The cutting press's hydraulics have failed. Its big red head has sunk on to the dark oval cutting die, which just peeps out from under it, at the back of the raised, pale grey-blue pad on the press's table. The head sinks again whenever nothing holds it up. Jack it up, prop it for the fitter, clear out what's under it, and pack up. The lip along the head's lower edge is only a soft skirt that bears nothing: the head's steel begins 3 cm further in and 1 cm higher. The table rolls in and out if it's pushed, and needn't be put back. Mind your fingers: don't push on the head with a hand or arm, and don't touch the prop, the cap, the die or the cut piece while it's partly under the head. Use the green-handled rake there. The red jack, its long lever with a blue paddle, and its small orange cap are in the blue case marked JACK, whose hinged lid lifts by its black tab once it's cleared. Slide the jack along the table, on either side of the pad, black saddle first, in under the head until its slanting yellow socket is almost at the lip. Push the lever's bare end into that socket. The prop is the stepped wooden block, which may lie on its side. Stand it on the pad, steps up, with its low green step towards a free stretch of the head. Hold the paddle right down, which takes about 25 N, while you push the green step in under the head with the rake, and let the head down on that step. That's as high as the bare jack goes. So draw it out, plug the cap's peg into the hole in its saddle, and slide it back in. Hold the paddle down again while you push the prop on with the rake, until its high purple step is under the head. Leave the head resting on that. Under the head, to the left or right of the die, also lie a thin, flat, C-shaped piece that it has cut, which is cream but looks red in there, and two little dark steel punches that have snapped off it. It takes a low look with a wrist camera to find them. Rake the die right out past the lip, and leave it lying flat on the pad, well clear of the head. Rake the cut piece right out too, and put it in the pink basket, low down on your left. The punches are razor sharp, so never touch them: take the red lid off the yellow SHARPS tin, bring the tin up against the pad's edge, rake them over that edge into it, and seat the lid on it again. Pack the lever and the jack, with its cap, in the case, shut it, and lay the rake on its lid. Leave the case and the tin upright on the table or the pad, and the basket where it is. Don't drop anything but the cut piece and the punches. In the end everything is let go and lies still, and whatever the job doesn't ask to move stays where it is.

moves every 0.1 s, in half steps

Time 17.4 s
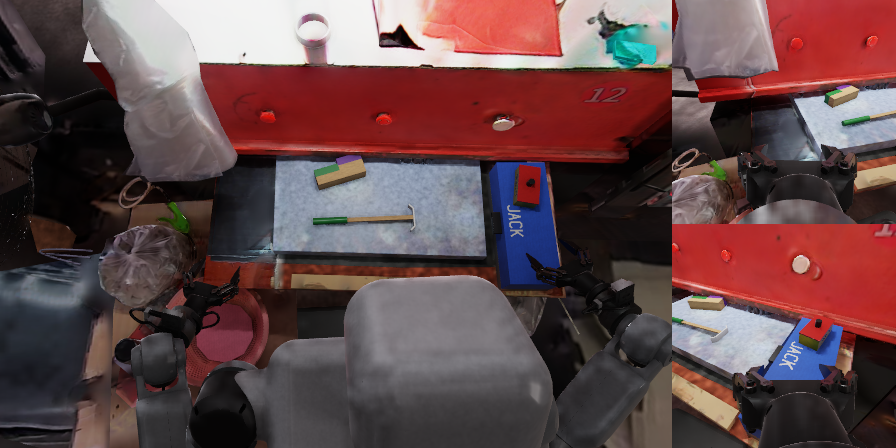C572 R617771324468558575591497541090e589753197 L423769312520555581597499476089e428730167

Re515482481
Re529462464
R499504494e538450458
R499506494e539446459
R498506496e540444462
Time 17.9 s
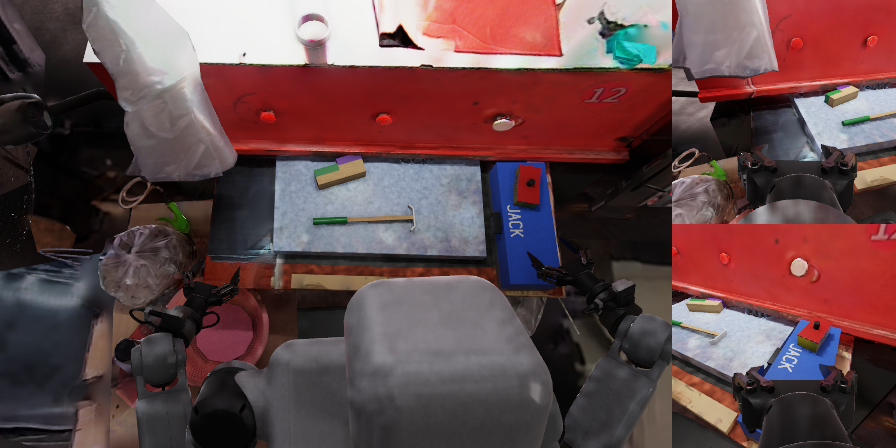C572 R617770324468557576591497540090e595744189 L423769312520555581597499476089e428730167

R498506496e539442466
R497508493e540440469
R497508493e539438470
R497506493e540436476
R498506496e539436480
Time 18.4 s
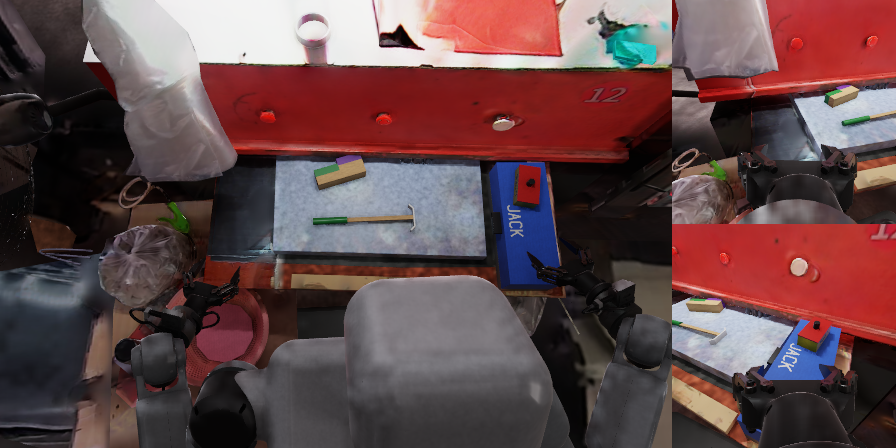C572 R617770324468557576591497540090e604729182 L423769312520555581597499476089e428730167

R498506496e539434485
R496506495e538432487
R497508493e537432491
R497508493e537430495
R496506495e537430498
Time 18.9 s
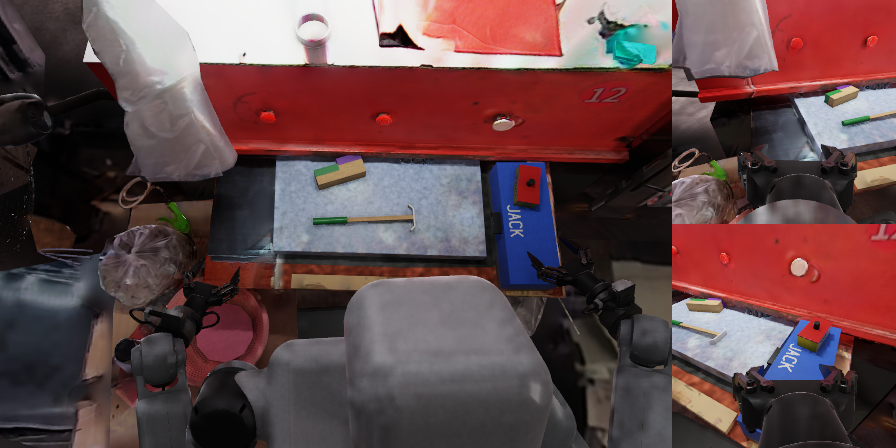C572 R617770324468557576591497540090e613713180 L423769312520555581597499476089e428730167

R496508495e537430503
R496508495e534430506
R496508495e534430510
R497506493e532430514
R499506494e529430517
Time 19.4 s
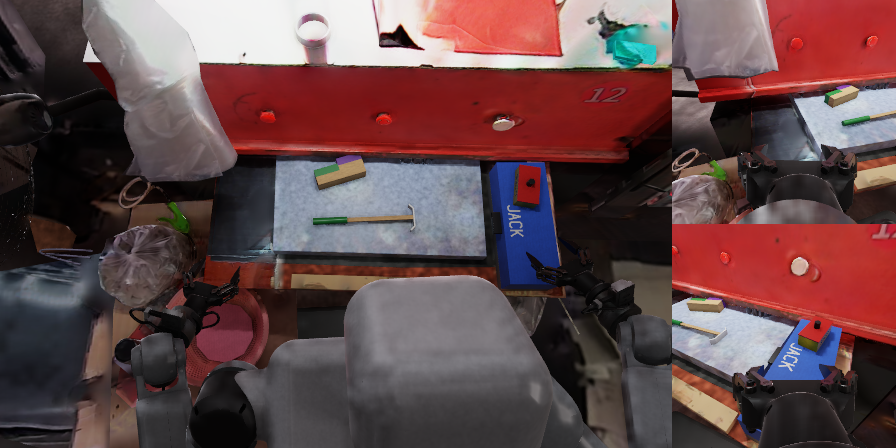C572 R617770324468557576591497541090e621696182 L423769312520555581597499476089e428730167

R498506496e530432520
R498506496e529432524
R498504496e527432528
R498506496e527432532
R498506496e525434535
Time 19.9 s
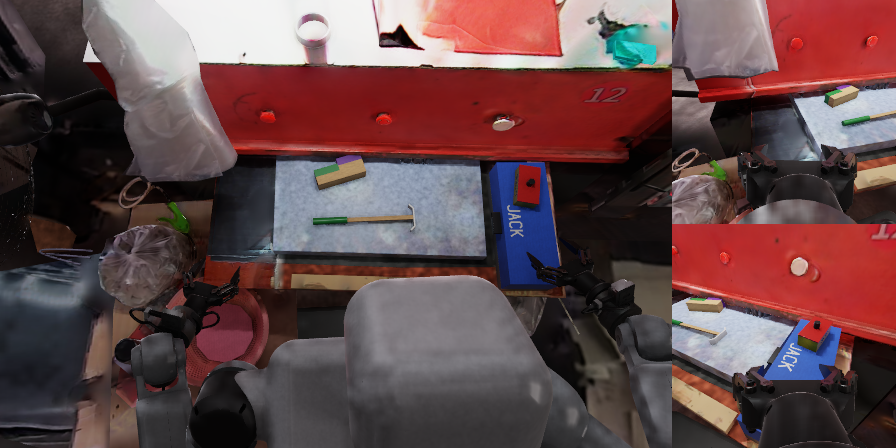C572 R617770324468557576591497541090e627680188 L423769312520555581597499476089e428730167

R496506495e522436539
R498506496e521438540
R498506496e519440544
R496506495e518440548
R497506493e516442552
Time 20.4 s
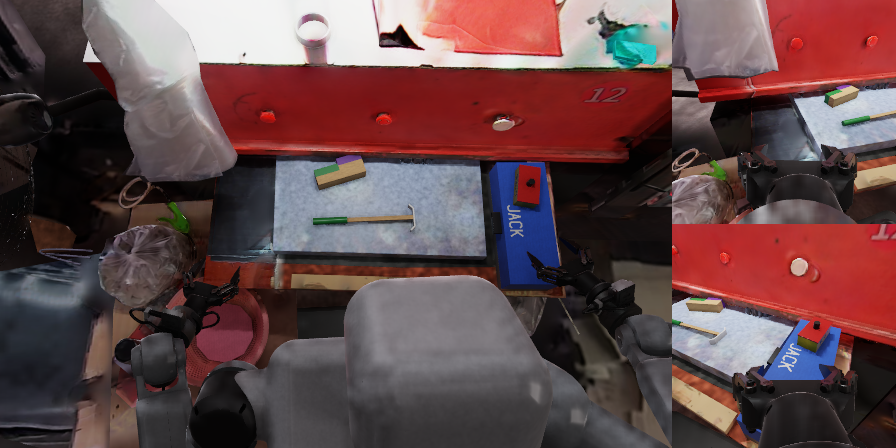C572 R617770324468557576591497541090e632665198 L423769312520555581597499476089e428730167

R497508493e515444553
R496508495e510464540
R496508495
hold
hold
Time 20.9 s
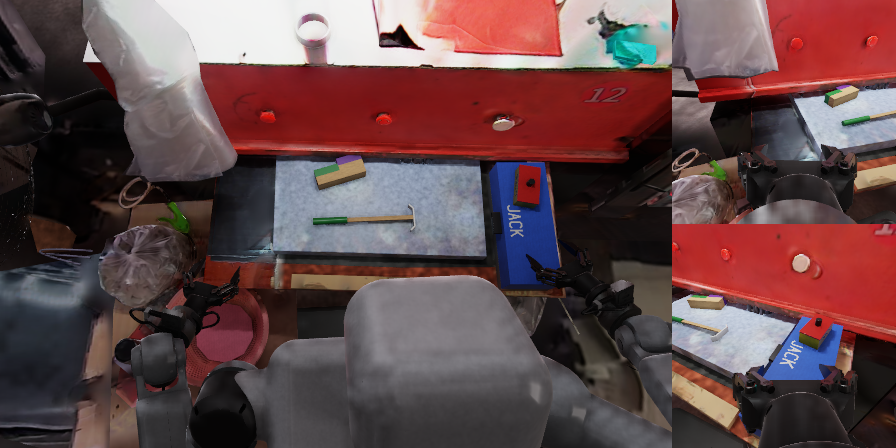C572 R617771323468558575591497541090e634659205 L423769312520555581597499476089e427731167

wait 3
R501496527491512499491 L509514523507504497494
R501492553482524498491 L515528546512508496494
R486482568481522500485 L517538554513510494489
R485482569483522501490 L517538554513510494492e459528540
R489482572483524501485 L517538554512510493489e461528544
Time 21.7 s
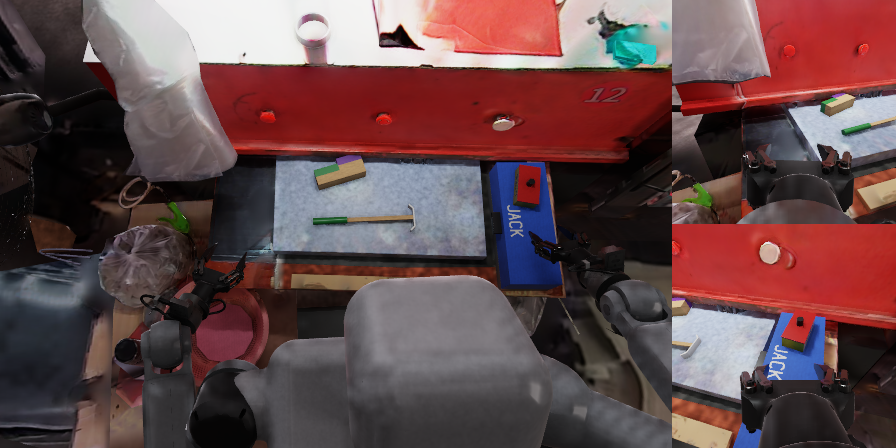C572 R619770335485571569598501519073e637662210 L427775324529545585595498469077e422737175

R484480571483522501489 L518540553512512493493
R484478575484522499485 L517538554513512494490
R484480575484522499490 L517540554513510494493
R482480577483522501485 L517540554512510493489
R489480579483522501489 L517542554512510493492
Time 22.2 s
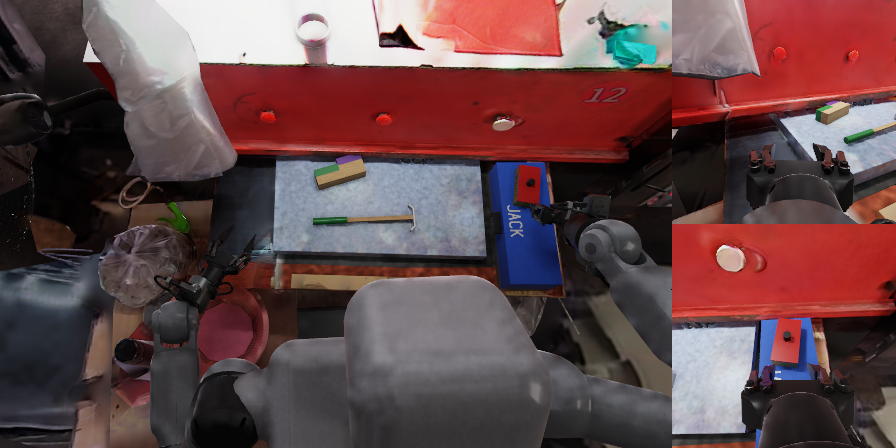C572 R619768349501583556600502497054e644672224 L432783337539534586592498460064e418746186

R485478581484522499485 L516540556513510494489
R486480579484524499489 L517540554513510494493
R481486554492510502493 L513538549511510495490
R483492529 L510534543508508496493
R498498506 L508526534507506497495
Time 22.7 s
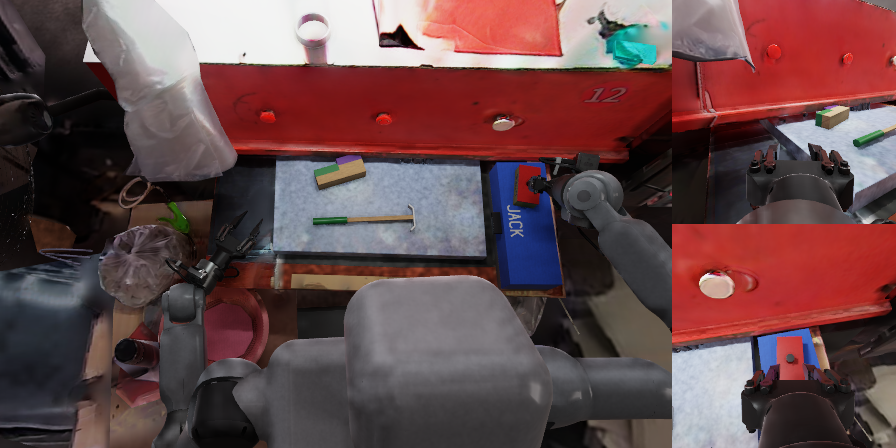C572 R618765362508588546598500482038e647683245 L436791350548521585587499451049e416755201

L507516519
L504514515503502499493
L506512516506504499494
L507514519
L504512515502502497500
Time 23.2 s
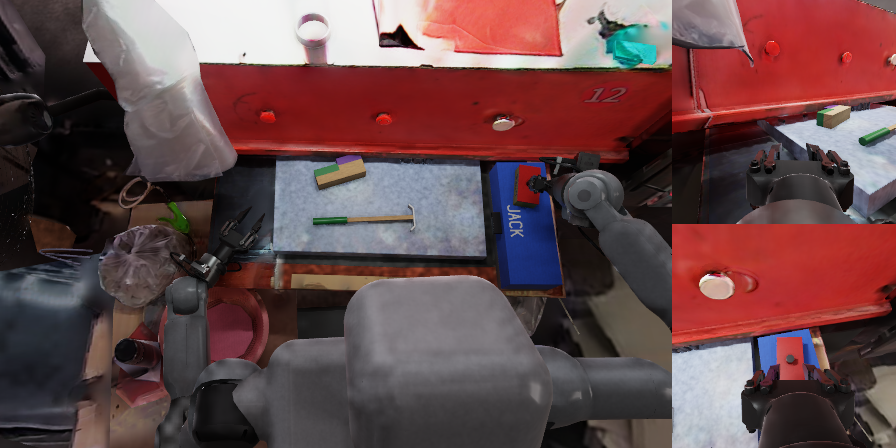C572 R618765362508588546598500482038e647683245 L437794355551517585586500449043e417758207

L505508511
L503508509503502499500
L504506508
L503508509
L504506508501502498500
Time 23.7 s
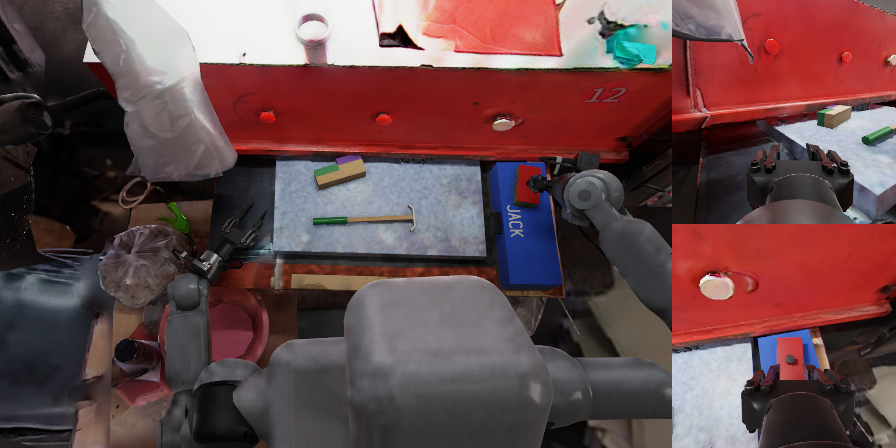C572 R618765362508588546598500482038e647683245 L438796357552515584585500448043e417759210

L504504508
L502504504
hold
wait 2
L521496497496510509500
L540494493490520519500
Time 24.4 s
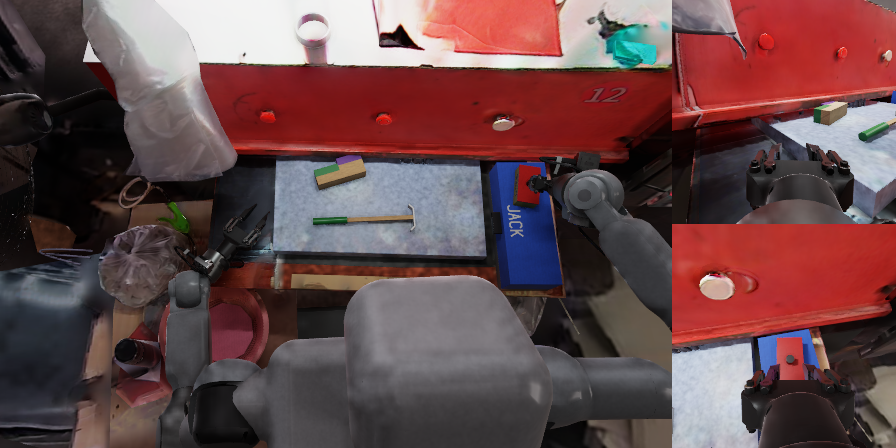C572 R618765362508588546598500482038e647683245 L441797357555520581582502443043e415758212

L548482493489526524500
L550480493490526522500
L550484493488526521500
L552486494487526523500
L549484494489526524500
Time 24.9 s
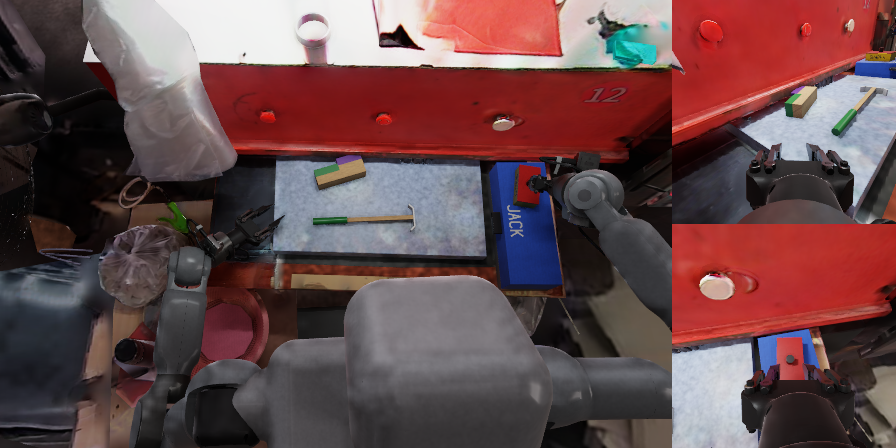C572 R618765362508588546598500482038e647683245 L453795355565542563566509426043e404754220

L550482493489526524500
L548484493489526524500
L549484494490526522500
L549486494487526523500
L549486494487526523500
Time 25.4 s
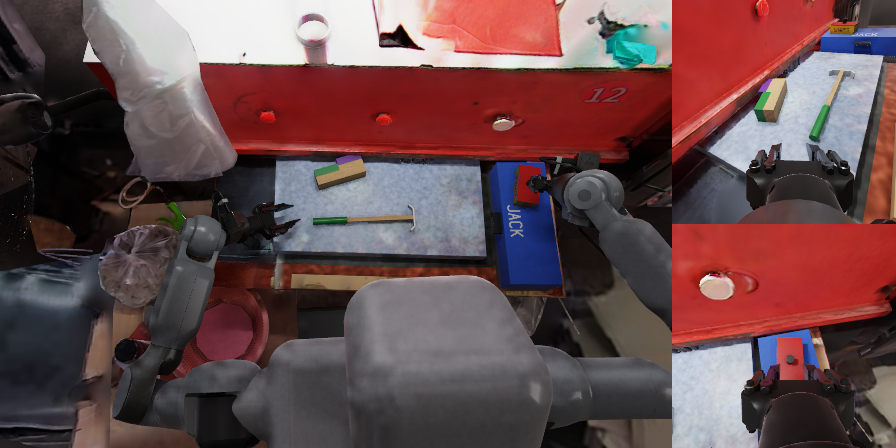C572 R618765362508588546598500482038e647683245 L465792352567562541545510411043e396750236

L547482495490526522500
L546486492489526524500
L547486495489524524500
L548486496487524523500
L530490498494516513500
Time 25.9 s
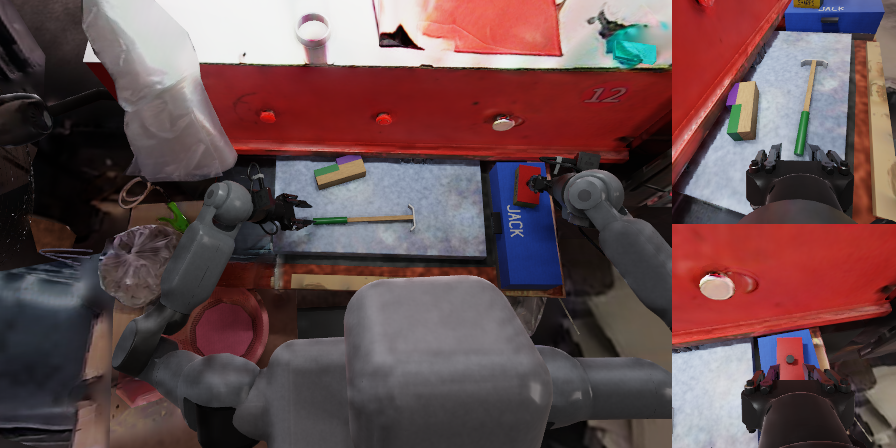C572 R618765362508588546598500482038e647683245 L476789350560578520523507403043e395745257

L523492501495512511500
L523498494490514515500
L530490498494516513500
L514496500497508508500e493472539
L512498501496506507500e488470536
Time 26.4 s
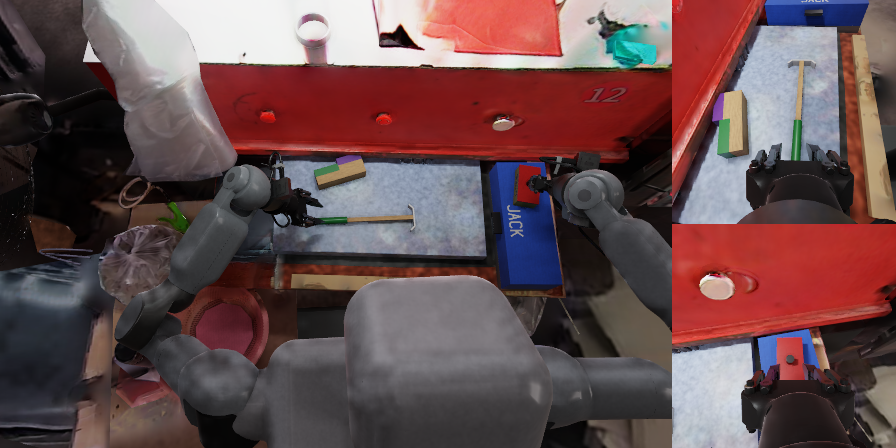C572 R618765362508588546598500482038e647683245 L482788349554584509512503401043e396741269

L508500498496508509500
L513496499497508508500
L511498498496506507500
L510498499496506507500e495472533
L510498499497506505500e491466532
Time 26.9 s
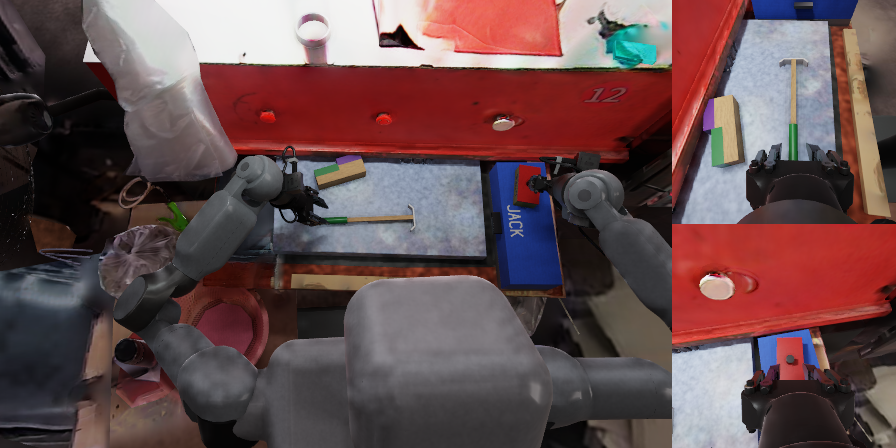C572 R618765362508588546598500482038e647683245 L486787348549587503505500400043e396736277

L504500501498504506500
L502500501498502506500
hold
Le494488506
Le493490503
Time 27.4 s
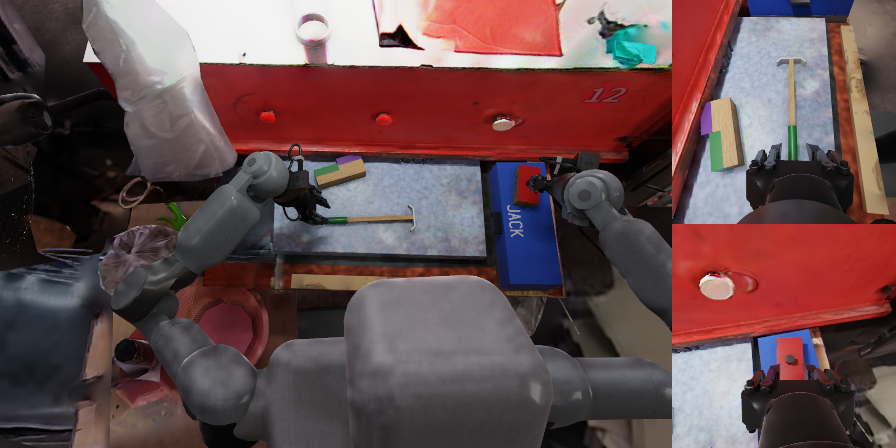C572 R618765362508588546598500482038e647683245 L487787348547588501503499400043e396733280

L496502502
hold
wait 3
R501522510 L504510501501500484500
R503544521 L511522502502500468500
R501560520 L510538499498496470500
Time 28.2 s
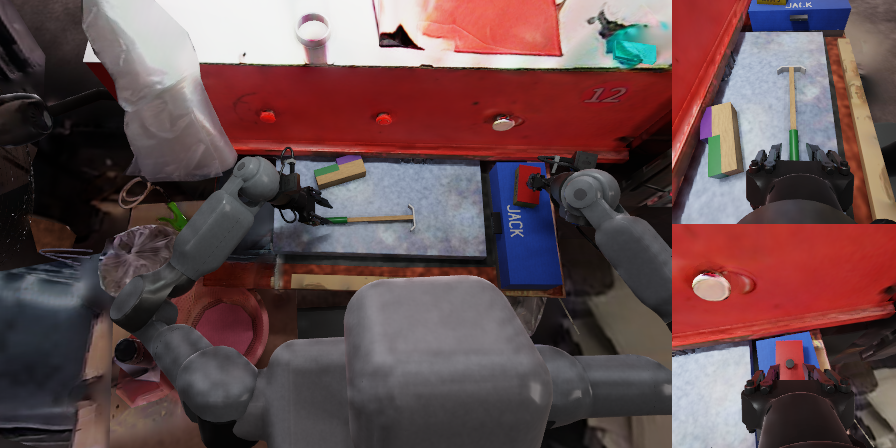C572 R618768365509588547598500482038e647684247 L488789348556583502502501400043e395736276

R500560519 L517540499497496479500
R500548514 L529540500499498490500e512516493
R498538511 L533542500e517514507
R499520504500500500462 L531534497
R498510499499500502462 L523528498
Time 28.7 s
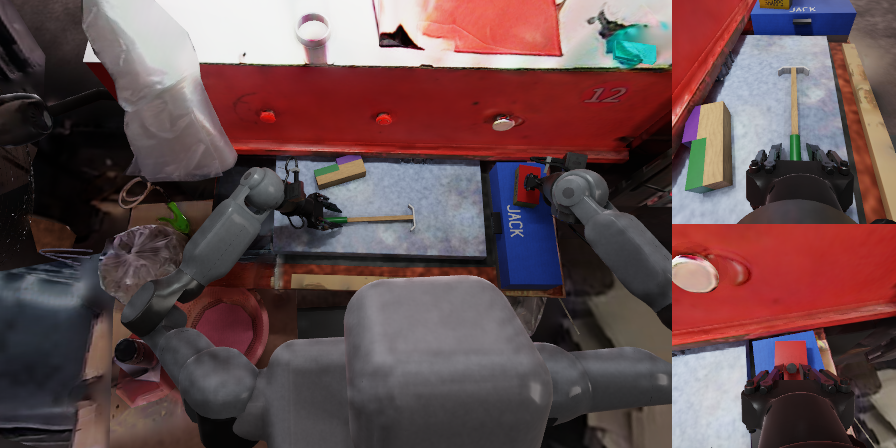C572 R619777369508588547598500482021e646686253 L495799349564577503504500400043e399741273

R499506497497500501474 L510516499498502499460
R499504497498502499485 L504506498498502499460
R499504497498502499485 L500500500500500500469
R498504496500500500485 L501500498500500500483
R498504496 L501500498500500500483
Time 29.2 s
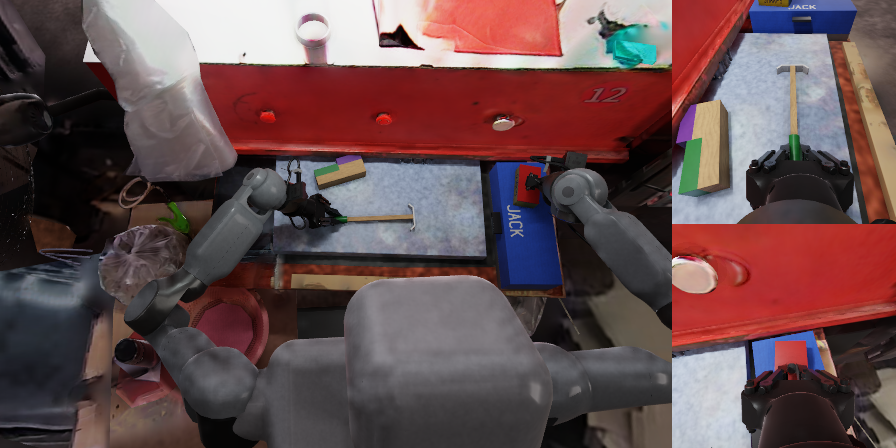C572 R619777369509588547598500482016e646687253 L496801349564577502504499400018e400742274

R498504496 L501500498500500500483
R498504496
R498504496
R488484492497498501490
R479464488
R457458488502494501490 L499478502
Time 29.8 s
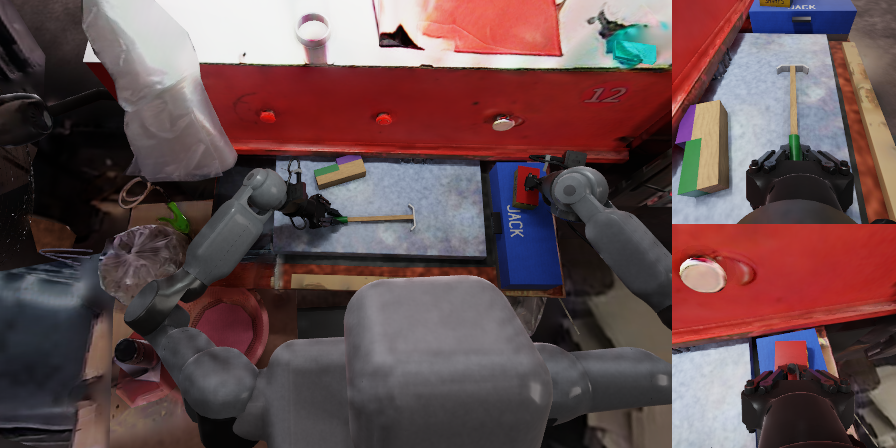C572 R617775367508589545598500482016e646686252 L496801349564577502504499400018e400742274

R443462484503490499490 L498456503
R433474477501488498490 L482452519502494501490
R431480478502490501490 L468464534502488501490
R429486477502490501490 L457474539501486503490
R429490477500490500490 L454476544501484503490
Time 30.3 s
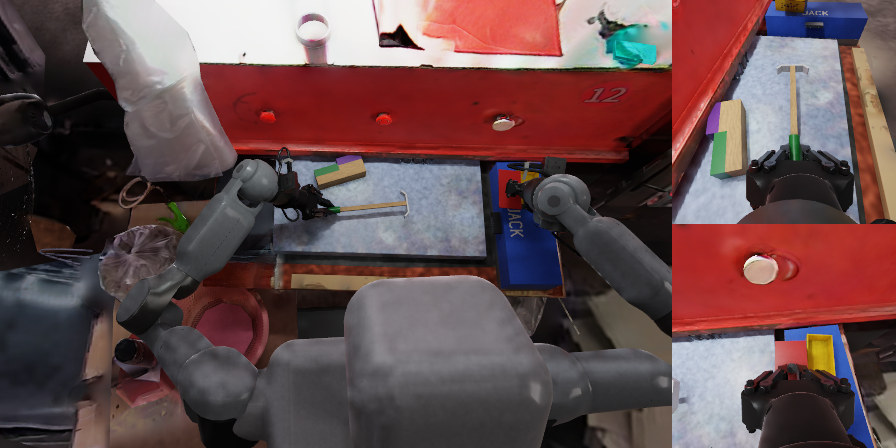C572 R601769361505588546600499491016e646686252 L489792354562578507512499401018e397738275

R424494476502490501490 L453476546501484503490
R424494476502488501490 L451478545499484504490
R425498472500488500490 L451478545499484504490
R424500474500490500490 L451478545501484503490
R422502472499488502490 L451478545501484503490
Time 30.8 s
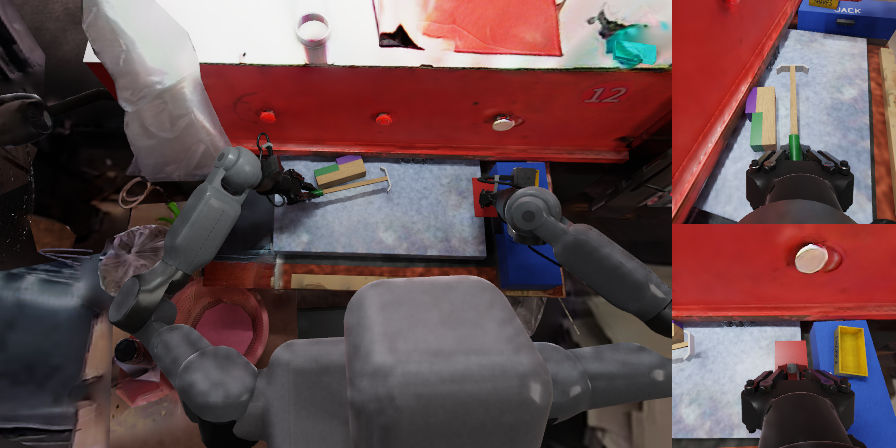C572 R583768355501588547600499499016e646688257 L478788364557581515525499403018e395735276

R422502472499488502490 L451476545499484502490
R427502473500490500490 L471484529499492502490
R424506474500488500490 L488492511
R428512474499488502490 Le492488502
R431518474499488502490 Le492488502
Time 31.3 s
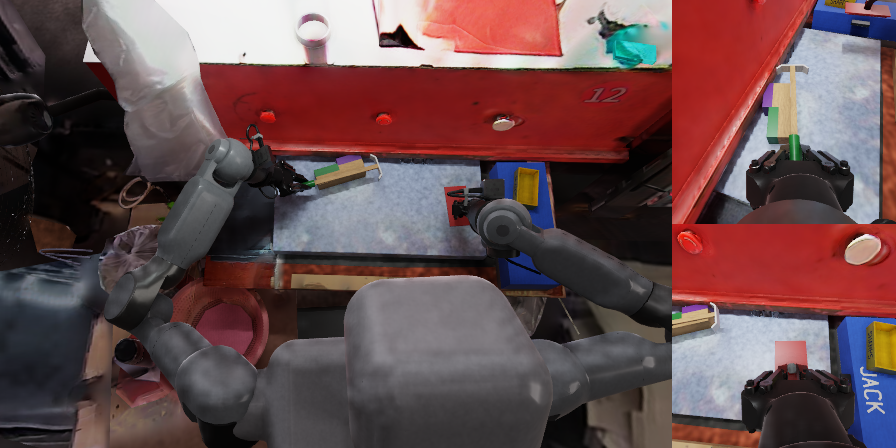C572 R567769350497588548600500507016e644692265 L473785369556581517530499405018e394733277

R438526474500488500490 L496498502
R438534474499488502490
R446544474497490501490
R449552476497490501490
R452560475497488501490
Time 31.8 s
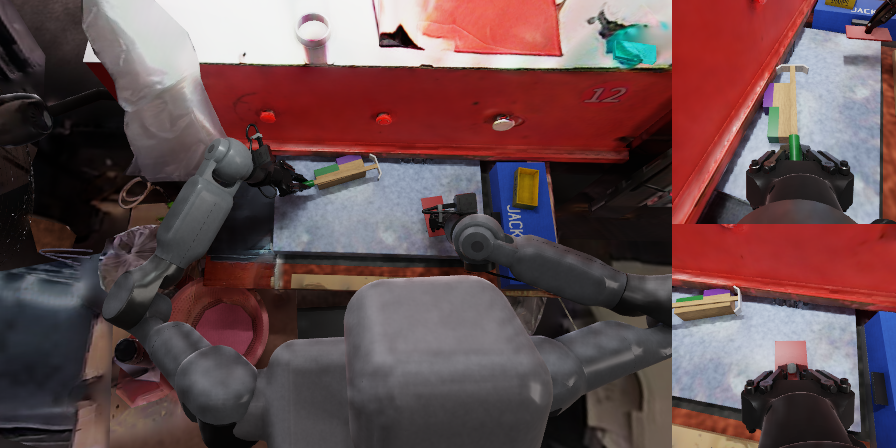C572 R554778346492587548599500516016e641697272 L473785369556581517530499405018e393732278

R458564477497490501490
R476544482497494501490
R479538484497494501490e492506519
R482538491e491506521
R484536492498496499490 Le493490500
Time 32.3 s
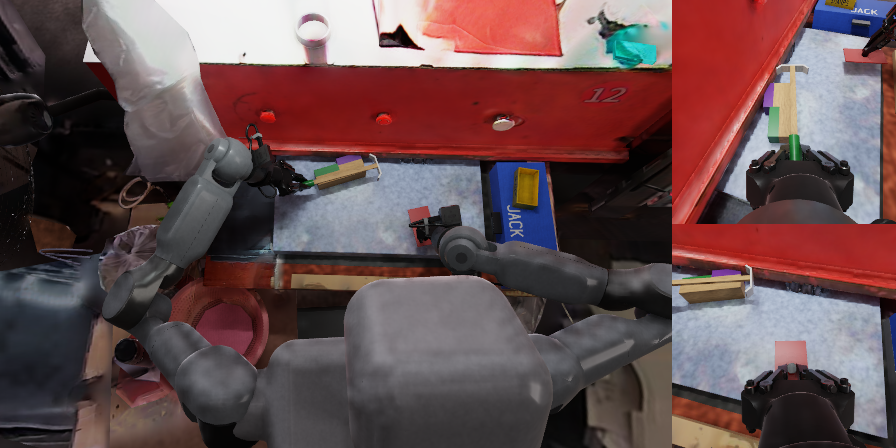C572 R548789343490588547598500521016e638701277 L473785369556581517530499405018e393732278

R486526493 Le492488502
R493524493
R496522495
R499520494
R496518495
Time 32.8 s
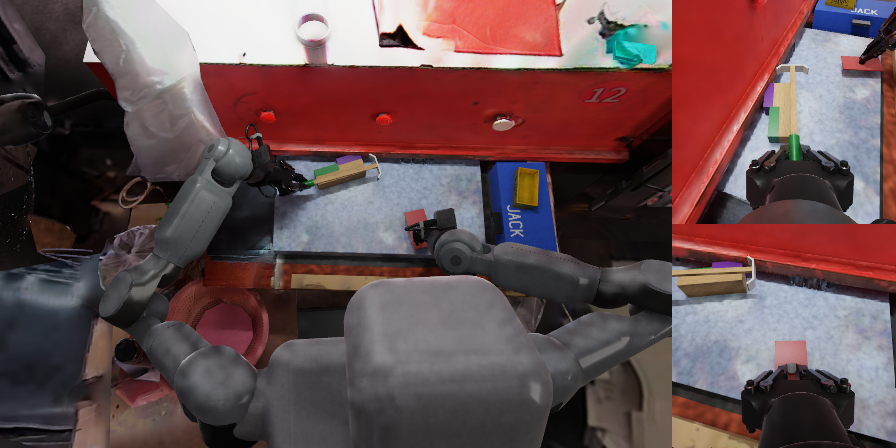C572 R547793343490588547598500522016e637703279 L473785369556581517530499405018e392730278

R496516495
R498514496
R499514494
R499514494
R498512496 Le492488502
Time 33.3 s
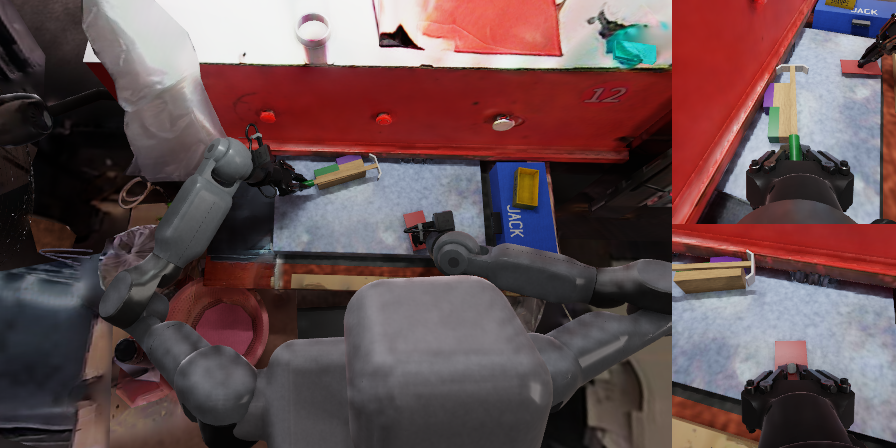C572 R547796342490588546598500522016e636704279 L473785369556581517530499405018e392730278

R498506496 Le492488502
R498504496
R498504496
R498502496
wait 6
R499508502 L494514506
R499516504 L487528513500498500490
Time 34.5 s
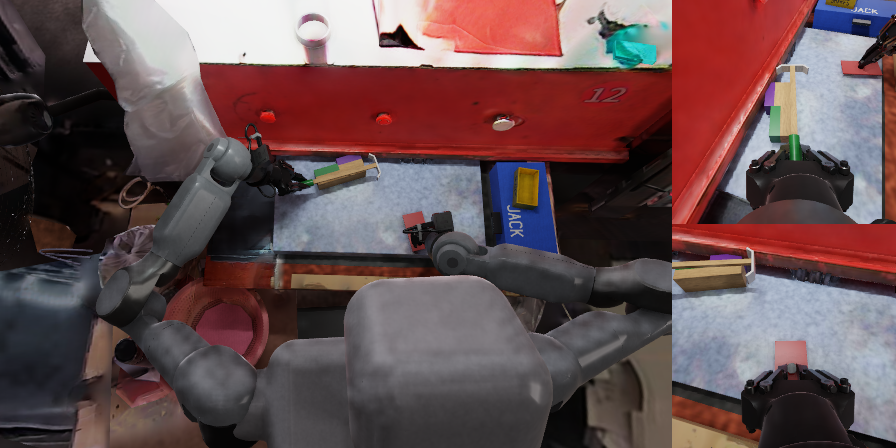C572 R546797342490588546598500522016e636704280 L472786370556581517530500405018e391729279

R499512504500500500523 L484528521
R502506501500500500523 L486518522
R502502501500500500519 L485506526
R502502501500500500506 L485504531
R508474488 L483502515
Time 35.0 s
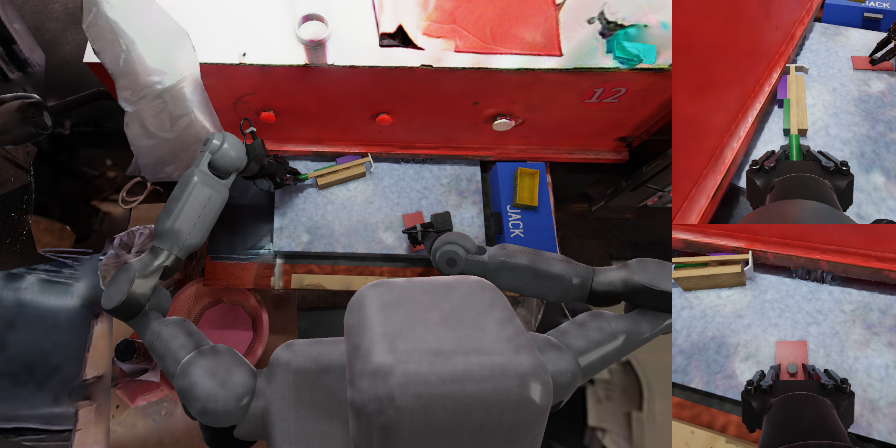C572 R546798342489588546597500522037e636704279 L468789376556581518531499405018e393729281

R512448474 L481502500
R509444482 L484500494
R528454502500506500500 L485500490
R546460511500508500500 L482498488
R562464526501512498500 L473500472500496500490
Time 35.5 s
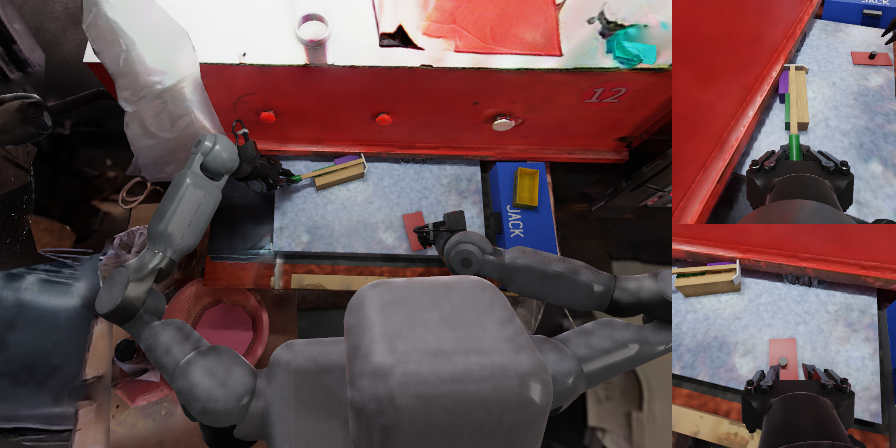C572 R552788339491589544598501519038e640698273 L463789374555581518532499405018e390728278

R568472531500512500500 L470500461
R571474538500512500500 L470502454499496502490e463486454
R577476536499514497500 L472500455
R574476537499514497496 L472502452500496500490
R572476536500514500500 L474502452
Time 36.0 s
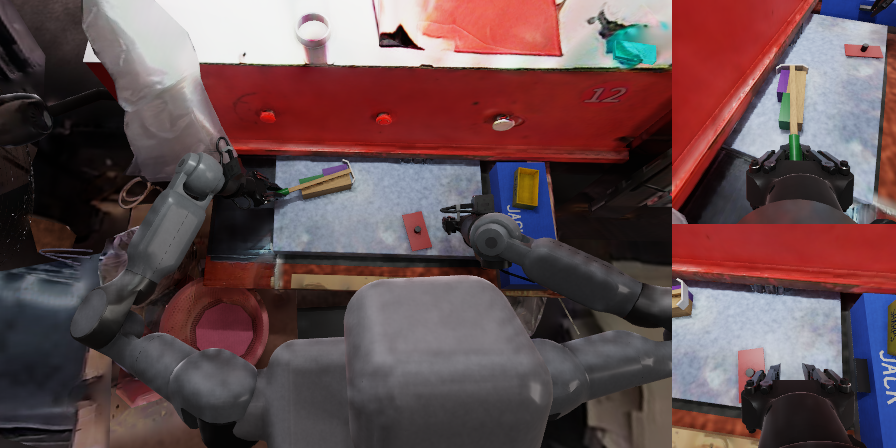C572 R568783345495590543600501510036e644692264 L455790363554581520536500407018e382725267

R572474536500514500495 L474500452500496500490
R573474534498514499500 L476498453
R571474535500514500500 L478500450499496502490
R571474538500514500500 L481500449
R572476533498512499500 L487500448500498500490
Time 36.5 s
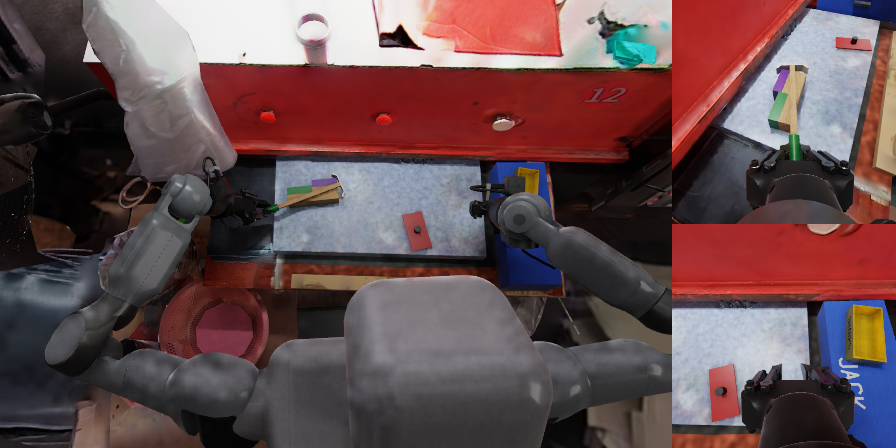C572 R585779352500591540600501499032e645689258 L448790352553582522539500408018e376720254

R571474535500512500500 L488500446500496500490
R571474535500514500500 L490500446
R572474533498514499500 L492500444500498500490
R571474535498514499495 L492500444500496500490
R567476533500512500495 L490502446
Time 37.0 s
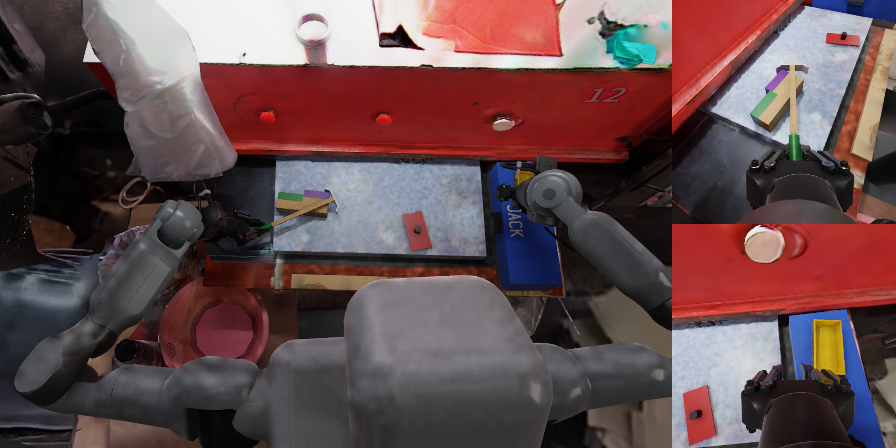C572 R601774359504592538599500489030e646687256 L445790339552582525543500410018e370711243

R545482523501508498500 L496502466
R537484517501508498500 L497500472498498499490
R534486518500506500500 L497498472e489462483
R534486520500506500500 L495500471
R529488514 L497502476
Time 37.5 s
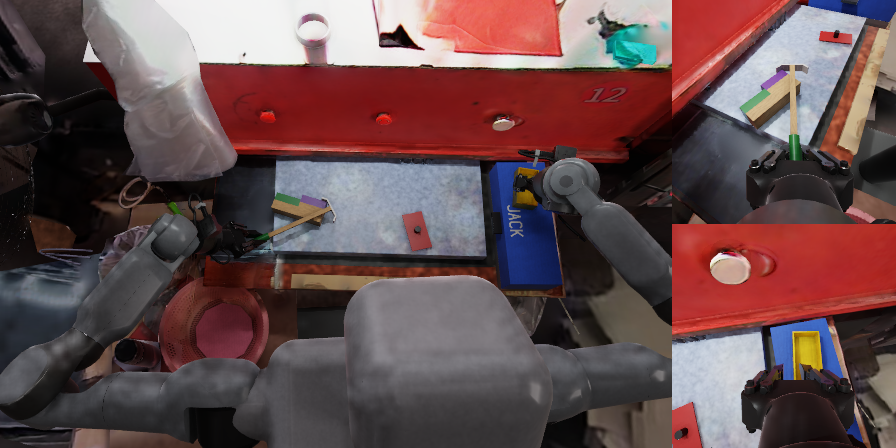C572 R609771363507592537598499483028e646687256 L444789332553581525544500410018e368703238

R518490509499502502500 L499502483500498500490
R509490508 L503496492
R506490506 L504490498501500498490
R503492507 L505488503
R501492506 L504490505
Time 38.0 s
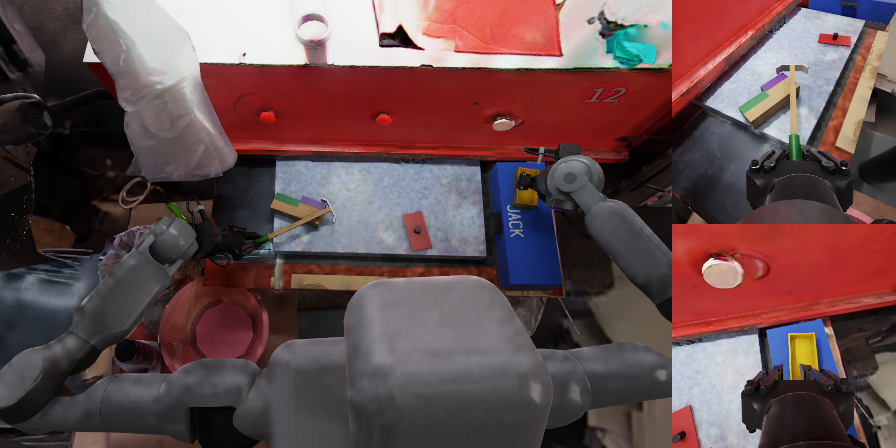C572 R611771363507593537598500481028e646685256 L444788331553581526545500411018e367701237

R501494506 L505490503501502498490
R501494506 L507488504
R502494504 L504488505502500497490
R502494504 L504490505
R501496503 L499496502
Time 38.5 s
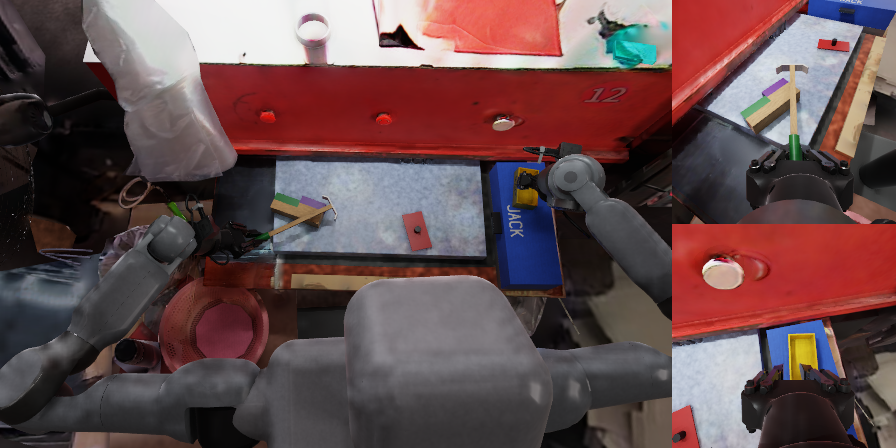C572 R611771363507593537598500482028e646684256 L445786332554580527544500410018e367700237

R501496503
R501496503
R501496503
R501496503
R501496503
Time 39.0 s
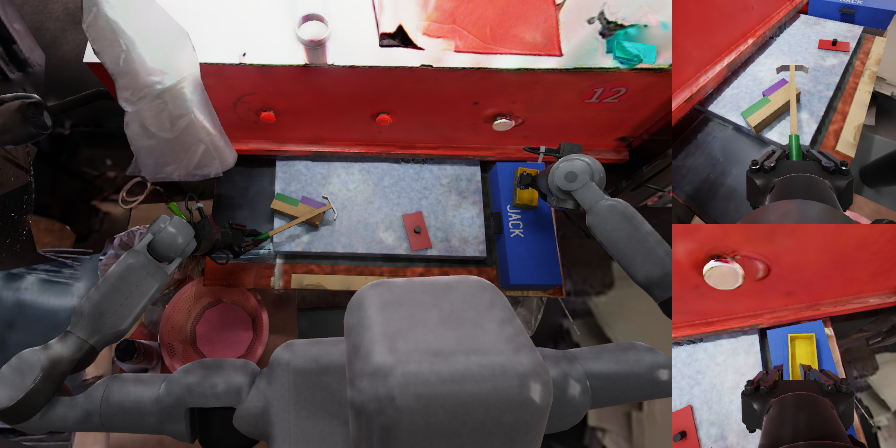C572 R611771363507593537598500482028e646684256 L445786332554579527544500410018e367700236

R501498503
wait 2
R501498503
R501498503
R502498501
hold
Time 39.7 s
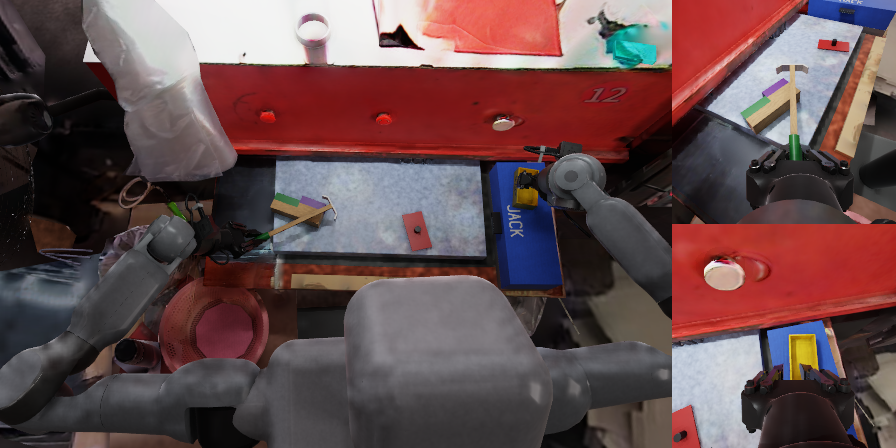C572 R611770364507593537598500482028e646683257 L445786332554579527544500410018e367700236

R502522508
R502546516
R502560511
R502558508
R503546507
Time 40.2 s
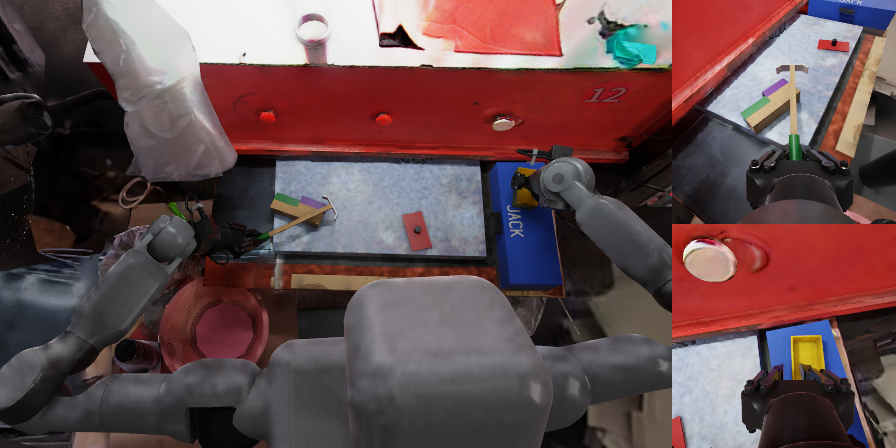C572 R611781367506592538598501482028e645682262 L445786332554579527544500410018e367700236

R504536508
R504520505498498499472
R503508499498498499472
R501502498500500500483
hold
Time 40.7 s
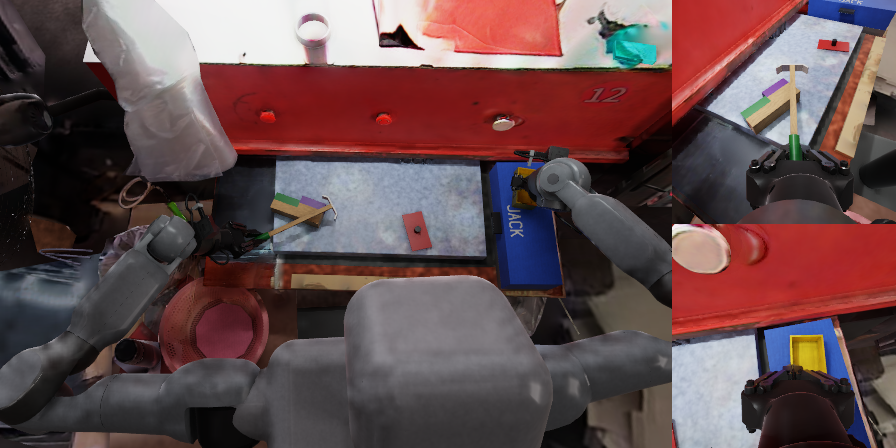C572 R611784368506593537599500483003e644682264 L445786332554579527544500410018e367700236

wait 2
R494482494500498500498
R489462491500494500498
R465464484502484501498
R446480476504474501498
R435494464502470501498
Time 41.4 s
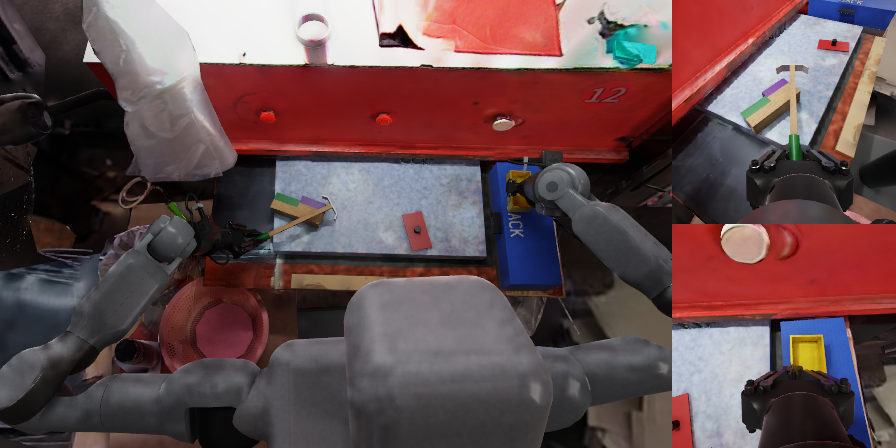C572 R604780363502593537600499497003e645682260 L445786332554579527544500410018e367700236

R436494462500470500498
R437494465500468500498
R437486468503466499498
R434480469504466501498
R437484468503468499498
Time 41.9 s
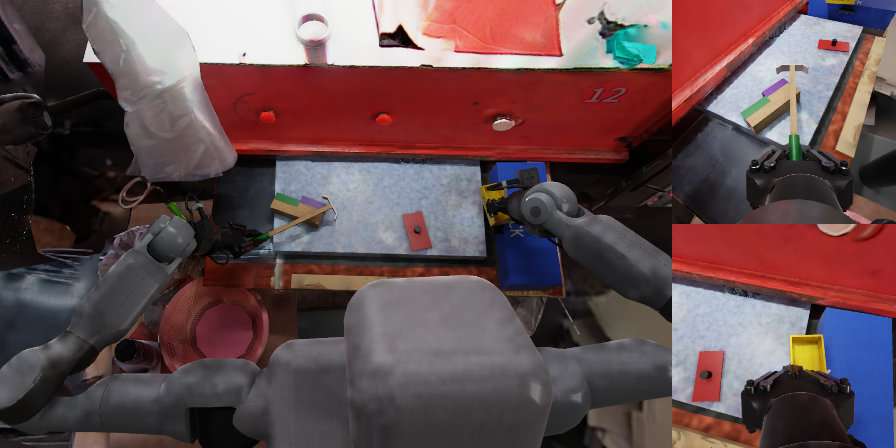C572 R588780353491593536597500524003e645675258 L445786332554579527544500410018e367700236

R437488468503468499498e494464506
R439492465501468498498e492456512
R442494464501468498498
R441494466501470498498
R437498461500470500498e480440530
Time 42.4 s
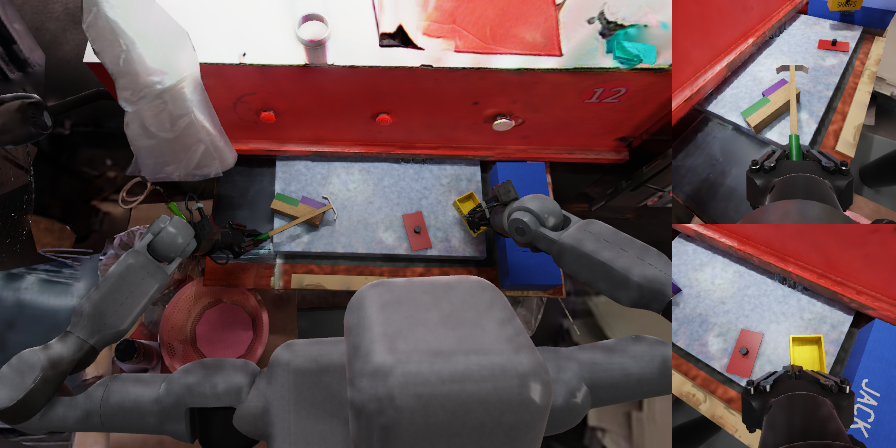C572 R574779345482593533588500547003e644669260 L445786332554579527544500410018e367700236

R437496461500468500498e472426542
R448500456499468494498
R444500458499468497498
R437500461500468500498e464442548
R439498462500468500498e452430557
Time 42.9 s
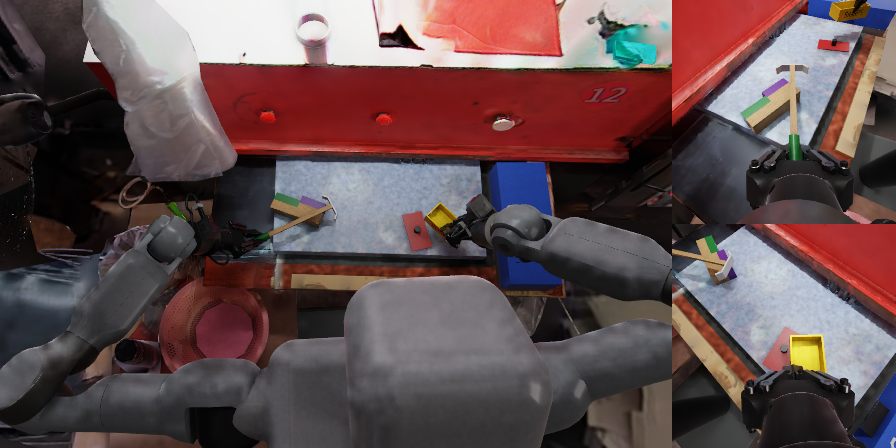C572 R556779334471592527570501571003e637654270 L445786332554579527544500410018e367700236

R448502456499466494498
R444502458498468496498
R437502461500468500498e451458556
R439506462501468498498e446458560
R447514457499466494498
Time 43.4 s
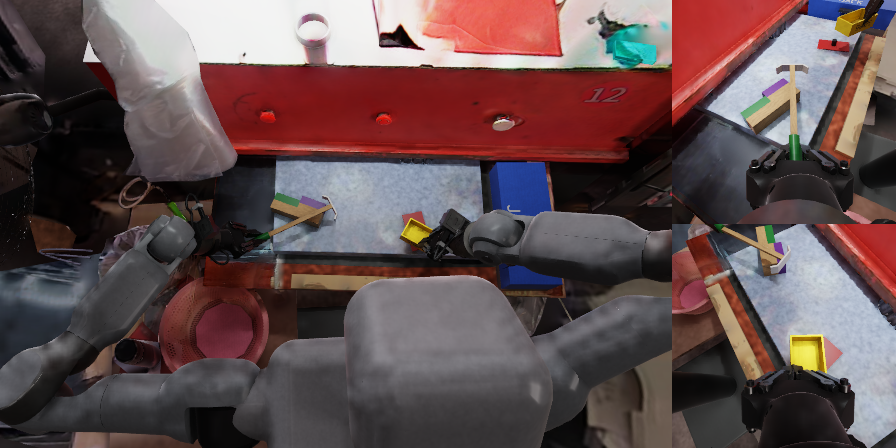C572 R541780324467592518547500588003e626645283 L445786332554579527544500410018e367700236

R441514459498466499498
R443520460500468500498
R444524461500468500498
R444532461498468499498e443508568
R447538465498468499498
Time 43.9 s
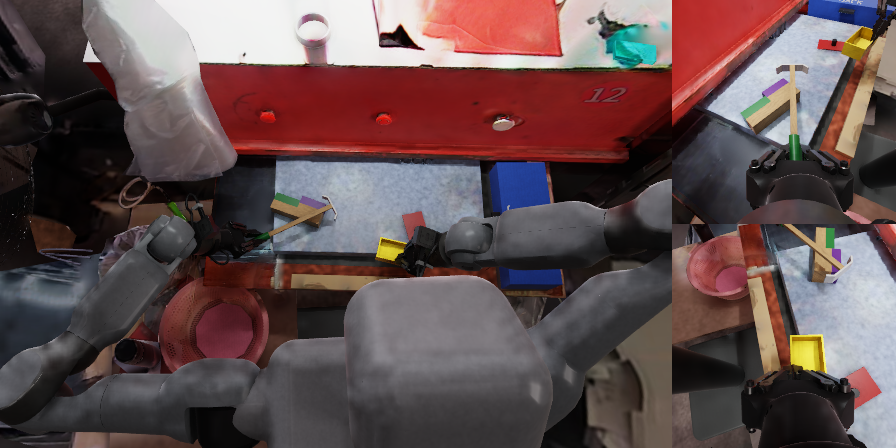C572 R527786315463592508521500598003e615645298 L445786332554579527544500410018e367700236

R452544468501468498498
R455542470500472500498
R470528480498482499498
R486528493498492499498
R491534499500496500498
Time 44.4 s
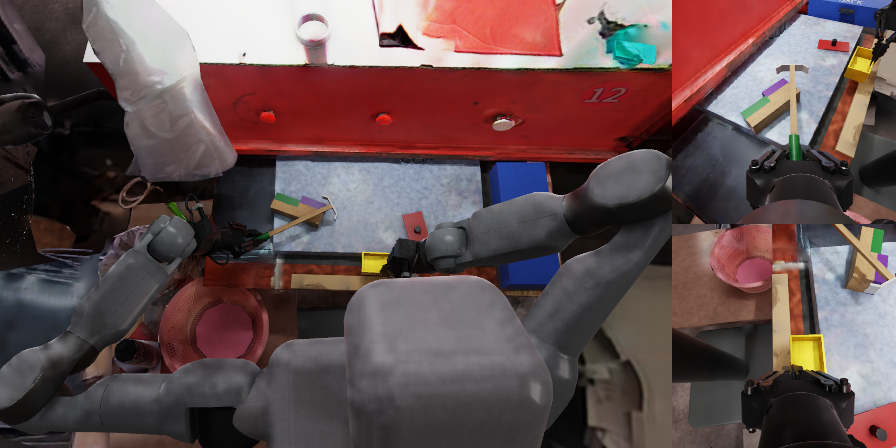C572 R520794310462593501505500600003e604650310 L445786332554579527544500410018e367700236

R494536498500496500498
R494520498
R496514502
R497516505
R497518505
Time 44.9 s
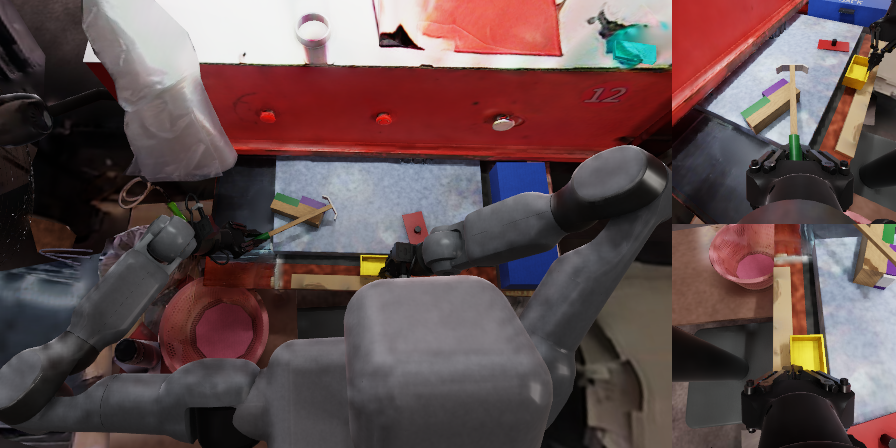C572 R519800309462593501503501600003e602655313 L445786332554579527544500410018e367700236

R498514503
R498510503
R497508505
R497510505
R497510505e503514502
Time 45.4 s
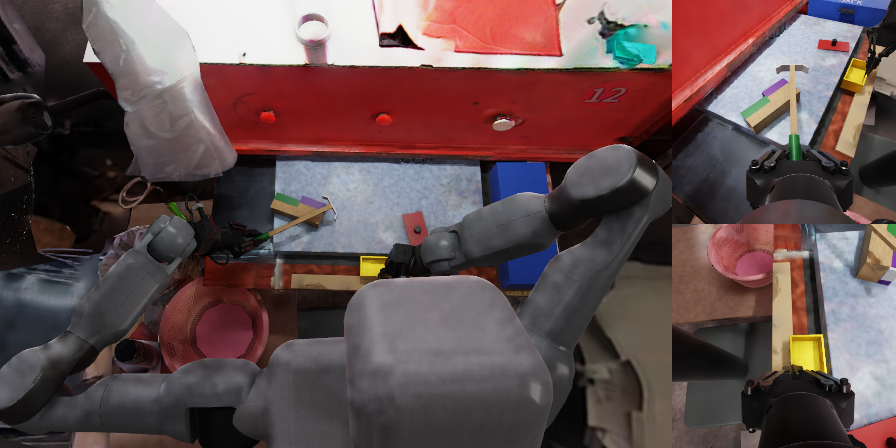C572 R519803310462593500503501600003e601657315 L445786332554579527544500410018e367700236

R498508503e505514503
R497504505
R498500506
R498498506
R498498506
R499498504
R499498504
R498498503
R498498503
R499498504
R498498503
R498498503
R498498503
R498498503
R498498503
R498498503
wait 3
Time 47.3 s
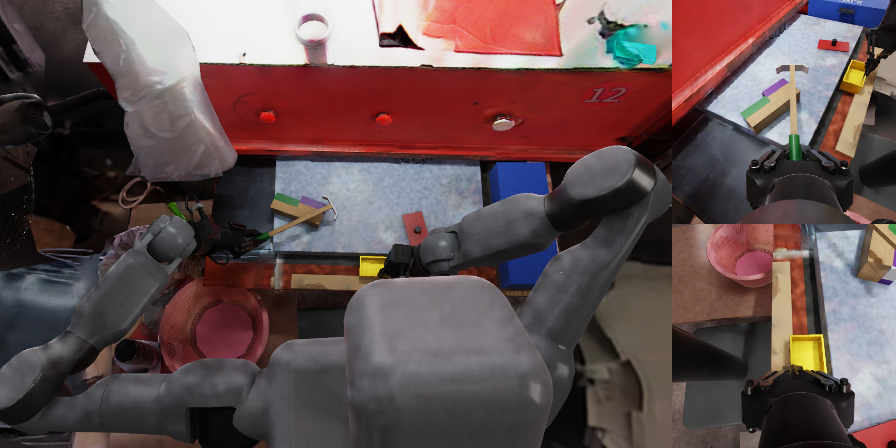C572 R519804310462593501503501600003e602659315 L445786332554579527544500410018e368701237

hold
R499504512 L528504504498488499490
R498506521 L557506509499476497490
R497512515 L580506505499476494490
R499516502 L577506503499476494490
R500518500 L578506506501476496490
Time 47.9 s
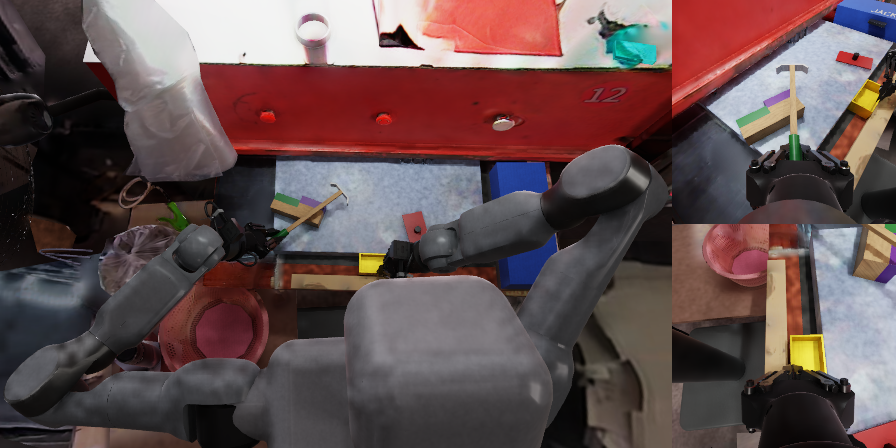C572 R519806312462593501503500600003e601660316 L458788335549579538563498422018e370709239

R500520500 L576506505501474496490
R500514500500500500524 L577506503499474494490
R500506500500500500524 L573508503499476497490
R500502500500500500519 L575508506499478497490
R501502498500500500505 L576506505499476497490
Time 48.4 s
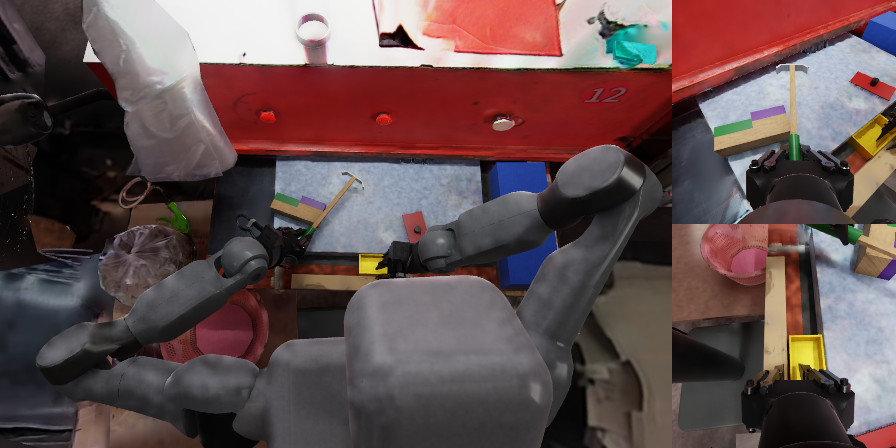C572 R519808313462593501503500600025e601661316 L475790338540578549581496441018e375719250

R511474498 L570506506501476496490
R524446497 L568504502501480496490
R525446502 L548506500499486497490e531534540
R536458512502502497500 L554504505499482497490e538534547
R549464516501502491500 L560506511499476497490
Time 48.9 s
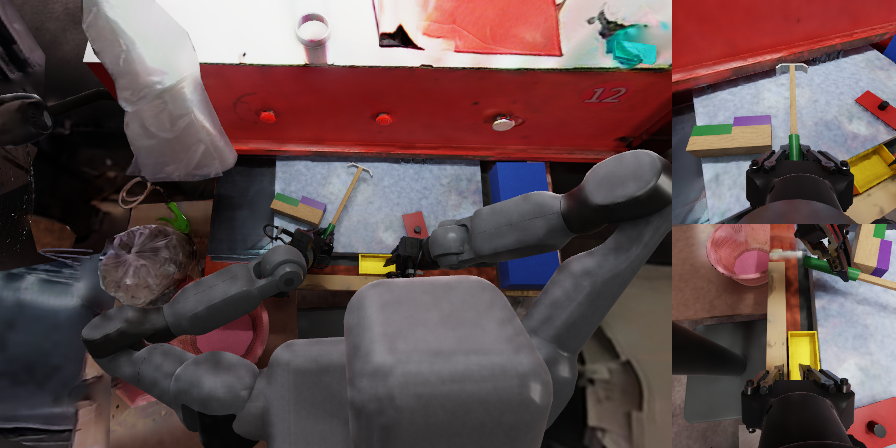C572 R525798313464593501503500600025e606652310 L490791340531577556591494458018e386733261

R558472524501500488509 L579508504499476494490
R561480531501500488509e525472466 L569512508499474497490
R566486534502502487511e523478469 L573512505498474496490e586552552
R563488535502502487507 L572514507498472496490e587544553
R563488532502500487509 L570510510499474497490
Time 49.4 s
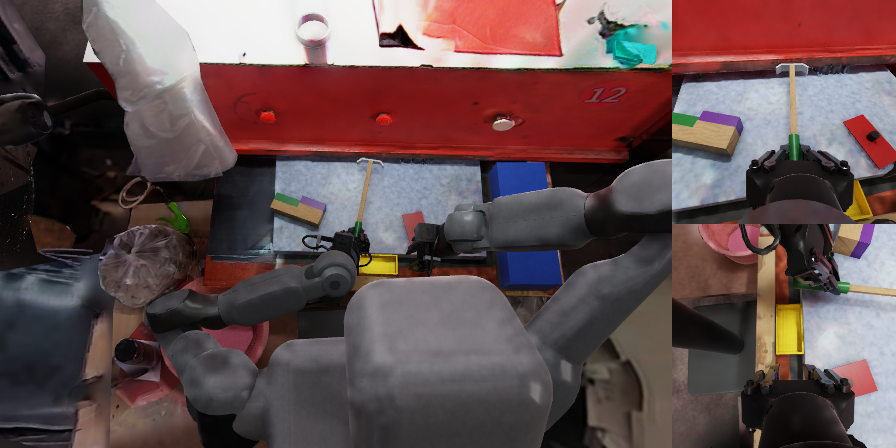C572 R540794319475597500502500600039e609645303 L508793342518576562598491482018e407749272

R564488533502500487506 L571512509499474497490
R567488533500500486509 L550526504499482497490
R567486533500500486506 L533538500498488499490
R567486533502500487509 L509536501499494502490
R566488531502500487506 L507526500
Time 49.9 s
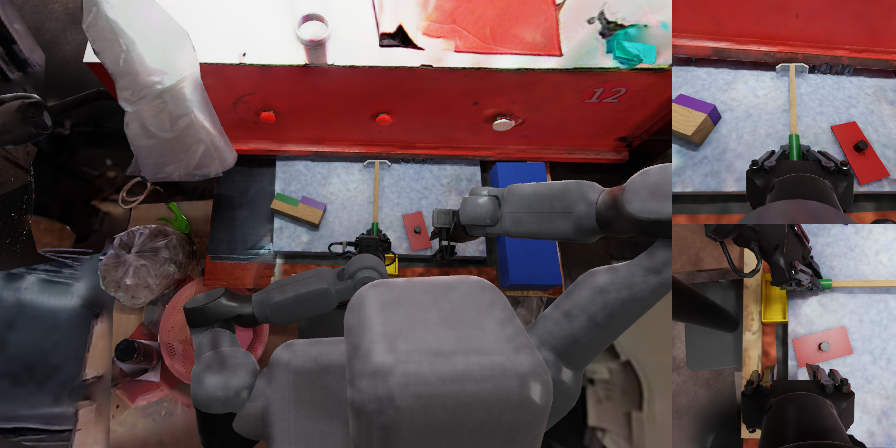C572 R554791326485599500501500600050e609639299 L517798343512576564599489494018e422756274

R566488531500502486509 L497516501500500500525e504510483
R567488533500500486506 L498508499500498500525e506510484
R567488533502500487509 L500502500500498500521
R567488530502500487507 L502500501500500500506
R563488528500500486509 L497472505499502502500
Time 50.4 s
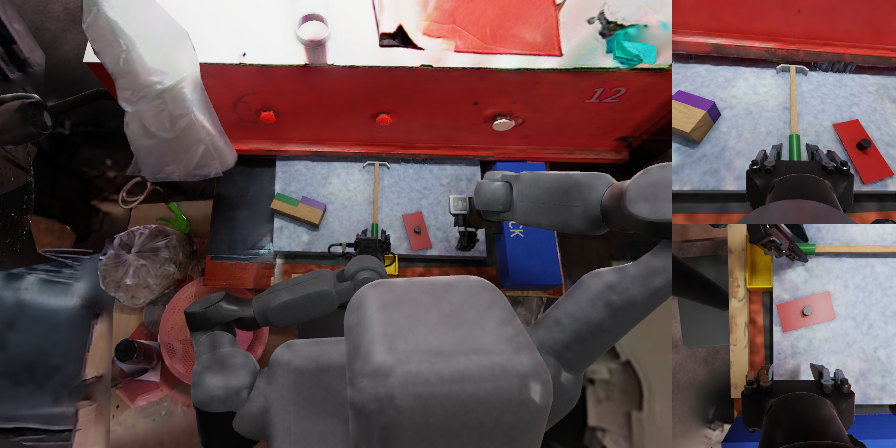C572 R571788334497600500501500600064e607634297 L517800342512577563599489495041e423757273

R561488528500500486506 L495442511496502502500
R542492520501500491500 L500442514
R546490518501500491506 L492460531493504503521
R558488521499500487506 L478476543481510507521
R567488530500500486509 L463470567481510507533e473434581
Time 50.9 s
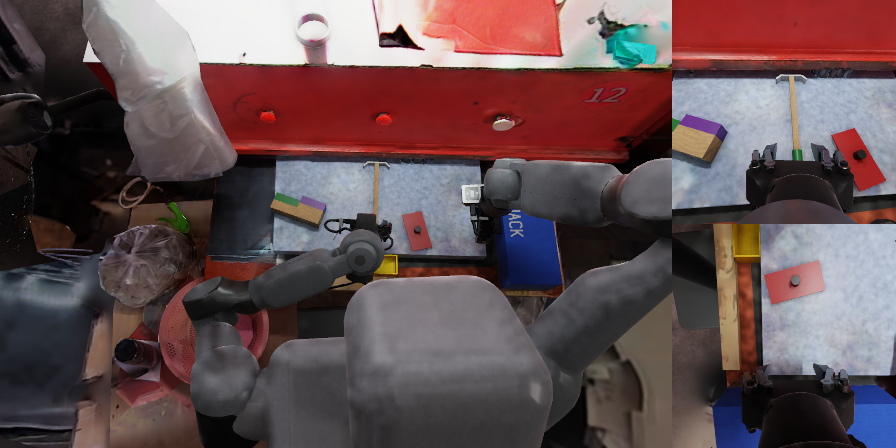C572 R582786338506600500501500600072e604632297 L515791346513582555599491490059e423754279

R566488531500500486506 L455478564482510509522e465422582
R566488527500500486509 L443484553481510511521
R567488530500500486507e508504498 L442488541479510510511
R541494515500502493500e517508497 L434490535479508510506e461428544
R511500505 L431490528479510510500e455410547
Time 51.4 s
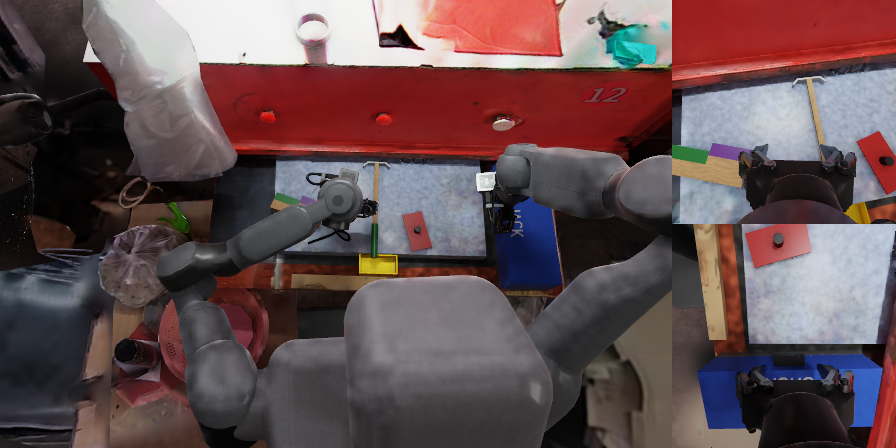C572 R597783346517599500500499600084e603632297 L501787357512594533598495480087e413732296

L425492522480510513500
L423496519480510513500
L426496518482510512500e459290559
L425494520485508512500e485294548
L434496516488506511500
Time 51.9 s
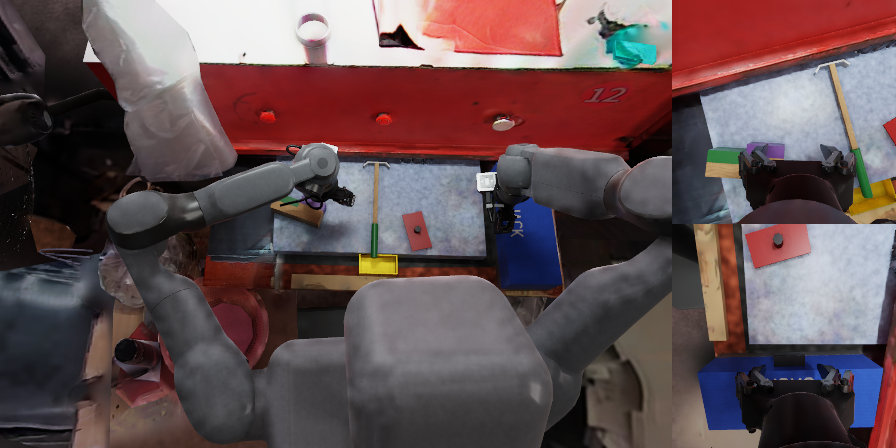C572 R597783345517599500501499600084e604632297 L487786358508599514596496471087e404692308

Re512506496 L458498513496502509500
Re512508496 L465498510497502508500
R496500499 L473502501492504504500
L469496511494504506500e549396513
L471498512496502507500
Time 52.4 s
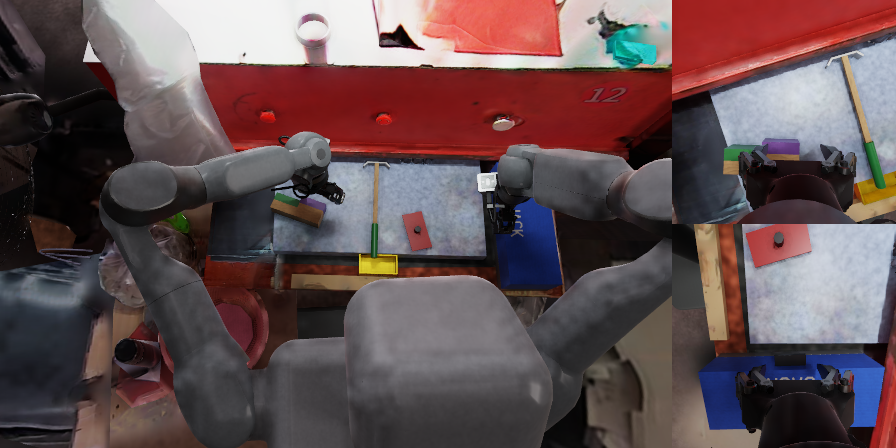C572 R597783345517599500501500600084e605632296 L480786359505600508595497468087e412667312

L473500508498502506500
L479500506498502503500
L483498503498502503500e538452504
L481496507497502505500
L481498507
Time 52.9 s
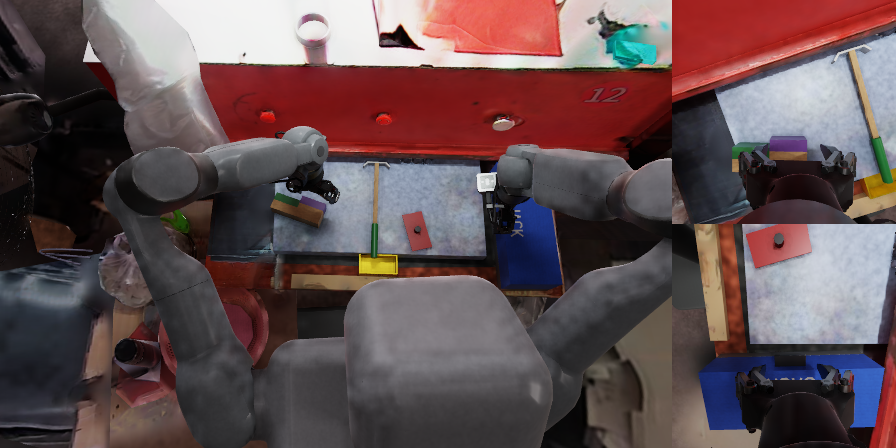C572 R597783345517599500501500600084e605632296 L477785360504600505594498467087e421656313

L482498509e526476500
L491500503
L494498506
L496500502
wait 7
R503522499 L499522502
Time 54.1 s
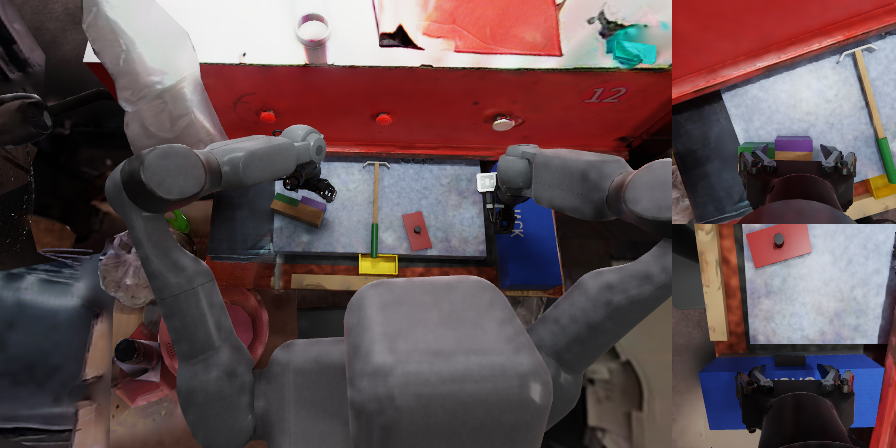C572 R597783345517599500501500600084e605632296 L475785360503600505594499467088e424653313

R507544500 L499544502499502502500
R511554495 L499554497
R509550494 L501548498
R508540496 L500538500
R507532497 L500530500
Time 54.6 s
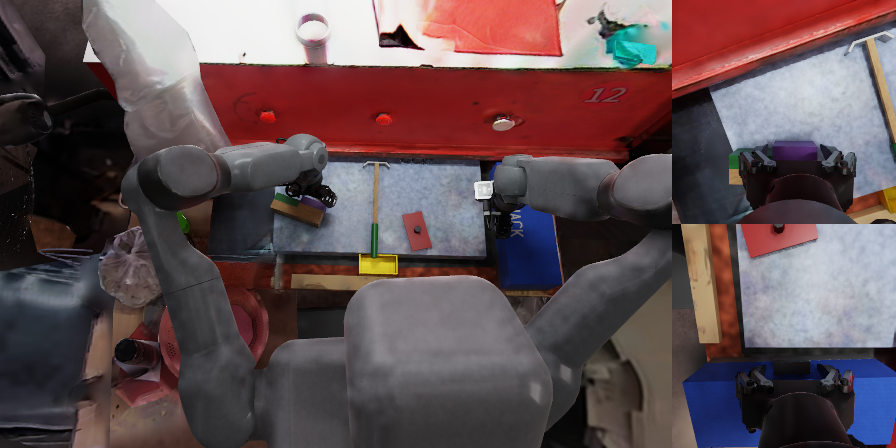C572 R599794345517599500501499600084e606639301 L475796360502600504594500466088e426660316

R503518499500498500471 L500516500500500500460
R501508498500498500471 L500506500500500500460
R500502500500500500479 L500502500500502500460
R501502498498500499494 L498502499500502500460
R501502498500500500495 L498502499500500500460
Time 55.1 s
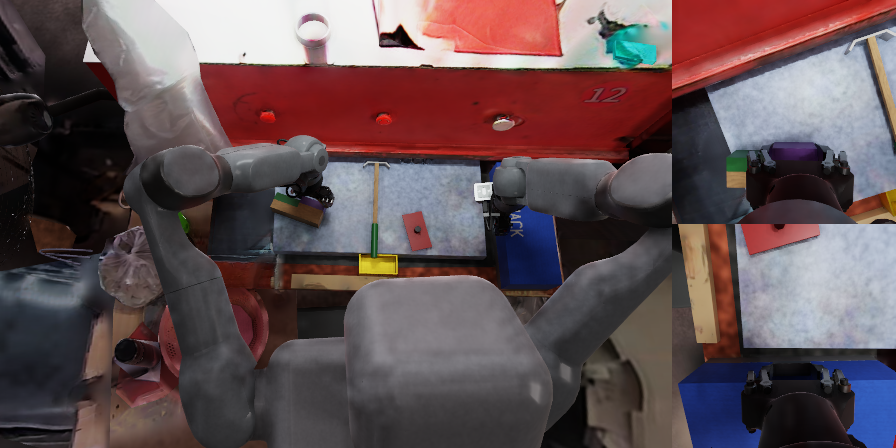C572 R599795345517599501500499600060e606640302 L475798361502600504594500465070e426661316

R501502498500500500495 L498502499500500500460
R501502498500500500495
R501502498500500500505
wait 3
R516470498500500507500 L500478500
R532438499499500516500 L500452500
R549424502500502519500e575478405 L524434504507506490490
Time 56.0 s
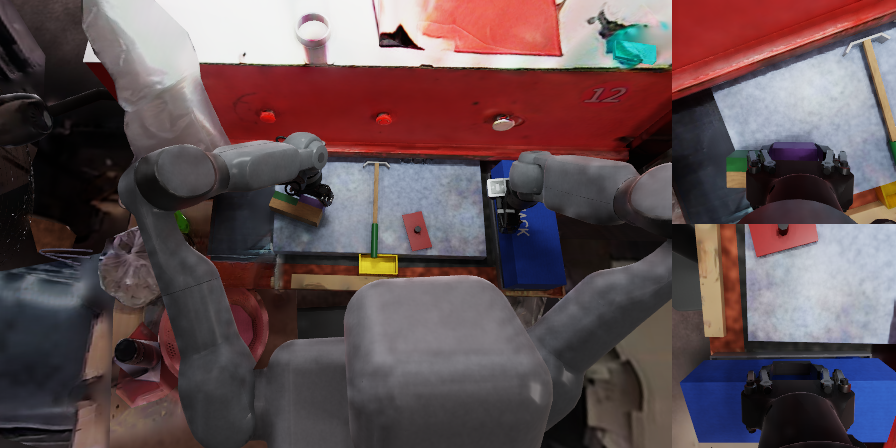C572 R602787344510600500498500600060e611637294 L476792361503600505593499465070e424658315

R558428503501504517500e583496399 L548432503512514482490
R563438503502506518500 L564436494514520478490
R567446504502506518500 L573436495517522475490
R570456503502504516500e564532425 L573448495517520475490
R568466502501504513500e565548430 L570458496515518477490e494474487
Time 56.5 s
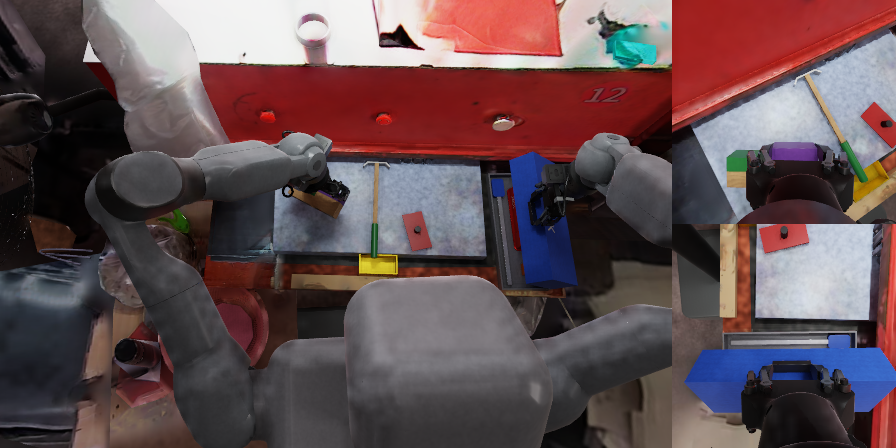C572 R615774345496600500498500600060e626638275 L490778361522596516586489450070e417652309

R538484504502504511500 L545474494509512487490e514470493
R544488503501504510500 L542480499509514489490
R559484501499502512500e542554458 L558482500514516483490
R573486503501504513500e550572454 L573484495514516478490
R564494504501504517500 L572488493512518479490
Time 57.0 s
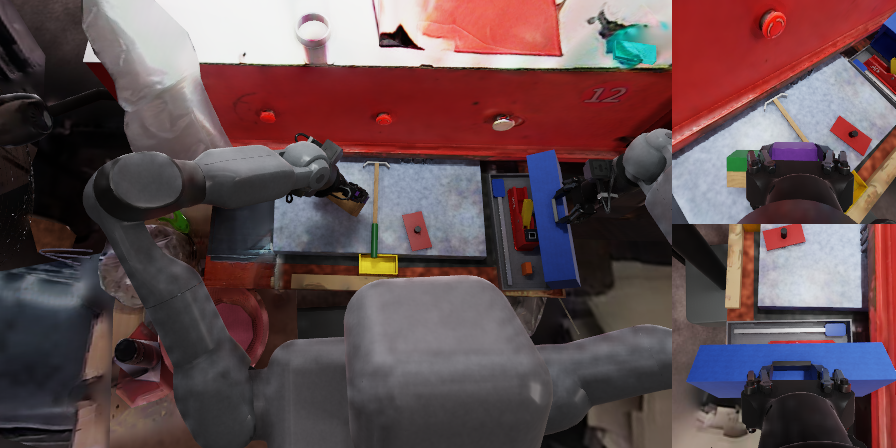C572 R628770345485599500499500600060e637649264 L504773361540589523576483437070e417650308

R568500502500504514500 L573492495510518481490
R575504502501504513500e526564486 L572496497513516480490
R573512503501504513500e523568494 L573498498513516480490
R568518502500504514500 L574500494512516482490
R567524501500504514500 L573496498512516482490e499552516
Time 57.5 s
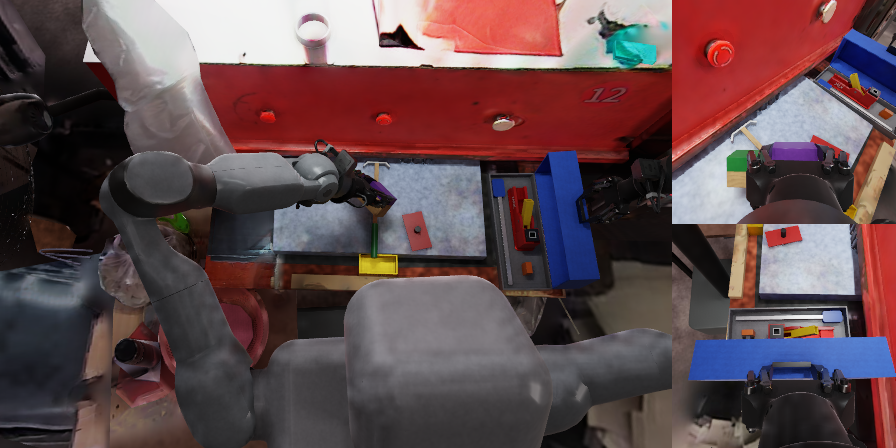C572 R645770345470595500499500600060e641663264 L524772360559577525560479422070e419658312

R569530500498504513500 L573496498513516480490e496558517
R545522497498504506500 L573496503512514479490
R522514495 L572496500513516480490
R502504497 L574496501513516480490
R502504497 L571498501512516482490e510564514
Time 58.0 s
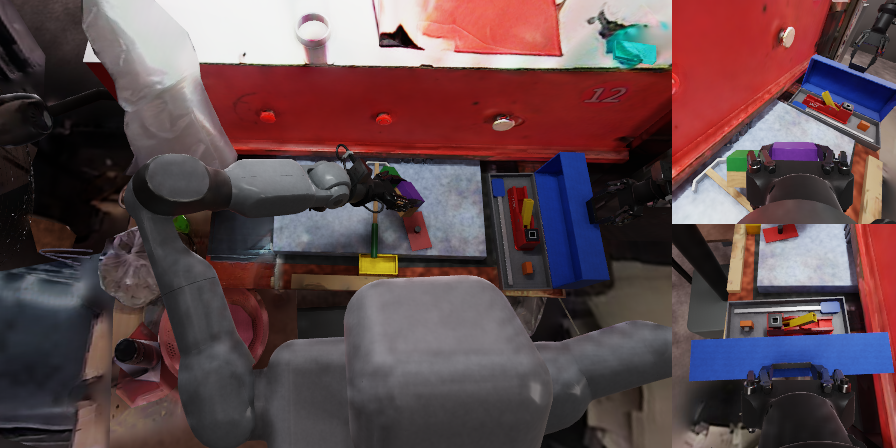C572 R652773345466594501501499600060e641666269 L543772359575562523543480412070e422670317

R502504497 L571496501513516480490e508572513
R501504496 L572494504512514479490
R501504496e494492508 L572498504513514480490
R501504496e494492508 L573498503513516480490
R501504496 L568504502512516482490e526576505
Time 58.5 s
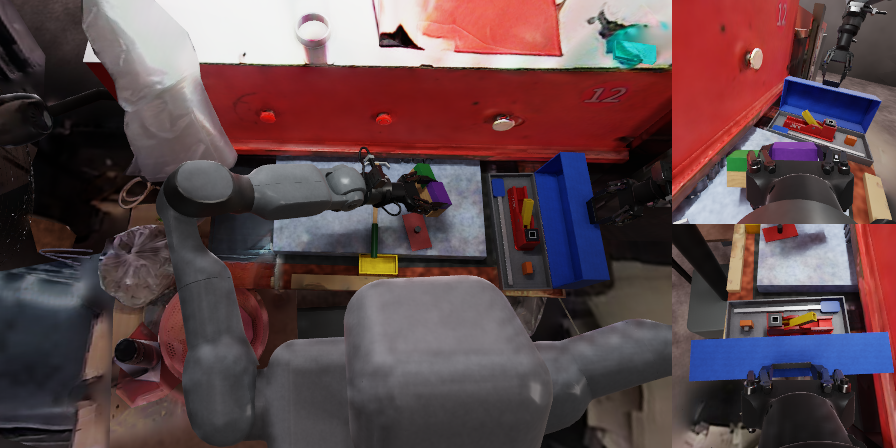C572 R652773345466594501501499600060e640665270 L561772358588545516525485404070e429685320

R501504496 L568504506513514480490e525586502
R501502496 L569506508512512479490
R499502497 L569510505513514480490
R499502497 L568514506513514480490e549582494
R501504496 L558518510512512482490e545588487
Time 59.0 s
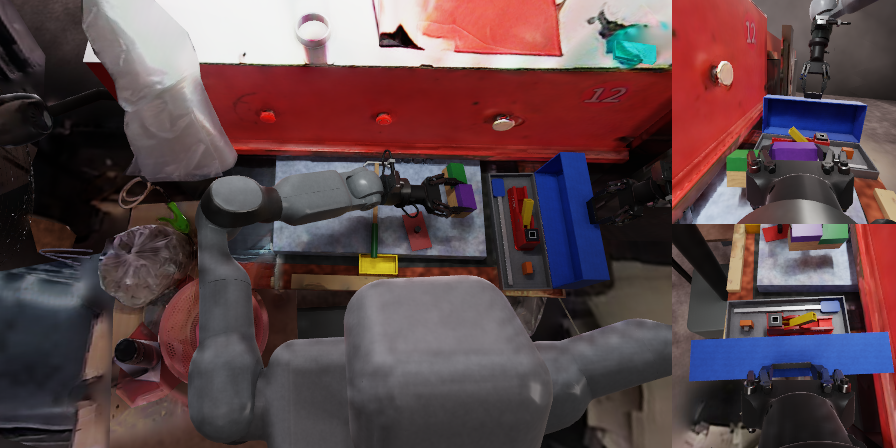C572 R652773345466594501501499600060e640665270 L578775357596527507509494401070e439704320

R501504496 L537510513506506487490
R501502496 L528510512506504492490
R499502497 L529510510508506491490
R499502497 L531514504506506492490e531552482
R501504496 L520510506504502493490e517548482
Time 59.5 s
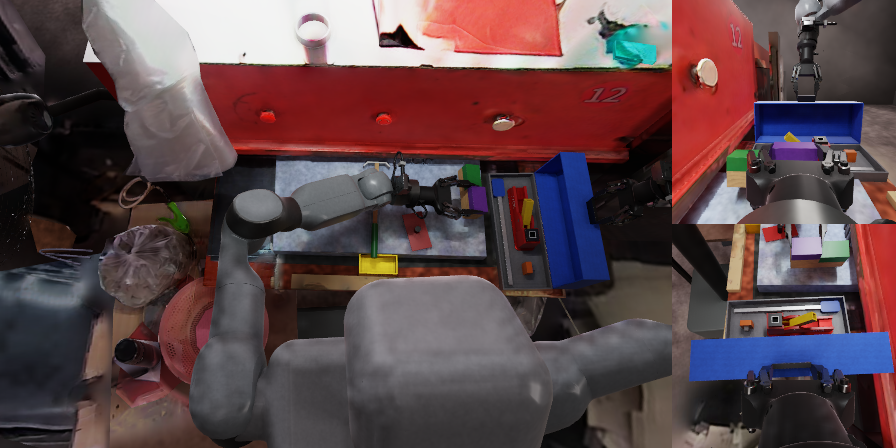C572 R652773345466594501501499600060e640665270 L586779357598520502502499400070e447715318

R501504496 L509508511
R501502496 L506508506
R499502497 L505508503
R499504497 L503508502e503524488
R501504496 L503508502e502528487
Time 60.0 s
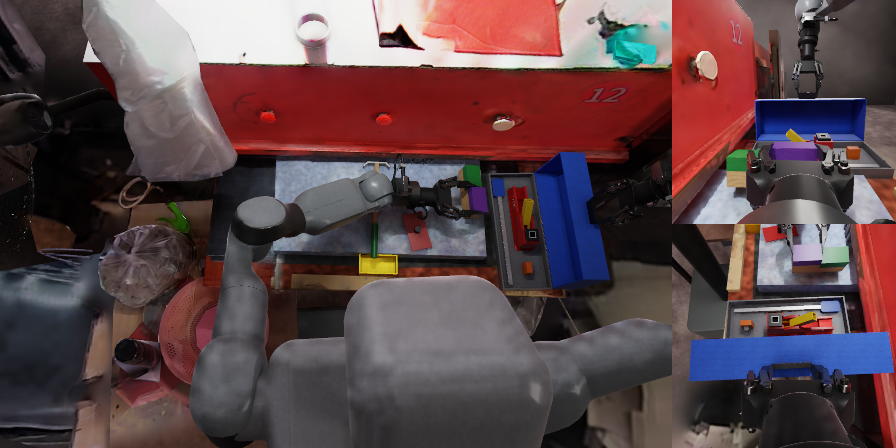C572 R652773345466594501501500600060e640665270 L587782358598519502502500400070e449721315

R501502496 L502504504
R499502497 L501504506
R501504496 L502506504499500497490
R501502496 L504502501
R499502497 L502498504
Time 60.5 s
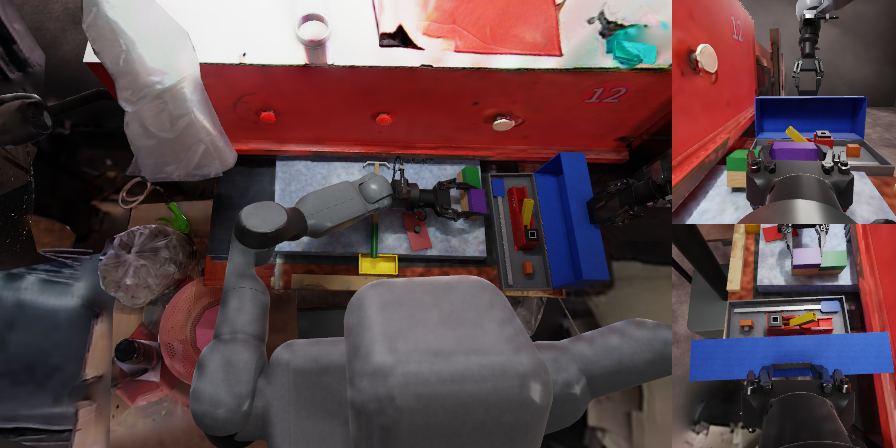C572 R652773345466594501501500600060e640665270 L587785358598518502502500400070e450724314

R501504496 L502494504e499510494
R501502496 L503494502e499510494
R499502497 L501494503
R501504496 L499496504
R501502496 L501496503
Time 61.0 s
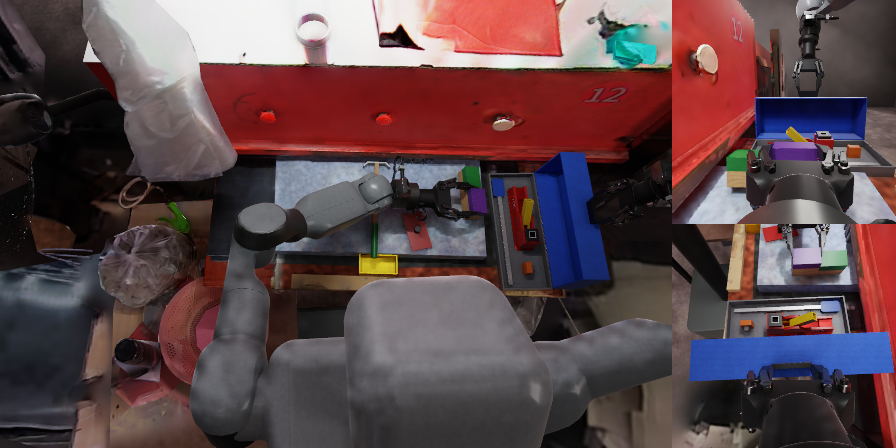C572 R652773345466594501501500600060e640665270 L587784358598518502502500400070e450726313

R499502497 L501496503
R501504496 L501496503
R501502496 L501496503
R499502497 L501496503
R501504496 L501496503
R501502496 L502496501
R499502497
R501504496
R501502496
R499502497
R501504496
R501502496
R499502497
R501504496
R501502496
R499502497
R501504496
R501502496
R499502497
R501504496500498500520 L499508502
R501502496500498500520 L500518500502502501490
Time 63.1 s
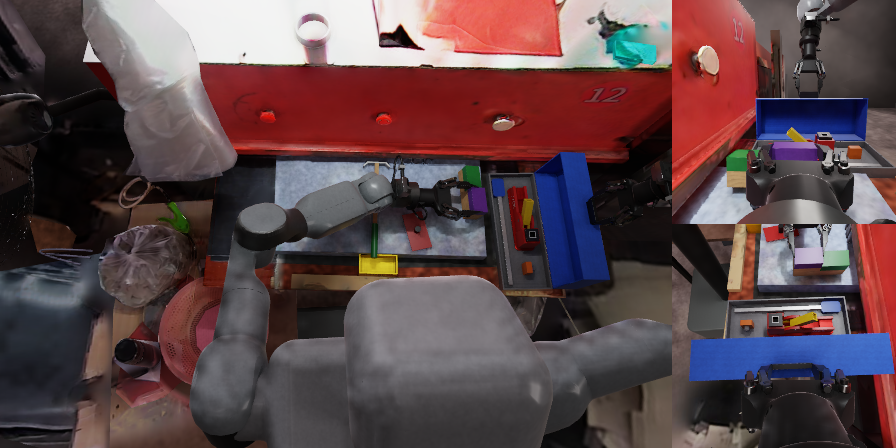C572 R652773345466594501500499600070e640665270 L587784359598518502502500400070e450726313

R501502496497500501515 L500516500502502501520
R501500498498500499505 L501508498500502500520
L499504497500500500517
L498506499500500500505
L499508494
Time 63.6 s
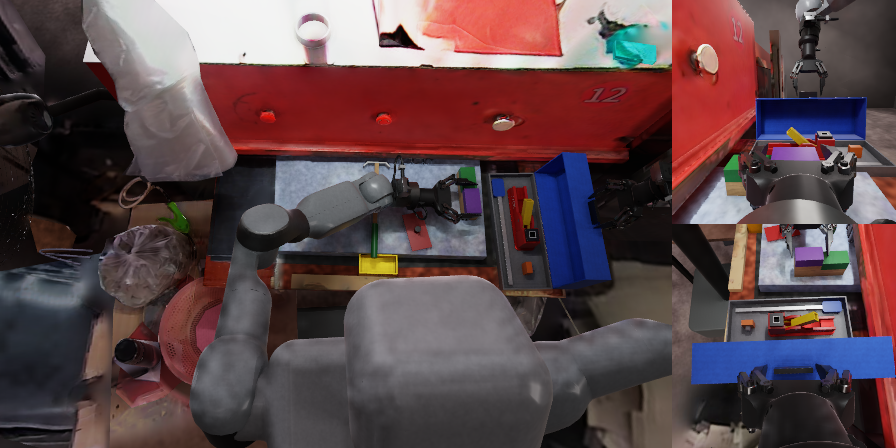C572 R652773345466594500500500600080e640665270 L587785359599517502502500400088e451726313

L498508499
L499506497
R502470501500502500500 L499506497
R503440502 L499506497
R503440507 L499506497
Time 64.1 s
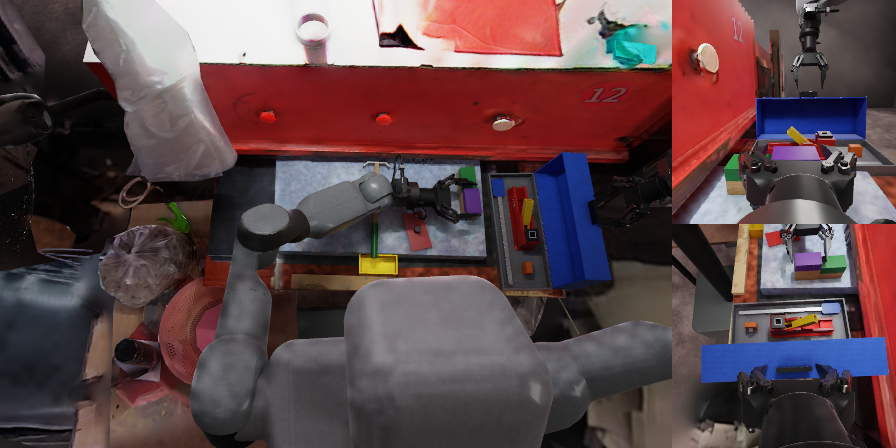C572 R652767345467594500501501600080e641663267 L587785359599517502502500400088e450726312

R477468509503508502495 L470502495e463512490
R450488510502516504495 L441496495e433510489
R430498509501518506492 L426496496498494503500
R428502507502518504495 L431496488497492505500
R428504507502516504492 L436496477497490505500
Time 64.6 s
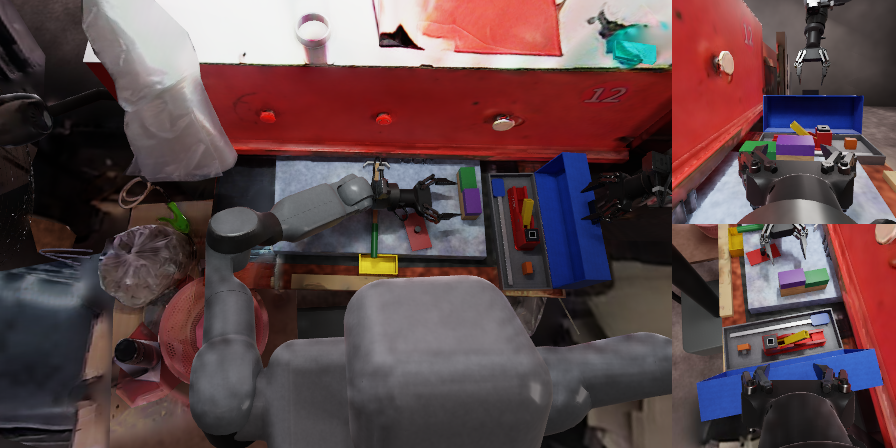C572 R640765347466594506517500599071e642662260 L572784359598519507507499400088e434726310

R425502508502516504495 L432504476496486507500e412506470
R427502509502518504492e511520469 L432506472496486507495e414508463
R425502508501516506495e510522473 L436502474494484506495
R422502513503516507492 L436502474496486507495
R427504509501518503494 L436502474496486507500
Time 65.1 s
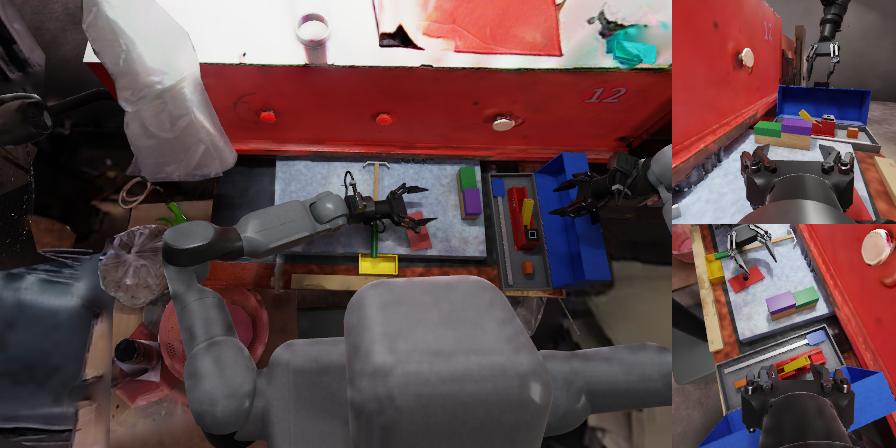C572 R624766349465593512532500595062e644664254 L556785356595525520521497402084e415725303

R456502502499508502500 L433506475496486507500e432500455
R482498498 L434504473496486507500e435502450
L433504477494484506495
L434500476496484507495
L433504477494484508494
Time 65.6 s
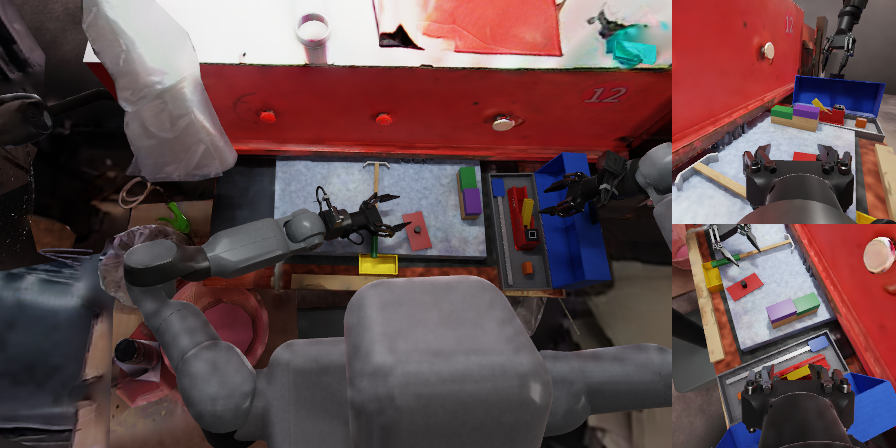C572 R619766350465593513536500593058e644663254 L538786352589532533536496407079e399724292

L434506476494486506500
L433506475494484506500e451498444
L430510475494484508500e453498440
L434504476496484507500
L434502480496484507500
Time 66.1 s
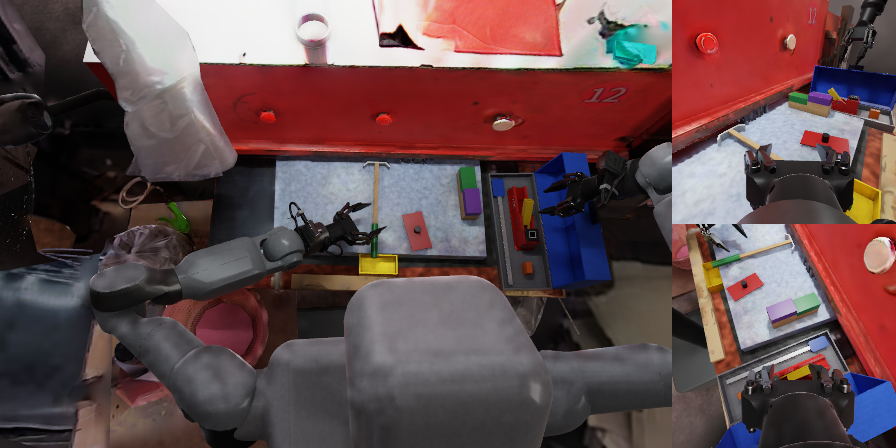C572 R619766350465593513535500593058e644663254 L518787348579540546552495415076e386720278

L433504477494484508494
L432504479496484507494
L433506477494484506494e467488445
L432508479493484507500e469488441
L434504480496484507500
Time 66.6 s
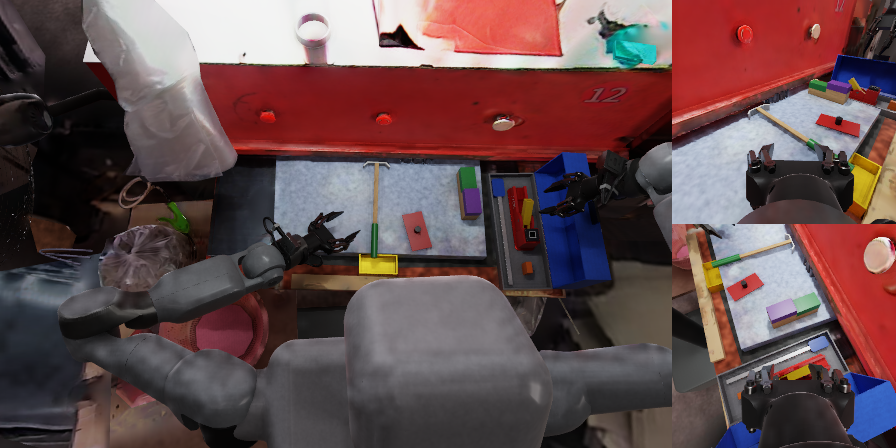C572 R619766350465593513535500593058e644663254 L500788344569547555565495424069e377715265

L433504482496484507500
L432506479494484506495
L431506481496484507495
L431506481494484508494
L432506479493484507500
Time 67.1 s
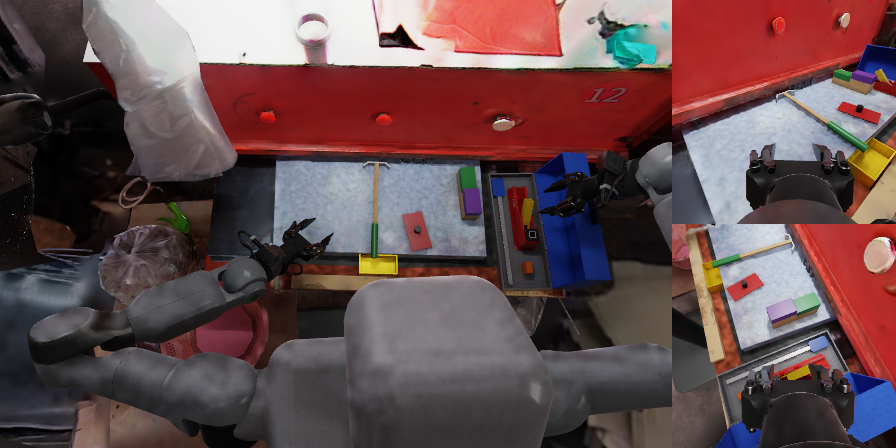C572 R619766350465593513535500593058e644663254 L482788341556553563576497435063e371708255

L462504485497490505500e490488467
L466506487498492503500e491492470
L461504486498490503500
L453506488497490505500
L478502490
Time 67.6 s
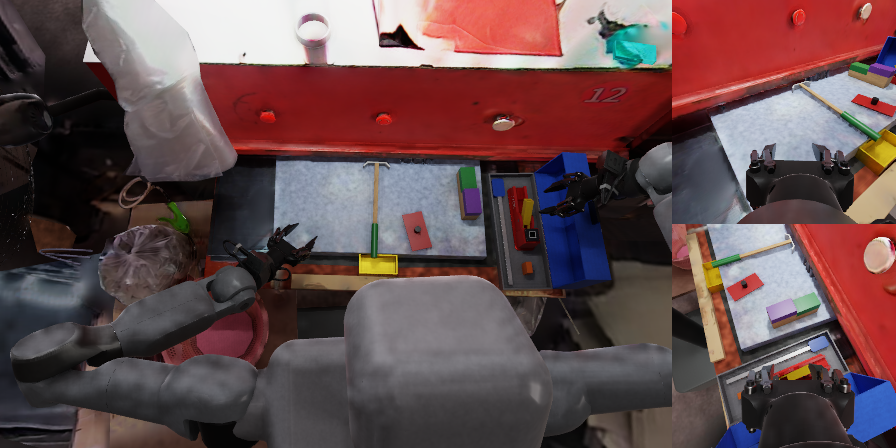C572 R619766350465593513535500593058e644663254 L472789339549556566581499441062e369704248

L481502492499496502500
L479502491499494502500
L477506492496494502500
L483506493
L486504493499496502500
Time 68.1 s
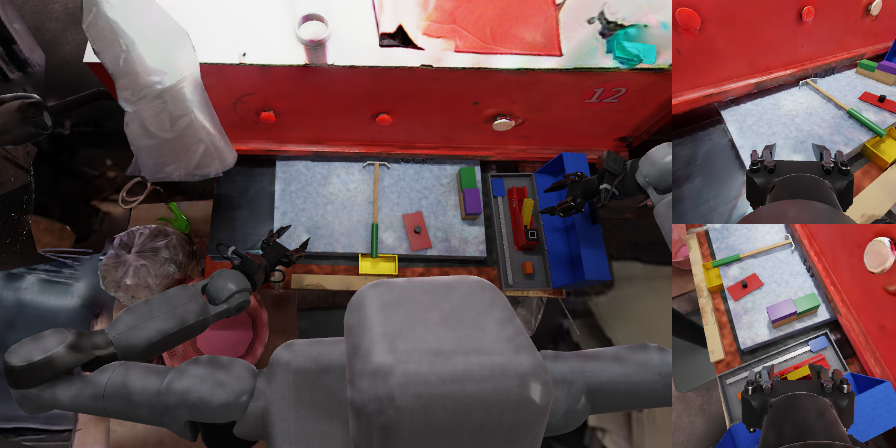C572 R619766350465593513535500593058e644663254 L467789338546558567583499444062e368702245

L487502494
L491504492499498502500
L490506493
L490506493496498502500
L488506492
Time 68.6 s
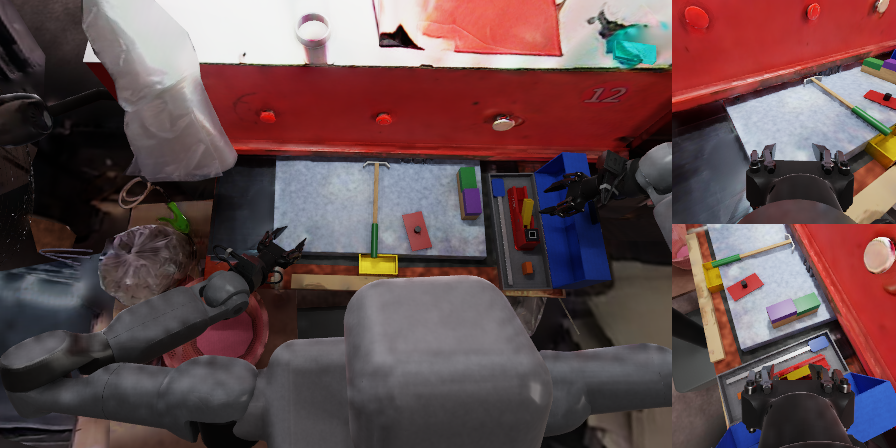C572 R619766350465593513535500593058e644664254 L464790337543559568585499447062e368701244

L493502496
hold
hold
hold
Re508526488
Re513556480
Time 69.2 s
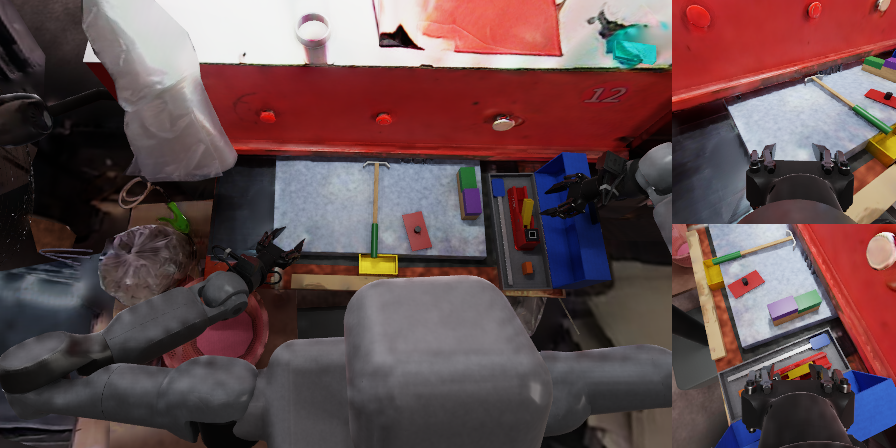C572 R620767349466593512535501594058e644666253 L464790337543559568585499447062e368700244

R494498506e514566478
R492496509
R493496507
hold
hold
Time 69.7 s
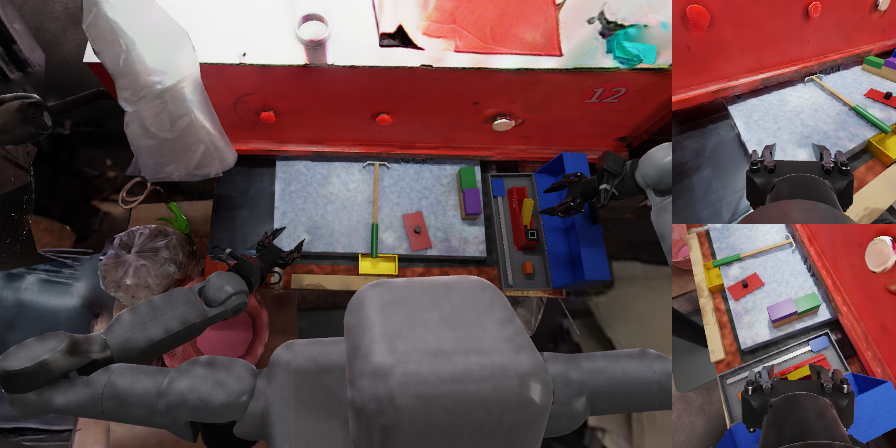C572 R619766349465593513535501594058e646674251 L464790337543559568585499447062e368700244

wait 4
Re498492499
R497502501e500494500
R496504499e499496502
R492504502e501500503
R487506501500496500500e498502506
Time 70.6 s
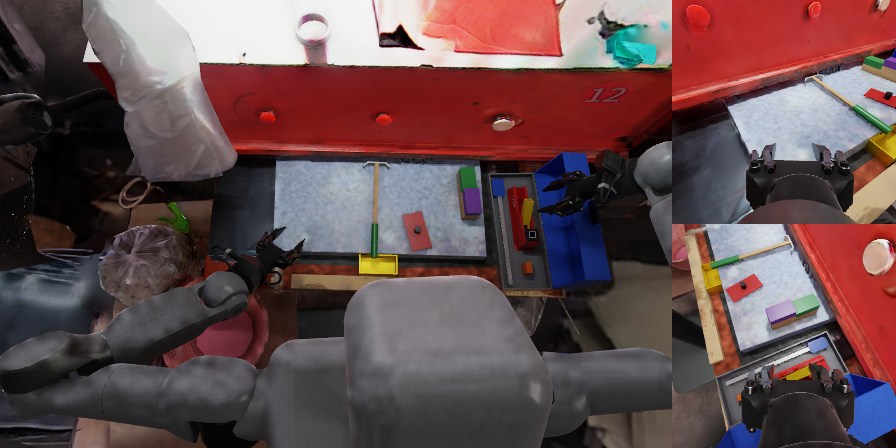C572 R618766350465593513535500594058e646673252 L464790337543559568585499447062e368700244

R483508503e500504507
R480512501499496502500e501506510
R477512502e499508512
R477514502498496503500e499508512
R474516500498494503500e499510512
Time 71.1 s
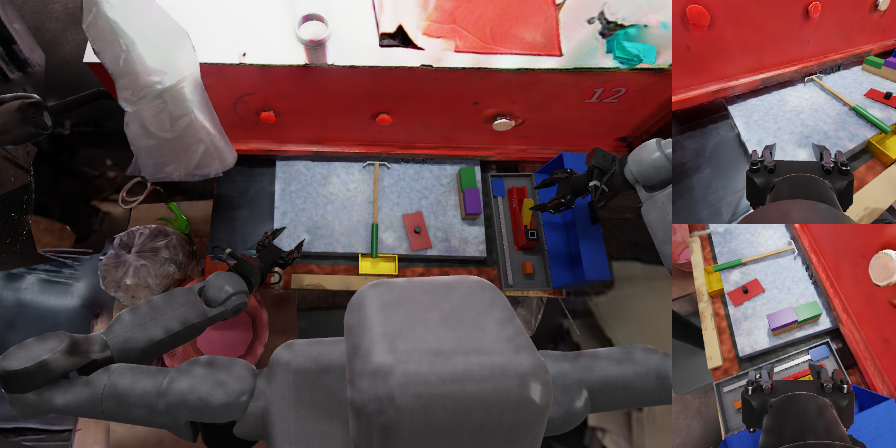C572 R614767352463592513533500594058e646674254 L464790337543559568585499447062e368700244

R475520498e499512512
R475520498498496503500e501514510
R472518498499496504500e501514510
R473520497498496506500e499516509
R473520497497498505500e500518507
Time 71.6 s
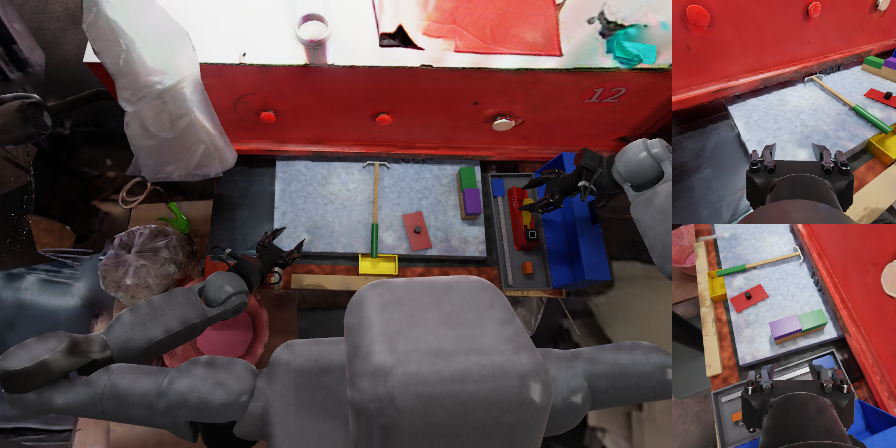C572 R607770353460591511530501596058e646678256 L464790337543559568585499447062e368700244

R476524493497498505500e500518507
R479526491e501518503
R482524491498500503500e500518500
R482522491497500505500e501518498
R486522488e501518496
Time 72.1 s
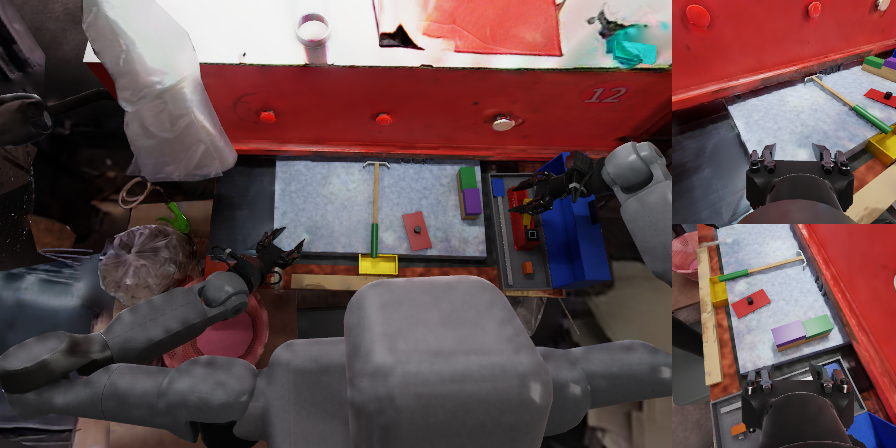C572 R602774353456589510529503596058e646682257 L464790337543559568585499447062e368700244

R492522487498502503500e502516494
R494522484e502514489
R497518486498502503500e502514489
R502516487498504503500e502512489
R507516486e502510487
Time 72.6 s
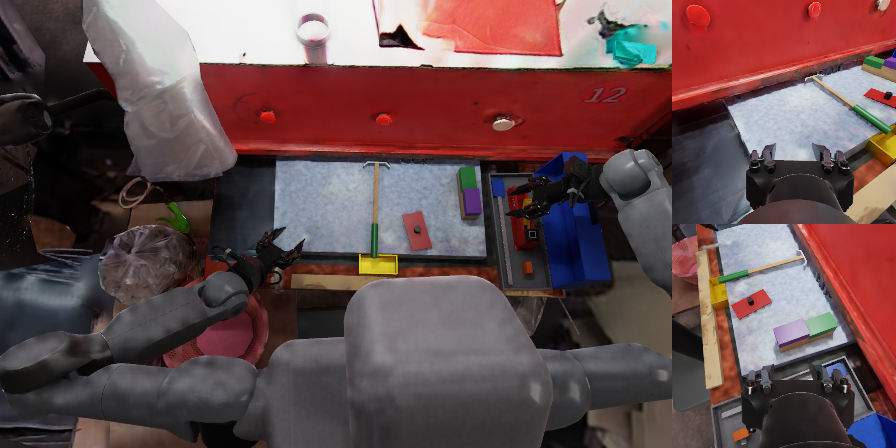C572 R602777351455588511531504595058e646685255 L464790337543559568585499447062e368700244

R510516485497504501500e502508487
R511512488498504499500e502506487
R515510488e503504485
R515508488498504499500e502502487
R517506489499504497500e502500487
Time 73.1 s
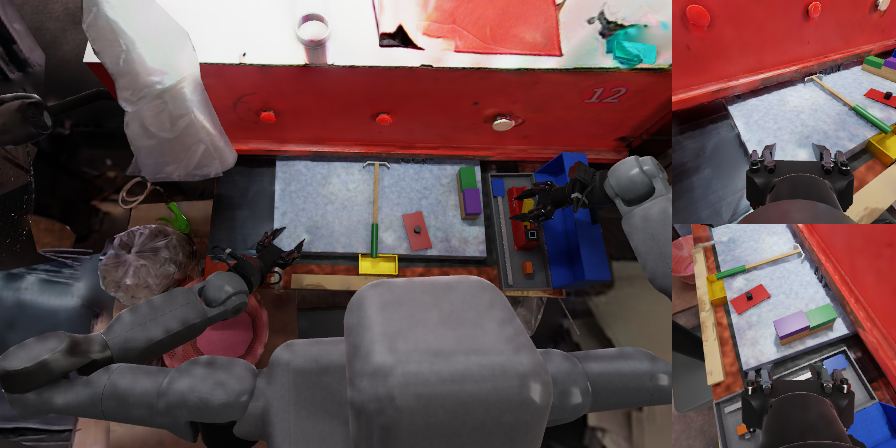C572 R606779349456589512535504594058e646686252 L464790337543559568585499447062e368700244

R518504491e502496487
R516500494499502497500e502494489
R518500495501504496500e501490491
R518498495e500486493
R514500493499500497500e501484496
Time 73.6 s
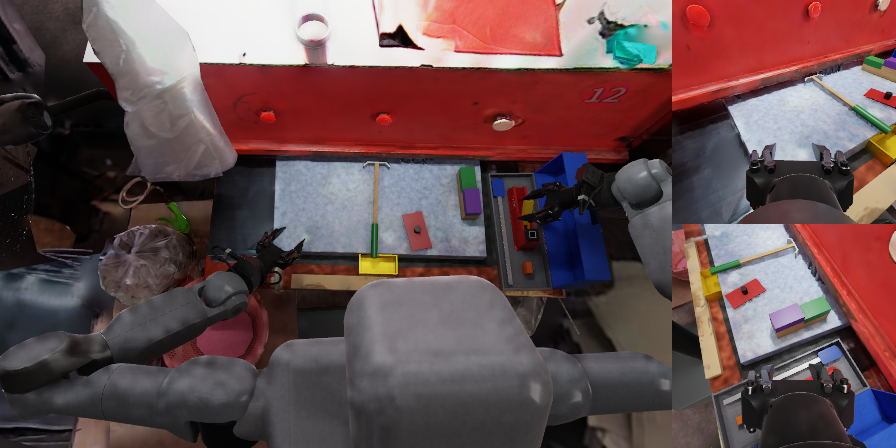C572 R610777349459590515537502593058e647685250 L464790337543559568585499447062e368700244

R513504492498500496500e500482500
R513506492499500494500e499480502
R511506491497500493500e501478503
R508508488496500495500e499478504
R505510489e498480506
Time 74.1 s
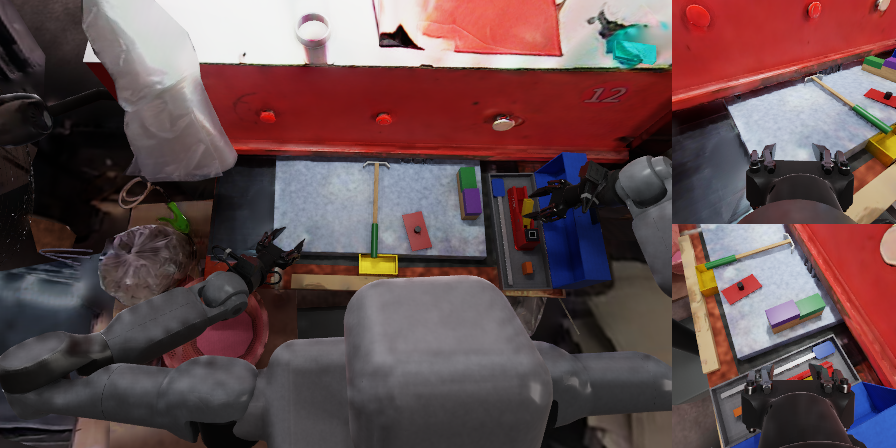C572 R613775350462591516538500593058e647683250 L464790337543559568585499447062e368700244

R505510489497498498500e498484506
R505510489496498495500e498488506
R503506495e499492504
R499504497e499494504
R499506497498498499500e499496504
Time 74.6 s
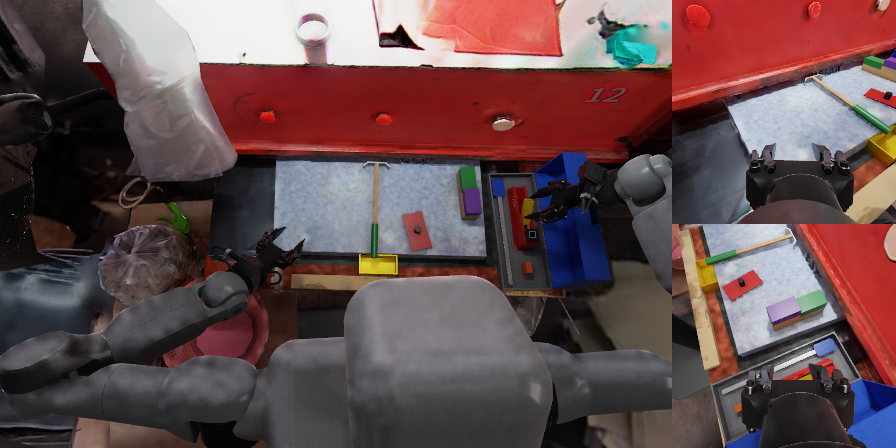C572 R614776349464592514537500593058e646680251 L464790337543559568585499447062e368700244

Re501496503
R499504497e499496502
R501504496e500498500
Re501500498
hold
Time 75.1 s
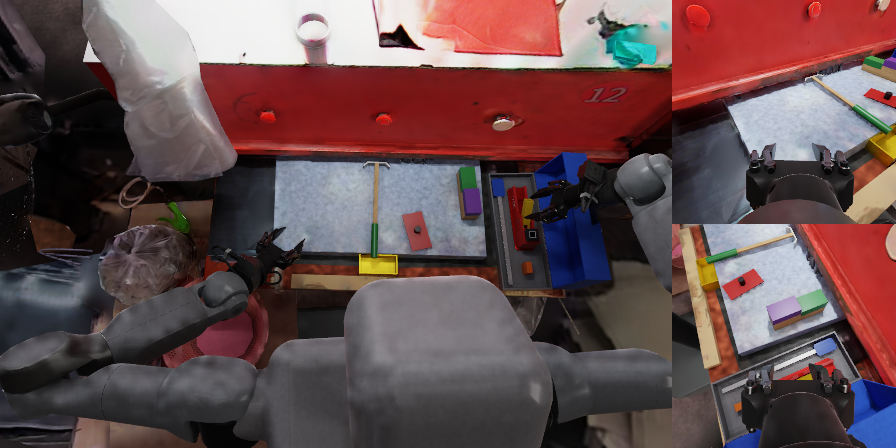C572 R614776349464592514536500593058e646679251 L464790337543559568585499447062e368700244

hold
hold
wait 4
R503502499504512508500
R509502501509524516500
R529504488503528509500
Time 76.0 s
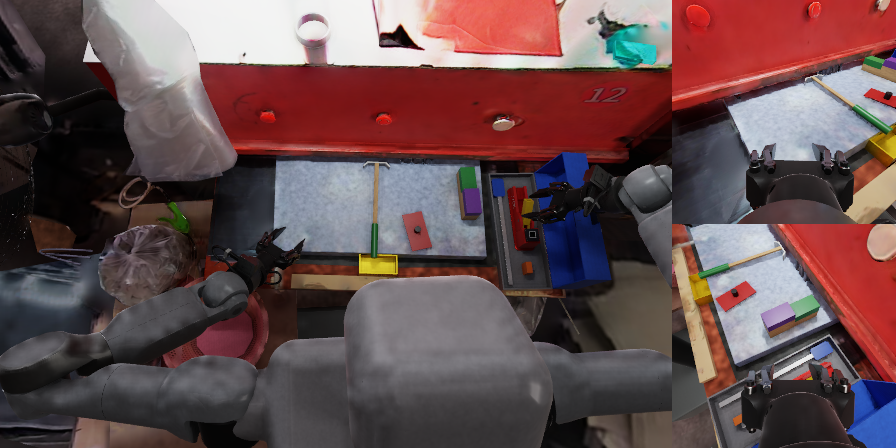C572 R614776350459588522546500589058e645671250 L464790337543559568585499447062e368700244

R527504489502528511500
R517506492500530507500
R517510492497530501500
R509508494494530498500
R509510494491530496500
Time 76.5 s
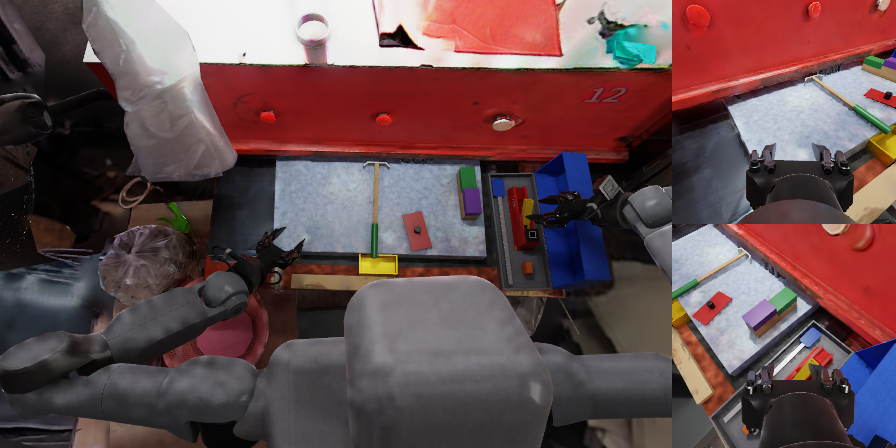C572 R618779349463588532570503572058e644662248 L464790337543559568585499447062e368700244

R505510496488530492500
R504510498488530489500
R499508502489528491500
R497508501490528493500
R496510499490530493500e500502514
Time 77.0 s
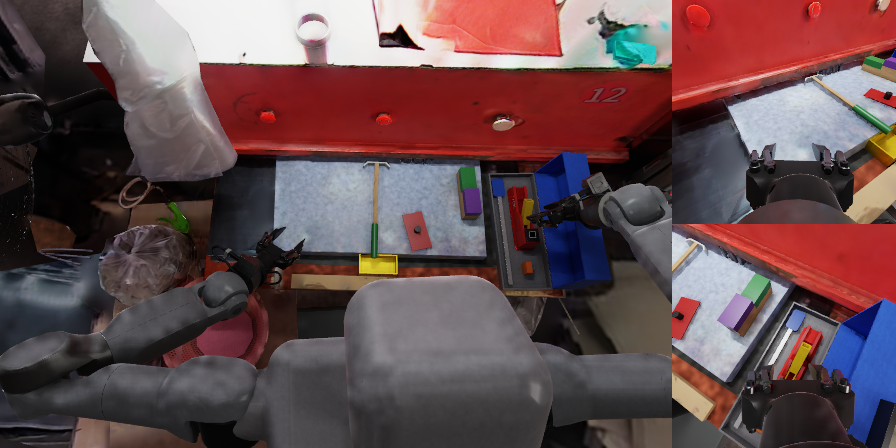C572 R621782348479593530586503551058e644663248 L464790337543559568585499447062e368700244

R496510502490532493500e500502519
R501516496488530492500
R499518497490530493500
R496518495492528497500e488476536
R501516491493524496500e491480528
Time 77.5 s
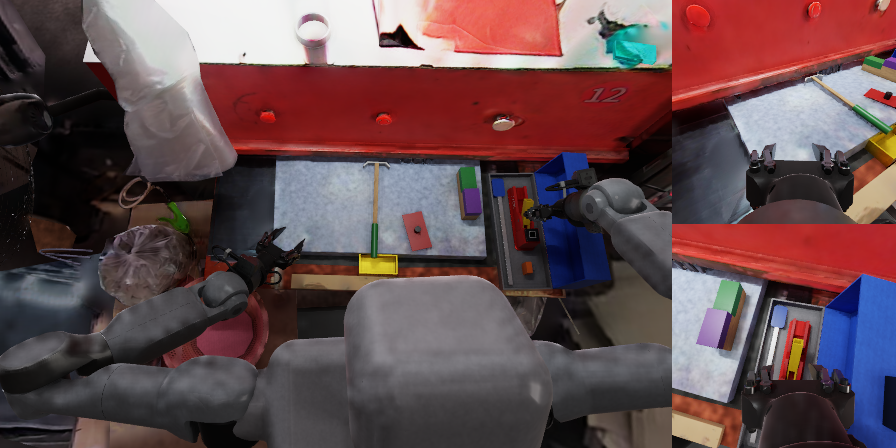C572 R622785349492596527597502523058e643661254 L464790337543559568585499447062e368700244

R504514491493520496500
R497508493497510498500
R494504498
R494502498
hold
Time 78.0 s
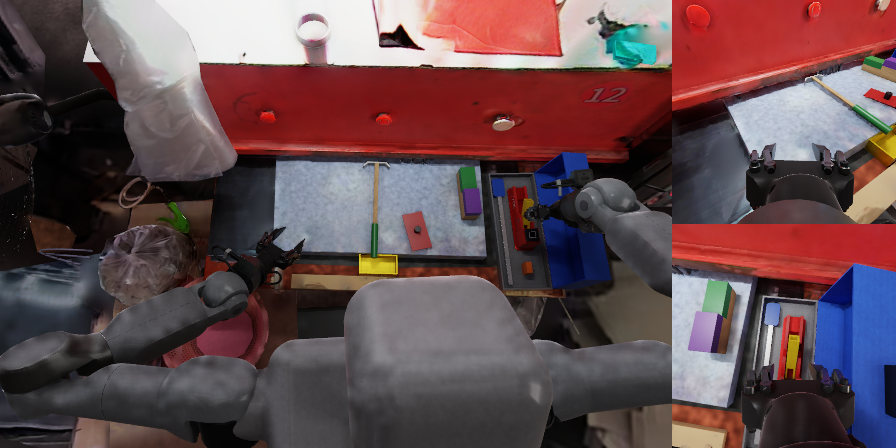C572 R622786348497597526599500514058e643661255 L464790337543559568585499447062e368700244

hold
hold
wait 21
R503514495513508502500
R506530492527516503500
R507542478523516501500e494478494
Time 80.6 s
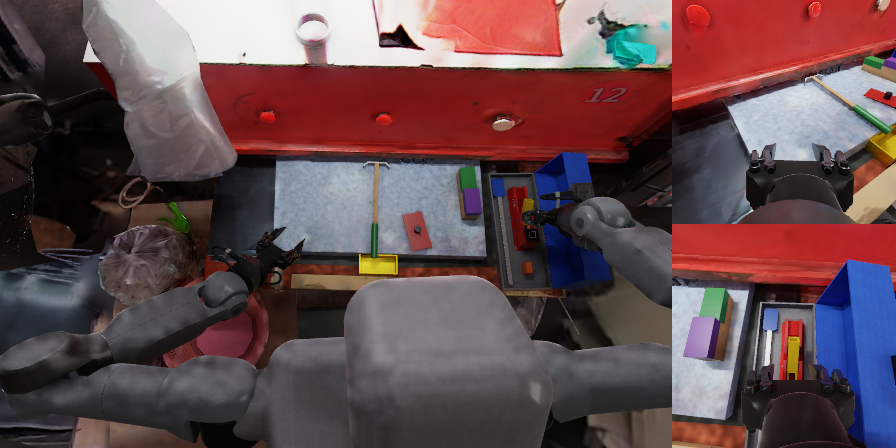C572 R622790349497592538600500506058e643660254 L464790337543559568585499447062e368700244

R507542486519514500500e499496502
R505548496507506500500
R501556506
R500552522
R499550523
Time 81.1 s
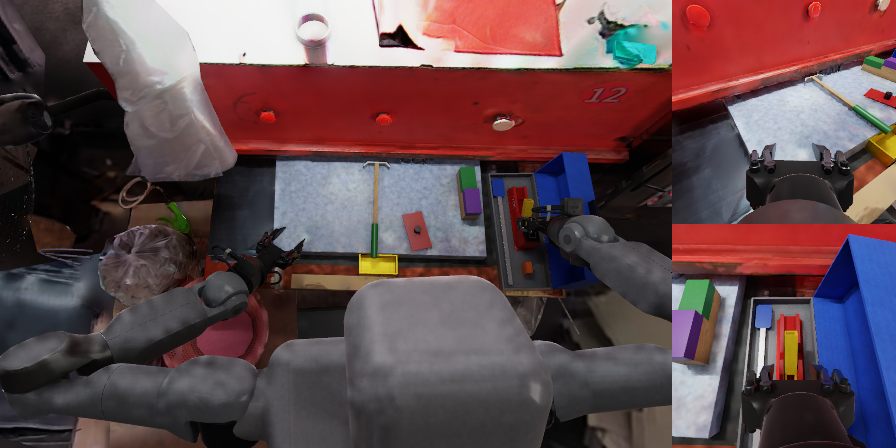C572 R623802350499590543600499503058e645669254 L464790337543559568585499447062e368700244

R497540519
R497532515
R499516509502502501460
R501506506502502501460
R502500504502502501460
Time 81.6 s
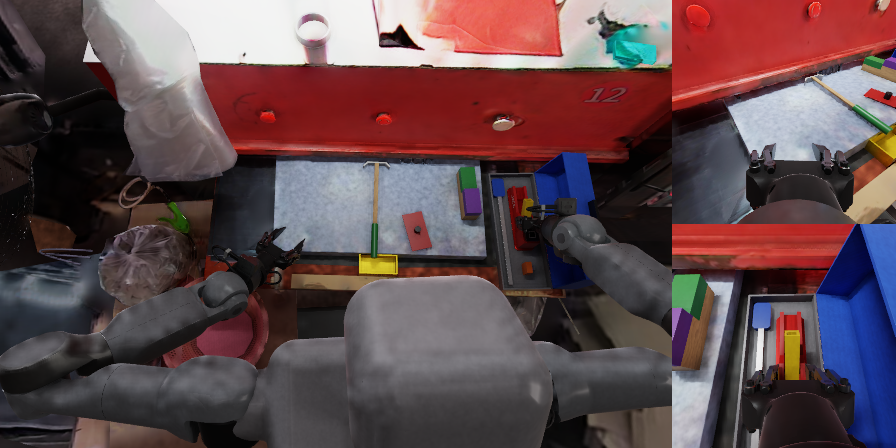C572 R623807353499590544600500502040e646680252 L464790337543559568585499447062e368700244

R501500503502500501461
R502500501500500500461
R503500499500500500461
R503474499
R502450501
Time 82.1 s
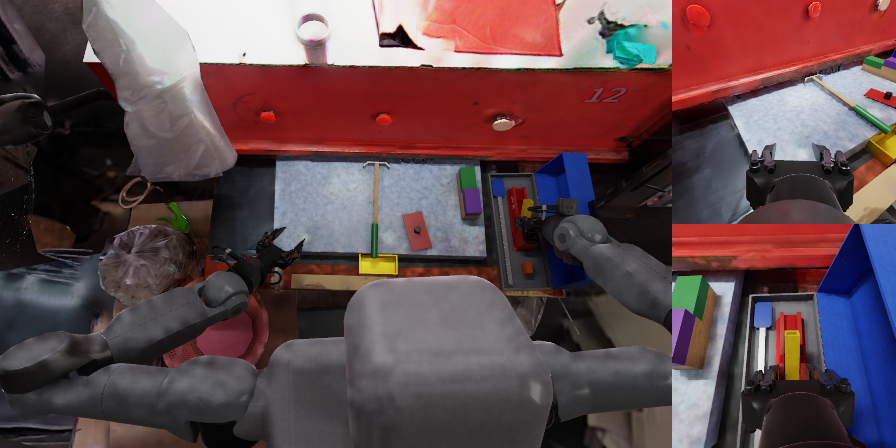C572 R622805351498590543600502501040e646676253 L464790337543559568585499447062e368700244

R507416507
R509396511
R508386513503498495490
R506384513503496495490
R485408512507490497490
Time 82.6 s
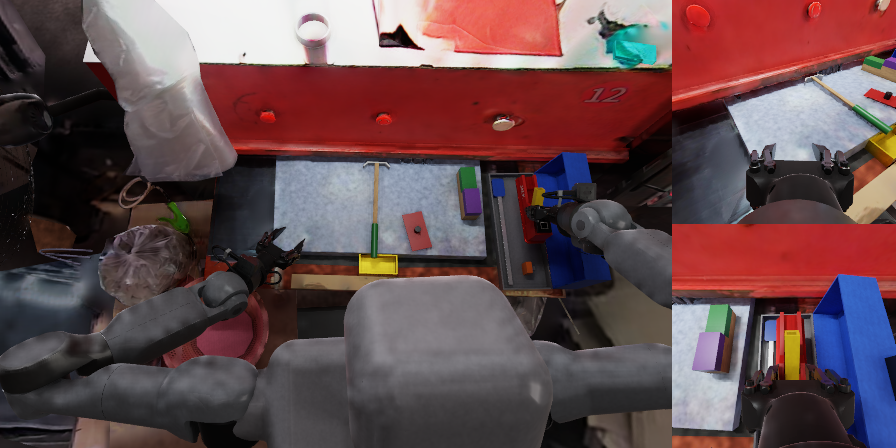C572 R621785352497590542600502502040e641654253 L464790337543559568585499447062e368700244

R472430513508486498490
R450462507507482500490e486466500
R440476511507480500490e491482506
R430488509506478502490
R428490510508478503490
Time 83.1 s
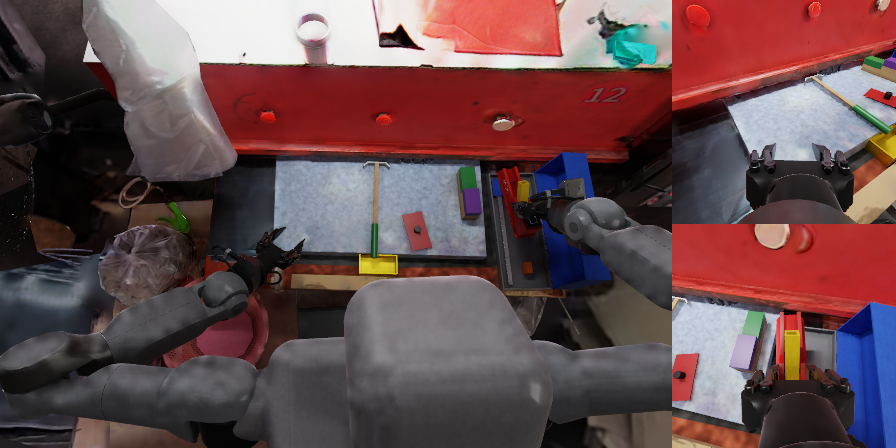C572 R607776353489588546598502520040e638648253 L464790337543559568585499447062e368700244

R426490511509478504490
R425492508509476504490
R424492510509476504490
R424492510507478504490
R424490510507478504490
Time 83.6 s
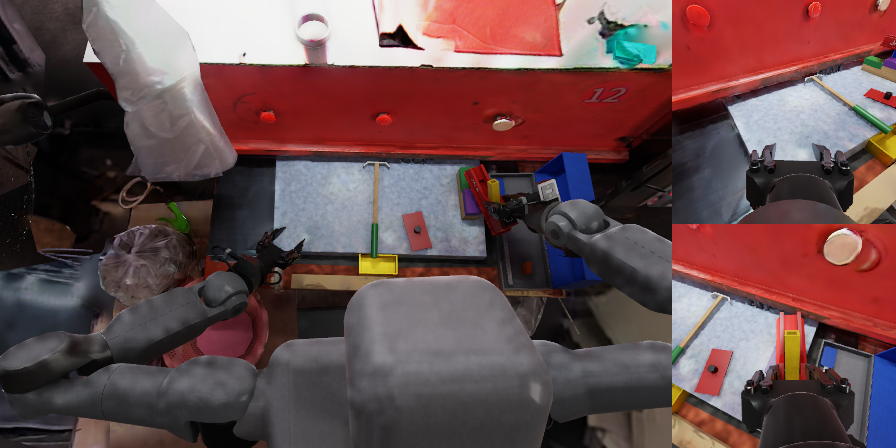C572 R588775354477585548592502540040e640653255 L464790337543559568585499447062e368700244

R424490510508478506490
R425492508508478506490
R452494507505486503490
R481496504
R498496506
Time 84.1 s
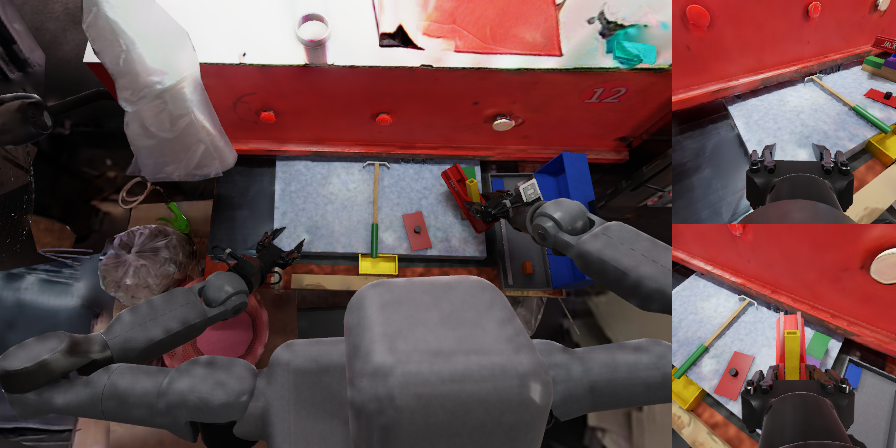C572 R577774355469582548586503551040e642658256 L464790337543559568585499447062e368700244

R500494507
R498494506
R500494507
R500494507
R500494507
R500494507
R500494507
R498494506
R499496504
R501496503
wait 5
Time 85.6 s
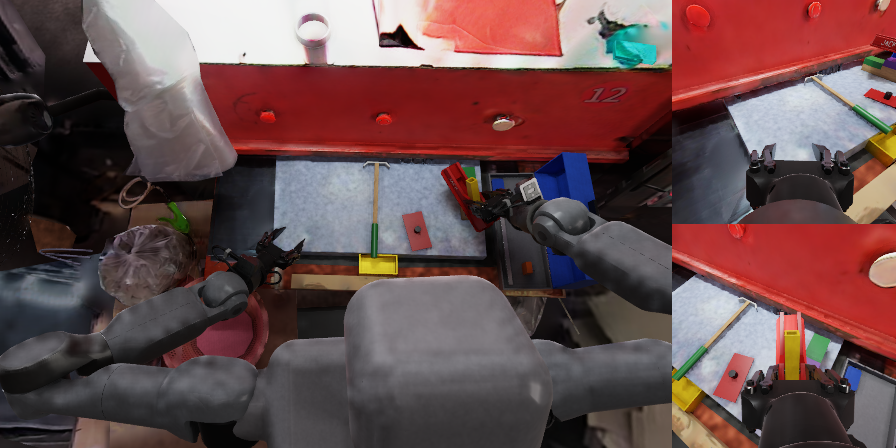C572 R577774355469582548586503551040e642658256 L464790337543559568585499447062e368700244

hold
Re502504497
R501500498e505514489
R502500497e512530479
R498500496502498504490e515544469
R485500497503496507490e518558469
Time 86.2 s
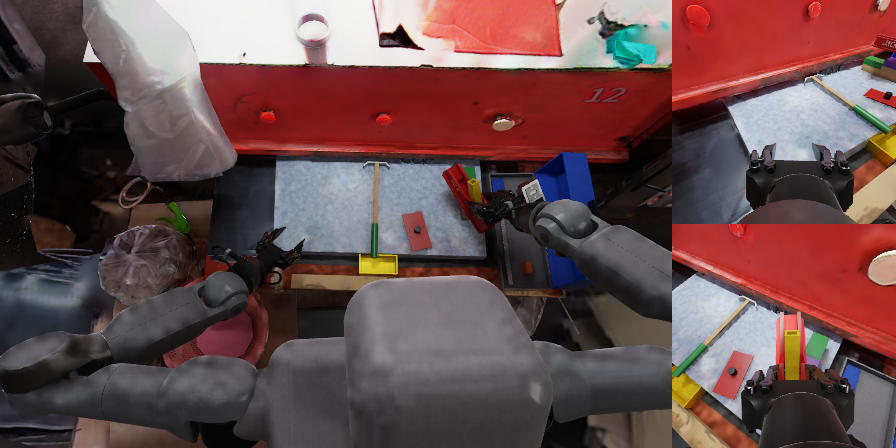C572 R578774354468582548585502552040e644664252 L464790337543559568585499447062e368700244

R473502497501494506490e518570473
R457500503503490507490e514580483
R441498506504488508490e511584495
R428496510504484505490e506584509
R417490512505480503490e501580524
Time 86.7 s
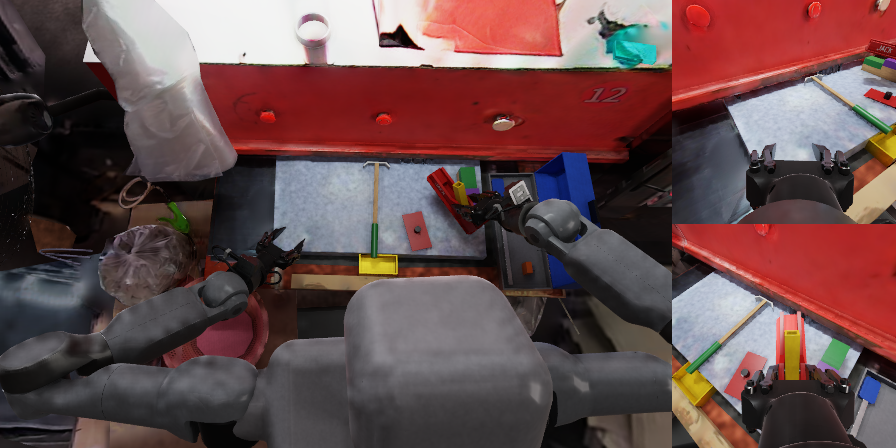C572 R568776354462581545579503561040e646682250 L464790337543559568585499447062e368700244

R414486515506480502490e497570534
R422486513506480502490e493556539
R427484512506482502490e492542538
R446488510504486498490e492530533
R466490508504490498490e493518524
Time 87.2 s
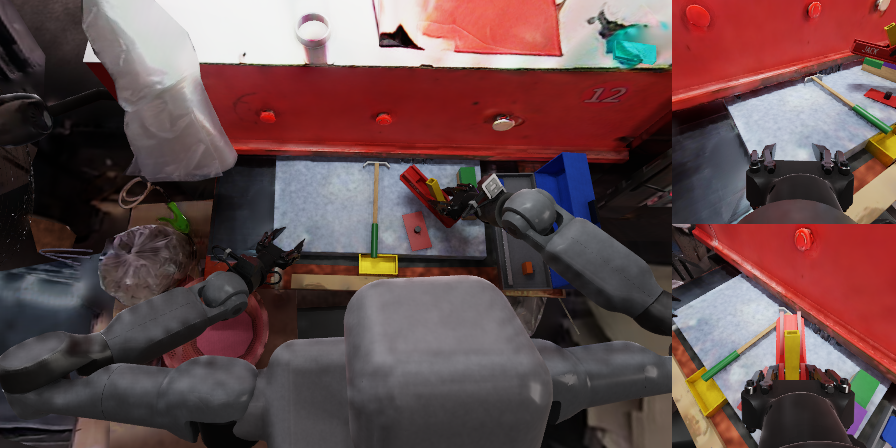C572 R553774356457580542570500571040e645693257 L464790337543559568585499447062e368700244

R479492506e498508511
R493498500
hold
hold
hold
R468500501501492498490
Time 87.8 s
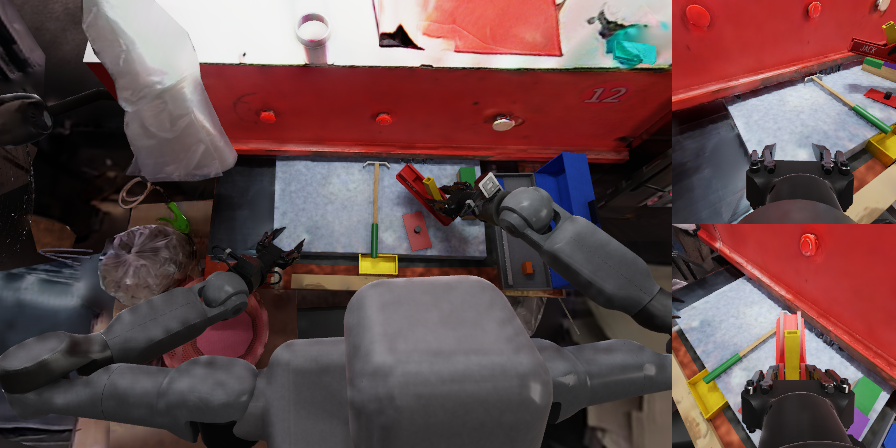C572 R552773357456579542569500572040e645694258 L464790337543559568585499447062e368700244

R438500502499482497490
R422496506499476497490
R422488516502476497490
R423490514502476494490
R422494509500476493490
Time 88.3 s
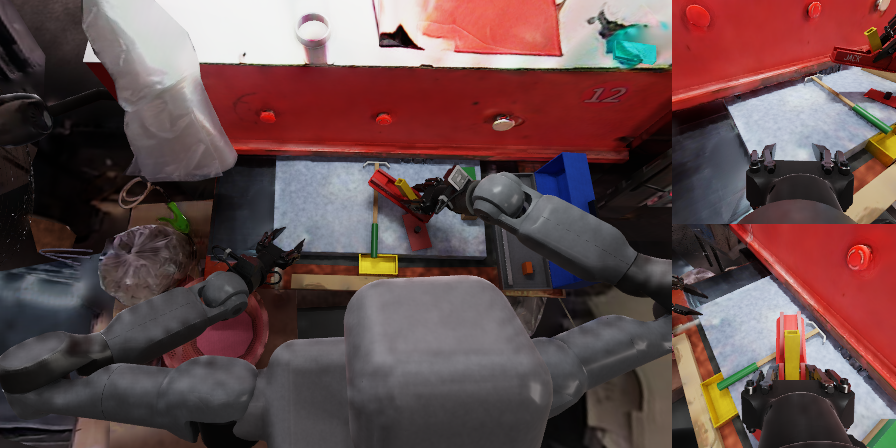C572 R534775357452582532554499584040e639690277 L464790337543559568585499447062e368700244

R422496509500476493490
R422498509499476494490
R423500504497476493490
R425500505498476492490e439462584
R422500506498474492490
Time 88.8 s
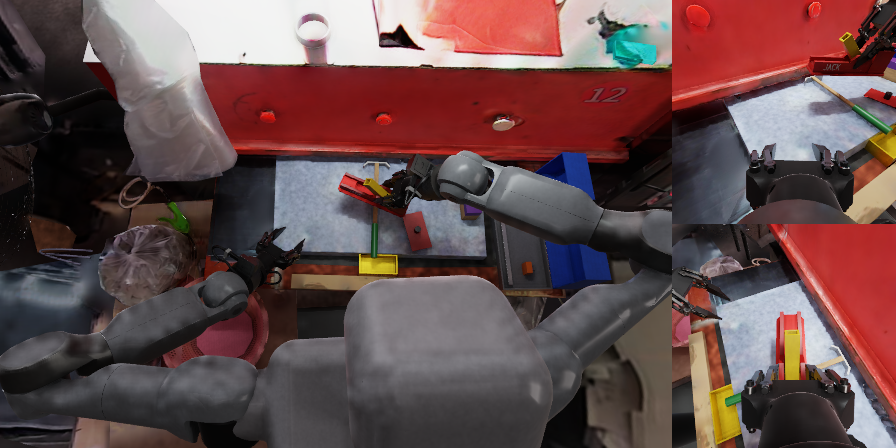C572 R516775358452585520536499593040e627683298 L464790337543559568585499447062e368700244

R422500506499474494490
R423502507499476494490
R425504505497478493490e418452570
R425504505498478492490e410442567
R429502506499476490490
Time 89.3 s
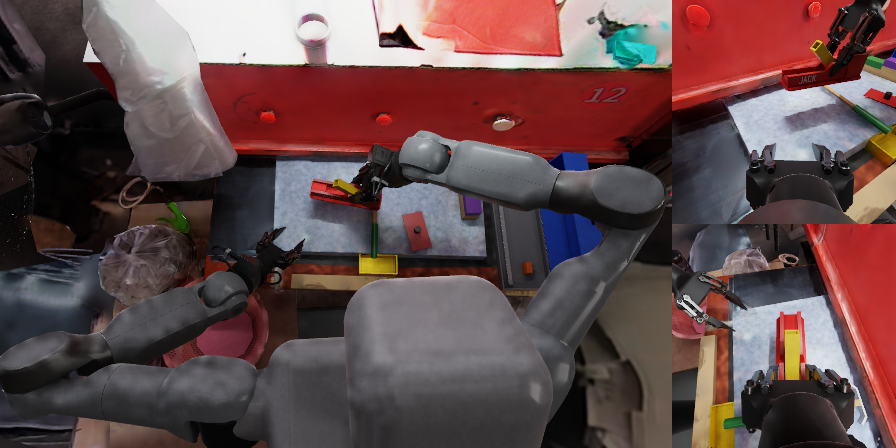C572 R497776359453588508516500599040e609674314 L464790337543559568585499447062e368700244

R433510506500478493490
R439518505499482494490
R458538501498488496490e427474533
R472552498499492497490e436478527
R496558502502496494490
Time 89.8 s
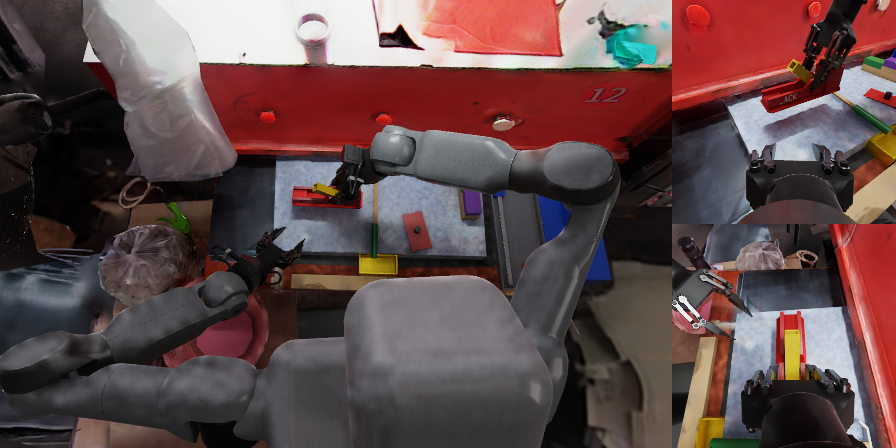C572 R487782359455589502504500600040e593670322 L464790337543559568585499447062e368700244

R497548501
R499544497
R501532496e476492508
R501526498e474484507
R503520502
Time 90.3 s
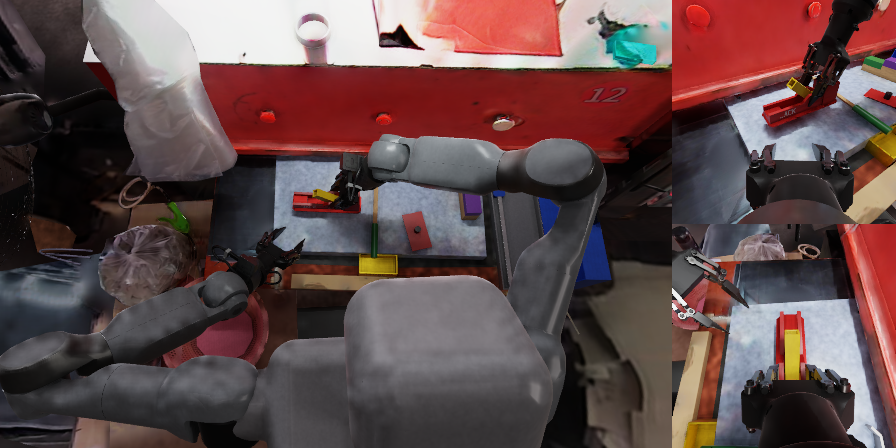C572 R486791359456590502504500600040e588671324 L464790337543559568585499447062e368700244

R502518504
R499516502
R498516499e482494505
R498514499e481490504
R502512501
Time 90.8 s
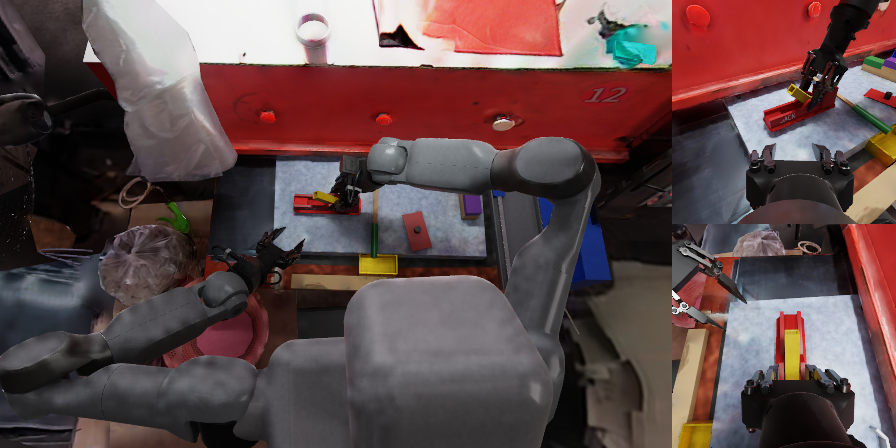C572 R486794359456590502504500600040e586670325 L464790337543559568585499447062e368700244

R502510504
R501508503
R500506500
R498504499e492496502
Re492494502
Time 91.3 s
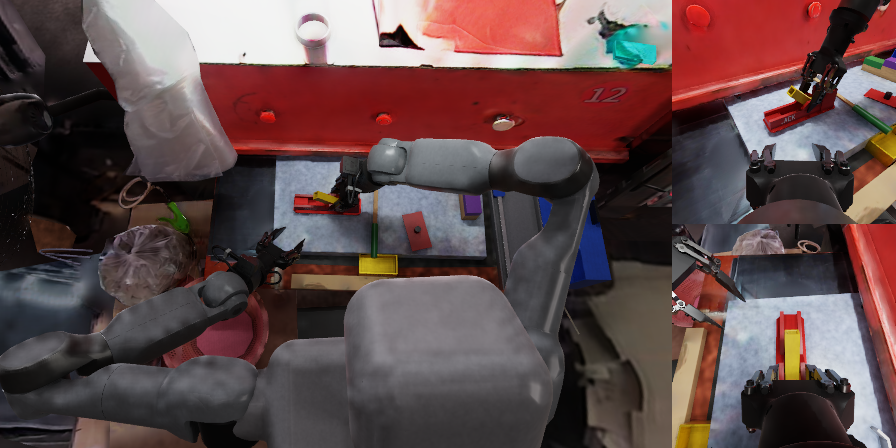C572 R486796359456590502504500600040e585670325 L464790337543559568585499447062e368700244

hold
hold
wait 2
R503506502499498504490
R505510503499498509490
R511516502
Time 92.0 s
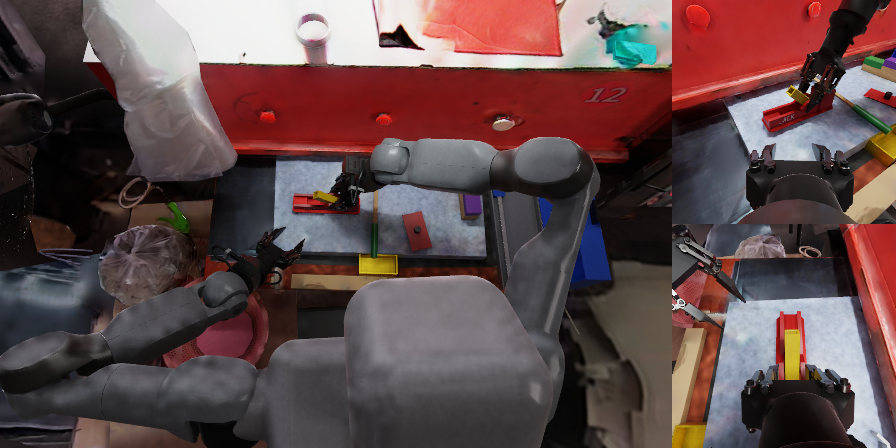C572 R486796360453588501502500600040e585671325 L464790337543559568585499447062e368700244

R508514498
R502508497500500500519
R502504497500500500519
R502504497498500499517
R503504495498500499505
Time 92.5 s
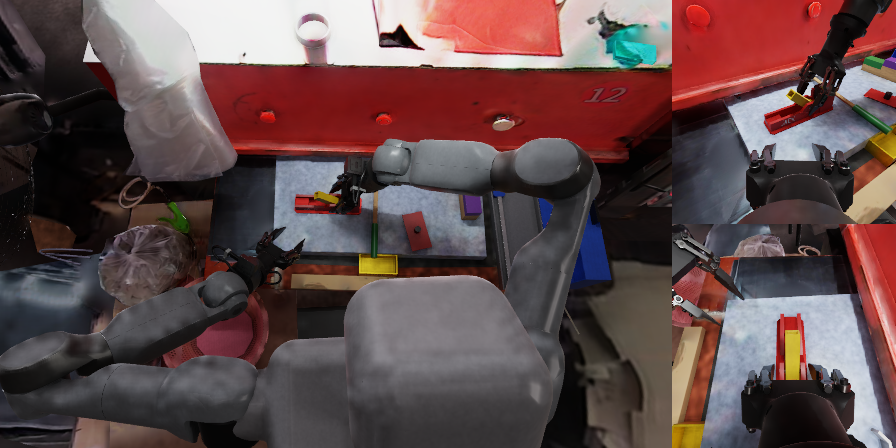C572 R487797360452588501503500600057e586671325 L464790337543559568585499447062e368700244

R503504495
R503504495
R502504494
R521470494
R539434495
R553420499501498498500
R558426500
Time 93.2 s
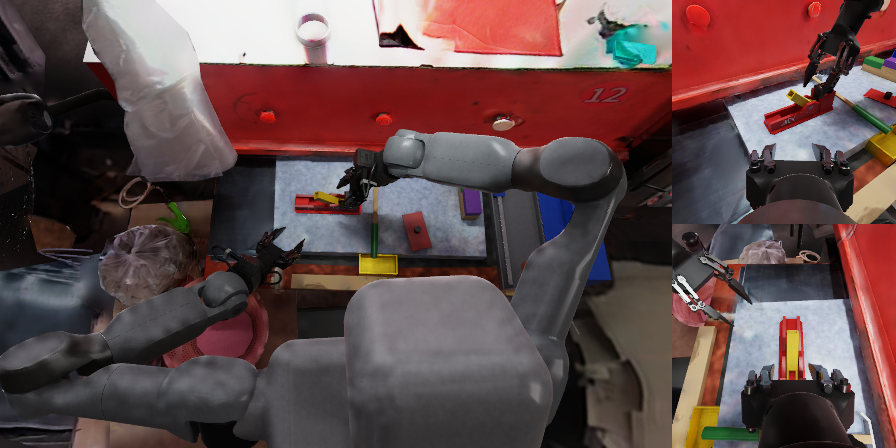C572 R493785360453588501501500600058e593664321 L464790337543559568585499447062e368700244

R567454494503488495500
R574478489506478492500
R579498485508474488500
R579502485508472488500
R580504484505472489495
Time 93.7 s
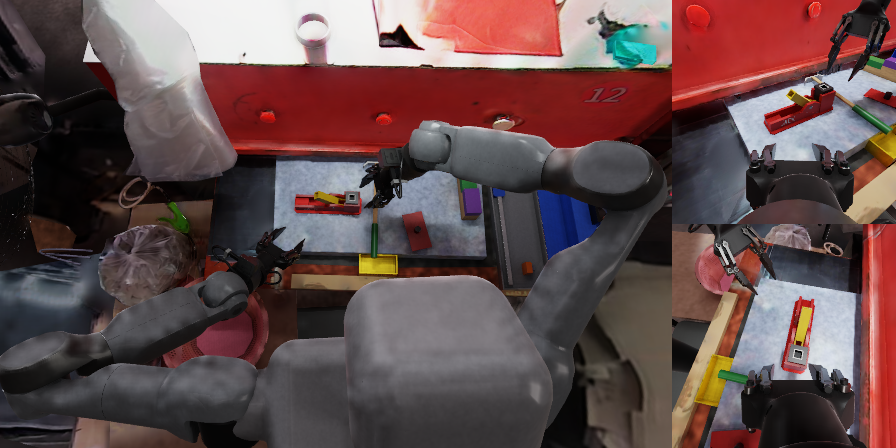C572 R510780357459591497478494597057e600655314 L464790337543559568585499447062e368700244

R579502485506472487495e532490478
R579502485508472488494e533492476
R574502482507472490500
R579504483507472490500
R579502483507472490500
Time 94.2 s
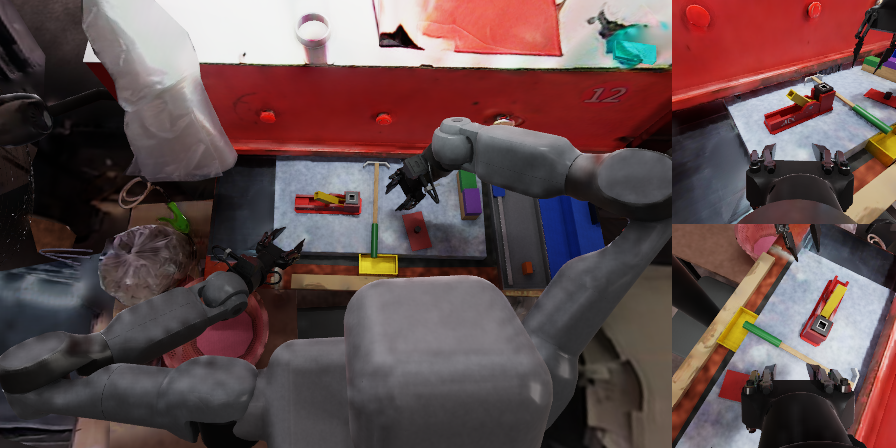C572 R529779354469595494451490587051e606651309 L464790337543559568585499447062e368700244

R580502484506472487500
R578502484506472487500
R576502483507472490495e533496472
R577502481507472490495e538500468
R577504481507474490494
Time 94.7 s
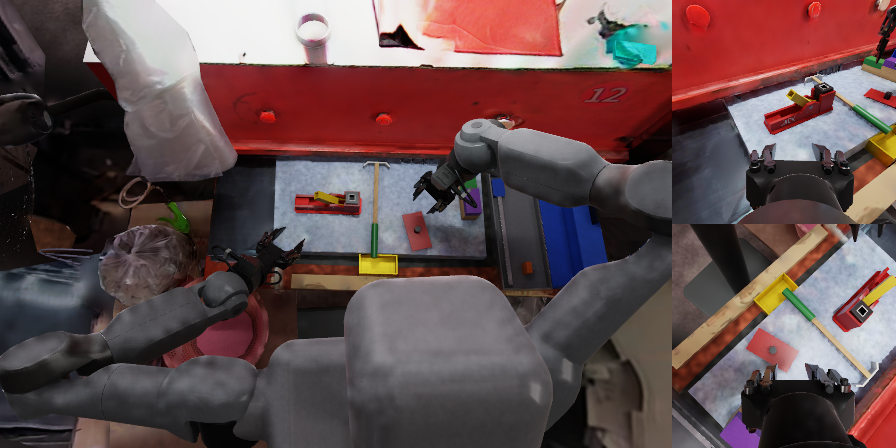C572 R548779351481598494428490569046e613649302 L464790337543559568585499447062e368700244

R574502482507474490500
R575502480507472490500
R576502483507472490500
R574504482507474490500
R574504482507474490500
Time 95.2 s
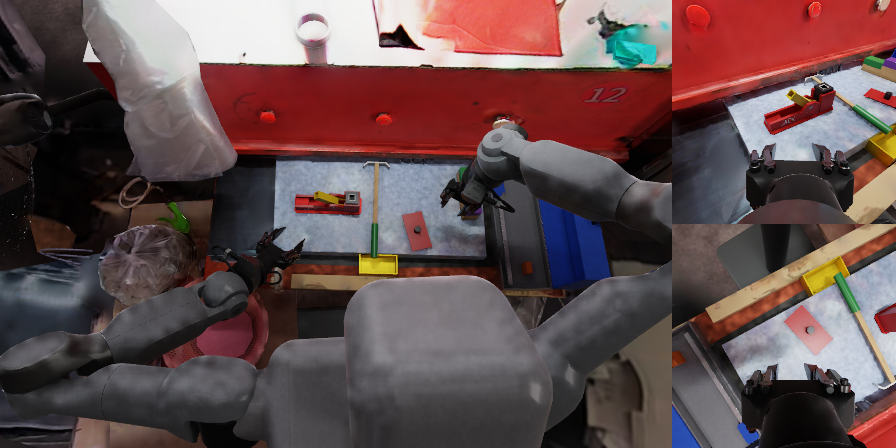C572 R567779348491600497412494546044e621648293 L464790337543559568585499447062e368700244

R571506480506474492494e544518455
R570508481507474493494e549524451
R567514482507476493494
R565518481506478494500
R564522483507480497500
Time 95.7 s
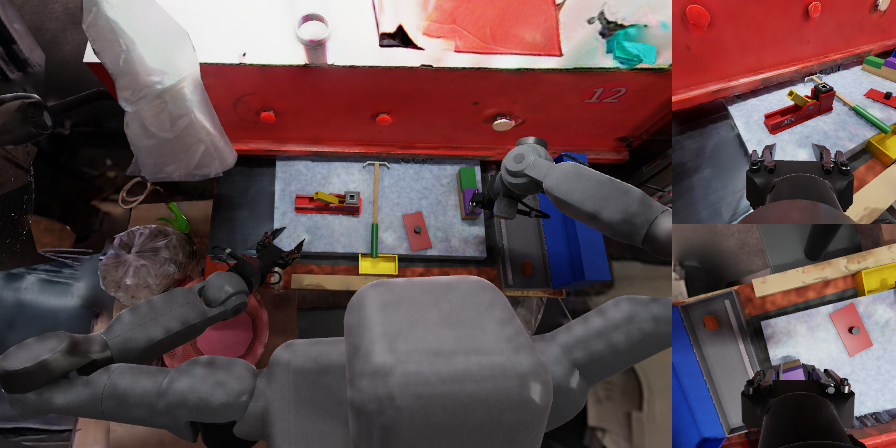C572 R584781345499600503403498523037e631652282 L464790337543559568585499447062e368700244

R563526482507480497500
R561534480507482497500
R555540482506484499500
R548542482504488501494e525530459
R542538484504492501494e514516471
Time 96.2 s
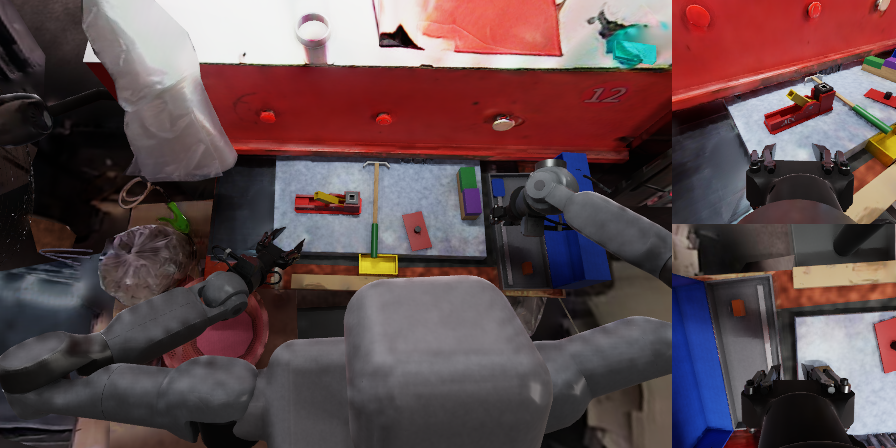C572 R597788342500600509400499507035e639661271 L464790337543559568585499447062e368700244

R539532488503492499500
R523520491
R517518492502498501500e496486499
R518518495e492478504
R527516492501496498500
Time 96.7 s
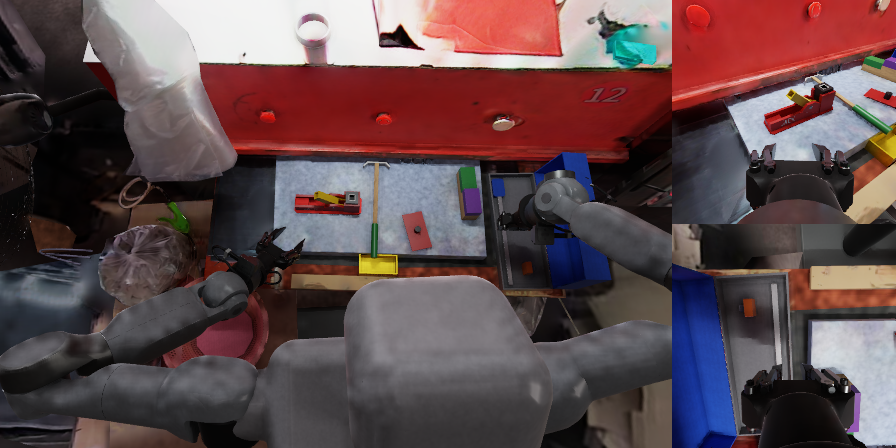C572 R604793341499599512400499501031e640660268 L464790337543559568585499447062e368700244

R519512496
R513512494500498500500e493484507
R511512495e487476516
R516510494501498496500
R514512493501498498500
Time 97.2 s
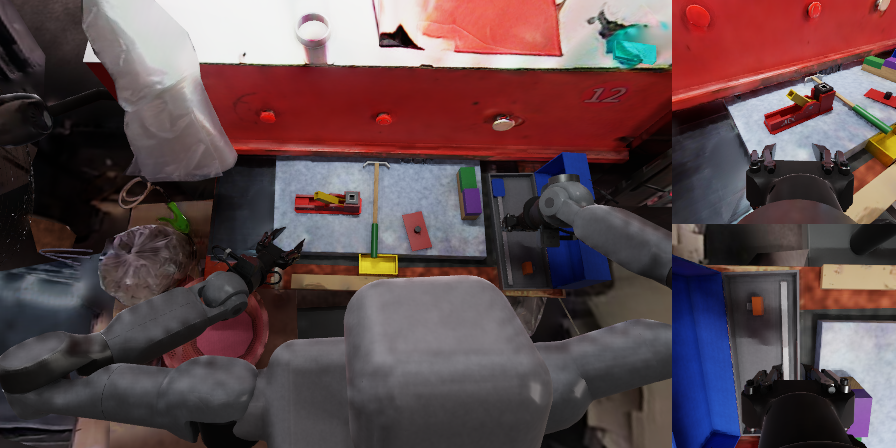C572 R607795341499599513400500499031e639658269 L464790337543559568585499447062e368700244

R510512492
R507510493500498500500e491484511
R505506496e488482514
R508504496
R503506495
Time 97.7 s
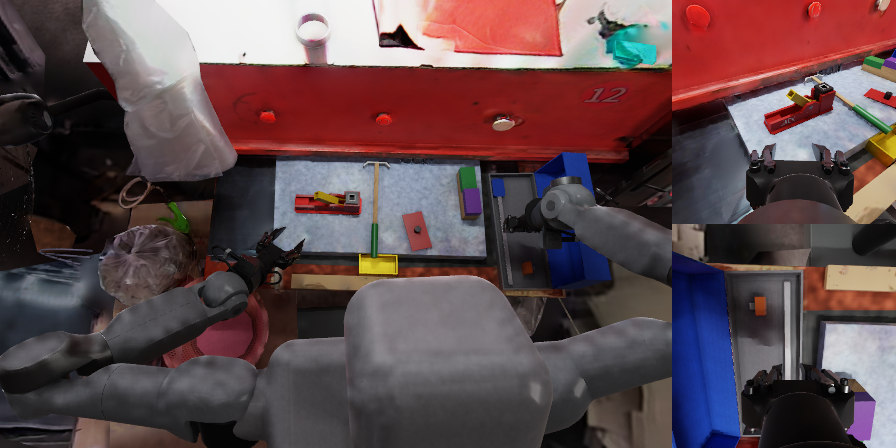C572 R608796341499599514400499497031e638657270 L464790337543559568585499447062e368700244

R503506495
R502504497
R502504497
R502504497
R502504497
R502504497
R502504497
R502504497
R502504497
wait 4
R502524504
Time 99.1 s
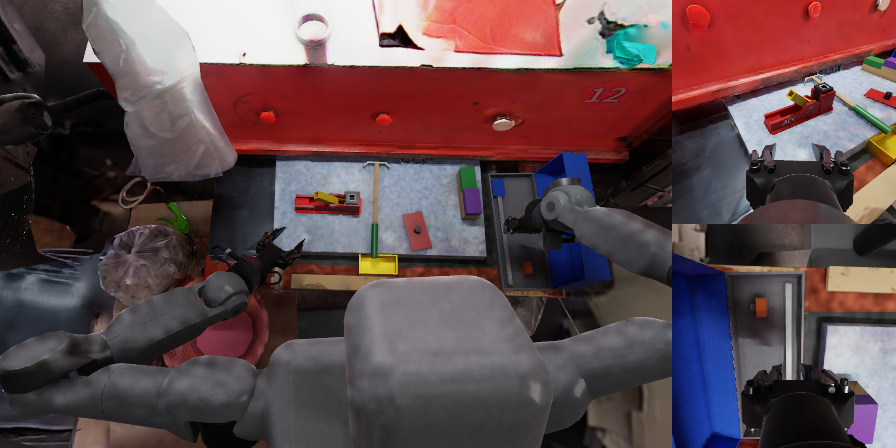C572 R608797340499599514400500497031e638657271 L464790337543559568585499447062e368700244

R504546508
R504556505499502502500
R502556504
R501544503e486512539
R500534500e486504536
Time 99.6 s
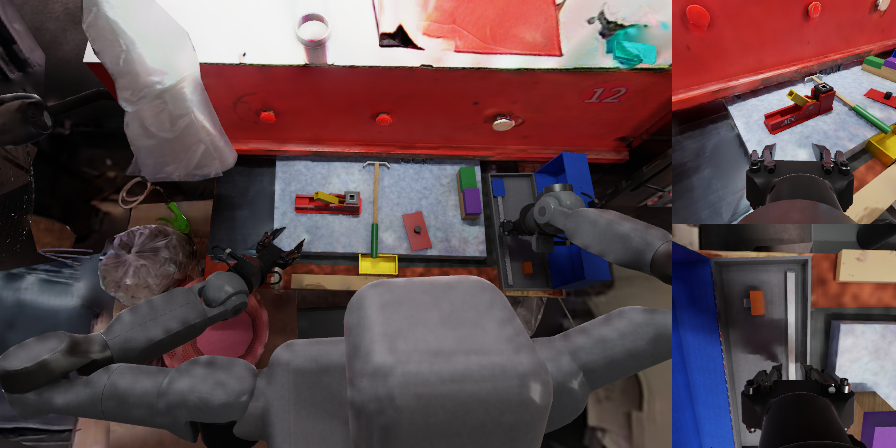C572 R609809342499599514400499498031e637662278 L464790337543559568585499447062e368700244

R500516500498500499469
R500506500498500499469
R499498504501500498480
R499498504501500498490
R496498502500500500490
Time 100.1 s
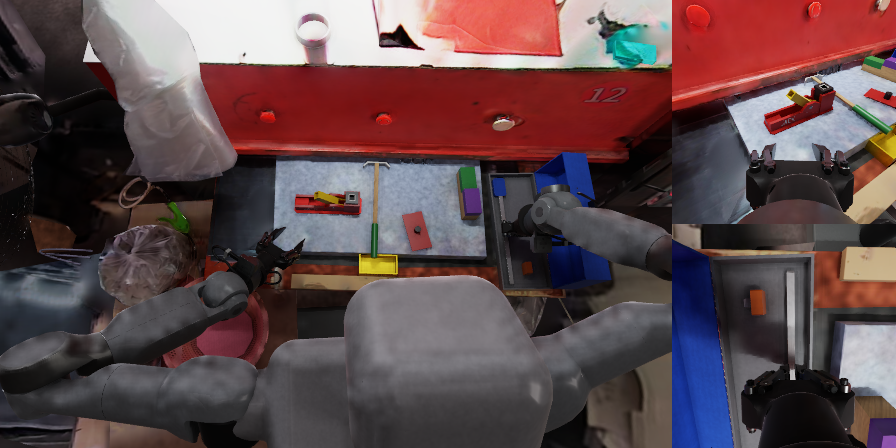C572 R610810342500599513400500499011e636662280 L464790337543559568585499447062e368700244

R496498502500500500490
R496472502
R497448501
R494428508
R496420509
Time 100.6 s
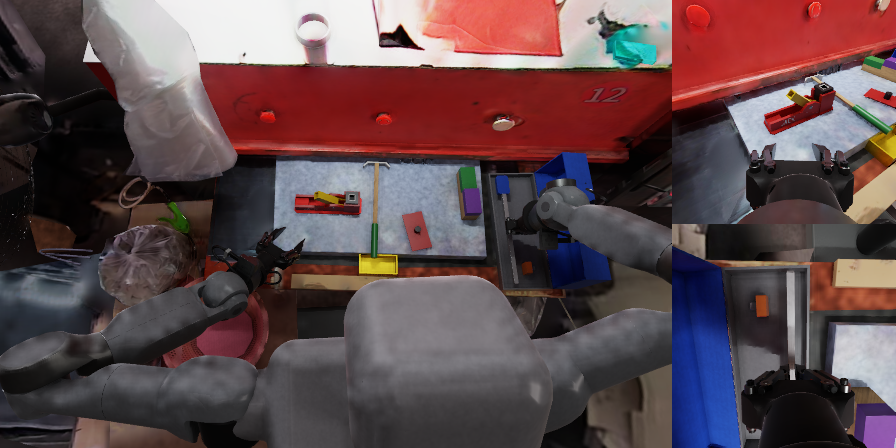C572 R610803341500599512400500499011e636659275 L464790337543559568585499447062e368700244

R488410511505498503490
R481404511505496503490
R460426514507490504490e479442484
R446450517508486506490e477450502
R439472505507482504490
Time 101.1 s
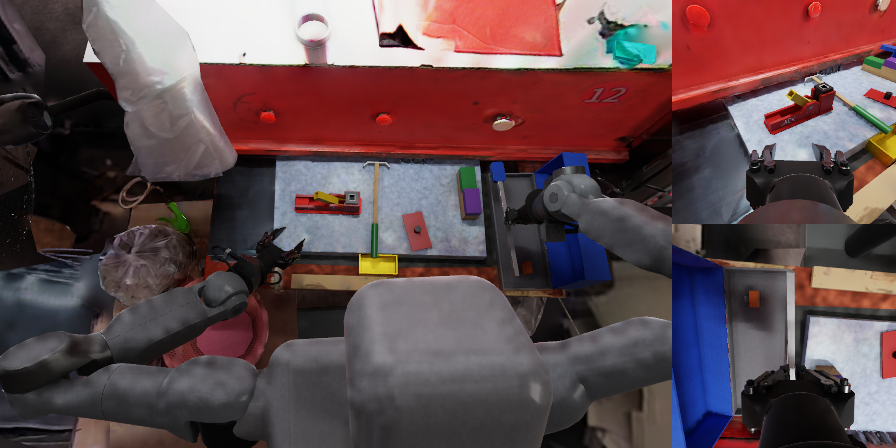C572 R601785343495599516400496491011e634648269 L464790337543559568585499447062e368700244

R432480505508482506490
R423482507509482508490
R422482509509480508490e486484514
R422482506507480507490e482482519
R427484502506480506490
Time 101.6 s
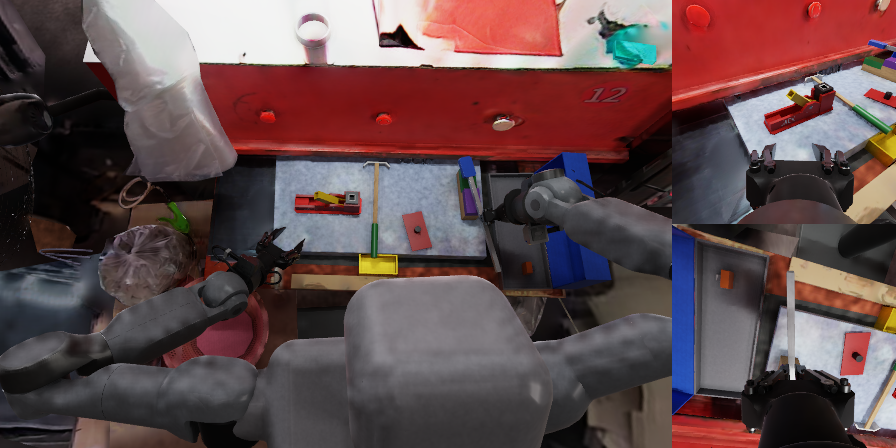C572 R584781344486597521404492475011e632645271 L464790337543559568585499447062e368700244

R425484505507482507490
R425486505507482507490
R424486502507480507490
R424486502507480507490e482490527
R424486502507482507490e477486531
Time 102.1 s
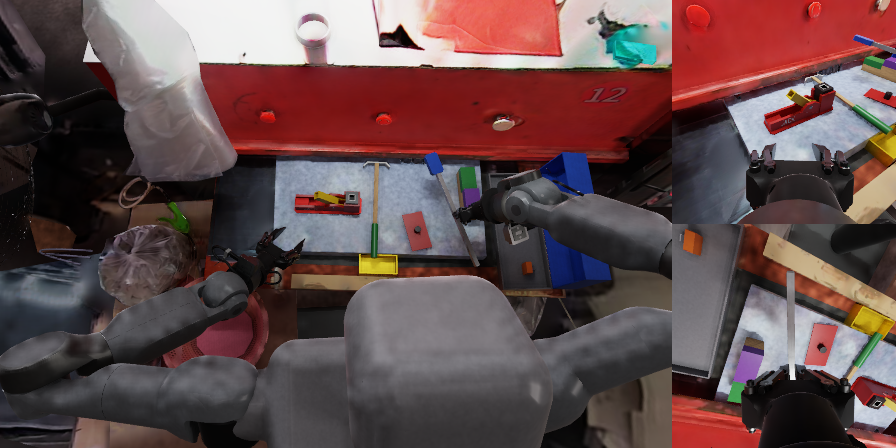C572 R565777346476594525409488460011e630645276 L464790337543559568585499447062e368700244

R427486502506480506490
R425486501506480506490
R423486504507480507490
R422486501507480507490
R424486502507482507490
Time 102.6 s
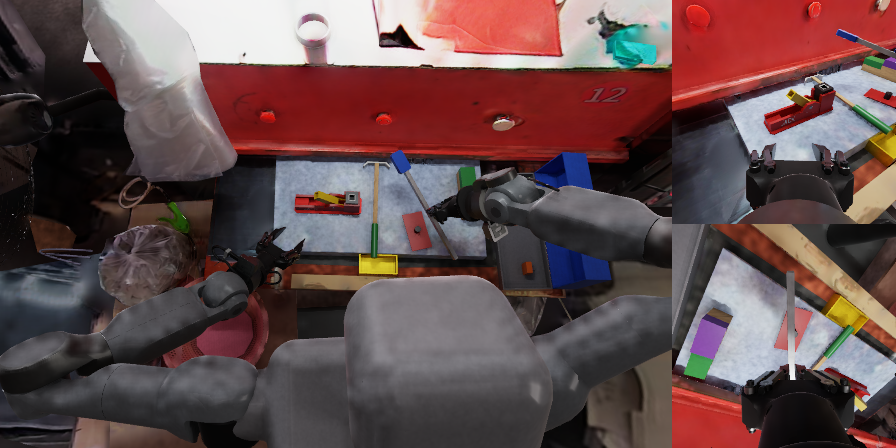C572 R547774347466591526418485445011e626644283 L464790337543559568585499447062e368700244

R424486502507480507490
R425486501506480506490
R425486501506482506490
R425486505507482507490
R425488505507480507490
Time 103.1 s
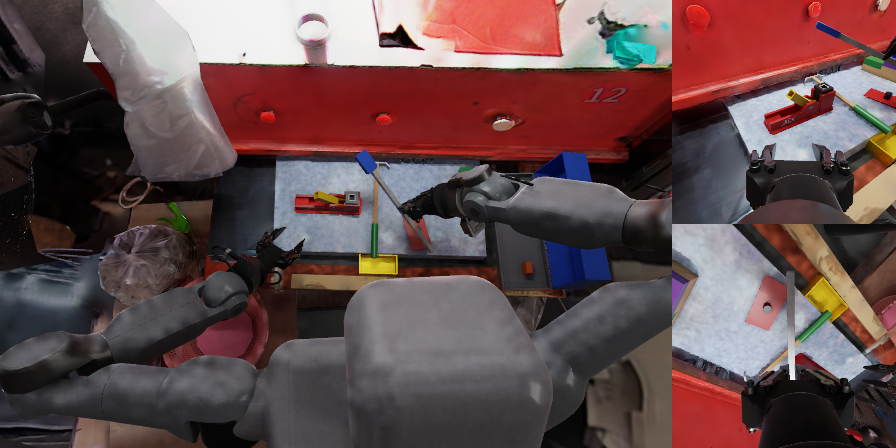C572 R529771348457587525429484431011e620643291 L464790337543559568585499447062e368700244

R427488505507480507490
R426486504508480506490
R426486504508482506490
R423484504507482507490
R426486504507480507490
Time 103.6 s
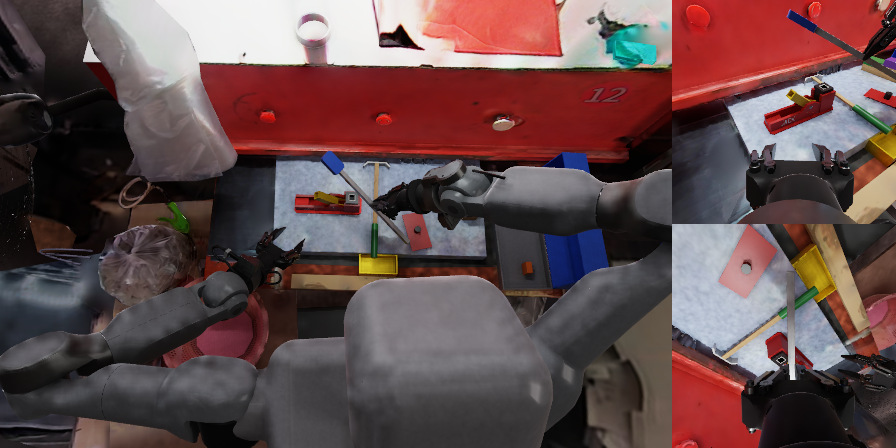C572 R511768349448582523442485420011e612644300 L464790337543559568585499447062e368700244

R425486505507480507490
R426486504507482507490
R425486505507482507490
R426486504507480507490
R425486505507480507490e466514533
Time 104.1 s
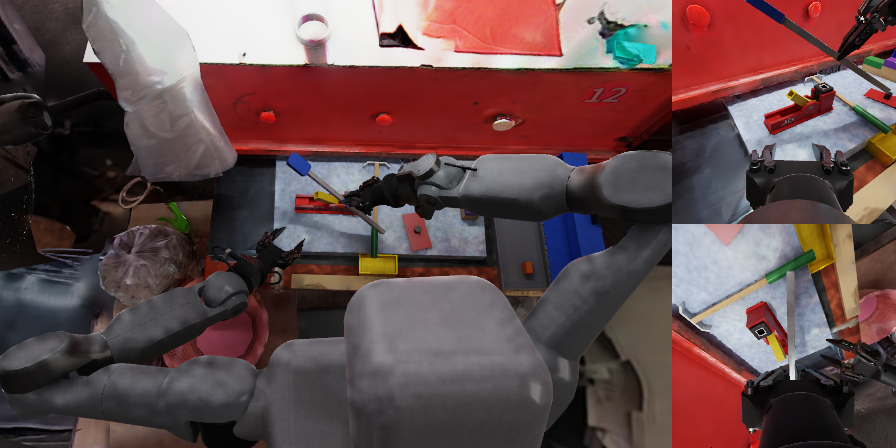C572 R493764350439577518457487410011e603645308 L464790337543559568585499447062e368700244

R425486505507482507490e466516530
R423484504507482507490
R424484502507482507490
R423484504507482507490
R424486502507480507490
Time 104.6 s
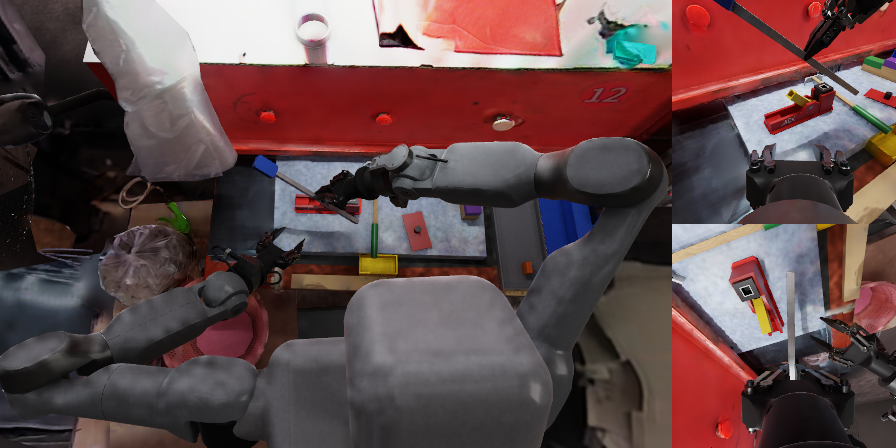C572 R477761351433573513471490405011e594647314 L464790337543559568585499447062e368700244

R423484504507480507490
R423486504507482507490
R423484504509482508490
R422486501507482507490
R426486504507482507490
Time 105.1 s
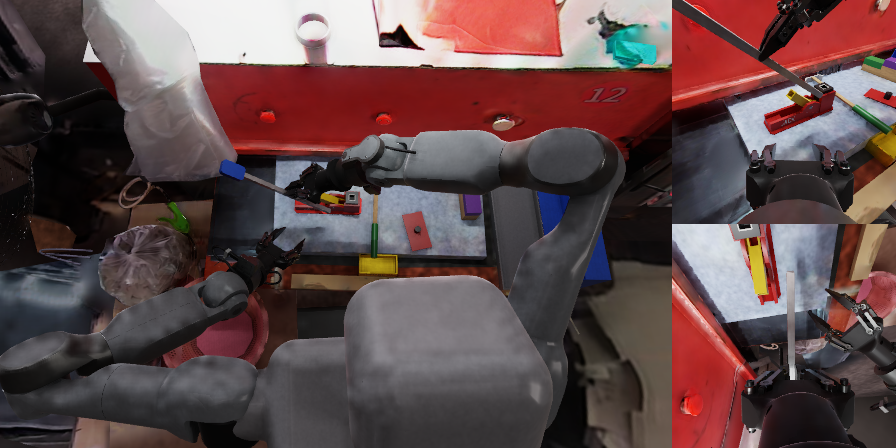C572 R457758352426567505489496401011e582651320 L464790337543559568585499447062e368700244

R433486504507484507490
R453490502504490505490
R470494513503494502490e489526512
R480496523503496502490e497530512
R483496525
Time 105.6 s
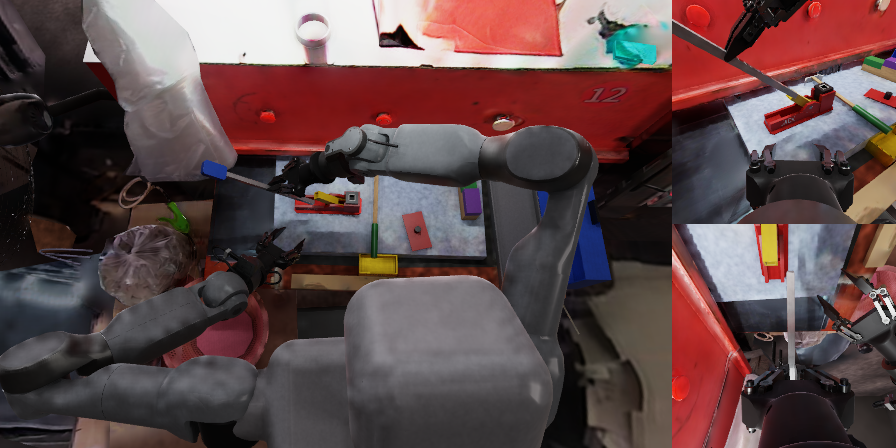C572 R449757355424565502497499400011e576655324 L464790337543559568585499447062e368700244

R491498521
R494498516
R496498514
R496498514e507520504
R495498511e508522506
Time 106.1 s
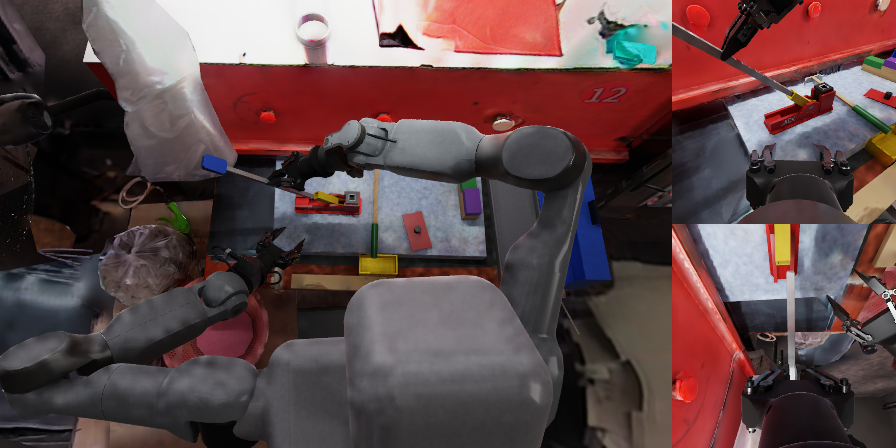C572 R448758359425566502497500400011e576658325 L464790337543559568585499447062e368700244

R498494511
R499494512
R498496513
R497496508
R496496502e503510502
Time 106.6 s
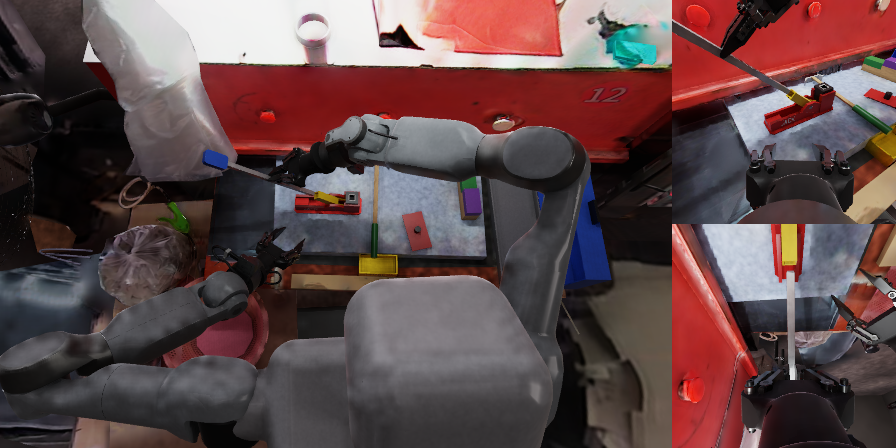C572 R448758361424565502497499400011e576660325 L464790337543559568585499447062e368700244

R496496499e503510502
R497494501
R498494503
R496494502
R496494502
R497494501
R497496501
R501498503
R503500502501498503490
R505502503
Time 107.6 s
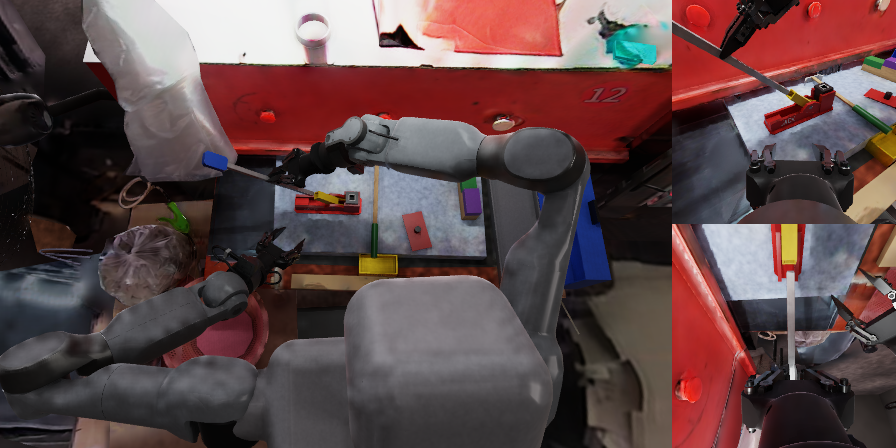C572 R448758361424565501498500400011e577662325 L464790337543559568585499447062e368700244

R508506506
R508506503
R508504503e516516501
R509504501e516516501
R504500501
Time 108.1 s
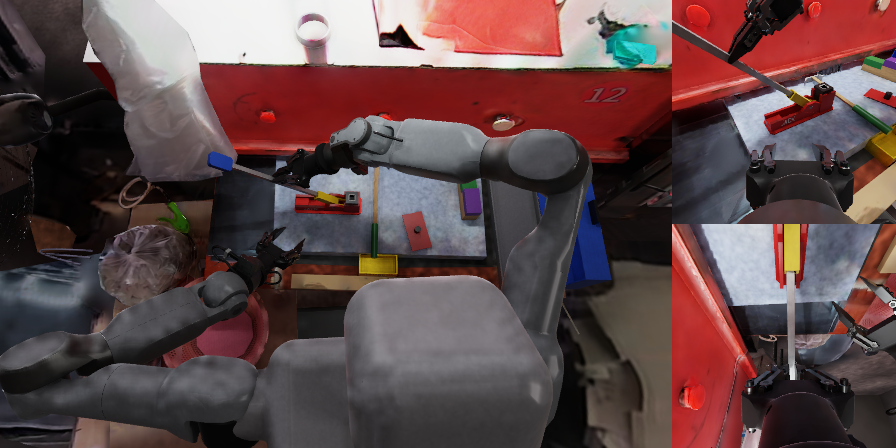C572 R451760361424565501498500400011e579664325 L464790337543559568585499447062e368700244

R506502499
R507502500
R504502501
hold
hold
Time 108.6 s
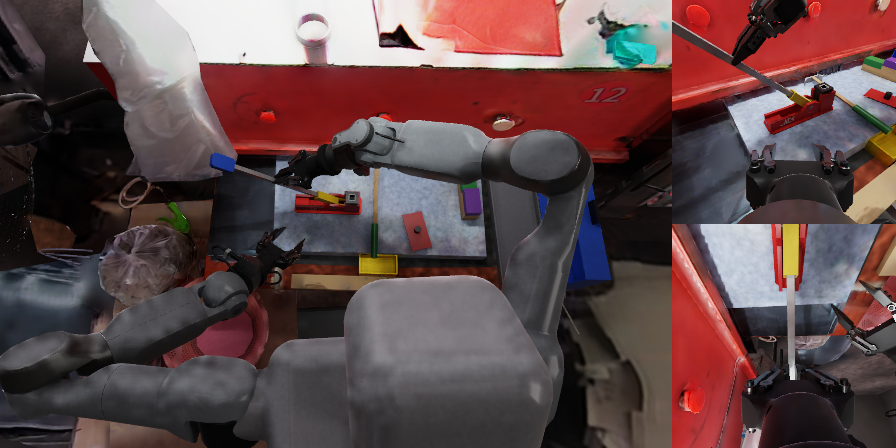C572 R451761361424564501498499400011e580665325 L464790337543559568585499447062e368700244

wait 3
R509506501
R519514500
R526522500
R527524499
R526524498
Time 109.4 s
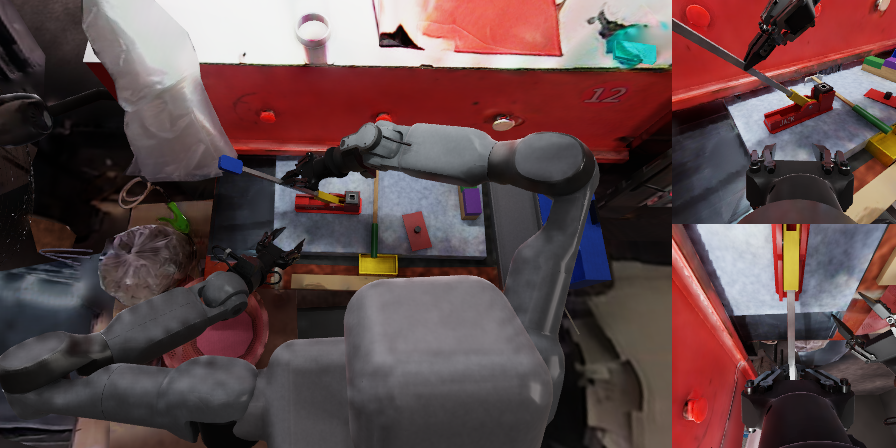C572 R456765361423564502498500400011e583666325 L464790337543559568585499447062e368700244

R526524498
R516514498499500502526
R507506497499500502526
R501502498498500499521
R501502498498500499506
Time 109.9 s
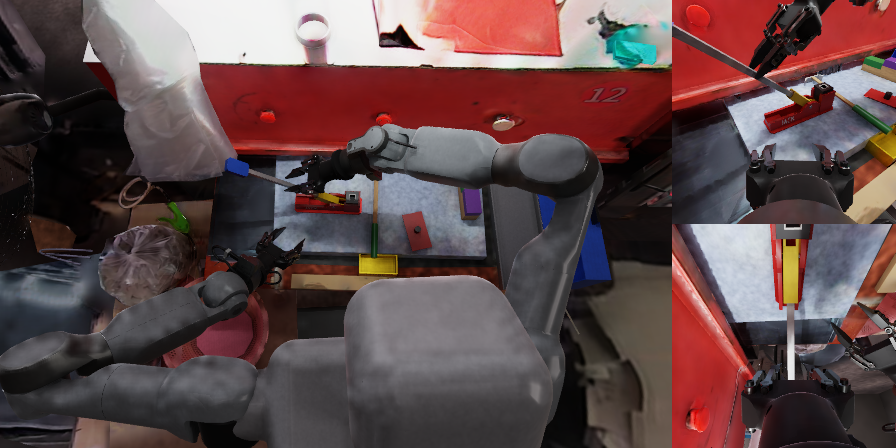C572 R459767361423564501498499400035e586667324 L464790337543559568585499447062e368700244

hold
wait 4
R523482498
R547464498
R549462502501504498500
R554476498498514496500
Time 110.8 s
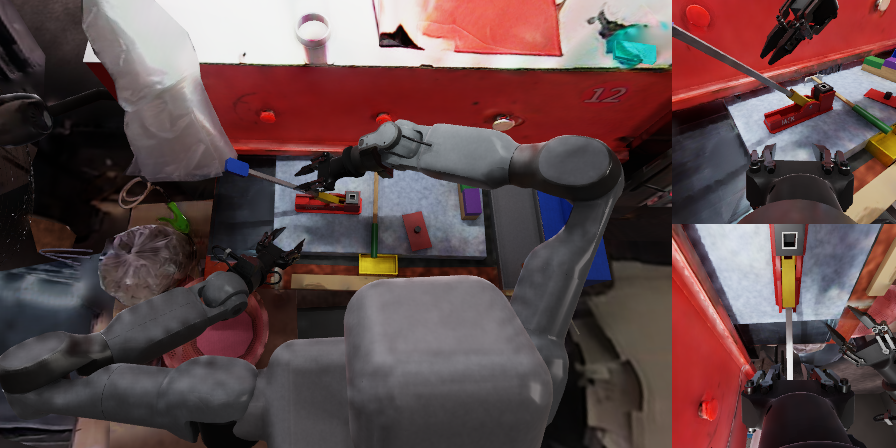C572 R466762361424564503495498400035e592663321 L464790337543559568585499447062e368700244

R562488486494522494500
R571498480491530492500
R569502476489534491500
R566504472489534491500
R566504472489534491500
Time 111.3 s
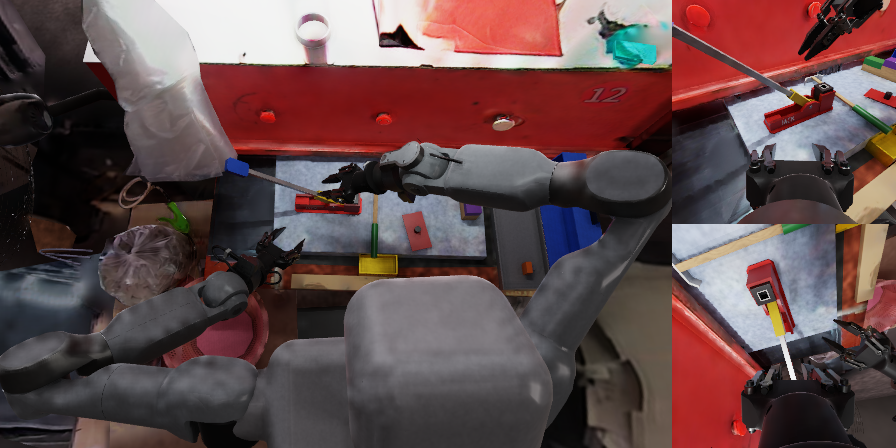C572 R483763356432571518467492406035e606659312 L464790337543559568585499447062e368700244

R566504472489534491500 L504476505497512508500
R565504474489534491500 L506454509493524514500
R564504473489534491500 L508432520494528516500
R564504473489534491500 L508434520493530517500
R564506473489534491505 L510436521493530517500
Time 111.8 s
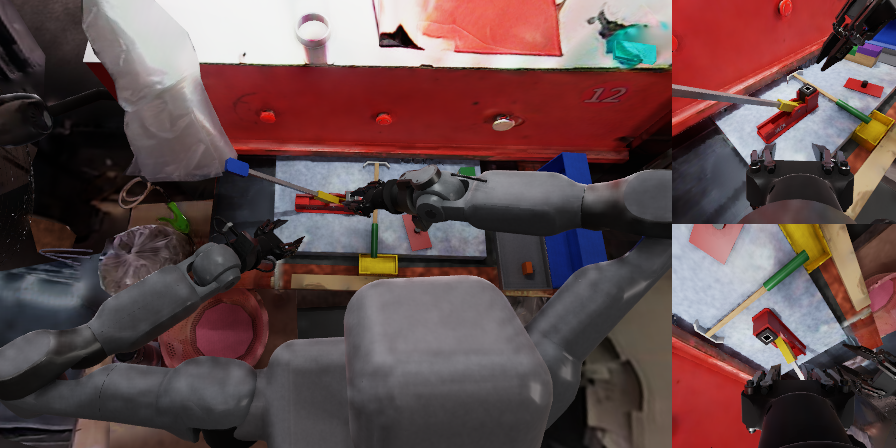C572 R498765351446579529440488421035e615657305 L465781337548570553572504431062e367696244

R564506473491534489505 L510440525493530517500
R564506473491532489500 L511450531493530517500
R561504473491532492500e528504473 L513456538496528517500
R564504475491534492500e527506474 L517466543493528517500
R561504473491534492500 L517476543492530519500
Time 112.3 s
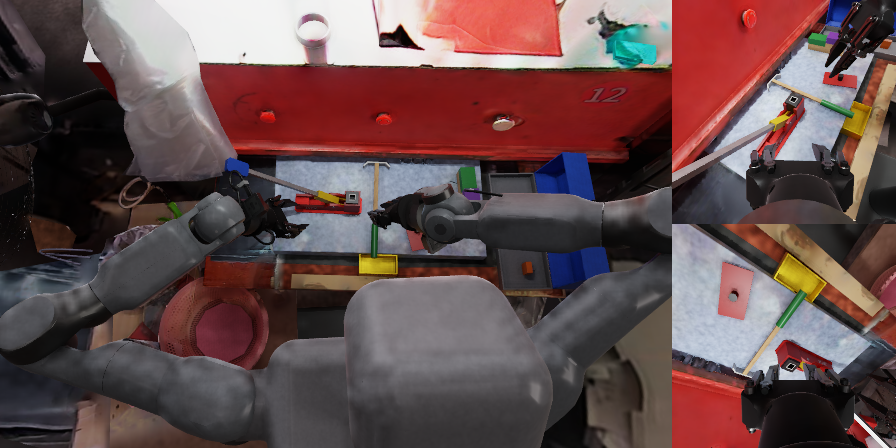C572 R517768345466587536415489448040e621657298 L471769343549581532546507411062e371691262

R560504475491534492500 L515488550493530522500
R563508474488534492500 L516498556493528522500
R563508477490534493500 L518508553492528519500
R564508480493534493500 L518512553492528519500
R563510477490534493500 L515526546491528518500e574446595
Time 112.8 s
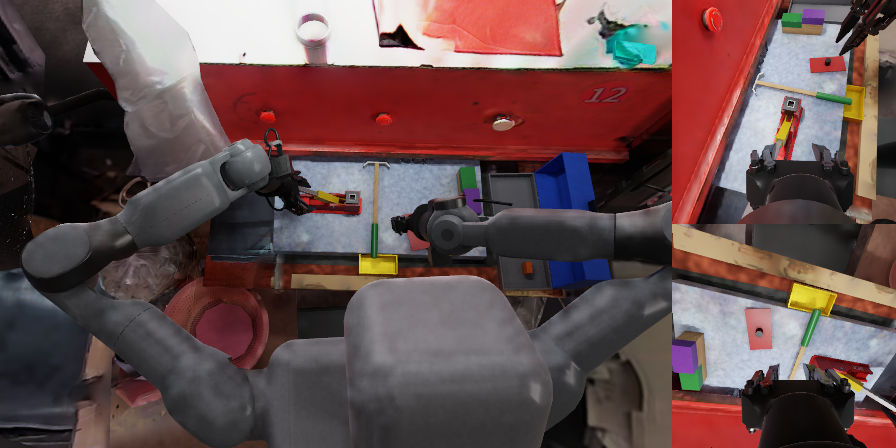C572 R533770339484592536403492479040e625657294 L477770354541591512518505402062e384679289

R563510477491534496500 L514534540491528518500e581446587
R564510480492534497500 L501546534491528521500
R564514475491536496500 L503550531491528521500
R565514478492536497505 L501532520497514512500
R564514480492536497505e532530466 L498512511
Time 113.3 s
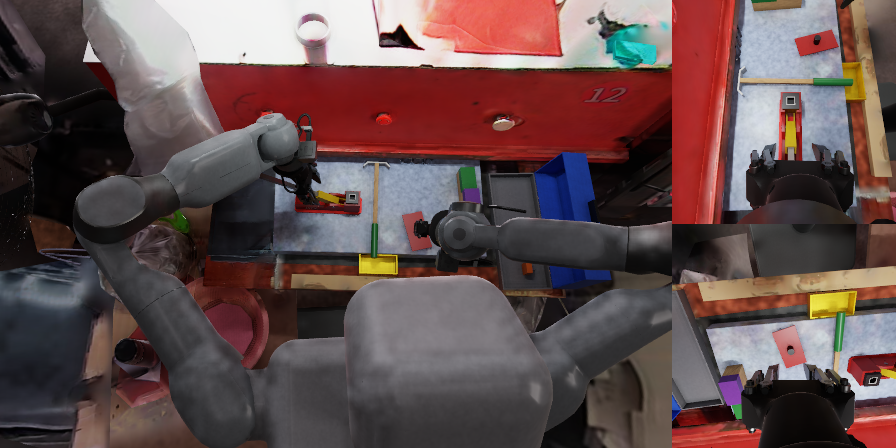C572 R550773334499595532401495512042e631661288 L480779360529596499497500400062e400672305

R565514478491536499500e534534460 L493504503e509482504
R561516480492536502500 Le513476506
R567518482493538503500
R568518485496538502500
R567518482495538504500
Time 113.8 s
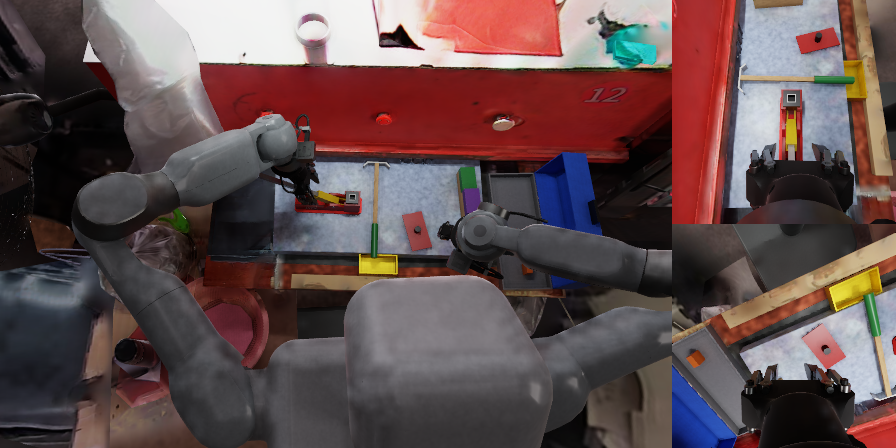C572 R566778329507597525410496543044e638669277 L479779360529596499497500400062e402669305

R566518484495538504500
R568520485495540504500 Le514480504
R568520485495540504500 Le516476506
R568520485497540505500 L496498502
R566520484497540505500
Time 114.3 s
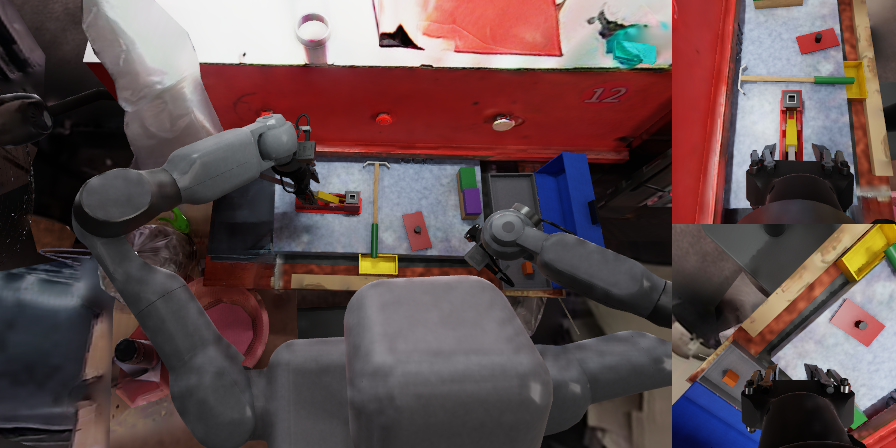C572 R583783325512598518430496571044e644679261 L479779360529596499497500400062e403666306

R566522484496540507500
R567520486496540507500
R568520485497540505500 Le514484504
R565520485497540505500 Le516480506
R565520485497540505505
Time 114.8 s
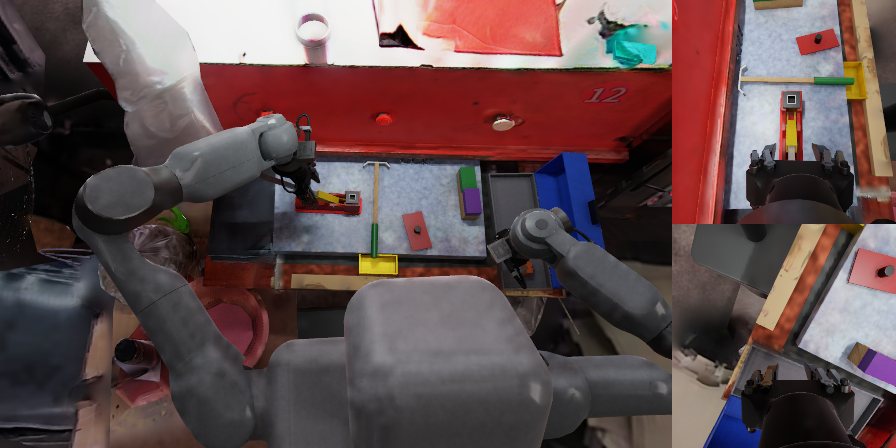C572 R600788321513599509458497591045e647690246 L479779360529596499497500400062e405663306

R567520486497540505505
R540512493498524503500
R535510494499520502500
R538508494499522502500 Le512488503
R542510492498524503500e499498480 Le514484504
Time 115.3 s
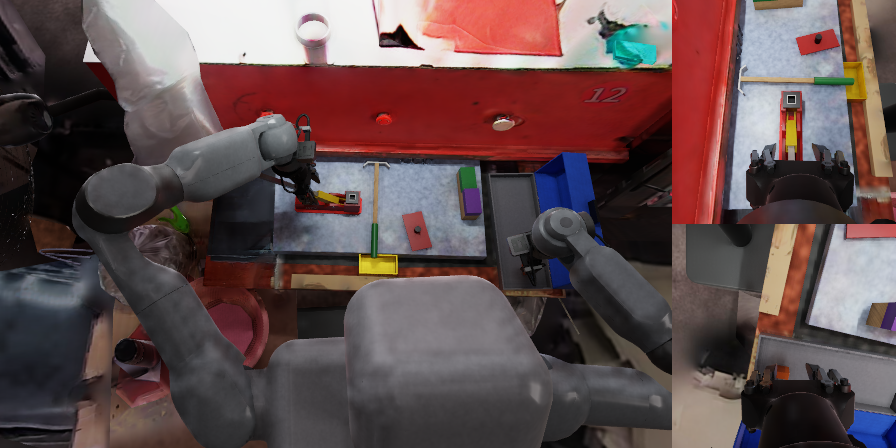C572 R611791319512599504480498598049e646695238 L479779360529596499497500400062e406662306

R525506495499514502500e501488491
R524508492497510501500
R521508494499512502500
R522506495500512500500
R515504496499510502500
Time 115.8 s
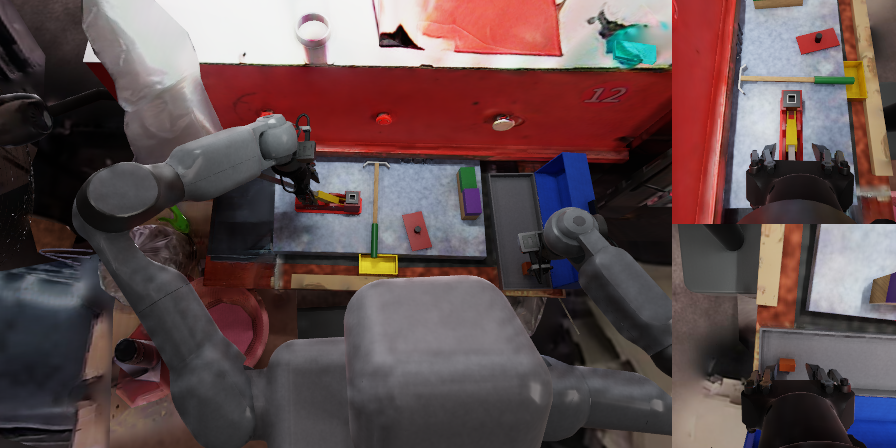C572 R616793317511599502490499600049e646694236 L479779360529596499497500400062e407661307

R514504497499508502500e501488498 Le512488503
R513502499500508500500e502486501 Le512486503
R513504494
R511504495497504501500
R511502498499506502500
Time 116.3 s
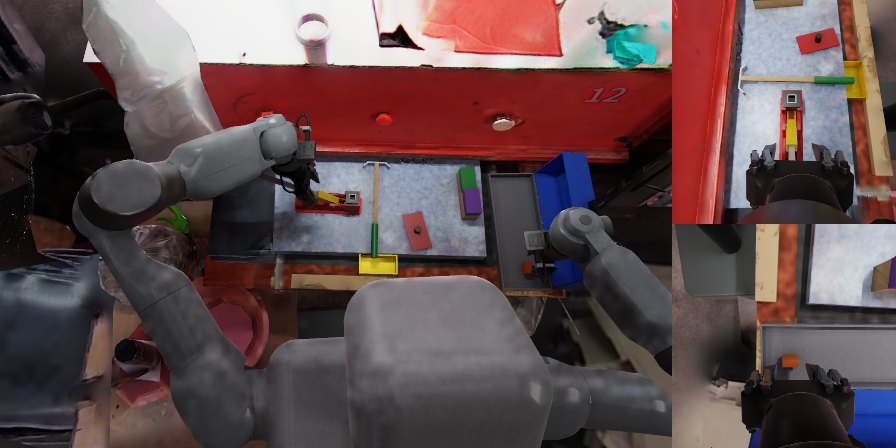C572 R619794317510599501496500600049e646693235 L479779360529596499497500400062e408659307

R510502499
R504500501
Re501490503
Re502490504
hold
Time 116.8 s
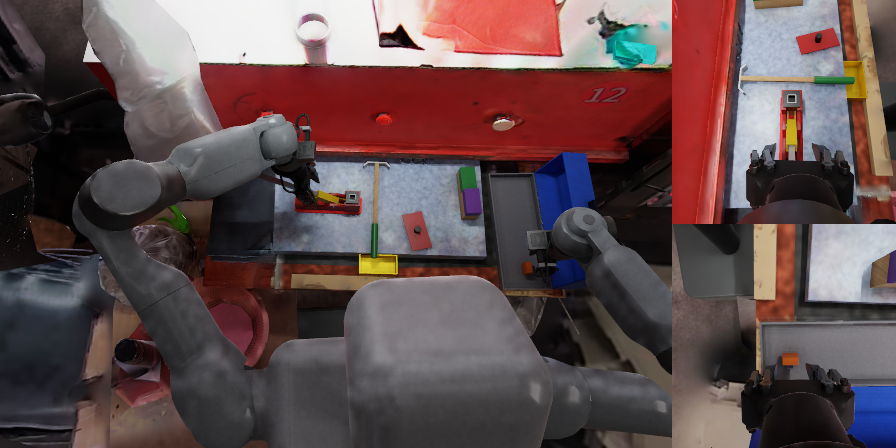C572 R620794317510600501497500600049e646692235 L479779360529596499497500400062e408659307

hold
hold
hold
R503524499500502500500 L506522502
R506548499 L515546503
R508556491 L518558498
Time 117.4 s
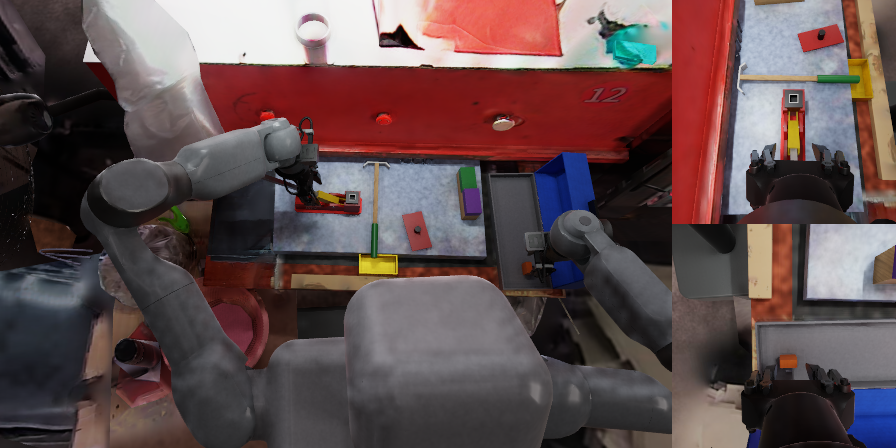C572 R621799318510600502498498600049e646691237 L481785361529596499497500400062e410662309

R508552491 L517556499
R506542494 L515552503498502499500
R504534493 L515548503
R503520495498500499460 L511538502
R502508494498500499460 L507530500
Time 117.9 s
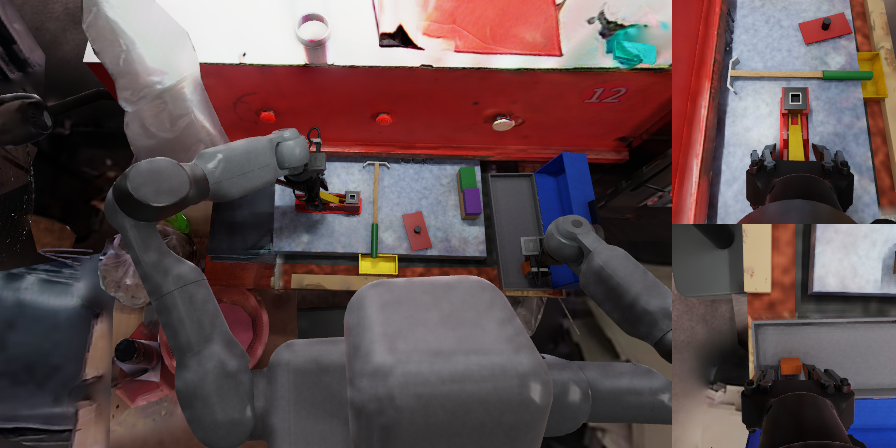C572 R622807317510599501498499600035e647689242 L484796361529596498497499400062e414670313

R499502497498500499462 L503516499500500500460
R499502497500500500469 L501506498499500502460
R499502497500500500469 L500502500500500500460
R499502494500500500469 L500502500500500500463
R499502494 L500502500500500500462
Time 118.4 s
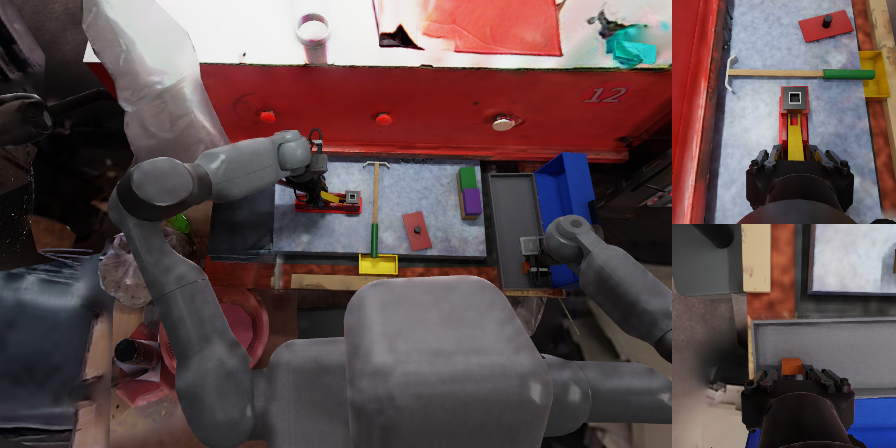C572 R622807317510599501499499600032e647689242 L485797361529596498496499400038e415671314

R498502496 L500502500500500500462
R498502496
R498502496
R498476496
R498452496
R476444511501500506490 L496482499500496500490
R457450517503500509490 L493460500500494500490
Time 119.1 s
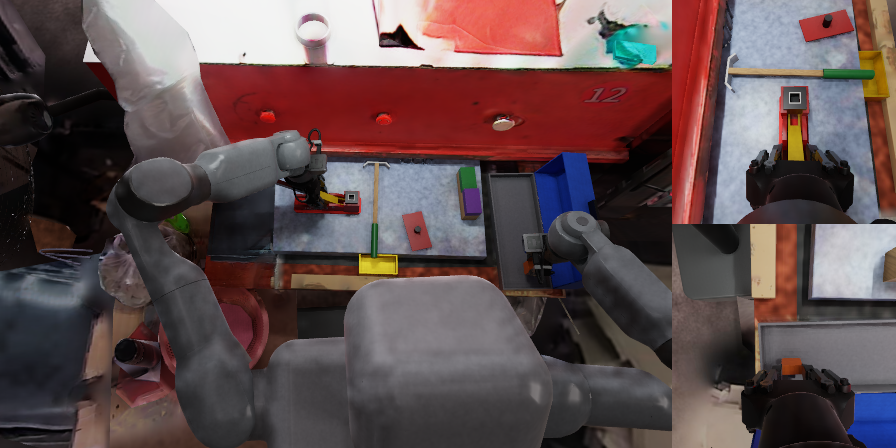C572 R619800316508600500499501600032e647690239 L484796361528596498498498400038e413670313

R445456521502500511490 L479462506500482500490
R441458521502500511490e501488520 L469476511503470499490
R440460522502500511490 L456492505501464498490
R438468517501498510490 L458492501501462498490
R437474516501498510490 L462490503501462498490
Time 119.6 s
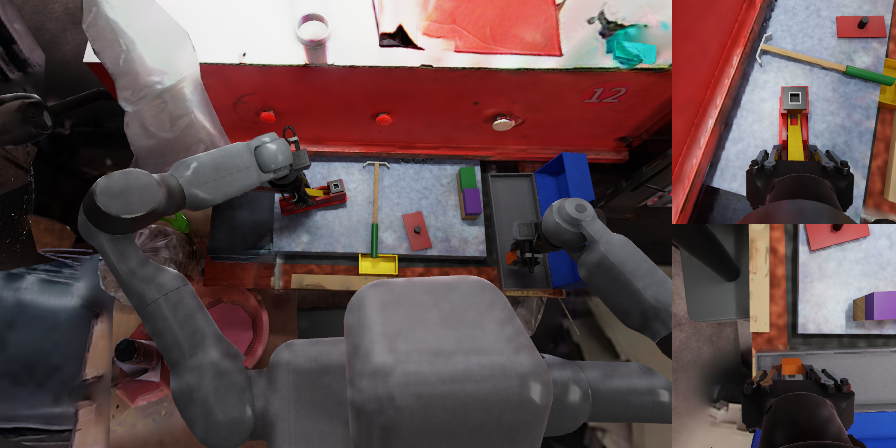C572 R604791320498600500500500600032e647689243 L473793362527596508528500404038e403669307

R433474521501498510490 L463492502499464497490e474486478
R432478522502498511490 L462494503499464497490e480480480
R432482522502498511490 L455492506502464501490
R432488520501500510490 L453492505502462501490
R431492521501498510490 L460492502500462500490
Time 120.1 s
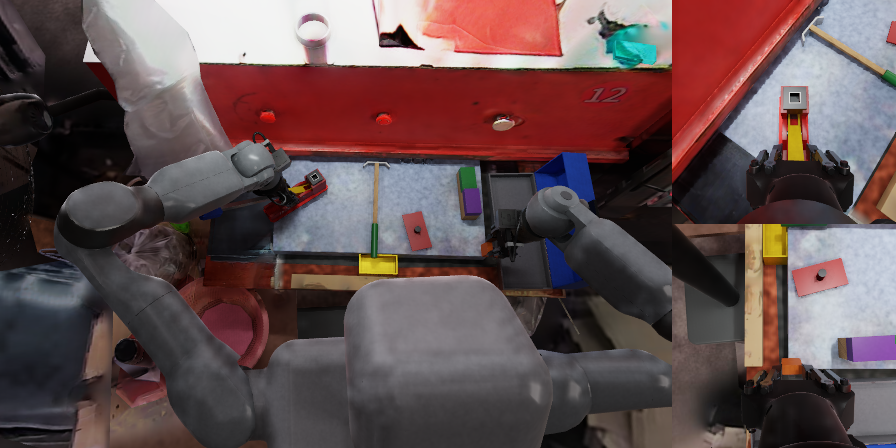C572 R587787325488599501501499600032e646685253 L461792363523596517560500420038e396668300

R430496519499498512490 L463492502499464497490e483484482
R432500515499498512490 L462492503499464497490e489478483
R434502516501498510490 L454492508502464501490
R432502515499500509490 L455492506502464501490
R432500515499500509490 L459494504501464498490e489484483
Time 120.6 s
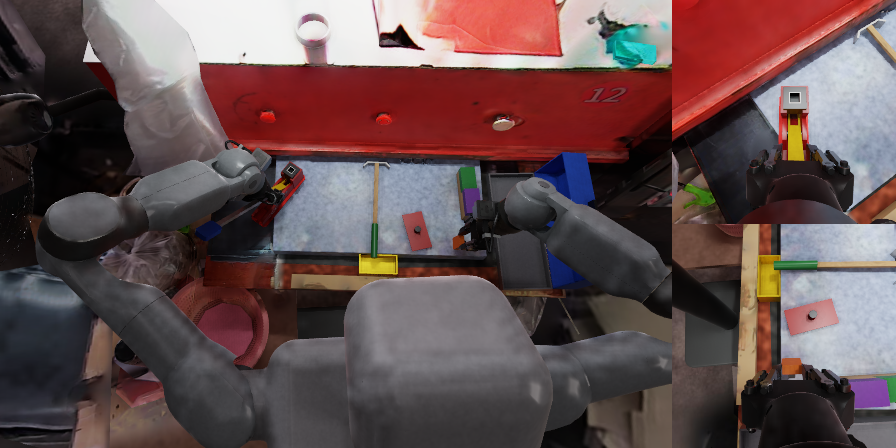C572 R569787329477597501502500600032e644682265 L449792364516596523584499445038e391667295

R431500517501498510490 L462492506501464498490e498478489
R431500517501498510490 L454492508502464501490
R430500519501498510490 L457492507503462499490
R430500519499498512490 L458496506501464498490e497484491
R430502516499500512490 L462496506501466498490e504480498
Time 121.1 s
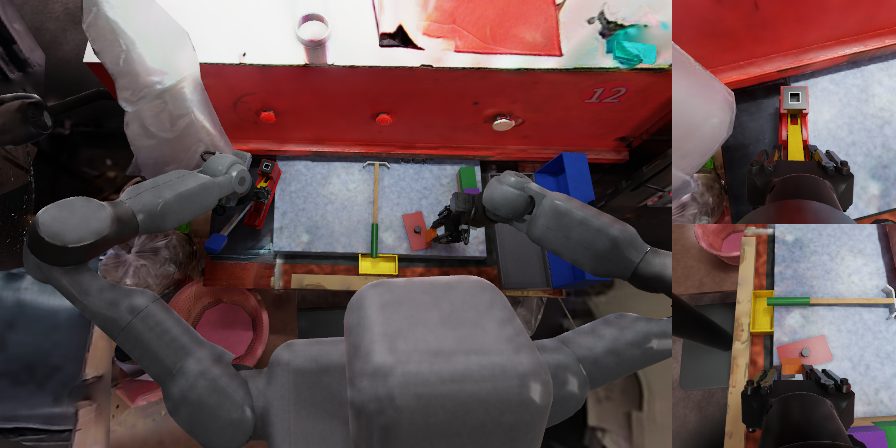C572 R551786334467594501502499600032e640680277 L438792365508596527597499477038e389664293

R430502516501500510490 L463504509502470501490
R430500516501498510490 L466514508502474501490
R428500517499498512490 L481536504500484500490
R428500517499498512490 L492552504500494500490
R428502517501500510490 L502556501
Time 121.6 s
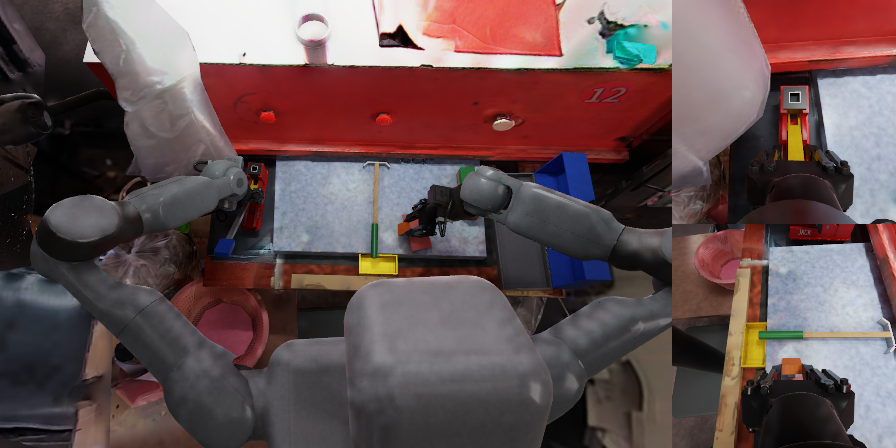C572 R534786339458591501503500600032e634681288 L432801365503596528600499492038e390667295

R428502517501500510490 L502552504
R428504515499498512490 L501528506
R428506515499498512490e466498547 L501506506
R430508516499500512490e464498548 L502494508
R431510517501498510490 L503494507e508488506
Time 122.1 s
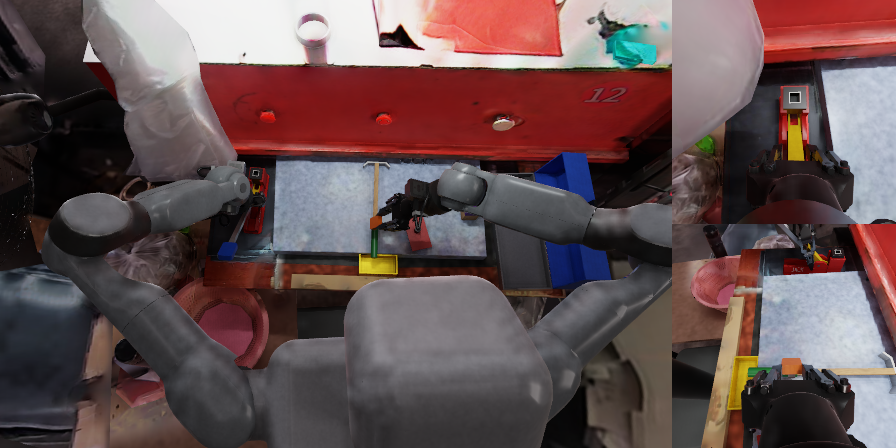C572 R516788343448586502503500600032e626683299 L432806365503596528600499492038e392671297

R431512517501498510490 L503494507e510486507
R433512514501500510490 L501494506
R455508506500500507490 L501496503
R465510506498498506490 L502496504
R467512510501500506490e476502522 L502496504
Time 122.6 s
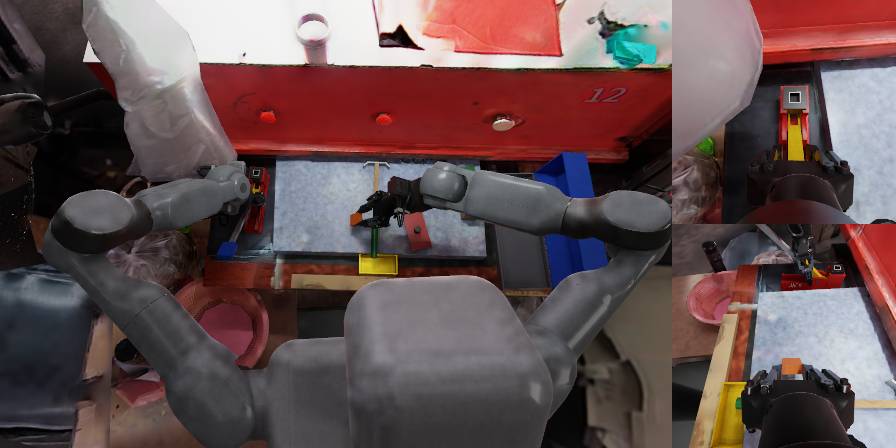C572 R504790346443582501503500600032e620686305 L432806365503596528600500492038e393669298

R468512508501500506490e476500522 L502496504
R478510500 L502496504
R489512505 L502496504
R494516501 L502498504e508488506
R497516501 L502498501e510488507
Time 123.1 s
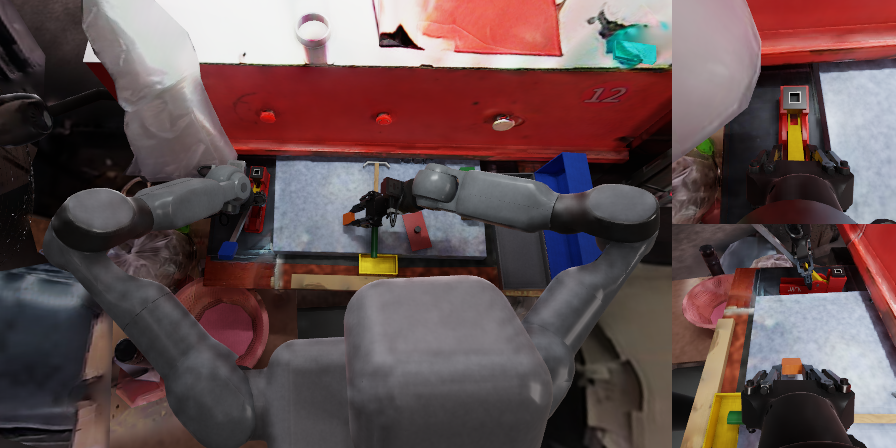C572 R499793347441581502503500600032e616687309 L433806366503596528600499492038e394668298

R498514499
R500512500
R500512500
R500512500
R498512499
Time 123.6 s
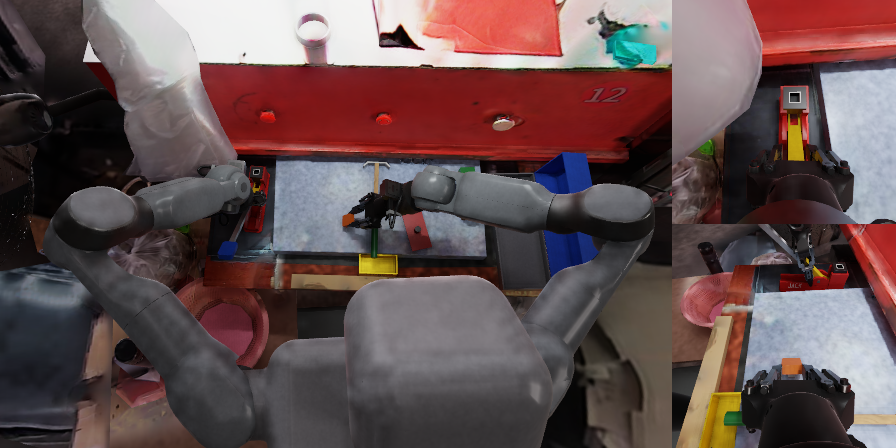C572 R499796347441581502503500600032e616688310 L433806366503596528600500492038e394668299

R500508500
hold
hold
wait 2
R500506500501500503490 L501504520
R500512500 L502508540
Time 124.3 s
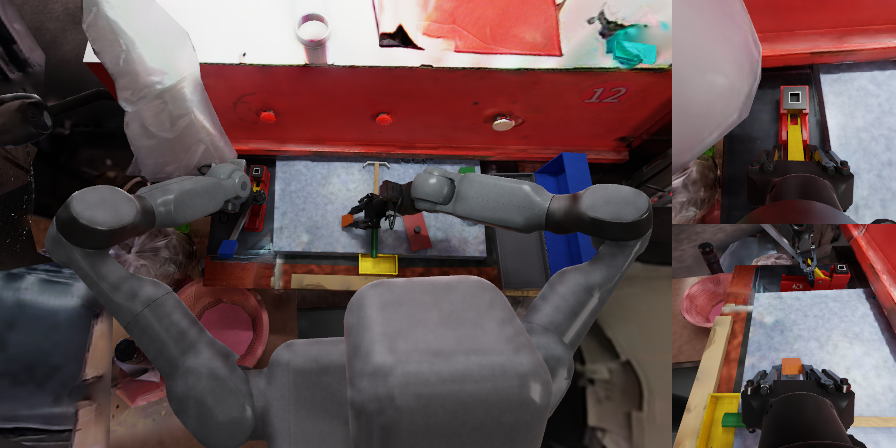C572 R499797347440580502503500600032e615689310 L433806368503596528600499492038e395668300

R503510499499500502519 L502506559
R503504499500500500519 L503502564
R502500501500500500517 L504500567
R502500501500500500506 L502500566
R518478498500506500500 L502500566
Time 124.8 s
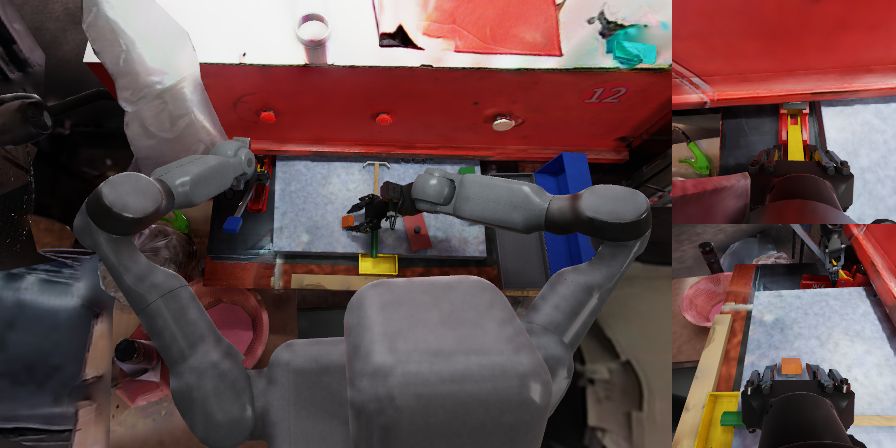C572 R499798347440580502503500600050e615690310 L434807381503596528600499492038e402672306

R537456498500512500500 L500500565
R534456499500522500500 L501502549
R523470501502530501500 L498504532
R514482490501534503500 L498506513
R513488487499536502500 L499502504
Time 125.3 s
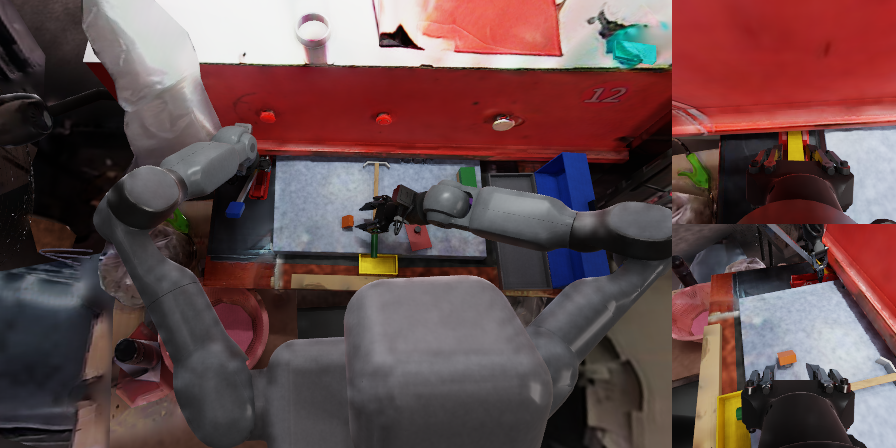C572 R506791347442580517528499596050e625689301 L434807391503596529600499492038e408675311

R511492483499536502500e519504479 L500502500e516486508
R508492484499536502500e512502486 Le519484510
R510494481498536499500
R508494484500536500500
R505494482499536502500
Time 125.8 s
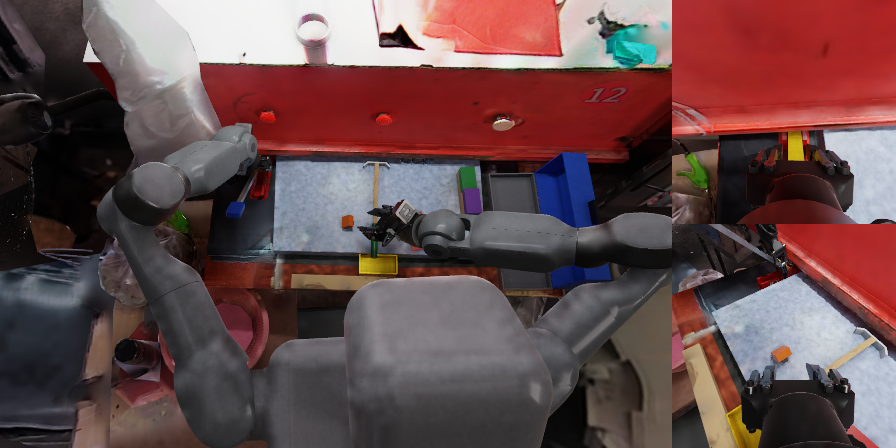C572 R509790345451580535556499583050e627691298 L435807392503596529600499492038e410673312

R506496480499536502500
R503496481499536502496 Le516486506
R502496479499536502500e478522522 Le519484508
R500496481499534502500e472524527
R499498480497534501500
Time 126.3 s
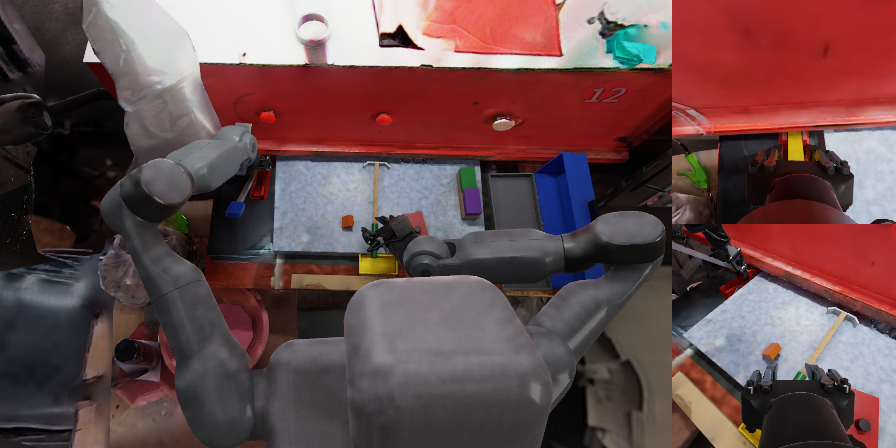C572 R513789343468580551584499554047e622698302 L435807392503596529600499492038e413672313

R498496482499536502500
R495494482499534502500
R497498479499534502500 Le514490504
R497496483499534502500 Le516488506
R493498481499530502500
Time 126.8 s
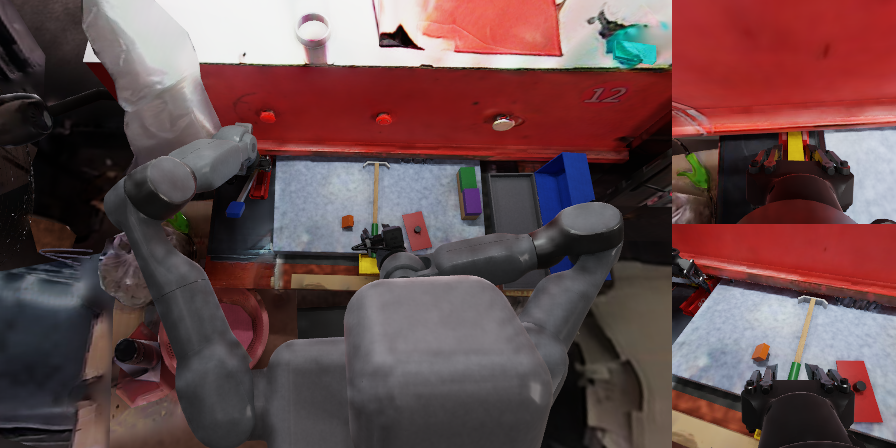C572 R516788340487580559598499522047e611705310 L435807392503596529600499492038e415670314

R494496487501528503500
R495498489499522502500
R496498492499522502500e435452555
R500496493500526500500e402386583
R503486507505518496500
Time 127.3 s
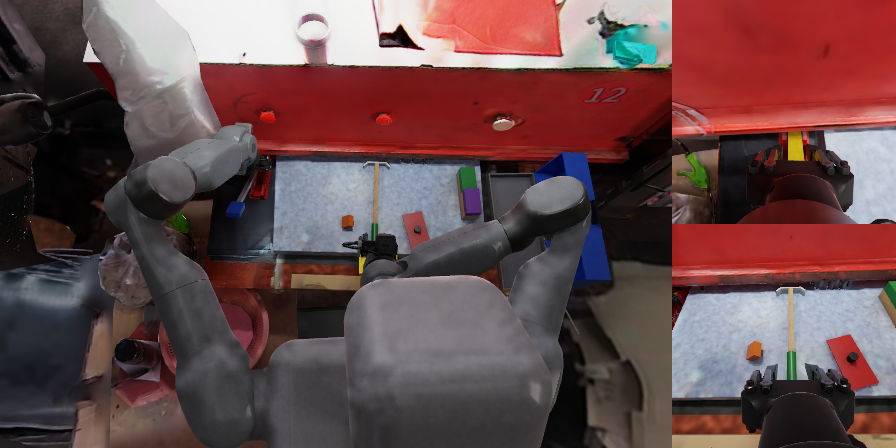C572 R517789336501581559600501497047e597700320 L435807392503596529600499492038e415670314

R496484514507506497500
R497492508e478474512 Le508494503
R499496502e489484505 Le508494503
R498496503
R499498502
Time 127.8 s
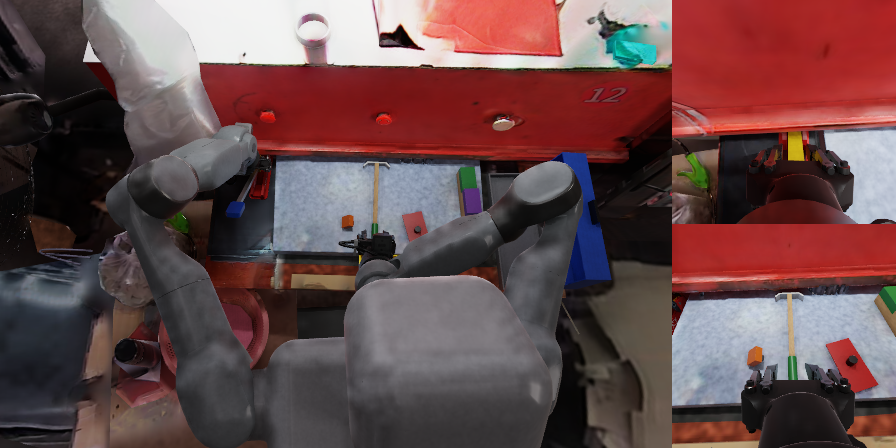C572 R517788337503580560600500495047e591694324 L435807392503596529600499492038e416670314

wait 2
R503522507 L500500500501500498520
R506544513503500499500 L500500500501500498521
R509556511 L500500500500500500518
R507554507 L506500499500500500506
R504538505 L506470499511500498500
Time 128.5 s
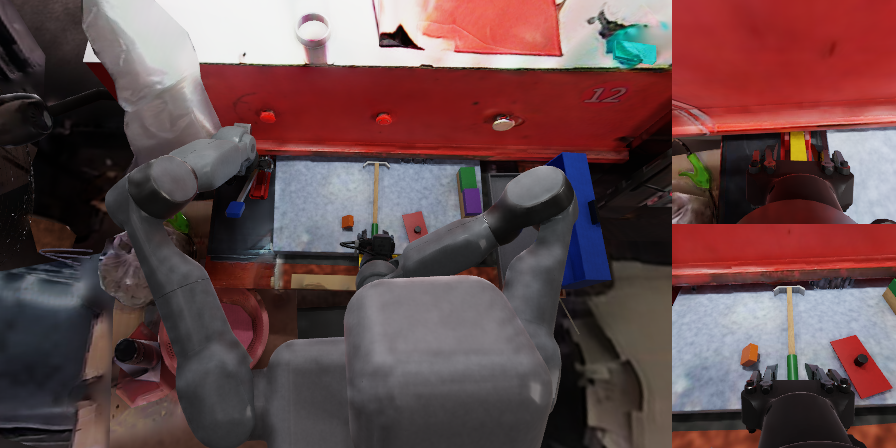C572 R517797341503579562600500495047e590698324 L434807392503595531600500492057e415668313

R503526502 L507440497524500497500
R501520503 L504428493524500497500
R502512501500500500460 L510432478519500496500
R501506498500500500460 L509432472518500498500
R499502497500500500465 L508438469516500498500e448466449
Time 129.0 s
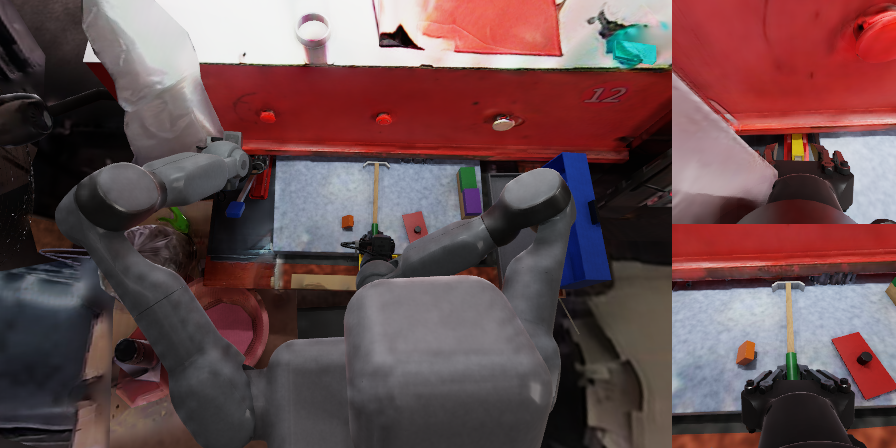C572 R518800341503579562600500495018e590699323 L433789390503587549600501494057e405655303

R499502497500500500483 L509444461511502498492e447474446
R499502497500500500483 L512444453508500496492
R501502498500500500483 L512442453509502497494
L508446448507502497491
L505452441504500498493
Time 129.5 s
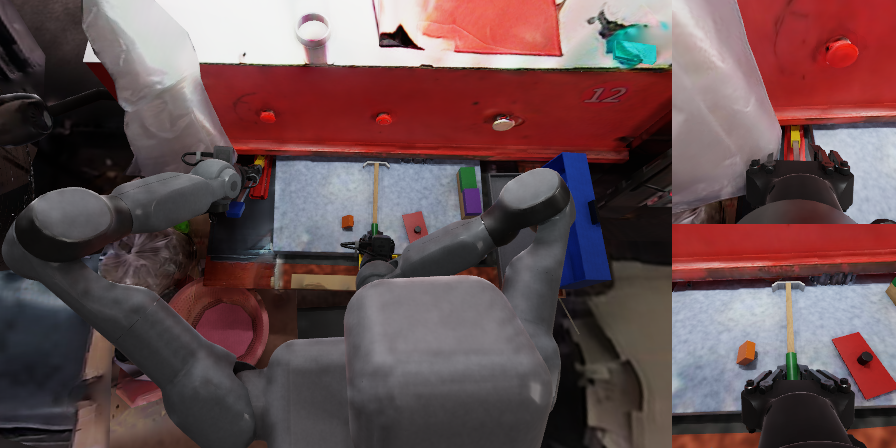C572 R518800341503578562600500495018e590699323 L432776378503583556600500494046e394648289

L506450444504502498495e458482434
L508468462e468494455
R503488492 L508466462501500498490
R503474488 L505456453503500499490
R503464488 L506450444503502499493
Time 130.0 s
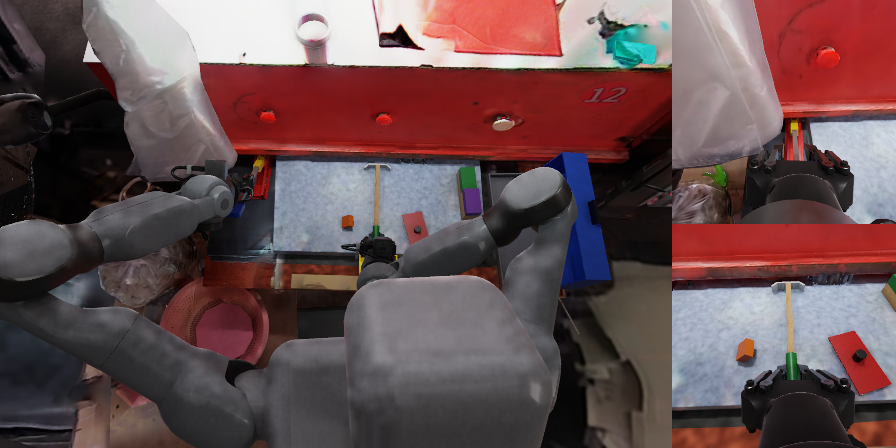C572 R519798339503579561600499495018e590698323 L432765367503582558600500494035e386644276

R498472496 L507468461
R512484493502496501490 L505466463501502498489e472502445
R527490489502492501490 L500458452501500498489e465506426
R539492485500492500490 L506448444502502497492
R529494493 L509464465
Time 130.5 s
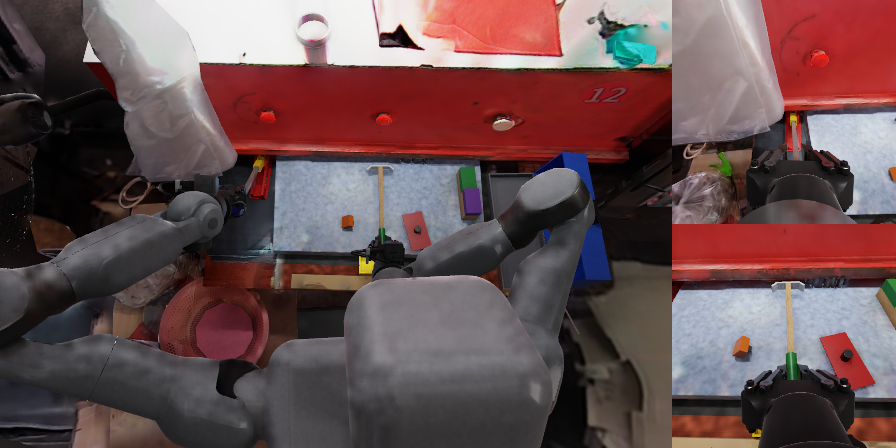C572 R523795336500579562600500500018e597695321 L431756356504581558600500493024e379643259

R532494492501496498490 L506466466500500500488
R538494487503492499490 L500460452500500500489
R545498482500490500490 L507452447501502498492e476514417
R558498478500490500490 L505480456
R568496478503490499490 L506502466
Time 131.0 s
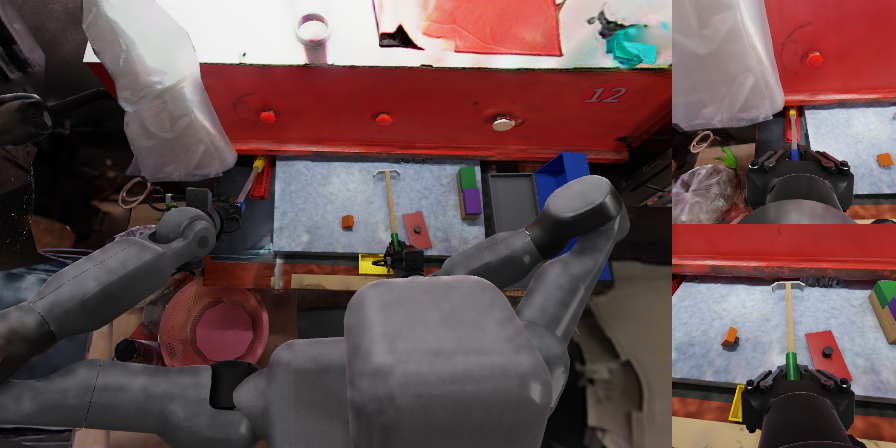C572 R531795333494578563600501508018e607691316 L431749346504581558600500494012e376644245

R574498472501488498490e600482422 L502524468
R574498472498488499490e605480407 L503528471498500499500
R578500473500492500490 L505536467494500498500e484536492
R578496477503492499490 L503538466493502500500e483538493
R577498474500490500490 L504542464491502499500
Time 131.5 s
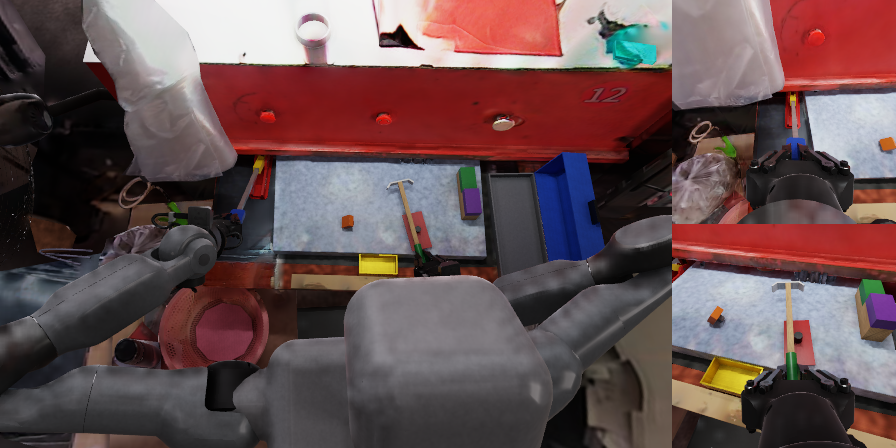C572 R546795326486577562597500522018e630685295 L430756338504583556600500494012e372651242

R576496476500492500490 L505542467491500499500
R579496478503494499490 L504538472491500499500
R575494480502494501490e562574138 L504534476493502500500e490530501
R576492483502498504490e512578141 L503530481494502501500e487534498
R592490484503502502490e473536204 L504530479494500498500
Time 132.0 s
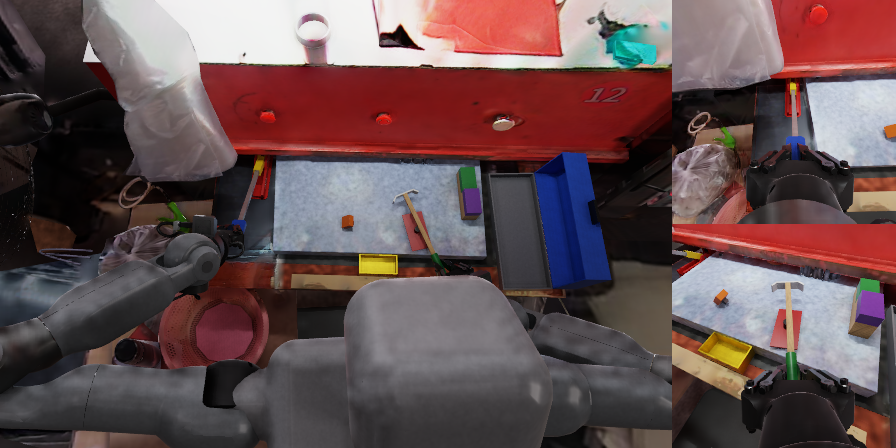C572 R560794318474577559592501539018e646689235 L430764334503585553600500493012e370656243

R609502466501506498490e456486288 L504542469489500498500
R593506461499506497490 L502554461487500498500
R567504453 L503568452481500500500
R556502451 L503574449481500500500e492534519
R548504443498510499490 L503576449481500500500e492536519
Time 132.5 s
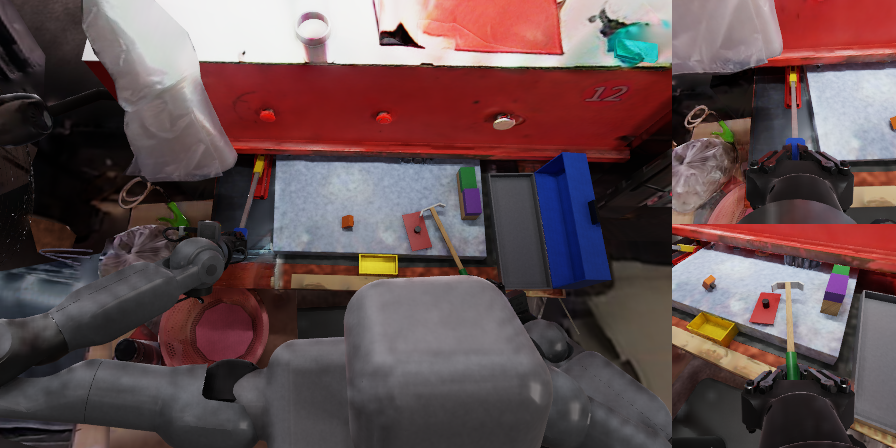C572 R575795309475576559592501539018e637682203 L430772331503587550600501493011e369660246

R543506439498514499490 L502576451479500498500
R532506437498514499490 L502574453481500500500
R528506437497516498490 L502574458482500498500
R523504451496522499490 L502574461482502498500
R516502465496526499490 L501568462484500499500
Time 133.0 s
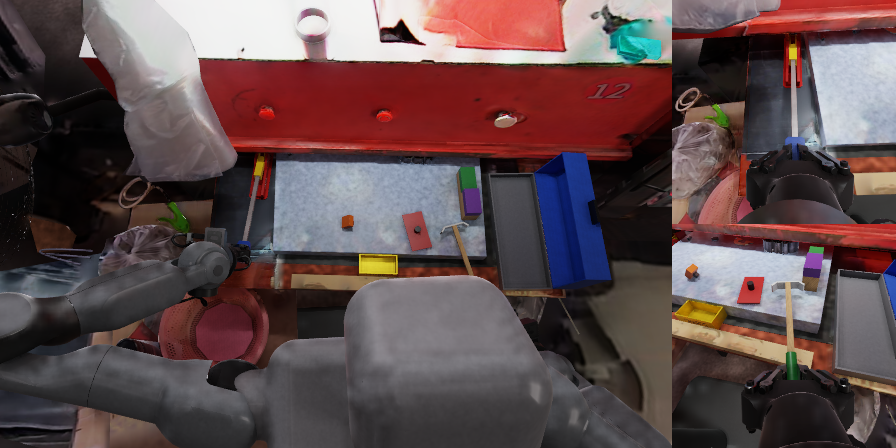C572 R584797294486578561597500523018e629674190 L430787326503591541600500493011e370663256

R507500483497516501490e491496489 L502548468488500499500
R499498497499514502490e498508496 L503542471488500499500
R503500502498518499490 L502544472487500498500
R497498505500516500490 L502544472487500498500e503518521
R496496509502512501490 L503538473489500498500e500518514
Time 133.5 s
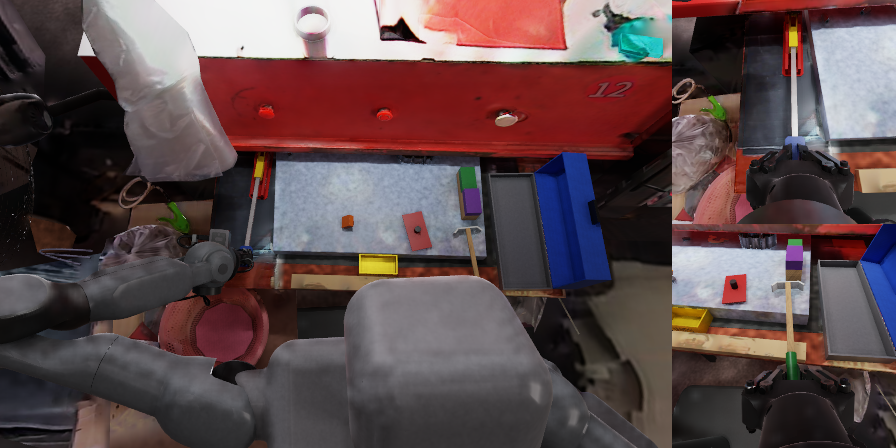C572 R586797292494580560600500510018e627676188 L430794325502593537600500493011e372665262

R498496506499508502490 L502526475491500499500
R498496511 L501518477493500500500
R500496519 L503514478494500498500
R500498522503502499490 L503514478494500498500
R500498519 L501514477494500498500
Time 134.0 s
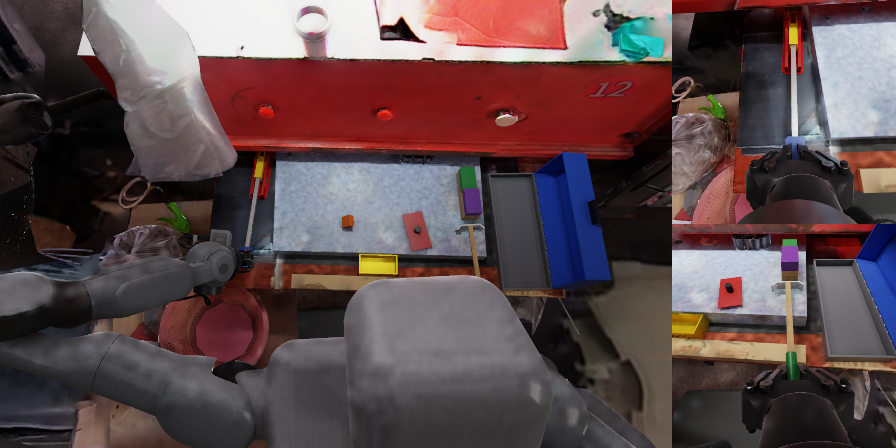C572 R585797294496580560600500505018e628680188 L430796325503593537600500493011e372665263

R500500514501502498490 L501514477494500498500
R500500514 L501514477494500498500
R498498513502502501490 L501514477493500500500
R499498509 L501514477493500500500
R501498506 L501514477493500500500
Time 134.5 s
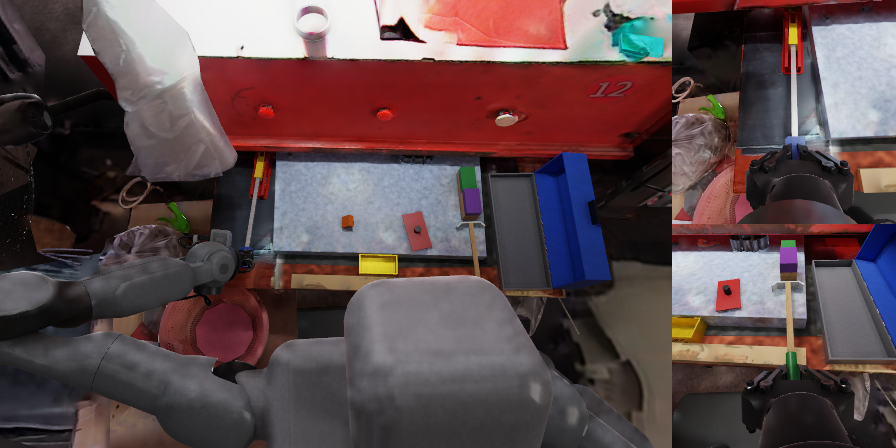C572 R585798296497580560600500504018e628682189 L430796325502593537600500493011e372665264

R501498506 L501514477494500498500
R501498506 L501514477494500498500
R501498506 L501514477494500498500
R502498504 L501514477494500498500
L501514477493500500500
L501514477493500500500
L501514477494500498500
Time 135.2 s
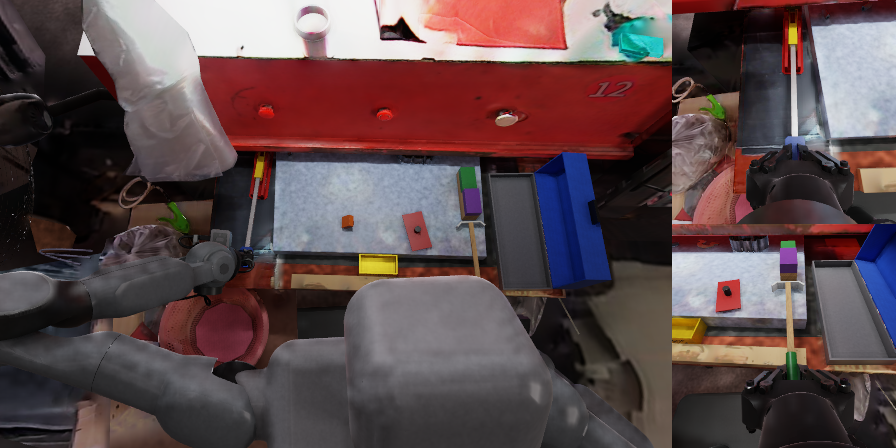C572 R585798296497580560600500504018e628683189 L430796325502593537600500493011e372665264

L501514477494500498500
L501514477494500498500
L501512477493500500500
L501512477493500500500
R497504512500502500490 L501514477494500498500
R495508523503504499490 L501514477494500498500
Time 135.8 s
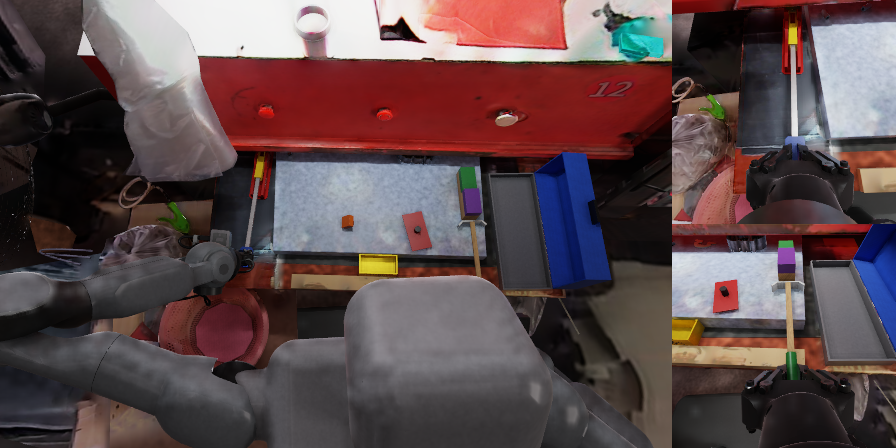C572 R586798297499580560600500502018e629685190 L430796325503593537600500493011e372665264

R491504539 L501514477494500498500
R491502549 L501512477493500500500
R495496559 L501512477493500500500
R495496562 L501512477494500498500
R495496562 L501514477494500498500
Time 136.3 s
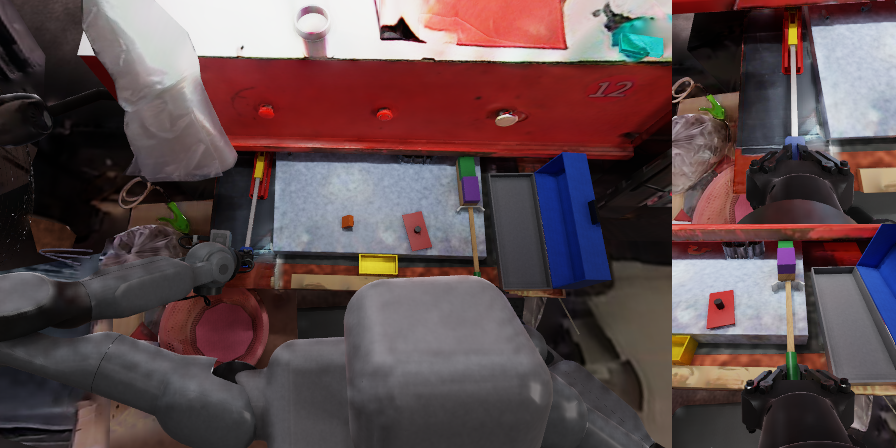C572 R585799309499580561600500501018e633696198 L430796325503593537600500493011e372666263

R495494562 L501514477493500500500
R495494562 L501514477493500500500
R495496562 L501514477494500498500
R495496562 L501514477494500498500
R496496560e525516571 L501514477493500500500
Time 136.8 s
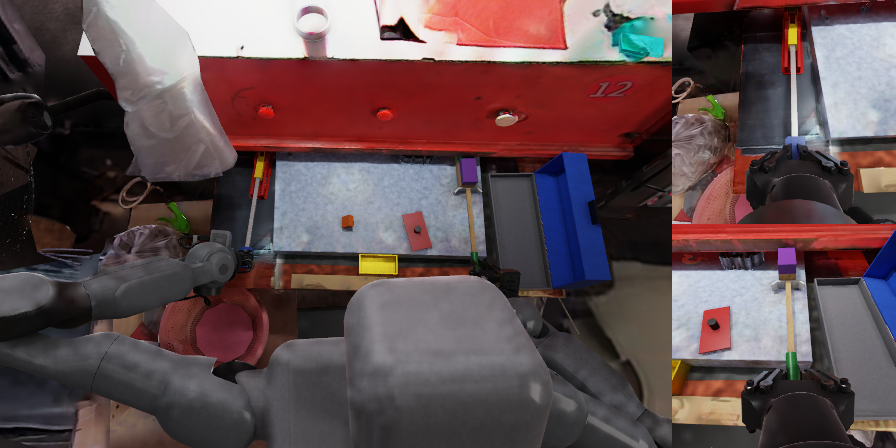C572 R584799322499579561600500501018e638705209 L430796325503593537600500493011e372666263

R497494529e518496541 L501512477493500500500
R499494497 L501514477494498498500
R500498486 L502498479497498498500
R498500492 L502482479
L503472488500502500500
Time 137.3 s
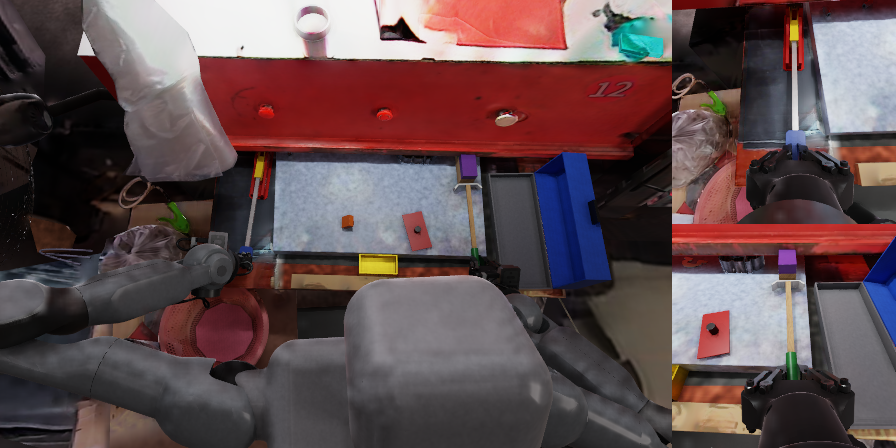C572 R584799323499579561600500502018e639703213 L429794323502593536600500494011e371666259

L505464503506502499500
L507462504507500497500e487512451
L506462506506500499500e485516450
L506462506506500499500
L506460509507500497500
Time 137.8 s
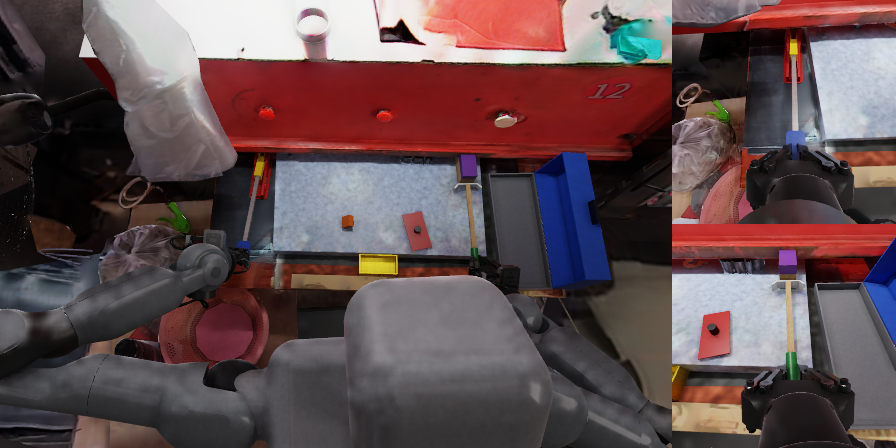C572 R584798323499579561600500502018e639703213 L429785324503592540600500494011e368668250

L507462512507500497500
L507462512507502500500e496504473
Re504494508 L506458516507502500500
Re504494508 L506454516508500498500
L506446523509500497500
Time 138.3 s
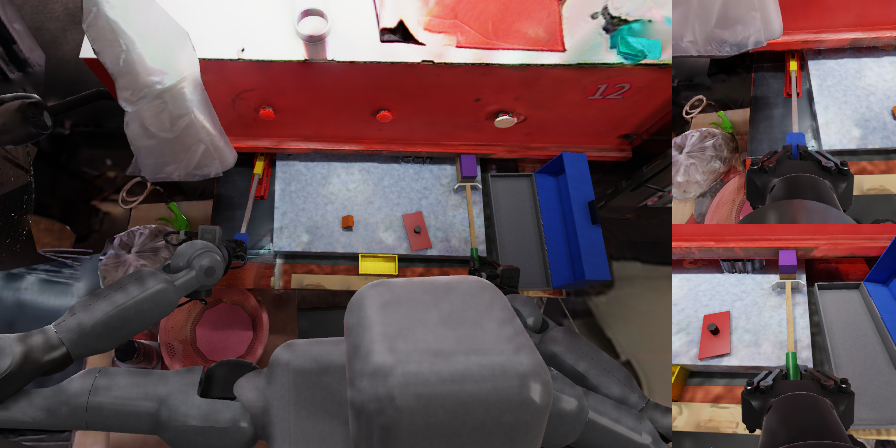C572 R584798323499579562600500502018e640703213 L430774327503589546600500494011e367670241

L508442527511500498500e500488481
L504436534513500499500e504470493
L505436532512502501500
L506436538510502499500
L506436542510502499500
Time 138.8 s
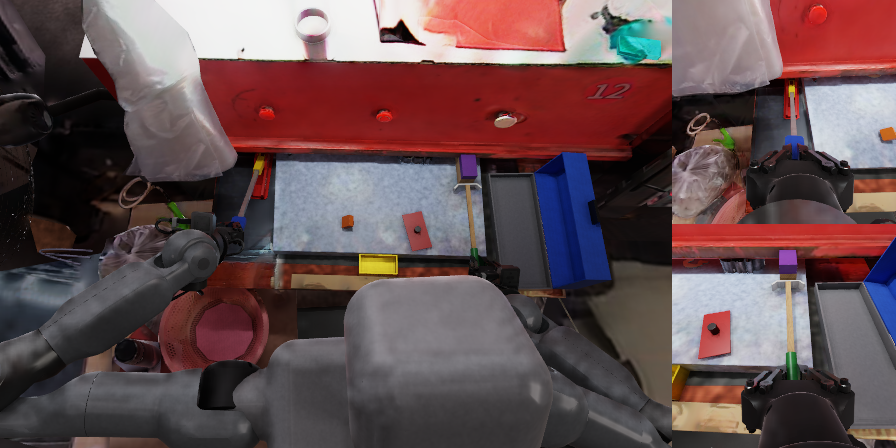C572 R584799323499579561600500502018e640703213 L431761334504585552600499493011e367666238

L503436550510500499500
L505438551510500499500e516438523
L503458535507500500500e517444518
L501484534504502501505
L505498547503502499505
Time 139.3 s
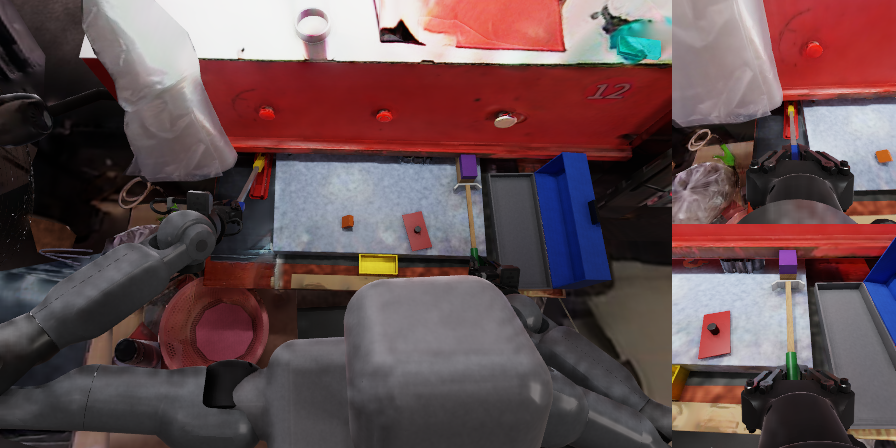C572 R584798323499579561600500502018e640703213 L432750346505581558600499493013e371655244

L504518555502500501510e521468569
L504534555500500500508
L503544553498500499511
L503542557500500500508
L504544555500500500512
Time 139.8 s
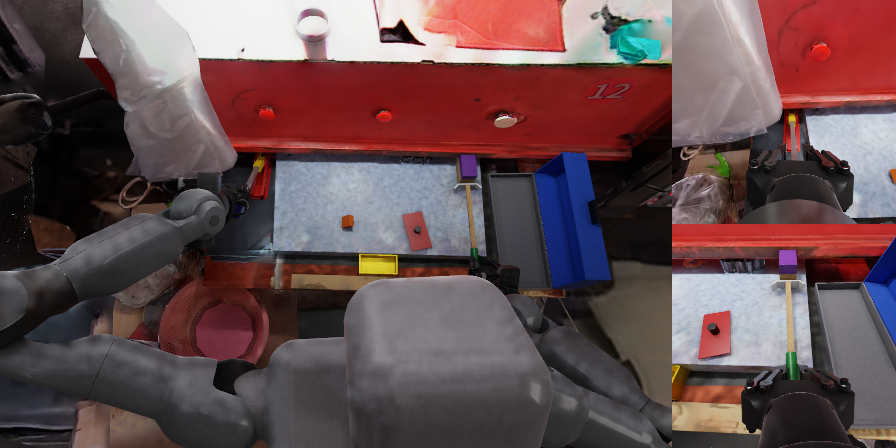C572 R584798323499579561600500502018e640703213 L432760359504582558600499493029e377650263

L504544555500500500508
L504542555500500500511e518520563
L506542557500500500507e518526560
L506544557498500499509
L506542557497500501506
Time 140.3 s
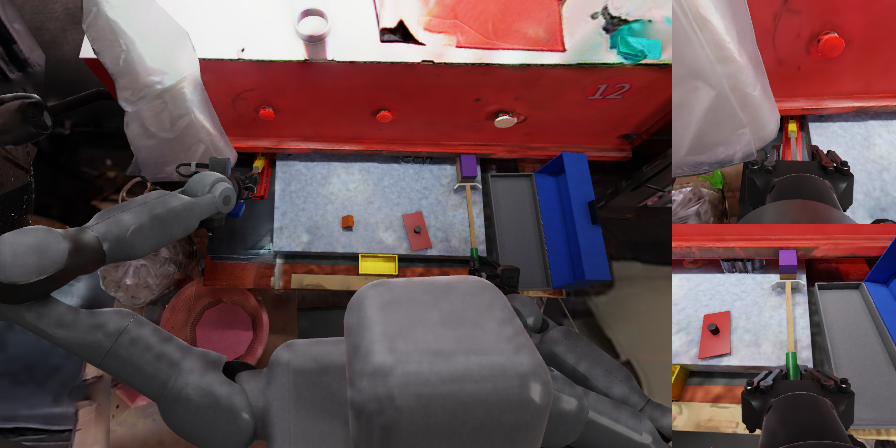C572 R584798323499579561600500502018e640703213 L433771371504582557600499493042e382654278

L504542555497500501508
L506542557498500499505
L503538553498500499507e521534545
L503532545497500501505e517532535
L505526537
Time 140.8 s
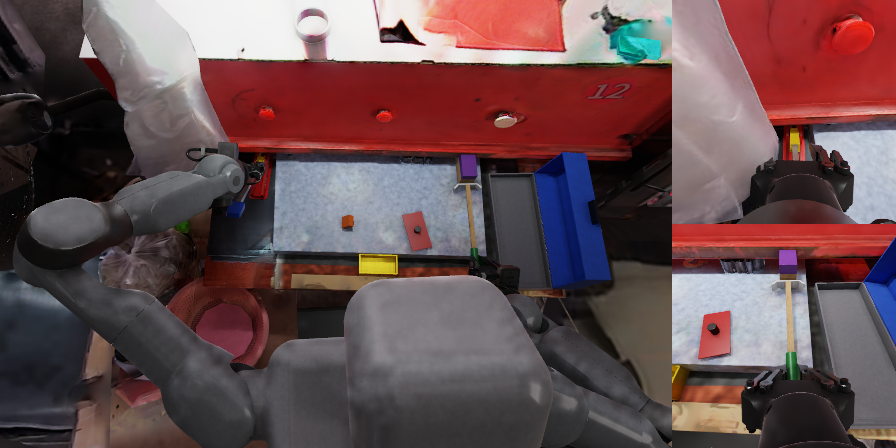C572 R584798323499579561600500502018e640703213 L433782384504584554600500493052e389660291

L507512522
L505510518498500499505
L507510519498500499505
L507510519
L506510513
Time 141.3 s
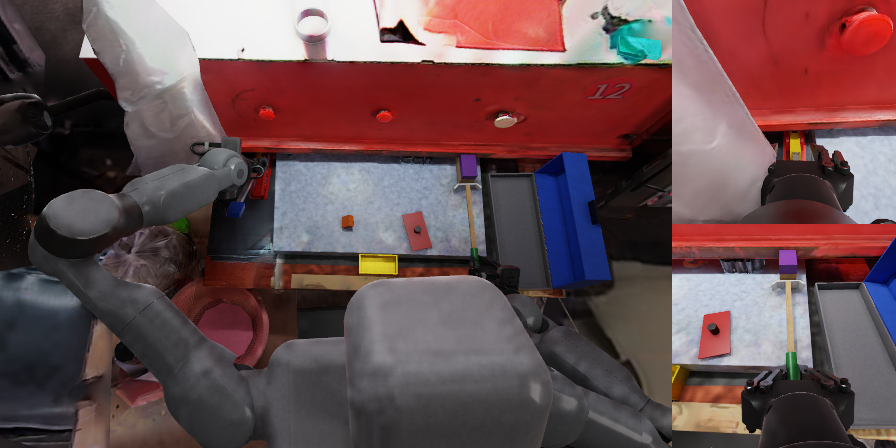C572 R584798323499579561600500502018e640703213 L434785388503585553600501493057e392663295

L506508513
L507504512
L507502512
L508504510499500497500
L508504510
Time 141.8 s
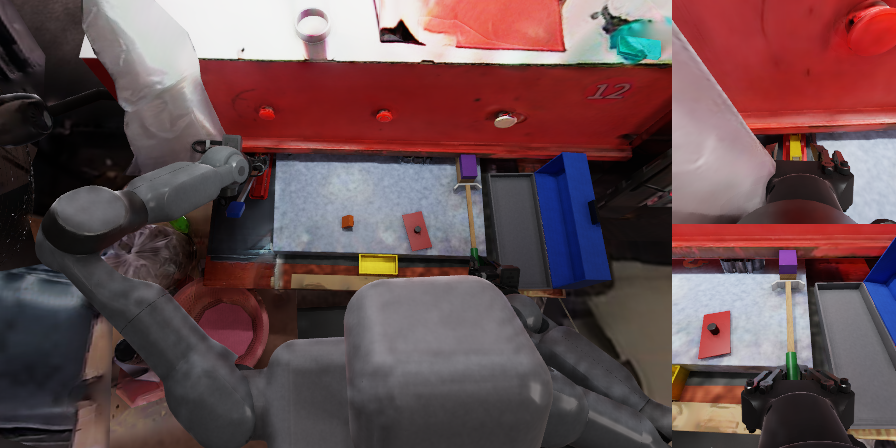C572 R584798323499579561600500502018e640703213 L434787390503585553600500494057e393664297

L506504509
L507500504
L506498502
L506498502
L506498502
L506498502
L506498502
L506498502
L504498501
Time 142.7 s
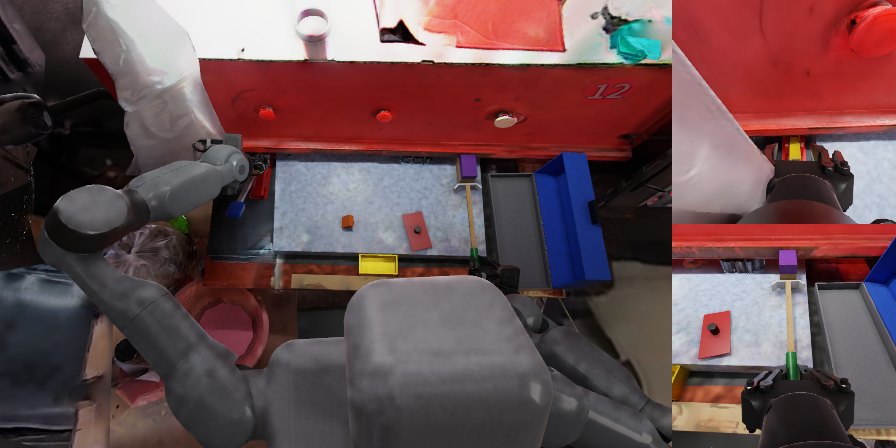C572 R584798323499579561600500502018e640703213 L434788391504585553600500494057e394665298

L504498501
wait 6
L499526497484500502500
L501552496472502503500
L497558505470500502500
L492560504470498502500
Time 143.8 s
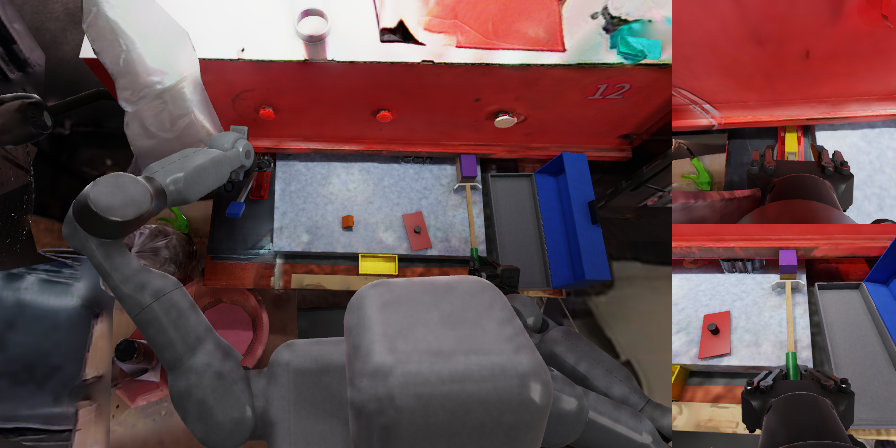C572 R584798323499579561600500502018e640703213 L436798389504594535600499492057e401668305

L491550511482498502500
L492540516493500503500
L492534512
L495534511
L494520508500498500460
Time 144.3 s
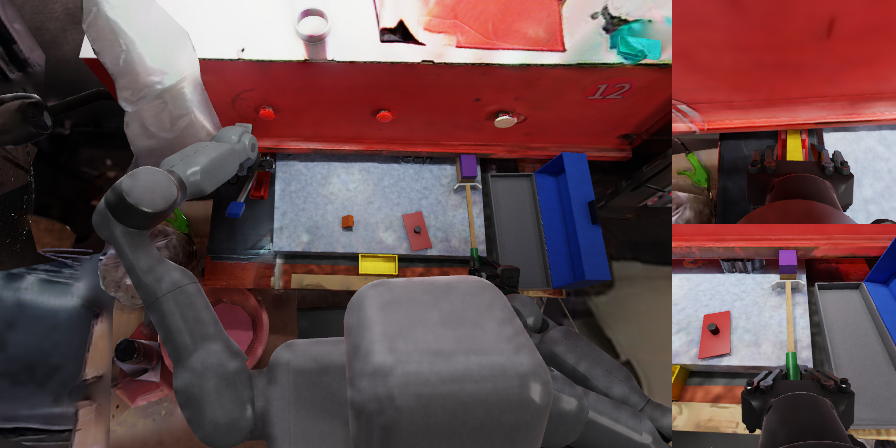C572 R584798323499579561600500502018e640703213 L435807391503596529600499492057e407675310

L497506505500498500460e512498508
L498498503500500500460e509492504
L498498503502502501462
L498498503502500501462
L498498503500500500462
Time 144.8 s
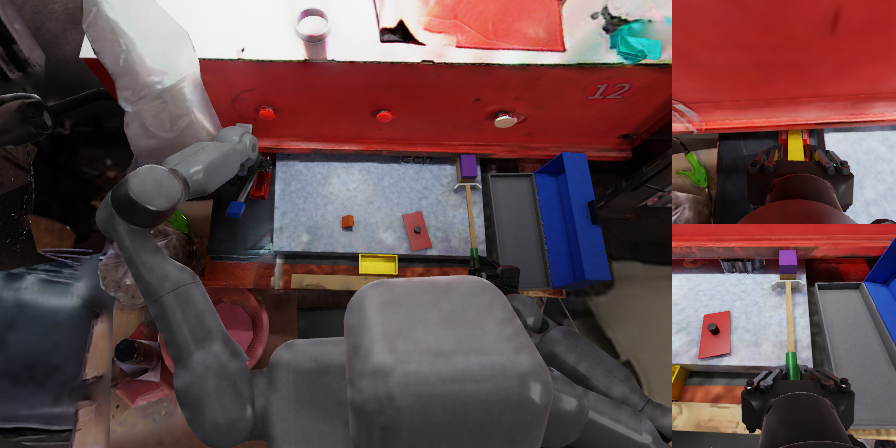C572 R584798323499579561600500502018e640703213 L435808391503596528600499493038e409675311

L497494501
L497490498
L494492472
L492492451
L493496435e469468475
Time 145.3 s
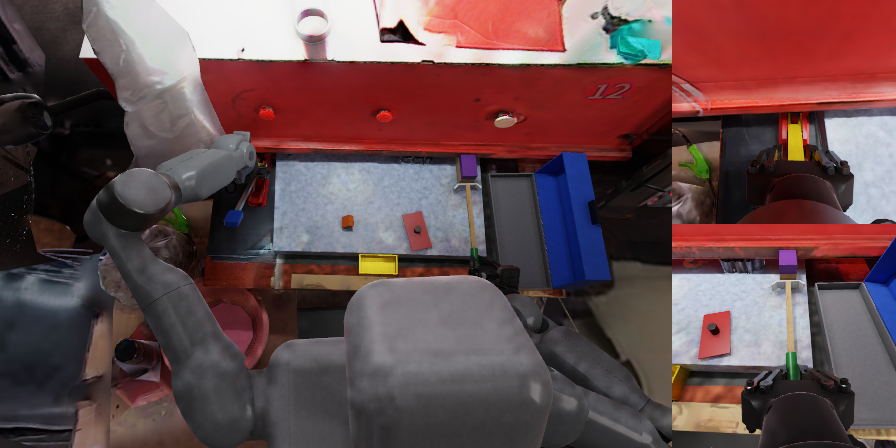C572 R584798323499579561600500502018e640703213 L434808384503596528600499493038e405672308

L497494436e470470473
L497494436
L496494437
L499496437
L499494437
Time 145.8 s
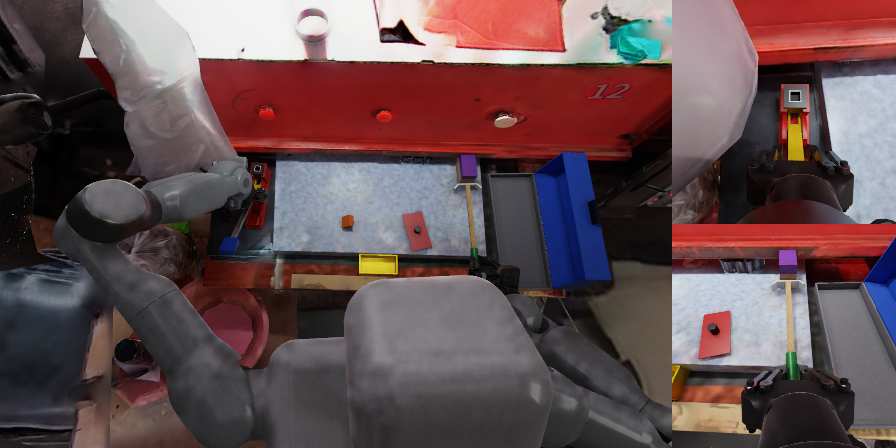C572 R584798323499579561600500502018e640703213 L433808367503596528600499493038e397668301

L496496437
L496496437e456500459
L500498457e464506467
L505498474
L506496494503500499518
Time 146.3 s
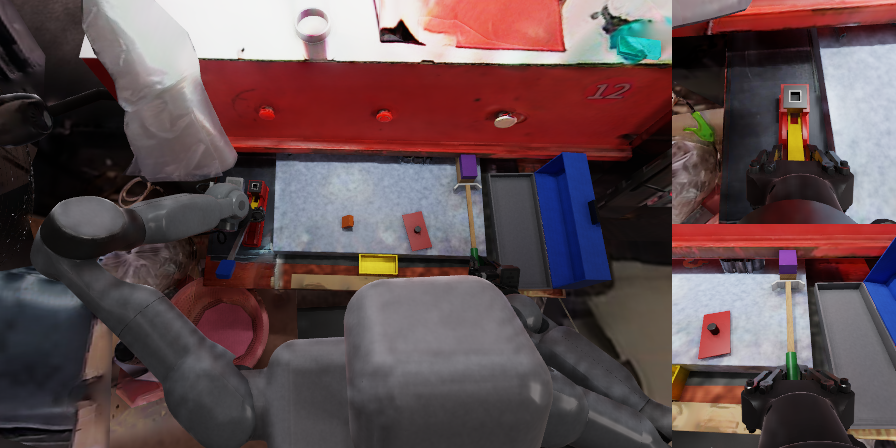C572 R584798323499579561600500502018e640703213 L432808355503596528600499493038e390668295

L501496503503500499518
L498496506503500499516
L498498503500500500505
hold
hold
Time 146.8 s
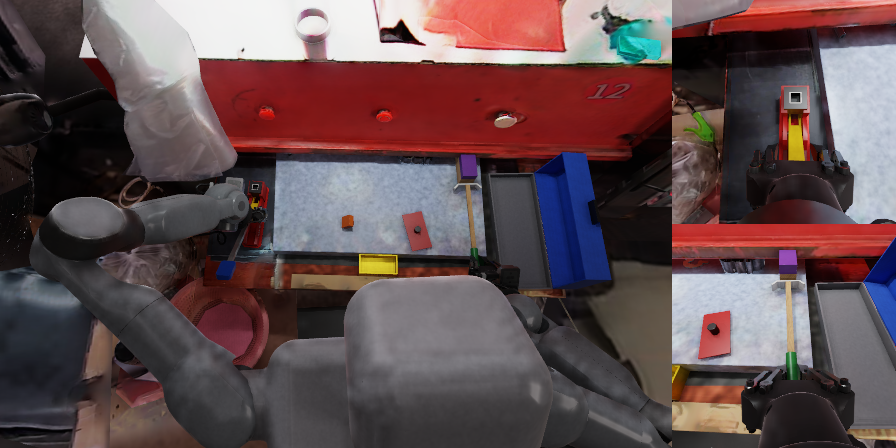C572 R584798323499579561600500502018e640703213 L432808355503596528600499493054e390667294

hold
L500454514
L500410526
L505402532506504499500
L512418522505510496500e483468465
L528456502503522495500e485486476
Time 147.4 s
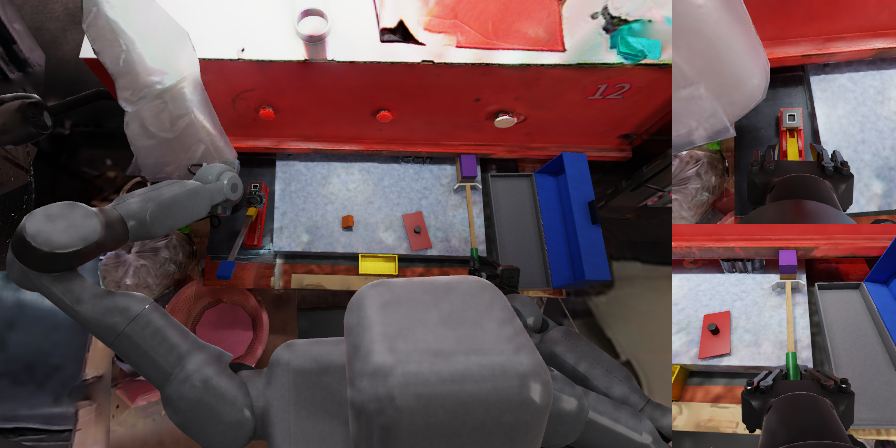C572 R584798323499579561600500502018e640703213 L434790360506595529599498487054e388659289

L543482497507530493500
L550502483506534492500
L547502483507534493500
L544504484507534493500
L545506482506536492500e507492507
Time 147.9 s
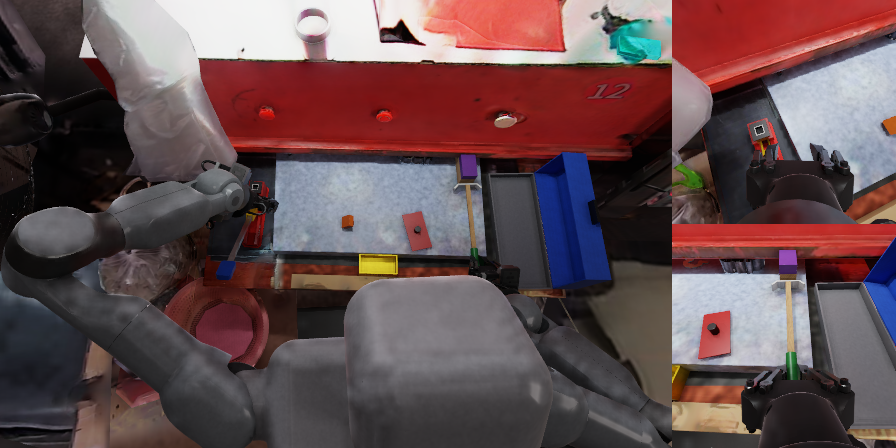C572 R584798323499579561600500502018e640703213 L446788358522592532589494456054e386659287

L545506482506536492500e512492511
L545502487507536493500
L545502487507534493500
L544506484504534493500
L544506484504536493500
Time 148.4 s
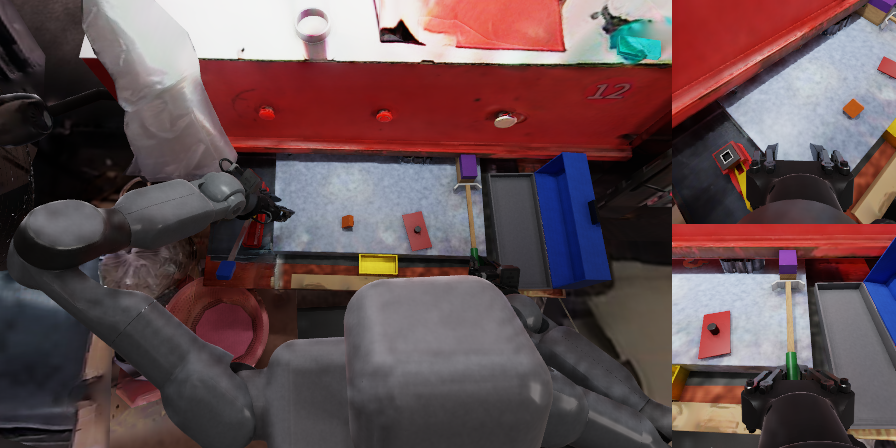C572 R584798323499579561600500502018e640703213 L459788354539588527569491428054e389658290

L544504488507536493500
L544504488507534493500e504518512
L543506485507534493500e504520512
L545502489507534490500
L545502489506534492500
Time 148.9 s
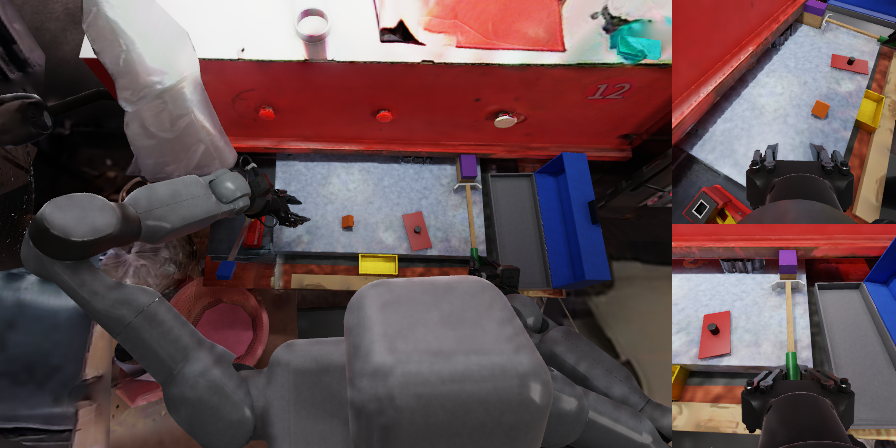C572 R584798323499579561600500502018e640703213 L471788351553583517542492409054e392661294

L546502492507536493496
L547504490507536493500
L525504495505520496500e505516511
L521504494504516498500e502516508
L527502492503520495500
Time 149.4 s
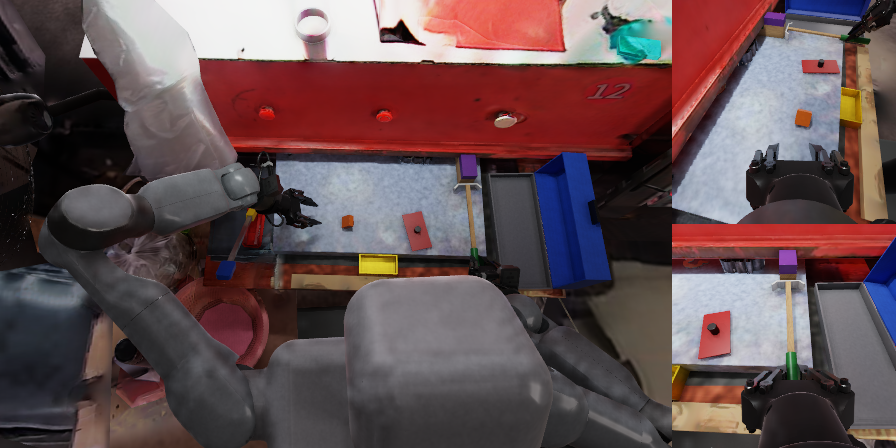C572 R584798323499579561600500502018e640703213 L481789349560580507518495402051e395664299

L530500494504522493500
L514502497504512498500
L511504498503510499500
L515502496501512498500
L515502496502512497500
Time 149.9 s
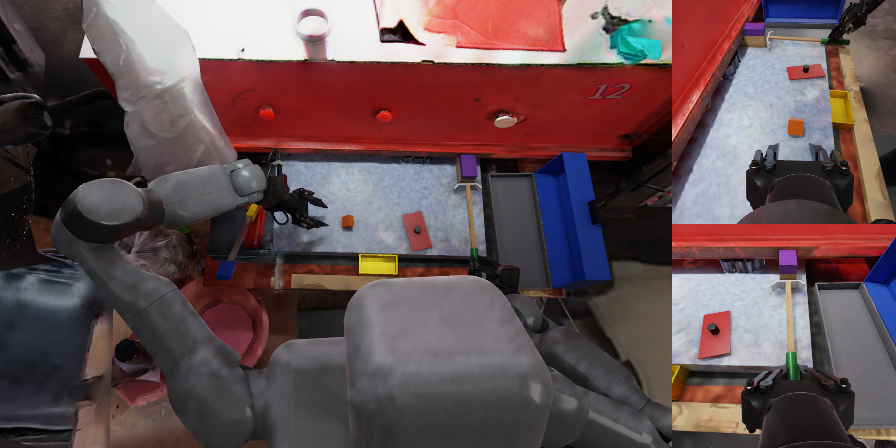C572 R584798323499579561600500502018e640703213 L485789348562578502505498400051e398665302

L511502498502510497500
L511502495501508498500
L511502498503508499500
L512502496501510498500
L508502496501506498500e499512502
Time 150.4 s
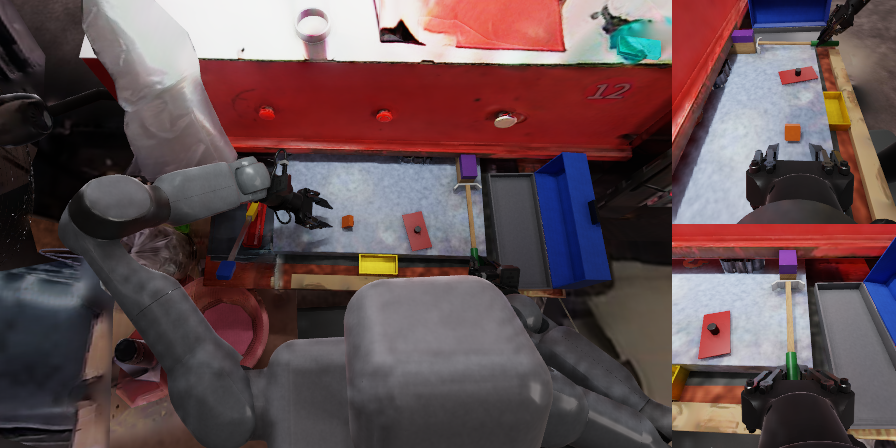C572 R584798323499579561600500502018e640703213 L488789347564577498498499400051e400666304

Le494510498
hold
hold
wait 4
L523512501499500509500
L545524504499500516500
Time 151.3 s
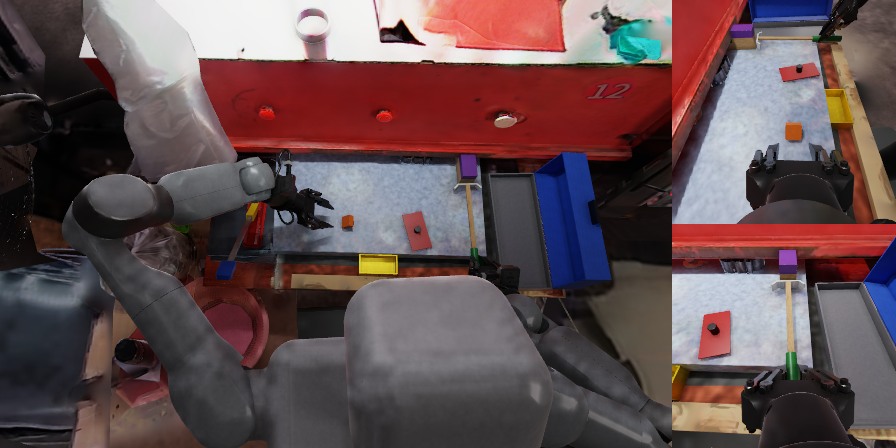C572 R584798323499579561600500502018e640703213 L489790347561579498499499400051e401667304

L553528499501502510500
L537536498
L523536498e512536515
L521528502e508532510
L511512505500498500460
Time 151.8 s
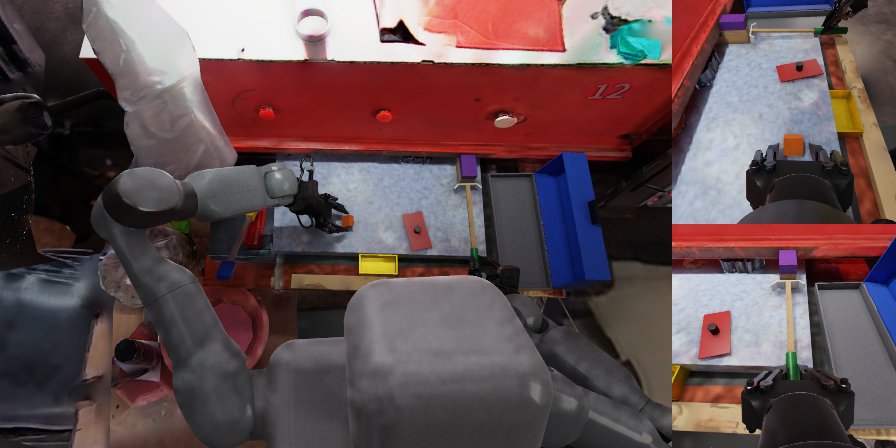C572 R584798323499579561600500502018e640703213 L499798347558582498498499400046e408672310

L502504504500500500460
L501498503501500498460
L501498503500500500469
L502500501500500500469
L502500501500500500469
L495478504
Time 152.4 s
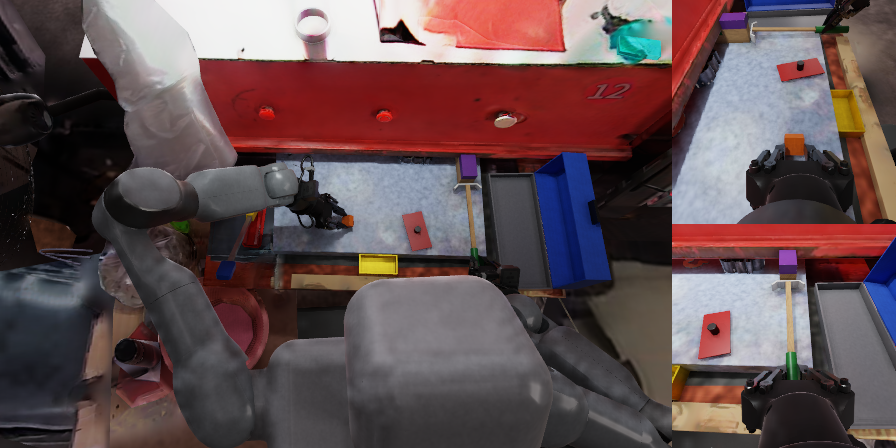C572 R584798323499579561600500502018e640703213 L499799347558582498498499400031e408673311

L489458505501500503490
L465462517501500513490
L447478522501502520490
L436488527502502523490
L435486529502502523490e496480492
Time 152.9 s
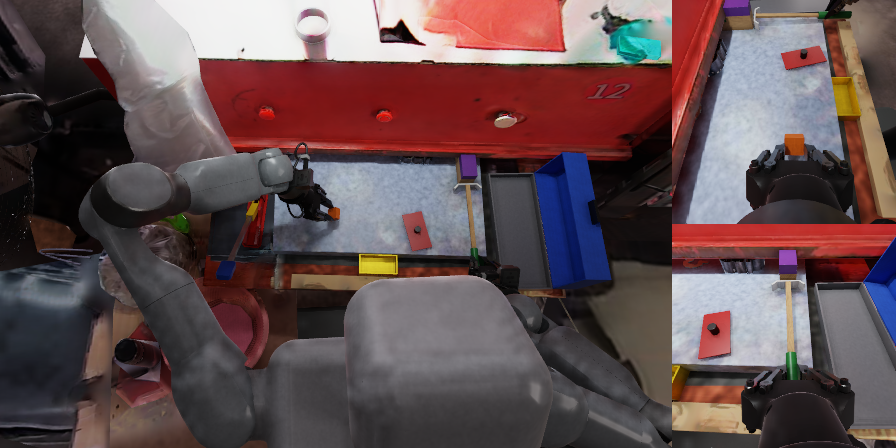C572 R584798323499579561600500502018e640703213 L487792351545589498497499400031e408663309

L432486530502502523490e494484491
L436484532503500521490
L436486532505500522490
L435488529502502523490
L434486528502502523490
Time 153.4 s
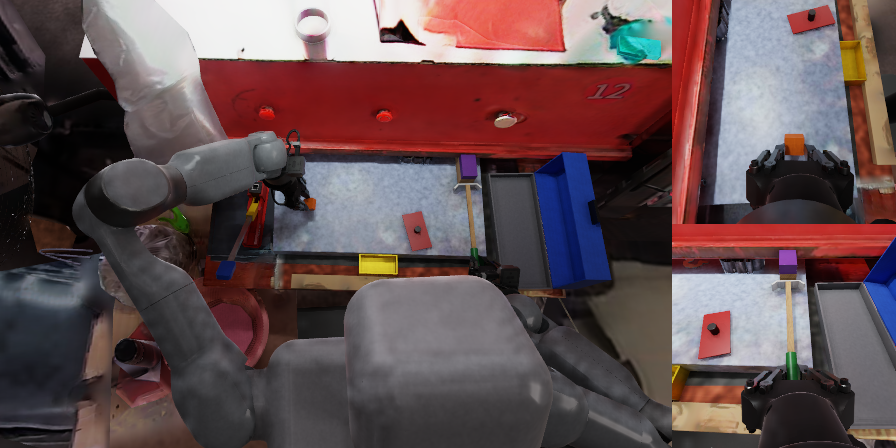C572 R584798323499579561600500502018e640703213 L471789357527596498495499400031e409658308

L431486531502500523490e506486499
L432486530502500523490e506490499
L436486532503500521490
L434486531502502523490
L432486530502500523490
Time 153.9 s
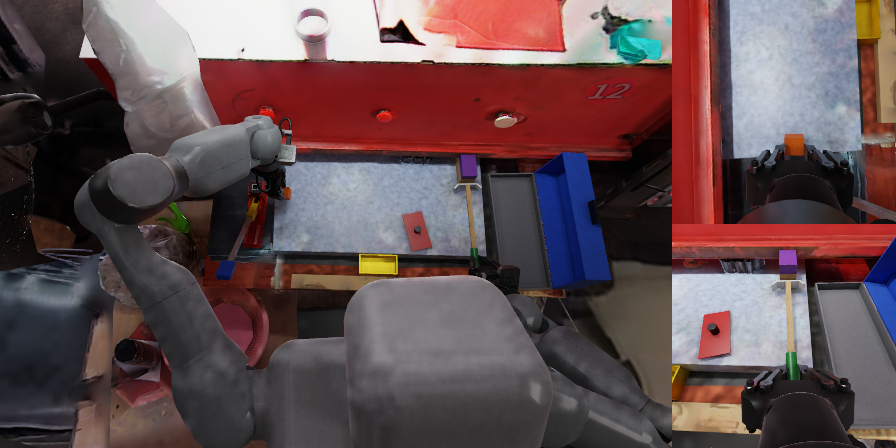C572 R584798323499579561600500502018e640703213 L454786363507600499494499400031e413654308

L432486530503500524490
L431484528502502523490
L434484528502502523490
L438486528503500521490
L459490518500500514490e509500504
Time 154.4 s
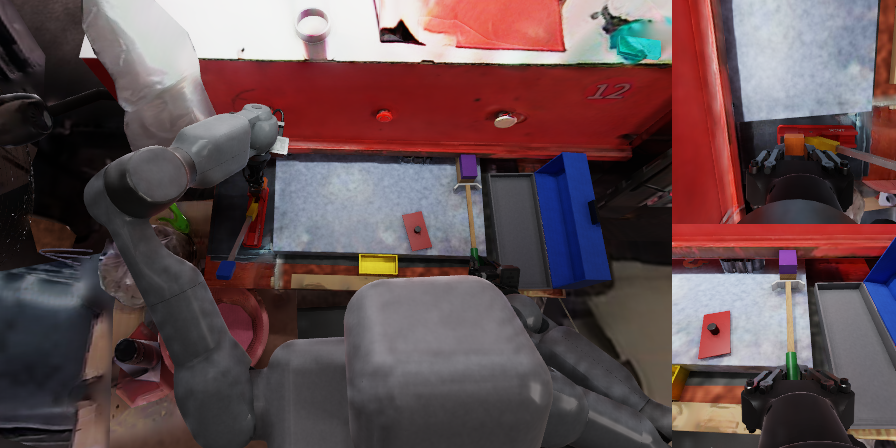C572 R584798323499579561600500502018e640703213 L438784369487599500493499400031e418652310

L466496516499500512490e507506504
L470500516501500510490
L470500513502500511490
L477500509502500508490
L489508505
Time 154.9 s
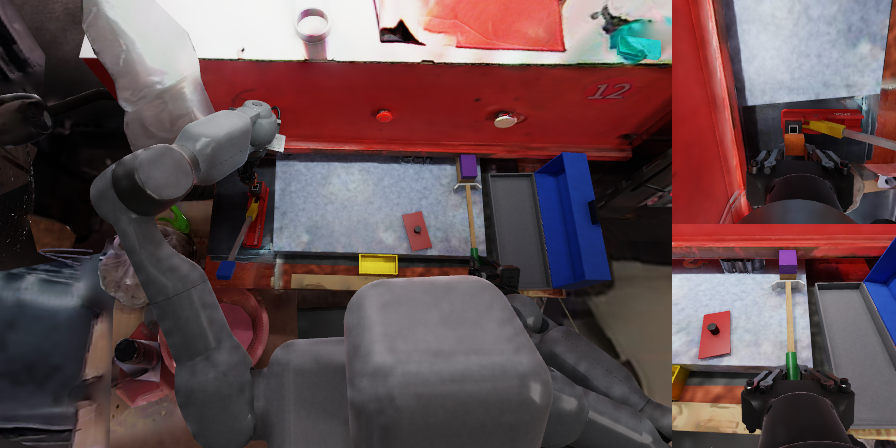C572 R584798323499579561600500502018e640703213 L431784372480598501493499400031e420653311

L496512502
L496514502
L496512502
L496512502
L496510502
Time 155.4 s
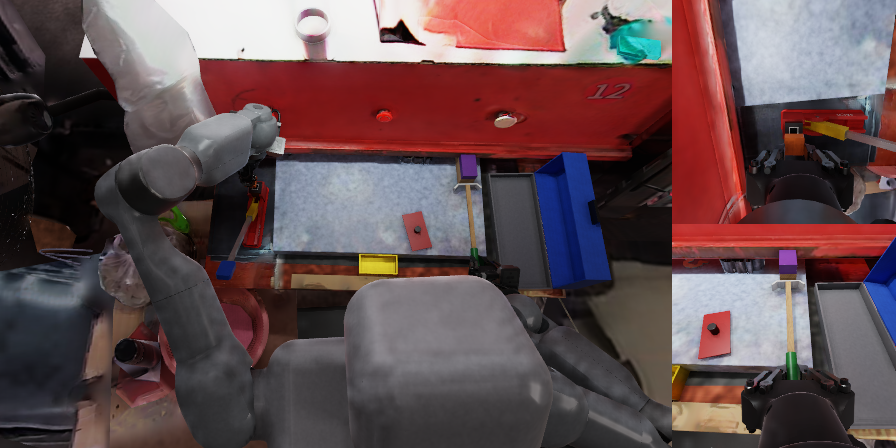C572 R584798323499579561600500502018e640703213 L431787372480598501493499400031e420655312

L496510502
L498506503
hold
hold
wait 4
L506506499501500503490
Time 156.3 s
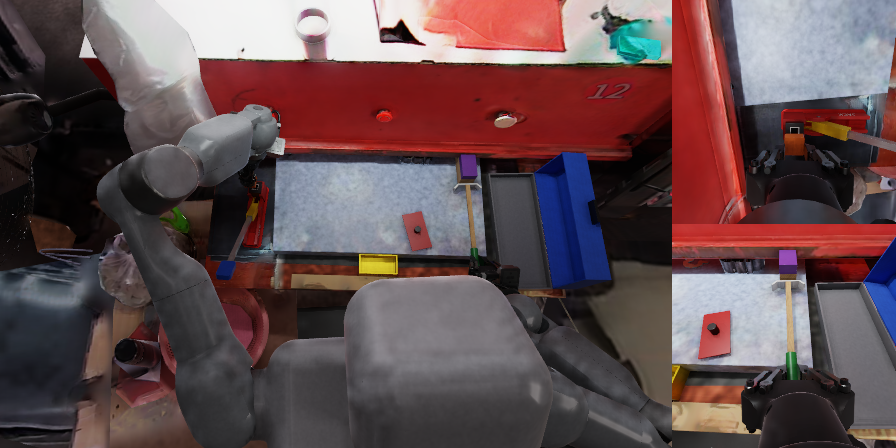C572 R584798323499579561600500502018e640703213 L431788373479598501493500400031e420656312

L509512497
L513516494499500502490
L515514496499500502490
L511512498
L503512499
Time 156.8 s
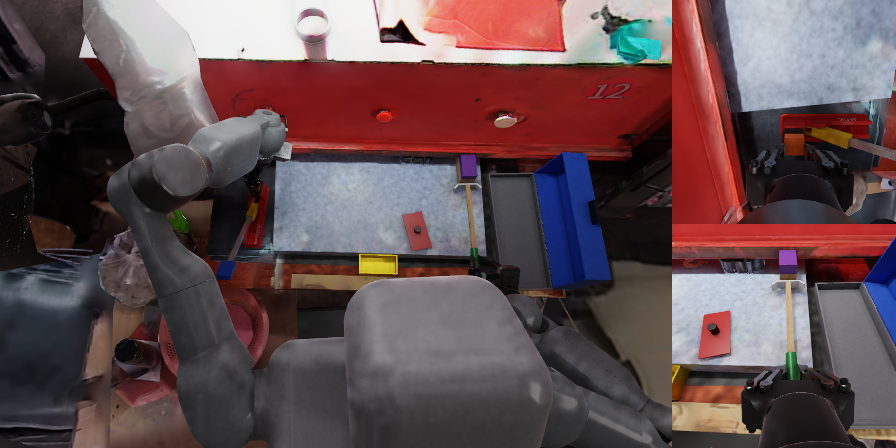C572 R584798323499579561600500502018e640703213 L433791372477597501492499400031e423658314

L498512499
L498512499
L500510500
L500510500
L500510500
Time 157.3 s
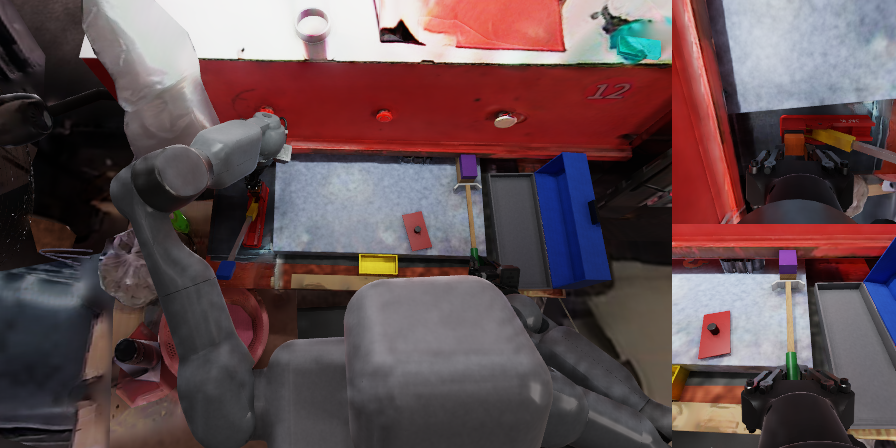C572 R584798323499579561600500502018e640703213 L432794372477597501493499400031e423659315

L500510500
L502506501
L501504498
L501504498
L501504498
L501504498
L501504498
L501504498
L501504498
L501504498500500500519
L501504498500500500519
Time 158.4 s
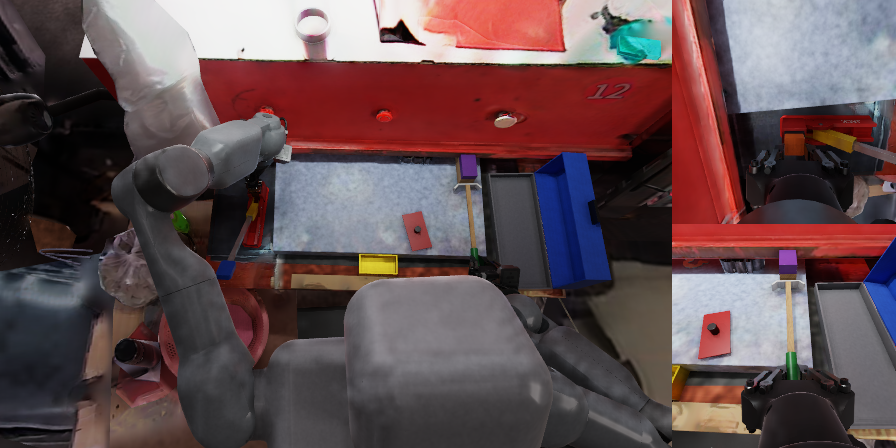C572 R584798323499579561600500502018e640703213 L432795372477597501493499400039e423660315

L501504498500500500516
L501502498500500500505
hold
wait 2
L504476498498498484500
L509450497498498470500
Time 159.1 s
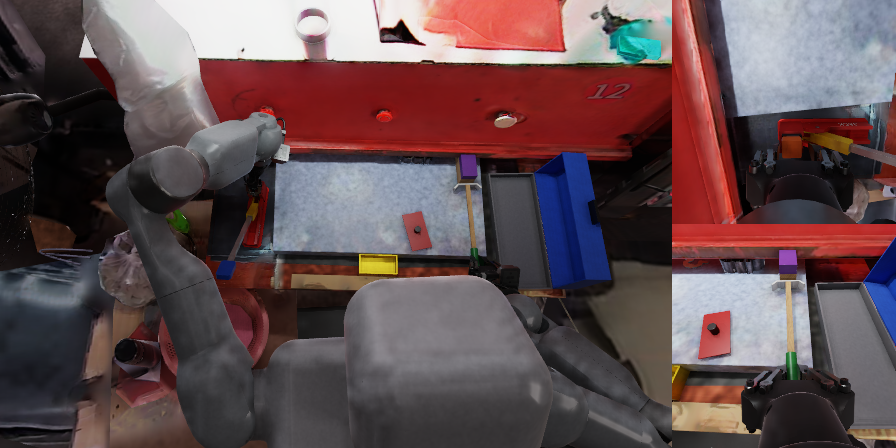C572 R584798323499579561600500502018e640703213 L433793371484599500493499400049e420659313

L502448501503486473500
L506468494505478482500
L506484487504472486500
L502488487506470487500
L502492487505468489500
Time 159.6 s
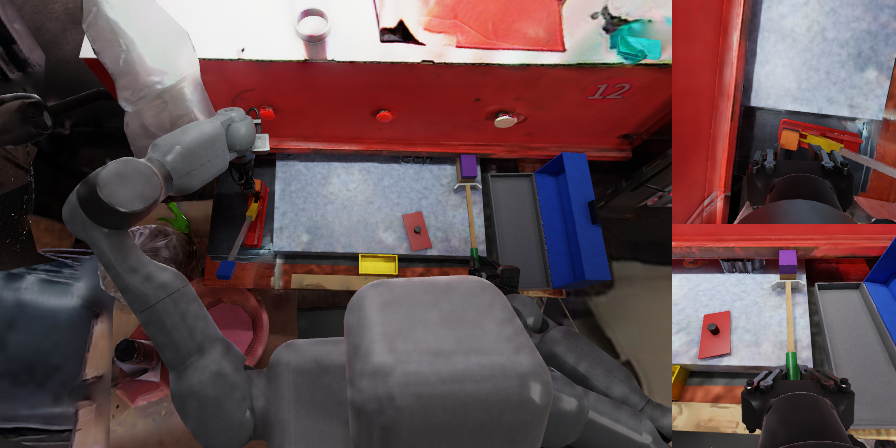C572 R584798323499579561600500502018e640703213 L433787369499600503516503401049e407656305

L501494484504466491500
L503496485506466492500
L503498485506466492500
L504498483506466492505e480492480
L504500483506464492505e486488481
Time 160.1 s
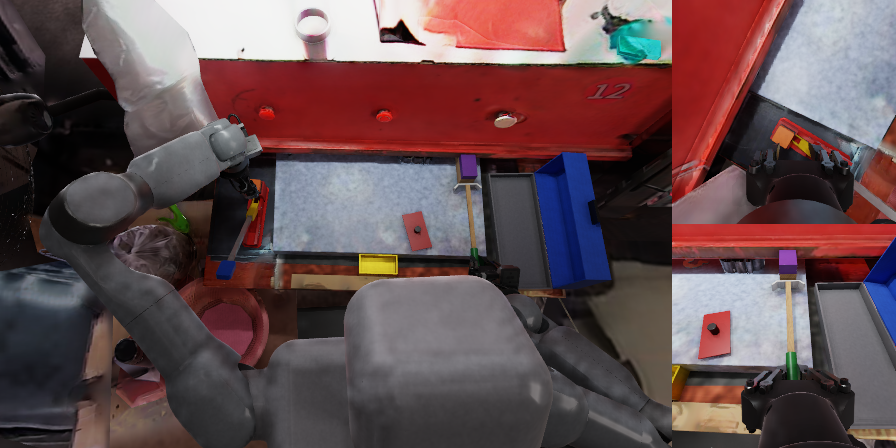C572 R584798323499579561600500502018e640703213 L434786366504600509547506412051e399657299

L495500482504464493505
L495500482504464493500
L501500484506466492500
L505500482506466492500e491486484
L499502483504464493500e493486486
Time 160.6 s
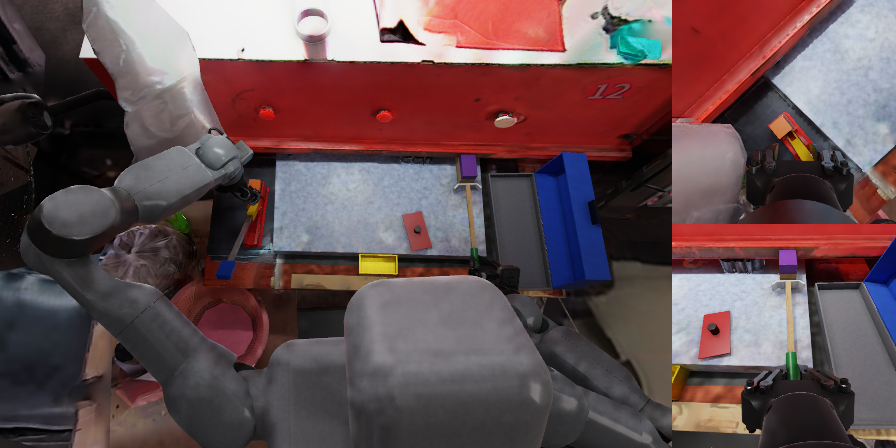C572 R584798323499579561600500502018e640703213 L433787362506599515574506433055e393656294

L498502484505466496500
L498504484506466494500
L503504485506466492500
L504506486506464492500e498486492
L503506488506464492500e508478498
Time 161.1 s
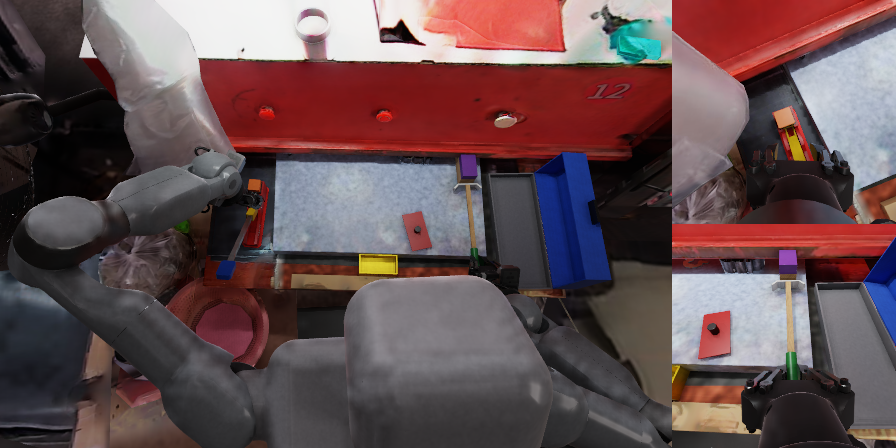C572 R584798323499579561600500502018e640703213 L433788359506597523592504462055e390657290

L496506488505470496500
L497510491503472495500
L501508491503478495500
L502508494503478495500e506492502
L504508493504474493500e505492503
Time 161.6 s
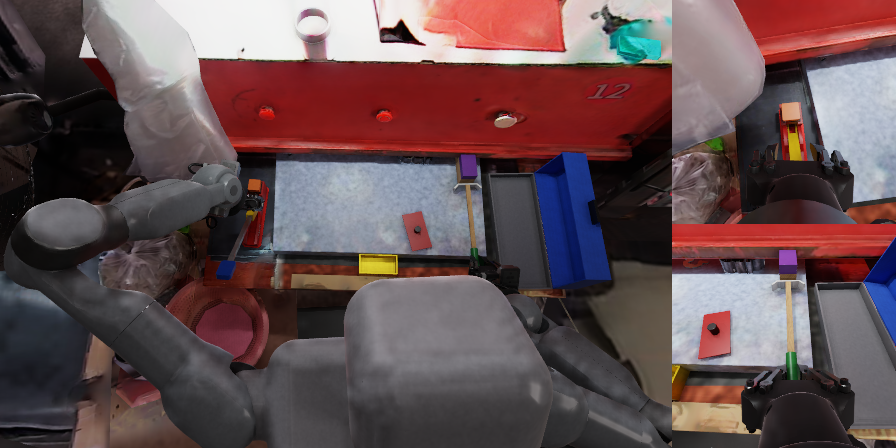C572 R584798323499579561600500502018e640703213 L432790357504596527599501485055e389656289

L497506493505478496500
L499504494501490498500
hold
hold
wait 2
L501528498
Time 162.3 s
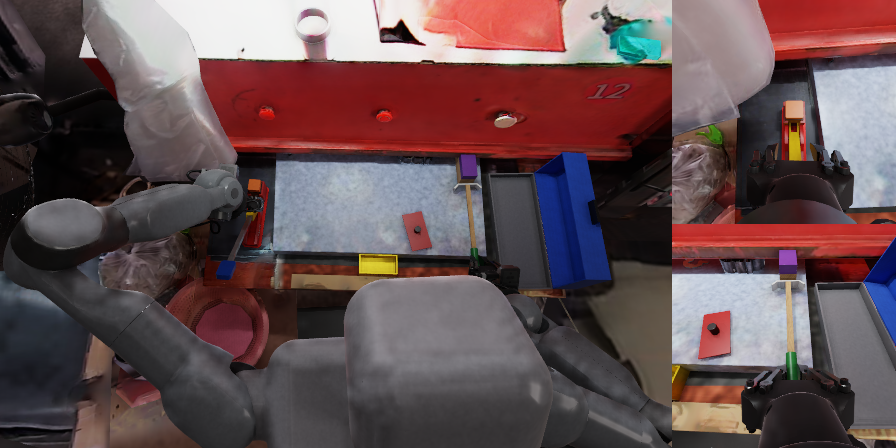C572 R584798323499579561600500502018e640703213 L432792357502596529600500492055e389657290

L501556496
L500566493
L499556497500498500500
L501546498e498540511
L501540498e494538506
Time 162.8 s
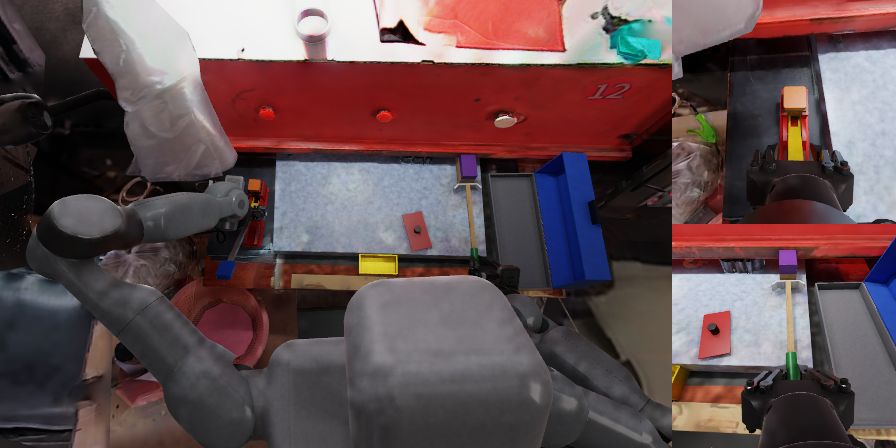C572 R584798323499579561600500502018e640703213 L432806355502596528600500493055e391665294

L500522500501500498460
L501506503501500498460
L499498504501500498460
L499498504500500500463
L499498504500500500463
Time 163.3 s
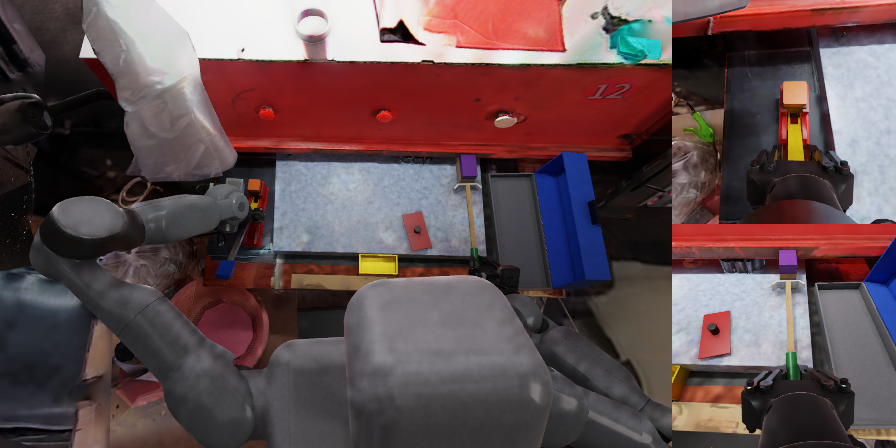C572 R584798323499579561600500502018e640703213 L432808355503596528600499492038e390667295

L499498504500498500462
L500494507
L502490508
L503492535
L506492564
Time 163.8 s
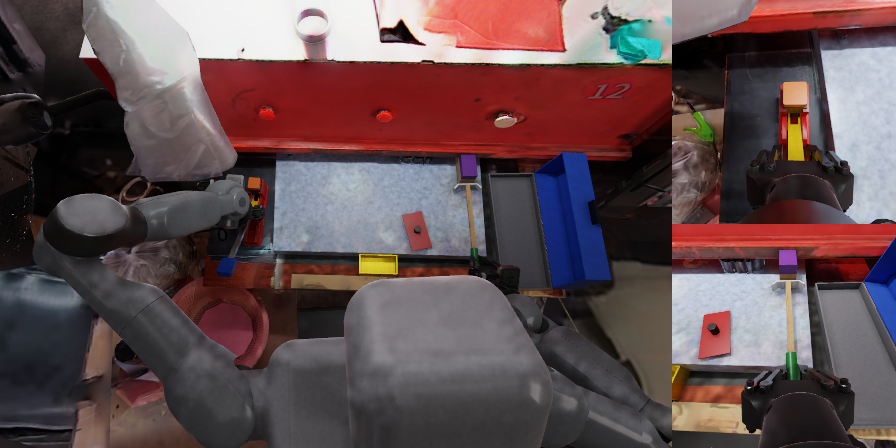C572 R584798323499579561600500502018e640703213 L432808358502596527600499493038e392668296

L506492578
L504494577504500501490
L504494577e521518523
L504492577e523520523
L502494576
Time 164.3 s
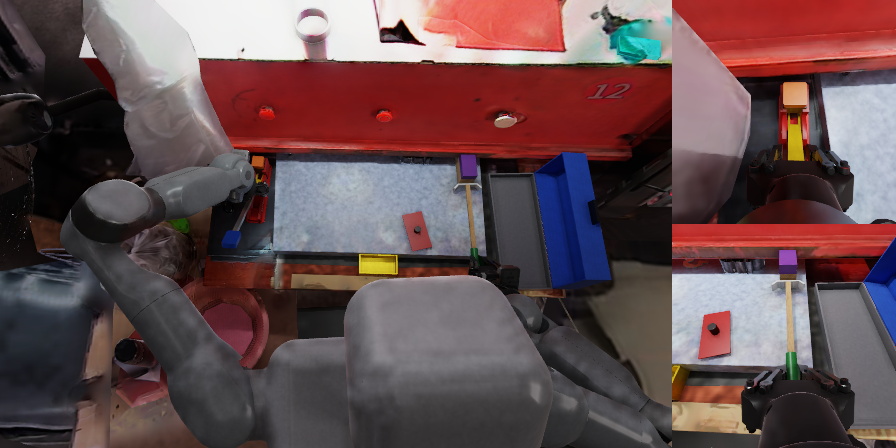C572 R584798323499579561600500502018e640703213 L434808375502596527600500492038e399671303

L504494570
L502494552
L501494542
L501494539
L502494537503502499490
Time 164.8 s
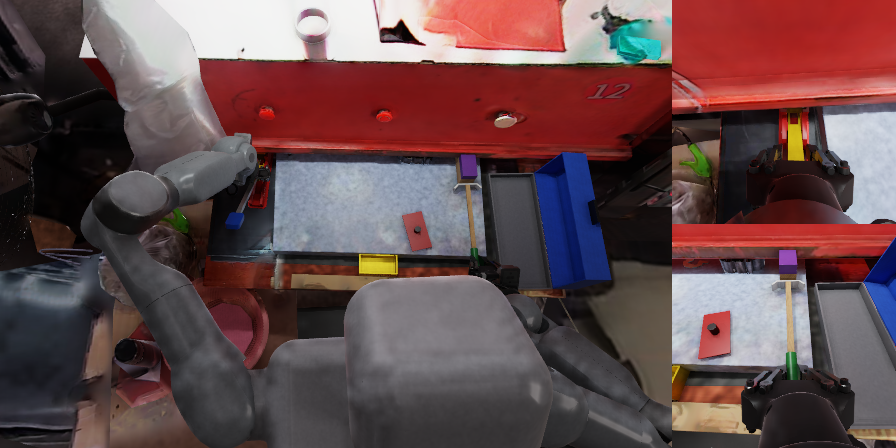C572 R584798323499579561600500502018e640703213 L434808384502596528600500493038e404674308

L502494530e523492515
L501494524e524490514
L497494522
L496494517
L497496515
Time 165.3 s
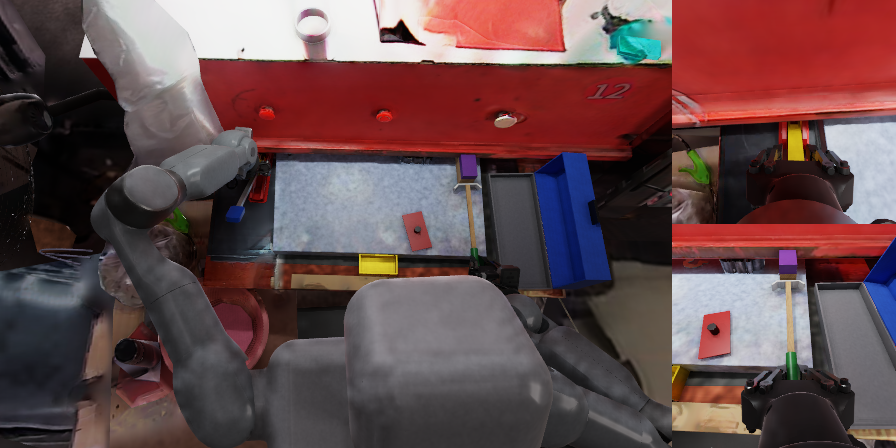C572 R584798323499579561600500502018e640703213 L434808389502596528600500492038e408673311

L501496517
L501498520e523492513
L502498516e526490512
L499498509
L497498505
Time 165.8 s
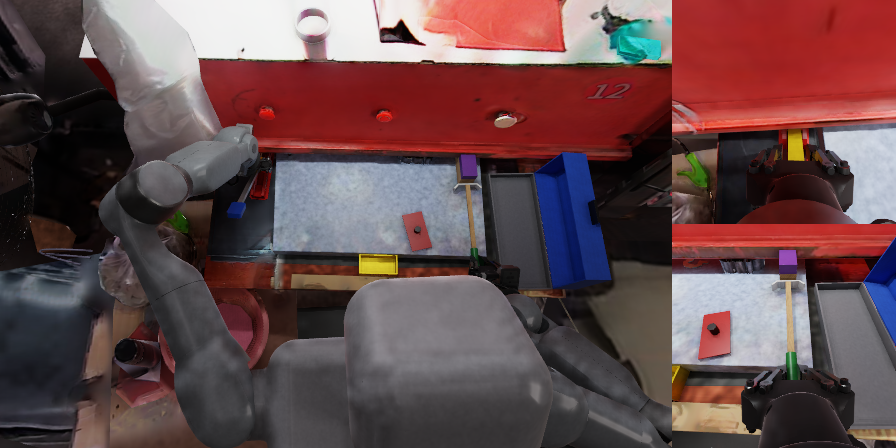C572 R584798323499579561600500502018e640703213 L435808391503596528600499492038e412673312

L497498505
L497498505
L498498503
L498498503
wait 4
L499498502500500500521
L499498502500500500521
L500498500500500500518
L502500497498500499505
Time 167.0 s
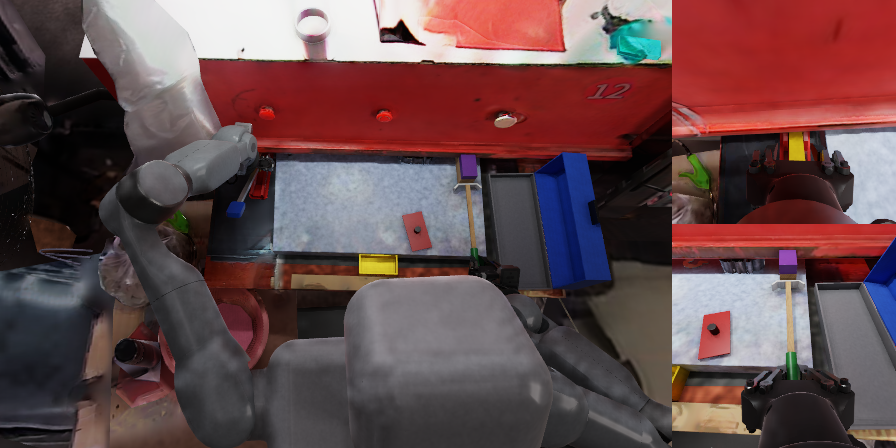C572 R584798323499579561600500502018e640703213 L434807392502596529600500492057e411672312

L503502495
L503502495
L503502495
L504460493516500498500
L504416491531500497500
L507402468529502495500
L512410453525504495500e419454420
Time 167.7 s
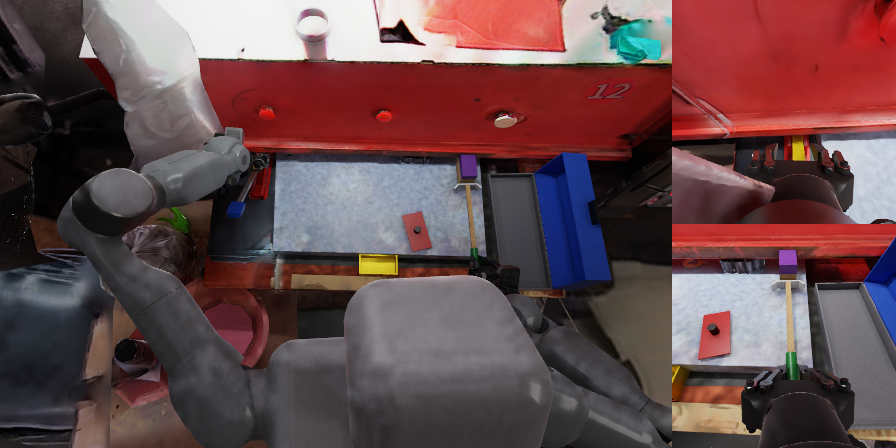C572 R584798323499579561600500502018e640703213 L433791392503587548600501493057e401661302

L511418433518504495493e417466411
L511422421512502496493
L513422415507502497488
L507426406505502496491
L505428405504502498486e434494386
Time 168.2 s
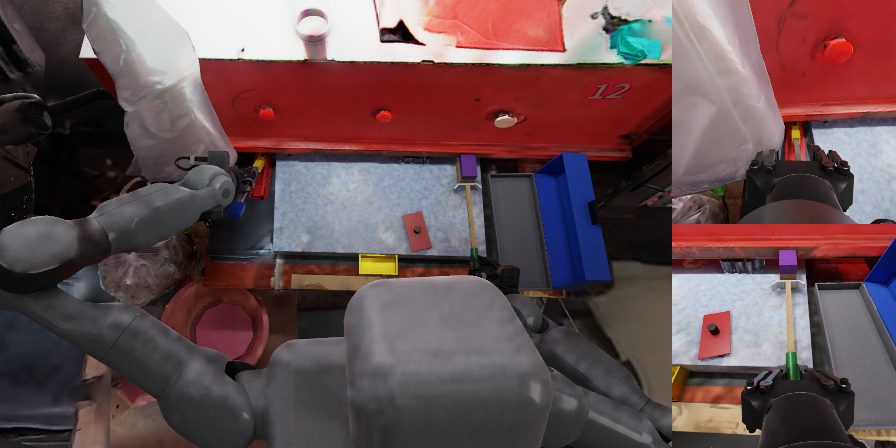C572 R584798323499579561600500502018e640703213 L431770373504582558600500493043e383653278

L506430403501502498489e435512380
L511426407502504497482
L508424409501504498487
L508430409499502497481
L509430415499502497487
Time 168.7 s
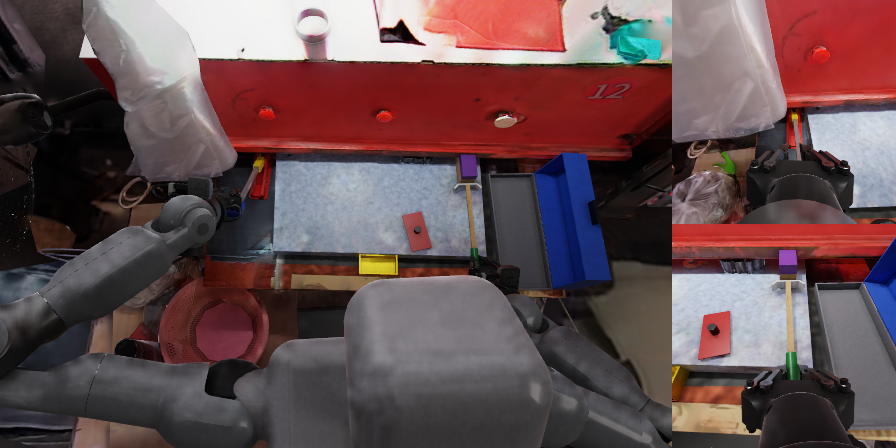C572 R584798323499579561600500502018e640703213 L429751351504581558600500493017e370660248

L510466435499502497491
L512498457
L507526461
L507534464497502501500
L507540461493502500500e499510487
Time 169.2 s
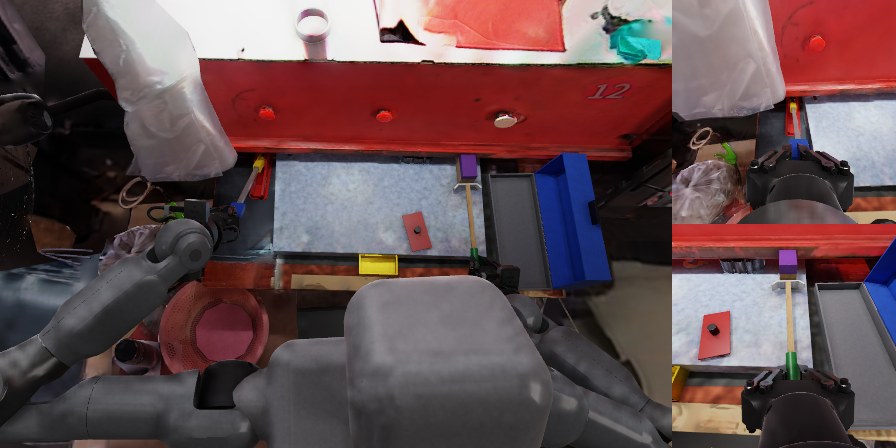C572 R584798323499579561600500502018e640703213 L430753341504582558600500493012e366675235

L504540462491502499500e501492491
L503542463490502501500
L504544464490502501500
L505540467492502502500
L504536472493502500500e508444520
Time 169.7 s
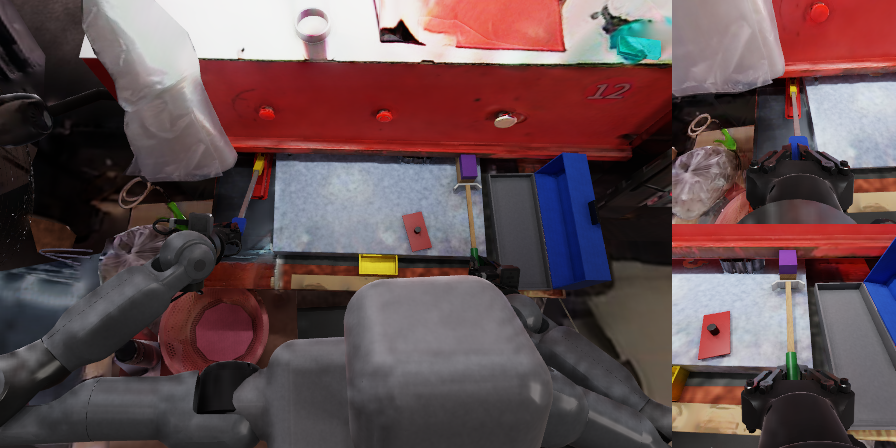C572 R584798323499579561600500502018e640703213 L430763334504585553600499493012e366674235

L505534474493502500500e511430527
L499534473492502502500
L502546465488502499500
L502558458484500499500e503490521
L501574448481500500500e503490531
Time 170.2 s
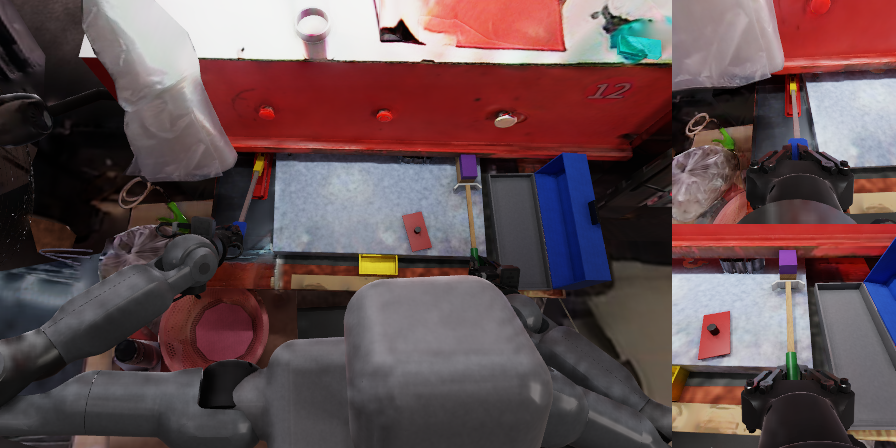C572 R584798323499579561600500502018e640703213 L429767334504585553600500492011e368665240

L500580442478502500500
L503582442478502500500
L502580446478500500500
L501580448478500500500
L500578450481500500500
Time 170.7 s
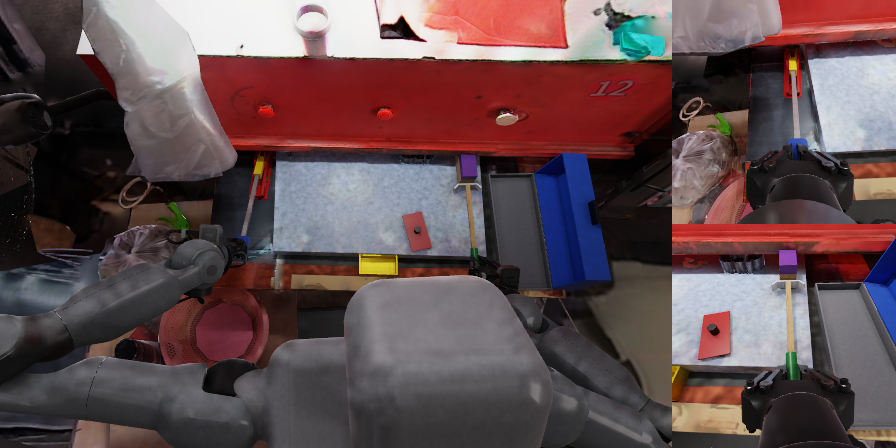C572 R584798323499579561600500502018e640703213 L429781329503589545600500492010e369665248

L502572453481500500500
L502564458483500501500
L501556462486500500500
L502540465487500498500e499510512
L502534468488500499500e499510509
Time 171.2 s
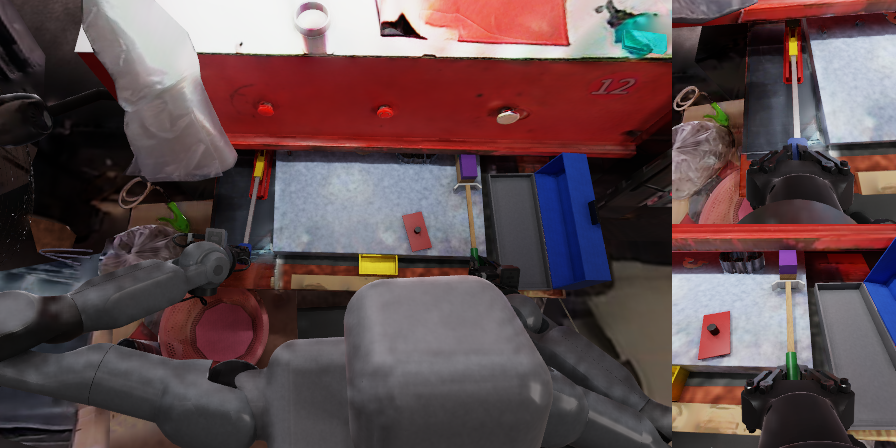C572 R584798323499579561600500502018e640703213 L429789326503591540600500492010e370665256

L502534468489500498500
L502534468489500498500
L502532468488502499500
L502532468488502499500
L501530469489500498500
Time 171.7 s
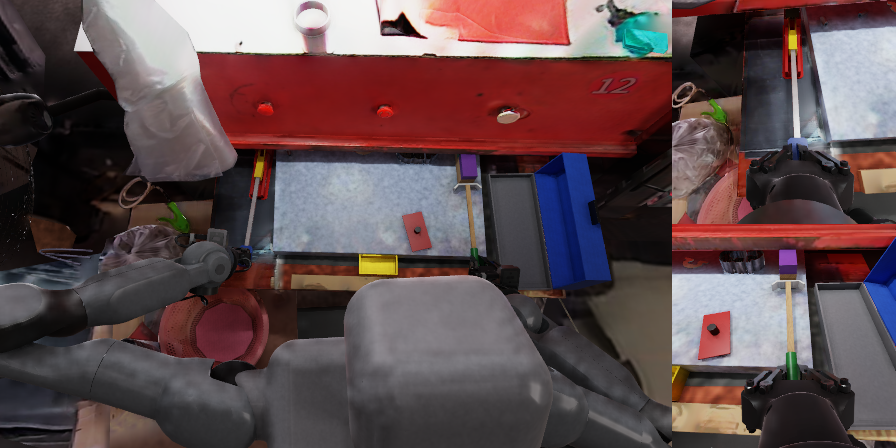C572 R584798323499579561600500502018e640703213 L429793326503592538600500491010e371666259

L501530469489500498500
L501528469490500501500
L501524469491500499500
L503520471491500499500
L503518471491500499500
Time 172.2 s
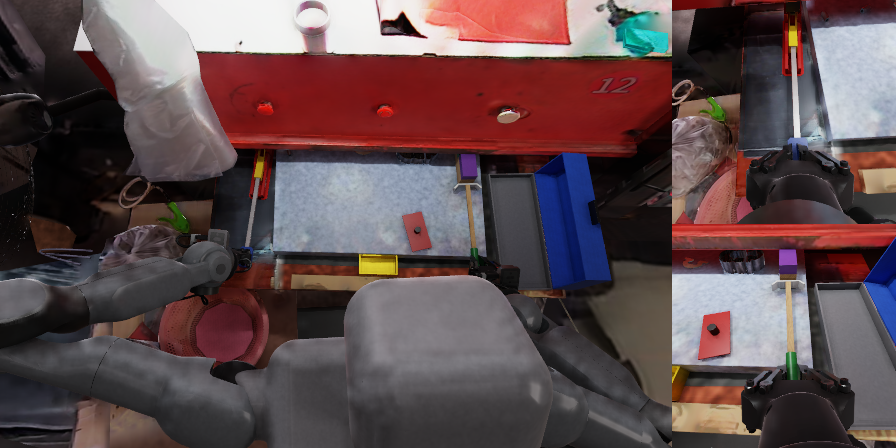C572 R584798323499579561600500502018e640703213 L429795326503593537600500492010e371666261

L503516471491500499500
L503516471491500499500
L503516471493500500500
L503516471493500500500
L503516471491500499500
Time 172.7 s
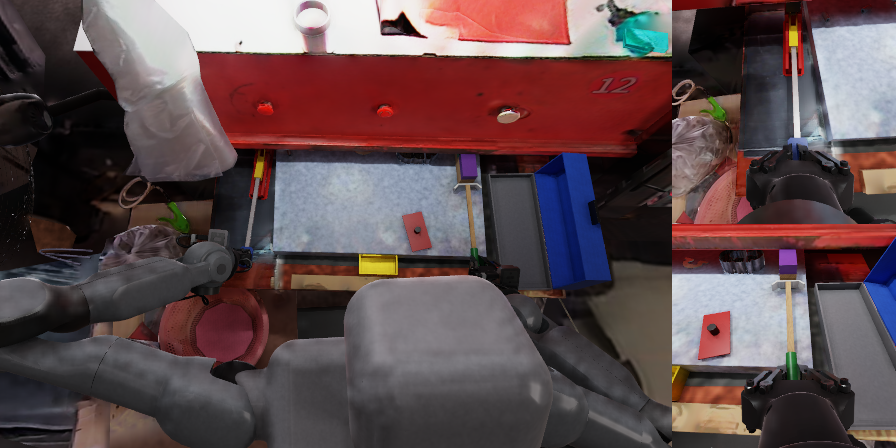C572 R584798323499579561600500502018e640703214 L429795326503593537600500492010e371666261

L503516471491500499500
L503516471491500499500
R499500512497502501490 L503516471491502499500
R498502525 L503516471491502499500
R497498544 L503516471493500500500
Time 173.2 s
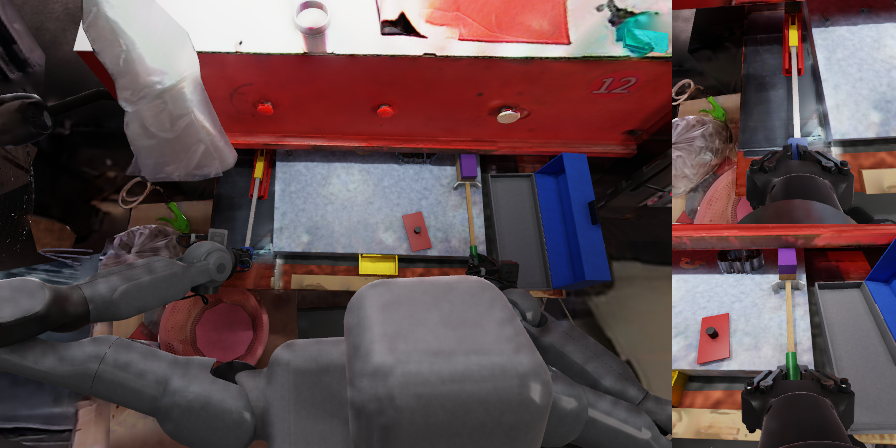C572 R583799326499580560600501501018e641704218 L429795326503593537600500492010e371666261

R500498550 L503516471493500500500
R501496556 L503516471491500499500
R501496556e514500567 L501516469491502499500
R501496556e512500565 L503516471491502499500
R503494557 L503518471491500499500
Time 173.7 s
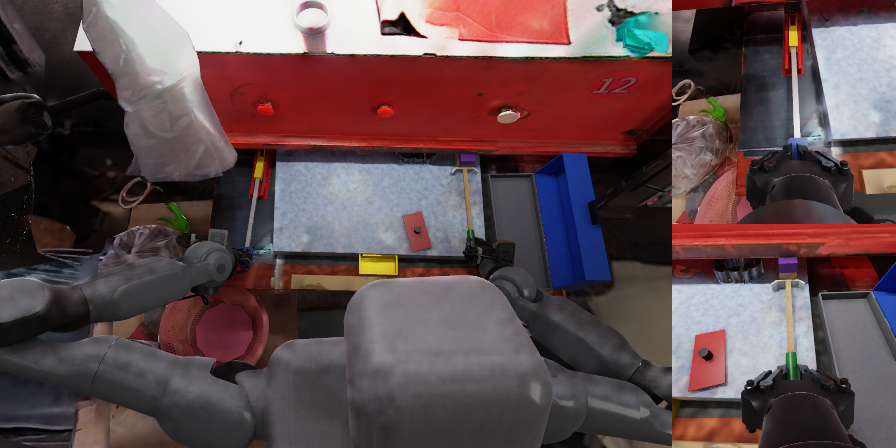C572 R583799337499580560600501501018e643706231 L429795326503593537600500492010e371666261

R503494557 L503518471491500499500
R502494559 L501516469493500500500
R502492518 L501516469493500500500
R501490477e502484479 L503516471491500499500
R499496447e504470464 L502502472494500498500
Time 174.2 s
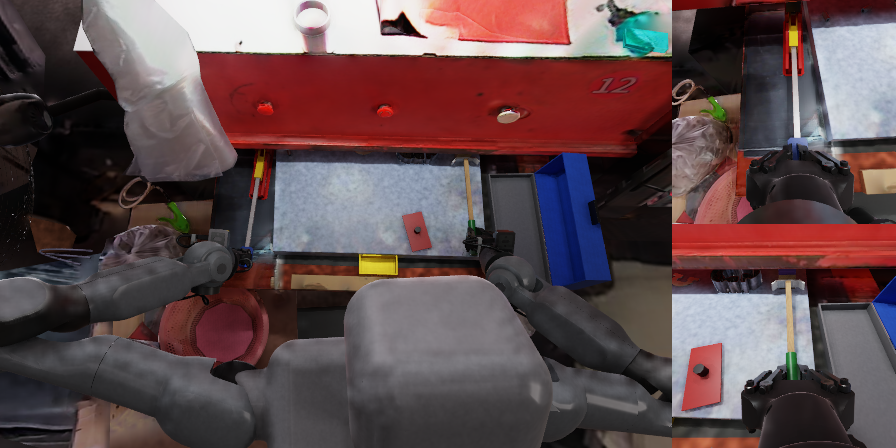C572 R583797342499579561600500501018e643707233 L429795325503593537600500492010e371666261

R500498442 L502486475497500498500
R501500441 L503476481501502498500
R501500441 L506466494
R500502460 L507466497503500499500
R500504481 L506466499504500498500e489518452
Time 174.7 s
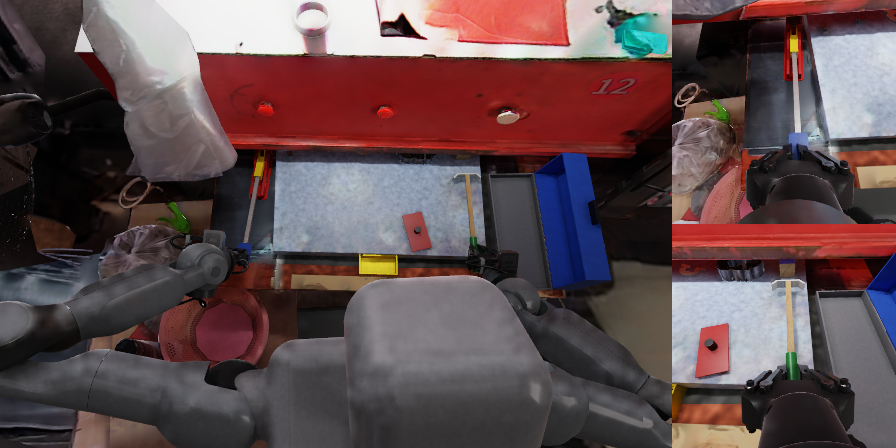C572 R584797330499580561600500501018e643703223 L428788324503592539600500492010e369667251

L507466497504502498500e488522449
L507466500504500498500
L508466503504500498500
L509466504506502499500
L509462508506502499500
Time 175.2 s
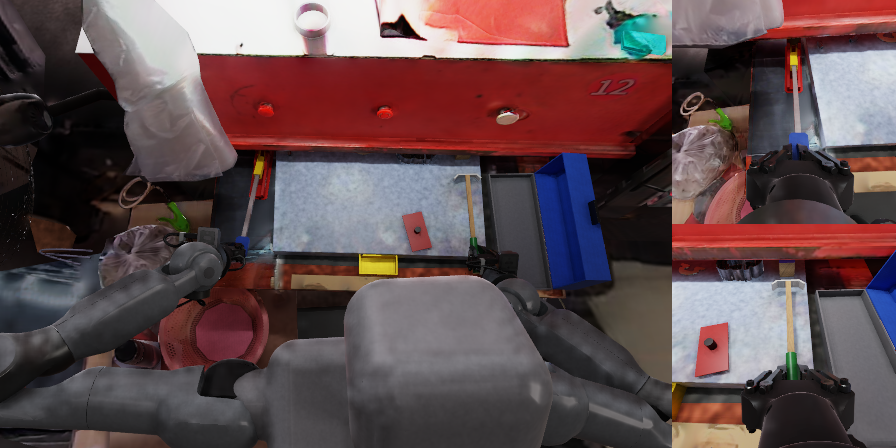C572 R584797330499580560600500501018e642703223 L428779326504590544600500492010e367671241

L509458511506502499500e500488481
L508450517508502498500e503472488
L507444522508502498500
L508440524510500499500
L508438527510502499500
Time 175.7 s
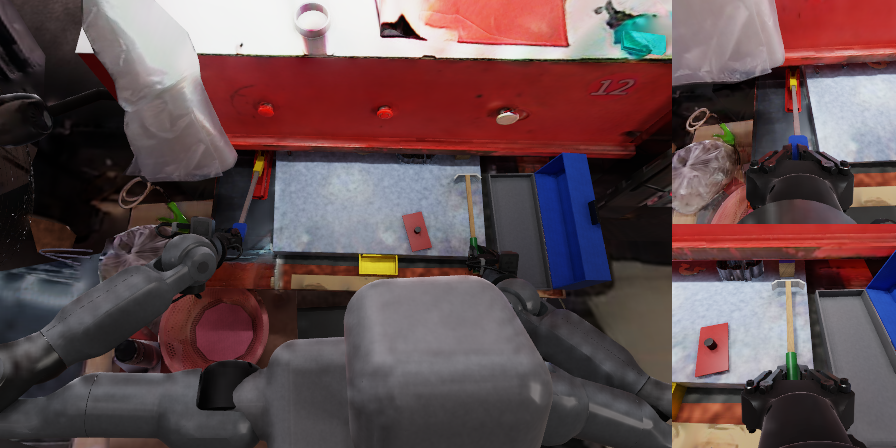C572 R584797330499580560600500501018e642703223 L429766332504586550600500493010e367668237

L509440530510502499500e513444506
Re503494509 L507442536510502499500e516438513
Re503494509 L506442542507502500500
L506444545506500499500
L505464529
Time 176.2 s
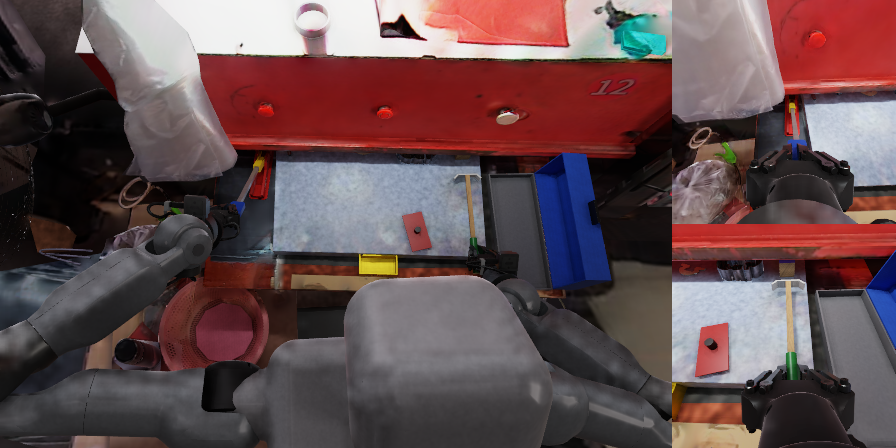C572 R584797330499580561600500501018e643702224 L430750343505582557600499493010e370656241

L505490529503502499505
L508506539503502499505e518462548
L506524549500502500510e523460570
L507540548497502501508
L504550548497500501512
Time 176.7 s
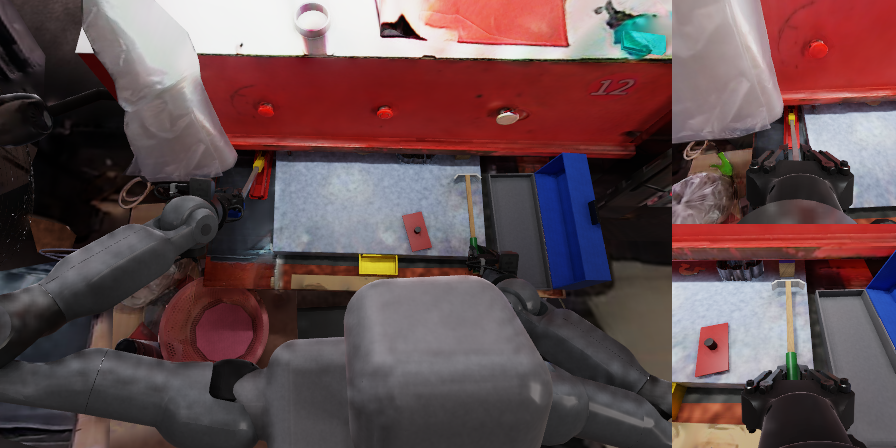C572 R584797330499580561600500501018e643702224 L431754354505581559600499492022e375650254

L506548549499500502508
L506548549497500501512
L507548548497502501508e518518567
L504548548497500501511e516524563
L507550548498500499507
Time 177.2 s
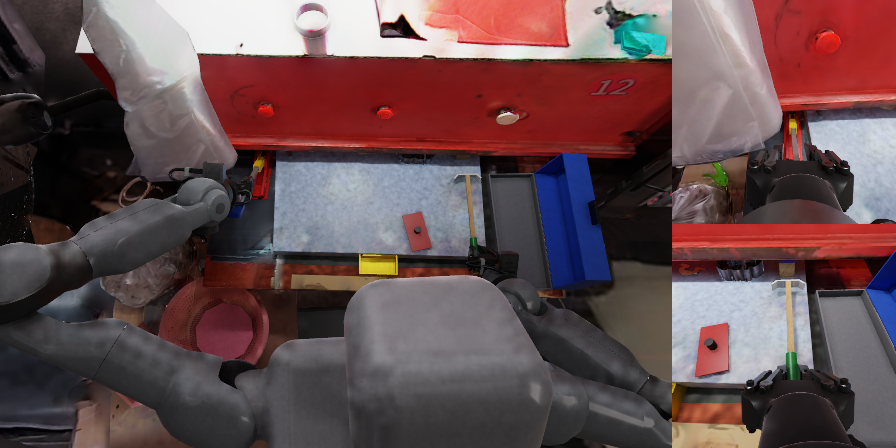C572 R584797330499580561600500501018e643702224 L432766368505581558600500492038e381652272

L507548550498500499509
L504550548496500499506
L506548549494500501508
L505548551494500501505
L505528529e512524529
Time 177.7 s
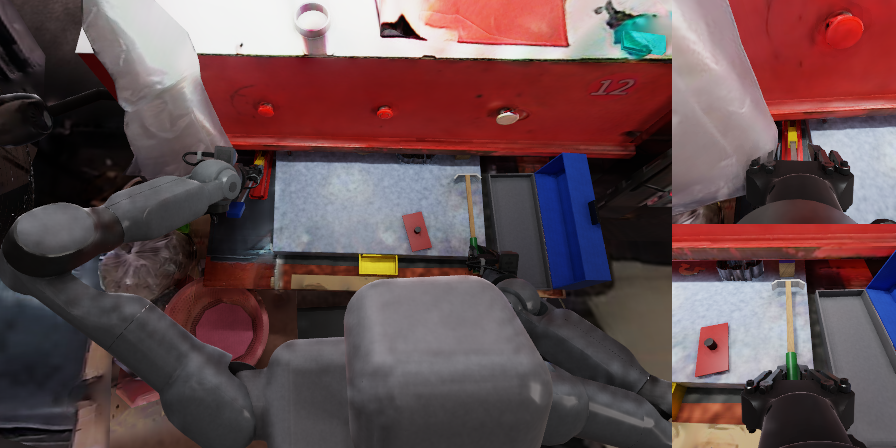C572 R584797330499580561600500501018e643702224 L434777380505583556600500492048e388656288

L501526524497500501505e506526521
L506530528496500499505
L506532528
L504518515
L503516509498500499505
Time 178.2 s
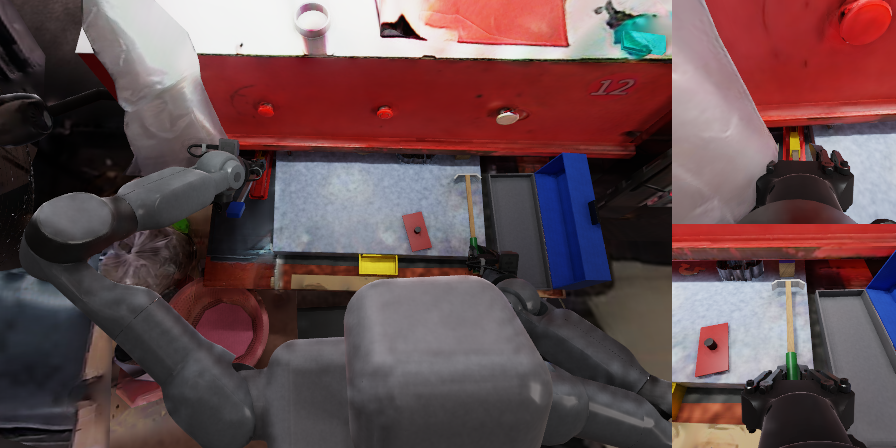C572 R584797330499580561600500501018e643702224 L434783386504584554600500492053e391660293

L507516512497502498505
L506516513
L503514509
L506512506
L505512503
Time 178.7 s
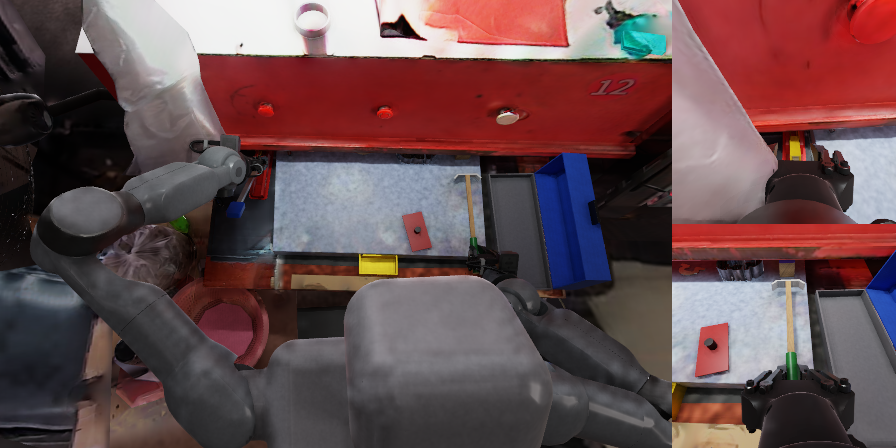C572 R584797330499580561600500501018e643702224 L434786390505584554600500492057e393662296

L505510503
L506510502
L508510503497500501500
L506508502
L506506499
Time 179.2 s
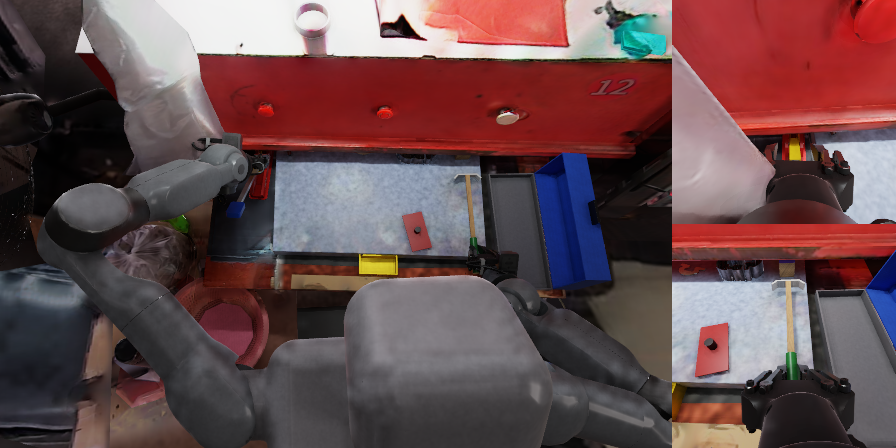C572 R584797330499580561600500501018e643702224 L434787391504585553600500492057e394663298

L505504496
L506504494
L505504496e495508497
L505504496
hold
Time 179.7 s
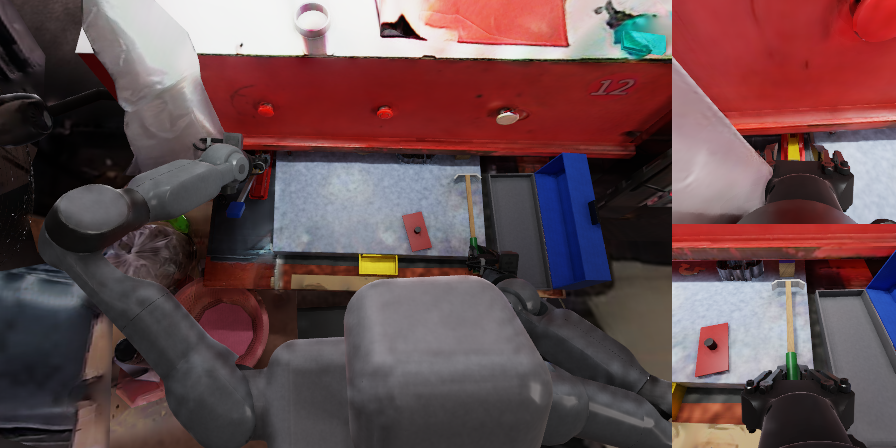C572 R584797330499580561600500501018e643702224 L435787391505585553600500492057e394664298

hold
L501502496
hold
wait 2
R496474499498486499490 L501526496486500500500
R491450499498470499490 L502552494473498501500
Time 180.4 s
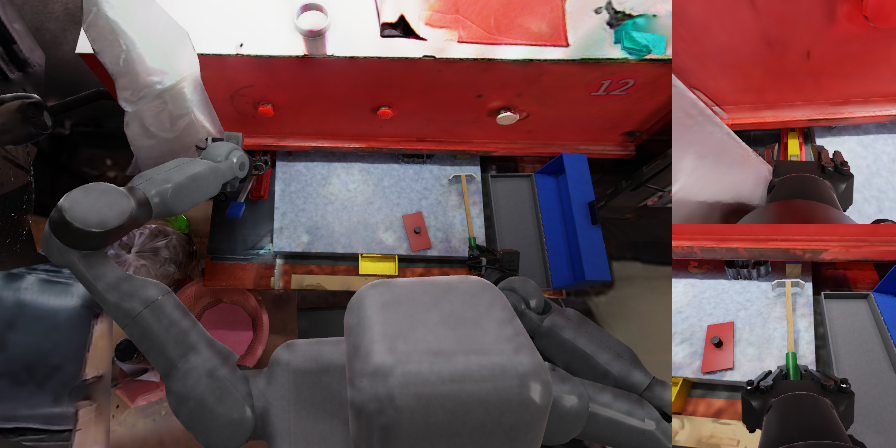C572 R582794330494580559600500510018e643700224 L435791389505589546600499492057e396666300

R483462522500470500490 L499560502470498502500
R479488539500474500490e521458562 L498558503469498503500
R469498554501474498490e526452601 L493548510481498504500
R468502556499474497490 L496538517493498500500
R470504557499482497490 L495536511
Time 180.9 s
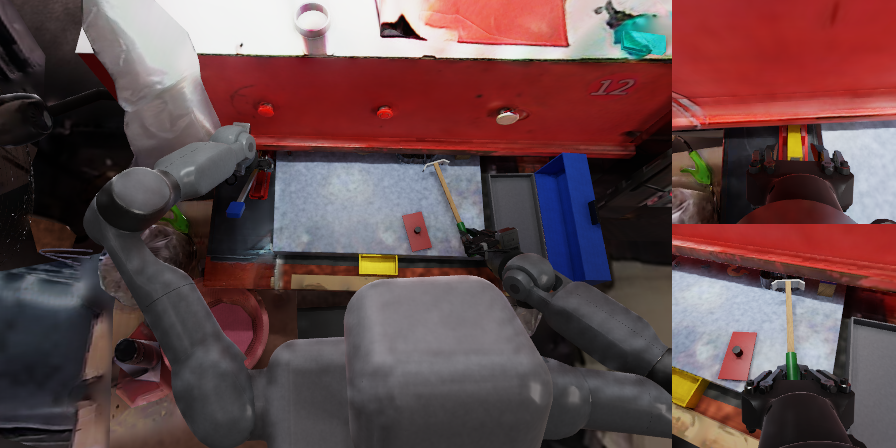C572 R574790341480580557595501531018e646691237 L434804390503596529600499493057e406673309

R477500564501490498490 L498534511
R477502564499492497490 L502518508500500500460
R479502565501494496490 L501506506502500501460e519490510
R479500565501494496490 L502498504502500501460e521482512
R478504562499494497490 L499498502500502500463
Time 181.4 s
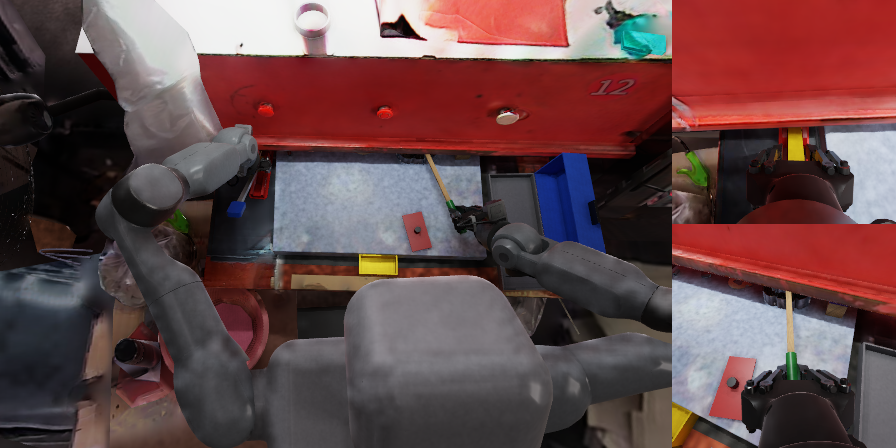C572 R568790356478580556594501535018e644681264 L435808391503596529600499493038e409674311

R479502565 L499498502500500500462
R477502564501494498490e472484575 L499498502500500500462
R474502564501494498490e473492566 L498494499
R477504564 L499490497e512478503
R475502563501496498490 L498492474e501470496
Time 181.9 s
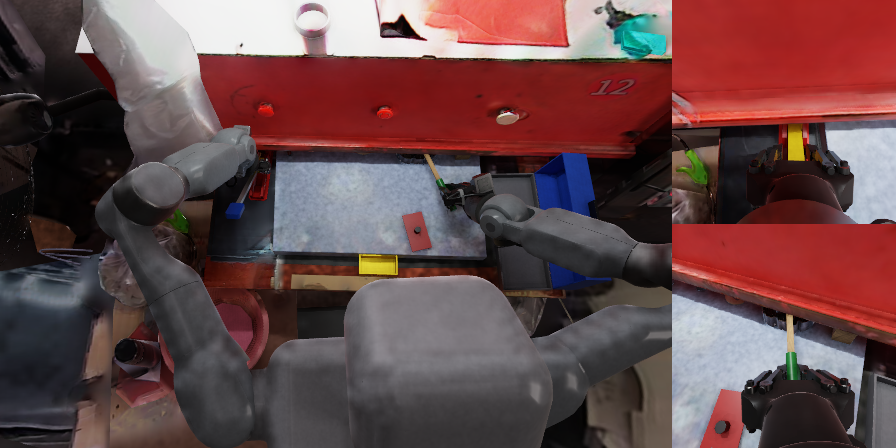C572 R563791372477580555593501538018e637676281 L434808389503596528600499493038e410672311

R477500564501494498490 L497492457
R486512539497496498490 L497496443
R496522517493500496490 L499494444
R510520485495498497490 L501492448
R523506469 L501494448
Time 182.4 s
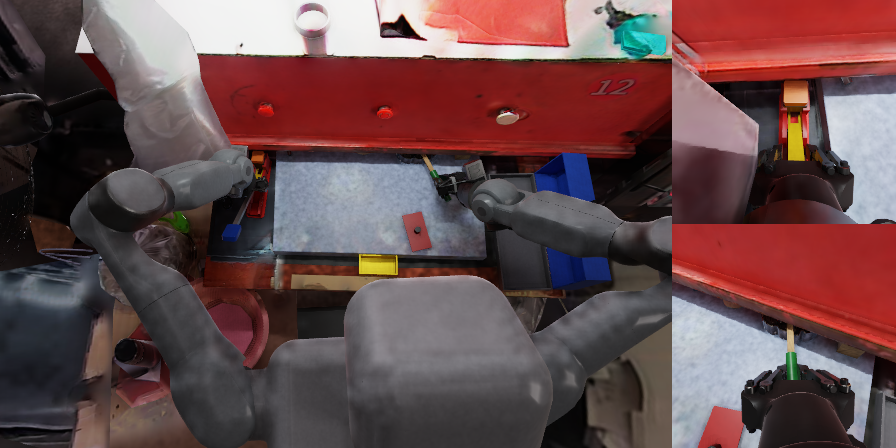C572 R561793377477582553591500541018e633676288 L433808375503596528600499493038e404667306

R532504452 L499494447
R532500452497500501490 L499494444
R534500446 L501496462e471498476
R536498445e538524417 L503498478e478506483
R538502436e539532406 L506498494
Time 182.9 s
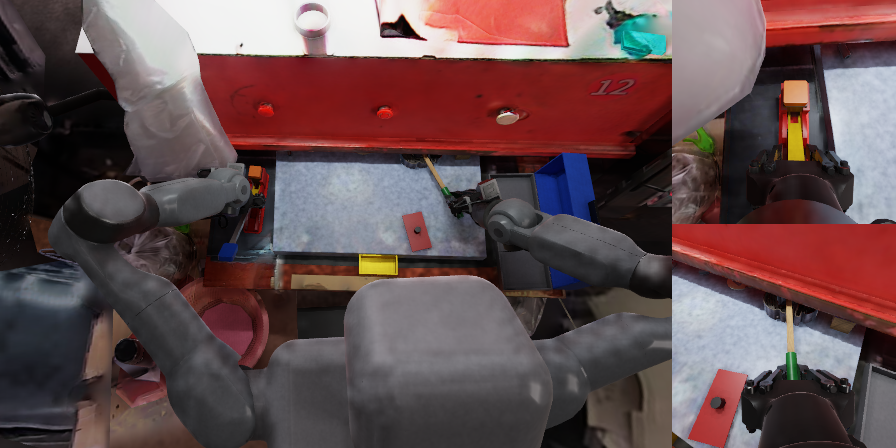C572 R568793364477582552591499542018e641679273 L432808365503596528600499493038e398666301

R538502432 L506496502
R538504429499500502490 L502496504
R538502432 L502496504
R540502433 L502496504
R537502433 L502496504
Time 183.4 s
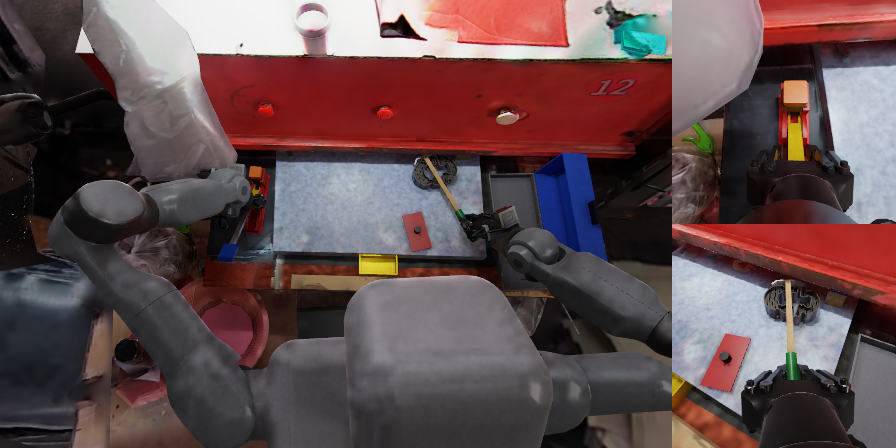C572 R576793349476582552590499544018e647687249 L432808364503596528600499493038e397666301

R535502432 L502496504
R537500433 L502496504
R536502431 L502496504
R535502429e483486410 L502498504
R529504428497506501490e483468421 L502498504
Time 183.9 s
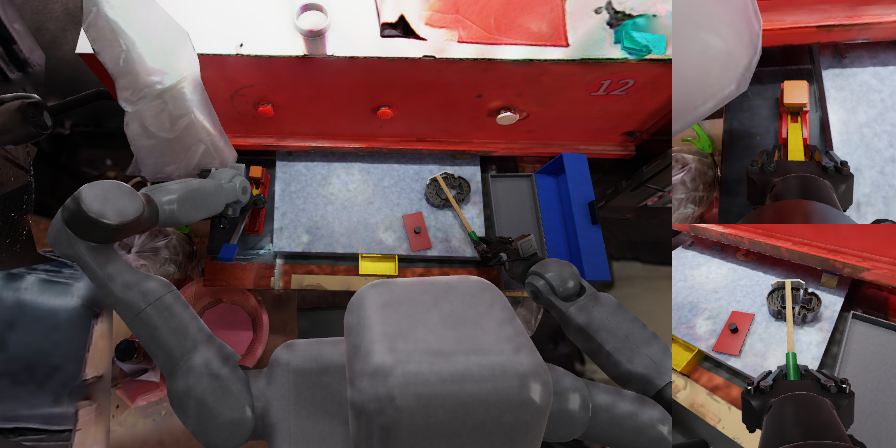C572 R584793332476582553590499543018e643691220 L432808365503596528600499493038e397665301

R528508422496506499490
R521508418496506499490
R518504418497508501490
R514502425497508501490e475448440
R514504435497508501490e480444458
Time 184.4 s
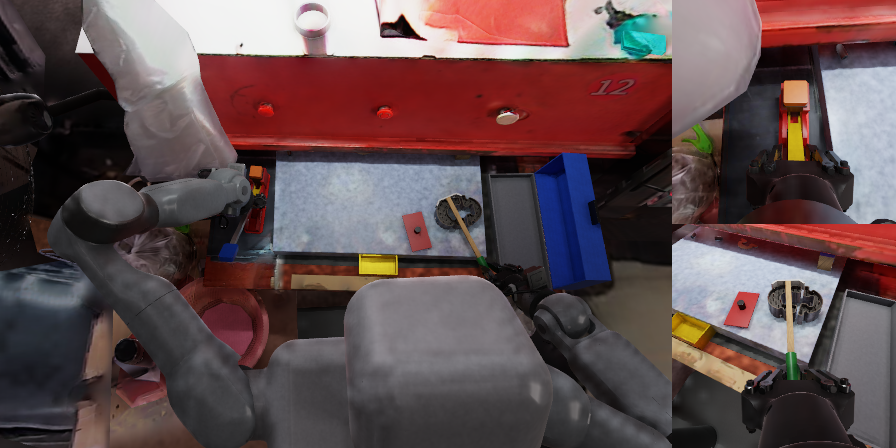C572 R587793316478582553592500539018e638684204 L433808365503596528600499493038e397665301

R513506444
R506504473
R499498502
R494490516502502501490
R493484517e507492514
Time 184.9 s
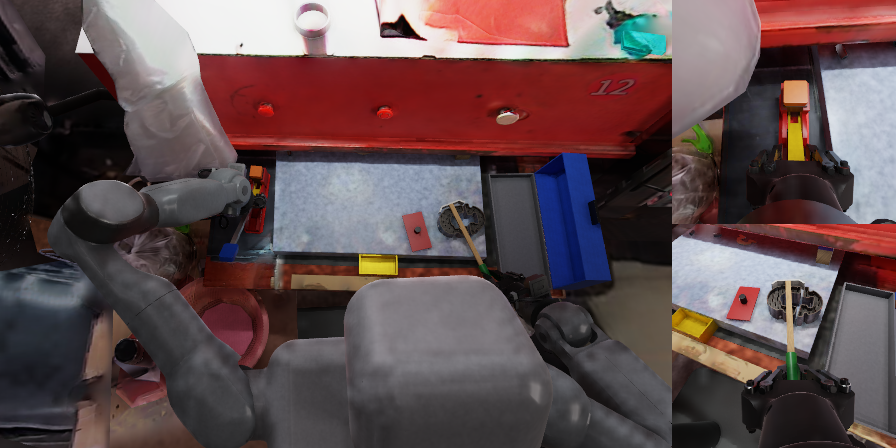C572 R588793311479583552593500537018e636680201 L433808365503596528600499493038e397665301

R495486511e507486514
R497490505
R498490503
R499490502
R499490502
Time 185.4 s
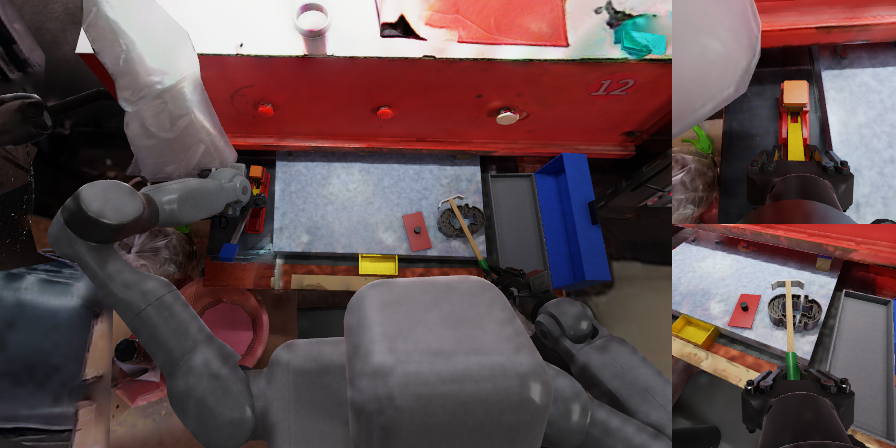C572 R587789314479582553593500537018e637678203 L433808365503596529600499493038e397665301

R501492503e502484508
R501490503e504482512
R498496499
hold
hold
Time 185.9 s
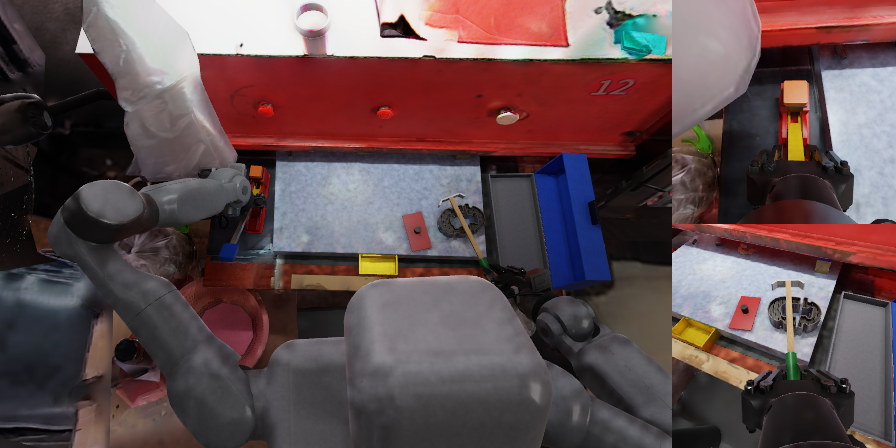C572 R587788314479582553593500537018e638677205 L433808365503596529600499493038e397665301

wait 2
R479500517500498500490
R456502538
R436500549502494501490
R432500548502492501490
R433500547502492501490e530516611
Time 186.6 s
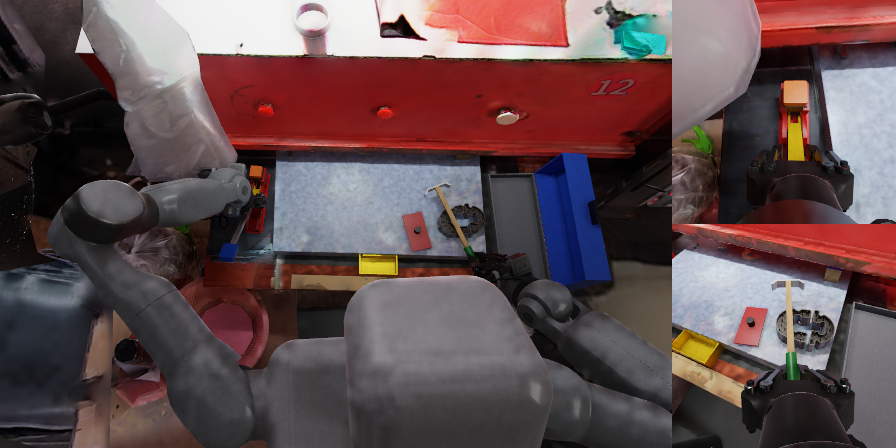C572 R576788323478582553593500537018e644682221 L433808365503596529600499493038e397665301

R432502544500494500490e524512616
R433506540500494500490
R430504540502494501490
R431504536
R430504533
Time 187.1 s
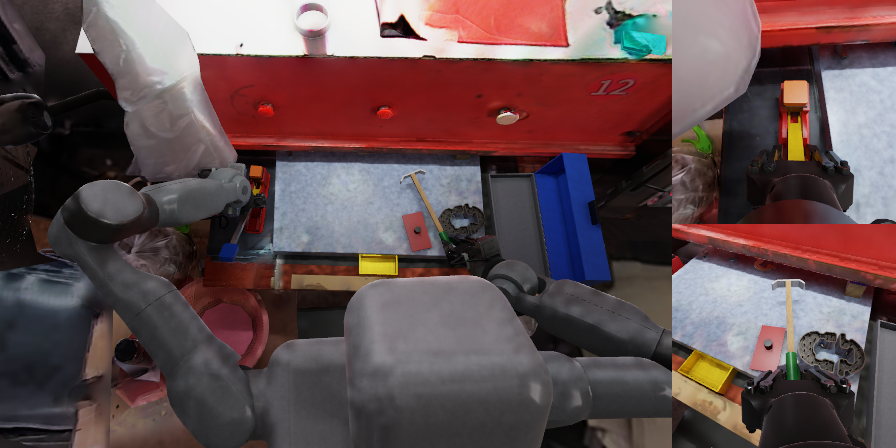C572 R561789333477582553592500539018e646686248 L433808365503596529600499493038e397665301

R426506528
R425506527
R422506523
R424506524
R424506521
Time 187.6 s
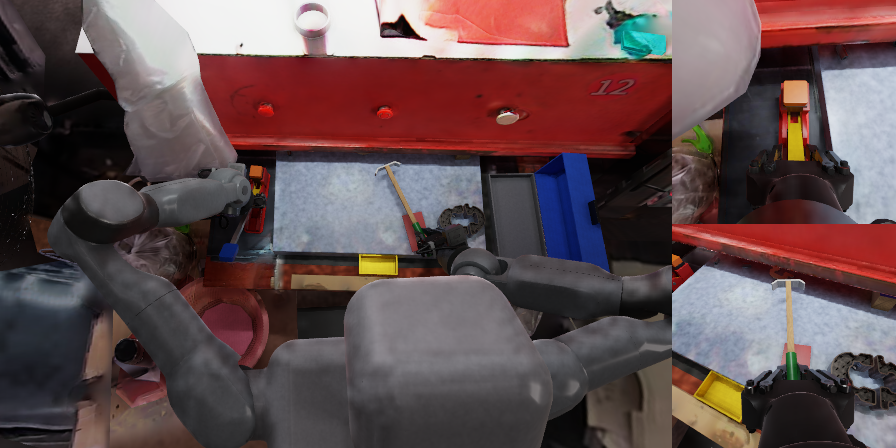C572 R544790339477582553592500539018e640689276 L433808365503596529600499493038e397665301

R424506521
R422506523e451530585
R424506524e448532578
R424506521
R424506521
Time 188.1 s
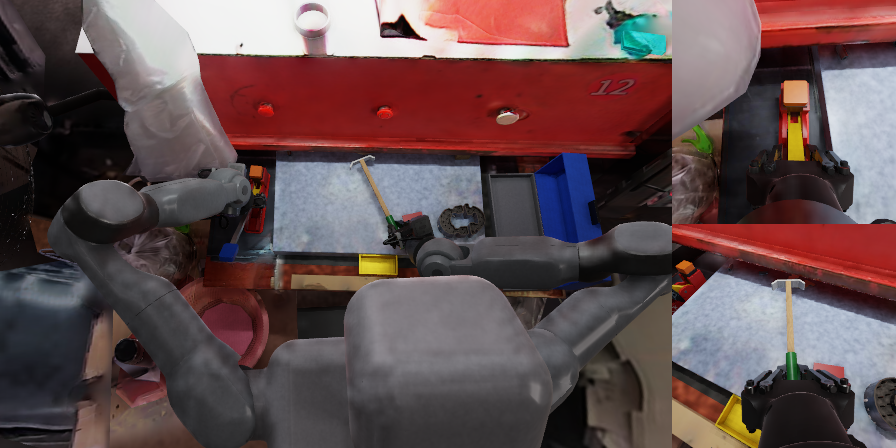C572 R527792345477582553592500539018e627695297 L433808365503596529600499493038e397665301

R422506523
R424506524
R426504528
R430504533
R441502545
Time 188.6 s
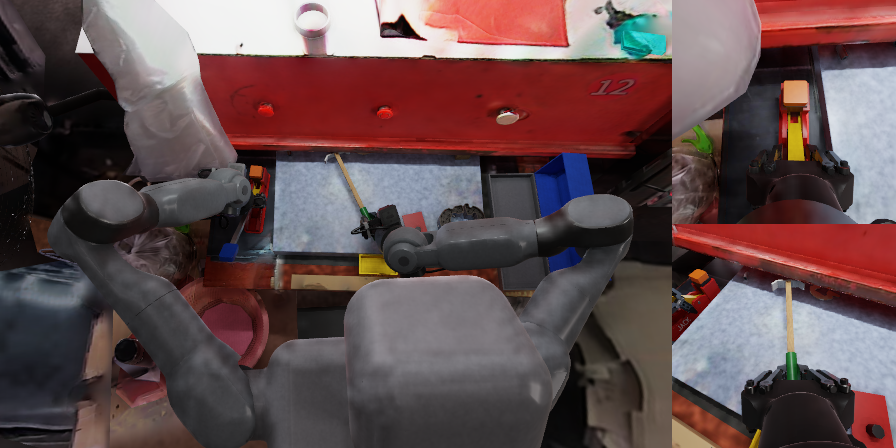C572 R510793351477582553592500540018e612700311 L433808365503596529600499493038e397665301

R450502553498500499490
R460500564e459514526
R461494573502504501490e458514523
R465498571
R463500567498504499490
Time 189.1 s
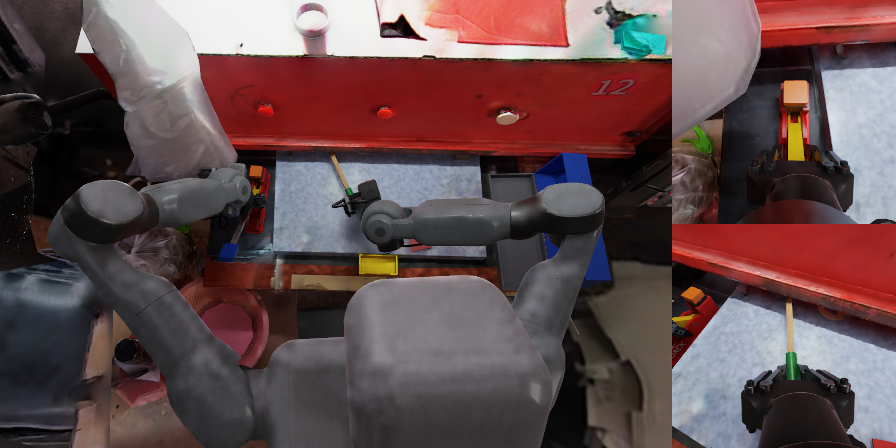C572 R500794366478583552592500538018e603702317 L433808365503596529600499493038e397665301

R478508543495502497490
R488514521493500496490
R509514487
R520508466500498500490
R530508448
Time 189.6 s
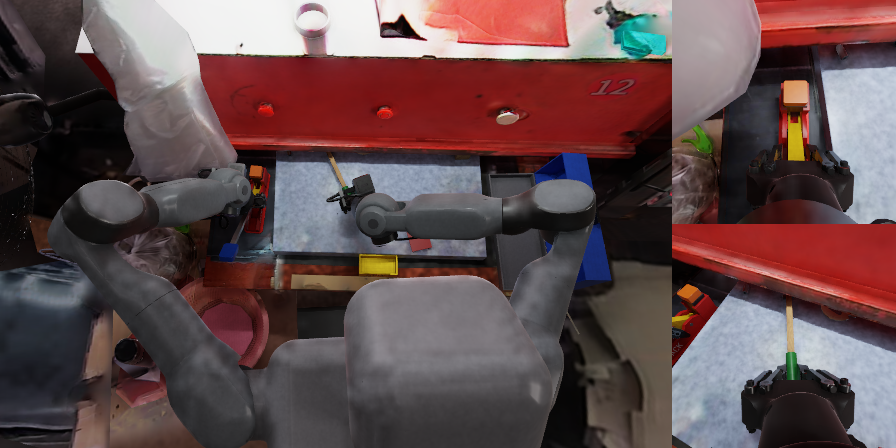C572 R500796365479585549592500539018e601702318 L433808365503596529600499493038e397665301

R538512446498496499490
R538508446498492499490
R542506444498492499490e549506465
R543506442498492499490e551506462
R543506439498492499490
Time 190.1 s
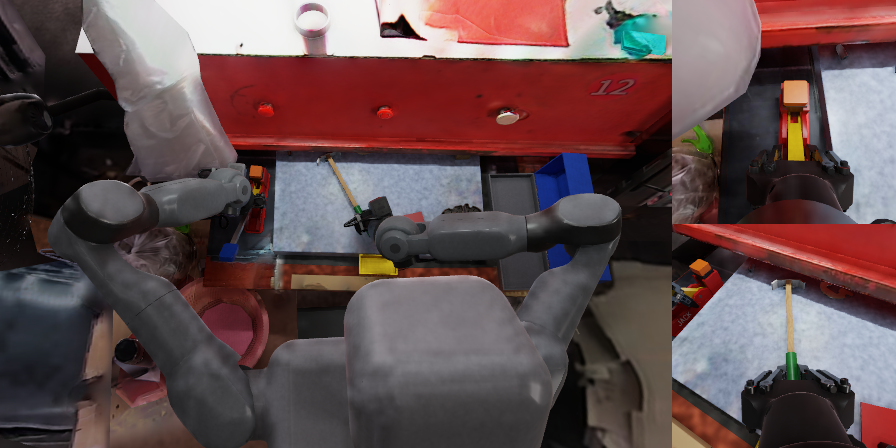C572 R508797351476585547589500545018e611702311 L433808365503596529600499493038e397665301

R543506439500492500490
R543506439500492500490
R545508439498492499490
R546506442498490499490
R549506441498492499490
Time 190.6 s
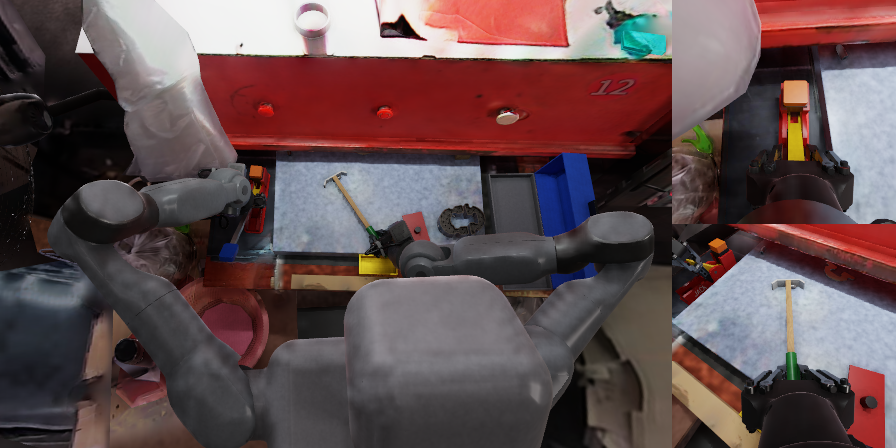C572 R517797337472584545585500553018e623700300 L433808365503596529600499493038e397665301

R551506440498492499490
R550506439498492499490
R553506442498494499490
R553506442497492498490
R556506441497492498490
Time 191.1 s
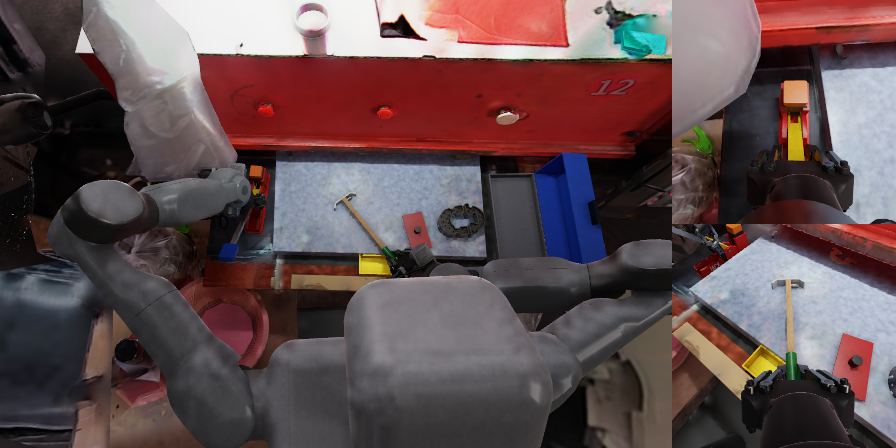C572 R527798323468585542580500561018e634696285 L433808365503596529600499493038e397665301

R556506444498494499490e549480408
R558504442498494499490
R555506445498496499490
R550506454498498499490
R540506462497498498490
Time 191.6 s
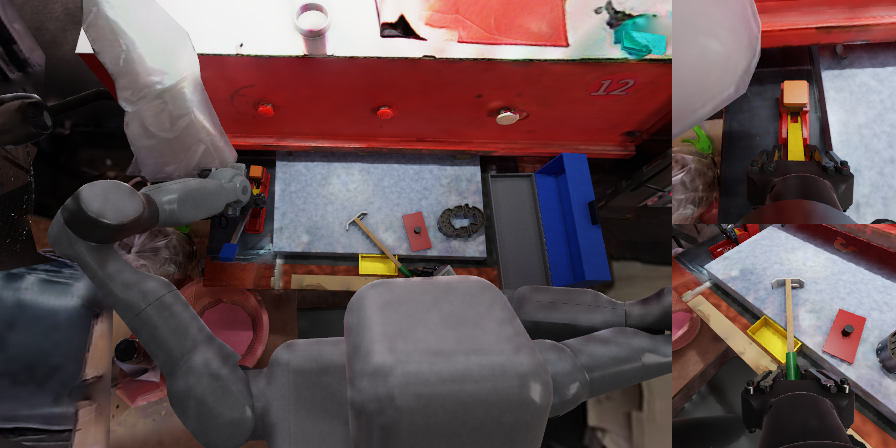C572 R537798312465584541576500566018e643691266 L433808365503596529600499493038e397665301

R525504476
R522504481498498499490
R520504480
R522504481
R517504482498500499490
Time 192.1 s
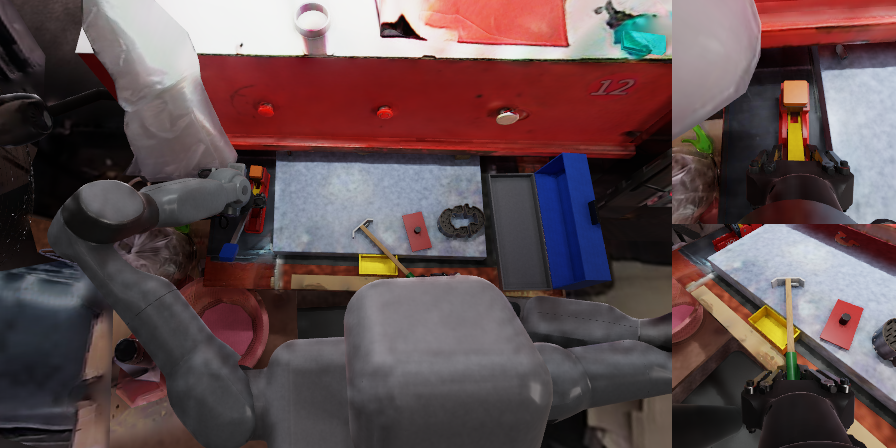C572 R542798307465585540574500567018e646688257 L433808365503596529600499493038e397665301

R514504486
R513504487498498499490
R512504486
R511504488
R511502488
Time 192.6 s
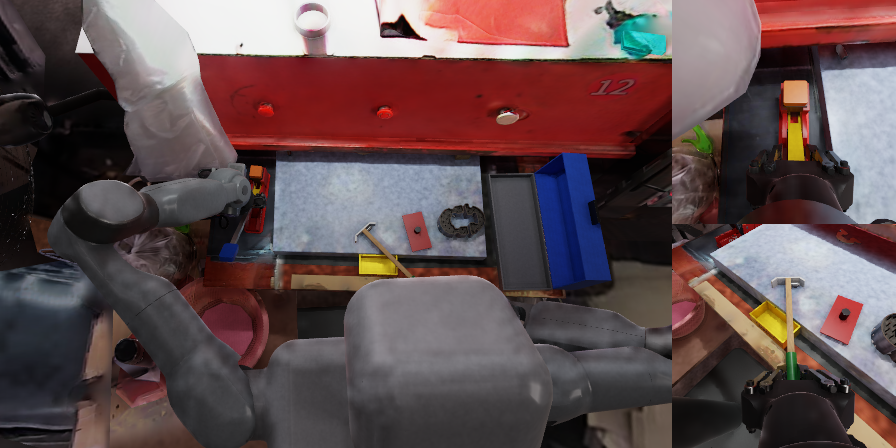C572 R544798304464585539573500568018e646686252 L433808365503596529600499493038e397665301

R509502489
R507502493
R503504495
R503504495
R503504495
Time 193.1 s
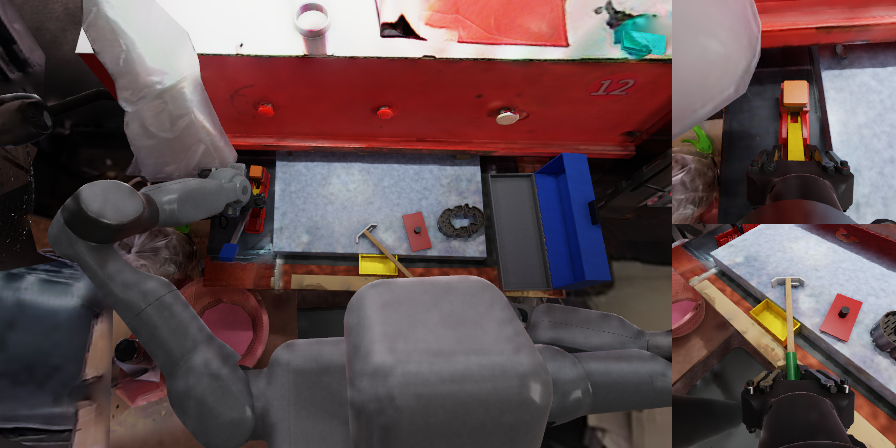C572 R545798304464585539573500568018e646686251 L433808365503596529600499493038e397665301

R503504495
R502502497
R502502497
R502502497
R504502498
R504502498
R504502498
R503502499
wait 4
R512502486500496500490
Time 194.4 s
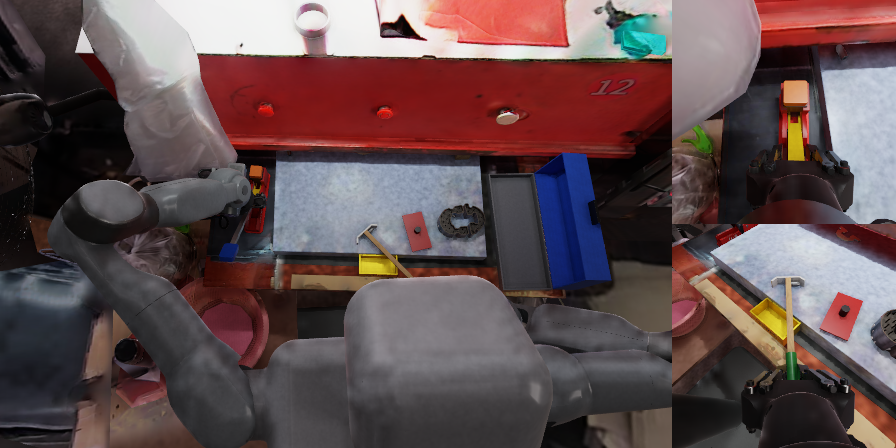C572 R545798303464585538573500569018e647685249 L433808365503596529600499493038e397665301

R523502472500494500490
R534502467500496500490
R534500467500498500490
R534500467498498499490
R532500466498496499490
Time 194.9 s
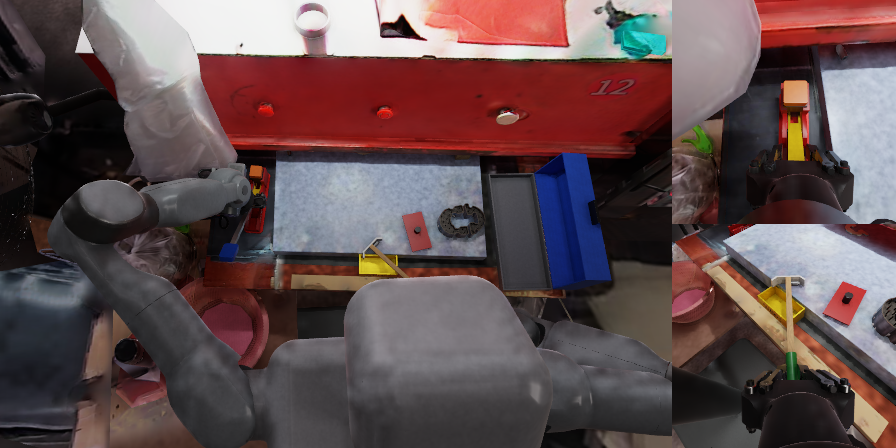C572 R552798295462585536568500573018e646678235 L433808365503596529600499493038e397665301

R533500469500496500490
R533500469500498500490
R535500468501498498490
R534500470501496498490
R511494495503498502490
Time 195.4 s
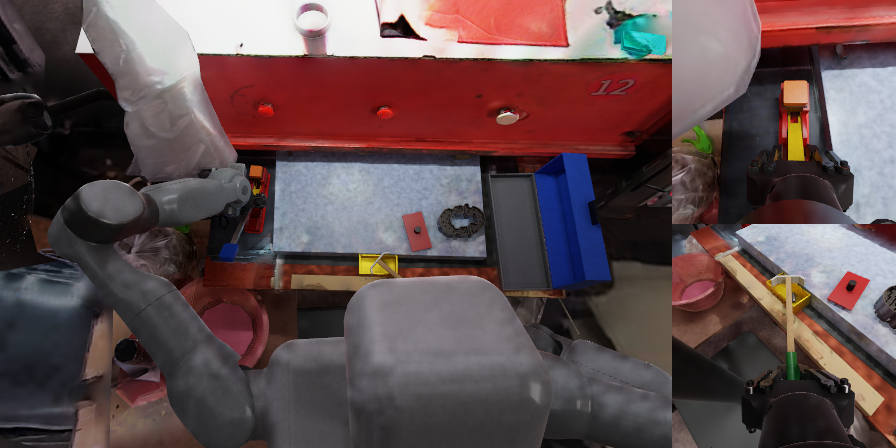C572 R558798287460585534565500576018e644671224 L433808365503596529600499493038e397665301

R486488524507502507490
R462486547507502507490
R454492556
R443492561502500501490
R439488563
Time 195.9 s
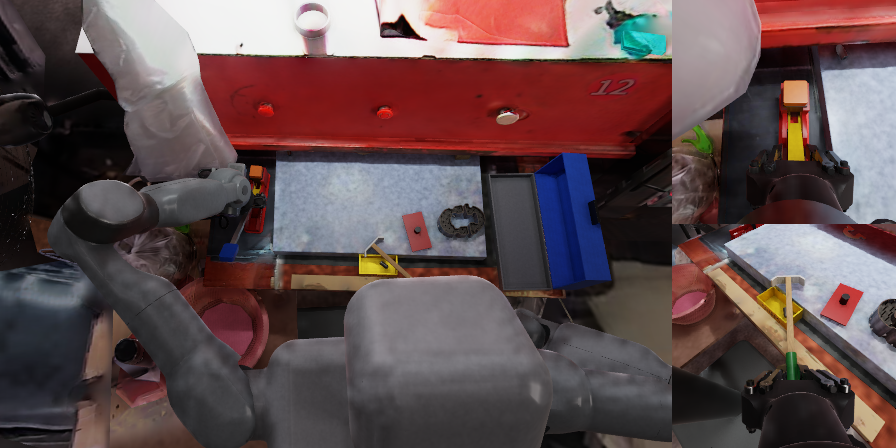C572 R551798297460584537569501573018e646679235 L433808365503596529600499493038e397665301

R435486562
R437486562503498502490
R441490564
R441490564503498502490
R444490563
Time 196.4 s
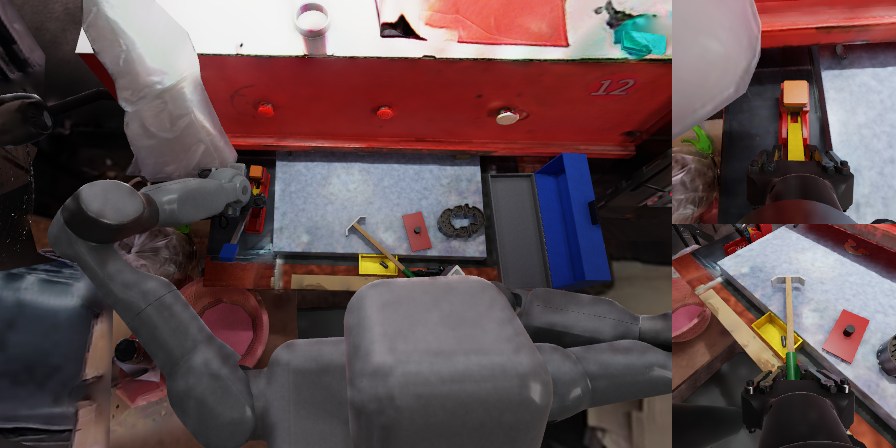C572 R539797310460584537569501572018e646688257 L433808365503596529600499493038e397665301

R442488562504500501490
R442490562
R439490560502498501490
R444490563502500501490
R442488565
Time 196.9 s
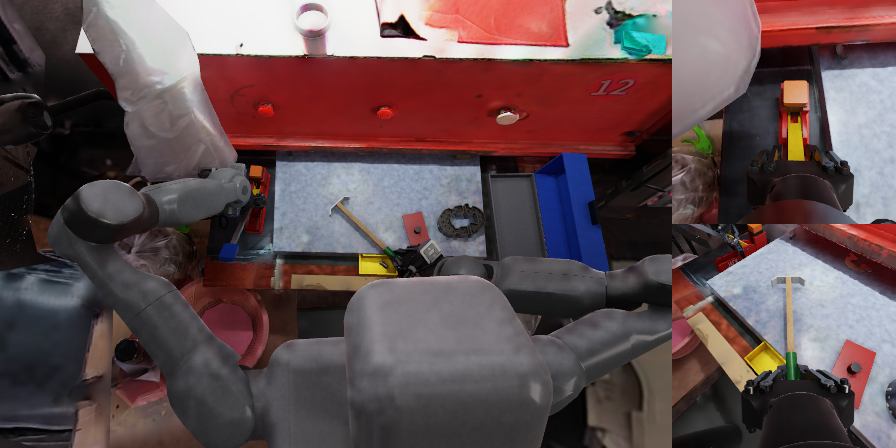C572 R526796325461584538571501570018e637694281 L433808365503596529600499493038e397665301

R444488563504500501490
R444490563503502499490
R442490562
R442488562
R445488562503502502490
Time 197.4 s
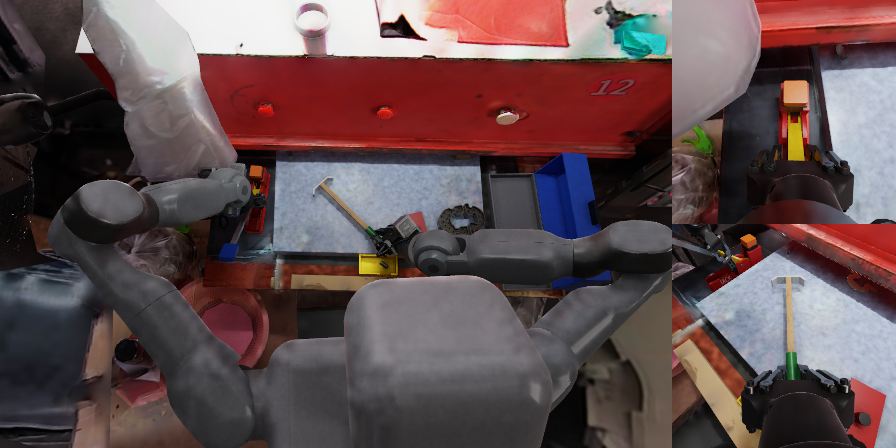C572 R515795337463585538572501569018e627697296 L433808365503596529600499493038e397665301

R445488565
R445490562502502501490
R445488562e441490560
R442488562503502499490e438486557
R444490563
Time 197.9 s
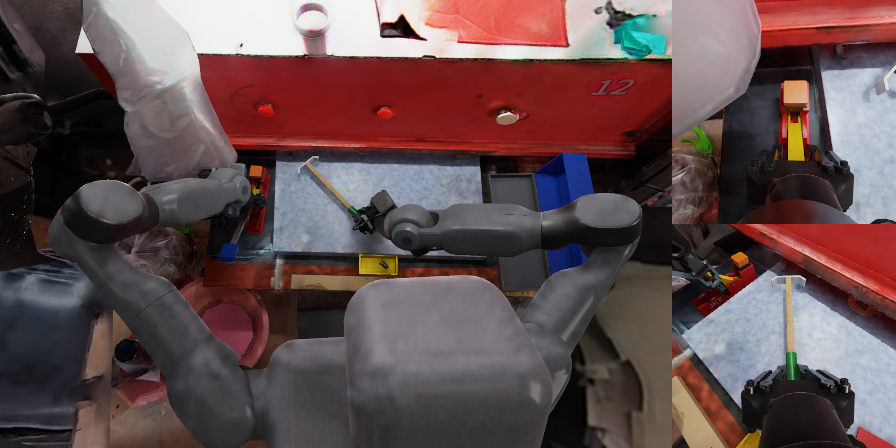C572 R504794352464585539574501567018e615697309 L433808365503596529600499493038e397665301

R444492559
R442492558
R442492558500500500490e436484542
R442494558e434478542
R444492563
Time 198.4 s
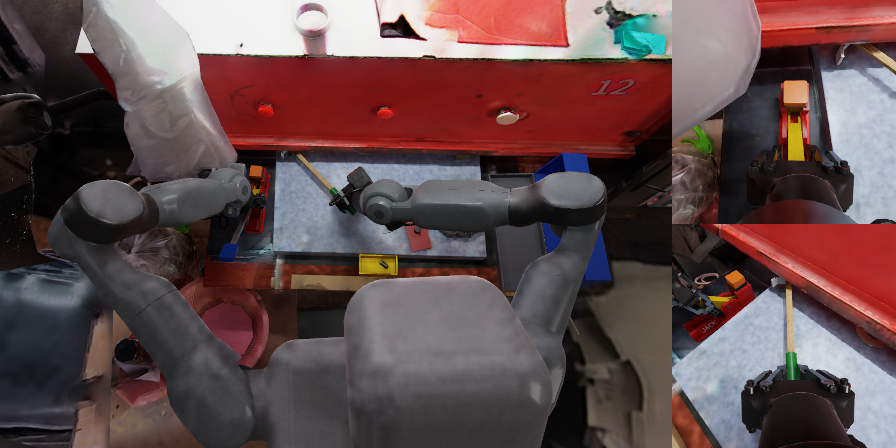C572 R490794367465585538574500567018e600694320 L433808365503596529600499493038e397665301

R444496559
R462504535498500496490
R480512516494500494490e452474521
R503510492e483468511
R523502479
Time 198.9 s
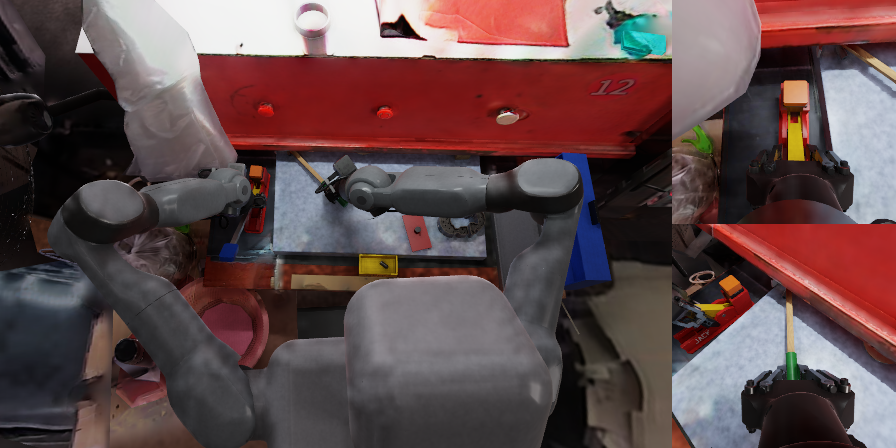C572 R486797371467587536574500567018e591691324 L433808365503596529600499493038e397665301

R534504463
R539504463
R541502460e534480484
R542502458e534478484
R546500456
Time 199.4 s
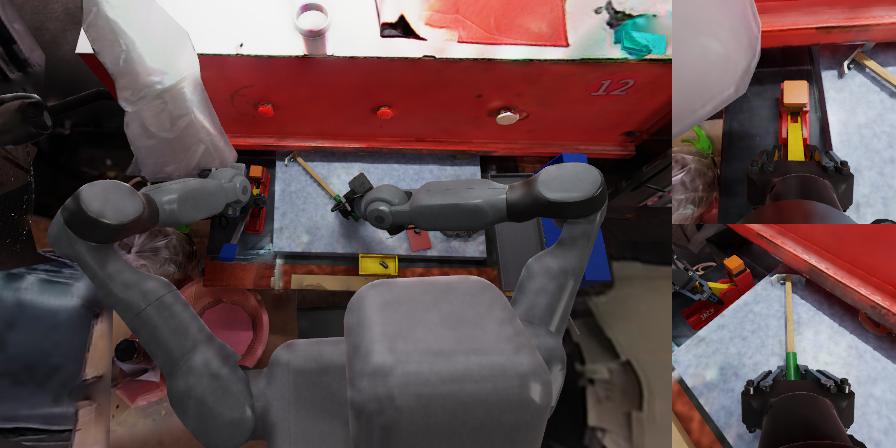C572 R494798361467587536574500567018e598688321 L433808365503596529600499493038e397665301

R547500454
R546500452
R546500452
R548498450500498500490
R548498450
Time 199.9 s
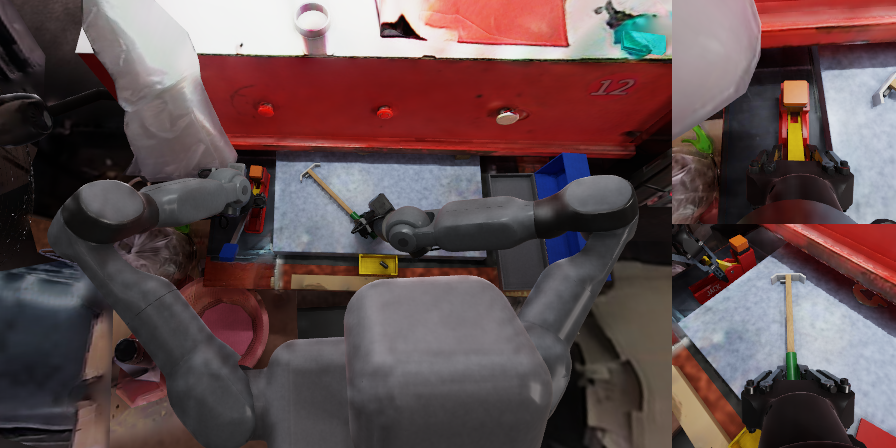C572 R507798348467587536573499568018e611687314 L433808365503596529600499493038e397665301

R548498450
R548498450499500502490
R548498450
R546498452500498500490
R546498449
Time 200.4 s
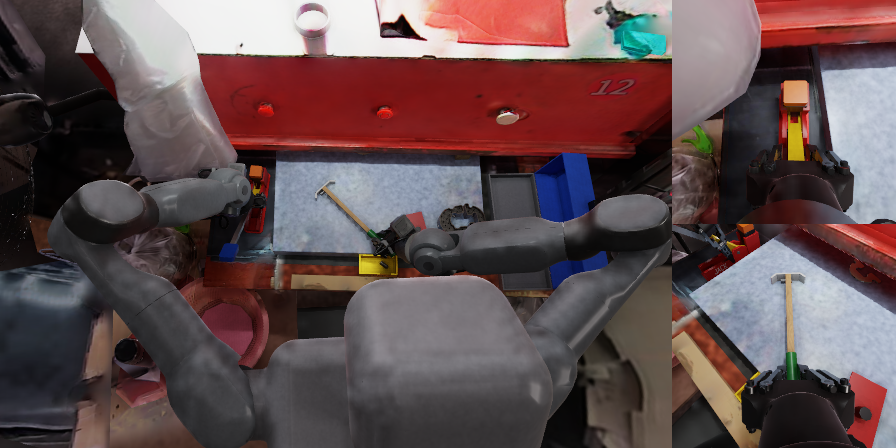C572 R517798336467588535572499569018e621686305 L433808365503596529600499493038e397665301

R546498449
R547498447499500502490
R546498449e554502430
R548500450499500502490
R547502447
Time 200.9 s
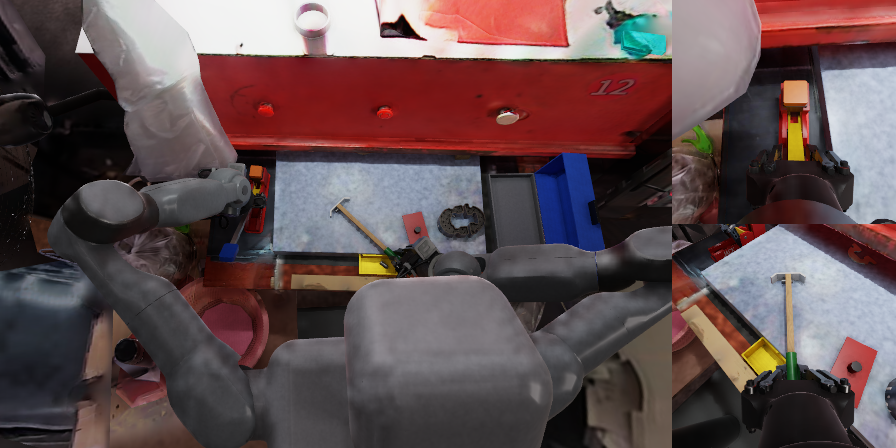C572 R529798322466587534570500571018e634686289 L433808365503596529600499493038e397665301

R550502447500500500490
R548498445
R529498467
R525498473
R527498474
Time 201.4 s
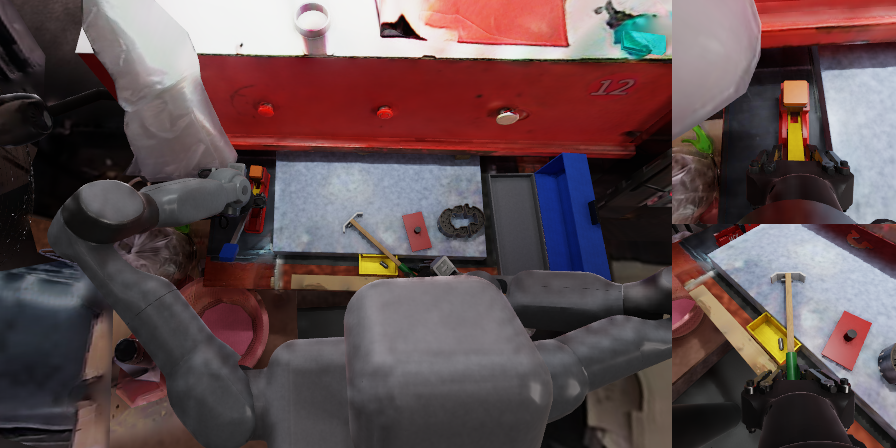C572 R538799313466587534570499572018e641686274 L433808365503596529600499493038e397665301

R528498468499500502490
R517498482
R515498488
R513496487
R512496486
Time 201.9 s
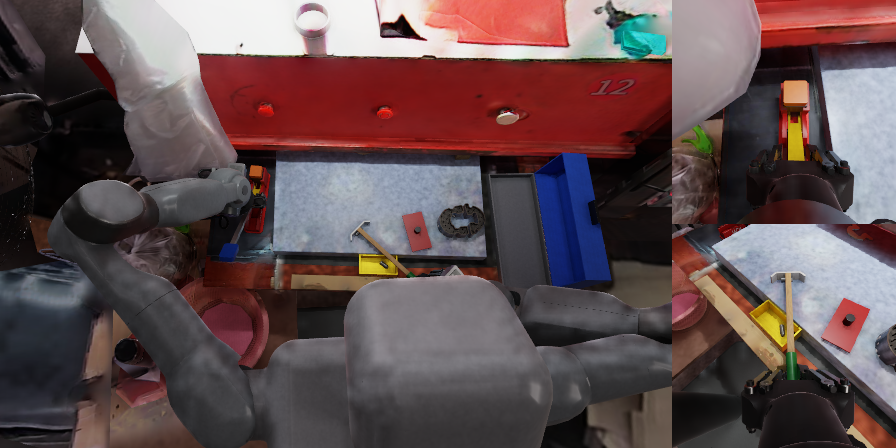C572 R543799307465588534569500572018e645686261 L433808365503596529600499493038e397665301

R509498489
R508498491
R506498492
R504498493
R506498492
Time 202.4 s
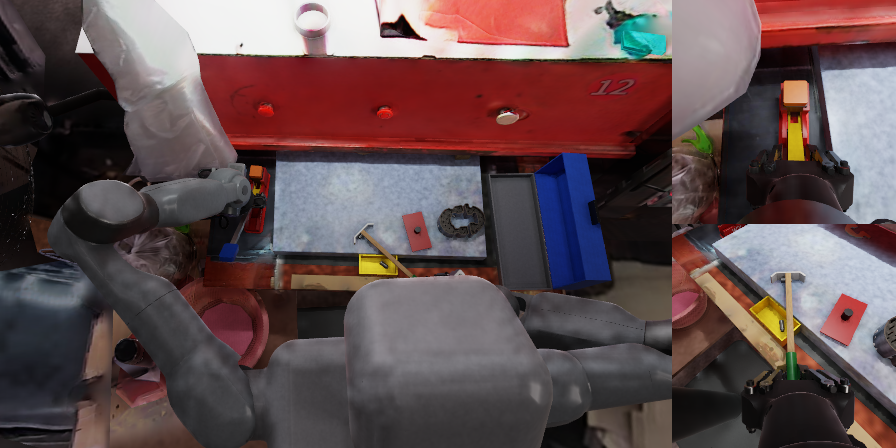C572 R545799305465587534570500572018e646686254 L433808365503596529600499493038e397665301

R506498492
R503498492
R501498496
hold
hold
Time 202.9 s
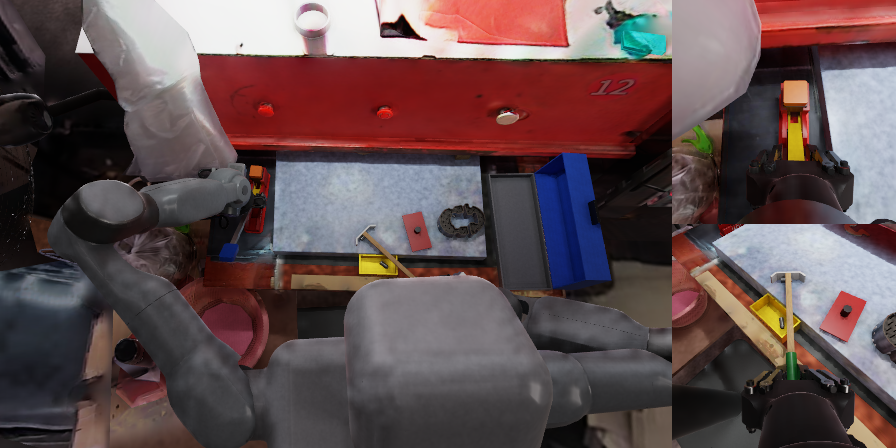C572 R546799304465587534570500572018e646686251 L433808365503596529600499493038e397665301

R496498499
R496498499
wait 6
R512500486500496500490
R524500475
R534502470498498499490
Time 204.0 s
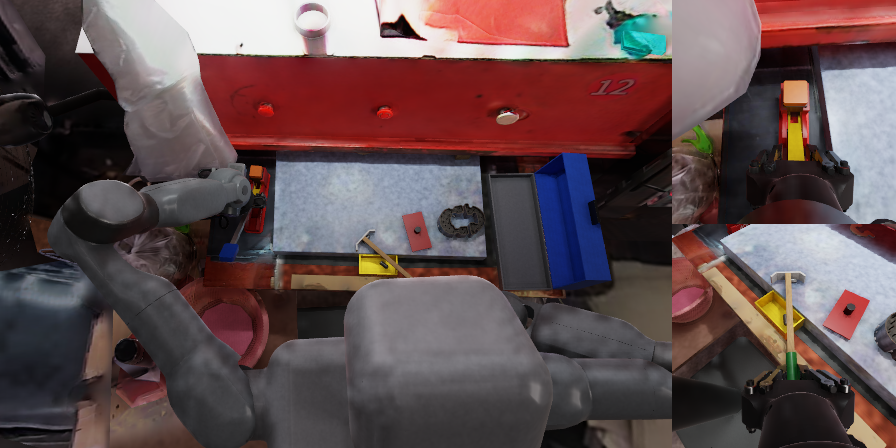C572 R548798300464587533567500574018e647685243 L433808365503596529600499493038e397665301

R534502467
R536500471500500500490
R535500468498498499490
R536500471e489468440
R534500470499498497490e487462451
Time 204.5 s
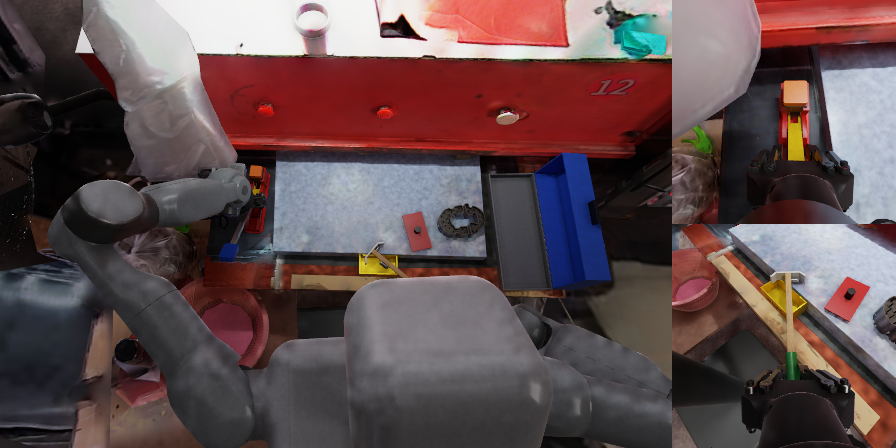C572 R555798293463588531564500577018e645682224 L433808365503596529600499493038e397665301

R533502464
R535502466498498499490
R513494494502502504490
R493490524507506507490
R477492549507510504490e516518552
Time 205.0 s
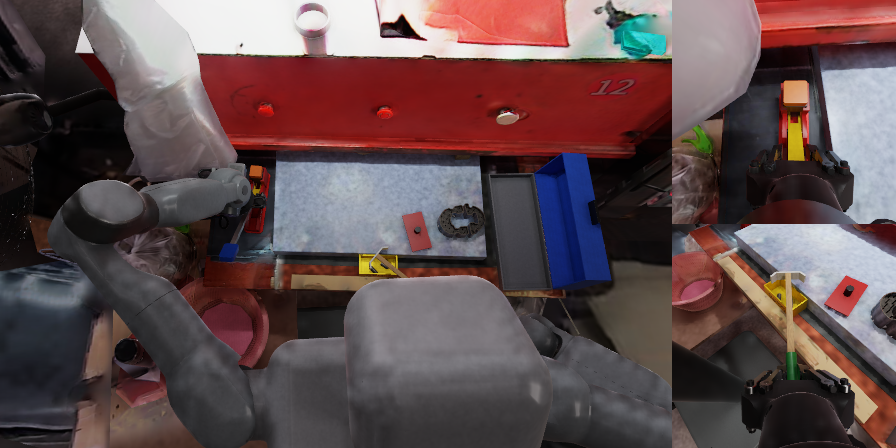C572 R557797292461586534566500575018e643678219 L433808365503596529600499493038e397665301

R471498558500514500490e524532590
R461496563500512500490
R456492567502512501490
R455494564502512501490
R457494565501512498490
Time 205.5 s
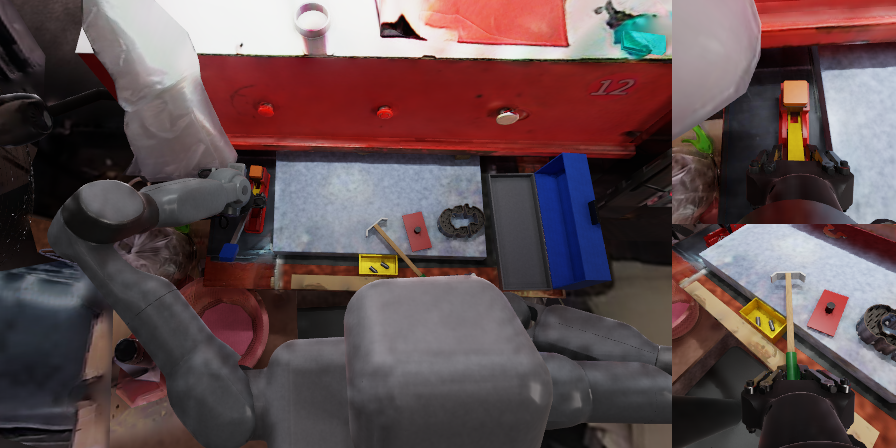C572 R549797307467586539577501563018e646685245 L433808365503596529600499493038e397665301

R459496566501512498490
R456494567503510499490
R459494569503510499490
R459494569501512498490
R460492572501514498490
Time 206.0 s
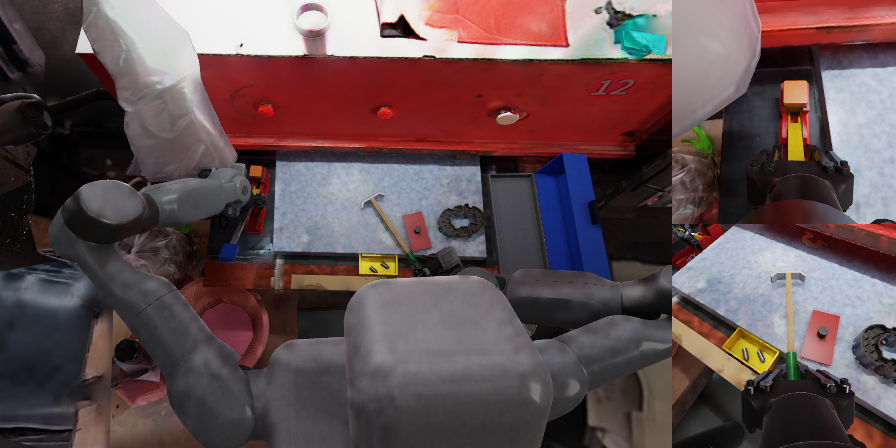C572 R541796322474587542586501551018e640688276 L433808365503596529600499493038e397665301

R455492571503512499490e458518589
R456494569503512499490e455522578
R459496566502516501490
R457494568502516501490
R457494568500514500490
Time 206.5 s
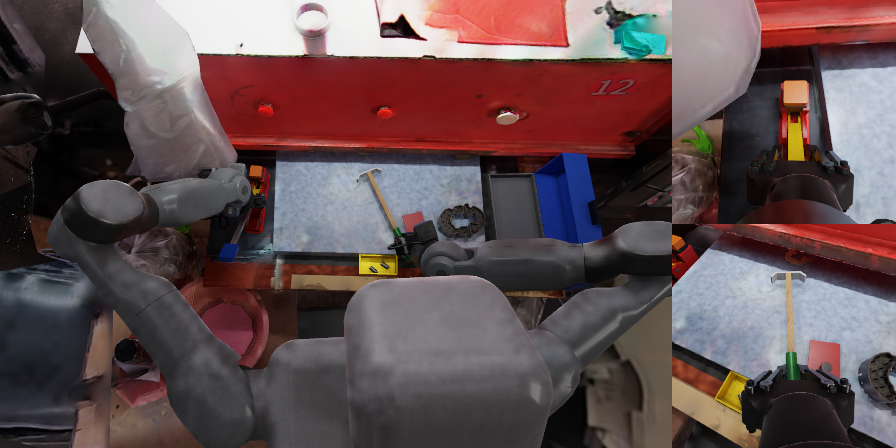C572 R532795338481587545593500538018e628691296 L433808365503596529600499493038e397665301

R459494569500514500490
R460494572503514499490
R461496570503512499490
R462496568500510500490
R464496572500510500490
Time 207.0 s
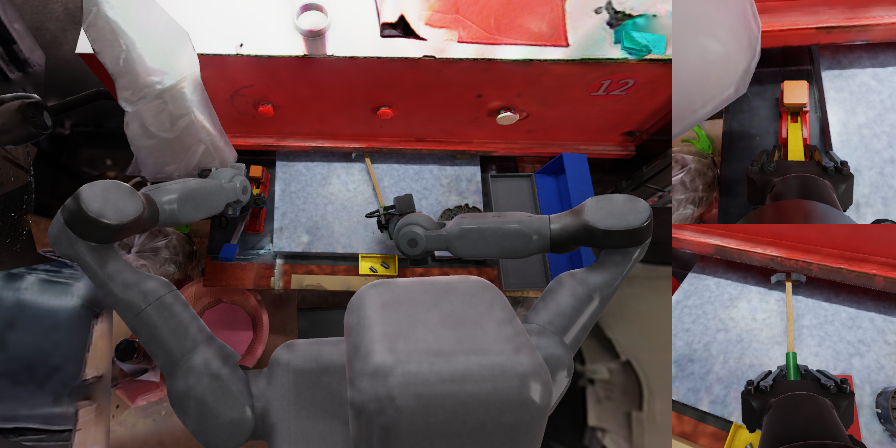C572 R524795353487588546597500526018e616694309 L433808365503596529600499493038e397665301

R466496573502510501490
R466496573502510501490e455518532
R467498572500510500490e453520531
R466500569500510500490
R466498569500510500490
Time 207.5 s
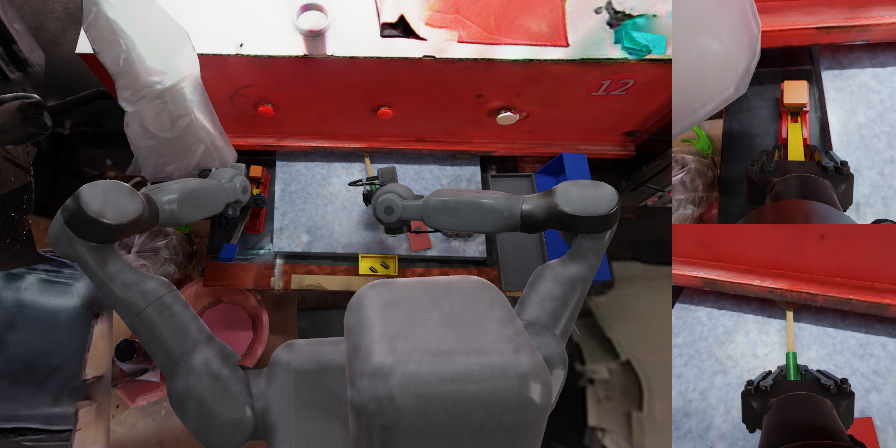C572 R517796370492588546599500517018e606696316 L433808365503596529600499493038e397665301

R478506543500506500490
R490514519
R501514488496500499490
R506508473
R508500462497500498490
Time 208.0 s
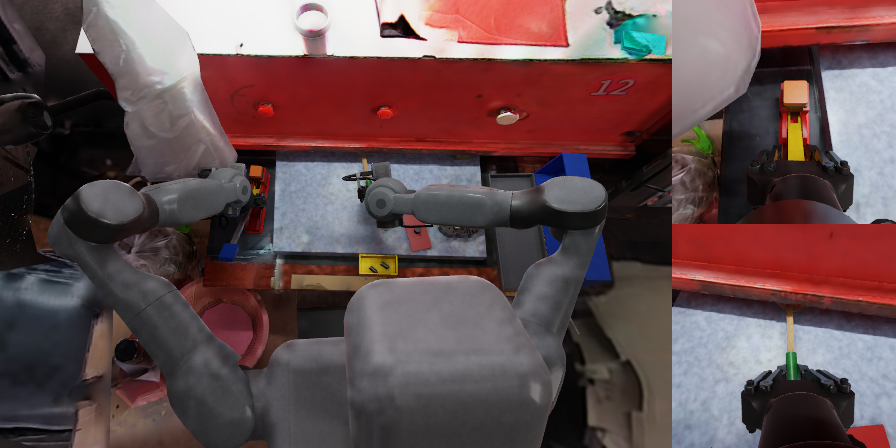C572 R515798370493589545599500516018e603698318 L433808365503596529600499493038e397665301

R514502454496498499490
R518502444496496499490
R526502436496496499490
R525502430496494499490
R526502431497496498490e537510474
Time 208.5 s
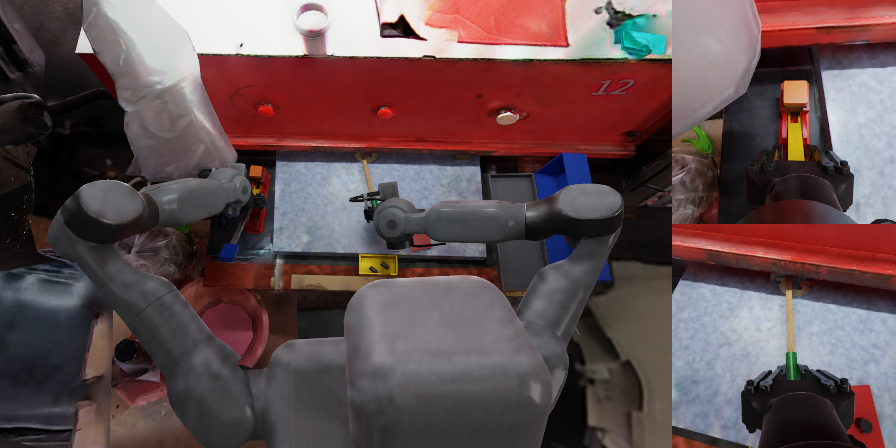C572 R519798355492590542598500519018e609697314 L433808365503596529600499493038e397665301

R526502431497496498490e535510473
R522502431496494499490
R525500433496494499490
R525502433
R526502431496496499490
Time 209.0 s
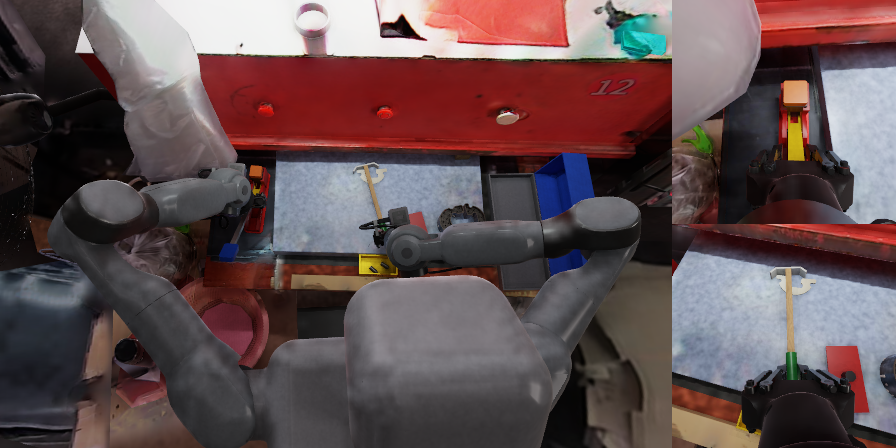C572 R524798338491592539597500524018e616698308 L433808365503596529600499493038e397665301

R525502430496494499490
R526502431496494499490
R524502434496496499490
R518502459
R516502465498498499490
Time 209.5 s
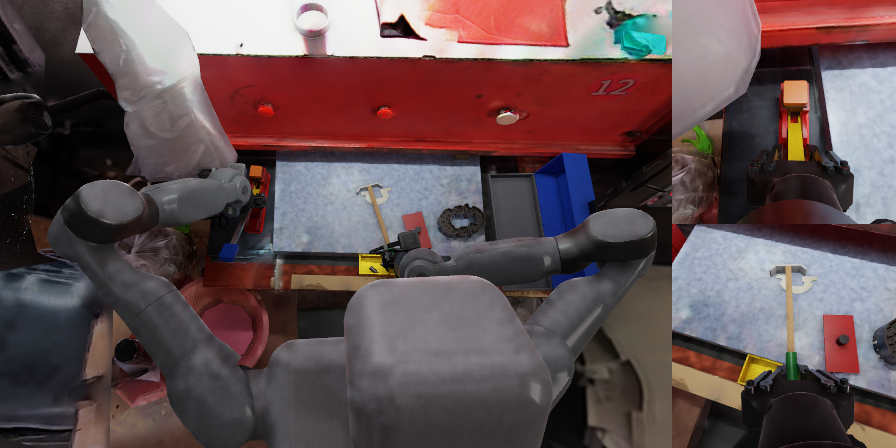C572 R528798325489593536596500527018e621698303 L433808365503596529600499493038e397665301

R516502465498496499490
R513502463
R512502472
R508502481
R503488507e501484503
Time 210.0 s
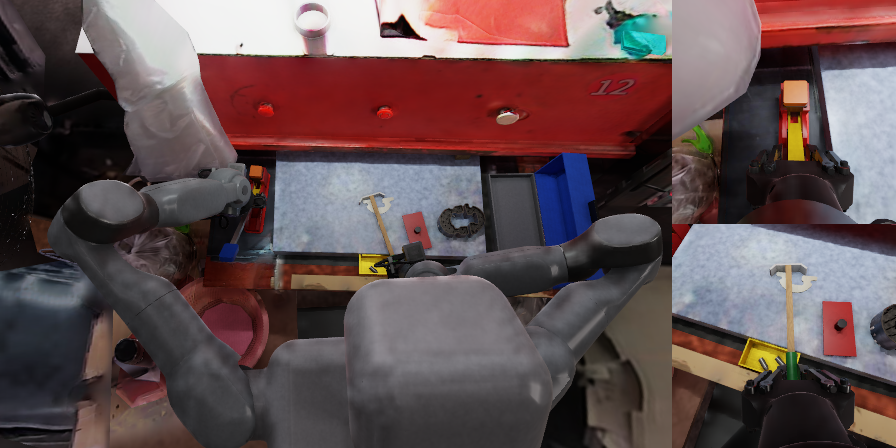C572 R531798318489593535596500529018e624698300 L433808365503596529600499493038e397665301

R500476526504500501490e501476506
R498478528507500500490
R499490512
R498498503
R499498504
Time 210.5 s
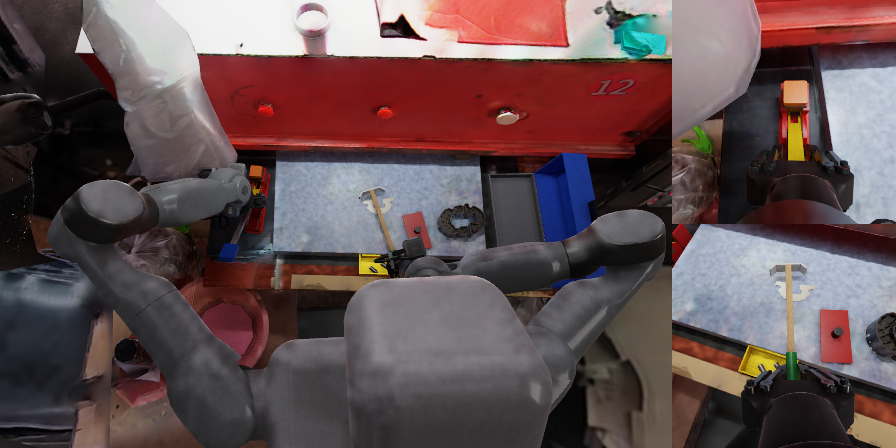C572 R530795320489592537596500529018e624695300 L433808365503596529600499493038e397665301

R499498504
R502498504
R501498506
R501498506
R501498506
R499498504
R501498503
R501500503
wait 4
R512482515500488500490 L500474500
R524464528502476501490 L500450500
R543470548503476502490 L503432502
R553486554502478501490 L506430499
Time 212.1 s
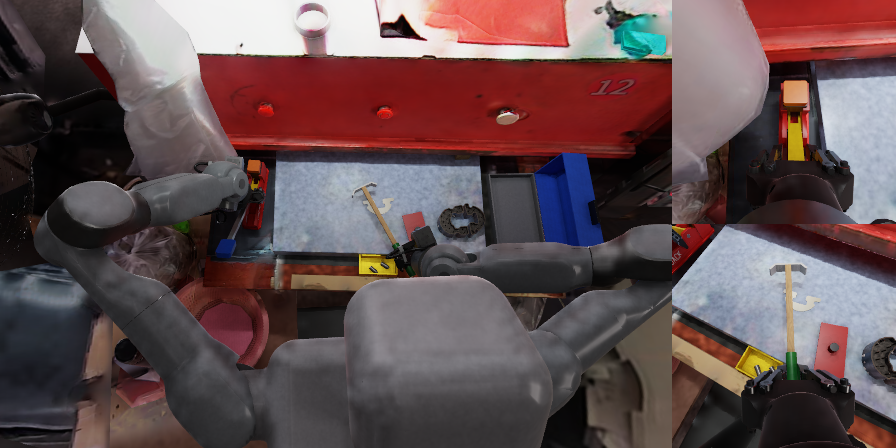C572 R534791325481592534588501547018e632689291 L433798365503596528600499493038e396660298

R562496558503480499490 L532454495500496500490
R561496560503480499490 L555476493500494500490e507498504
R561498557500478500490 L575492488498496499490e511514517
R560498561502478501490 L578496491499494497490
R560498561503480499490 L578498491501494498490
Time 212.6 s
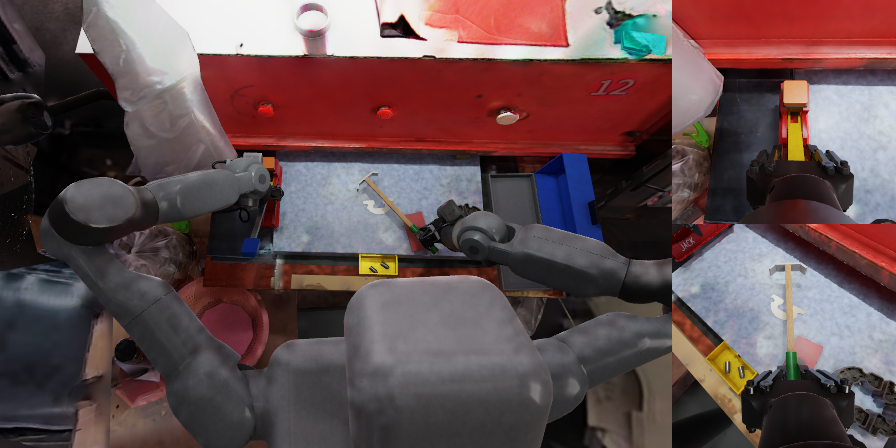C572 R546790338472592529574501567018e640685276 L447792364501596529600499500038e399659300

R560498559503478499490e508468481 L576498490500494500490
R557496559503476499490 L574500489498496499490e512534522
R560496561503476499490 L575500492498496499490e505546518
R557496559503476499490 L575500492499492497490
R557498559503478499490 L578498491501494498490
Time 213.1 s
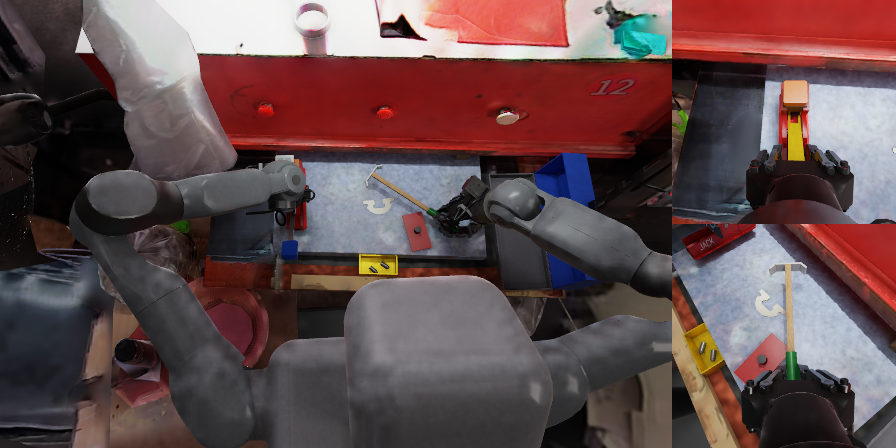C572 R557790350466591523558501582018e641680274 L463792362499596528600499506038e404664306

R553498557503476499490e488468526 L575496492500494500490e517546521
R553498557501474498490e481464536 L574498489498494499490e511562519
R557496559501474498490 L578500491499494497490
R553496561503476499490 L575496495499494497490
R555502555501476498490 L574498494499494497490e526560519
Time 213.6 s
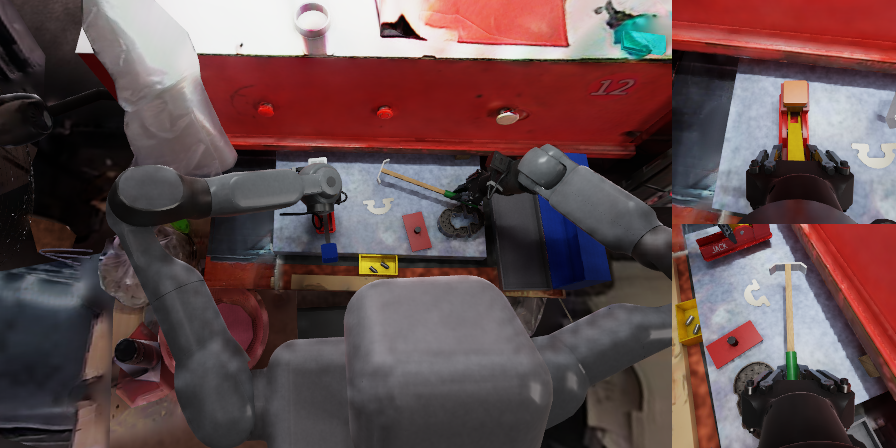C572 R570790364459590514534500594018e637675282 L483791360497596528599500512038e412675313

R551504553501474498490 L567500496500492500490e519576515
R543518543499480497490 L550520493499494497490
R534532532499486497490 L533532498
R516546513498494499490 L506532499e496558495
R506554502 L501522498e488558489
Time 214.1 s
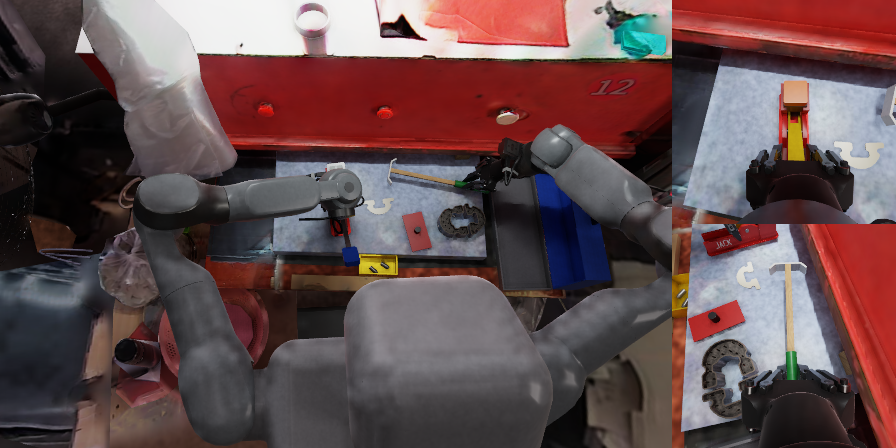C572 R578796372458590509521500598018e631675292 L491796359496596528599500514038e415688315

R501544496 L502512497
R499532497 L502506501
R500516500500500500525 L501502503500500500520
R498506499500500500525 L502502501500500500520e495516497
R499504497500500500521 L501500498500500500518e495516497
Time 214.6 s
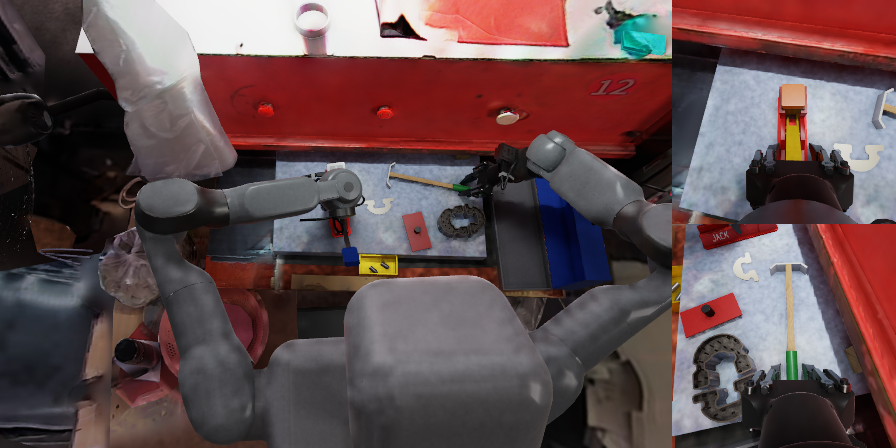C572 R578801372458591509521500598038e630677294 L492797360497596529599499515054e414693314

R499502497500500500506 L498506492498500499506
L497506493
L499506494
L499506494
L499506494
L499504494
L499504494
R498466499 L500468486
R497432501498504499500 L502434475
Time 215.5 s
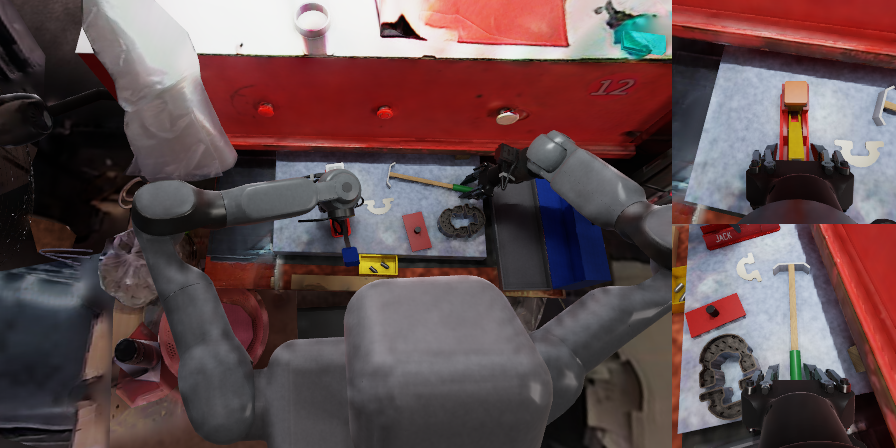C572 R578800371459591508521501598041e631677293 L491796359496596528599499515057e413693313

R484420506501516498500 L507412476
R472432506499524497500 L508412474e479484488
R462442499498530499508 L492426483500508500505e469490482
R460448502499534497508e513494477 L481444490501514498505
R457452496497534498509 L454470501503520499500
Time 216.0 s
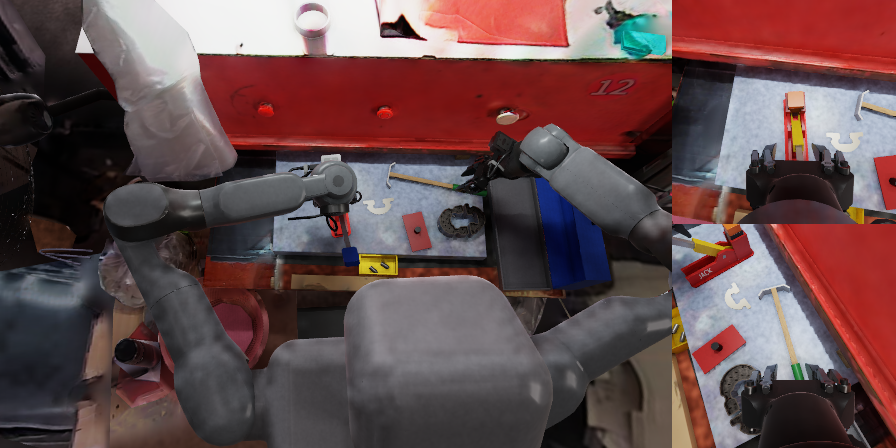C572 R573785370467593515547503588049e634671286 L489775355499596529600498508061e404686308

R455452496497532498505 L443488503504528498500
R452456497498530499506 L431500502504528501500
R448460495498528499500e461408527 L432504498504528501500
R452468492497524493505e449400538 L433504499503530499500
R453468495498522492500 L431504500503530499500
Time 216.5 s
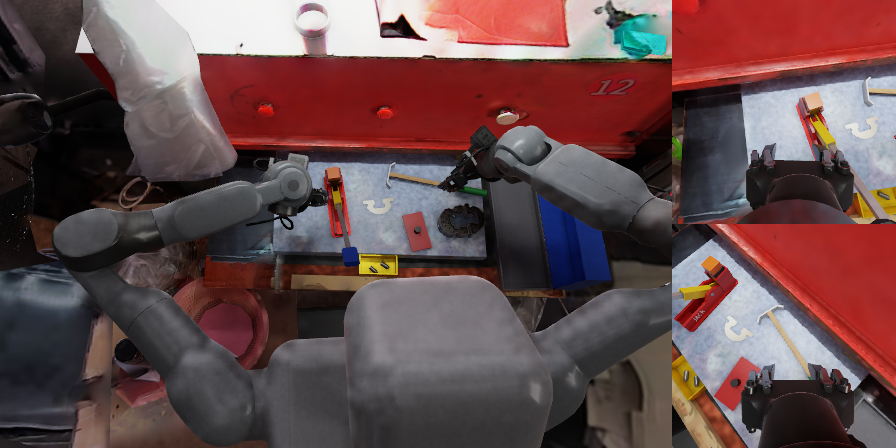C572 R562777369473594520569505572056e630660289 L474774356508594532599498483061e389684296

R445476492497520493500 L432502501506528499500
R440482489496520495500e450452536 L433504499504528501500
R435486490498516496500e442450541 L433504499503528499500e474418456
R433490489499514494500 L431502502503528499500e487394465
R431496488499514494500 L418502508505528503500
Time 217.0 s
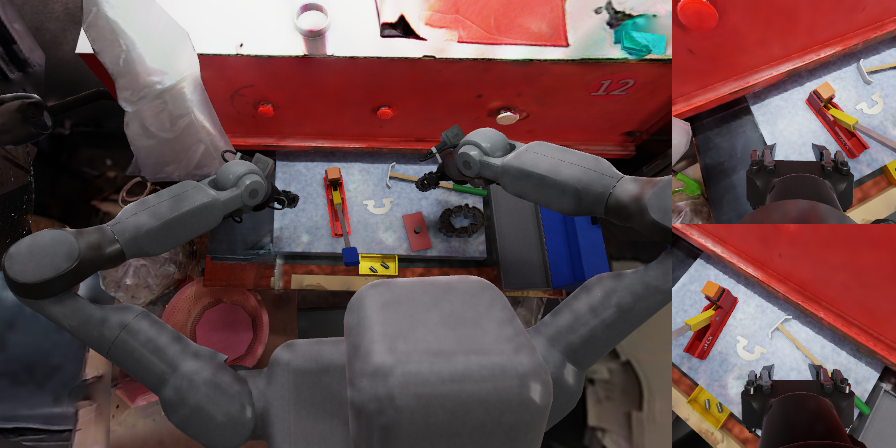C572 R547773366482596522583503555057e616648298 L457774358520592533588498453061e380671282

R424496488499514497500 L420506505503526502500
R426500485497512498500e415452542 L435518500502520501500e490474472
R426500485497512498500e407452539 L447526503502516501500
R433498489499512494500 L469520499500510500500
R428498489499514494500 L486508500
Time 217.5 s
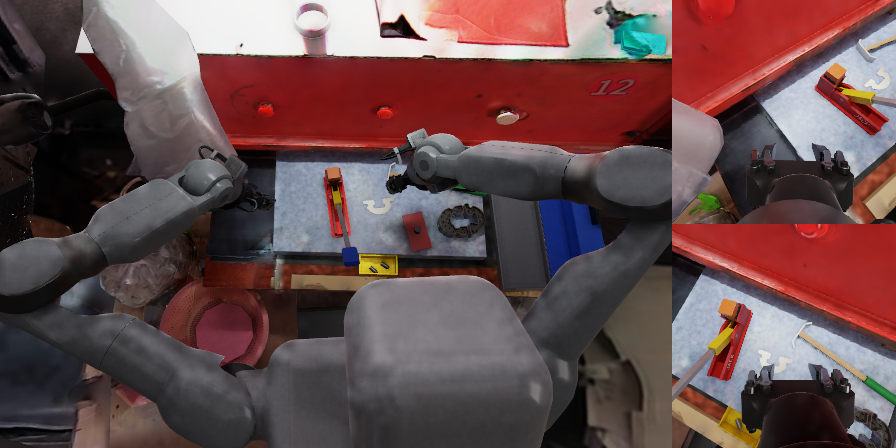C572 R530773363487597522591503541057e599641308 L445777359525591532580499440061e378666276

R425498486498514496500 Le517462514
R424500488499512497500 Le522452517
R426500489499512497500e458526535 L493502496
R425502486497512498500e501584546 L494504494
R421506486497514501500 L501504496e520468513
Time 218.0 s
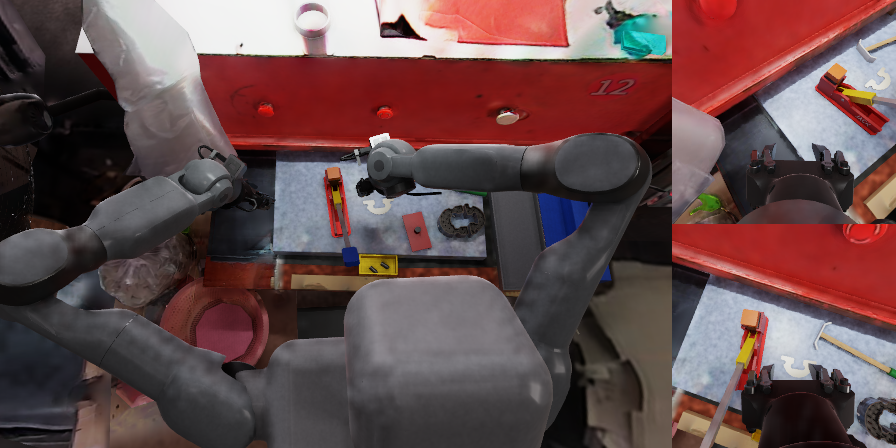C572 R514773360495597523596498529057e588649317 L445777359525591532580499440061e381659278

R417512484497516505500 L501504496e527458518
R424516481495514504500e491624542 L495502497
R436518484495510504500e479594532 L496504495
R445516485496508502500 L501502496e520474513
R467508492 L499502497e526466515
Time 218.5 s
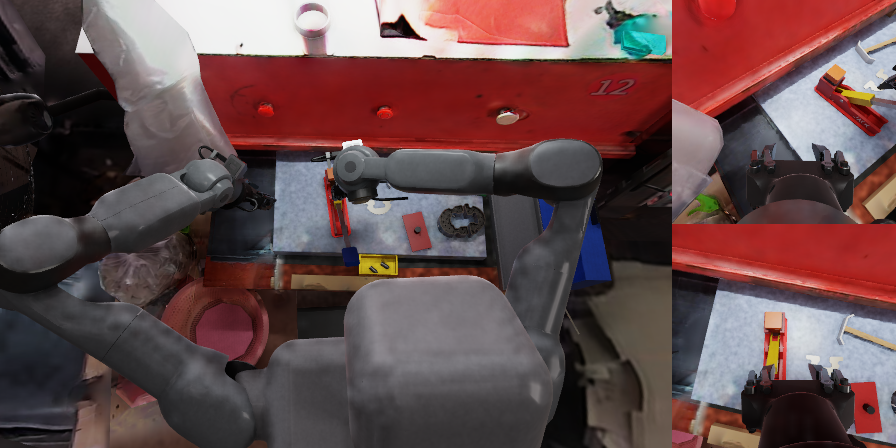C572 R501776357496598522598499519057e586671325 L446777359526591532580499440061e385653281

R472504496e489544509 L495502497
R475504498499504502500e493554507 L496506495
R472510491498506503500 L498504496e518480509
R479506496 L499504497e521476512
R481504497 L495502497
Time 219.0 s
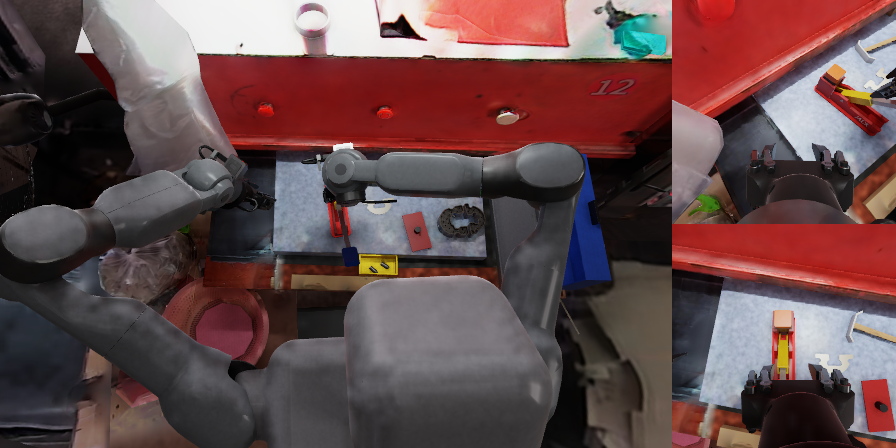C572 R496778356497598521599500516057e583678327 L446777359525591532580499440061e389648284

R484502499500502500500e492536504 L496502495
R486502500e493540503 L498502496
R482504495 L499504497e518482509
R485502497499502502500 L501504496e521480512
R488500499 L495502497
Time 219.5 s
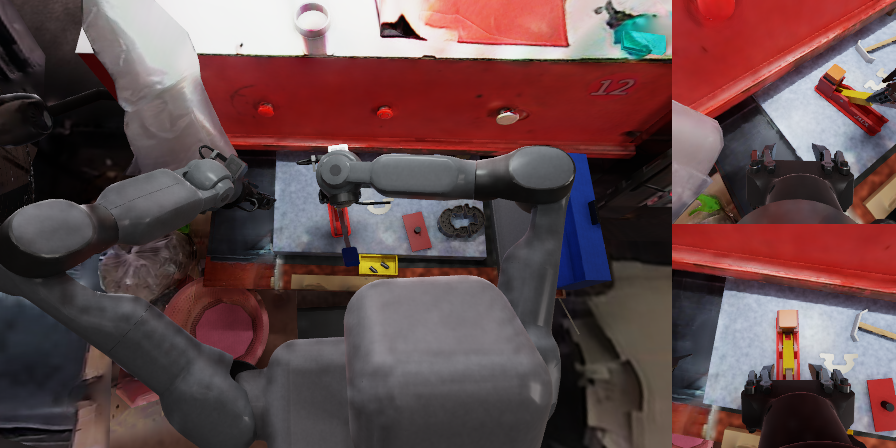C572 R493779356497598521599499515057e582684327 L445777359525591532580499440061e392645285

R491500499e494516501 L496502495
R494498501e497516501 L499502497
R494500498 L499502497
L499504497
L499504497
R498498503 L499504497
R498498503 L499504497
L499504497
L499502497
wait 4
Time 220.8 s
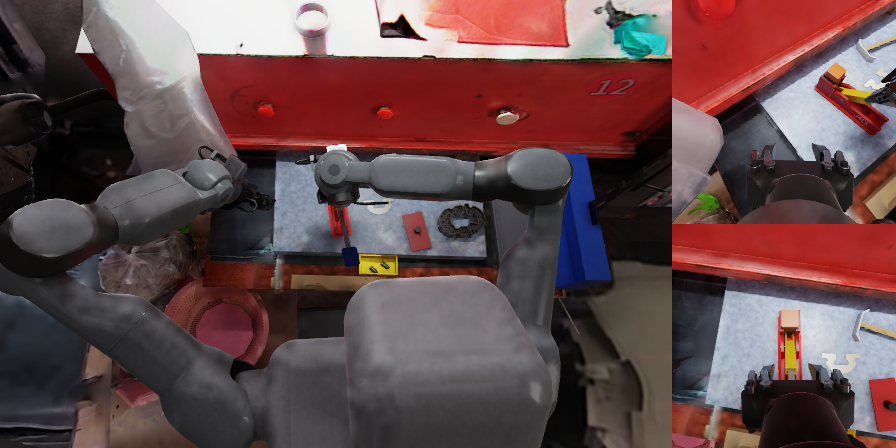C572 R492779356497598521599500514057e581686327 L445777359525591532580499440061e392645285

R498522503
R497546508
R501562506
R502564504
R502558504e495550497 Le513488506
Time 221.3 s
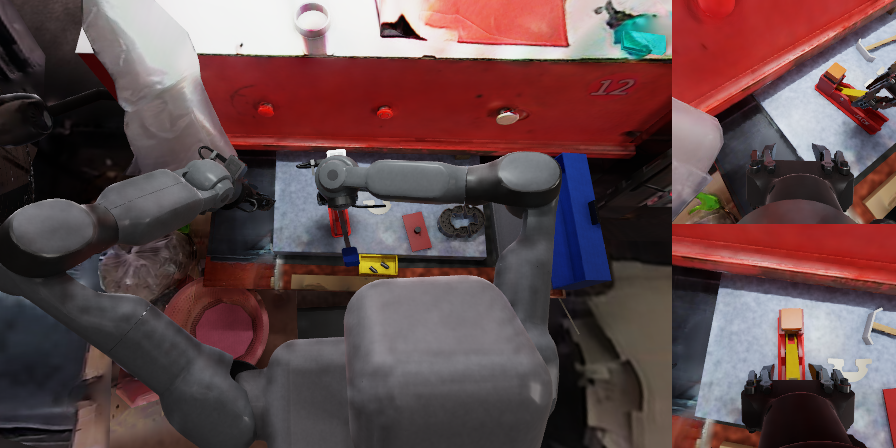C572 R492790359497597522599500515057e580691328 L445777359525591532580499440061e392645285

R502554504e495552497 Le514486507
R498544499
R497534501
R498518499498500499460
R501510498498500499460
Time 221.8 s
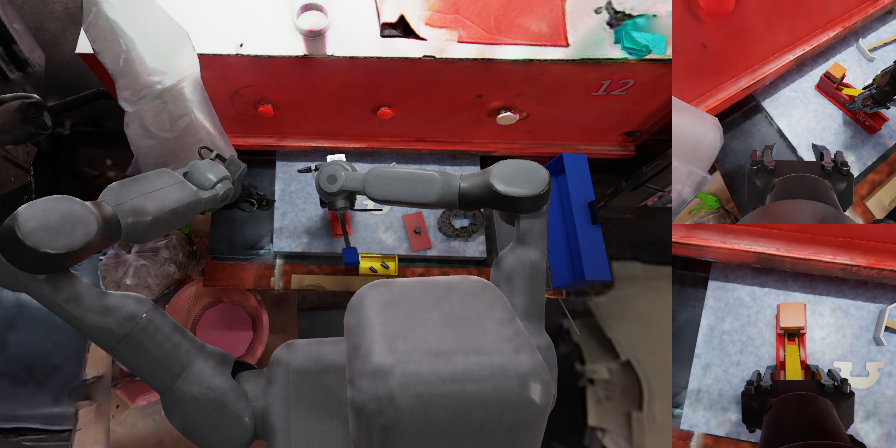C572 R492797359497598521599500514043e579698327 L445777359525591532580499440061e393643286

R501502498500498500460
R501502498500498500463
R501502498500500500463
R501502498500500500463
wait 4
R501474498
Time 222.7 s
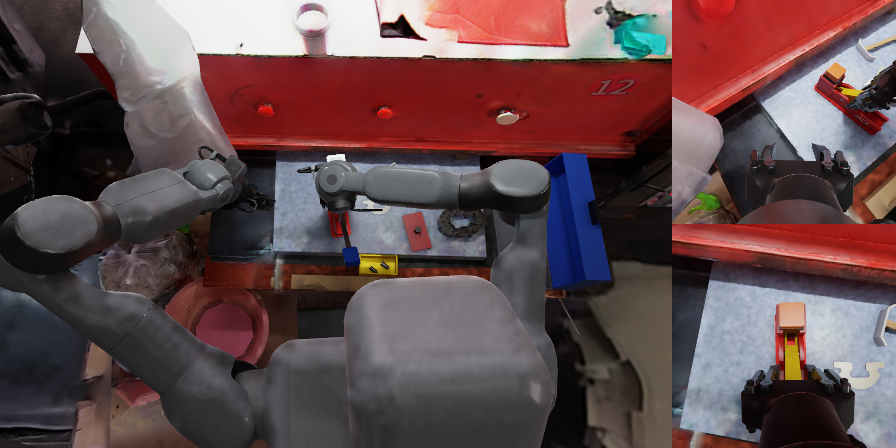C572 R492797359497598521599500515038e579698327 L445777359525591532580499440061e394643286

R501446498
R511428505
R520424513e532474495
R546450511e549484487
R558472507502504501490 Le509492504
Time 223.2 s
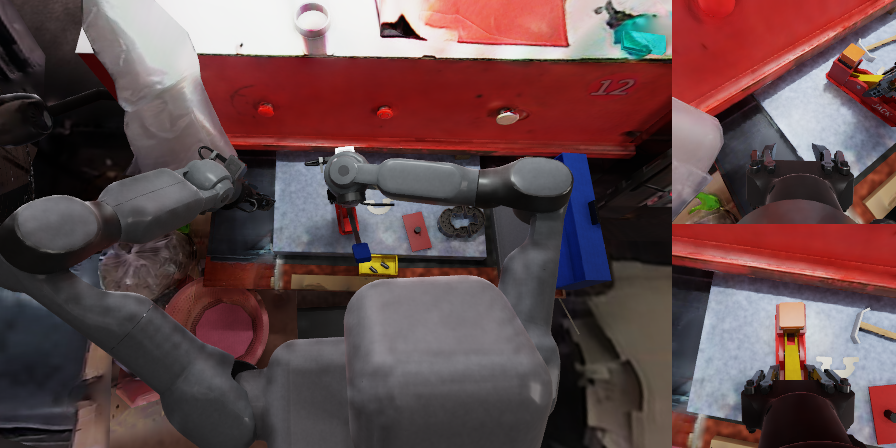C572 R499786358497598520599500515038e587693325 L445777359525591532580499440061e394643286

R570486506 Le509492504
R573488505
R575490506
R573490505502504501490
R573490505
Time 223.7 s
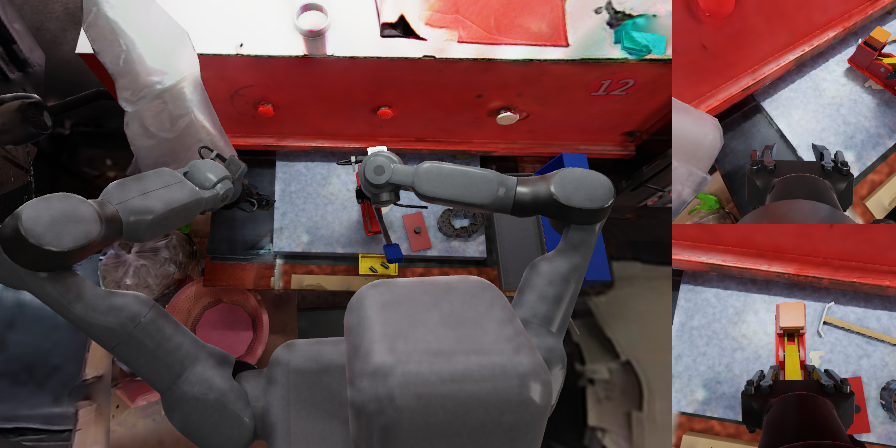C572 R516786358498598520599500513038e602692319 L445777359525591532580499440061e395642287

R573492505
R575492506503504499490 L526506500499508502500
R575492506 L552512501499518502500
R573490505 L567514501501524503500
R573490505502504501490e552478458 L564514501501522503500
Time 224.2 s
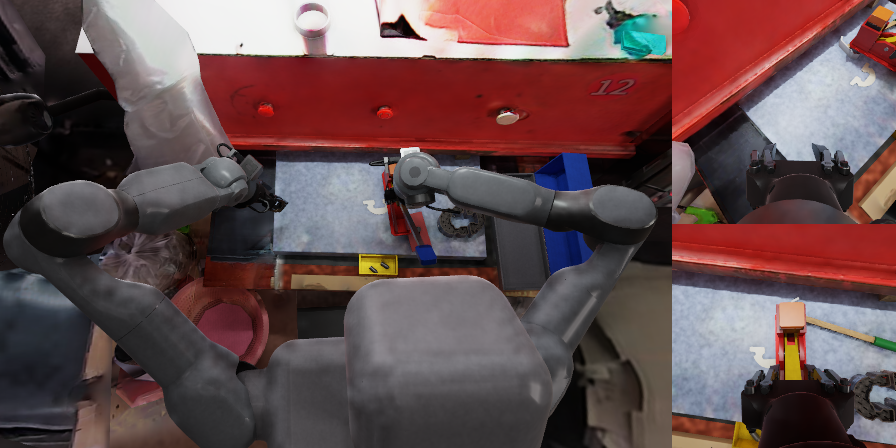C572 R534786357498598520599500511038e616690309 L455779358527592528572500431061e400643293

R575490506e550476457 L568514502499522502500
R577490508503504499490 L566514505500524500500e525522535
R578490506 L566514505500524500500e524524533
R574492504 L563516503499522502500
R573492505500504500490 L565514503499522502500
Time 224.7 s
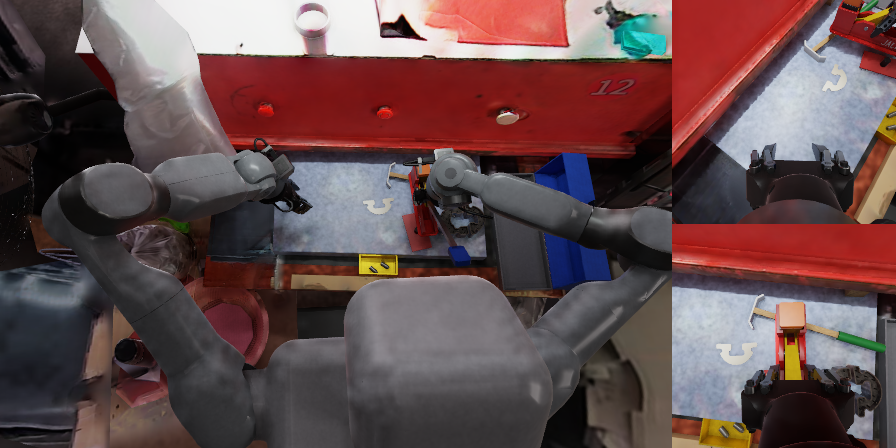C572 R552786357498598520599500510038e628687297 L472783358532593521556500417061e409647302

R573490505 L564514504499522502500
R575490506503506499490 L566514505501522503500
R577490508503506499490 L566514505502522501500e535524530
R574492504 L567514504500522500500e532528528
R575492506e529482449 L564514504499522502500
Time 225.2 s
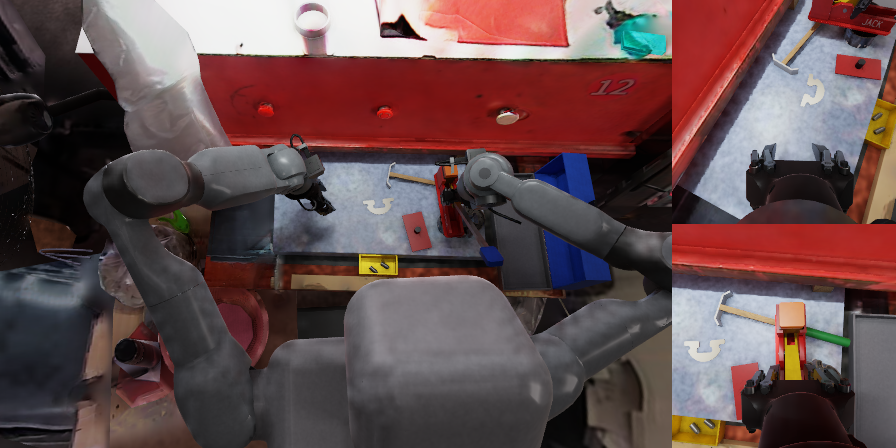C572 R567786356498598520600500509038e635686286 L487786358534593514540500408061e418650309

R578492509503506499490e526482450 L566512505499522502500
R578488509503506499490 L563514506501522503500
R577490508 L563514506502522501500e529538524
R578490509 L567514504500522500500e523544523
R580484513504504498490 L567514504498520499500
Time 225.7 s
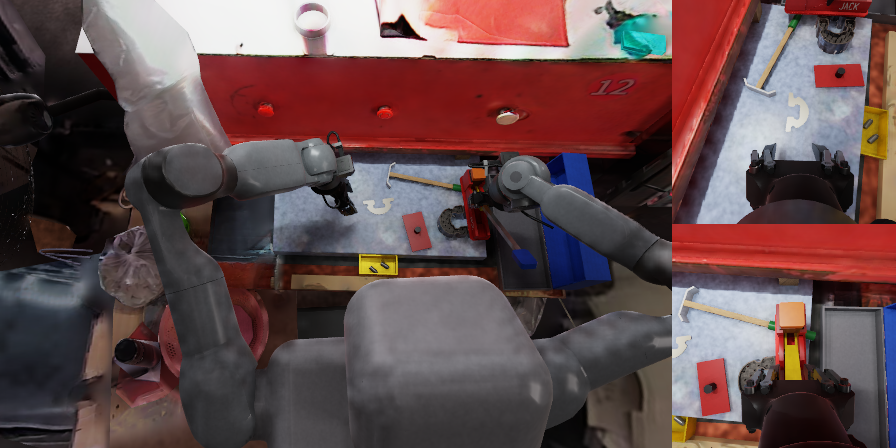C572 R585787355498598518600501507038e640677277 L503790358534594507520500402061e428657316

R580480517507506497490 L569512508500522500500
R577482515504504498490 L567512508502522501500
R577486510e491434484 L565514507501522503500e533550519
R582482514505504496490 L540508505500512500500e502548511
R581482515505504496490 L517502507
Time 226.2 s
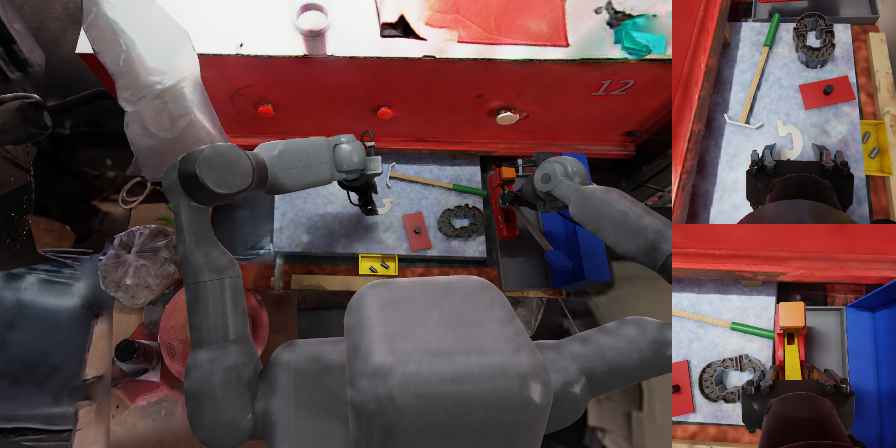C572 R605786355499598520600500504038e640663271 L519793358534594500502499400061e438666321

R574488511e489454491 L497500508
R579488511502504497490e489456495
R573492513502504497490
R562502512 Le486518500
R542522509e487484520 Le483518501
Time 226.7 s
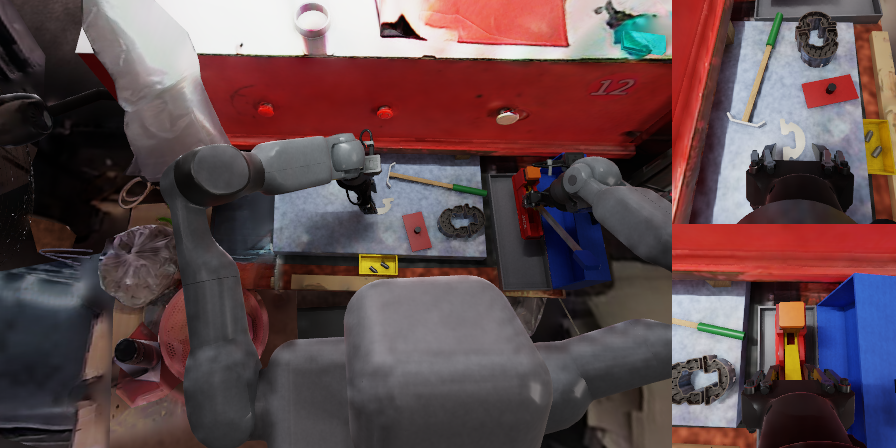C572 R621788356499598520600501502038e638658270 L518793359534594500502500400061e436667321

R529538507e480480537
R521544502
R512542503
R501534506
R499520509e483490529
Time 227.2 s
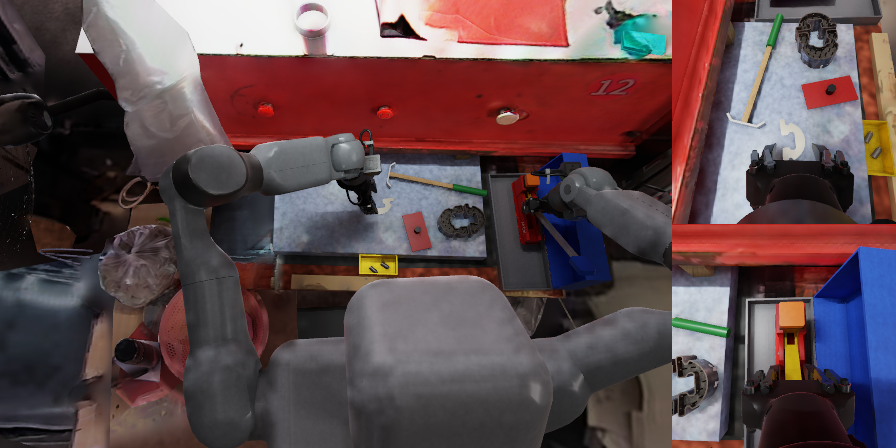C572 R623799355499598520600501501038e636659277 L518793359534594500503499400061e435668321

R501514510e480486530
R506510509
R506512506 Le493510500
R502508508 Le491512499
R499504512
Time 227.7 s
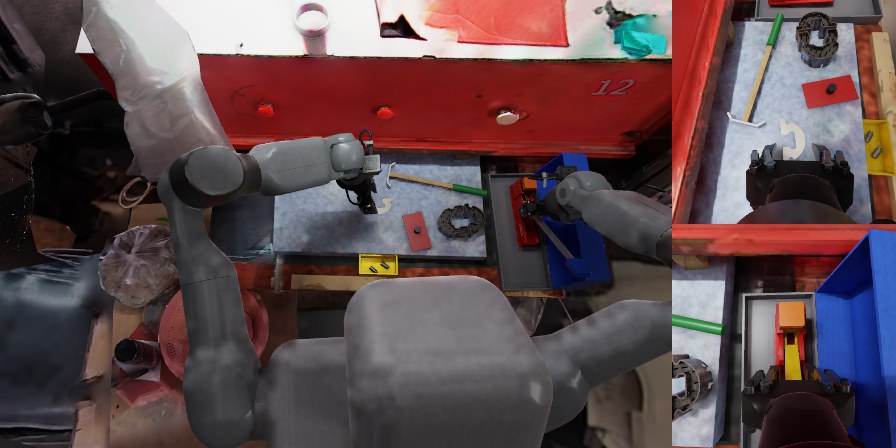C572 R624803354500598519600500502038e634658281 L518793359534594500503499400061e434669321

R501502513
R499502512e490494515
R498502513e489492517
R503500509
R503498509
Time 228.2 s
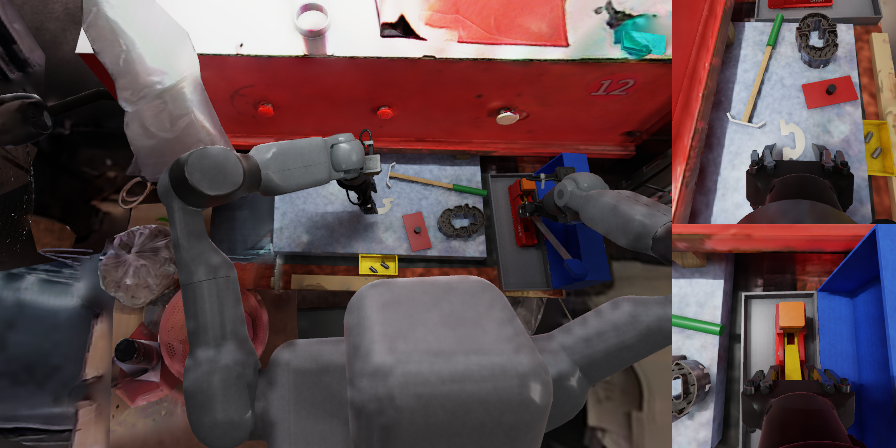C572 R623805355500598520600500502038e632658283 L518793359534594500503499400061e434670321

R502496511
R501494510
R499492512
R499492512
R499492512
R499492512
R499492512
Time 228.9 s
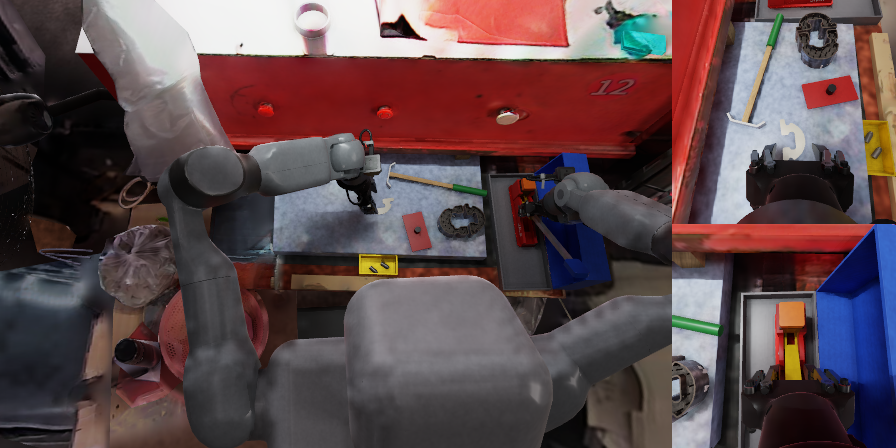C572 R624805355500598520600500502038e632658284 L518793359534594500503499400061e434670321

R499494509
R501496506
R502498504
R502498504
hold
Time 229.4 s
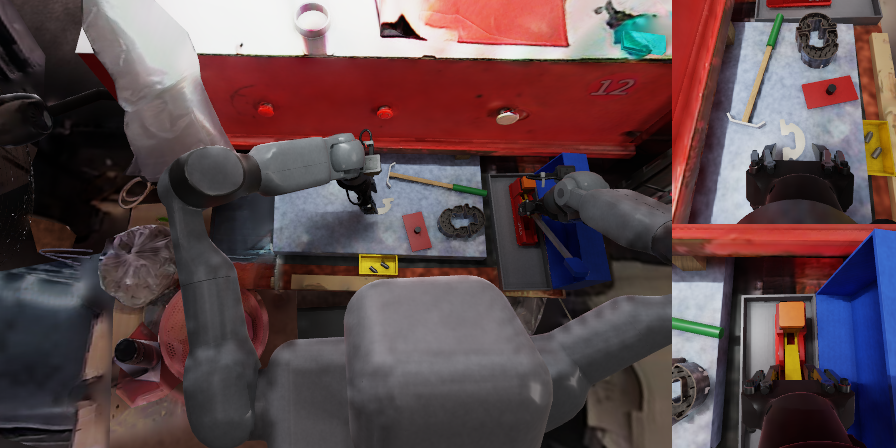C572 R624804356500598520600500502038e632658284 L518793359534594500503499400061e434670321

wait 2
L503504499
L504508501
L507510500
L509510501
L507510500
L506508502
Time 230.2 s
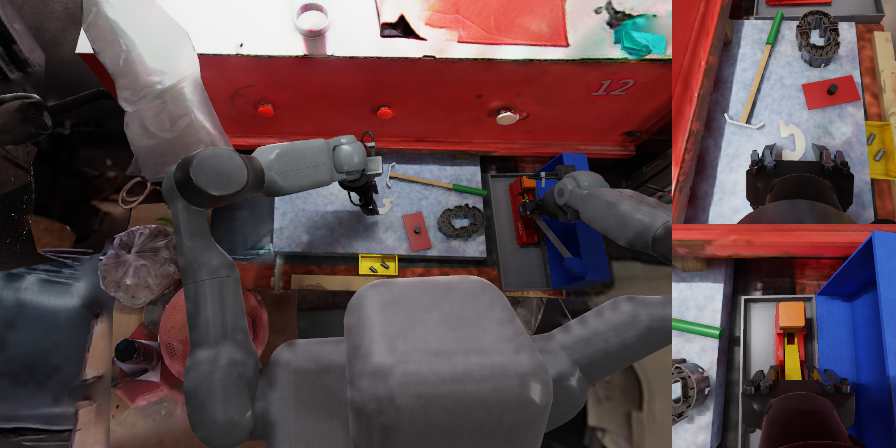C572 R624804356500598520600500502038e632658284 L519795359534594500503499400061e436672321

L506508502
L506510502
L507512500
L507512500e501520503
L506512502e501520503
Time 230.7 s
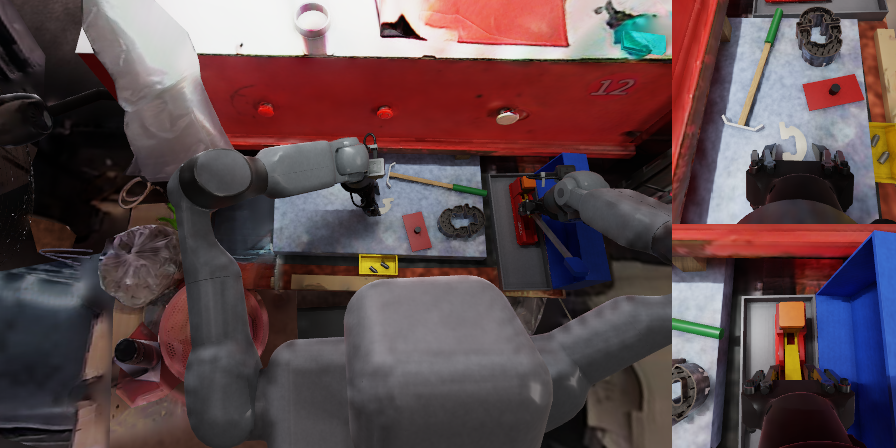C572 R624804356500598520600500502038e632658284 L521798359534594500502499400061e437674322

L506506502
L503506502
L506510499
L506508499
L503506499
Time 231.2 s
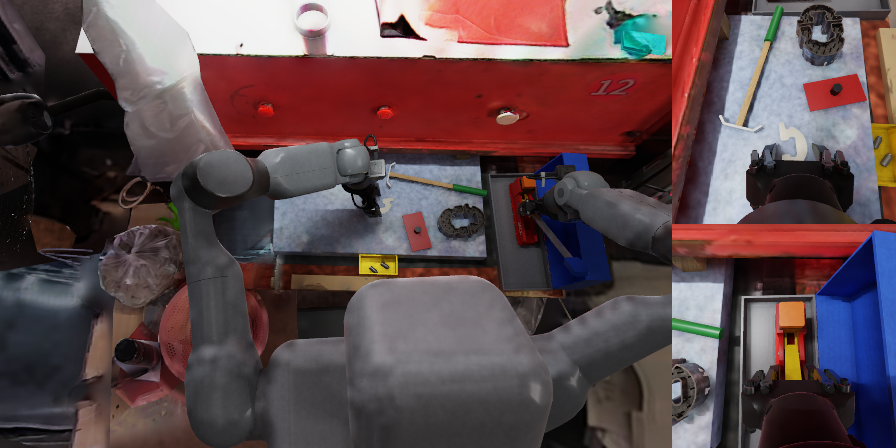C572 R624804356500598520600500502038e632658284 L521800359534594500503499400061e437676322

L502506501
L502510501
L502510501
L500510500
L500510500e496516499
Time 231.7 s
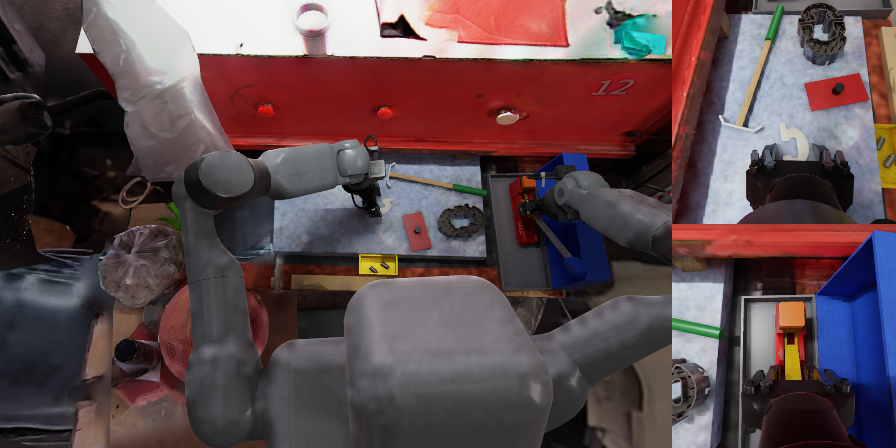C572 R624804356500598520600500502038e632658284 L522801360534594500503499400061e437677322

L500500500
L500500500
hold
hold
L500502500500500500470
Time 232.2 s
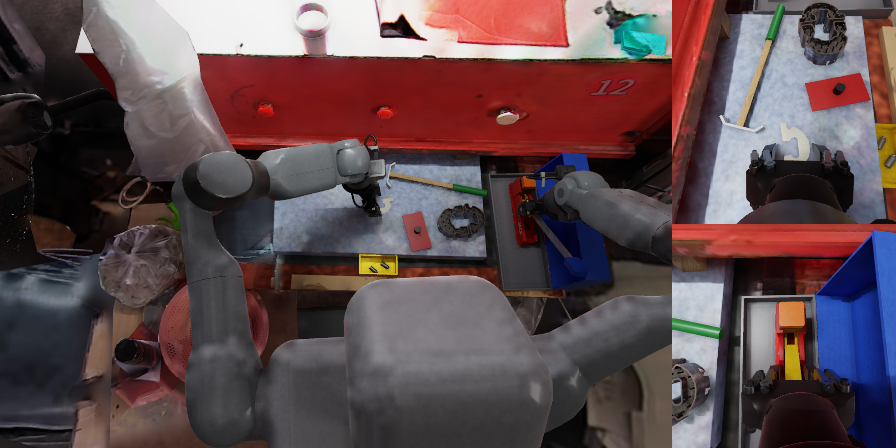C572 R624804356500598520600500502038e632658284 L522801360534594500503499400058e437678322

L500502500500500500470
L501502496500502500479
L501502496500502500488
L501502496500500500488
L501502496500500500488
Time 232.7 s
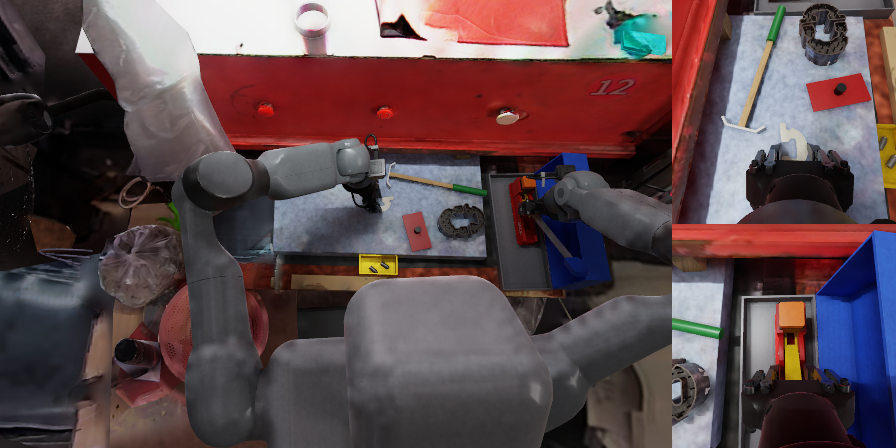C572 R624804356500598520600500502038e632658284 L522801361535594501503500400044e436678322

L501502496
L501502496
L501478496
L501454496
L501438503
L501436503
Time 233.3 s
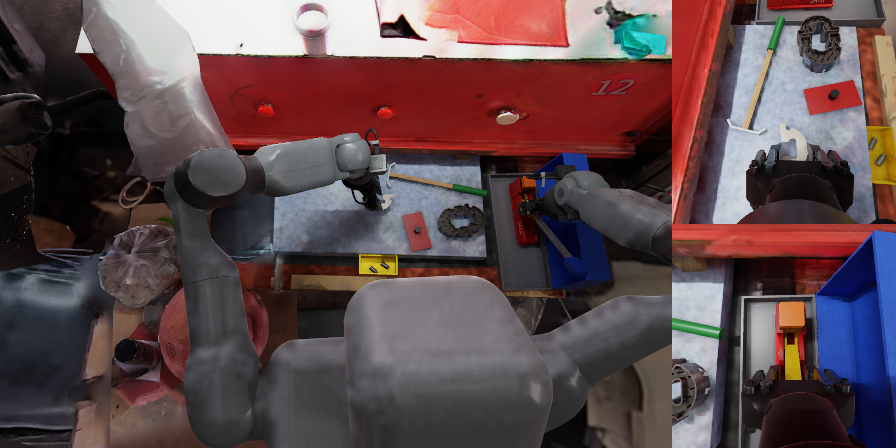C572 R624804356500598520600500502038e632658284 L521793360534594500503500400044e435673321

L502462501
L502486501
hold
hold
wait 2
Re518518481
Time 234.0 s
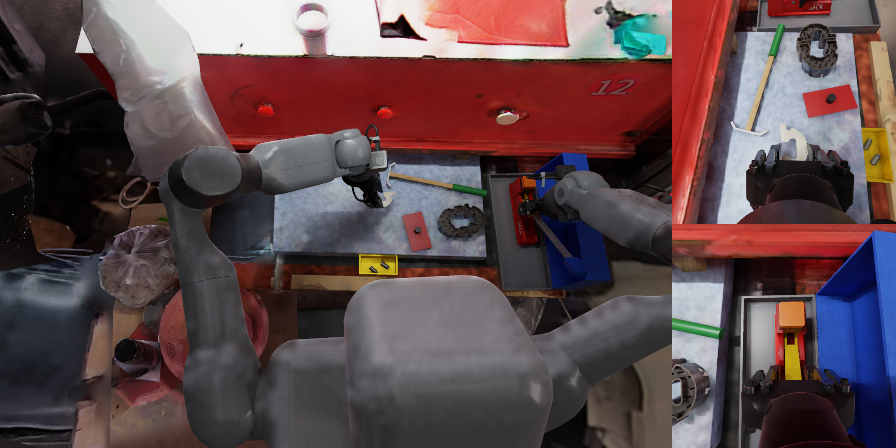C572 R624804356500598520600499502038e633659283 L522789360535594501503500400044e434671321

Re533538462
Re538550453
R497504498e535554451
R497504498e531556453
R497504498e528558454
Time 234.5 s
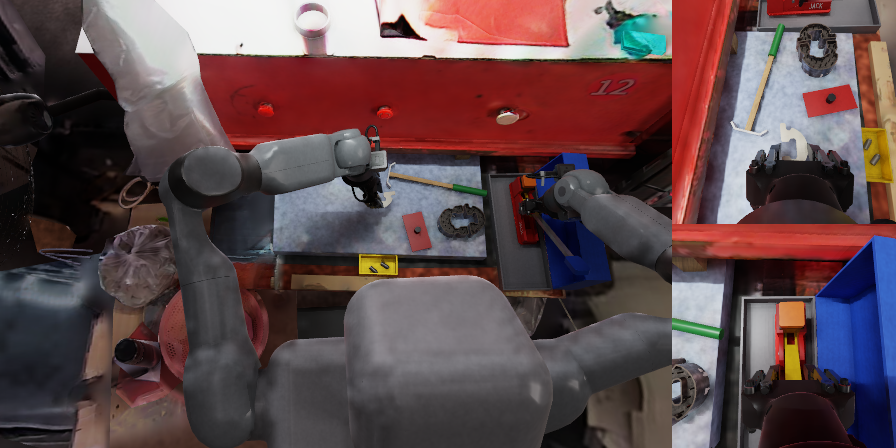C572 R624803356501598520600499503038e640670274 L522789360535594501503500400044e434671321

R497504498e520548463
R498504496
R499504494
R501504496
hold
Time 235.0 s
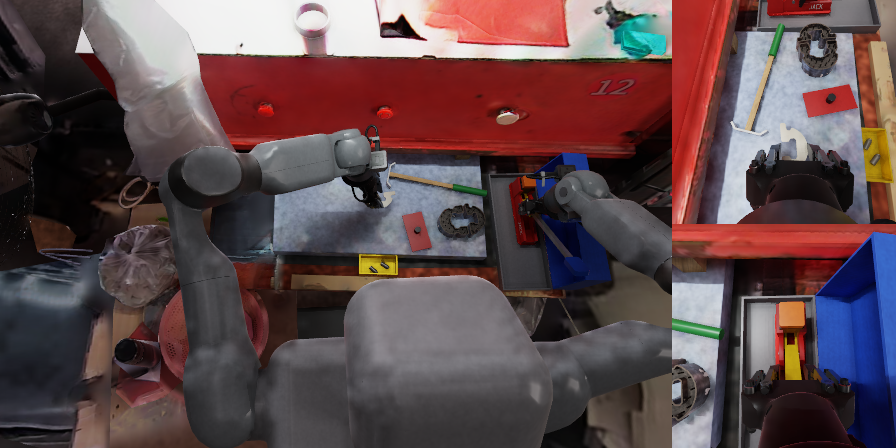C572 R624804356500598520600500502038e642675270 L522789360535594501503500400044e432671320

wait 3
R497504501503502499490 L480498480499496497490
R499510502 L460498459502494494490
R497514498 L452500446501492491490
R498514499502502501490e490478522 L456500440501494491490
R500510500e488470526 L455500441500494493490e438482471
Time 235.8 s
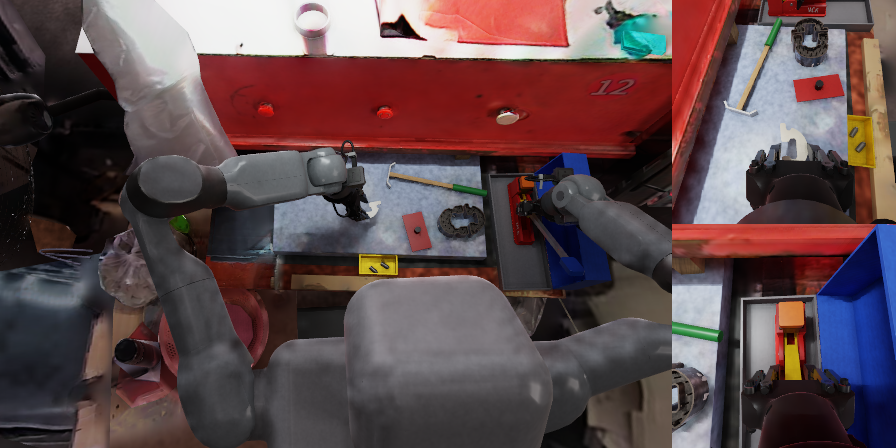C572 R623806357500597523600500500038e641674272 L511789351540592505510501400044e417670315

R504506498 L455498441500494493490e443478467
R504506493498500499515 L451498444501494491490
R504506493498500499515 L451500444499494490490
R503506492498500499513e486472522 L453502445500494493490
R503506492e481466528 L454500446500492493490
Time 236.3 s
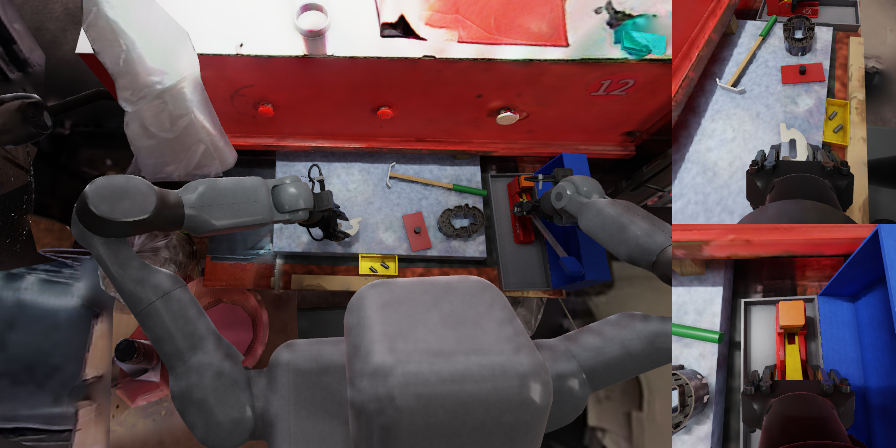C572 R623807357500597524600500500051e640670273 L498789338546588509517501401044e401668304

R506478487499498497500 L454498443501492491490
R503456485506500499500 L453498445501494491490e439496443
R497450486521502502500 L453498445501494491490e442500440
R493454486531502504500e525494401 L452500446503492492490
R474460485523504505494e474398500 L453500445500492493490
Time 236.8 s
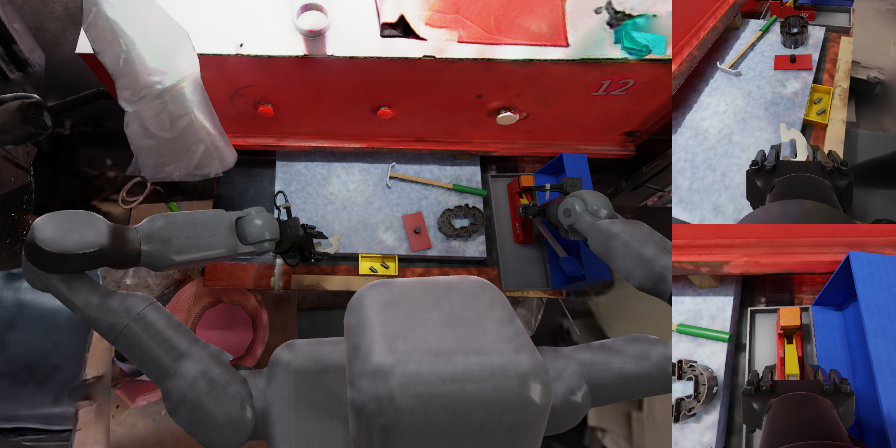C572 R622797356500593538600501499051e644669260 L485789325552584514524502403044e386668290

R497468483507500497494e466394533 L475500465499496494490
R514484486497496491500 L495498489
R508504488
R502508489
R502506489
R501506491
R501506491
R501506491
R501506491
R501506491
R501506491
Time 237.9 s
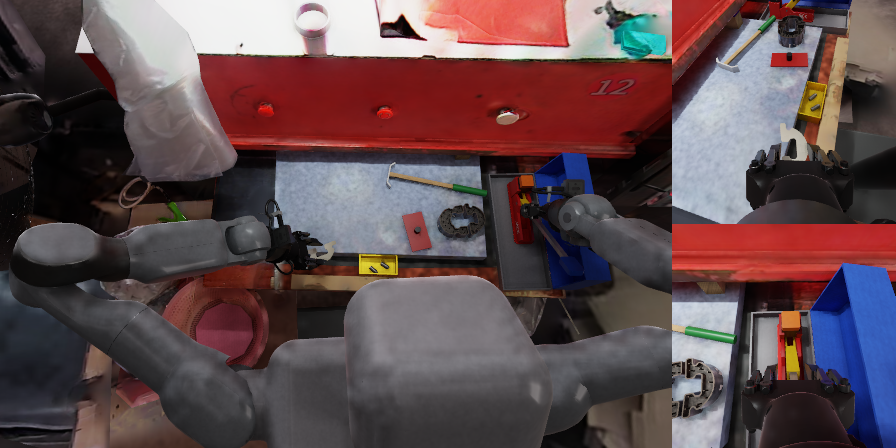C572 R623794355502592539600498499046e640658264 L483788322553584515525501403044e382669285

R501506491
R502504494
hold
hold
hold
Re503504495
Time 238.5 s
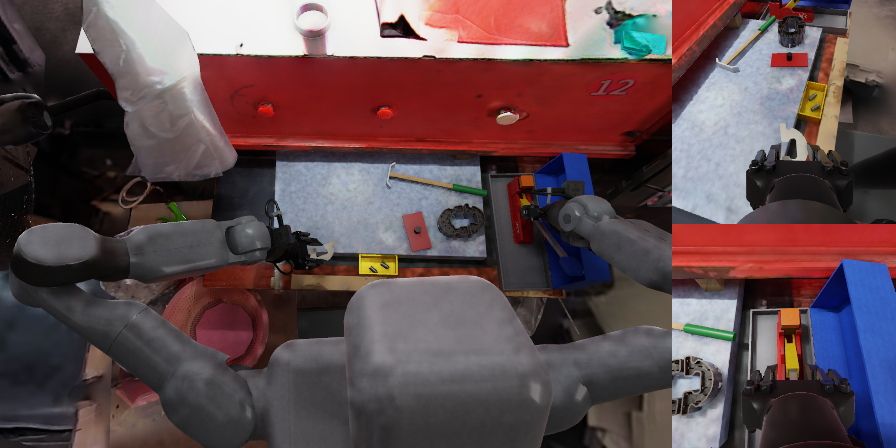C572 R623794354502592538600498499046e640658264 L483788322553584515525501403044e382669285

hold
hold
hold
hold
R498492499499502497500 L489500491
R498492499 L489500491
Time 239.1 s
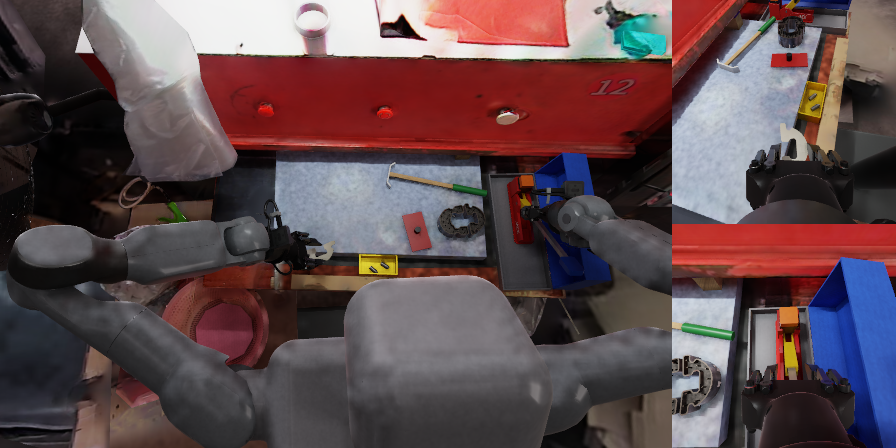C572 R623794353503592538600497498046e640658264 L482788322553583515525501403044e381669284

R493494503 L494504491
R498496503 L499502497
R498496503
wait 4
Re503504495
hold
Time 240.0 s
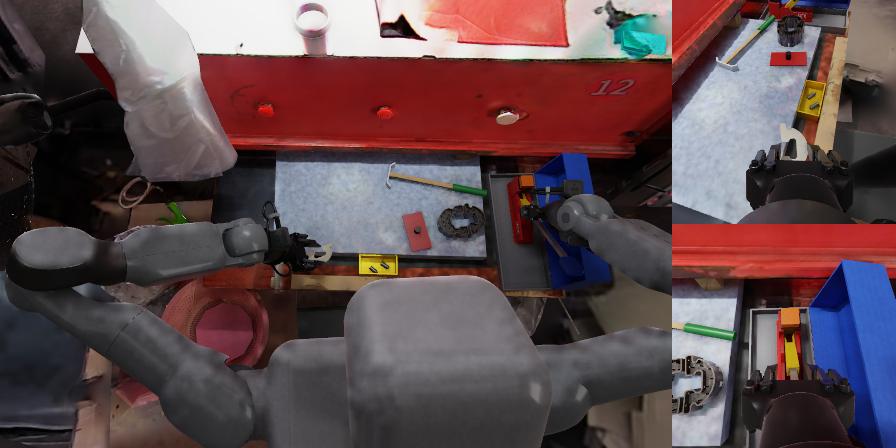C572 R623793354504593538600497499046e640658264 L482788321553583515525501403044e381669283

hold
hold
hold
L491500489502498497490
L489500491
L494502494
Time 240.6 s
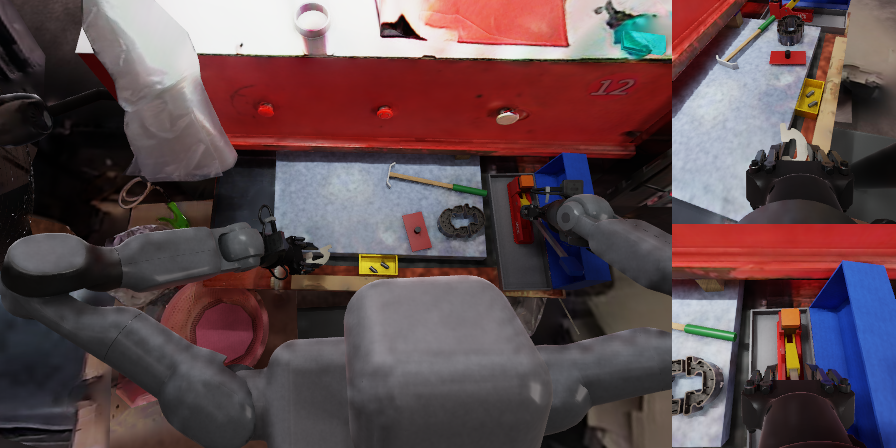C572 R622793354503592538600497498046e640658263 L481789320554583516526501404044e379669281

hold
hold
hold
Re503504495
hold
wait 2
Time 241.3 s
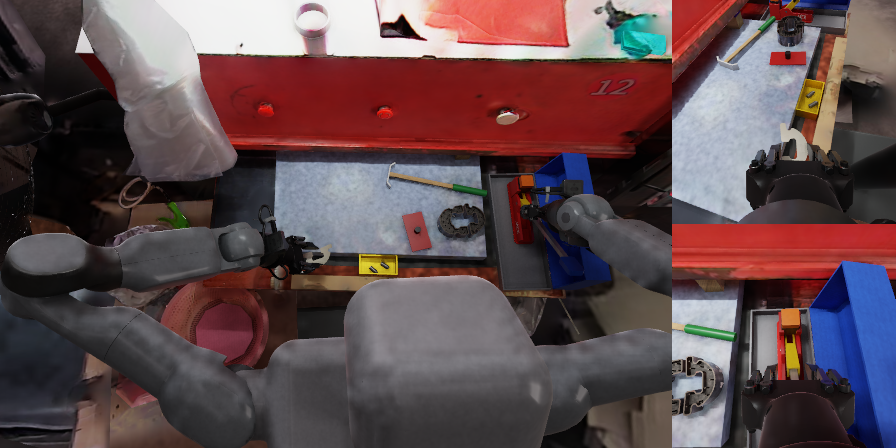C572 R622793354503592538600497498046e641659263 L481789320554583516526502404044e379670280

hold
L480498480499496497490
L480498480
L490502486
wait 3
Re502504497
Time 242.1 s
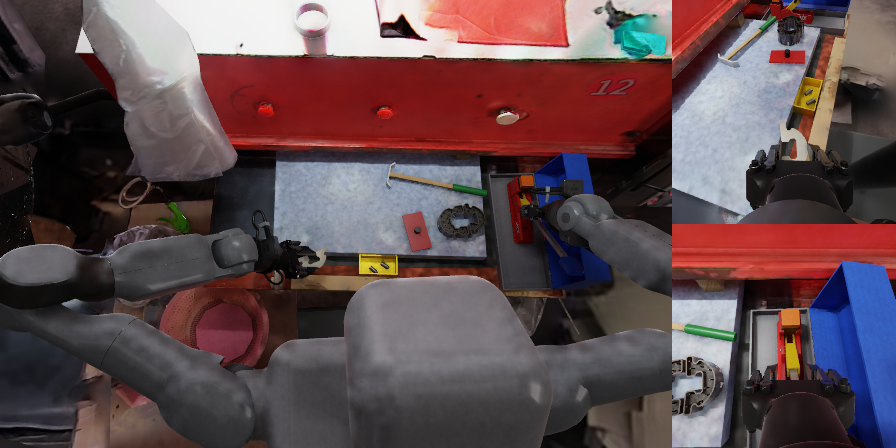C572 R622793354503592538600497498046e641659263 L478789318555582517528501404044e376670276

hold
hold
hold
hold
L491500489501498498490
L491500489
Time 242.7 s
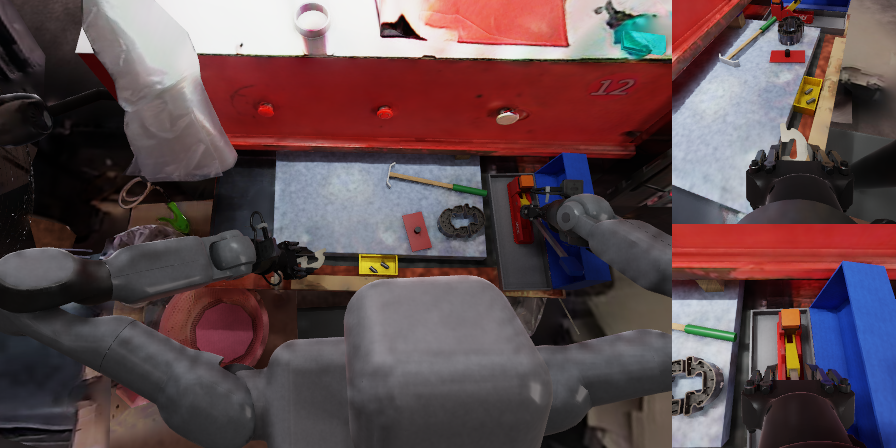C572 R622793354503592538600497498046e641659262 L477789317555582518529501404044e376670275

L496500492
hold
hold
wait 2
Re502504497
hold
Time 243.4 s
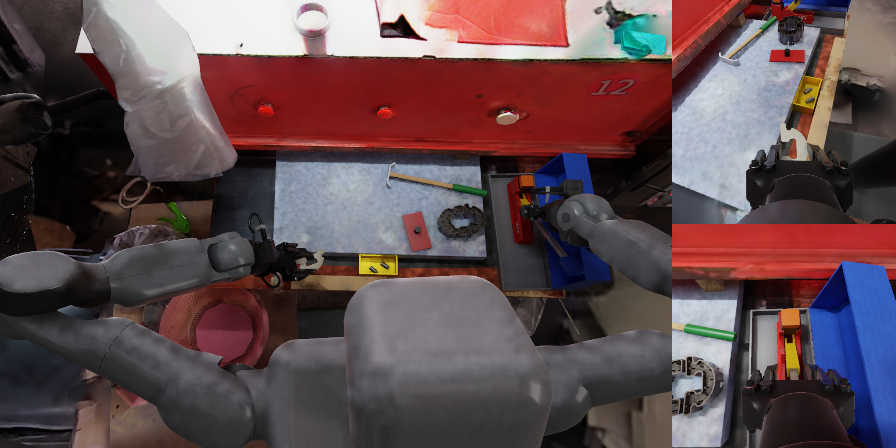C572 R622793354503592538600497499046e641659262 L477788316555582518529501404044e375671273

hold
hold
hold
L480500480501496496490
L480500480
L492502487
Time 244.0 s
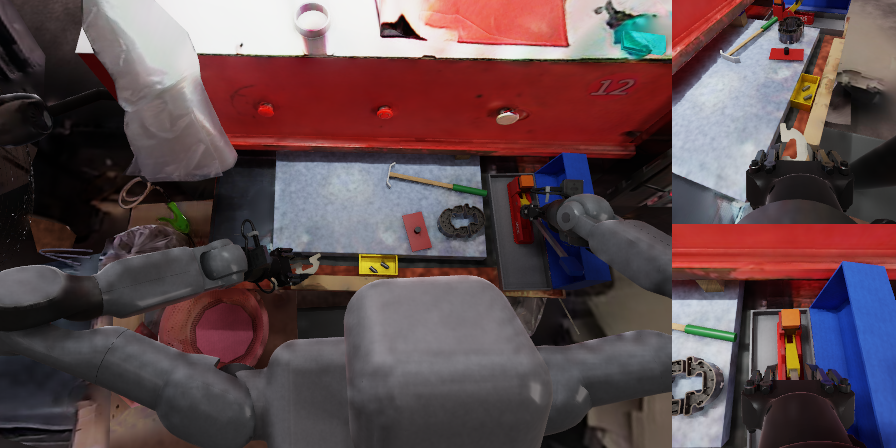C572 R622793354503592538600497498046e641660262 L474789314556580519531501405044e372672268

L503498502
hold
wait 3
R493496514504498501500e506512494
R484482549512496503500e517546482
R478460588522498507500e525584466
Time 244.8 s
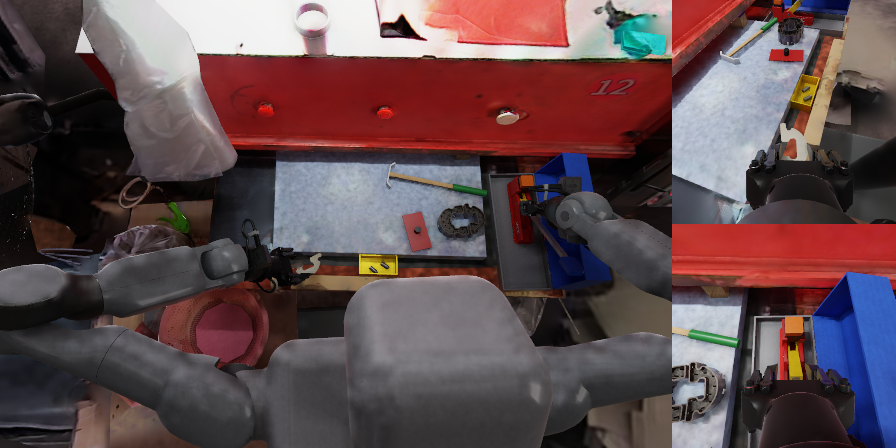C572 R621792357503591541600497501046e642663261 L474788314556580519530501405044e373671268

R489442608529504507500e525606459
R505440594527508506500e518604459
R512456561518508505500e510574471
R507482526509506504500e504534486
R501498506
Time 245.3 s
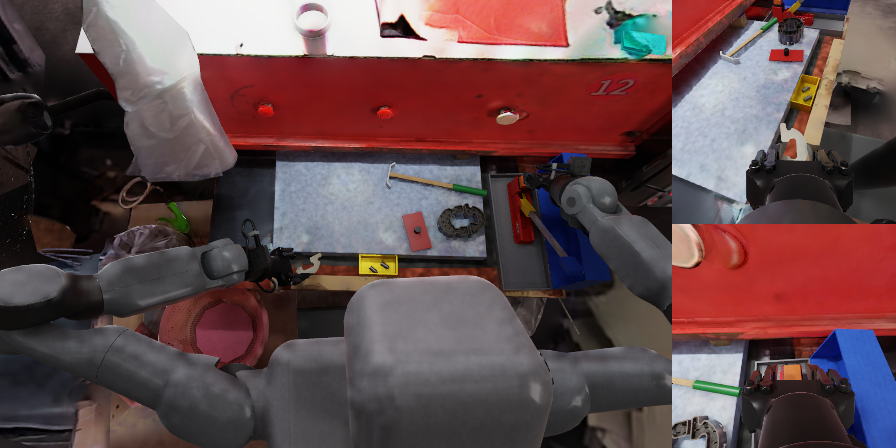C572 R622781375502583556600500496046e646682253 L474788314556580519530501405044e373671268

hold
hold
hold
hold
Re499496502
R496500499e501498503
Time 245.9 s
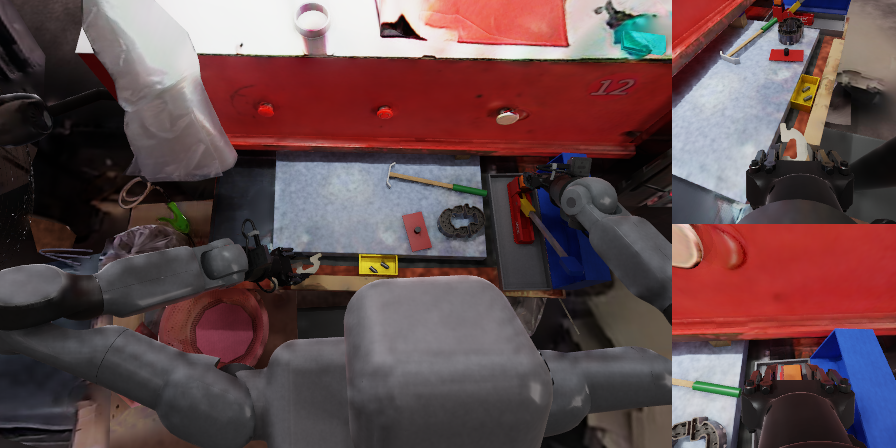C572 R622781375502583556600500496046e646682253 L474788314556580519530501405044e373671268

R491502499499498502500e501500503
R487504498e499504502
R484508494498498503500e500506500
R482512491e500508500
R481512490498500503500e501510498
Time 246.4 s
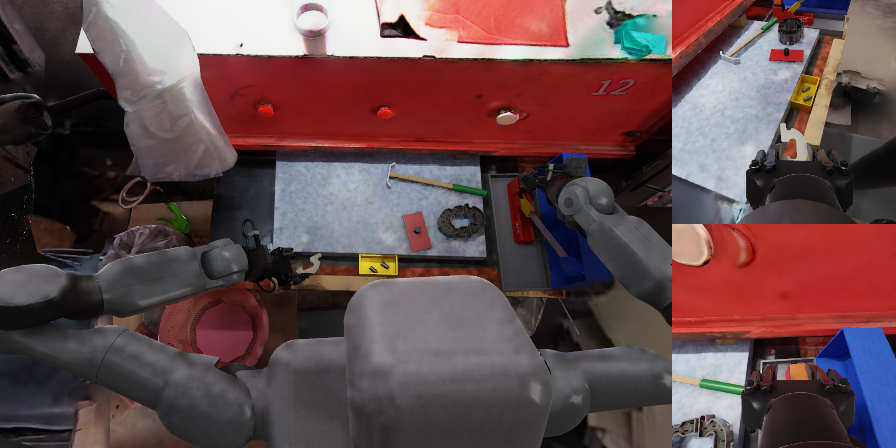C572 R619782375500583556600502497046e646683253 L474788314556580519530501405044e373671268

R481512490497500505500e501510496
R483516486497498505500e502512494
R485516483497500505500e501512491
R487516480497500505500e501510488
R491510482497500505500e502510487
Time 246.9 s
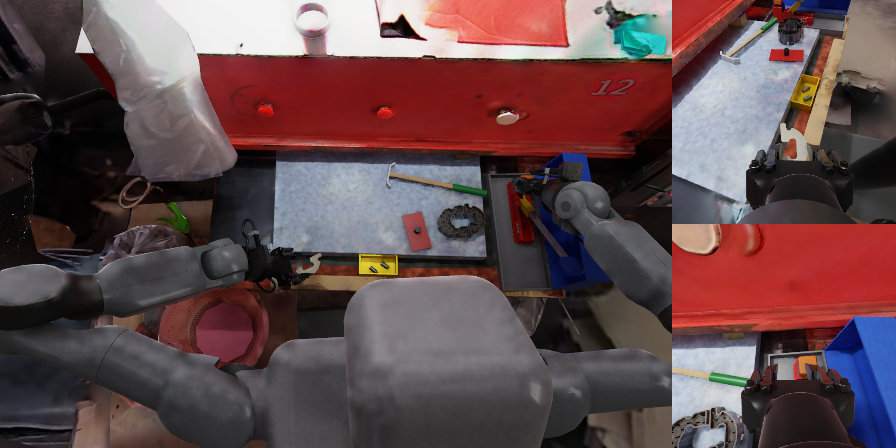C572 R615784372496584554600506497046e646686251 L474788314556580519530501405044e373671268

R495506482e502506487
R498502484498502503500e501502484
R503504481e501498484
R508506477497504501500e501494484
R511506476e501490484
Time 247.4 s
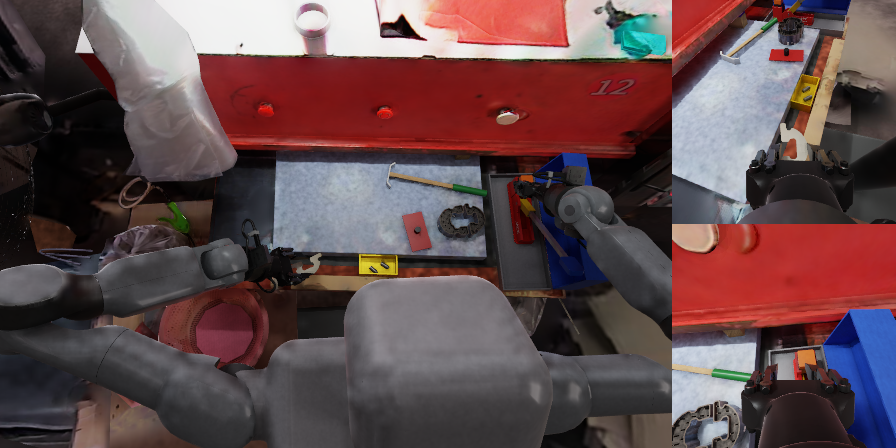C572 R616783369496584554600508495046e647687248 L474788314556580519530501405044e373671268

R514504476e500486486
R515500477497502498500e502484487
R517500478e501484488
R513498480497500498500e501482491
R514496483496500495500e500480493
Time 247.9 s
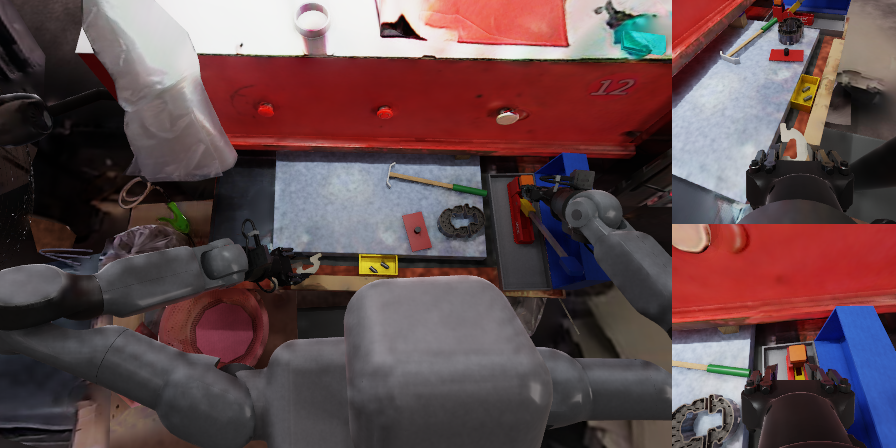C572 R619781366498584554600506494046e647684244 L474788314556580519530501405044e373671268

R512494486496500495500e501480496
R509494487498498496500e499482497
R508494488498498496500e499482497
R506494492498498496500e500484500
R502494494e499486502
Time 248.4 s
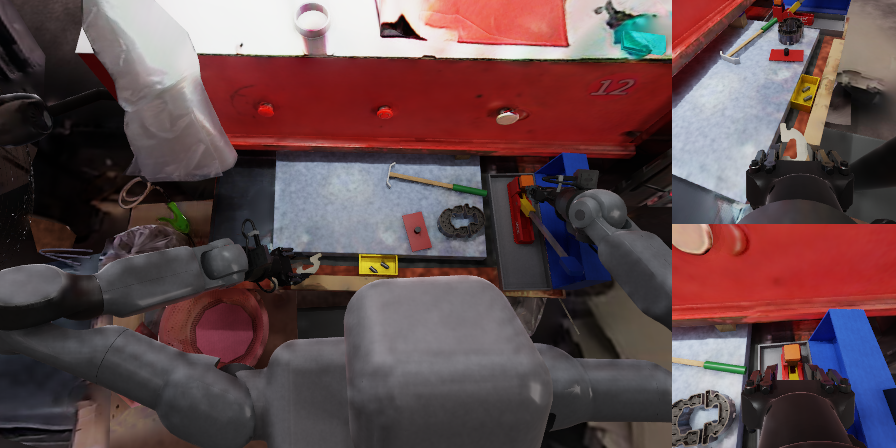C572 R622778364501585553600502495046e647679244 L474788314556580519530501405044e373671268

R502496494498498496500e499486502
R501496496e499490504
R498498496e501492503
Re499496502
Re499498502
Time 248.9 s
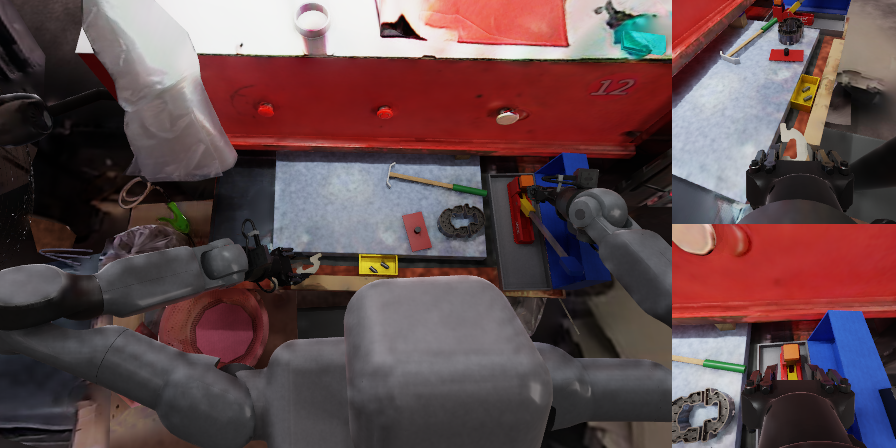C572 R622777364502585552600500496046e647677244 L474788314556580519530501405044e373671268

hold
hold
hold
hold
R501492477496498499500 L478498478499496497490
R503484452491498499500 L457498460502494494490
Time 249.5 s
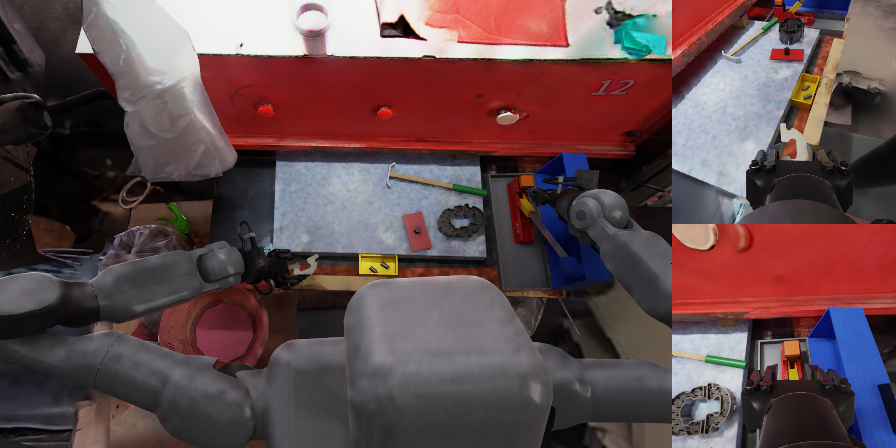C572 R621777360501587550600500497046e646675243 L471788312557580520532501405044e371674260

R507478442488498499494 L452500446501492491490
R507476442488498499494 L455498449501490491490
R508474445491498499493 L453502455500490493490
R506476444491498499500e483432472 L456504461500490493490
R508476441491500499495e479422477 L455506470501488496490e540566361
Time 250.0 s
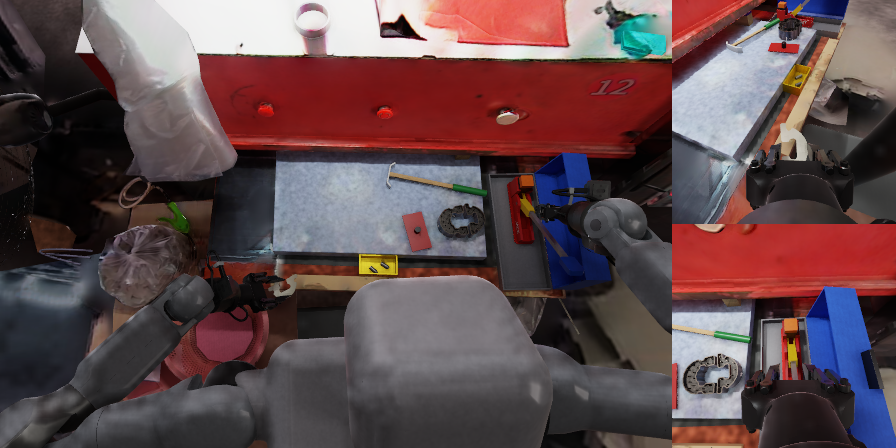C572 R622771346500591542600501498038e644663235 L459790299560576524538500408044e370697214

R513480437488500497500 L445514471499488502490e532512408
R511482436488498497495 L443520467498490503490
R508478441490498501500e469424482 L442524469498490503490
R509480439490500501494e461414486 L441526470497490505490
R516480436488500497500 L441528470494492506490e516484465
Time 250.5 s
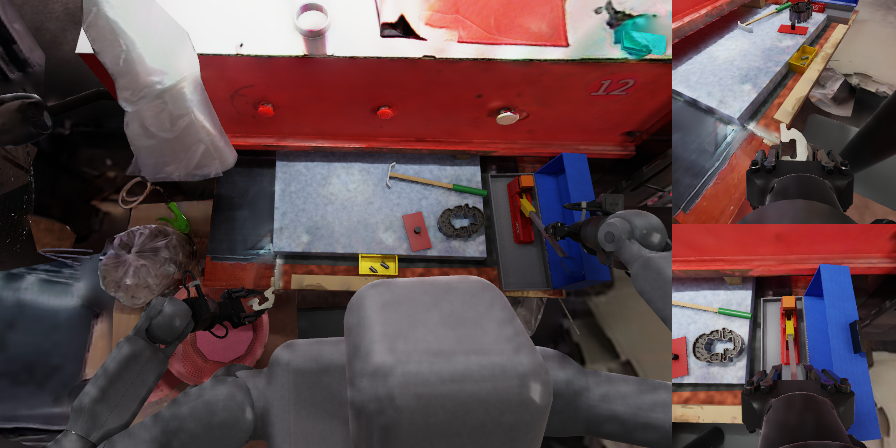C572 R623767331499594533600501500031e637646230 L444795291555579528546499411044e377698196

R509488461492500497500 L439530472494492508490e510478473
R506494487e477456513 L437532472494490508490
R502502497e477454528 L439532472496490507490
R506502492 L439532472494492508490
R503502495 L439532472494492508490e506480487
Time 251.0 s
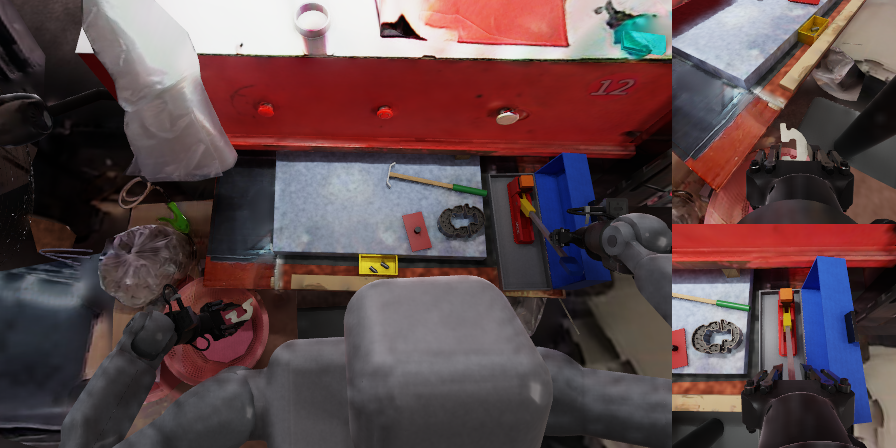C572 R624765327500595531600500499029e632637232 L429803285548583528552499415044e380695190

Re481466526 L439530472496492507490e504478491
Re473456533 L441534470494490508490
R507502493 L441534473494490508490
R504502493 L446536474496492507490
Re478468526 L447540475496494507490
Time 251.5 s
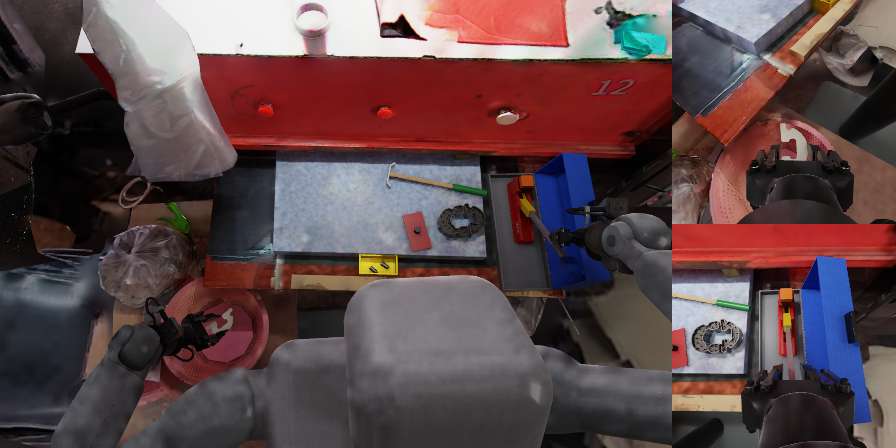C572 R623765328500595531600500499029e628631237 L415811279540587528558499419044e381692188

Re472462534 L452544475494494506490e490490515
R506502494 L457546478497494505490e486492522
R502502497 L461552479497496505490
Re484480521 L465556477495496504490
Re479476524 L470556487
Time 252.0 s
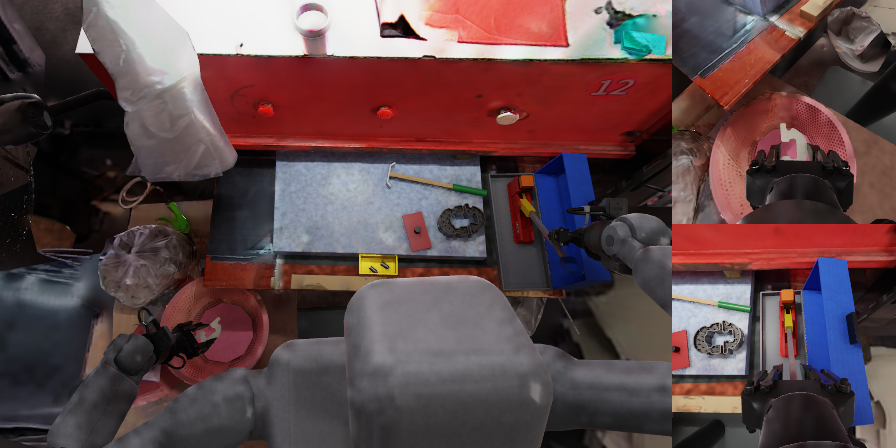C572 R623765328500595531600500499029e624625242 L405823274536589528561500421044e377692194

R505500496 L473560490497496501490
L477566492
L483568493e471514565
Re485484519 L487564494e475514563
Re481482521 L487556491
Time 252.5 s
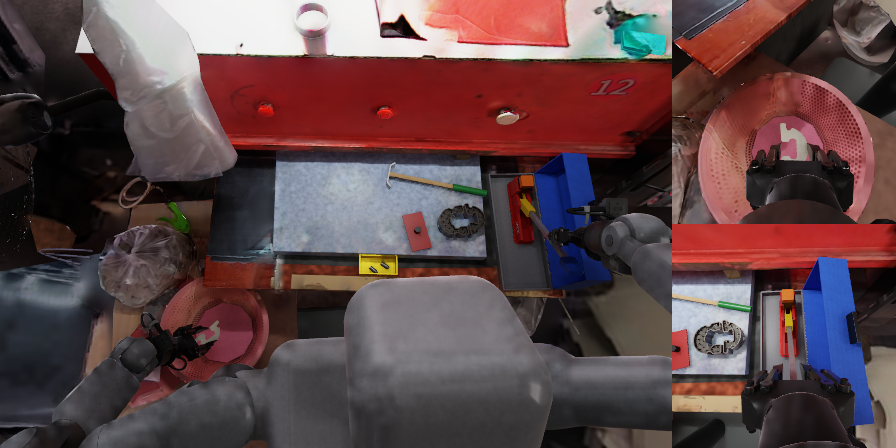C572 R623765328500595531600501499029e622623244 L401839273535589527562499422044e373697205

R505502496 L490546493
L494526498
L496520499
L497522498e519538474
Re489490512 L497524498e524542468
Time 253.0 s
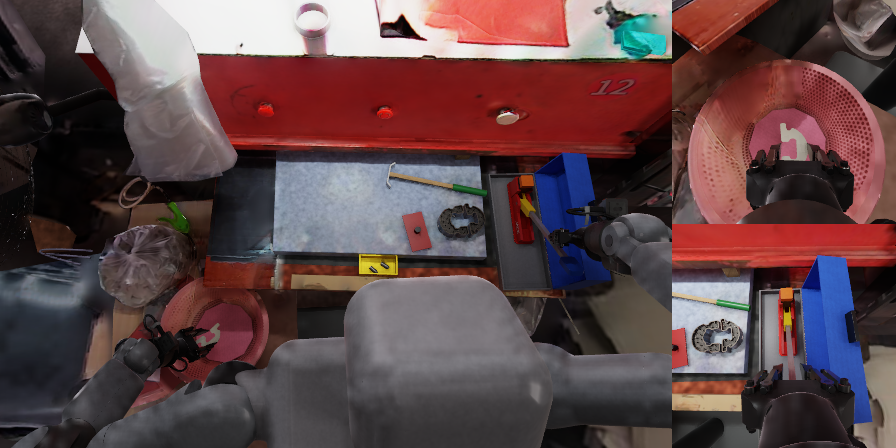C572 R624766327500595531600500499029e620622246 L399846273535590527562499422044e374704205

Re486488514 L497518501
R504500498 L498514503
L500514500
L501512498e521530476
L498510499e524532471
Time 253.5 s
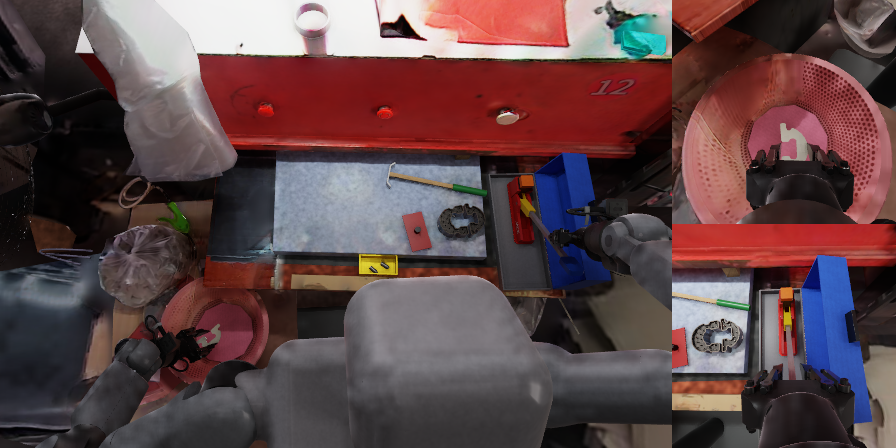C572 R624766327500595531600500500029e619620248 L399849272535590527562499422044e378710201

L499510502
L497508505
L500506500
Re493494507 L502502497e509510489
Re493494507 L503502499e508508491
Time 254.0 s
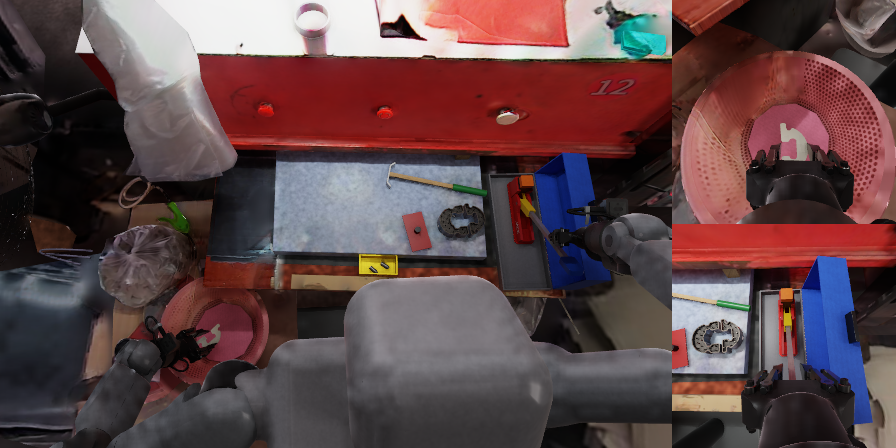C572 R624766327500595531600500500029e618620248 L398850273535590527562499422044e380713199

hold
hold
hold
hold
R499518509 L501500498499500502518
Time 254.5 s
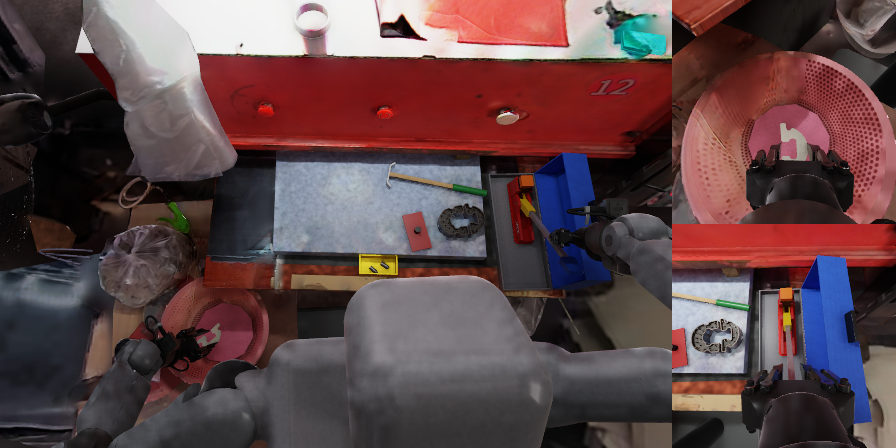C572 R624766328500595531600500500029e618620249 L398850273535590527563499422045e380714198

R500534519 L501500498499500502518
R495542518 L503498499500500500514
R494540516 Le512512486
R494530508 L505470503e506488480
R496522502 L512440508
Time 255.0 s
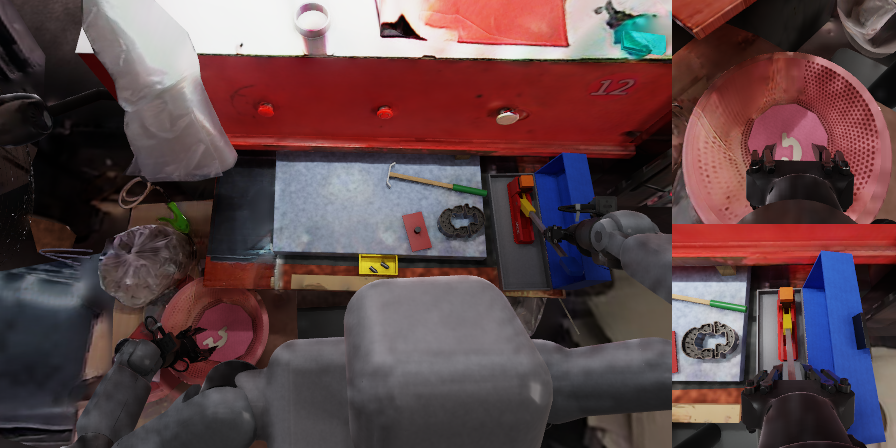C572 R624774332500595531600500499029e623626255 L398847273534590527563499423061e381712196

R498518503 L514424512
R499512502 L513448506
R499506502500498500471 L514450504
R500502500500498500471 L514436504
R498502499500500500482 L517424511
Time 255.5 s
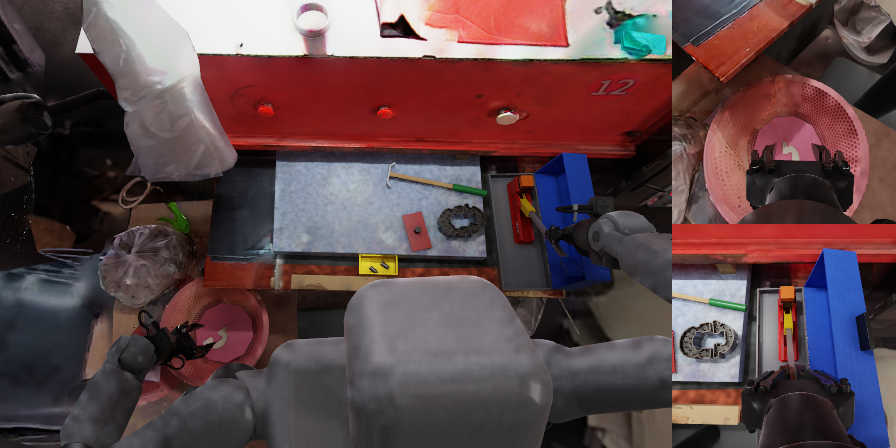C572 R624775332500595531600500500011e624627256 L401831274534590527563499422061e380702192

R500502500500500500490 L513448509
R500502500500500500490 L514450507
R500502500500500500490 L516438506
L519428510503502499500e505462482
L526430515503504499500e503462488
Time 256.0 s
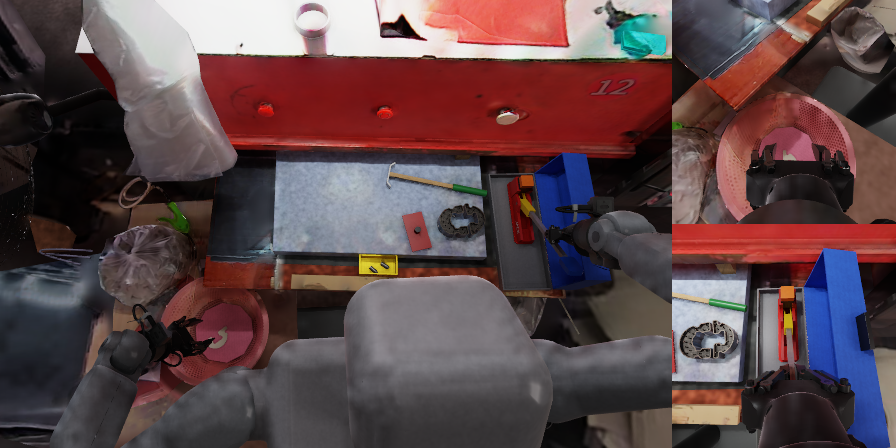C572 R624775332500595531600500500011e624627256 L404816276534590527563499422061e382695187

L531432515
L528446516501504498500
R500490486 L532452517501506498500
R502478472 L537448520501506498500
R501480477 L532460517
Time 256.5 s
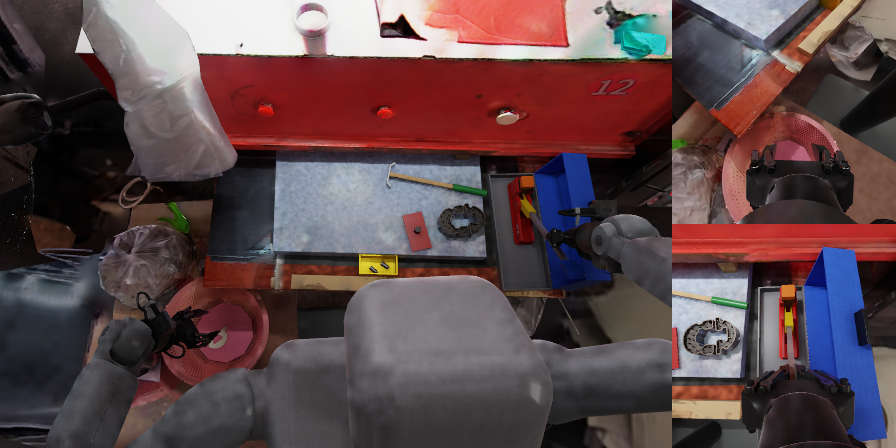C572 R623773329500595531600500500011e623625254 L412803280536590526559499420061e382691185

R502478475 L534464518503506499500e492486509
R501474469 L546460521501508498500e487484516
R503480478 L536470519501506498500
R503480478 L537474517501506498500
R501474469 L548468522501508498500
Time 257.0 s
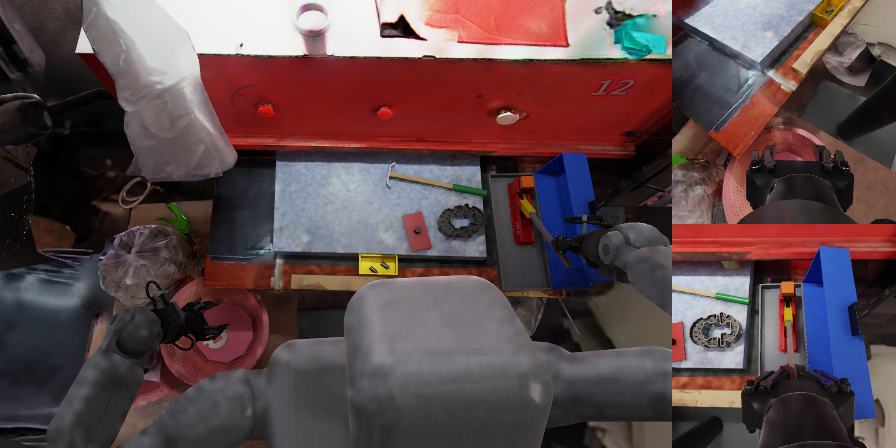C572 R623768323500595531600500500011e618620249 L420796284538589524556499417061e380690189

R502476475 L563462535504512498500
R502484487 L563464535504512498500e471492548
R482492495e498498484 L562466534502512497500e468488556
R461494498e501500488 L562468529501512498500
R455496521513498502490 L561472531501512498500
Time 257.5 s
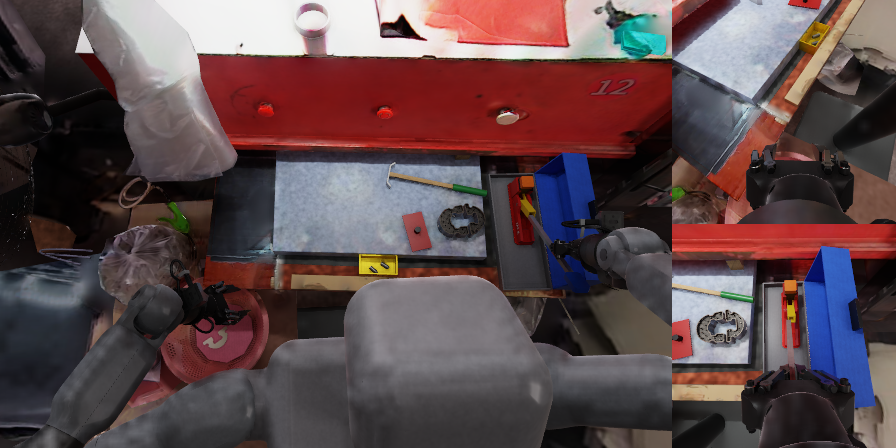C572 R621765321501595531600499500011e616617245 L434789292541588522549499413061e374689199

R465498534526498500490 L563472532501512498500
R473502537532500502490 L562476529503512499500
R475506538534500503490 L565478529503514499500e474484586
R476506539536502504490 L566482527501514498500e475482596
R475508538536502504490 L565484529501514498500
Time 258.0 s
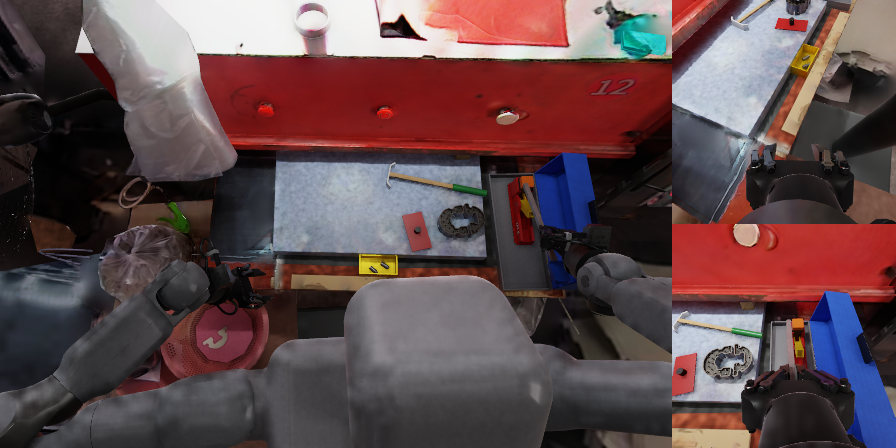C572 R615764335501579561600498500011e624625242 L451783301545587518538500408061e367687223

R474510536534500503490 L563488528500512500500
R472512534534500503490 L564490530500514500500
R475520531530500505490 L564494530500514500500
R475530527526500505490 L560496533502514501500
R486538522519500503490 L563500532502514501495
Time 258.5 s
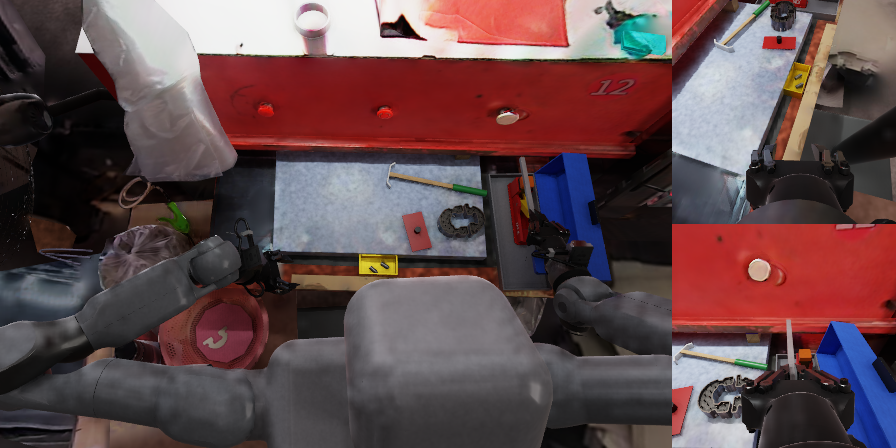C572 R611766345500558582600499500011e635642246 L468781308547587513527500404060e367684250

R483548515517500504490e548596508 L563504532500514500495
R490560508511502502490e542598502 L564504530500514500494
R491568503504502505490 L563504532502514501500
R493568503 L564504530502514501500
R496572499 L566504531499514502500
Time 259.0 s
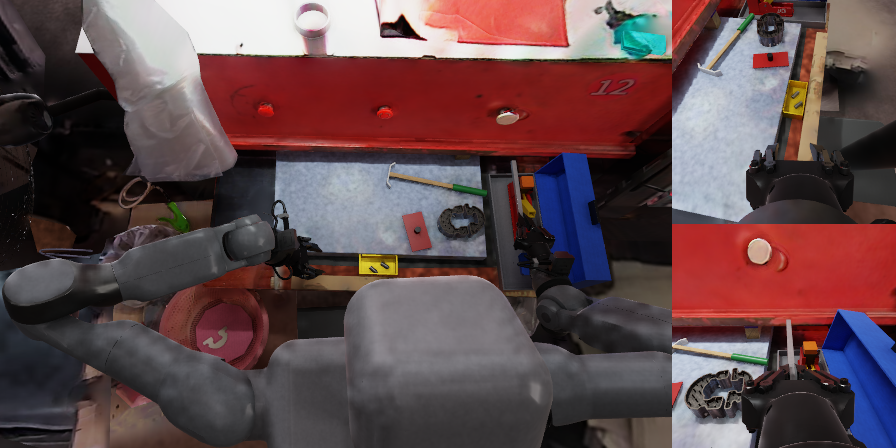C572 R610780347500552585600500500011e644662249 L485782316548588507514500401054e375684276

R495576497 L564504533499514502500
R495576497502500501490 L563504535500514500500
R495574497 L563506532500514500494e562474584
R494574494 L566506531500514500494e570466582
R495568497 L561506535503514502494
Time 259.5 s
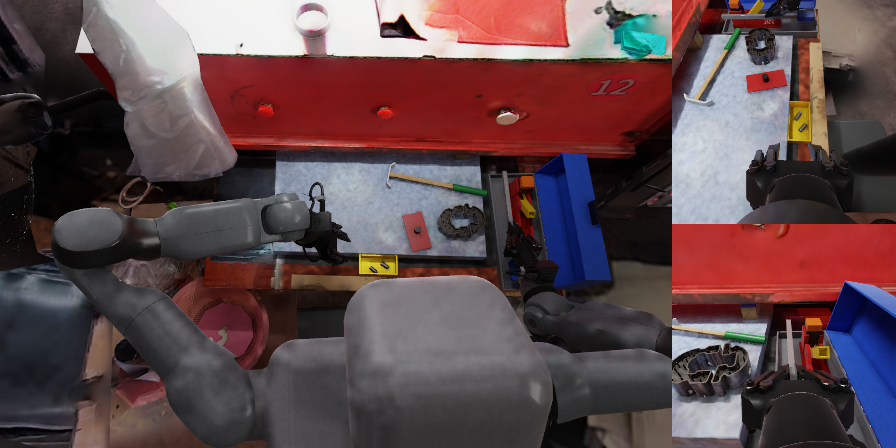C572 R610797347500551586600500500011e646680251 L501783323547588500501500400049e391680297

R497564498 L561506535502514501500
R497538498 L564502533500514500500
R495514497 L565502536500512500500e578476559
L566504534500512500500e583470555
L561506538501514503500
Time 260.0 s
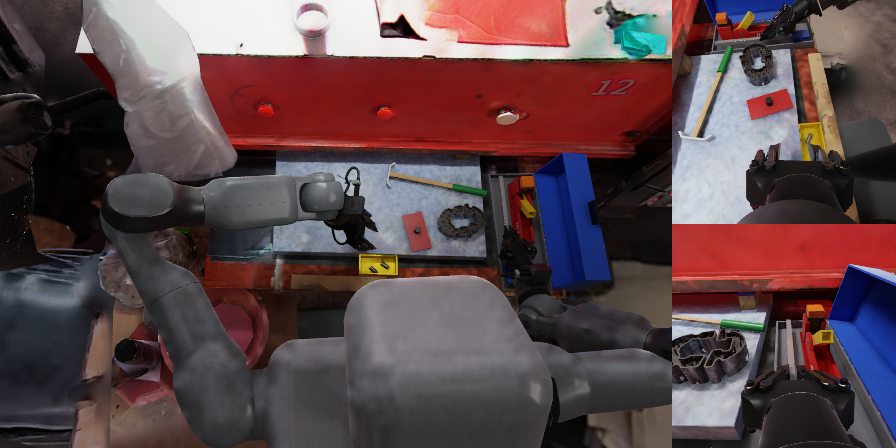C572 R610804347500551586600500500011e646687251 L518784331547588494488499401047e409677311

L562506536501514503494
L564504538502514501494
L541502522501508498500
L533502522501506498500
L537504520500508500500e551492517
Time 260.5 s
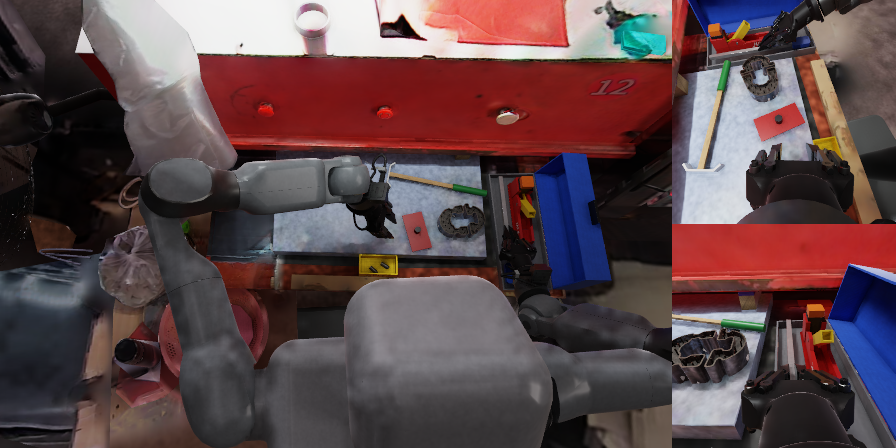C572 R609804347500551586600500500011e646687251 L530785337546588490479499402042e423677318

L543502519500508500500e556494518
L522502514
L517502514500502500500
L521502509500504500500
L523502508500506500500
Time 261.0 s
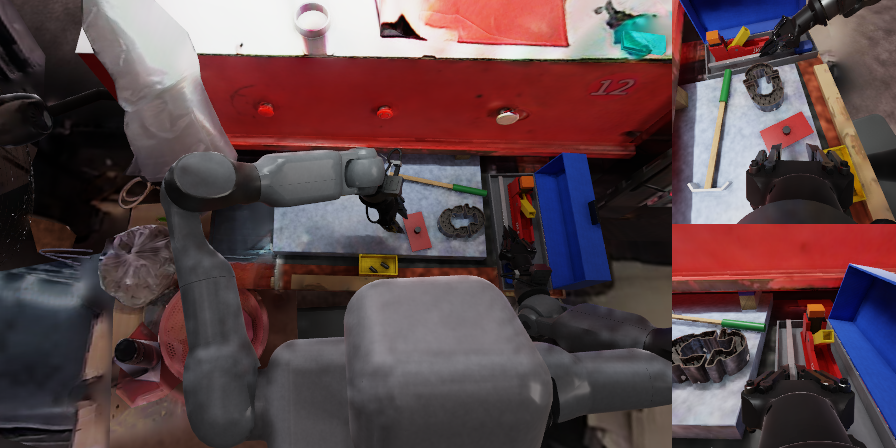C572 R609804347500551586600500500011e646687251 L536785340544589488475499403042e432676321

L519500508
L514500507
L512500503500502500500
L513500502
L513500502501504498500e503516502
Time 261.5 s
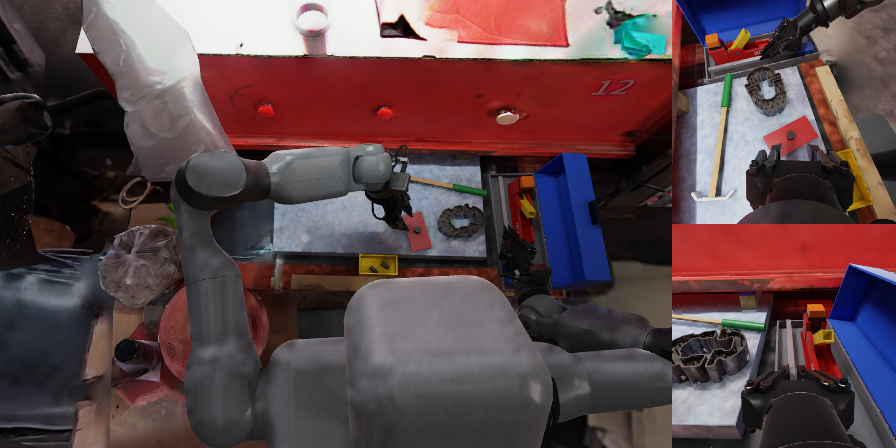C572 R609804347500551586600500500011e646687251 L540785342544589487472500404042e436677322

L512500503e502520501
L511502502
L506500502
L504500498
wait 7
R501508498 L511522498
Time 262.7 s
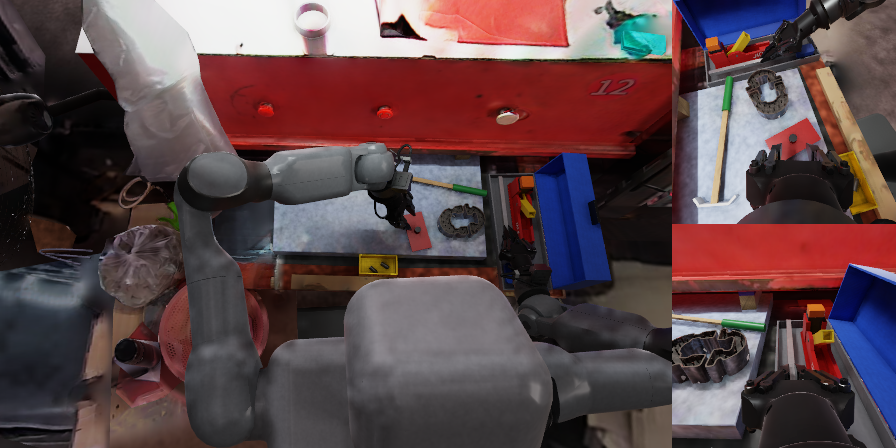C572 R609804347500551586600500500011e646687251 L541786342544589487472500404042e437680322

R501516498 L521546494
R504522498 L523556491499502502500
R502522497 L519552496
R502522494 L517540499e510550499
R502522494 L510532499e501548498
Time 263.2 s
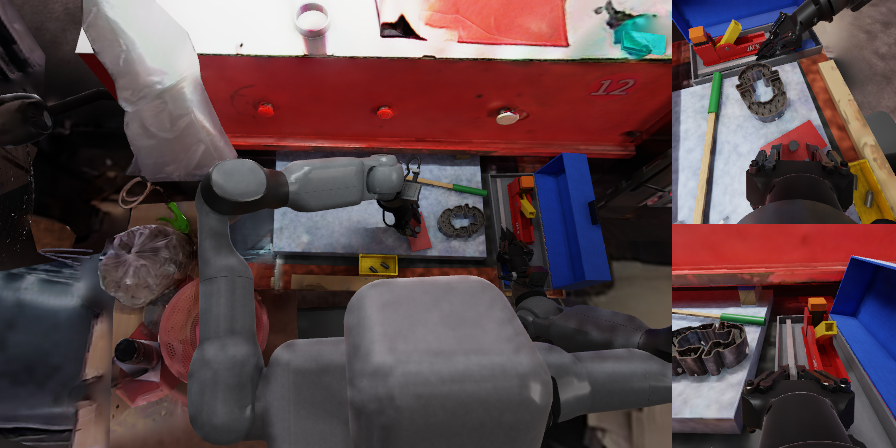C572 R609808347500551586600500500011e646691251 L547798340543589486470500405042e442688323

R503514495500500500516 L508514498499498497460
R504508498500498500516 L502504504501498498460
R504506498498498499513 L499500504500500500470
R501504496 L497500501500500500484
R496504495 L499500502500500500484
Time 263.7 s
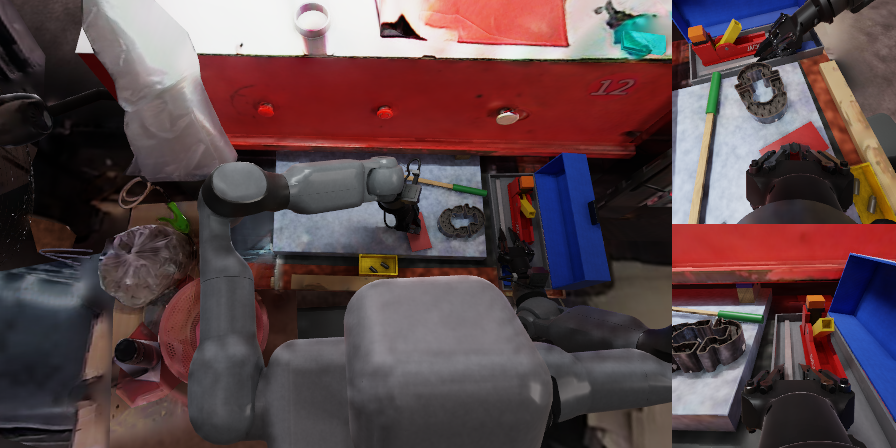C572 R610809347500551586600500500025e646691251 L548799340544589486471500404017e442691323

R496504495 L499500502500500500484
R495504497
R495504497
R495504497
R497488472
R498472446
R502464439496494499500 L496482499500496500490
R510460449493490496500 L493464496500492500490
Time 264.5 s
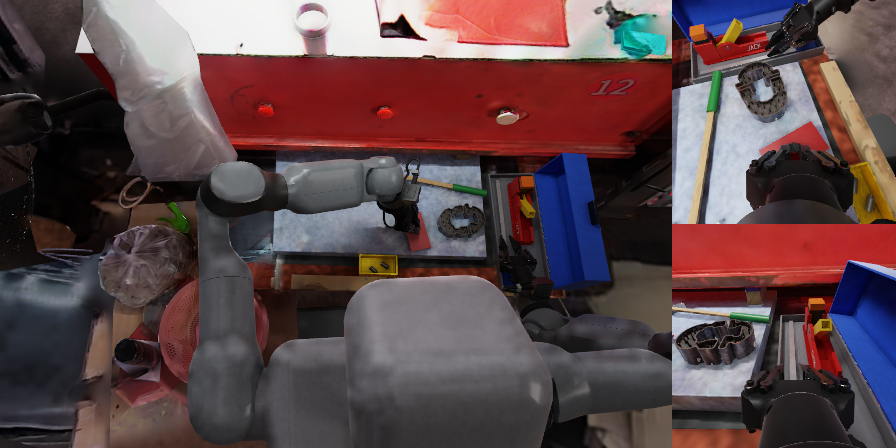C572 R608803338497552586600501503025e646682251 L547797340544589487473499404017e440691322

R520448473491480489514 L491466489501480498490
R522440488488470485514 L487480480502472497490
R532430502489466483521 L482492466502468497490
R531426508489466483514 L484494463502466497490
R534426510491466482518 L486492460501468496490
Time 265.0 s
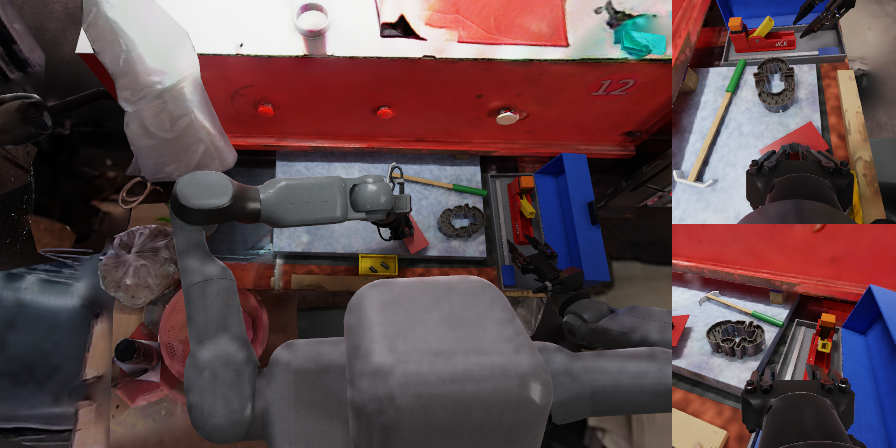C572 R610790335478562575594494532050e642656250 L542793337547588504502503400017e427695319

R531426511492466483512e468410469 L485492461501468496490e468494491
R536430512491468482518e468424465 L482494466502466497490e474490492
R539428517492468483513 L478496468504468498490
R540434519491468482519 L479496467502468497490
R544442517489470481513 L481496463501466496490
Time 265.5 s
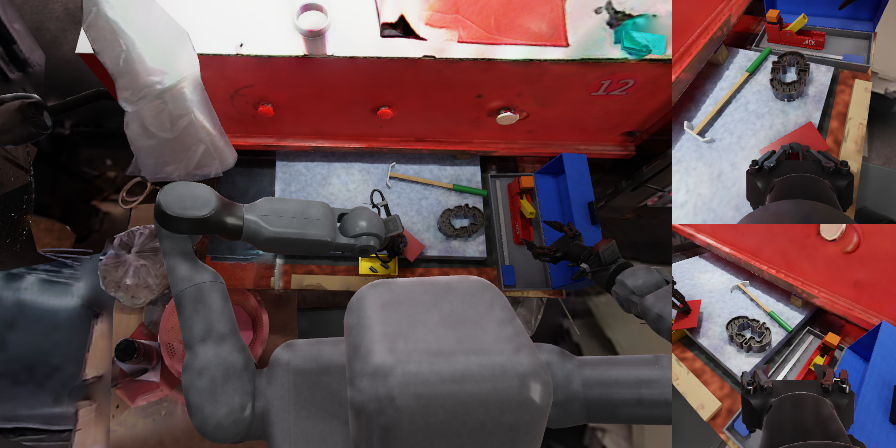C572 R615776335466572561580488558073e635640246 L537792332546587520531506405017e420698316

R542448516489470481510 L483494465501466496490e492508494
R546454514487470480505 L484492466501466496490e503492502
R549462516485472476500 L479494470503468499490
R554470519485472476500 L482496466501468498490
R554478519484472477500 L483496465502468497490e510524499
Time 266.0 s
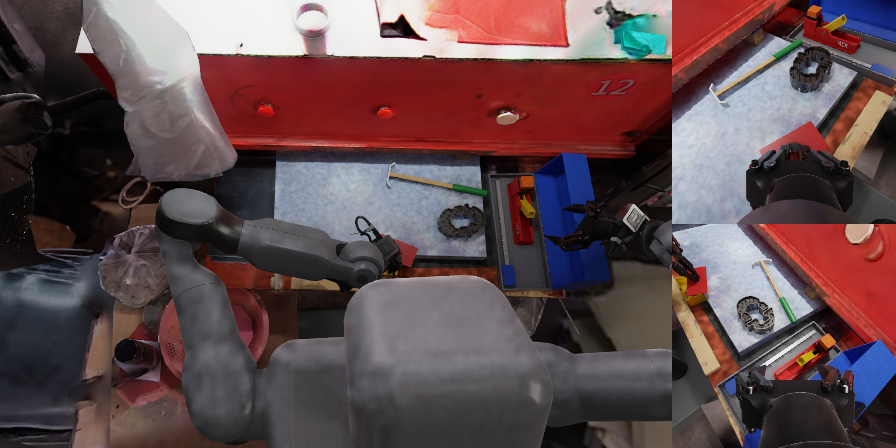C572 R625766337466586538556487581084e630633249 L531791326537584538564507423017e419704314

R559484520485474476500 L483494467502466497490e513526499
R538490515493486486500 L490500475501482498490
R515494510 L502500482
R504500501
R503498502
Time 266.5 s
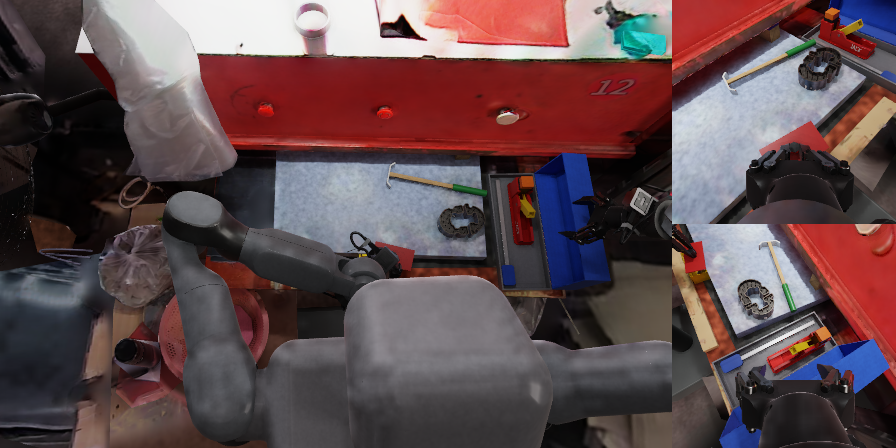C572 R631765339471591530548486587084e630633252 L529790322534584543572507431017e421707314

R503498502
R503498502
R503498502
R503498502
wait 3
Re513516480
Re528534461
R496498507e535546451
R494498506e535552451
R493498507e534554453
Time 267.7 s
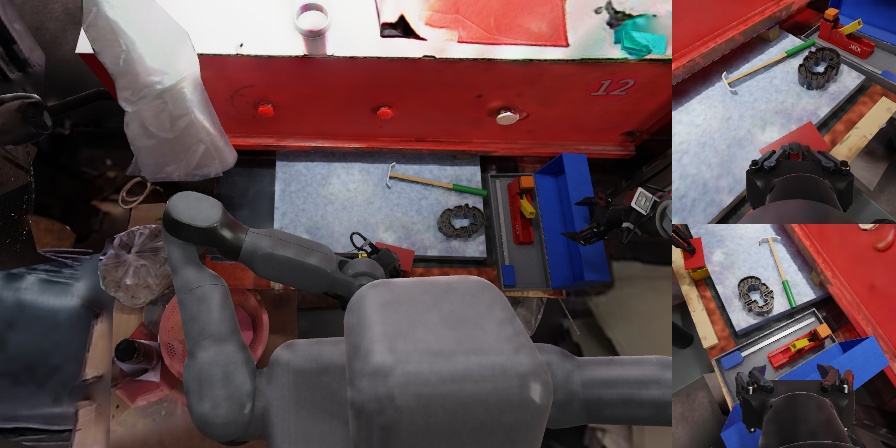C572 R632765338472591529548487587084e635640245 L529790322534584543572507431017e421707314

R493498507e524542468
R493498507
R496500502
hold
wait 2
R523498505493488493500 L491500492500486500490
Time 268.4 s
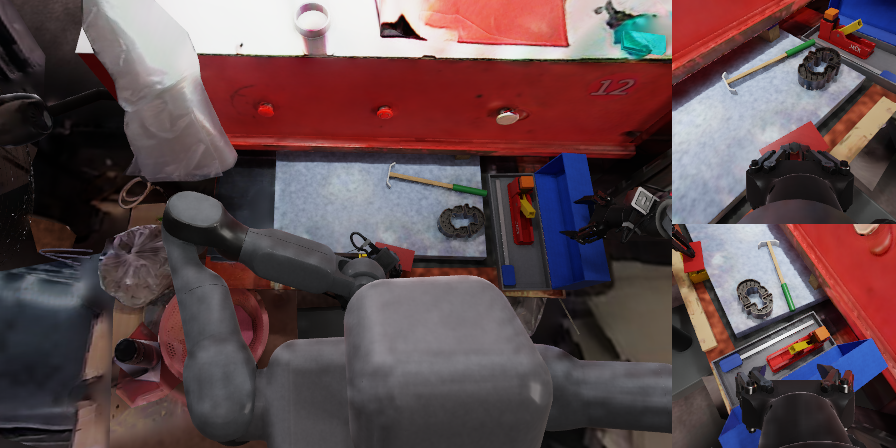C572 R632765339471591530548486587084e637644241 L529790322534584543572507431017e421707314

R546496511486476488500 L481500482501472498490
R558494524488470489500 L481504471502474497490
R558500521490468493500 L478508468502478497490
R554506519493470500500 L476518472503488499490
R546508518492476504500 L476522475
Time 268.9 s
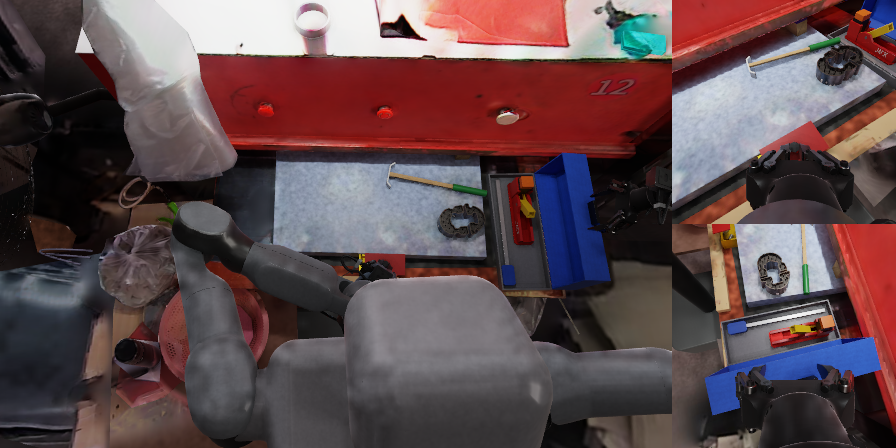C572 R646763342472595511519495598084e642656251 L523792317525582552585507448017e422715312

R526510512495490504500 L484514487e494492501
R506508509e501508513 L493506496e501488506
R500504500e497492505
hold
hold
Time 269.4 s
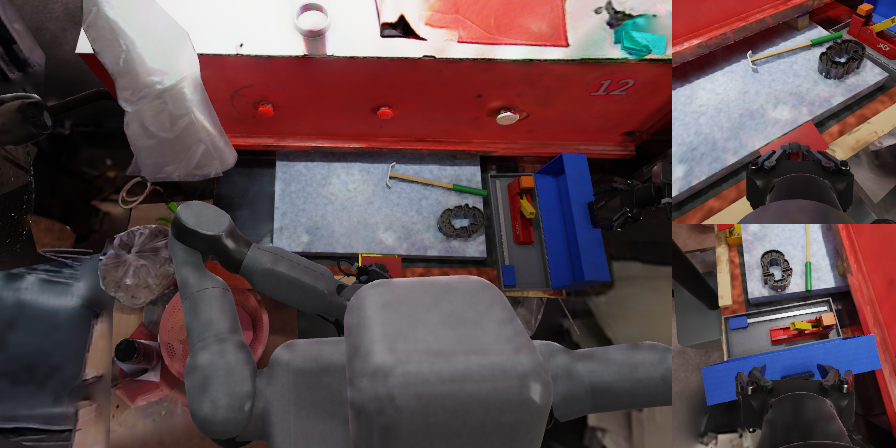C572 R648765343470595509517496599084e643661255 L521793316525582552585507448017e422714312

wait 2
Re491474511
hold
R507502493
R503504495
R501502496
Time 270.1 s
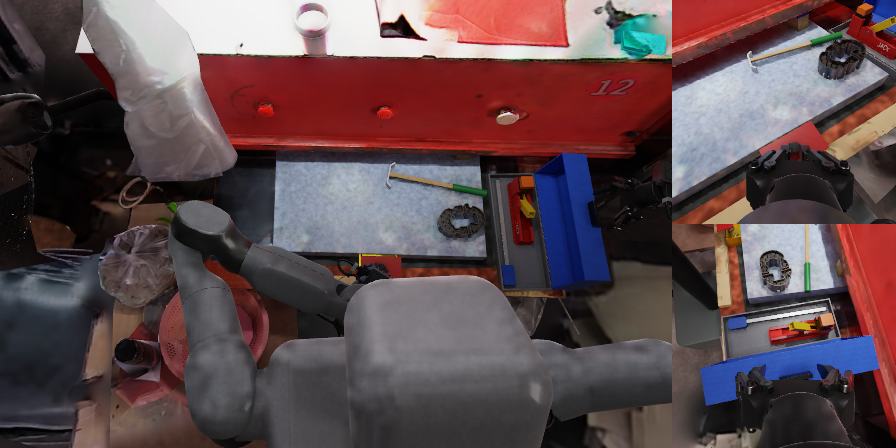C572 R648764343470595509517496599084e642658256 L521793316525582552585508448017e422714312

hold
hold
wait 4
R506502502502494501500
R506502502
R506504502
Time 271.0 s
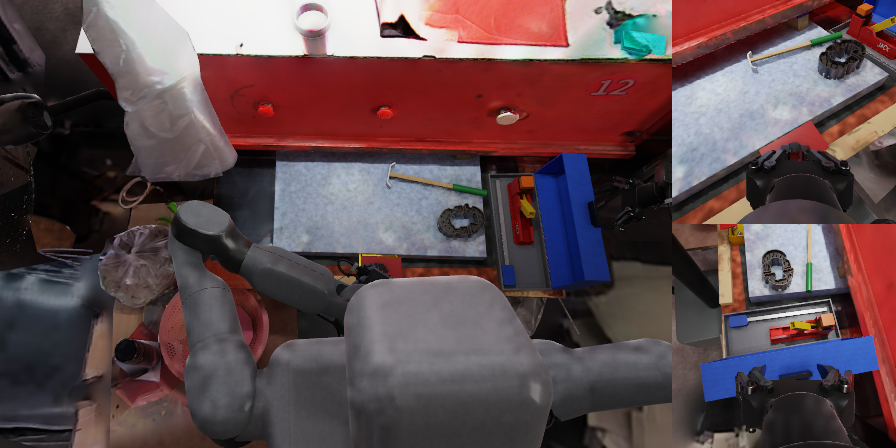C572 R648764343470595509514495599084e642658256 L521793316525582552585508448017e422714312

hold
hold
hold
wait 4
R502498501e499500504
R507496504497496501500e498504513
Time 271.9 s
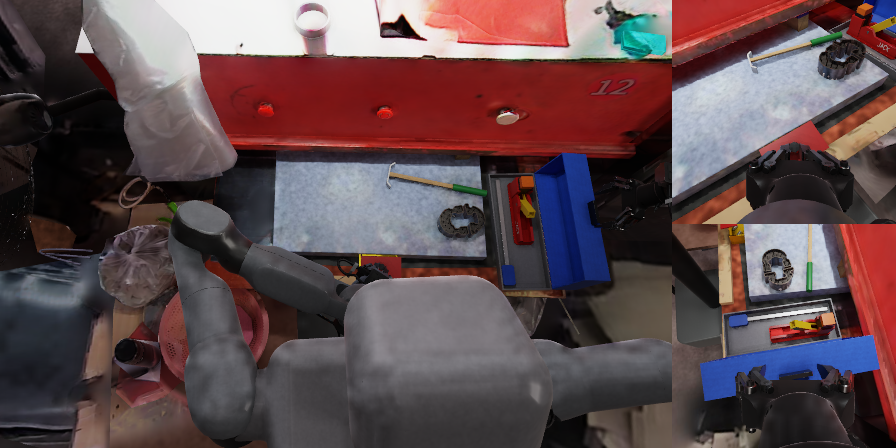C572 R649764343469595508513496599084e642659257 L521793316525582552585508448017e422714312

R512496508496490502500e498510528
R518500512498488503500e497516534
R524506507496488502500e497522537
R525508502496488502500e498524535
R523510501496490502500e498524532
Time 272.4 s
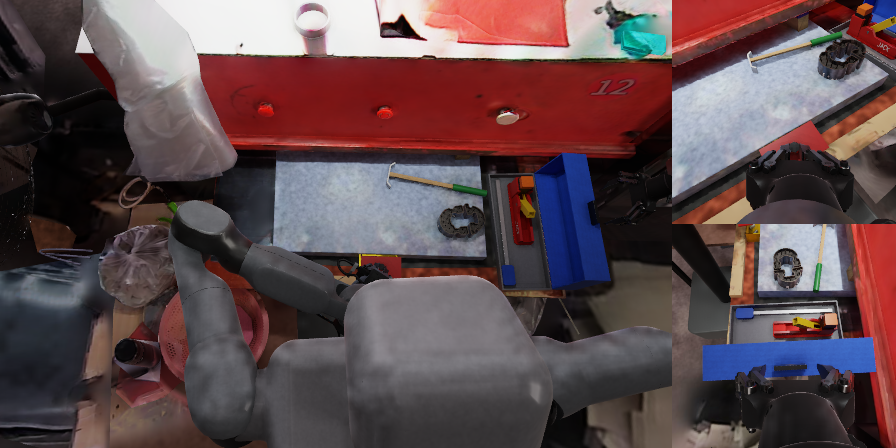C572 R654764345466594502501498600084e641663265 L521793316525582552585508448017e422714312

R521512497496494502500e498522525
R514512497e499516516
R507508497e500508507
hold
hold
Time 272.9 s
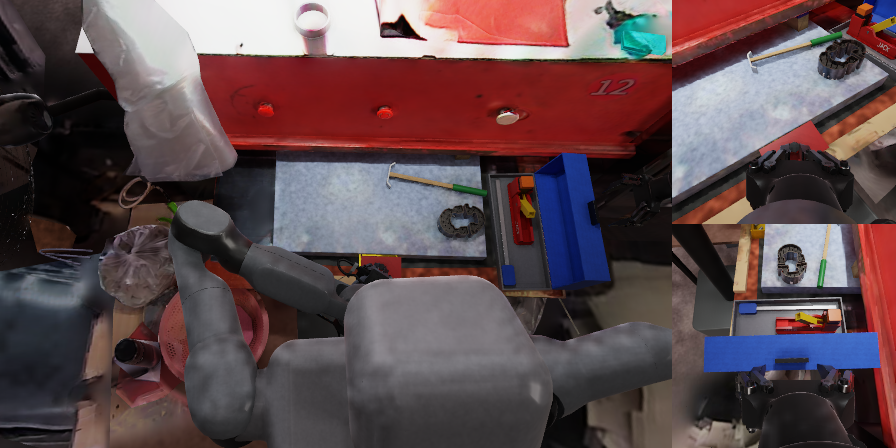C572 R656765345466594500500500600084e641666268 L521793316525582552585508448017e422714312

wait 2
R492516502 L502508508
R484532502 L501516517
R483536496 L497522522
R486530496 L495524523502498501490
R491524496e494490513 L494522516
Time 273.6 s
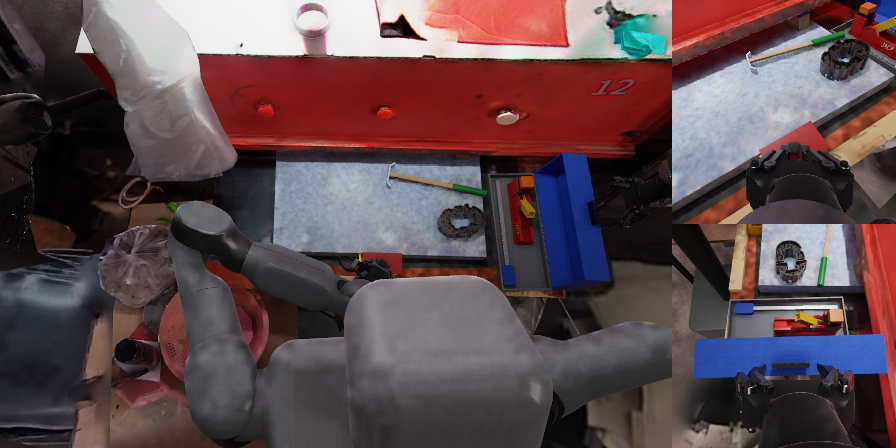C572 R653771345465594501500499600084e641667269 L522797320525581553585508447017e421714312

R491522496e493490514 L494518506e505494503
R498514496497498498471 L496514499e506494506
R497506498498498499471 L497512501
R500500500500498500479 L498510499
R500498500500500500494 L498506496
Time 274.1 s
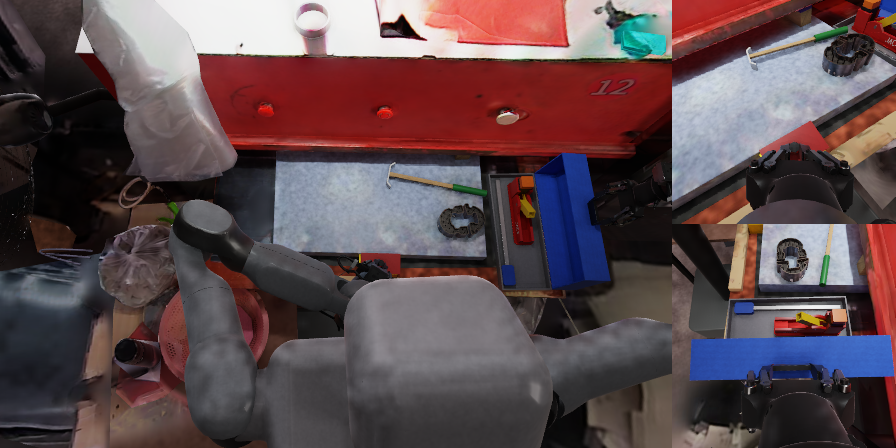C572 R652774345465594500499500600060e640665270 L522800320525581553585508448017e422714312

R501500498500500500495 L498502492
R501500498498500499495 L498502492
R472490498496500499505 L499506494490500501490
R446478498491500499500 L498508499480500501490
R426476499490498501500e483454511 L496508507477500502490
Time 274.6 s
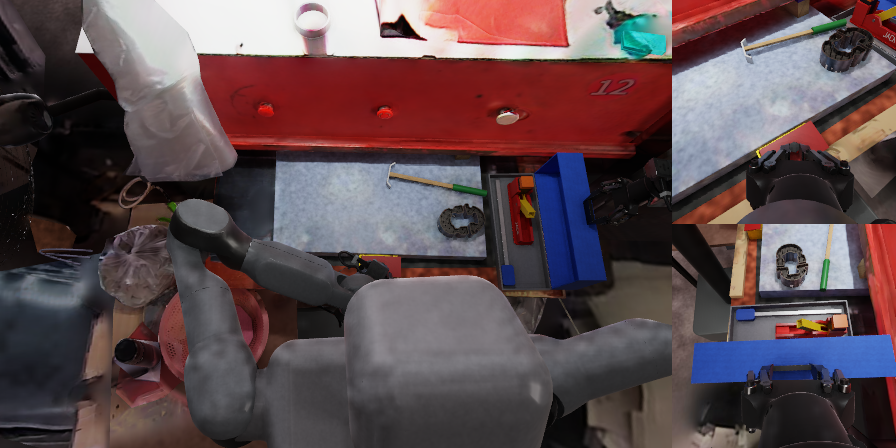C572 R646772345466594497501503600061e640663270 L522800318525586545584503447017e421713312

R423480497491496499500e478448519 L496510507477498502490
R426488496492496494500 L496508507487498501490
R422494494492496494500 L495504504
R422502494493496493500 L493504503
R422510494494496491500 L493504503e502490504
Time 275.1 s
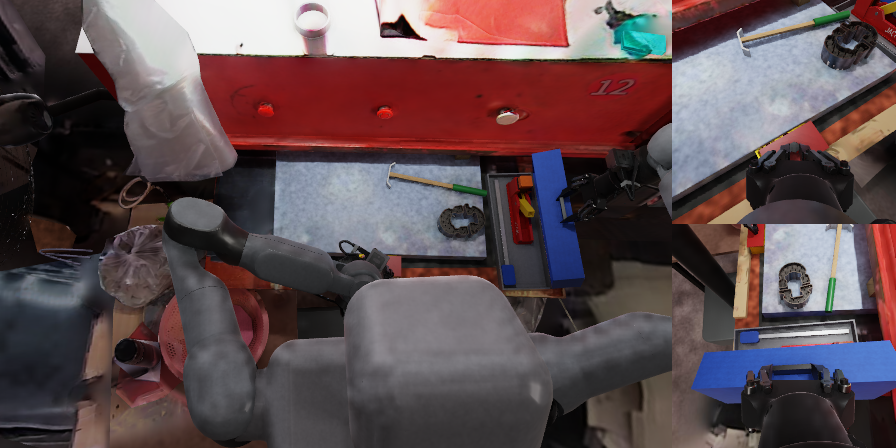C572 R628770345471595491501510600062e635653273 L522801319525589538585499447017e420711312

R425518494498494489500e470456523 L493504503e502488504
R428524496499494487500e468458527 L494506501
R437530494500496481500 L496506499
R460520495501496488500 L496504499
R484508494 L496504499
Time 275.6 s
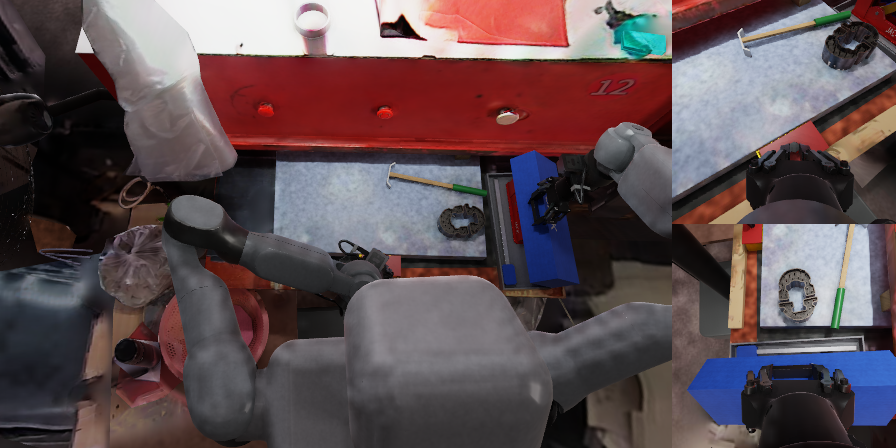C572 R615775345481598491500509600061e630646278 L522801319525589538585499447017e420709313

R498502496 L496506499
R498502496 L496506499
R498502496 L496504499
R498502496 L496504499
R498502496 L496504499
L496506499
L496506499
L496504499
L496504499
Re516520487 L496504499
Re532540473 L496504499
Re539554466 L496504499
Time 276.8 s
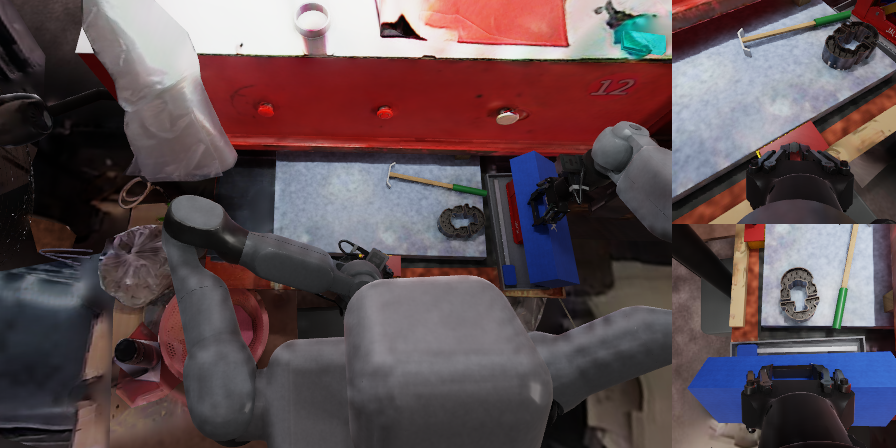C572 R615775344482598490498510599061e633650275 L522801319525589538585499447017e420709313

Re539560466 L496504499
Re529550474 L497504501
L497504501
L496504499
L496504499
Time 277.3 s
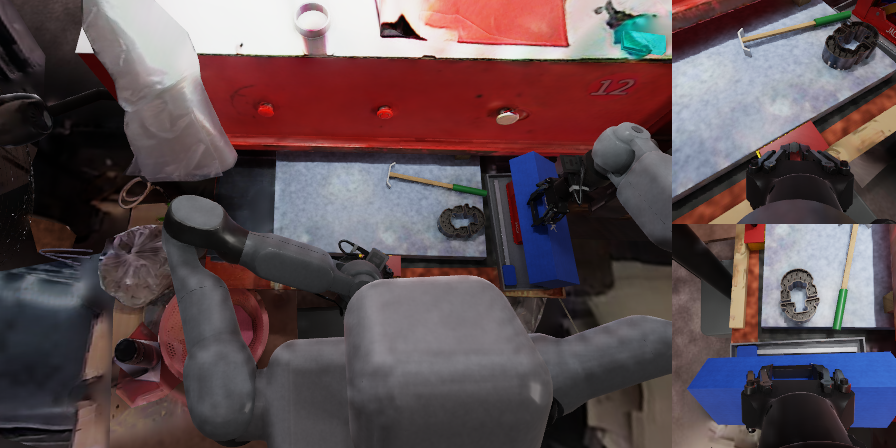C572 R614775344481598490498510599061e637657272 L522801319525589538585499447017e420709313

L497504501
L497504501
L496504499
L496504499
L497504501
R491506499501502496500 L497504501
R478514497499500490500 L496504499
R462530499503498481500 L496504499
R452544500507496476500 L497504501
R455550499508494474500 L497504501
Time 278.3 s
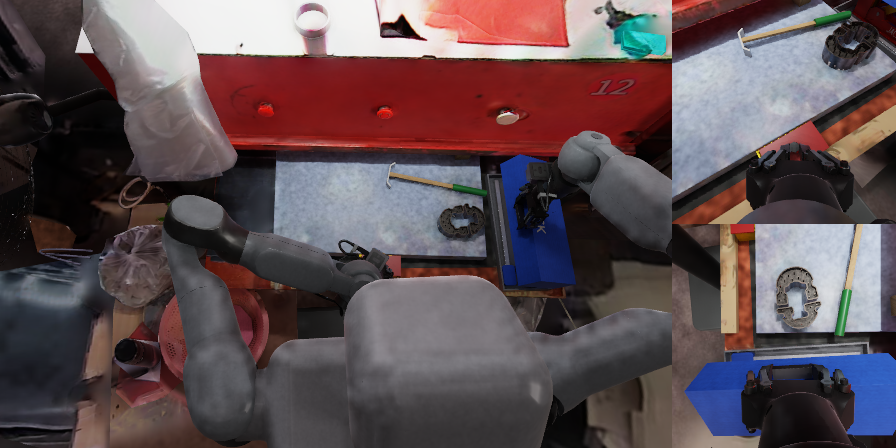C572 R607782344494600493502507600061e635655276 L522801319525589538585499447017e420709313

R465546498507492476500 L496504499
R474536500505494482500 L496504499
R479530498506496484500 L497504501
R483528501504496486500 L497504501
R486524500502496489500e470488538 L496504499
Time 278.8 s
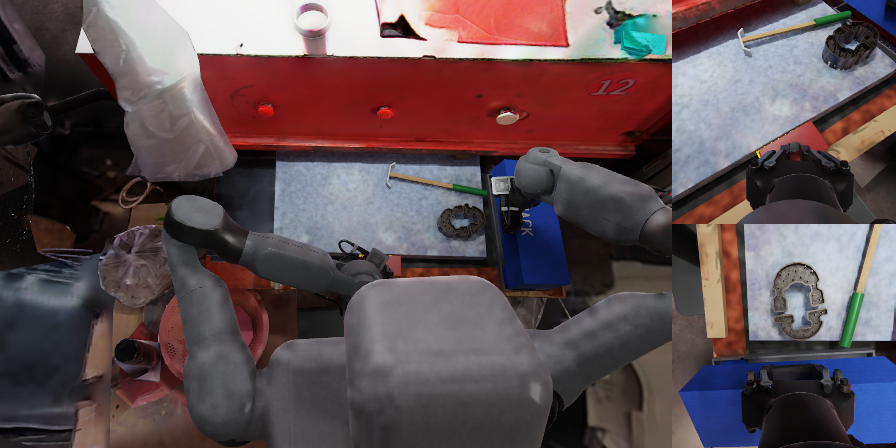C572 R602791344509600497501502600061e629654286 L522801319525589538585499447017e420709313

R488518499503496492500e471486533 L496504499
R493514500503496492500 L497504501
R493512500502496494500 L497504501
R493510500502498494500 L496504499
R494510501e475486524 L496504499
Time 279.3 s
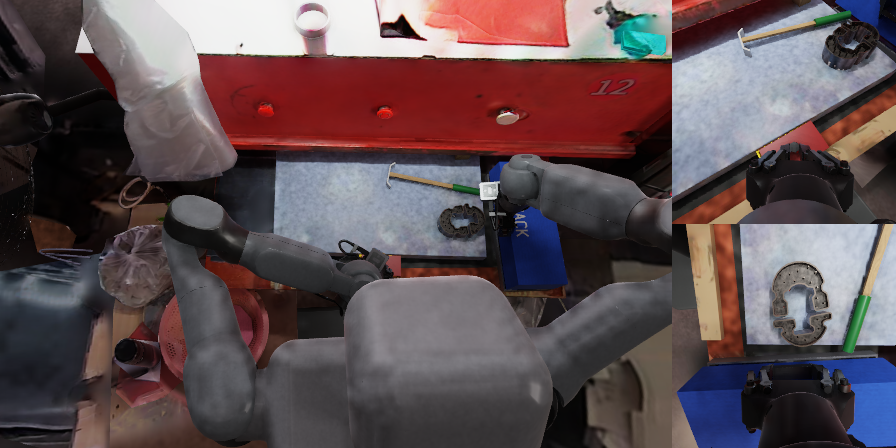C572 R600794344515599499501501600061e624652292 L522801319525589538585499447017e420709313

R494510501502498497500e471482526 L497504501
R496508502502496494500 L497504501
R496506502502496494500 L496504499
R496504502 L496504499
R496500502e488492507 L497504501
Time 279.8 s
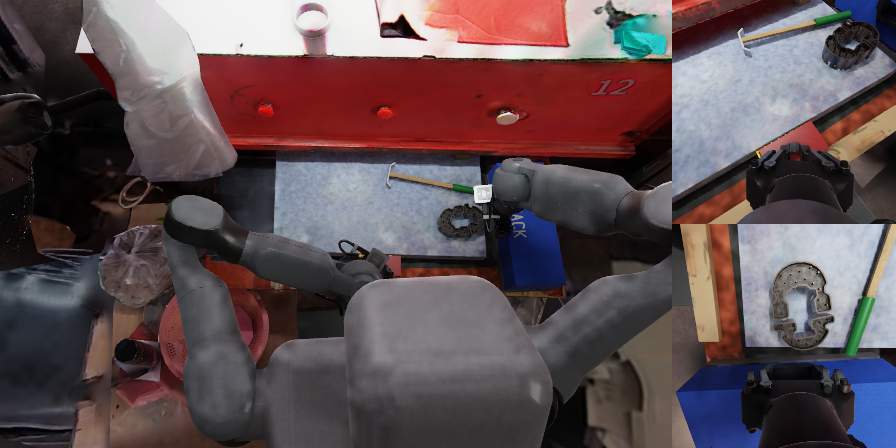C572 R600795344518598500500500600060e620650295 L522801319525589538585499447017e420709313

Re489490505 L497504501
L496504499
L496504499
L497504501
L497504501
L496504499
L496504499
L497504501
R497504505 L497500501
R497510508 L499496502
R498508506500500500520 L499494502
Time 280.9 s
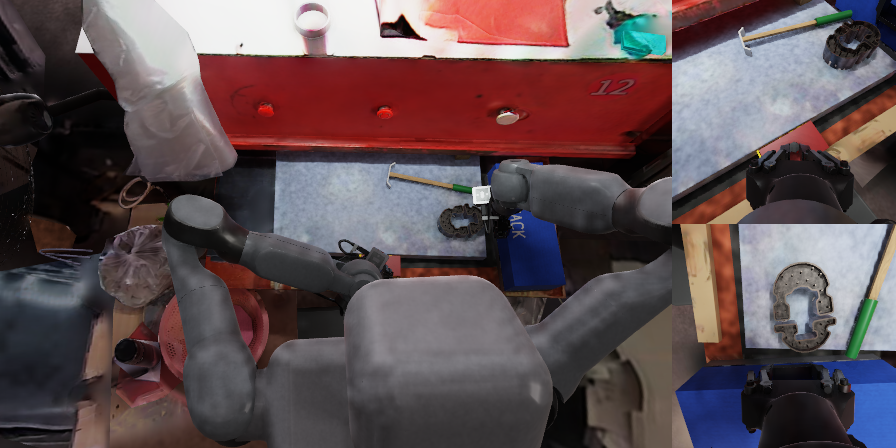C572 R599796343518598500499500600062e619649297 L522801319524589538585499447017e420709313

R500504507502502501520e478486514 L501490503
R503500507502502501515e473480516 L501492503
R513496506 L498492503
R509468508 L499494502
R504440508 L502496501
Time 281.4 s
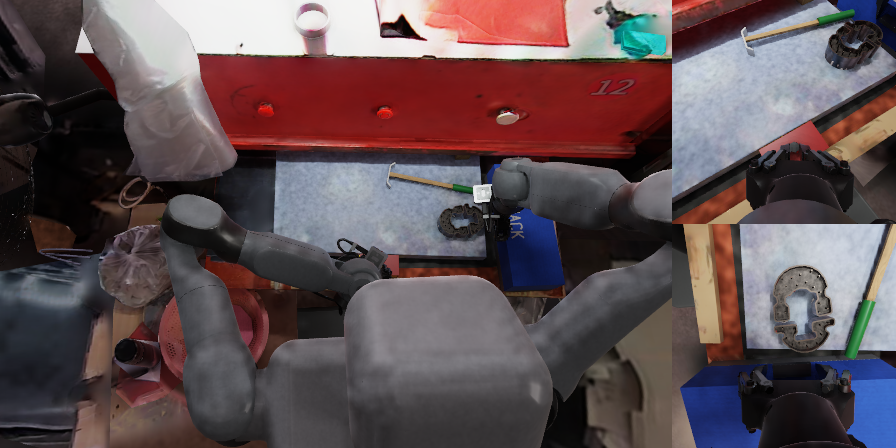C572 R599793343517599499499501600079e615645298 L521800319524589538585500447017e419708313

R501426513e478440476 L503496502
R487450530503504502494e468458498 L503496502
R479470546503508502494 L503496502
R469490558501512506488 L503496502e502488504
R461502563502512508491 L503496502e504488505
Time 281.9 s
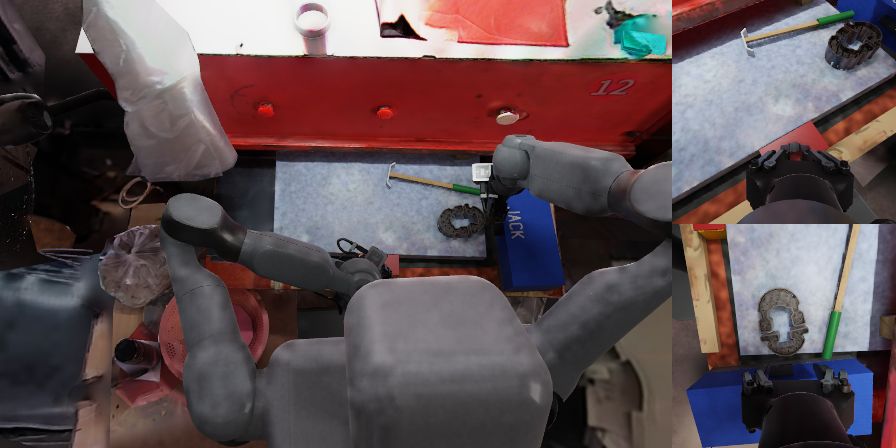C572 R592785352512599499506500600070e610639298 L521800320524589538585500447017e420708313

R461510563503512507486e464516543
R459510559500512507490e459514544
R464508558501510506486
R470508552502508504490
R476508539502508504494
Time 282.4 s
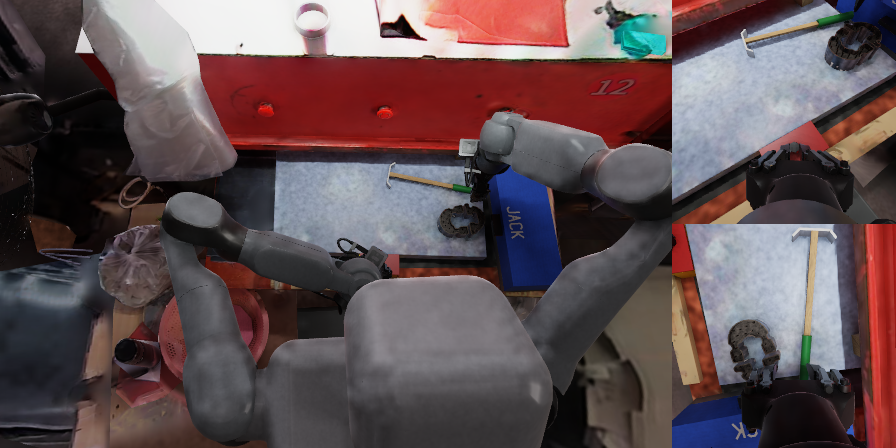C572 R582787364505600499515500599051e603643307 L521800320524589538585500447017e420707314

R489504524
R492502519499504502492e473498516
R490502522499504502492e469496518
R496502524501504498494
R496504517
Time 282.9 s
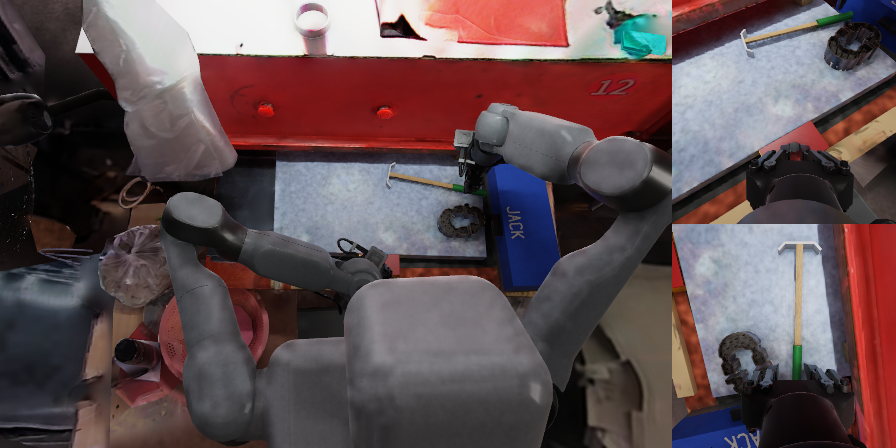C572 R579787369503600499518500598043e598644310 L521800320524589538585500447017e420707314

R496504514502504501500
R494502513
R497502512e482498509
R497502512500504500500e479496510
R503502514
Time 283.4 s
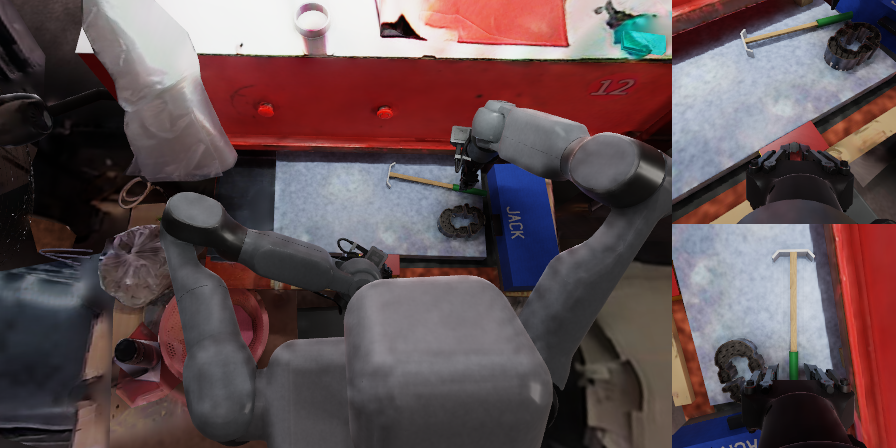C572 R576787371502600500520500598042e596644312 L521800319524589538585500447017e420707314

R502502511
R504502505 Le502490504
R502502504 Le502490504
R503500502
R503500502 L497502498
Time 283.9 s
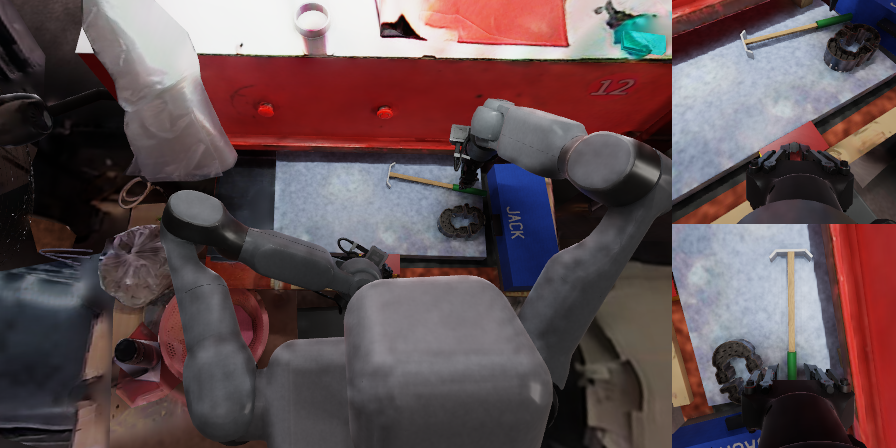C572 R576788372502600499520500598042e595645312 L521799320525589538585499447017e420706314

R503500502
R503500502
R503500502
R502500504
hold
hold
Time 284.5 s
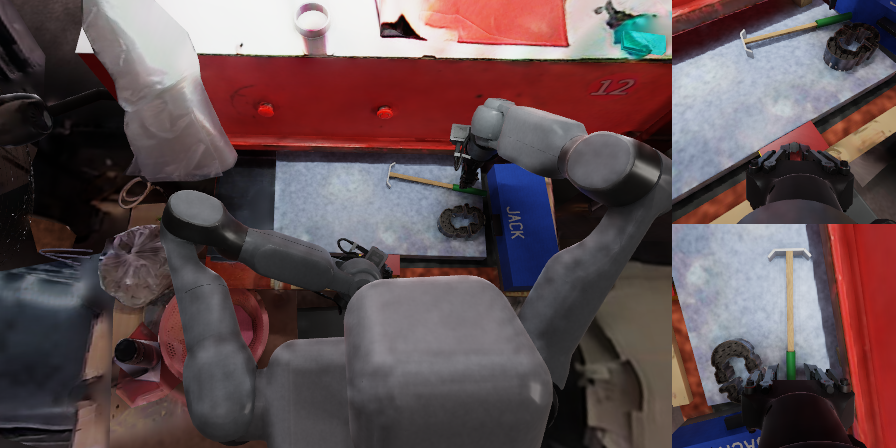C572 R577788372502600500521500598042e595645312 L521799319525589538585499447017e420706314

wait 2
R502524501 L497500501510500499490
R502546501501502503500 L494498501519500500490
R502556497 L495502489520502499490
R504552498 L498500492522502500490
R501540498 L497506491512502501490
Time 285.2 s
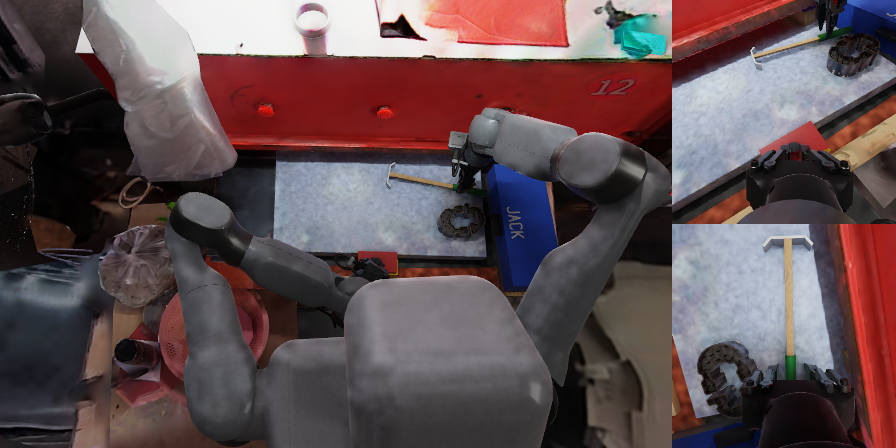C572 R577798373501600500521500598042e595651316 L520799320524581553585508448017e422709314

R501532498 L504510491
R500516500500500500460e487508508 L501510498
R500506500500500500460e487500506 L500510500
R503500502501500498470 L499508497
R503500502501500498483 L499504494
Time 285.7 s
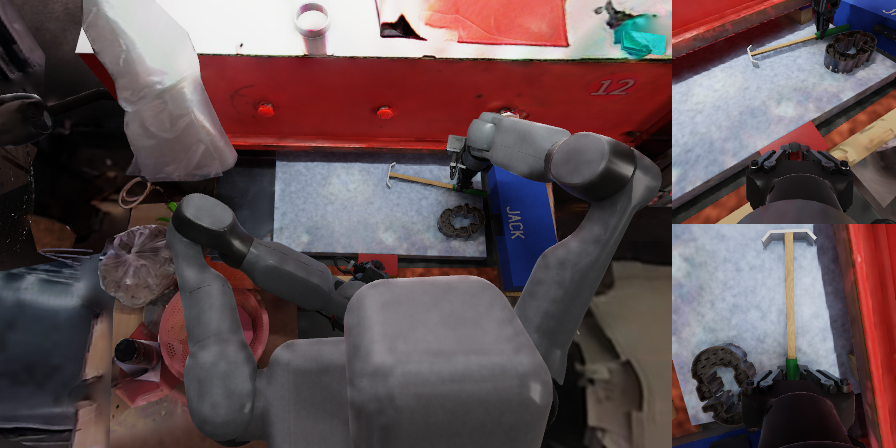C572 R577801372501600500522500598018e593653317 L520800319525581553585508447017e423710314

R503500502501500498483 L500502493
R503500499500500500483 L500502493
R503474499 L502504494493500500490
R503446499 L503506495486500500490
R507426504501496498490 L502506501484500502490
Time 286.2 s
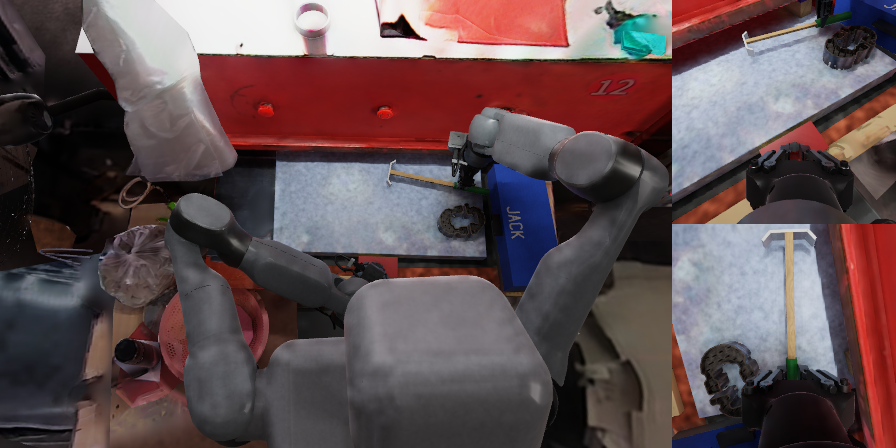C572 R577795372501600499521501598018e594649315 L520801318525584548585505447017e422709314

R509422504501490498490 L501504506486500500490
R508448503503492499490 L499504504490500501490
R516470501503484499490 L497504505490498501490
R527480492500472500490 L499506504487500501490
R537482491500466500490 L499504504493500500490
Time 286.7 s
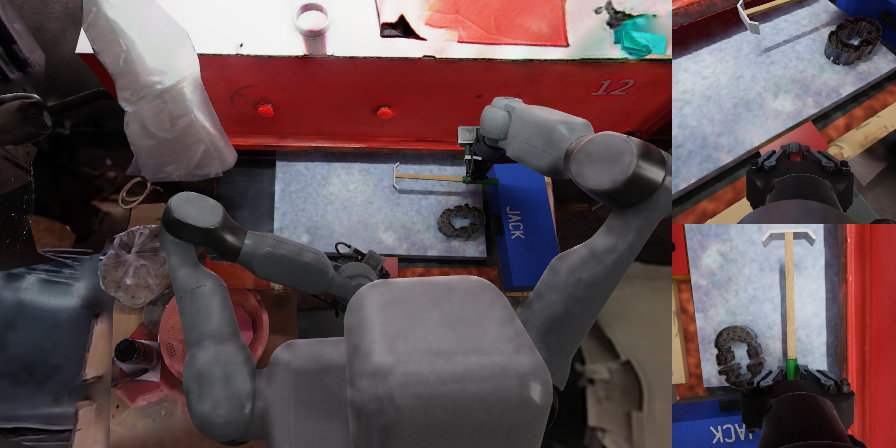C572 R580785372502600500503500600018e595642310 L520802318525589538585499447017e420707314

R539486492500464500490 L499502504
R540492490500464500490 L499502502
R540494490500464500490 L499502502
R540494490500464500490
R540494490500464500490
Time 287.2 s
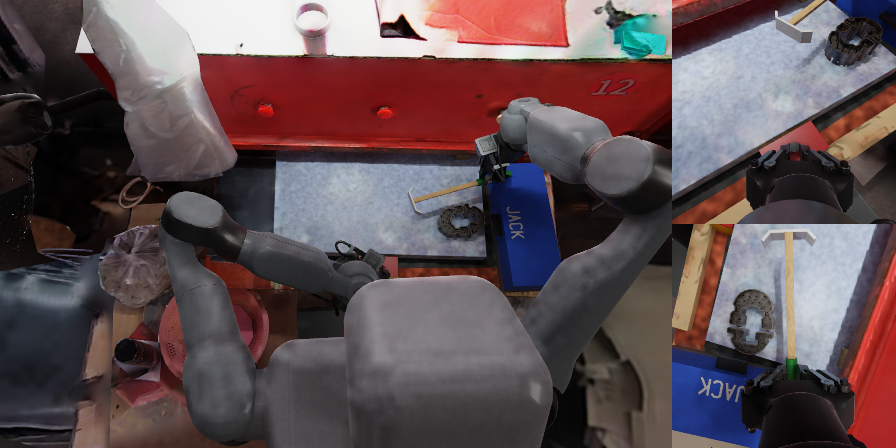C572 R589783370501600500468500595018e598639307 L520802318525589538585499447017e420707314

R539494492501462498490
R537494491501462498490
R535494490500464500490
R538494489499464502490
R540494490500464500490
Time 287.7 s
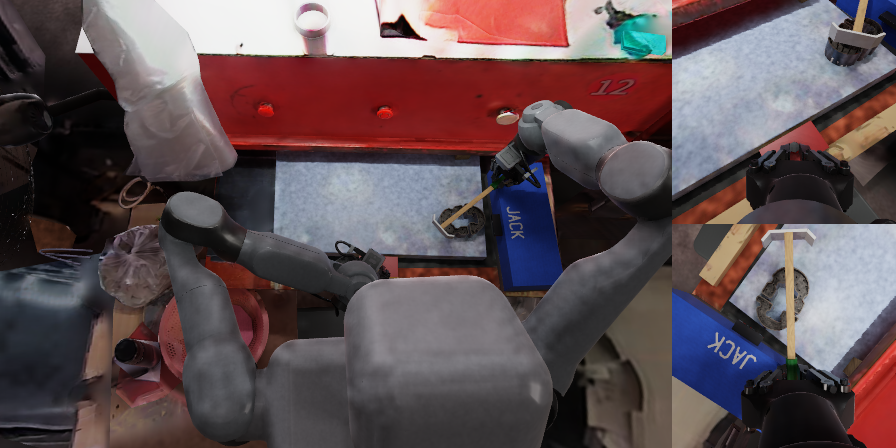C572 R598782367502600500436501577018e602639304 L520802319525589538585499447017e420707314

R542494494502464501490
R538494494502464501490e537506477
R539494492502464501490
R532494495501464503490
R535492494502464501490
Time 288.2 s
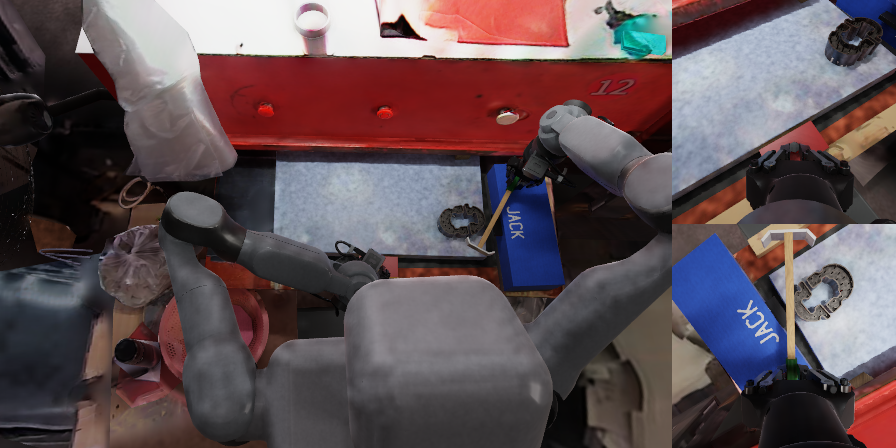C572 R607781365501600501413501549018e609640299 L520802319525589538585499447017e420707314

R538494494502464501490
R534494492499464502490
R535496494502464501490
R533494498503464502490
R529500493501468503490
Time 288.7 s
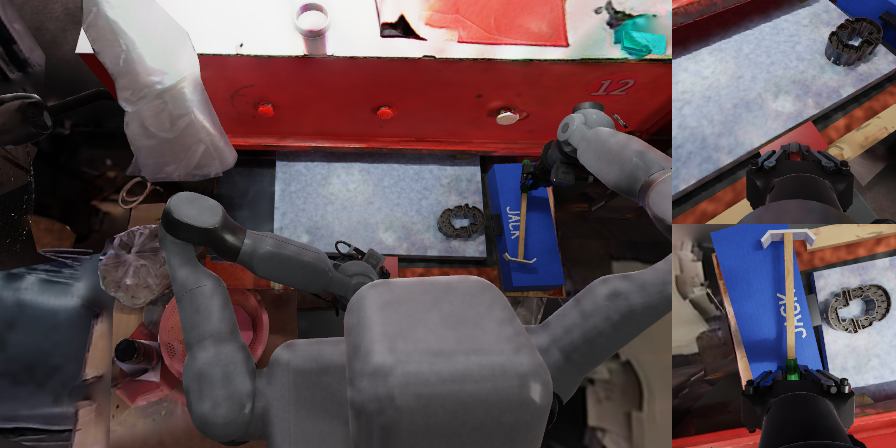C572 R615780364499600502401499517018e616642295 L520802319525589538585499447017e420707314

R533502490498474499490e473484516
R522502495499484497490e473488516
R514510497499494497490
R507514497
R505514496e466494526
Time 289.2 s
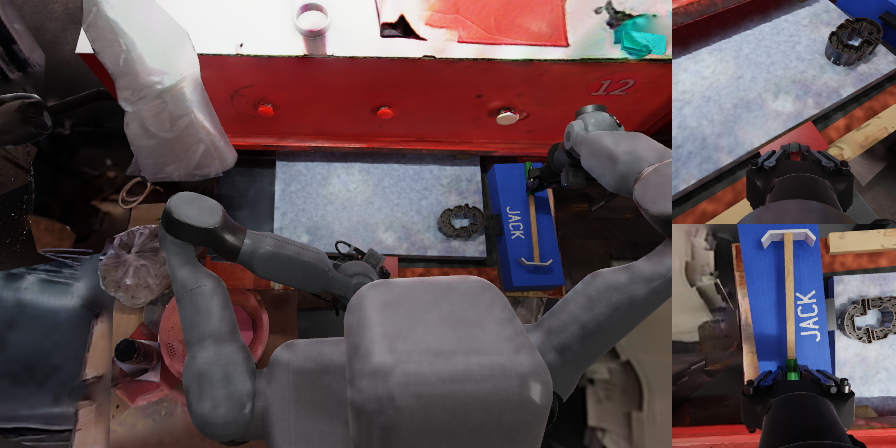C572 R618782363499600502400499507018e611640298 L520802319525589538585499447017e420707314

R502512497500498500490e456490531
R511510495
R508510496
R504510498e467500524
R504508498498498499490e460496528
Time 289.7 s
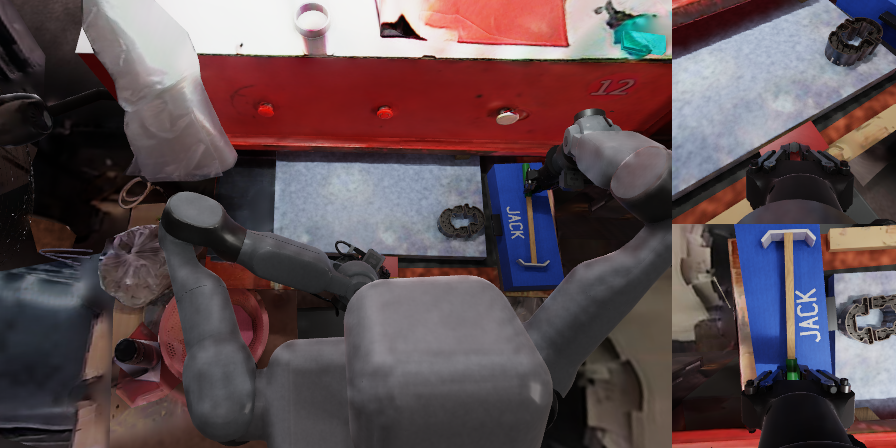C572 R618785363499600503400498506018e604639303 L520802319525589538585499447017e420707314

R508504496
R506502499
hold
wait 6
R501508498502500501490 L497502501499500502522
R499516497504502501490 L497502501499500502522
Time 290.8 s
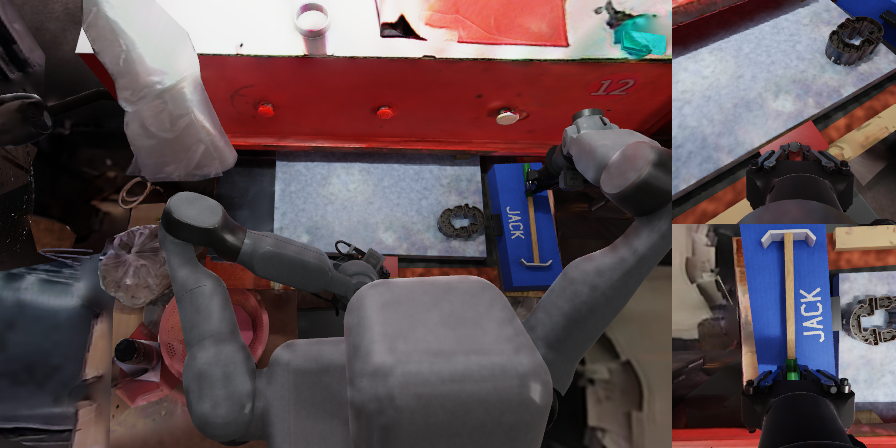C572 R619786364501600503400500505018e601639305 L520802319525589538585499447026e420707314

R500514493502502501525e490502508 L499502502500500500518
R497508491499502502525e487500508 L500500500500500500505
R501502496498500499521
R499500497500500500506
hold
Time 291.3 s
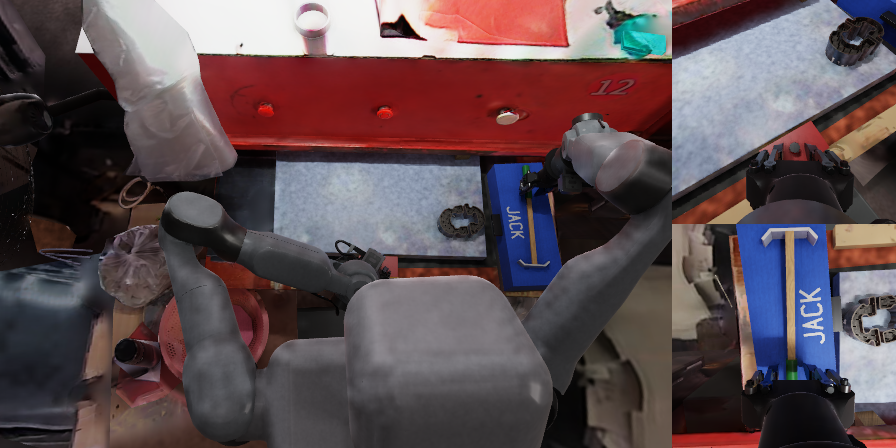C572 R619787363500600504400500506041e600639306 L520802319525589538585499447037e419707314

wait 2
L498474496
L496446495
R501470498e474478500 L497428498
R501440498e463458490 L492428497
R502418504 L476430496
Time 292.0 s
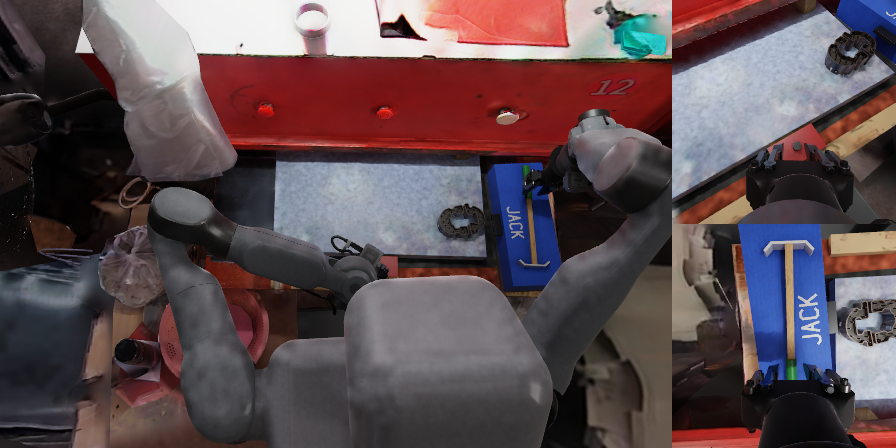C572 R619780362499600503400499506041e596635305 L517789318524590537585499448037e416700314

R499414504 L464430496
R499446504 L478458497
R499480504e480488501 L498482499
Re483498508 L503496499
L503496499
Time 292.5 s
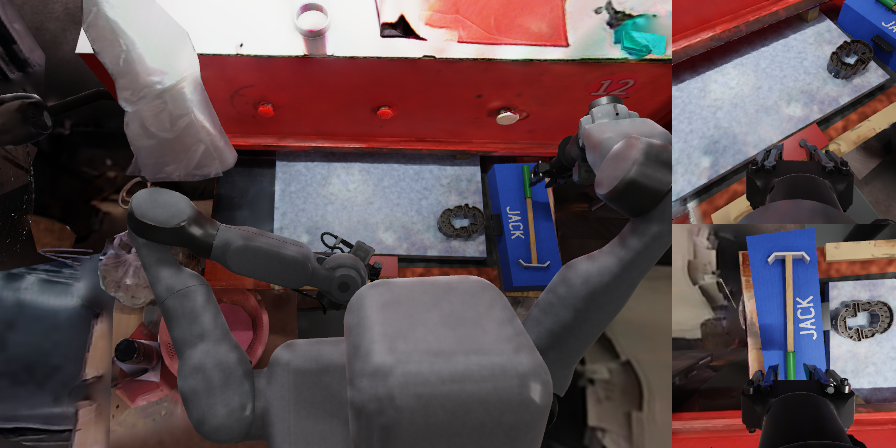C572 R619771362500600504400499506041e593629302 L513783317524590538585499447037e410695312

L503496499
L503496499
L503496499
L502496501
hold
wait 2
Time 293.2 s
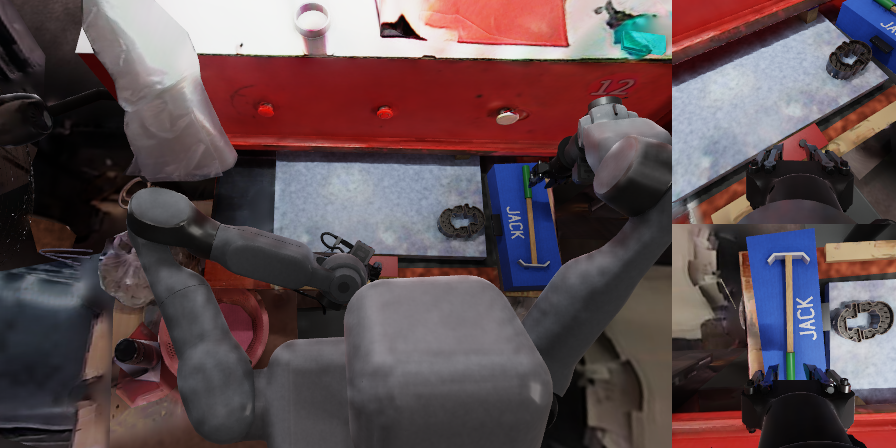C572 R619771362500600504400500506041e592629302 L513783317524589538585499447037e410695311

hold
hold
hold
hold
hold
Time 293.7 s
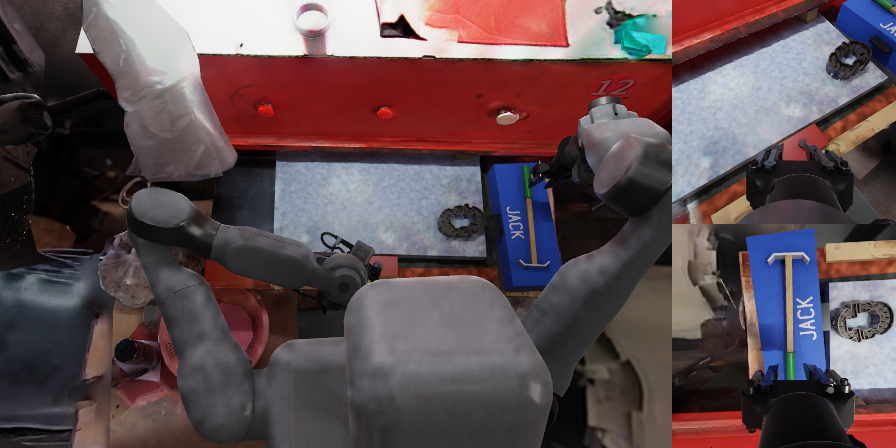C572 R619771362500600504400500506041e592629302 L513782317525589538585499447037e410695311

hold
hold
hold
hold
hold
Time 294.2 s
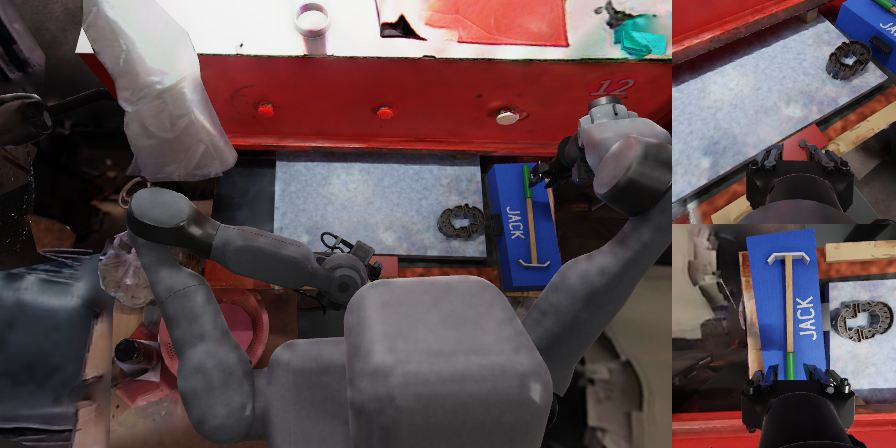C572 R619771362500600504400500506041e592629302 L513782317525589538585499447037e410695311

done
